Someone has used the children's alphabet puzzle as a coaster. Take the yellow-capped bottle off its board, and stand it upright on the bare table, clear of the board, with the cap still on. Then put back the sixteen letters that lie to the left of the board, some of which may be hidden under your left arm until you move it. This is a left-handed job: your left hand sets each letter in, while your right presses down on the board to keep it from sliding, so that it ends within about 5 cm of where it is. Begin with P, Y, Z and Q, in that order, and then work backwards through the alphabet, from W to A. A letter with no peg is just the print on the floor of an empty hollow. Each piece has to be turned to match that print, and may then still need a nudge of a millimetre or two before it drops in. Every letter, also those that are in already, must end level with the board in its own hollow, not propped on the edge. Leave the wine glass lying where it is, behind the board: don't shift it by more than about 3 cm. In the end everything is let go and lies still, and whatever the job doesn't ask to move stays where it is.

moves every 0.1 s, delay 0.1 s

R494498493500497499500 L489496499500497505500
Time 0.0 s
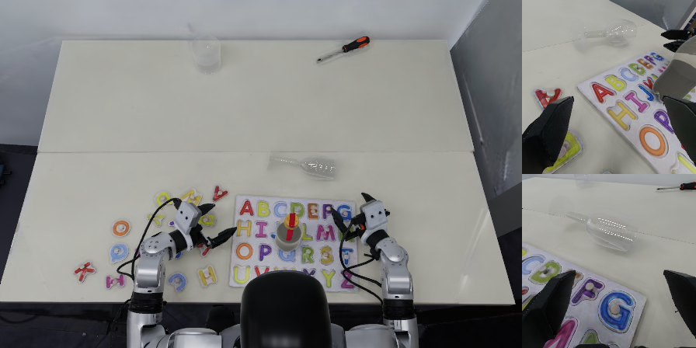C565 R555734342458530586590502543082e571720257 L483729330579528555562473426082e446719261

R489497486501494497500 L478491497500494509500
R483494480501491497500 L468485496499492512500
R480493478500490498500 L465481495498491512500
R479492478500490499500 L466482496497491511500
R478492476499490500500 L465482495497490510500
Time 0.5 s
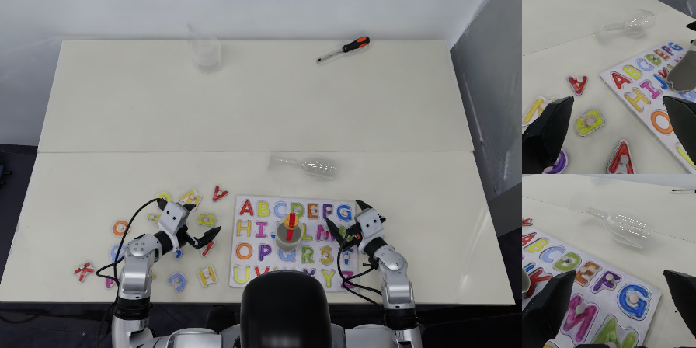C565 R550733335451532581586499551082e572719252 L472725329567541561572482433082e441714259

R476492474499489500500 L463482495497489510500
R477492474499489500500 L463483495497489509500
R477492474499489500500 L463482495497488509500
R477492474499489500500 L462482495496488509500
R477493475499489500500 L462483495496488509500
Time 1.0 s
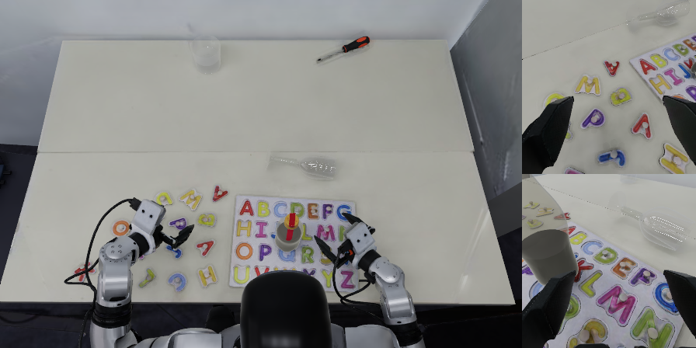C565 R541729324440534573577498564082e574717246 L456718327550554568584491446082e435706257

R480494478499490501500 L465484495497489507500
R483496481499492501500 L469486496497490505500
R486497484498494501500 L473487497498491505500
R488498486498495500500 L477490497498492504500
R491498489498496500500 L482492498499494503500
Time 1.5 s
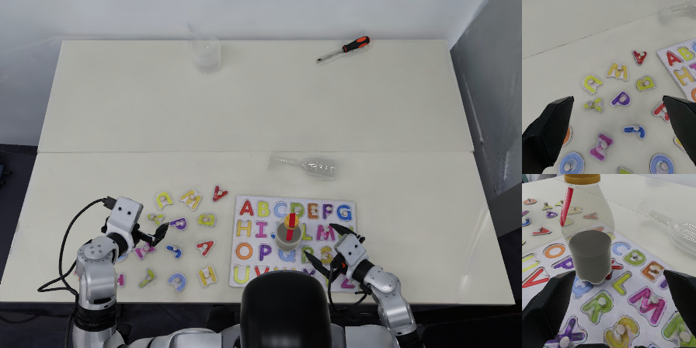C565 R534727316432534565569498572082e575715242 L444712325534562571591498458082e432699256

R493499490499496501500 L483493499499494502500
R494500491499497501500 L484494499499495502500
R494500492499497501500 L485495499498495502500
R494499493499497500500e506494499 L486494499498495502500
R494499493499497500500e507494499 L487494499498495501500
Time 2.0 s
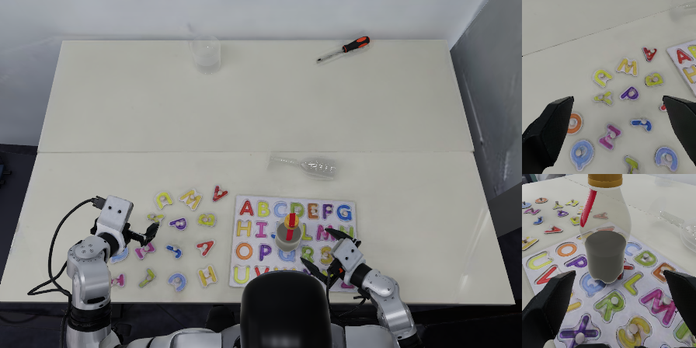C565 R532727313430535562566498575082e575714241 L439711324529565571593499462082e431696256

R494499493499497501500 L487494499499495501500
R495499494 L489494500500496501500
R497500496 L492494500500497501500
R497500497 L494496500e499493497
R498500498 L495496501
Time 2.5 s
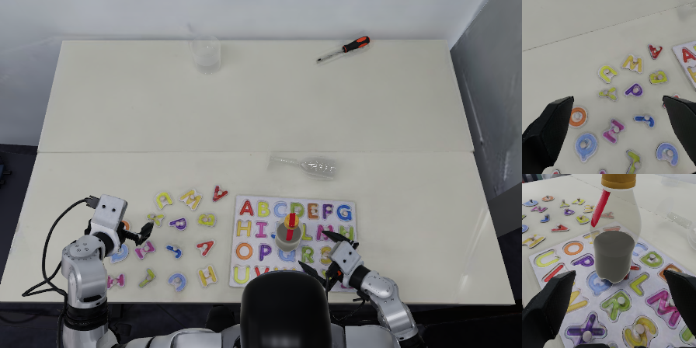C565 R531726311428536560564498577082e577712241 L436710323526567570594499466082e430694256

R499500498 L497496501
R499500498 L497495501
L497496501
L498498500
hold
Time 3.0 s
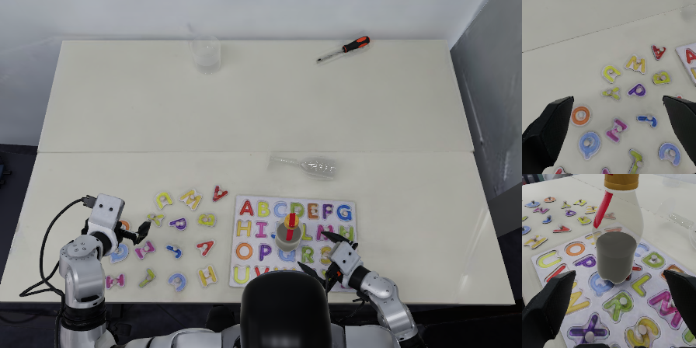C565 R530726311428535560563499577082e577712241 L435709324525566571594500467082e430693255

hold
hold
hold
R492505507
R484509513
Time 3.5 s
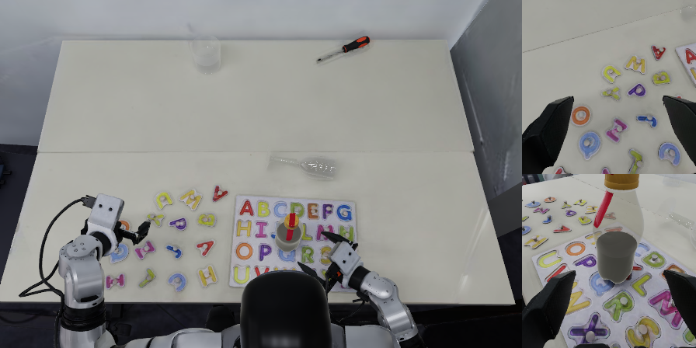C565 R530726311428535559563499578082e577713242 L435709324525566571594499467082e430692255

R480513517
R481515515
R484514513
R487512510498500499500
R491509508
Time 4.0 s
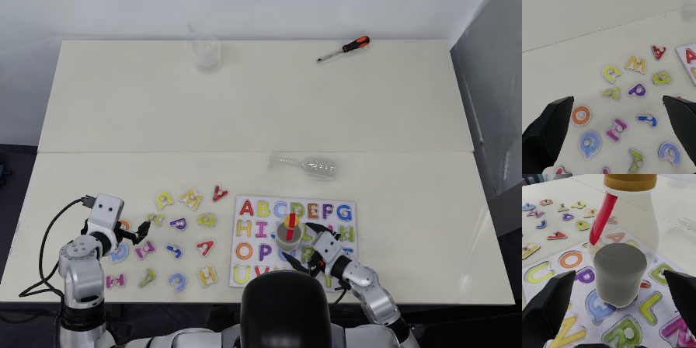C565 R522730317427534559563500578082e574718250 L435709324525566571594500467082e430692255

R492507507
R493506506
R494505506
R494504506
R494503506
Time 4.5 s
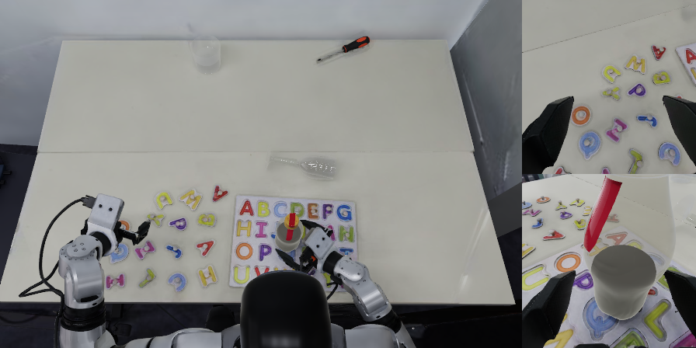C565 R518732320427536558563501578082e572720253 L435709324525566571594500467082e430692255

R494503506
R496503505
R497502503
R499500502
R499499502
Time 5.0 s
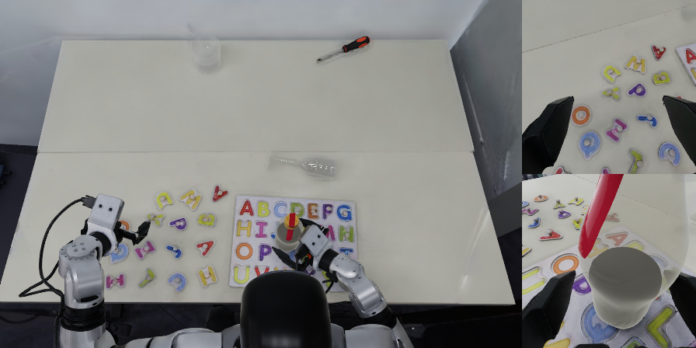C565 R517734321427536558563501578082e570720255 L435709324525566571594500467082e430692255

R499499502
R499499502
R499499501
hold
hold
R500499501500500500460
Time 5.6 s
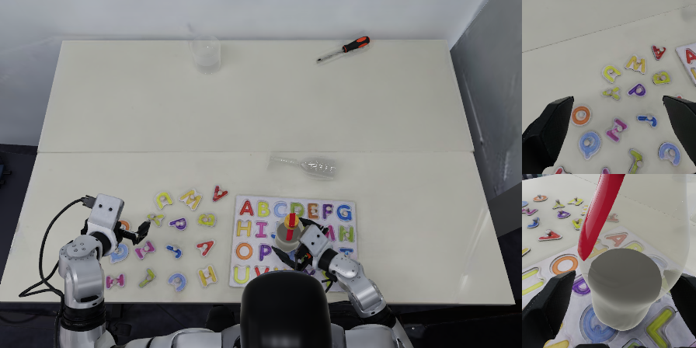C565 R516733321427536559563500578082e570721255 L435709324525566571594500467082e430692255

R500499500500500500460
R500500500500500500460
R500500500499500500460
R500500500499500500460
R500500500499500500460
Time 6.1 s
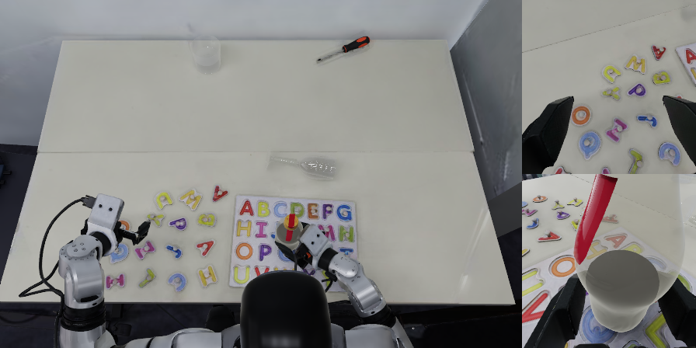C565 R516733322428536559563500578057e570721256 L435709324525566571594500467082e430692255

hold
hold
hold
hold
R501489500
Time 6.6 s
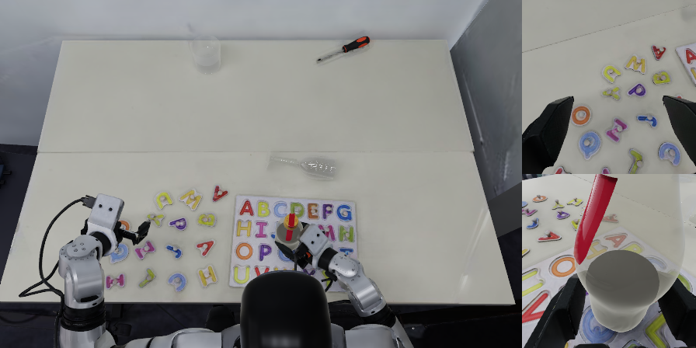C565 R516733322428536559563500578057e570721256 L435709324525566571594500467082e430692255

R502477501
R515477507502504500490
R528483513503507501490
R535492516502509500490
R536493518502509501490
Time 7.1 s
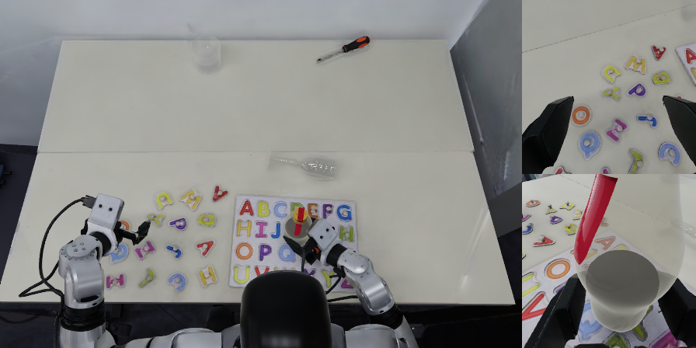C565 R523728324431538562567500574057e572720257 L435709324525566571594500467082e430692255

R537493519502509501490
R539495519502510501490
R540495519503510501490
R540495519503510500490
R540494519503510500490
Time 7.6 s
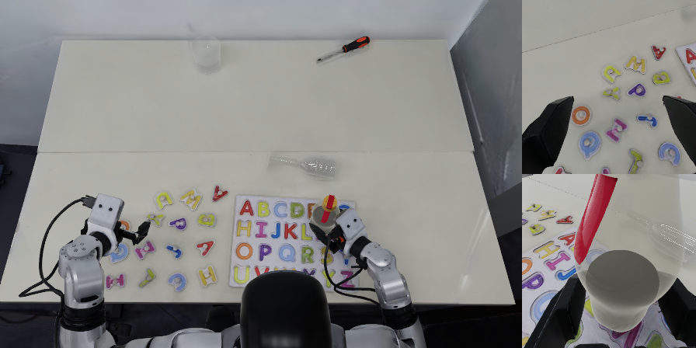C565 R539728331441538571577501564057e575718256 L435709324525566571594500467082e430692255

R541494519503510500490
R541494520503510500490
R541494520503510500490
R541493519503510500490
R543493519503510500490
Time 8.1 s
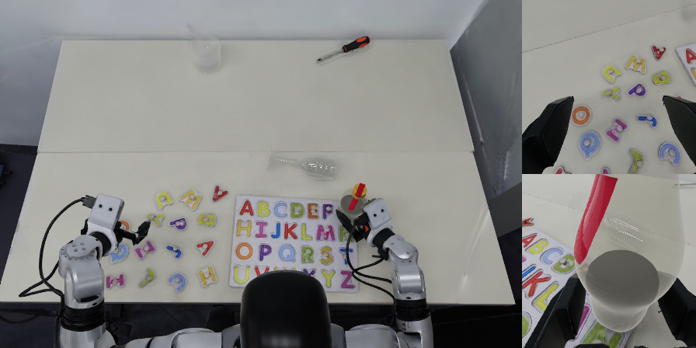C565 R554729337451538578585501553057e577716258 L435709324525566571594500467082e430692255

R543493519503510499490
R543493519503510499490
R544494519503510498490
R544493519503510498490
R540498517503510498490
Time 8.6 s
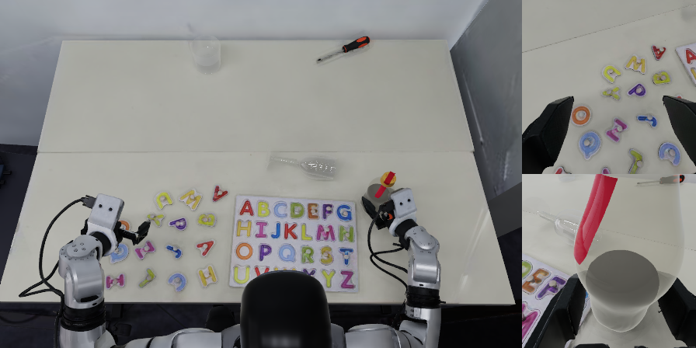C565 R572729346463538585592502539057e578714263 L435709324525566571594500467082e430692255

R534501514503508498490
R528502511503506498490
R523501510503505498490
R515497507503503498490
R511498505503502498490
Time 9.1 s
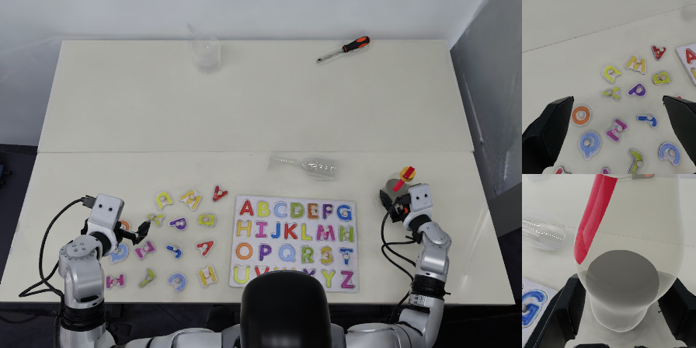C565 R583732350472538588596502529057e579712268 L435709324525566571594500467082e430692255

R508499505503501498490
R508499506503501498490
R506500505503501498490
R505499504503500498490
R504499504502500498490
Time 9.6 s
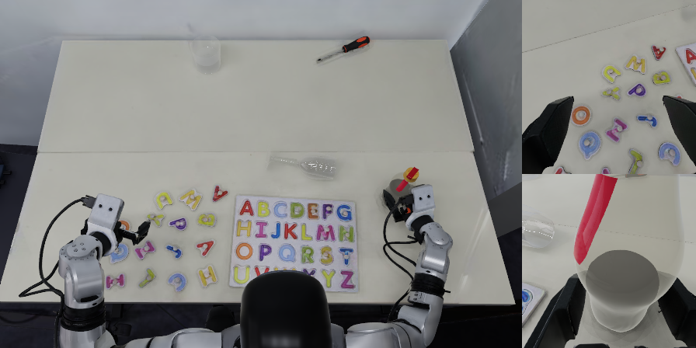C565 R586734351474537589596502527057e578712269 L435709324525566571594500467082e430692255

R503501503
R502502502
R502503501
R502503500
R502503500
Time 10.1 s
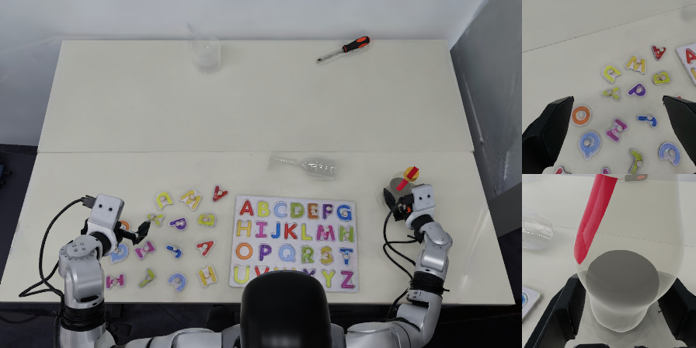C565 R586734352474535590596501528057e578712270 L435709324525566571594500467082e430692255

R502503500
R502503500
R502503500
R502503499
R502503499
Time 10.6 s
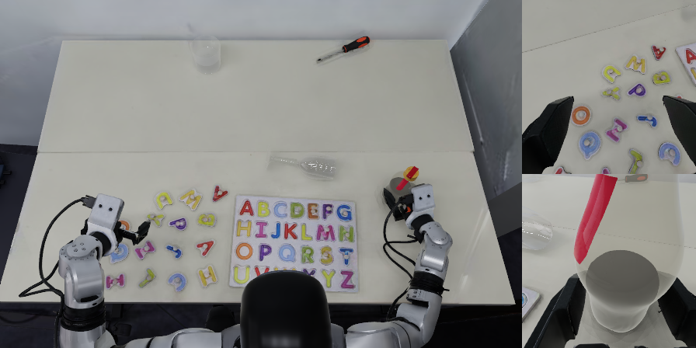C565 R586735352474535590596500528057e578712270 L435709324525566571594500467082e430692255

R501503499
R501503499
R501502499499501500526
R501502499499501500526
R500500499500500500521
R500493502
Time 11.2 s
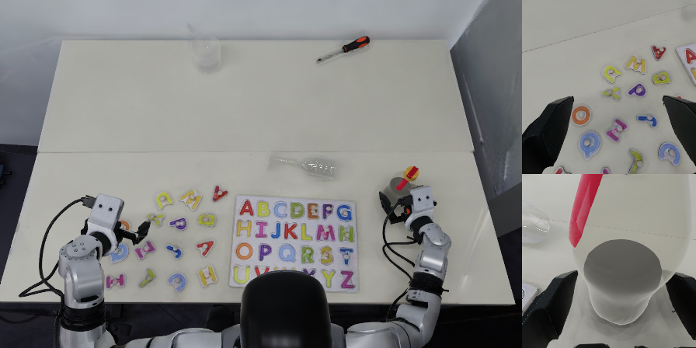C565 R587737351475538589596501527079e578713269 L435709324525566571594500467082e430692255

R503489494
R505486485
R506484479
R505484481
R504485485
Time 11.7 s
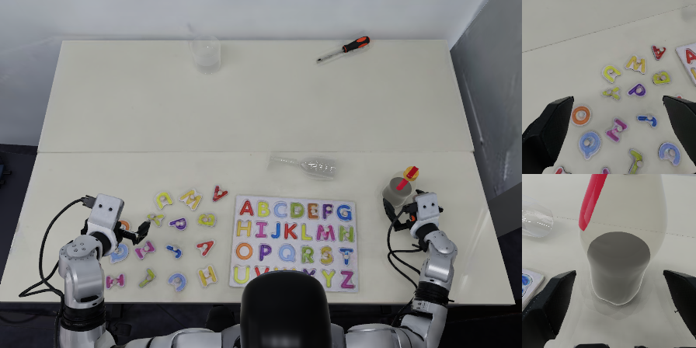C565 R589735345475538589596499527081e579712264 L435709324525566571594500467082e430692255

R504487488
R503490491
R503492492
R503493493
R504493492
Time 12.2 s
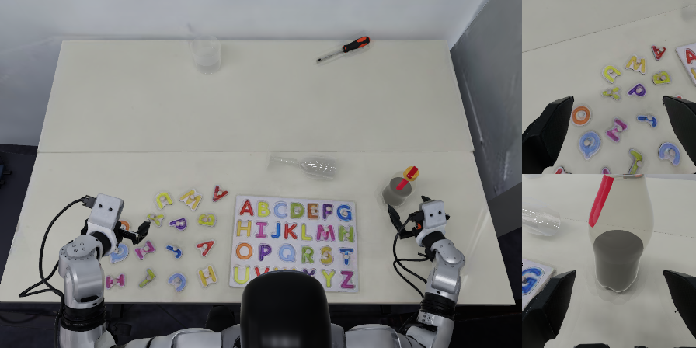C565 R590732341475537589596499527081e581712259 L435709324525566571594500467082e430692255

R504493493
R504493492
R503494494
R502495496
R502496498
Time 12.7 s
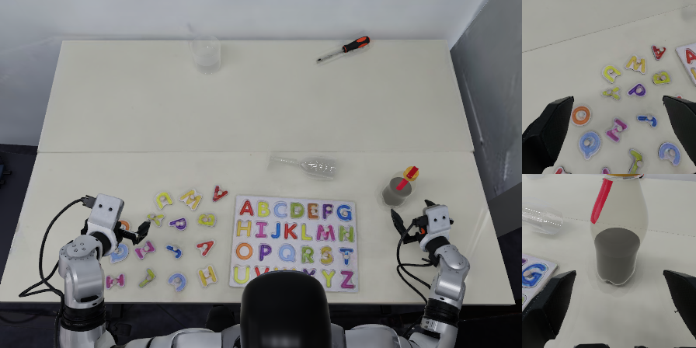C565 R590730338475537589596499527081e581712256 L435709324525566571594500467082e430692255

R502497499
R502497499
R502497499
R502498499
hold
hold
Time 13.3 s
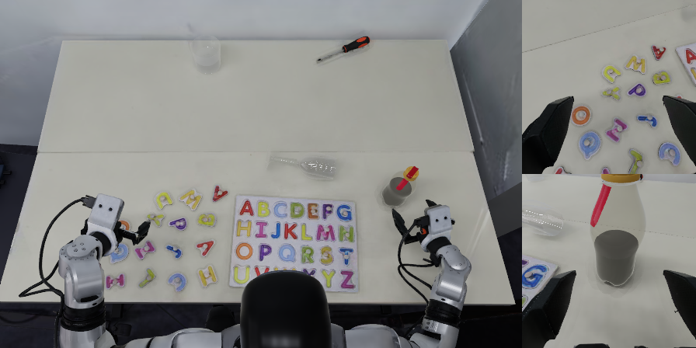C565 R591729337475536590596500527081e581711256 L435709324525566571594500467082e430692255

hold
hold
R490503497498494499460 L504507502500506501460
R480506494496489499460 L508514504499512501460
R469508491494483498460 L511521505499516501469
R463509490494480497460 L510522506499517502487
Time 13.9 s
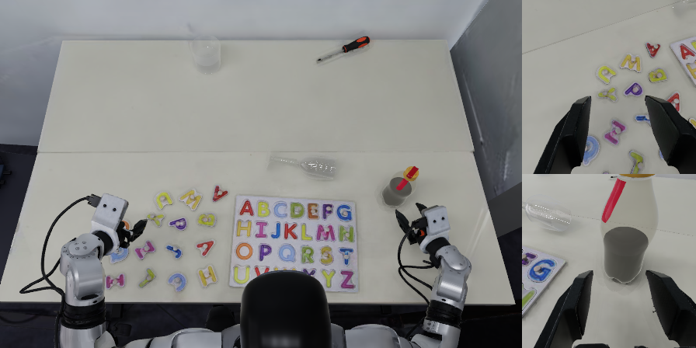C565 R587730336468539586594500535042e582711255 L437712324531567568591499459045e430692255

R461510491494479496465 L511523505498518502500
R461511492494479496483 L512524505498518502500
R462511494494479495500 L512524506498518502500
R462511495494479495500 L512524505498518502500
R462512497494479494500 L512526504498518502500
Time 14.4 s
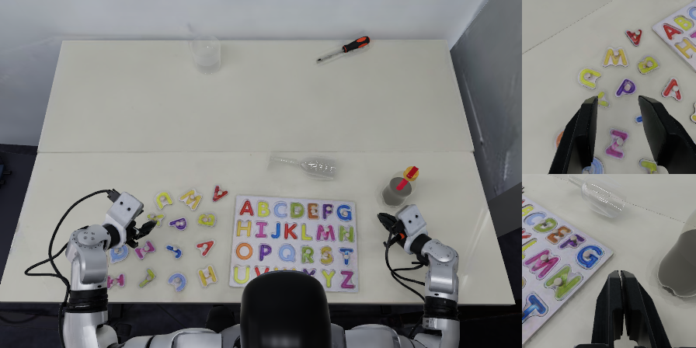C565 R571733332446548569579500562000e583709257 L442721327546568556577500436036e430693258

R463512499494479494500 L512527504498519502500
R463513500494479494500 L512526504498519503500
R465514501494480493500 L512526503498519503500
R465515502495480493500 L512527502498519503500
R466515503495480492500 L512526503498519503500
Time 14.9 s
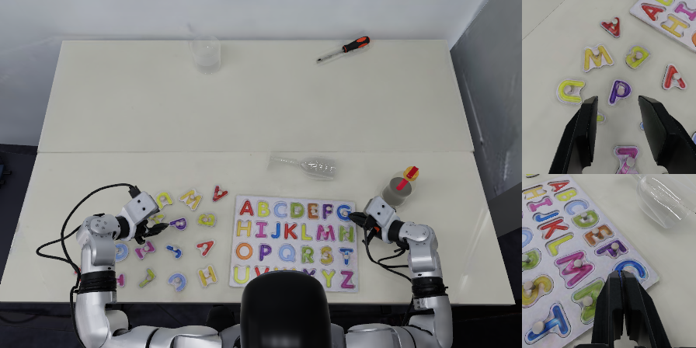C565 R555737333431557546555500583000e583708266 L448731329559570540556501417036e433697267

R477522501496487494500 L512525503498518503500
R489527499497493497500 L511524503498518503500
R496520498499497499500 L507516501498512503500
R498511500 L506515500499510503500
R498506501 L507513501499510502500
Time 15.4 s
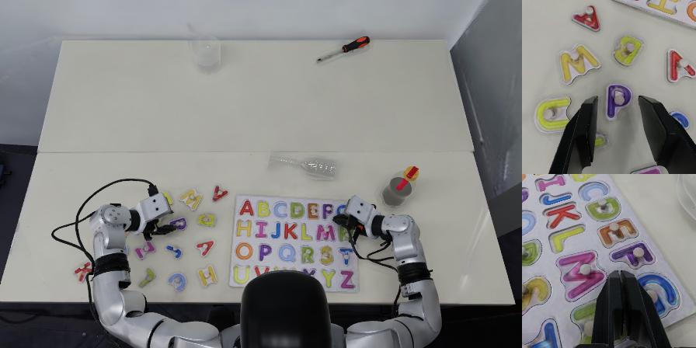C565 R548744334429562533543501590000e580709273 L452740331564573525536500407036e438701276

R498505501 L507509503500509501500e507497514
R498506500 L504509501500505501500e504496509
R499508499 L504509499
R499508498 L505504502
R501510496 L504501503
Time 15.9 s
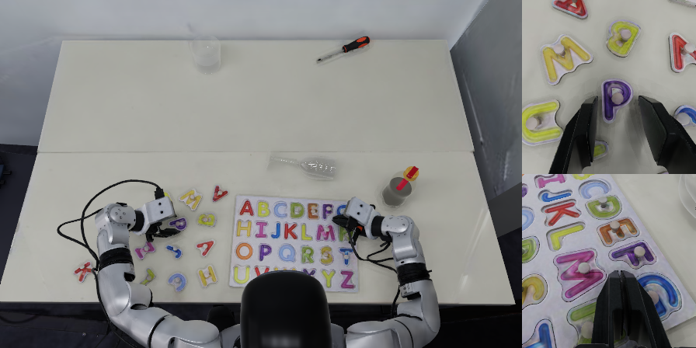C565 R548745334428561533542499591000e579709273 L453746330563575519528500404036e440701279

R502512495 L505500503
R503514494497501498500 L505500503
R503516492496501498500 L505500503
R504518491496501498500 L505500503
R504517492495501498500 L505499503
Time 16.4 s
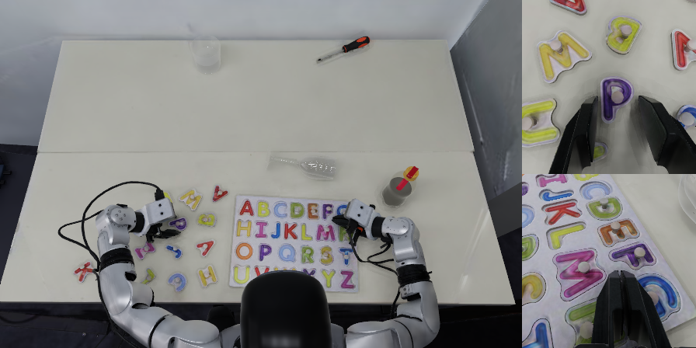C565 R548745334427559535540496591000e579710272 L453747330564575519529499404036e440702280

R504517492494501498500 L505498503
R503517492494502497500 L505498503
R503516492494502497500 L505498503
R503517492494502497500 L504498503
R504517492493502497500 L502498502
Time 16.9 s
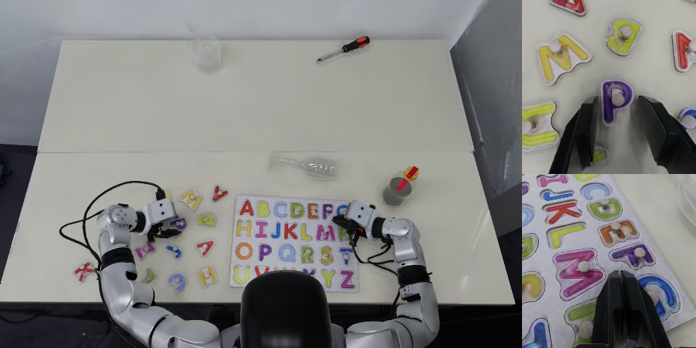C565 R548745334427558535540495592000e579710272 L453747331564574519528500404036e440702280

R504517492493502497500
R503517492493502497500
R503517492493502497500
R504517492493502497500 L500500500500500500464
R503516492494502497500 L500500500500500500464
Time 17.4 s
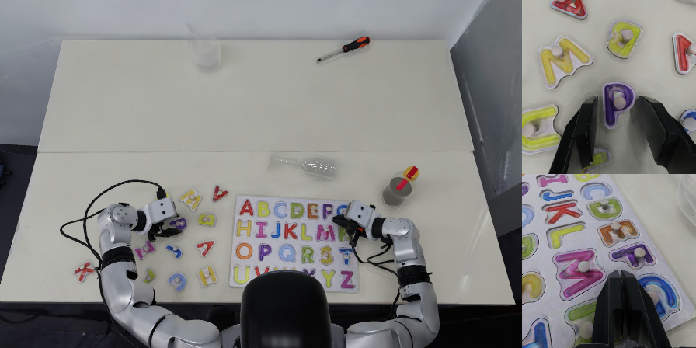C565 R548745334427558535540495591000e579710272 L454747331564574519528500404029e441702280

R503516492494501497500 L501499500500500500479
R504517492494502497500 L500499500500500500492
R504517492493502497500 L500499500500500500493
R503516492493501497500 L499501500500500500493
R503517492493501497500 L502491501500498499493
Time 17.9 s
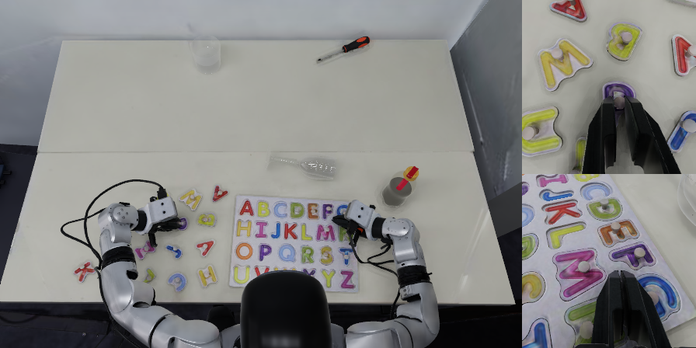C565 R548745334427558536540495591000e579710272 L454747331565574519527500404008e440702280

R504517492494502497500 L506482503500496498493
R504516492494502497500 L519479507501489495493
R504516492494502497500 L528481511501483494493
R503517492493502497500 L533487511501480494493
R504517492493502497500 L534491511501479494493
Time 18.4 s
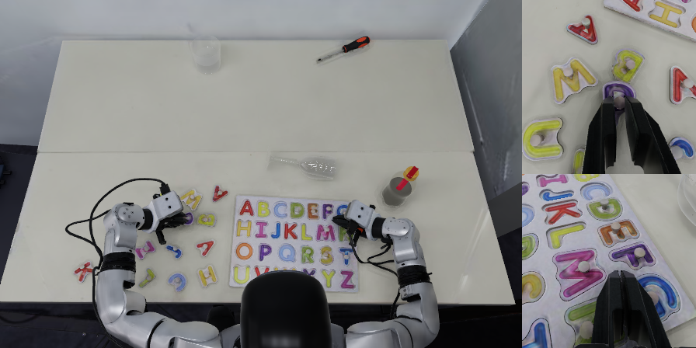C565 R548745334427558535540495591000e579710272 L460741333564571528541499409008e438701275

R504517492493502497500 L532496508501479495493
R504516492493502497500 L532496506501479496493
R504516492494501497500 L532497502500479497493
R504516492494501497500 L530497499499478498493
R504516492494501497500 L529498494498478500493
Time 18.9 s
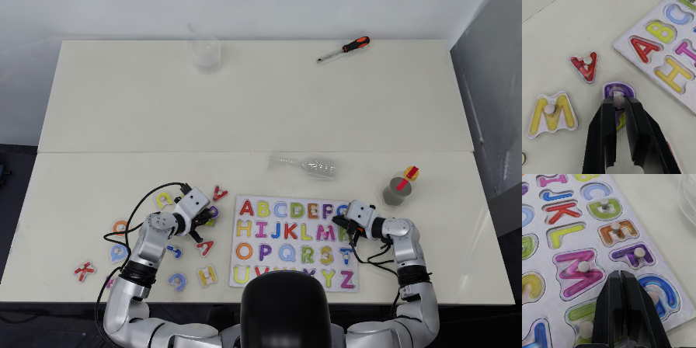C565 R548745334427558535540495591000e579710272 L475740336557567548568496427008e440707272

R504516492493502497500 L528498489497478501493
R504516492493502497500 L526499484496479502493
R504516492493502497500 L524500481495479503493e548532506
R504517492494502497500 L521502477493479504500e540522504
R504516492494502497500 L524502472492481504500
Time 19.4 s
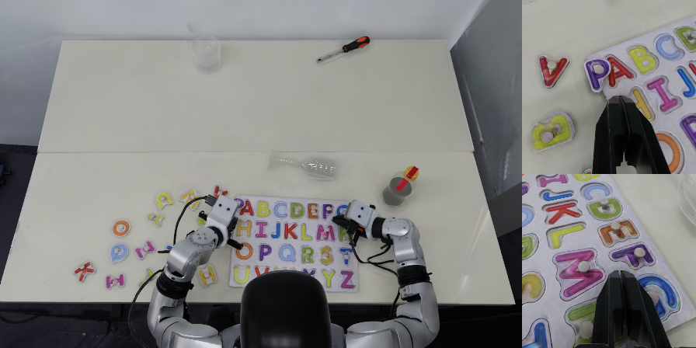C565 R548745334427558535540495591000e579710272 L490739332538569561589492454000e455720274

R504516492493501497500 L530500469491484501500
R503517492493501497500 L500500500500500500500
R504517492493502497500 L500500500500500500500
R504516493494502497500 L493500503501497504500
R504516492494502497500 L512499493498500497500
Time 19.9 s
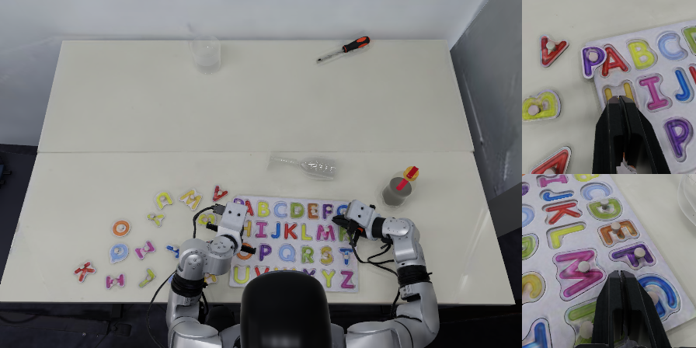C565 R548745334427558535540495592000e579710272 L494739328527572564595493468000e463724275

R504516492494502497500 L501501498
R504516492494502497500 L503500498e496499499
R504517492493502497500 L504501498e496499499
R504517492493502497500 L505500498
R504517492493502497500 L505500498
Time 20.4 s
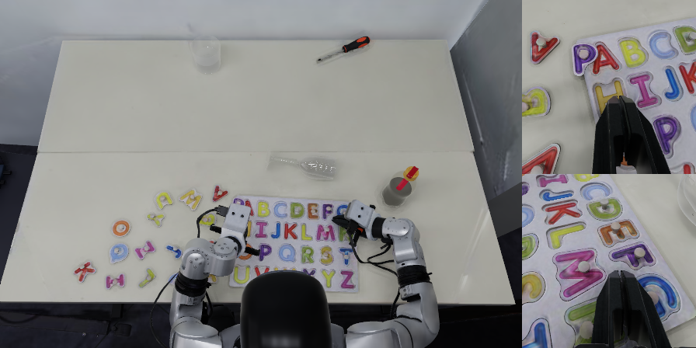C565 R548745334427558535540495591000e579710272 L495739327527573563594492468000e464724275

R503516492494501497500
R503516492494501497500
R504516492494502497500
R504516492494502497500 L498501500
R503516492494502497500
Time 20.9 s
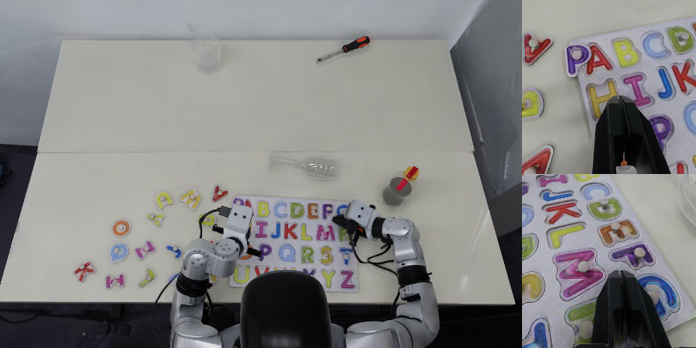C565 R548745334427558536540495591000e579710272 L496739327528573562594491467000e465724275

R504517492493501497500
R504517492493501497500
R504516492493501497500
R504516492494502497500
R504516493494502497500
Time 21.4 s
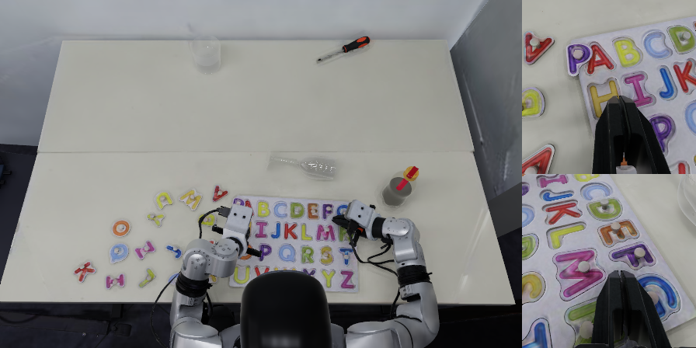C565 R548745334427558535540495591000e579710272 L496739327528573563594492467000e463723275

R504516493494502497500 L498500507500507502536
R504516492494502497500 L496501514500514504536
R504516492494502497500 L492502519499518506525
R504516492494502497500 L492503520498519506507
R504517492493502497500 L496502520498519504500
R504517492493501497500 L497502520499519504500
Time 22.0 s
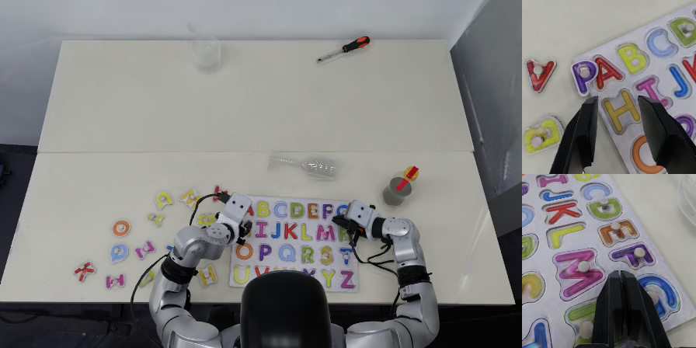C565 R548745334427558536540495591000e579710272 L493739333537576554584497446036e454715282

R504517492493501497500 L499502513499512502500e484472511
R504516492494502497500 L498501512499511502500
R504516492494502497500 L499499512499511502500
R504516492494502497500 L496498516500511503500
R504516492493502497500 L496498512501506502500
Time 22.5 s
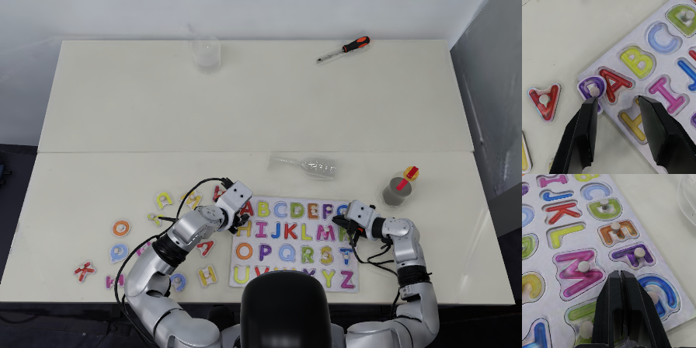C565 R548745334427558536540495591000e579710272 L492740338544579542570499428036e447703287

R504516492493502497500 L495499511501504501500
R504516492493502497500 L496497511501505500500
R504516492494502497500 L495496515502506501500
R504517492494502497500 L495496515502506501500
R504517492493502497500 L495496514502505501500
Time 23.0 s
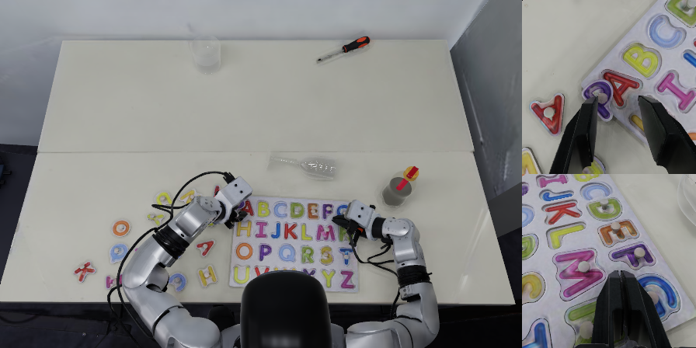C565 R548745334427558536540495591000e579710272 L492742340547581535561499421036e447699290

R504517492493501497500 L495495511502503501500
R504516492493501497500 L496494509
R504516492494502497500 L498492508
R504516492494502497500 L498491509503498499500
R504516492494502497500 L498491509503498499500
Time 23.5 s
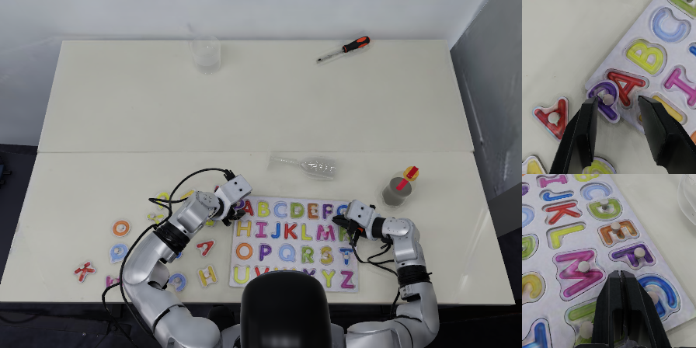C565 R548745334427558535540495591000e579710272 L491743341548582532557499418036e448697291

R504516492493501497500 L498491508503498499500
R504516492494501497500 L499492507503498499500
R504516492494502497500 L499495505
R504516493494502497500 L499497503
R504516492494502497500
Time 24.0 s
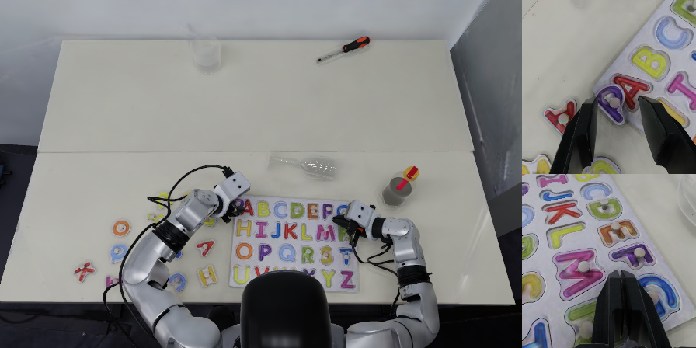C565 R548745334427558535540495591000e579710272 L491741343548581534558500419036e448697291

R504517492493502497500
R504516492493501497500
R504516492493501497500
R504516492494502497500 L499504500
R504516493494502497500 L499507501
R504516492494502497500 L499510501
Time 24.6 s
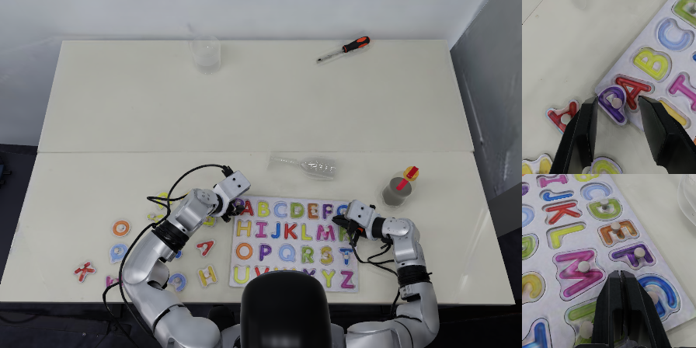C565 R548745334427558535540495591000e579710272 L490741343548580535559501419036e448697291

R504516492493502497500 L500512499
R504516492494502497500 L501512498
R504517492493502497500 L502512497
R504516492494502497500 L502509497
R504517492493501497500 L502506497
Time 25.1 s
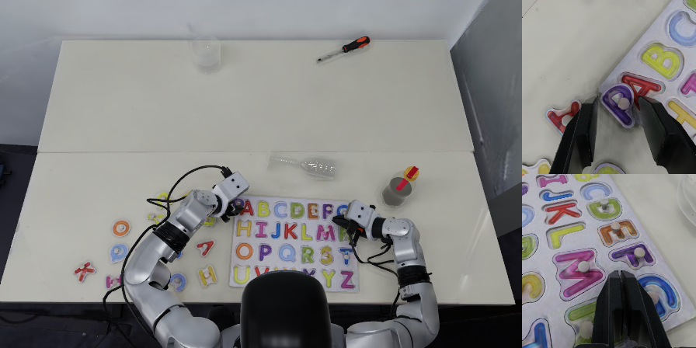C565 R548745334427558536540495591000e579710272 L490744344547580536559501419036e448698291

R504516492494501497500 L501504497
R504516492494502497500 L502504497
R504516492494502497500 L502504497
R504516492493502497500 L501503497
R504517492493502497500 L501502498
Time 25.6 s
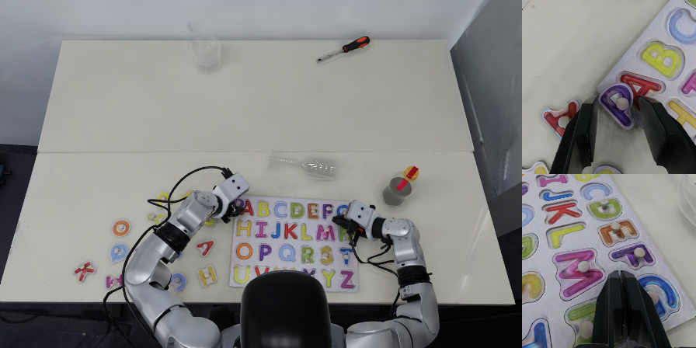C565 R548745334427558536540495591000e579710272 L490745344547580536559501419036e448699291

R504516492493502497500
R504516492493502497500
R504516492493501497500
R504516492494502497500 L500500500499500499464
R504516493494502497500 L500500500499500499464
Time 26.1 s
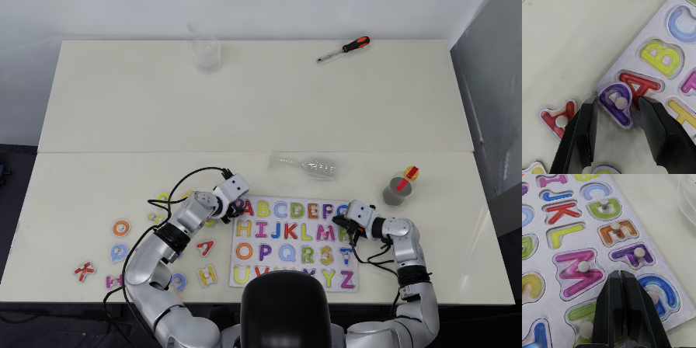C565 R548745334427558535540495591000e579710272 L490745344548581535559501419029e448699291

R504516492494501497500 L500500500500500500479
R504516492493501497500 L500500500500500500493
R504516492494502497500 L500500500500500500493
R504516493494502497500 L499500500500500500493
R504516492494502497500 L502490498498499499493
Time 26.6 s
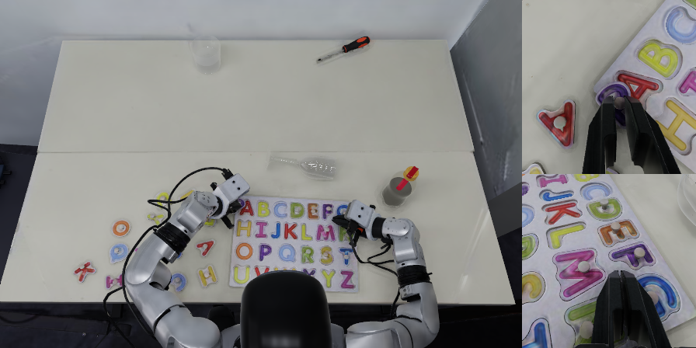C565 R548745334427558536540495591000e579710272 L490745343548580535558500419008e448699291

R504516492493502497500 L505480496496498498493
R504516492494501497500 L515481485495496497493
R504517492493502497500 L523488476496494497493
R504516492494501497500 L527494469496494497493
R504516492494502497500 L524495466496495497493
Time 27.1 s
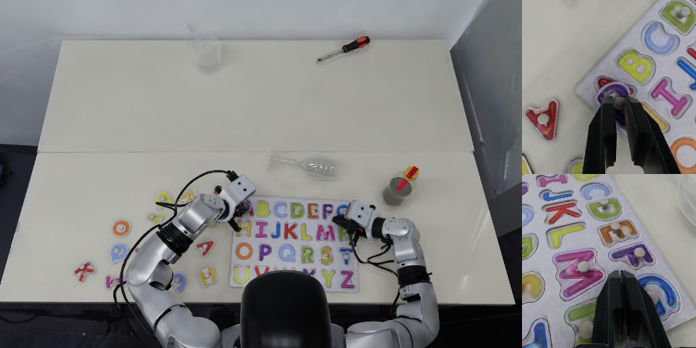C565 R548745334427558536540495591000e579710272 L495741338548581533563495422008e449700291

R504516492494502497500 L519495464496496498493
R504516492493502497500 L517495463496497498493
R504517492493501497500 L511495474498498498493
R504517492493502497500 L507496477498499499493e502509494
R504516492494502497500 L505498478498499499493e495502494
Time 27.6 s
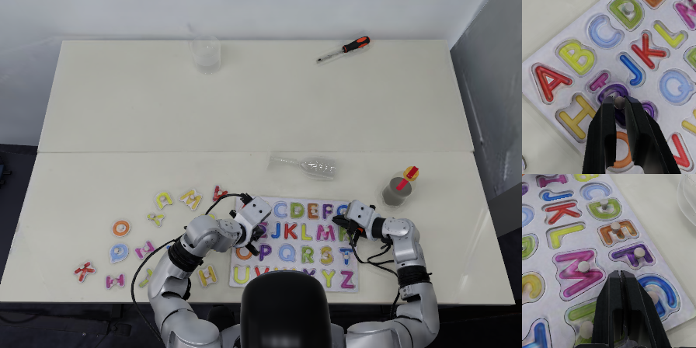C565 R548745334427558536540495591000e579710272 L503740325547582533568490427008e455711287

R504516492494502497500 L511500472496501497493
R504516492493502497500 L512501475496501497493
R504516492493501497500 L509500480497501498493
R504516492493501497500 L507501485497501498493e489492499
R504516493494502497500 L505504488e489491499
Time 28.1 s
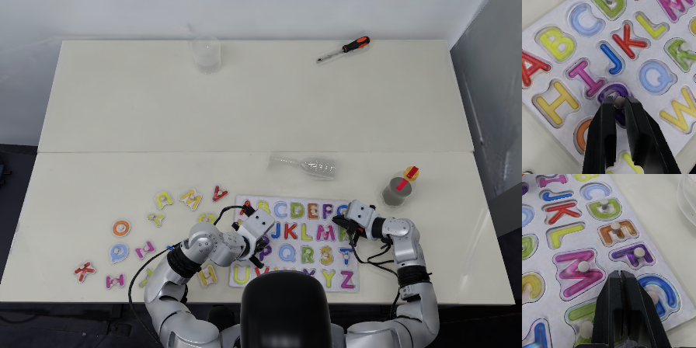C565 R548745334427558536540495591000e579710272 L505740317548582532569487429008e453712285

R504516493494502497500 L505506490
R504516492494502497500 L507507491
R504516492494501497500 L503509493
R504516492494501497500 L503509493499500500493
R504516492494501497500 L503506494e496498499
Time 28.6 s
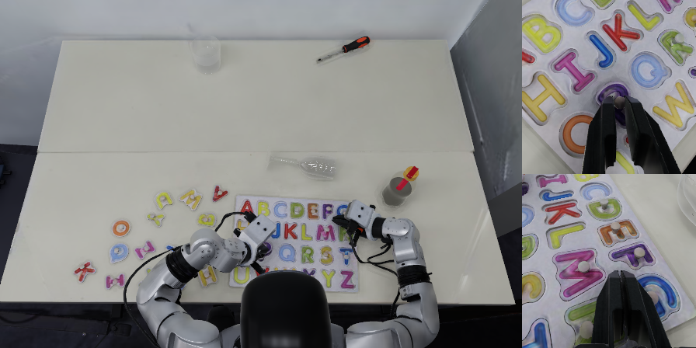C565 R548745334427558535540495591000e579710272 L506742315549582531569485429008e451711284

R504516493494502497500 L502504496e496496501
R504516493494502497500 L502502496
R504516492494502497500 L503501497
R503516492493502497500 L502501497
R504516492493502497500 L501500498
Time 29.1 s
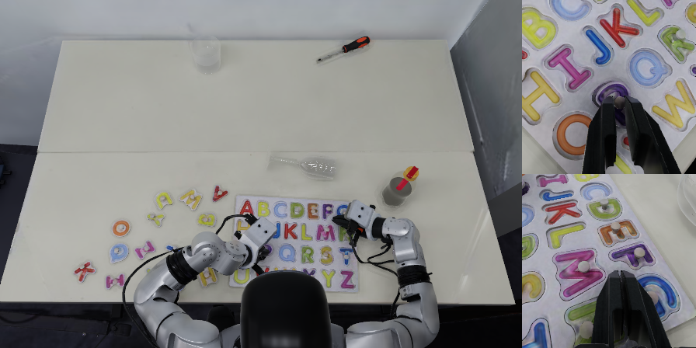C565 R548745334427558536540495591000e579710272 L507743313549582531569485429008e450710284

R504517492493502497500
R504516492494502497500
R504516492494501497500
R504516492494501497500 L500503498
R504516492494501497500 L500506498501501501493
R504516493494502497500 L499506498
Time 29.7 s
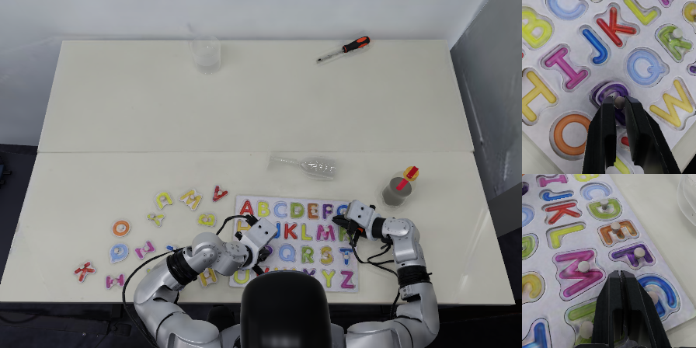C565 R548745334427558536540495591000e579710272 L507744313549582530569485429008e450711284

R504516493493502497500 L500505499
R504516492493502497500 L499503500
R504516492493502497500 L498502502
R504516492494502497500 L496502504
R504516492494502497500 L494502506
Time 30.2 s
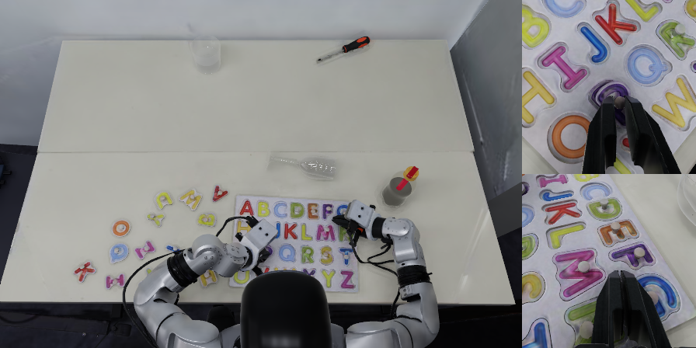C565 R548745334427558536540495591000e579710272 L507745313549582530568486428008e450711283

R504516492494502497500 L495501506
R504517492493501497500 L497500505
R504517492493501497500 L498500502
R504516492493502497500 L499500501
R504516492494502497500
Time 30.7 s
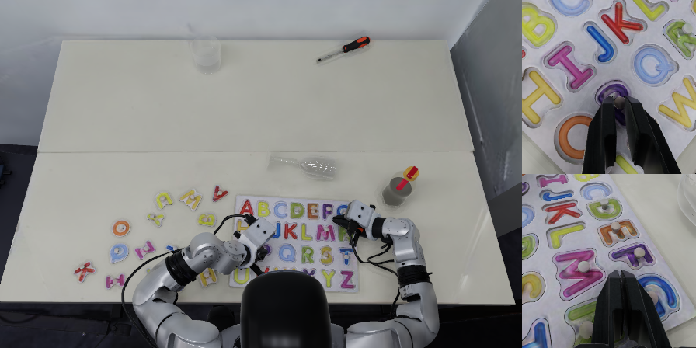C565 R548745334427558535540495591000e579710272 L506745314549582530568486428008e449711283

R504516492494502497500 Le497496501
R504516492494502497500 Le497496501
R504516492493502497500
R504517492493502497500
R504517492493501497500
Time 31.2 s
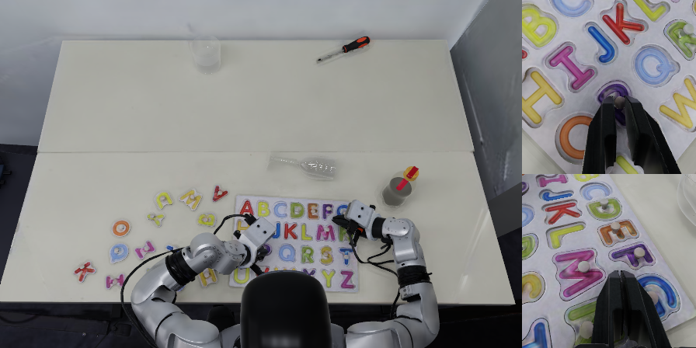C565 R548745334427558536540495591000e579710272 L506745314549582531568486428008e449710283

R504516492494501497500
R504516492494502497500
R504516492494502497500
R504516492494502497500
R504517492493502497500 L500500500500500500520
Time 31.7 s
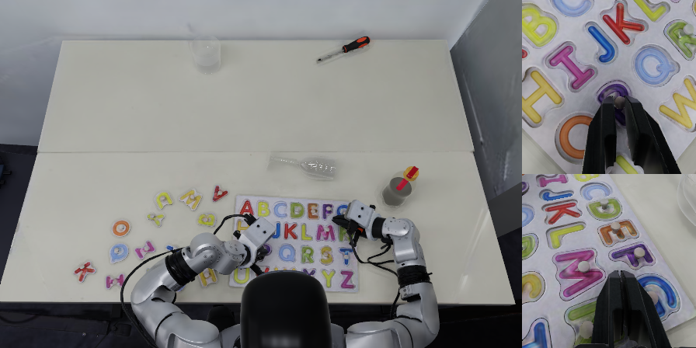C565 R548745334427558536540495591000e579710272 L506745314549582531568486428008e449710283

R504517492493502497500 L500500500500500500520
R504517492493502497500 L500499500500500500513
R503516492493501497500
R504516492494502497500
R504516492494502497500
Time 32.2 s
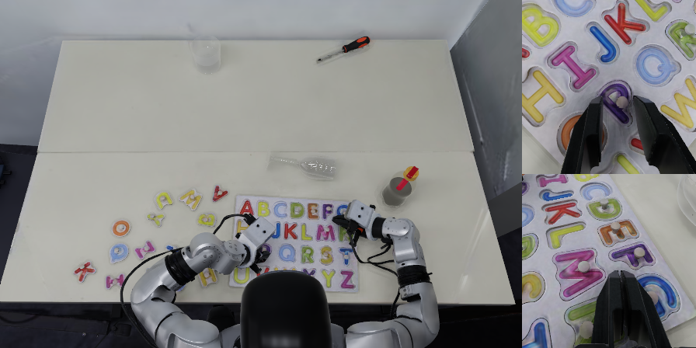C565 R548745334427558536540495591000e579710272 L506745314548582531569487428026e449710283

R504516492494502497500
R504516492493501497500
R504516492493501497500
R504516492493501497500
R504516493494502497500
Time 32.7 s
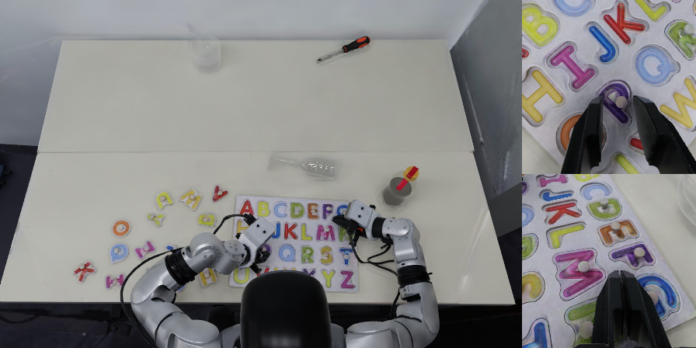C565 R548745334427558535540495591000e579710272 L506745314548582531568486428026e449709284

R504516493494502497500
R504516492494502497500 L497492504500499500510
R504516492494502497500 L494483508500498501510
R503516492494502497500 L485485518498495503505
R504516492494502497500 L478491525496493504500
R504517492493502497500 L473496528496491504500
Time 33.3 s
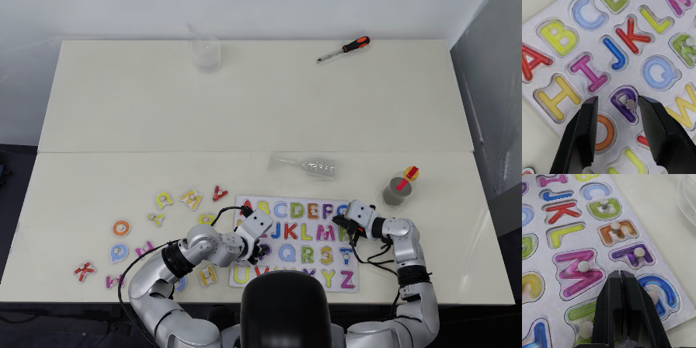C565 R548745334427558536540495591000e579710272 L503740319545583532571488431036e448706286

R504517492493501497500 L472498529496490504500
R504517492493501497500 L470500531496488505500
R504516492494502497500 L468501534497487505500
R504516492494502497500 L476502523498491504500e498486505
R504516492494502497500 L474502522498490504500e498485505
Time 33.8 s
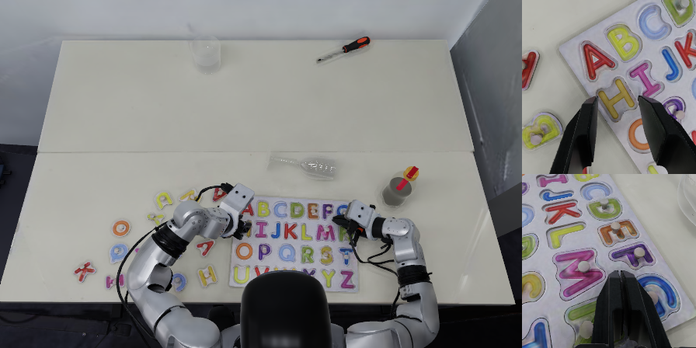C565 R548745334427558535540495591000e579710272 L492739331536587532581488443036e448700290

R504516492493502497500 L471502524497487505500
R504516492493501497500 L470502525496486505500
R504517492493502497500 L466502524496483505500
R504516492494502497500 L464502522495481505500
R504516492494502497500 L474501515497487504500
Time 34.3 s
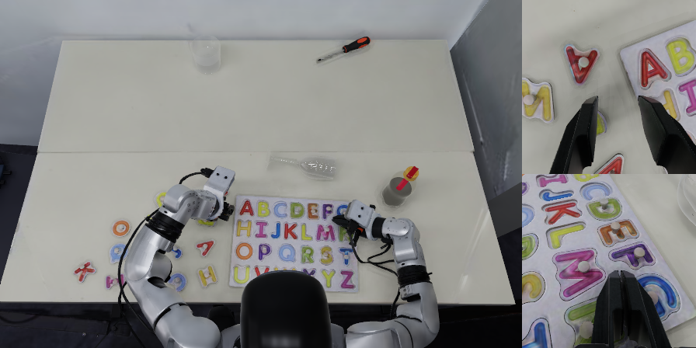C565 R548745334427558535540495591000e579710272 L480740341525591533591490460036e449694293

R504516492494502497500 L474501512497486504500
R504516492493501497500 L471501511496483504500
R504516492493501497500 L467499511496479504500
R503516492494501497500 L468499507496478504500
R504516493494502497500 L471498503496478502500
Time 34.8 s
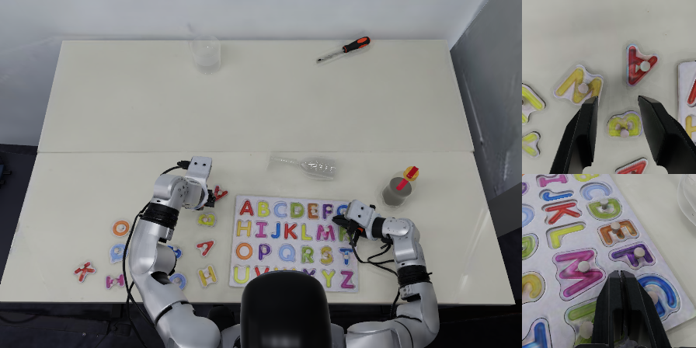C565 R548745334427558535540495591000e579710272 L468740346510594532599494486036e451691296

R504516492494502497500 L474498502496478501500
R504516492494502497500 L475497500497478501500
R504516492494502497500 L476497498497478501500
R504516492493501497500 L477497496498478500500
R504517492493501497500 L476499493497478501500
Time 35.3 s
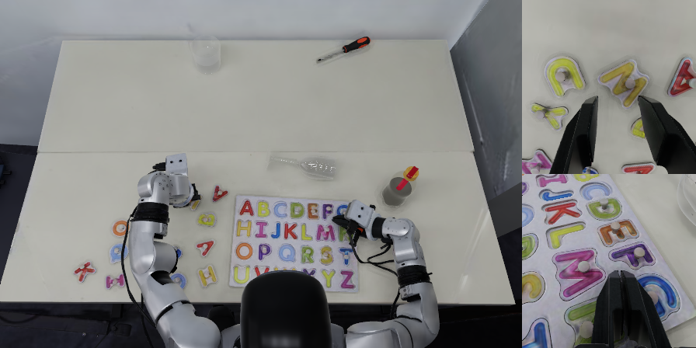C565 R548745334427558536540495591000e579710272 L456740345497596528598498519036e451691296

R503516492494501497500 L476499492498478500500
R504516493494502497500 L477498492498478500500
R504516492494502497500 L477497492499477499500
R504516492494502497500 L479496492499478499500
R504516492494502497500 L478499490500478499500
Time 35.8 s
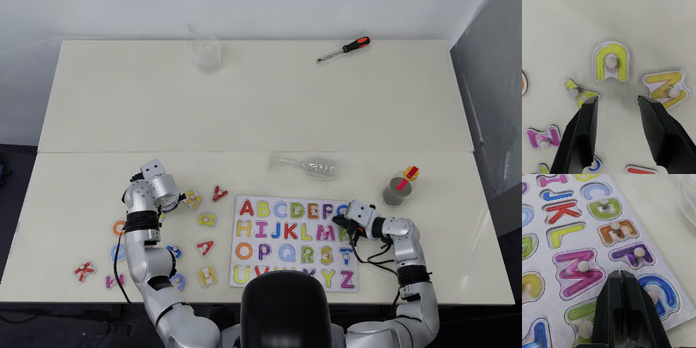C565 R548745334427558535540495591000e579710272 L446741341488597521586500551036e450695294

R504516492494502497500 L480502491500479500500
R504517492493502497500 L487501495501486500500
R504517492493502497500 L489501496500488500500
R504517492493502497500 L489504495500489500500
R504516492494501497500 L488505495499489500500e503506500
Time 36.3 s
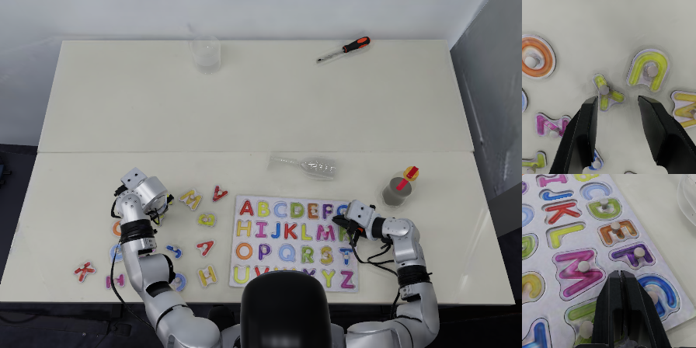C565 R548745334427558536540495591000e579710272 L440742338485597516570499571036e449699291

R504516492494501497500 L489503496500491500500e505506501
R503516492494502497500 L490504496499495502500
R504516492494502497500 L492505498500498503500
R504516492493502497500 L495508499
R504517492493502497500 L497508499
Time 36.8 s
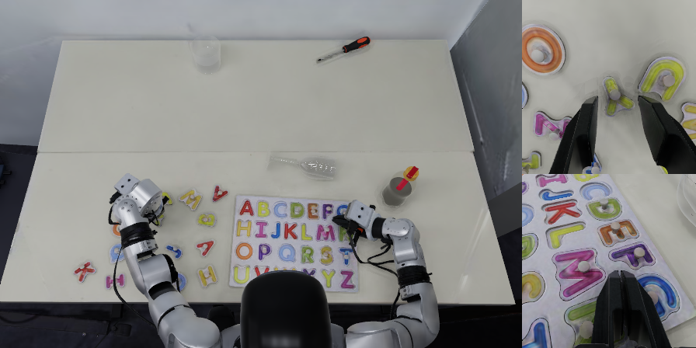C565 R548745334427558536540494591000e579710272 L437744337486598515563498578036e450702291

R504516492493501497500 L497508499
R504516492493501498500 L497505499
R504516492493502497500 L497503499
R504516493494502497500 L497502499
R503516492494502497500 L497501499
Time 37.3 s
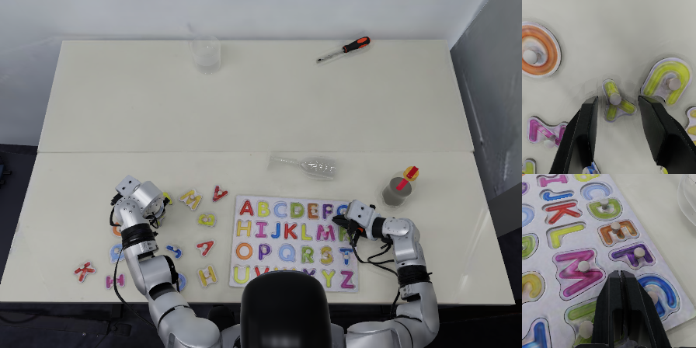C565 R548745334427558535540495592000e579710272 L437747337485598515563497578036e450702290

R504516492494502497500 L497501498
R504516492494502497500 L497501499
R504517492493502497500 L498500500
R504517492493502497500 L498499500
R504516492493502497500
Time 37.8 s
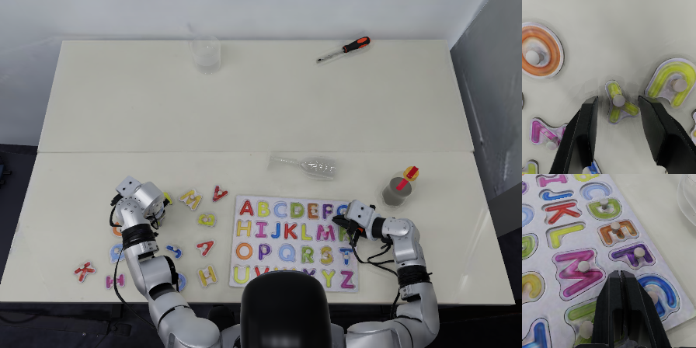C565 R548745334427558536540495591000e579710272 L437747336484598514563500577036e450702290

R503516492494501497500
R504516492494502497500 L499499501500500500464
R504516492494502497500 L499499501500500500464
R504516492494502497500 L499500500500500500480
R504517492493501497500 L500500499500500500493
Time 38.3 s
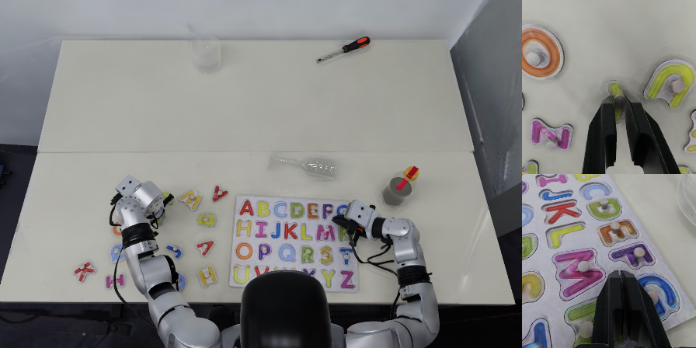C565 R548745334427558536540495591000e579710272 L437747337483598514563500577008e450702291

R504517492493501497500 L500500499500500500493
R504516492493501497500 L500500499500500500493
R504516492494502497500 L503492500499503499493
R504516492494502497500 L505484501499506498493
R504516492494502497500 L513481503499513497493
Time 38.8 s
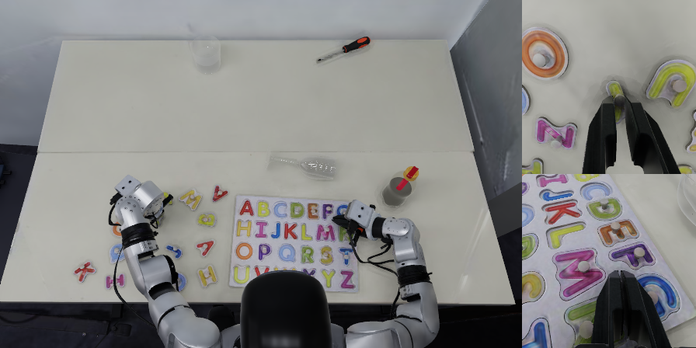C565 R548745334427558535540495591000e579710272 L437745336483598514565501576008e450702291

R504516492493502497500 L518484504499518497493
R504516492493502497500 L522490504499522497493
R504517492493502497500 L523495504499523497493
R504516492494502497500 L523499503498524497493
R504516492494502497500 L523500503498524497493
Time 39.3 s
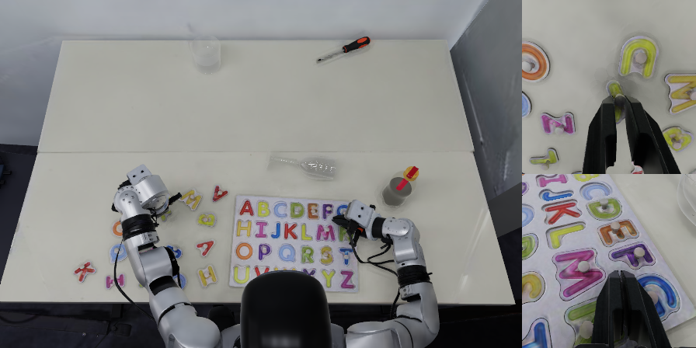C565 R548745334427558536540495591000e579710272 L444740338490598516583499555008e451697294

R504516492494501497500 L521502501497523499493
R504517492493501497500 L520502501497523499493
R503516492493501497500 L520502501497523499493
R504516492494502497500 L518503500497523500493
R504516492494502497500 L516503499497522501493
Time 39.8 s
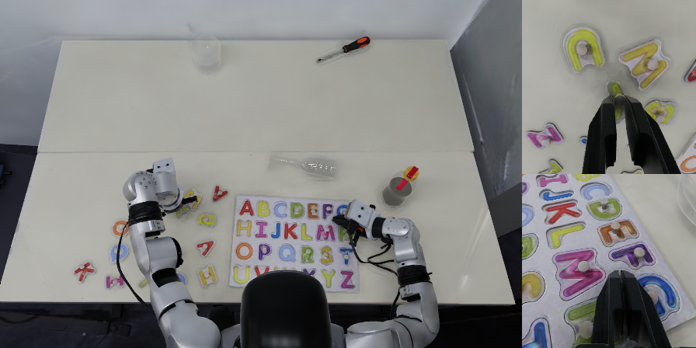C565 R548745334427558535540495591000e579710272 L454739340501599516597495523008e454691297

R504516492494502497500 L517502499498523502493
R504516492493502497500 L517502499498523501493
R504516492493502497500 L517502500498523501493
R504517492493502497500 L516501501499522501493
R504516492494501497500 L516501501500522501493
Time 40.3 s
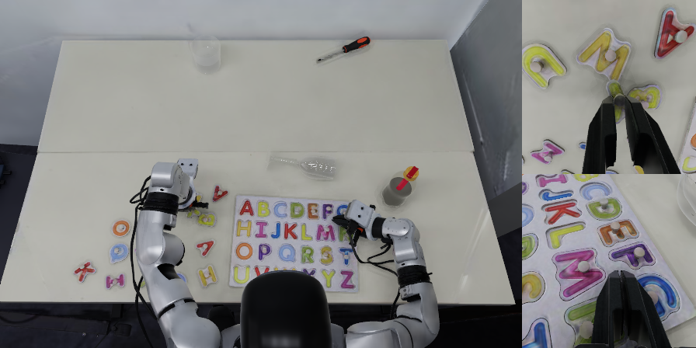C565 R548745334427558536540495591000e579710272 L462740339507599512599494488008e456686299

R504516492494501497500 L518500501500523500493
R504516492494501498500 L517499501501523500493
R504516493494502497500 L517499501501523500493
R504516492493502497500 L518499501501522500493e505489502
R503516492493502497500 L518499502501522500493
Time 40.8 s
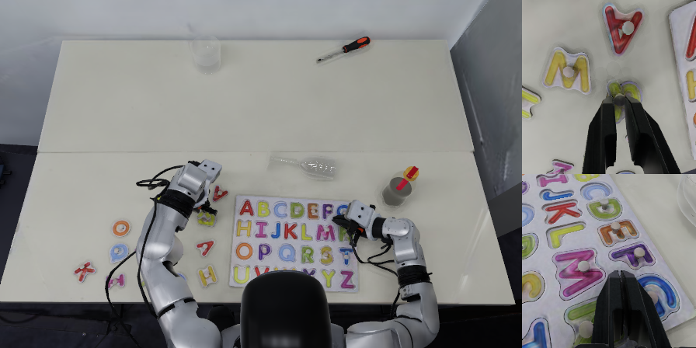C565 R548745334427558536540495591000e579710272 L470740339511599508589494455008e457683300

R504516492493502497500 L521500499500522499493
R504516492493502497500 L521501498500522498493
R504516492493502497500 L520498501502523499493
R504516492494502497500 L520497501503523499493
R504516492494502497500 L520497501503523499493
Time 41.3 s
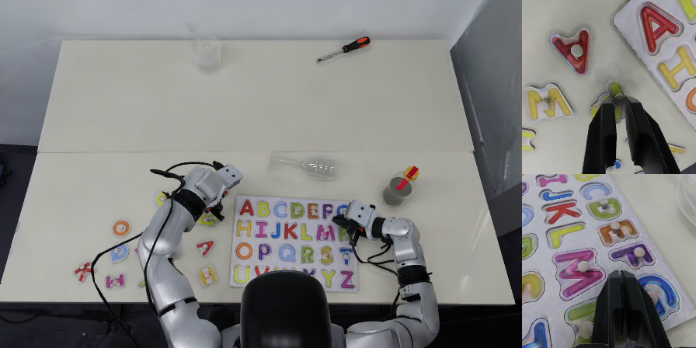C565 R548745334427558536540495591000e579710272 L478740337515599503568491427008e458680301

R504516492494502497500 L520497500503523498493
R504517492493501497500 L521497500503523498493
R504517492493501497500 L521496500504523498493
R504516492494501498500 L521496500504523498493
R503516492494502497500 L521496499504523498493
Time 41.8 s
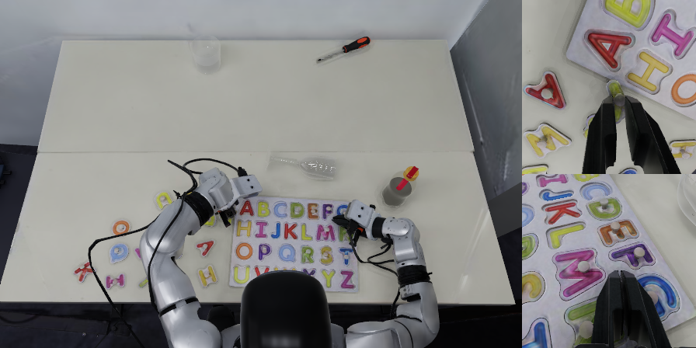C565 R548745334427558535540495591000e579710272 L485741335517598498542491410008e460679301

R503516492494502497500 L521496498504523498493
R503516492493502497500 L522496497504523497493
R504516492493502497500 L522495497503523497493
R504516492493502497500 L523495497503523497493
R504516492494502498500 L523495496504523497493
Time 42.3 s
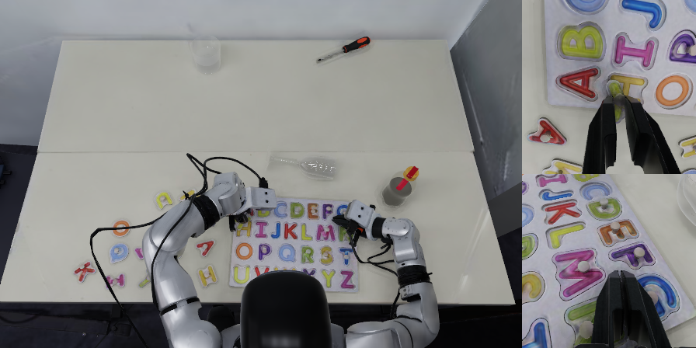C565 R548745334427558536540495591000e579710272 L494741331519598493505492400008e461678302

R504516492494502497500 L522496496504523496493
R503516492494501497500 L522495495504523496493
R503517492493501497500 L523495495504523496493
R504517492493502497500 L523495494504523496493
R504516492494502497500 L523495493504523496493
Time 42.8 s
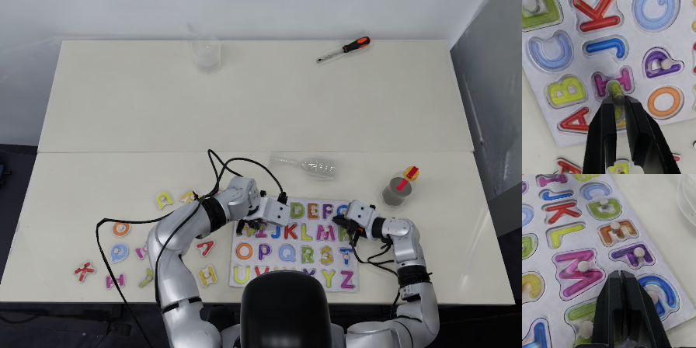C565 R548745334427558536540495591000e579710272 L502741327520597488470495405008e463678303

R504516492494502497500 L522495492503523496493
R504516492493502497500 L522495492503523495493e507506502
R504517492493501497500 L523495492503523495493e507507502
R504517492493501498500 L524495492503522495493
R504516492494502497500 L524495491503523495493
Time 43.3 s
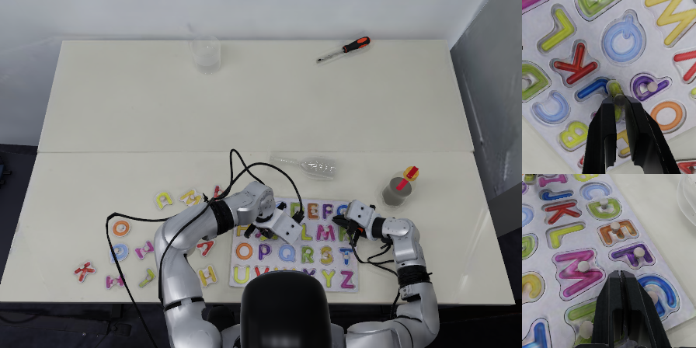C565 R548745334427558535540495591000e579710272 L510741321519597483439498421008e466680303

R503516492494502497500 L523496491503522495493
R503516492494502497500 L523495490502522494493
R504516492493502497500 L523496489502522494493
R504516492493502497500 L523495489502522495493
R504516492493502497500 L523496488502522495493
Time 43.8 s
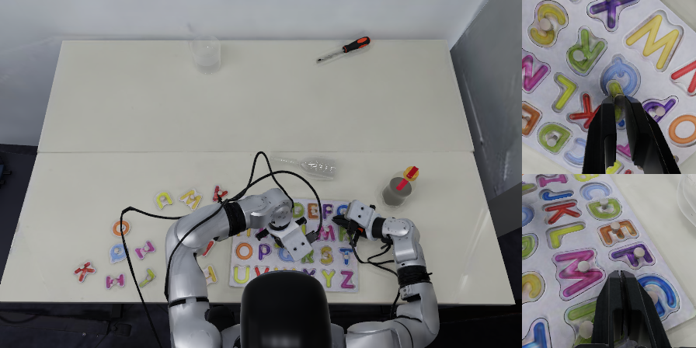C565 R548745334427558536540495591000e579710272 L518741315517596478415503447008e471681304

R504516492493502497500 L523496488501522495493
R504516492493502497500 L523495488501522495493
R504516492493502498500 L523495488501522495493
R504516492494501498500 L522495488501521495493
R503516492494501497500 L523495487501521495493
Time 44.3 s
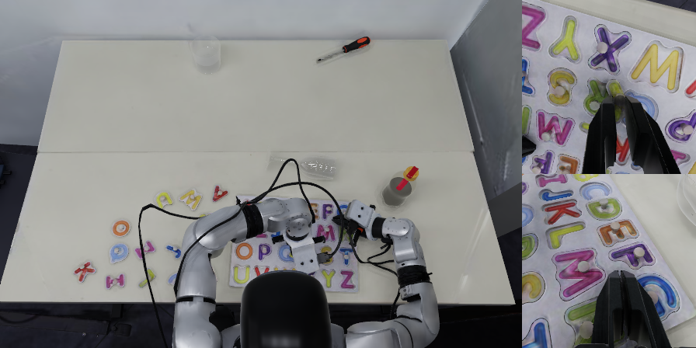C565 R548745334427558536540495591000e579710272 L526741308512595473402506480008e480683304

R503516492494502497500 L523495487501521495493
R504516492493502497500 L522495487501522495493
R504516492493502497500 L522495487501522495493
R504517492493502497500 L522495487501521496493
R504516492494501497500 L515495493501513497493
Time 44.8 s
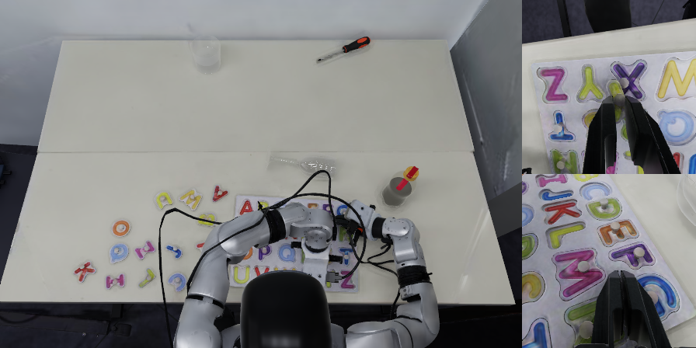C565 R548745334427558536540495591000e579710272 L535741301505595470402510515008e490685302

R504516492493501498500 L513496495501511497493
R504516492494502498500 L513497494500511497493
R504516493494502497500 L515497492500511497493
R503516492494502497500 L511497496500507497493
R503516492493502497500 L507500498500504498493
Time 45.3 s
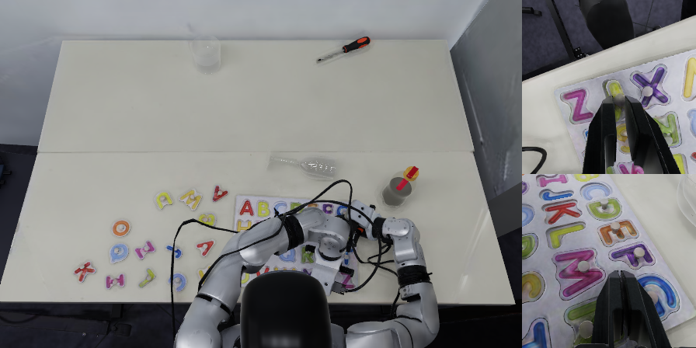C565 R548745334427558536540495591000e579710272 L540741297501595470407512534008e498687298

R504516492493502497500 L506503498500503498493
R504516492493502497500 L506505498500503499493
R504516492493502497500 L506506497499503499493
R504516492493502497500 L505507498499502499493
R504516492494502497500 L503505500e507501495
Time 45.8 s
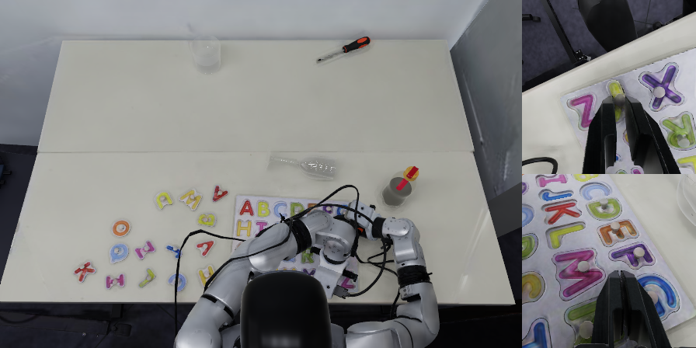C565 R548745334427558536540495591000e579710272 L542742296500596471409512540008e502688296

R504516492494501497500 L502502500
R504516492494501497500 L503499498
R504516492493501497500 L504499497
R504516492494502497500 L504498498
R504516492494502497500 L504498498
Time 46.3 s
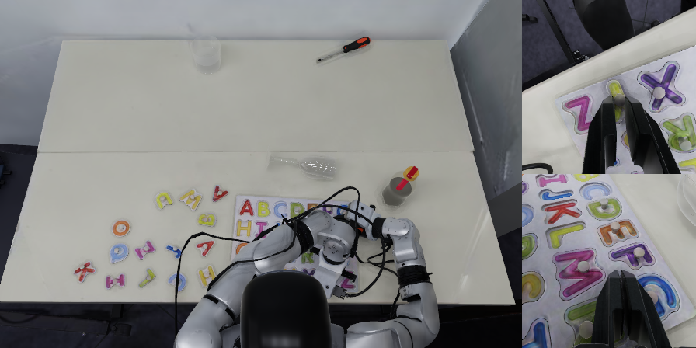C565 R548745334427558536540495591000e579710272 L541744296499596471410511541008e504689295

R503516492494502497500 L503499498
R504516492493501497500 L502499500
R504516492493501497500
R504516492493501498500
R504516492494502497500
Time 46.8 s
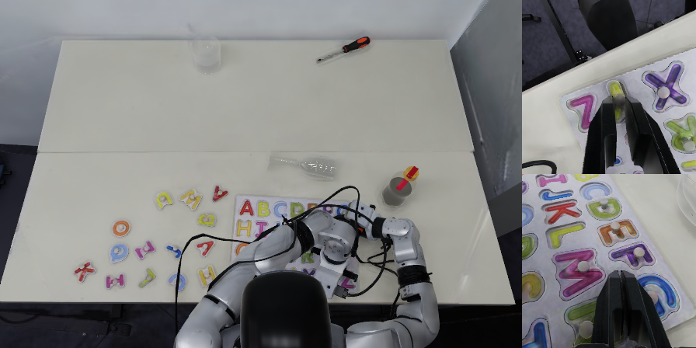C565 R548745334427558536540495591000e579710272 L542743296501596470409513540008e504689294

R504516492494502497500
R503516492494502497500
R504517492493502497500 L502502500500501499493
R504516492493502497500 L505503500500501497493
R504516492493502497500 L503505501
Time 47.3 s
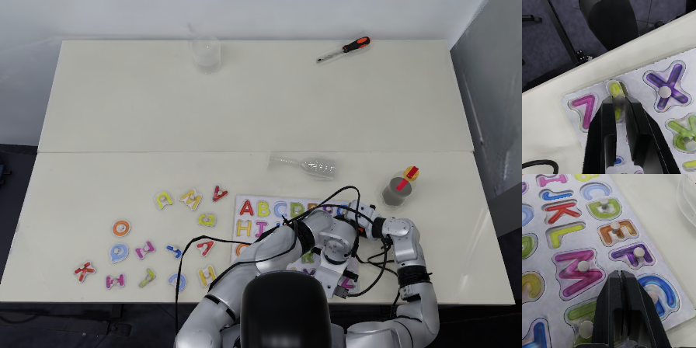C565 R548745334427558536540494591000e579710272 L543743296501595470410514541008e505689294

R504516492493502497500 L499506503
R504517492493502498500 L497506502
R504516492493502497500 L497506501
R503516492494501497500 L496504503
R503516492494501497500 L494504505
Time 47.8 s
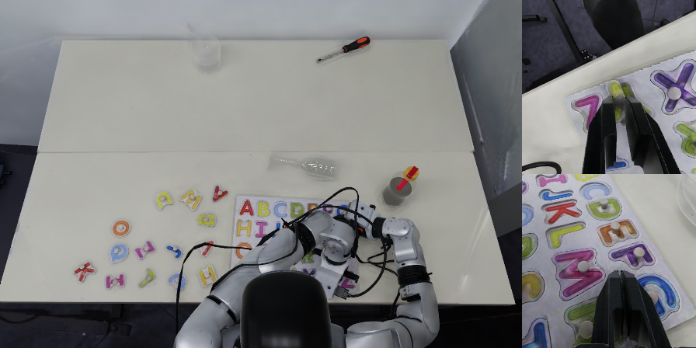C565 R548745334427558536540495591000e579710272 L544745296504595469410517541008e506690293

R504516492494502497500 L493503507
R503516492494502497500 L491503508
R504516492494502498500 L492502506
R504516492493501498500 L494502504
R503516492493501498500 L497502502
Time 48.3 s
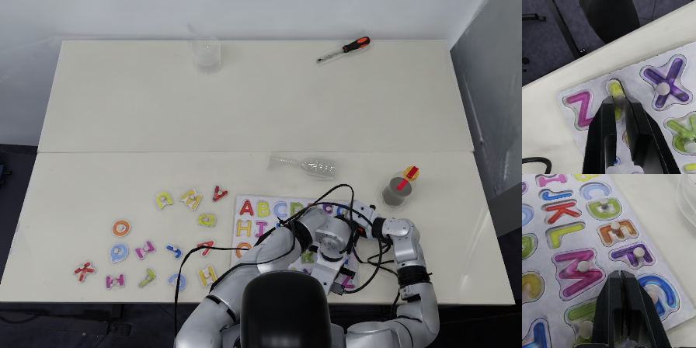C565 R548745334427558536540494591000e579710272 L542745298504595469410517540008e505691293

R503517492493502497500 L499502500
R503516492494502497500 L499502501
R503516492494502497500 L499502501
R504516492493502497500 L498502501
R504516492493502497500 L498502502
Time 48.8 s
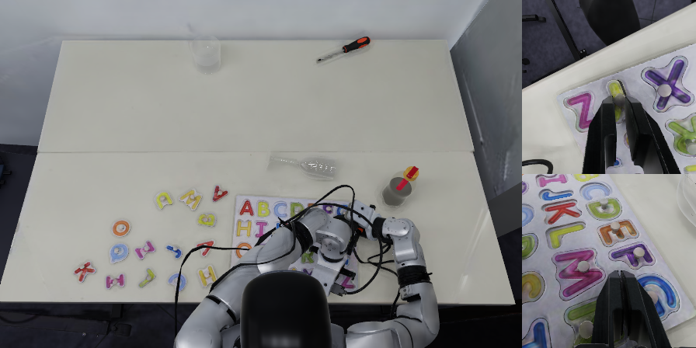C565 R548745334427558536540495591000e579710272 L542745297504595469410517541008e505691293

R504516492493502497500 L498502501
R504516492493502497500 L498502502
R504516492493502497500 L498502501
R504516492494501497500 L498501501
R504516492494501498500
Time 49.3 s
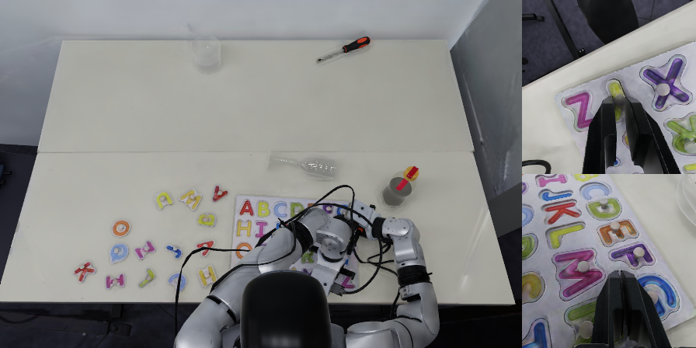C565 R548745334427558536541495591000e579710272 L542745297503595470410516541008e506691292

R504516492494501498500
R504516492494502497500
R503516492493502497500
R503516492493502497500
R504516492493502497500 L500500501501500501520
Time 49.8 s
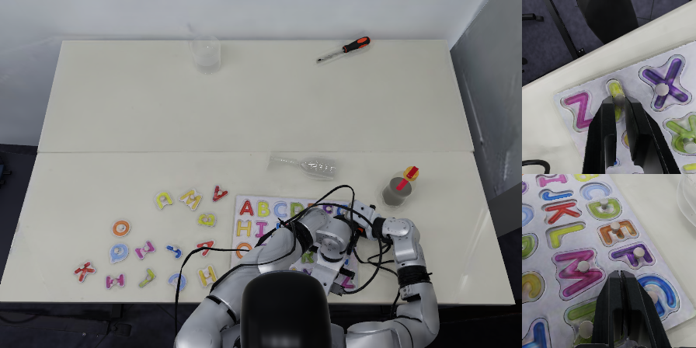C565 R548745334427558536540494591000e579710272 L542745298503595470410516541008e506691292

R504516492493502497500 L500500501501500501520
R504516492493502497500 L500500500500500500514
R504516492493502497500
R504516492494502498500
R504516492494501498500
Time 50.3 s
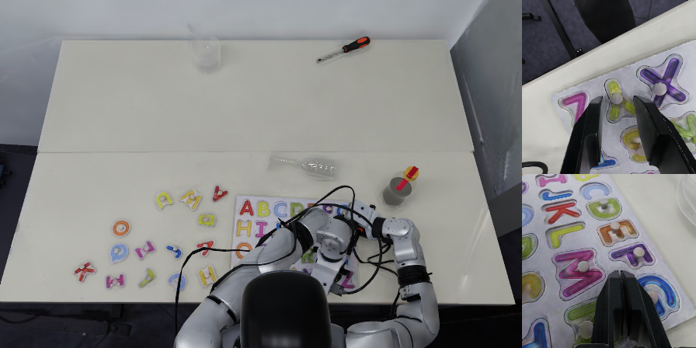C565 R548745334427558536540495591000e579710272 L541745298502596471410515541027e506691292

R503516492494501497500
R503517492493502497500
R503516492493502497500
R504516492493502497500
R504516492493502497500 L497491500499497500509
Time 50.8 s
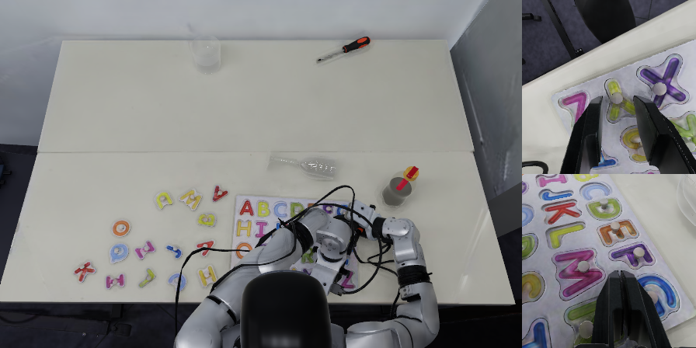C565 R548745334427558536540495591000e579710272 L541745298502596471410515541027e504690293

R504516492493502497500 L494483500499494501509
R504516492494502497500 L488483498497488502505
R504516492494502497500 L487488492495484501500
R504516492494501498500 L482493497495480502500
R504516492493501498500 L481496497495480502500
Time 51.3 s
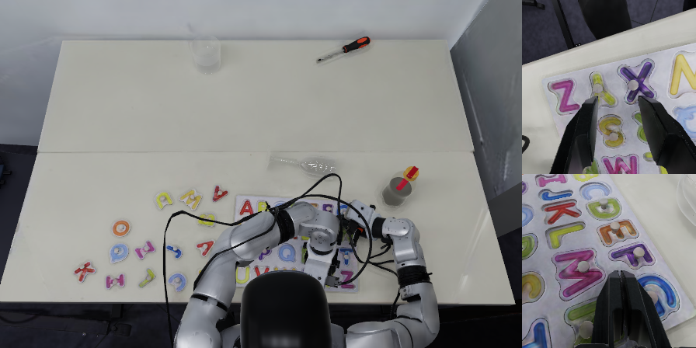C565 R548745334427558536541495591000e579710272 L535741300506595469404513524035e492684301

R503516492493501497500 L481498497495480502500
R503516492493502497500 L480497499495479502500
R504516492494502497500 L481497499495480501500
R504516492494502497500 L481497500496479501500
R504516492494502497500 L481497500496479501500
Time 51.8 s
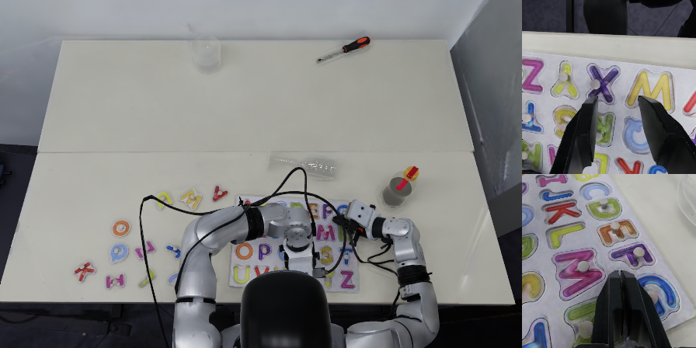C565 R548745334427558536540495591000e579710272 L525741301513593466401510490035e477681304

R504516492493502497500 L481498500496479501500
R504516492493502497500 L481497501496479501500
R504516492493502497500 L481497502496479501500
R504516492494501497500 L480498501496479500500
R504516492494501498500 L481498501497479500500e472500491
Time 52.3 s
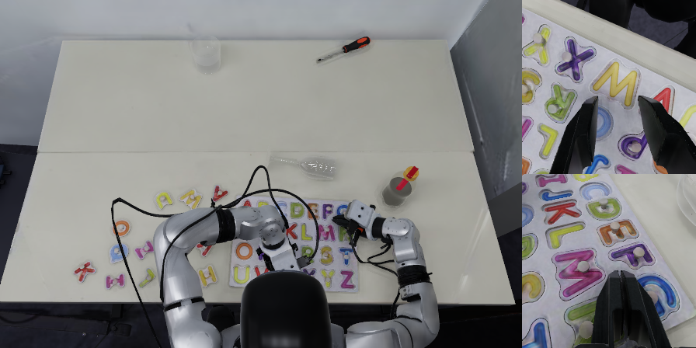C565 R548745334427558536540495591000e579710272 L514740302522592467410506457035e465678303

R503516492494501498500 L481498501497479500500
R503516492494502497500 L482496502497480500500
R503516492493502497500 L482496504498480499500
R504516492493502497500 L482497503498479499500
R504516492493502497500 L481498502497479500500
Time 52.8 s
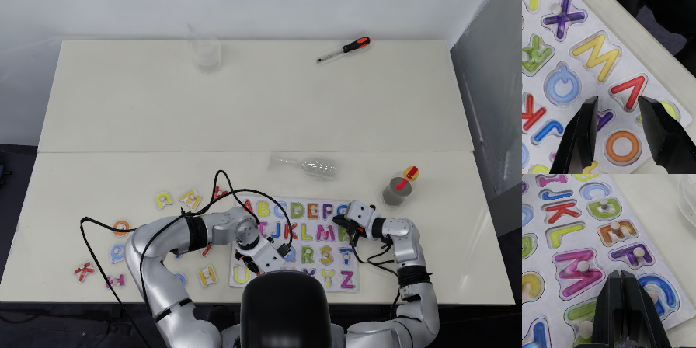C565 R548745334427558536540494591000e579710272 L504740304532591472430503429035e453677298

R503516492493502497500 L481498502497479500500
R504516492493502497500 L480498502497479500500
R504516492493501497500 L480498503498479499500
R504516492494501498500 L480498503498480499500
R504516492494501497500 L481498503498480499500
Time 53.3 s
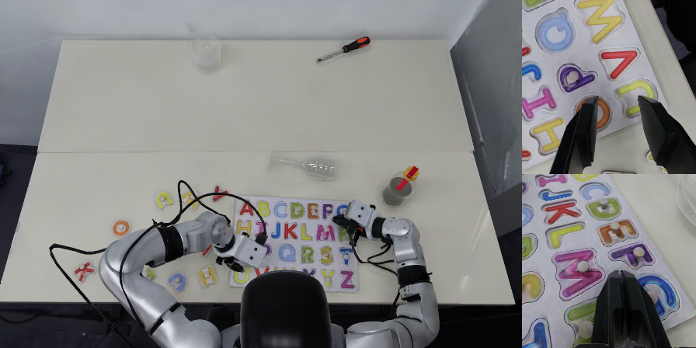C565 R548745334427558536540495591000e579710272 L494740305540590481458500409035e443675290

R504516492494502497500 L481498503498479499500
R503516492494502497500 L480499503498479500500
R504516492493502497500 L479499503499479500500
R504516492493502497500 L480499503499479499500
R504516492493502497500 L480499503499479499500
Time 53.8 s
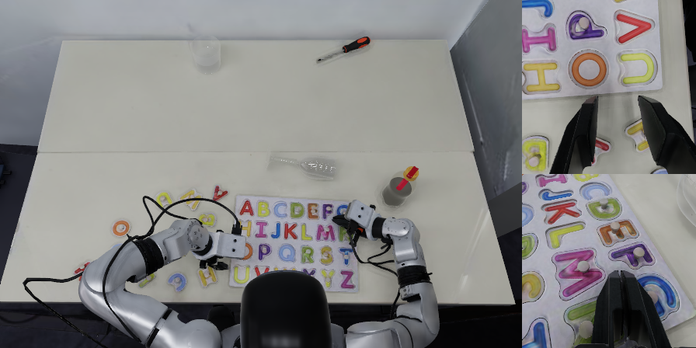C565 R548745334427558536540495591000e579710272 L484740307544589494491498400035e437674282

R504516492493502498500 L480499503499479499500
R504516492493502498500 L479499504499479499500
R503516492494501497500 L479499504499479499500
R503516492494501497500 L479499504500479499500
R503516492494501497500 L479499504500479499500
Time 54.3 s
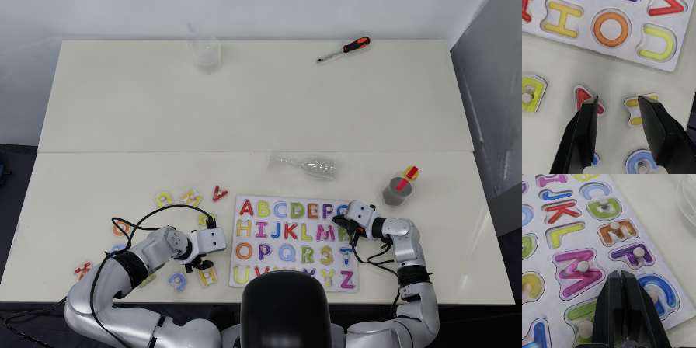C565 R548745334427558536540495591000e579710272 L475740309545589507521497402035e434673274

R503516492494502498500 L479499504500479500500
R503516492494502497500 L479499505500479500500
R503516492494501497500 L477500505500478500500
R503517492493501497500 L477500504500478499500
R504516492493502498500 L476500505501478499500
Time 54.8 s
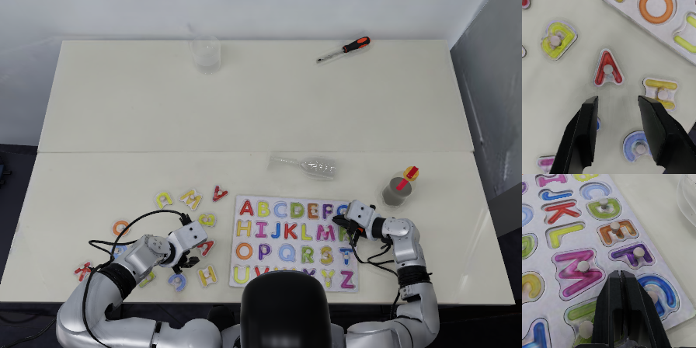C565 R548745334427558536540494591000e579710272 L464740311540589523555497416035e432672267

R504516492493502498500 L477500505501478499500
R503516492494502498500 L477500505501478500500
R503516492493501497500 L477499505501478500500
R503516492493501497500 L476499504501478500500
R503517492493502497500 L475500504501477500500
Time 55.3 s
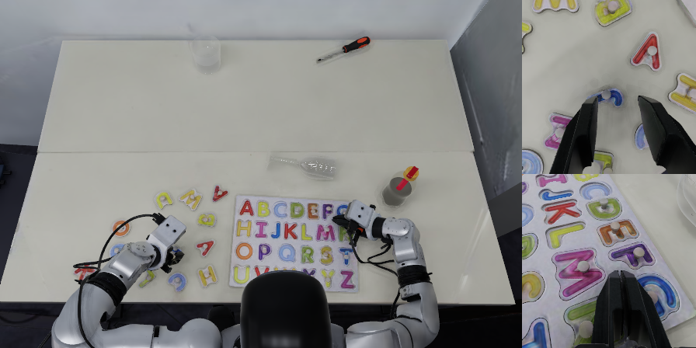C565 R548745334427558536540495591000e579710272 L453739313530588537580498439035e431671262

R503516492494502497500 L475500504502477500500
R503516492494502497500 L475500504502478500500
R504516492494502498500 L475501505502478500500
R504516492493502498500 L476503505502478500500
R503516492493501498500 L484503503501485500500
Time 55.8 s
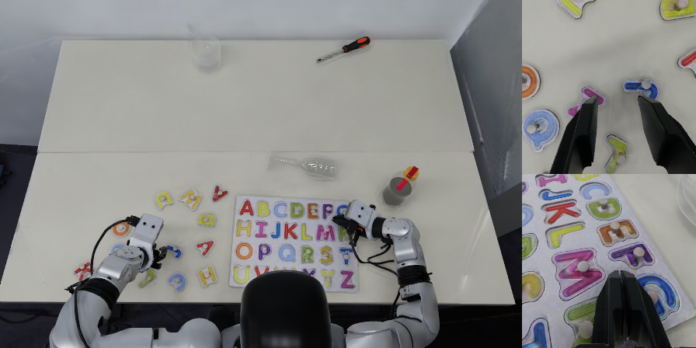C565 R548745334427558536540495591000e579710272 L443740315515587547595500470035e431671260

R503516492493501497500 L487504503501488500500
R503516492494502497500 L488506503502489500500
R503516492494502497500 L488506503502489500500
R504516492494502497500 L490505503501491500500
R504516492493502498500 L494505503501495500500
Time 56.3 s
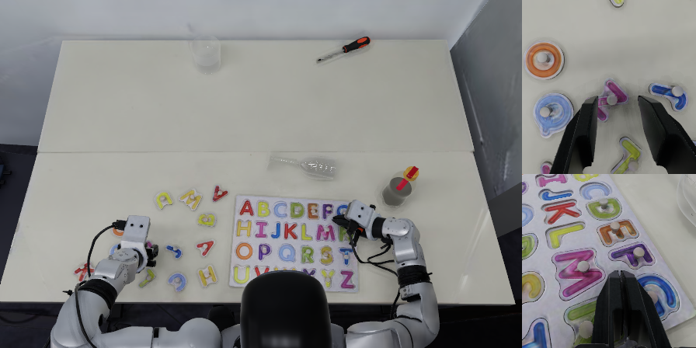C565 R548745334427558536540495591000e579710272 L437743316505586550599500489035e431672260

R504516492493502498500 L497506501
R503516492493501497500 L499507501
R503516492494501497500 L500504501
R503516492494502497500 L500504501
R503516492494502497500 L499505501
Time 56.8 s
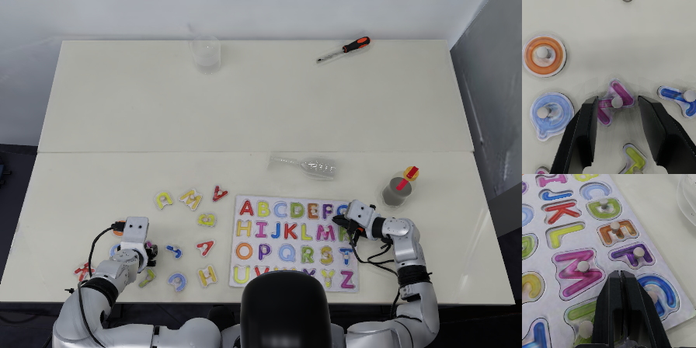C565 R548745334427558536540495591000e579710272 L436745317504586550600500491035e431672262

R504516492493502497500 L499504501
R504516492493501498500
R504516492493501498500
R503516492494501497500
R504516492494502497500
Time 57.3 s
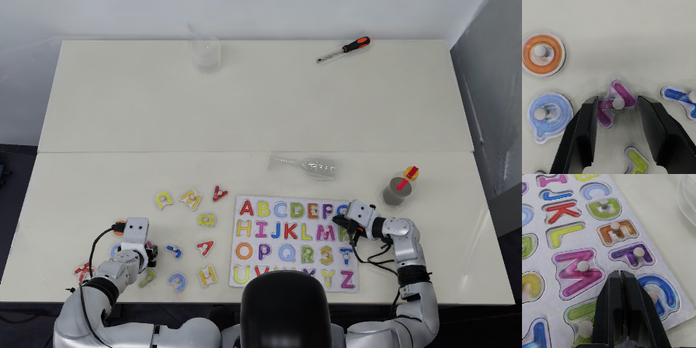C565 R549745334427558535540495591000e579710272 L436747317504586550600501492035e431673263

R503516492494502497500
R504516492493502497500
R504516492493502497500
R504516492493502497500
R504516492494502497500
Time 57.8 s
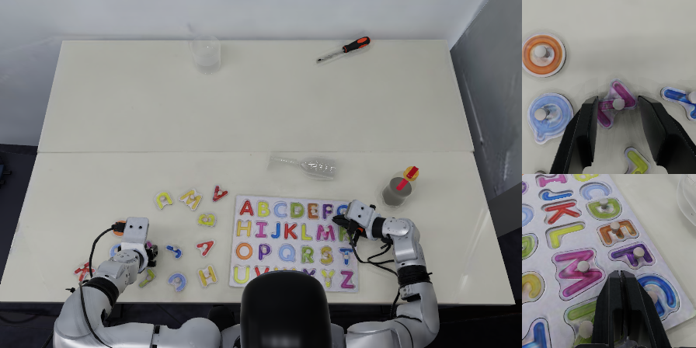C565 R548745334427558536540495591000e579710272 L436746317504586551600501492035e431673263

R504516492494502497500 L500500500500501500464
R504516492494502498500 L500500500500500500464
R504517492493501498500 L500500500500500500479
R503516492493501498500 L500500499500500500493
R503516492493502497500 L500500499500500500493
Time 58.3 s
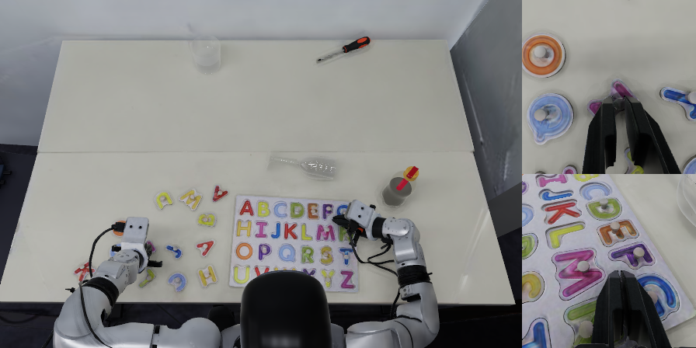C565 R549745334427558535540495591000e579710272 L436746317504586551600500492008e431673263

R503516492494502497500 L501500500500500500493
R504516492494502497500 L505491499500502499493
R504516492494502497500 L508482498501505499493
R504516492494502497500 L523480497501512499493
R504516492493502497500 L534485495501519500493
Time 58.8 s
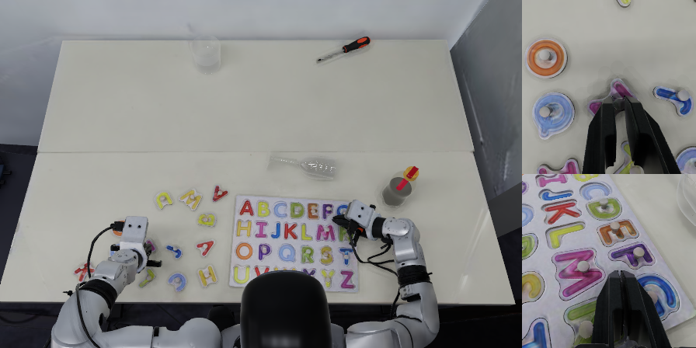C565 R549745334427558536540495591000e579710272 L437743316506585552599500489008e431672261

R504517492493502497500 L528492496500515500493
R503517492493501498500 L528496495501516500493
R503516492494501498500 L533498495502518500493
R503516492494502497500 L541498494503522499493
R503516492494502497500 L543498495503523499493
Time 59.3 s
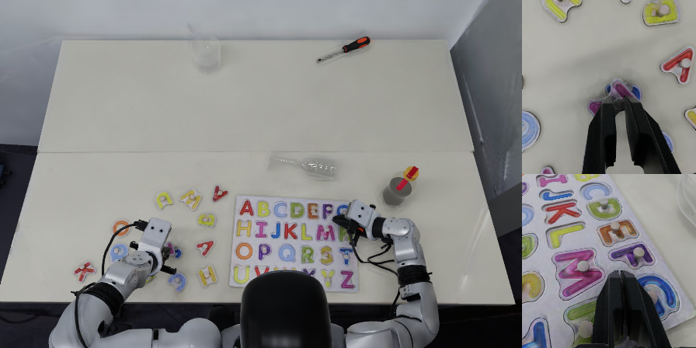C565 R549745334427558535540495591000e579710272 L451740314519585549594499465008e431671259

R504516492493502497500 L544499494503523499493
R504516492493502497500 L543499493502523500493
R503516492493501497500 L543498493503523500493
R503516492493501497500 L542499493503523500493
R504516492493502497500 L541499493503523500493
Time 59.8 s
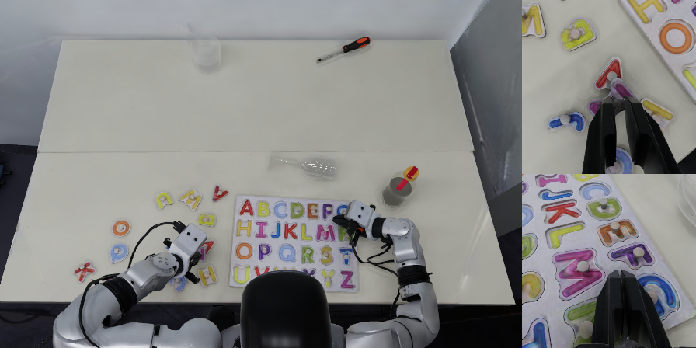C565 R548745334427558536540495591000e579710272 L469740311537583542577499436008e432672264

R504516492494502497500 L541498494503523500493
R503516492494501497500 L541498493504523500493
R504516492494502497500 L541498493504522500493
R504516492494501497500 L540498493504522500493
R503516492494501498500 L539498493503522500493e511512528
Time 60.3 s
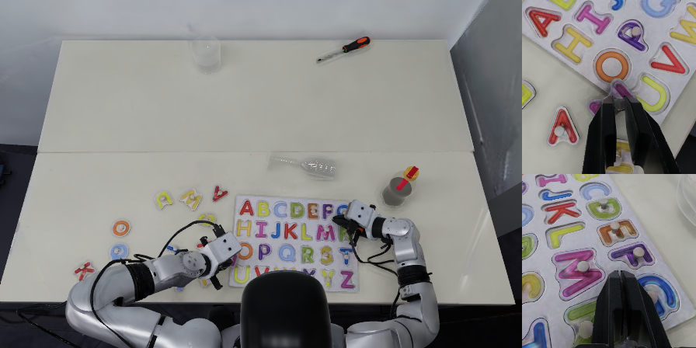C565 R548745334427558536540495591000e579710272 L488740308550581530550501413008e434675276

R503516492493501498500 L539499493503522501493e514513528
R504516492493502497500 L540497495504522500493
R504516492493502497500 L539497496505522500493
R503516492494502497500 L537498496505521500493
R504516492494502497500 L537498496505521501493
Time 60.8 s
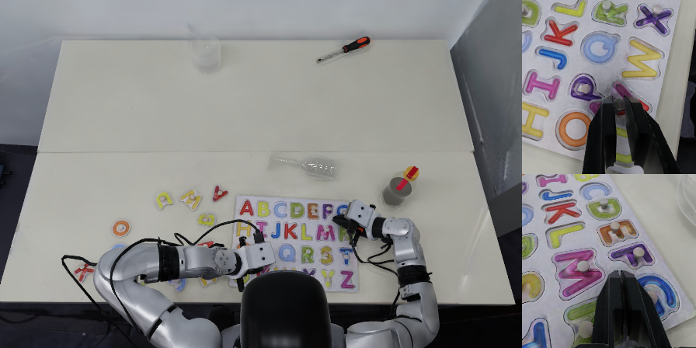C565 R549745334427558536540495591000e579710272 L506740304559580513518503402008e442680289

R504516492494502497500 L537498497505521501493
R504516492493502497500 L538498496505521501493
R504516492493502497500 L537498497505521500493
R504516492493502497500 L538497498505521500493
R504516492493502498500 L538497499505521500493
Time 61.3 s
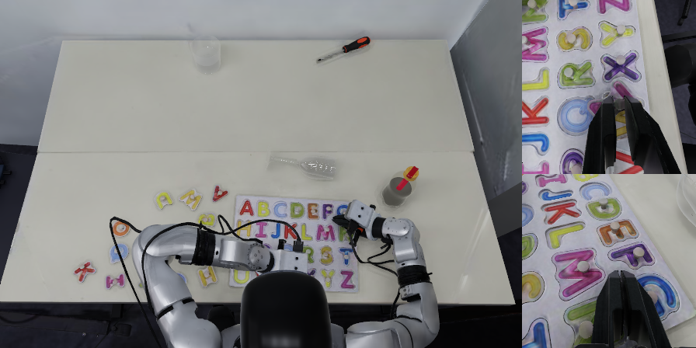C565 R549745334427558536540495591000e579710272 L524740300560580496484507402008e457682300

R504516492493501498500 L540496498505521500493
R503516492494501497500 L539497499505521500493
R503516492494502497500 L540497498505521500493e539504504
R503516492494502497500 L537496500505520499493e536505501
R504516492493502497500 L526495503505513499493
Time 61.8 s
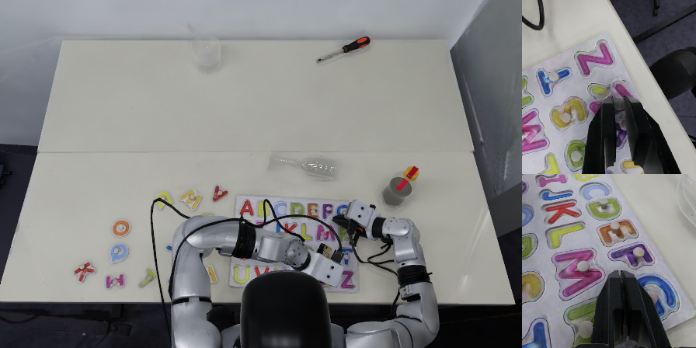C565 R549745334427558536540495591000e579710272 L541741296555581479452510413008e475683304

R504516492493502497500 L521496503505510499493
R504516492493502497500 L520496501504511500493
R504516492494501498500 L521496500504511499493
R504516492494501498500 L517496502503509499493
R503516492494501497500 L512497502503506500493
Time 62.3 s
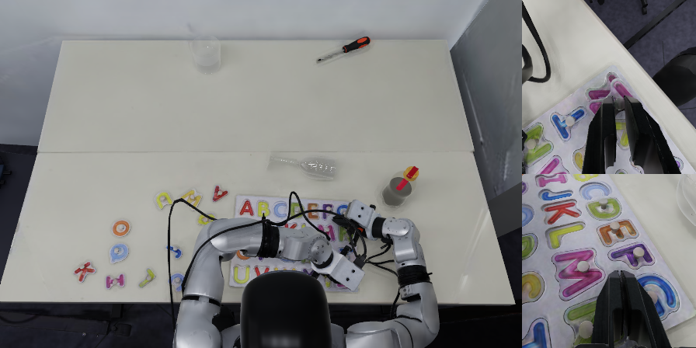C565 R549745334427558536540495591000e579710272 L551740295551581472438513423008e485685303

R503516492493502497500 L509500502503505500493
R503516492493502497500 L506503502503504500493
R504516492493502497500 L505504502502503500493
R504516492493502497500 L504505501501503500493
R504516492493502497500 L505506500501503500493
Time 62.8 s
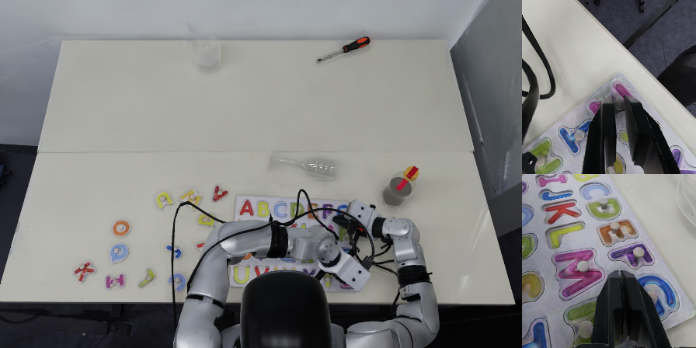C565 R549745334427558536540495591000e579710272 L554742295550582471433514427008e489686302

R504516492494502497500 L504504500502503500493
R504516492494502497500 L502502500
R504516492494501497500
R504516492493501498500
R503516492493501498500
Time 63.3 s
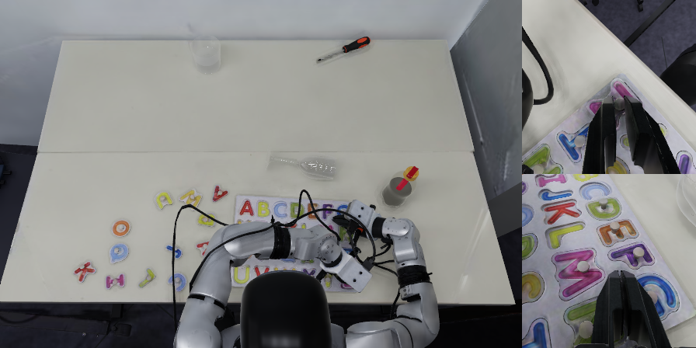C565 R549745334427558536540495591000e579710272 L554743295549582470432514428008e490687302

R503516492494502497500
R503516492494502497500
R503516492494502497500
R504516492493502497500
R504516492493502497500
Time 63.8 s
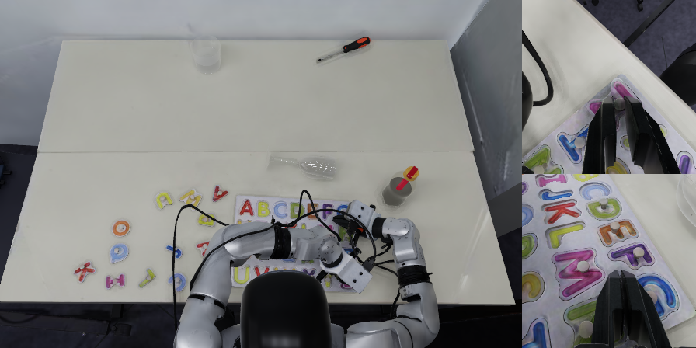C565 R549745334427558536540495591000e579710272 L555743295549582470432515428008e490687302

R504516492493502498500 L500502501501499500493
R504516492493502498500 L500506501
R503516492494501498500 L500505501
R503516492494501497500 L499505500
R503516492494502497500 L500503500
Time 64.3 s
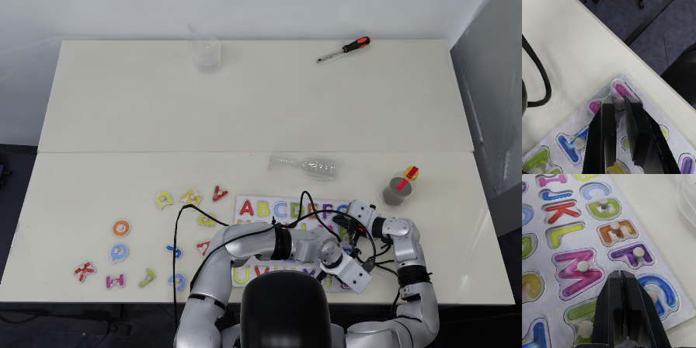C565 R549745334427558536540495591000e579710272 L555744295549583471432516429008e491687302

R503516492493502497500 L498503499
R504516492493502497500 L497502499
R504516492493501498500 L495502498
R504516492493501498500 L494502497
R503516492494502497500 L495502498
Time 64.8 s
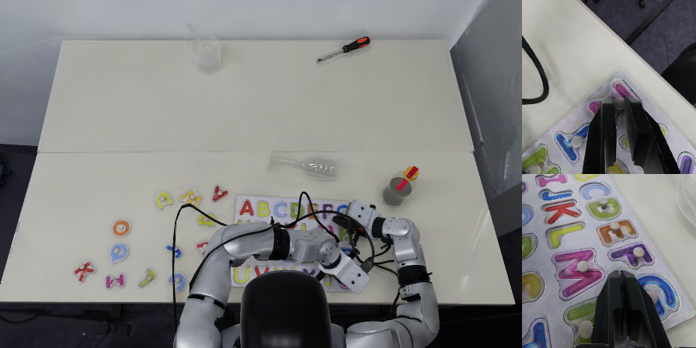C565 R549745334427558536540495591000e579710272 L554745295549583472432516429008e490688302

R503516492494502497500 L496501498
R503516492494502497500 L498501500
R504516492493502497500 L499501500
R503516492493501497500
R504516492493502498500
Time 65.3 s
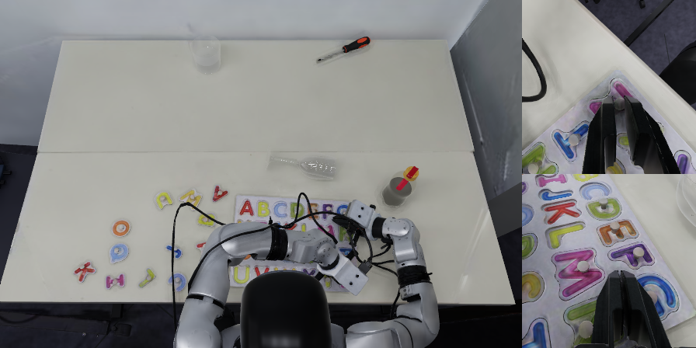C565 R549745334427558536540495591000e579710272 L553745295550582472432517429008e489687302

R504516492493502498500
R503516492494501497500
R503516492494501497500
R503516492494502497500
R503516492494502497500
R503516492493501497500
R504516492493501498500
R504516492493501498500
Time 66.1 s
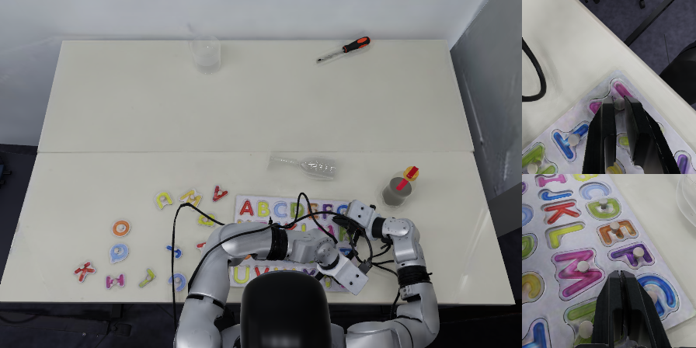C565 R549745334427558536540495591000e579710272 L553745295550582472432517428008e489688302

R503516492494502497500 L500500500500500501520
R503516492494502497500 L500500500500500501520
R504516492494502497500 L501500500501500500513
R504516492493502498500 L502499500
R503516492493502498500 L502499500
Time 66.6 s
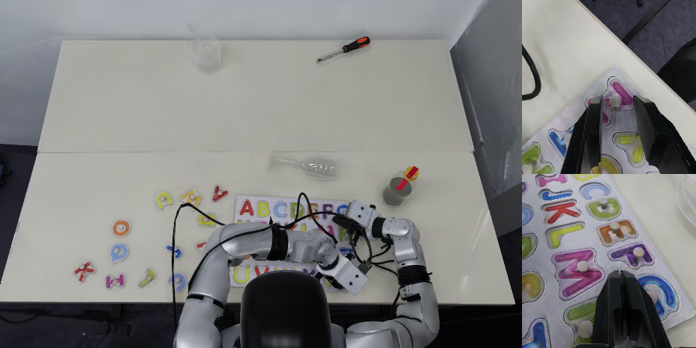C565 R549745334427558536540494591000e579710272 L552745295548583472432515428026e489688302

R503516492493501498500
R503516492493501497500
R503516492494502497500
R503516492494502497500
R504516492494502497500
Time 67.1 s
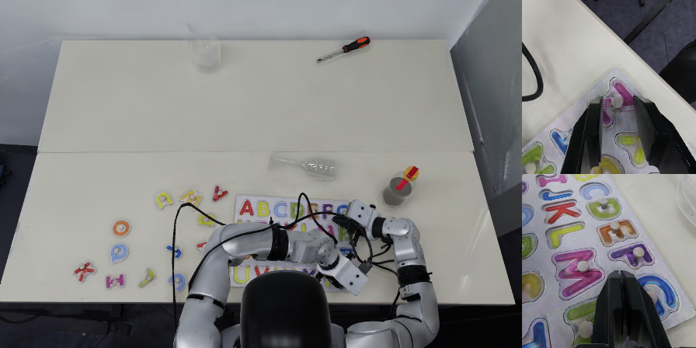C565 R549745334427558536540495591000e579710272 L553745295549583473432516428026e489687302

R504516492493502498500
R504516492493502498500
R503516492493501497500 L495491501499498501510
R503516492493501497500 L491482502499497501510
R503516492494502497500 L479483503498494501505
R503516492494502497500 L469489503498491501500
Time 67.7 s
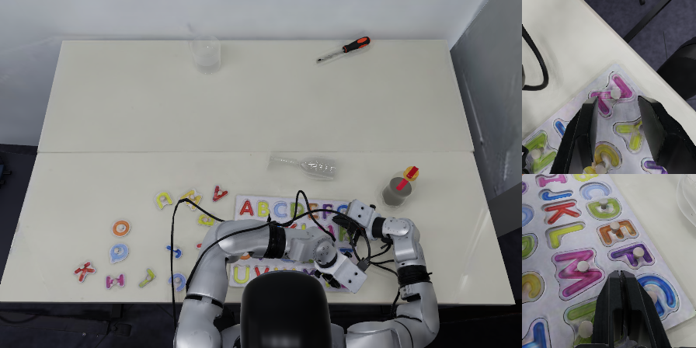C565 R549745334427558536540495591000e579710272 L550742296548584474434515426035e486685303

R504516492494502497500 L465494502498490501500
R504516492493501498500 L465496500498491501500
R504516492493501498500 L463498501499490501500
R503516492494501498500 L461500502499490501500
R503516492494502497500 L460502501498490502500
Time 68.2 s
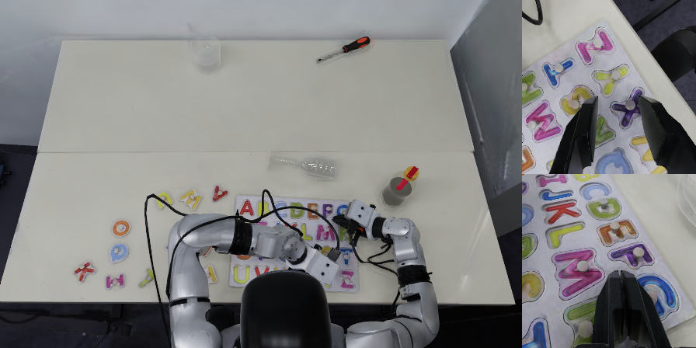C565 R549745334427558535540495591000e579710272 L534739299551584482447514416036e470680304

R503516492494502497500 L461502501498490502500e462502489
R503516492493502497500 L461502501498490502500e462502486
R504516492493502497500 L461500503499490501500
R504516492493502497500 L462499504500491501500
R504516492493502497500 L462501503499491501500
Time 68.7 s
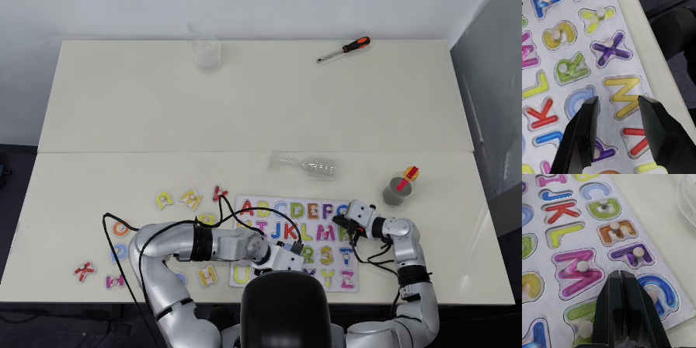C565 R549745334427558536540495591000e579710272 L515739302551585489464510407036e453679298

R504516492493502498500 L462502502499491502500
R504516492493502498500 L461502503499491502500
R503516492494501498500 L460502502499491502500
R503516492494501497500 L460503502498491502500
R503516492494502497500 L460503502498491503500
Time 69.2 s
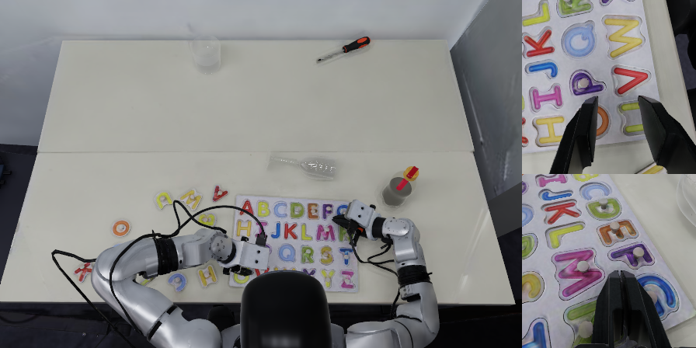C565 R549745334427558536540495591000e579710272 L497739304550587497480508402036e440676286

R503516492493502497500 L460503502498491503500
R504516492493502497500 L459503503498490503500
R504516492493501498500 L458503504498490503500
R503516492493501498500 L459504504498490503500
R503516492494502497500 L458504504498490503500
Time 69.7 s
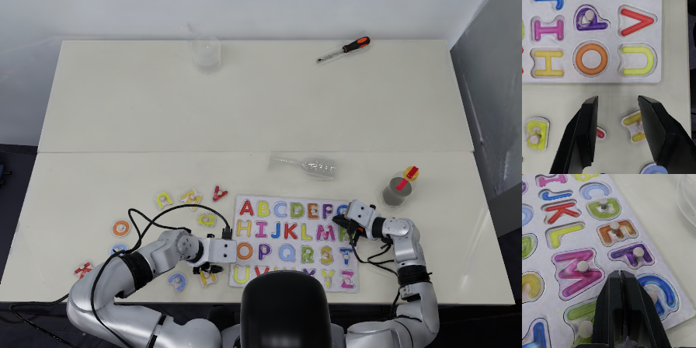C565 R549745334427558536540495591000e579710272 L480738307547588504496506400036e434674274

R503516492494502497500 L457504503497490503500
R503516492494502497500 L456503503497490503500
R504516492493502497500 L456503503497489504500
R504516492493502497500 L456503503498489504500
R504516492493501498500 L455504503497489504500
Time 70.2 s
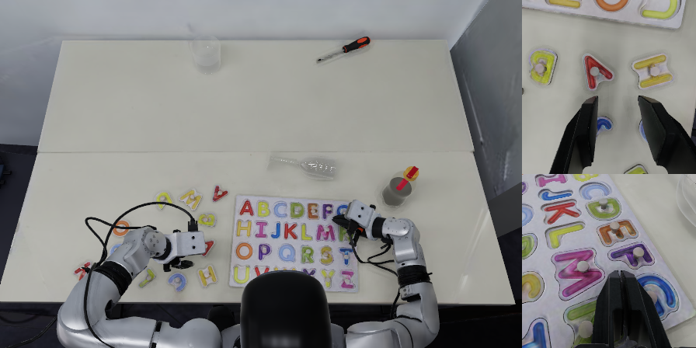C565 R549745334427558536540495591000e579710272 L462738309543590509513504401036e432673267

R504516492493501498500 L454504503497489503500
R503516492494502497500 L454503503497488504500
R503516492494502497500 L454503503497488504500
R503516492494502497500 L455502503497487503500
R504516492493502498500 L454502503497487503500
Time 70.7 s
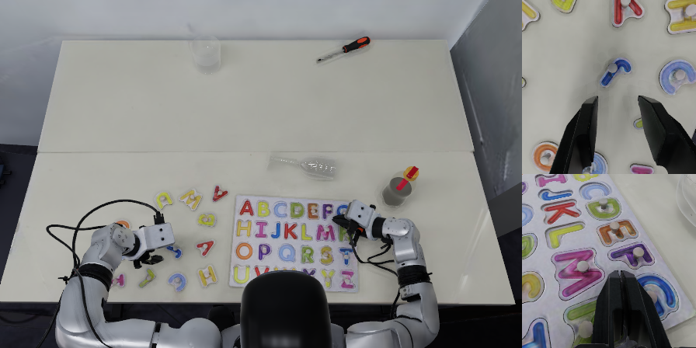C565 R549745334427558536540494591000e579710272 L443739312536592513528503404036e432673266

R503516492493501498500 L455502503497487502500
R503516492493501498500 L456504502497488503500
R503516492494502497500 L459504501498489503500
R503516492494502497500 L464504500498490503500e500514507
R503516492494502497500 L475503499499493502500e500512503
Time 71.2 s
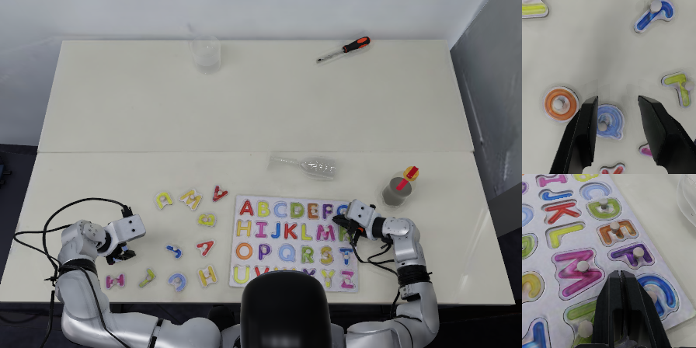C565 R549745334427558536540495591000e579710272 L427741314531594514543500410036e432676271

R504516492493502497500 L480502502500494502500
R504516492493502497500 L481502503501495502500
R504516492493502498500 L480506498499495502500
R504516492493501498500 L482504497499495502500
R503516492494501498500 L487504497500497501500
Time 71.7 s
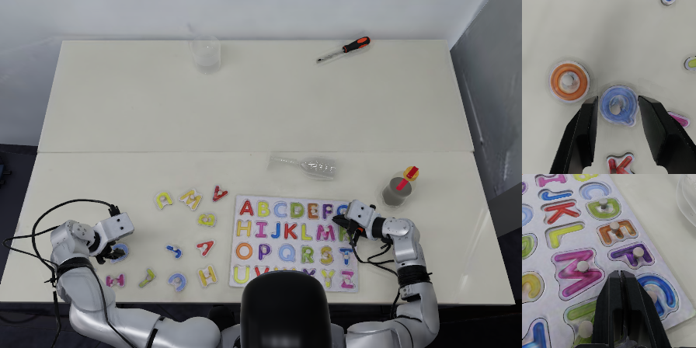C565 R549745334427558536540495591000e579710272 L420743316529594516548500413036e433681274

R503516492494502497500 L491506495
R503516492494502497500 L493508495
R503516492493502497500 L494505495
R504516492493502497500 L493506495499498502500
R504516492493502497500 L493506495499497502500
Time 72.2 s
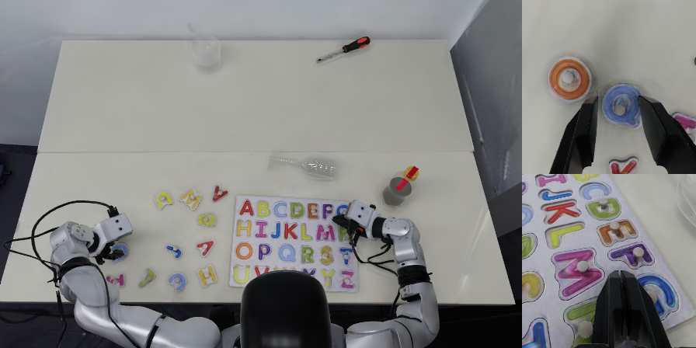C565 R549745334427558536540495591000e579710272 L420745316529594516549500413036e433684275

R504516492493501498500 L493505494498498501500
R504516492493501498500 L493503494498498501500
R503516492494502497500 L493501494
R503516492494502497500 L493501494
R503516492494502497500 L493501494
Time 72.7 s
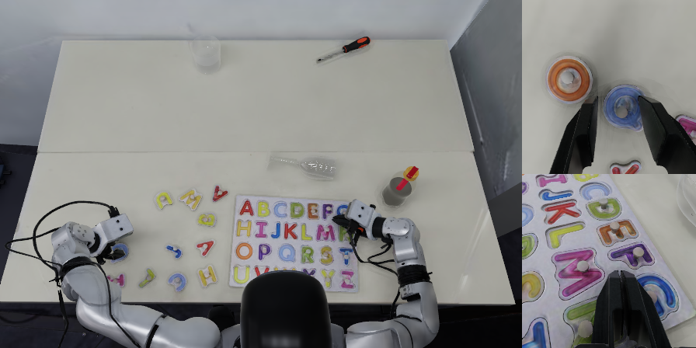C565 R549745334427558536540495591000e579710272 L420747316529594516549500413036e434685276

R504516492493502497500 L493501494
R503516492493501498500 L495500495
R504516491493502498500 L497500496
R503516492494502497500 L498501497
R503516492494501497500
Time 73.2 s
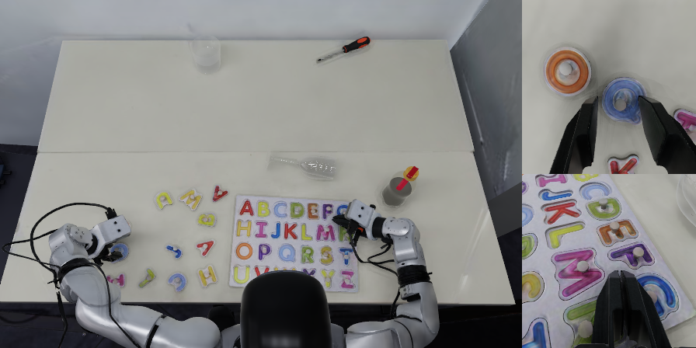C565 R549745334427558536540495591000e579710272 L418747315528595516550500413036e433685275

R503516492493501497500
R503516492493501498500
R503516492494502497500
R503516492494502497500
R503516492494502497500 L500500500500500500464
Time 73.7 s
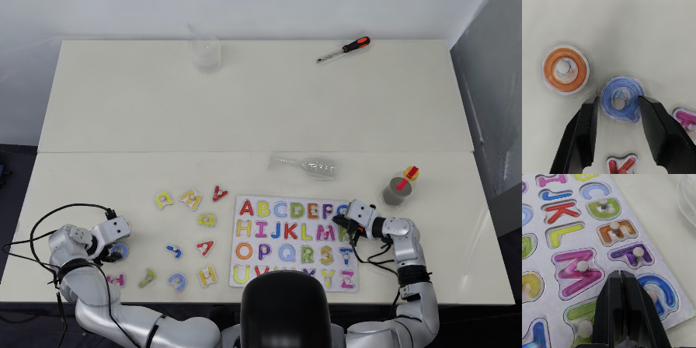C565 R549745334427558536540495591000e579710272 L418747315528595516550500414036e433685275

R504516492493501498500 L500500500500500500464
R503516492493501498500 L500500500500500500479
R503516492493501498500 L500500500500500500493
R503516492494502497500 L500500500500500500493
R503516492494502497500 L500500500500500500493
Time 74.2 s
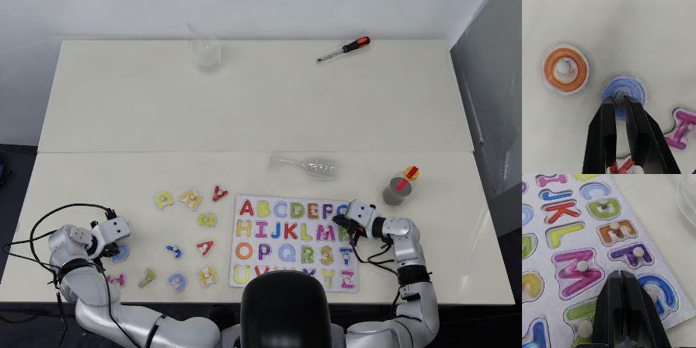C565 R549745334427558535540495591000e579710272 L418747315528595516550500414008e433685275

R503516492494502497500 L500496500500495500493
R503516492493502497500 L500493500500491500493
R504516492493502497500 L502495501500486500493
R504516492493501498500 L502498501500482499493
R504516492494501498500 L502500501500480499493
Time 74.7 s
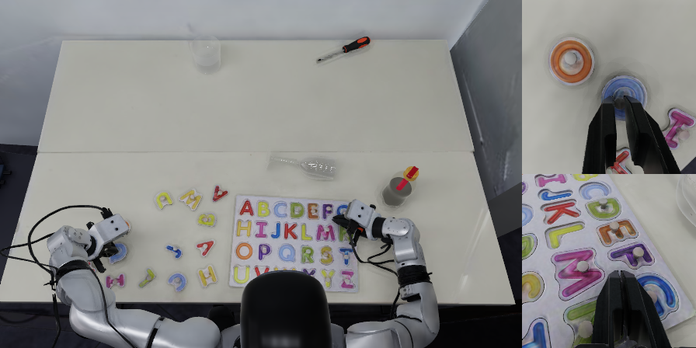C565 R549745334427558536541495591000e579710272 L417745314525595519561500421008e432681273

R503516492494501498500 L502500502500479499493
R503516492494502497500 L502500502500479499493
R503516492494502497500 L502499502500479500493
R503516492493502497500 L502498503501479500493
R504516492493502497500 L502498503501479499493
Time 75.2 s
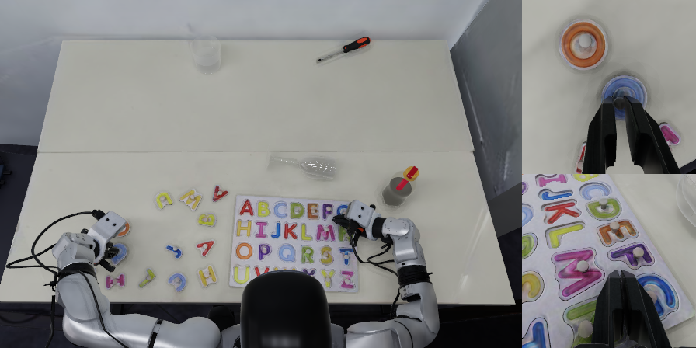C565 R549745334427558536540494591000e579710272 L417745314517595526583500445008e432678270

R504516491493502497500 L502499503501479499493
R503516492493502498500 L502498504501479499493
R503516492493501498500 L502497504501479499493
R504516492493501498500 L502497504501480500493
R503516492494502497500 L502497503501480500493
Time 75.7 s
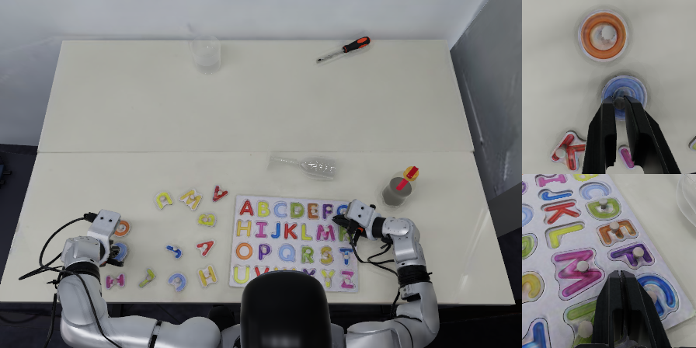C565 R549745334427558536540495591000e579710272 L417746314509595530596499472008e431677268

R503516492494502497500 L502497503501480499493
R503516492494502497500 L502497504501479499493
R504516492493502498500 L502497504501479499493
R503516491493502498500 L503499504501482500493
R503516491493501498500 L504501505502486499493
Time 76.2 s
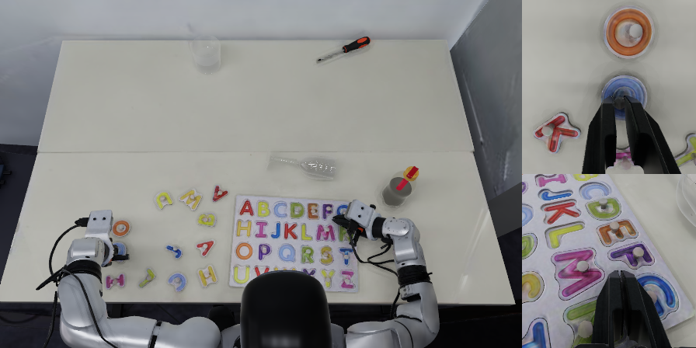C565 R549745334427558536540495591000e579710272 L416745314497595531600500508008e431676268

R503516492494501497500 L504502505502493499493
R503516492493502497500 L503503504
R503516492494502498500 L502501505
R503516492493501498500 L501500504
R503516492494501498500 L501499503
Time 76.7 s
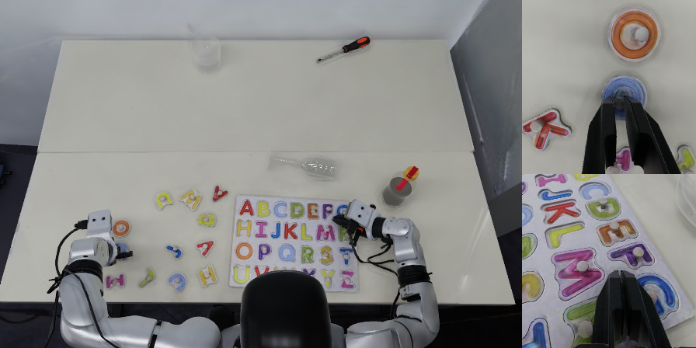C565 R549745334427558536540495591000e579710272 L417746315495595531598499518008e432677269

R503516492493502497500 L501499503
R503516492494502497500 L501499503
R503516491493502497500 L501499503
R503516492494502498500 L501499503
R504516492493501498500 L501499502
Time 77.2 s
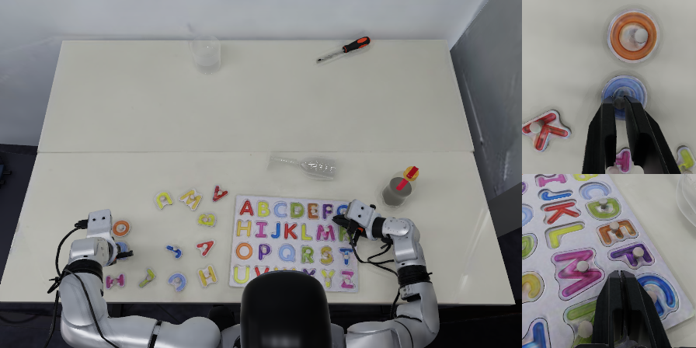C565 R549745334427558536541495591000e579710272 L417746315495595531598499518008e432677269

R504516492493501498500
R503516492494501497500
R503516492494502497500
R503516492494502497500
R503516492493502497500
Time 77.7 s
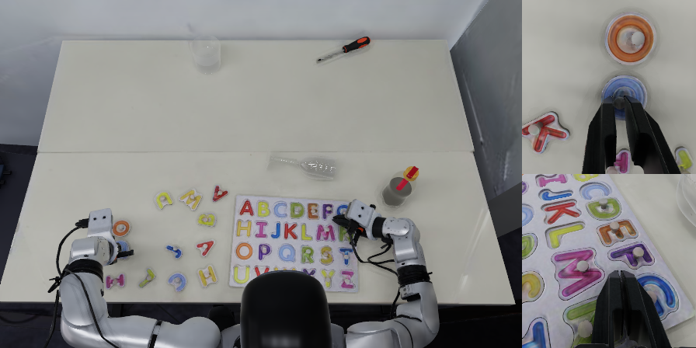C565 R549745334427558536540495591000e579710272 L418746315495595532598499518008e432677269

R504516491493502497500
R503516491493502498500 L500500500500500500529
R503516492494501498500 L500500500500500500529
R503516492494501498500 L499492500500501501520
R503516492494501498500 L500485500500502501500
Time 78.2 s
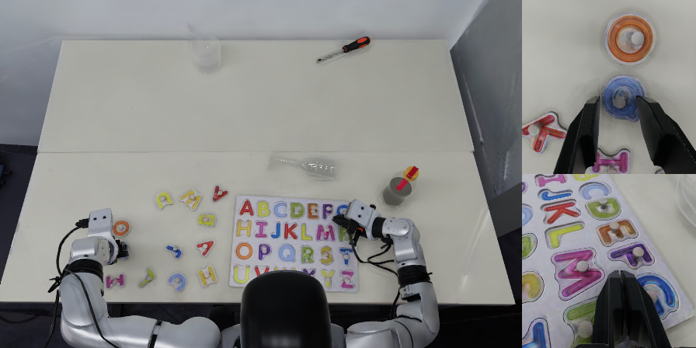C565 R549745334427558536540495591000e579710272 L418746316496595532598499517034e431676268

R503516492493502497500 L500487500503509501500
R503516492493502497500 L500494499505516501500
R503516492493502497500 L500499501507520501500
R504516491493502498500 L500501500506520502500
R503516492493502498500 L500500501507520501500
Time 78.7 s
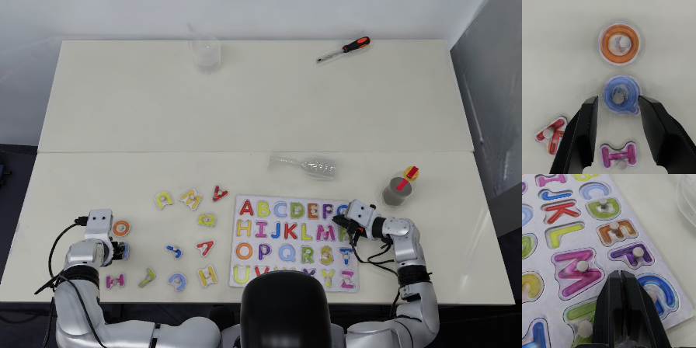C565 R549745334427558536540495591000e579710272 L418742316501592538600499500036e431674265

R503516492493501498500 L500500500507520500500
R503516491494501498500 L500500500507521500500
R503516492494502497500 L498499500507520500500
R503516492494502497500 L497498500507520500500
R503516491493502497500 L498499500507519499500
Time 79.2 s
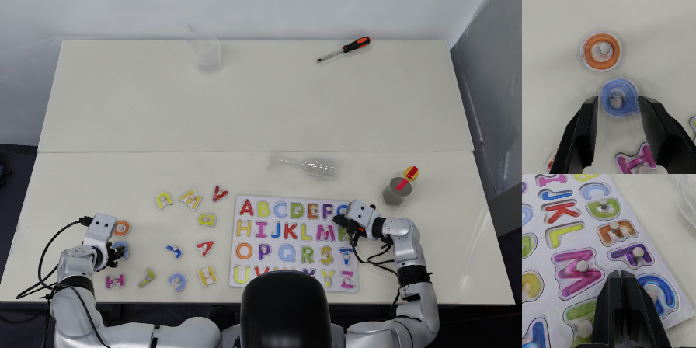C565 R549745334427558536540494591000e579710272 L418743316515588546595499470036e431675264

R504516491493502498500 L499500500507520498500
R503516492493501498500 L499500500506520498500
R503516492493501498500 L498499499506520498500
R503516492493501498500 L497498499506519498500
R503516492494502497500 L496500498504512499500
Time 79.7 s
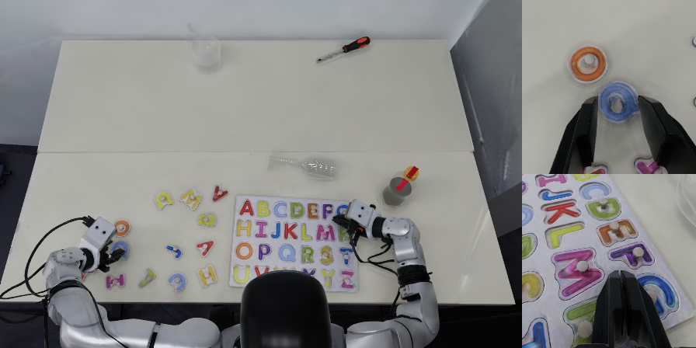C565 R549745334427558536540495591000e579710272 L419743316534582546581499442036e431680266

R503516492494502497500 L495501500503504500500
R503516492494502497500 L496504500
R503516492493502498500 L498504500
R504516492493502498500 L497504499
R504516491493501498500 L497505499
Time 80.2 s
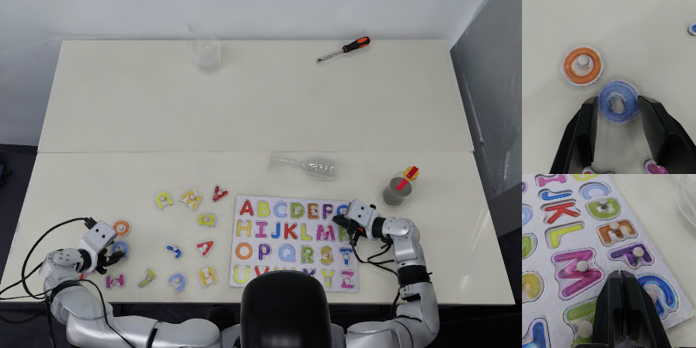C565 R549745334427558536540495591000e579710272 L419745316538580545576500435036e431684268

R503516491493501498500 L496504499
R503516492494502497500 L497501499
R503516492494502497500 L496500499
R503516492493502497500 L497500498
R503516491493501498500 L497500498
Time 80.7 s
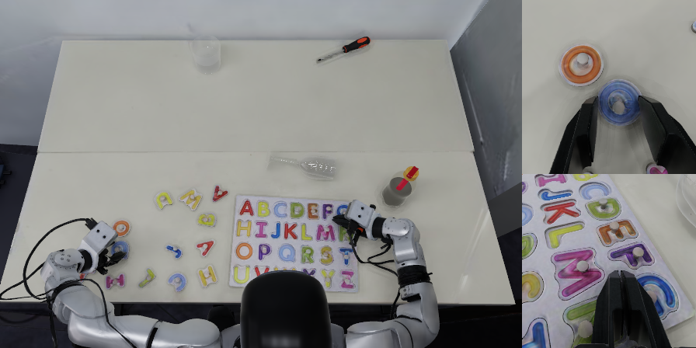C565 R549745334427558536541494591000e579710272 L419746316538580546576500435036e431685269

R503516491493501498500 L497499498
R503516492494501498500 L497500498
R503516492493502498500 L498500499
R503516492493502497500 L498500499
R503516492493502497500
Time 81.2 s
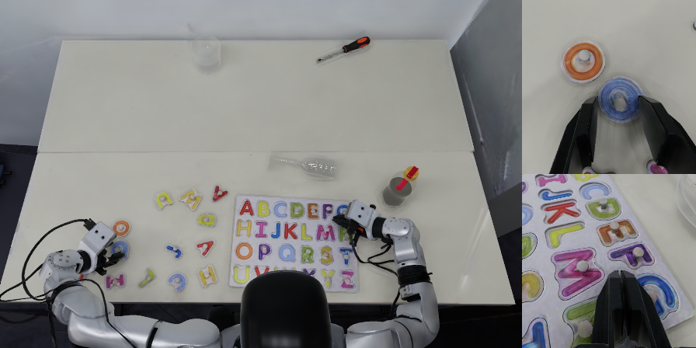C565 R549745334427558536540494591000e579710272 L419746316538580546577500436036e431685269

R503516491493502497500
R503516491493501498500
R503516492493501498500
R503516492494501498500 L500499500500500500464
R503516492494502497500 L500500500500500500464
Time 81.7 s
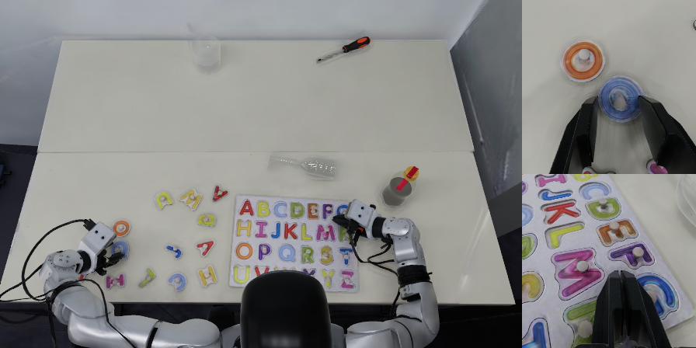C565 R549745334427558536540495591000e579710272 L418746316538581546577500436028e431685269

R503516492494502497500 L500500500500500499479
R503516492493502497500 L501500501500500499492
R503516491493501498500 L501500501500500500493
R503516491493501498500 L501500501500500500493
R503516492494501498500 L505491501
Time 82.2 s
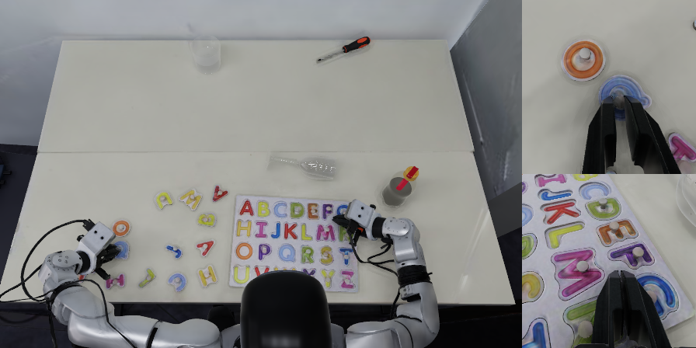C565 R549745334427558536541495591000e579710272 L418746315538580546577500436008e431685268

R503516492494501498500 L508482501499500499493
R503516492494502497500 L523484502
R503516492493502497500 L535491503498501498493
R503516492493502497500 L540496503498502498493
R503516491493502498500 L542499504498503498493
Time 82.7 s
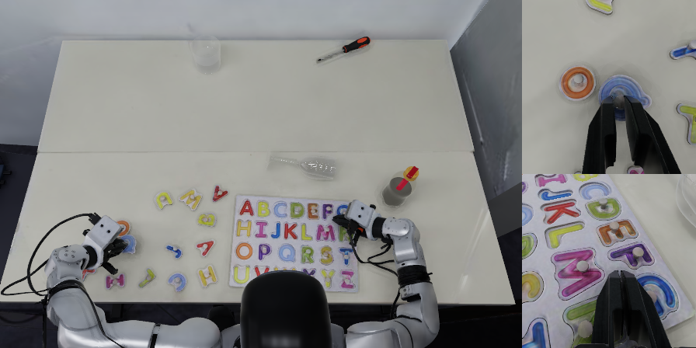C565 R549745334427558536540494591000e579710272 L426740317539579547578499438008e431677265

R503516491493501498500 L543500505499502498493
R503516492493501498500 L545500506
R503516492493501497500 L530500504
R503516492494502497500 L530499504500502499493
R503516492494502497500 L534498506
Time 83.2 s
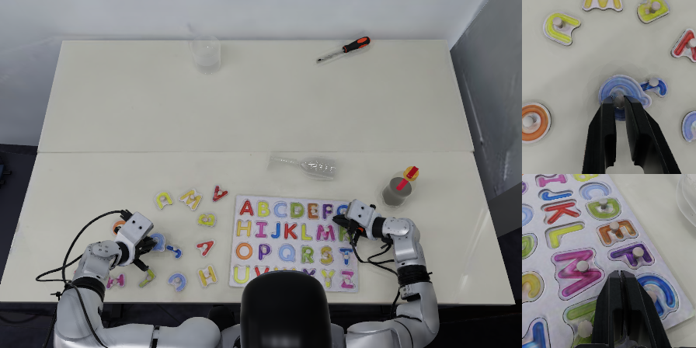C565 R549745334427558536540495591000e579710272 L441740319541579545578496437008e431674263

R503516492493502497500 L544497506501502498493
R503516491493501498500 L532497504
R503516491493501498500 L533497504501502498493
R503516492494501498500 L537497505
R503516492494502497500 L547497504501502497493
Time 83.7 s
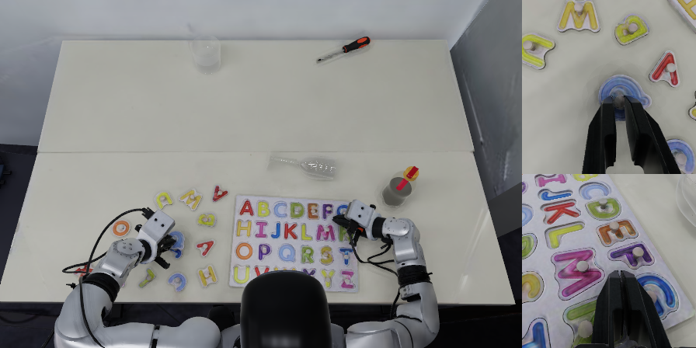C565 R549745334427558536540494591000e579710272 L454740320541579545578496437008e431674264

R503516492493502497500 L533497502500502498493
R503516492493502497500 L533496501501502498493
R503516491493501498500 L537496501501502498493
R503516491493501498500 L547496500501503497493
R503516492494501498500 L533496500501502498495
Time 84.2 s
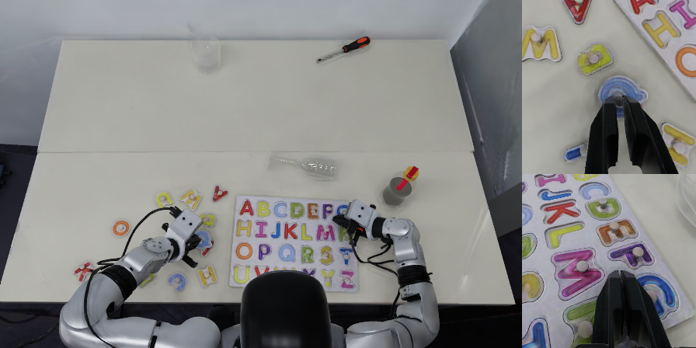C565 R549745334427558536541495591000e579710272 L469740320543579544577493437003e432676268

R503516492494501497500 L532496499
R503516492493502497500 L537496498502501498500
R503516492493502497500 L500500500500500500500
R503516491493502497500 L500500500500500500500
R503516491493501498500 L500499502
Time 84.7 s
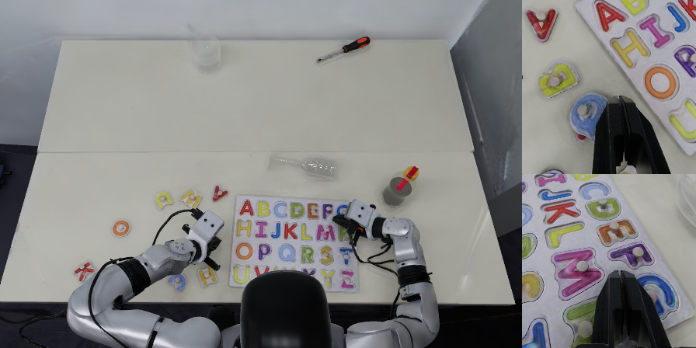C565 R549745334427558536541495591000e579710272 L477741320543579544578492438000e433678273

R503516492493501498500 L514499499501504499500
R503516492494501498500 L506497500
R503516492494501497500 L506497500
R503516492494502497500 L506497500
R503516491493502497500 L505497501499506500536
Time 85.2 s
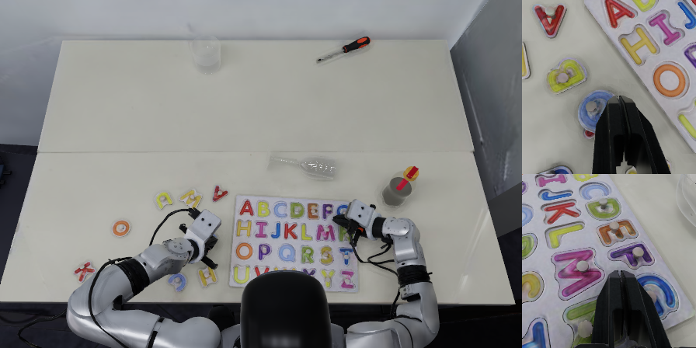C565 R549745334427558536540495591000e579710272 L477741320543579544578492438000e433678273

R503516491493502497500 L503497501497509500536
R503516491493501498500 L500498502495511501525
R503516492494501498500 L497498503496512501506
R503516492494501498500 L497498503495512501500
R503516492494501498500 L496499504496512501500
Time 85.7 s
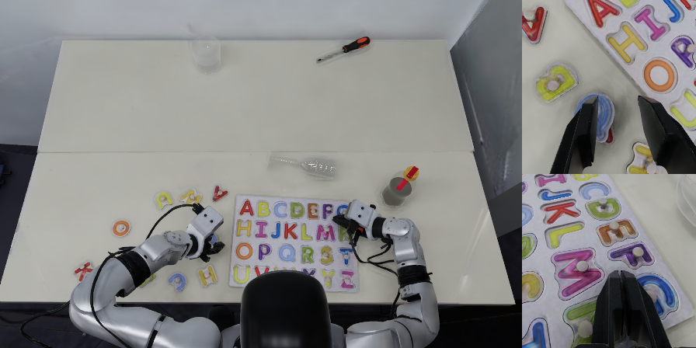C565 R549745334427558536541495591000e579710272 L479741319548581533570487430035e433678275

R503516492493502497500 L497499504495511501500
R503516492493502497500 L496499504495511501500
R503516492493502497500 L496499503495511501500
R503516491493501498500 L495499503495511501500
R503516491493501498500 L495499503495511500500
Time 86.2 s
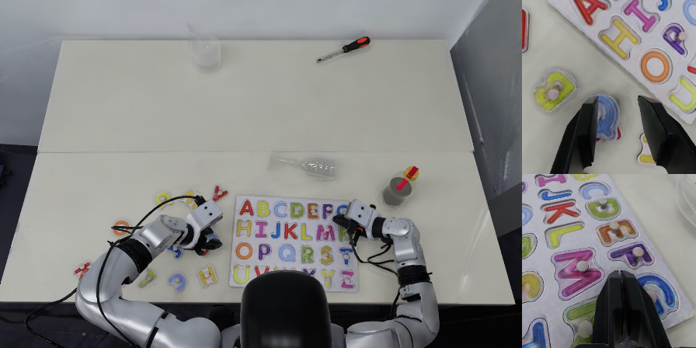C565 R549745334427558536541495591000e579710272 L478740320553583515556479420035e435678280

R503516492494501498500 L495498504495511500500
R503516492494502497500 L495498504495511500500
R503516492494502497500 L496498505496511500500
R503516491493502497500 L496498505496511499500
R503516491493501498500 L495498505496511499500
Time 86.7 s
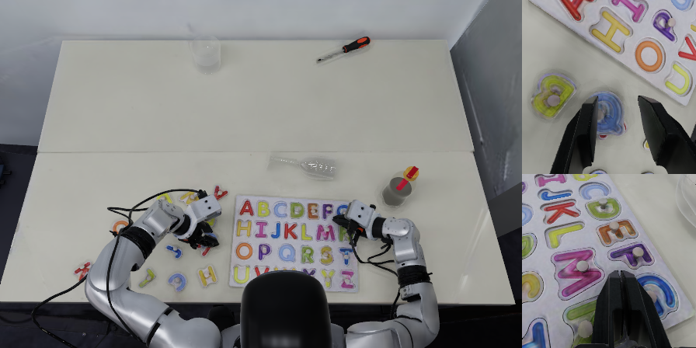C565 R549745334427558536541494591000e579710272 L476741320556583498542470414035e438680284

R503516492493501498500 L495497505495511499500
R503516492493501498500 L495497504495511499500
R503516492493501497500 L495497504495511498500
R503516492494502497500 L495497504496510498500
R503516492494502497500 L495497505498514496500
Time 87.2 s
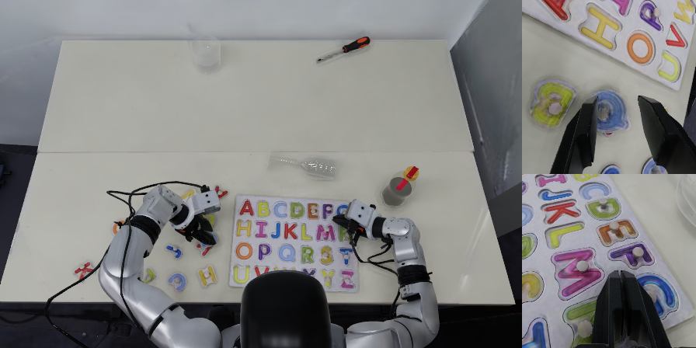C565 R549745334427558536540495591000e579710272 L475740321557579480526460412035e443682290

R503516491494502497500 L493498505499517494500
R503516491493501498500 L493499504501512496500
R503516492493501498500 L494498504502505499500
R503516492493501498500 L497497502
R503516492494502497500 L498498502
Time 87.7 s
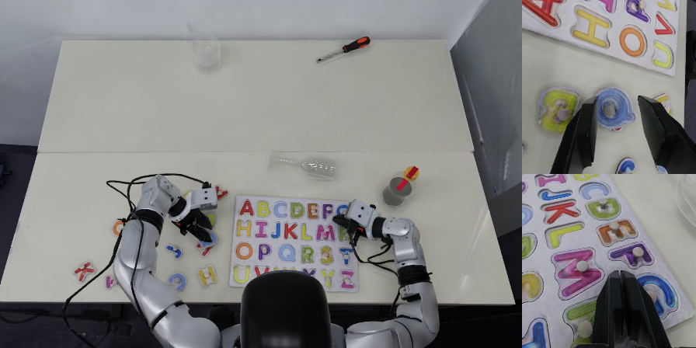C565 R549745334427558536540495591000e579710272 L474740321558575470509457410035e447686294

R503516492494502497500 L499498502
R503516491493501497500 L499498502
R503516491493501498500 L500499502
R503516492493502498500 L500498501
R503516492493501498500
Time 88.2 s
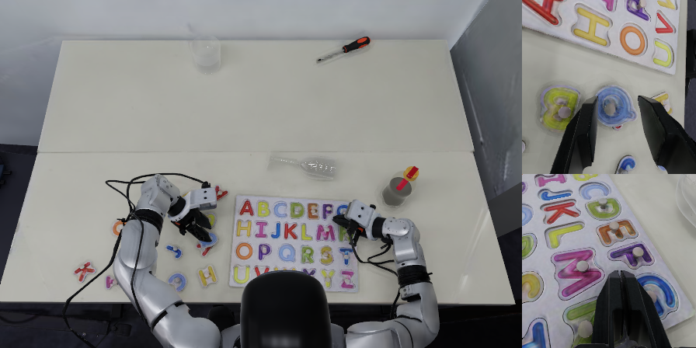C565 R549745334427558536541494591000e579710272 L473740322558576470509457410035e447686294

R503516492493501498500
R503516492494501497500
R503516492494502497500
R503516491494502497500
R503516491493502497500 L498504502500500501492
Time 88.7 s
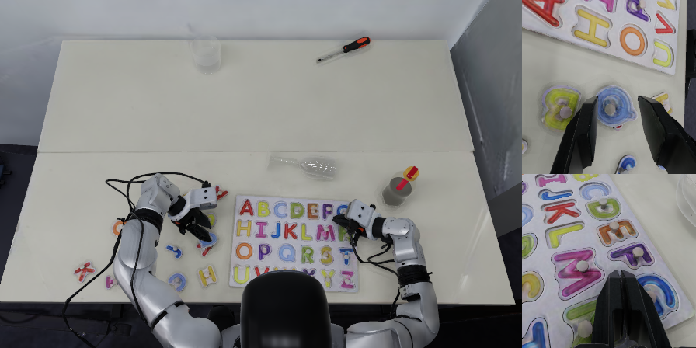C565 R549745334427558536540494591000e579710272 L473739322558576470509457410035e447685294

R503516491493501498500 L495507503500499501492
R503516492493501498500 L494509504500499501495
R503516492493501498500 L495508501
R503516492494502497500 L497507499
R503516492494502497500 L498507497
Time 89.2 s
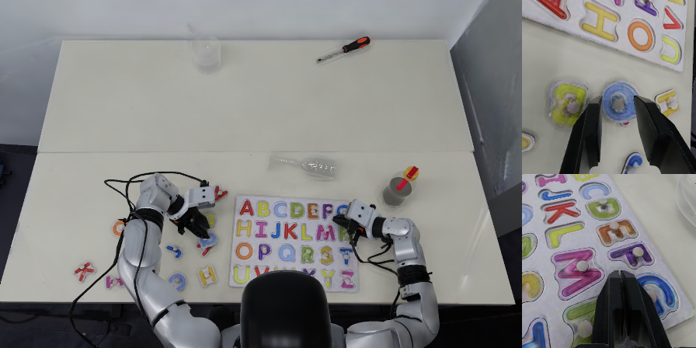C565 R549745334427558536540495591000e579710272 L472741323557576471510458410027e448687294

R503516491494502497500 L499509496
R503516491493501498500 L500510496
R503516491493501498500 L500508496
R503516492493501498500 L500505497
R503516492493501498500 L500503498
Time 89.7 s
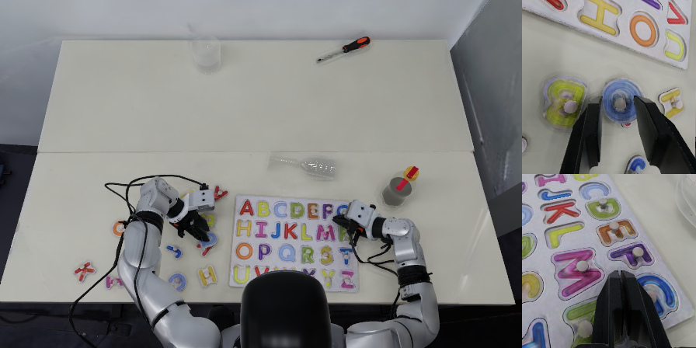C565 R549745334427558536541494591000e579710272 L472744322557576471509458410027e448688294

R503516492493502498500 L499503498
R503516492494502497500 L499503498
R503516492494502497500 L499503498
R503516491493502497500 L499502499
R503516491493501498500
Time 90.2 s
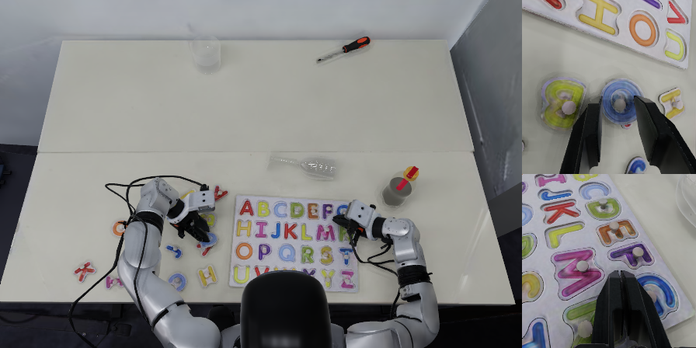C565 R549745334427558536541494591000e579710272 L472744322557576470509458410027e448688294

R503516491493501498500
R503516492494501498500
R503516492493501498500
R503516492493502497500
R503516492493502497500
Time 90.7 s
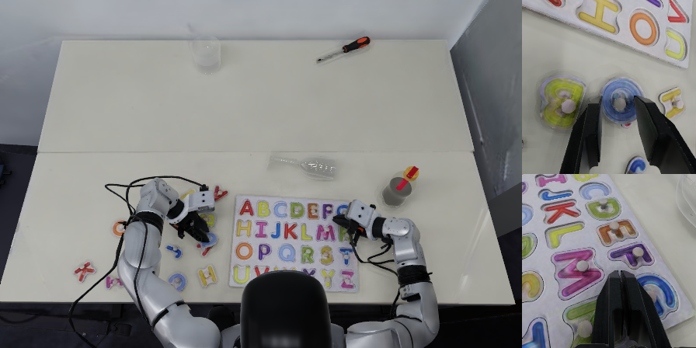C565 R549745334427558536540494591000e579710272 L472744322557576470510458410027e448688294

R503516491493502497500
R503516491494501498500
R503516491494501498500
R503516492494501498500 L500500500500500500473
R503516492493502497500 L500500500500500500473
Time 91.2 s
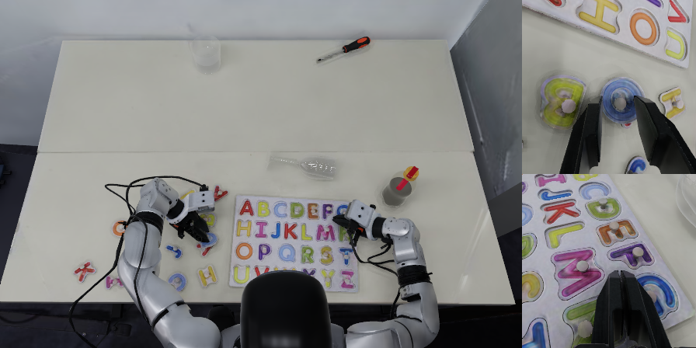C565 R549745334427558536540494591000e579710272 L472744322557576470510458410020e448688294

R503516492493502497500 L500500500500500500487
R503516492493502497500 L500500500500500500493
R503516491493501498500 L500500500500500500493
R503516491493501498500 L500500500500500500493
R503516492494501498500 L503491501502497500493
R503516492494501498500 L507483501505495499493
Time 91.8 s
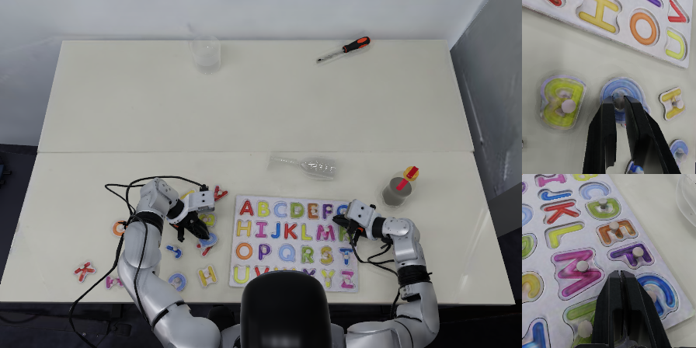C565 R549745334427558536541495591000e579710272 L471744322557577471510458410008e447688293

R503516492494502497500 L518483503506489498493
R503516492493502497500 L530488505507483496493
R503516491493502497500 L536493505507480496493
R503516491493501498500 L537494504507479496493
R503516491493501498500 L537494503507480496493
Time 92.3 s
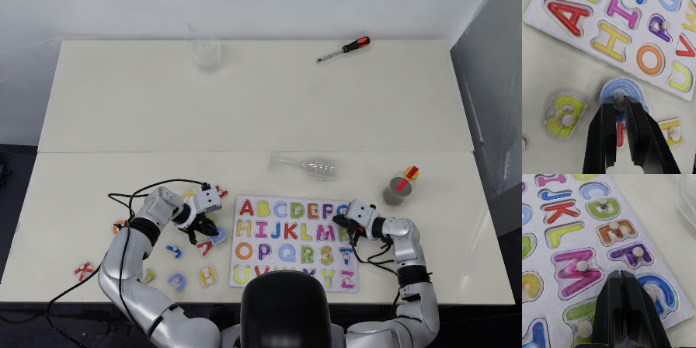C565 R549745334427558536541494591000e579710272 L479741324561579493531468410008e441683289

R503516492493501498500 L536495501507479496493
R503516492493502498500 L536496499507479497493
R503516492494502497500 L537495497507479497493
R503516492494502497500 L537494494506480499493
R503516491493502497500 L536494492505480499493
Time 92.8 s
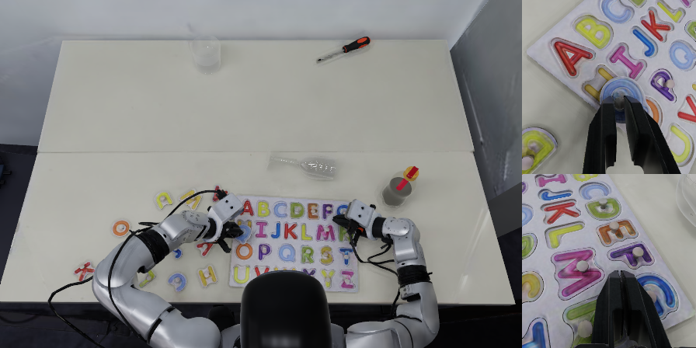C565 R549745334427558536540494591000e579710272 L493741325560577523558478422008e440684286

R503516491493501498500 L537494488504480500493
R503516491493501498500 L536495487504480500493
R503516492494501498500 L535494485503480500493e519530512
R503516492494501498500 L531495485502481501493e523534511
R503516492493501498500 L521493490501486500493
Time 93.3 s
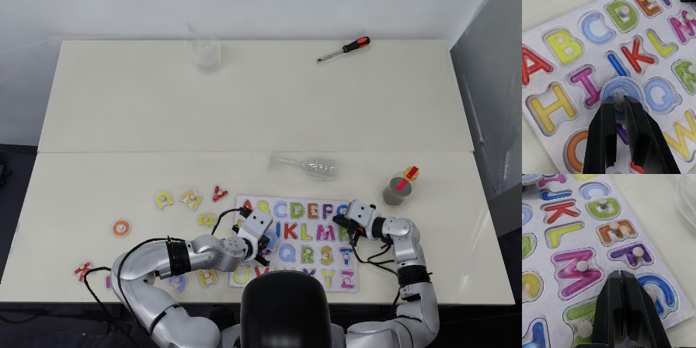C565 R549745334427558536540494591000e579710272 L509741320548576544580484442008e445692290

R503516492493502497500 L515493493501488500493
R503516492493502497500 L514495493501489500493
R503516491493502497500 L518496489500491499493
R503516491493502497500 L512498491500492500493
R503516491494501498500 L508498493500495500493
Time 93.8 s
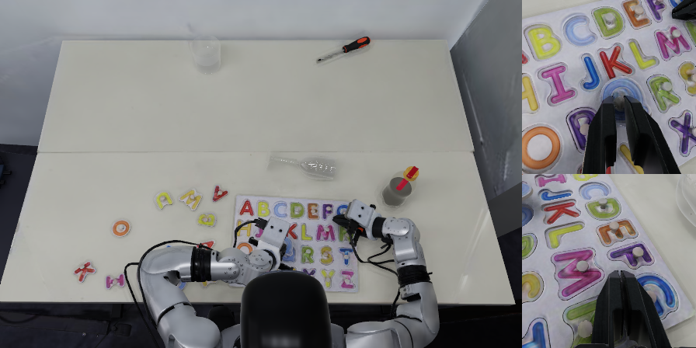C565 R549745334427558536540495591000e579710272 L516740317539576552588485456008e453701293

R503516491493501498500 L505501495500497500493e507513497
R503516492494501498500 L504503496e505513495
R503516492493501498500 L505503498501499499493
R503516492493501498500 L505502501502498499493
R503516492494502497500 L505503499
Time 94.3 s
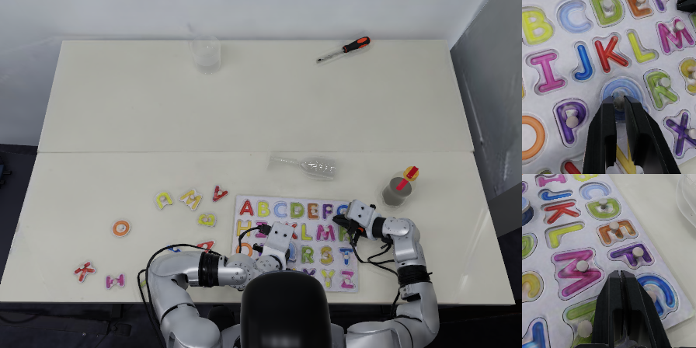C565 R549745334427558536540495591000e579710272 L518743314534578553591486462008e457706293

R503516492494502497500 L504502499
R503516491494502497500 L503500498
R503516491493502498500 L503498498
R503516491493502498500 L503497498
R503516492493501498500 L504497498
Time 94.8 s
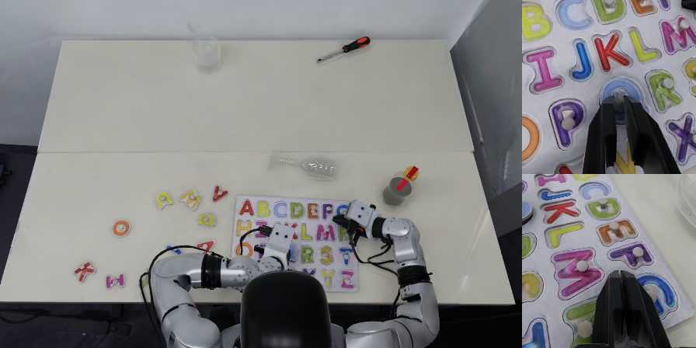C565 R549745334427558536541494591000e579710272 L519744314533578554592486464008e458707292

R503516491493501498500 L504497498
R503516491493501498500 L503497499
R503516492493502498500 L502498499
R503516492493502497500
R503516492493502497500
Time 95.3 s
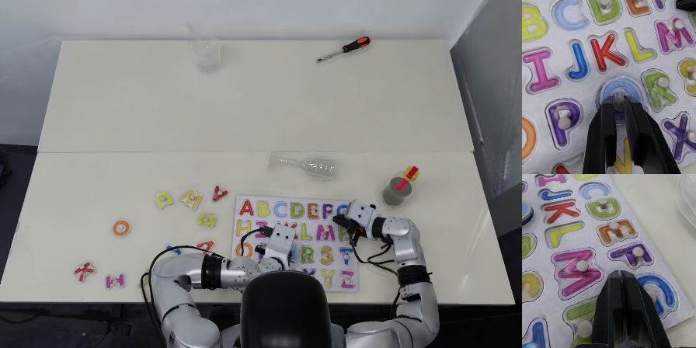C565 R549745334427558536540494591000e579710272 L519744314534577554592486463008e458708292

R503516492493501498500
R503516491493501498500
R503516492494501498500
R503516492494502497500 L500502499500499500493
R503516492494502497500 L500504498500498499493
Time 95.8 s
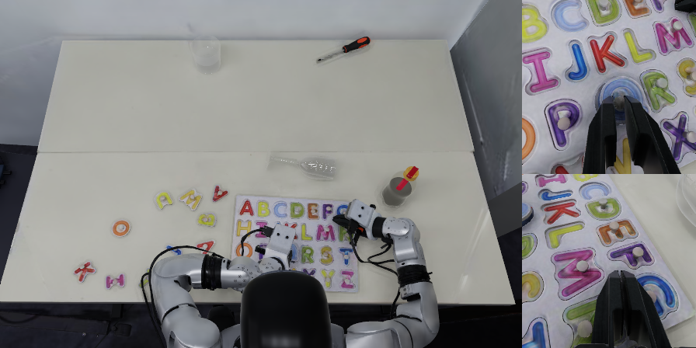C565 R549745334427558536540495591000e579710272 L519743314534577554592485463008e458708292

R503516491494502497500 L500505498
R503516491493502498500 L499504499
R503516491493501498500 L498503500
R503516492493501498500 L496502500
R503516492493501498500 L494502500
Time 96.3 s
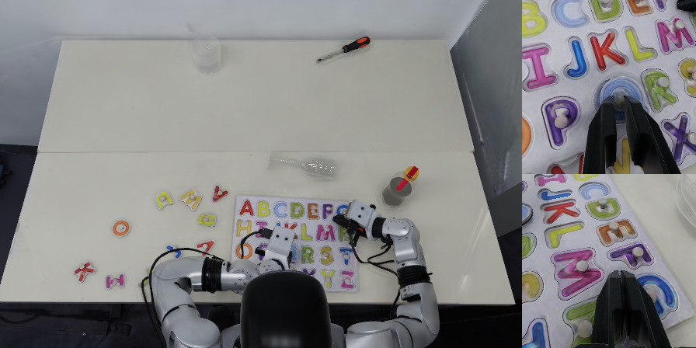C565 R549745334427558536541494591000e579710272 L520744314534576555592484464008e458709291

R503516492493502497500 L493502500
R503516492493502497500 L496501499
R503516491493502497500 L497501500e498504495
R503516491494501498500 L498501500e500505496
R503516491494501498500 L499501500
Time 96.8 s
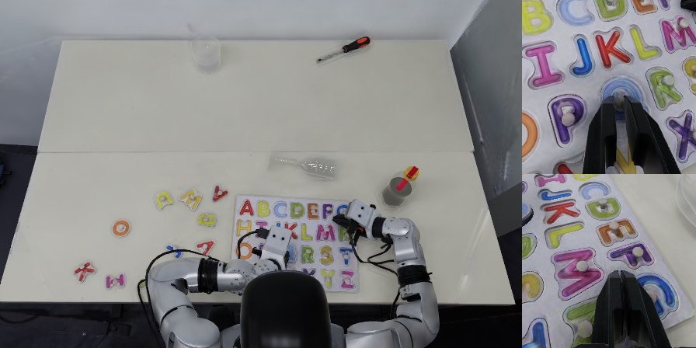C565 R549745334427558536541495591000e579710272 L518745314535576555592483464008e457709290

R503516492494501498500
R503516492493501498500
R503516492493502497500
R503516492493502497500 L499501500
R503516491493502497500
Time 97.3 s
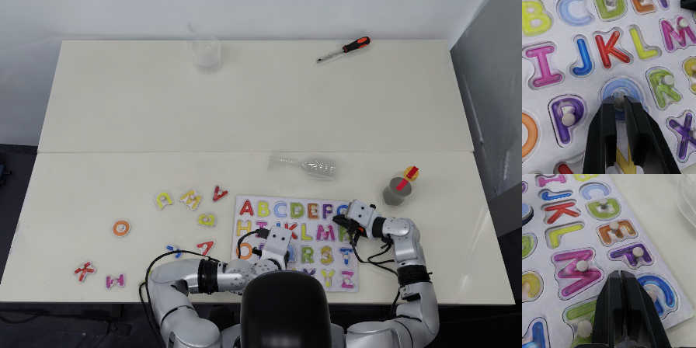C565 R549745334427558536540495591000e579710272 L518744314535576555592484464008e457710290

R503516491493501498500
R503516491494501498500
R503516492494501498500
R503516492494501498500 L499501500499500501520
R503516492493502497500 L499500500500500501520
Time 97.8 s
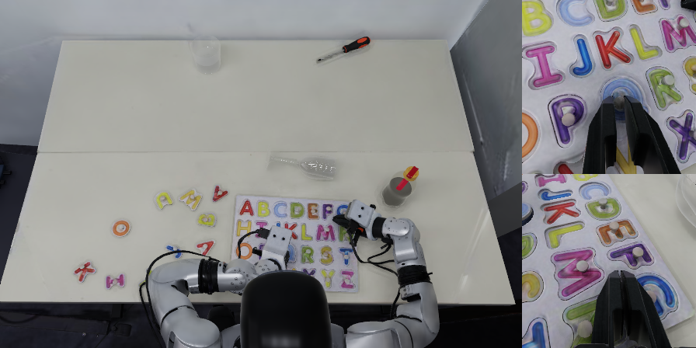C565 R549745334427558536540494591000e579710272 L518745314534576555592484464010e457710290

R503516492493502497500 L500500500500500500514
R503516491493502497500
R503516491493502498500 L501499500
R503516491493501498500 L501499499
R503516492493501498500
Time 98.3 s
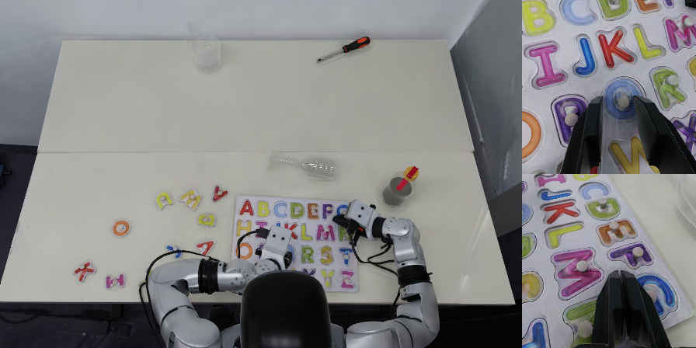C565 R549745334427558536541494591000e579710272 L517745314533577555592485464027e457710290

R503516492493501498500
R503516492494502497500
R503516492494502497500
R503516491494502497500
R503516491493501498500
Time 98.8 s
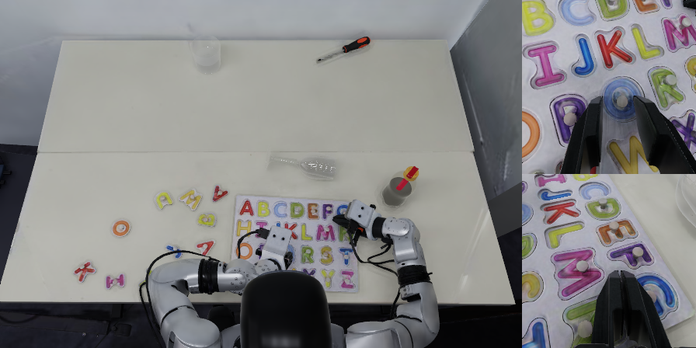C565 R549745334427558536541494591000e579710272 L518745314534576555592485464027e457710290

R503516491493501498500
R503516492493501498500 L497492505500498501509
R503516492493501498500 L494483509501496502509
R503516492493502498500 L485484519501492502505
R503516492494502497500 L478491527501489502500
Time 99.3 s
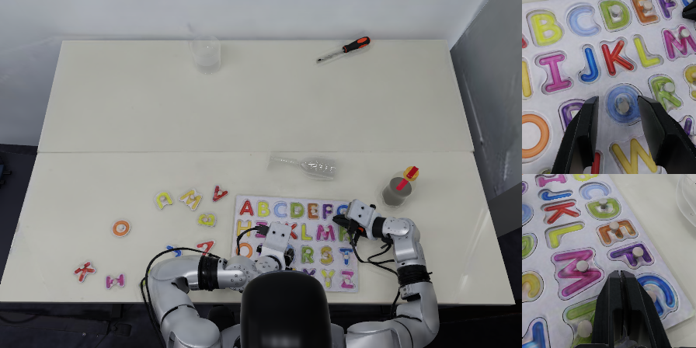C565 R549745334427558536540495591000e579710272 L516741316531576557593487467035e457708291

R503516491494502497500 L475495531501488502500
R503516491493502497500 L475497532501487501500
R503516491493501498500 L473498533501486501500
R503516492493501498500 L472499534501486501500
R503516492493501498500 L481498524501490501500e498504497
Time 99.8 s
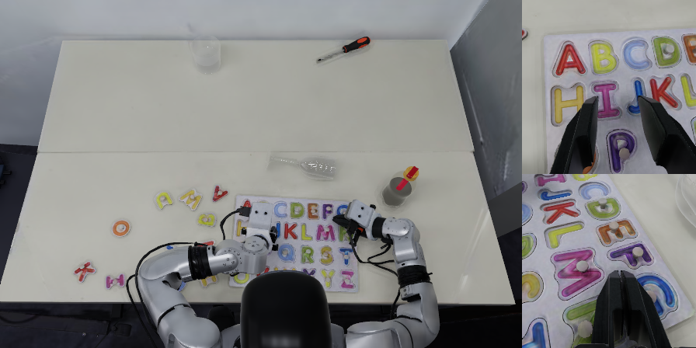C565 R549745334427558536541494591000e579710272 L505740329518576563598490484035e453704292

R503516492493502498500 L480498523501490501500e500506496
R503516492494502497500 L474498527501487502500
R503516492494502497500 L467497533502484503500
R503516491493502497500 L464498530501483503500
R503516491493501498500 L463497528500483502500
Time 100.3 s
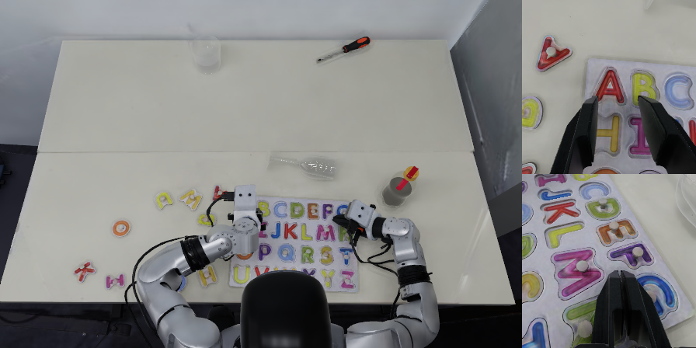C565 R549745334427558536541494591000e579710272 L495740339504577564600493502035e453704291

R503516491493501498500 L469498523499485502500e503503500
R503516492494501498500 L467498519497484501500e504505500
R503516492494501498500 L462498518496482502500
R503516492493501498500 L466497515498485502500
R503516492493502497500 L467498510496485501500
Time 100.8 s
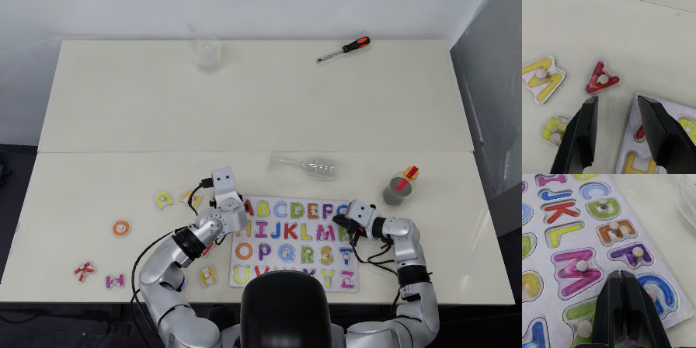C565 R549745334427558536540494591000e579710272 L481740348487579560597496525035e453704292

R503516492493502497500 L464497508495483500500e503502501
R503516491493502497500 L460499505494480500500e504504500
R503516491493502498500 L463500503494482499500
R503516491494502498500 L468500502496486500500
R503516491494501498500 L476504501496489499500
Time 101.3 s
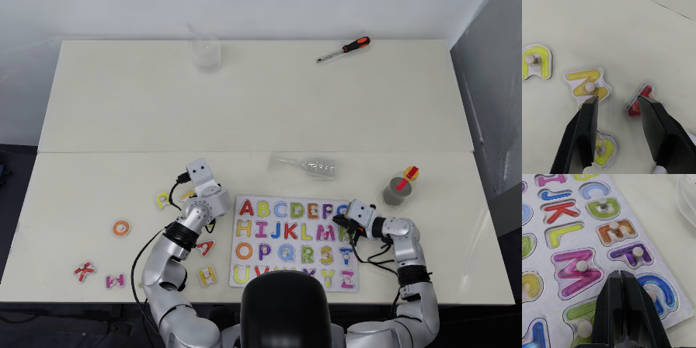C565 R549745334427558536541495591000e579710272 L467741350474583549588499548035e454705292

R503516491493501498500 L481505501497491499500e505505500
R503516491493501498500 L485505501498493498500e506507499
R503516492493501498500 L485504501499494500500
R503516492493502498500 L487504500499496501500
R503516492493502497500 L494507500
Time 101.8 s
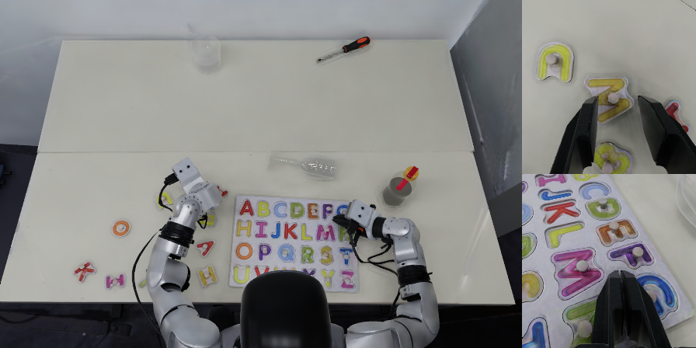C565 R549745334427558536540495591000e579710272 L461743350471586542582499558035e456706292

R503516492494502497500 L497508500
R503516491493502497500 L497506500e507508499
R503516491493501498500 L497506500e508508498
R503516491493501498500 L496505501
R503516492494501498500 L493502501
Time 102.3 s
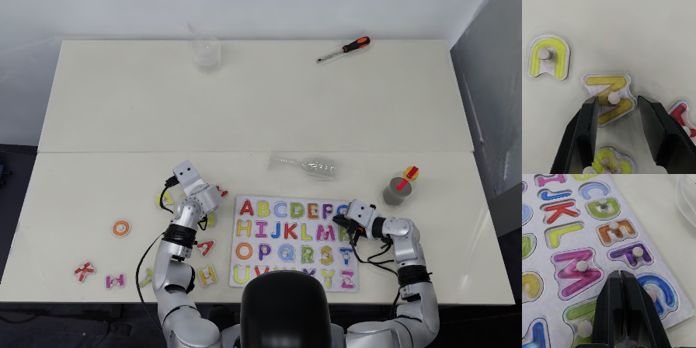C565 R549745334427558536541495591000e579710272 L461746350472587541581499558035e457708291

R503516492494501498500 L497502500
R503516492494502497500
R503516492493502497500
R503516491493502497500
R503516491493501498500
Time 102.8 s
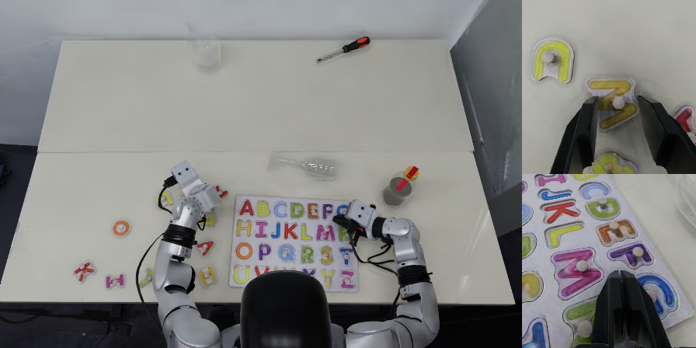C565 R549745334427558536541494591000e579710272 L460747350471586541581499558035e458708291

R503516491493501498500
R503516492493501498500
R503516492493501498500 L500500500500500500465
R503516492494502497500 L500500500500500500465
R503516492494502497500 L500500500500500500480
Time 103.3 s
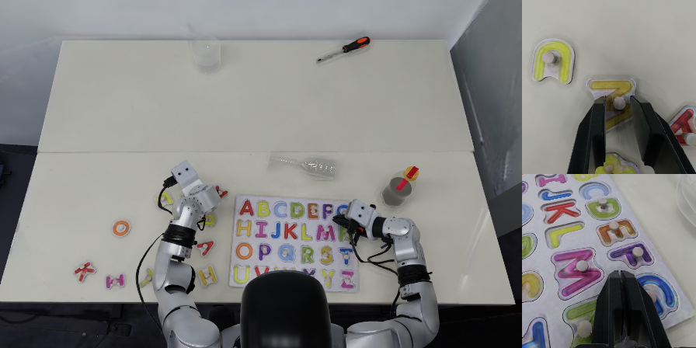C565 R549745334427558536540495591000e579710272 L460747350471586541581500558015e458708291

R503516491494502497500 L500500500500500500493
R503516491493502498500 L500500500500500500493
R503516491493501498500 L500500500500500500493
R503516491493501498500 L502491499500502500493
R503516492493501498500 L504483499499505500492
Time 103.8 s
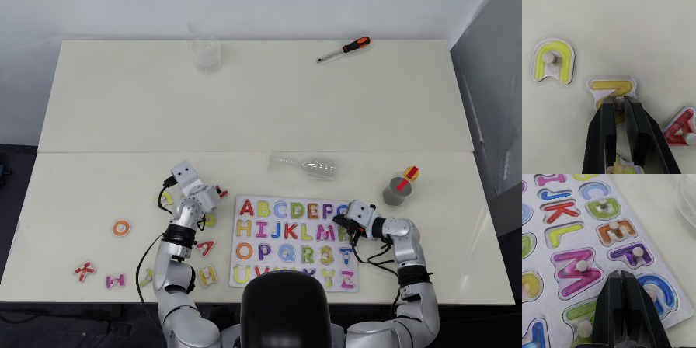C565 R549745334427558536541494591000e579710272 L460746350470586541581500558008e457708291

R503516492493502498500 L511479498499512500492
R503516492493502498500 L517480499499518499492
R503516492494502497500 L520487498499522499492
R503516491493501497500 L521492497498523498492e504501502
R503516491493502498500 L522496496498523498492e505502501
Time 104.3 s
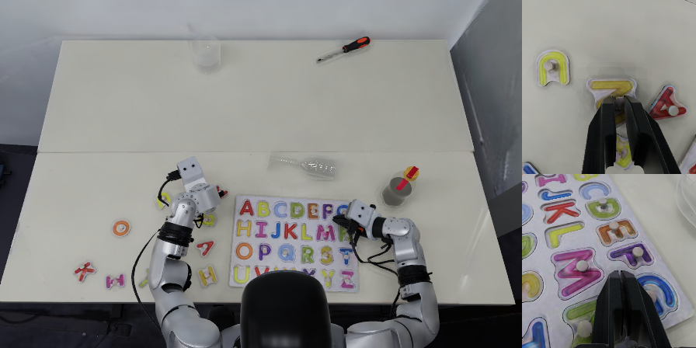C565 R549745334427558536540494591000e579710272 L464741349478587544592503540008e456706292

R503516491493502498500 L520497496499522498492
R503516492493502498500 L515498495499521500492
R503516491493501498500 L518498495498522500492
R503516491493501498500 L520498494498523500492
R503516492493501498500 L521498493498523499492
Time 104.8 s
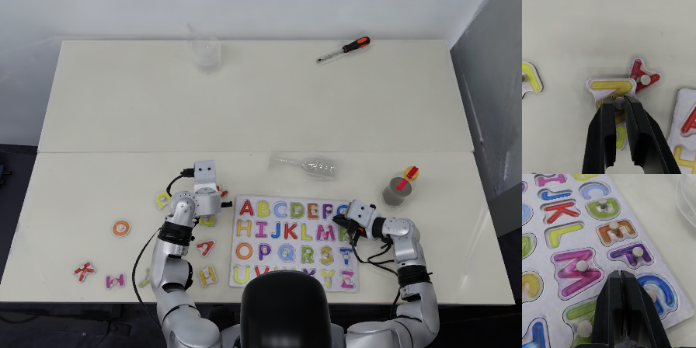C565 R549745334427558536541494591000e579710272 L472740346494589546600503508008e457706292

R503516492493502498500 L520499491498523498492
R503516492494502497500 L520498492498523499492
R503516491494502497500 L518497491499522500492
R503516491493502497500 L518498490499522500492
R503516491493501498500 L517498489499522499492
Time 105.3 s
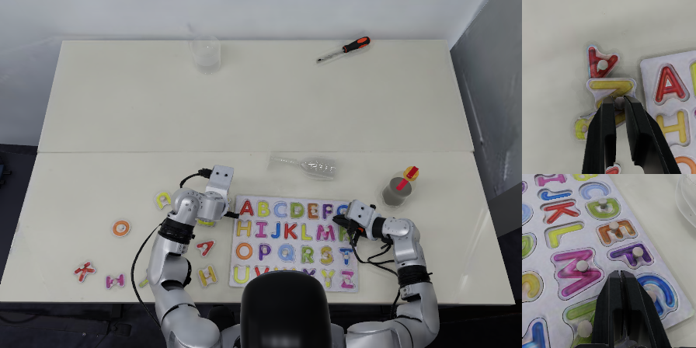C565 R549745334427558536541494591000e579710272 L481741342511590541596500474008e456704293

R503516492493501498500 L517498489499522500492e491484503
R503516492493501498500 L517498488499522500492e489482503
R503516492493501498500 L519499487498522500492
R503516491494502497500 L522501484497523498492
R503516492494502497500 L518499485498522499492
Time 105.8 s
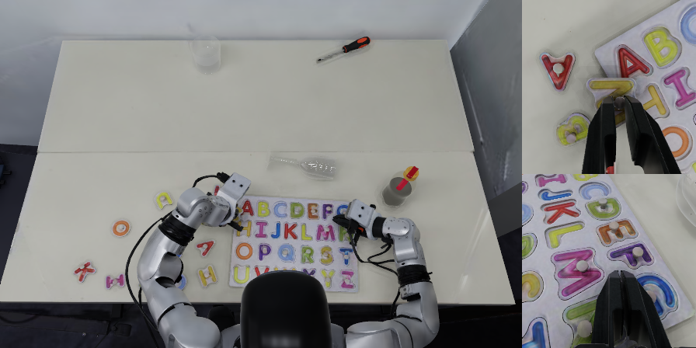C565 R549745334427558536540495591000e579710272 L488740336525591532582498443008e453699294

R503516492494502497500 L517499484499521499492
R503516491493501498500 L518498484499521499492
R503516492493501498500 L518498483499521498492e495482503
R503516492493501498500 L518498482499521498492e496482503
R503516492493502498500 L519500479498521498492
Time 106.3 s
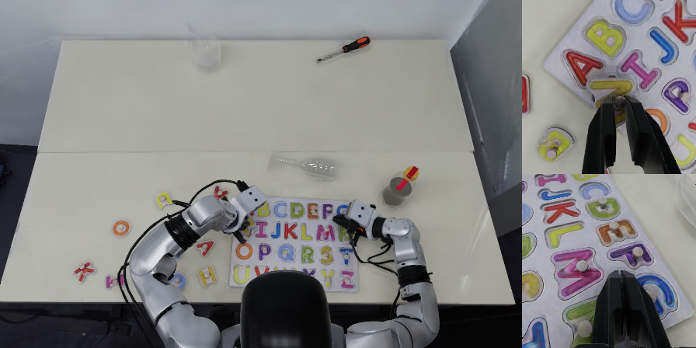C565 R549745334427558536540494591000e579710272 L494740329533592520561495421008e451694295

R503516492494502497500 L521501477497522498492
R503516491493502497500 L518499480499521498492
R503516491493502497500 L518498480499521498492
R503516491493501498500 L519497479499521497492
R503516491493501498500 L519497479500521497492
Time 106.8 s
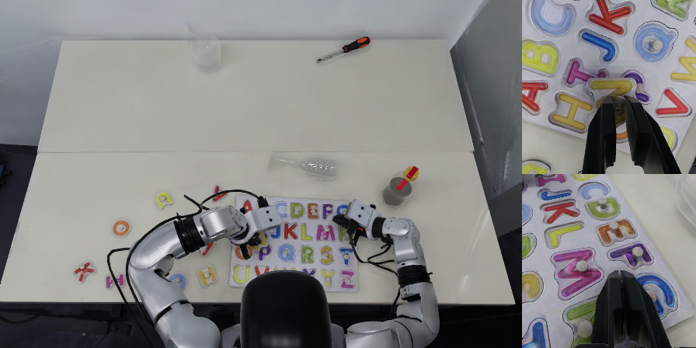C565 R549745334427558536541494591000e579710272 L502741317540592502529490405008e452689296

R503516492494501498500 L520497477500522497492
R503516492494501498500 L520497477499522497492
R503516492493501498500 L520498476499521497492
R503516492493502497500 L518498477499520497492
R503516491493502497500 L513498485500514498492
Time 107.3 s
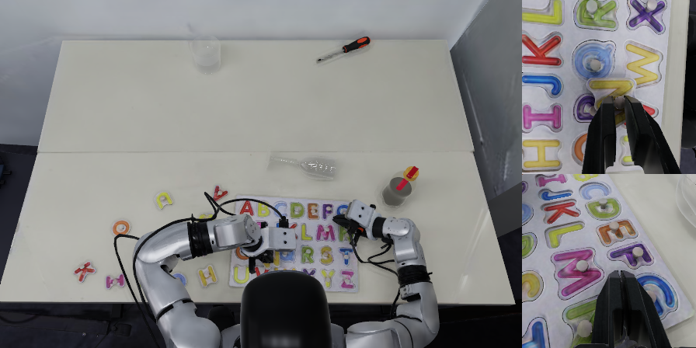C565 R549745334427558536540494591000e579710272 L510741306541590486496486401008e455688298

R503516491493502497500 L512497489500511498492
R503516491493502498500 L512497489500510498492
R503516491493501498500 L512497489500511497492
R503516492493501498500 L510497491500509497492
R503516491494501498500 L507497496501506498492
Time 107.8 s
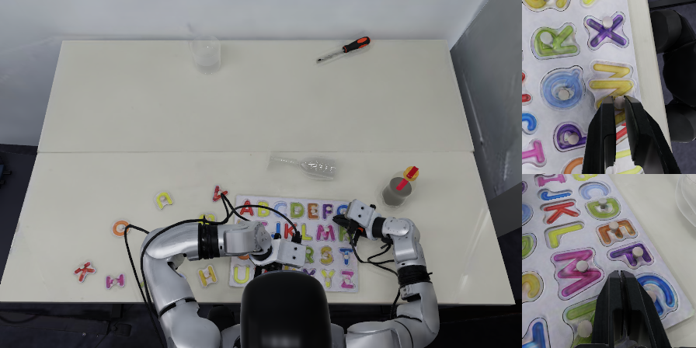C565 R549745334427558536541495591000e579710272 L514741299539589477478485404008e458688300

R503516492494502498500 L506500498501504498492
R503516492494502497500 L505502499501503498492
R503516491493502497500 L506504499500502498492
R503516491493502498500 L506505498500502499492
R503516491493501498500 L506506498500502499492
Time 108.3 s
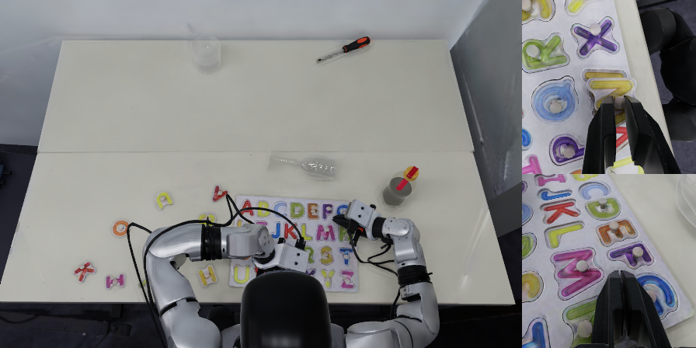C565 R549745334427558536541494591000e579710272 L515742297538589475471485405008e459688300

R503516491493501498500 L504503500
R503516491493501498500 L503501502
R503516492493501498500 L503499502
R503516492493501498500 L503499502
R503516492494502498500 L503499502
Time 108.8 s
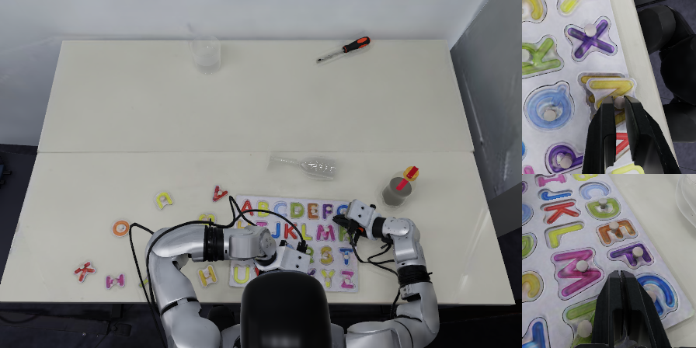C565 R549745334427558536540495591000e579710272 L516743296537589474469485406008e460689301

R503516492494502497500 L503498502
R503516491494502497500 L503498502
R503516491493502497500 L503498502
R503516491493501498500 L502499501
R503516492493501498500
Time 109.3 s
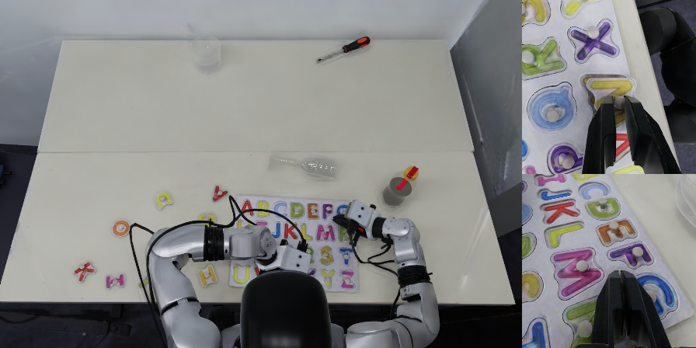C565 R549745334427558536541494591000e579710272 L516743297538589474470485406008e460689301

R503516492493501498500
R503516492493502498500
R503516492494502497500 L499503499
R503516491494502497500 L499505499500501499492
R503516491493501497500 L499505499
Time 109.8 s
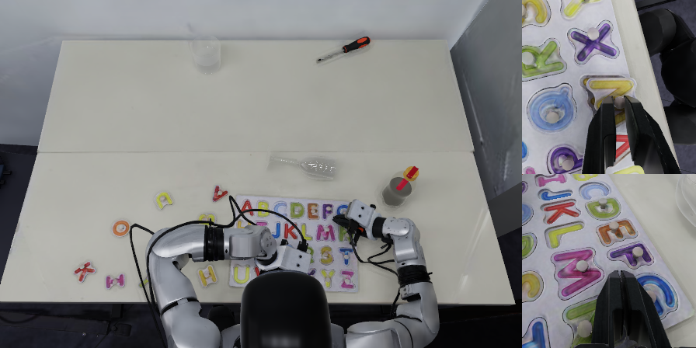C565 R549745334427558536541494591000e579710272 L517743297539588474470485406008e460690301

R503516491493501498500 L498504500
R503516491493501498500 L499503502
R503516492493501498500 L501503504
R503516492493501498500 L502502505
R503516492493502498500 L504501506
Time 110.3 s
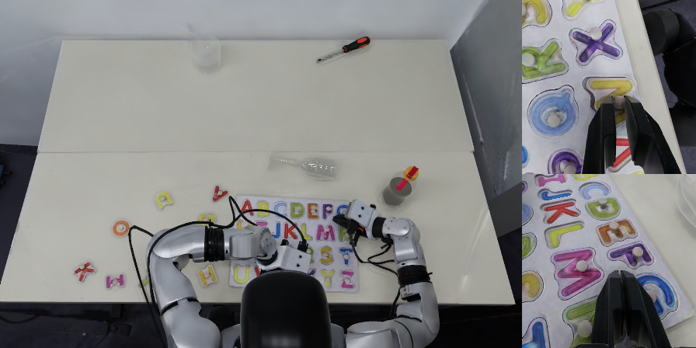C565 R549745334427558536540495591000e579710272 L517745297539588474469486406008e460690300

R503516492494502497500 L502501505
R503516491494502497500 L501501505
R503516491493502497500 L501501503
R503516491493501498500 L500500502
R503516492493501498500
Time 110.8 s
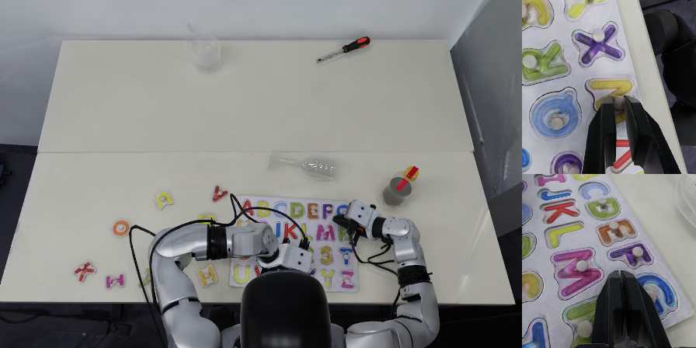C565 R549745334427558536541494591000e579710272 L518745298539588472469484406008e461690301

R503516492493501498500
R503516491493501498500
R503516491494502498500
R503516492494502497500
R502516492494502497500
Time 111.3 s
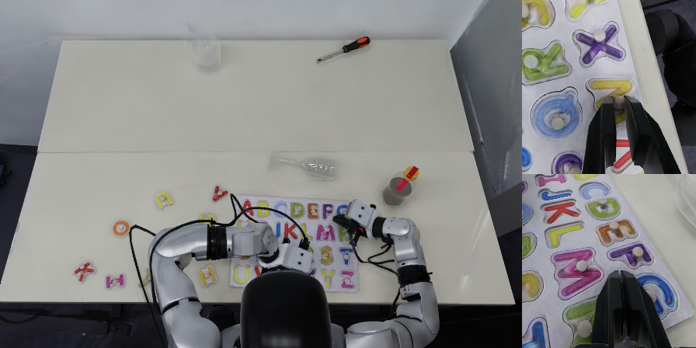C565 R549745334427558536540494591000e579710272 L518745298539588473469485406008e461690301

R503516491493501498500
R503516491493501498500
R503516491493501498500 L500500501501500500520
R503516492493501498500 L500500501501500500520
R503516492493501498500 L500499499500500500513
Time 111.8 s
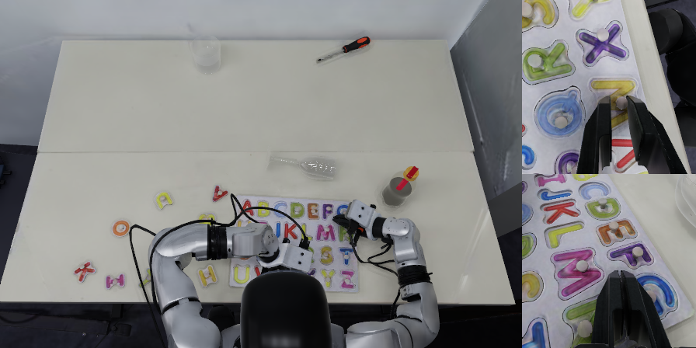C565 R549745334427558536541494591000e579710272 L518745299539589475469487406019e461690301

R502516491493502497500 L499499497
R503516491494502497500 L500499497
R503516491493502497500 L500499498
R503516492493501498500
R503516491493501498500
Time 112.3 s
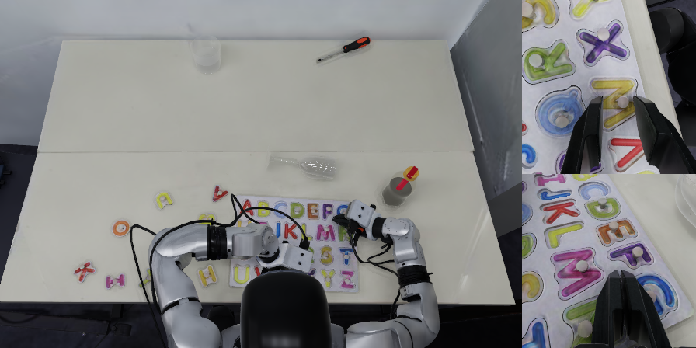C565 R549745334427558536541494591000e579710272 L518745299539589475469487406026e461690301

R503516491493501498500
R503516492494501498500
R503516492494501498500
R502516491494502498500
R502516492493502497500
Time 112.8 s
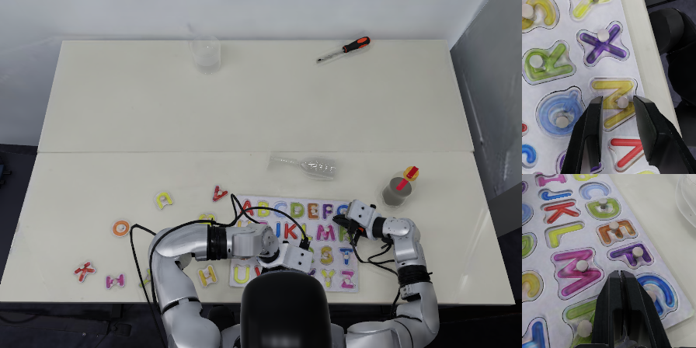C565 R549745334427558536540494591000e579710272 L518745299539589475469487406026e461690301

R503516492493502497500
R503516491493501497500
R503516491493501498500
R503516491493501498500
R503516491493501497500 L496492502500497500510
R503516491493501497500 L492484504501494500510
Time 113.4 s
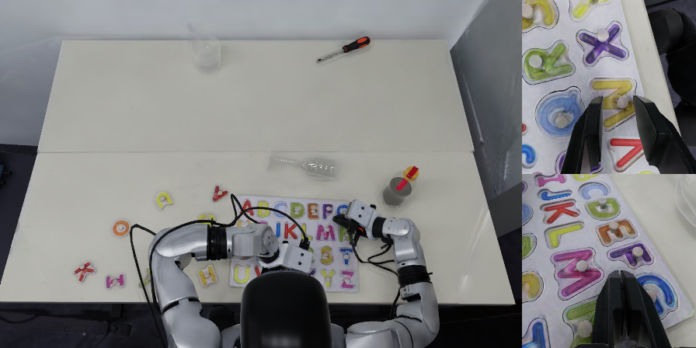C565 R549745334427558536541494591000e579710272 L518744299539589475470487406029e460690300

R502516491493501498500 L483485507503488500505
R503516492493502498500 L478490509503483500500
R503516492494501498500 L474495510503480500500
R503516492494501497500 L474497510503480500500
R503516491493501497500 L474498511503480500500
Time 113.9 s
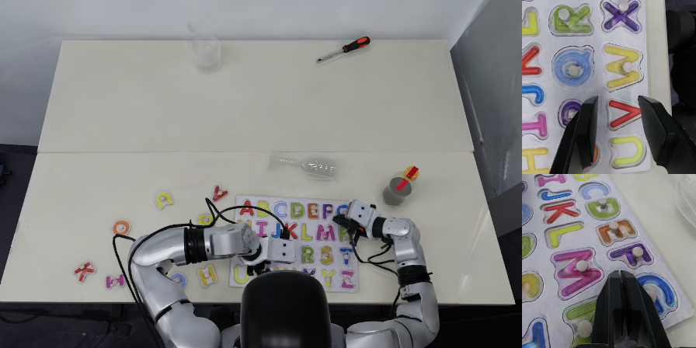C565 R549745334427558536541494591000e579710272 L508740303543590488493490401036e451688296

R502516491493502497500 L474499511503480499500
R503516491493502497500 L474499511503480499500
R503516491493501498500 L474499511504480499500
R503516492493501498500 L474499512504480499500
R503516492494501498500 L474499512503480499500
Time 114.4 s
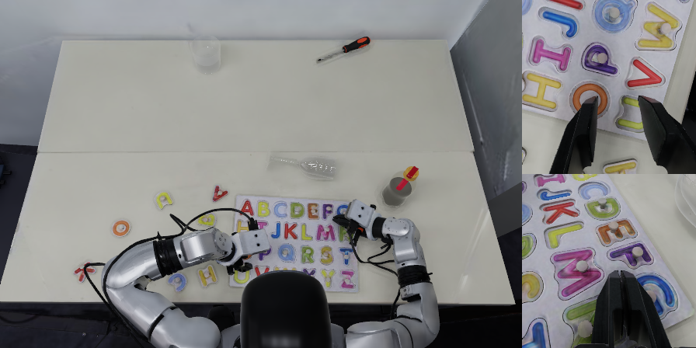C565 R549745334427558536541494591000e579710272 L495740307544590507525495403036e441688287

R503516491494501498500 L474498513504480498500
R502516491494501498500 L474498512504480498500
R502516492493502498500 L474499512504479498500
R503516492493502497500 L475499513504479497500
R502516491493502498500 L473501513504479497500
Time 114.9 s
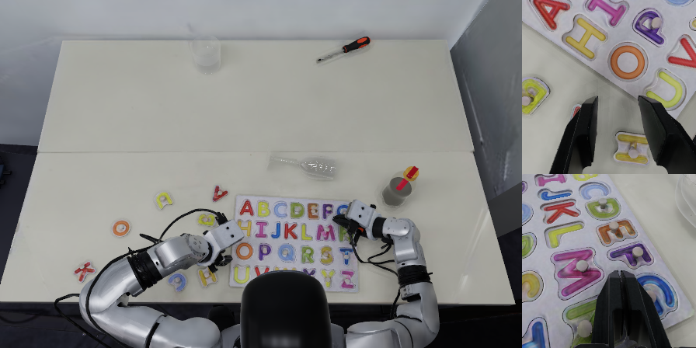C565 R549745334427558536540494591000e579710272 L482740312540588525554499416036e434686277

R503516491493501498500 L475502513504481498500
R503516491493501498500 L483502511503487498500e496502489
R503516491493501498500 L486504509502489499500e498505493
R503516491493501498500 L486505509502490500500
R502516492493501497500 L486505508502491500500
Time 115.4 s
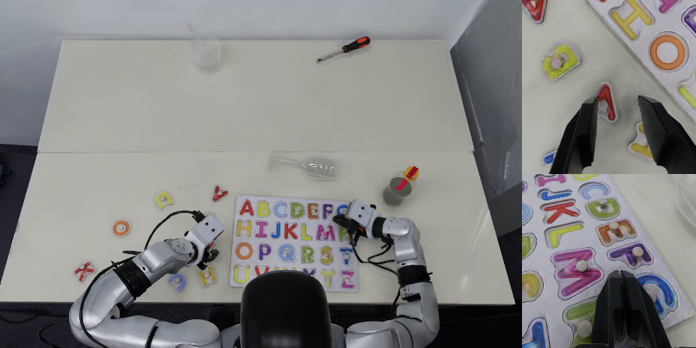C565 R549745334427558536541494591000e579710272 L474742316535586536572500431036e432685271

R502516492494502497500 L489505506501493500500
R503516491494502497500 L492506504500495500500
R503516491493501498500 L495508502
R503516491493501498500 L498510500
R503516491493501498500 L497511499
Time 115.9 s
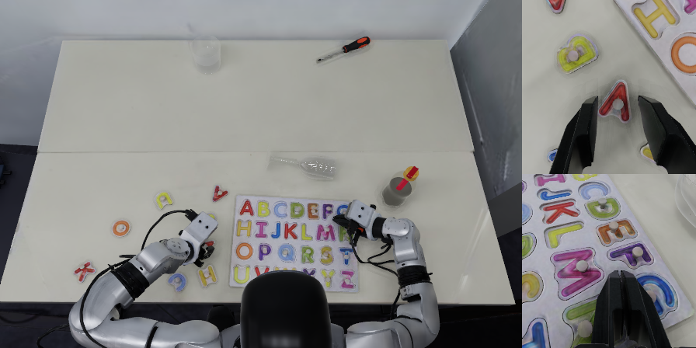C565 R549745334427558536541494591000e579710272 L471744318533586539577499436036e432686270

R502516492494501498500 L496511500
R502516492493501498500 L496508500
R502516491493501498500 L497505500
R503516491493502497500 L497503500
R503516492494502497500 L497503500
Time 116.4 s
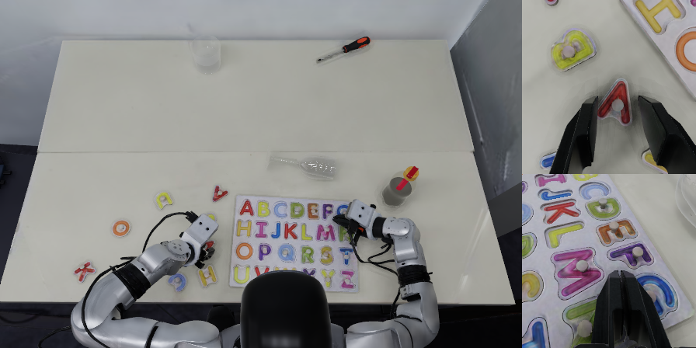C565 R549745334427558536540494591000e579710272 L471746318533586539577499436036e432687270

R503516491493502498500 L497503500
R503516491493501498500 L497503500
R502516491493501498500 L498502500
R502516491493501498500 L498501500
R503516492493501498500
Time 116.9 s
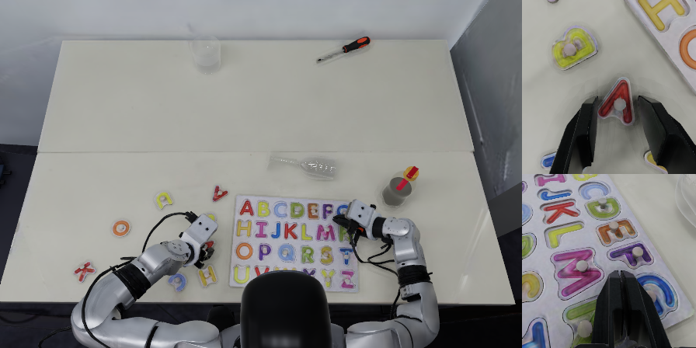C565 R549745334427558536541494591000e579710272 L471747318533586539577500437036e432688270

R503516492494501498500
R502516491494501498500
R502516491494502497500
R502516491493502497500
R503516491493502498500
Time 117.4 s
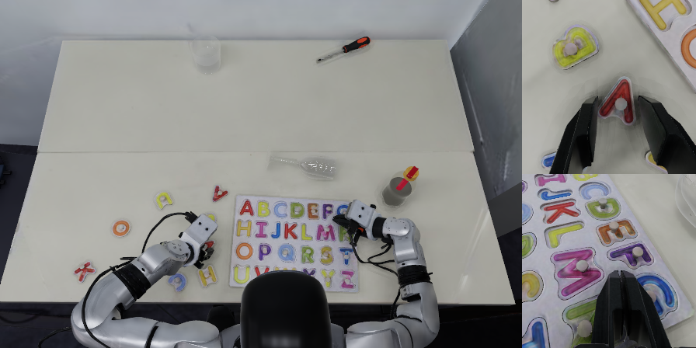C565 R549745334427558536541494591000e579710272 L471747318532586539577500437036e432688270

R503516491493501498500
R503516492493501498500
R502516491493501498500 L500500500500500500464
R503516491493501498500 L500500500500500500464
R502516492494501498500 L500500500500500500479
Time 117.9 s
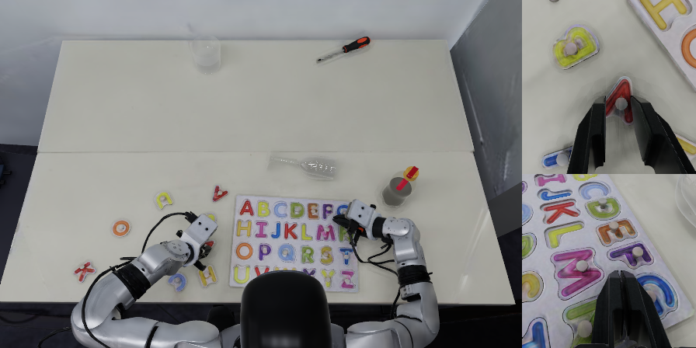C565 R549745334427558536541494591000e579710272 L471747318532586539578500437015e432688270

R503516491493501498500 L500500500500500500493
R503516492493502498500 L500500500500500500493
R502516492493502498500 L500500500500500500493
R502516491493502497500 L502492499500503500493
R502516491493502498500 L503485498500505500493
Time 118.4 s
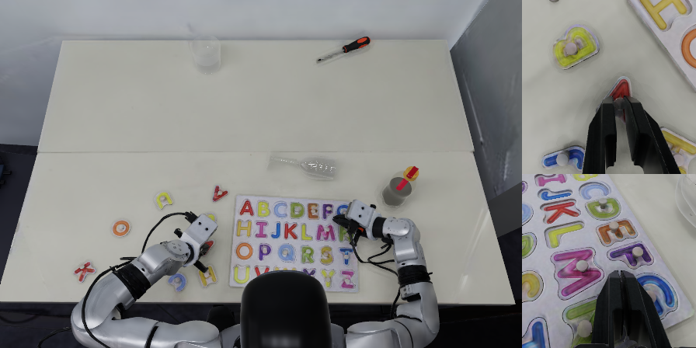C565 R549745334427558536540494591000e579710272 L470747318532586539577500437008e432687270

R503516491493501498500 L508483497500512500493
R503516492493501498500 L513485495499518500493
R503516491493501498500 L513489494500521501493
R502516491494501498500 L511492494500522502493
R502516491494501498500 L511496493499522502493
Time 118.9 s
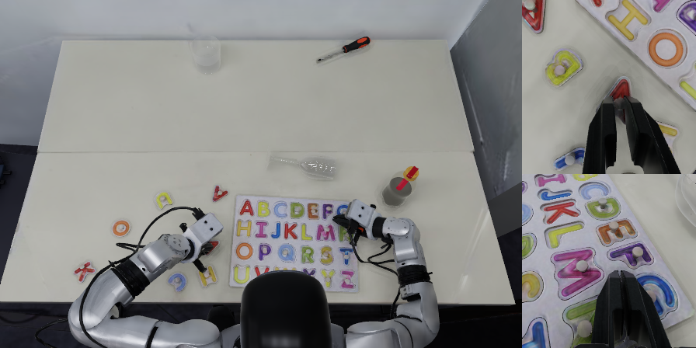C565 R549745334427558536541495591000e579710272 L474741316540586531562499421008e432684271

R502516492494501498500 L511498495500522502493
R502516491493502498500 L513500494500522501493
R503516491493502497500 L512500495500522501493
R502516491493502498500 L512500495500522501493
R503516491493501498500 L511500495501522502493
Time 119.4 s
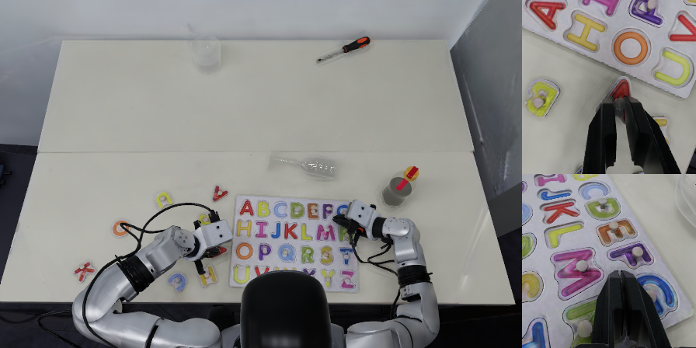C565 R549745334427558536541494591000e579710272 L479740313546587515532499405008e433685274

R503516492493501498500 L512500495501522502493
R502516492493501498500 L512500496501522501493
R503516491494501498500 L512500496501522501493
R503516491494501497500 L511499495501522501493
R502516492494502498500 L512499495502522502493
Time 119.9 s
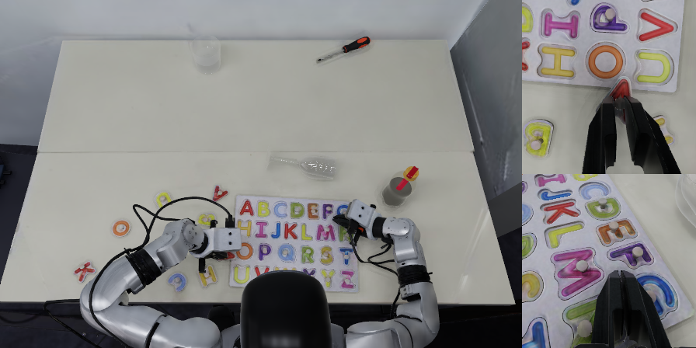C565 R549745334427558536540494591000e579710272 L484740310547588499499500400008e435686278

R502516491493502498500 L512499495502522501493
R503516491493502498500 L512500496502522501493
R503516491493501498500 L512499496501522501493
R503516491493501498500 L512499496502522501493
R503516491493501498500 L512499496502522501493
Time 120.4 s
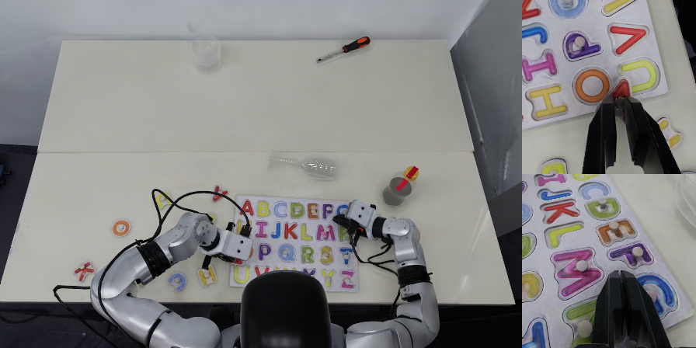C565 R549745334427558536541494591000e579710272 L488740308544589487470500405008e437688283

R502516491493501498500 L512499495502522501493
R502516492493501497500 L512499496502522501493
R502516491493502497500 L512499496502522501493
R503516492493502497500 L512498496503522501493
R503516491493501498500 L512498495503522501493
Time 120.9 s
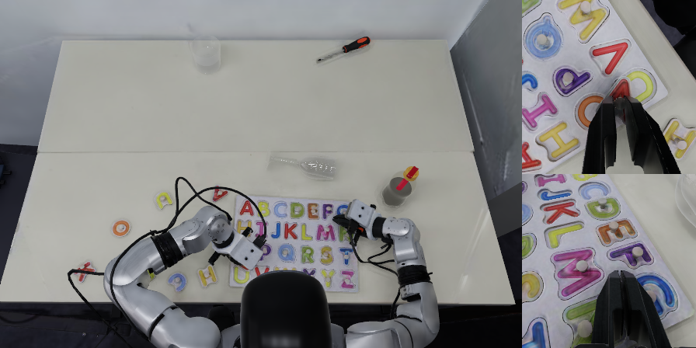C565 R549745334427558536541494591000e579710272 L494740305535590474437501422008e442690289

R503516491493501498500 L512498495503522501493
R502516491494501498500 L512499496503522500493
R502516492494501498500 L512498496503522500493
R502516492494501498500 L512498496503522500493
R503516491493501498500 L513498496503522500493
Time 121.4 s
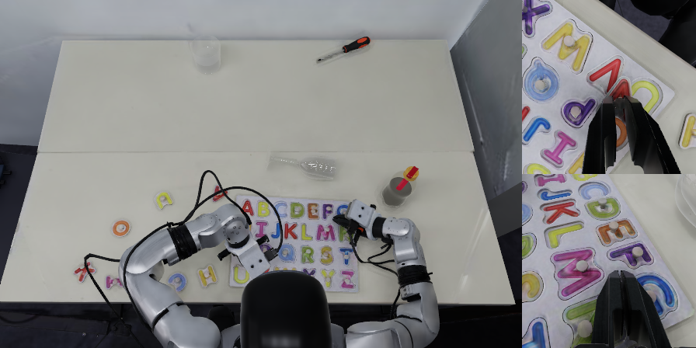C565 R549745334427558536541494591000e579710272 L498740303525591468417503444008e448691293

R503516491493502498500 L512499496503522500493
R502516491493502498500 L511499497502520500493e518490513
R502516492493501498500 L508499498502514500493e514487510
R503516491493502497500 L506503497500508500493
R503516491493501498500 L506505495498505499493
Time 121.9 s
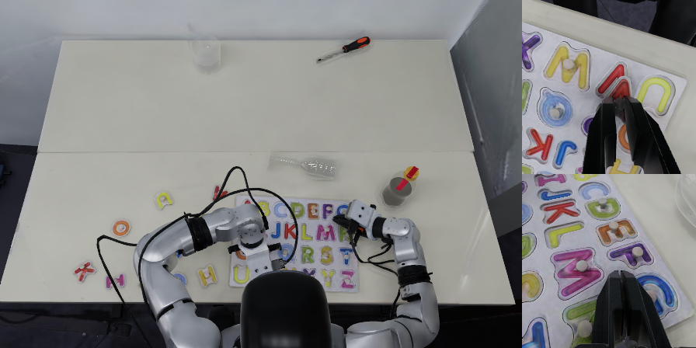C565 R549745334427558536541494591000e579710272 L502741303512593467404503473008e455689298

R503516491493501498500 L506505497499504499493
R503516491493501498500 L505506498500504499493
R502516492494501497500 L504506499500504499493e506495504
R502516492494502497500 L504503500e505493503
R503516491493502497500 L503500499
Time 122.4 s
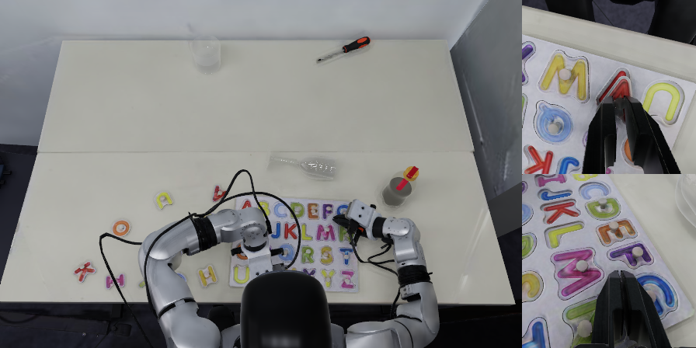C565 R549745334427558536541494591000e579710272 L502744302511593465402503478008e457689299

R503516491493501498500 L505498497
R503516491493501498500 L504497498
R503516492494501498500 L504496498
R502516492493501498500 L504496499
R502516491493501498500 L504497499
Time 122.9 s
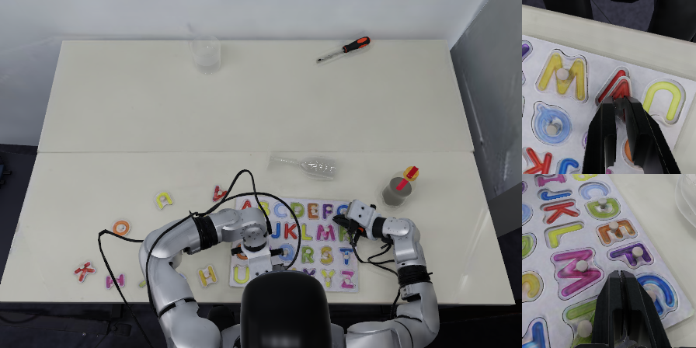C565 R549745334427558536541494591000e579710272 L503744302511593465402503479008e457688300

R502516491493502497500 L502498500
R502516492494502497500
R503516491493502498500
R503516491493501498500
R503516491493501498500
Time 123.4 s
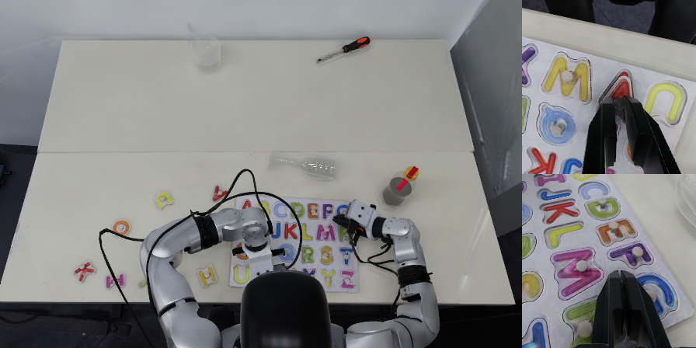C565 R549745334427558536541494591000e579710272 L503744301511593465402504479008e457688300

R503516491494501498500 L500503500500499500493
R502516492494501498500 L500505499
R502516492493501498500 L500506499
R503516491493501498500 L499506500
R502516491493501498500 L499505498
R502516492493502498500 L499503496
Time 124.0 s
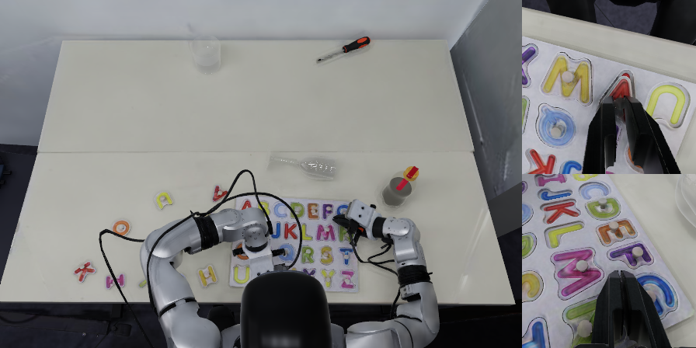C565 R549745334427558536540494591000e579710272 L504745301512593464403504478008e457688300

R502516491493502498500 L499503493
R502516491494501498500 L498503493
R503516491493501498500 L498503495
R503516491493501498500 L498503496e499496500
R502516491493502498500 L499503497e500496501
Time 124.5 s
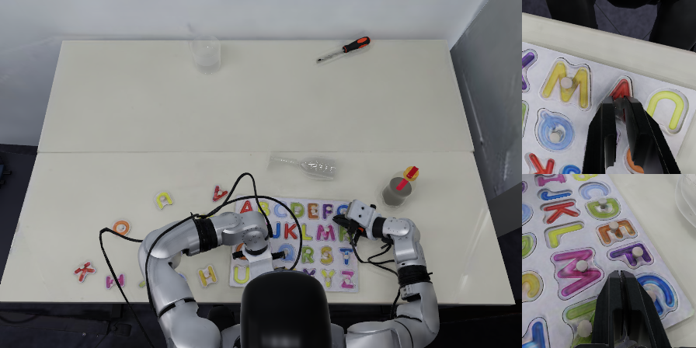C565 R549745334427558536540494591000e579710272 L504745300512593465403504478008e457688300

R502516491493502497500 L498503498
R503516492493502497500 L498503498
R503516491493501498500 L498503498
R503516491494501498500 L499502499
R502516492494501498500 L499502499
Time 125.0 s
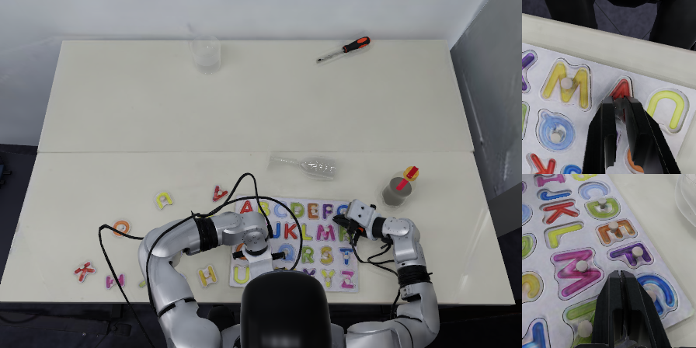C565 R549745334427558536541495591000e579710272 L504745300512593466402505478008e457687300

R502516492493501498500 L499502499
R503516491493501498500 L499502498
R503516491493501498500 L499502498
R502516492494501498500 L499502499
R502516491494501498500 L498502500
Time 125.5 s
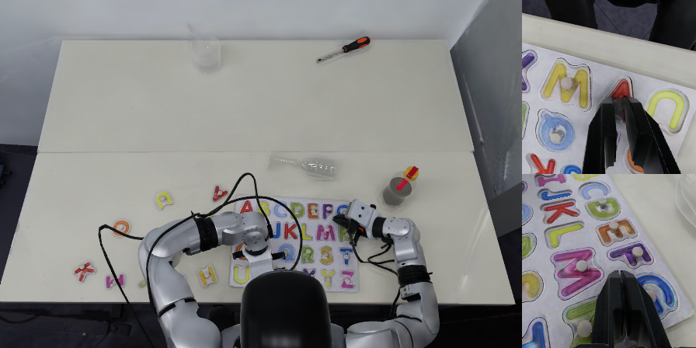C565 R549745334427558536540494591000e579710272 L504745300512593465402505478008e457687300

R502516491493502497500 L497502501
R502516492493502497500 L498502502
R503516491493502498500 L498503502
R503516491493501498500 L500501500
R502516491494501498500 L501500498
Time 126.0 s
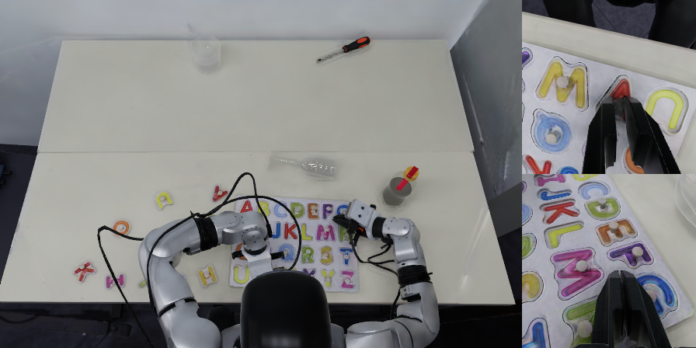C565 R549745334427558536541494591000e579710272 L503745300512593464402504478008e457687300

R502516491494501498500 L501500497
R503516492494501498500 L501500496
R502516491493501498500 L500500498
R503516492493501498500 L500500499
R502516492493502498500
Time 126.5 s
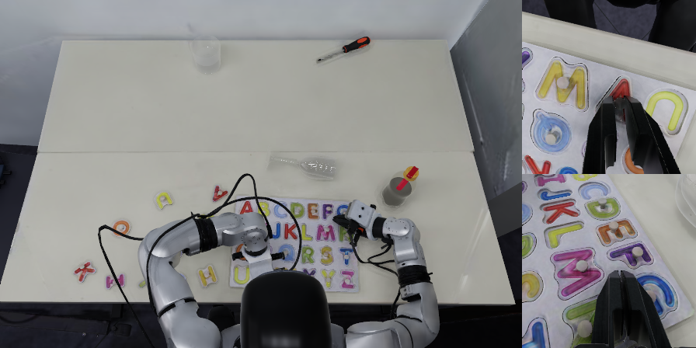C565 R549745334427558536540494591000e579710272 L503745299512593465403504477008e457687300

R502516492493502498500
R502516491493502498500
R503516491493502498500
R503516491493501498500
R503516491493501498500
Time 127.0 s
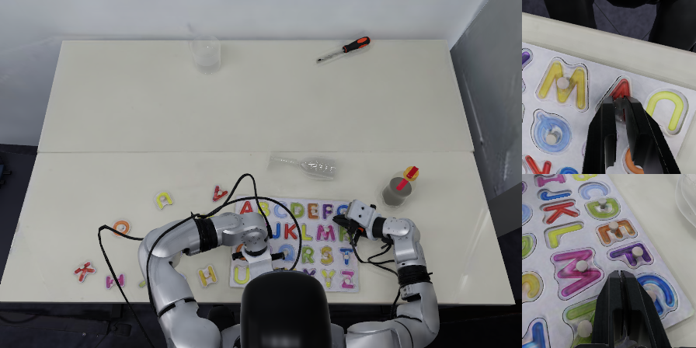C565 R549745334427558536541494591000e579710272 L503745299512593465403504477008e457687300

R502516492493501498500
R502516492494502497500
R502516492494502497500 L500500500500499500520
R502516491493502498500 L500500500500499500520
R503516491493501498500 L500500501500499500514
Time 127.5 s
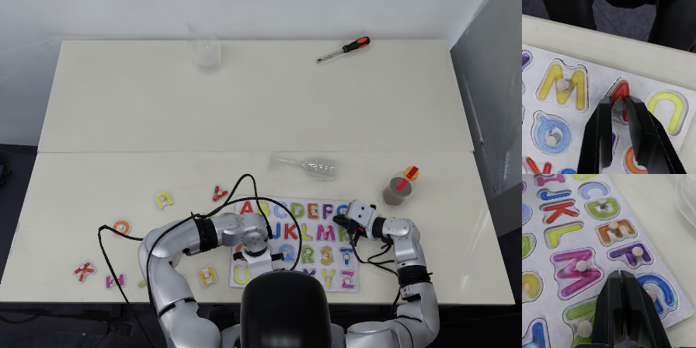C565 R549745334427558536541494591000e579710272 L503745299512593464402504478019e457687300

R503516491493501498500 L500499502
R502516492493501498500 L500499502
R502516492493501498500
R503516492494501498500
R502516492494502498500
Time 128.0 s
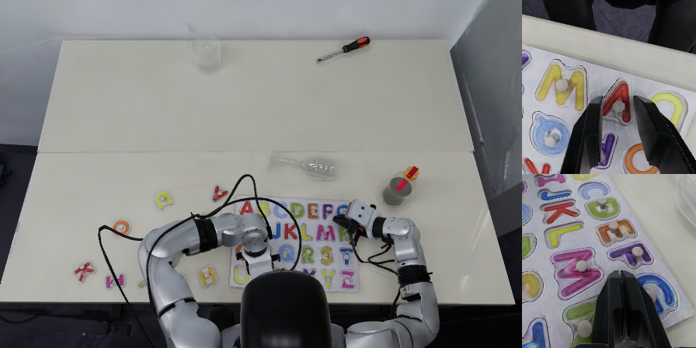C565 R549745334427558536540495591000e579710272 L503746299512593465403504478027e457687300

R502516492494502497500
R502516491493502497500
R503516491493501498500
R503516491493501498500
R502516492494501498500
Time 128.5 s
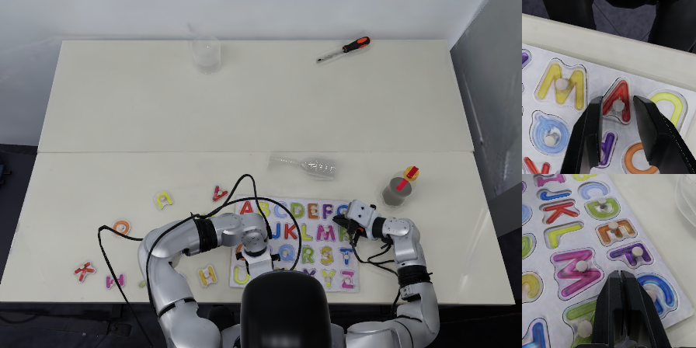C565 R549745334427558536541494591000e579710272 L503746299512593465403504477027e457687300

R502516492493501498500
R503516492493501498500
R503516492493502498500 L498492502500497500509
R502516492494502497500 L495483504500494500509
R502516491494502497500 L490484507499488500505
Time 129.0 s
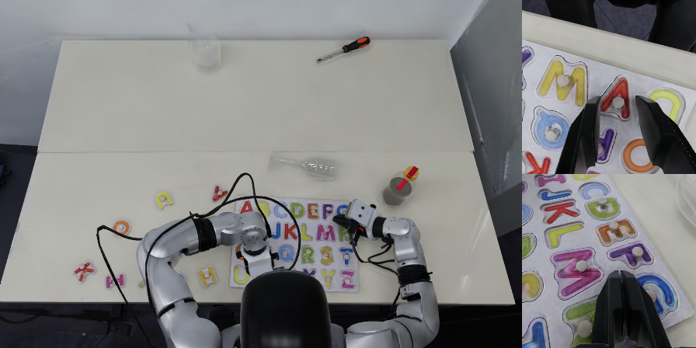C565 R549745334427558536540495591000e579710272 L503744300513593465403504475033e456686299

R503516491493502498500 L487489509498483500500
R503516491493501498500 L485495511498480500500
R503516492493501498500 L485498512498479499500
R502516492493501498500 L485500512498478499500
R502516492494501498500 L484501512498478499500
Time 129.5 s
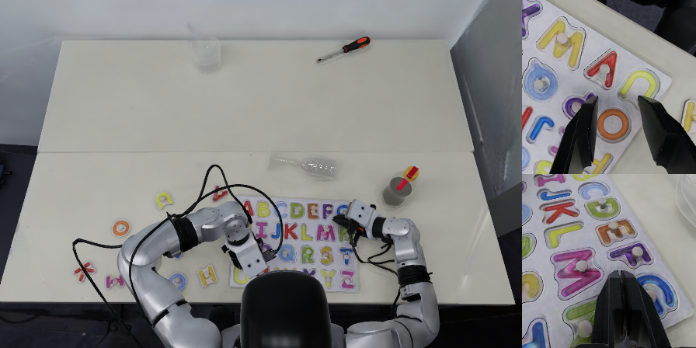C565 R549745334427558536541495591000e579710272 L496740305522593469414503449035e449683295

R502516491494502498500 L484501513498478499500
R502516492494502498500 L484501513498478499500
R502516491493501498500 L484501513499478500500
R503516491493501498500 L483501514499478500500
R503516492493501498500 L483502514499478500500
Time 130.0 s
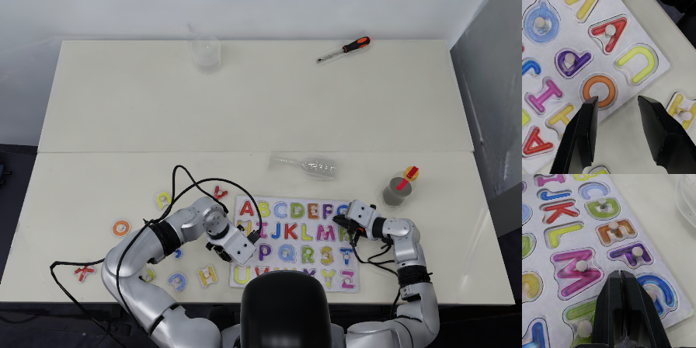C565 R549745334427558536541494591000e579710272 L488739311531592477436502423035e443682290

R503516492493502498500 L483502514498477499500
R502516492493502497500 L483502514498477499500
R502516491493502497500 L483501514499477499500
R503516491493502497500 L482501515499477500500
R503516491494501498500 L482501515499477500500
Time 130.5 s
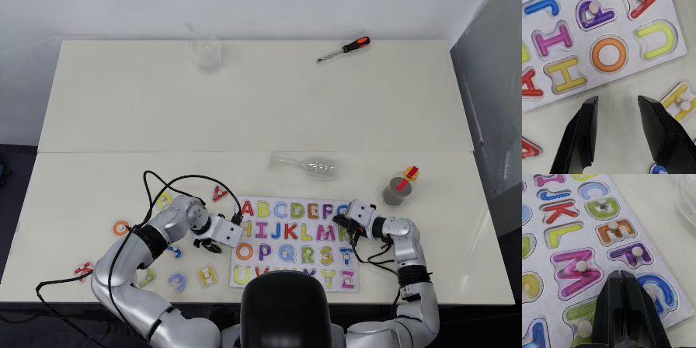C565 R549745334427558536541495591000e579710272 L481739317539591487465502406035e439681286

R503516491494501498500 L482502515499477500500
R503516492494501498500 L481502515499477500500
R502516492493501498500 L480502515499477500500
R502516492493501498500 L480502515499477500500
R502516491493501498500 L480502515499477500500
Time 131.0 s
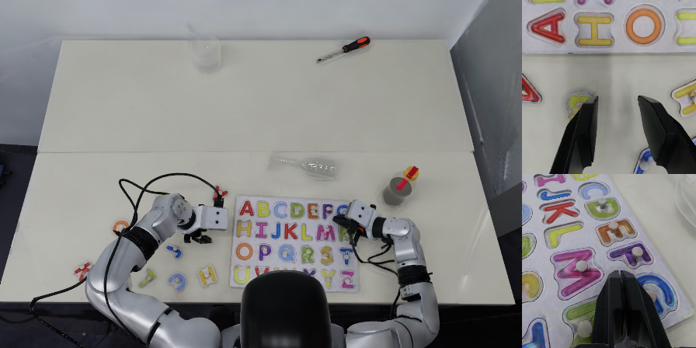C565 R549745334427558536541494591000e579710272 L473739323541591500498500400035e438680284

R503516492494502498500 L480502515499477500500
R503516492494502498500 L479501515500476500500
R502516492493501498500 L478501515500476500500e498506497
R502516491493501498500 L478501515500476500500e498507498
R502516491493502498500 L479500517500477500500
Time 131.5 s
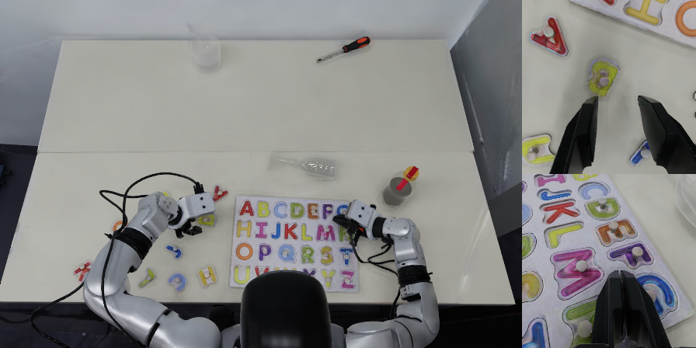C565 R549745334427558536540494591000e579710272 L465740329539591513533499405035e437681283

R502516491494502497500 L481499518501477500500
R503516491493502497500 L480501516500477500500
R503516491493501498500 L479502515499477501500
R503516492493501498500 L478502514499477501500
R502516492493501498500 L478501514500476501500
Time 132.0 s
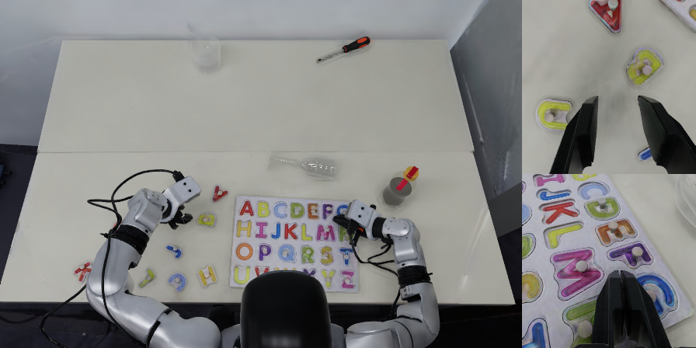C565 R549745334427558536541494591000e579710272 L458739336533591525562499422035e438682284

R503516491493501498500 L478500515501477500500
R502516492494501498500 L479501515500477500500
R502516492494501498500 L477502515500477501500
R502516492493502498500 L477504514499476501500
R502516492493502497500 L476504515500477501500
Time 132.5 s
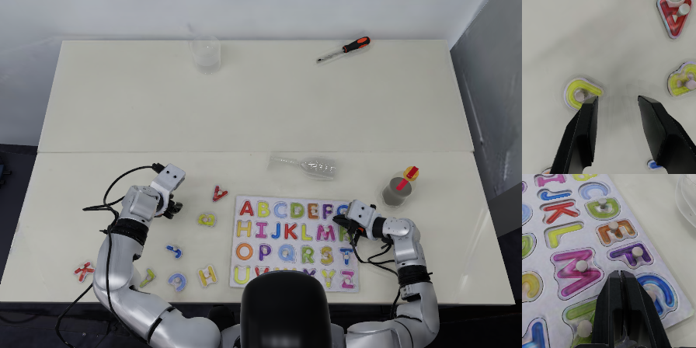C565 R549745334427558536540494591000e579710272 L450740343522591535585499447035e440684286

R502516491493502497500 L483502510500484501500
R503516491493501498500 L484504507501487501500
R503516491494501498500 L486506507501488501500
R503516492494501498500 L487507507500488501500
R502516492493501498500 L488507505499490502500
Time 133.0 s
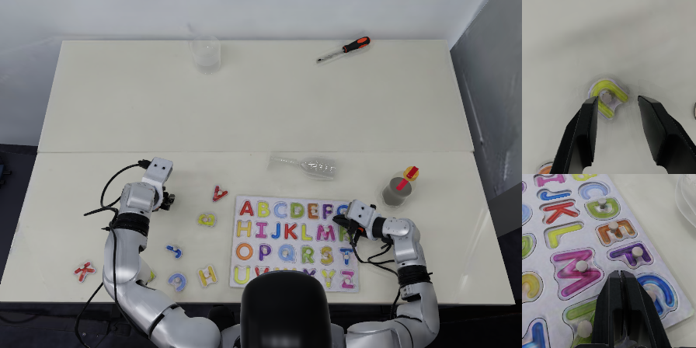C565 R549745334427558536541494591000e579710272 L445742348514590540595499468035e443686290

R502516492493501498500 L490508501499494502500
R503516491493502497500 L493507501500497502500
R502516492494502497500 L495508500
R503516491493502498500 L496508499
R503516491493501498500 L496508499
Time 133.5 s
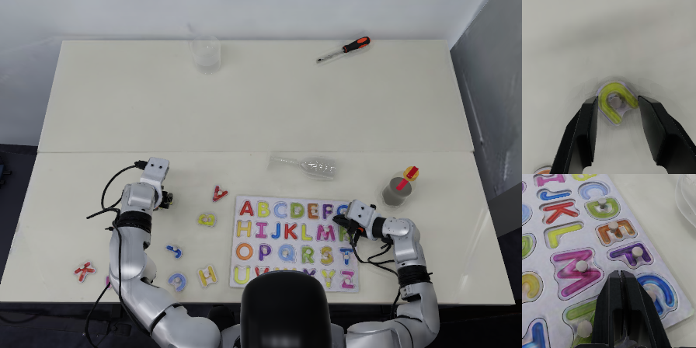C565 R549745334427558536541494591000e579710272 L443744349511591541597499475035e444687291

R503516491493501498500 L497508499
R502516492493501498500 L497507498
R502516492493501498500 L496504498
R502516492494501498500 L496503499
R502516491494502498500 L496503499
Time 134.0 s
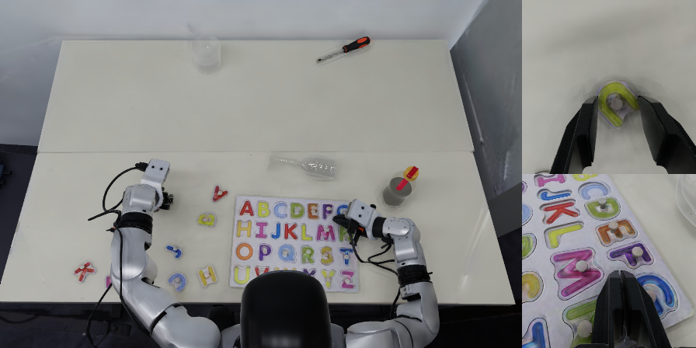C565 R549745334427558536540495591000e579710272 L443746349511591541597499475035e445688291

R502516491494502498500 L496503499
R502516491493502498500 L496502498
R503516492493501498500 L496502498
R503516491493501498500 L498502498
R502516491493501498500 L497501499
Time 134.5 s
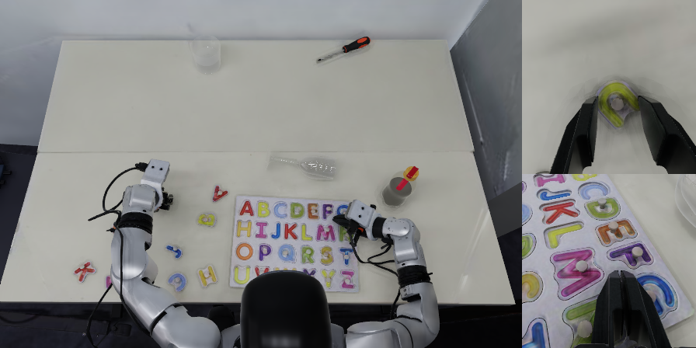C565 R549745334427558536541494591000e579710272 L442746349511591541597500476035e445689291

R502516492493502497500 L498500500
R503516492493502497500 L498500500
R503516491493501498500
R503516491494501498500
R502516491494501498500
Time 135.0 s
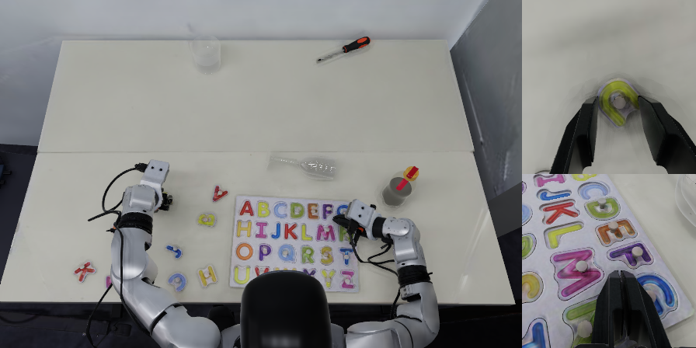C565 R549745334427558536541495591000e579710272 L442747348510591540597500476035e445689291

R502516492493501498500
R502516492493501498500
R503516492493502497500 L500500500500501500464
R502516491494502497500 L500500500500501500464
R502516491494502498500 L500500500500500500480
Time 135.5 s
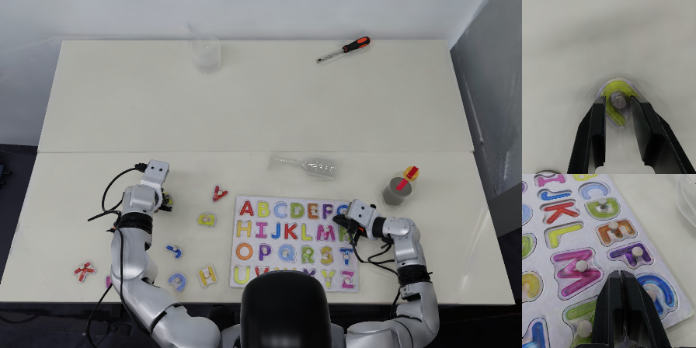C565 R549745334427558536541495591000e579710272 L442747348510591540597500475015e445689291

R503516491493501498500 L500499500500500500492
R503516492493501498500 L501499500500500499492
R502516491493501498500 L501500500500500499492
R502516492494501498500 L502492499500502500492
R502516492494501498500 L503484498500505500492
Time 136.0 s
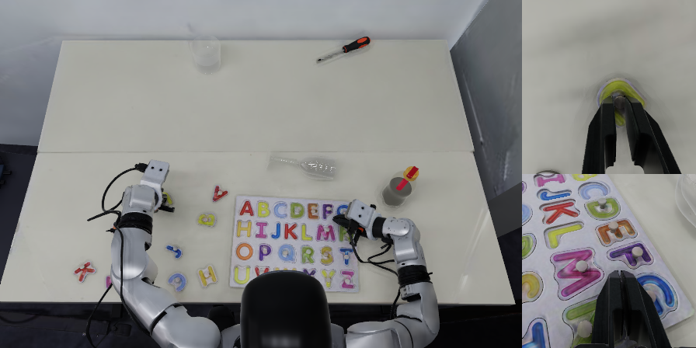C565 R549745334427558536541494591000e579710272 L442746348510591540597500475008e444688291

R502516491493501498500 L508482494500513500492
R503516491493502498500 L511486490499519500492
R502516492493502498500 L512491489499522501492
R502516492493502498500 L514494490499523501493
R503516491493502498500 L514498490499523501492
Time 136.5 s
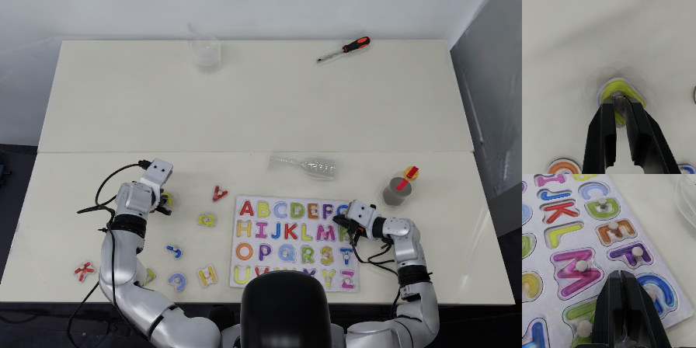C565 R549745334427558536540494591000e579710272 L445740345519591536589500455008e441684288

R502516491493501498500 L513499489499523501492
R503516491493501498500 L512500489500523501492
R503516491493502498500 L512499490500523501492
R502516492493502497500 L513500490500523501492
R502516492493501498500 L512500489499523501492
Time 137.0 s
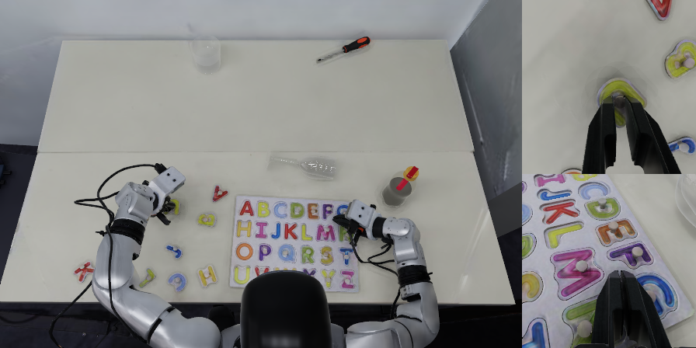C565 R549745334427558536541494591000e579710272 L450740340529592527569500427008e439683286

R503516491493501498500 L512499490500523501492
R503516491494501498500 L511499490500523501492
R502516492494502497500 L511500490500523501492
R502516492494502497500 L511499490500523501492
R503516491493502498500 L511499489500523501492
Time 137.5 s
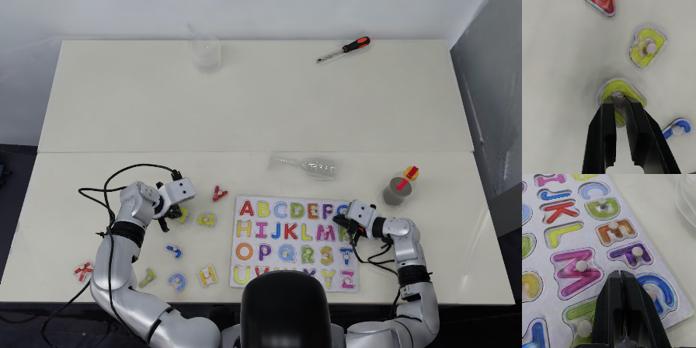C565 R549745334427558536541494591000e579710272 L455740335535593515540499408008e439682285

R503516491493501498500 L512499489500523501492
R503516491493501498500 L511499489500523501492
R502516491493501498500 L511499490501523501493
R502516492493501498500 L512499490501523500493
R502516491493501498500 L513500490500523500493
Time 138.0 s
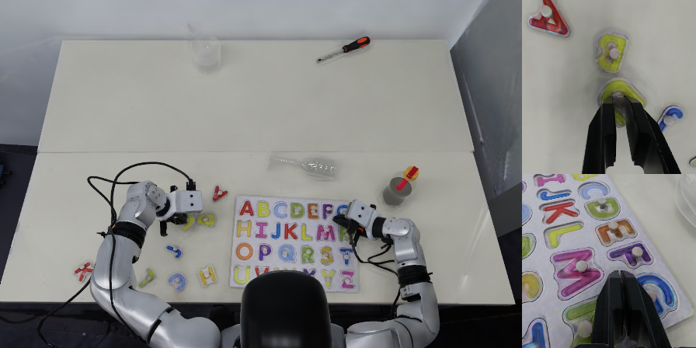C565 R549745334427558536541494591000e579710272 L459740330536593502507500400008e439682285

R503516491494501498500 L513500490500523500493
R502516492494501498500 L513500489500523501493
R502516492494502498500 L511499490501523501493
R502516491493502498500 L512499489500523500493
R502516491493501498500 L513499489500523500493
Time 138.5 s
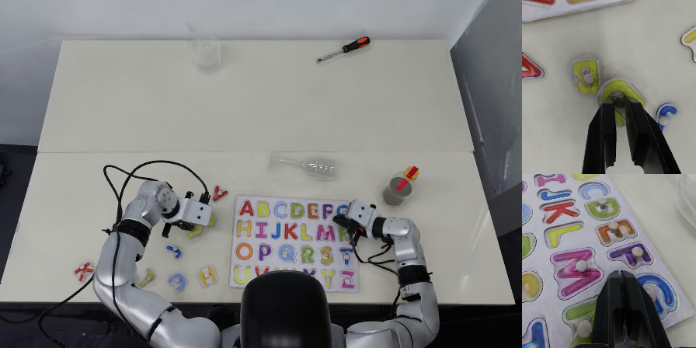C565 R549745334427558536540494591000e579710272 L463740326533594490473499404008e440683287

R503516491493501498500 L512500490501523500493
R503516491493501498500 L512500490501523500493
R502516492493502498500 L512500489501524500493
R502516492493502497500 L512499489500523500493
R502516492493502497500 L512499489500523501493
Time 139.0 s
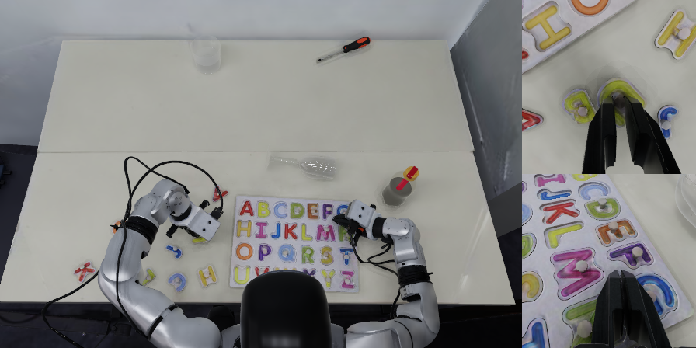C565 R549745334427558536541494591000e579710272 L468740322527594480442499418008e442683289

R503516491493501498500 L513499489501523500493
R503516491494501498500 L512500489501523500493
R502516491494501498500 L512500489501523500493
R502516492493501498500 L512500490500523500493
R503516492493501498500 L512499489500523500493
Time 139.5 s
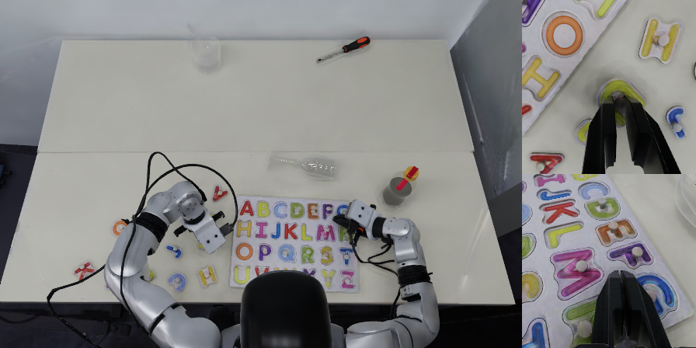C565 R549745334427558536541494591000e579710272 L472740317517595474418499443008e444684291

R502516491493501498500 L512499489501523500493e508493508
R502516491494502497500 L511499489501523500493e508492508
R502516491494502497500 L511501487500523500493
R503516491493502498500 L512503486499523499493
R503516492493501498500 L512501488500523499493
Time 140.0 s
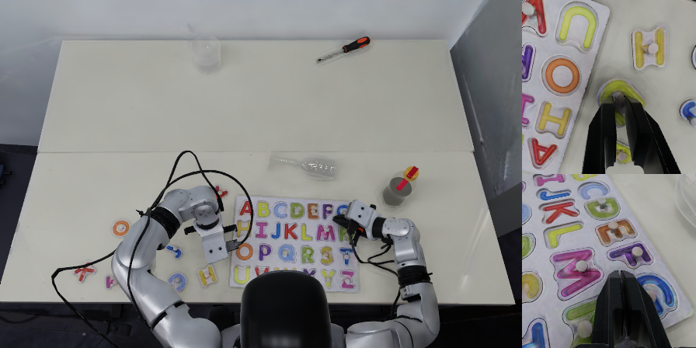C565 R549745334427558536541494591000e579710272 L477740313506595471403498474008e448682294

R503516491493501498500 L513500489500523499493
R502516491493501498500 L512499490501523500493e511493508
R502516492493501498500 L512499490501523500493e512491508
R503516492493501498500 L511501488500522500493
R502516491493501498500 L511503486499522499493
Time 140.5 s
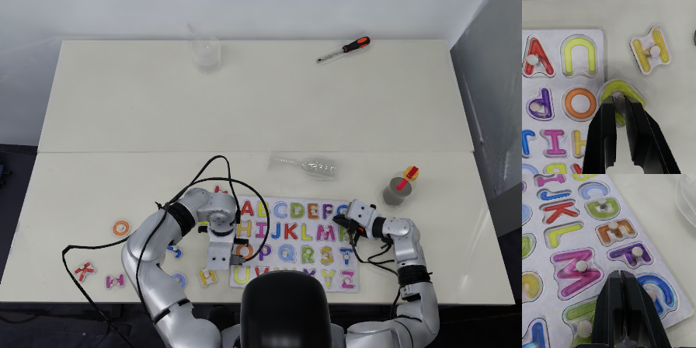C565 R549745334427558536540495591000e579710272 L482739310496596473400498508008e452680298

R502516491494502498500 L511501487500522499493
R502516492494502497500 L512500489500523499493
R503516492494502498500 L514499489500523498493
R503516491493501498500 L513499490500523499493e515495507
R503516491493501498500 L512499490501523499493e514494506
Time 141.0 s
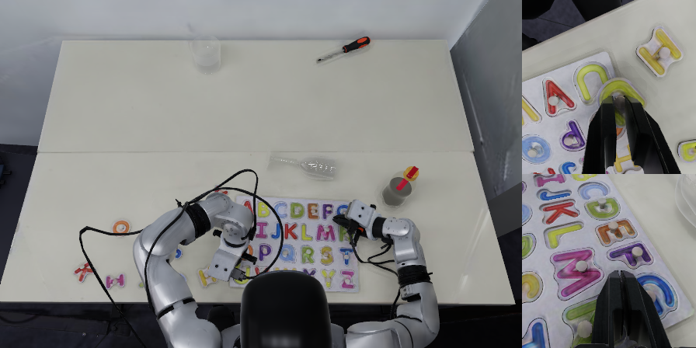C565 R549745334427558536541494591000e579710272 L487740305488596476409499541008e457681300

R502516491493501498500 L511501488500522499493
R502516491493501498500 L509502488499519499493
R502516492493501498500 L508501491499515499493
R502516492493501498500 L506503494499509499493
R503516491494502497500 L505505496499506499493
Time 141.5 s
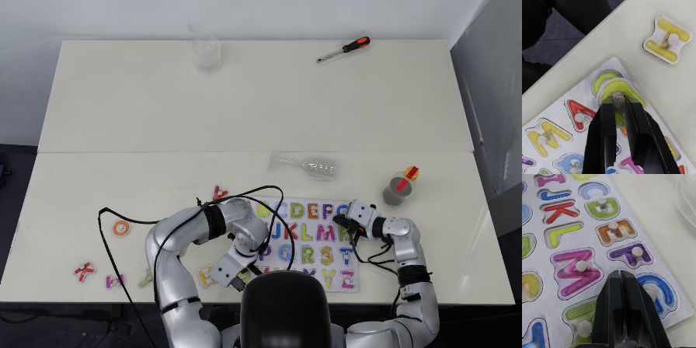C565 R549745334427558536540495591000e579710272 L491740302482596481424498565008e462680302

R502516491494502497500 L504508496499504499493
R502516492494502498500 L504509495499504499493
R503516492493501498500 L504508496499504499493
R503516491493501498500 L503504497
R503516491493501498500 L503502497
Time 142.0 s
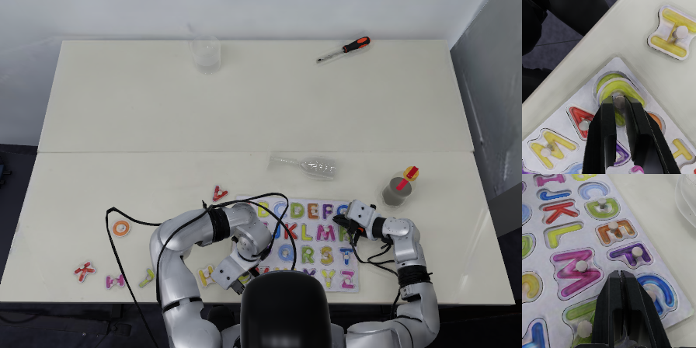C565 R549745334427558536541494591000e579710272 L491743301480597483429498570008e463682303

R502516492493501498500 L502501497
R502516492493501498500 L502501497
R503516491493502498500 L502501497
R502516491494502497500 L502501497
R502516491494501497500 L502500497
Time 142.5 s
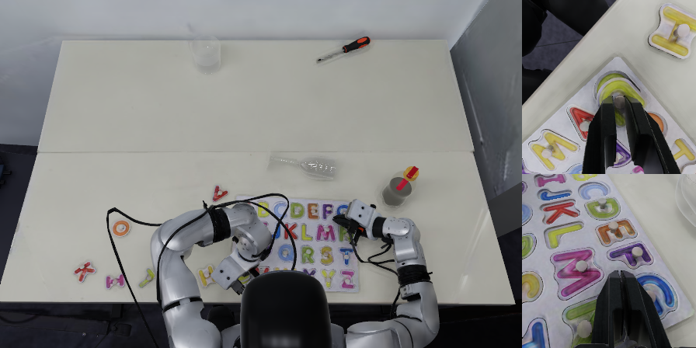C565 R549745334427558536541494591000e579710272 L492744301480597483429498570008e463683303

R503516491493501498500 L501500498
R503516491493501498500
R502516491493501498500
R502516492493501498500 L501503498
R502516492493501498500 L502506498
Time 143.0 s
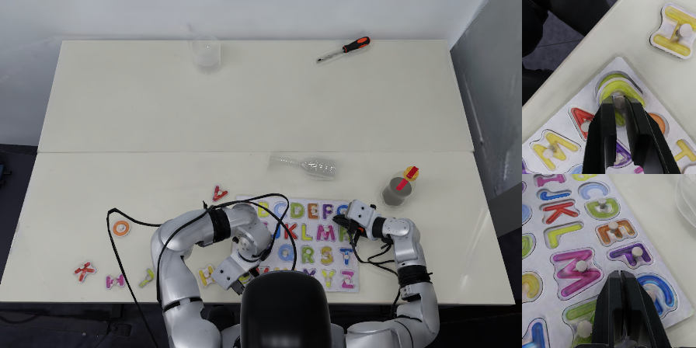C565 R549745334427558536541494591000e579710272 L492744301481596482429499570008e463683303

R503516491493501498500 L501505499
R503516491494502498500 L500503501
R502516491494502498500 L498502500
R502515492493502498500 L497502499
R503516491493501498500 L495502497
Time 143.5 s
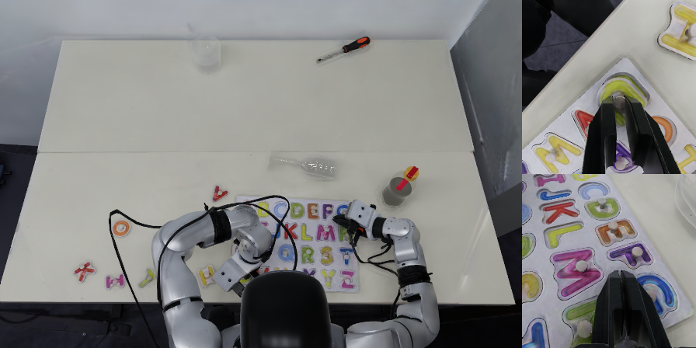C565 R549745334427558536541494591000e579710272 L493745300482596481429500570008e464684303

R503516491493501498500 L494502495
R502516491493501498500 L494502495
R502516491493501498500 L496502496
R503516492493501498500 L497502498
R503516491493501498500 L498502499
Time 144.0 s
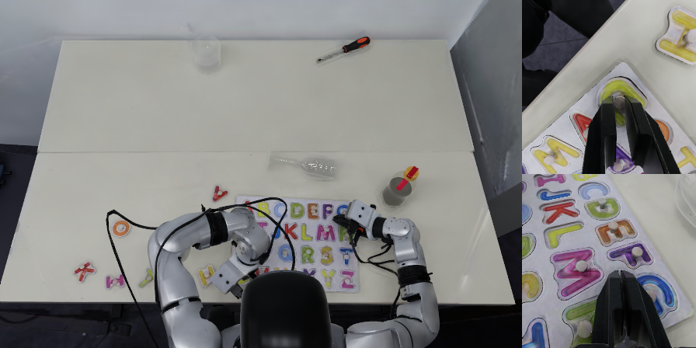C565 R549745334427558536541494591000e579710272 L492745300482597483428499570008e462684302

R502516491493502497500 L498502499
R502516491493502497500 L498501498
R503516491493502497500 L498501498
R503516491493501498500 L498501498
R503516491493501498500 L498501499
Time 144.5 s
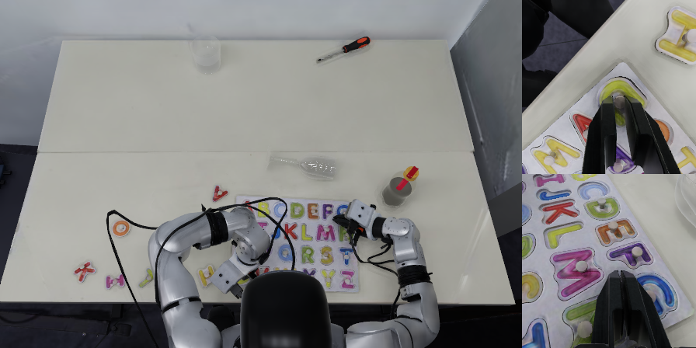C565 R549745334427558536541494591000e579710272 L491745300482597483429499570008e462684302

R503516491494501498500 L498501498
R502516491494501498500 L498501498
R502516492494501498500 L498501499
R502516492493501498500 L499501499499500500520
R502516491493501498500 L499501498499500500520
R503516491493501498500 L499500499500500500514
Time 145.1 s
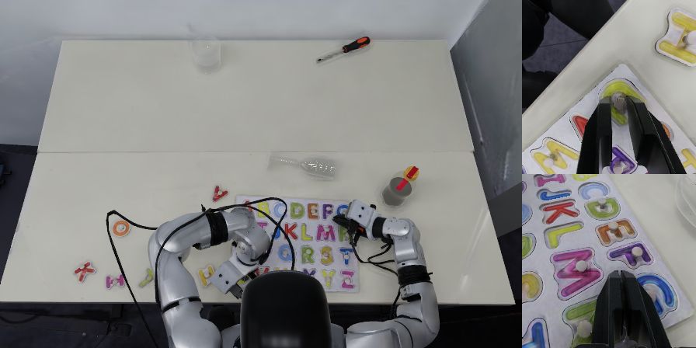C565 R549745334427558536541494591000e579710272 L491745299481597482429500570019e462685302

R502516492493501498500
R502516492493502498500
R502516491494502497500
R502516491494501497500
R503516491493501498500
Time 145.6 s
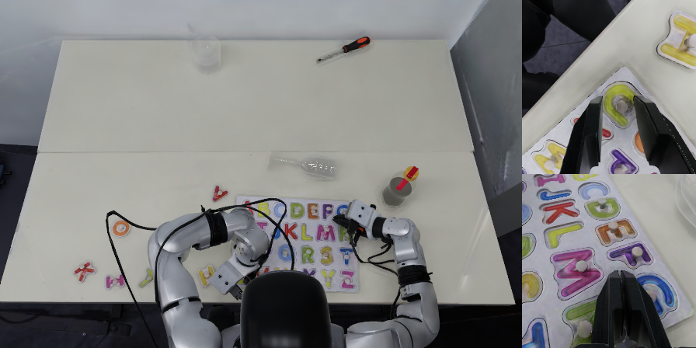C565 R549745334427558536541494591000e579710272 L491746299482596481429500570027e462685302

R503516491493501498500
R502516491493501498500
R502516491493501498500 L498492502500498500509
R503516492493501498500 L496484502500495500509
R503516492493501498500 L491484501498487500505
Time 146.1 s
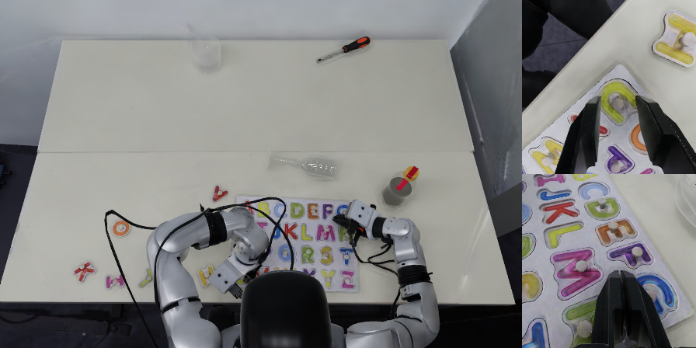C565 R549745334427558536541494591000e579710272 L490744300482597483428498569033e461683302

R502516491494502498500 L488488500496481500500
R502516491494502497500 L486494502496478500500
R502515492494502497500 L486497503496478500500
R503516491493501498500 L486500504497478500500
R503516491493501498500 L486500503496478500500
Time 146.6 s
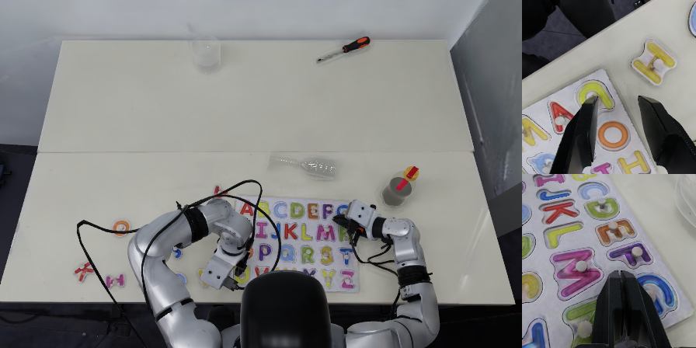C565 R549745334427558536541494591000e579710272 L484740302486596477411499546036e454679299

R502516491493501498500 L486501503496477500500
R502516492493501498500 L486501503496477500500
R502516492493501498500 L486501503496477499500
R503516491493501498500 L487501504496477499500
R502516491494501498500 L487501504497477499500
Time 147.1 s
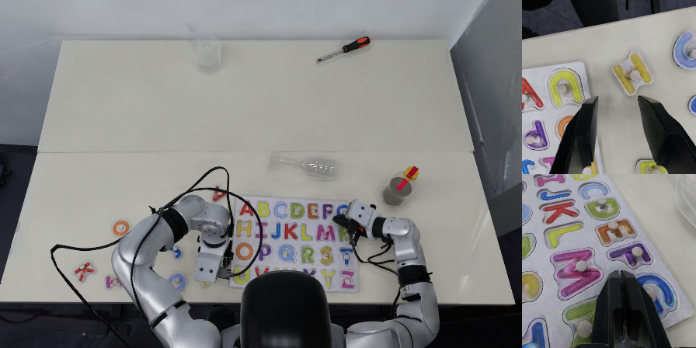C565 R549745334427558536541494591000e579710272 L476740304494595471401499515036e448678294

R502516492494501498500 L487501504497477499500
R502516492493501498500 L486501504497476498500
R502516491493502498500 L486501505497476498500
R502516491493502497500 L486501505497476498500
R503516491493502497500 L487500505497477498500
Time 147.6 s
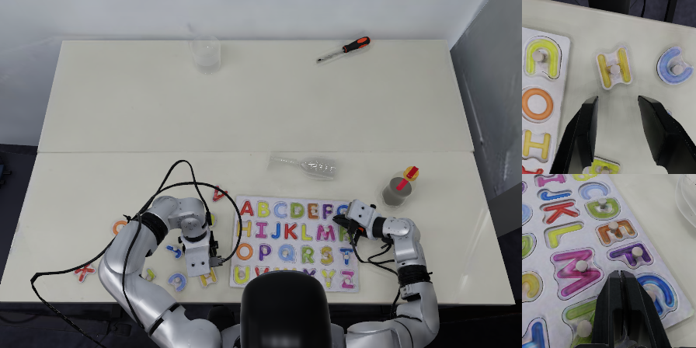C565 R549745334427558536541494591000e579710272 L469740307505595468402499480036e443677290

R503516491493501498500 L486500505497477498500
R503516491493501498500 L486501506497477498500
R502516491494501498500 L485501506497476498500
R502516491494501498500 L485501506497476498500
R502516491493501498500 L485500506498476498500
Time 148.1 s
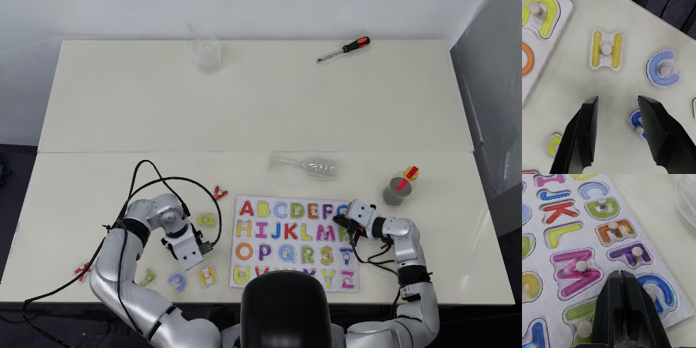C565 R549745334427558536541494591000e579710272 L462740309518594470414500448036e440678286

R502516491493501498500 L485500506498476498500
R502516491493501498500 L485500507498476498500
R502516491493501498500 L485501507498476498500
R503516492493501498500 L484501507498476497500
R502516491493501498500 L484501507498476497500
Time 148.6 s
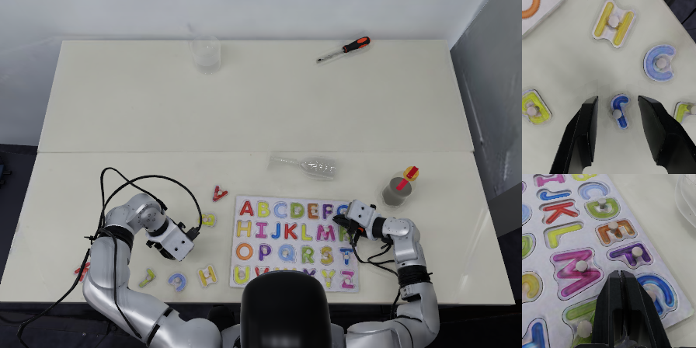C565 R549745334427558536541494591000e579710272 L455740312529593476437500423036e438678283

R502516491493501498500 L484500508499476497500
R502516491494502497500 L483500508499476498500
R503516491494502497500 L483500508499476498500
R503516491493501498500 L483500508499476498500
R503516491493501498500 L482500507499476498500
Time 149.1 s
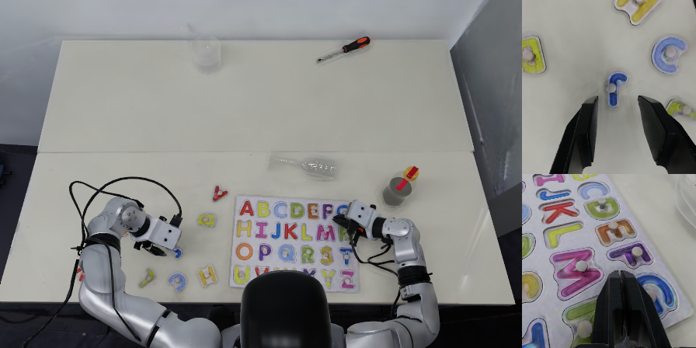C565 R549745334427558537541494591000e579710272 L449740315538591486466500406036e436679281

R502516491493501498500 L482501507499476497500
R502516491493501498500 L482501508500475497500
R503516491493501498500 L481500509500475498500
R502516492493501498500 L481499509501475498500
R502516492493501498500 L481500508500475498500
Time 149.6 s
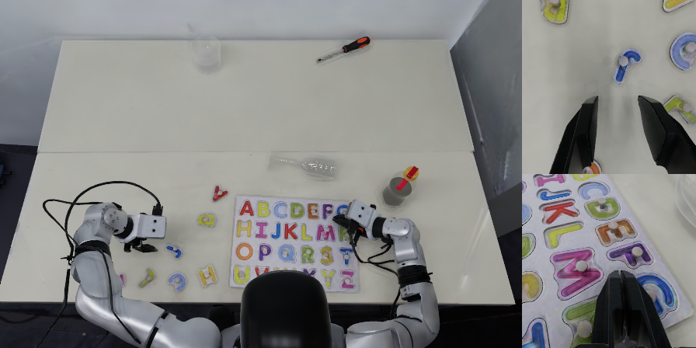C565 R549745334427558536541494591000e579710272 L442740318543590499500499400036e435679279

R502516491493502498500 L481500508501475498500
R502516491494502498500 L481500509501475498500
R502516491494501498500 L480500508501475498500
R503516491493501498500 L480500509501476498500
R502516491493501498500 L479499508501475498500
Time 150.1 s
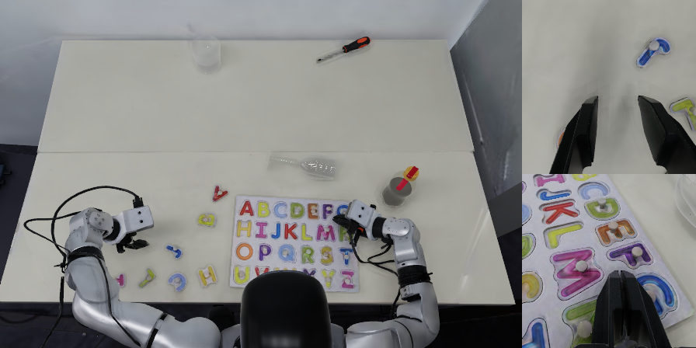C565 R549745334427558536541494591000e579710272 L435740321543589515533499406036e434679277

R502516491493501498500 L478499508501475498500
R502516491493501498500 L479500508501475498500
R502516491493501498500 L478500508502475498500
R502516492493501498500 L478500507502475499500
R503516492493501498500 L477500506502475499500
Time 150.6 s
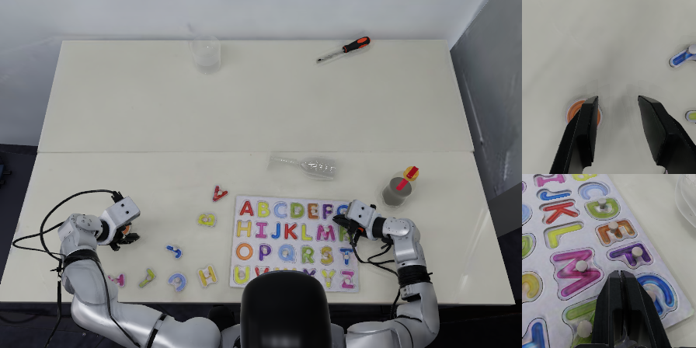C565 R549745334427558536541494591000e579710272 L428740325538588530563500422036e434679276

R502516491493502497500 L478503506501475499500
R502516491494502497500 L478506506501475499500
R503516491493502497500 L478508506501477499500
R503516491493501498500 L482508505501481499500
R503516491493501498500 L484506504502484500500
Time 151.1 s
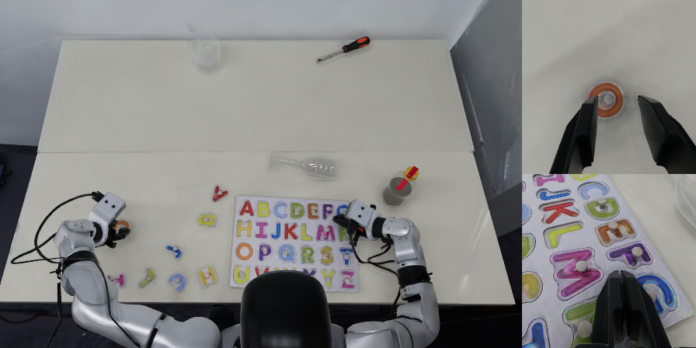C565 R549745334427558536541494591000e579710272 L421741328528587541584500445036e433680276

R502516491493501498500 L487504502501488500500
R502516492493501498500 L491505500501493500500
R502516492493501498500 L493507499500496501500
R502516491493501498500 L494508499
R502516491494501498500 L495508499
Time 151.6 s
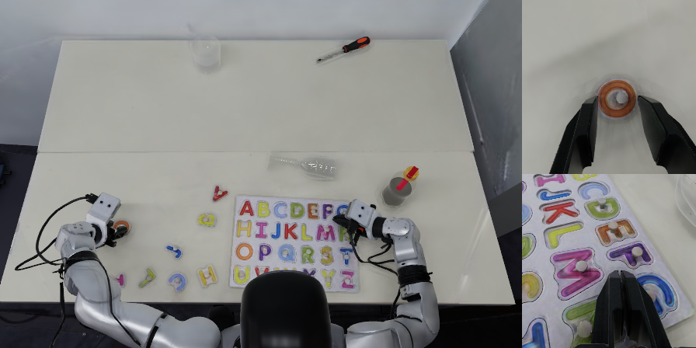C565 R549745334427558536541495591000e579710272 L418744329522586545590499457036e434682277

R502516491494501498500 L494507499
R502516492494501498500 L494504499
R503516491493501498500 L495502499
R502516491493501498500 L495501499
R502516491493502498500 L495501498
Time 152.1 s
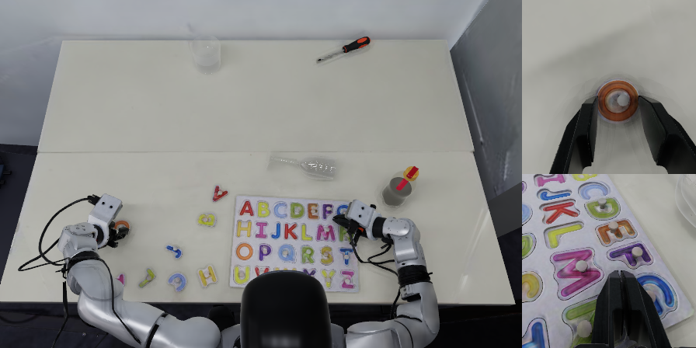C565 R549745334427558536540494591000e579710272 L418747329522586546590500457036e434684277

R502516491493502498500 L495501498
R503516491493502498500 L495500498
R503516491493502498500 L495500499
R503516491493501498500 L497500499
R503516491493501498500 L497500499
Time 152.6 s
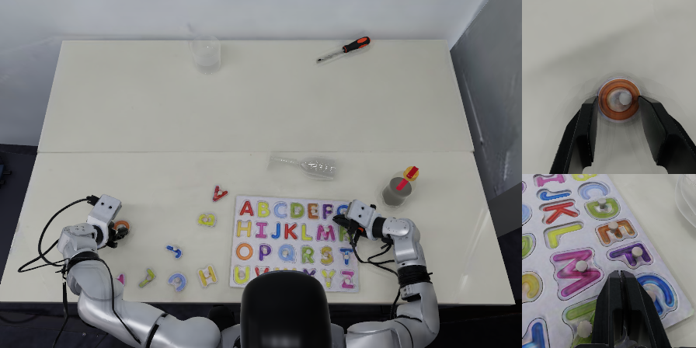C565 R549745334427558536541494591000e579710272 L417747329521586546591500458036e434684277

R503516491493501498500
R502516491493501498500
R502516491493501498500
R502516492493501498500
R502516492493501498500 L503500500500496499500
R502516491493502497500 L506501501500493499500
R502516491494502497500 L509501502500491499500
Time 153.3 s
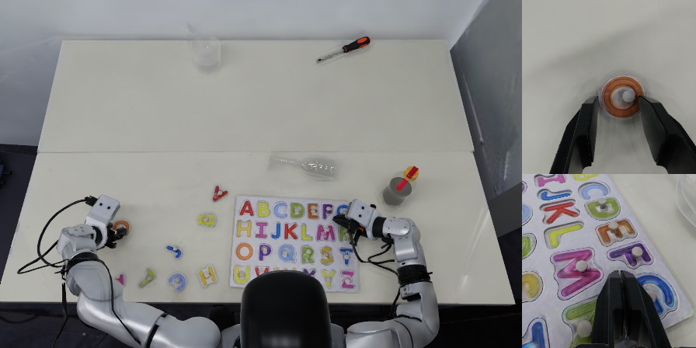C565 R549745334427558536540495591000e579710272 L417747329520586547592501460036e434684277

R503516491493502498500 L508500503500495499500
R503516491493501498500 L506500502
R502516491493501498500 L503500502
R502516491494501498500 L503499502
R502516491494501498500 L502499502
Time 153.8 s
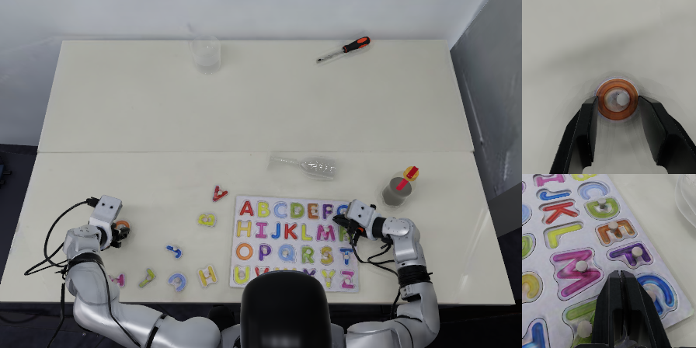C565 R549745334427558536541494591000e579710272 L418747329517586548594500467036e433682276

R502516492493501498500 L503499502
R502516491493501498500 L503499502
R503516491493501498500 L502499501
R502516492494501498500
R502516491493501498500
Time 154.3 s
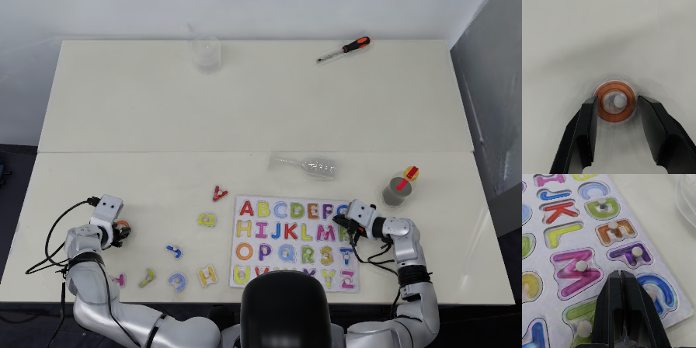C565 R549745334427558536541494591000e579710272 L419747329518586548594499467036e434682276

R502516491493501498500
R502516491493502498500
R502516491493502498500 L499500500501500501464
R502516492493502498500 L499500500501500501464
R503516491493501498500 L499500500500500500479
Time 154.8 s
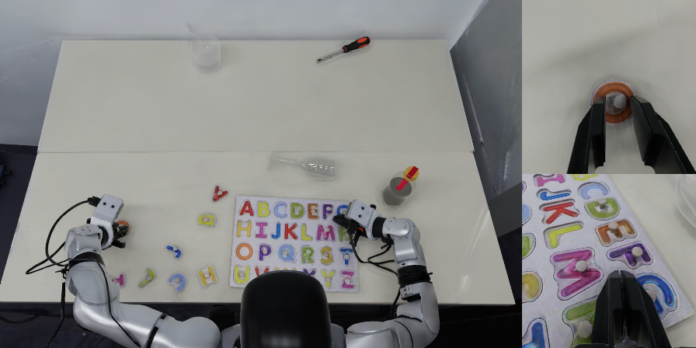C565 R549745334427558536541494591000e579710272 L419747330517586548594500467015e434682276

R503516491493501498500 L499501499500499500493
R502516491493501498500 L499501499500499500493
R502516492493501498500 L501501499500500500493
R502516492493501498500 L504491498499502500493
R503516491493501498500 L509481497499505500493
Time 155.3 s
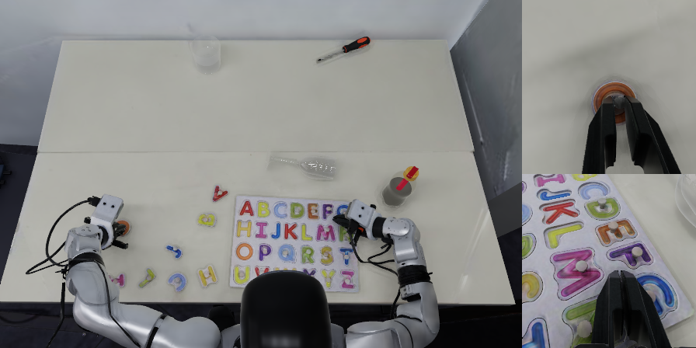C565 R549745334427558536540495591000e579710272 L419746330517586549594500467008e433681275

R503516491494502497500 L522481494499513500493
R502516491494502497500 L534488490498519500493
R502516491493502498500 L528496492498515500493
R503516491493501498500 L530499493499516500493
R503516491493501498500 L534501493499519500493
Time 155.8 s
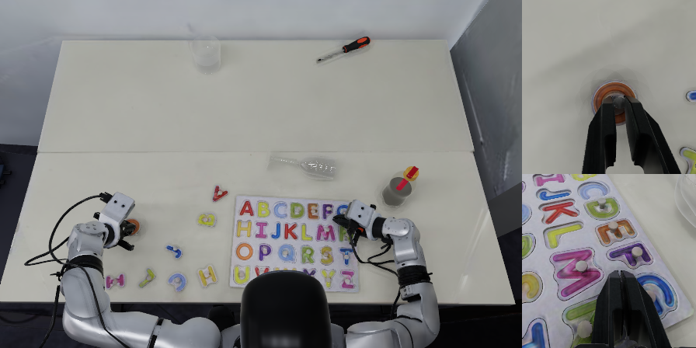C565 R549745334427558536541494591000e579710272 L428740327526586544587499451008e432676271

R502516491493501498500 L541500492500523500493
R502516491493501498500 L544500491500524499493
R502516491493501498500 L544500491500524498493
R502516491493501498500 L544499491500525498493
R502516491493501498500 L543499491501525498493
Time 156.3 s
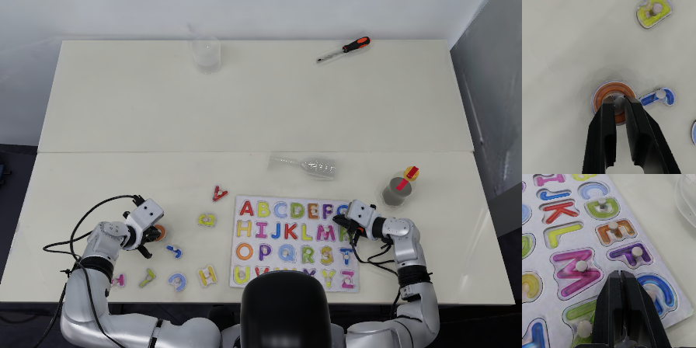C565 R549745334427558536541494591000e579710272 L445740323540585533568497426008e432675270

R502516492493501498500 L545500491500525498493
R502516491493501498500 L545500491500525498493
R502516491493501498500 L544499490500525498493
R502516491494501498500 L544499490500524497493
R502516491494501498500 L544499490500524497493
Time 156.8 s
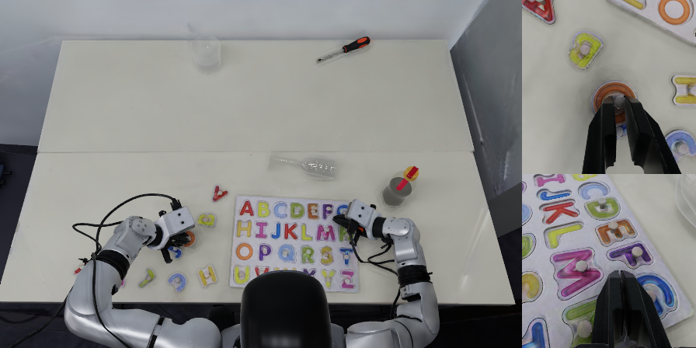C565 R549745334427558536541494591000e579710272 L462740319552584516538495408008e433676274

R502516491494501498500 L544498491500524497493
R502516491493501498500 L543497491500525497493e507511517
R503516491493502498500 L543497491500524496493e508512518
R502516491493501498500 L540496493501522496493
R502516491493501498500 L528495496501516498493
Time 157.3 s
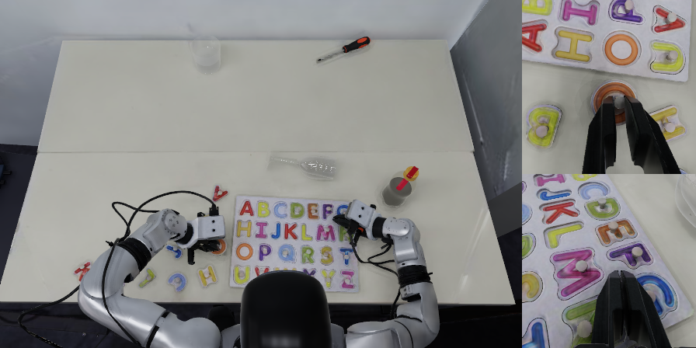C565 R549745334427558536541494591000e579710272 L480741314558581495504491400008e436679281

R503516491493502498500 L523496496501513498493
R502516492493501498500 L523496496501513498493
R502516492493501498500 L523497497501513498493
R503516491493501498500 L519497498501511498493
R502516491494502498500 L513497499501507498493
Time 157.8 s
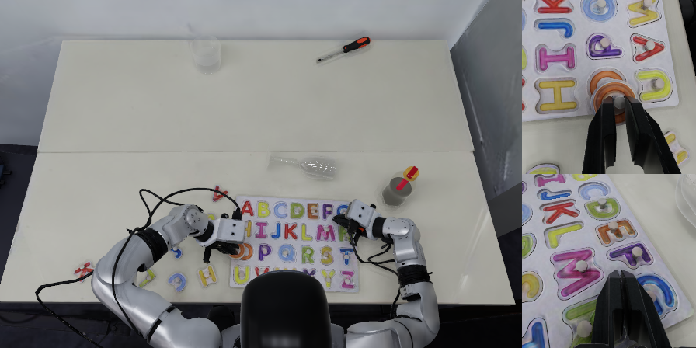C565 R549745334427558536540494591000e579710272 L490741312558580482484490402008e440681287

R502516491494502497500 L510499500501505498492
R502516492493502497500 L509501500502505499492
R503516491493501498500 L509504499501505499492
R503516491493501498500 L508505498501504499492
R502516491493501498500 L507506499501504499492
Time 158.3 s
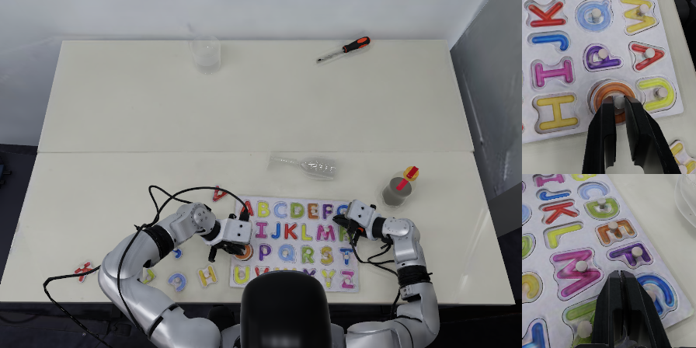C565 R549745334427558536541494591000e579710272 L493742312558579479478490403008e442683289

R502516491493501498500 L506505499501504499492
R502516491493501498500 L505502499501503499492
R502516491493501498500 L504500499
R503516491493501498500 L504499499
R503516492493501498500 L504499499
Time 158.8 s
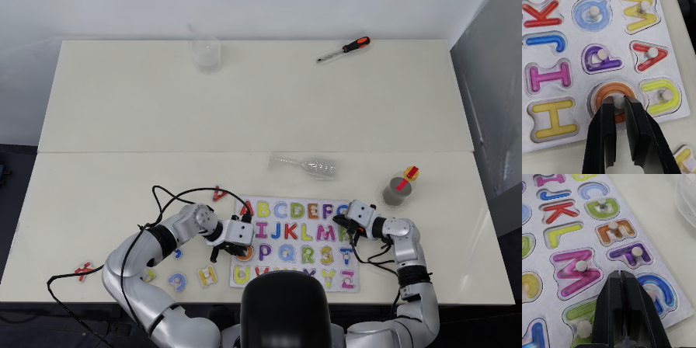C565 R549745334427558536541494591000e579710272 L494744312557579478476490403008e443684290

R502516491493501498500 L504499499
R502516491493501498500 L504499499
R502516491493501497500 L503499499
R503516491493502497500 L502499499
R503516491493502497500 L502499500
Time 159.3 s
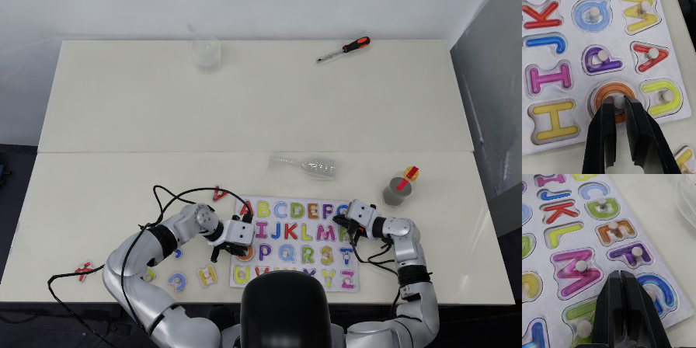C565 R549745334427558536541494591000e579710272 L494744312557579478476490403008e443684290

R503516491494501498500 L501499500
R503516491493501498500
R502516491494501498500
R502516491493501498500
R502516492493501498500
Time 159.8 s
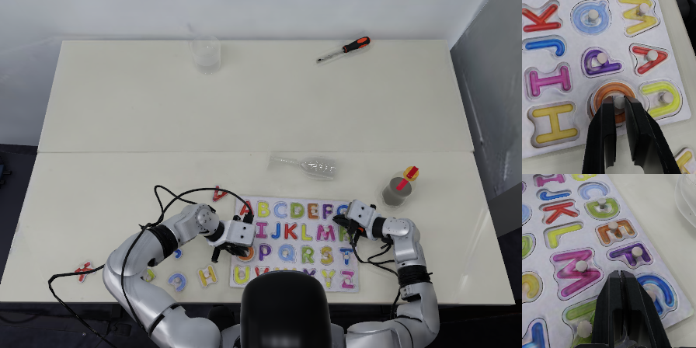C565 R549745334427558536541494591000e579710272 L495744311558579478475491404008e443684290

R502516491493501498500 L500502500
R502516491493501498500 L500504500
R502516491494501498500 L500505500
R502516491494501498500 L500504499
R502516491494501498500 L498503501
R502516492493501498500 L497502502
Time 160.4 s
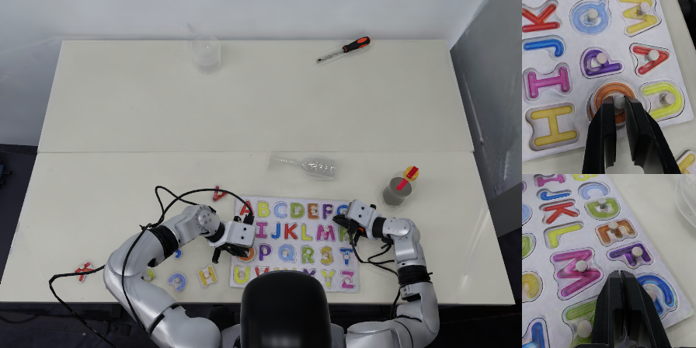C565 R549745334427558536541494591000e579710272 L495744311558579478475491404008e443685290

R502516491493501498500 L496502504
R502516491493502498500 L496502504
R502516491493502497500 L497502503
R503516491493502497500 L498501501
R503516491493501498500
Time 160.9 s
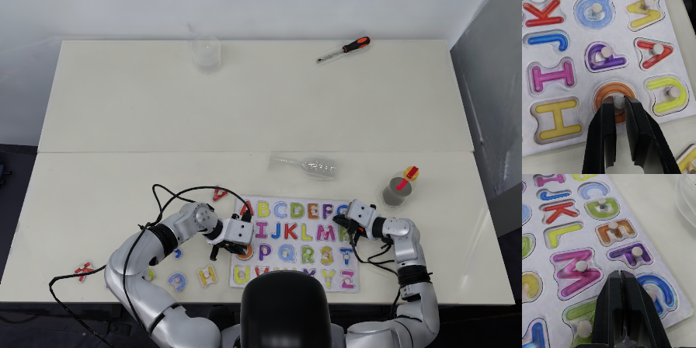C565 R549745334427558536541494591000e579710272 L494745313558578477475491404008e443685291

R503516491493501498500 L500501500
R502516491494501498500
R502516491494501498500
R502516491494501498500
R502516491493501498500
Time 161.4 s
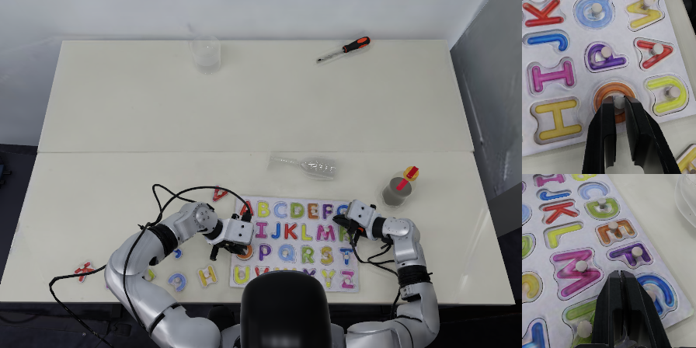C565 R549745334427558536541494591000e579710272 L494745313558578477474491404008e443685291

R502516491493501498500
R502516491493501498500
R502516491493501498500
R502516491493501498500
R502516491493501498500 L500500500500500500519
R502516491493501498500 L500500500500500500519
R502516491493501498500 L500500499500500500514
R502516491493501498500
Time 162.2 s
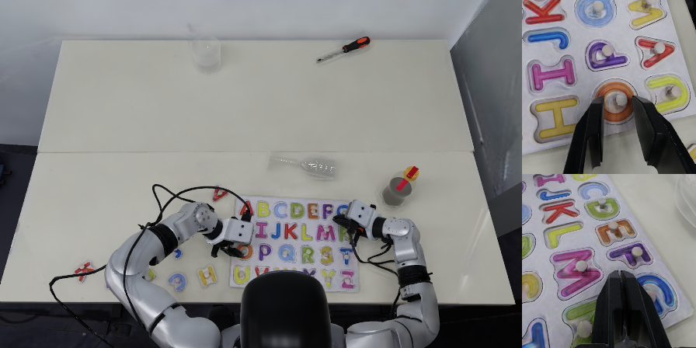C565 R549745334427558536541494591000e579710272 L494745313557579478475491404024e444685291

R502516491493501498500
R502516491493501498500
R502516491493501498500
R502516491493501498500
R502516492493501498500
R502516492493501498500
R503516491493501498500
R502516491494501498500
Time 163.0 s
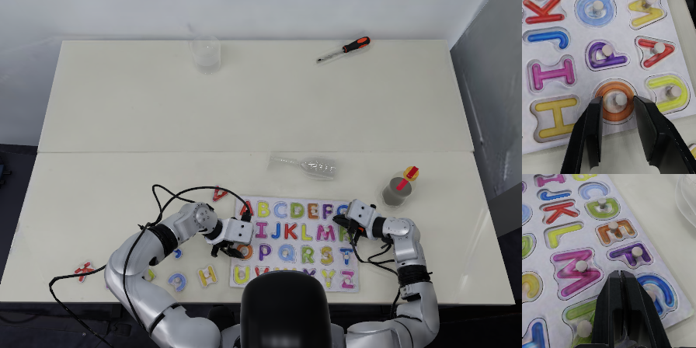C565 R549745334427558536541495591000e579710272 L494745313557579478475491403027e443685290

R502516491494502498500
R502516491494502497500 L497491499501497501509
R502516492493502498500 L494483498501494501509
R503516491493501498500 L487483497502488503505
R503516491493501498500 L485487495501483503500
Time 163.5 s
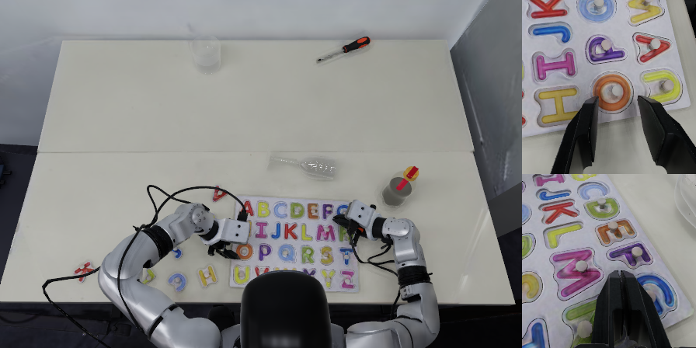C565 R549745334427558537541494591000e579710272 L491742313556581482481492402035e441682288

R502516491493501498500 L483493494501480504500
R502516491493501498500 L483497493501479504500
R503516491493501498500 L482499492500479504500
R502516491493501498500 L481500492500479504500
R502516491493501498500 L481501492499479504500
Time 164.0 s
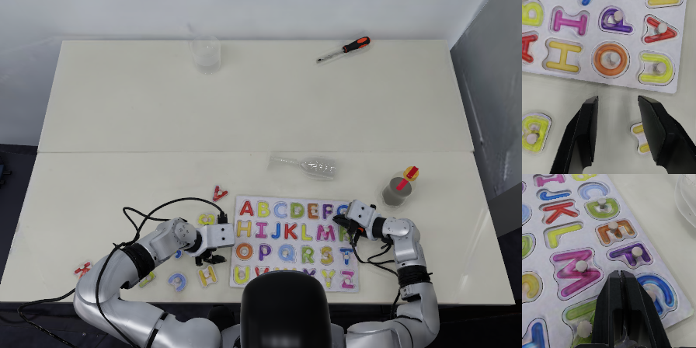C565 R549745334427558536541494591000e579710272 L481739311553585503513496401035e435677277

R502516491493501498500 L480502491499478504500
R502516491493501498500 L479502491498478504500
R502516491493501498500 L479502490497478504500
R502516491493501498500 L479503490497478504500
R502516491493501498500 L479503490497478503500
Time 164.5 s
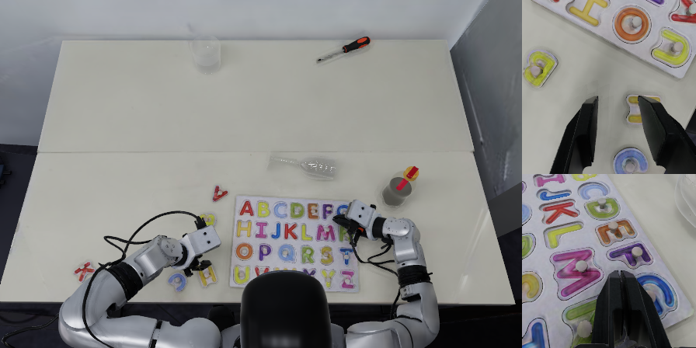C565 R549745334427558536541494591000e579710272 L471739309543588521546499411035e432673268

R502516491493501498500 L479503490497478503500
R502516491493501498500 L478503490497478503500
R502516491493501498500 L478504489496478502500
R502516491493501498500 L478504489496478502500
R502516491493501498500 L478504489495478502500
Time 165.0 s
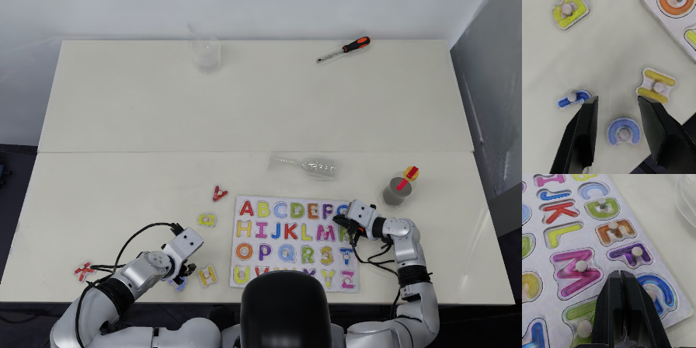C565 R549745334427558536541494591000e579710272 L461739306529590532573501431035e431671260

R502516491493501498500 L478504489495478502500
R502516491493501498500 L478504489495477501500
R502516491493501498500 L477504489495477501500
R502516491493501498500 L477504489495477500500
R502516491493501498500 L476504489495477500500
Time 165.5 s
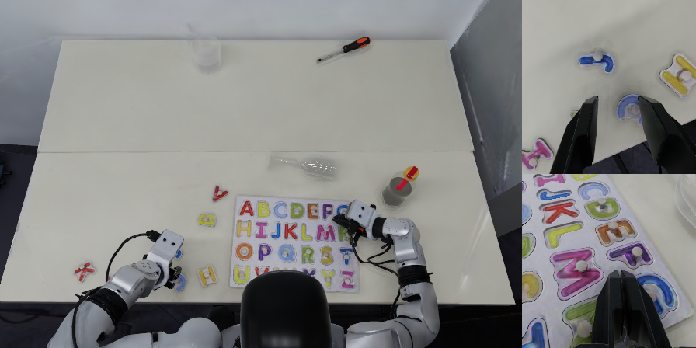C565 R549745334427558536541494591000e579710272 L452739303515592536591501459035e432669255

R502516492493501498500 L476506489495476500500
R502516491493501498500 L476507489495477500500
R502516491493501497500 L484506491496484499500
R502516491494502497500 L487508493497487499500
R503516491493502497500 L488510493496488500500
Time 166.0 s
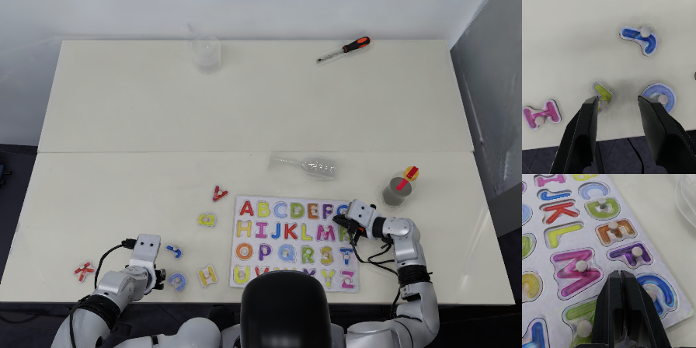C565 R549745334427558536541494591000e579710272 L443740300504593535599500487035e432669252

R503516491493501498500 L487511493496487500500
R503516491493501498500 L490509494497490499500
R502516491493501498500 L494509495498494499500
R502516491493501498500 L497510496498497500500
R502516491493501498500 L499511496
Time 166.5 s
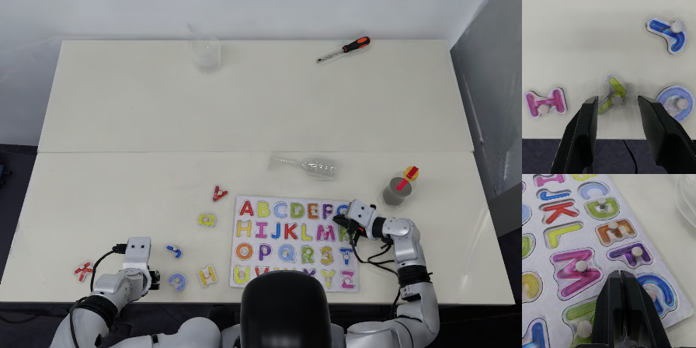C565 R549745334427558536541494591000e579710272 L439743299500594534600500500035e432669253

R502516491493501498500 L498511496
R502516492494501498500 L498511497
R502516491493501498500 L498508497
R502516491493501498500 L497505497
R502516491493501498500 L497503496
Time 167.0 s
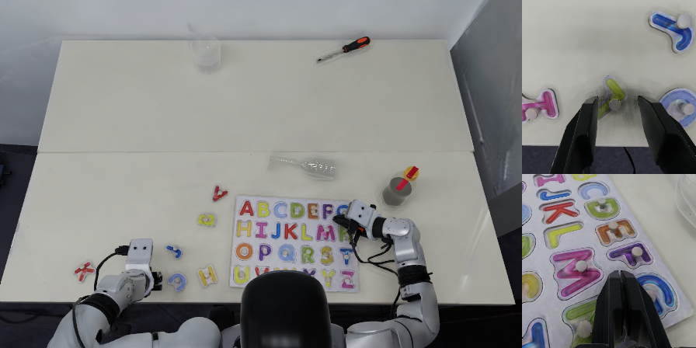C565 R549745334427558536541494591000e579710272 L440746299501594533600499501035e432670255

R502516491493501498500 L497503496
R502516491493501498500 L497503496
R502516491493501498500 L497503496
R502516491493501498500 L498502497
R502516491493501498500
R502516491493501498500
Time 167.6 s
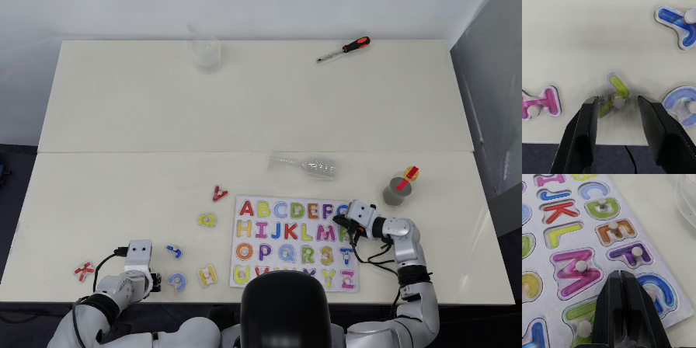C565 R549745334427558536541494591000e579710272 L439747298500595532600500501035e432670255

R502516491493501498500
R502516491493501498500
R502516491493501498500 L500500500500500500464
R502516491493501498500 L500500500500500500464
R502516491493501498500 L500500500500500500480
R502516491493501498500 L500500500500500500492
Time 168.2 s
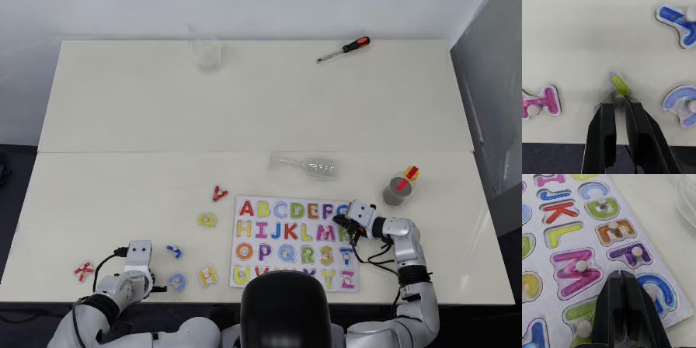C565 R549745334427558536541494591000e579710272 L439747298500595532600500501008e432670255

R502516491493501498500 L500500500500500500493
R502516491493501498500 L500500500500500500493
R502516491493501498500 L504491502500503499493
R502516491493501498500 L508481503501505499493
R502516491493501498500 L518478506501513499493
R502516491493501498500 L528482507501519498493
R502516491493501498500 L533490509501522499493
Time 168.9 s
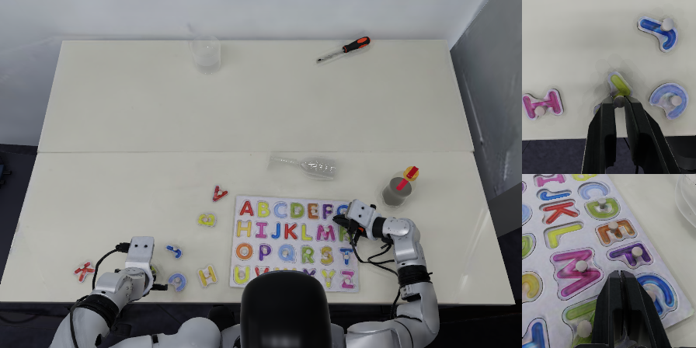C565 R549745334427558536541494591000e579710272 L442742299503594533600499493008e432669254

R502516491493501498500 L532495510502523500493
R502516492494501498500 L532497510502523500493
R502516491493501498500 L531497511503523500493
R502516491493501498500 L532497511503523500493
R502516491493502497500 L531498511503523500493
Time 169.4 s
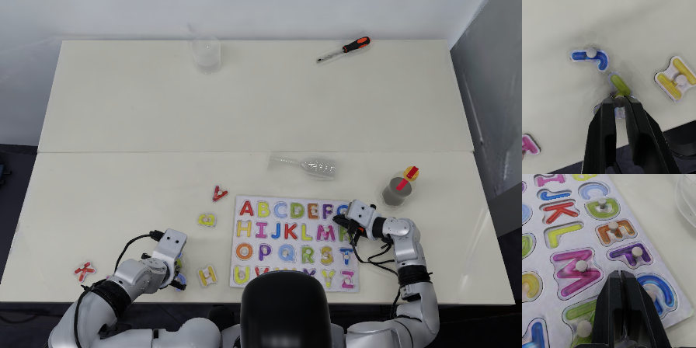C565 R549745334427558536540494591000e579710272 L456740303515594531591499459008e432671260

R502516491493502497500 L531497511503523500493
R503516491493502498500 L530497511504522500493
R503516491493501498500 L530497511504522500493
R503516491493501498500 L530497511504522500493
R502516491493501498500 L531496511504523500493
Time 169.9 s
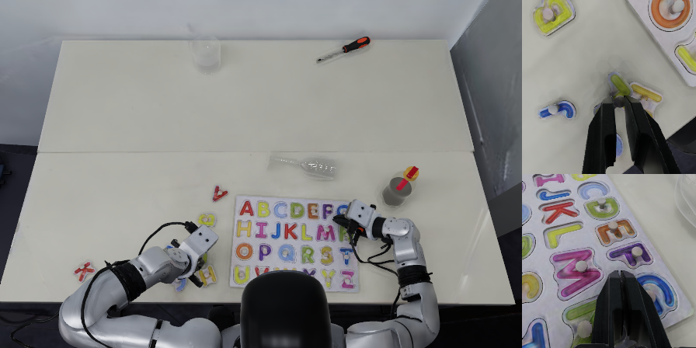C565 R549745334427558536541494591000e579710272 L470741307526593526572499430008e433673270

R502516491494501498500 L530496512504522500493
R502516491494501498500 L529496513504522501493
R502516491494501498500 L529496513504522501493
R502516491493501498500 L529496513505522501493
R502516491493501498500 L529496514505521501493
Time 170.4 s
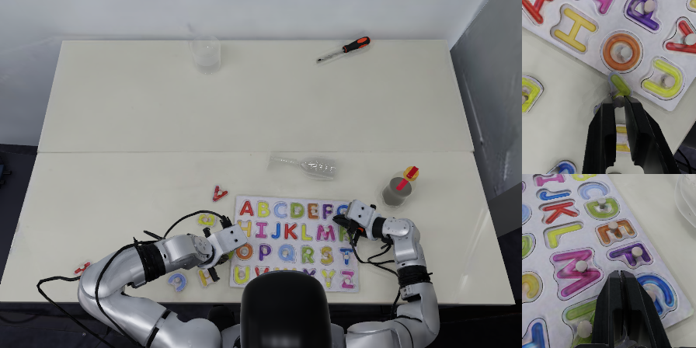C565 R549745334427558536541494591000e579710272 L484741310535592518542501409008e437676282

R502516491493501498500 L529495514505521500493
R502516491493501498500 L529495515505521500493e518507521
R502516491493501498500 L529495515505522500493e519507520
R502516491493501498500 L531494516506522500493
R502516491493501498500 L530494516507521501493
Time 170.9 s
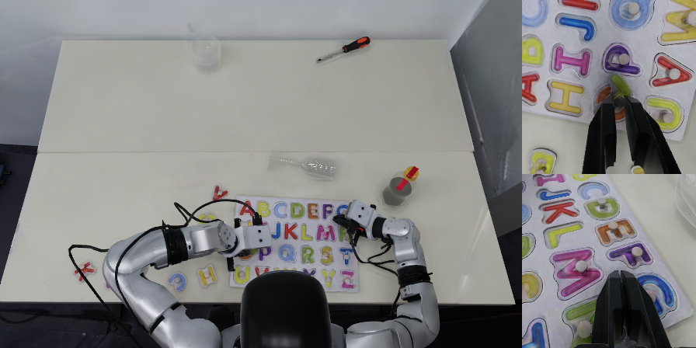C565 R549745334427558536541494591000e579710272 L497741313539592508510504401008e446679293

R502516491493501498500 L531494516507521500493
R502516491493501498500 L530495515506521501493
R502516491493501498500 L530494515506522500493
R502516491493501498500 L530494515506522500493
R502516491493501498500 L530494516506522500493
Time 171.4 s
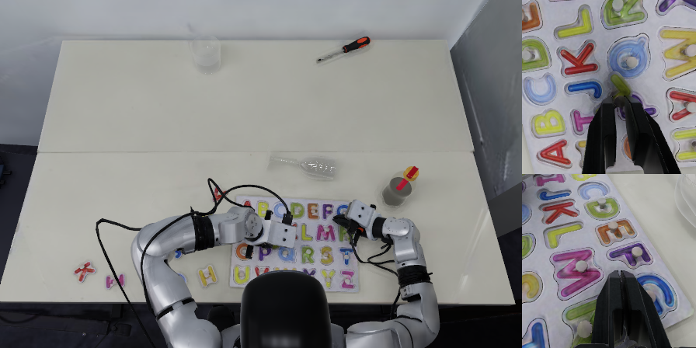C565 R549745334427558536541494591000e579710272 L509741317540592500479509403008e456680300

R502516491493501498500 L531493516506522501493
R503516491493501498500 L529493516507521501493
R502516491493501498500 L519492513506514500493
R502516491493501498500 L516493512505511500493
R502516492493501498500 L517493511504511500493
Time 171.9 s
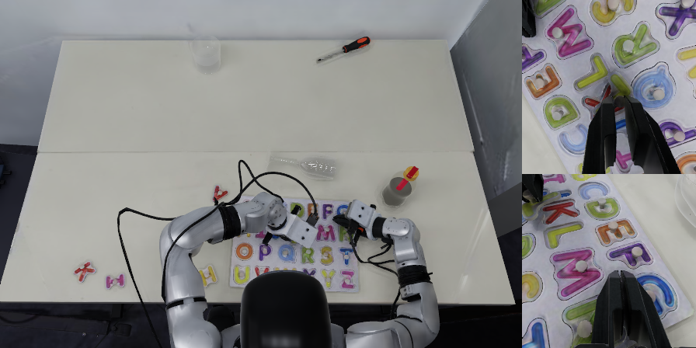C565 R549745334427558536541494591000e579710272 L522742321537593491449513415008e469681304

R502516491493501498500 L520493510504512500493
R502516491493501498500 L515493511504509499493
R502516491494501498500 L511495509504507499493
R502516491494501498500 L507498507503505499493
R502516491494501498500 L506501505503503500493
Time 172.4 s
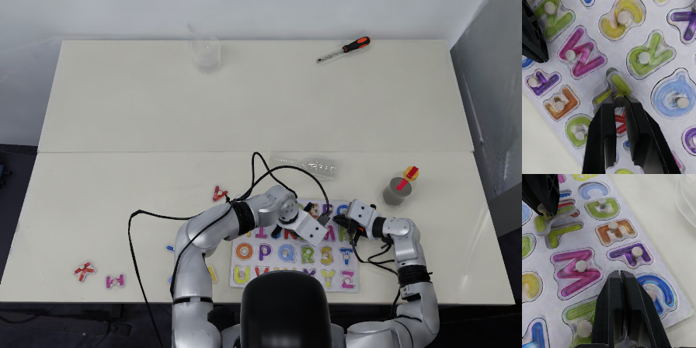C565 R549745334427558536541494591000e579710272 L528742324535593489437514423008e475683304

R502516491493502498500 L506502504502503500493
R502516491493502498500 L506502504502503500493
R503516491493502498500 L505500504
R503516491493501498500 L504498504
R503516491493501498500 L503496503
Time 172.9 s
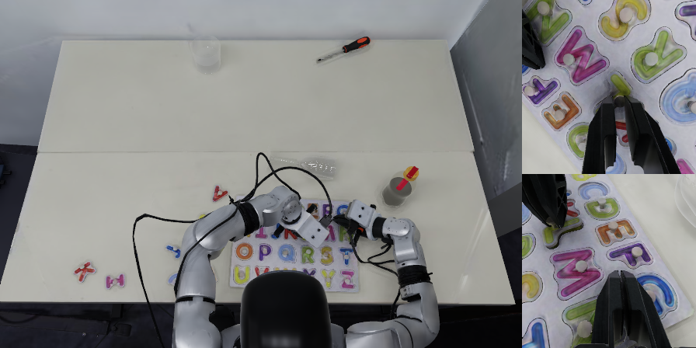C565 R549745334427558536541494591000e579710272 L529745324534593488434515426008e478685304

R502516491493501498500 L503495503
R502516491493501498500 L503495503
R502516491493501498500 L503495503
R502516491493501498500 L503495502
R502516491493501498500 L502496502
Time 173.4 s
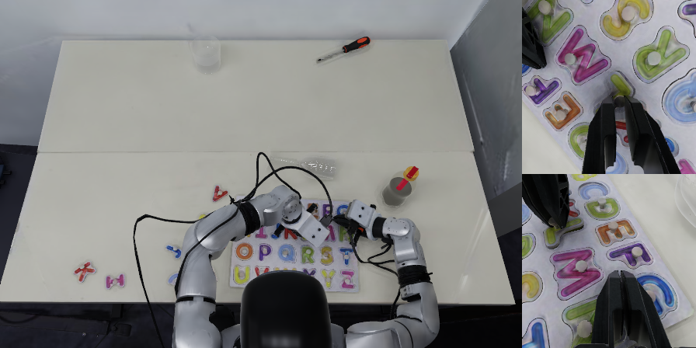C565 R549745334427558536541494591000e579710272 L529745325534593488434515426008e478685304

R502516491493501498500 L502497501
R502516492493501498500 L501498500
R502516491493501498500
R502516491493501497500
R502516491494502497500
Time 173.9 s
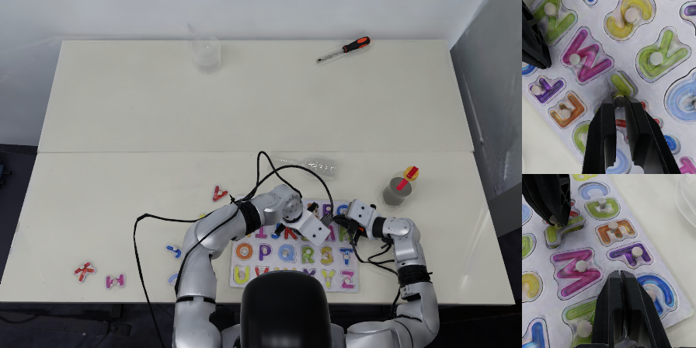C565 R549745334427558536540495591000e579710272 L530744325535593489434516426008e479685304

R503516491493502497500
R503516491493501498500
R503516491493501498500 L500502500
R502516491493501498500 L500505499
R502516491493501498500 L500506499
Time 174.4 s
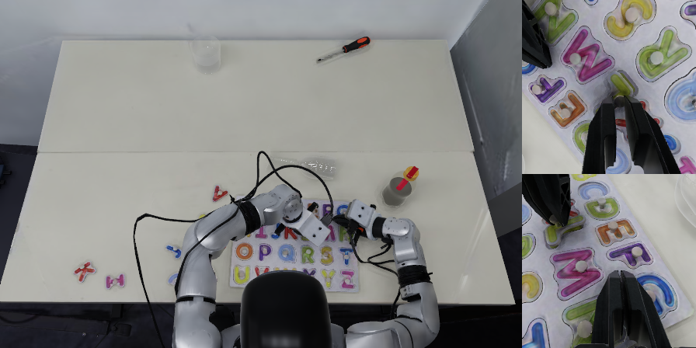C565 R549745334427558536541494591000e579710272 L530744325535593489434516426008e478685304

R502516491493501498500 L499506498
R502516491493501498500 L498506497
R502516491493501498500 L497505496
R502516491493501498500 L495504495
R502516491494501498500 L494504495
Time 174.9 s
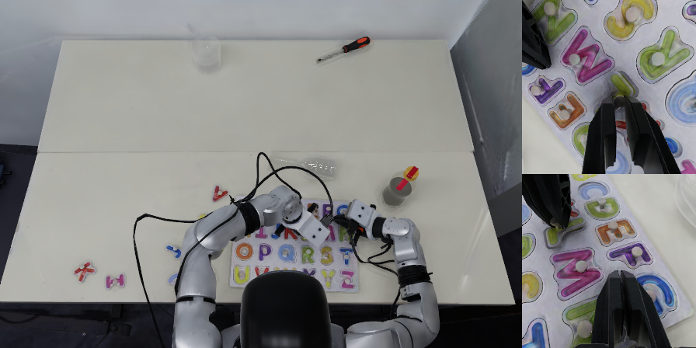C565 R549745334427558536541494591000e579710272 L530745325535593490435517426008e478685304

R502516491494501498500 L495504495
R502516491493501498500 L497503496
R502516491493501498500 L499503498
R502516491493501498500 L500502500
R502516491493501498500 L500502500
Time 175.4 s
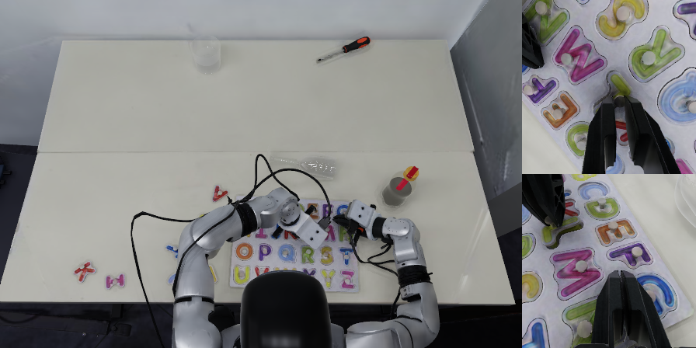C565 R549745334427558536541494591000e579710272 L528745324535593490434517426008e477685304

R502516491493501498500 L500502499
R502516492493501498500 L500502498
R502516491493501498500 L500502498
R502516491493501498500 L500502498
R502516491494501498500 L500502498
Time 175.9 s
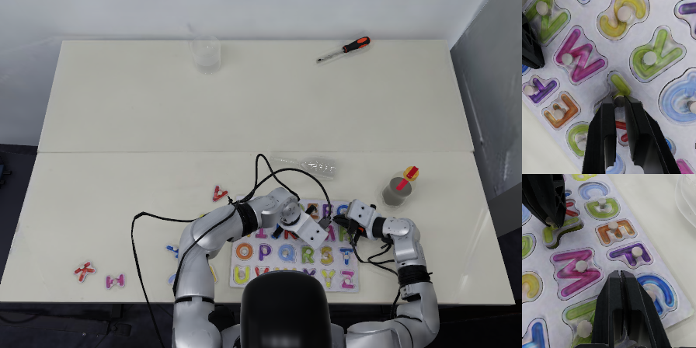C565 R549745334427558536541494591000e579710272 L529745324535593490434516426008e477685304

R502516491494501498500 L499502499
R502516491494501498500 L499502499
R502516491493501498500 L499502499
R502516491493501498500 L499502499
R502516491493502498500 L499502499
R502516491493501498500
R502516492493501498500 L501501500
R503516491493501498500 L501501501
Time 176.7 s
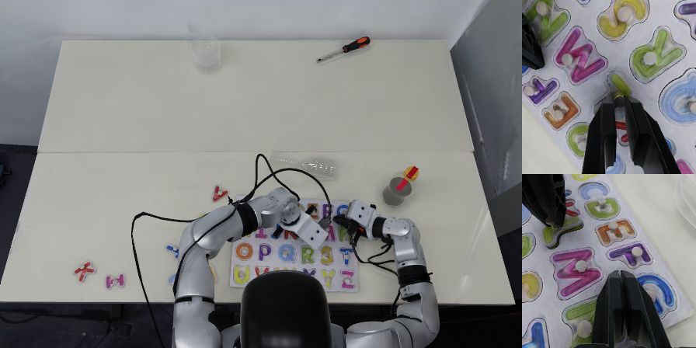C565 R549745334427558536541494591000e579710272 L529745324535593489434516426008e477685304

R502516491493501497500 L502502503
R502516491493502497500 L503503503
R503516491493502497500 L500503501
R503516491493501498500 L497500498
R503516491493501498500 L496500497
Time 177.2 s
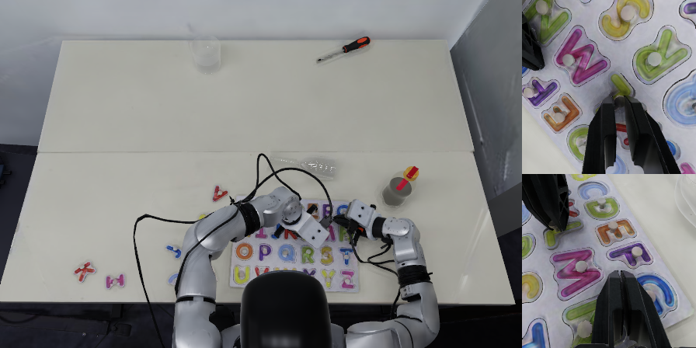C565 R549745334427558536541494591000e579710272 L529746324535593489434516426008e478685304

R502516491494501498500 L496500498
R502516491494501498500 L497500499
R502516491494501498500 L499500500
R502516491493501498500
R502516491493501498500
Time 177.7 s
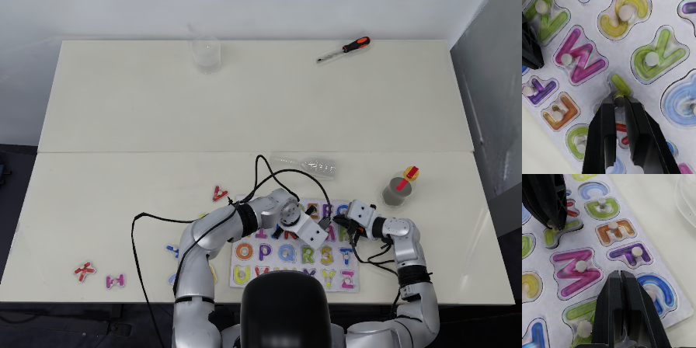C565 R549745334427558536541494591000e579710272 L529746324536593490435517426008e477685304

R502516491493501498500
R502516491493501498500
R502516491493501498500
R502516491493501498500
R502516491493501498500
R502516491493501498500
R502516491493501498500 L499499500500500500520
R502516491493501498500 L499499500500500500520
R502516491493501498500 L500499501501499499513
R502516491493501498500 L500500502
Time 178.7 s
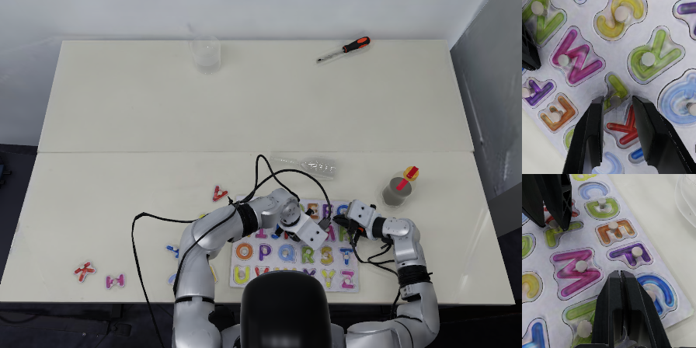C565 R549745334427558536541494591000e579710272 L528746323535593489434516427025e477685304

R502516491493501498500 L500500503
R502516491493501498500 L500500503
R502516491493501498500
R502516492493501498500
R502516491493501498500
R502516491494501498500
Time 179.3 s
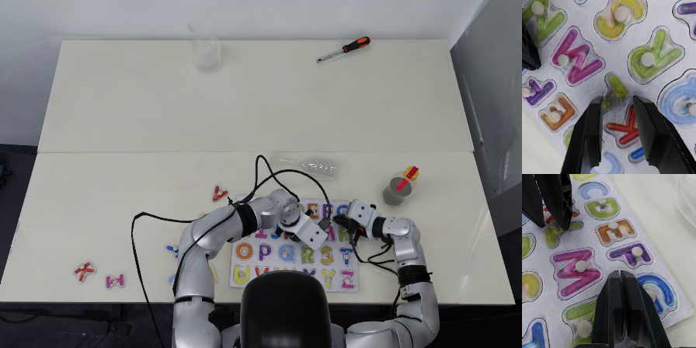C565 R549745334427558536541495591000e579710272 L528746323535593489434516426026e477685304

R502516491494501498500
R502516491494501498500
R502516491493502498500 L496490500499498500510
R502516491493502498500 L492480499498497500510
R503516491493502498500 L480480495497492500505
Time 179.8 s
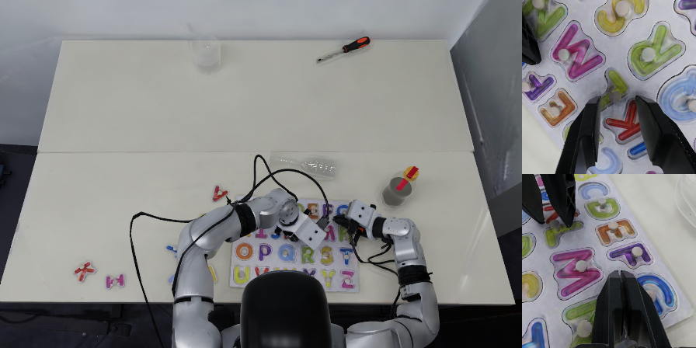C565 R549745334427558536541494591000e579710272 L527745324534593491436516425033e475684304

R503516491493501498500 L474484491496487497500
R503516491493501498500 L476490491497488497500
R502516491493501498500 L477492490497488497500
R502516491493501498500 L474494490497487497500
R502516491493501498500 L476495492497488497500
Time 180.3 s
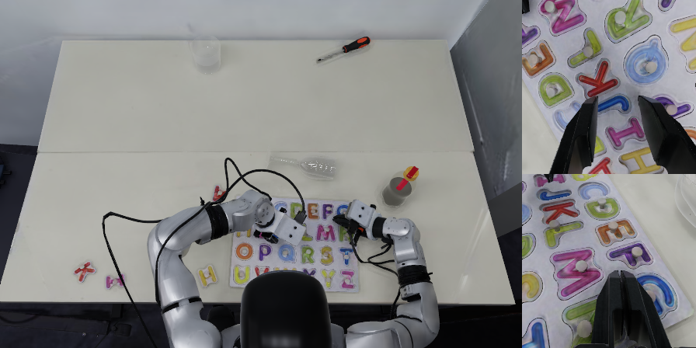C565 R549745334427558536541494591000e579710272 L513741323537593495453514413036e461679302

R502516492493501498500 L476497491497488497500
R502516491493501498500 L472497491497486497500
R502516491493501497500 L475497493497487497500
R502516491494502497500 L475498491497488497500e476502482
R503516491493502497500 L472498491497486497500e475502478
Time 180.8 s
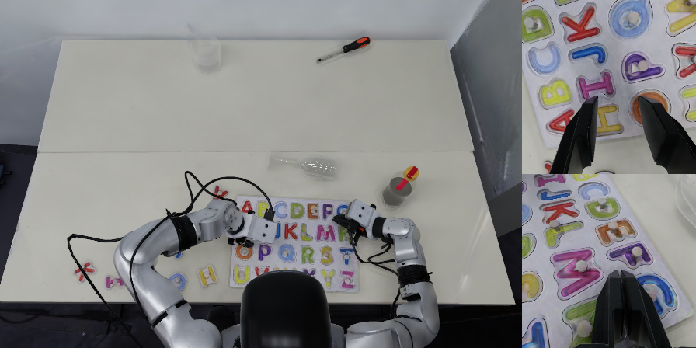C565 R549745334427558536541494591000e579710272 L498741320540592500474511404036e448678295

R503516491493501498500 L475495495498488497500
R503516491493501498500 L477494496499489497500
R502516491493501498500 L473496494498486497500
R502516491494501498500 L476496495499488497500
R502516491494501498500 L476496494498488497500
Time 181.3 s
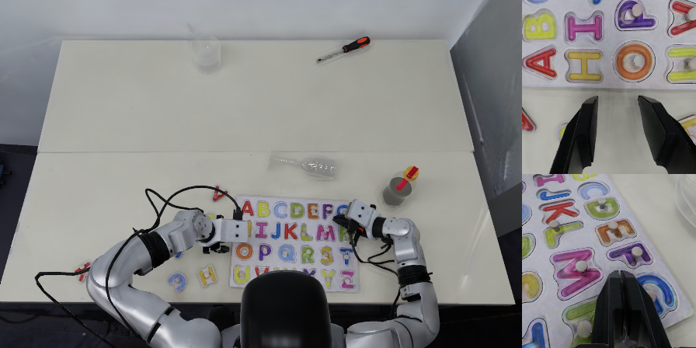C565 R549745334427558536541494591000e579710272 L484741318540591506496509400036e439677285

R502516491493501498500 L472497494498486497500
R502516491493501498500 L475498494498487497500
R502516491493501498500 L475498494498488497500
R502516491493501498500 L472498494498486497500
R502516492493501498500 L474499495498487497500
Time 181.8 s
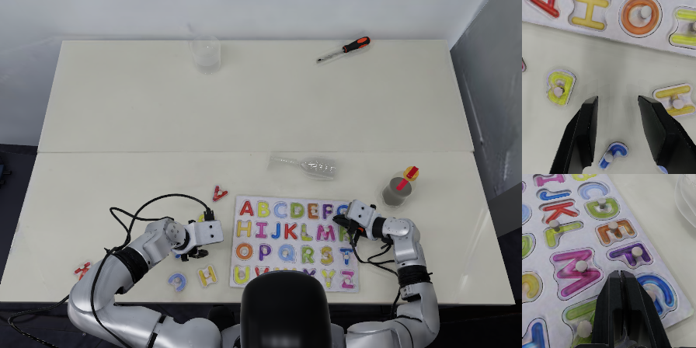C565 R549745334427558536541494591000e579710272 L469740315539591514520506402036e434675274

R502516492493501498500 L473499495498487497500
R503516491493501498500 L470499495498486497500
R502516491494501498500 L473498496499487497500
R502516491494501498500 L473499496499486497500
R502516491494502498500 L468498495499484497500
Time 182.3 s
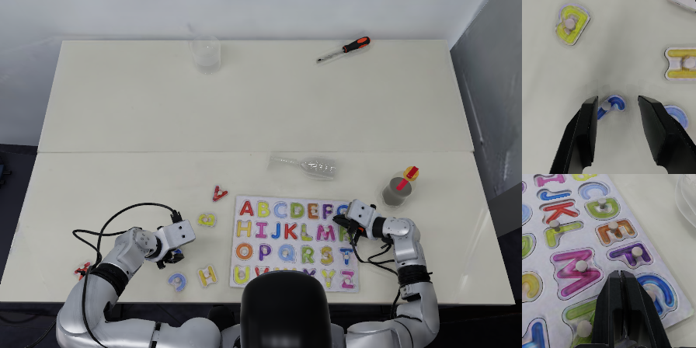C565 R549745334427558536541494591000e579710272 L455740313537591521541504409036e432673266

R502516491493502498500 L471499496499486498500
R503516492493502498500 L471499496499486498500
R503516491493501498500 L468499495499485498500
R502516491493501498500 L470499496499486498500
R502516491493501498500 L469499496500485498500
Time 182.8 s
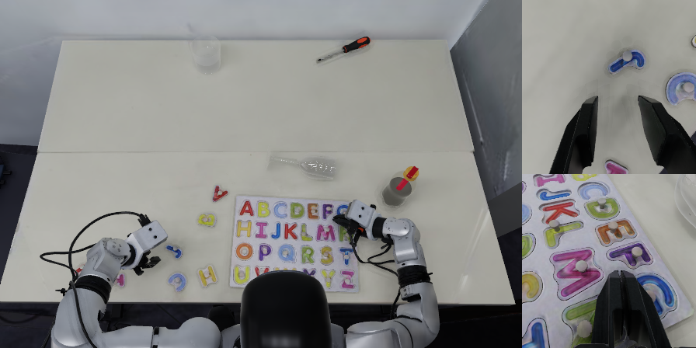C565 R549745334427558536541494591000e579710272 L441740311532591527561502420036e431672261

R502516491493501498500 L466499496500483498500
R502516491493501498500 L469498496500485498500
R502516491493501498500 L468498496500485498500
R502516492493501498500 L464498495500483499500
R502516491493501498500 L468499496500485499500
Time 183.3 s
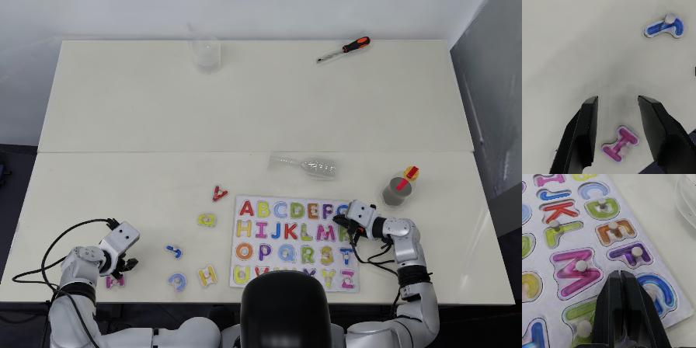C565 R549745334427558536541494591000e579710272 L429740309527591532575501434036e431672259

R502516491493501497500 L467498496500484499500
R502516491493501497500 L464499495500483499500
R503516491493502497500 L467499496500485499500
R503516491493501498500 L467500496501485499500
R503516491493501498500 L468501496501485500500
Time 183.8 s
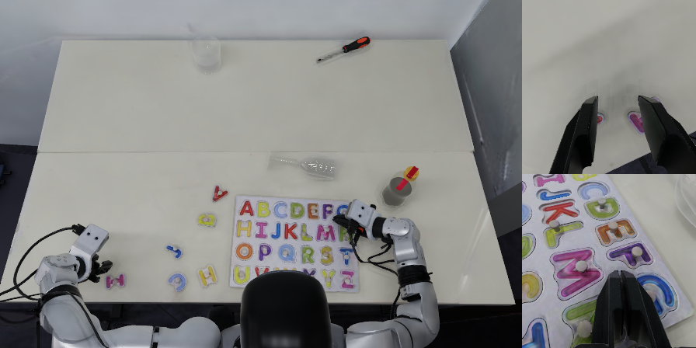C565 R549745334427558536541494591000e579710272 L412740307518591537589500455036e431673261

R503516491494501498500 L468501496501485500500
R502516491494501498500 L479499497501491500500
R502516491494501498500 L482501497501492500500
R502516491493501498500 L484504497501493500500
R502516491493501498500 L484505497501493500500
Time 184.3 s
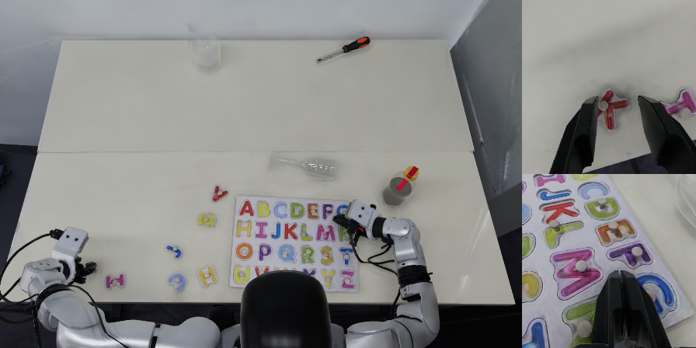C565 R549745334427558536541494591000e579710272 L403742306513591539595500469036e431677265

R502516491493501498500 L485502498502494500500
R502516491493501498500 L489502498502496501500
R502516491493501498500 L493504499501497501500
R502516491493501498500 L495505498
R502516491493501498500 L495503498
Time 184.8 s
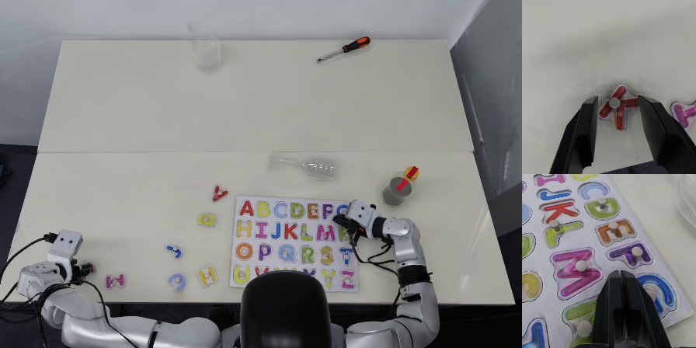C565 R549745334427558536541494591000e579710272 L400745306512591540597499474036e431681267

R502516491493501498500 L495502498
R502516491493501498500 L495504498
R502516491493501498500 L495503498
R502516491493501498500 L495500498
R502516491493501498500 L496499498
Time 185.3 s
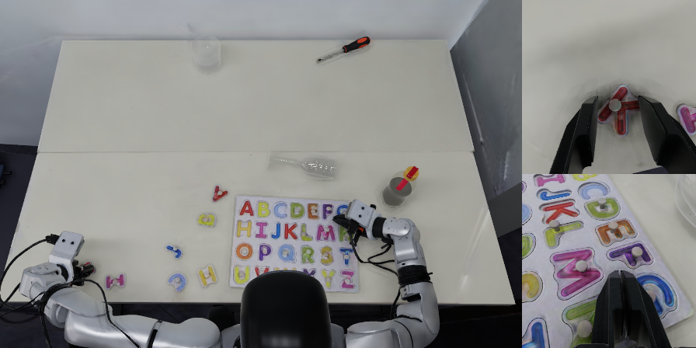C565 R549745334427558536541494591000e579710272 L400747306511591540597499474036e431683268

R502516491493501498500 L496499498
R502516491493501498500 L496498498
R502516491493501498500 L496498498
R502516491493501498500 L497499497
R502516491493501498500 L498499498
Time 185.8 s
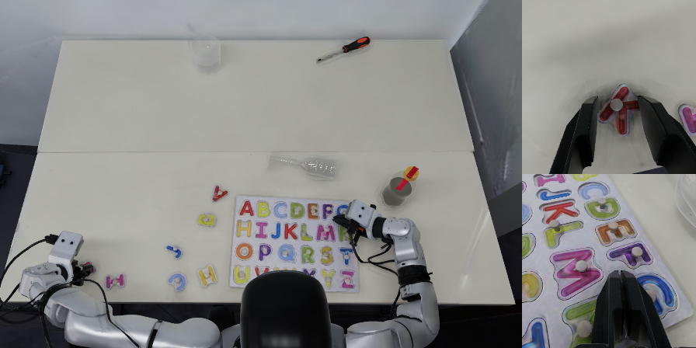C565 R549745334427558536541494591000e579710272 L400747306511591540597500475036e431683268

R502516491493501498500 L498499499
R502516491493501498500
R502516491493501497500
R502516491493501498500
R502516491493501498500
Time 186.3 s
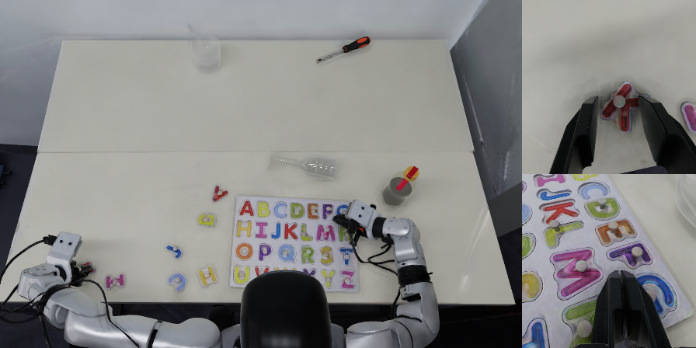C565 R549745334427558536541494591000e579710272 L399747305510591540597500476036e431683268

R503516491493502498500 L501500500500500500464
R502516491493501498500 L501500500500500500464
R502516491493501498500 L501500500500501500479
R503516491493502498500 L499500500500500500492
R502516491493501498500 L499500500500500500492
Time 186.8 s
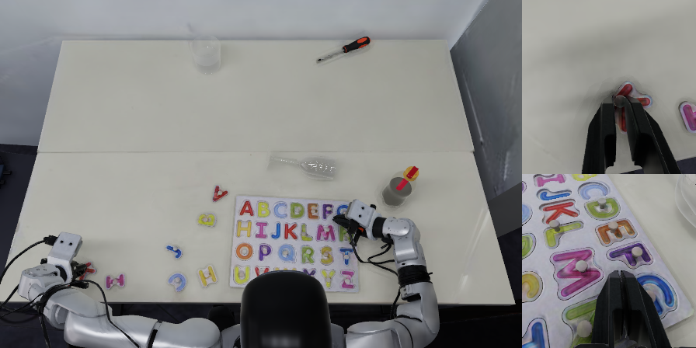C565 R549745334427558536541494591000e579710272 L399747305510591540597500475008e431682268

R502516492493501498500 L500500500500500500492
R503516491493502498500 L501497501500496500492
R502516491494502497500 L501493500500492499492
R502516491494501497500 L500495498499486500492
R503516491493501498500 L500500497499483500492
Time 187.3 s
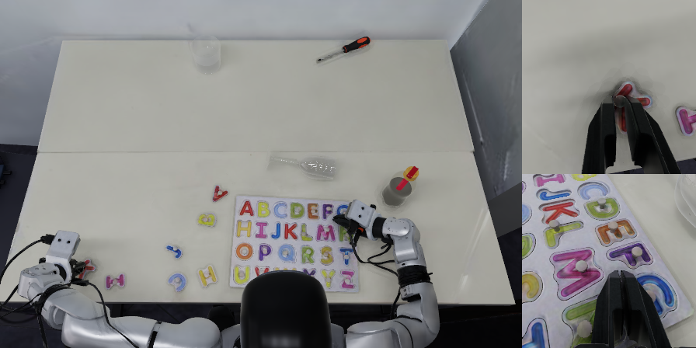C565 R549745334427558537541494591000e579710272 L399745306508590542598500482008e431680267

R503516491493501498500 L501502498499481499492
R502516491493501498500 L502501500500480499492
R502516491493501498500 L502500502500479499492
R502516491493501498500 L502500502500479499492
R502516491493501498500 L502500502500479498492
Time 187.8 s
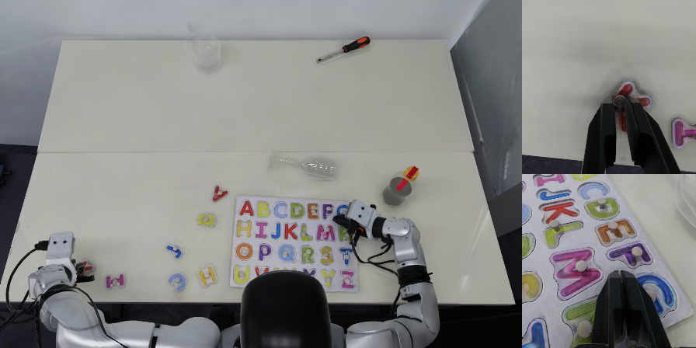C565 R549745334427558536541494591000e579710272 L398745305494591541599501512008e431676264

R502516491493501498500 L502500501501480498492
R502516491493501498500 L502499502501480499492
R502516491493501498500 L502499503501480499492
R502516491493501498500 L502499504501480499492
R502516491493501498500 L502499503501480499492
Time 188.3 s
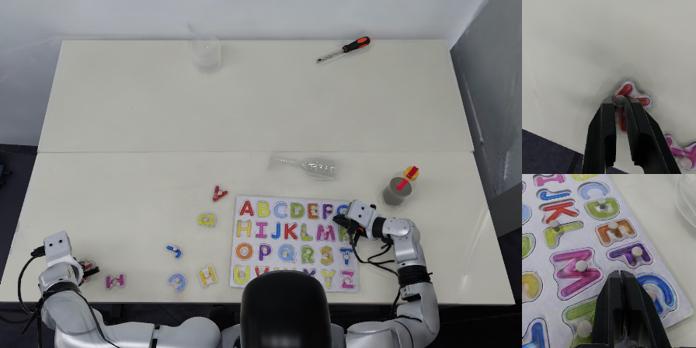C565 R549745334427558536541494591000e579710272 L398746303482592536590502543008e431676263

R502516491493501498500 L504493513505480499492
R502516491493501498500 L506489520506481499492
R502516491493501498500 L506491520507483498492
R502516491493501498500 L505494516506487498492
R502516491493501498500 L502496510504493500492
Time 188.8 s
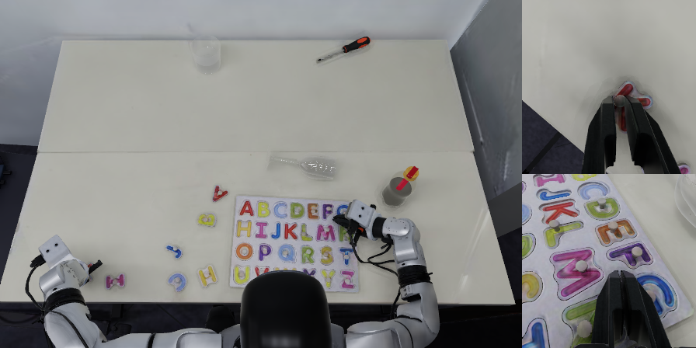C565 R549745334427558536541494591000e579710272 L398747303472592529573501568008e430683259

R502516491493501498500 L500498505502497501493
R502516491493501498500 L500498503
R502516491493501498500 L500498503e500507499
R502516491493501498500 L501498504e500507499
R502516491493501498500 L500497503
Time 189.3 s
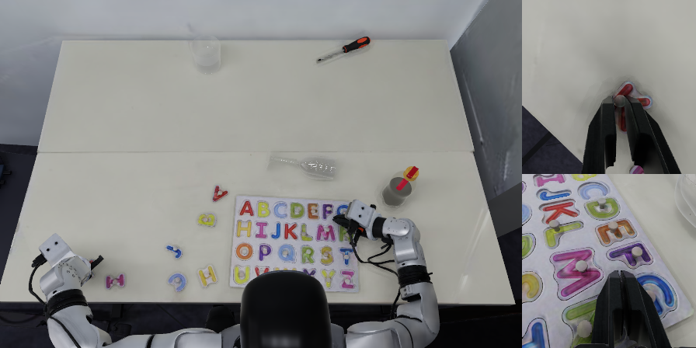C565 R549745334427558536541494591000e579710272 L398747305471591529569499572008e430687258

R502516491493501498500 L500498502
R502516491493501498500 L500498502
R502516491493501498500 L500498502
R502516491493501498500 L500498502
R502516491493501498500
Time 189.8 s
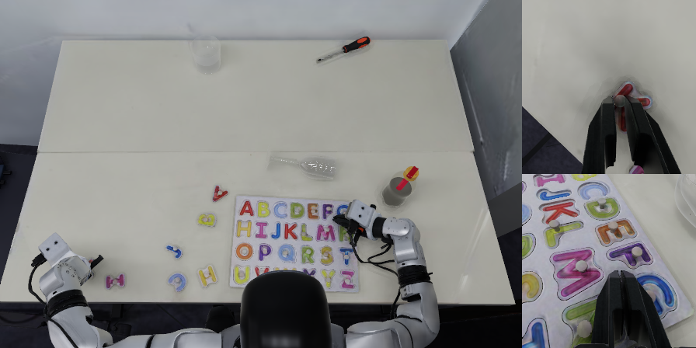C565 R549745334427558536541494591000e579710272 L398747305471591529570499572008e430688258

R502516491493501498500
R502516491493501498500
R502516491493501498500
R502516491493501498500 L500500500500500500528
R502516491493501498500 L500500500500500500528
R502516491493501498500 L500492500500502500520
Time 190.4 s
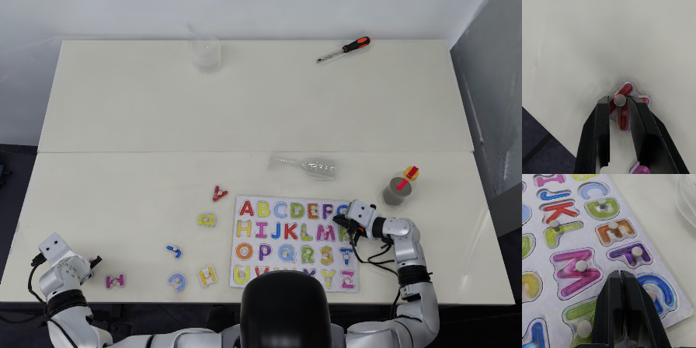C565 R549745334427558536541494591000e579710272 L398746305471591529570499572023e430688258

R502516491493501498500 L500485500501504501500
R502516491493501498500 L500488500502511502500e499498493
R502516491493501498500 L502494503504517501500e500502491
R502516491493501498500 L499496504504520503500
R502516491493501498500 L497495502504521504500
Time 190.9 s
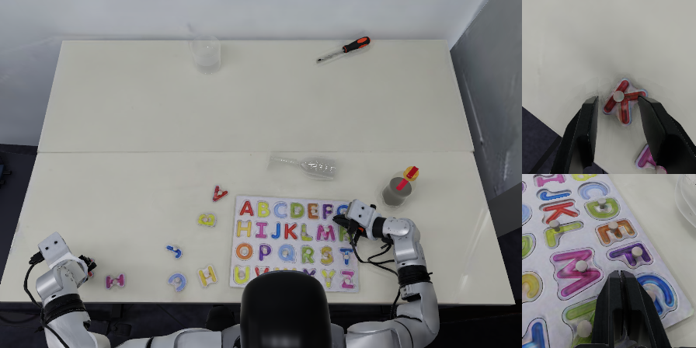C565 R549745334427558536541494591000e579710272 L398744304474590535579499561035e429687255

R502516491493501498500 L498496504505522504500
R502516491493501497500 L498496505506522504500
R502516491494501498500 L499496505506522504500
R502516491494501498500 L499496504506522503500
R503516491493501498500 L499496504506522503500
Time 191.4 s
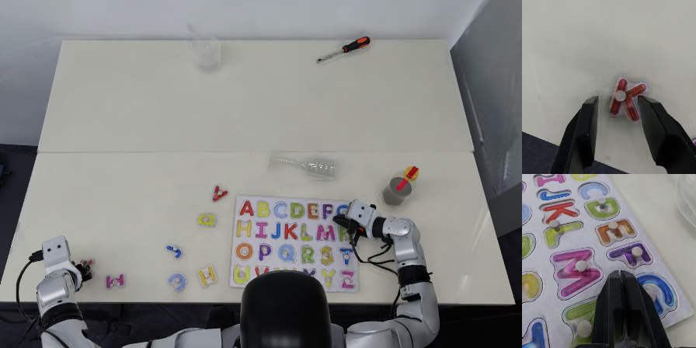C565 R549745334427558536541494591000e579710272 L398744304483587546593499536035e429684252

R502516491493501498500 L498497503505522503500
R502516491493501498500 L497499499504521503500
R502516491493501498500 L498501498504521502500
R502516491493501498500 L499502497503521501500
R502516491493501498500 L499502496503521501500
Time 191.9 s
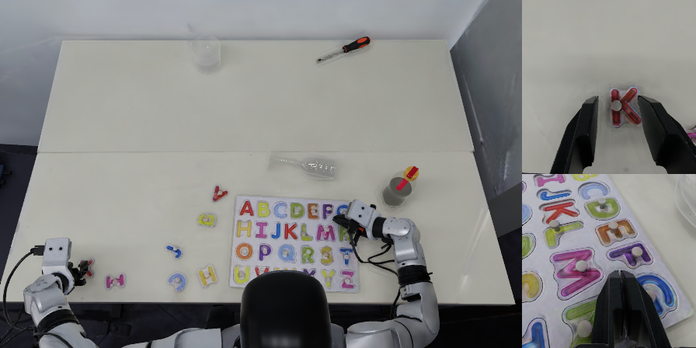C565 R549745334427558536541494591000e579710272 L399742307501581559600499499035e430686252

R502516491493501498500 L498507494500514501500
R502516491493501498500 L497511492498506501500
R502516491493502498500 L498512493497502500500
R502516491493501498500 L498510494
R502516491493501498500 L498509495
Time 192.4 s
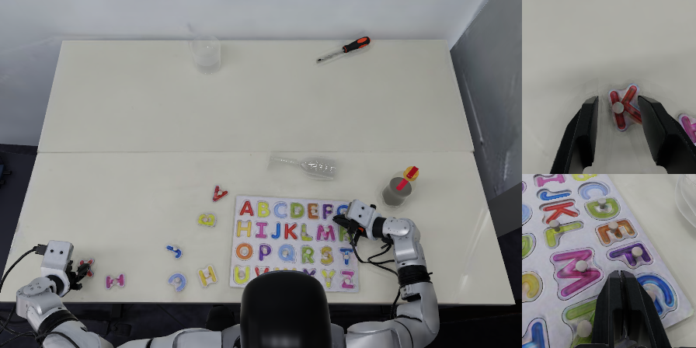C565 R549745334427558536541494591000e579710272 L399744307510579560599500484035e430691255

R503516491493501498500 L499507495
R502516491493501498500 L499504497
R502516491493501497500 L499502498
R502516491493501497500 L499502497
R502516491493502498500 L500502497
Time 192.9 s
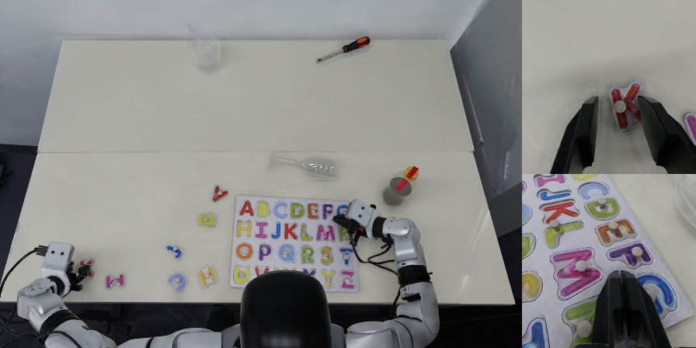C565 R549745334427558536541494591000e579710272 L398746306510580560599500484035e430692256

R503516491493502498500 L500501498
R503516491494501498500 L500501498
R503516491493501498500
R502516491493501498500
R502516491493501498500
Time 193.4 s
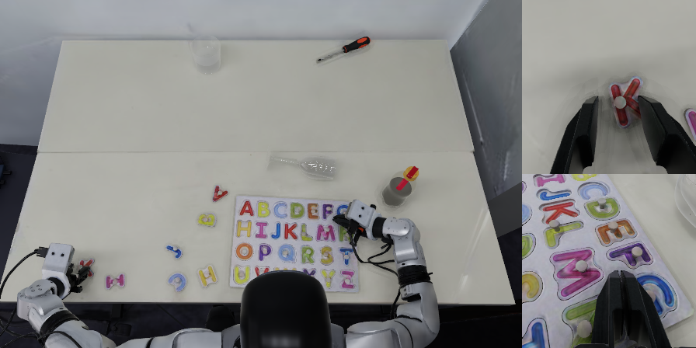C565 R549745334427558536541494591000e579710272 L398747305510580559599500484035e430692256

R502516491493501498500
R502516491493501498500 L500499500501499500465
R502516491493501498500 L500499500501499500465
R502516491493501498500 L500498502501500500480
R502516491493501498500 L499498502501500500493
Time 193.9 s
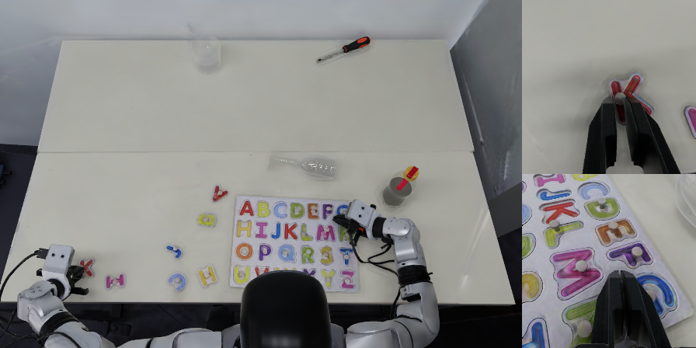C565 R549745334427558536541494591000e579710272 L398747305510580559599500484008e430692255

R502516491493501498500 L500500501500500500493
R502516491493501498500 L500502498499500501493
R502516491493501498500 L504493500
R502516491493501498500 L508482503
R502516491493501498500 L522479512503500498493
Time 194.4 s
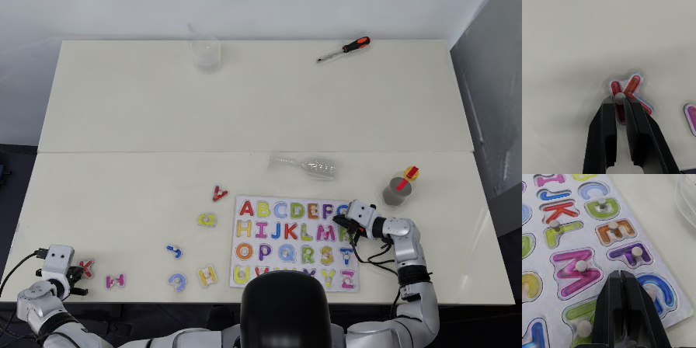C565 R549745334427558536541494591000e579710272 L398745304508582557599501484008e430690254

R502516491493501498500 L535483519504501497493
R502516491493501498500 L540486522505502496493
R502516491493501498500 L541487525506502497493
R502516491493501498500 L541490523506501498493
R502516491494501498500 L542493522506501498493
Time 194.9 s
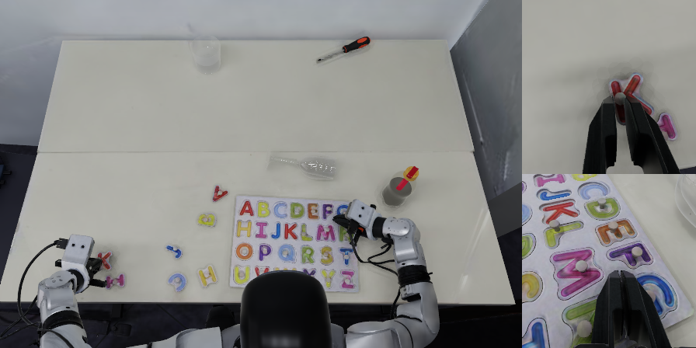C565 R549745334427558536541494591000e579710272 L412741308511581557598500482008e430681250

R502516491494501498500 L528494516505500498493
R502516492493501498500 L527496513503500498493
R502516492493501498500 L531497512
R502516491493502497500 L540497514503501498493
R502516491494502497500 L528497510503501498493
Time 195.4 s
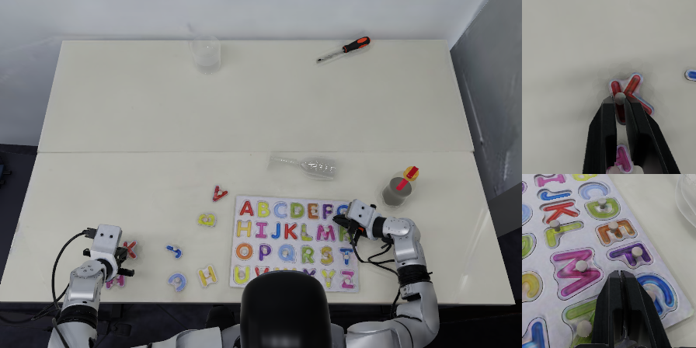C565 R549745334427558536540495591000e579710272 L426740315512579560598500480008e430679250

R502516491493502498500 L527499508
R503516491493501498500 L531499509501500499493
R503516491493501498500 L541499511
R502516491493501498500 L528502505e499506505
R502516491493501498500 L527504502500500497493e499510504
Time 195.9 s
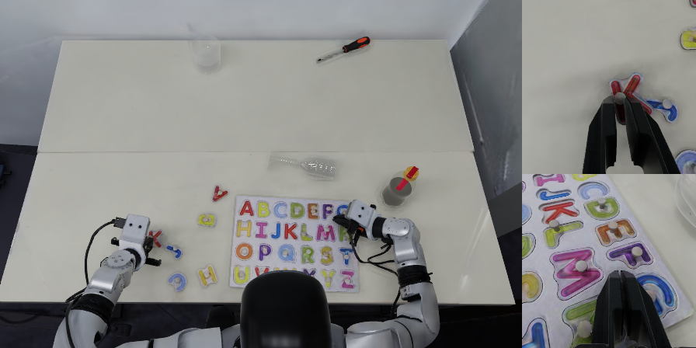C565 R549745334427558536541494591000e579710272 L440738320514577562597500478008e430679254

R502516491493501498500 L531505503
R502516491493501498500 L541503506500502498493
R502516491493501498500 L528506500
R502516491493501498500 L528509497497501499493
R502516491493501498500 L532504502
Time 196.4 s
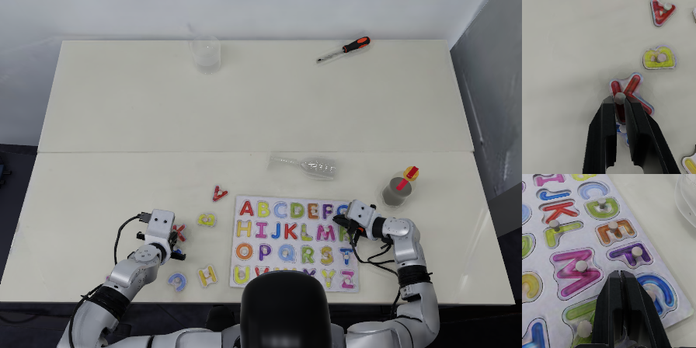C565 R549745334427558536541494591000e579710272 L453739323516575564597499477008e430686258

R502516491493501498500 L544501506501502498493
R502516491493501498500 L528504500
R502516491493501498500 L528504499
R502516491493501498500 L533500503500502500493
R502516491493501498500 L545499505501503498493
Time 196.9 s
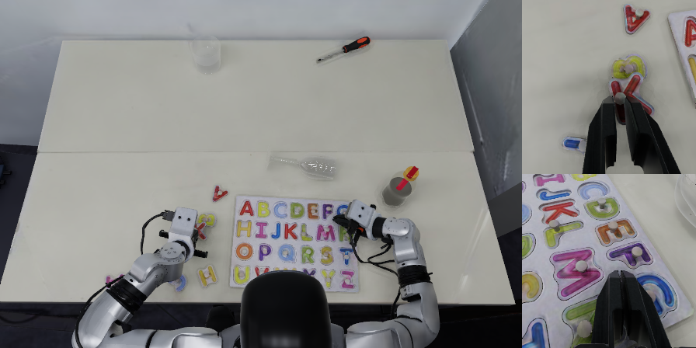C565 R549745334427558536541494591000e579710272 L466739326517575564597498477008e432695264

R502516491493501498500 L529501501
R502516491493501498500 L529501500500502500493
R502516491493501498500 L535499502501502500493
R502516491493501498500 L546497503502503498493
R502516491493501498500 L529499501
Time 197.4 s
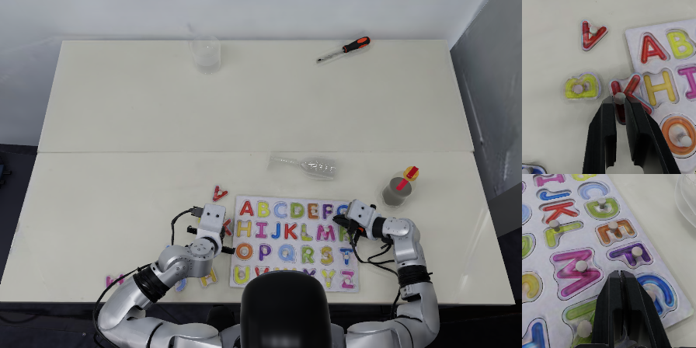C565 R549745334427558536541494591000e579710272 L481739328519574565597497475008e438704273

R502516491493501498500 L529499501501502499493e520517514
R502516491493501498500 L535498502502502499493e526519516
R502516491493501498500 L546496503503504498493
R502516491493501498500 L527496503503502501493
R502516491493501498500 L527497503503502500493
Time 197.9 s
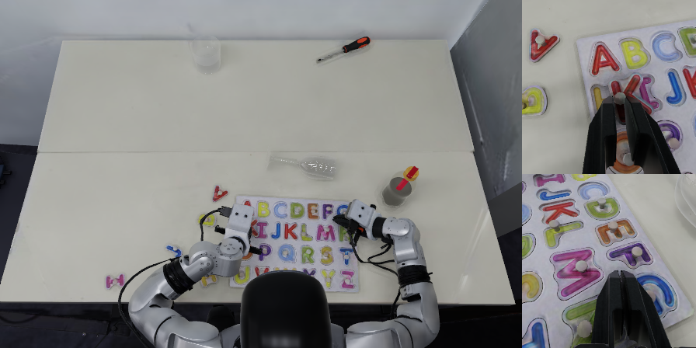C565 R549745334427558536541494591000e579710272 L496740328522573564596495472008e449712280

R502516491493501498500 L534496504503502500493
R502516491494501498500 L544495504503502498493
R502516491494501498500 L529495503503501500493
R502516491493501498500 L525496502503501500493
R502516491493501498500 L526495503504502499493
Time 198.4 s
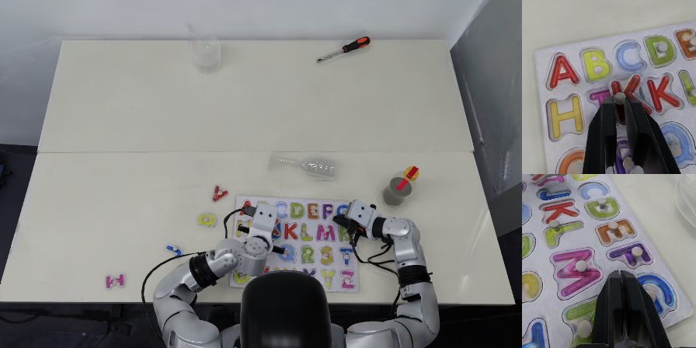C565 R549745334427558536541494591000e579710272 L508741329523573564596495471008e458715285

R502516491493501498500 L529494502504502498493
R502516491493501498500 L523494503504502499493
R502516491493501498500 L520494502503502499493
R502516491493501498500 L515494502503502499493
R502516491493501498500 L513496501503502499493
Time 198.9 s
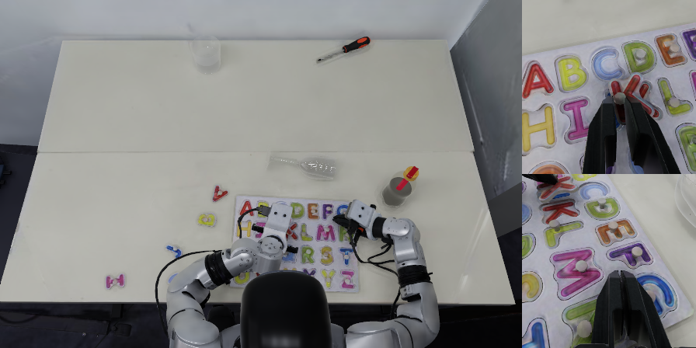C565 R549745334427558536541494591000e579710272 L516741329523573565596496471008e465716287

R502516491493501498500 L512497501503502499493
R502516491493501498500 L513498501503502498493
R502516491493501498500 L513499501503502498493e508505497
R502516491493501498500 L512500500503502498493
R502516491493501498500 L511499500503502498493
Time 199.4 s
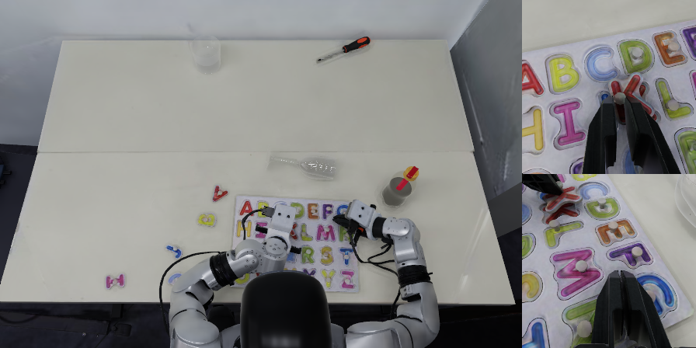C565 R549745334427558536541494591000e579710272 L517743330522572565596497471008e467717287

R502516491493501498500 L509495502503502498493
R502516491493501498500 L508495500502502498493
R502516491493501498500 L508495499502502499493
R502516491493501498500 L508495499502502499493
R502516491493501498500 L508495499502502499493
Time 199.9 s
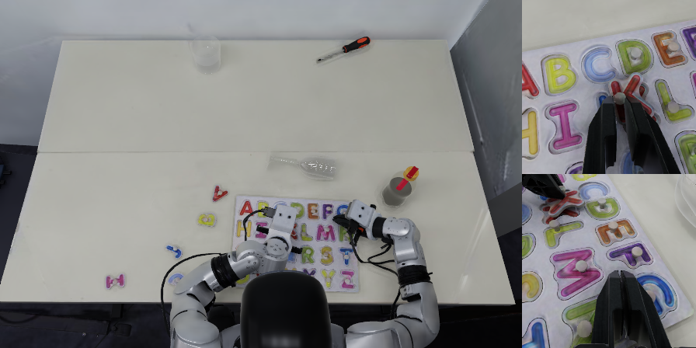C565 R549745334427558536541494591000e579710272 L518744330523572566596496471008e468718286

R502516492493501498500 L506495499
R502516491493501498500 L504496500
R502516491493501498500 L504496500
R502516491494502498500 L502497501
R502516491494502497500 L501498500
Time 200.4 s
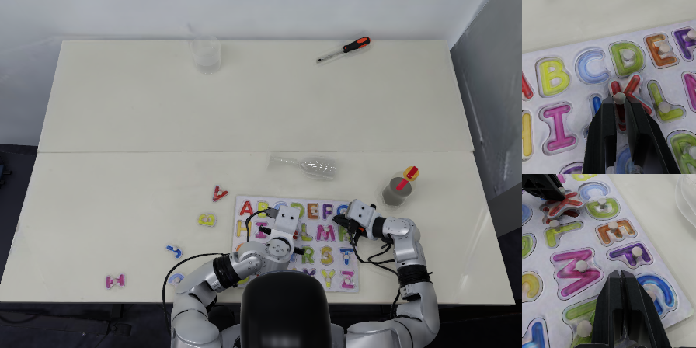C565 R549745334427558536540495591000e579710272 L520744330524571566595496470008e469718286

R502516492494501498500
R503516491493501498500
R502516491493501498500
R502516491493501497500
R502516491493501497500
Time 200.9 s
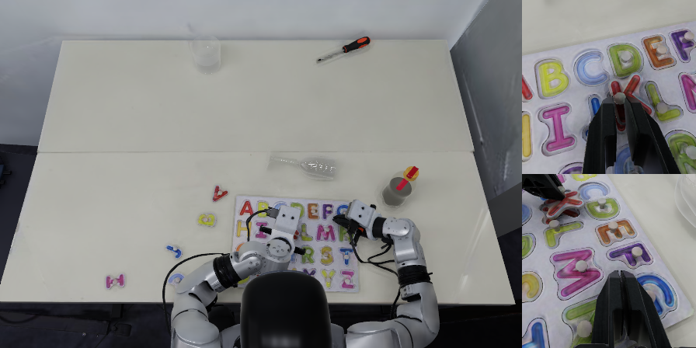C565 R549745334427558536541494591000e579710272 L520743330524570567595496469008e469718286

R503516491493501498500 L499503498
R503516491493501498500 L499505496
R503516491493501498500 L499505497
R502516491493501498500 L499504498
R502516491493501498500 L498504499
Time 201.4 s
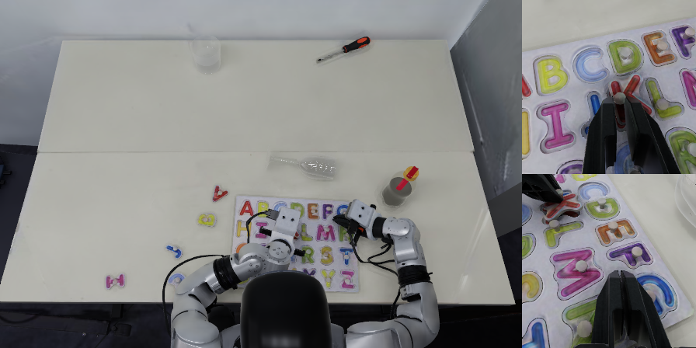C565 R549745334427558536541494591000e579710272 L520744329524570567595497469008e469718286

R502516491494501498500 L497504498
R502516492494501498500 L497503496
R502516491493501497500 L497502495
R502516491493501497500 L496502494
R502516491493502497500 L496502496
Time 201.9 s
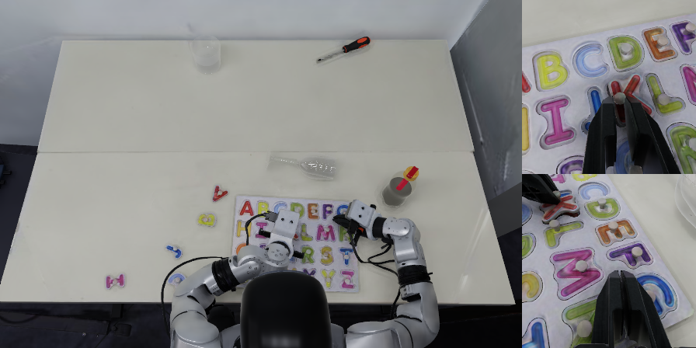C565 R549745334427558536541494591000e579710272 L520745328525570567595496469008e468719285

R503516491493501498500 L497502497
R503516491493501498500 L499502499
R502516491493501498500 L499502500
R502516491494501498500 L499502500
R502516491494501498500 L499502499
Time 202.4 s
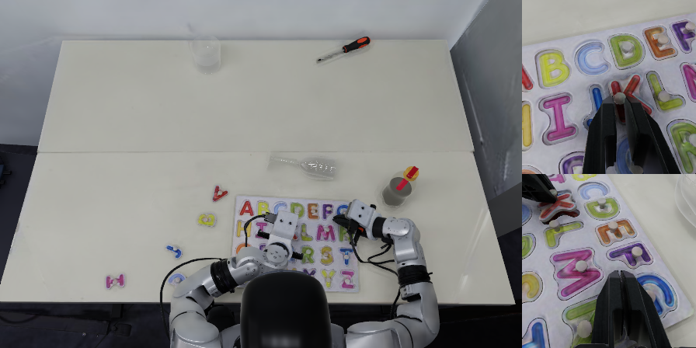C565 R549745334427558536541494591000e579710272 L519744327525570567595496469008e467719284

R502516492494501498500 L499502499
R502516491493501498500 L499502499
R502516491493501498500 L499502499
R502516491493501498500 L499502499
R502516491493501498500 L499502499
R502516491493501498500
R502516491493501498500
R502516491493501498500
R502516491493501498500
R502516491493501498500 L499501500499500500520
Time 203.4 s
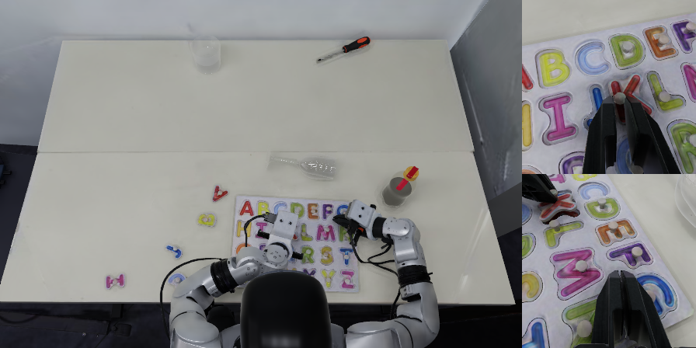C565 R549745334427558536541494591000e579710272 L519744327525570567595496469008e467719284

R502516491493501498500 L500501500499500500520
R502516491493502498500 L500500500499500499514
R502516491493502498500 L502498500
R502516492493501498500 L502498500
R503516491493501498500 L502498501
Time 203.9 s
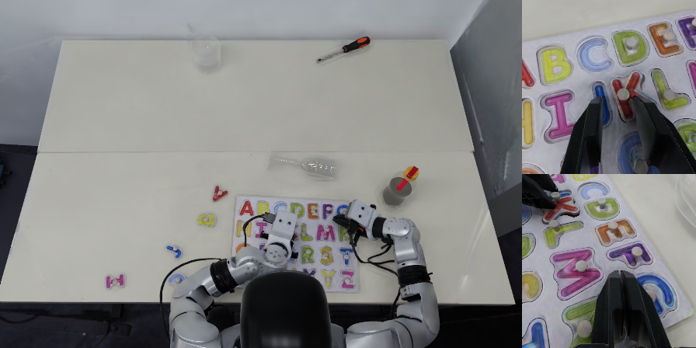C565 R549745334427558536541494591000e579710272 L518745327524571566595496470027e467719284

R502516491493501498500 L502498500
R502516491494501497500 L501498500
R502516491494501497500 L501498500
R503516491493501497500
R503516491493501498500
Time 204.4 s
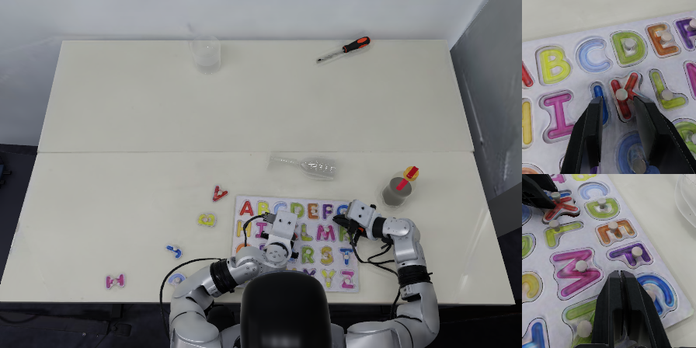C565 R549745334427558536541494591000e579710272 L519745327524571566595496470027e467719284

R503516491493502498500
R502516491493501498500 L501500501497498503500
R502516491493501498500 L501501502493495505500
R503516491493501498500 L500503502490492507500
R502516491493501498500 L497505501489491507500
R502516491493501498500 L497504501492494505500
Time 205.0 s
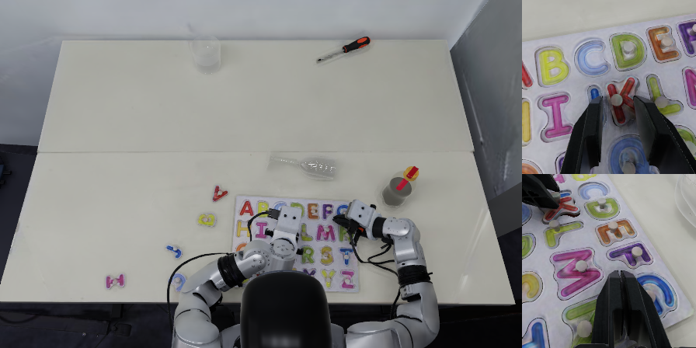C565 R549745334427558536541494591000e579710272 L520744328517576562597498476027e472718287

R502516491493501498500 L496503500496497503500
R502516491493501498500 L497502500
R502516491493501498500
R502516491493501498500
R502516491493501497500
R502516491493501498500
R502516491493501498500
R503516491493501498500
R502516491494501498500 L500501500500500500473
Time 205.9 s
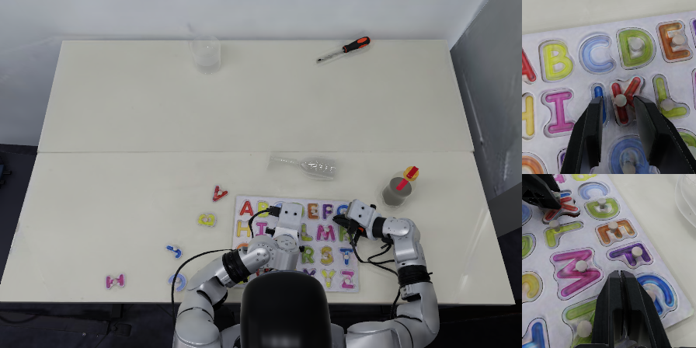C565 R549745334427558536541494591000e579710272 L519745328512580559598500480027e474717288

R502516491494501498500 L500501500500500500473
R502516492493501497500 L500500500500500500487
R502516491493502497500 L500500500500500500493
R502516491493502498500 L500500500500500500493
R503516491493501498500 L500500500500500500493
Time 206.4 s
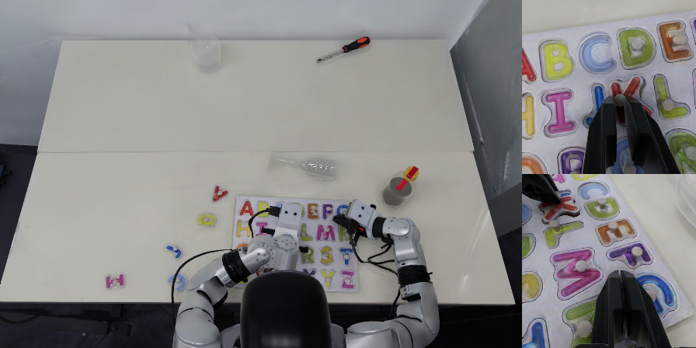C565 R549745334427558536541494591000e579710272 L519745328512580559598500480008e474717288

R503516491493501498500 L501497501502503498493
R502516491493501498500 L501493502505505495493
R502516491494501498500 L502494502509508494493
R502516491494501498500 L502496503513509495493
R502516492494501498500 L502497503510506497493
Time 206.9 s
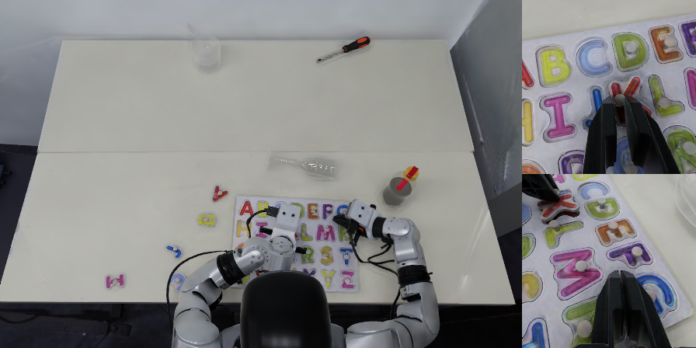C565 R549745334427558536541494591000e579710272 L519744328520576562596496473008e471718287

R502516491493501498500 L502497502506503499493
R502516491493501498500 L501498501
R502516491493501498500
R502516491493501498500 L499499501
R502516491493501498500 L499499501
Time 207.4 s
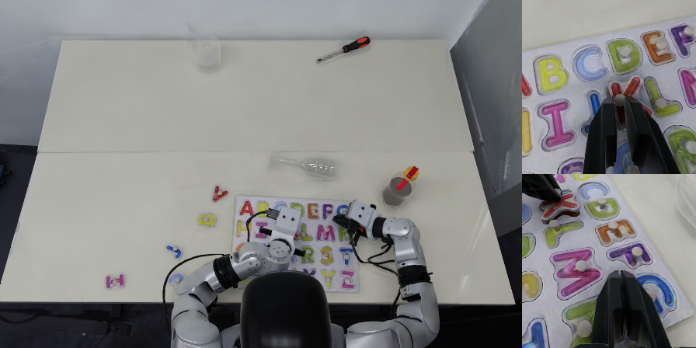C565 R549745334427558536541494591000e579710272 L520744329524571566595496469008e469718286

R502516491493501498500
R502516491493501498500
R502516491493501498500
R502516491493502498500 L499503501
R502516491493502498500 L500506501500499499493
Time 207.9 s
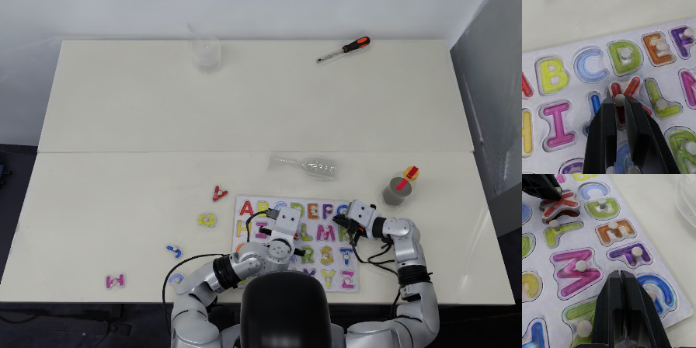C565 R549745334427558536541494591000e579710272 L520743329524571566595497469008e469718286

R502516492493501498500 L500506501
R503516491493501498500 L499505501
R502516491493501498500 L499502499
R502516491494501497500 L497502497
R502516491494501497500 L496502495
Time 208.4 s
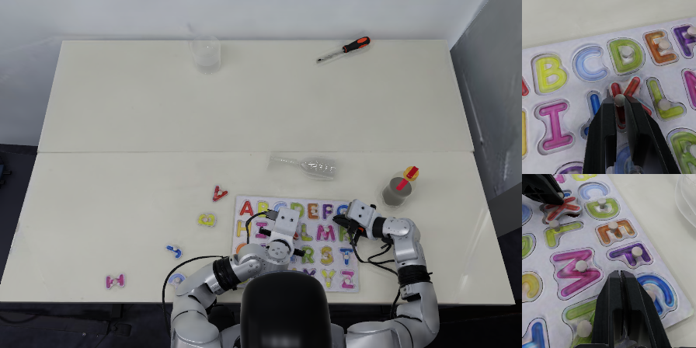C565 R549745334427558536541494591000e579710272 L520745329525570567595495470008e468719285

R503516491493501497500 L496501494
R503516491493501498500 L497501495
R503516491493501498500 L498501497
R502516492493501498500 L499502499
R502516492493502497500 L500502500
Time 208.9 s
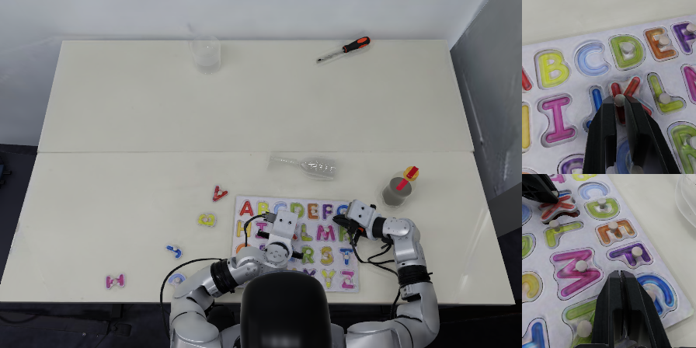C565 R549745334427558536540494591000e579710272 L519745328525570567595495470008e467719284

R503516491493502497500 L500502500
R503516491493502498500 L499502500
R503516491494501498500
R503516492494501498500
R502516491494501498500
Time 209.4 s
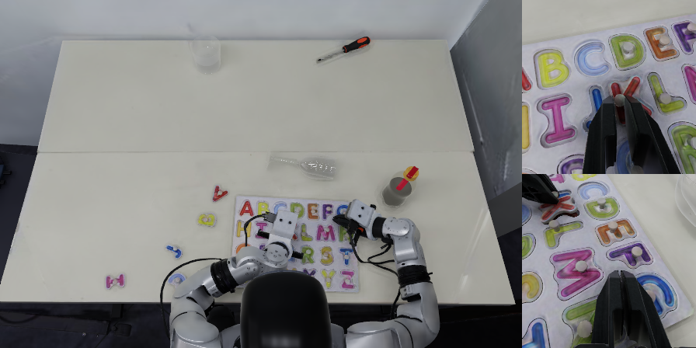C565 R549745334427558536541494591000e579710272 L519745328525570567595495470008e467719284

R502516491493501498500
R502516492493501498500
R503516492493502498500
R503516491493502498500 L500501499499500501520
R502516492494501497500 L500500500500500501520
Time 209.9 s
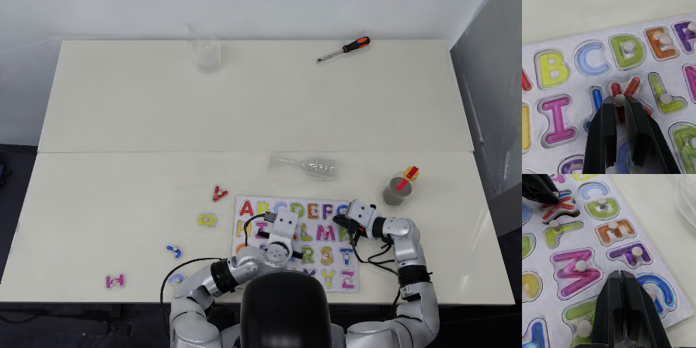C565 R549745334427558536540494591000e579710272 L519745328524570567595496469010e467719284

R503516491493501498500 L500500500500500500514
R503516491493501498500 L503498500
R502516491493502498500 L502498500
R502516492493502497500 L502498500
R502516492493502497500 L502498500
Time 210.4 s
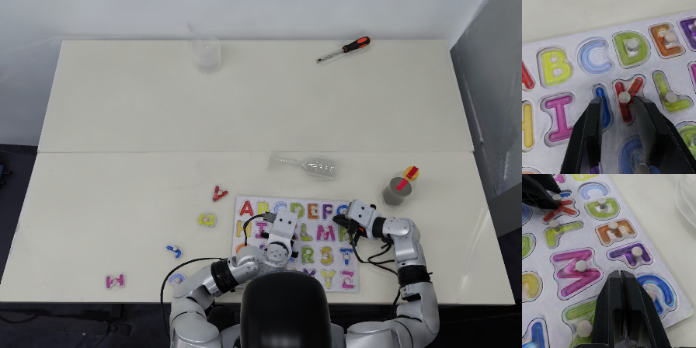C565 R549745334427558536541494591000e579710272 L518745328523571567595497470027e467719284

R503516491493501498500
R503516491494501498500
R502516491494501498500
R502516492494501498500
R502516492493501498500 L496491499500501500509
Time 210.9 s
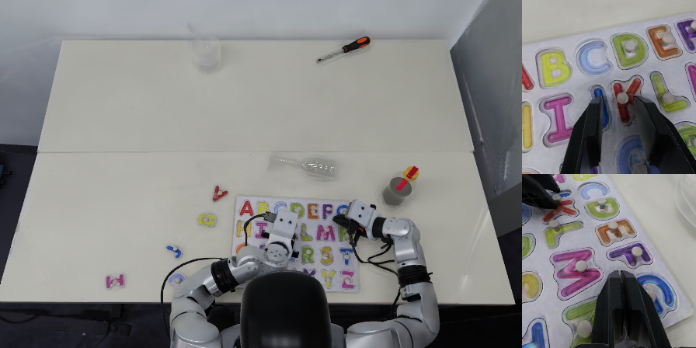C565 R549745334427558536541494591000e579710272 L519745328524571567595497470027e467719284

R502516491493501498500 L492482498501502500509
R502516491493502497500 L478483496501505500505
R502516492494502497500 L466490495501507500500
R503516491493501498500 L464494493501509500500
R503516491493501498500 L466496492501508499500
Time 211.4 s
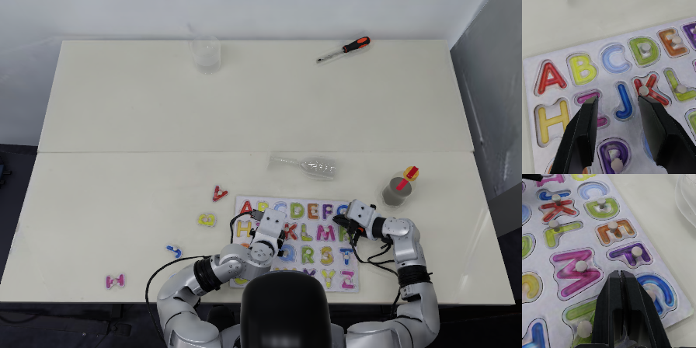C565 R549745334427558536541494591000e579710272 L510740327527569567593498464035e458716283

R502516491494501498500 L465497492500507499500
R502516492494501498500 L462498493500506500500
R502516492494501498500 L476497497501504500500
R503516491493501498500 L475498498500501500500
R503516492493502498500 L468499498499499501500
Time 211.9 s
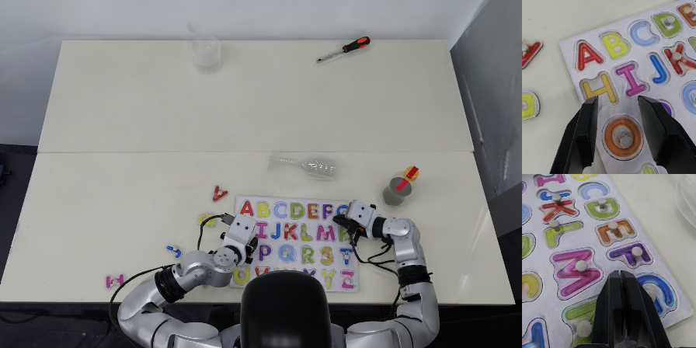C565 R549745334427558536540494591000e579710272 L496739323534570563589497455035e443710275

R502516492493502498500 L456500497499497503500
R502516492493502498500 L472497500
R502516491493501498500 L471496501499495502500
R502516491493501498500 L465498499497492502500
R502516491493501498500 L455500496495490504500e487480479
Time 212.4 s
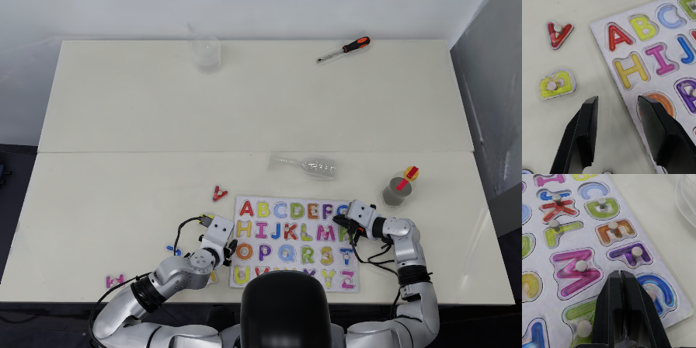C565 R549745334427558536541494591000e579710272 L482740321530573562590499457035e435703268

R502516492493502498500 L471499499497493502500e493489486
R502516492493502498500 L470497500496491502500
R502516492493501498500 L462499497493487503500
R502516491493501498500 L462501496493487503500
R502516491493501498500 L465501498494486503500
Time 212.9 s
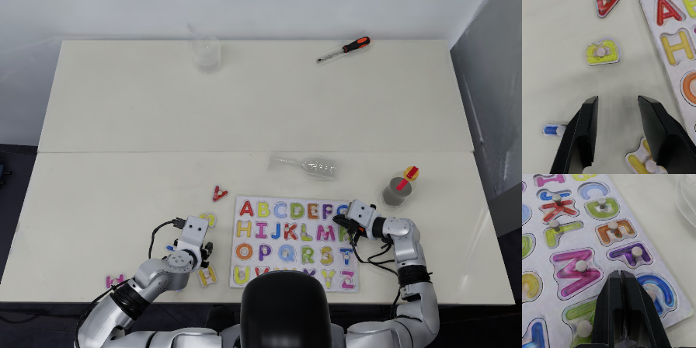C565 R549745334427558536540495591000e579710272 L468740319519579558595499470035e431696261

R502516492494502497500 L466503498493486503500
R502516491494502497500 L467503498493486503500
R503516491493502498500 L472505498494488502500
R503516491493501498500 L476507497495490502500
R503516492493501498500 L478507498496492502500
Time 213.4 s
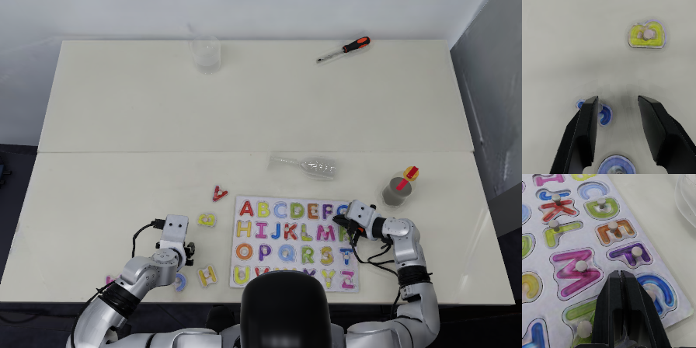C565 R549745334427558536541494591000e579710272 L458742317509584553599499486035e430692260

R503516492493501498500 L481505499497493502500e500504497
R502516491493501498500 L486505500498495502500e501507497
R502516491494501498500 L490506500499497502500
R503516492494502497500 L490507500500498503500
R503516492494502497500 L490507500500498503500
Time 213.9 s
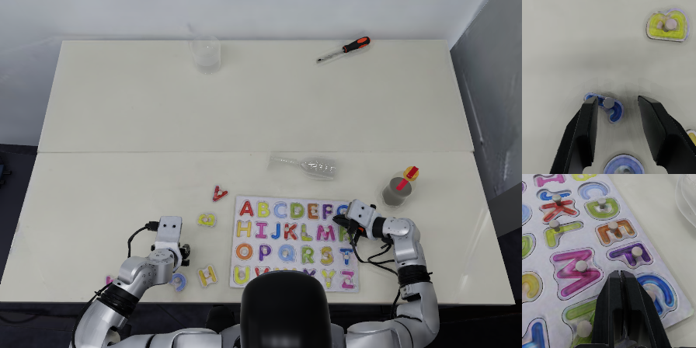C565 R549745334427558536540494591000e579710272 L455744317507586551600498491035e431694259

R503516491493502498500 L491508500
R503516491493501498500 L491506500
R503516491493501498500 L491503500
R502516491493501498500 L492501500
R502516492493501498500 L492500500
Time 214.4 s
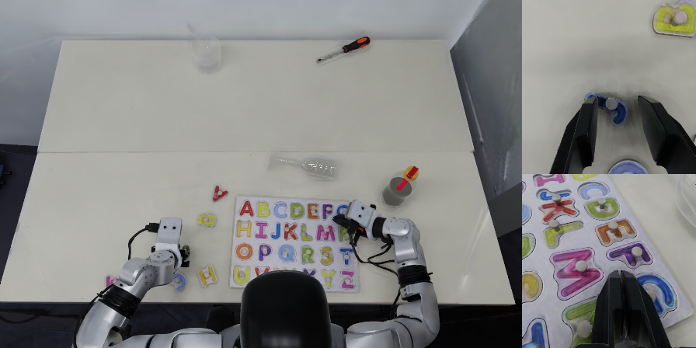C565 R549745334427558536541494591000e579710272 L454747317506586550600498491035e431696259

R502516492493501498500 L492500500
R503516491493501498500 L492500500
R502516491494502497500 L493500501
R502516492494502497500 L495500500
R503516492493501498500 L497500500
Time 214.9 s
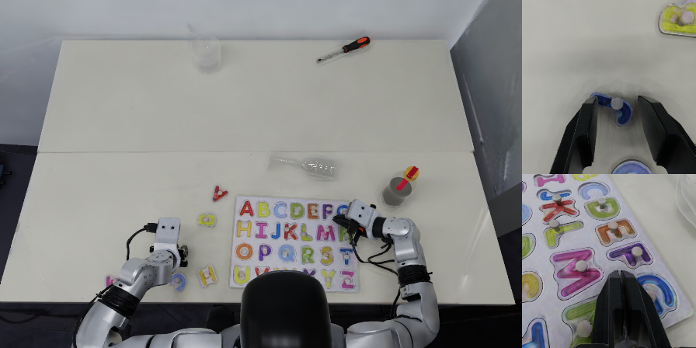C565 R549745334427558536541494591000e579710272 L453747317504586551600499493035e431695259

R503516491493501498500
R502516491493501498500
R502516492494502498500
R503516491493502498500
R503516491493502498500 L500500500500500500464
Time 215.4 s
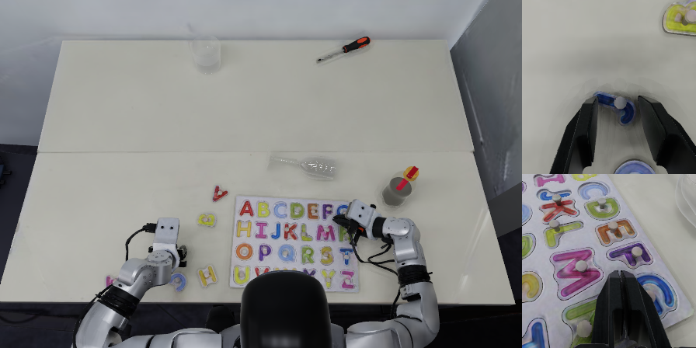C565 R549745334427558536540495591000e579710272 L452747317504586550600500493035e431695258

R503516491493501498500 L500500500500500500464
R503516491493501498500 L500499500500500500480
R502516491493501498500 L500500500500500500492
R502516491494502498500 L501500500500500500492
R502516491494502497500 L501500500500500500492
R502516492493501498500 L505491501501503500492
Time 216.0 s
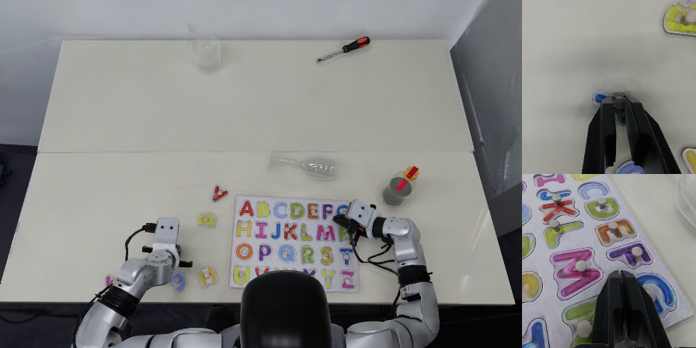C565 R549745334427558536541494591000e579710272 L452747317503586551600500493009e431695259

R503516491493501498500 L509482501502505500492
R503516491493501498500 L521479503504512499492
R502516492494501498500 L532482505506517499492
R502516491493501498500 L538490505506520499492
R503516491493501497500 L538498503505521500492
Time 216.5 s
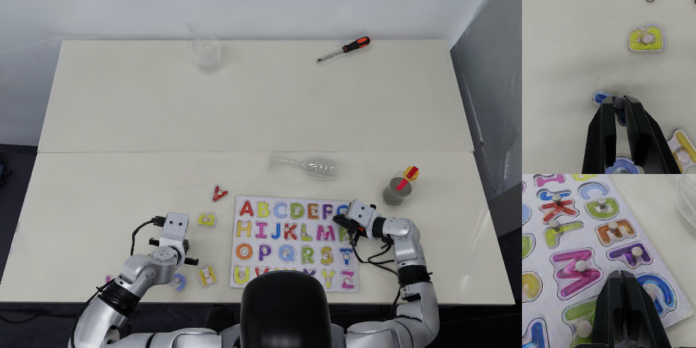C565 R549745334427558536540494591000e579710272 L460739319511583555598501478008e431693261

R502516491493502497500 L537502503504521501492
R502516491493502497500 L537503503503522502492
R503516491493501498500 L537504503502522502492
R503516491493501498500 L536505502501522503492
R502516491494501498500 L535505502500521504492
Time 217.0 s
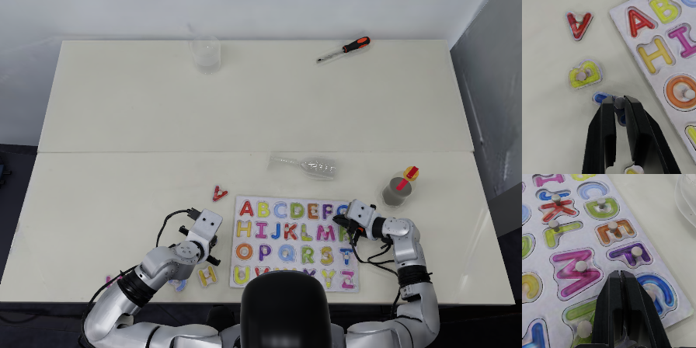C565 R549745334427558536541494591000e579710272 L477738322530578555585504448008e434699270

R502516492494501498500 L535505502499521505492
R503516491493501498500 L534506502498521506492
R503516491493501498500 L533507502497521506492
R502516491493501498500 L532506502497520508492
R502516491493501498500 L533506503498519508492
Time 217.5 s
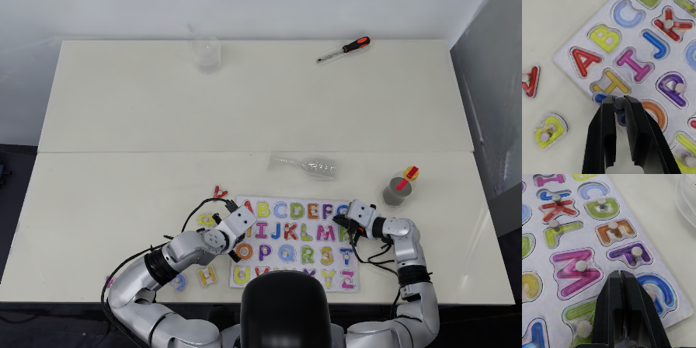C565 R549745334427558536541494591000e579710272 L494738324542580543563508423008e442701283

R502516492493501498500 L532506503497519509492
R503516491493501498500 L529506504498518510492
R503516491494502497500 L519505503498512508492
R502516492494502497500 L515506502499510507492
R502516492493502498500 L516504503499509506492
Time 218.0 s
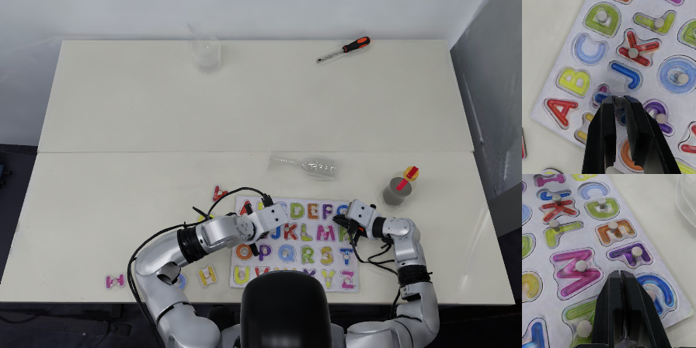C565 R549745334427558536541494591000e579710272 L507739325542586529540511409008e453697295

R503516491493501498500 L518502504500510505492
R502516491493501498500 L515502504501508504492
R502516492493501498500 L509501503501505503492
R502516491493501498500 L507502502501504502492e506492505
R502516491493501498500 L506504502501503501492e505494504
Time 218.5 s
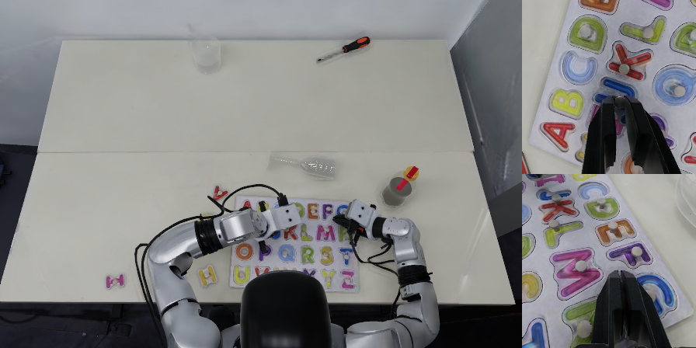C565 R549745334427558536541494591000e579710272 L512741326539589523529512405008e459694299

R502516491494501498500 L507506501
R502516491494501498500 L506507500500502501492
R502516492494501498500 L507505501501503501492
R502516491493501498500 L506504501
R503516491493502498500 L505500503
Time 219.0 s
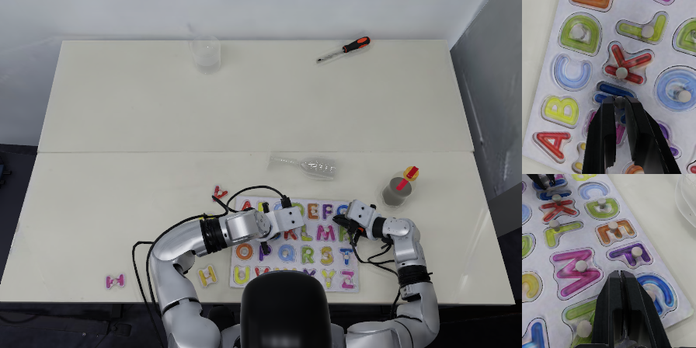C565 R549745334427558536540494591000e579710272 L513744326538590521526512404008e461693300

R502516491493502498500 L504498503
R502516491493502498500 L503498502
R503516491493502497500 L504497502
R503516491493501498500 L504497502
R503516491493501498500 L503497502
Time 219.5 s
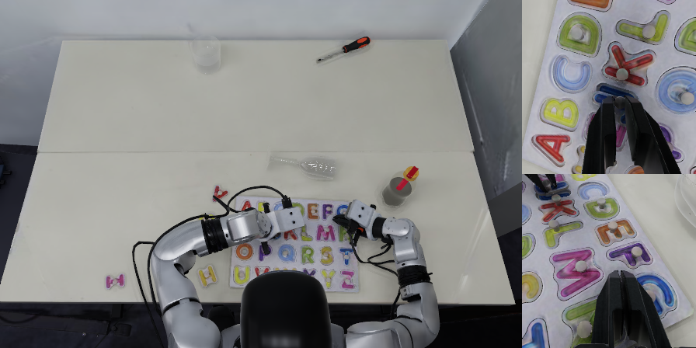C565 R549745334427558536541494591000e579710272 L513745326538590521525512404008e461694300

R502516491493501498500 L502497502
R502516491493501498500 L502498502
R502516492493501498500
R502516491493501498500
R502516491493501498500
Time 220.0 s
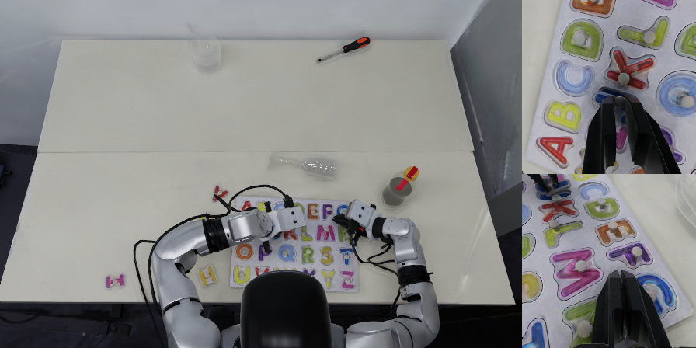C565 R549745334427558536541494591000e579710272 L514744327538590522525514404008e462693300

R502516491494501498500
R502516491494501497500 L500503499
R502516491494501497500 L500506499499501499492
R503516491493502498500 L500506499
R503516492493502498500 L499506498
R503516492493501498500 L499504498
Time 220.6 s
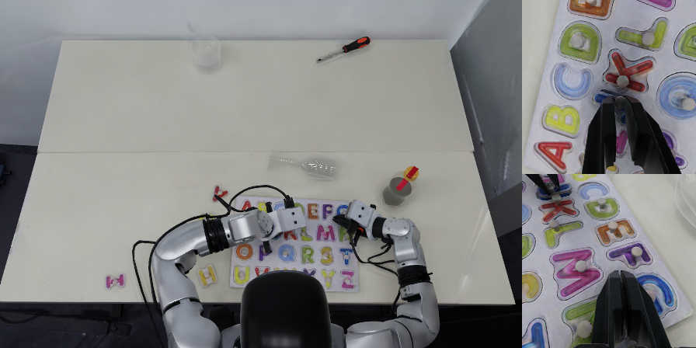C565 R549745334427558536541494591000e579710272 L515745327539589522523513404008e462694300

R503516491493501498500 L500503497
R502516491493501498500 L502502496
R502516491493501497500 L504502494
R502516491493501497500 L504501494
R503516491493502497500 L502501495
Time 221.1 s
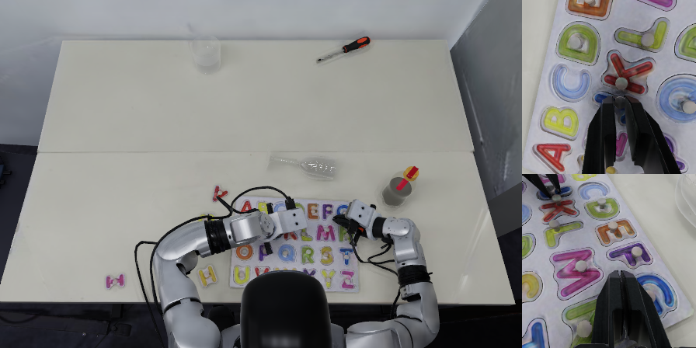C565 R549745334427558536541494591000e579710272 L515745327538589523524515404008e462694300

R503516491493502498500 L500501496
R503516491494501498500 L500501497
R503516491494501498500 L500501497
R502516491494501498500 L500501498
R502516492493501498500 L500501498
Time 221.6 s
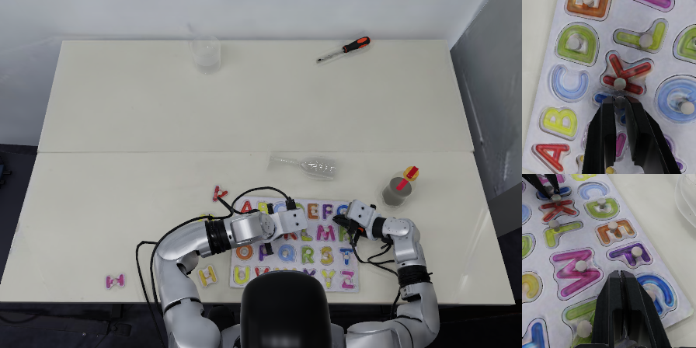C565 R549745334427558536541494591000e579710272 L515745326538589523524515404008e462695300

R502516491493501498500 L500501498
R502516491493501498500
R502516491493501498500
R502516491493501498500
R502516491493501498500
R502516492493501498500 L500500500500500500519
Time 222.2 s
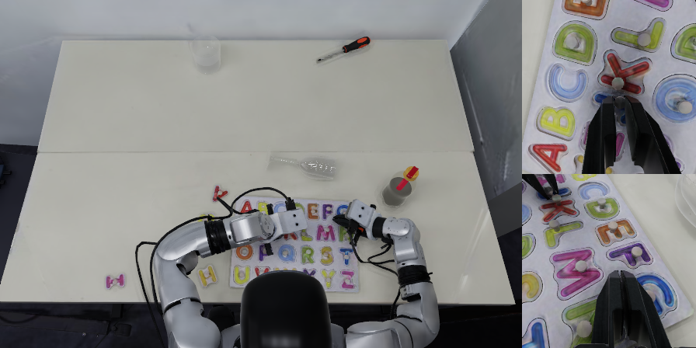C565 R549745334427558536541494591000e579710272 L515746326539590522524513404008e462695300

R502516492493501498500 L500500500500500500519
R503516491494502497500 L500500500500500500514
R502516491494502497500
R502516492494501498500
R503516492493501498500
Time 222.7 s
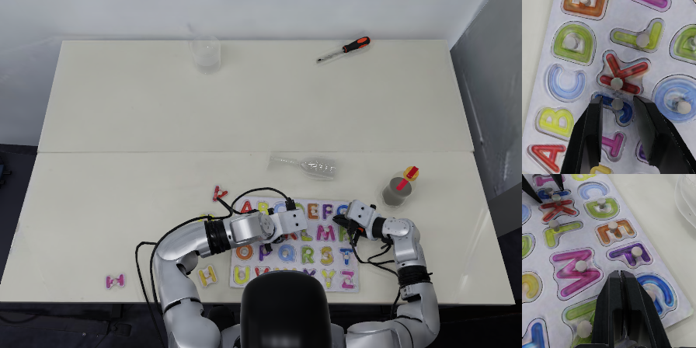C565 R549745334427558536541494591000e579710272 L516746326539590522524513404027e462695300

R503516491493501498500
R502516491493502498500
R502516491493502498500
R503516491493502498500
R503516491493501498500 L496491499500500500509
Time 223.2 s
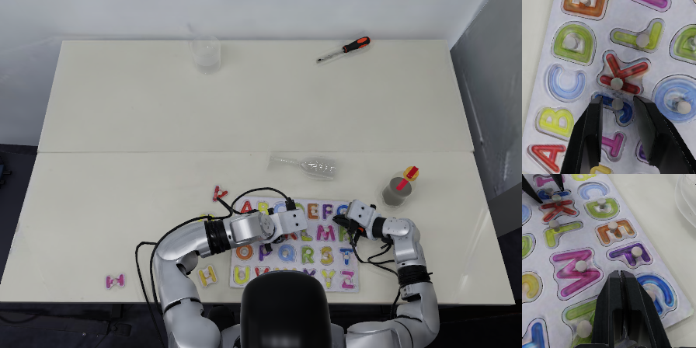C565 R549745334427558536541494591000e579710272 L516746326539590522524513404027e462694300

R503516491493501498500 L493482498499499500509
R502516491493501498500 L480482493498497501505
R502516491493501498500 L470487490498496500500
R502516491493501497500 L467492489499496500500
R502516491493501498500 L469496487499497500500
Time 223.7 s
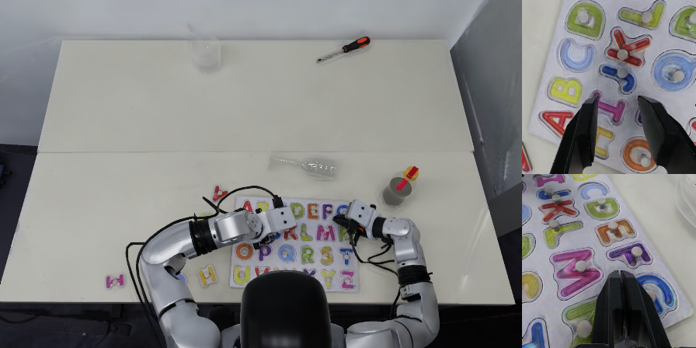C565 R549745334427558536541494591000e579710272 L507741324537590522529511405035e455692298

R502516491493501498500 L468498486498497500500
R503516492493501498500 L465499487498496500500
R503516492494501498500 L466499486498496500500
R503516491494501497500 L467499486498496499500
R502516491494502497500 L467499487498496499500
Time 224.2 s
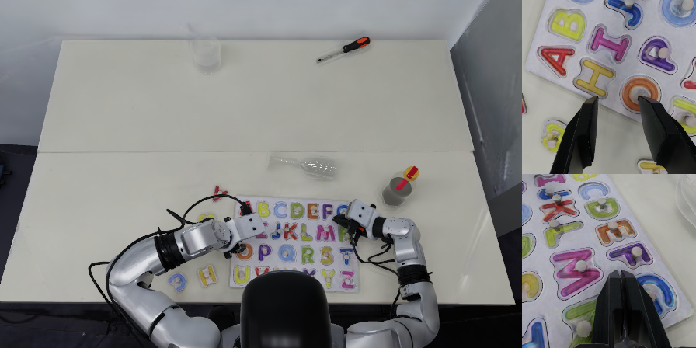C565 R549745334427558536540494591000e579710272 L490740319534591523537509407035e442688288

R502516491493502497500 L467499488499496499500
R503516491493502498500 L465499490500496500500
R503516491493501498500 L465500489500497500500
R503516491493501498500 L465500490499497500500
R502516491493501498500 L465500489499496500500
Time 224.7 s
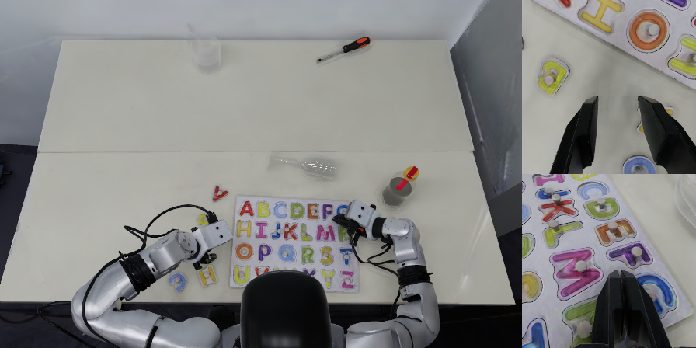C565 R549745334427558536541494591000e579710272 L473740313532592523544506411035e433681273

R502516491493501498500 L464501489498496500500
R502516492493501498500 L462502489498495501500
R502516491493501498500 L461502489498495501500
R502516491493501498500 L461502488498495501500
R502516491494501498500 L460502488498495501500
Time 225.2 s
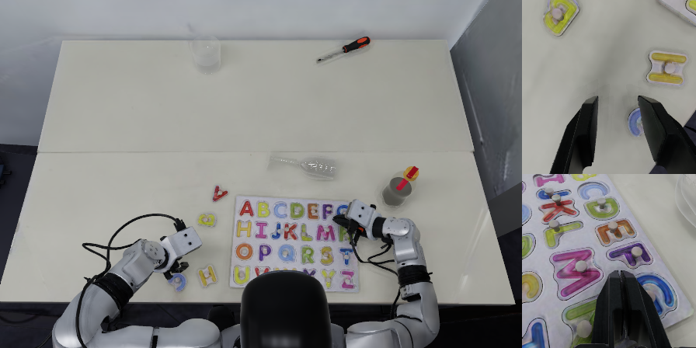C565 R549745334427558536541494591000e579710272 L457739308530593522551504414035e431673262

R502516491494501498500 L459502488498495501500
R502516491493501498500 L458503487498495501500
R502516491493501498500 L457503486497494501500
R502516491493501498500 L456503485497494502500
R502516491493501498500 L455502485497493502500
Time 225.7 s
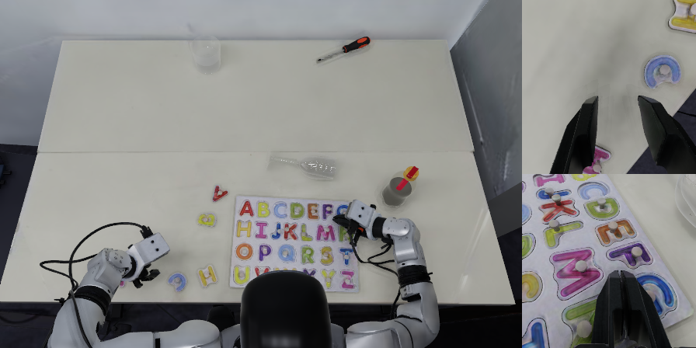C565 R549745334427558536541494591000e579710272 L441739303529593523557502418035e432668257

R502516491493501498500 L456504484496493502500
R503516491493501498500 L459505485496494502500
R502516491493502498500 L464506486497494502500
R502516491493501498500 L476505489497496502500
R502516492493502498500 L480506490498496502500
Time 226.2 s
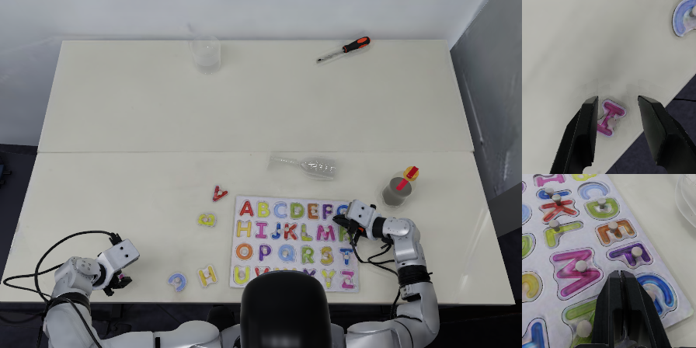C565 R549745334427558536541494591000e579710272 L426741299527594521561501421035e432669257

R503516491493502498500 L482507491498496501500
R502516491493501498500 L481508490498496501500
R503516491493501498500 L484506491498496501500
R503516491493501498500 L488506492498496502500
R502516491493501498500 L492508493498497502500
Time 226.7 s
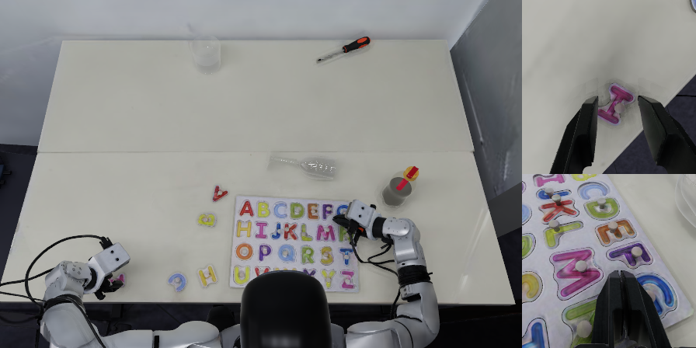C565 R549745334427558536541494591000e579710272 L421743298526594521563500422035e431671258

R502516491493501497500 L493510493498497501500
R502516492493501498500 L492510493498497501500
R502516491493501498500 L492509493499497502500
R502516491493501498500 L493505494499497502500
R502516491494502497500 L493503494498498502500
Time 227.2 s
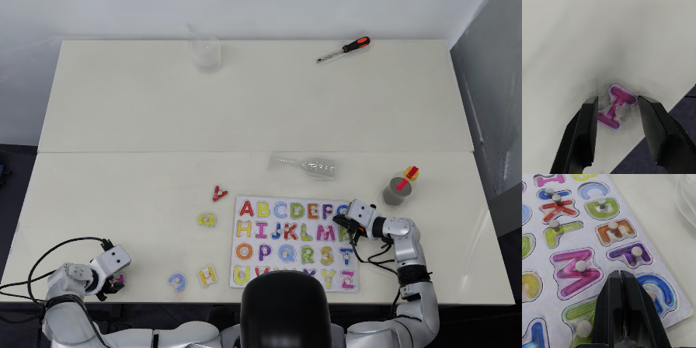C565 R549745334427558536540495591000e579710272 L421746298526594521563500422035e431673259

R502516491494502497500 L494502494498498501500
R503516491493501498500 L493502494498498501500
R503516491493501498500 L493501494498498502500
R503516491493501498500 L493501493498498502500
R502516492493501498500 L495501494
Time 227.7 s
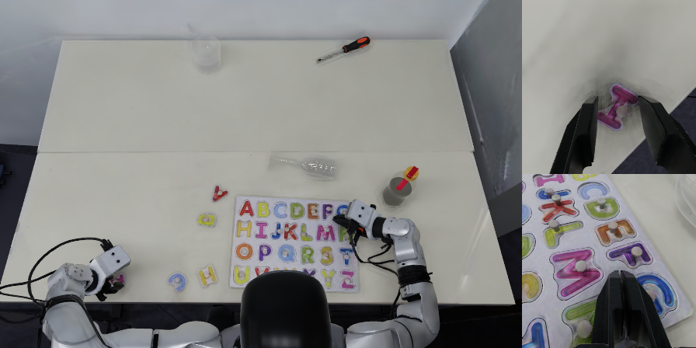C565 R549745334427558536541494591000e579710272 L421747297526594521564500423035e431674259

R502516491493501498500 L496501496
R502516491493501498500 L497500498
R502516491494501498500 L498500498
R502516491494501498500
R502516491494501498500
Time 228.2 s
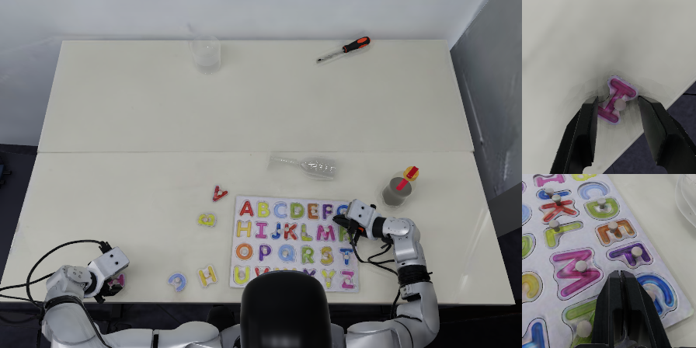C565 R549745334427558536541494591000e579710272 L420747296524595520564500423035e431673259

R502516491493501498500
R502516491493501498500
R503516491493502498500 L500500500500500500465
R502516491493502498500 L500500500500500500465
R502516492493501498500 L500500500500500500479
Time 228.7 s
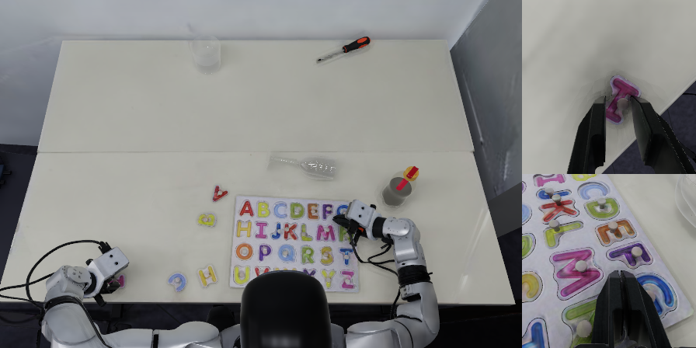C565 R549745334427558536541494591000e579710272 L420747296524595520565500424015e431673259

R503516491493502498500 L500500500500500499493
R502516491493501498500 L500500500500500500493
R502516491494501497500 L501500500500500500493
R503516491493501497500 L506491502500502500493
R503516491493501498500 L509481504500505500493
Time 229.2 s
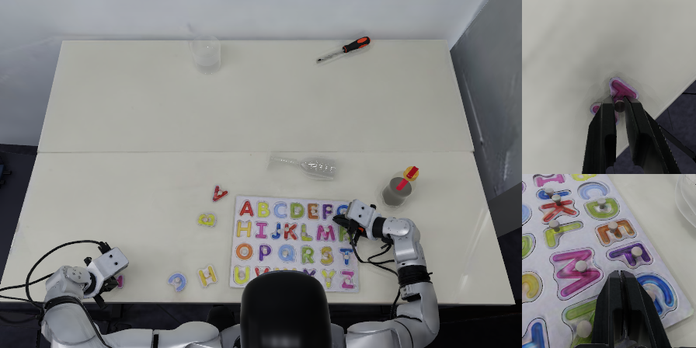C565 R549745334427558536541494591000e579710272 L420747296524595520565500424008e431673259

R503516491493502498500 L521479509499513501493
R502516491493501498500 L531483512499519502493
R502516492493501498500 L537490514498523503493
R503516491493501498500 L537495514499523504493
R502516491494501497500 L537498515499524504493
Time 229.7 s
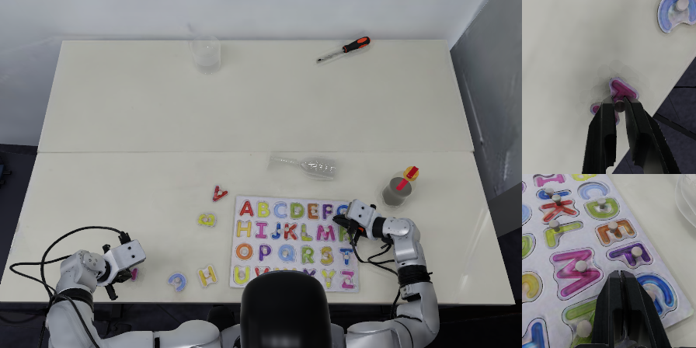C565 R549745334427558536541495591000e579710272 L430740300526596513547499412008e432670258

R502516491494502497500 L537498516499524503493
R503516491493502498500 L536498517500524503493
R503516491493501498500 L536497516500523504493
R503516491493501498500 L536497516500523504493
R502516491493501498500 L536496517500523504493
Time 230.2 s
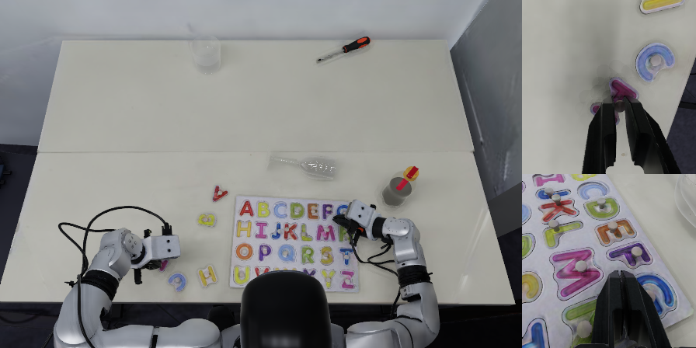C565 R549745334427558536541494591000e579710272 L447741305526597501514497401008e431675264

R502516491493501498500 L535496517501524503493
R502516491493501498500 L535496517501523503493
R503516491493501498500 L535496517501523503493
R502516491493501498500 L535497517501523504493
R502516491493501498500 L534497516501523504492
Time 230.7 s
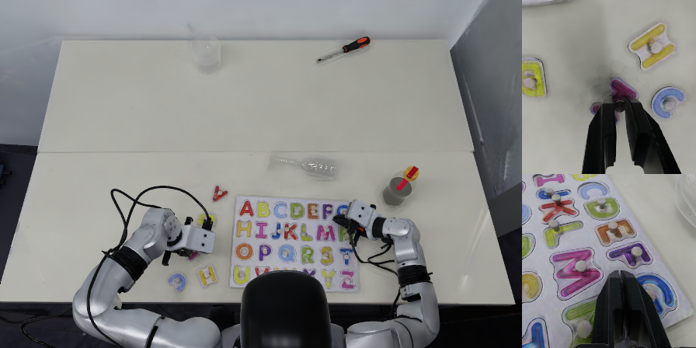C565 R549745334427558536541494591000e579710272 L462740311522597491482495402008e433682275

R502516491493501498500 L533497516502523503493
R502516491493501498500 L534497517502523503492
R502516491493501498500 L535496517502523502493
R502516491493501498500 L535496518502523502492
R502516491493501498500 L535496517502523502492
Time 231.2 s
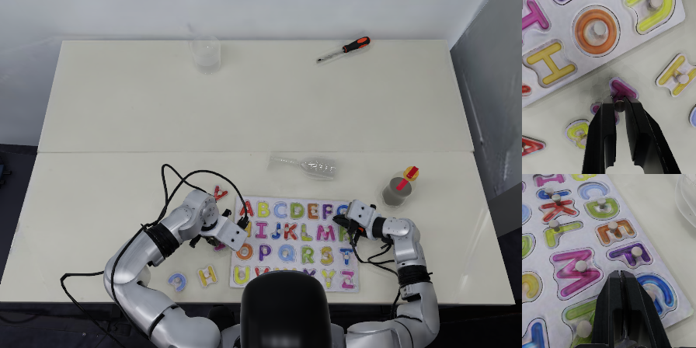C565 R549745334427558536541494591000e579710272 L479741318514597483447493415008e444688290

R502516491493501498500 L536496517502523502493
R502516492493501498500 L533495517502522502493e537490524
R502516491493501498500 L522495514502515501492e527486516
R502516491494501498500 L519496510500512500493
R502516491494502497500 L521498506499512499492
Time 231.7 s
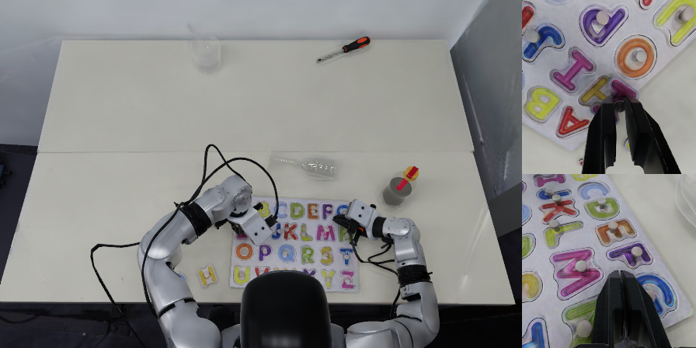C565 R549745334427558536540495591000e579710272 L491741324505598480425490434008e458687300

R502516491493502497500 L523495508501513499492
R503516491493502498500 L519493509502511500493
R503516491493501498500 L514493507502508500492e517488506
R503516492493501498500 L510496506502506500493e513488504
R502516491493501498500 L508500503501504499493
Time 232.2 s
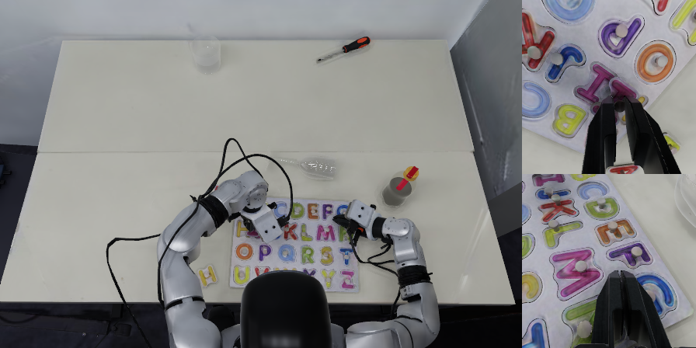C565 R549745334427558536541494591000e579710272 L497741326501598479417489445008e466686303

R502516491493501498500 L510503502501504498492
R502516491494501498500 L510502503501504498493
R503516491493501498500 L510503503501505498493
R502516492494501498500 L508501503502504499493
R502516491493501498500 L506498503502503500493e507493502
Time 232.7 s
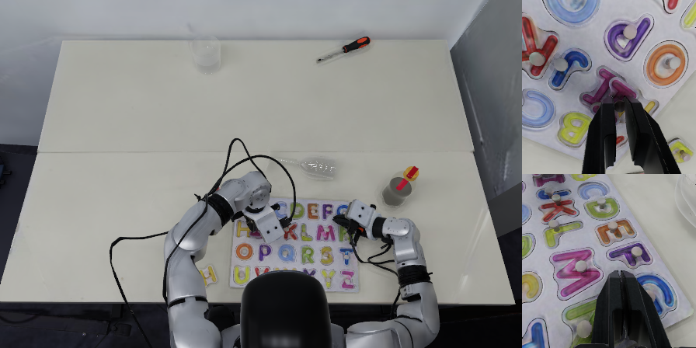C565 R549745334427558536541494591000e579710272 L499744326502597477415489448008e469686304

R502516491493501498500 L505497502502502500493e506492502
R502516491493501498500 L506496501
R502516491493501498500 L507495501501502498492
R502516491493501498500 L507495502501502499492
R502516491493501498500 L506495501
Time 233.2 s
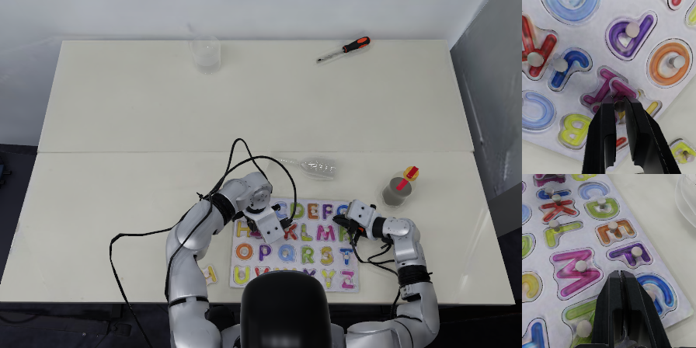C565 R549745334427558536541494591000e579710272 L500745327501598478414489449008e470686304

R502516491493501498500 L504496502
R502516491493501498500 L501498501
R502516491493502498500
R502516491493502498500
R502516492493501498500 L500502498501497500493
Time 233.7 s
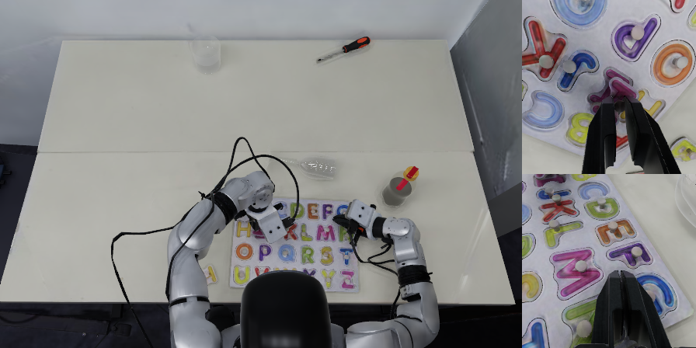C565 R549745334427558536541494591000e579710272 L501744327501598479414490450008e471685304

R503516491493501498500 L500505496501493499493
R502516491493501498500 L500505497501494499493
R502516491494501497500 L501505498
R502516491494501497500 L502504498
R503516491493501498500 L503503497
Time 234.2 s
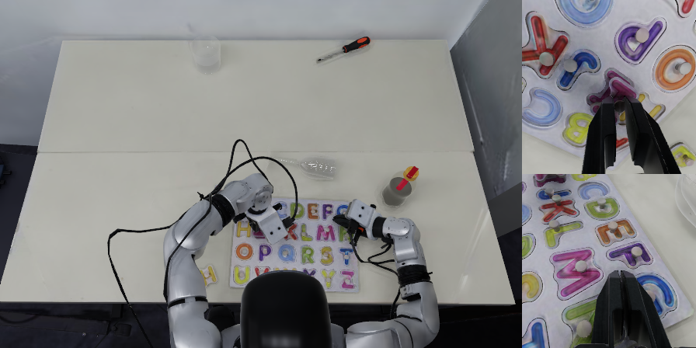C565 R549745334427558536541495591000e579710272 L501745327503598481417492445008e469685304

R503516491493501498500 L506503496
R502516491493501498500 L507503496
R502516491494502498500 L505502497e506496501
R502516491494502498500 L503501498e505495501
R502516492494501498500 L500501498
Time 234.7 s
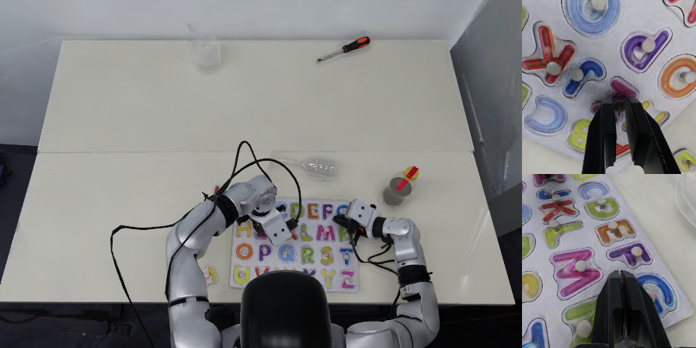C565 R549745334427558536541495591000e579710272 L503745326503598481417492444008e470684304

R503516491493501498500 L500502499
R503516491493501498500
R502516491493501497500
R502516491493501497500
R502516491493501498500
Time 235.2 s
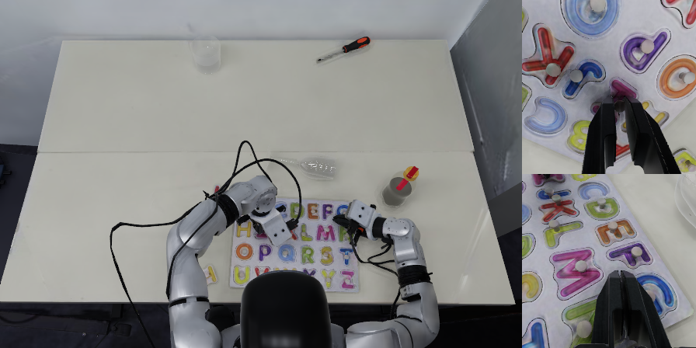C565 R549745334427558536541494591000e579710272 L503745326503598480417491445008e471683304

R503516491493501498500
R503516491493501498500
R502516491493501498500
R502516491493501498500
R502516491493501497500 L500501499499500500520
R502516491493501497500 L500501499499500500520
R503516491493501498500 L500500499500500500513
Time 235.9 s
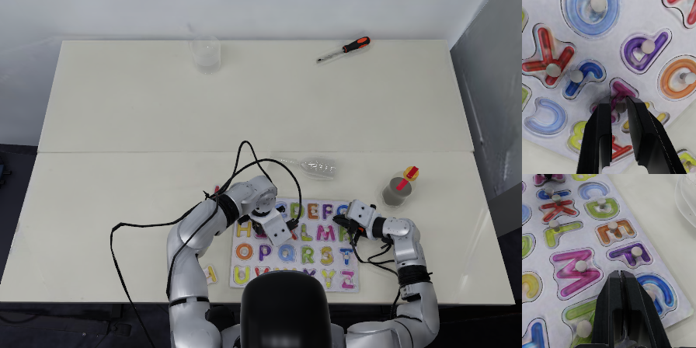C565 R549745334427558536541494591000e579710272 L503745326503598480417491445019e471683304

R503516491493501498500
R502516491494501498500
R502516491494501498500 L499499501
R502516492493501497500 L499499502
R502516491493501498500 L499499501
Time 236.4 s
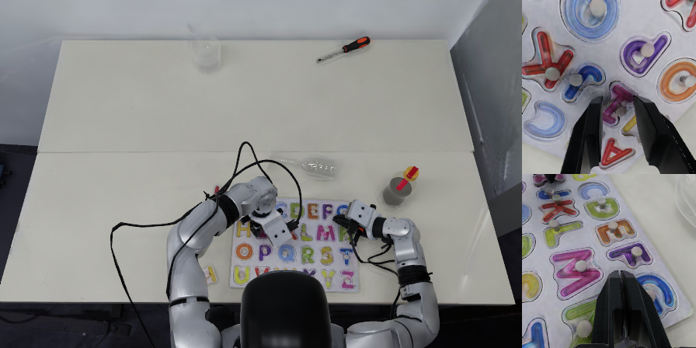C565 R549745334427558536541494591000e579710272 L503745325503598480417491445026e471684304

R502516491493501498500
R502516491494501498500
R502516491494501498500
R502516491493501498500
R502516491493502498500 L499500501498502493500
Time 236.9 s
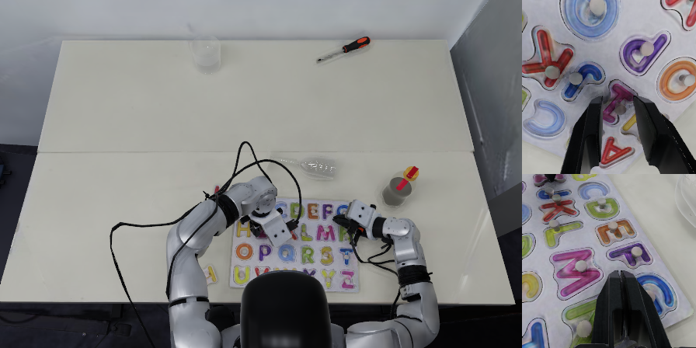C565 R549745334427558536541494591000e579710272 L503745325503598480417491445026e470684304

R502516491493502498500 L499500502496503486500
R503516492493502498500 L499501502494503480500
R503516491493501498500 L501500501494504477500
R502516491493501498500 L502499501497502484500
R502516491493501498500 L502498501499501492500
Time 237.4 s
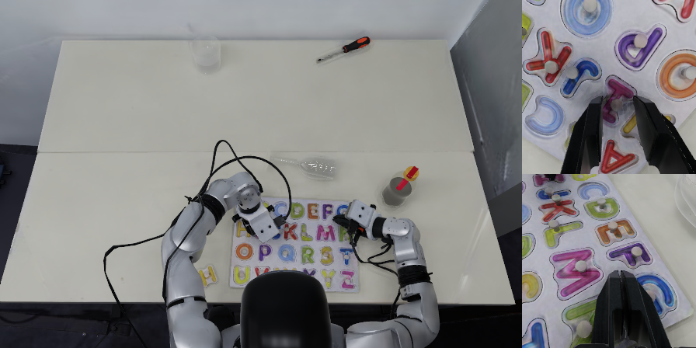C565 R549745334427558536541494591000e579710272 L502746326523594473415506448026e467688303

R502516491493501498500 L502499499
R502516491493501498500 L502500498
R502516491493501498500 L502501497
R502516491493501498500 L502501497
R502516491493501498500 L502500499
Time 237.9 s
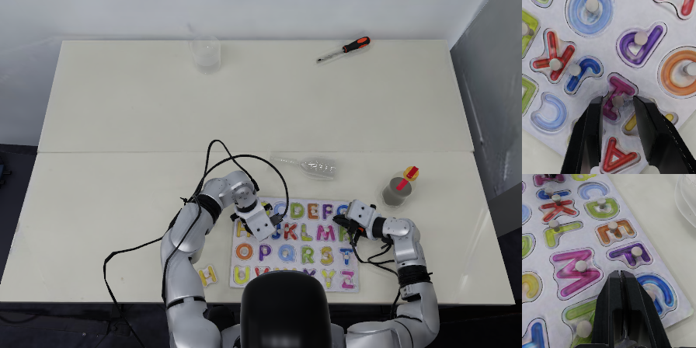C565 R549745334427558536541494591000e579710272 L502746326526593473415509448026e467689303

R502516491493501498500 L501500499
R502516491493501498500
R502516492493501498500 L500501499500500500474
R502516491493501498500 L500500500500500500474
R502516491493501497500 L500500500500500500488
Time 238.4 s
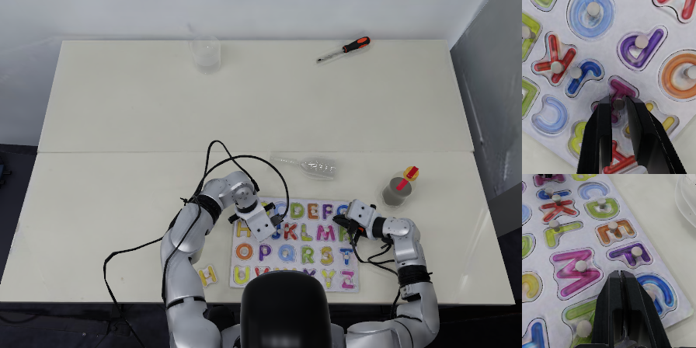C565 R549745334427558536541495591000e579710272 L503746326527592473415510448011e467689303

R502516491494501497500 L499500500500500500492
R503516491493502497500 L500500500500500500492
R503516491493501498500 L500500500500500500492
R503516491493501498500 L499499500499499506492
R502516491494501498500 L498497500498499512492
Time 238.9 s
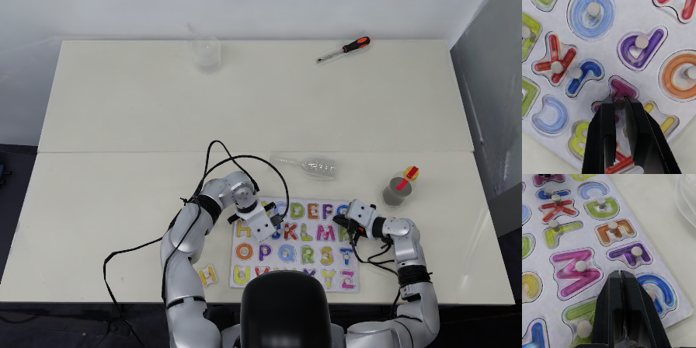C565 R549745334427558536541494591000e579710272 L503746326527592473415510448009e467689303

R502516491494501498500 L497496501498498516492
R502516491494501498500 L496495501498498516492
R502516491493501498500 L496496502504497514492
R502516491493501498500 L496497503511497513492
R502516491493501498500 L495499503510498509492
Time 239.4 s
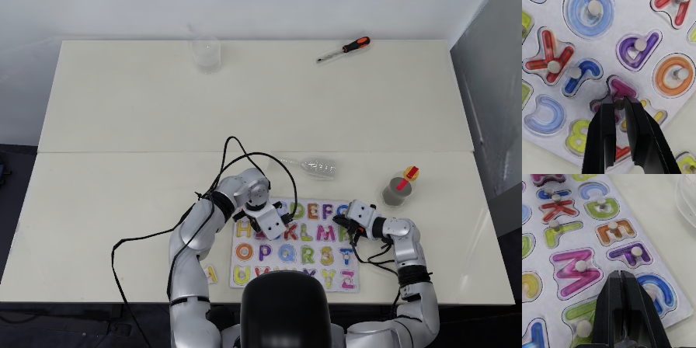C565 R549745334427558536541494591000e579710272 L502744326509596473417493445009e471686304

R502516492493501498500 L496502501505500505492
R502516491493501498500 L498501503503500502492
R502516491493502497500 L498500504
R502516491494502497500 L498499504
R503516491493501498500 L498499504
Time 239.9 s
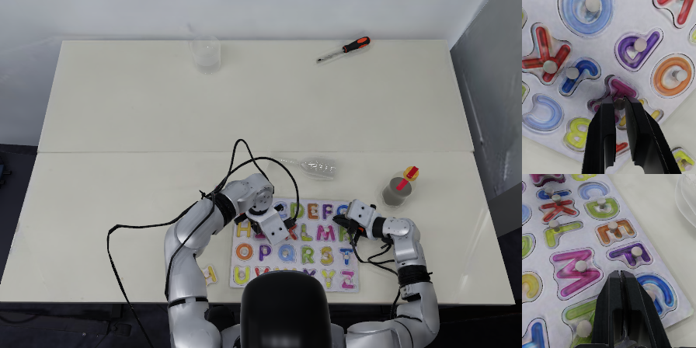C565 R549745334427558536541494591000e579710272 L502744325504597478417491445009e470683304

R503516491493501498500 L498499503
R502516491493501498500 L499499502
R502516491494501498500
R503516491493501498500
R503516492493501498500
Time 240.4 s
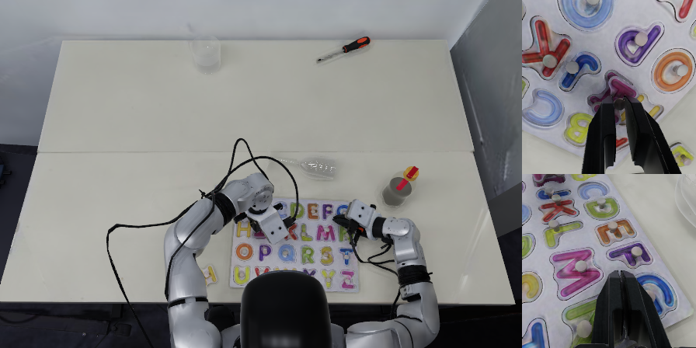C565 R549745334427558536541494591000e579710272 L501744326504598480417491444009e470683304

R502516491493501498500
R502516491494501498500
R502516491494502497500
R502516491493502497500 L499500501499504495492
R503516491493502498500 L498500501498508490492
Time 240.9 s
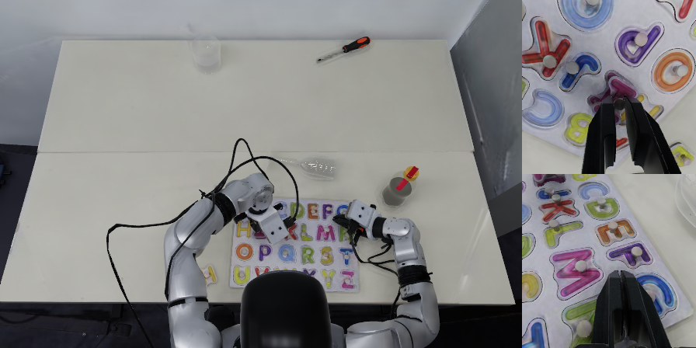C565 R549745334427558536541494591000e579710272 L501744326504598480417492445009e470683304

R503516491493501498500 L499503500498506491492
R503516491493501498500 L500505499499503495492
R502516491493501498500 L501505499
R502516491493501498500 L500504499
R502516491493501498500 L503503498
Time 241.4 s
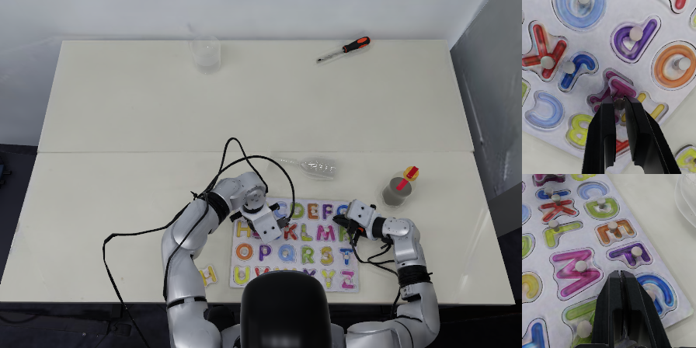C565 R549745334427558536541494591000e579710272 L501744327510597479413498450009e468684304

R502516491493501498500 L505503496
R502516492493501498500 L507502495
R502516491493501498500 L508502495
R502516491494501498500 L506502496
R502516491494501498500 L505501497
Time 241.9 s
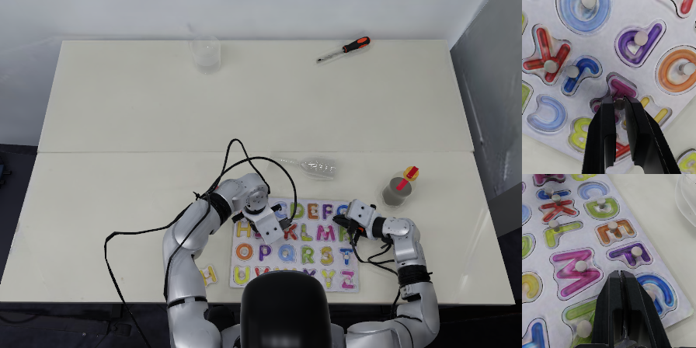C565 R549745334427558536541495591000e579710272 L502745326510597479414498450008e469684304

R502516492494501498500 L503500498
R502516491493501498500 L501500499
R502516491493501498500
R502516491493501498500 L502500498
R502516491493501498500 L502501498
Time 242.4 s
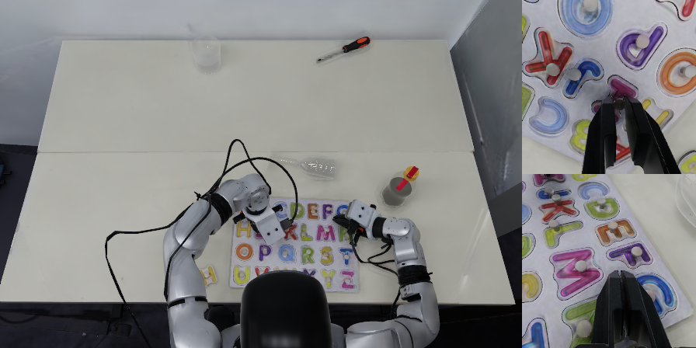C565 R549745334427558536541494591000e579710272 L503745326510597479414498450008e469684304

R502516491493501498500 L502501498
R502516492493501498500 L501500499
R502516491493502498500
R502516491493502498500
R502516491493501498500
R503516491493501498500
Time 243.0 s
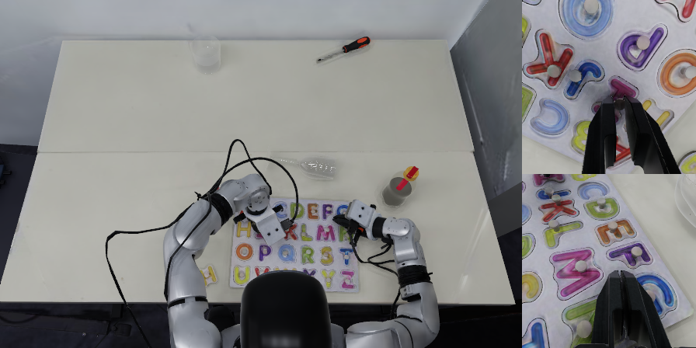C565 R549745334427558536541494591000e579710272 L503745326510597478413498450008e469685304

R502516491493501498500
R502516491494501498500
R502516491493501498500 L500501499499500500520
R502516491493501498500 L500500499499500500520
R502516491493501498500 L500500500500500500514
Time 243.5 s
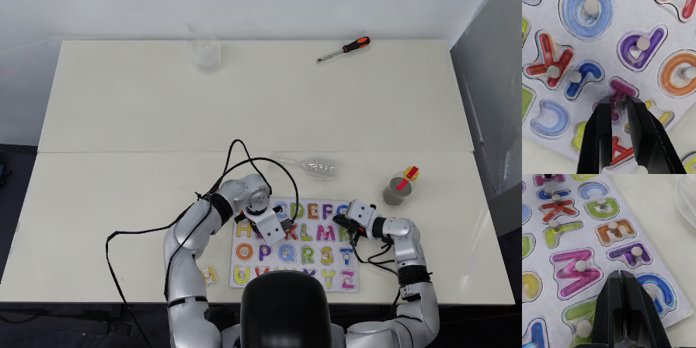C565 R549745334427558536541494591000e579710272 L503745326510597478413498450019e469685304

R502516491493501498500
R502516491493501498500
R502516491493501498500
R502516491493501498500
R502516491493501497500
R502516491493501498500
R502516491493502498500
R503516492493502498500 L496491497499503500509
R503516491493501497500 L493482494499506499509
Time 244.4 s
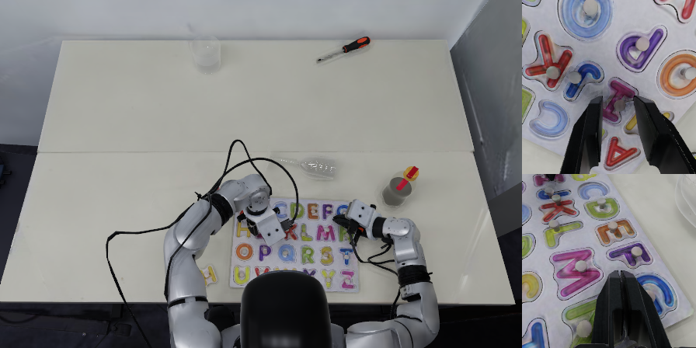C565 R549745334427558536541494591000e579710272 L503745326510597478413498451029e469684304

R503516491493501498500 L486483487498513498505
R502516491494501498500 L482489481496518498500
R502516491494501498500 L479495477496522498500
R502516492493501498500 L477498477496523498500
R502516491493501498500 L475501477496524499500
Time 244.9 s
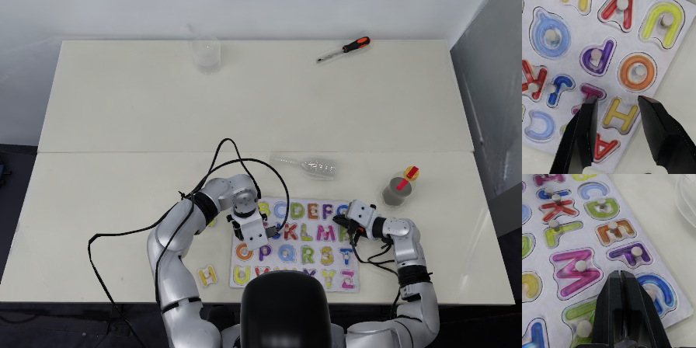C565 R549745334427558536541494591000e579710272 L495739320509596472405499469036e462681302

R502516491493501497500 L474503477496524500500
R502516491493502497500 L474503477496524500500e491495496
R503516491493502497500 L473503477496524501500e491493496
R503516491493501498500 L473502477496524501500
R503516491494501498500 L472502477496523501500
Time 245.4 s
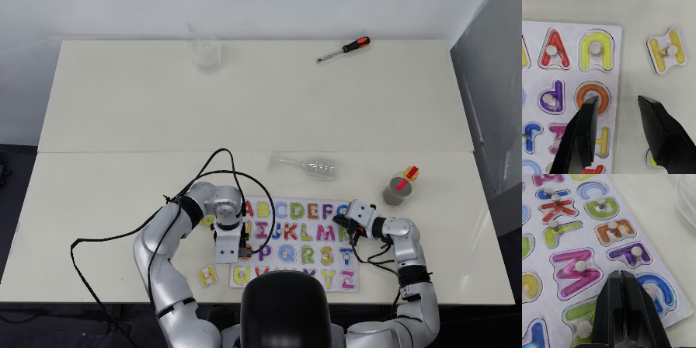C565 R549745334427558536541494591000e579710272 L484739311499594465400500502036e456680300

R502516491494501498500 L473504478496523501500
R502516491494501498500 L475506479496522501500
R502516491493501498500 L482505485497516501500
R503516491493501498500 L486506489498513501500
R502516491493501498500 L488508490498511501500
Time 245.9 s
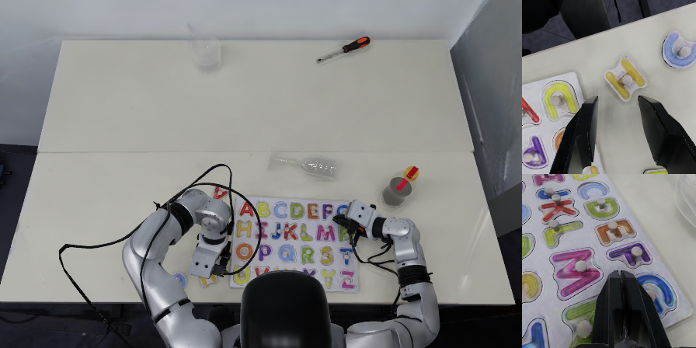C565 R549745334427558536541494591000e579710272 L475740303488592463405500530036e452680297

R502516492493501498500 L488509490499510501500
R502516491493501498500 L491507493499508501500
R502516491493501498500 L494508496499505501500
R502516491494501498500 L497509498
R502516491494501498500 L499510499
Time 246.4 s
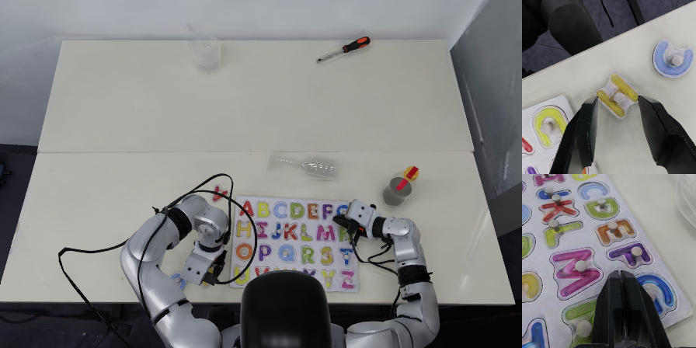C565 R549745334427558536541494591000e579710272 L471743300484591462408500540036e451682297

R502516491493501498500 L499509499
R502516491493502498500 L498509499
R502516491493502498500 L498507499
R502516491493502498500 L499504500
R503516492493501498500 L499502499e502497501
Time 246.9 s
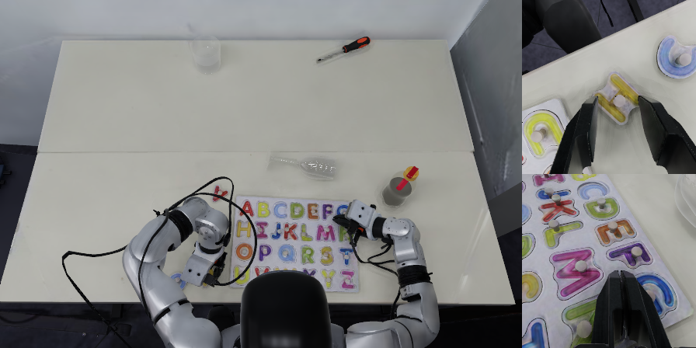C565 R549745334427558536541494591000e579710272 L471746300483591462409500541036e451685297

R503516491493501498500 L499502498
R502516491493501498500 L497502499
R502516491493501497500 L498503498
R502516491494501497500 L498502499
R503516491493502497500 L498501499
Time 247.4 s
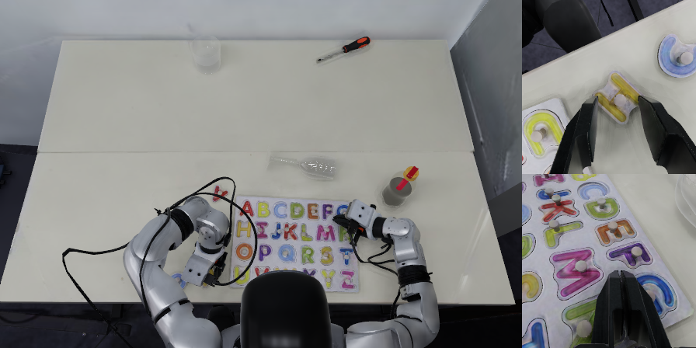C565 R549745334427558536541494591000e579710272 L471747300483591462409500541036e451684297

R503516491493501498500
R503516491493501498500
R502516491494501498500
R502516491494501498500
R502516492493501498500
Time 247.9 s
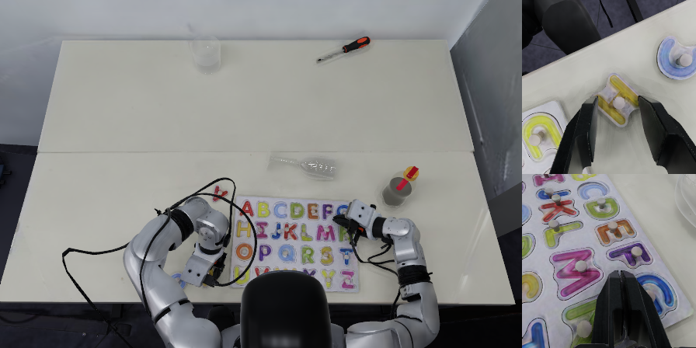C565 R549745334427558536541494591000e579710272 L471747300483591462409500541036e451684297

R503516491493501498500 L501500500501500500464
R502516491493501498500 L501500500501500500464
R502516491494501498500 L500500501501500500479
R502516491494502497500 L500500501500500500493
R502516491493501498500 L500500501500500500493
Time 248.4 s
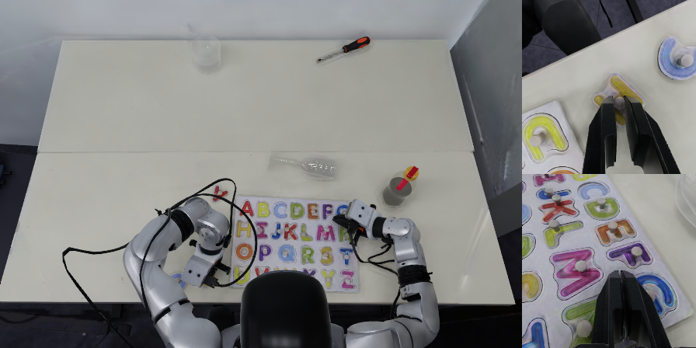C565 R549745334427558536541494591000e579710272 L471747299483591462409500541008e451684297

R503516491493501498500 L500500500500500500493
R503516491493501498500 L501492501500497500493
R502516491493501498500 L502484502500495500493
R502516491493501498500 L505483502499487500493
R502516491493501498500 L506488502497482500493
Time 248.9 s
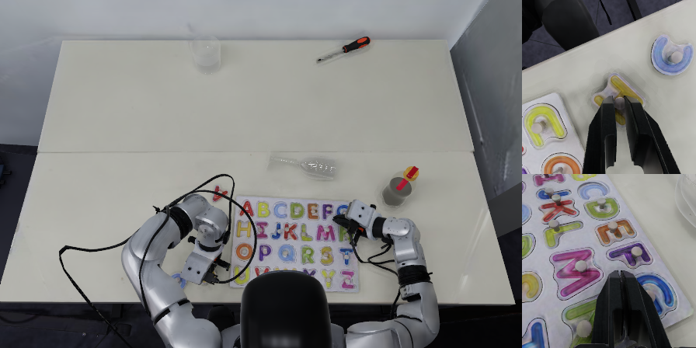C565 R549745334427558536541494591000e579710272 L471744301484592464407498538008e451682297

R502516491493501498500 L507491504497478500493
R502516491493501498500 L507491506497477499493
R502516491493501498500 L508494507498476499493
R502516491493501498500 L508497507498476500493
R502516491493501498500 L508499508498476500493
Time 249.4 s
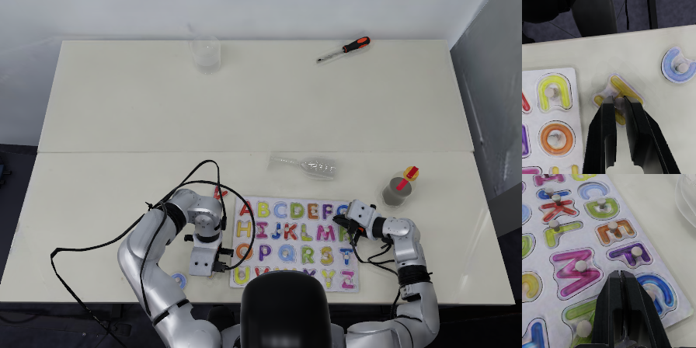C565 R549745334427558536541494591000e579710272 L473740303496591458400499508008e451678297

R502516491493501498500 L508499508499476499493
R502516491493501498500 L508499509499476499493
R502516491493501498500 L509499509499477499493
R502516491493502498500 L510499509499477499493
R502516492493502497500 L509498509499477499493
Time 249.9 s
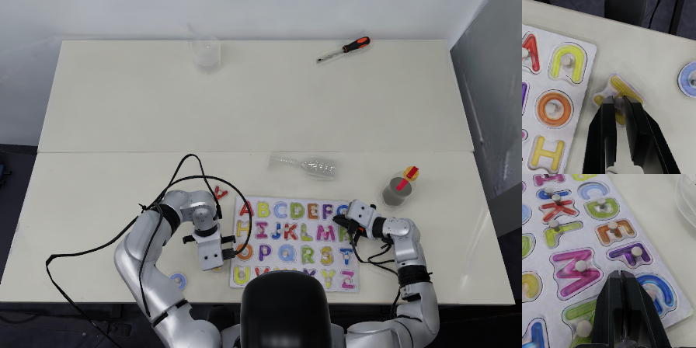C565 R549745334427558536541494591000e579710272 L476740306510590457403498474008e449677296

R502516492493501497500 L509498509499477498493
R503516491493501498500 L509498509499477498493
R503516491494501498500 L509498509499477498493
R502516491494501498500 L510499509499477498493
R502516491494501498500 L510499509499477498493
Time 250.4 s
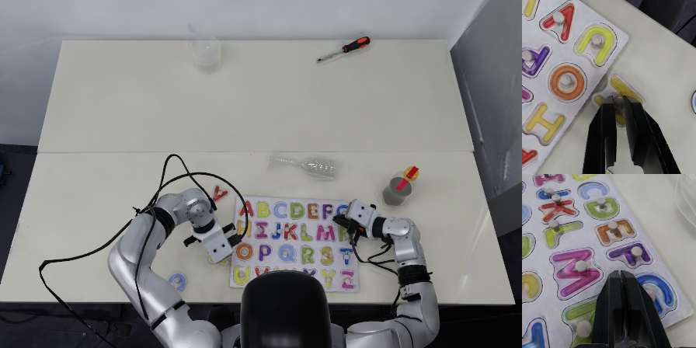C565 R549745334427558536541494591000e579710272 L479740309524589463417499444008e447676294

R502516491493501498500 L509498510499477498493
R502516491493501498500 L509498510499477498493
R502516491493501498500 L509498510500476498493
R502516491493501498500 L509499510500476498493
R502516491493501498500 L509499510500477498493
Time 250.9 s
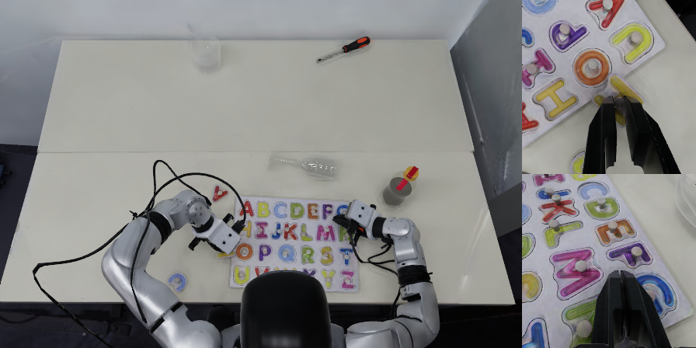C565 R549745334427558536541494591000e579710272 L482740313537589473441500419008e445675292

R502516491493501498500 L509499509499477498493
R502516491493501498500 L508498510500477497493e494501495
R502516491493501498500 L508498510500477497493e494502495
R502516491493501498500 L510497511500477497493
R502516491493501498500 L510497510500478497493
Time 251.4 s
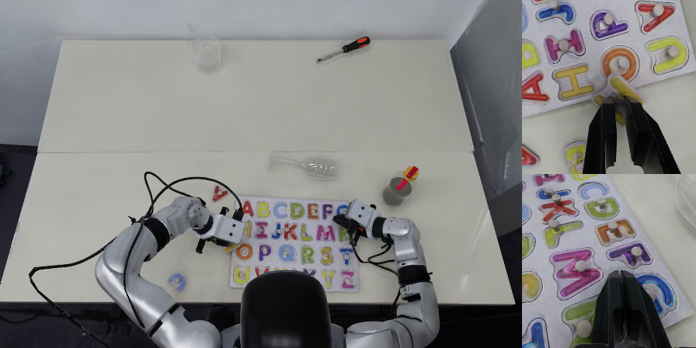C565 R549745334427558536541494591000e579710272 L485740317546588488472502404008e443674290

R502516491493501498500 L509499509500478497493
R502516491493501498500 L508498510501477497493
R502516491493501498500 L508498510501477498493
R502516491493501498500 L508498510500477498493
R502516491493502498500 L509497511500478497493
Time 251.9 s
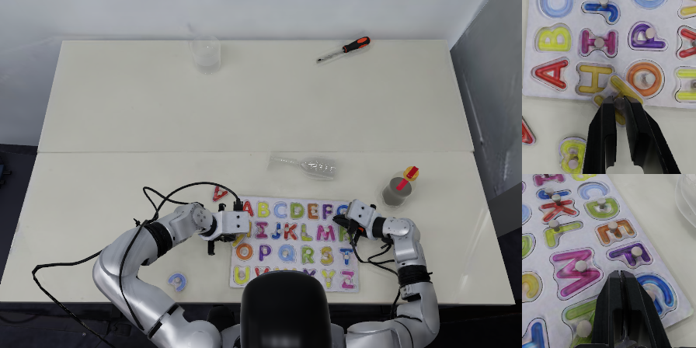C565 R549745334427558536541494591000e579710272 L488740321549587506506503400008e442674289

R502516491493501498500 L509497510501478497493
R502516491493501498500 L509498509501478497493
R503516491493502498500 L508499508500478497493
R502516491493501498500 L508499509500478497493
R502516491494501498500 L508499509501478497493
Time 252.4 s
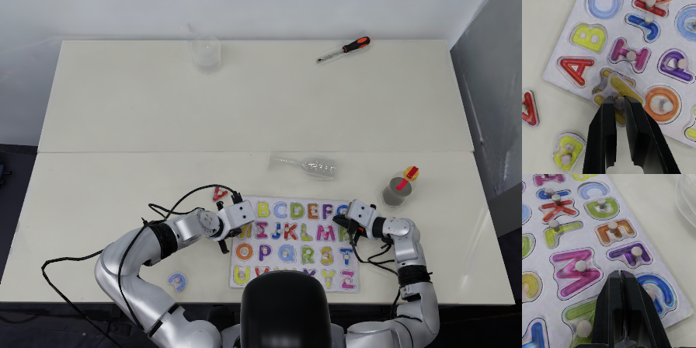C565 R549745334427558536541494591000e579710272 L491740326547585525539505408008e443675290

R503516491493502498500 L508500508501479497493e502511504
R502516491493501498500 L506500505500486498493e501510502
R502516491493501498500 L505500503500492498493
R503516491493502498500 L504502503501496499493
R502516491493501498500 L504506502501496499493
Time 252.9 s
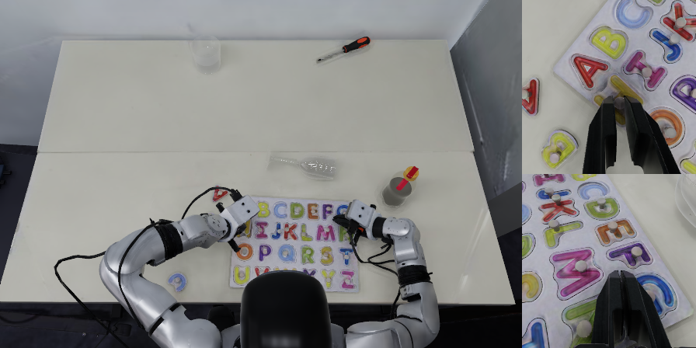C565 R549745334427558536541494591000e579710272 L493741329541584536559505419008e444678291

R502516492493501498500 L505506503501497499493
R503516491493502498500 L504504503500497498493
R502516491493502498500 L502501502
R502516491494501498500 L502500501
R503516491493501498500 L503499501
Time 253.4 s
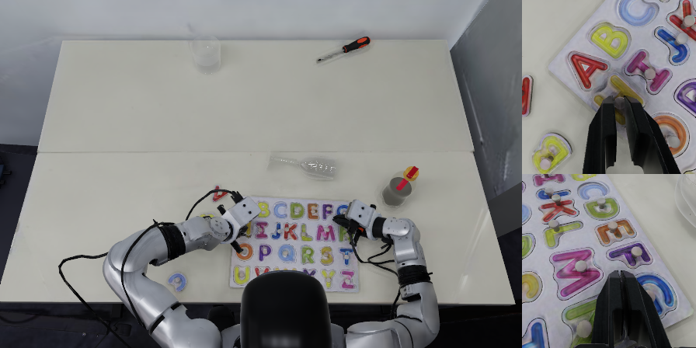C565 R549745334427558536541494591000e579710272 L494743329540584537562505421008e444680292

R502516491493501498500 L502499501
R502516491493501498500 L502499501
R502516491493501498500 L502499500
R502516491493501498500 L502499500
R502516491493501498500
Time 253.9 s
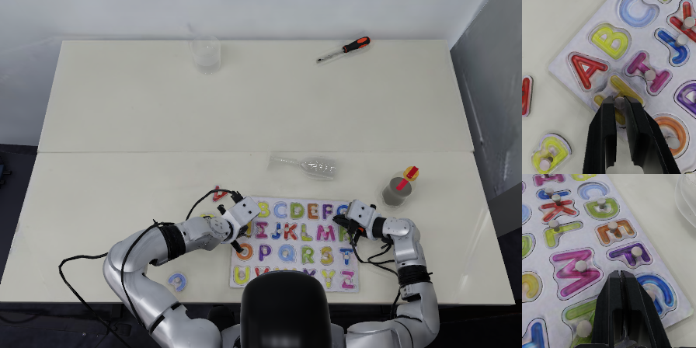C565 R549745334427558536541494591000e579710272 L494743329541583537562505422008e444680292

R502516491493501497500
R502516491493501498500
R502516491493501498500
R503516491493502498500 L501503500
R502516491493501498500 L501506500500501500493
R502516491493501498500 L500505500
R503516491493501498500 L498503501
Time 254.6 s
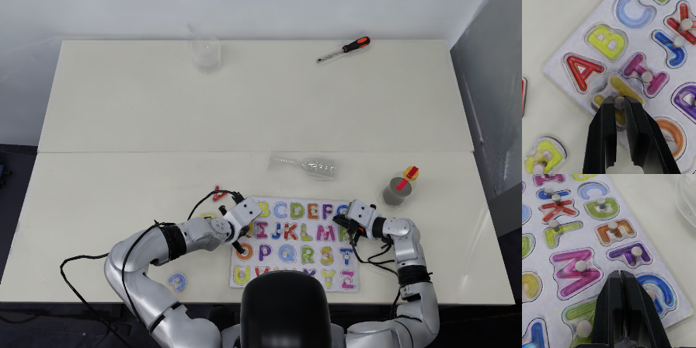C565 R549745334427558536541494591000e579710272 L495744329542583537562503422008e445680292

R502516491493501498500 L498503500
R502516491493501498500 L497503499
R502516491493501498500 L496502498
R502516491493501497500 L495502496
R502516492493501497500 L494502495
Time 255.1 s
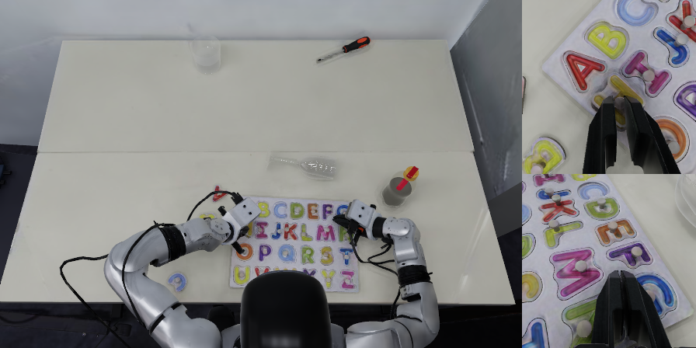C565 R549745334427558536541494591000e579710272 L494745329542583537562503422008e444681292

R502516491493501498500 L496501496
R503516491493502498500 L497501497
R502516491494501498500 L498501498
R502516491494501498500 L499501500
R503516491494501498500
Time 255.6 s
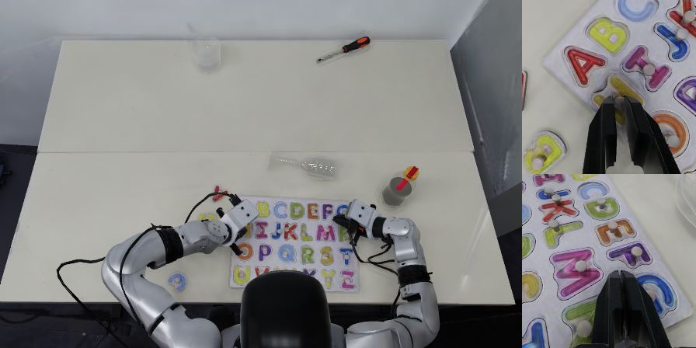C565 R549745334427558536541494591000e579710272 L493745328542583538563504422008e443681291

R502516491493501498500
R502516491493501498500
R502516491493502498500
R502516491493502498500
R502516491493502498500
R503516491493501498500
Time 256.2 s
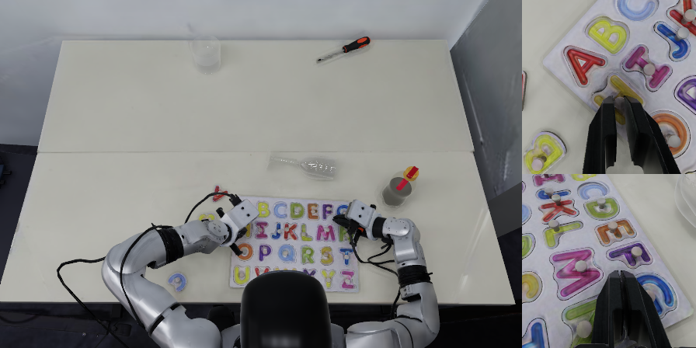C565 R549745334427558536541494591000e579710272 L493745328542583537562504422008e444681291

R503516491493501498500
R502516491493501498500 L499500500500500500520
R502516491493501498500 L499500500500500500520
R502516491493501498500 L500499500501500500514
R502516491493501498500
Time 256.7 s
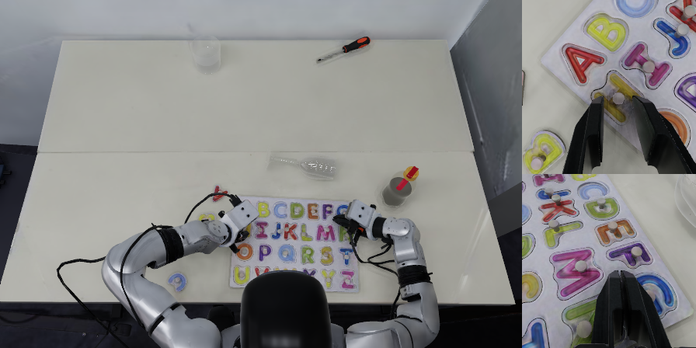C565 R549745334427558536541494591000e579710272 L493745328541583537562504421026e444681291

R502516492493501498500
R502516491493501498500
R502516491493501497500
R502516491494501497500
R503516491493502498500
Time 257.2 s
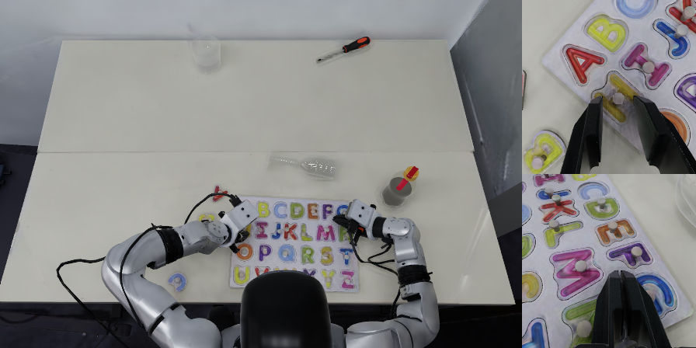C565 R549745334427558536541495591000e579710272 L493745328541583537562504422027e443680291

R503516491493501498500
R503516491493501498500 L497492498499503500509
R502516491494501498500 L494484496499505500509
R502516491494501498500 L488485489499512501505
R502516491494501498500 L485491483498518501500
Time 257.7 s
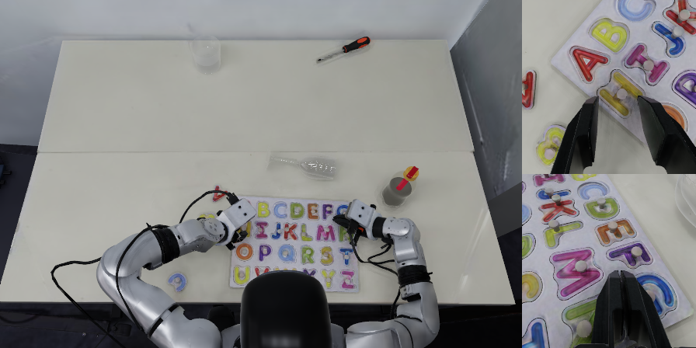C565 R549745334427558536541494591000e579710272 L491741327543583536559504419035e442678289

R502516491493501498500 L482497481498522502500
R502516491493501498500 L482500481498523502500
R502516491493501498500 L482501481499523502500
R502516491493501498500 L481502482499523502500
R502516491493501498500 L481502482498523501500
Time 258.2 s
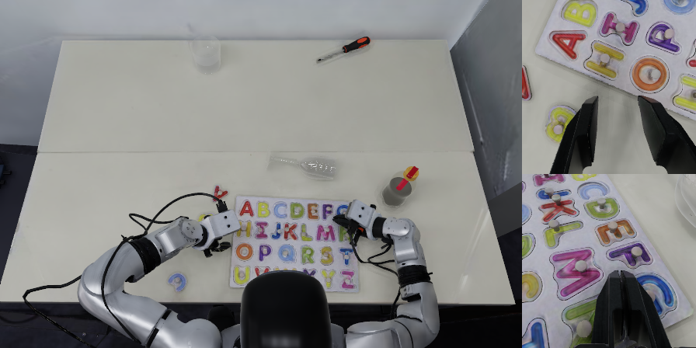C565 R549745334427558536541494591000e579710272 L483739319550584520531503405035e437675281

R502516491493501498500 L480503482498522501500
R502516491493501498500 L479503481498521502500
R502516491493501498500 L479503481498522502500
R502516491493501498500 L478503481498522502500
R502516491493501498500 L478503481498522501500
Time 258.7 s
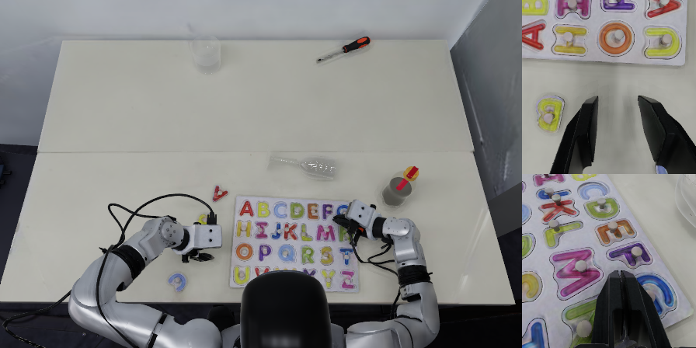C565 R549745334427558536541494591000e579710272 L474739312552585501498503400035e434674276

R502516491493501498500 L478502481499521501500
R502516491493501498500 L478502481499521501500
R502516491493502498500 L478502481499521501500
R502516491493501497500 L478502481498521501500
R502516491493501498500 L477504481498521501500
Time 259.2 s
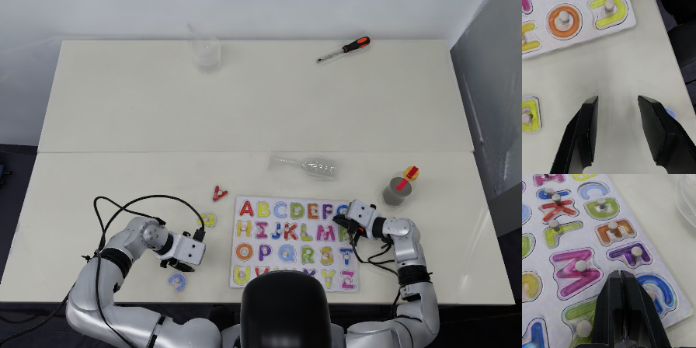C565 R549745334427558536541494591000e579710272 L466739305549586486468502405035e433675274

R503516491493501498500 L478506481498520501500
R502516492493501498500 L486506487499514500500
R502516491493501498500 L489507489499511500500
R502516491494501497500 L490508490499509500500
R502516491494502497500 L489509490498509500500
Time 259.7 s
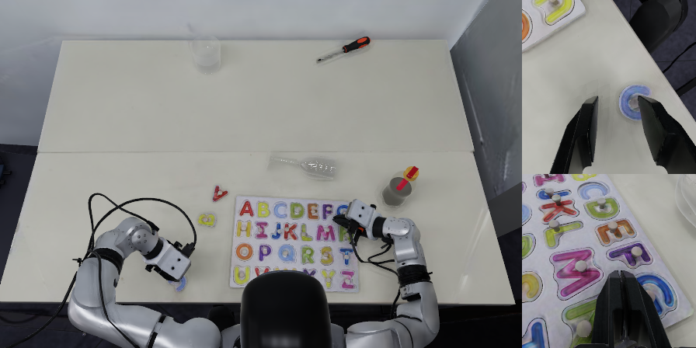C565 R549745334427558536541495591000e579710272 L458741299542587473443502418035e433677275

R503516491493502498500 L491507491498507501500
R503516492493501498500 L494507494498503501500e499508499
R503516491493501498500 L497509496e499508499
R502516491493501498500 L499508500
R502516491494501498500 L499505503
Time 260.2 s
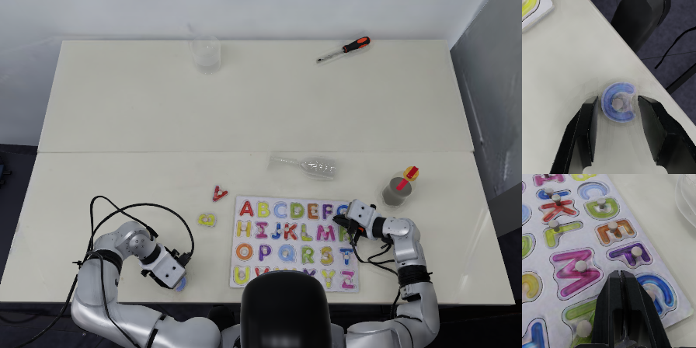C565 R549745334427558536541494591000e579710272 L456744296539586467436500423035e433680276

R503516491493501498500 L499506500
R502516491494501498500 L499507499
R502516491493501498500 L499506498
R502516491493501498500 L499504498
R502516491493502498500 L500502498
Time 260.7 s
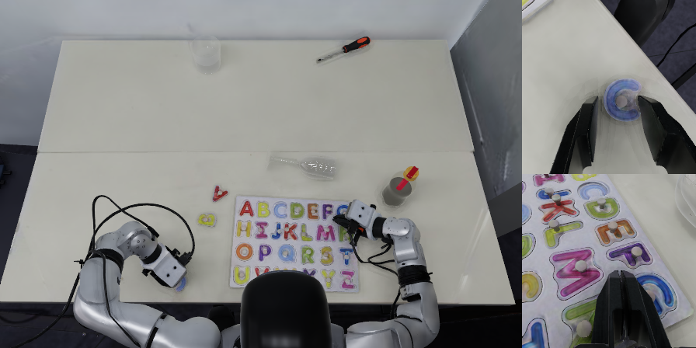C565 R549745334427558536541494591000e579710272 L455746297538587468436500423035e434681276

R502516491493502498500 L500502498
R502516492493501498500 L500502498
R503516491493501498500 L500502499
R502516491493501498500 L500501499
R502516491494501497500
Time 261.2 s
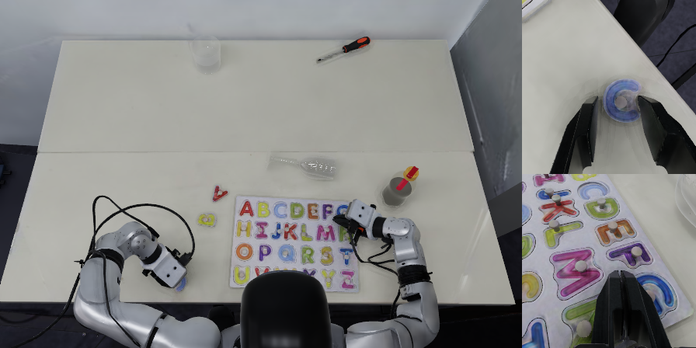C565 R549745334427558536541495591000e579710272 L455747297538587468436500423035e434681276

R502516491494501497500
R503516491493502498500
R503516491493502498500
R503516491493501498500
R503516491493501498500 L500500500500500500465
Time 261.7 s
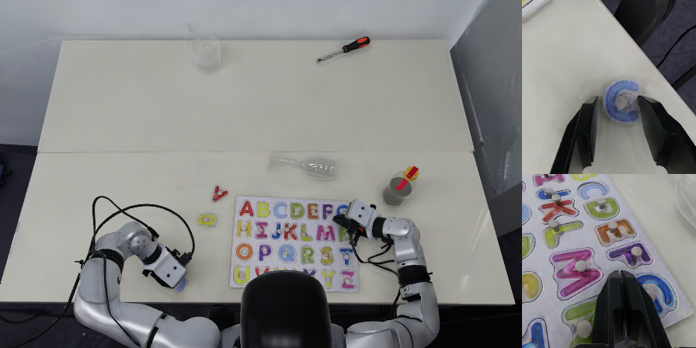C565 R549745334427558536541494591000e579710272 L456747297539586468436500423035e434681277

R502516491493501498500 L500500500500500500465
R502516491493501498500 L500500500500500500480
R502516491493501498500 L499500500500500500493
R502516491493501498500 L499500500500500500493
R502516491493501498500 L500500500500500500493
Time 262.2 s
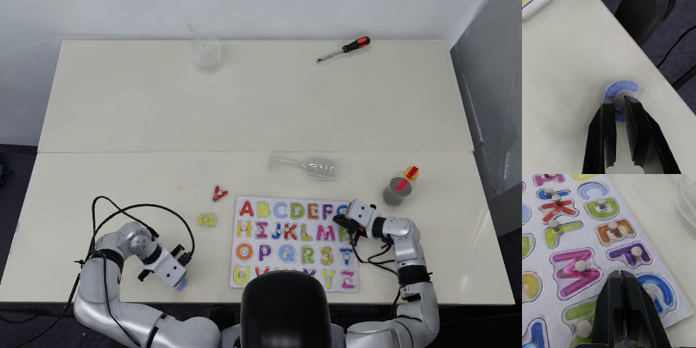C565 R549745334427558536541494591000e579710272 L456747297539586468437500423008e434681277

R502516491493501498500 L503491502500498499493
R502516491493501498500 L505483506500495499493
R502516491493501498500 L512479516500488498493
R502516491494501498500 L518482523500483497493
R502516491493501498500 L521489527499479497493
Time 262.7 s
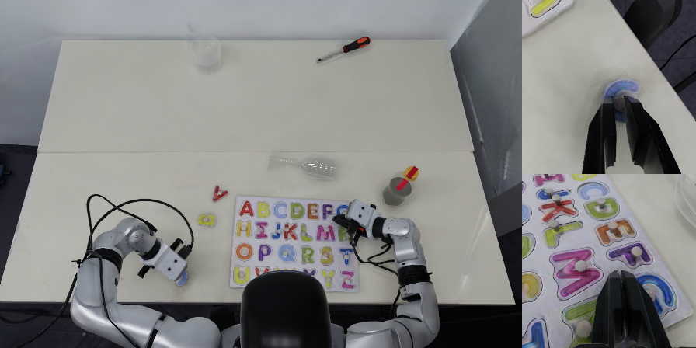C565 R549745334427558536541494591000e579710272 L457742300542586472444500417008e434679276

R502516491493501498500 L522494528500478497493
R502516491493501498500 L522496529500477497493
R502516492493501498500 L523497530500478498493
R502516491493501498500 L523497530500478498493
R502516491493502497500 L523497529501478498493
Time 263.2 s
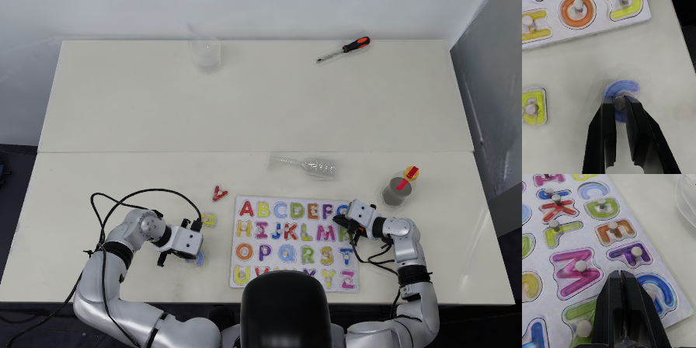C565 R549745334427558536540495591000e579710272 L466741311552584486475499403008e435678278

R502516491494502497500 L522496528501478497493
R503516491493501498500 L522496527501478497493
R503516491493501498500 L522495526500478497493
R502516491493501498500 L523495525500478498493
R502516491494501498500 L523495524500479498493
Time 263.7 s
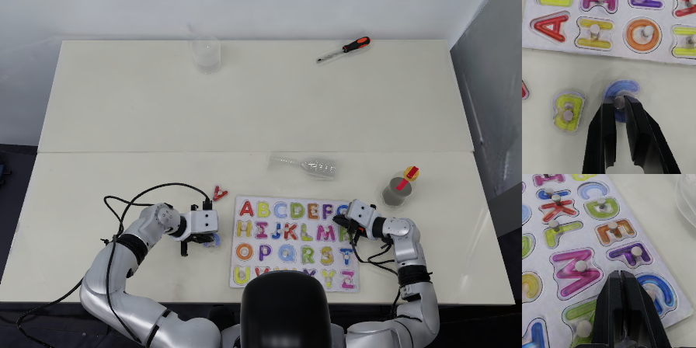C565 R549745334427558536541494591000e579710272 L475741321556583503509498400008e437679282

R503516491493501498500 L523495523501479498493
R503516491493501498500 L523494522501478497493e506506508
R502516491493501498500 L523494520501478497493e506507509
R502516491494501498500 L523492520501479497493
R502516491494501498500 L523492519501479498493
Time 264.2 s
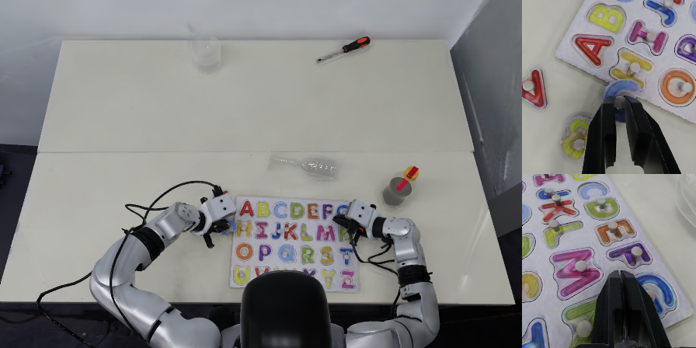C565 R549745334427558536541494591000e579710272 L485741329554581521542495409008e440681286

R502516491493501498500 L523493517501479498493
R502516491493501498500 L523492515501479497492
R502516491493502498500 L523493514501479497492
R502516491493502498500 L523493513500478497492
R502516491493501498500 L523493512500478497492
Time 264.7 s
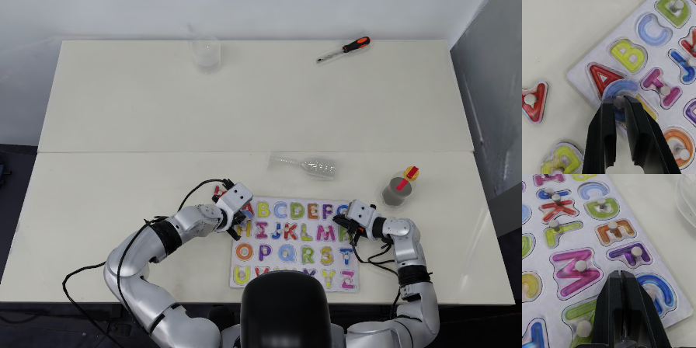C565 R549745334427558536541494591000e579710272 L494741335546581537569493428008e444684291

R503516491493501498500 L522492511500478497492
R502516491493501498500 L522492511501478497492e515520508
R502516491493501498500 L522491511501478497492e517524507
R502516491493501498500 L522489511502478497492
R502516491493501498500 L521487512502478497492
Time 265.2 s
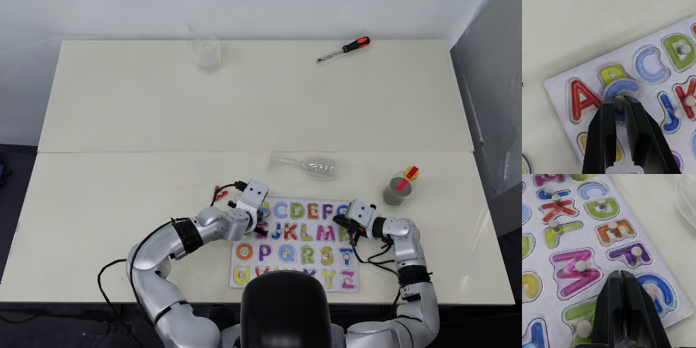C565 R549745334427558536541494591000e579710272 L504742337534581547589490455008e452693295

R502516491493501498500 L520488512502477497492
R502516491493501498500 L518487513502477497492
R502516491493501498500 L515488512503478498492
R502516491493501498500 L514491509502480498492
R502516491493501498500 L511492508502484499492e526514498
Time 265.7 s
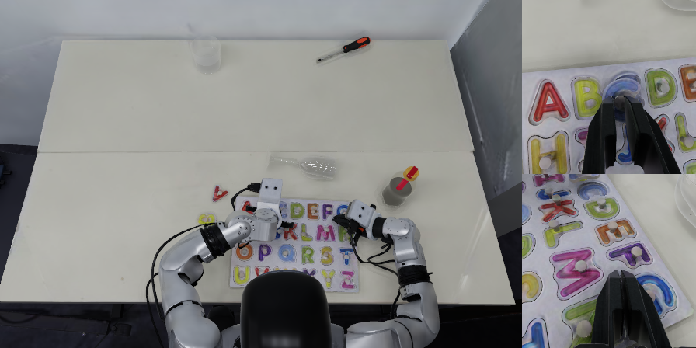C565 R549745334427558536541494591000e579710272 L513741339519582554598487485008e464704296

R502516491493501498500 L507496507502489499492e520515495
R502516491493501498500 L502497508504493500492
R502516491493501498500 L500498509505495501492
R502516491493501497500 L504499506504497500492
R502516491493501498500 L505500505503497500492
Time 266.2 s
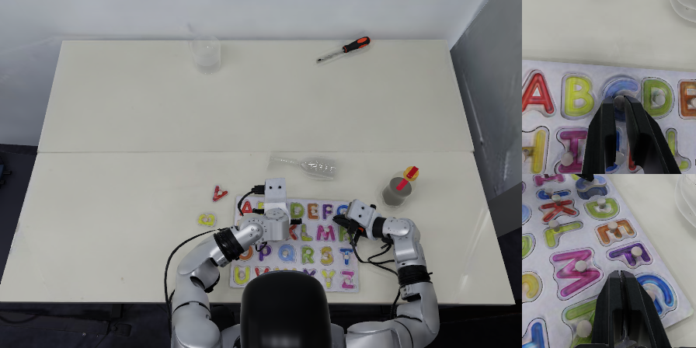C565 R549745334427558536541494591000e579710272 L515743340512582556599486500008e471709295

R502516491493501498500 L504499503503498500492e510509495
R503516491493501498500 L504497503503500500492e508508495
R502516491494501498500 L502493505504500500492
R502516491494501497500 L502493504504501500492
R502516491493501497500 L503493503504501499492
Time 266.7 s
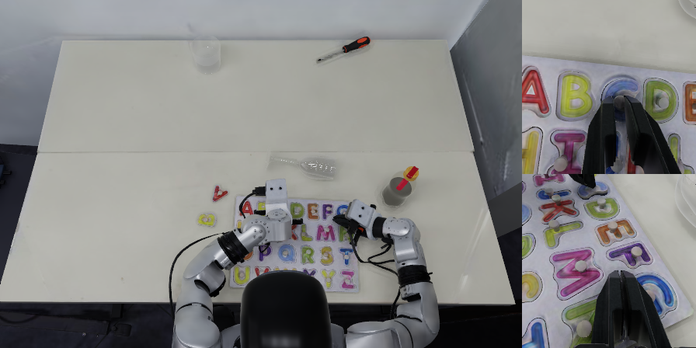C565 R549745334427558536541494591000e579710272 L515745341510583556599487502008e473711293

R503516491493502498500 L504492503503501499492
R503516491493502498500 L503494502
R503516491493501498500 L501496502
R503516491493501498500 L501497502
R502516491493501498500 L501497501
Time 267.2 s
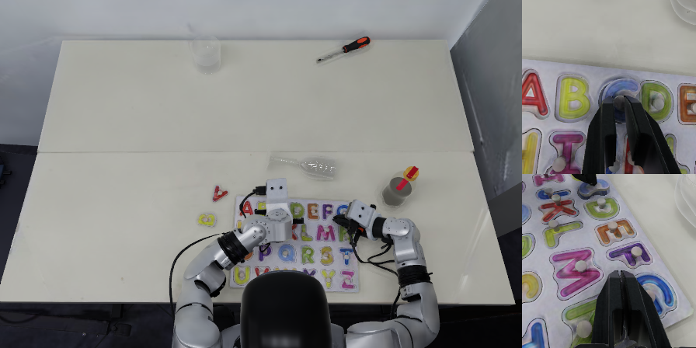C565 R549745334427558536541494591000e579710272 L516744341511581557599486502008e473711293

R502516491493501498500 L501498501
R502516491493501498500
R502516491493501498500
R502516491493501498500
R502516491493501498500
R502516491493501498500 L500504499
R502516491493501498500 L500507498500499501492
R502516491493501498500 L500507498
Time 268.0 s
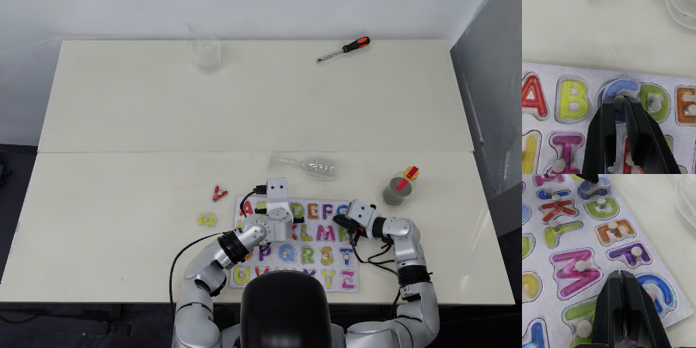C565 R549745334427558536541494591000e579710272 L516743342511581558599486501008e473711294

R502516491493501498500 L500506498
R502516491493501498500 L498505498
R502516491493501498500 L496504497e500508493
R502516491493501498500 L495504495e499509492
R502516491493501498500 L493501496
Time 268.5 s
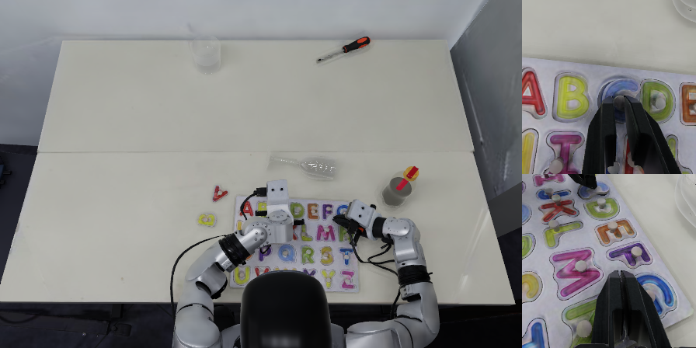C565 R549745334427558536541494591000e579710272 L516745341510581558599486502008e474713293

R502516491493501498500 L496501497
R502516491493501498500 L497501498
R502516491494501498500 L498502499
R502516491494501498500 L500502499
R502516492493501498500 L500502499
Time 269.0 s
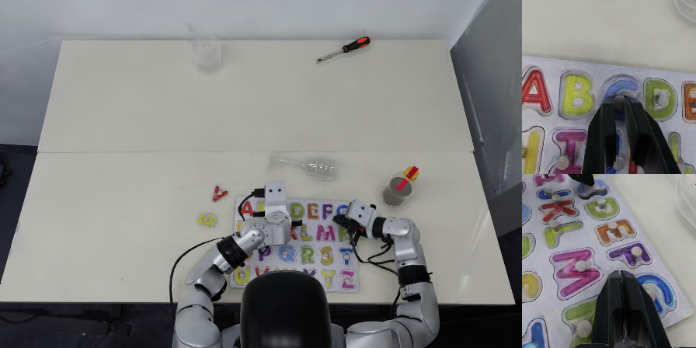C565 R549745334427558536541494591000e579710272 L515745340510581558599486502008e473714291

R502516491493501498500 L499502499
R502516491493502497500 L499502499
R502516491493502497500 L499502499
R503516491493502498500 L499502499
R503516491493501498500 L499502499
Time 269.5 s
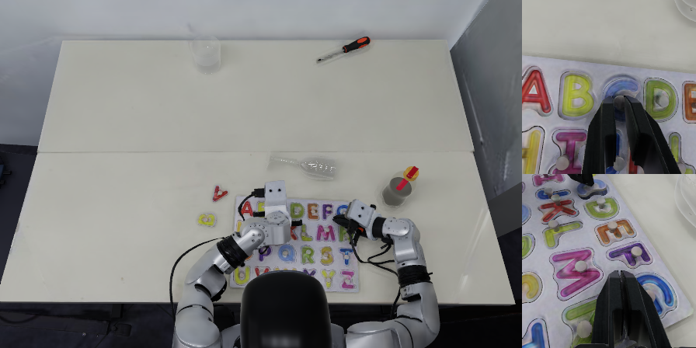C565 R549745334427558536541494591000e579710272 L515745340510581558599486502008e473714291

R502516491494501498500 L499502499
R502516491493501498500
R502516492493501498500
R502516491493501498500
R502516491493501498500
R502516491494501498500
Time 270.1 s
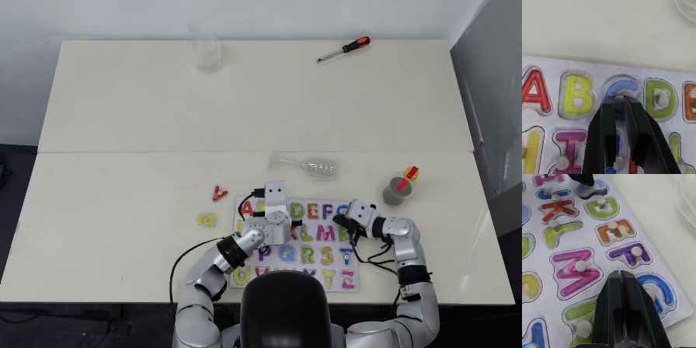C565 R549745334427558536541495591000e579710272 L515745340510581558599486502008e473714291

R502516491494501498500 L500501499500500500519
R502516491494501498500 L500501499500500500519
R502516491493501498500 L500500500500500500514
R502516491493501498500 L500498501
R502516491493501498500 L500498501
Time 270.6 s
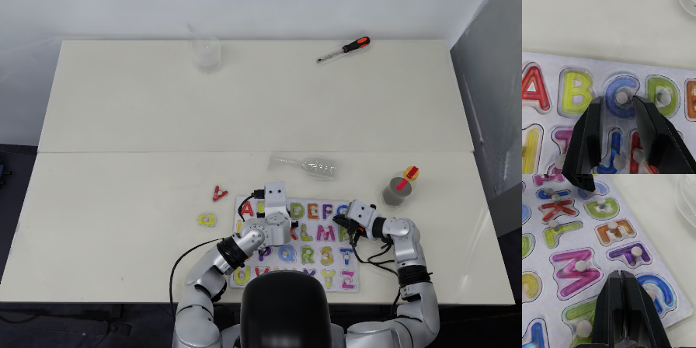C565 R549745334427558536541494591000e579710272 L515745340510581558599486502026e473714291

R502516491493501498500 L500498501
R502516491493501498500 L500498501
R502516491493501498500 L501498501
R502516491493501498500 L501498501
R502516492493501498500
R502516492493501498500
R502516491493501498500
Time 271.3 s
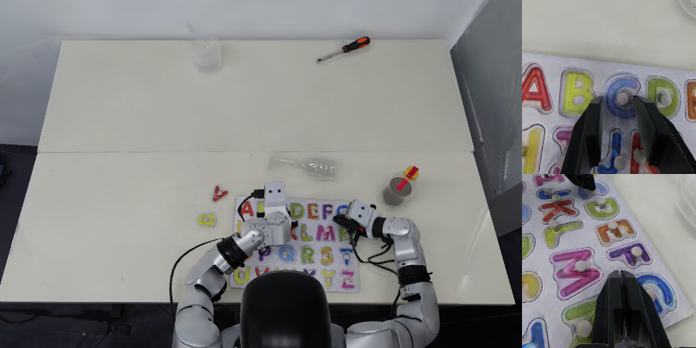C565 R549745334427558536541495591000e579710272 L515745340510581558599486502027e473714291

R502516491494502497500
R502516491494502497500
R502516491493501498500
R503516491493501498500
R502516491493501498500
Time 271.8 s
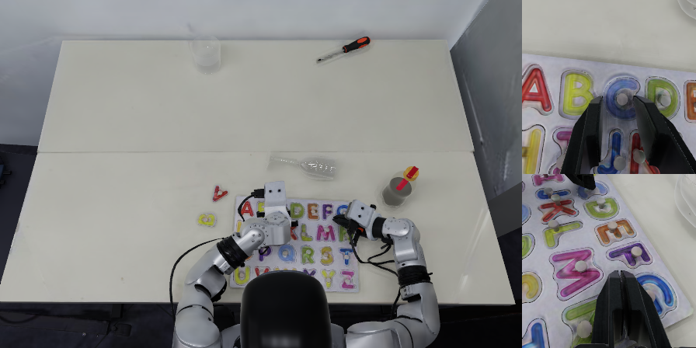C565 R549745334427558536541494591000e579710272 L515745340510581558599486502027e473714291

R502516491493501498500
R502516491493501498500
R502516491493501498500 L495491501501502502509
R502516492494501498500 L491482503501504503509
R502516491494501498500 L480484505501509503505
R502516491493501498500 L470491506500514503500
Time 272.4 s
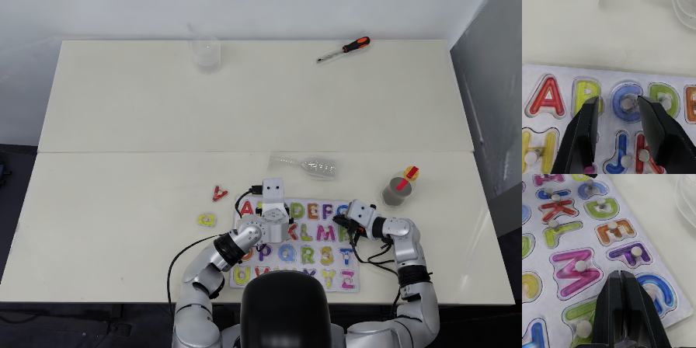C565 R549745334427558536541494591000e579710272 L512741342509580559599490499035e471712292

R502516492493501498500 L469496505500514502500
R502516491493501498500 L471497501500512501500e477498494
R502516491493501498500 L470498499500509500500e480501490
R502516491494501498500 L462499501501507502500
R502516491493501498500 L471499502501504502500
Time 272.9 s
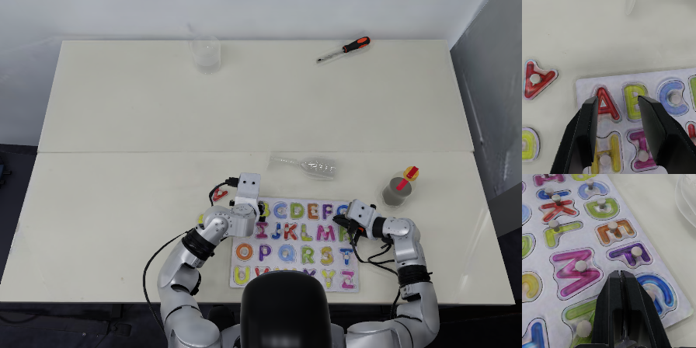C565 R549745334427558536541494591000e579710272 L497740343516580557598493483035e459710291

R502516491493501498500 L474500496500498502500
R502516491493502498500 L470501491500493501500
R502516491493502498500 L460501489500490502500
R502516492493502498500 L475499493500494500500e493508487
R503516491493501498500 L478500491500491500500e498511486
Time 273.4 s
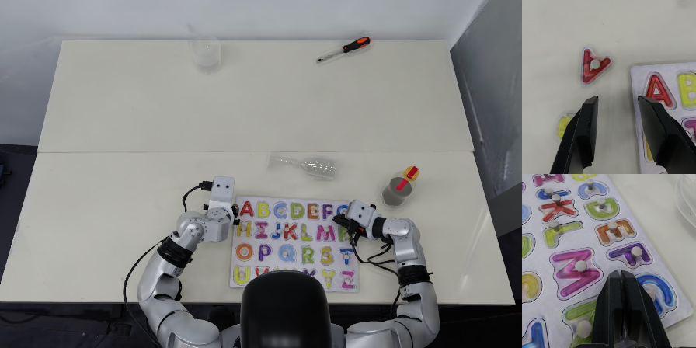C565 R549745334427558536541494591000e579710272 L482740341509580559599498488035e451710285

R503516491493501498500 L475503489500489502500
R502516491493501498500 L470504488501487503500
R502516491493501498500 L483502493501492501500
R502516491493501497500 L487503494500493500500
R502516491494501497500 L487505493500493500500
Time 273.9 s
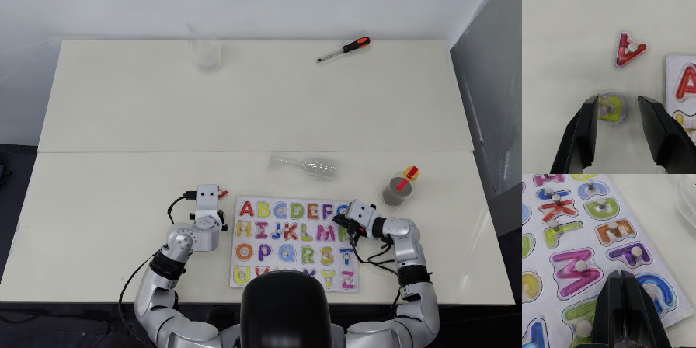C565 R549745334427558536541494591000e579710272 L473741337499580560600500501035e449713279

R502516491493501498500 L486507492499492500500
R503516491493501498500 L488506494500493500500
R503516491493501498500 L491507497500496500500
R502516491494501498500 L494508498
R502516491493501498500 L496509499
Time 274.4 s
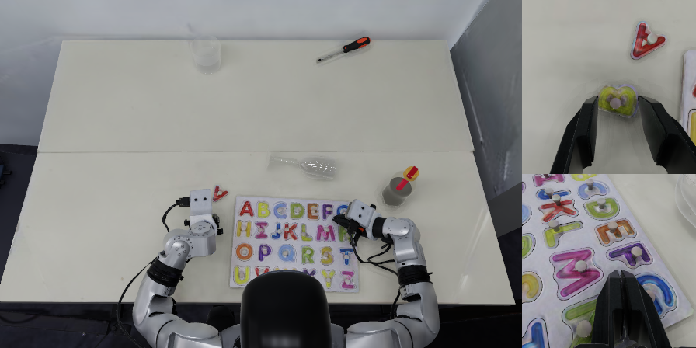C565 R549745334427558536541494591000e579710272 L470743335496580560600499509035e448715276

R502516491493501498500 L496510498
R502516491493501498500 L497512498
R502516491493501498500 L497509498e505506496
R502516491493501498500 L498507498e505505498
R502516491493501498500 L497504497
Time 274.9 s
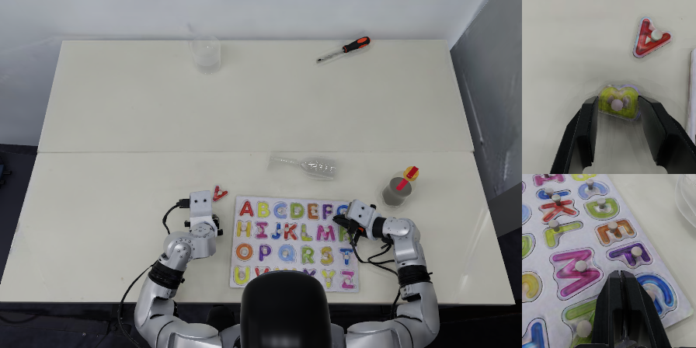C565 R549745334427558536541494591000e579710272 L470745335496580560600499509035e449716275

R502516491493501498500 L495504497
R502516491493501498500 L496504497
R502516491493501497500 L496504497
R502516491493501498500 L497503498
R502516491493501498500 L498502499
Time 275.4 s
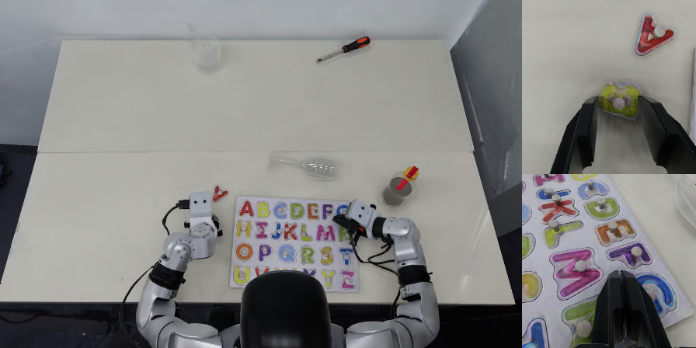C565 R549745334427558536541494591000e579710272 L469746335495580560600499509035e450717275

R503516491493502498500
R502516491494501498500
R502516492494501498500
R503516491493502498500
R502516491493502498500 L500500500500500500465
R502516491493501498500 L500500500500500500465
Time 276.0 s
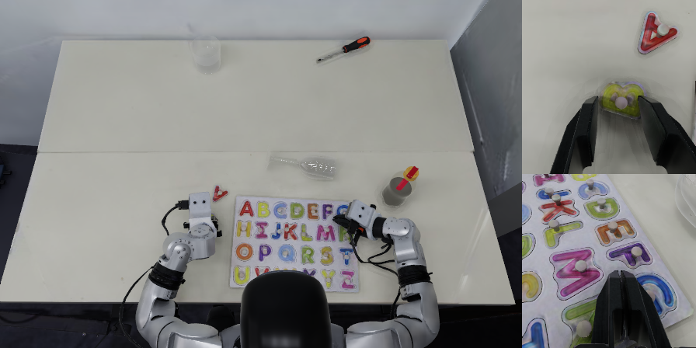C565 R549745334427558536541494591000e579710272 L469747335495580560600500510028e449717275

R503516491493501497500 L500500500500500500480
R502516491493501498500 L500500500500500500493
R502516492493501498500 L500500500500500500493
R503516491493501498500 L500500500500500500493
R502516491493501497500 L502492501500502500493
R502516491494501497500 L504483501501504501493
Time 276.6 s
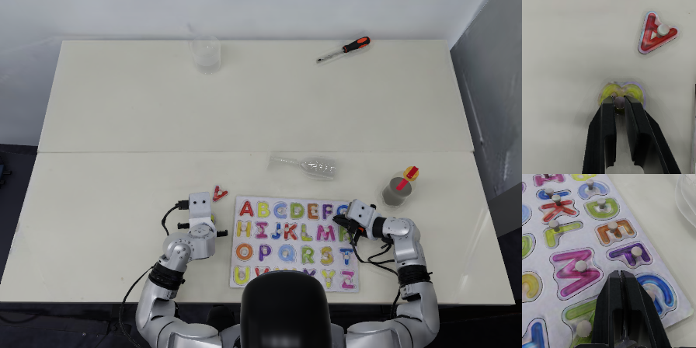C565 R549745334427558536541495591000e579710272 L469746335494580560600500510008e449716275

R503516491493502497500 L513480503502512500493
R503516491493501498500 L519481504503518499493
R503516491493501498500 L522488504503521499493
R502516491494501498500 L524494503503522500493
R502516491494501498500 L522497504503522501493
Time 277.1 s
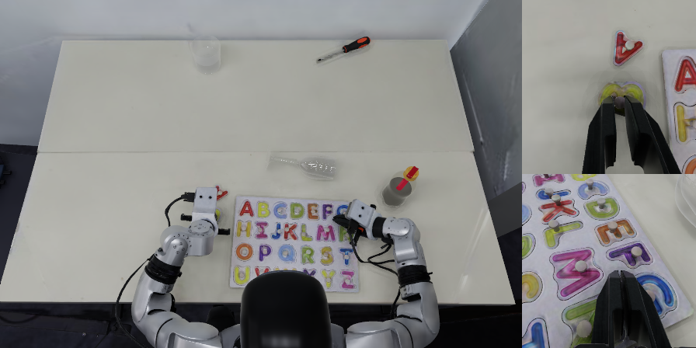C565 R549745334427558536541494591000e579710272 L474740336507578562599500489008e448713278

R502516491494501498500 L520497505504522502493
R502516491493501498500 L520498505503522501493
R502516491493501498500 L520498505504521501493
R502516491493501498500 L519499506504521501493
R502516491493501498500 L520498506504521501493
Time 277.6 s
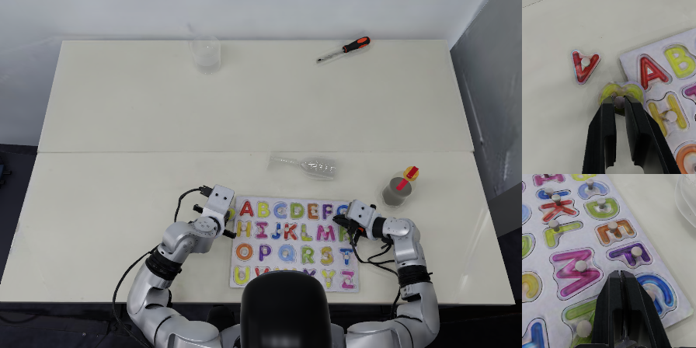C565 R549745334427558536541494591000e579710272 L483740337526576560590502457008e446709281

R502516491493501498500 L521498506504521501493
R502516491493501498500 L521499506503521500493
R502516492493501498500 L520499506503521500493
R502516491493501498500 L519499507504521500493
R502516491493501498500 L519499506504521500493
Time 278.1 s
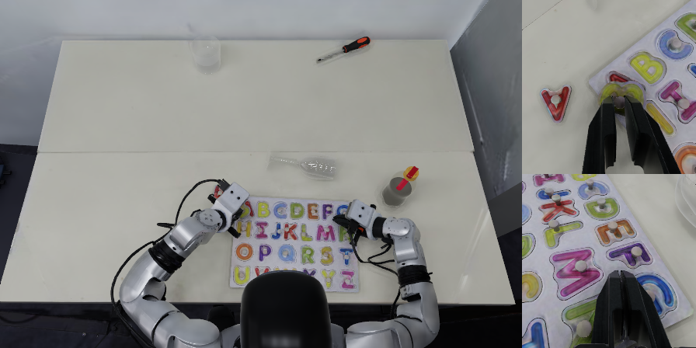C565 R549745334427558536540494591000e579710272 L492740339545574551572504430008e445704285

R502516491494502497500 L519498507504521500493
R502516491494502497500 L519497507503521500493
R502516491493501498500 L519498507503520500493
R503516491493501498500 L519498506503519500492
R502516491493501498500 L516498506503517500492
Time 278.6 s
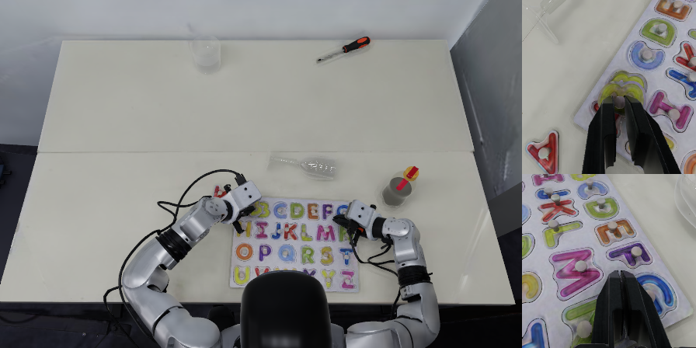C565 R549745334427558537541494591000e579710272 L500740341559572536546506411008e447700290

R502516491493501498500 L513497506503514500493
R502516491493501498500 L509500505503509500493
R502516491493501498500 L506502505502505500492
R502516491493501498500 L505502505502504499492
R502516491493501498500 L504502505502503499492
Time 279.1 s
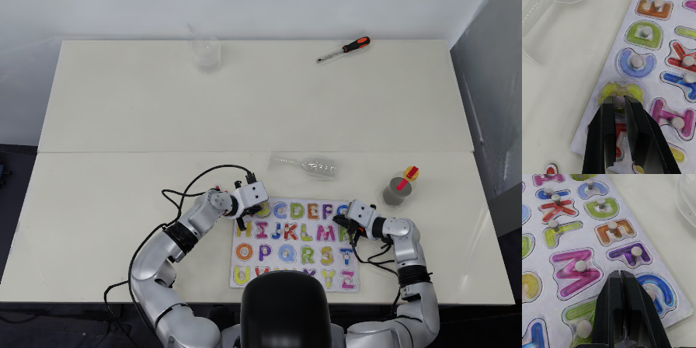C565 R549745334427558536541494591000e579710272 L504742341564573526531508405008e451699292

R502516491493501498500 L505501505502503499492
R502516491493501498500 L504499504
R502516491493501498500 L503498503
R502516491493501498500 L502495504
R502516491493501498500 L502495504
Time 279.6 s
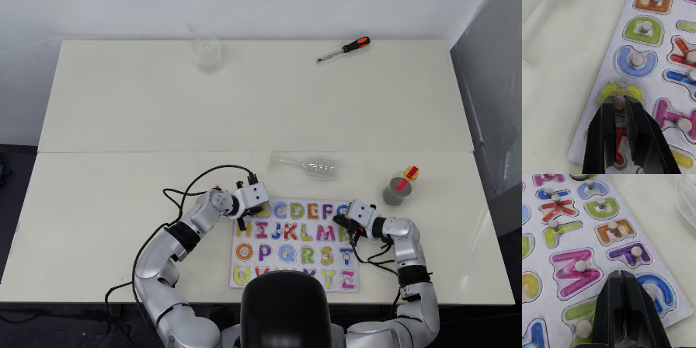C565 R549745334427558536541494591000e579710272 L505744341564573524528508404008e452700293

R502516491493501498500 L502495503
R502516491493501498500 L503494503
R502516491493501498500 L502495503
R502516491493501498500 L502496503
R502516491493501498500 L501497502
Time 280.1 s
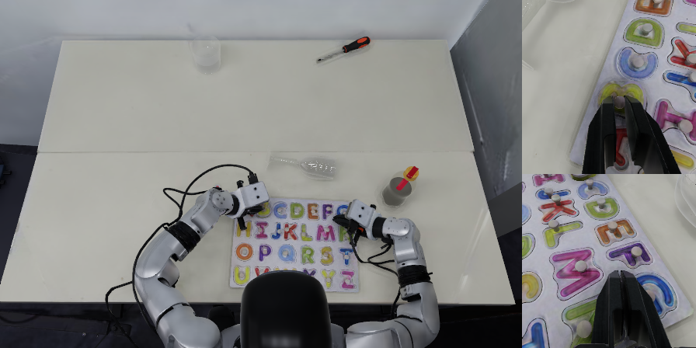C565 R549745334427558536541494591000e579710272 L505744342565572525528508404008e452700293

R502516491493501498500 L501498501
R502516492494501498500
R502516491493501498500
R502516491493501498500
R502516491493501498500 L500502500
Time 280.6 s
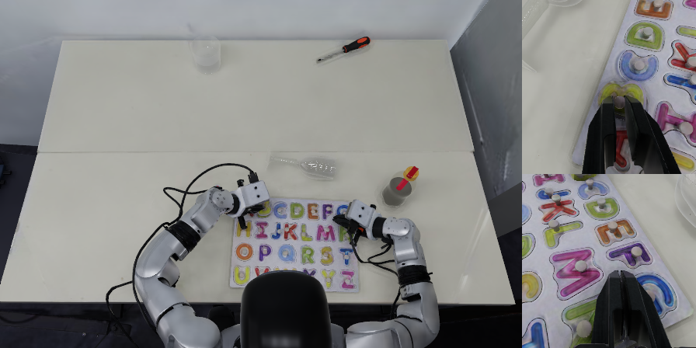C565 R549745334427558536541494591000e579710272 L505743342565572525528509404008e452700293

R502516491493501498500 L500505499501500500492
R502516491493501498500 L500506500
R502516491493501498500 L499507499
R502516491493501498500 L498506497
R502516491493501498500 L496505495
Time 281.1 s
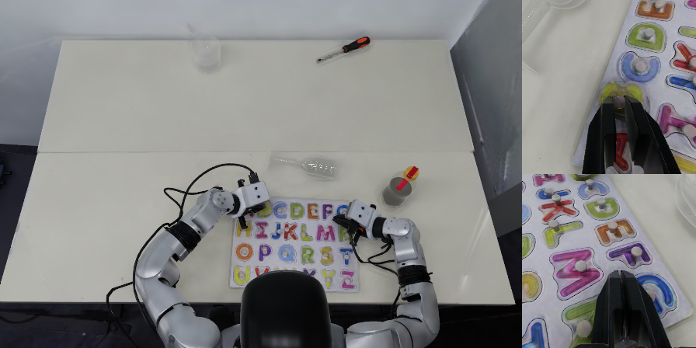C565 R549745334427558536541494591000e579710272 L506743343565571526528510404008e452700293

R502516491493501498500 L495504494
R502516491493501498500 L495504493
R502516491493501498500 L496504494
R502516491493501497500 L497503496
R502516491493501498500 L498503499
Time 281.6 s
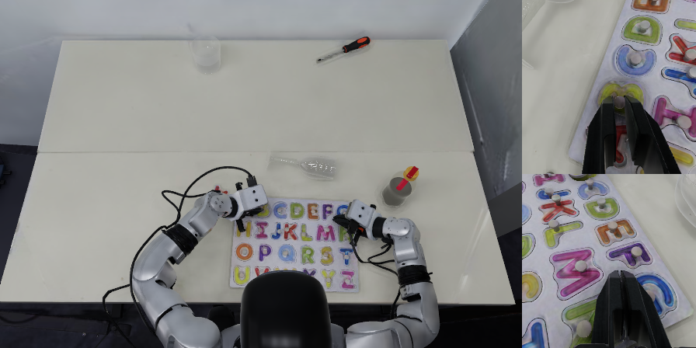C565 R549745334427558536541494591000e579710272 L504744341565571526527511404008e451701292

R502516491493501498500 L499503500
R503516491493502498500 L499503499
R502516491493501498500 L500503499
R502516491493501498500 L499502499
R503516491493501498500 L499502498
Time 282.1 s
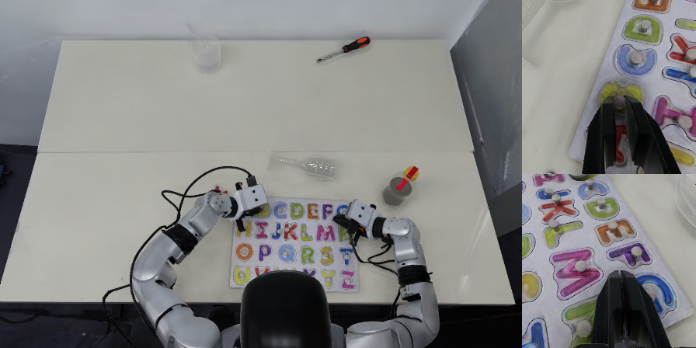C565 R549745334427558536541494591000e579710272 L504744341565571526527511404008e451701292

R502516491493501498500 L499502498
R502516491493501498500 L499502499
R502516491493501497500 L499502499
R502516491494501497500
R502516491493501498500
R503516491493501498500
R503516491493501498500 L499501499499499500519
R502516491494501498500 L499501499499499500519
R502516491494501498500 L500500500500500500514
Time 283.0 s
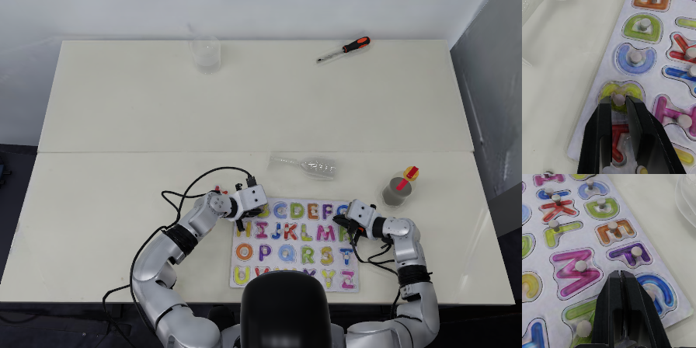C565 R549745334427558536541494591000e579710272 L504745341565572526528510404018e451701292

R502516491493501498500 L502498501
R502516491493502498500 L502498501
R502516491493502498500 L501498501
R502516491493502498500 L501498501
R503516491493501498500
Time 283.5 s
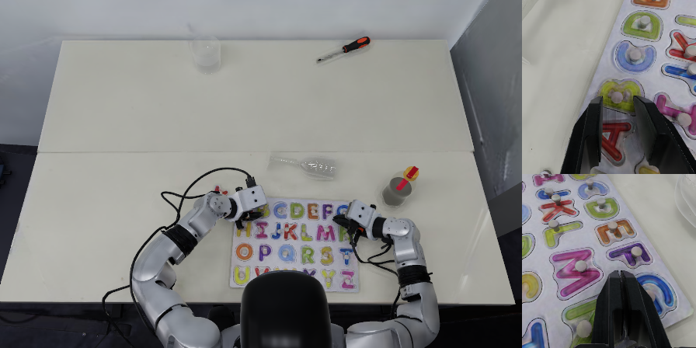C565 R549745334427558536541494591000e579710272 L504745341565572526528509404027e450701292

R503516491493501498500
R502516491493501498500
R502516491493501498500
R502516491493501498500
R502516491493501498500
R502516491493501497500 L499493501499497501509
R502516491493501497500 L497486503499494501509
R502516491493501498500 L494485506498487501505
R503516491493501498500 L490489509497482501500
R503516491493501498500 L489494510496479501500
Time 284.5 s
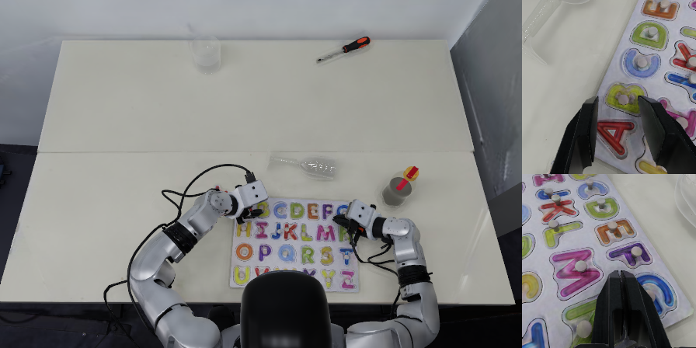C565 R549745334427558536541494591000e579710272 L503741343561573532536510407035e450699292

R502516491493501498500 L488497511496478502500
R502516491493501498500 L489499510496478502500
R502516491494501498500 L488500509495478502500
R502516491494501498500 L488500509495478501500
R502516491494501498500 L487502508495478501500
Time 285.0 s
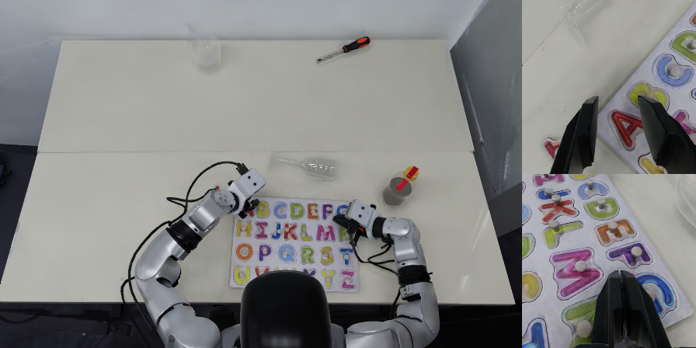C565 R549745334427558536541494591000e579710272 L499739348546576546564508424035e453700294

R502516491493501498500 L487503508495478501500
R502516491493501498500 L486504506494478501500
R502516491493501498500 L486504505493478501500
R502516491493501498500 L486504504493478501500
R502516491493501498500 L486504503493479501500
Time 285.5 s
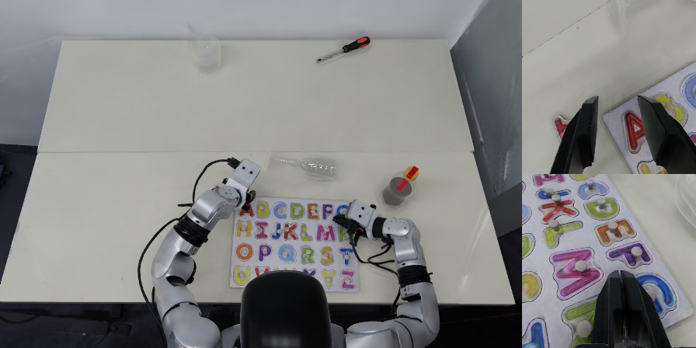C565 R549745334427558536541494591000e579710272 L495739352528579554585505448035e459703295

R502516491493501498500 L486503503493479501500
R502516491493501498500 L487504502493479501500
R502516491493501498500 L488503502493479500500
R502516491493501498500 L488501502494479500500
R502516491493501498500 L488501501494479500500
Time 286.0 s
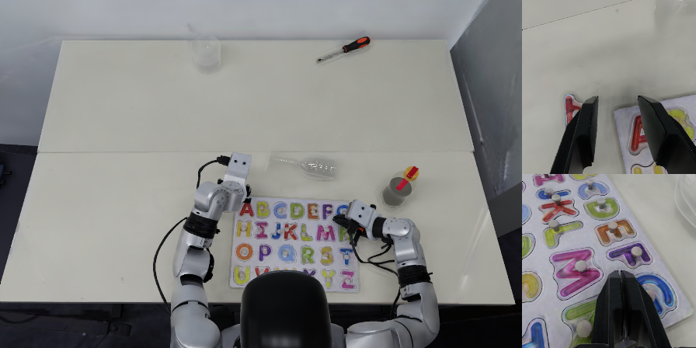C565 R549745334427558536541494591000e579710272 L490739354510584553598501479035e468705297

R502516491493501498500 L489501500494480500500
R502516491493501498500 L489501500494480500500e506495503
R502516491493501498500 L490500500494480499500e503494503
R502516491493501498500 L493501499494480499500
R502516491493501497500 L493501498494480499500
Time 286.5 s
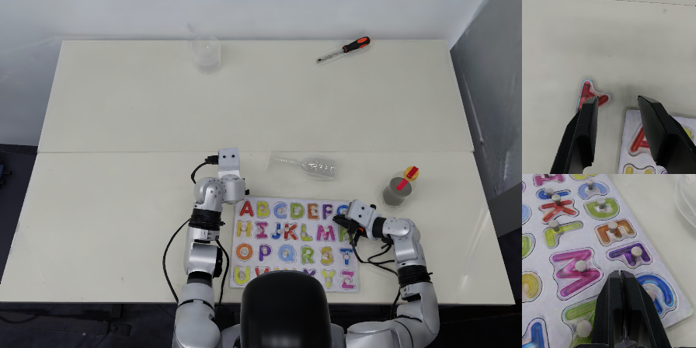C565 R549745334427558536541494591000e579710272 L485740354495589546599500512035e473704299

R502516491493501498500 L493500498495480499500
R502516491493501498500 L492501498495480498500
R503516491493502498500 L492502498495480498500
R502516491493501498500 L492505498495480498500
R502516491493501498500 L492506498496480499500
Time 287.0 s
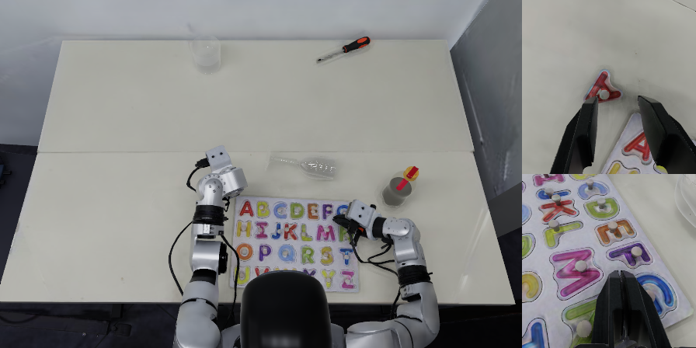C565 R549745334427558536541494591000e579710272 L481741353486593534590498543035e475702300

R503516491493501497500 L490507498496480500500
R502516491493501498500 L489505498497481501500
R502516491493501498500 L492503499498488501500
R502516491493501498500 L496503500500495502500
R502516491493501498500 L498504501501499503500
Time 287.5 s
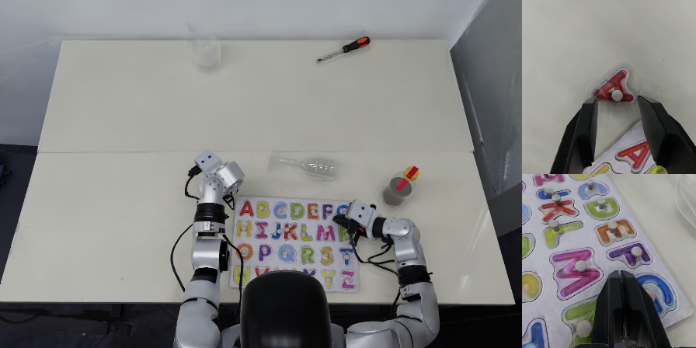C565 R549745334427558536541494591000e579710272 L478744352483596524576498565035e476701300

R502516491493501498500 L498506502501500503500
R502516491493501498500 L498505501501501503500
R502516491493501498500 L498505500500502504500
R502516491493501498500 L497505502501502504500
R502516491493501497500 L497504501501501504500
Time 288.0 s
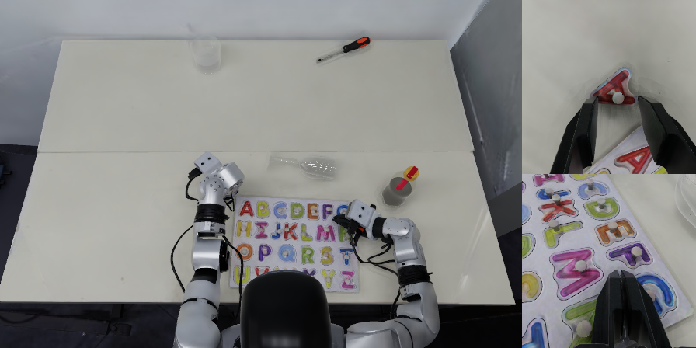C565 R549745334427558536541494591000e579710272 L478746352483596523575497566035e476702300

R502516491493501497500 L497501501501501504500
R502516491493501498500 L497499502501501504500
R503516491493501498500 L498500501501502503500
R502516491493501498500 L498500501501502503500
R502516491494501498500 L498499501501502503500
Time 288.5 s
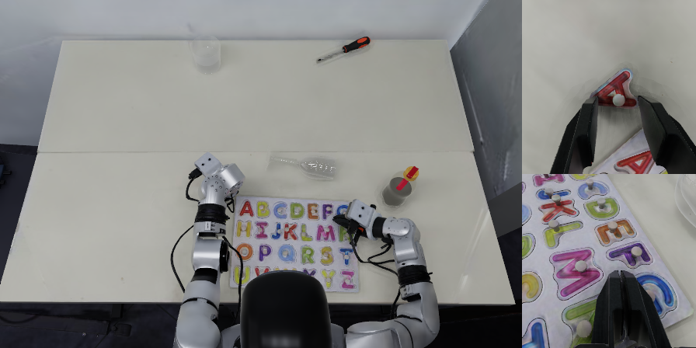C565 R549745334427558536541494591000e579710272 L478747352482596524575498566035e476702300

R502516491494501498500 L498499501
R502516491493501498500
R502516491493501498500
R502516491493501498500
R502516491493501498500
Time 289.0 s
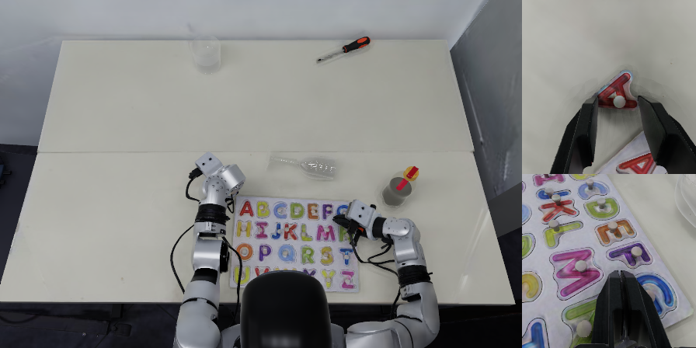C565 R549745334427558536541494591000e579710272 L478747352480595524576499565035e476702300

R502516491493501498500 L500500500500500500465
R502516491493501498500 L500500500500500500465
R502516492493501498500 L500499500500500500479
R502516492493502498500 L500500500500500500492
R502516491493502497500 L500500500500500500492
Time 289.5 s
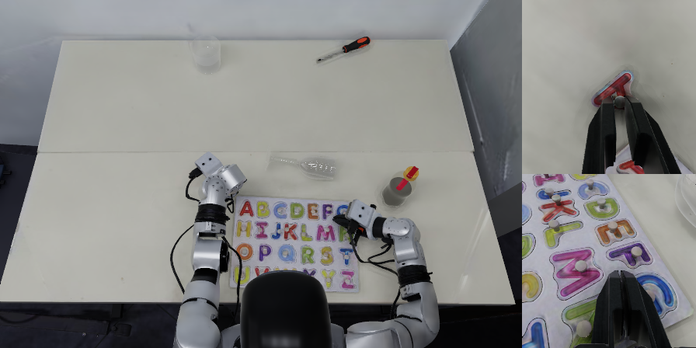C565 R549745334427558536540494591000e579710272 L478747352480595524576499565009e476702300

R502516491494501497500 L500500500500500500492
R502516491493501498500 L500493500500503500492
R503516491493501498500 L501485499501505500492
R502516491493501498500 L503485499502512500492
R502516491494501498500 L506489499502518498492
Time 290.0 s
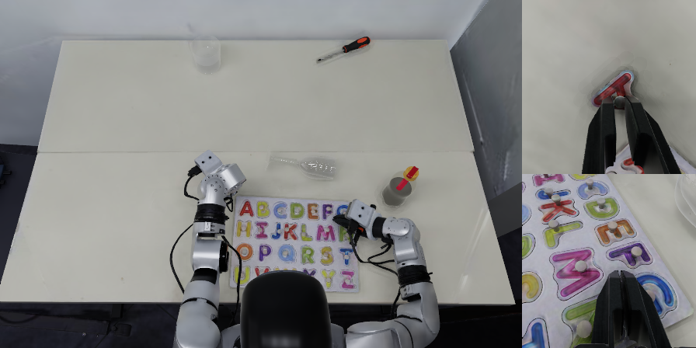C565 R549745334427558536541494591000e579710272 L477744352479594526579500562009e476702300

R502516491494501498500 L507495497501523499492
R502516491494501498500 L507496496501524499492
R502516491493501498500 L508496496501524499492
R502516491493501498500 L508496496501523499492
R502516491493501498500 L508497496500523499492
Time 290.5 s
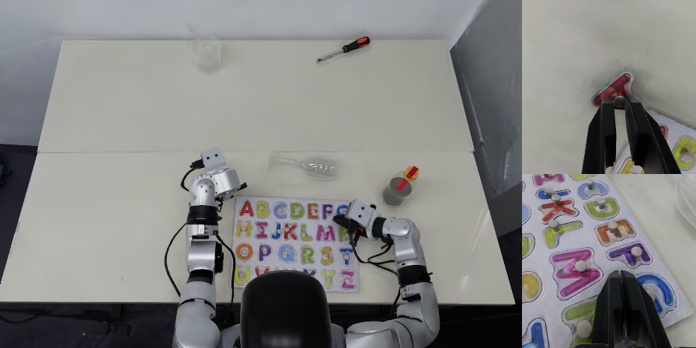C565 R549745334427558536541494591000e579710272 L478740351489594533594499534009e473702299

R502516491493501498500 L508498496501524499492
R502516491493501498500 L508499496501524499492
R502516491493501498500 L509499497501524499492
R502516491493501498500 L508501496501523500492
R502516491493501498500 L506500496501523501492
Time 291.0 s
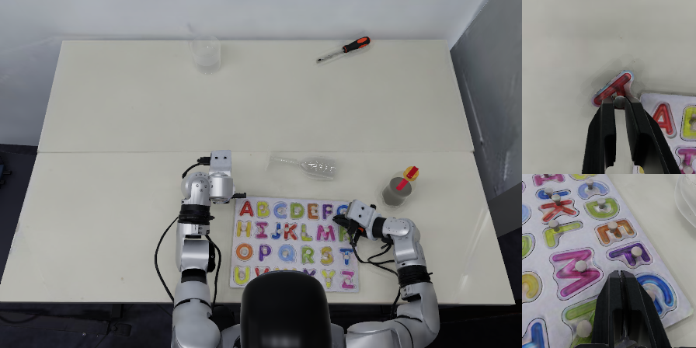C565 R549745334427558536541494591000e579710272 L481740350502593537600499499009e468700300

R502516491493501498500 L507500496502523500492e480488499
R502516491493501498500 L506501496501523501492e479485499
R502516491493501498500 L510502496501524499492
R502516491493501498500 L514502495501524499492
R502516491493501498500 L507502497502522501492
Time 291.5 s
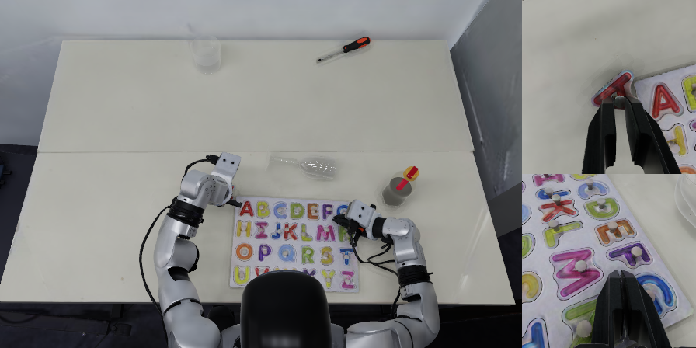C565 R549745334427558536541494591000e579710272 L482739348513592536593501464008e460695299

R502516491493501498500 L508500498502522500492
R502516492493501498500 L506500499502522500492
R502516491493501498500 L506500499503522500492
R502516491493501498500 L507500499503522500492
R502516491494501497500 L507498500503522499492
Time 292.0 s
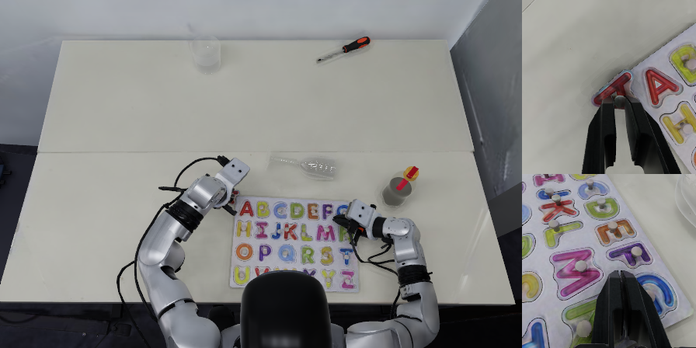C565 R549745334427558536541495591000e579710272 L484740346523592531575504434008e455690298

R502516491494501498500 L507497501503522499492
R503516491493502498500 L506497501504522500492
R503516491493502498500 L507497501504522500492
R502516491493501498500 L507496502504522499492
R502516491493501498500 L507496502504522499492
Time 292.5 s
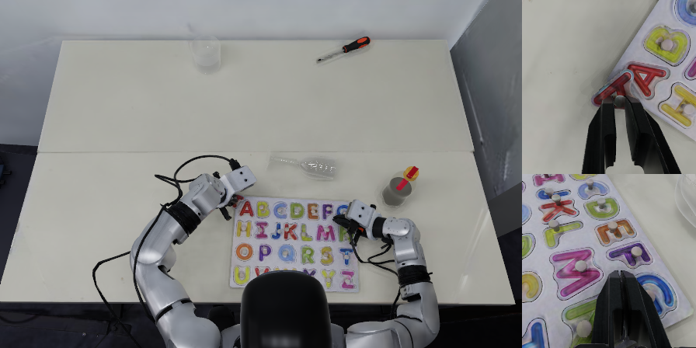C565 R549745334427558536541494591000e579710272 L487741344532592524548506412008e453687298

R503516491493501498500 L506495503504521499492
R502516491493501498500 L506495503505521500492
R502516491493501498500 L506494503505521500492
R502516491493501498500 L507495502504521500492
R502516491493501498500 L507494502504521500492
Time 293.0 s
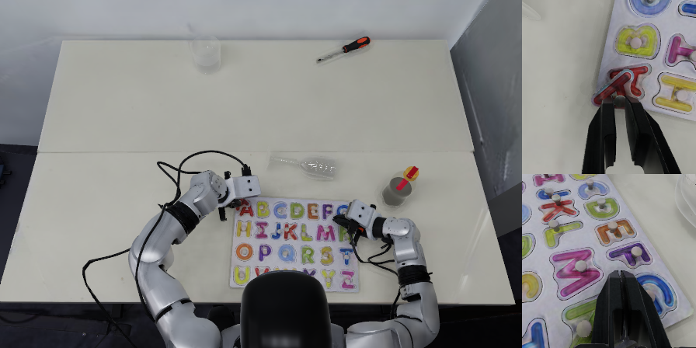C565 R549745334427558536541494591000e579710272 L490741343537592514514509401008e453686298

R502516491493501497500 L508494502504521499492
R502516491493501498500 L509494502504522499492
R502516491493501498500 L509496502504522499492
R503516491493502498500 L509497502504521500492
R502516491494501498500 L506499503504514499492
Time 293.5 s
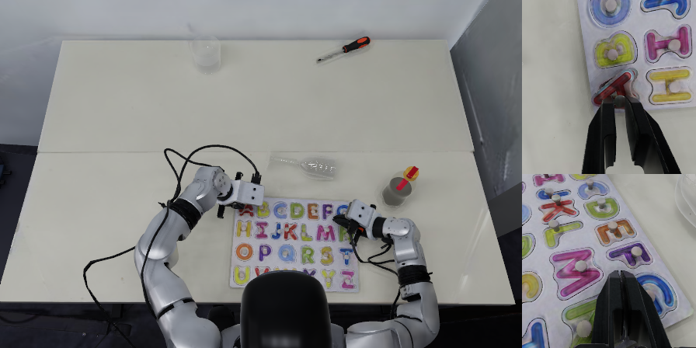C565 R549745334427558536541494591000e579710272 L493741341539592503479512403008e456686299

R502516492494501498500 L504501504503508499492
R503516491493502497500 L502503504502504498492
R502516491493501497500 L502506502501502498492
R502516491493502498500 L501504503500501498492
R503516491493501498500 L502501504
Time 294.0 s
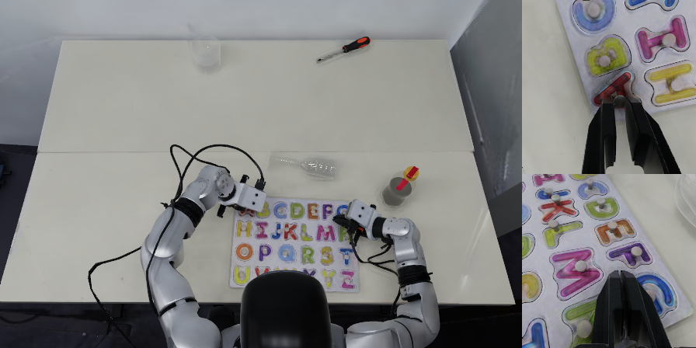C565 R549745334427558536541494591000e579710272 L494743341538593500466513407008e458688300

R503516491493501498500 L502499504
R502516491493501498500 L501498503
R502516491494501498500 L501498502
R502516491493501498500 L501498503
R502516491493501498500 L501498503501498498492
R502516491493501498500 L502497503
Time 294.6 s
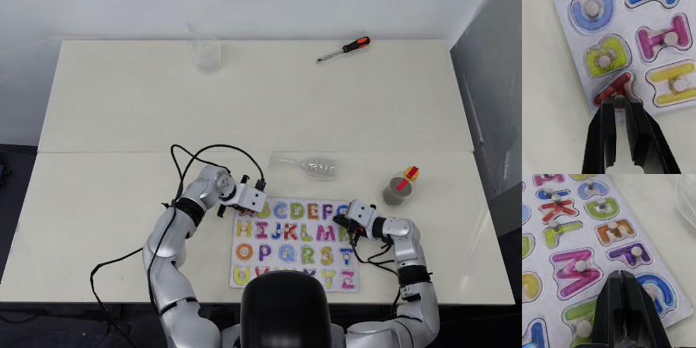C565 R549745334427558536541494591000e579710272 L494744341538593499465513407008e459688300

R502516491493501498500 L502498502
R502516491493501498500
R502516491493501498500
R502516491493501498500
R502516491493501498500
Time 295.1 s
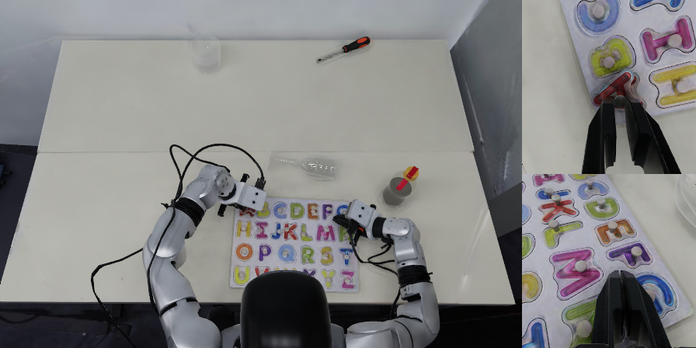C565 R549745334427558536541494591000e579710272 L494744342539592500467515407008e459689300

R502516491493501498500 L499503500
R502516491493501498500 L499506500499500500492
R502516491493501498500 L499506499
R502516491494501498500 L500504499
R502516491494501498500 L499502497
R502516491493501498500 L497501496
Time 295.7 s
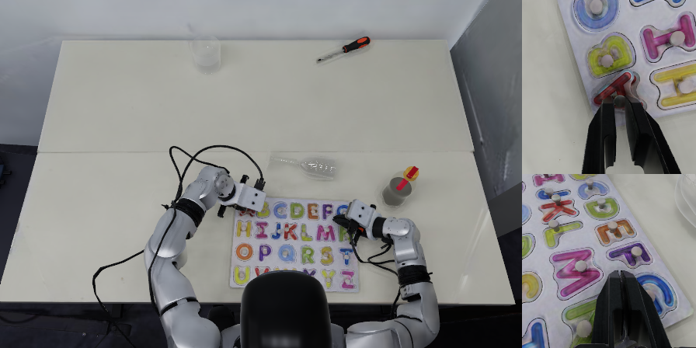C565 R549745334427558536541494591000e579710272 L494745342539592500467514407008e459689300

R502516491493501498500 L496501495
R502516491493501498500 L496501494
R502516491493501498500 L497501496
R502516491493501498500 L498501497
R502516491493501498500 L499501498
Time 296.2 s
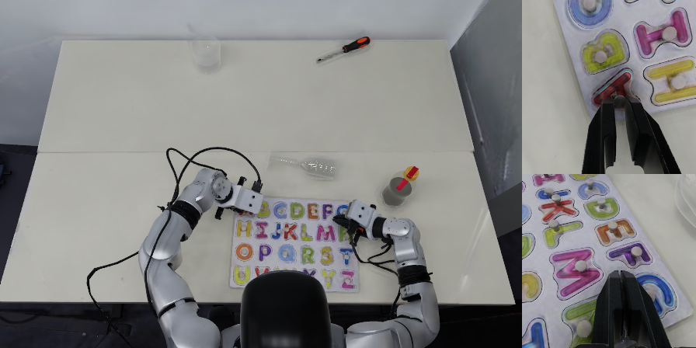C565 R549745334427558536541494591000e579710272 L493745341540592500467515407008e457689299

R502516491493501498500 L499501499
R502516491493501498500
R502516491493501498500
R502516491493501498500
R502516491493501498500
R502516491493501498500
R502516491493501498500
R502516491493501498500
R502516491493501498500
R502516491493501498500 L500500499500500500519
R502516491493501498500 L500500499500500500519
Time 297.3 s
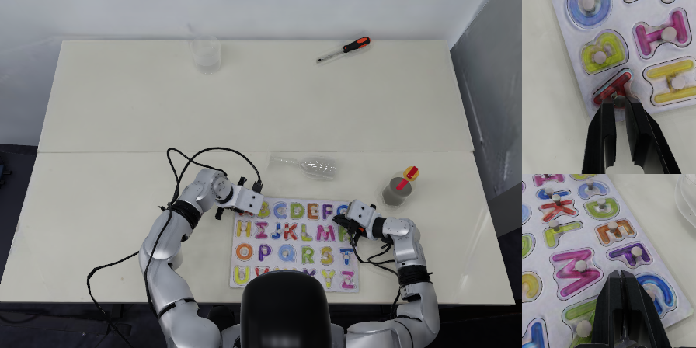C565 R549745334427558536541494591000e579710272 L493745340539592500466514407011e457689299

R502516491493501498500 L500500500500500500514
R502516491493501498500
R502516491493501498500
R502516491493501498500
R502516491493501498500
R502516491493501498500
R502516491493501497500
R502516491493501498500
R501508495492502497500 L500487500499500500500
R499500499491502496500 L500474500498500500500
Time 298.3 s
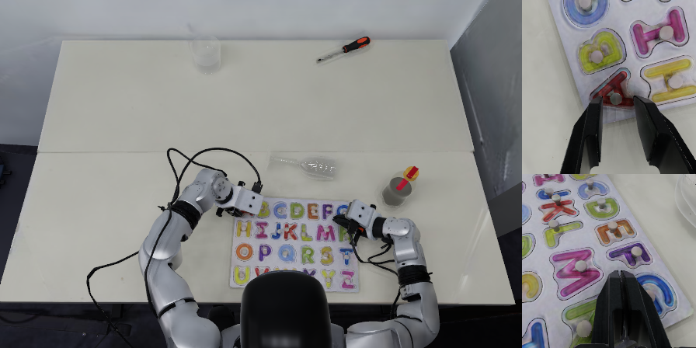C565 R549745334427558536541495591000e579710272 L492745340539592499466514407027e457689299

R499495498492501496500 L499475499497497499500
R499492498495500498500 L500484497497495498500
R498489499 L500492497497495498500
R497488501 L500492498498496498500
R497487502 L500493499498496498500
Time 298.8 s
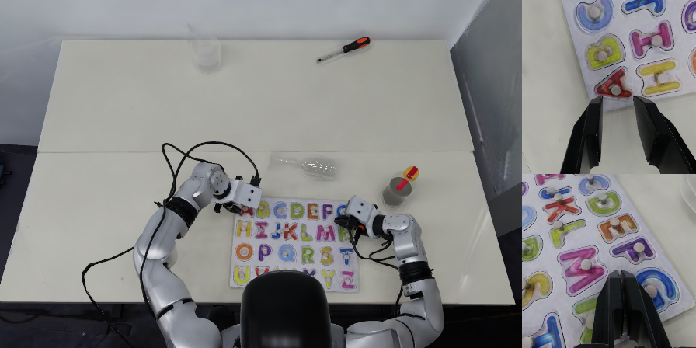C565 R549744333431565531542502591000e580708273 L492738340539592498470511405027e455685299

R497489502 L500493499498496498500
R497488503 L500493499498497498500
R498488503 L499492500499497498500
R498491503 L500494500499497498500
R498494502 L501495500
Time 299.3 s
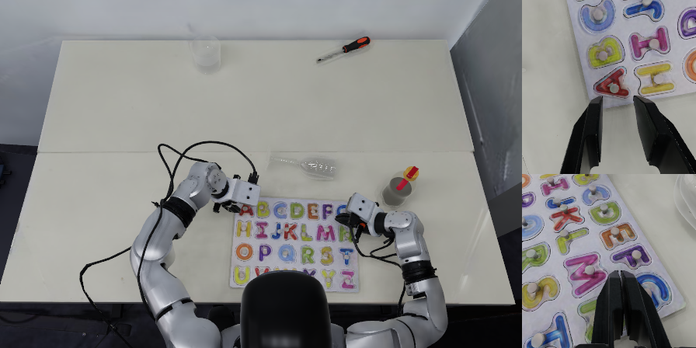C565 R549740333430565531542502591000e581706273 L491737339541591498475509404027e454685299

R498496503 L501496500
R498496503 L500497500
R499497502 L500497501
R499497502 L501497501
R499498502 L501498501
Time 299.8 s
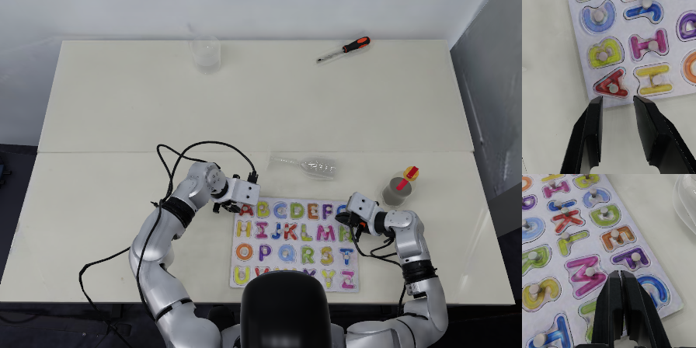C565 R549739333430565531542502591000e582706273 L491736339542591498476509403027e454684298

R499498502 L501499500
hold
hold
R504495497500500500540 L497493498498494497540
R509489494500500500540 L495487496496487495540
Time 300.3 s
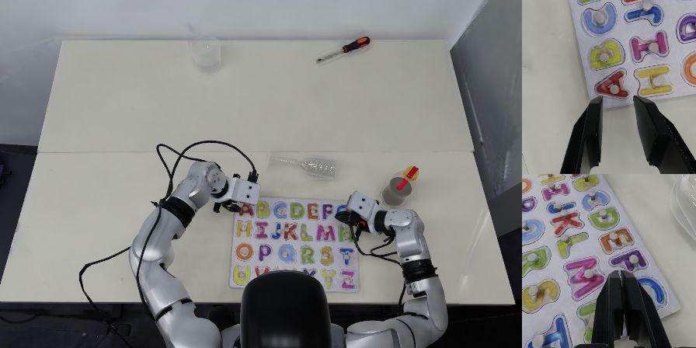C565 R549739333430564531542501591000e582706273 L492736339542591498476509403027e454684298

R513481490500500500540 L495484495496483493540
R515477489500500501540 L497484494496482492521
R514478490501500501537 L496483494496482492509
R512481492501500501522 L496484494496482493500
R507488495501500500507 L496486495496483494500
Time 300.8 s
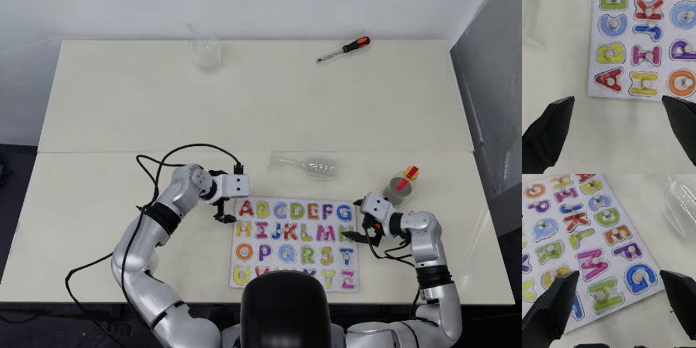C565 R555731329430564532542501591078e585702270 L488728337551586506504505400081e447681294

R503494498 L497487496497485495500
L497489497498488496500
L498493498499493497500
L499495498500494497500
L498494499501493497500
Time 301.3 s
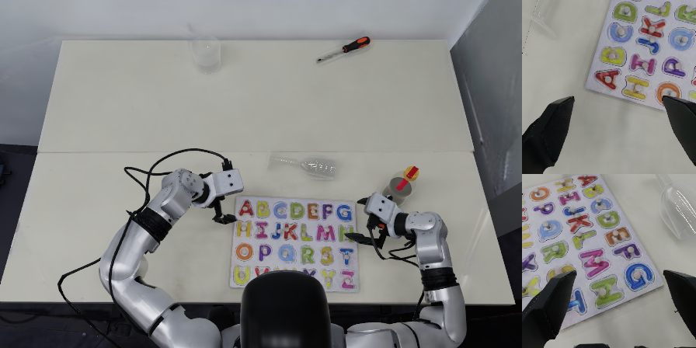C565 R556729329430564532542501591081e586701269 L487723336555583513523500403081e443679290

L497494498501491497500
L497495498501491497500
L497496498500493498500
L498499498500496499500
hold
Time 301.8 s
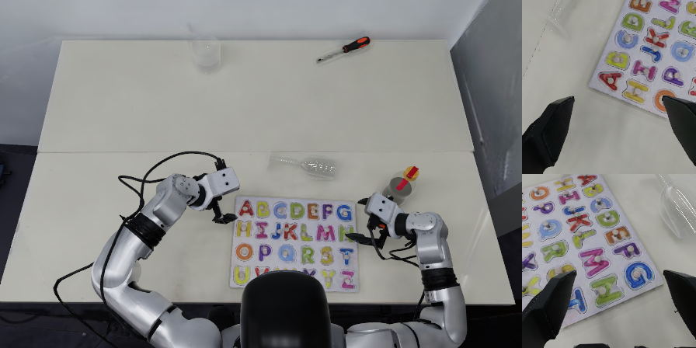C565 R556729329430564532542501591081e587701268 L486720335556580521534501406081e441678287

hold
L499502500
L499502500
L499502500
hold
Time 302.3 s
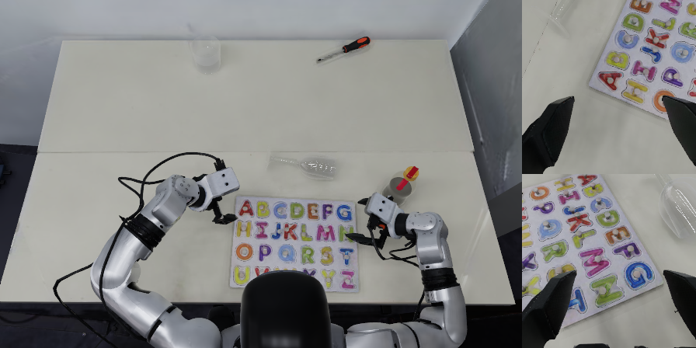C565 R556729329430564532542501591081e587701268 L486720335556580521535501406081e440678287

hold
hold
hold
hold
hold
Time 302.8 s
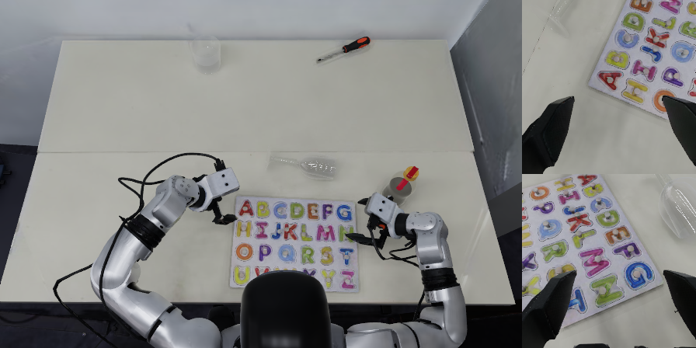C565 R556729329430564532542501591081e587701268 L486720335556580521535501406081e440678287

hold
hold
hold
hold
hold
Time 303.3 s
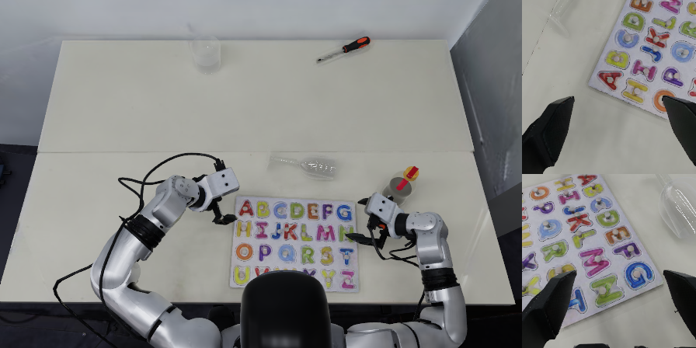C565 R556729329430564532542501591081e587701268 L486720335556580521535501406081e440678287

hold
hold
hold
hold
hold
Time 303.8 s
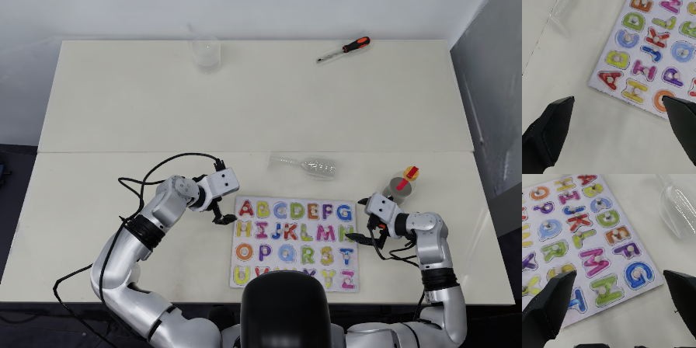C565 R556729329430564532542501591081e587701268 L486720335556580521535501406081e440678287

done
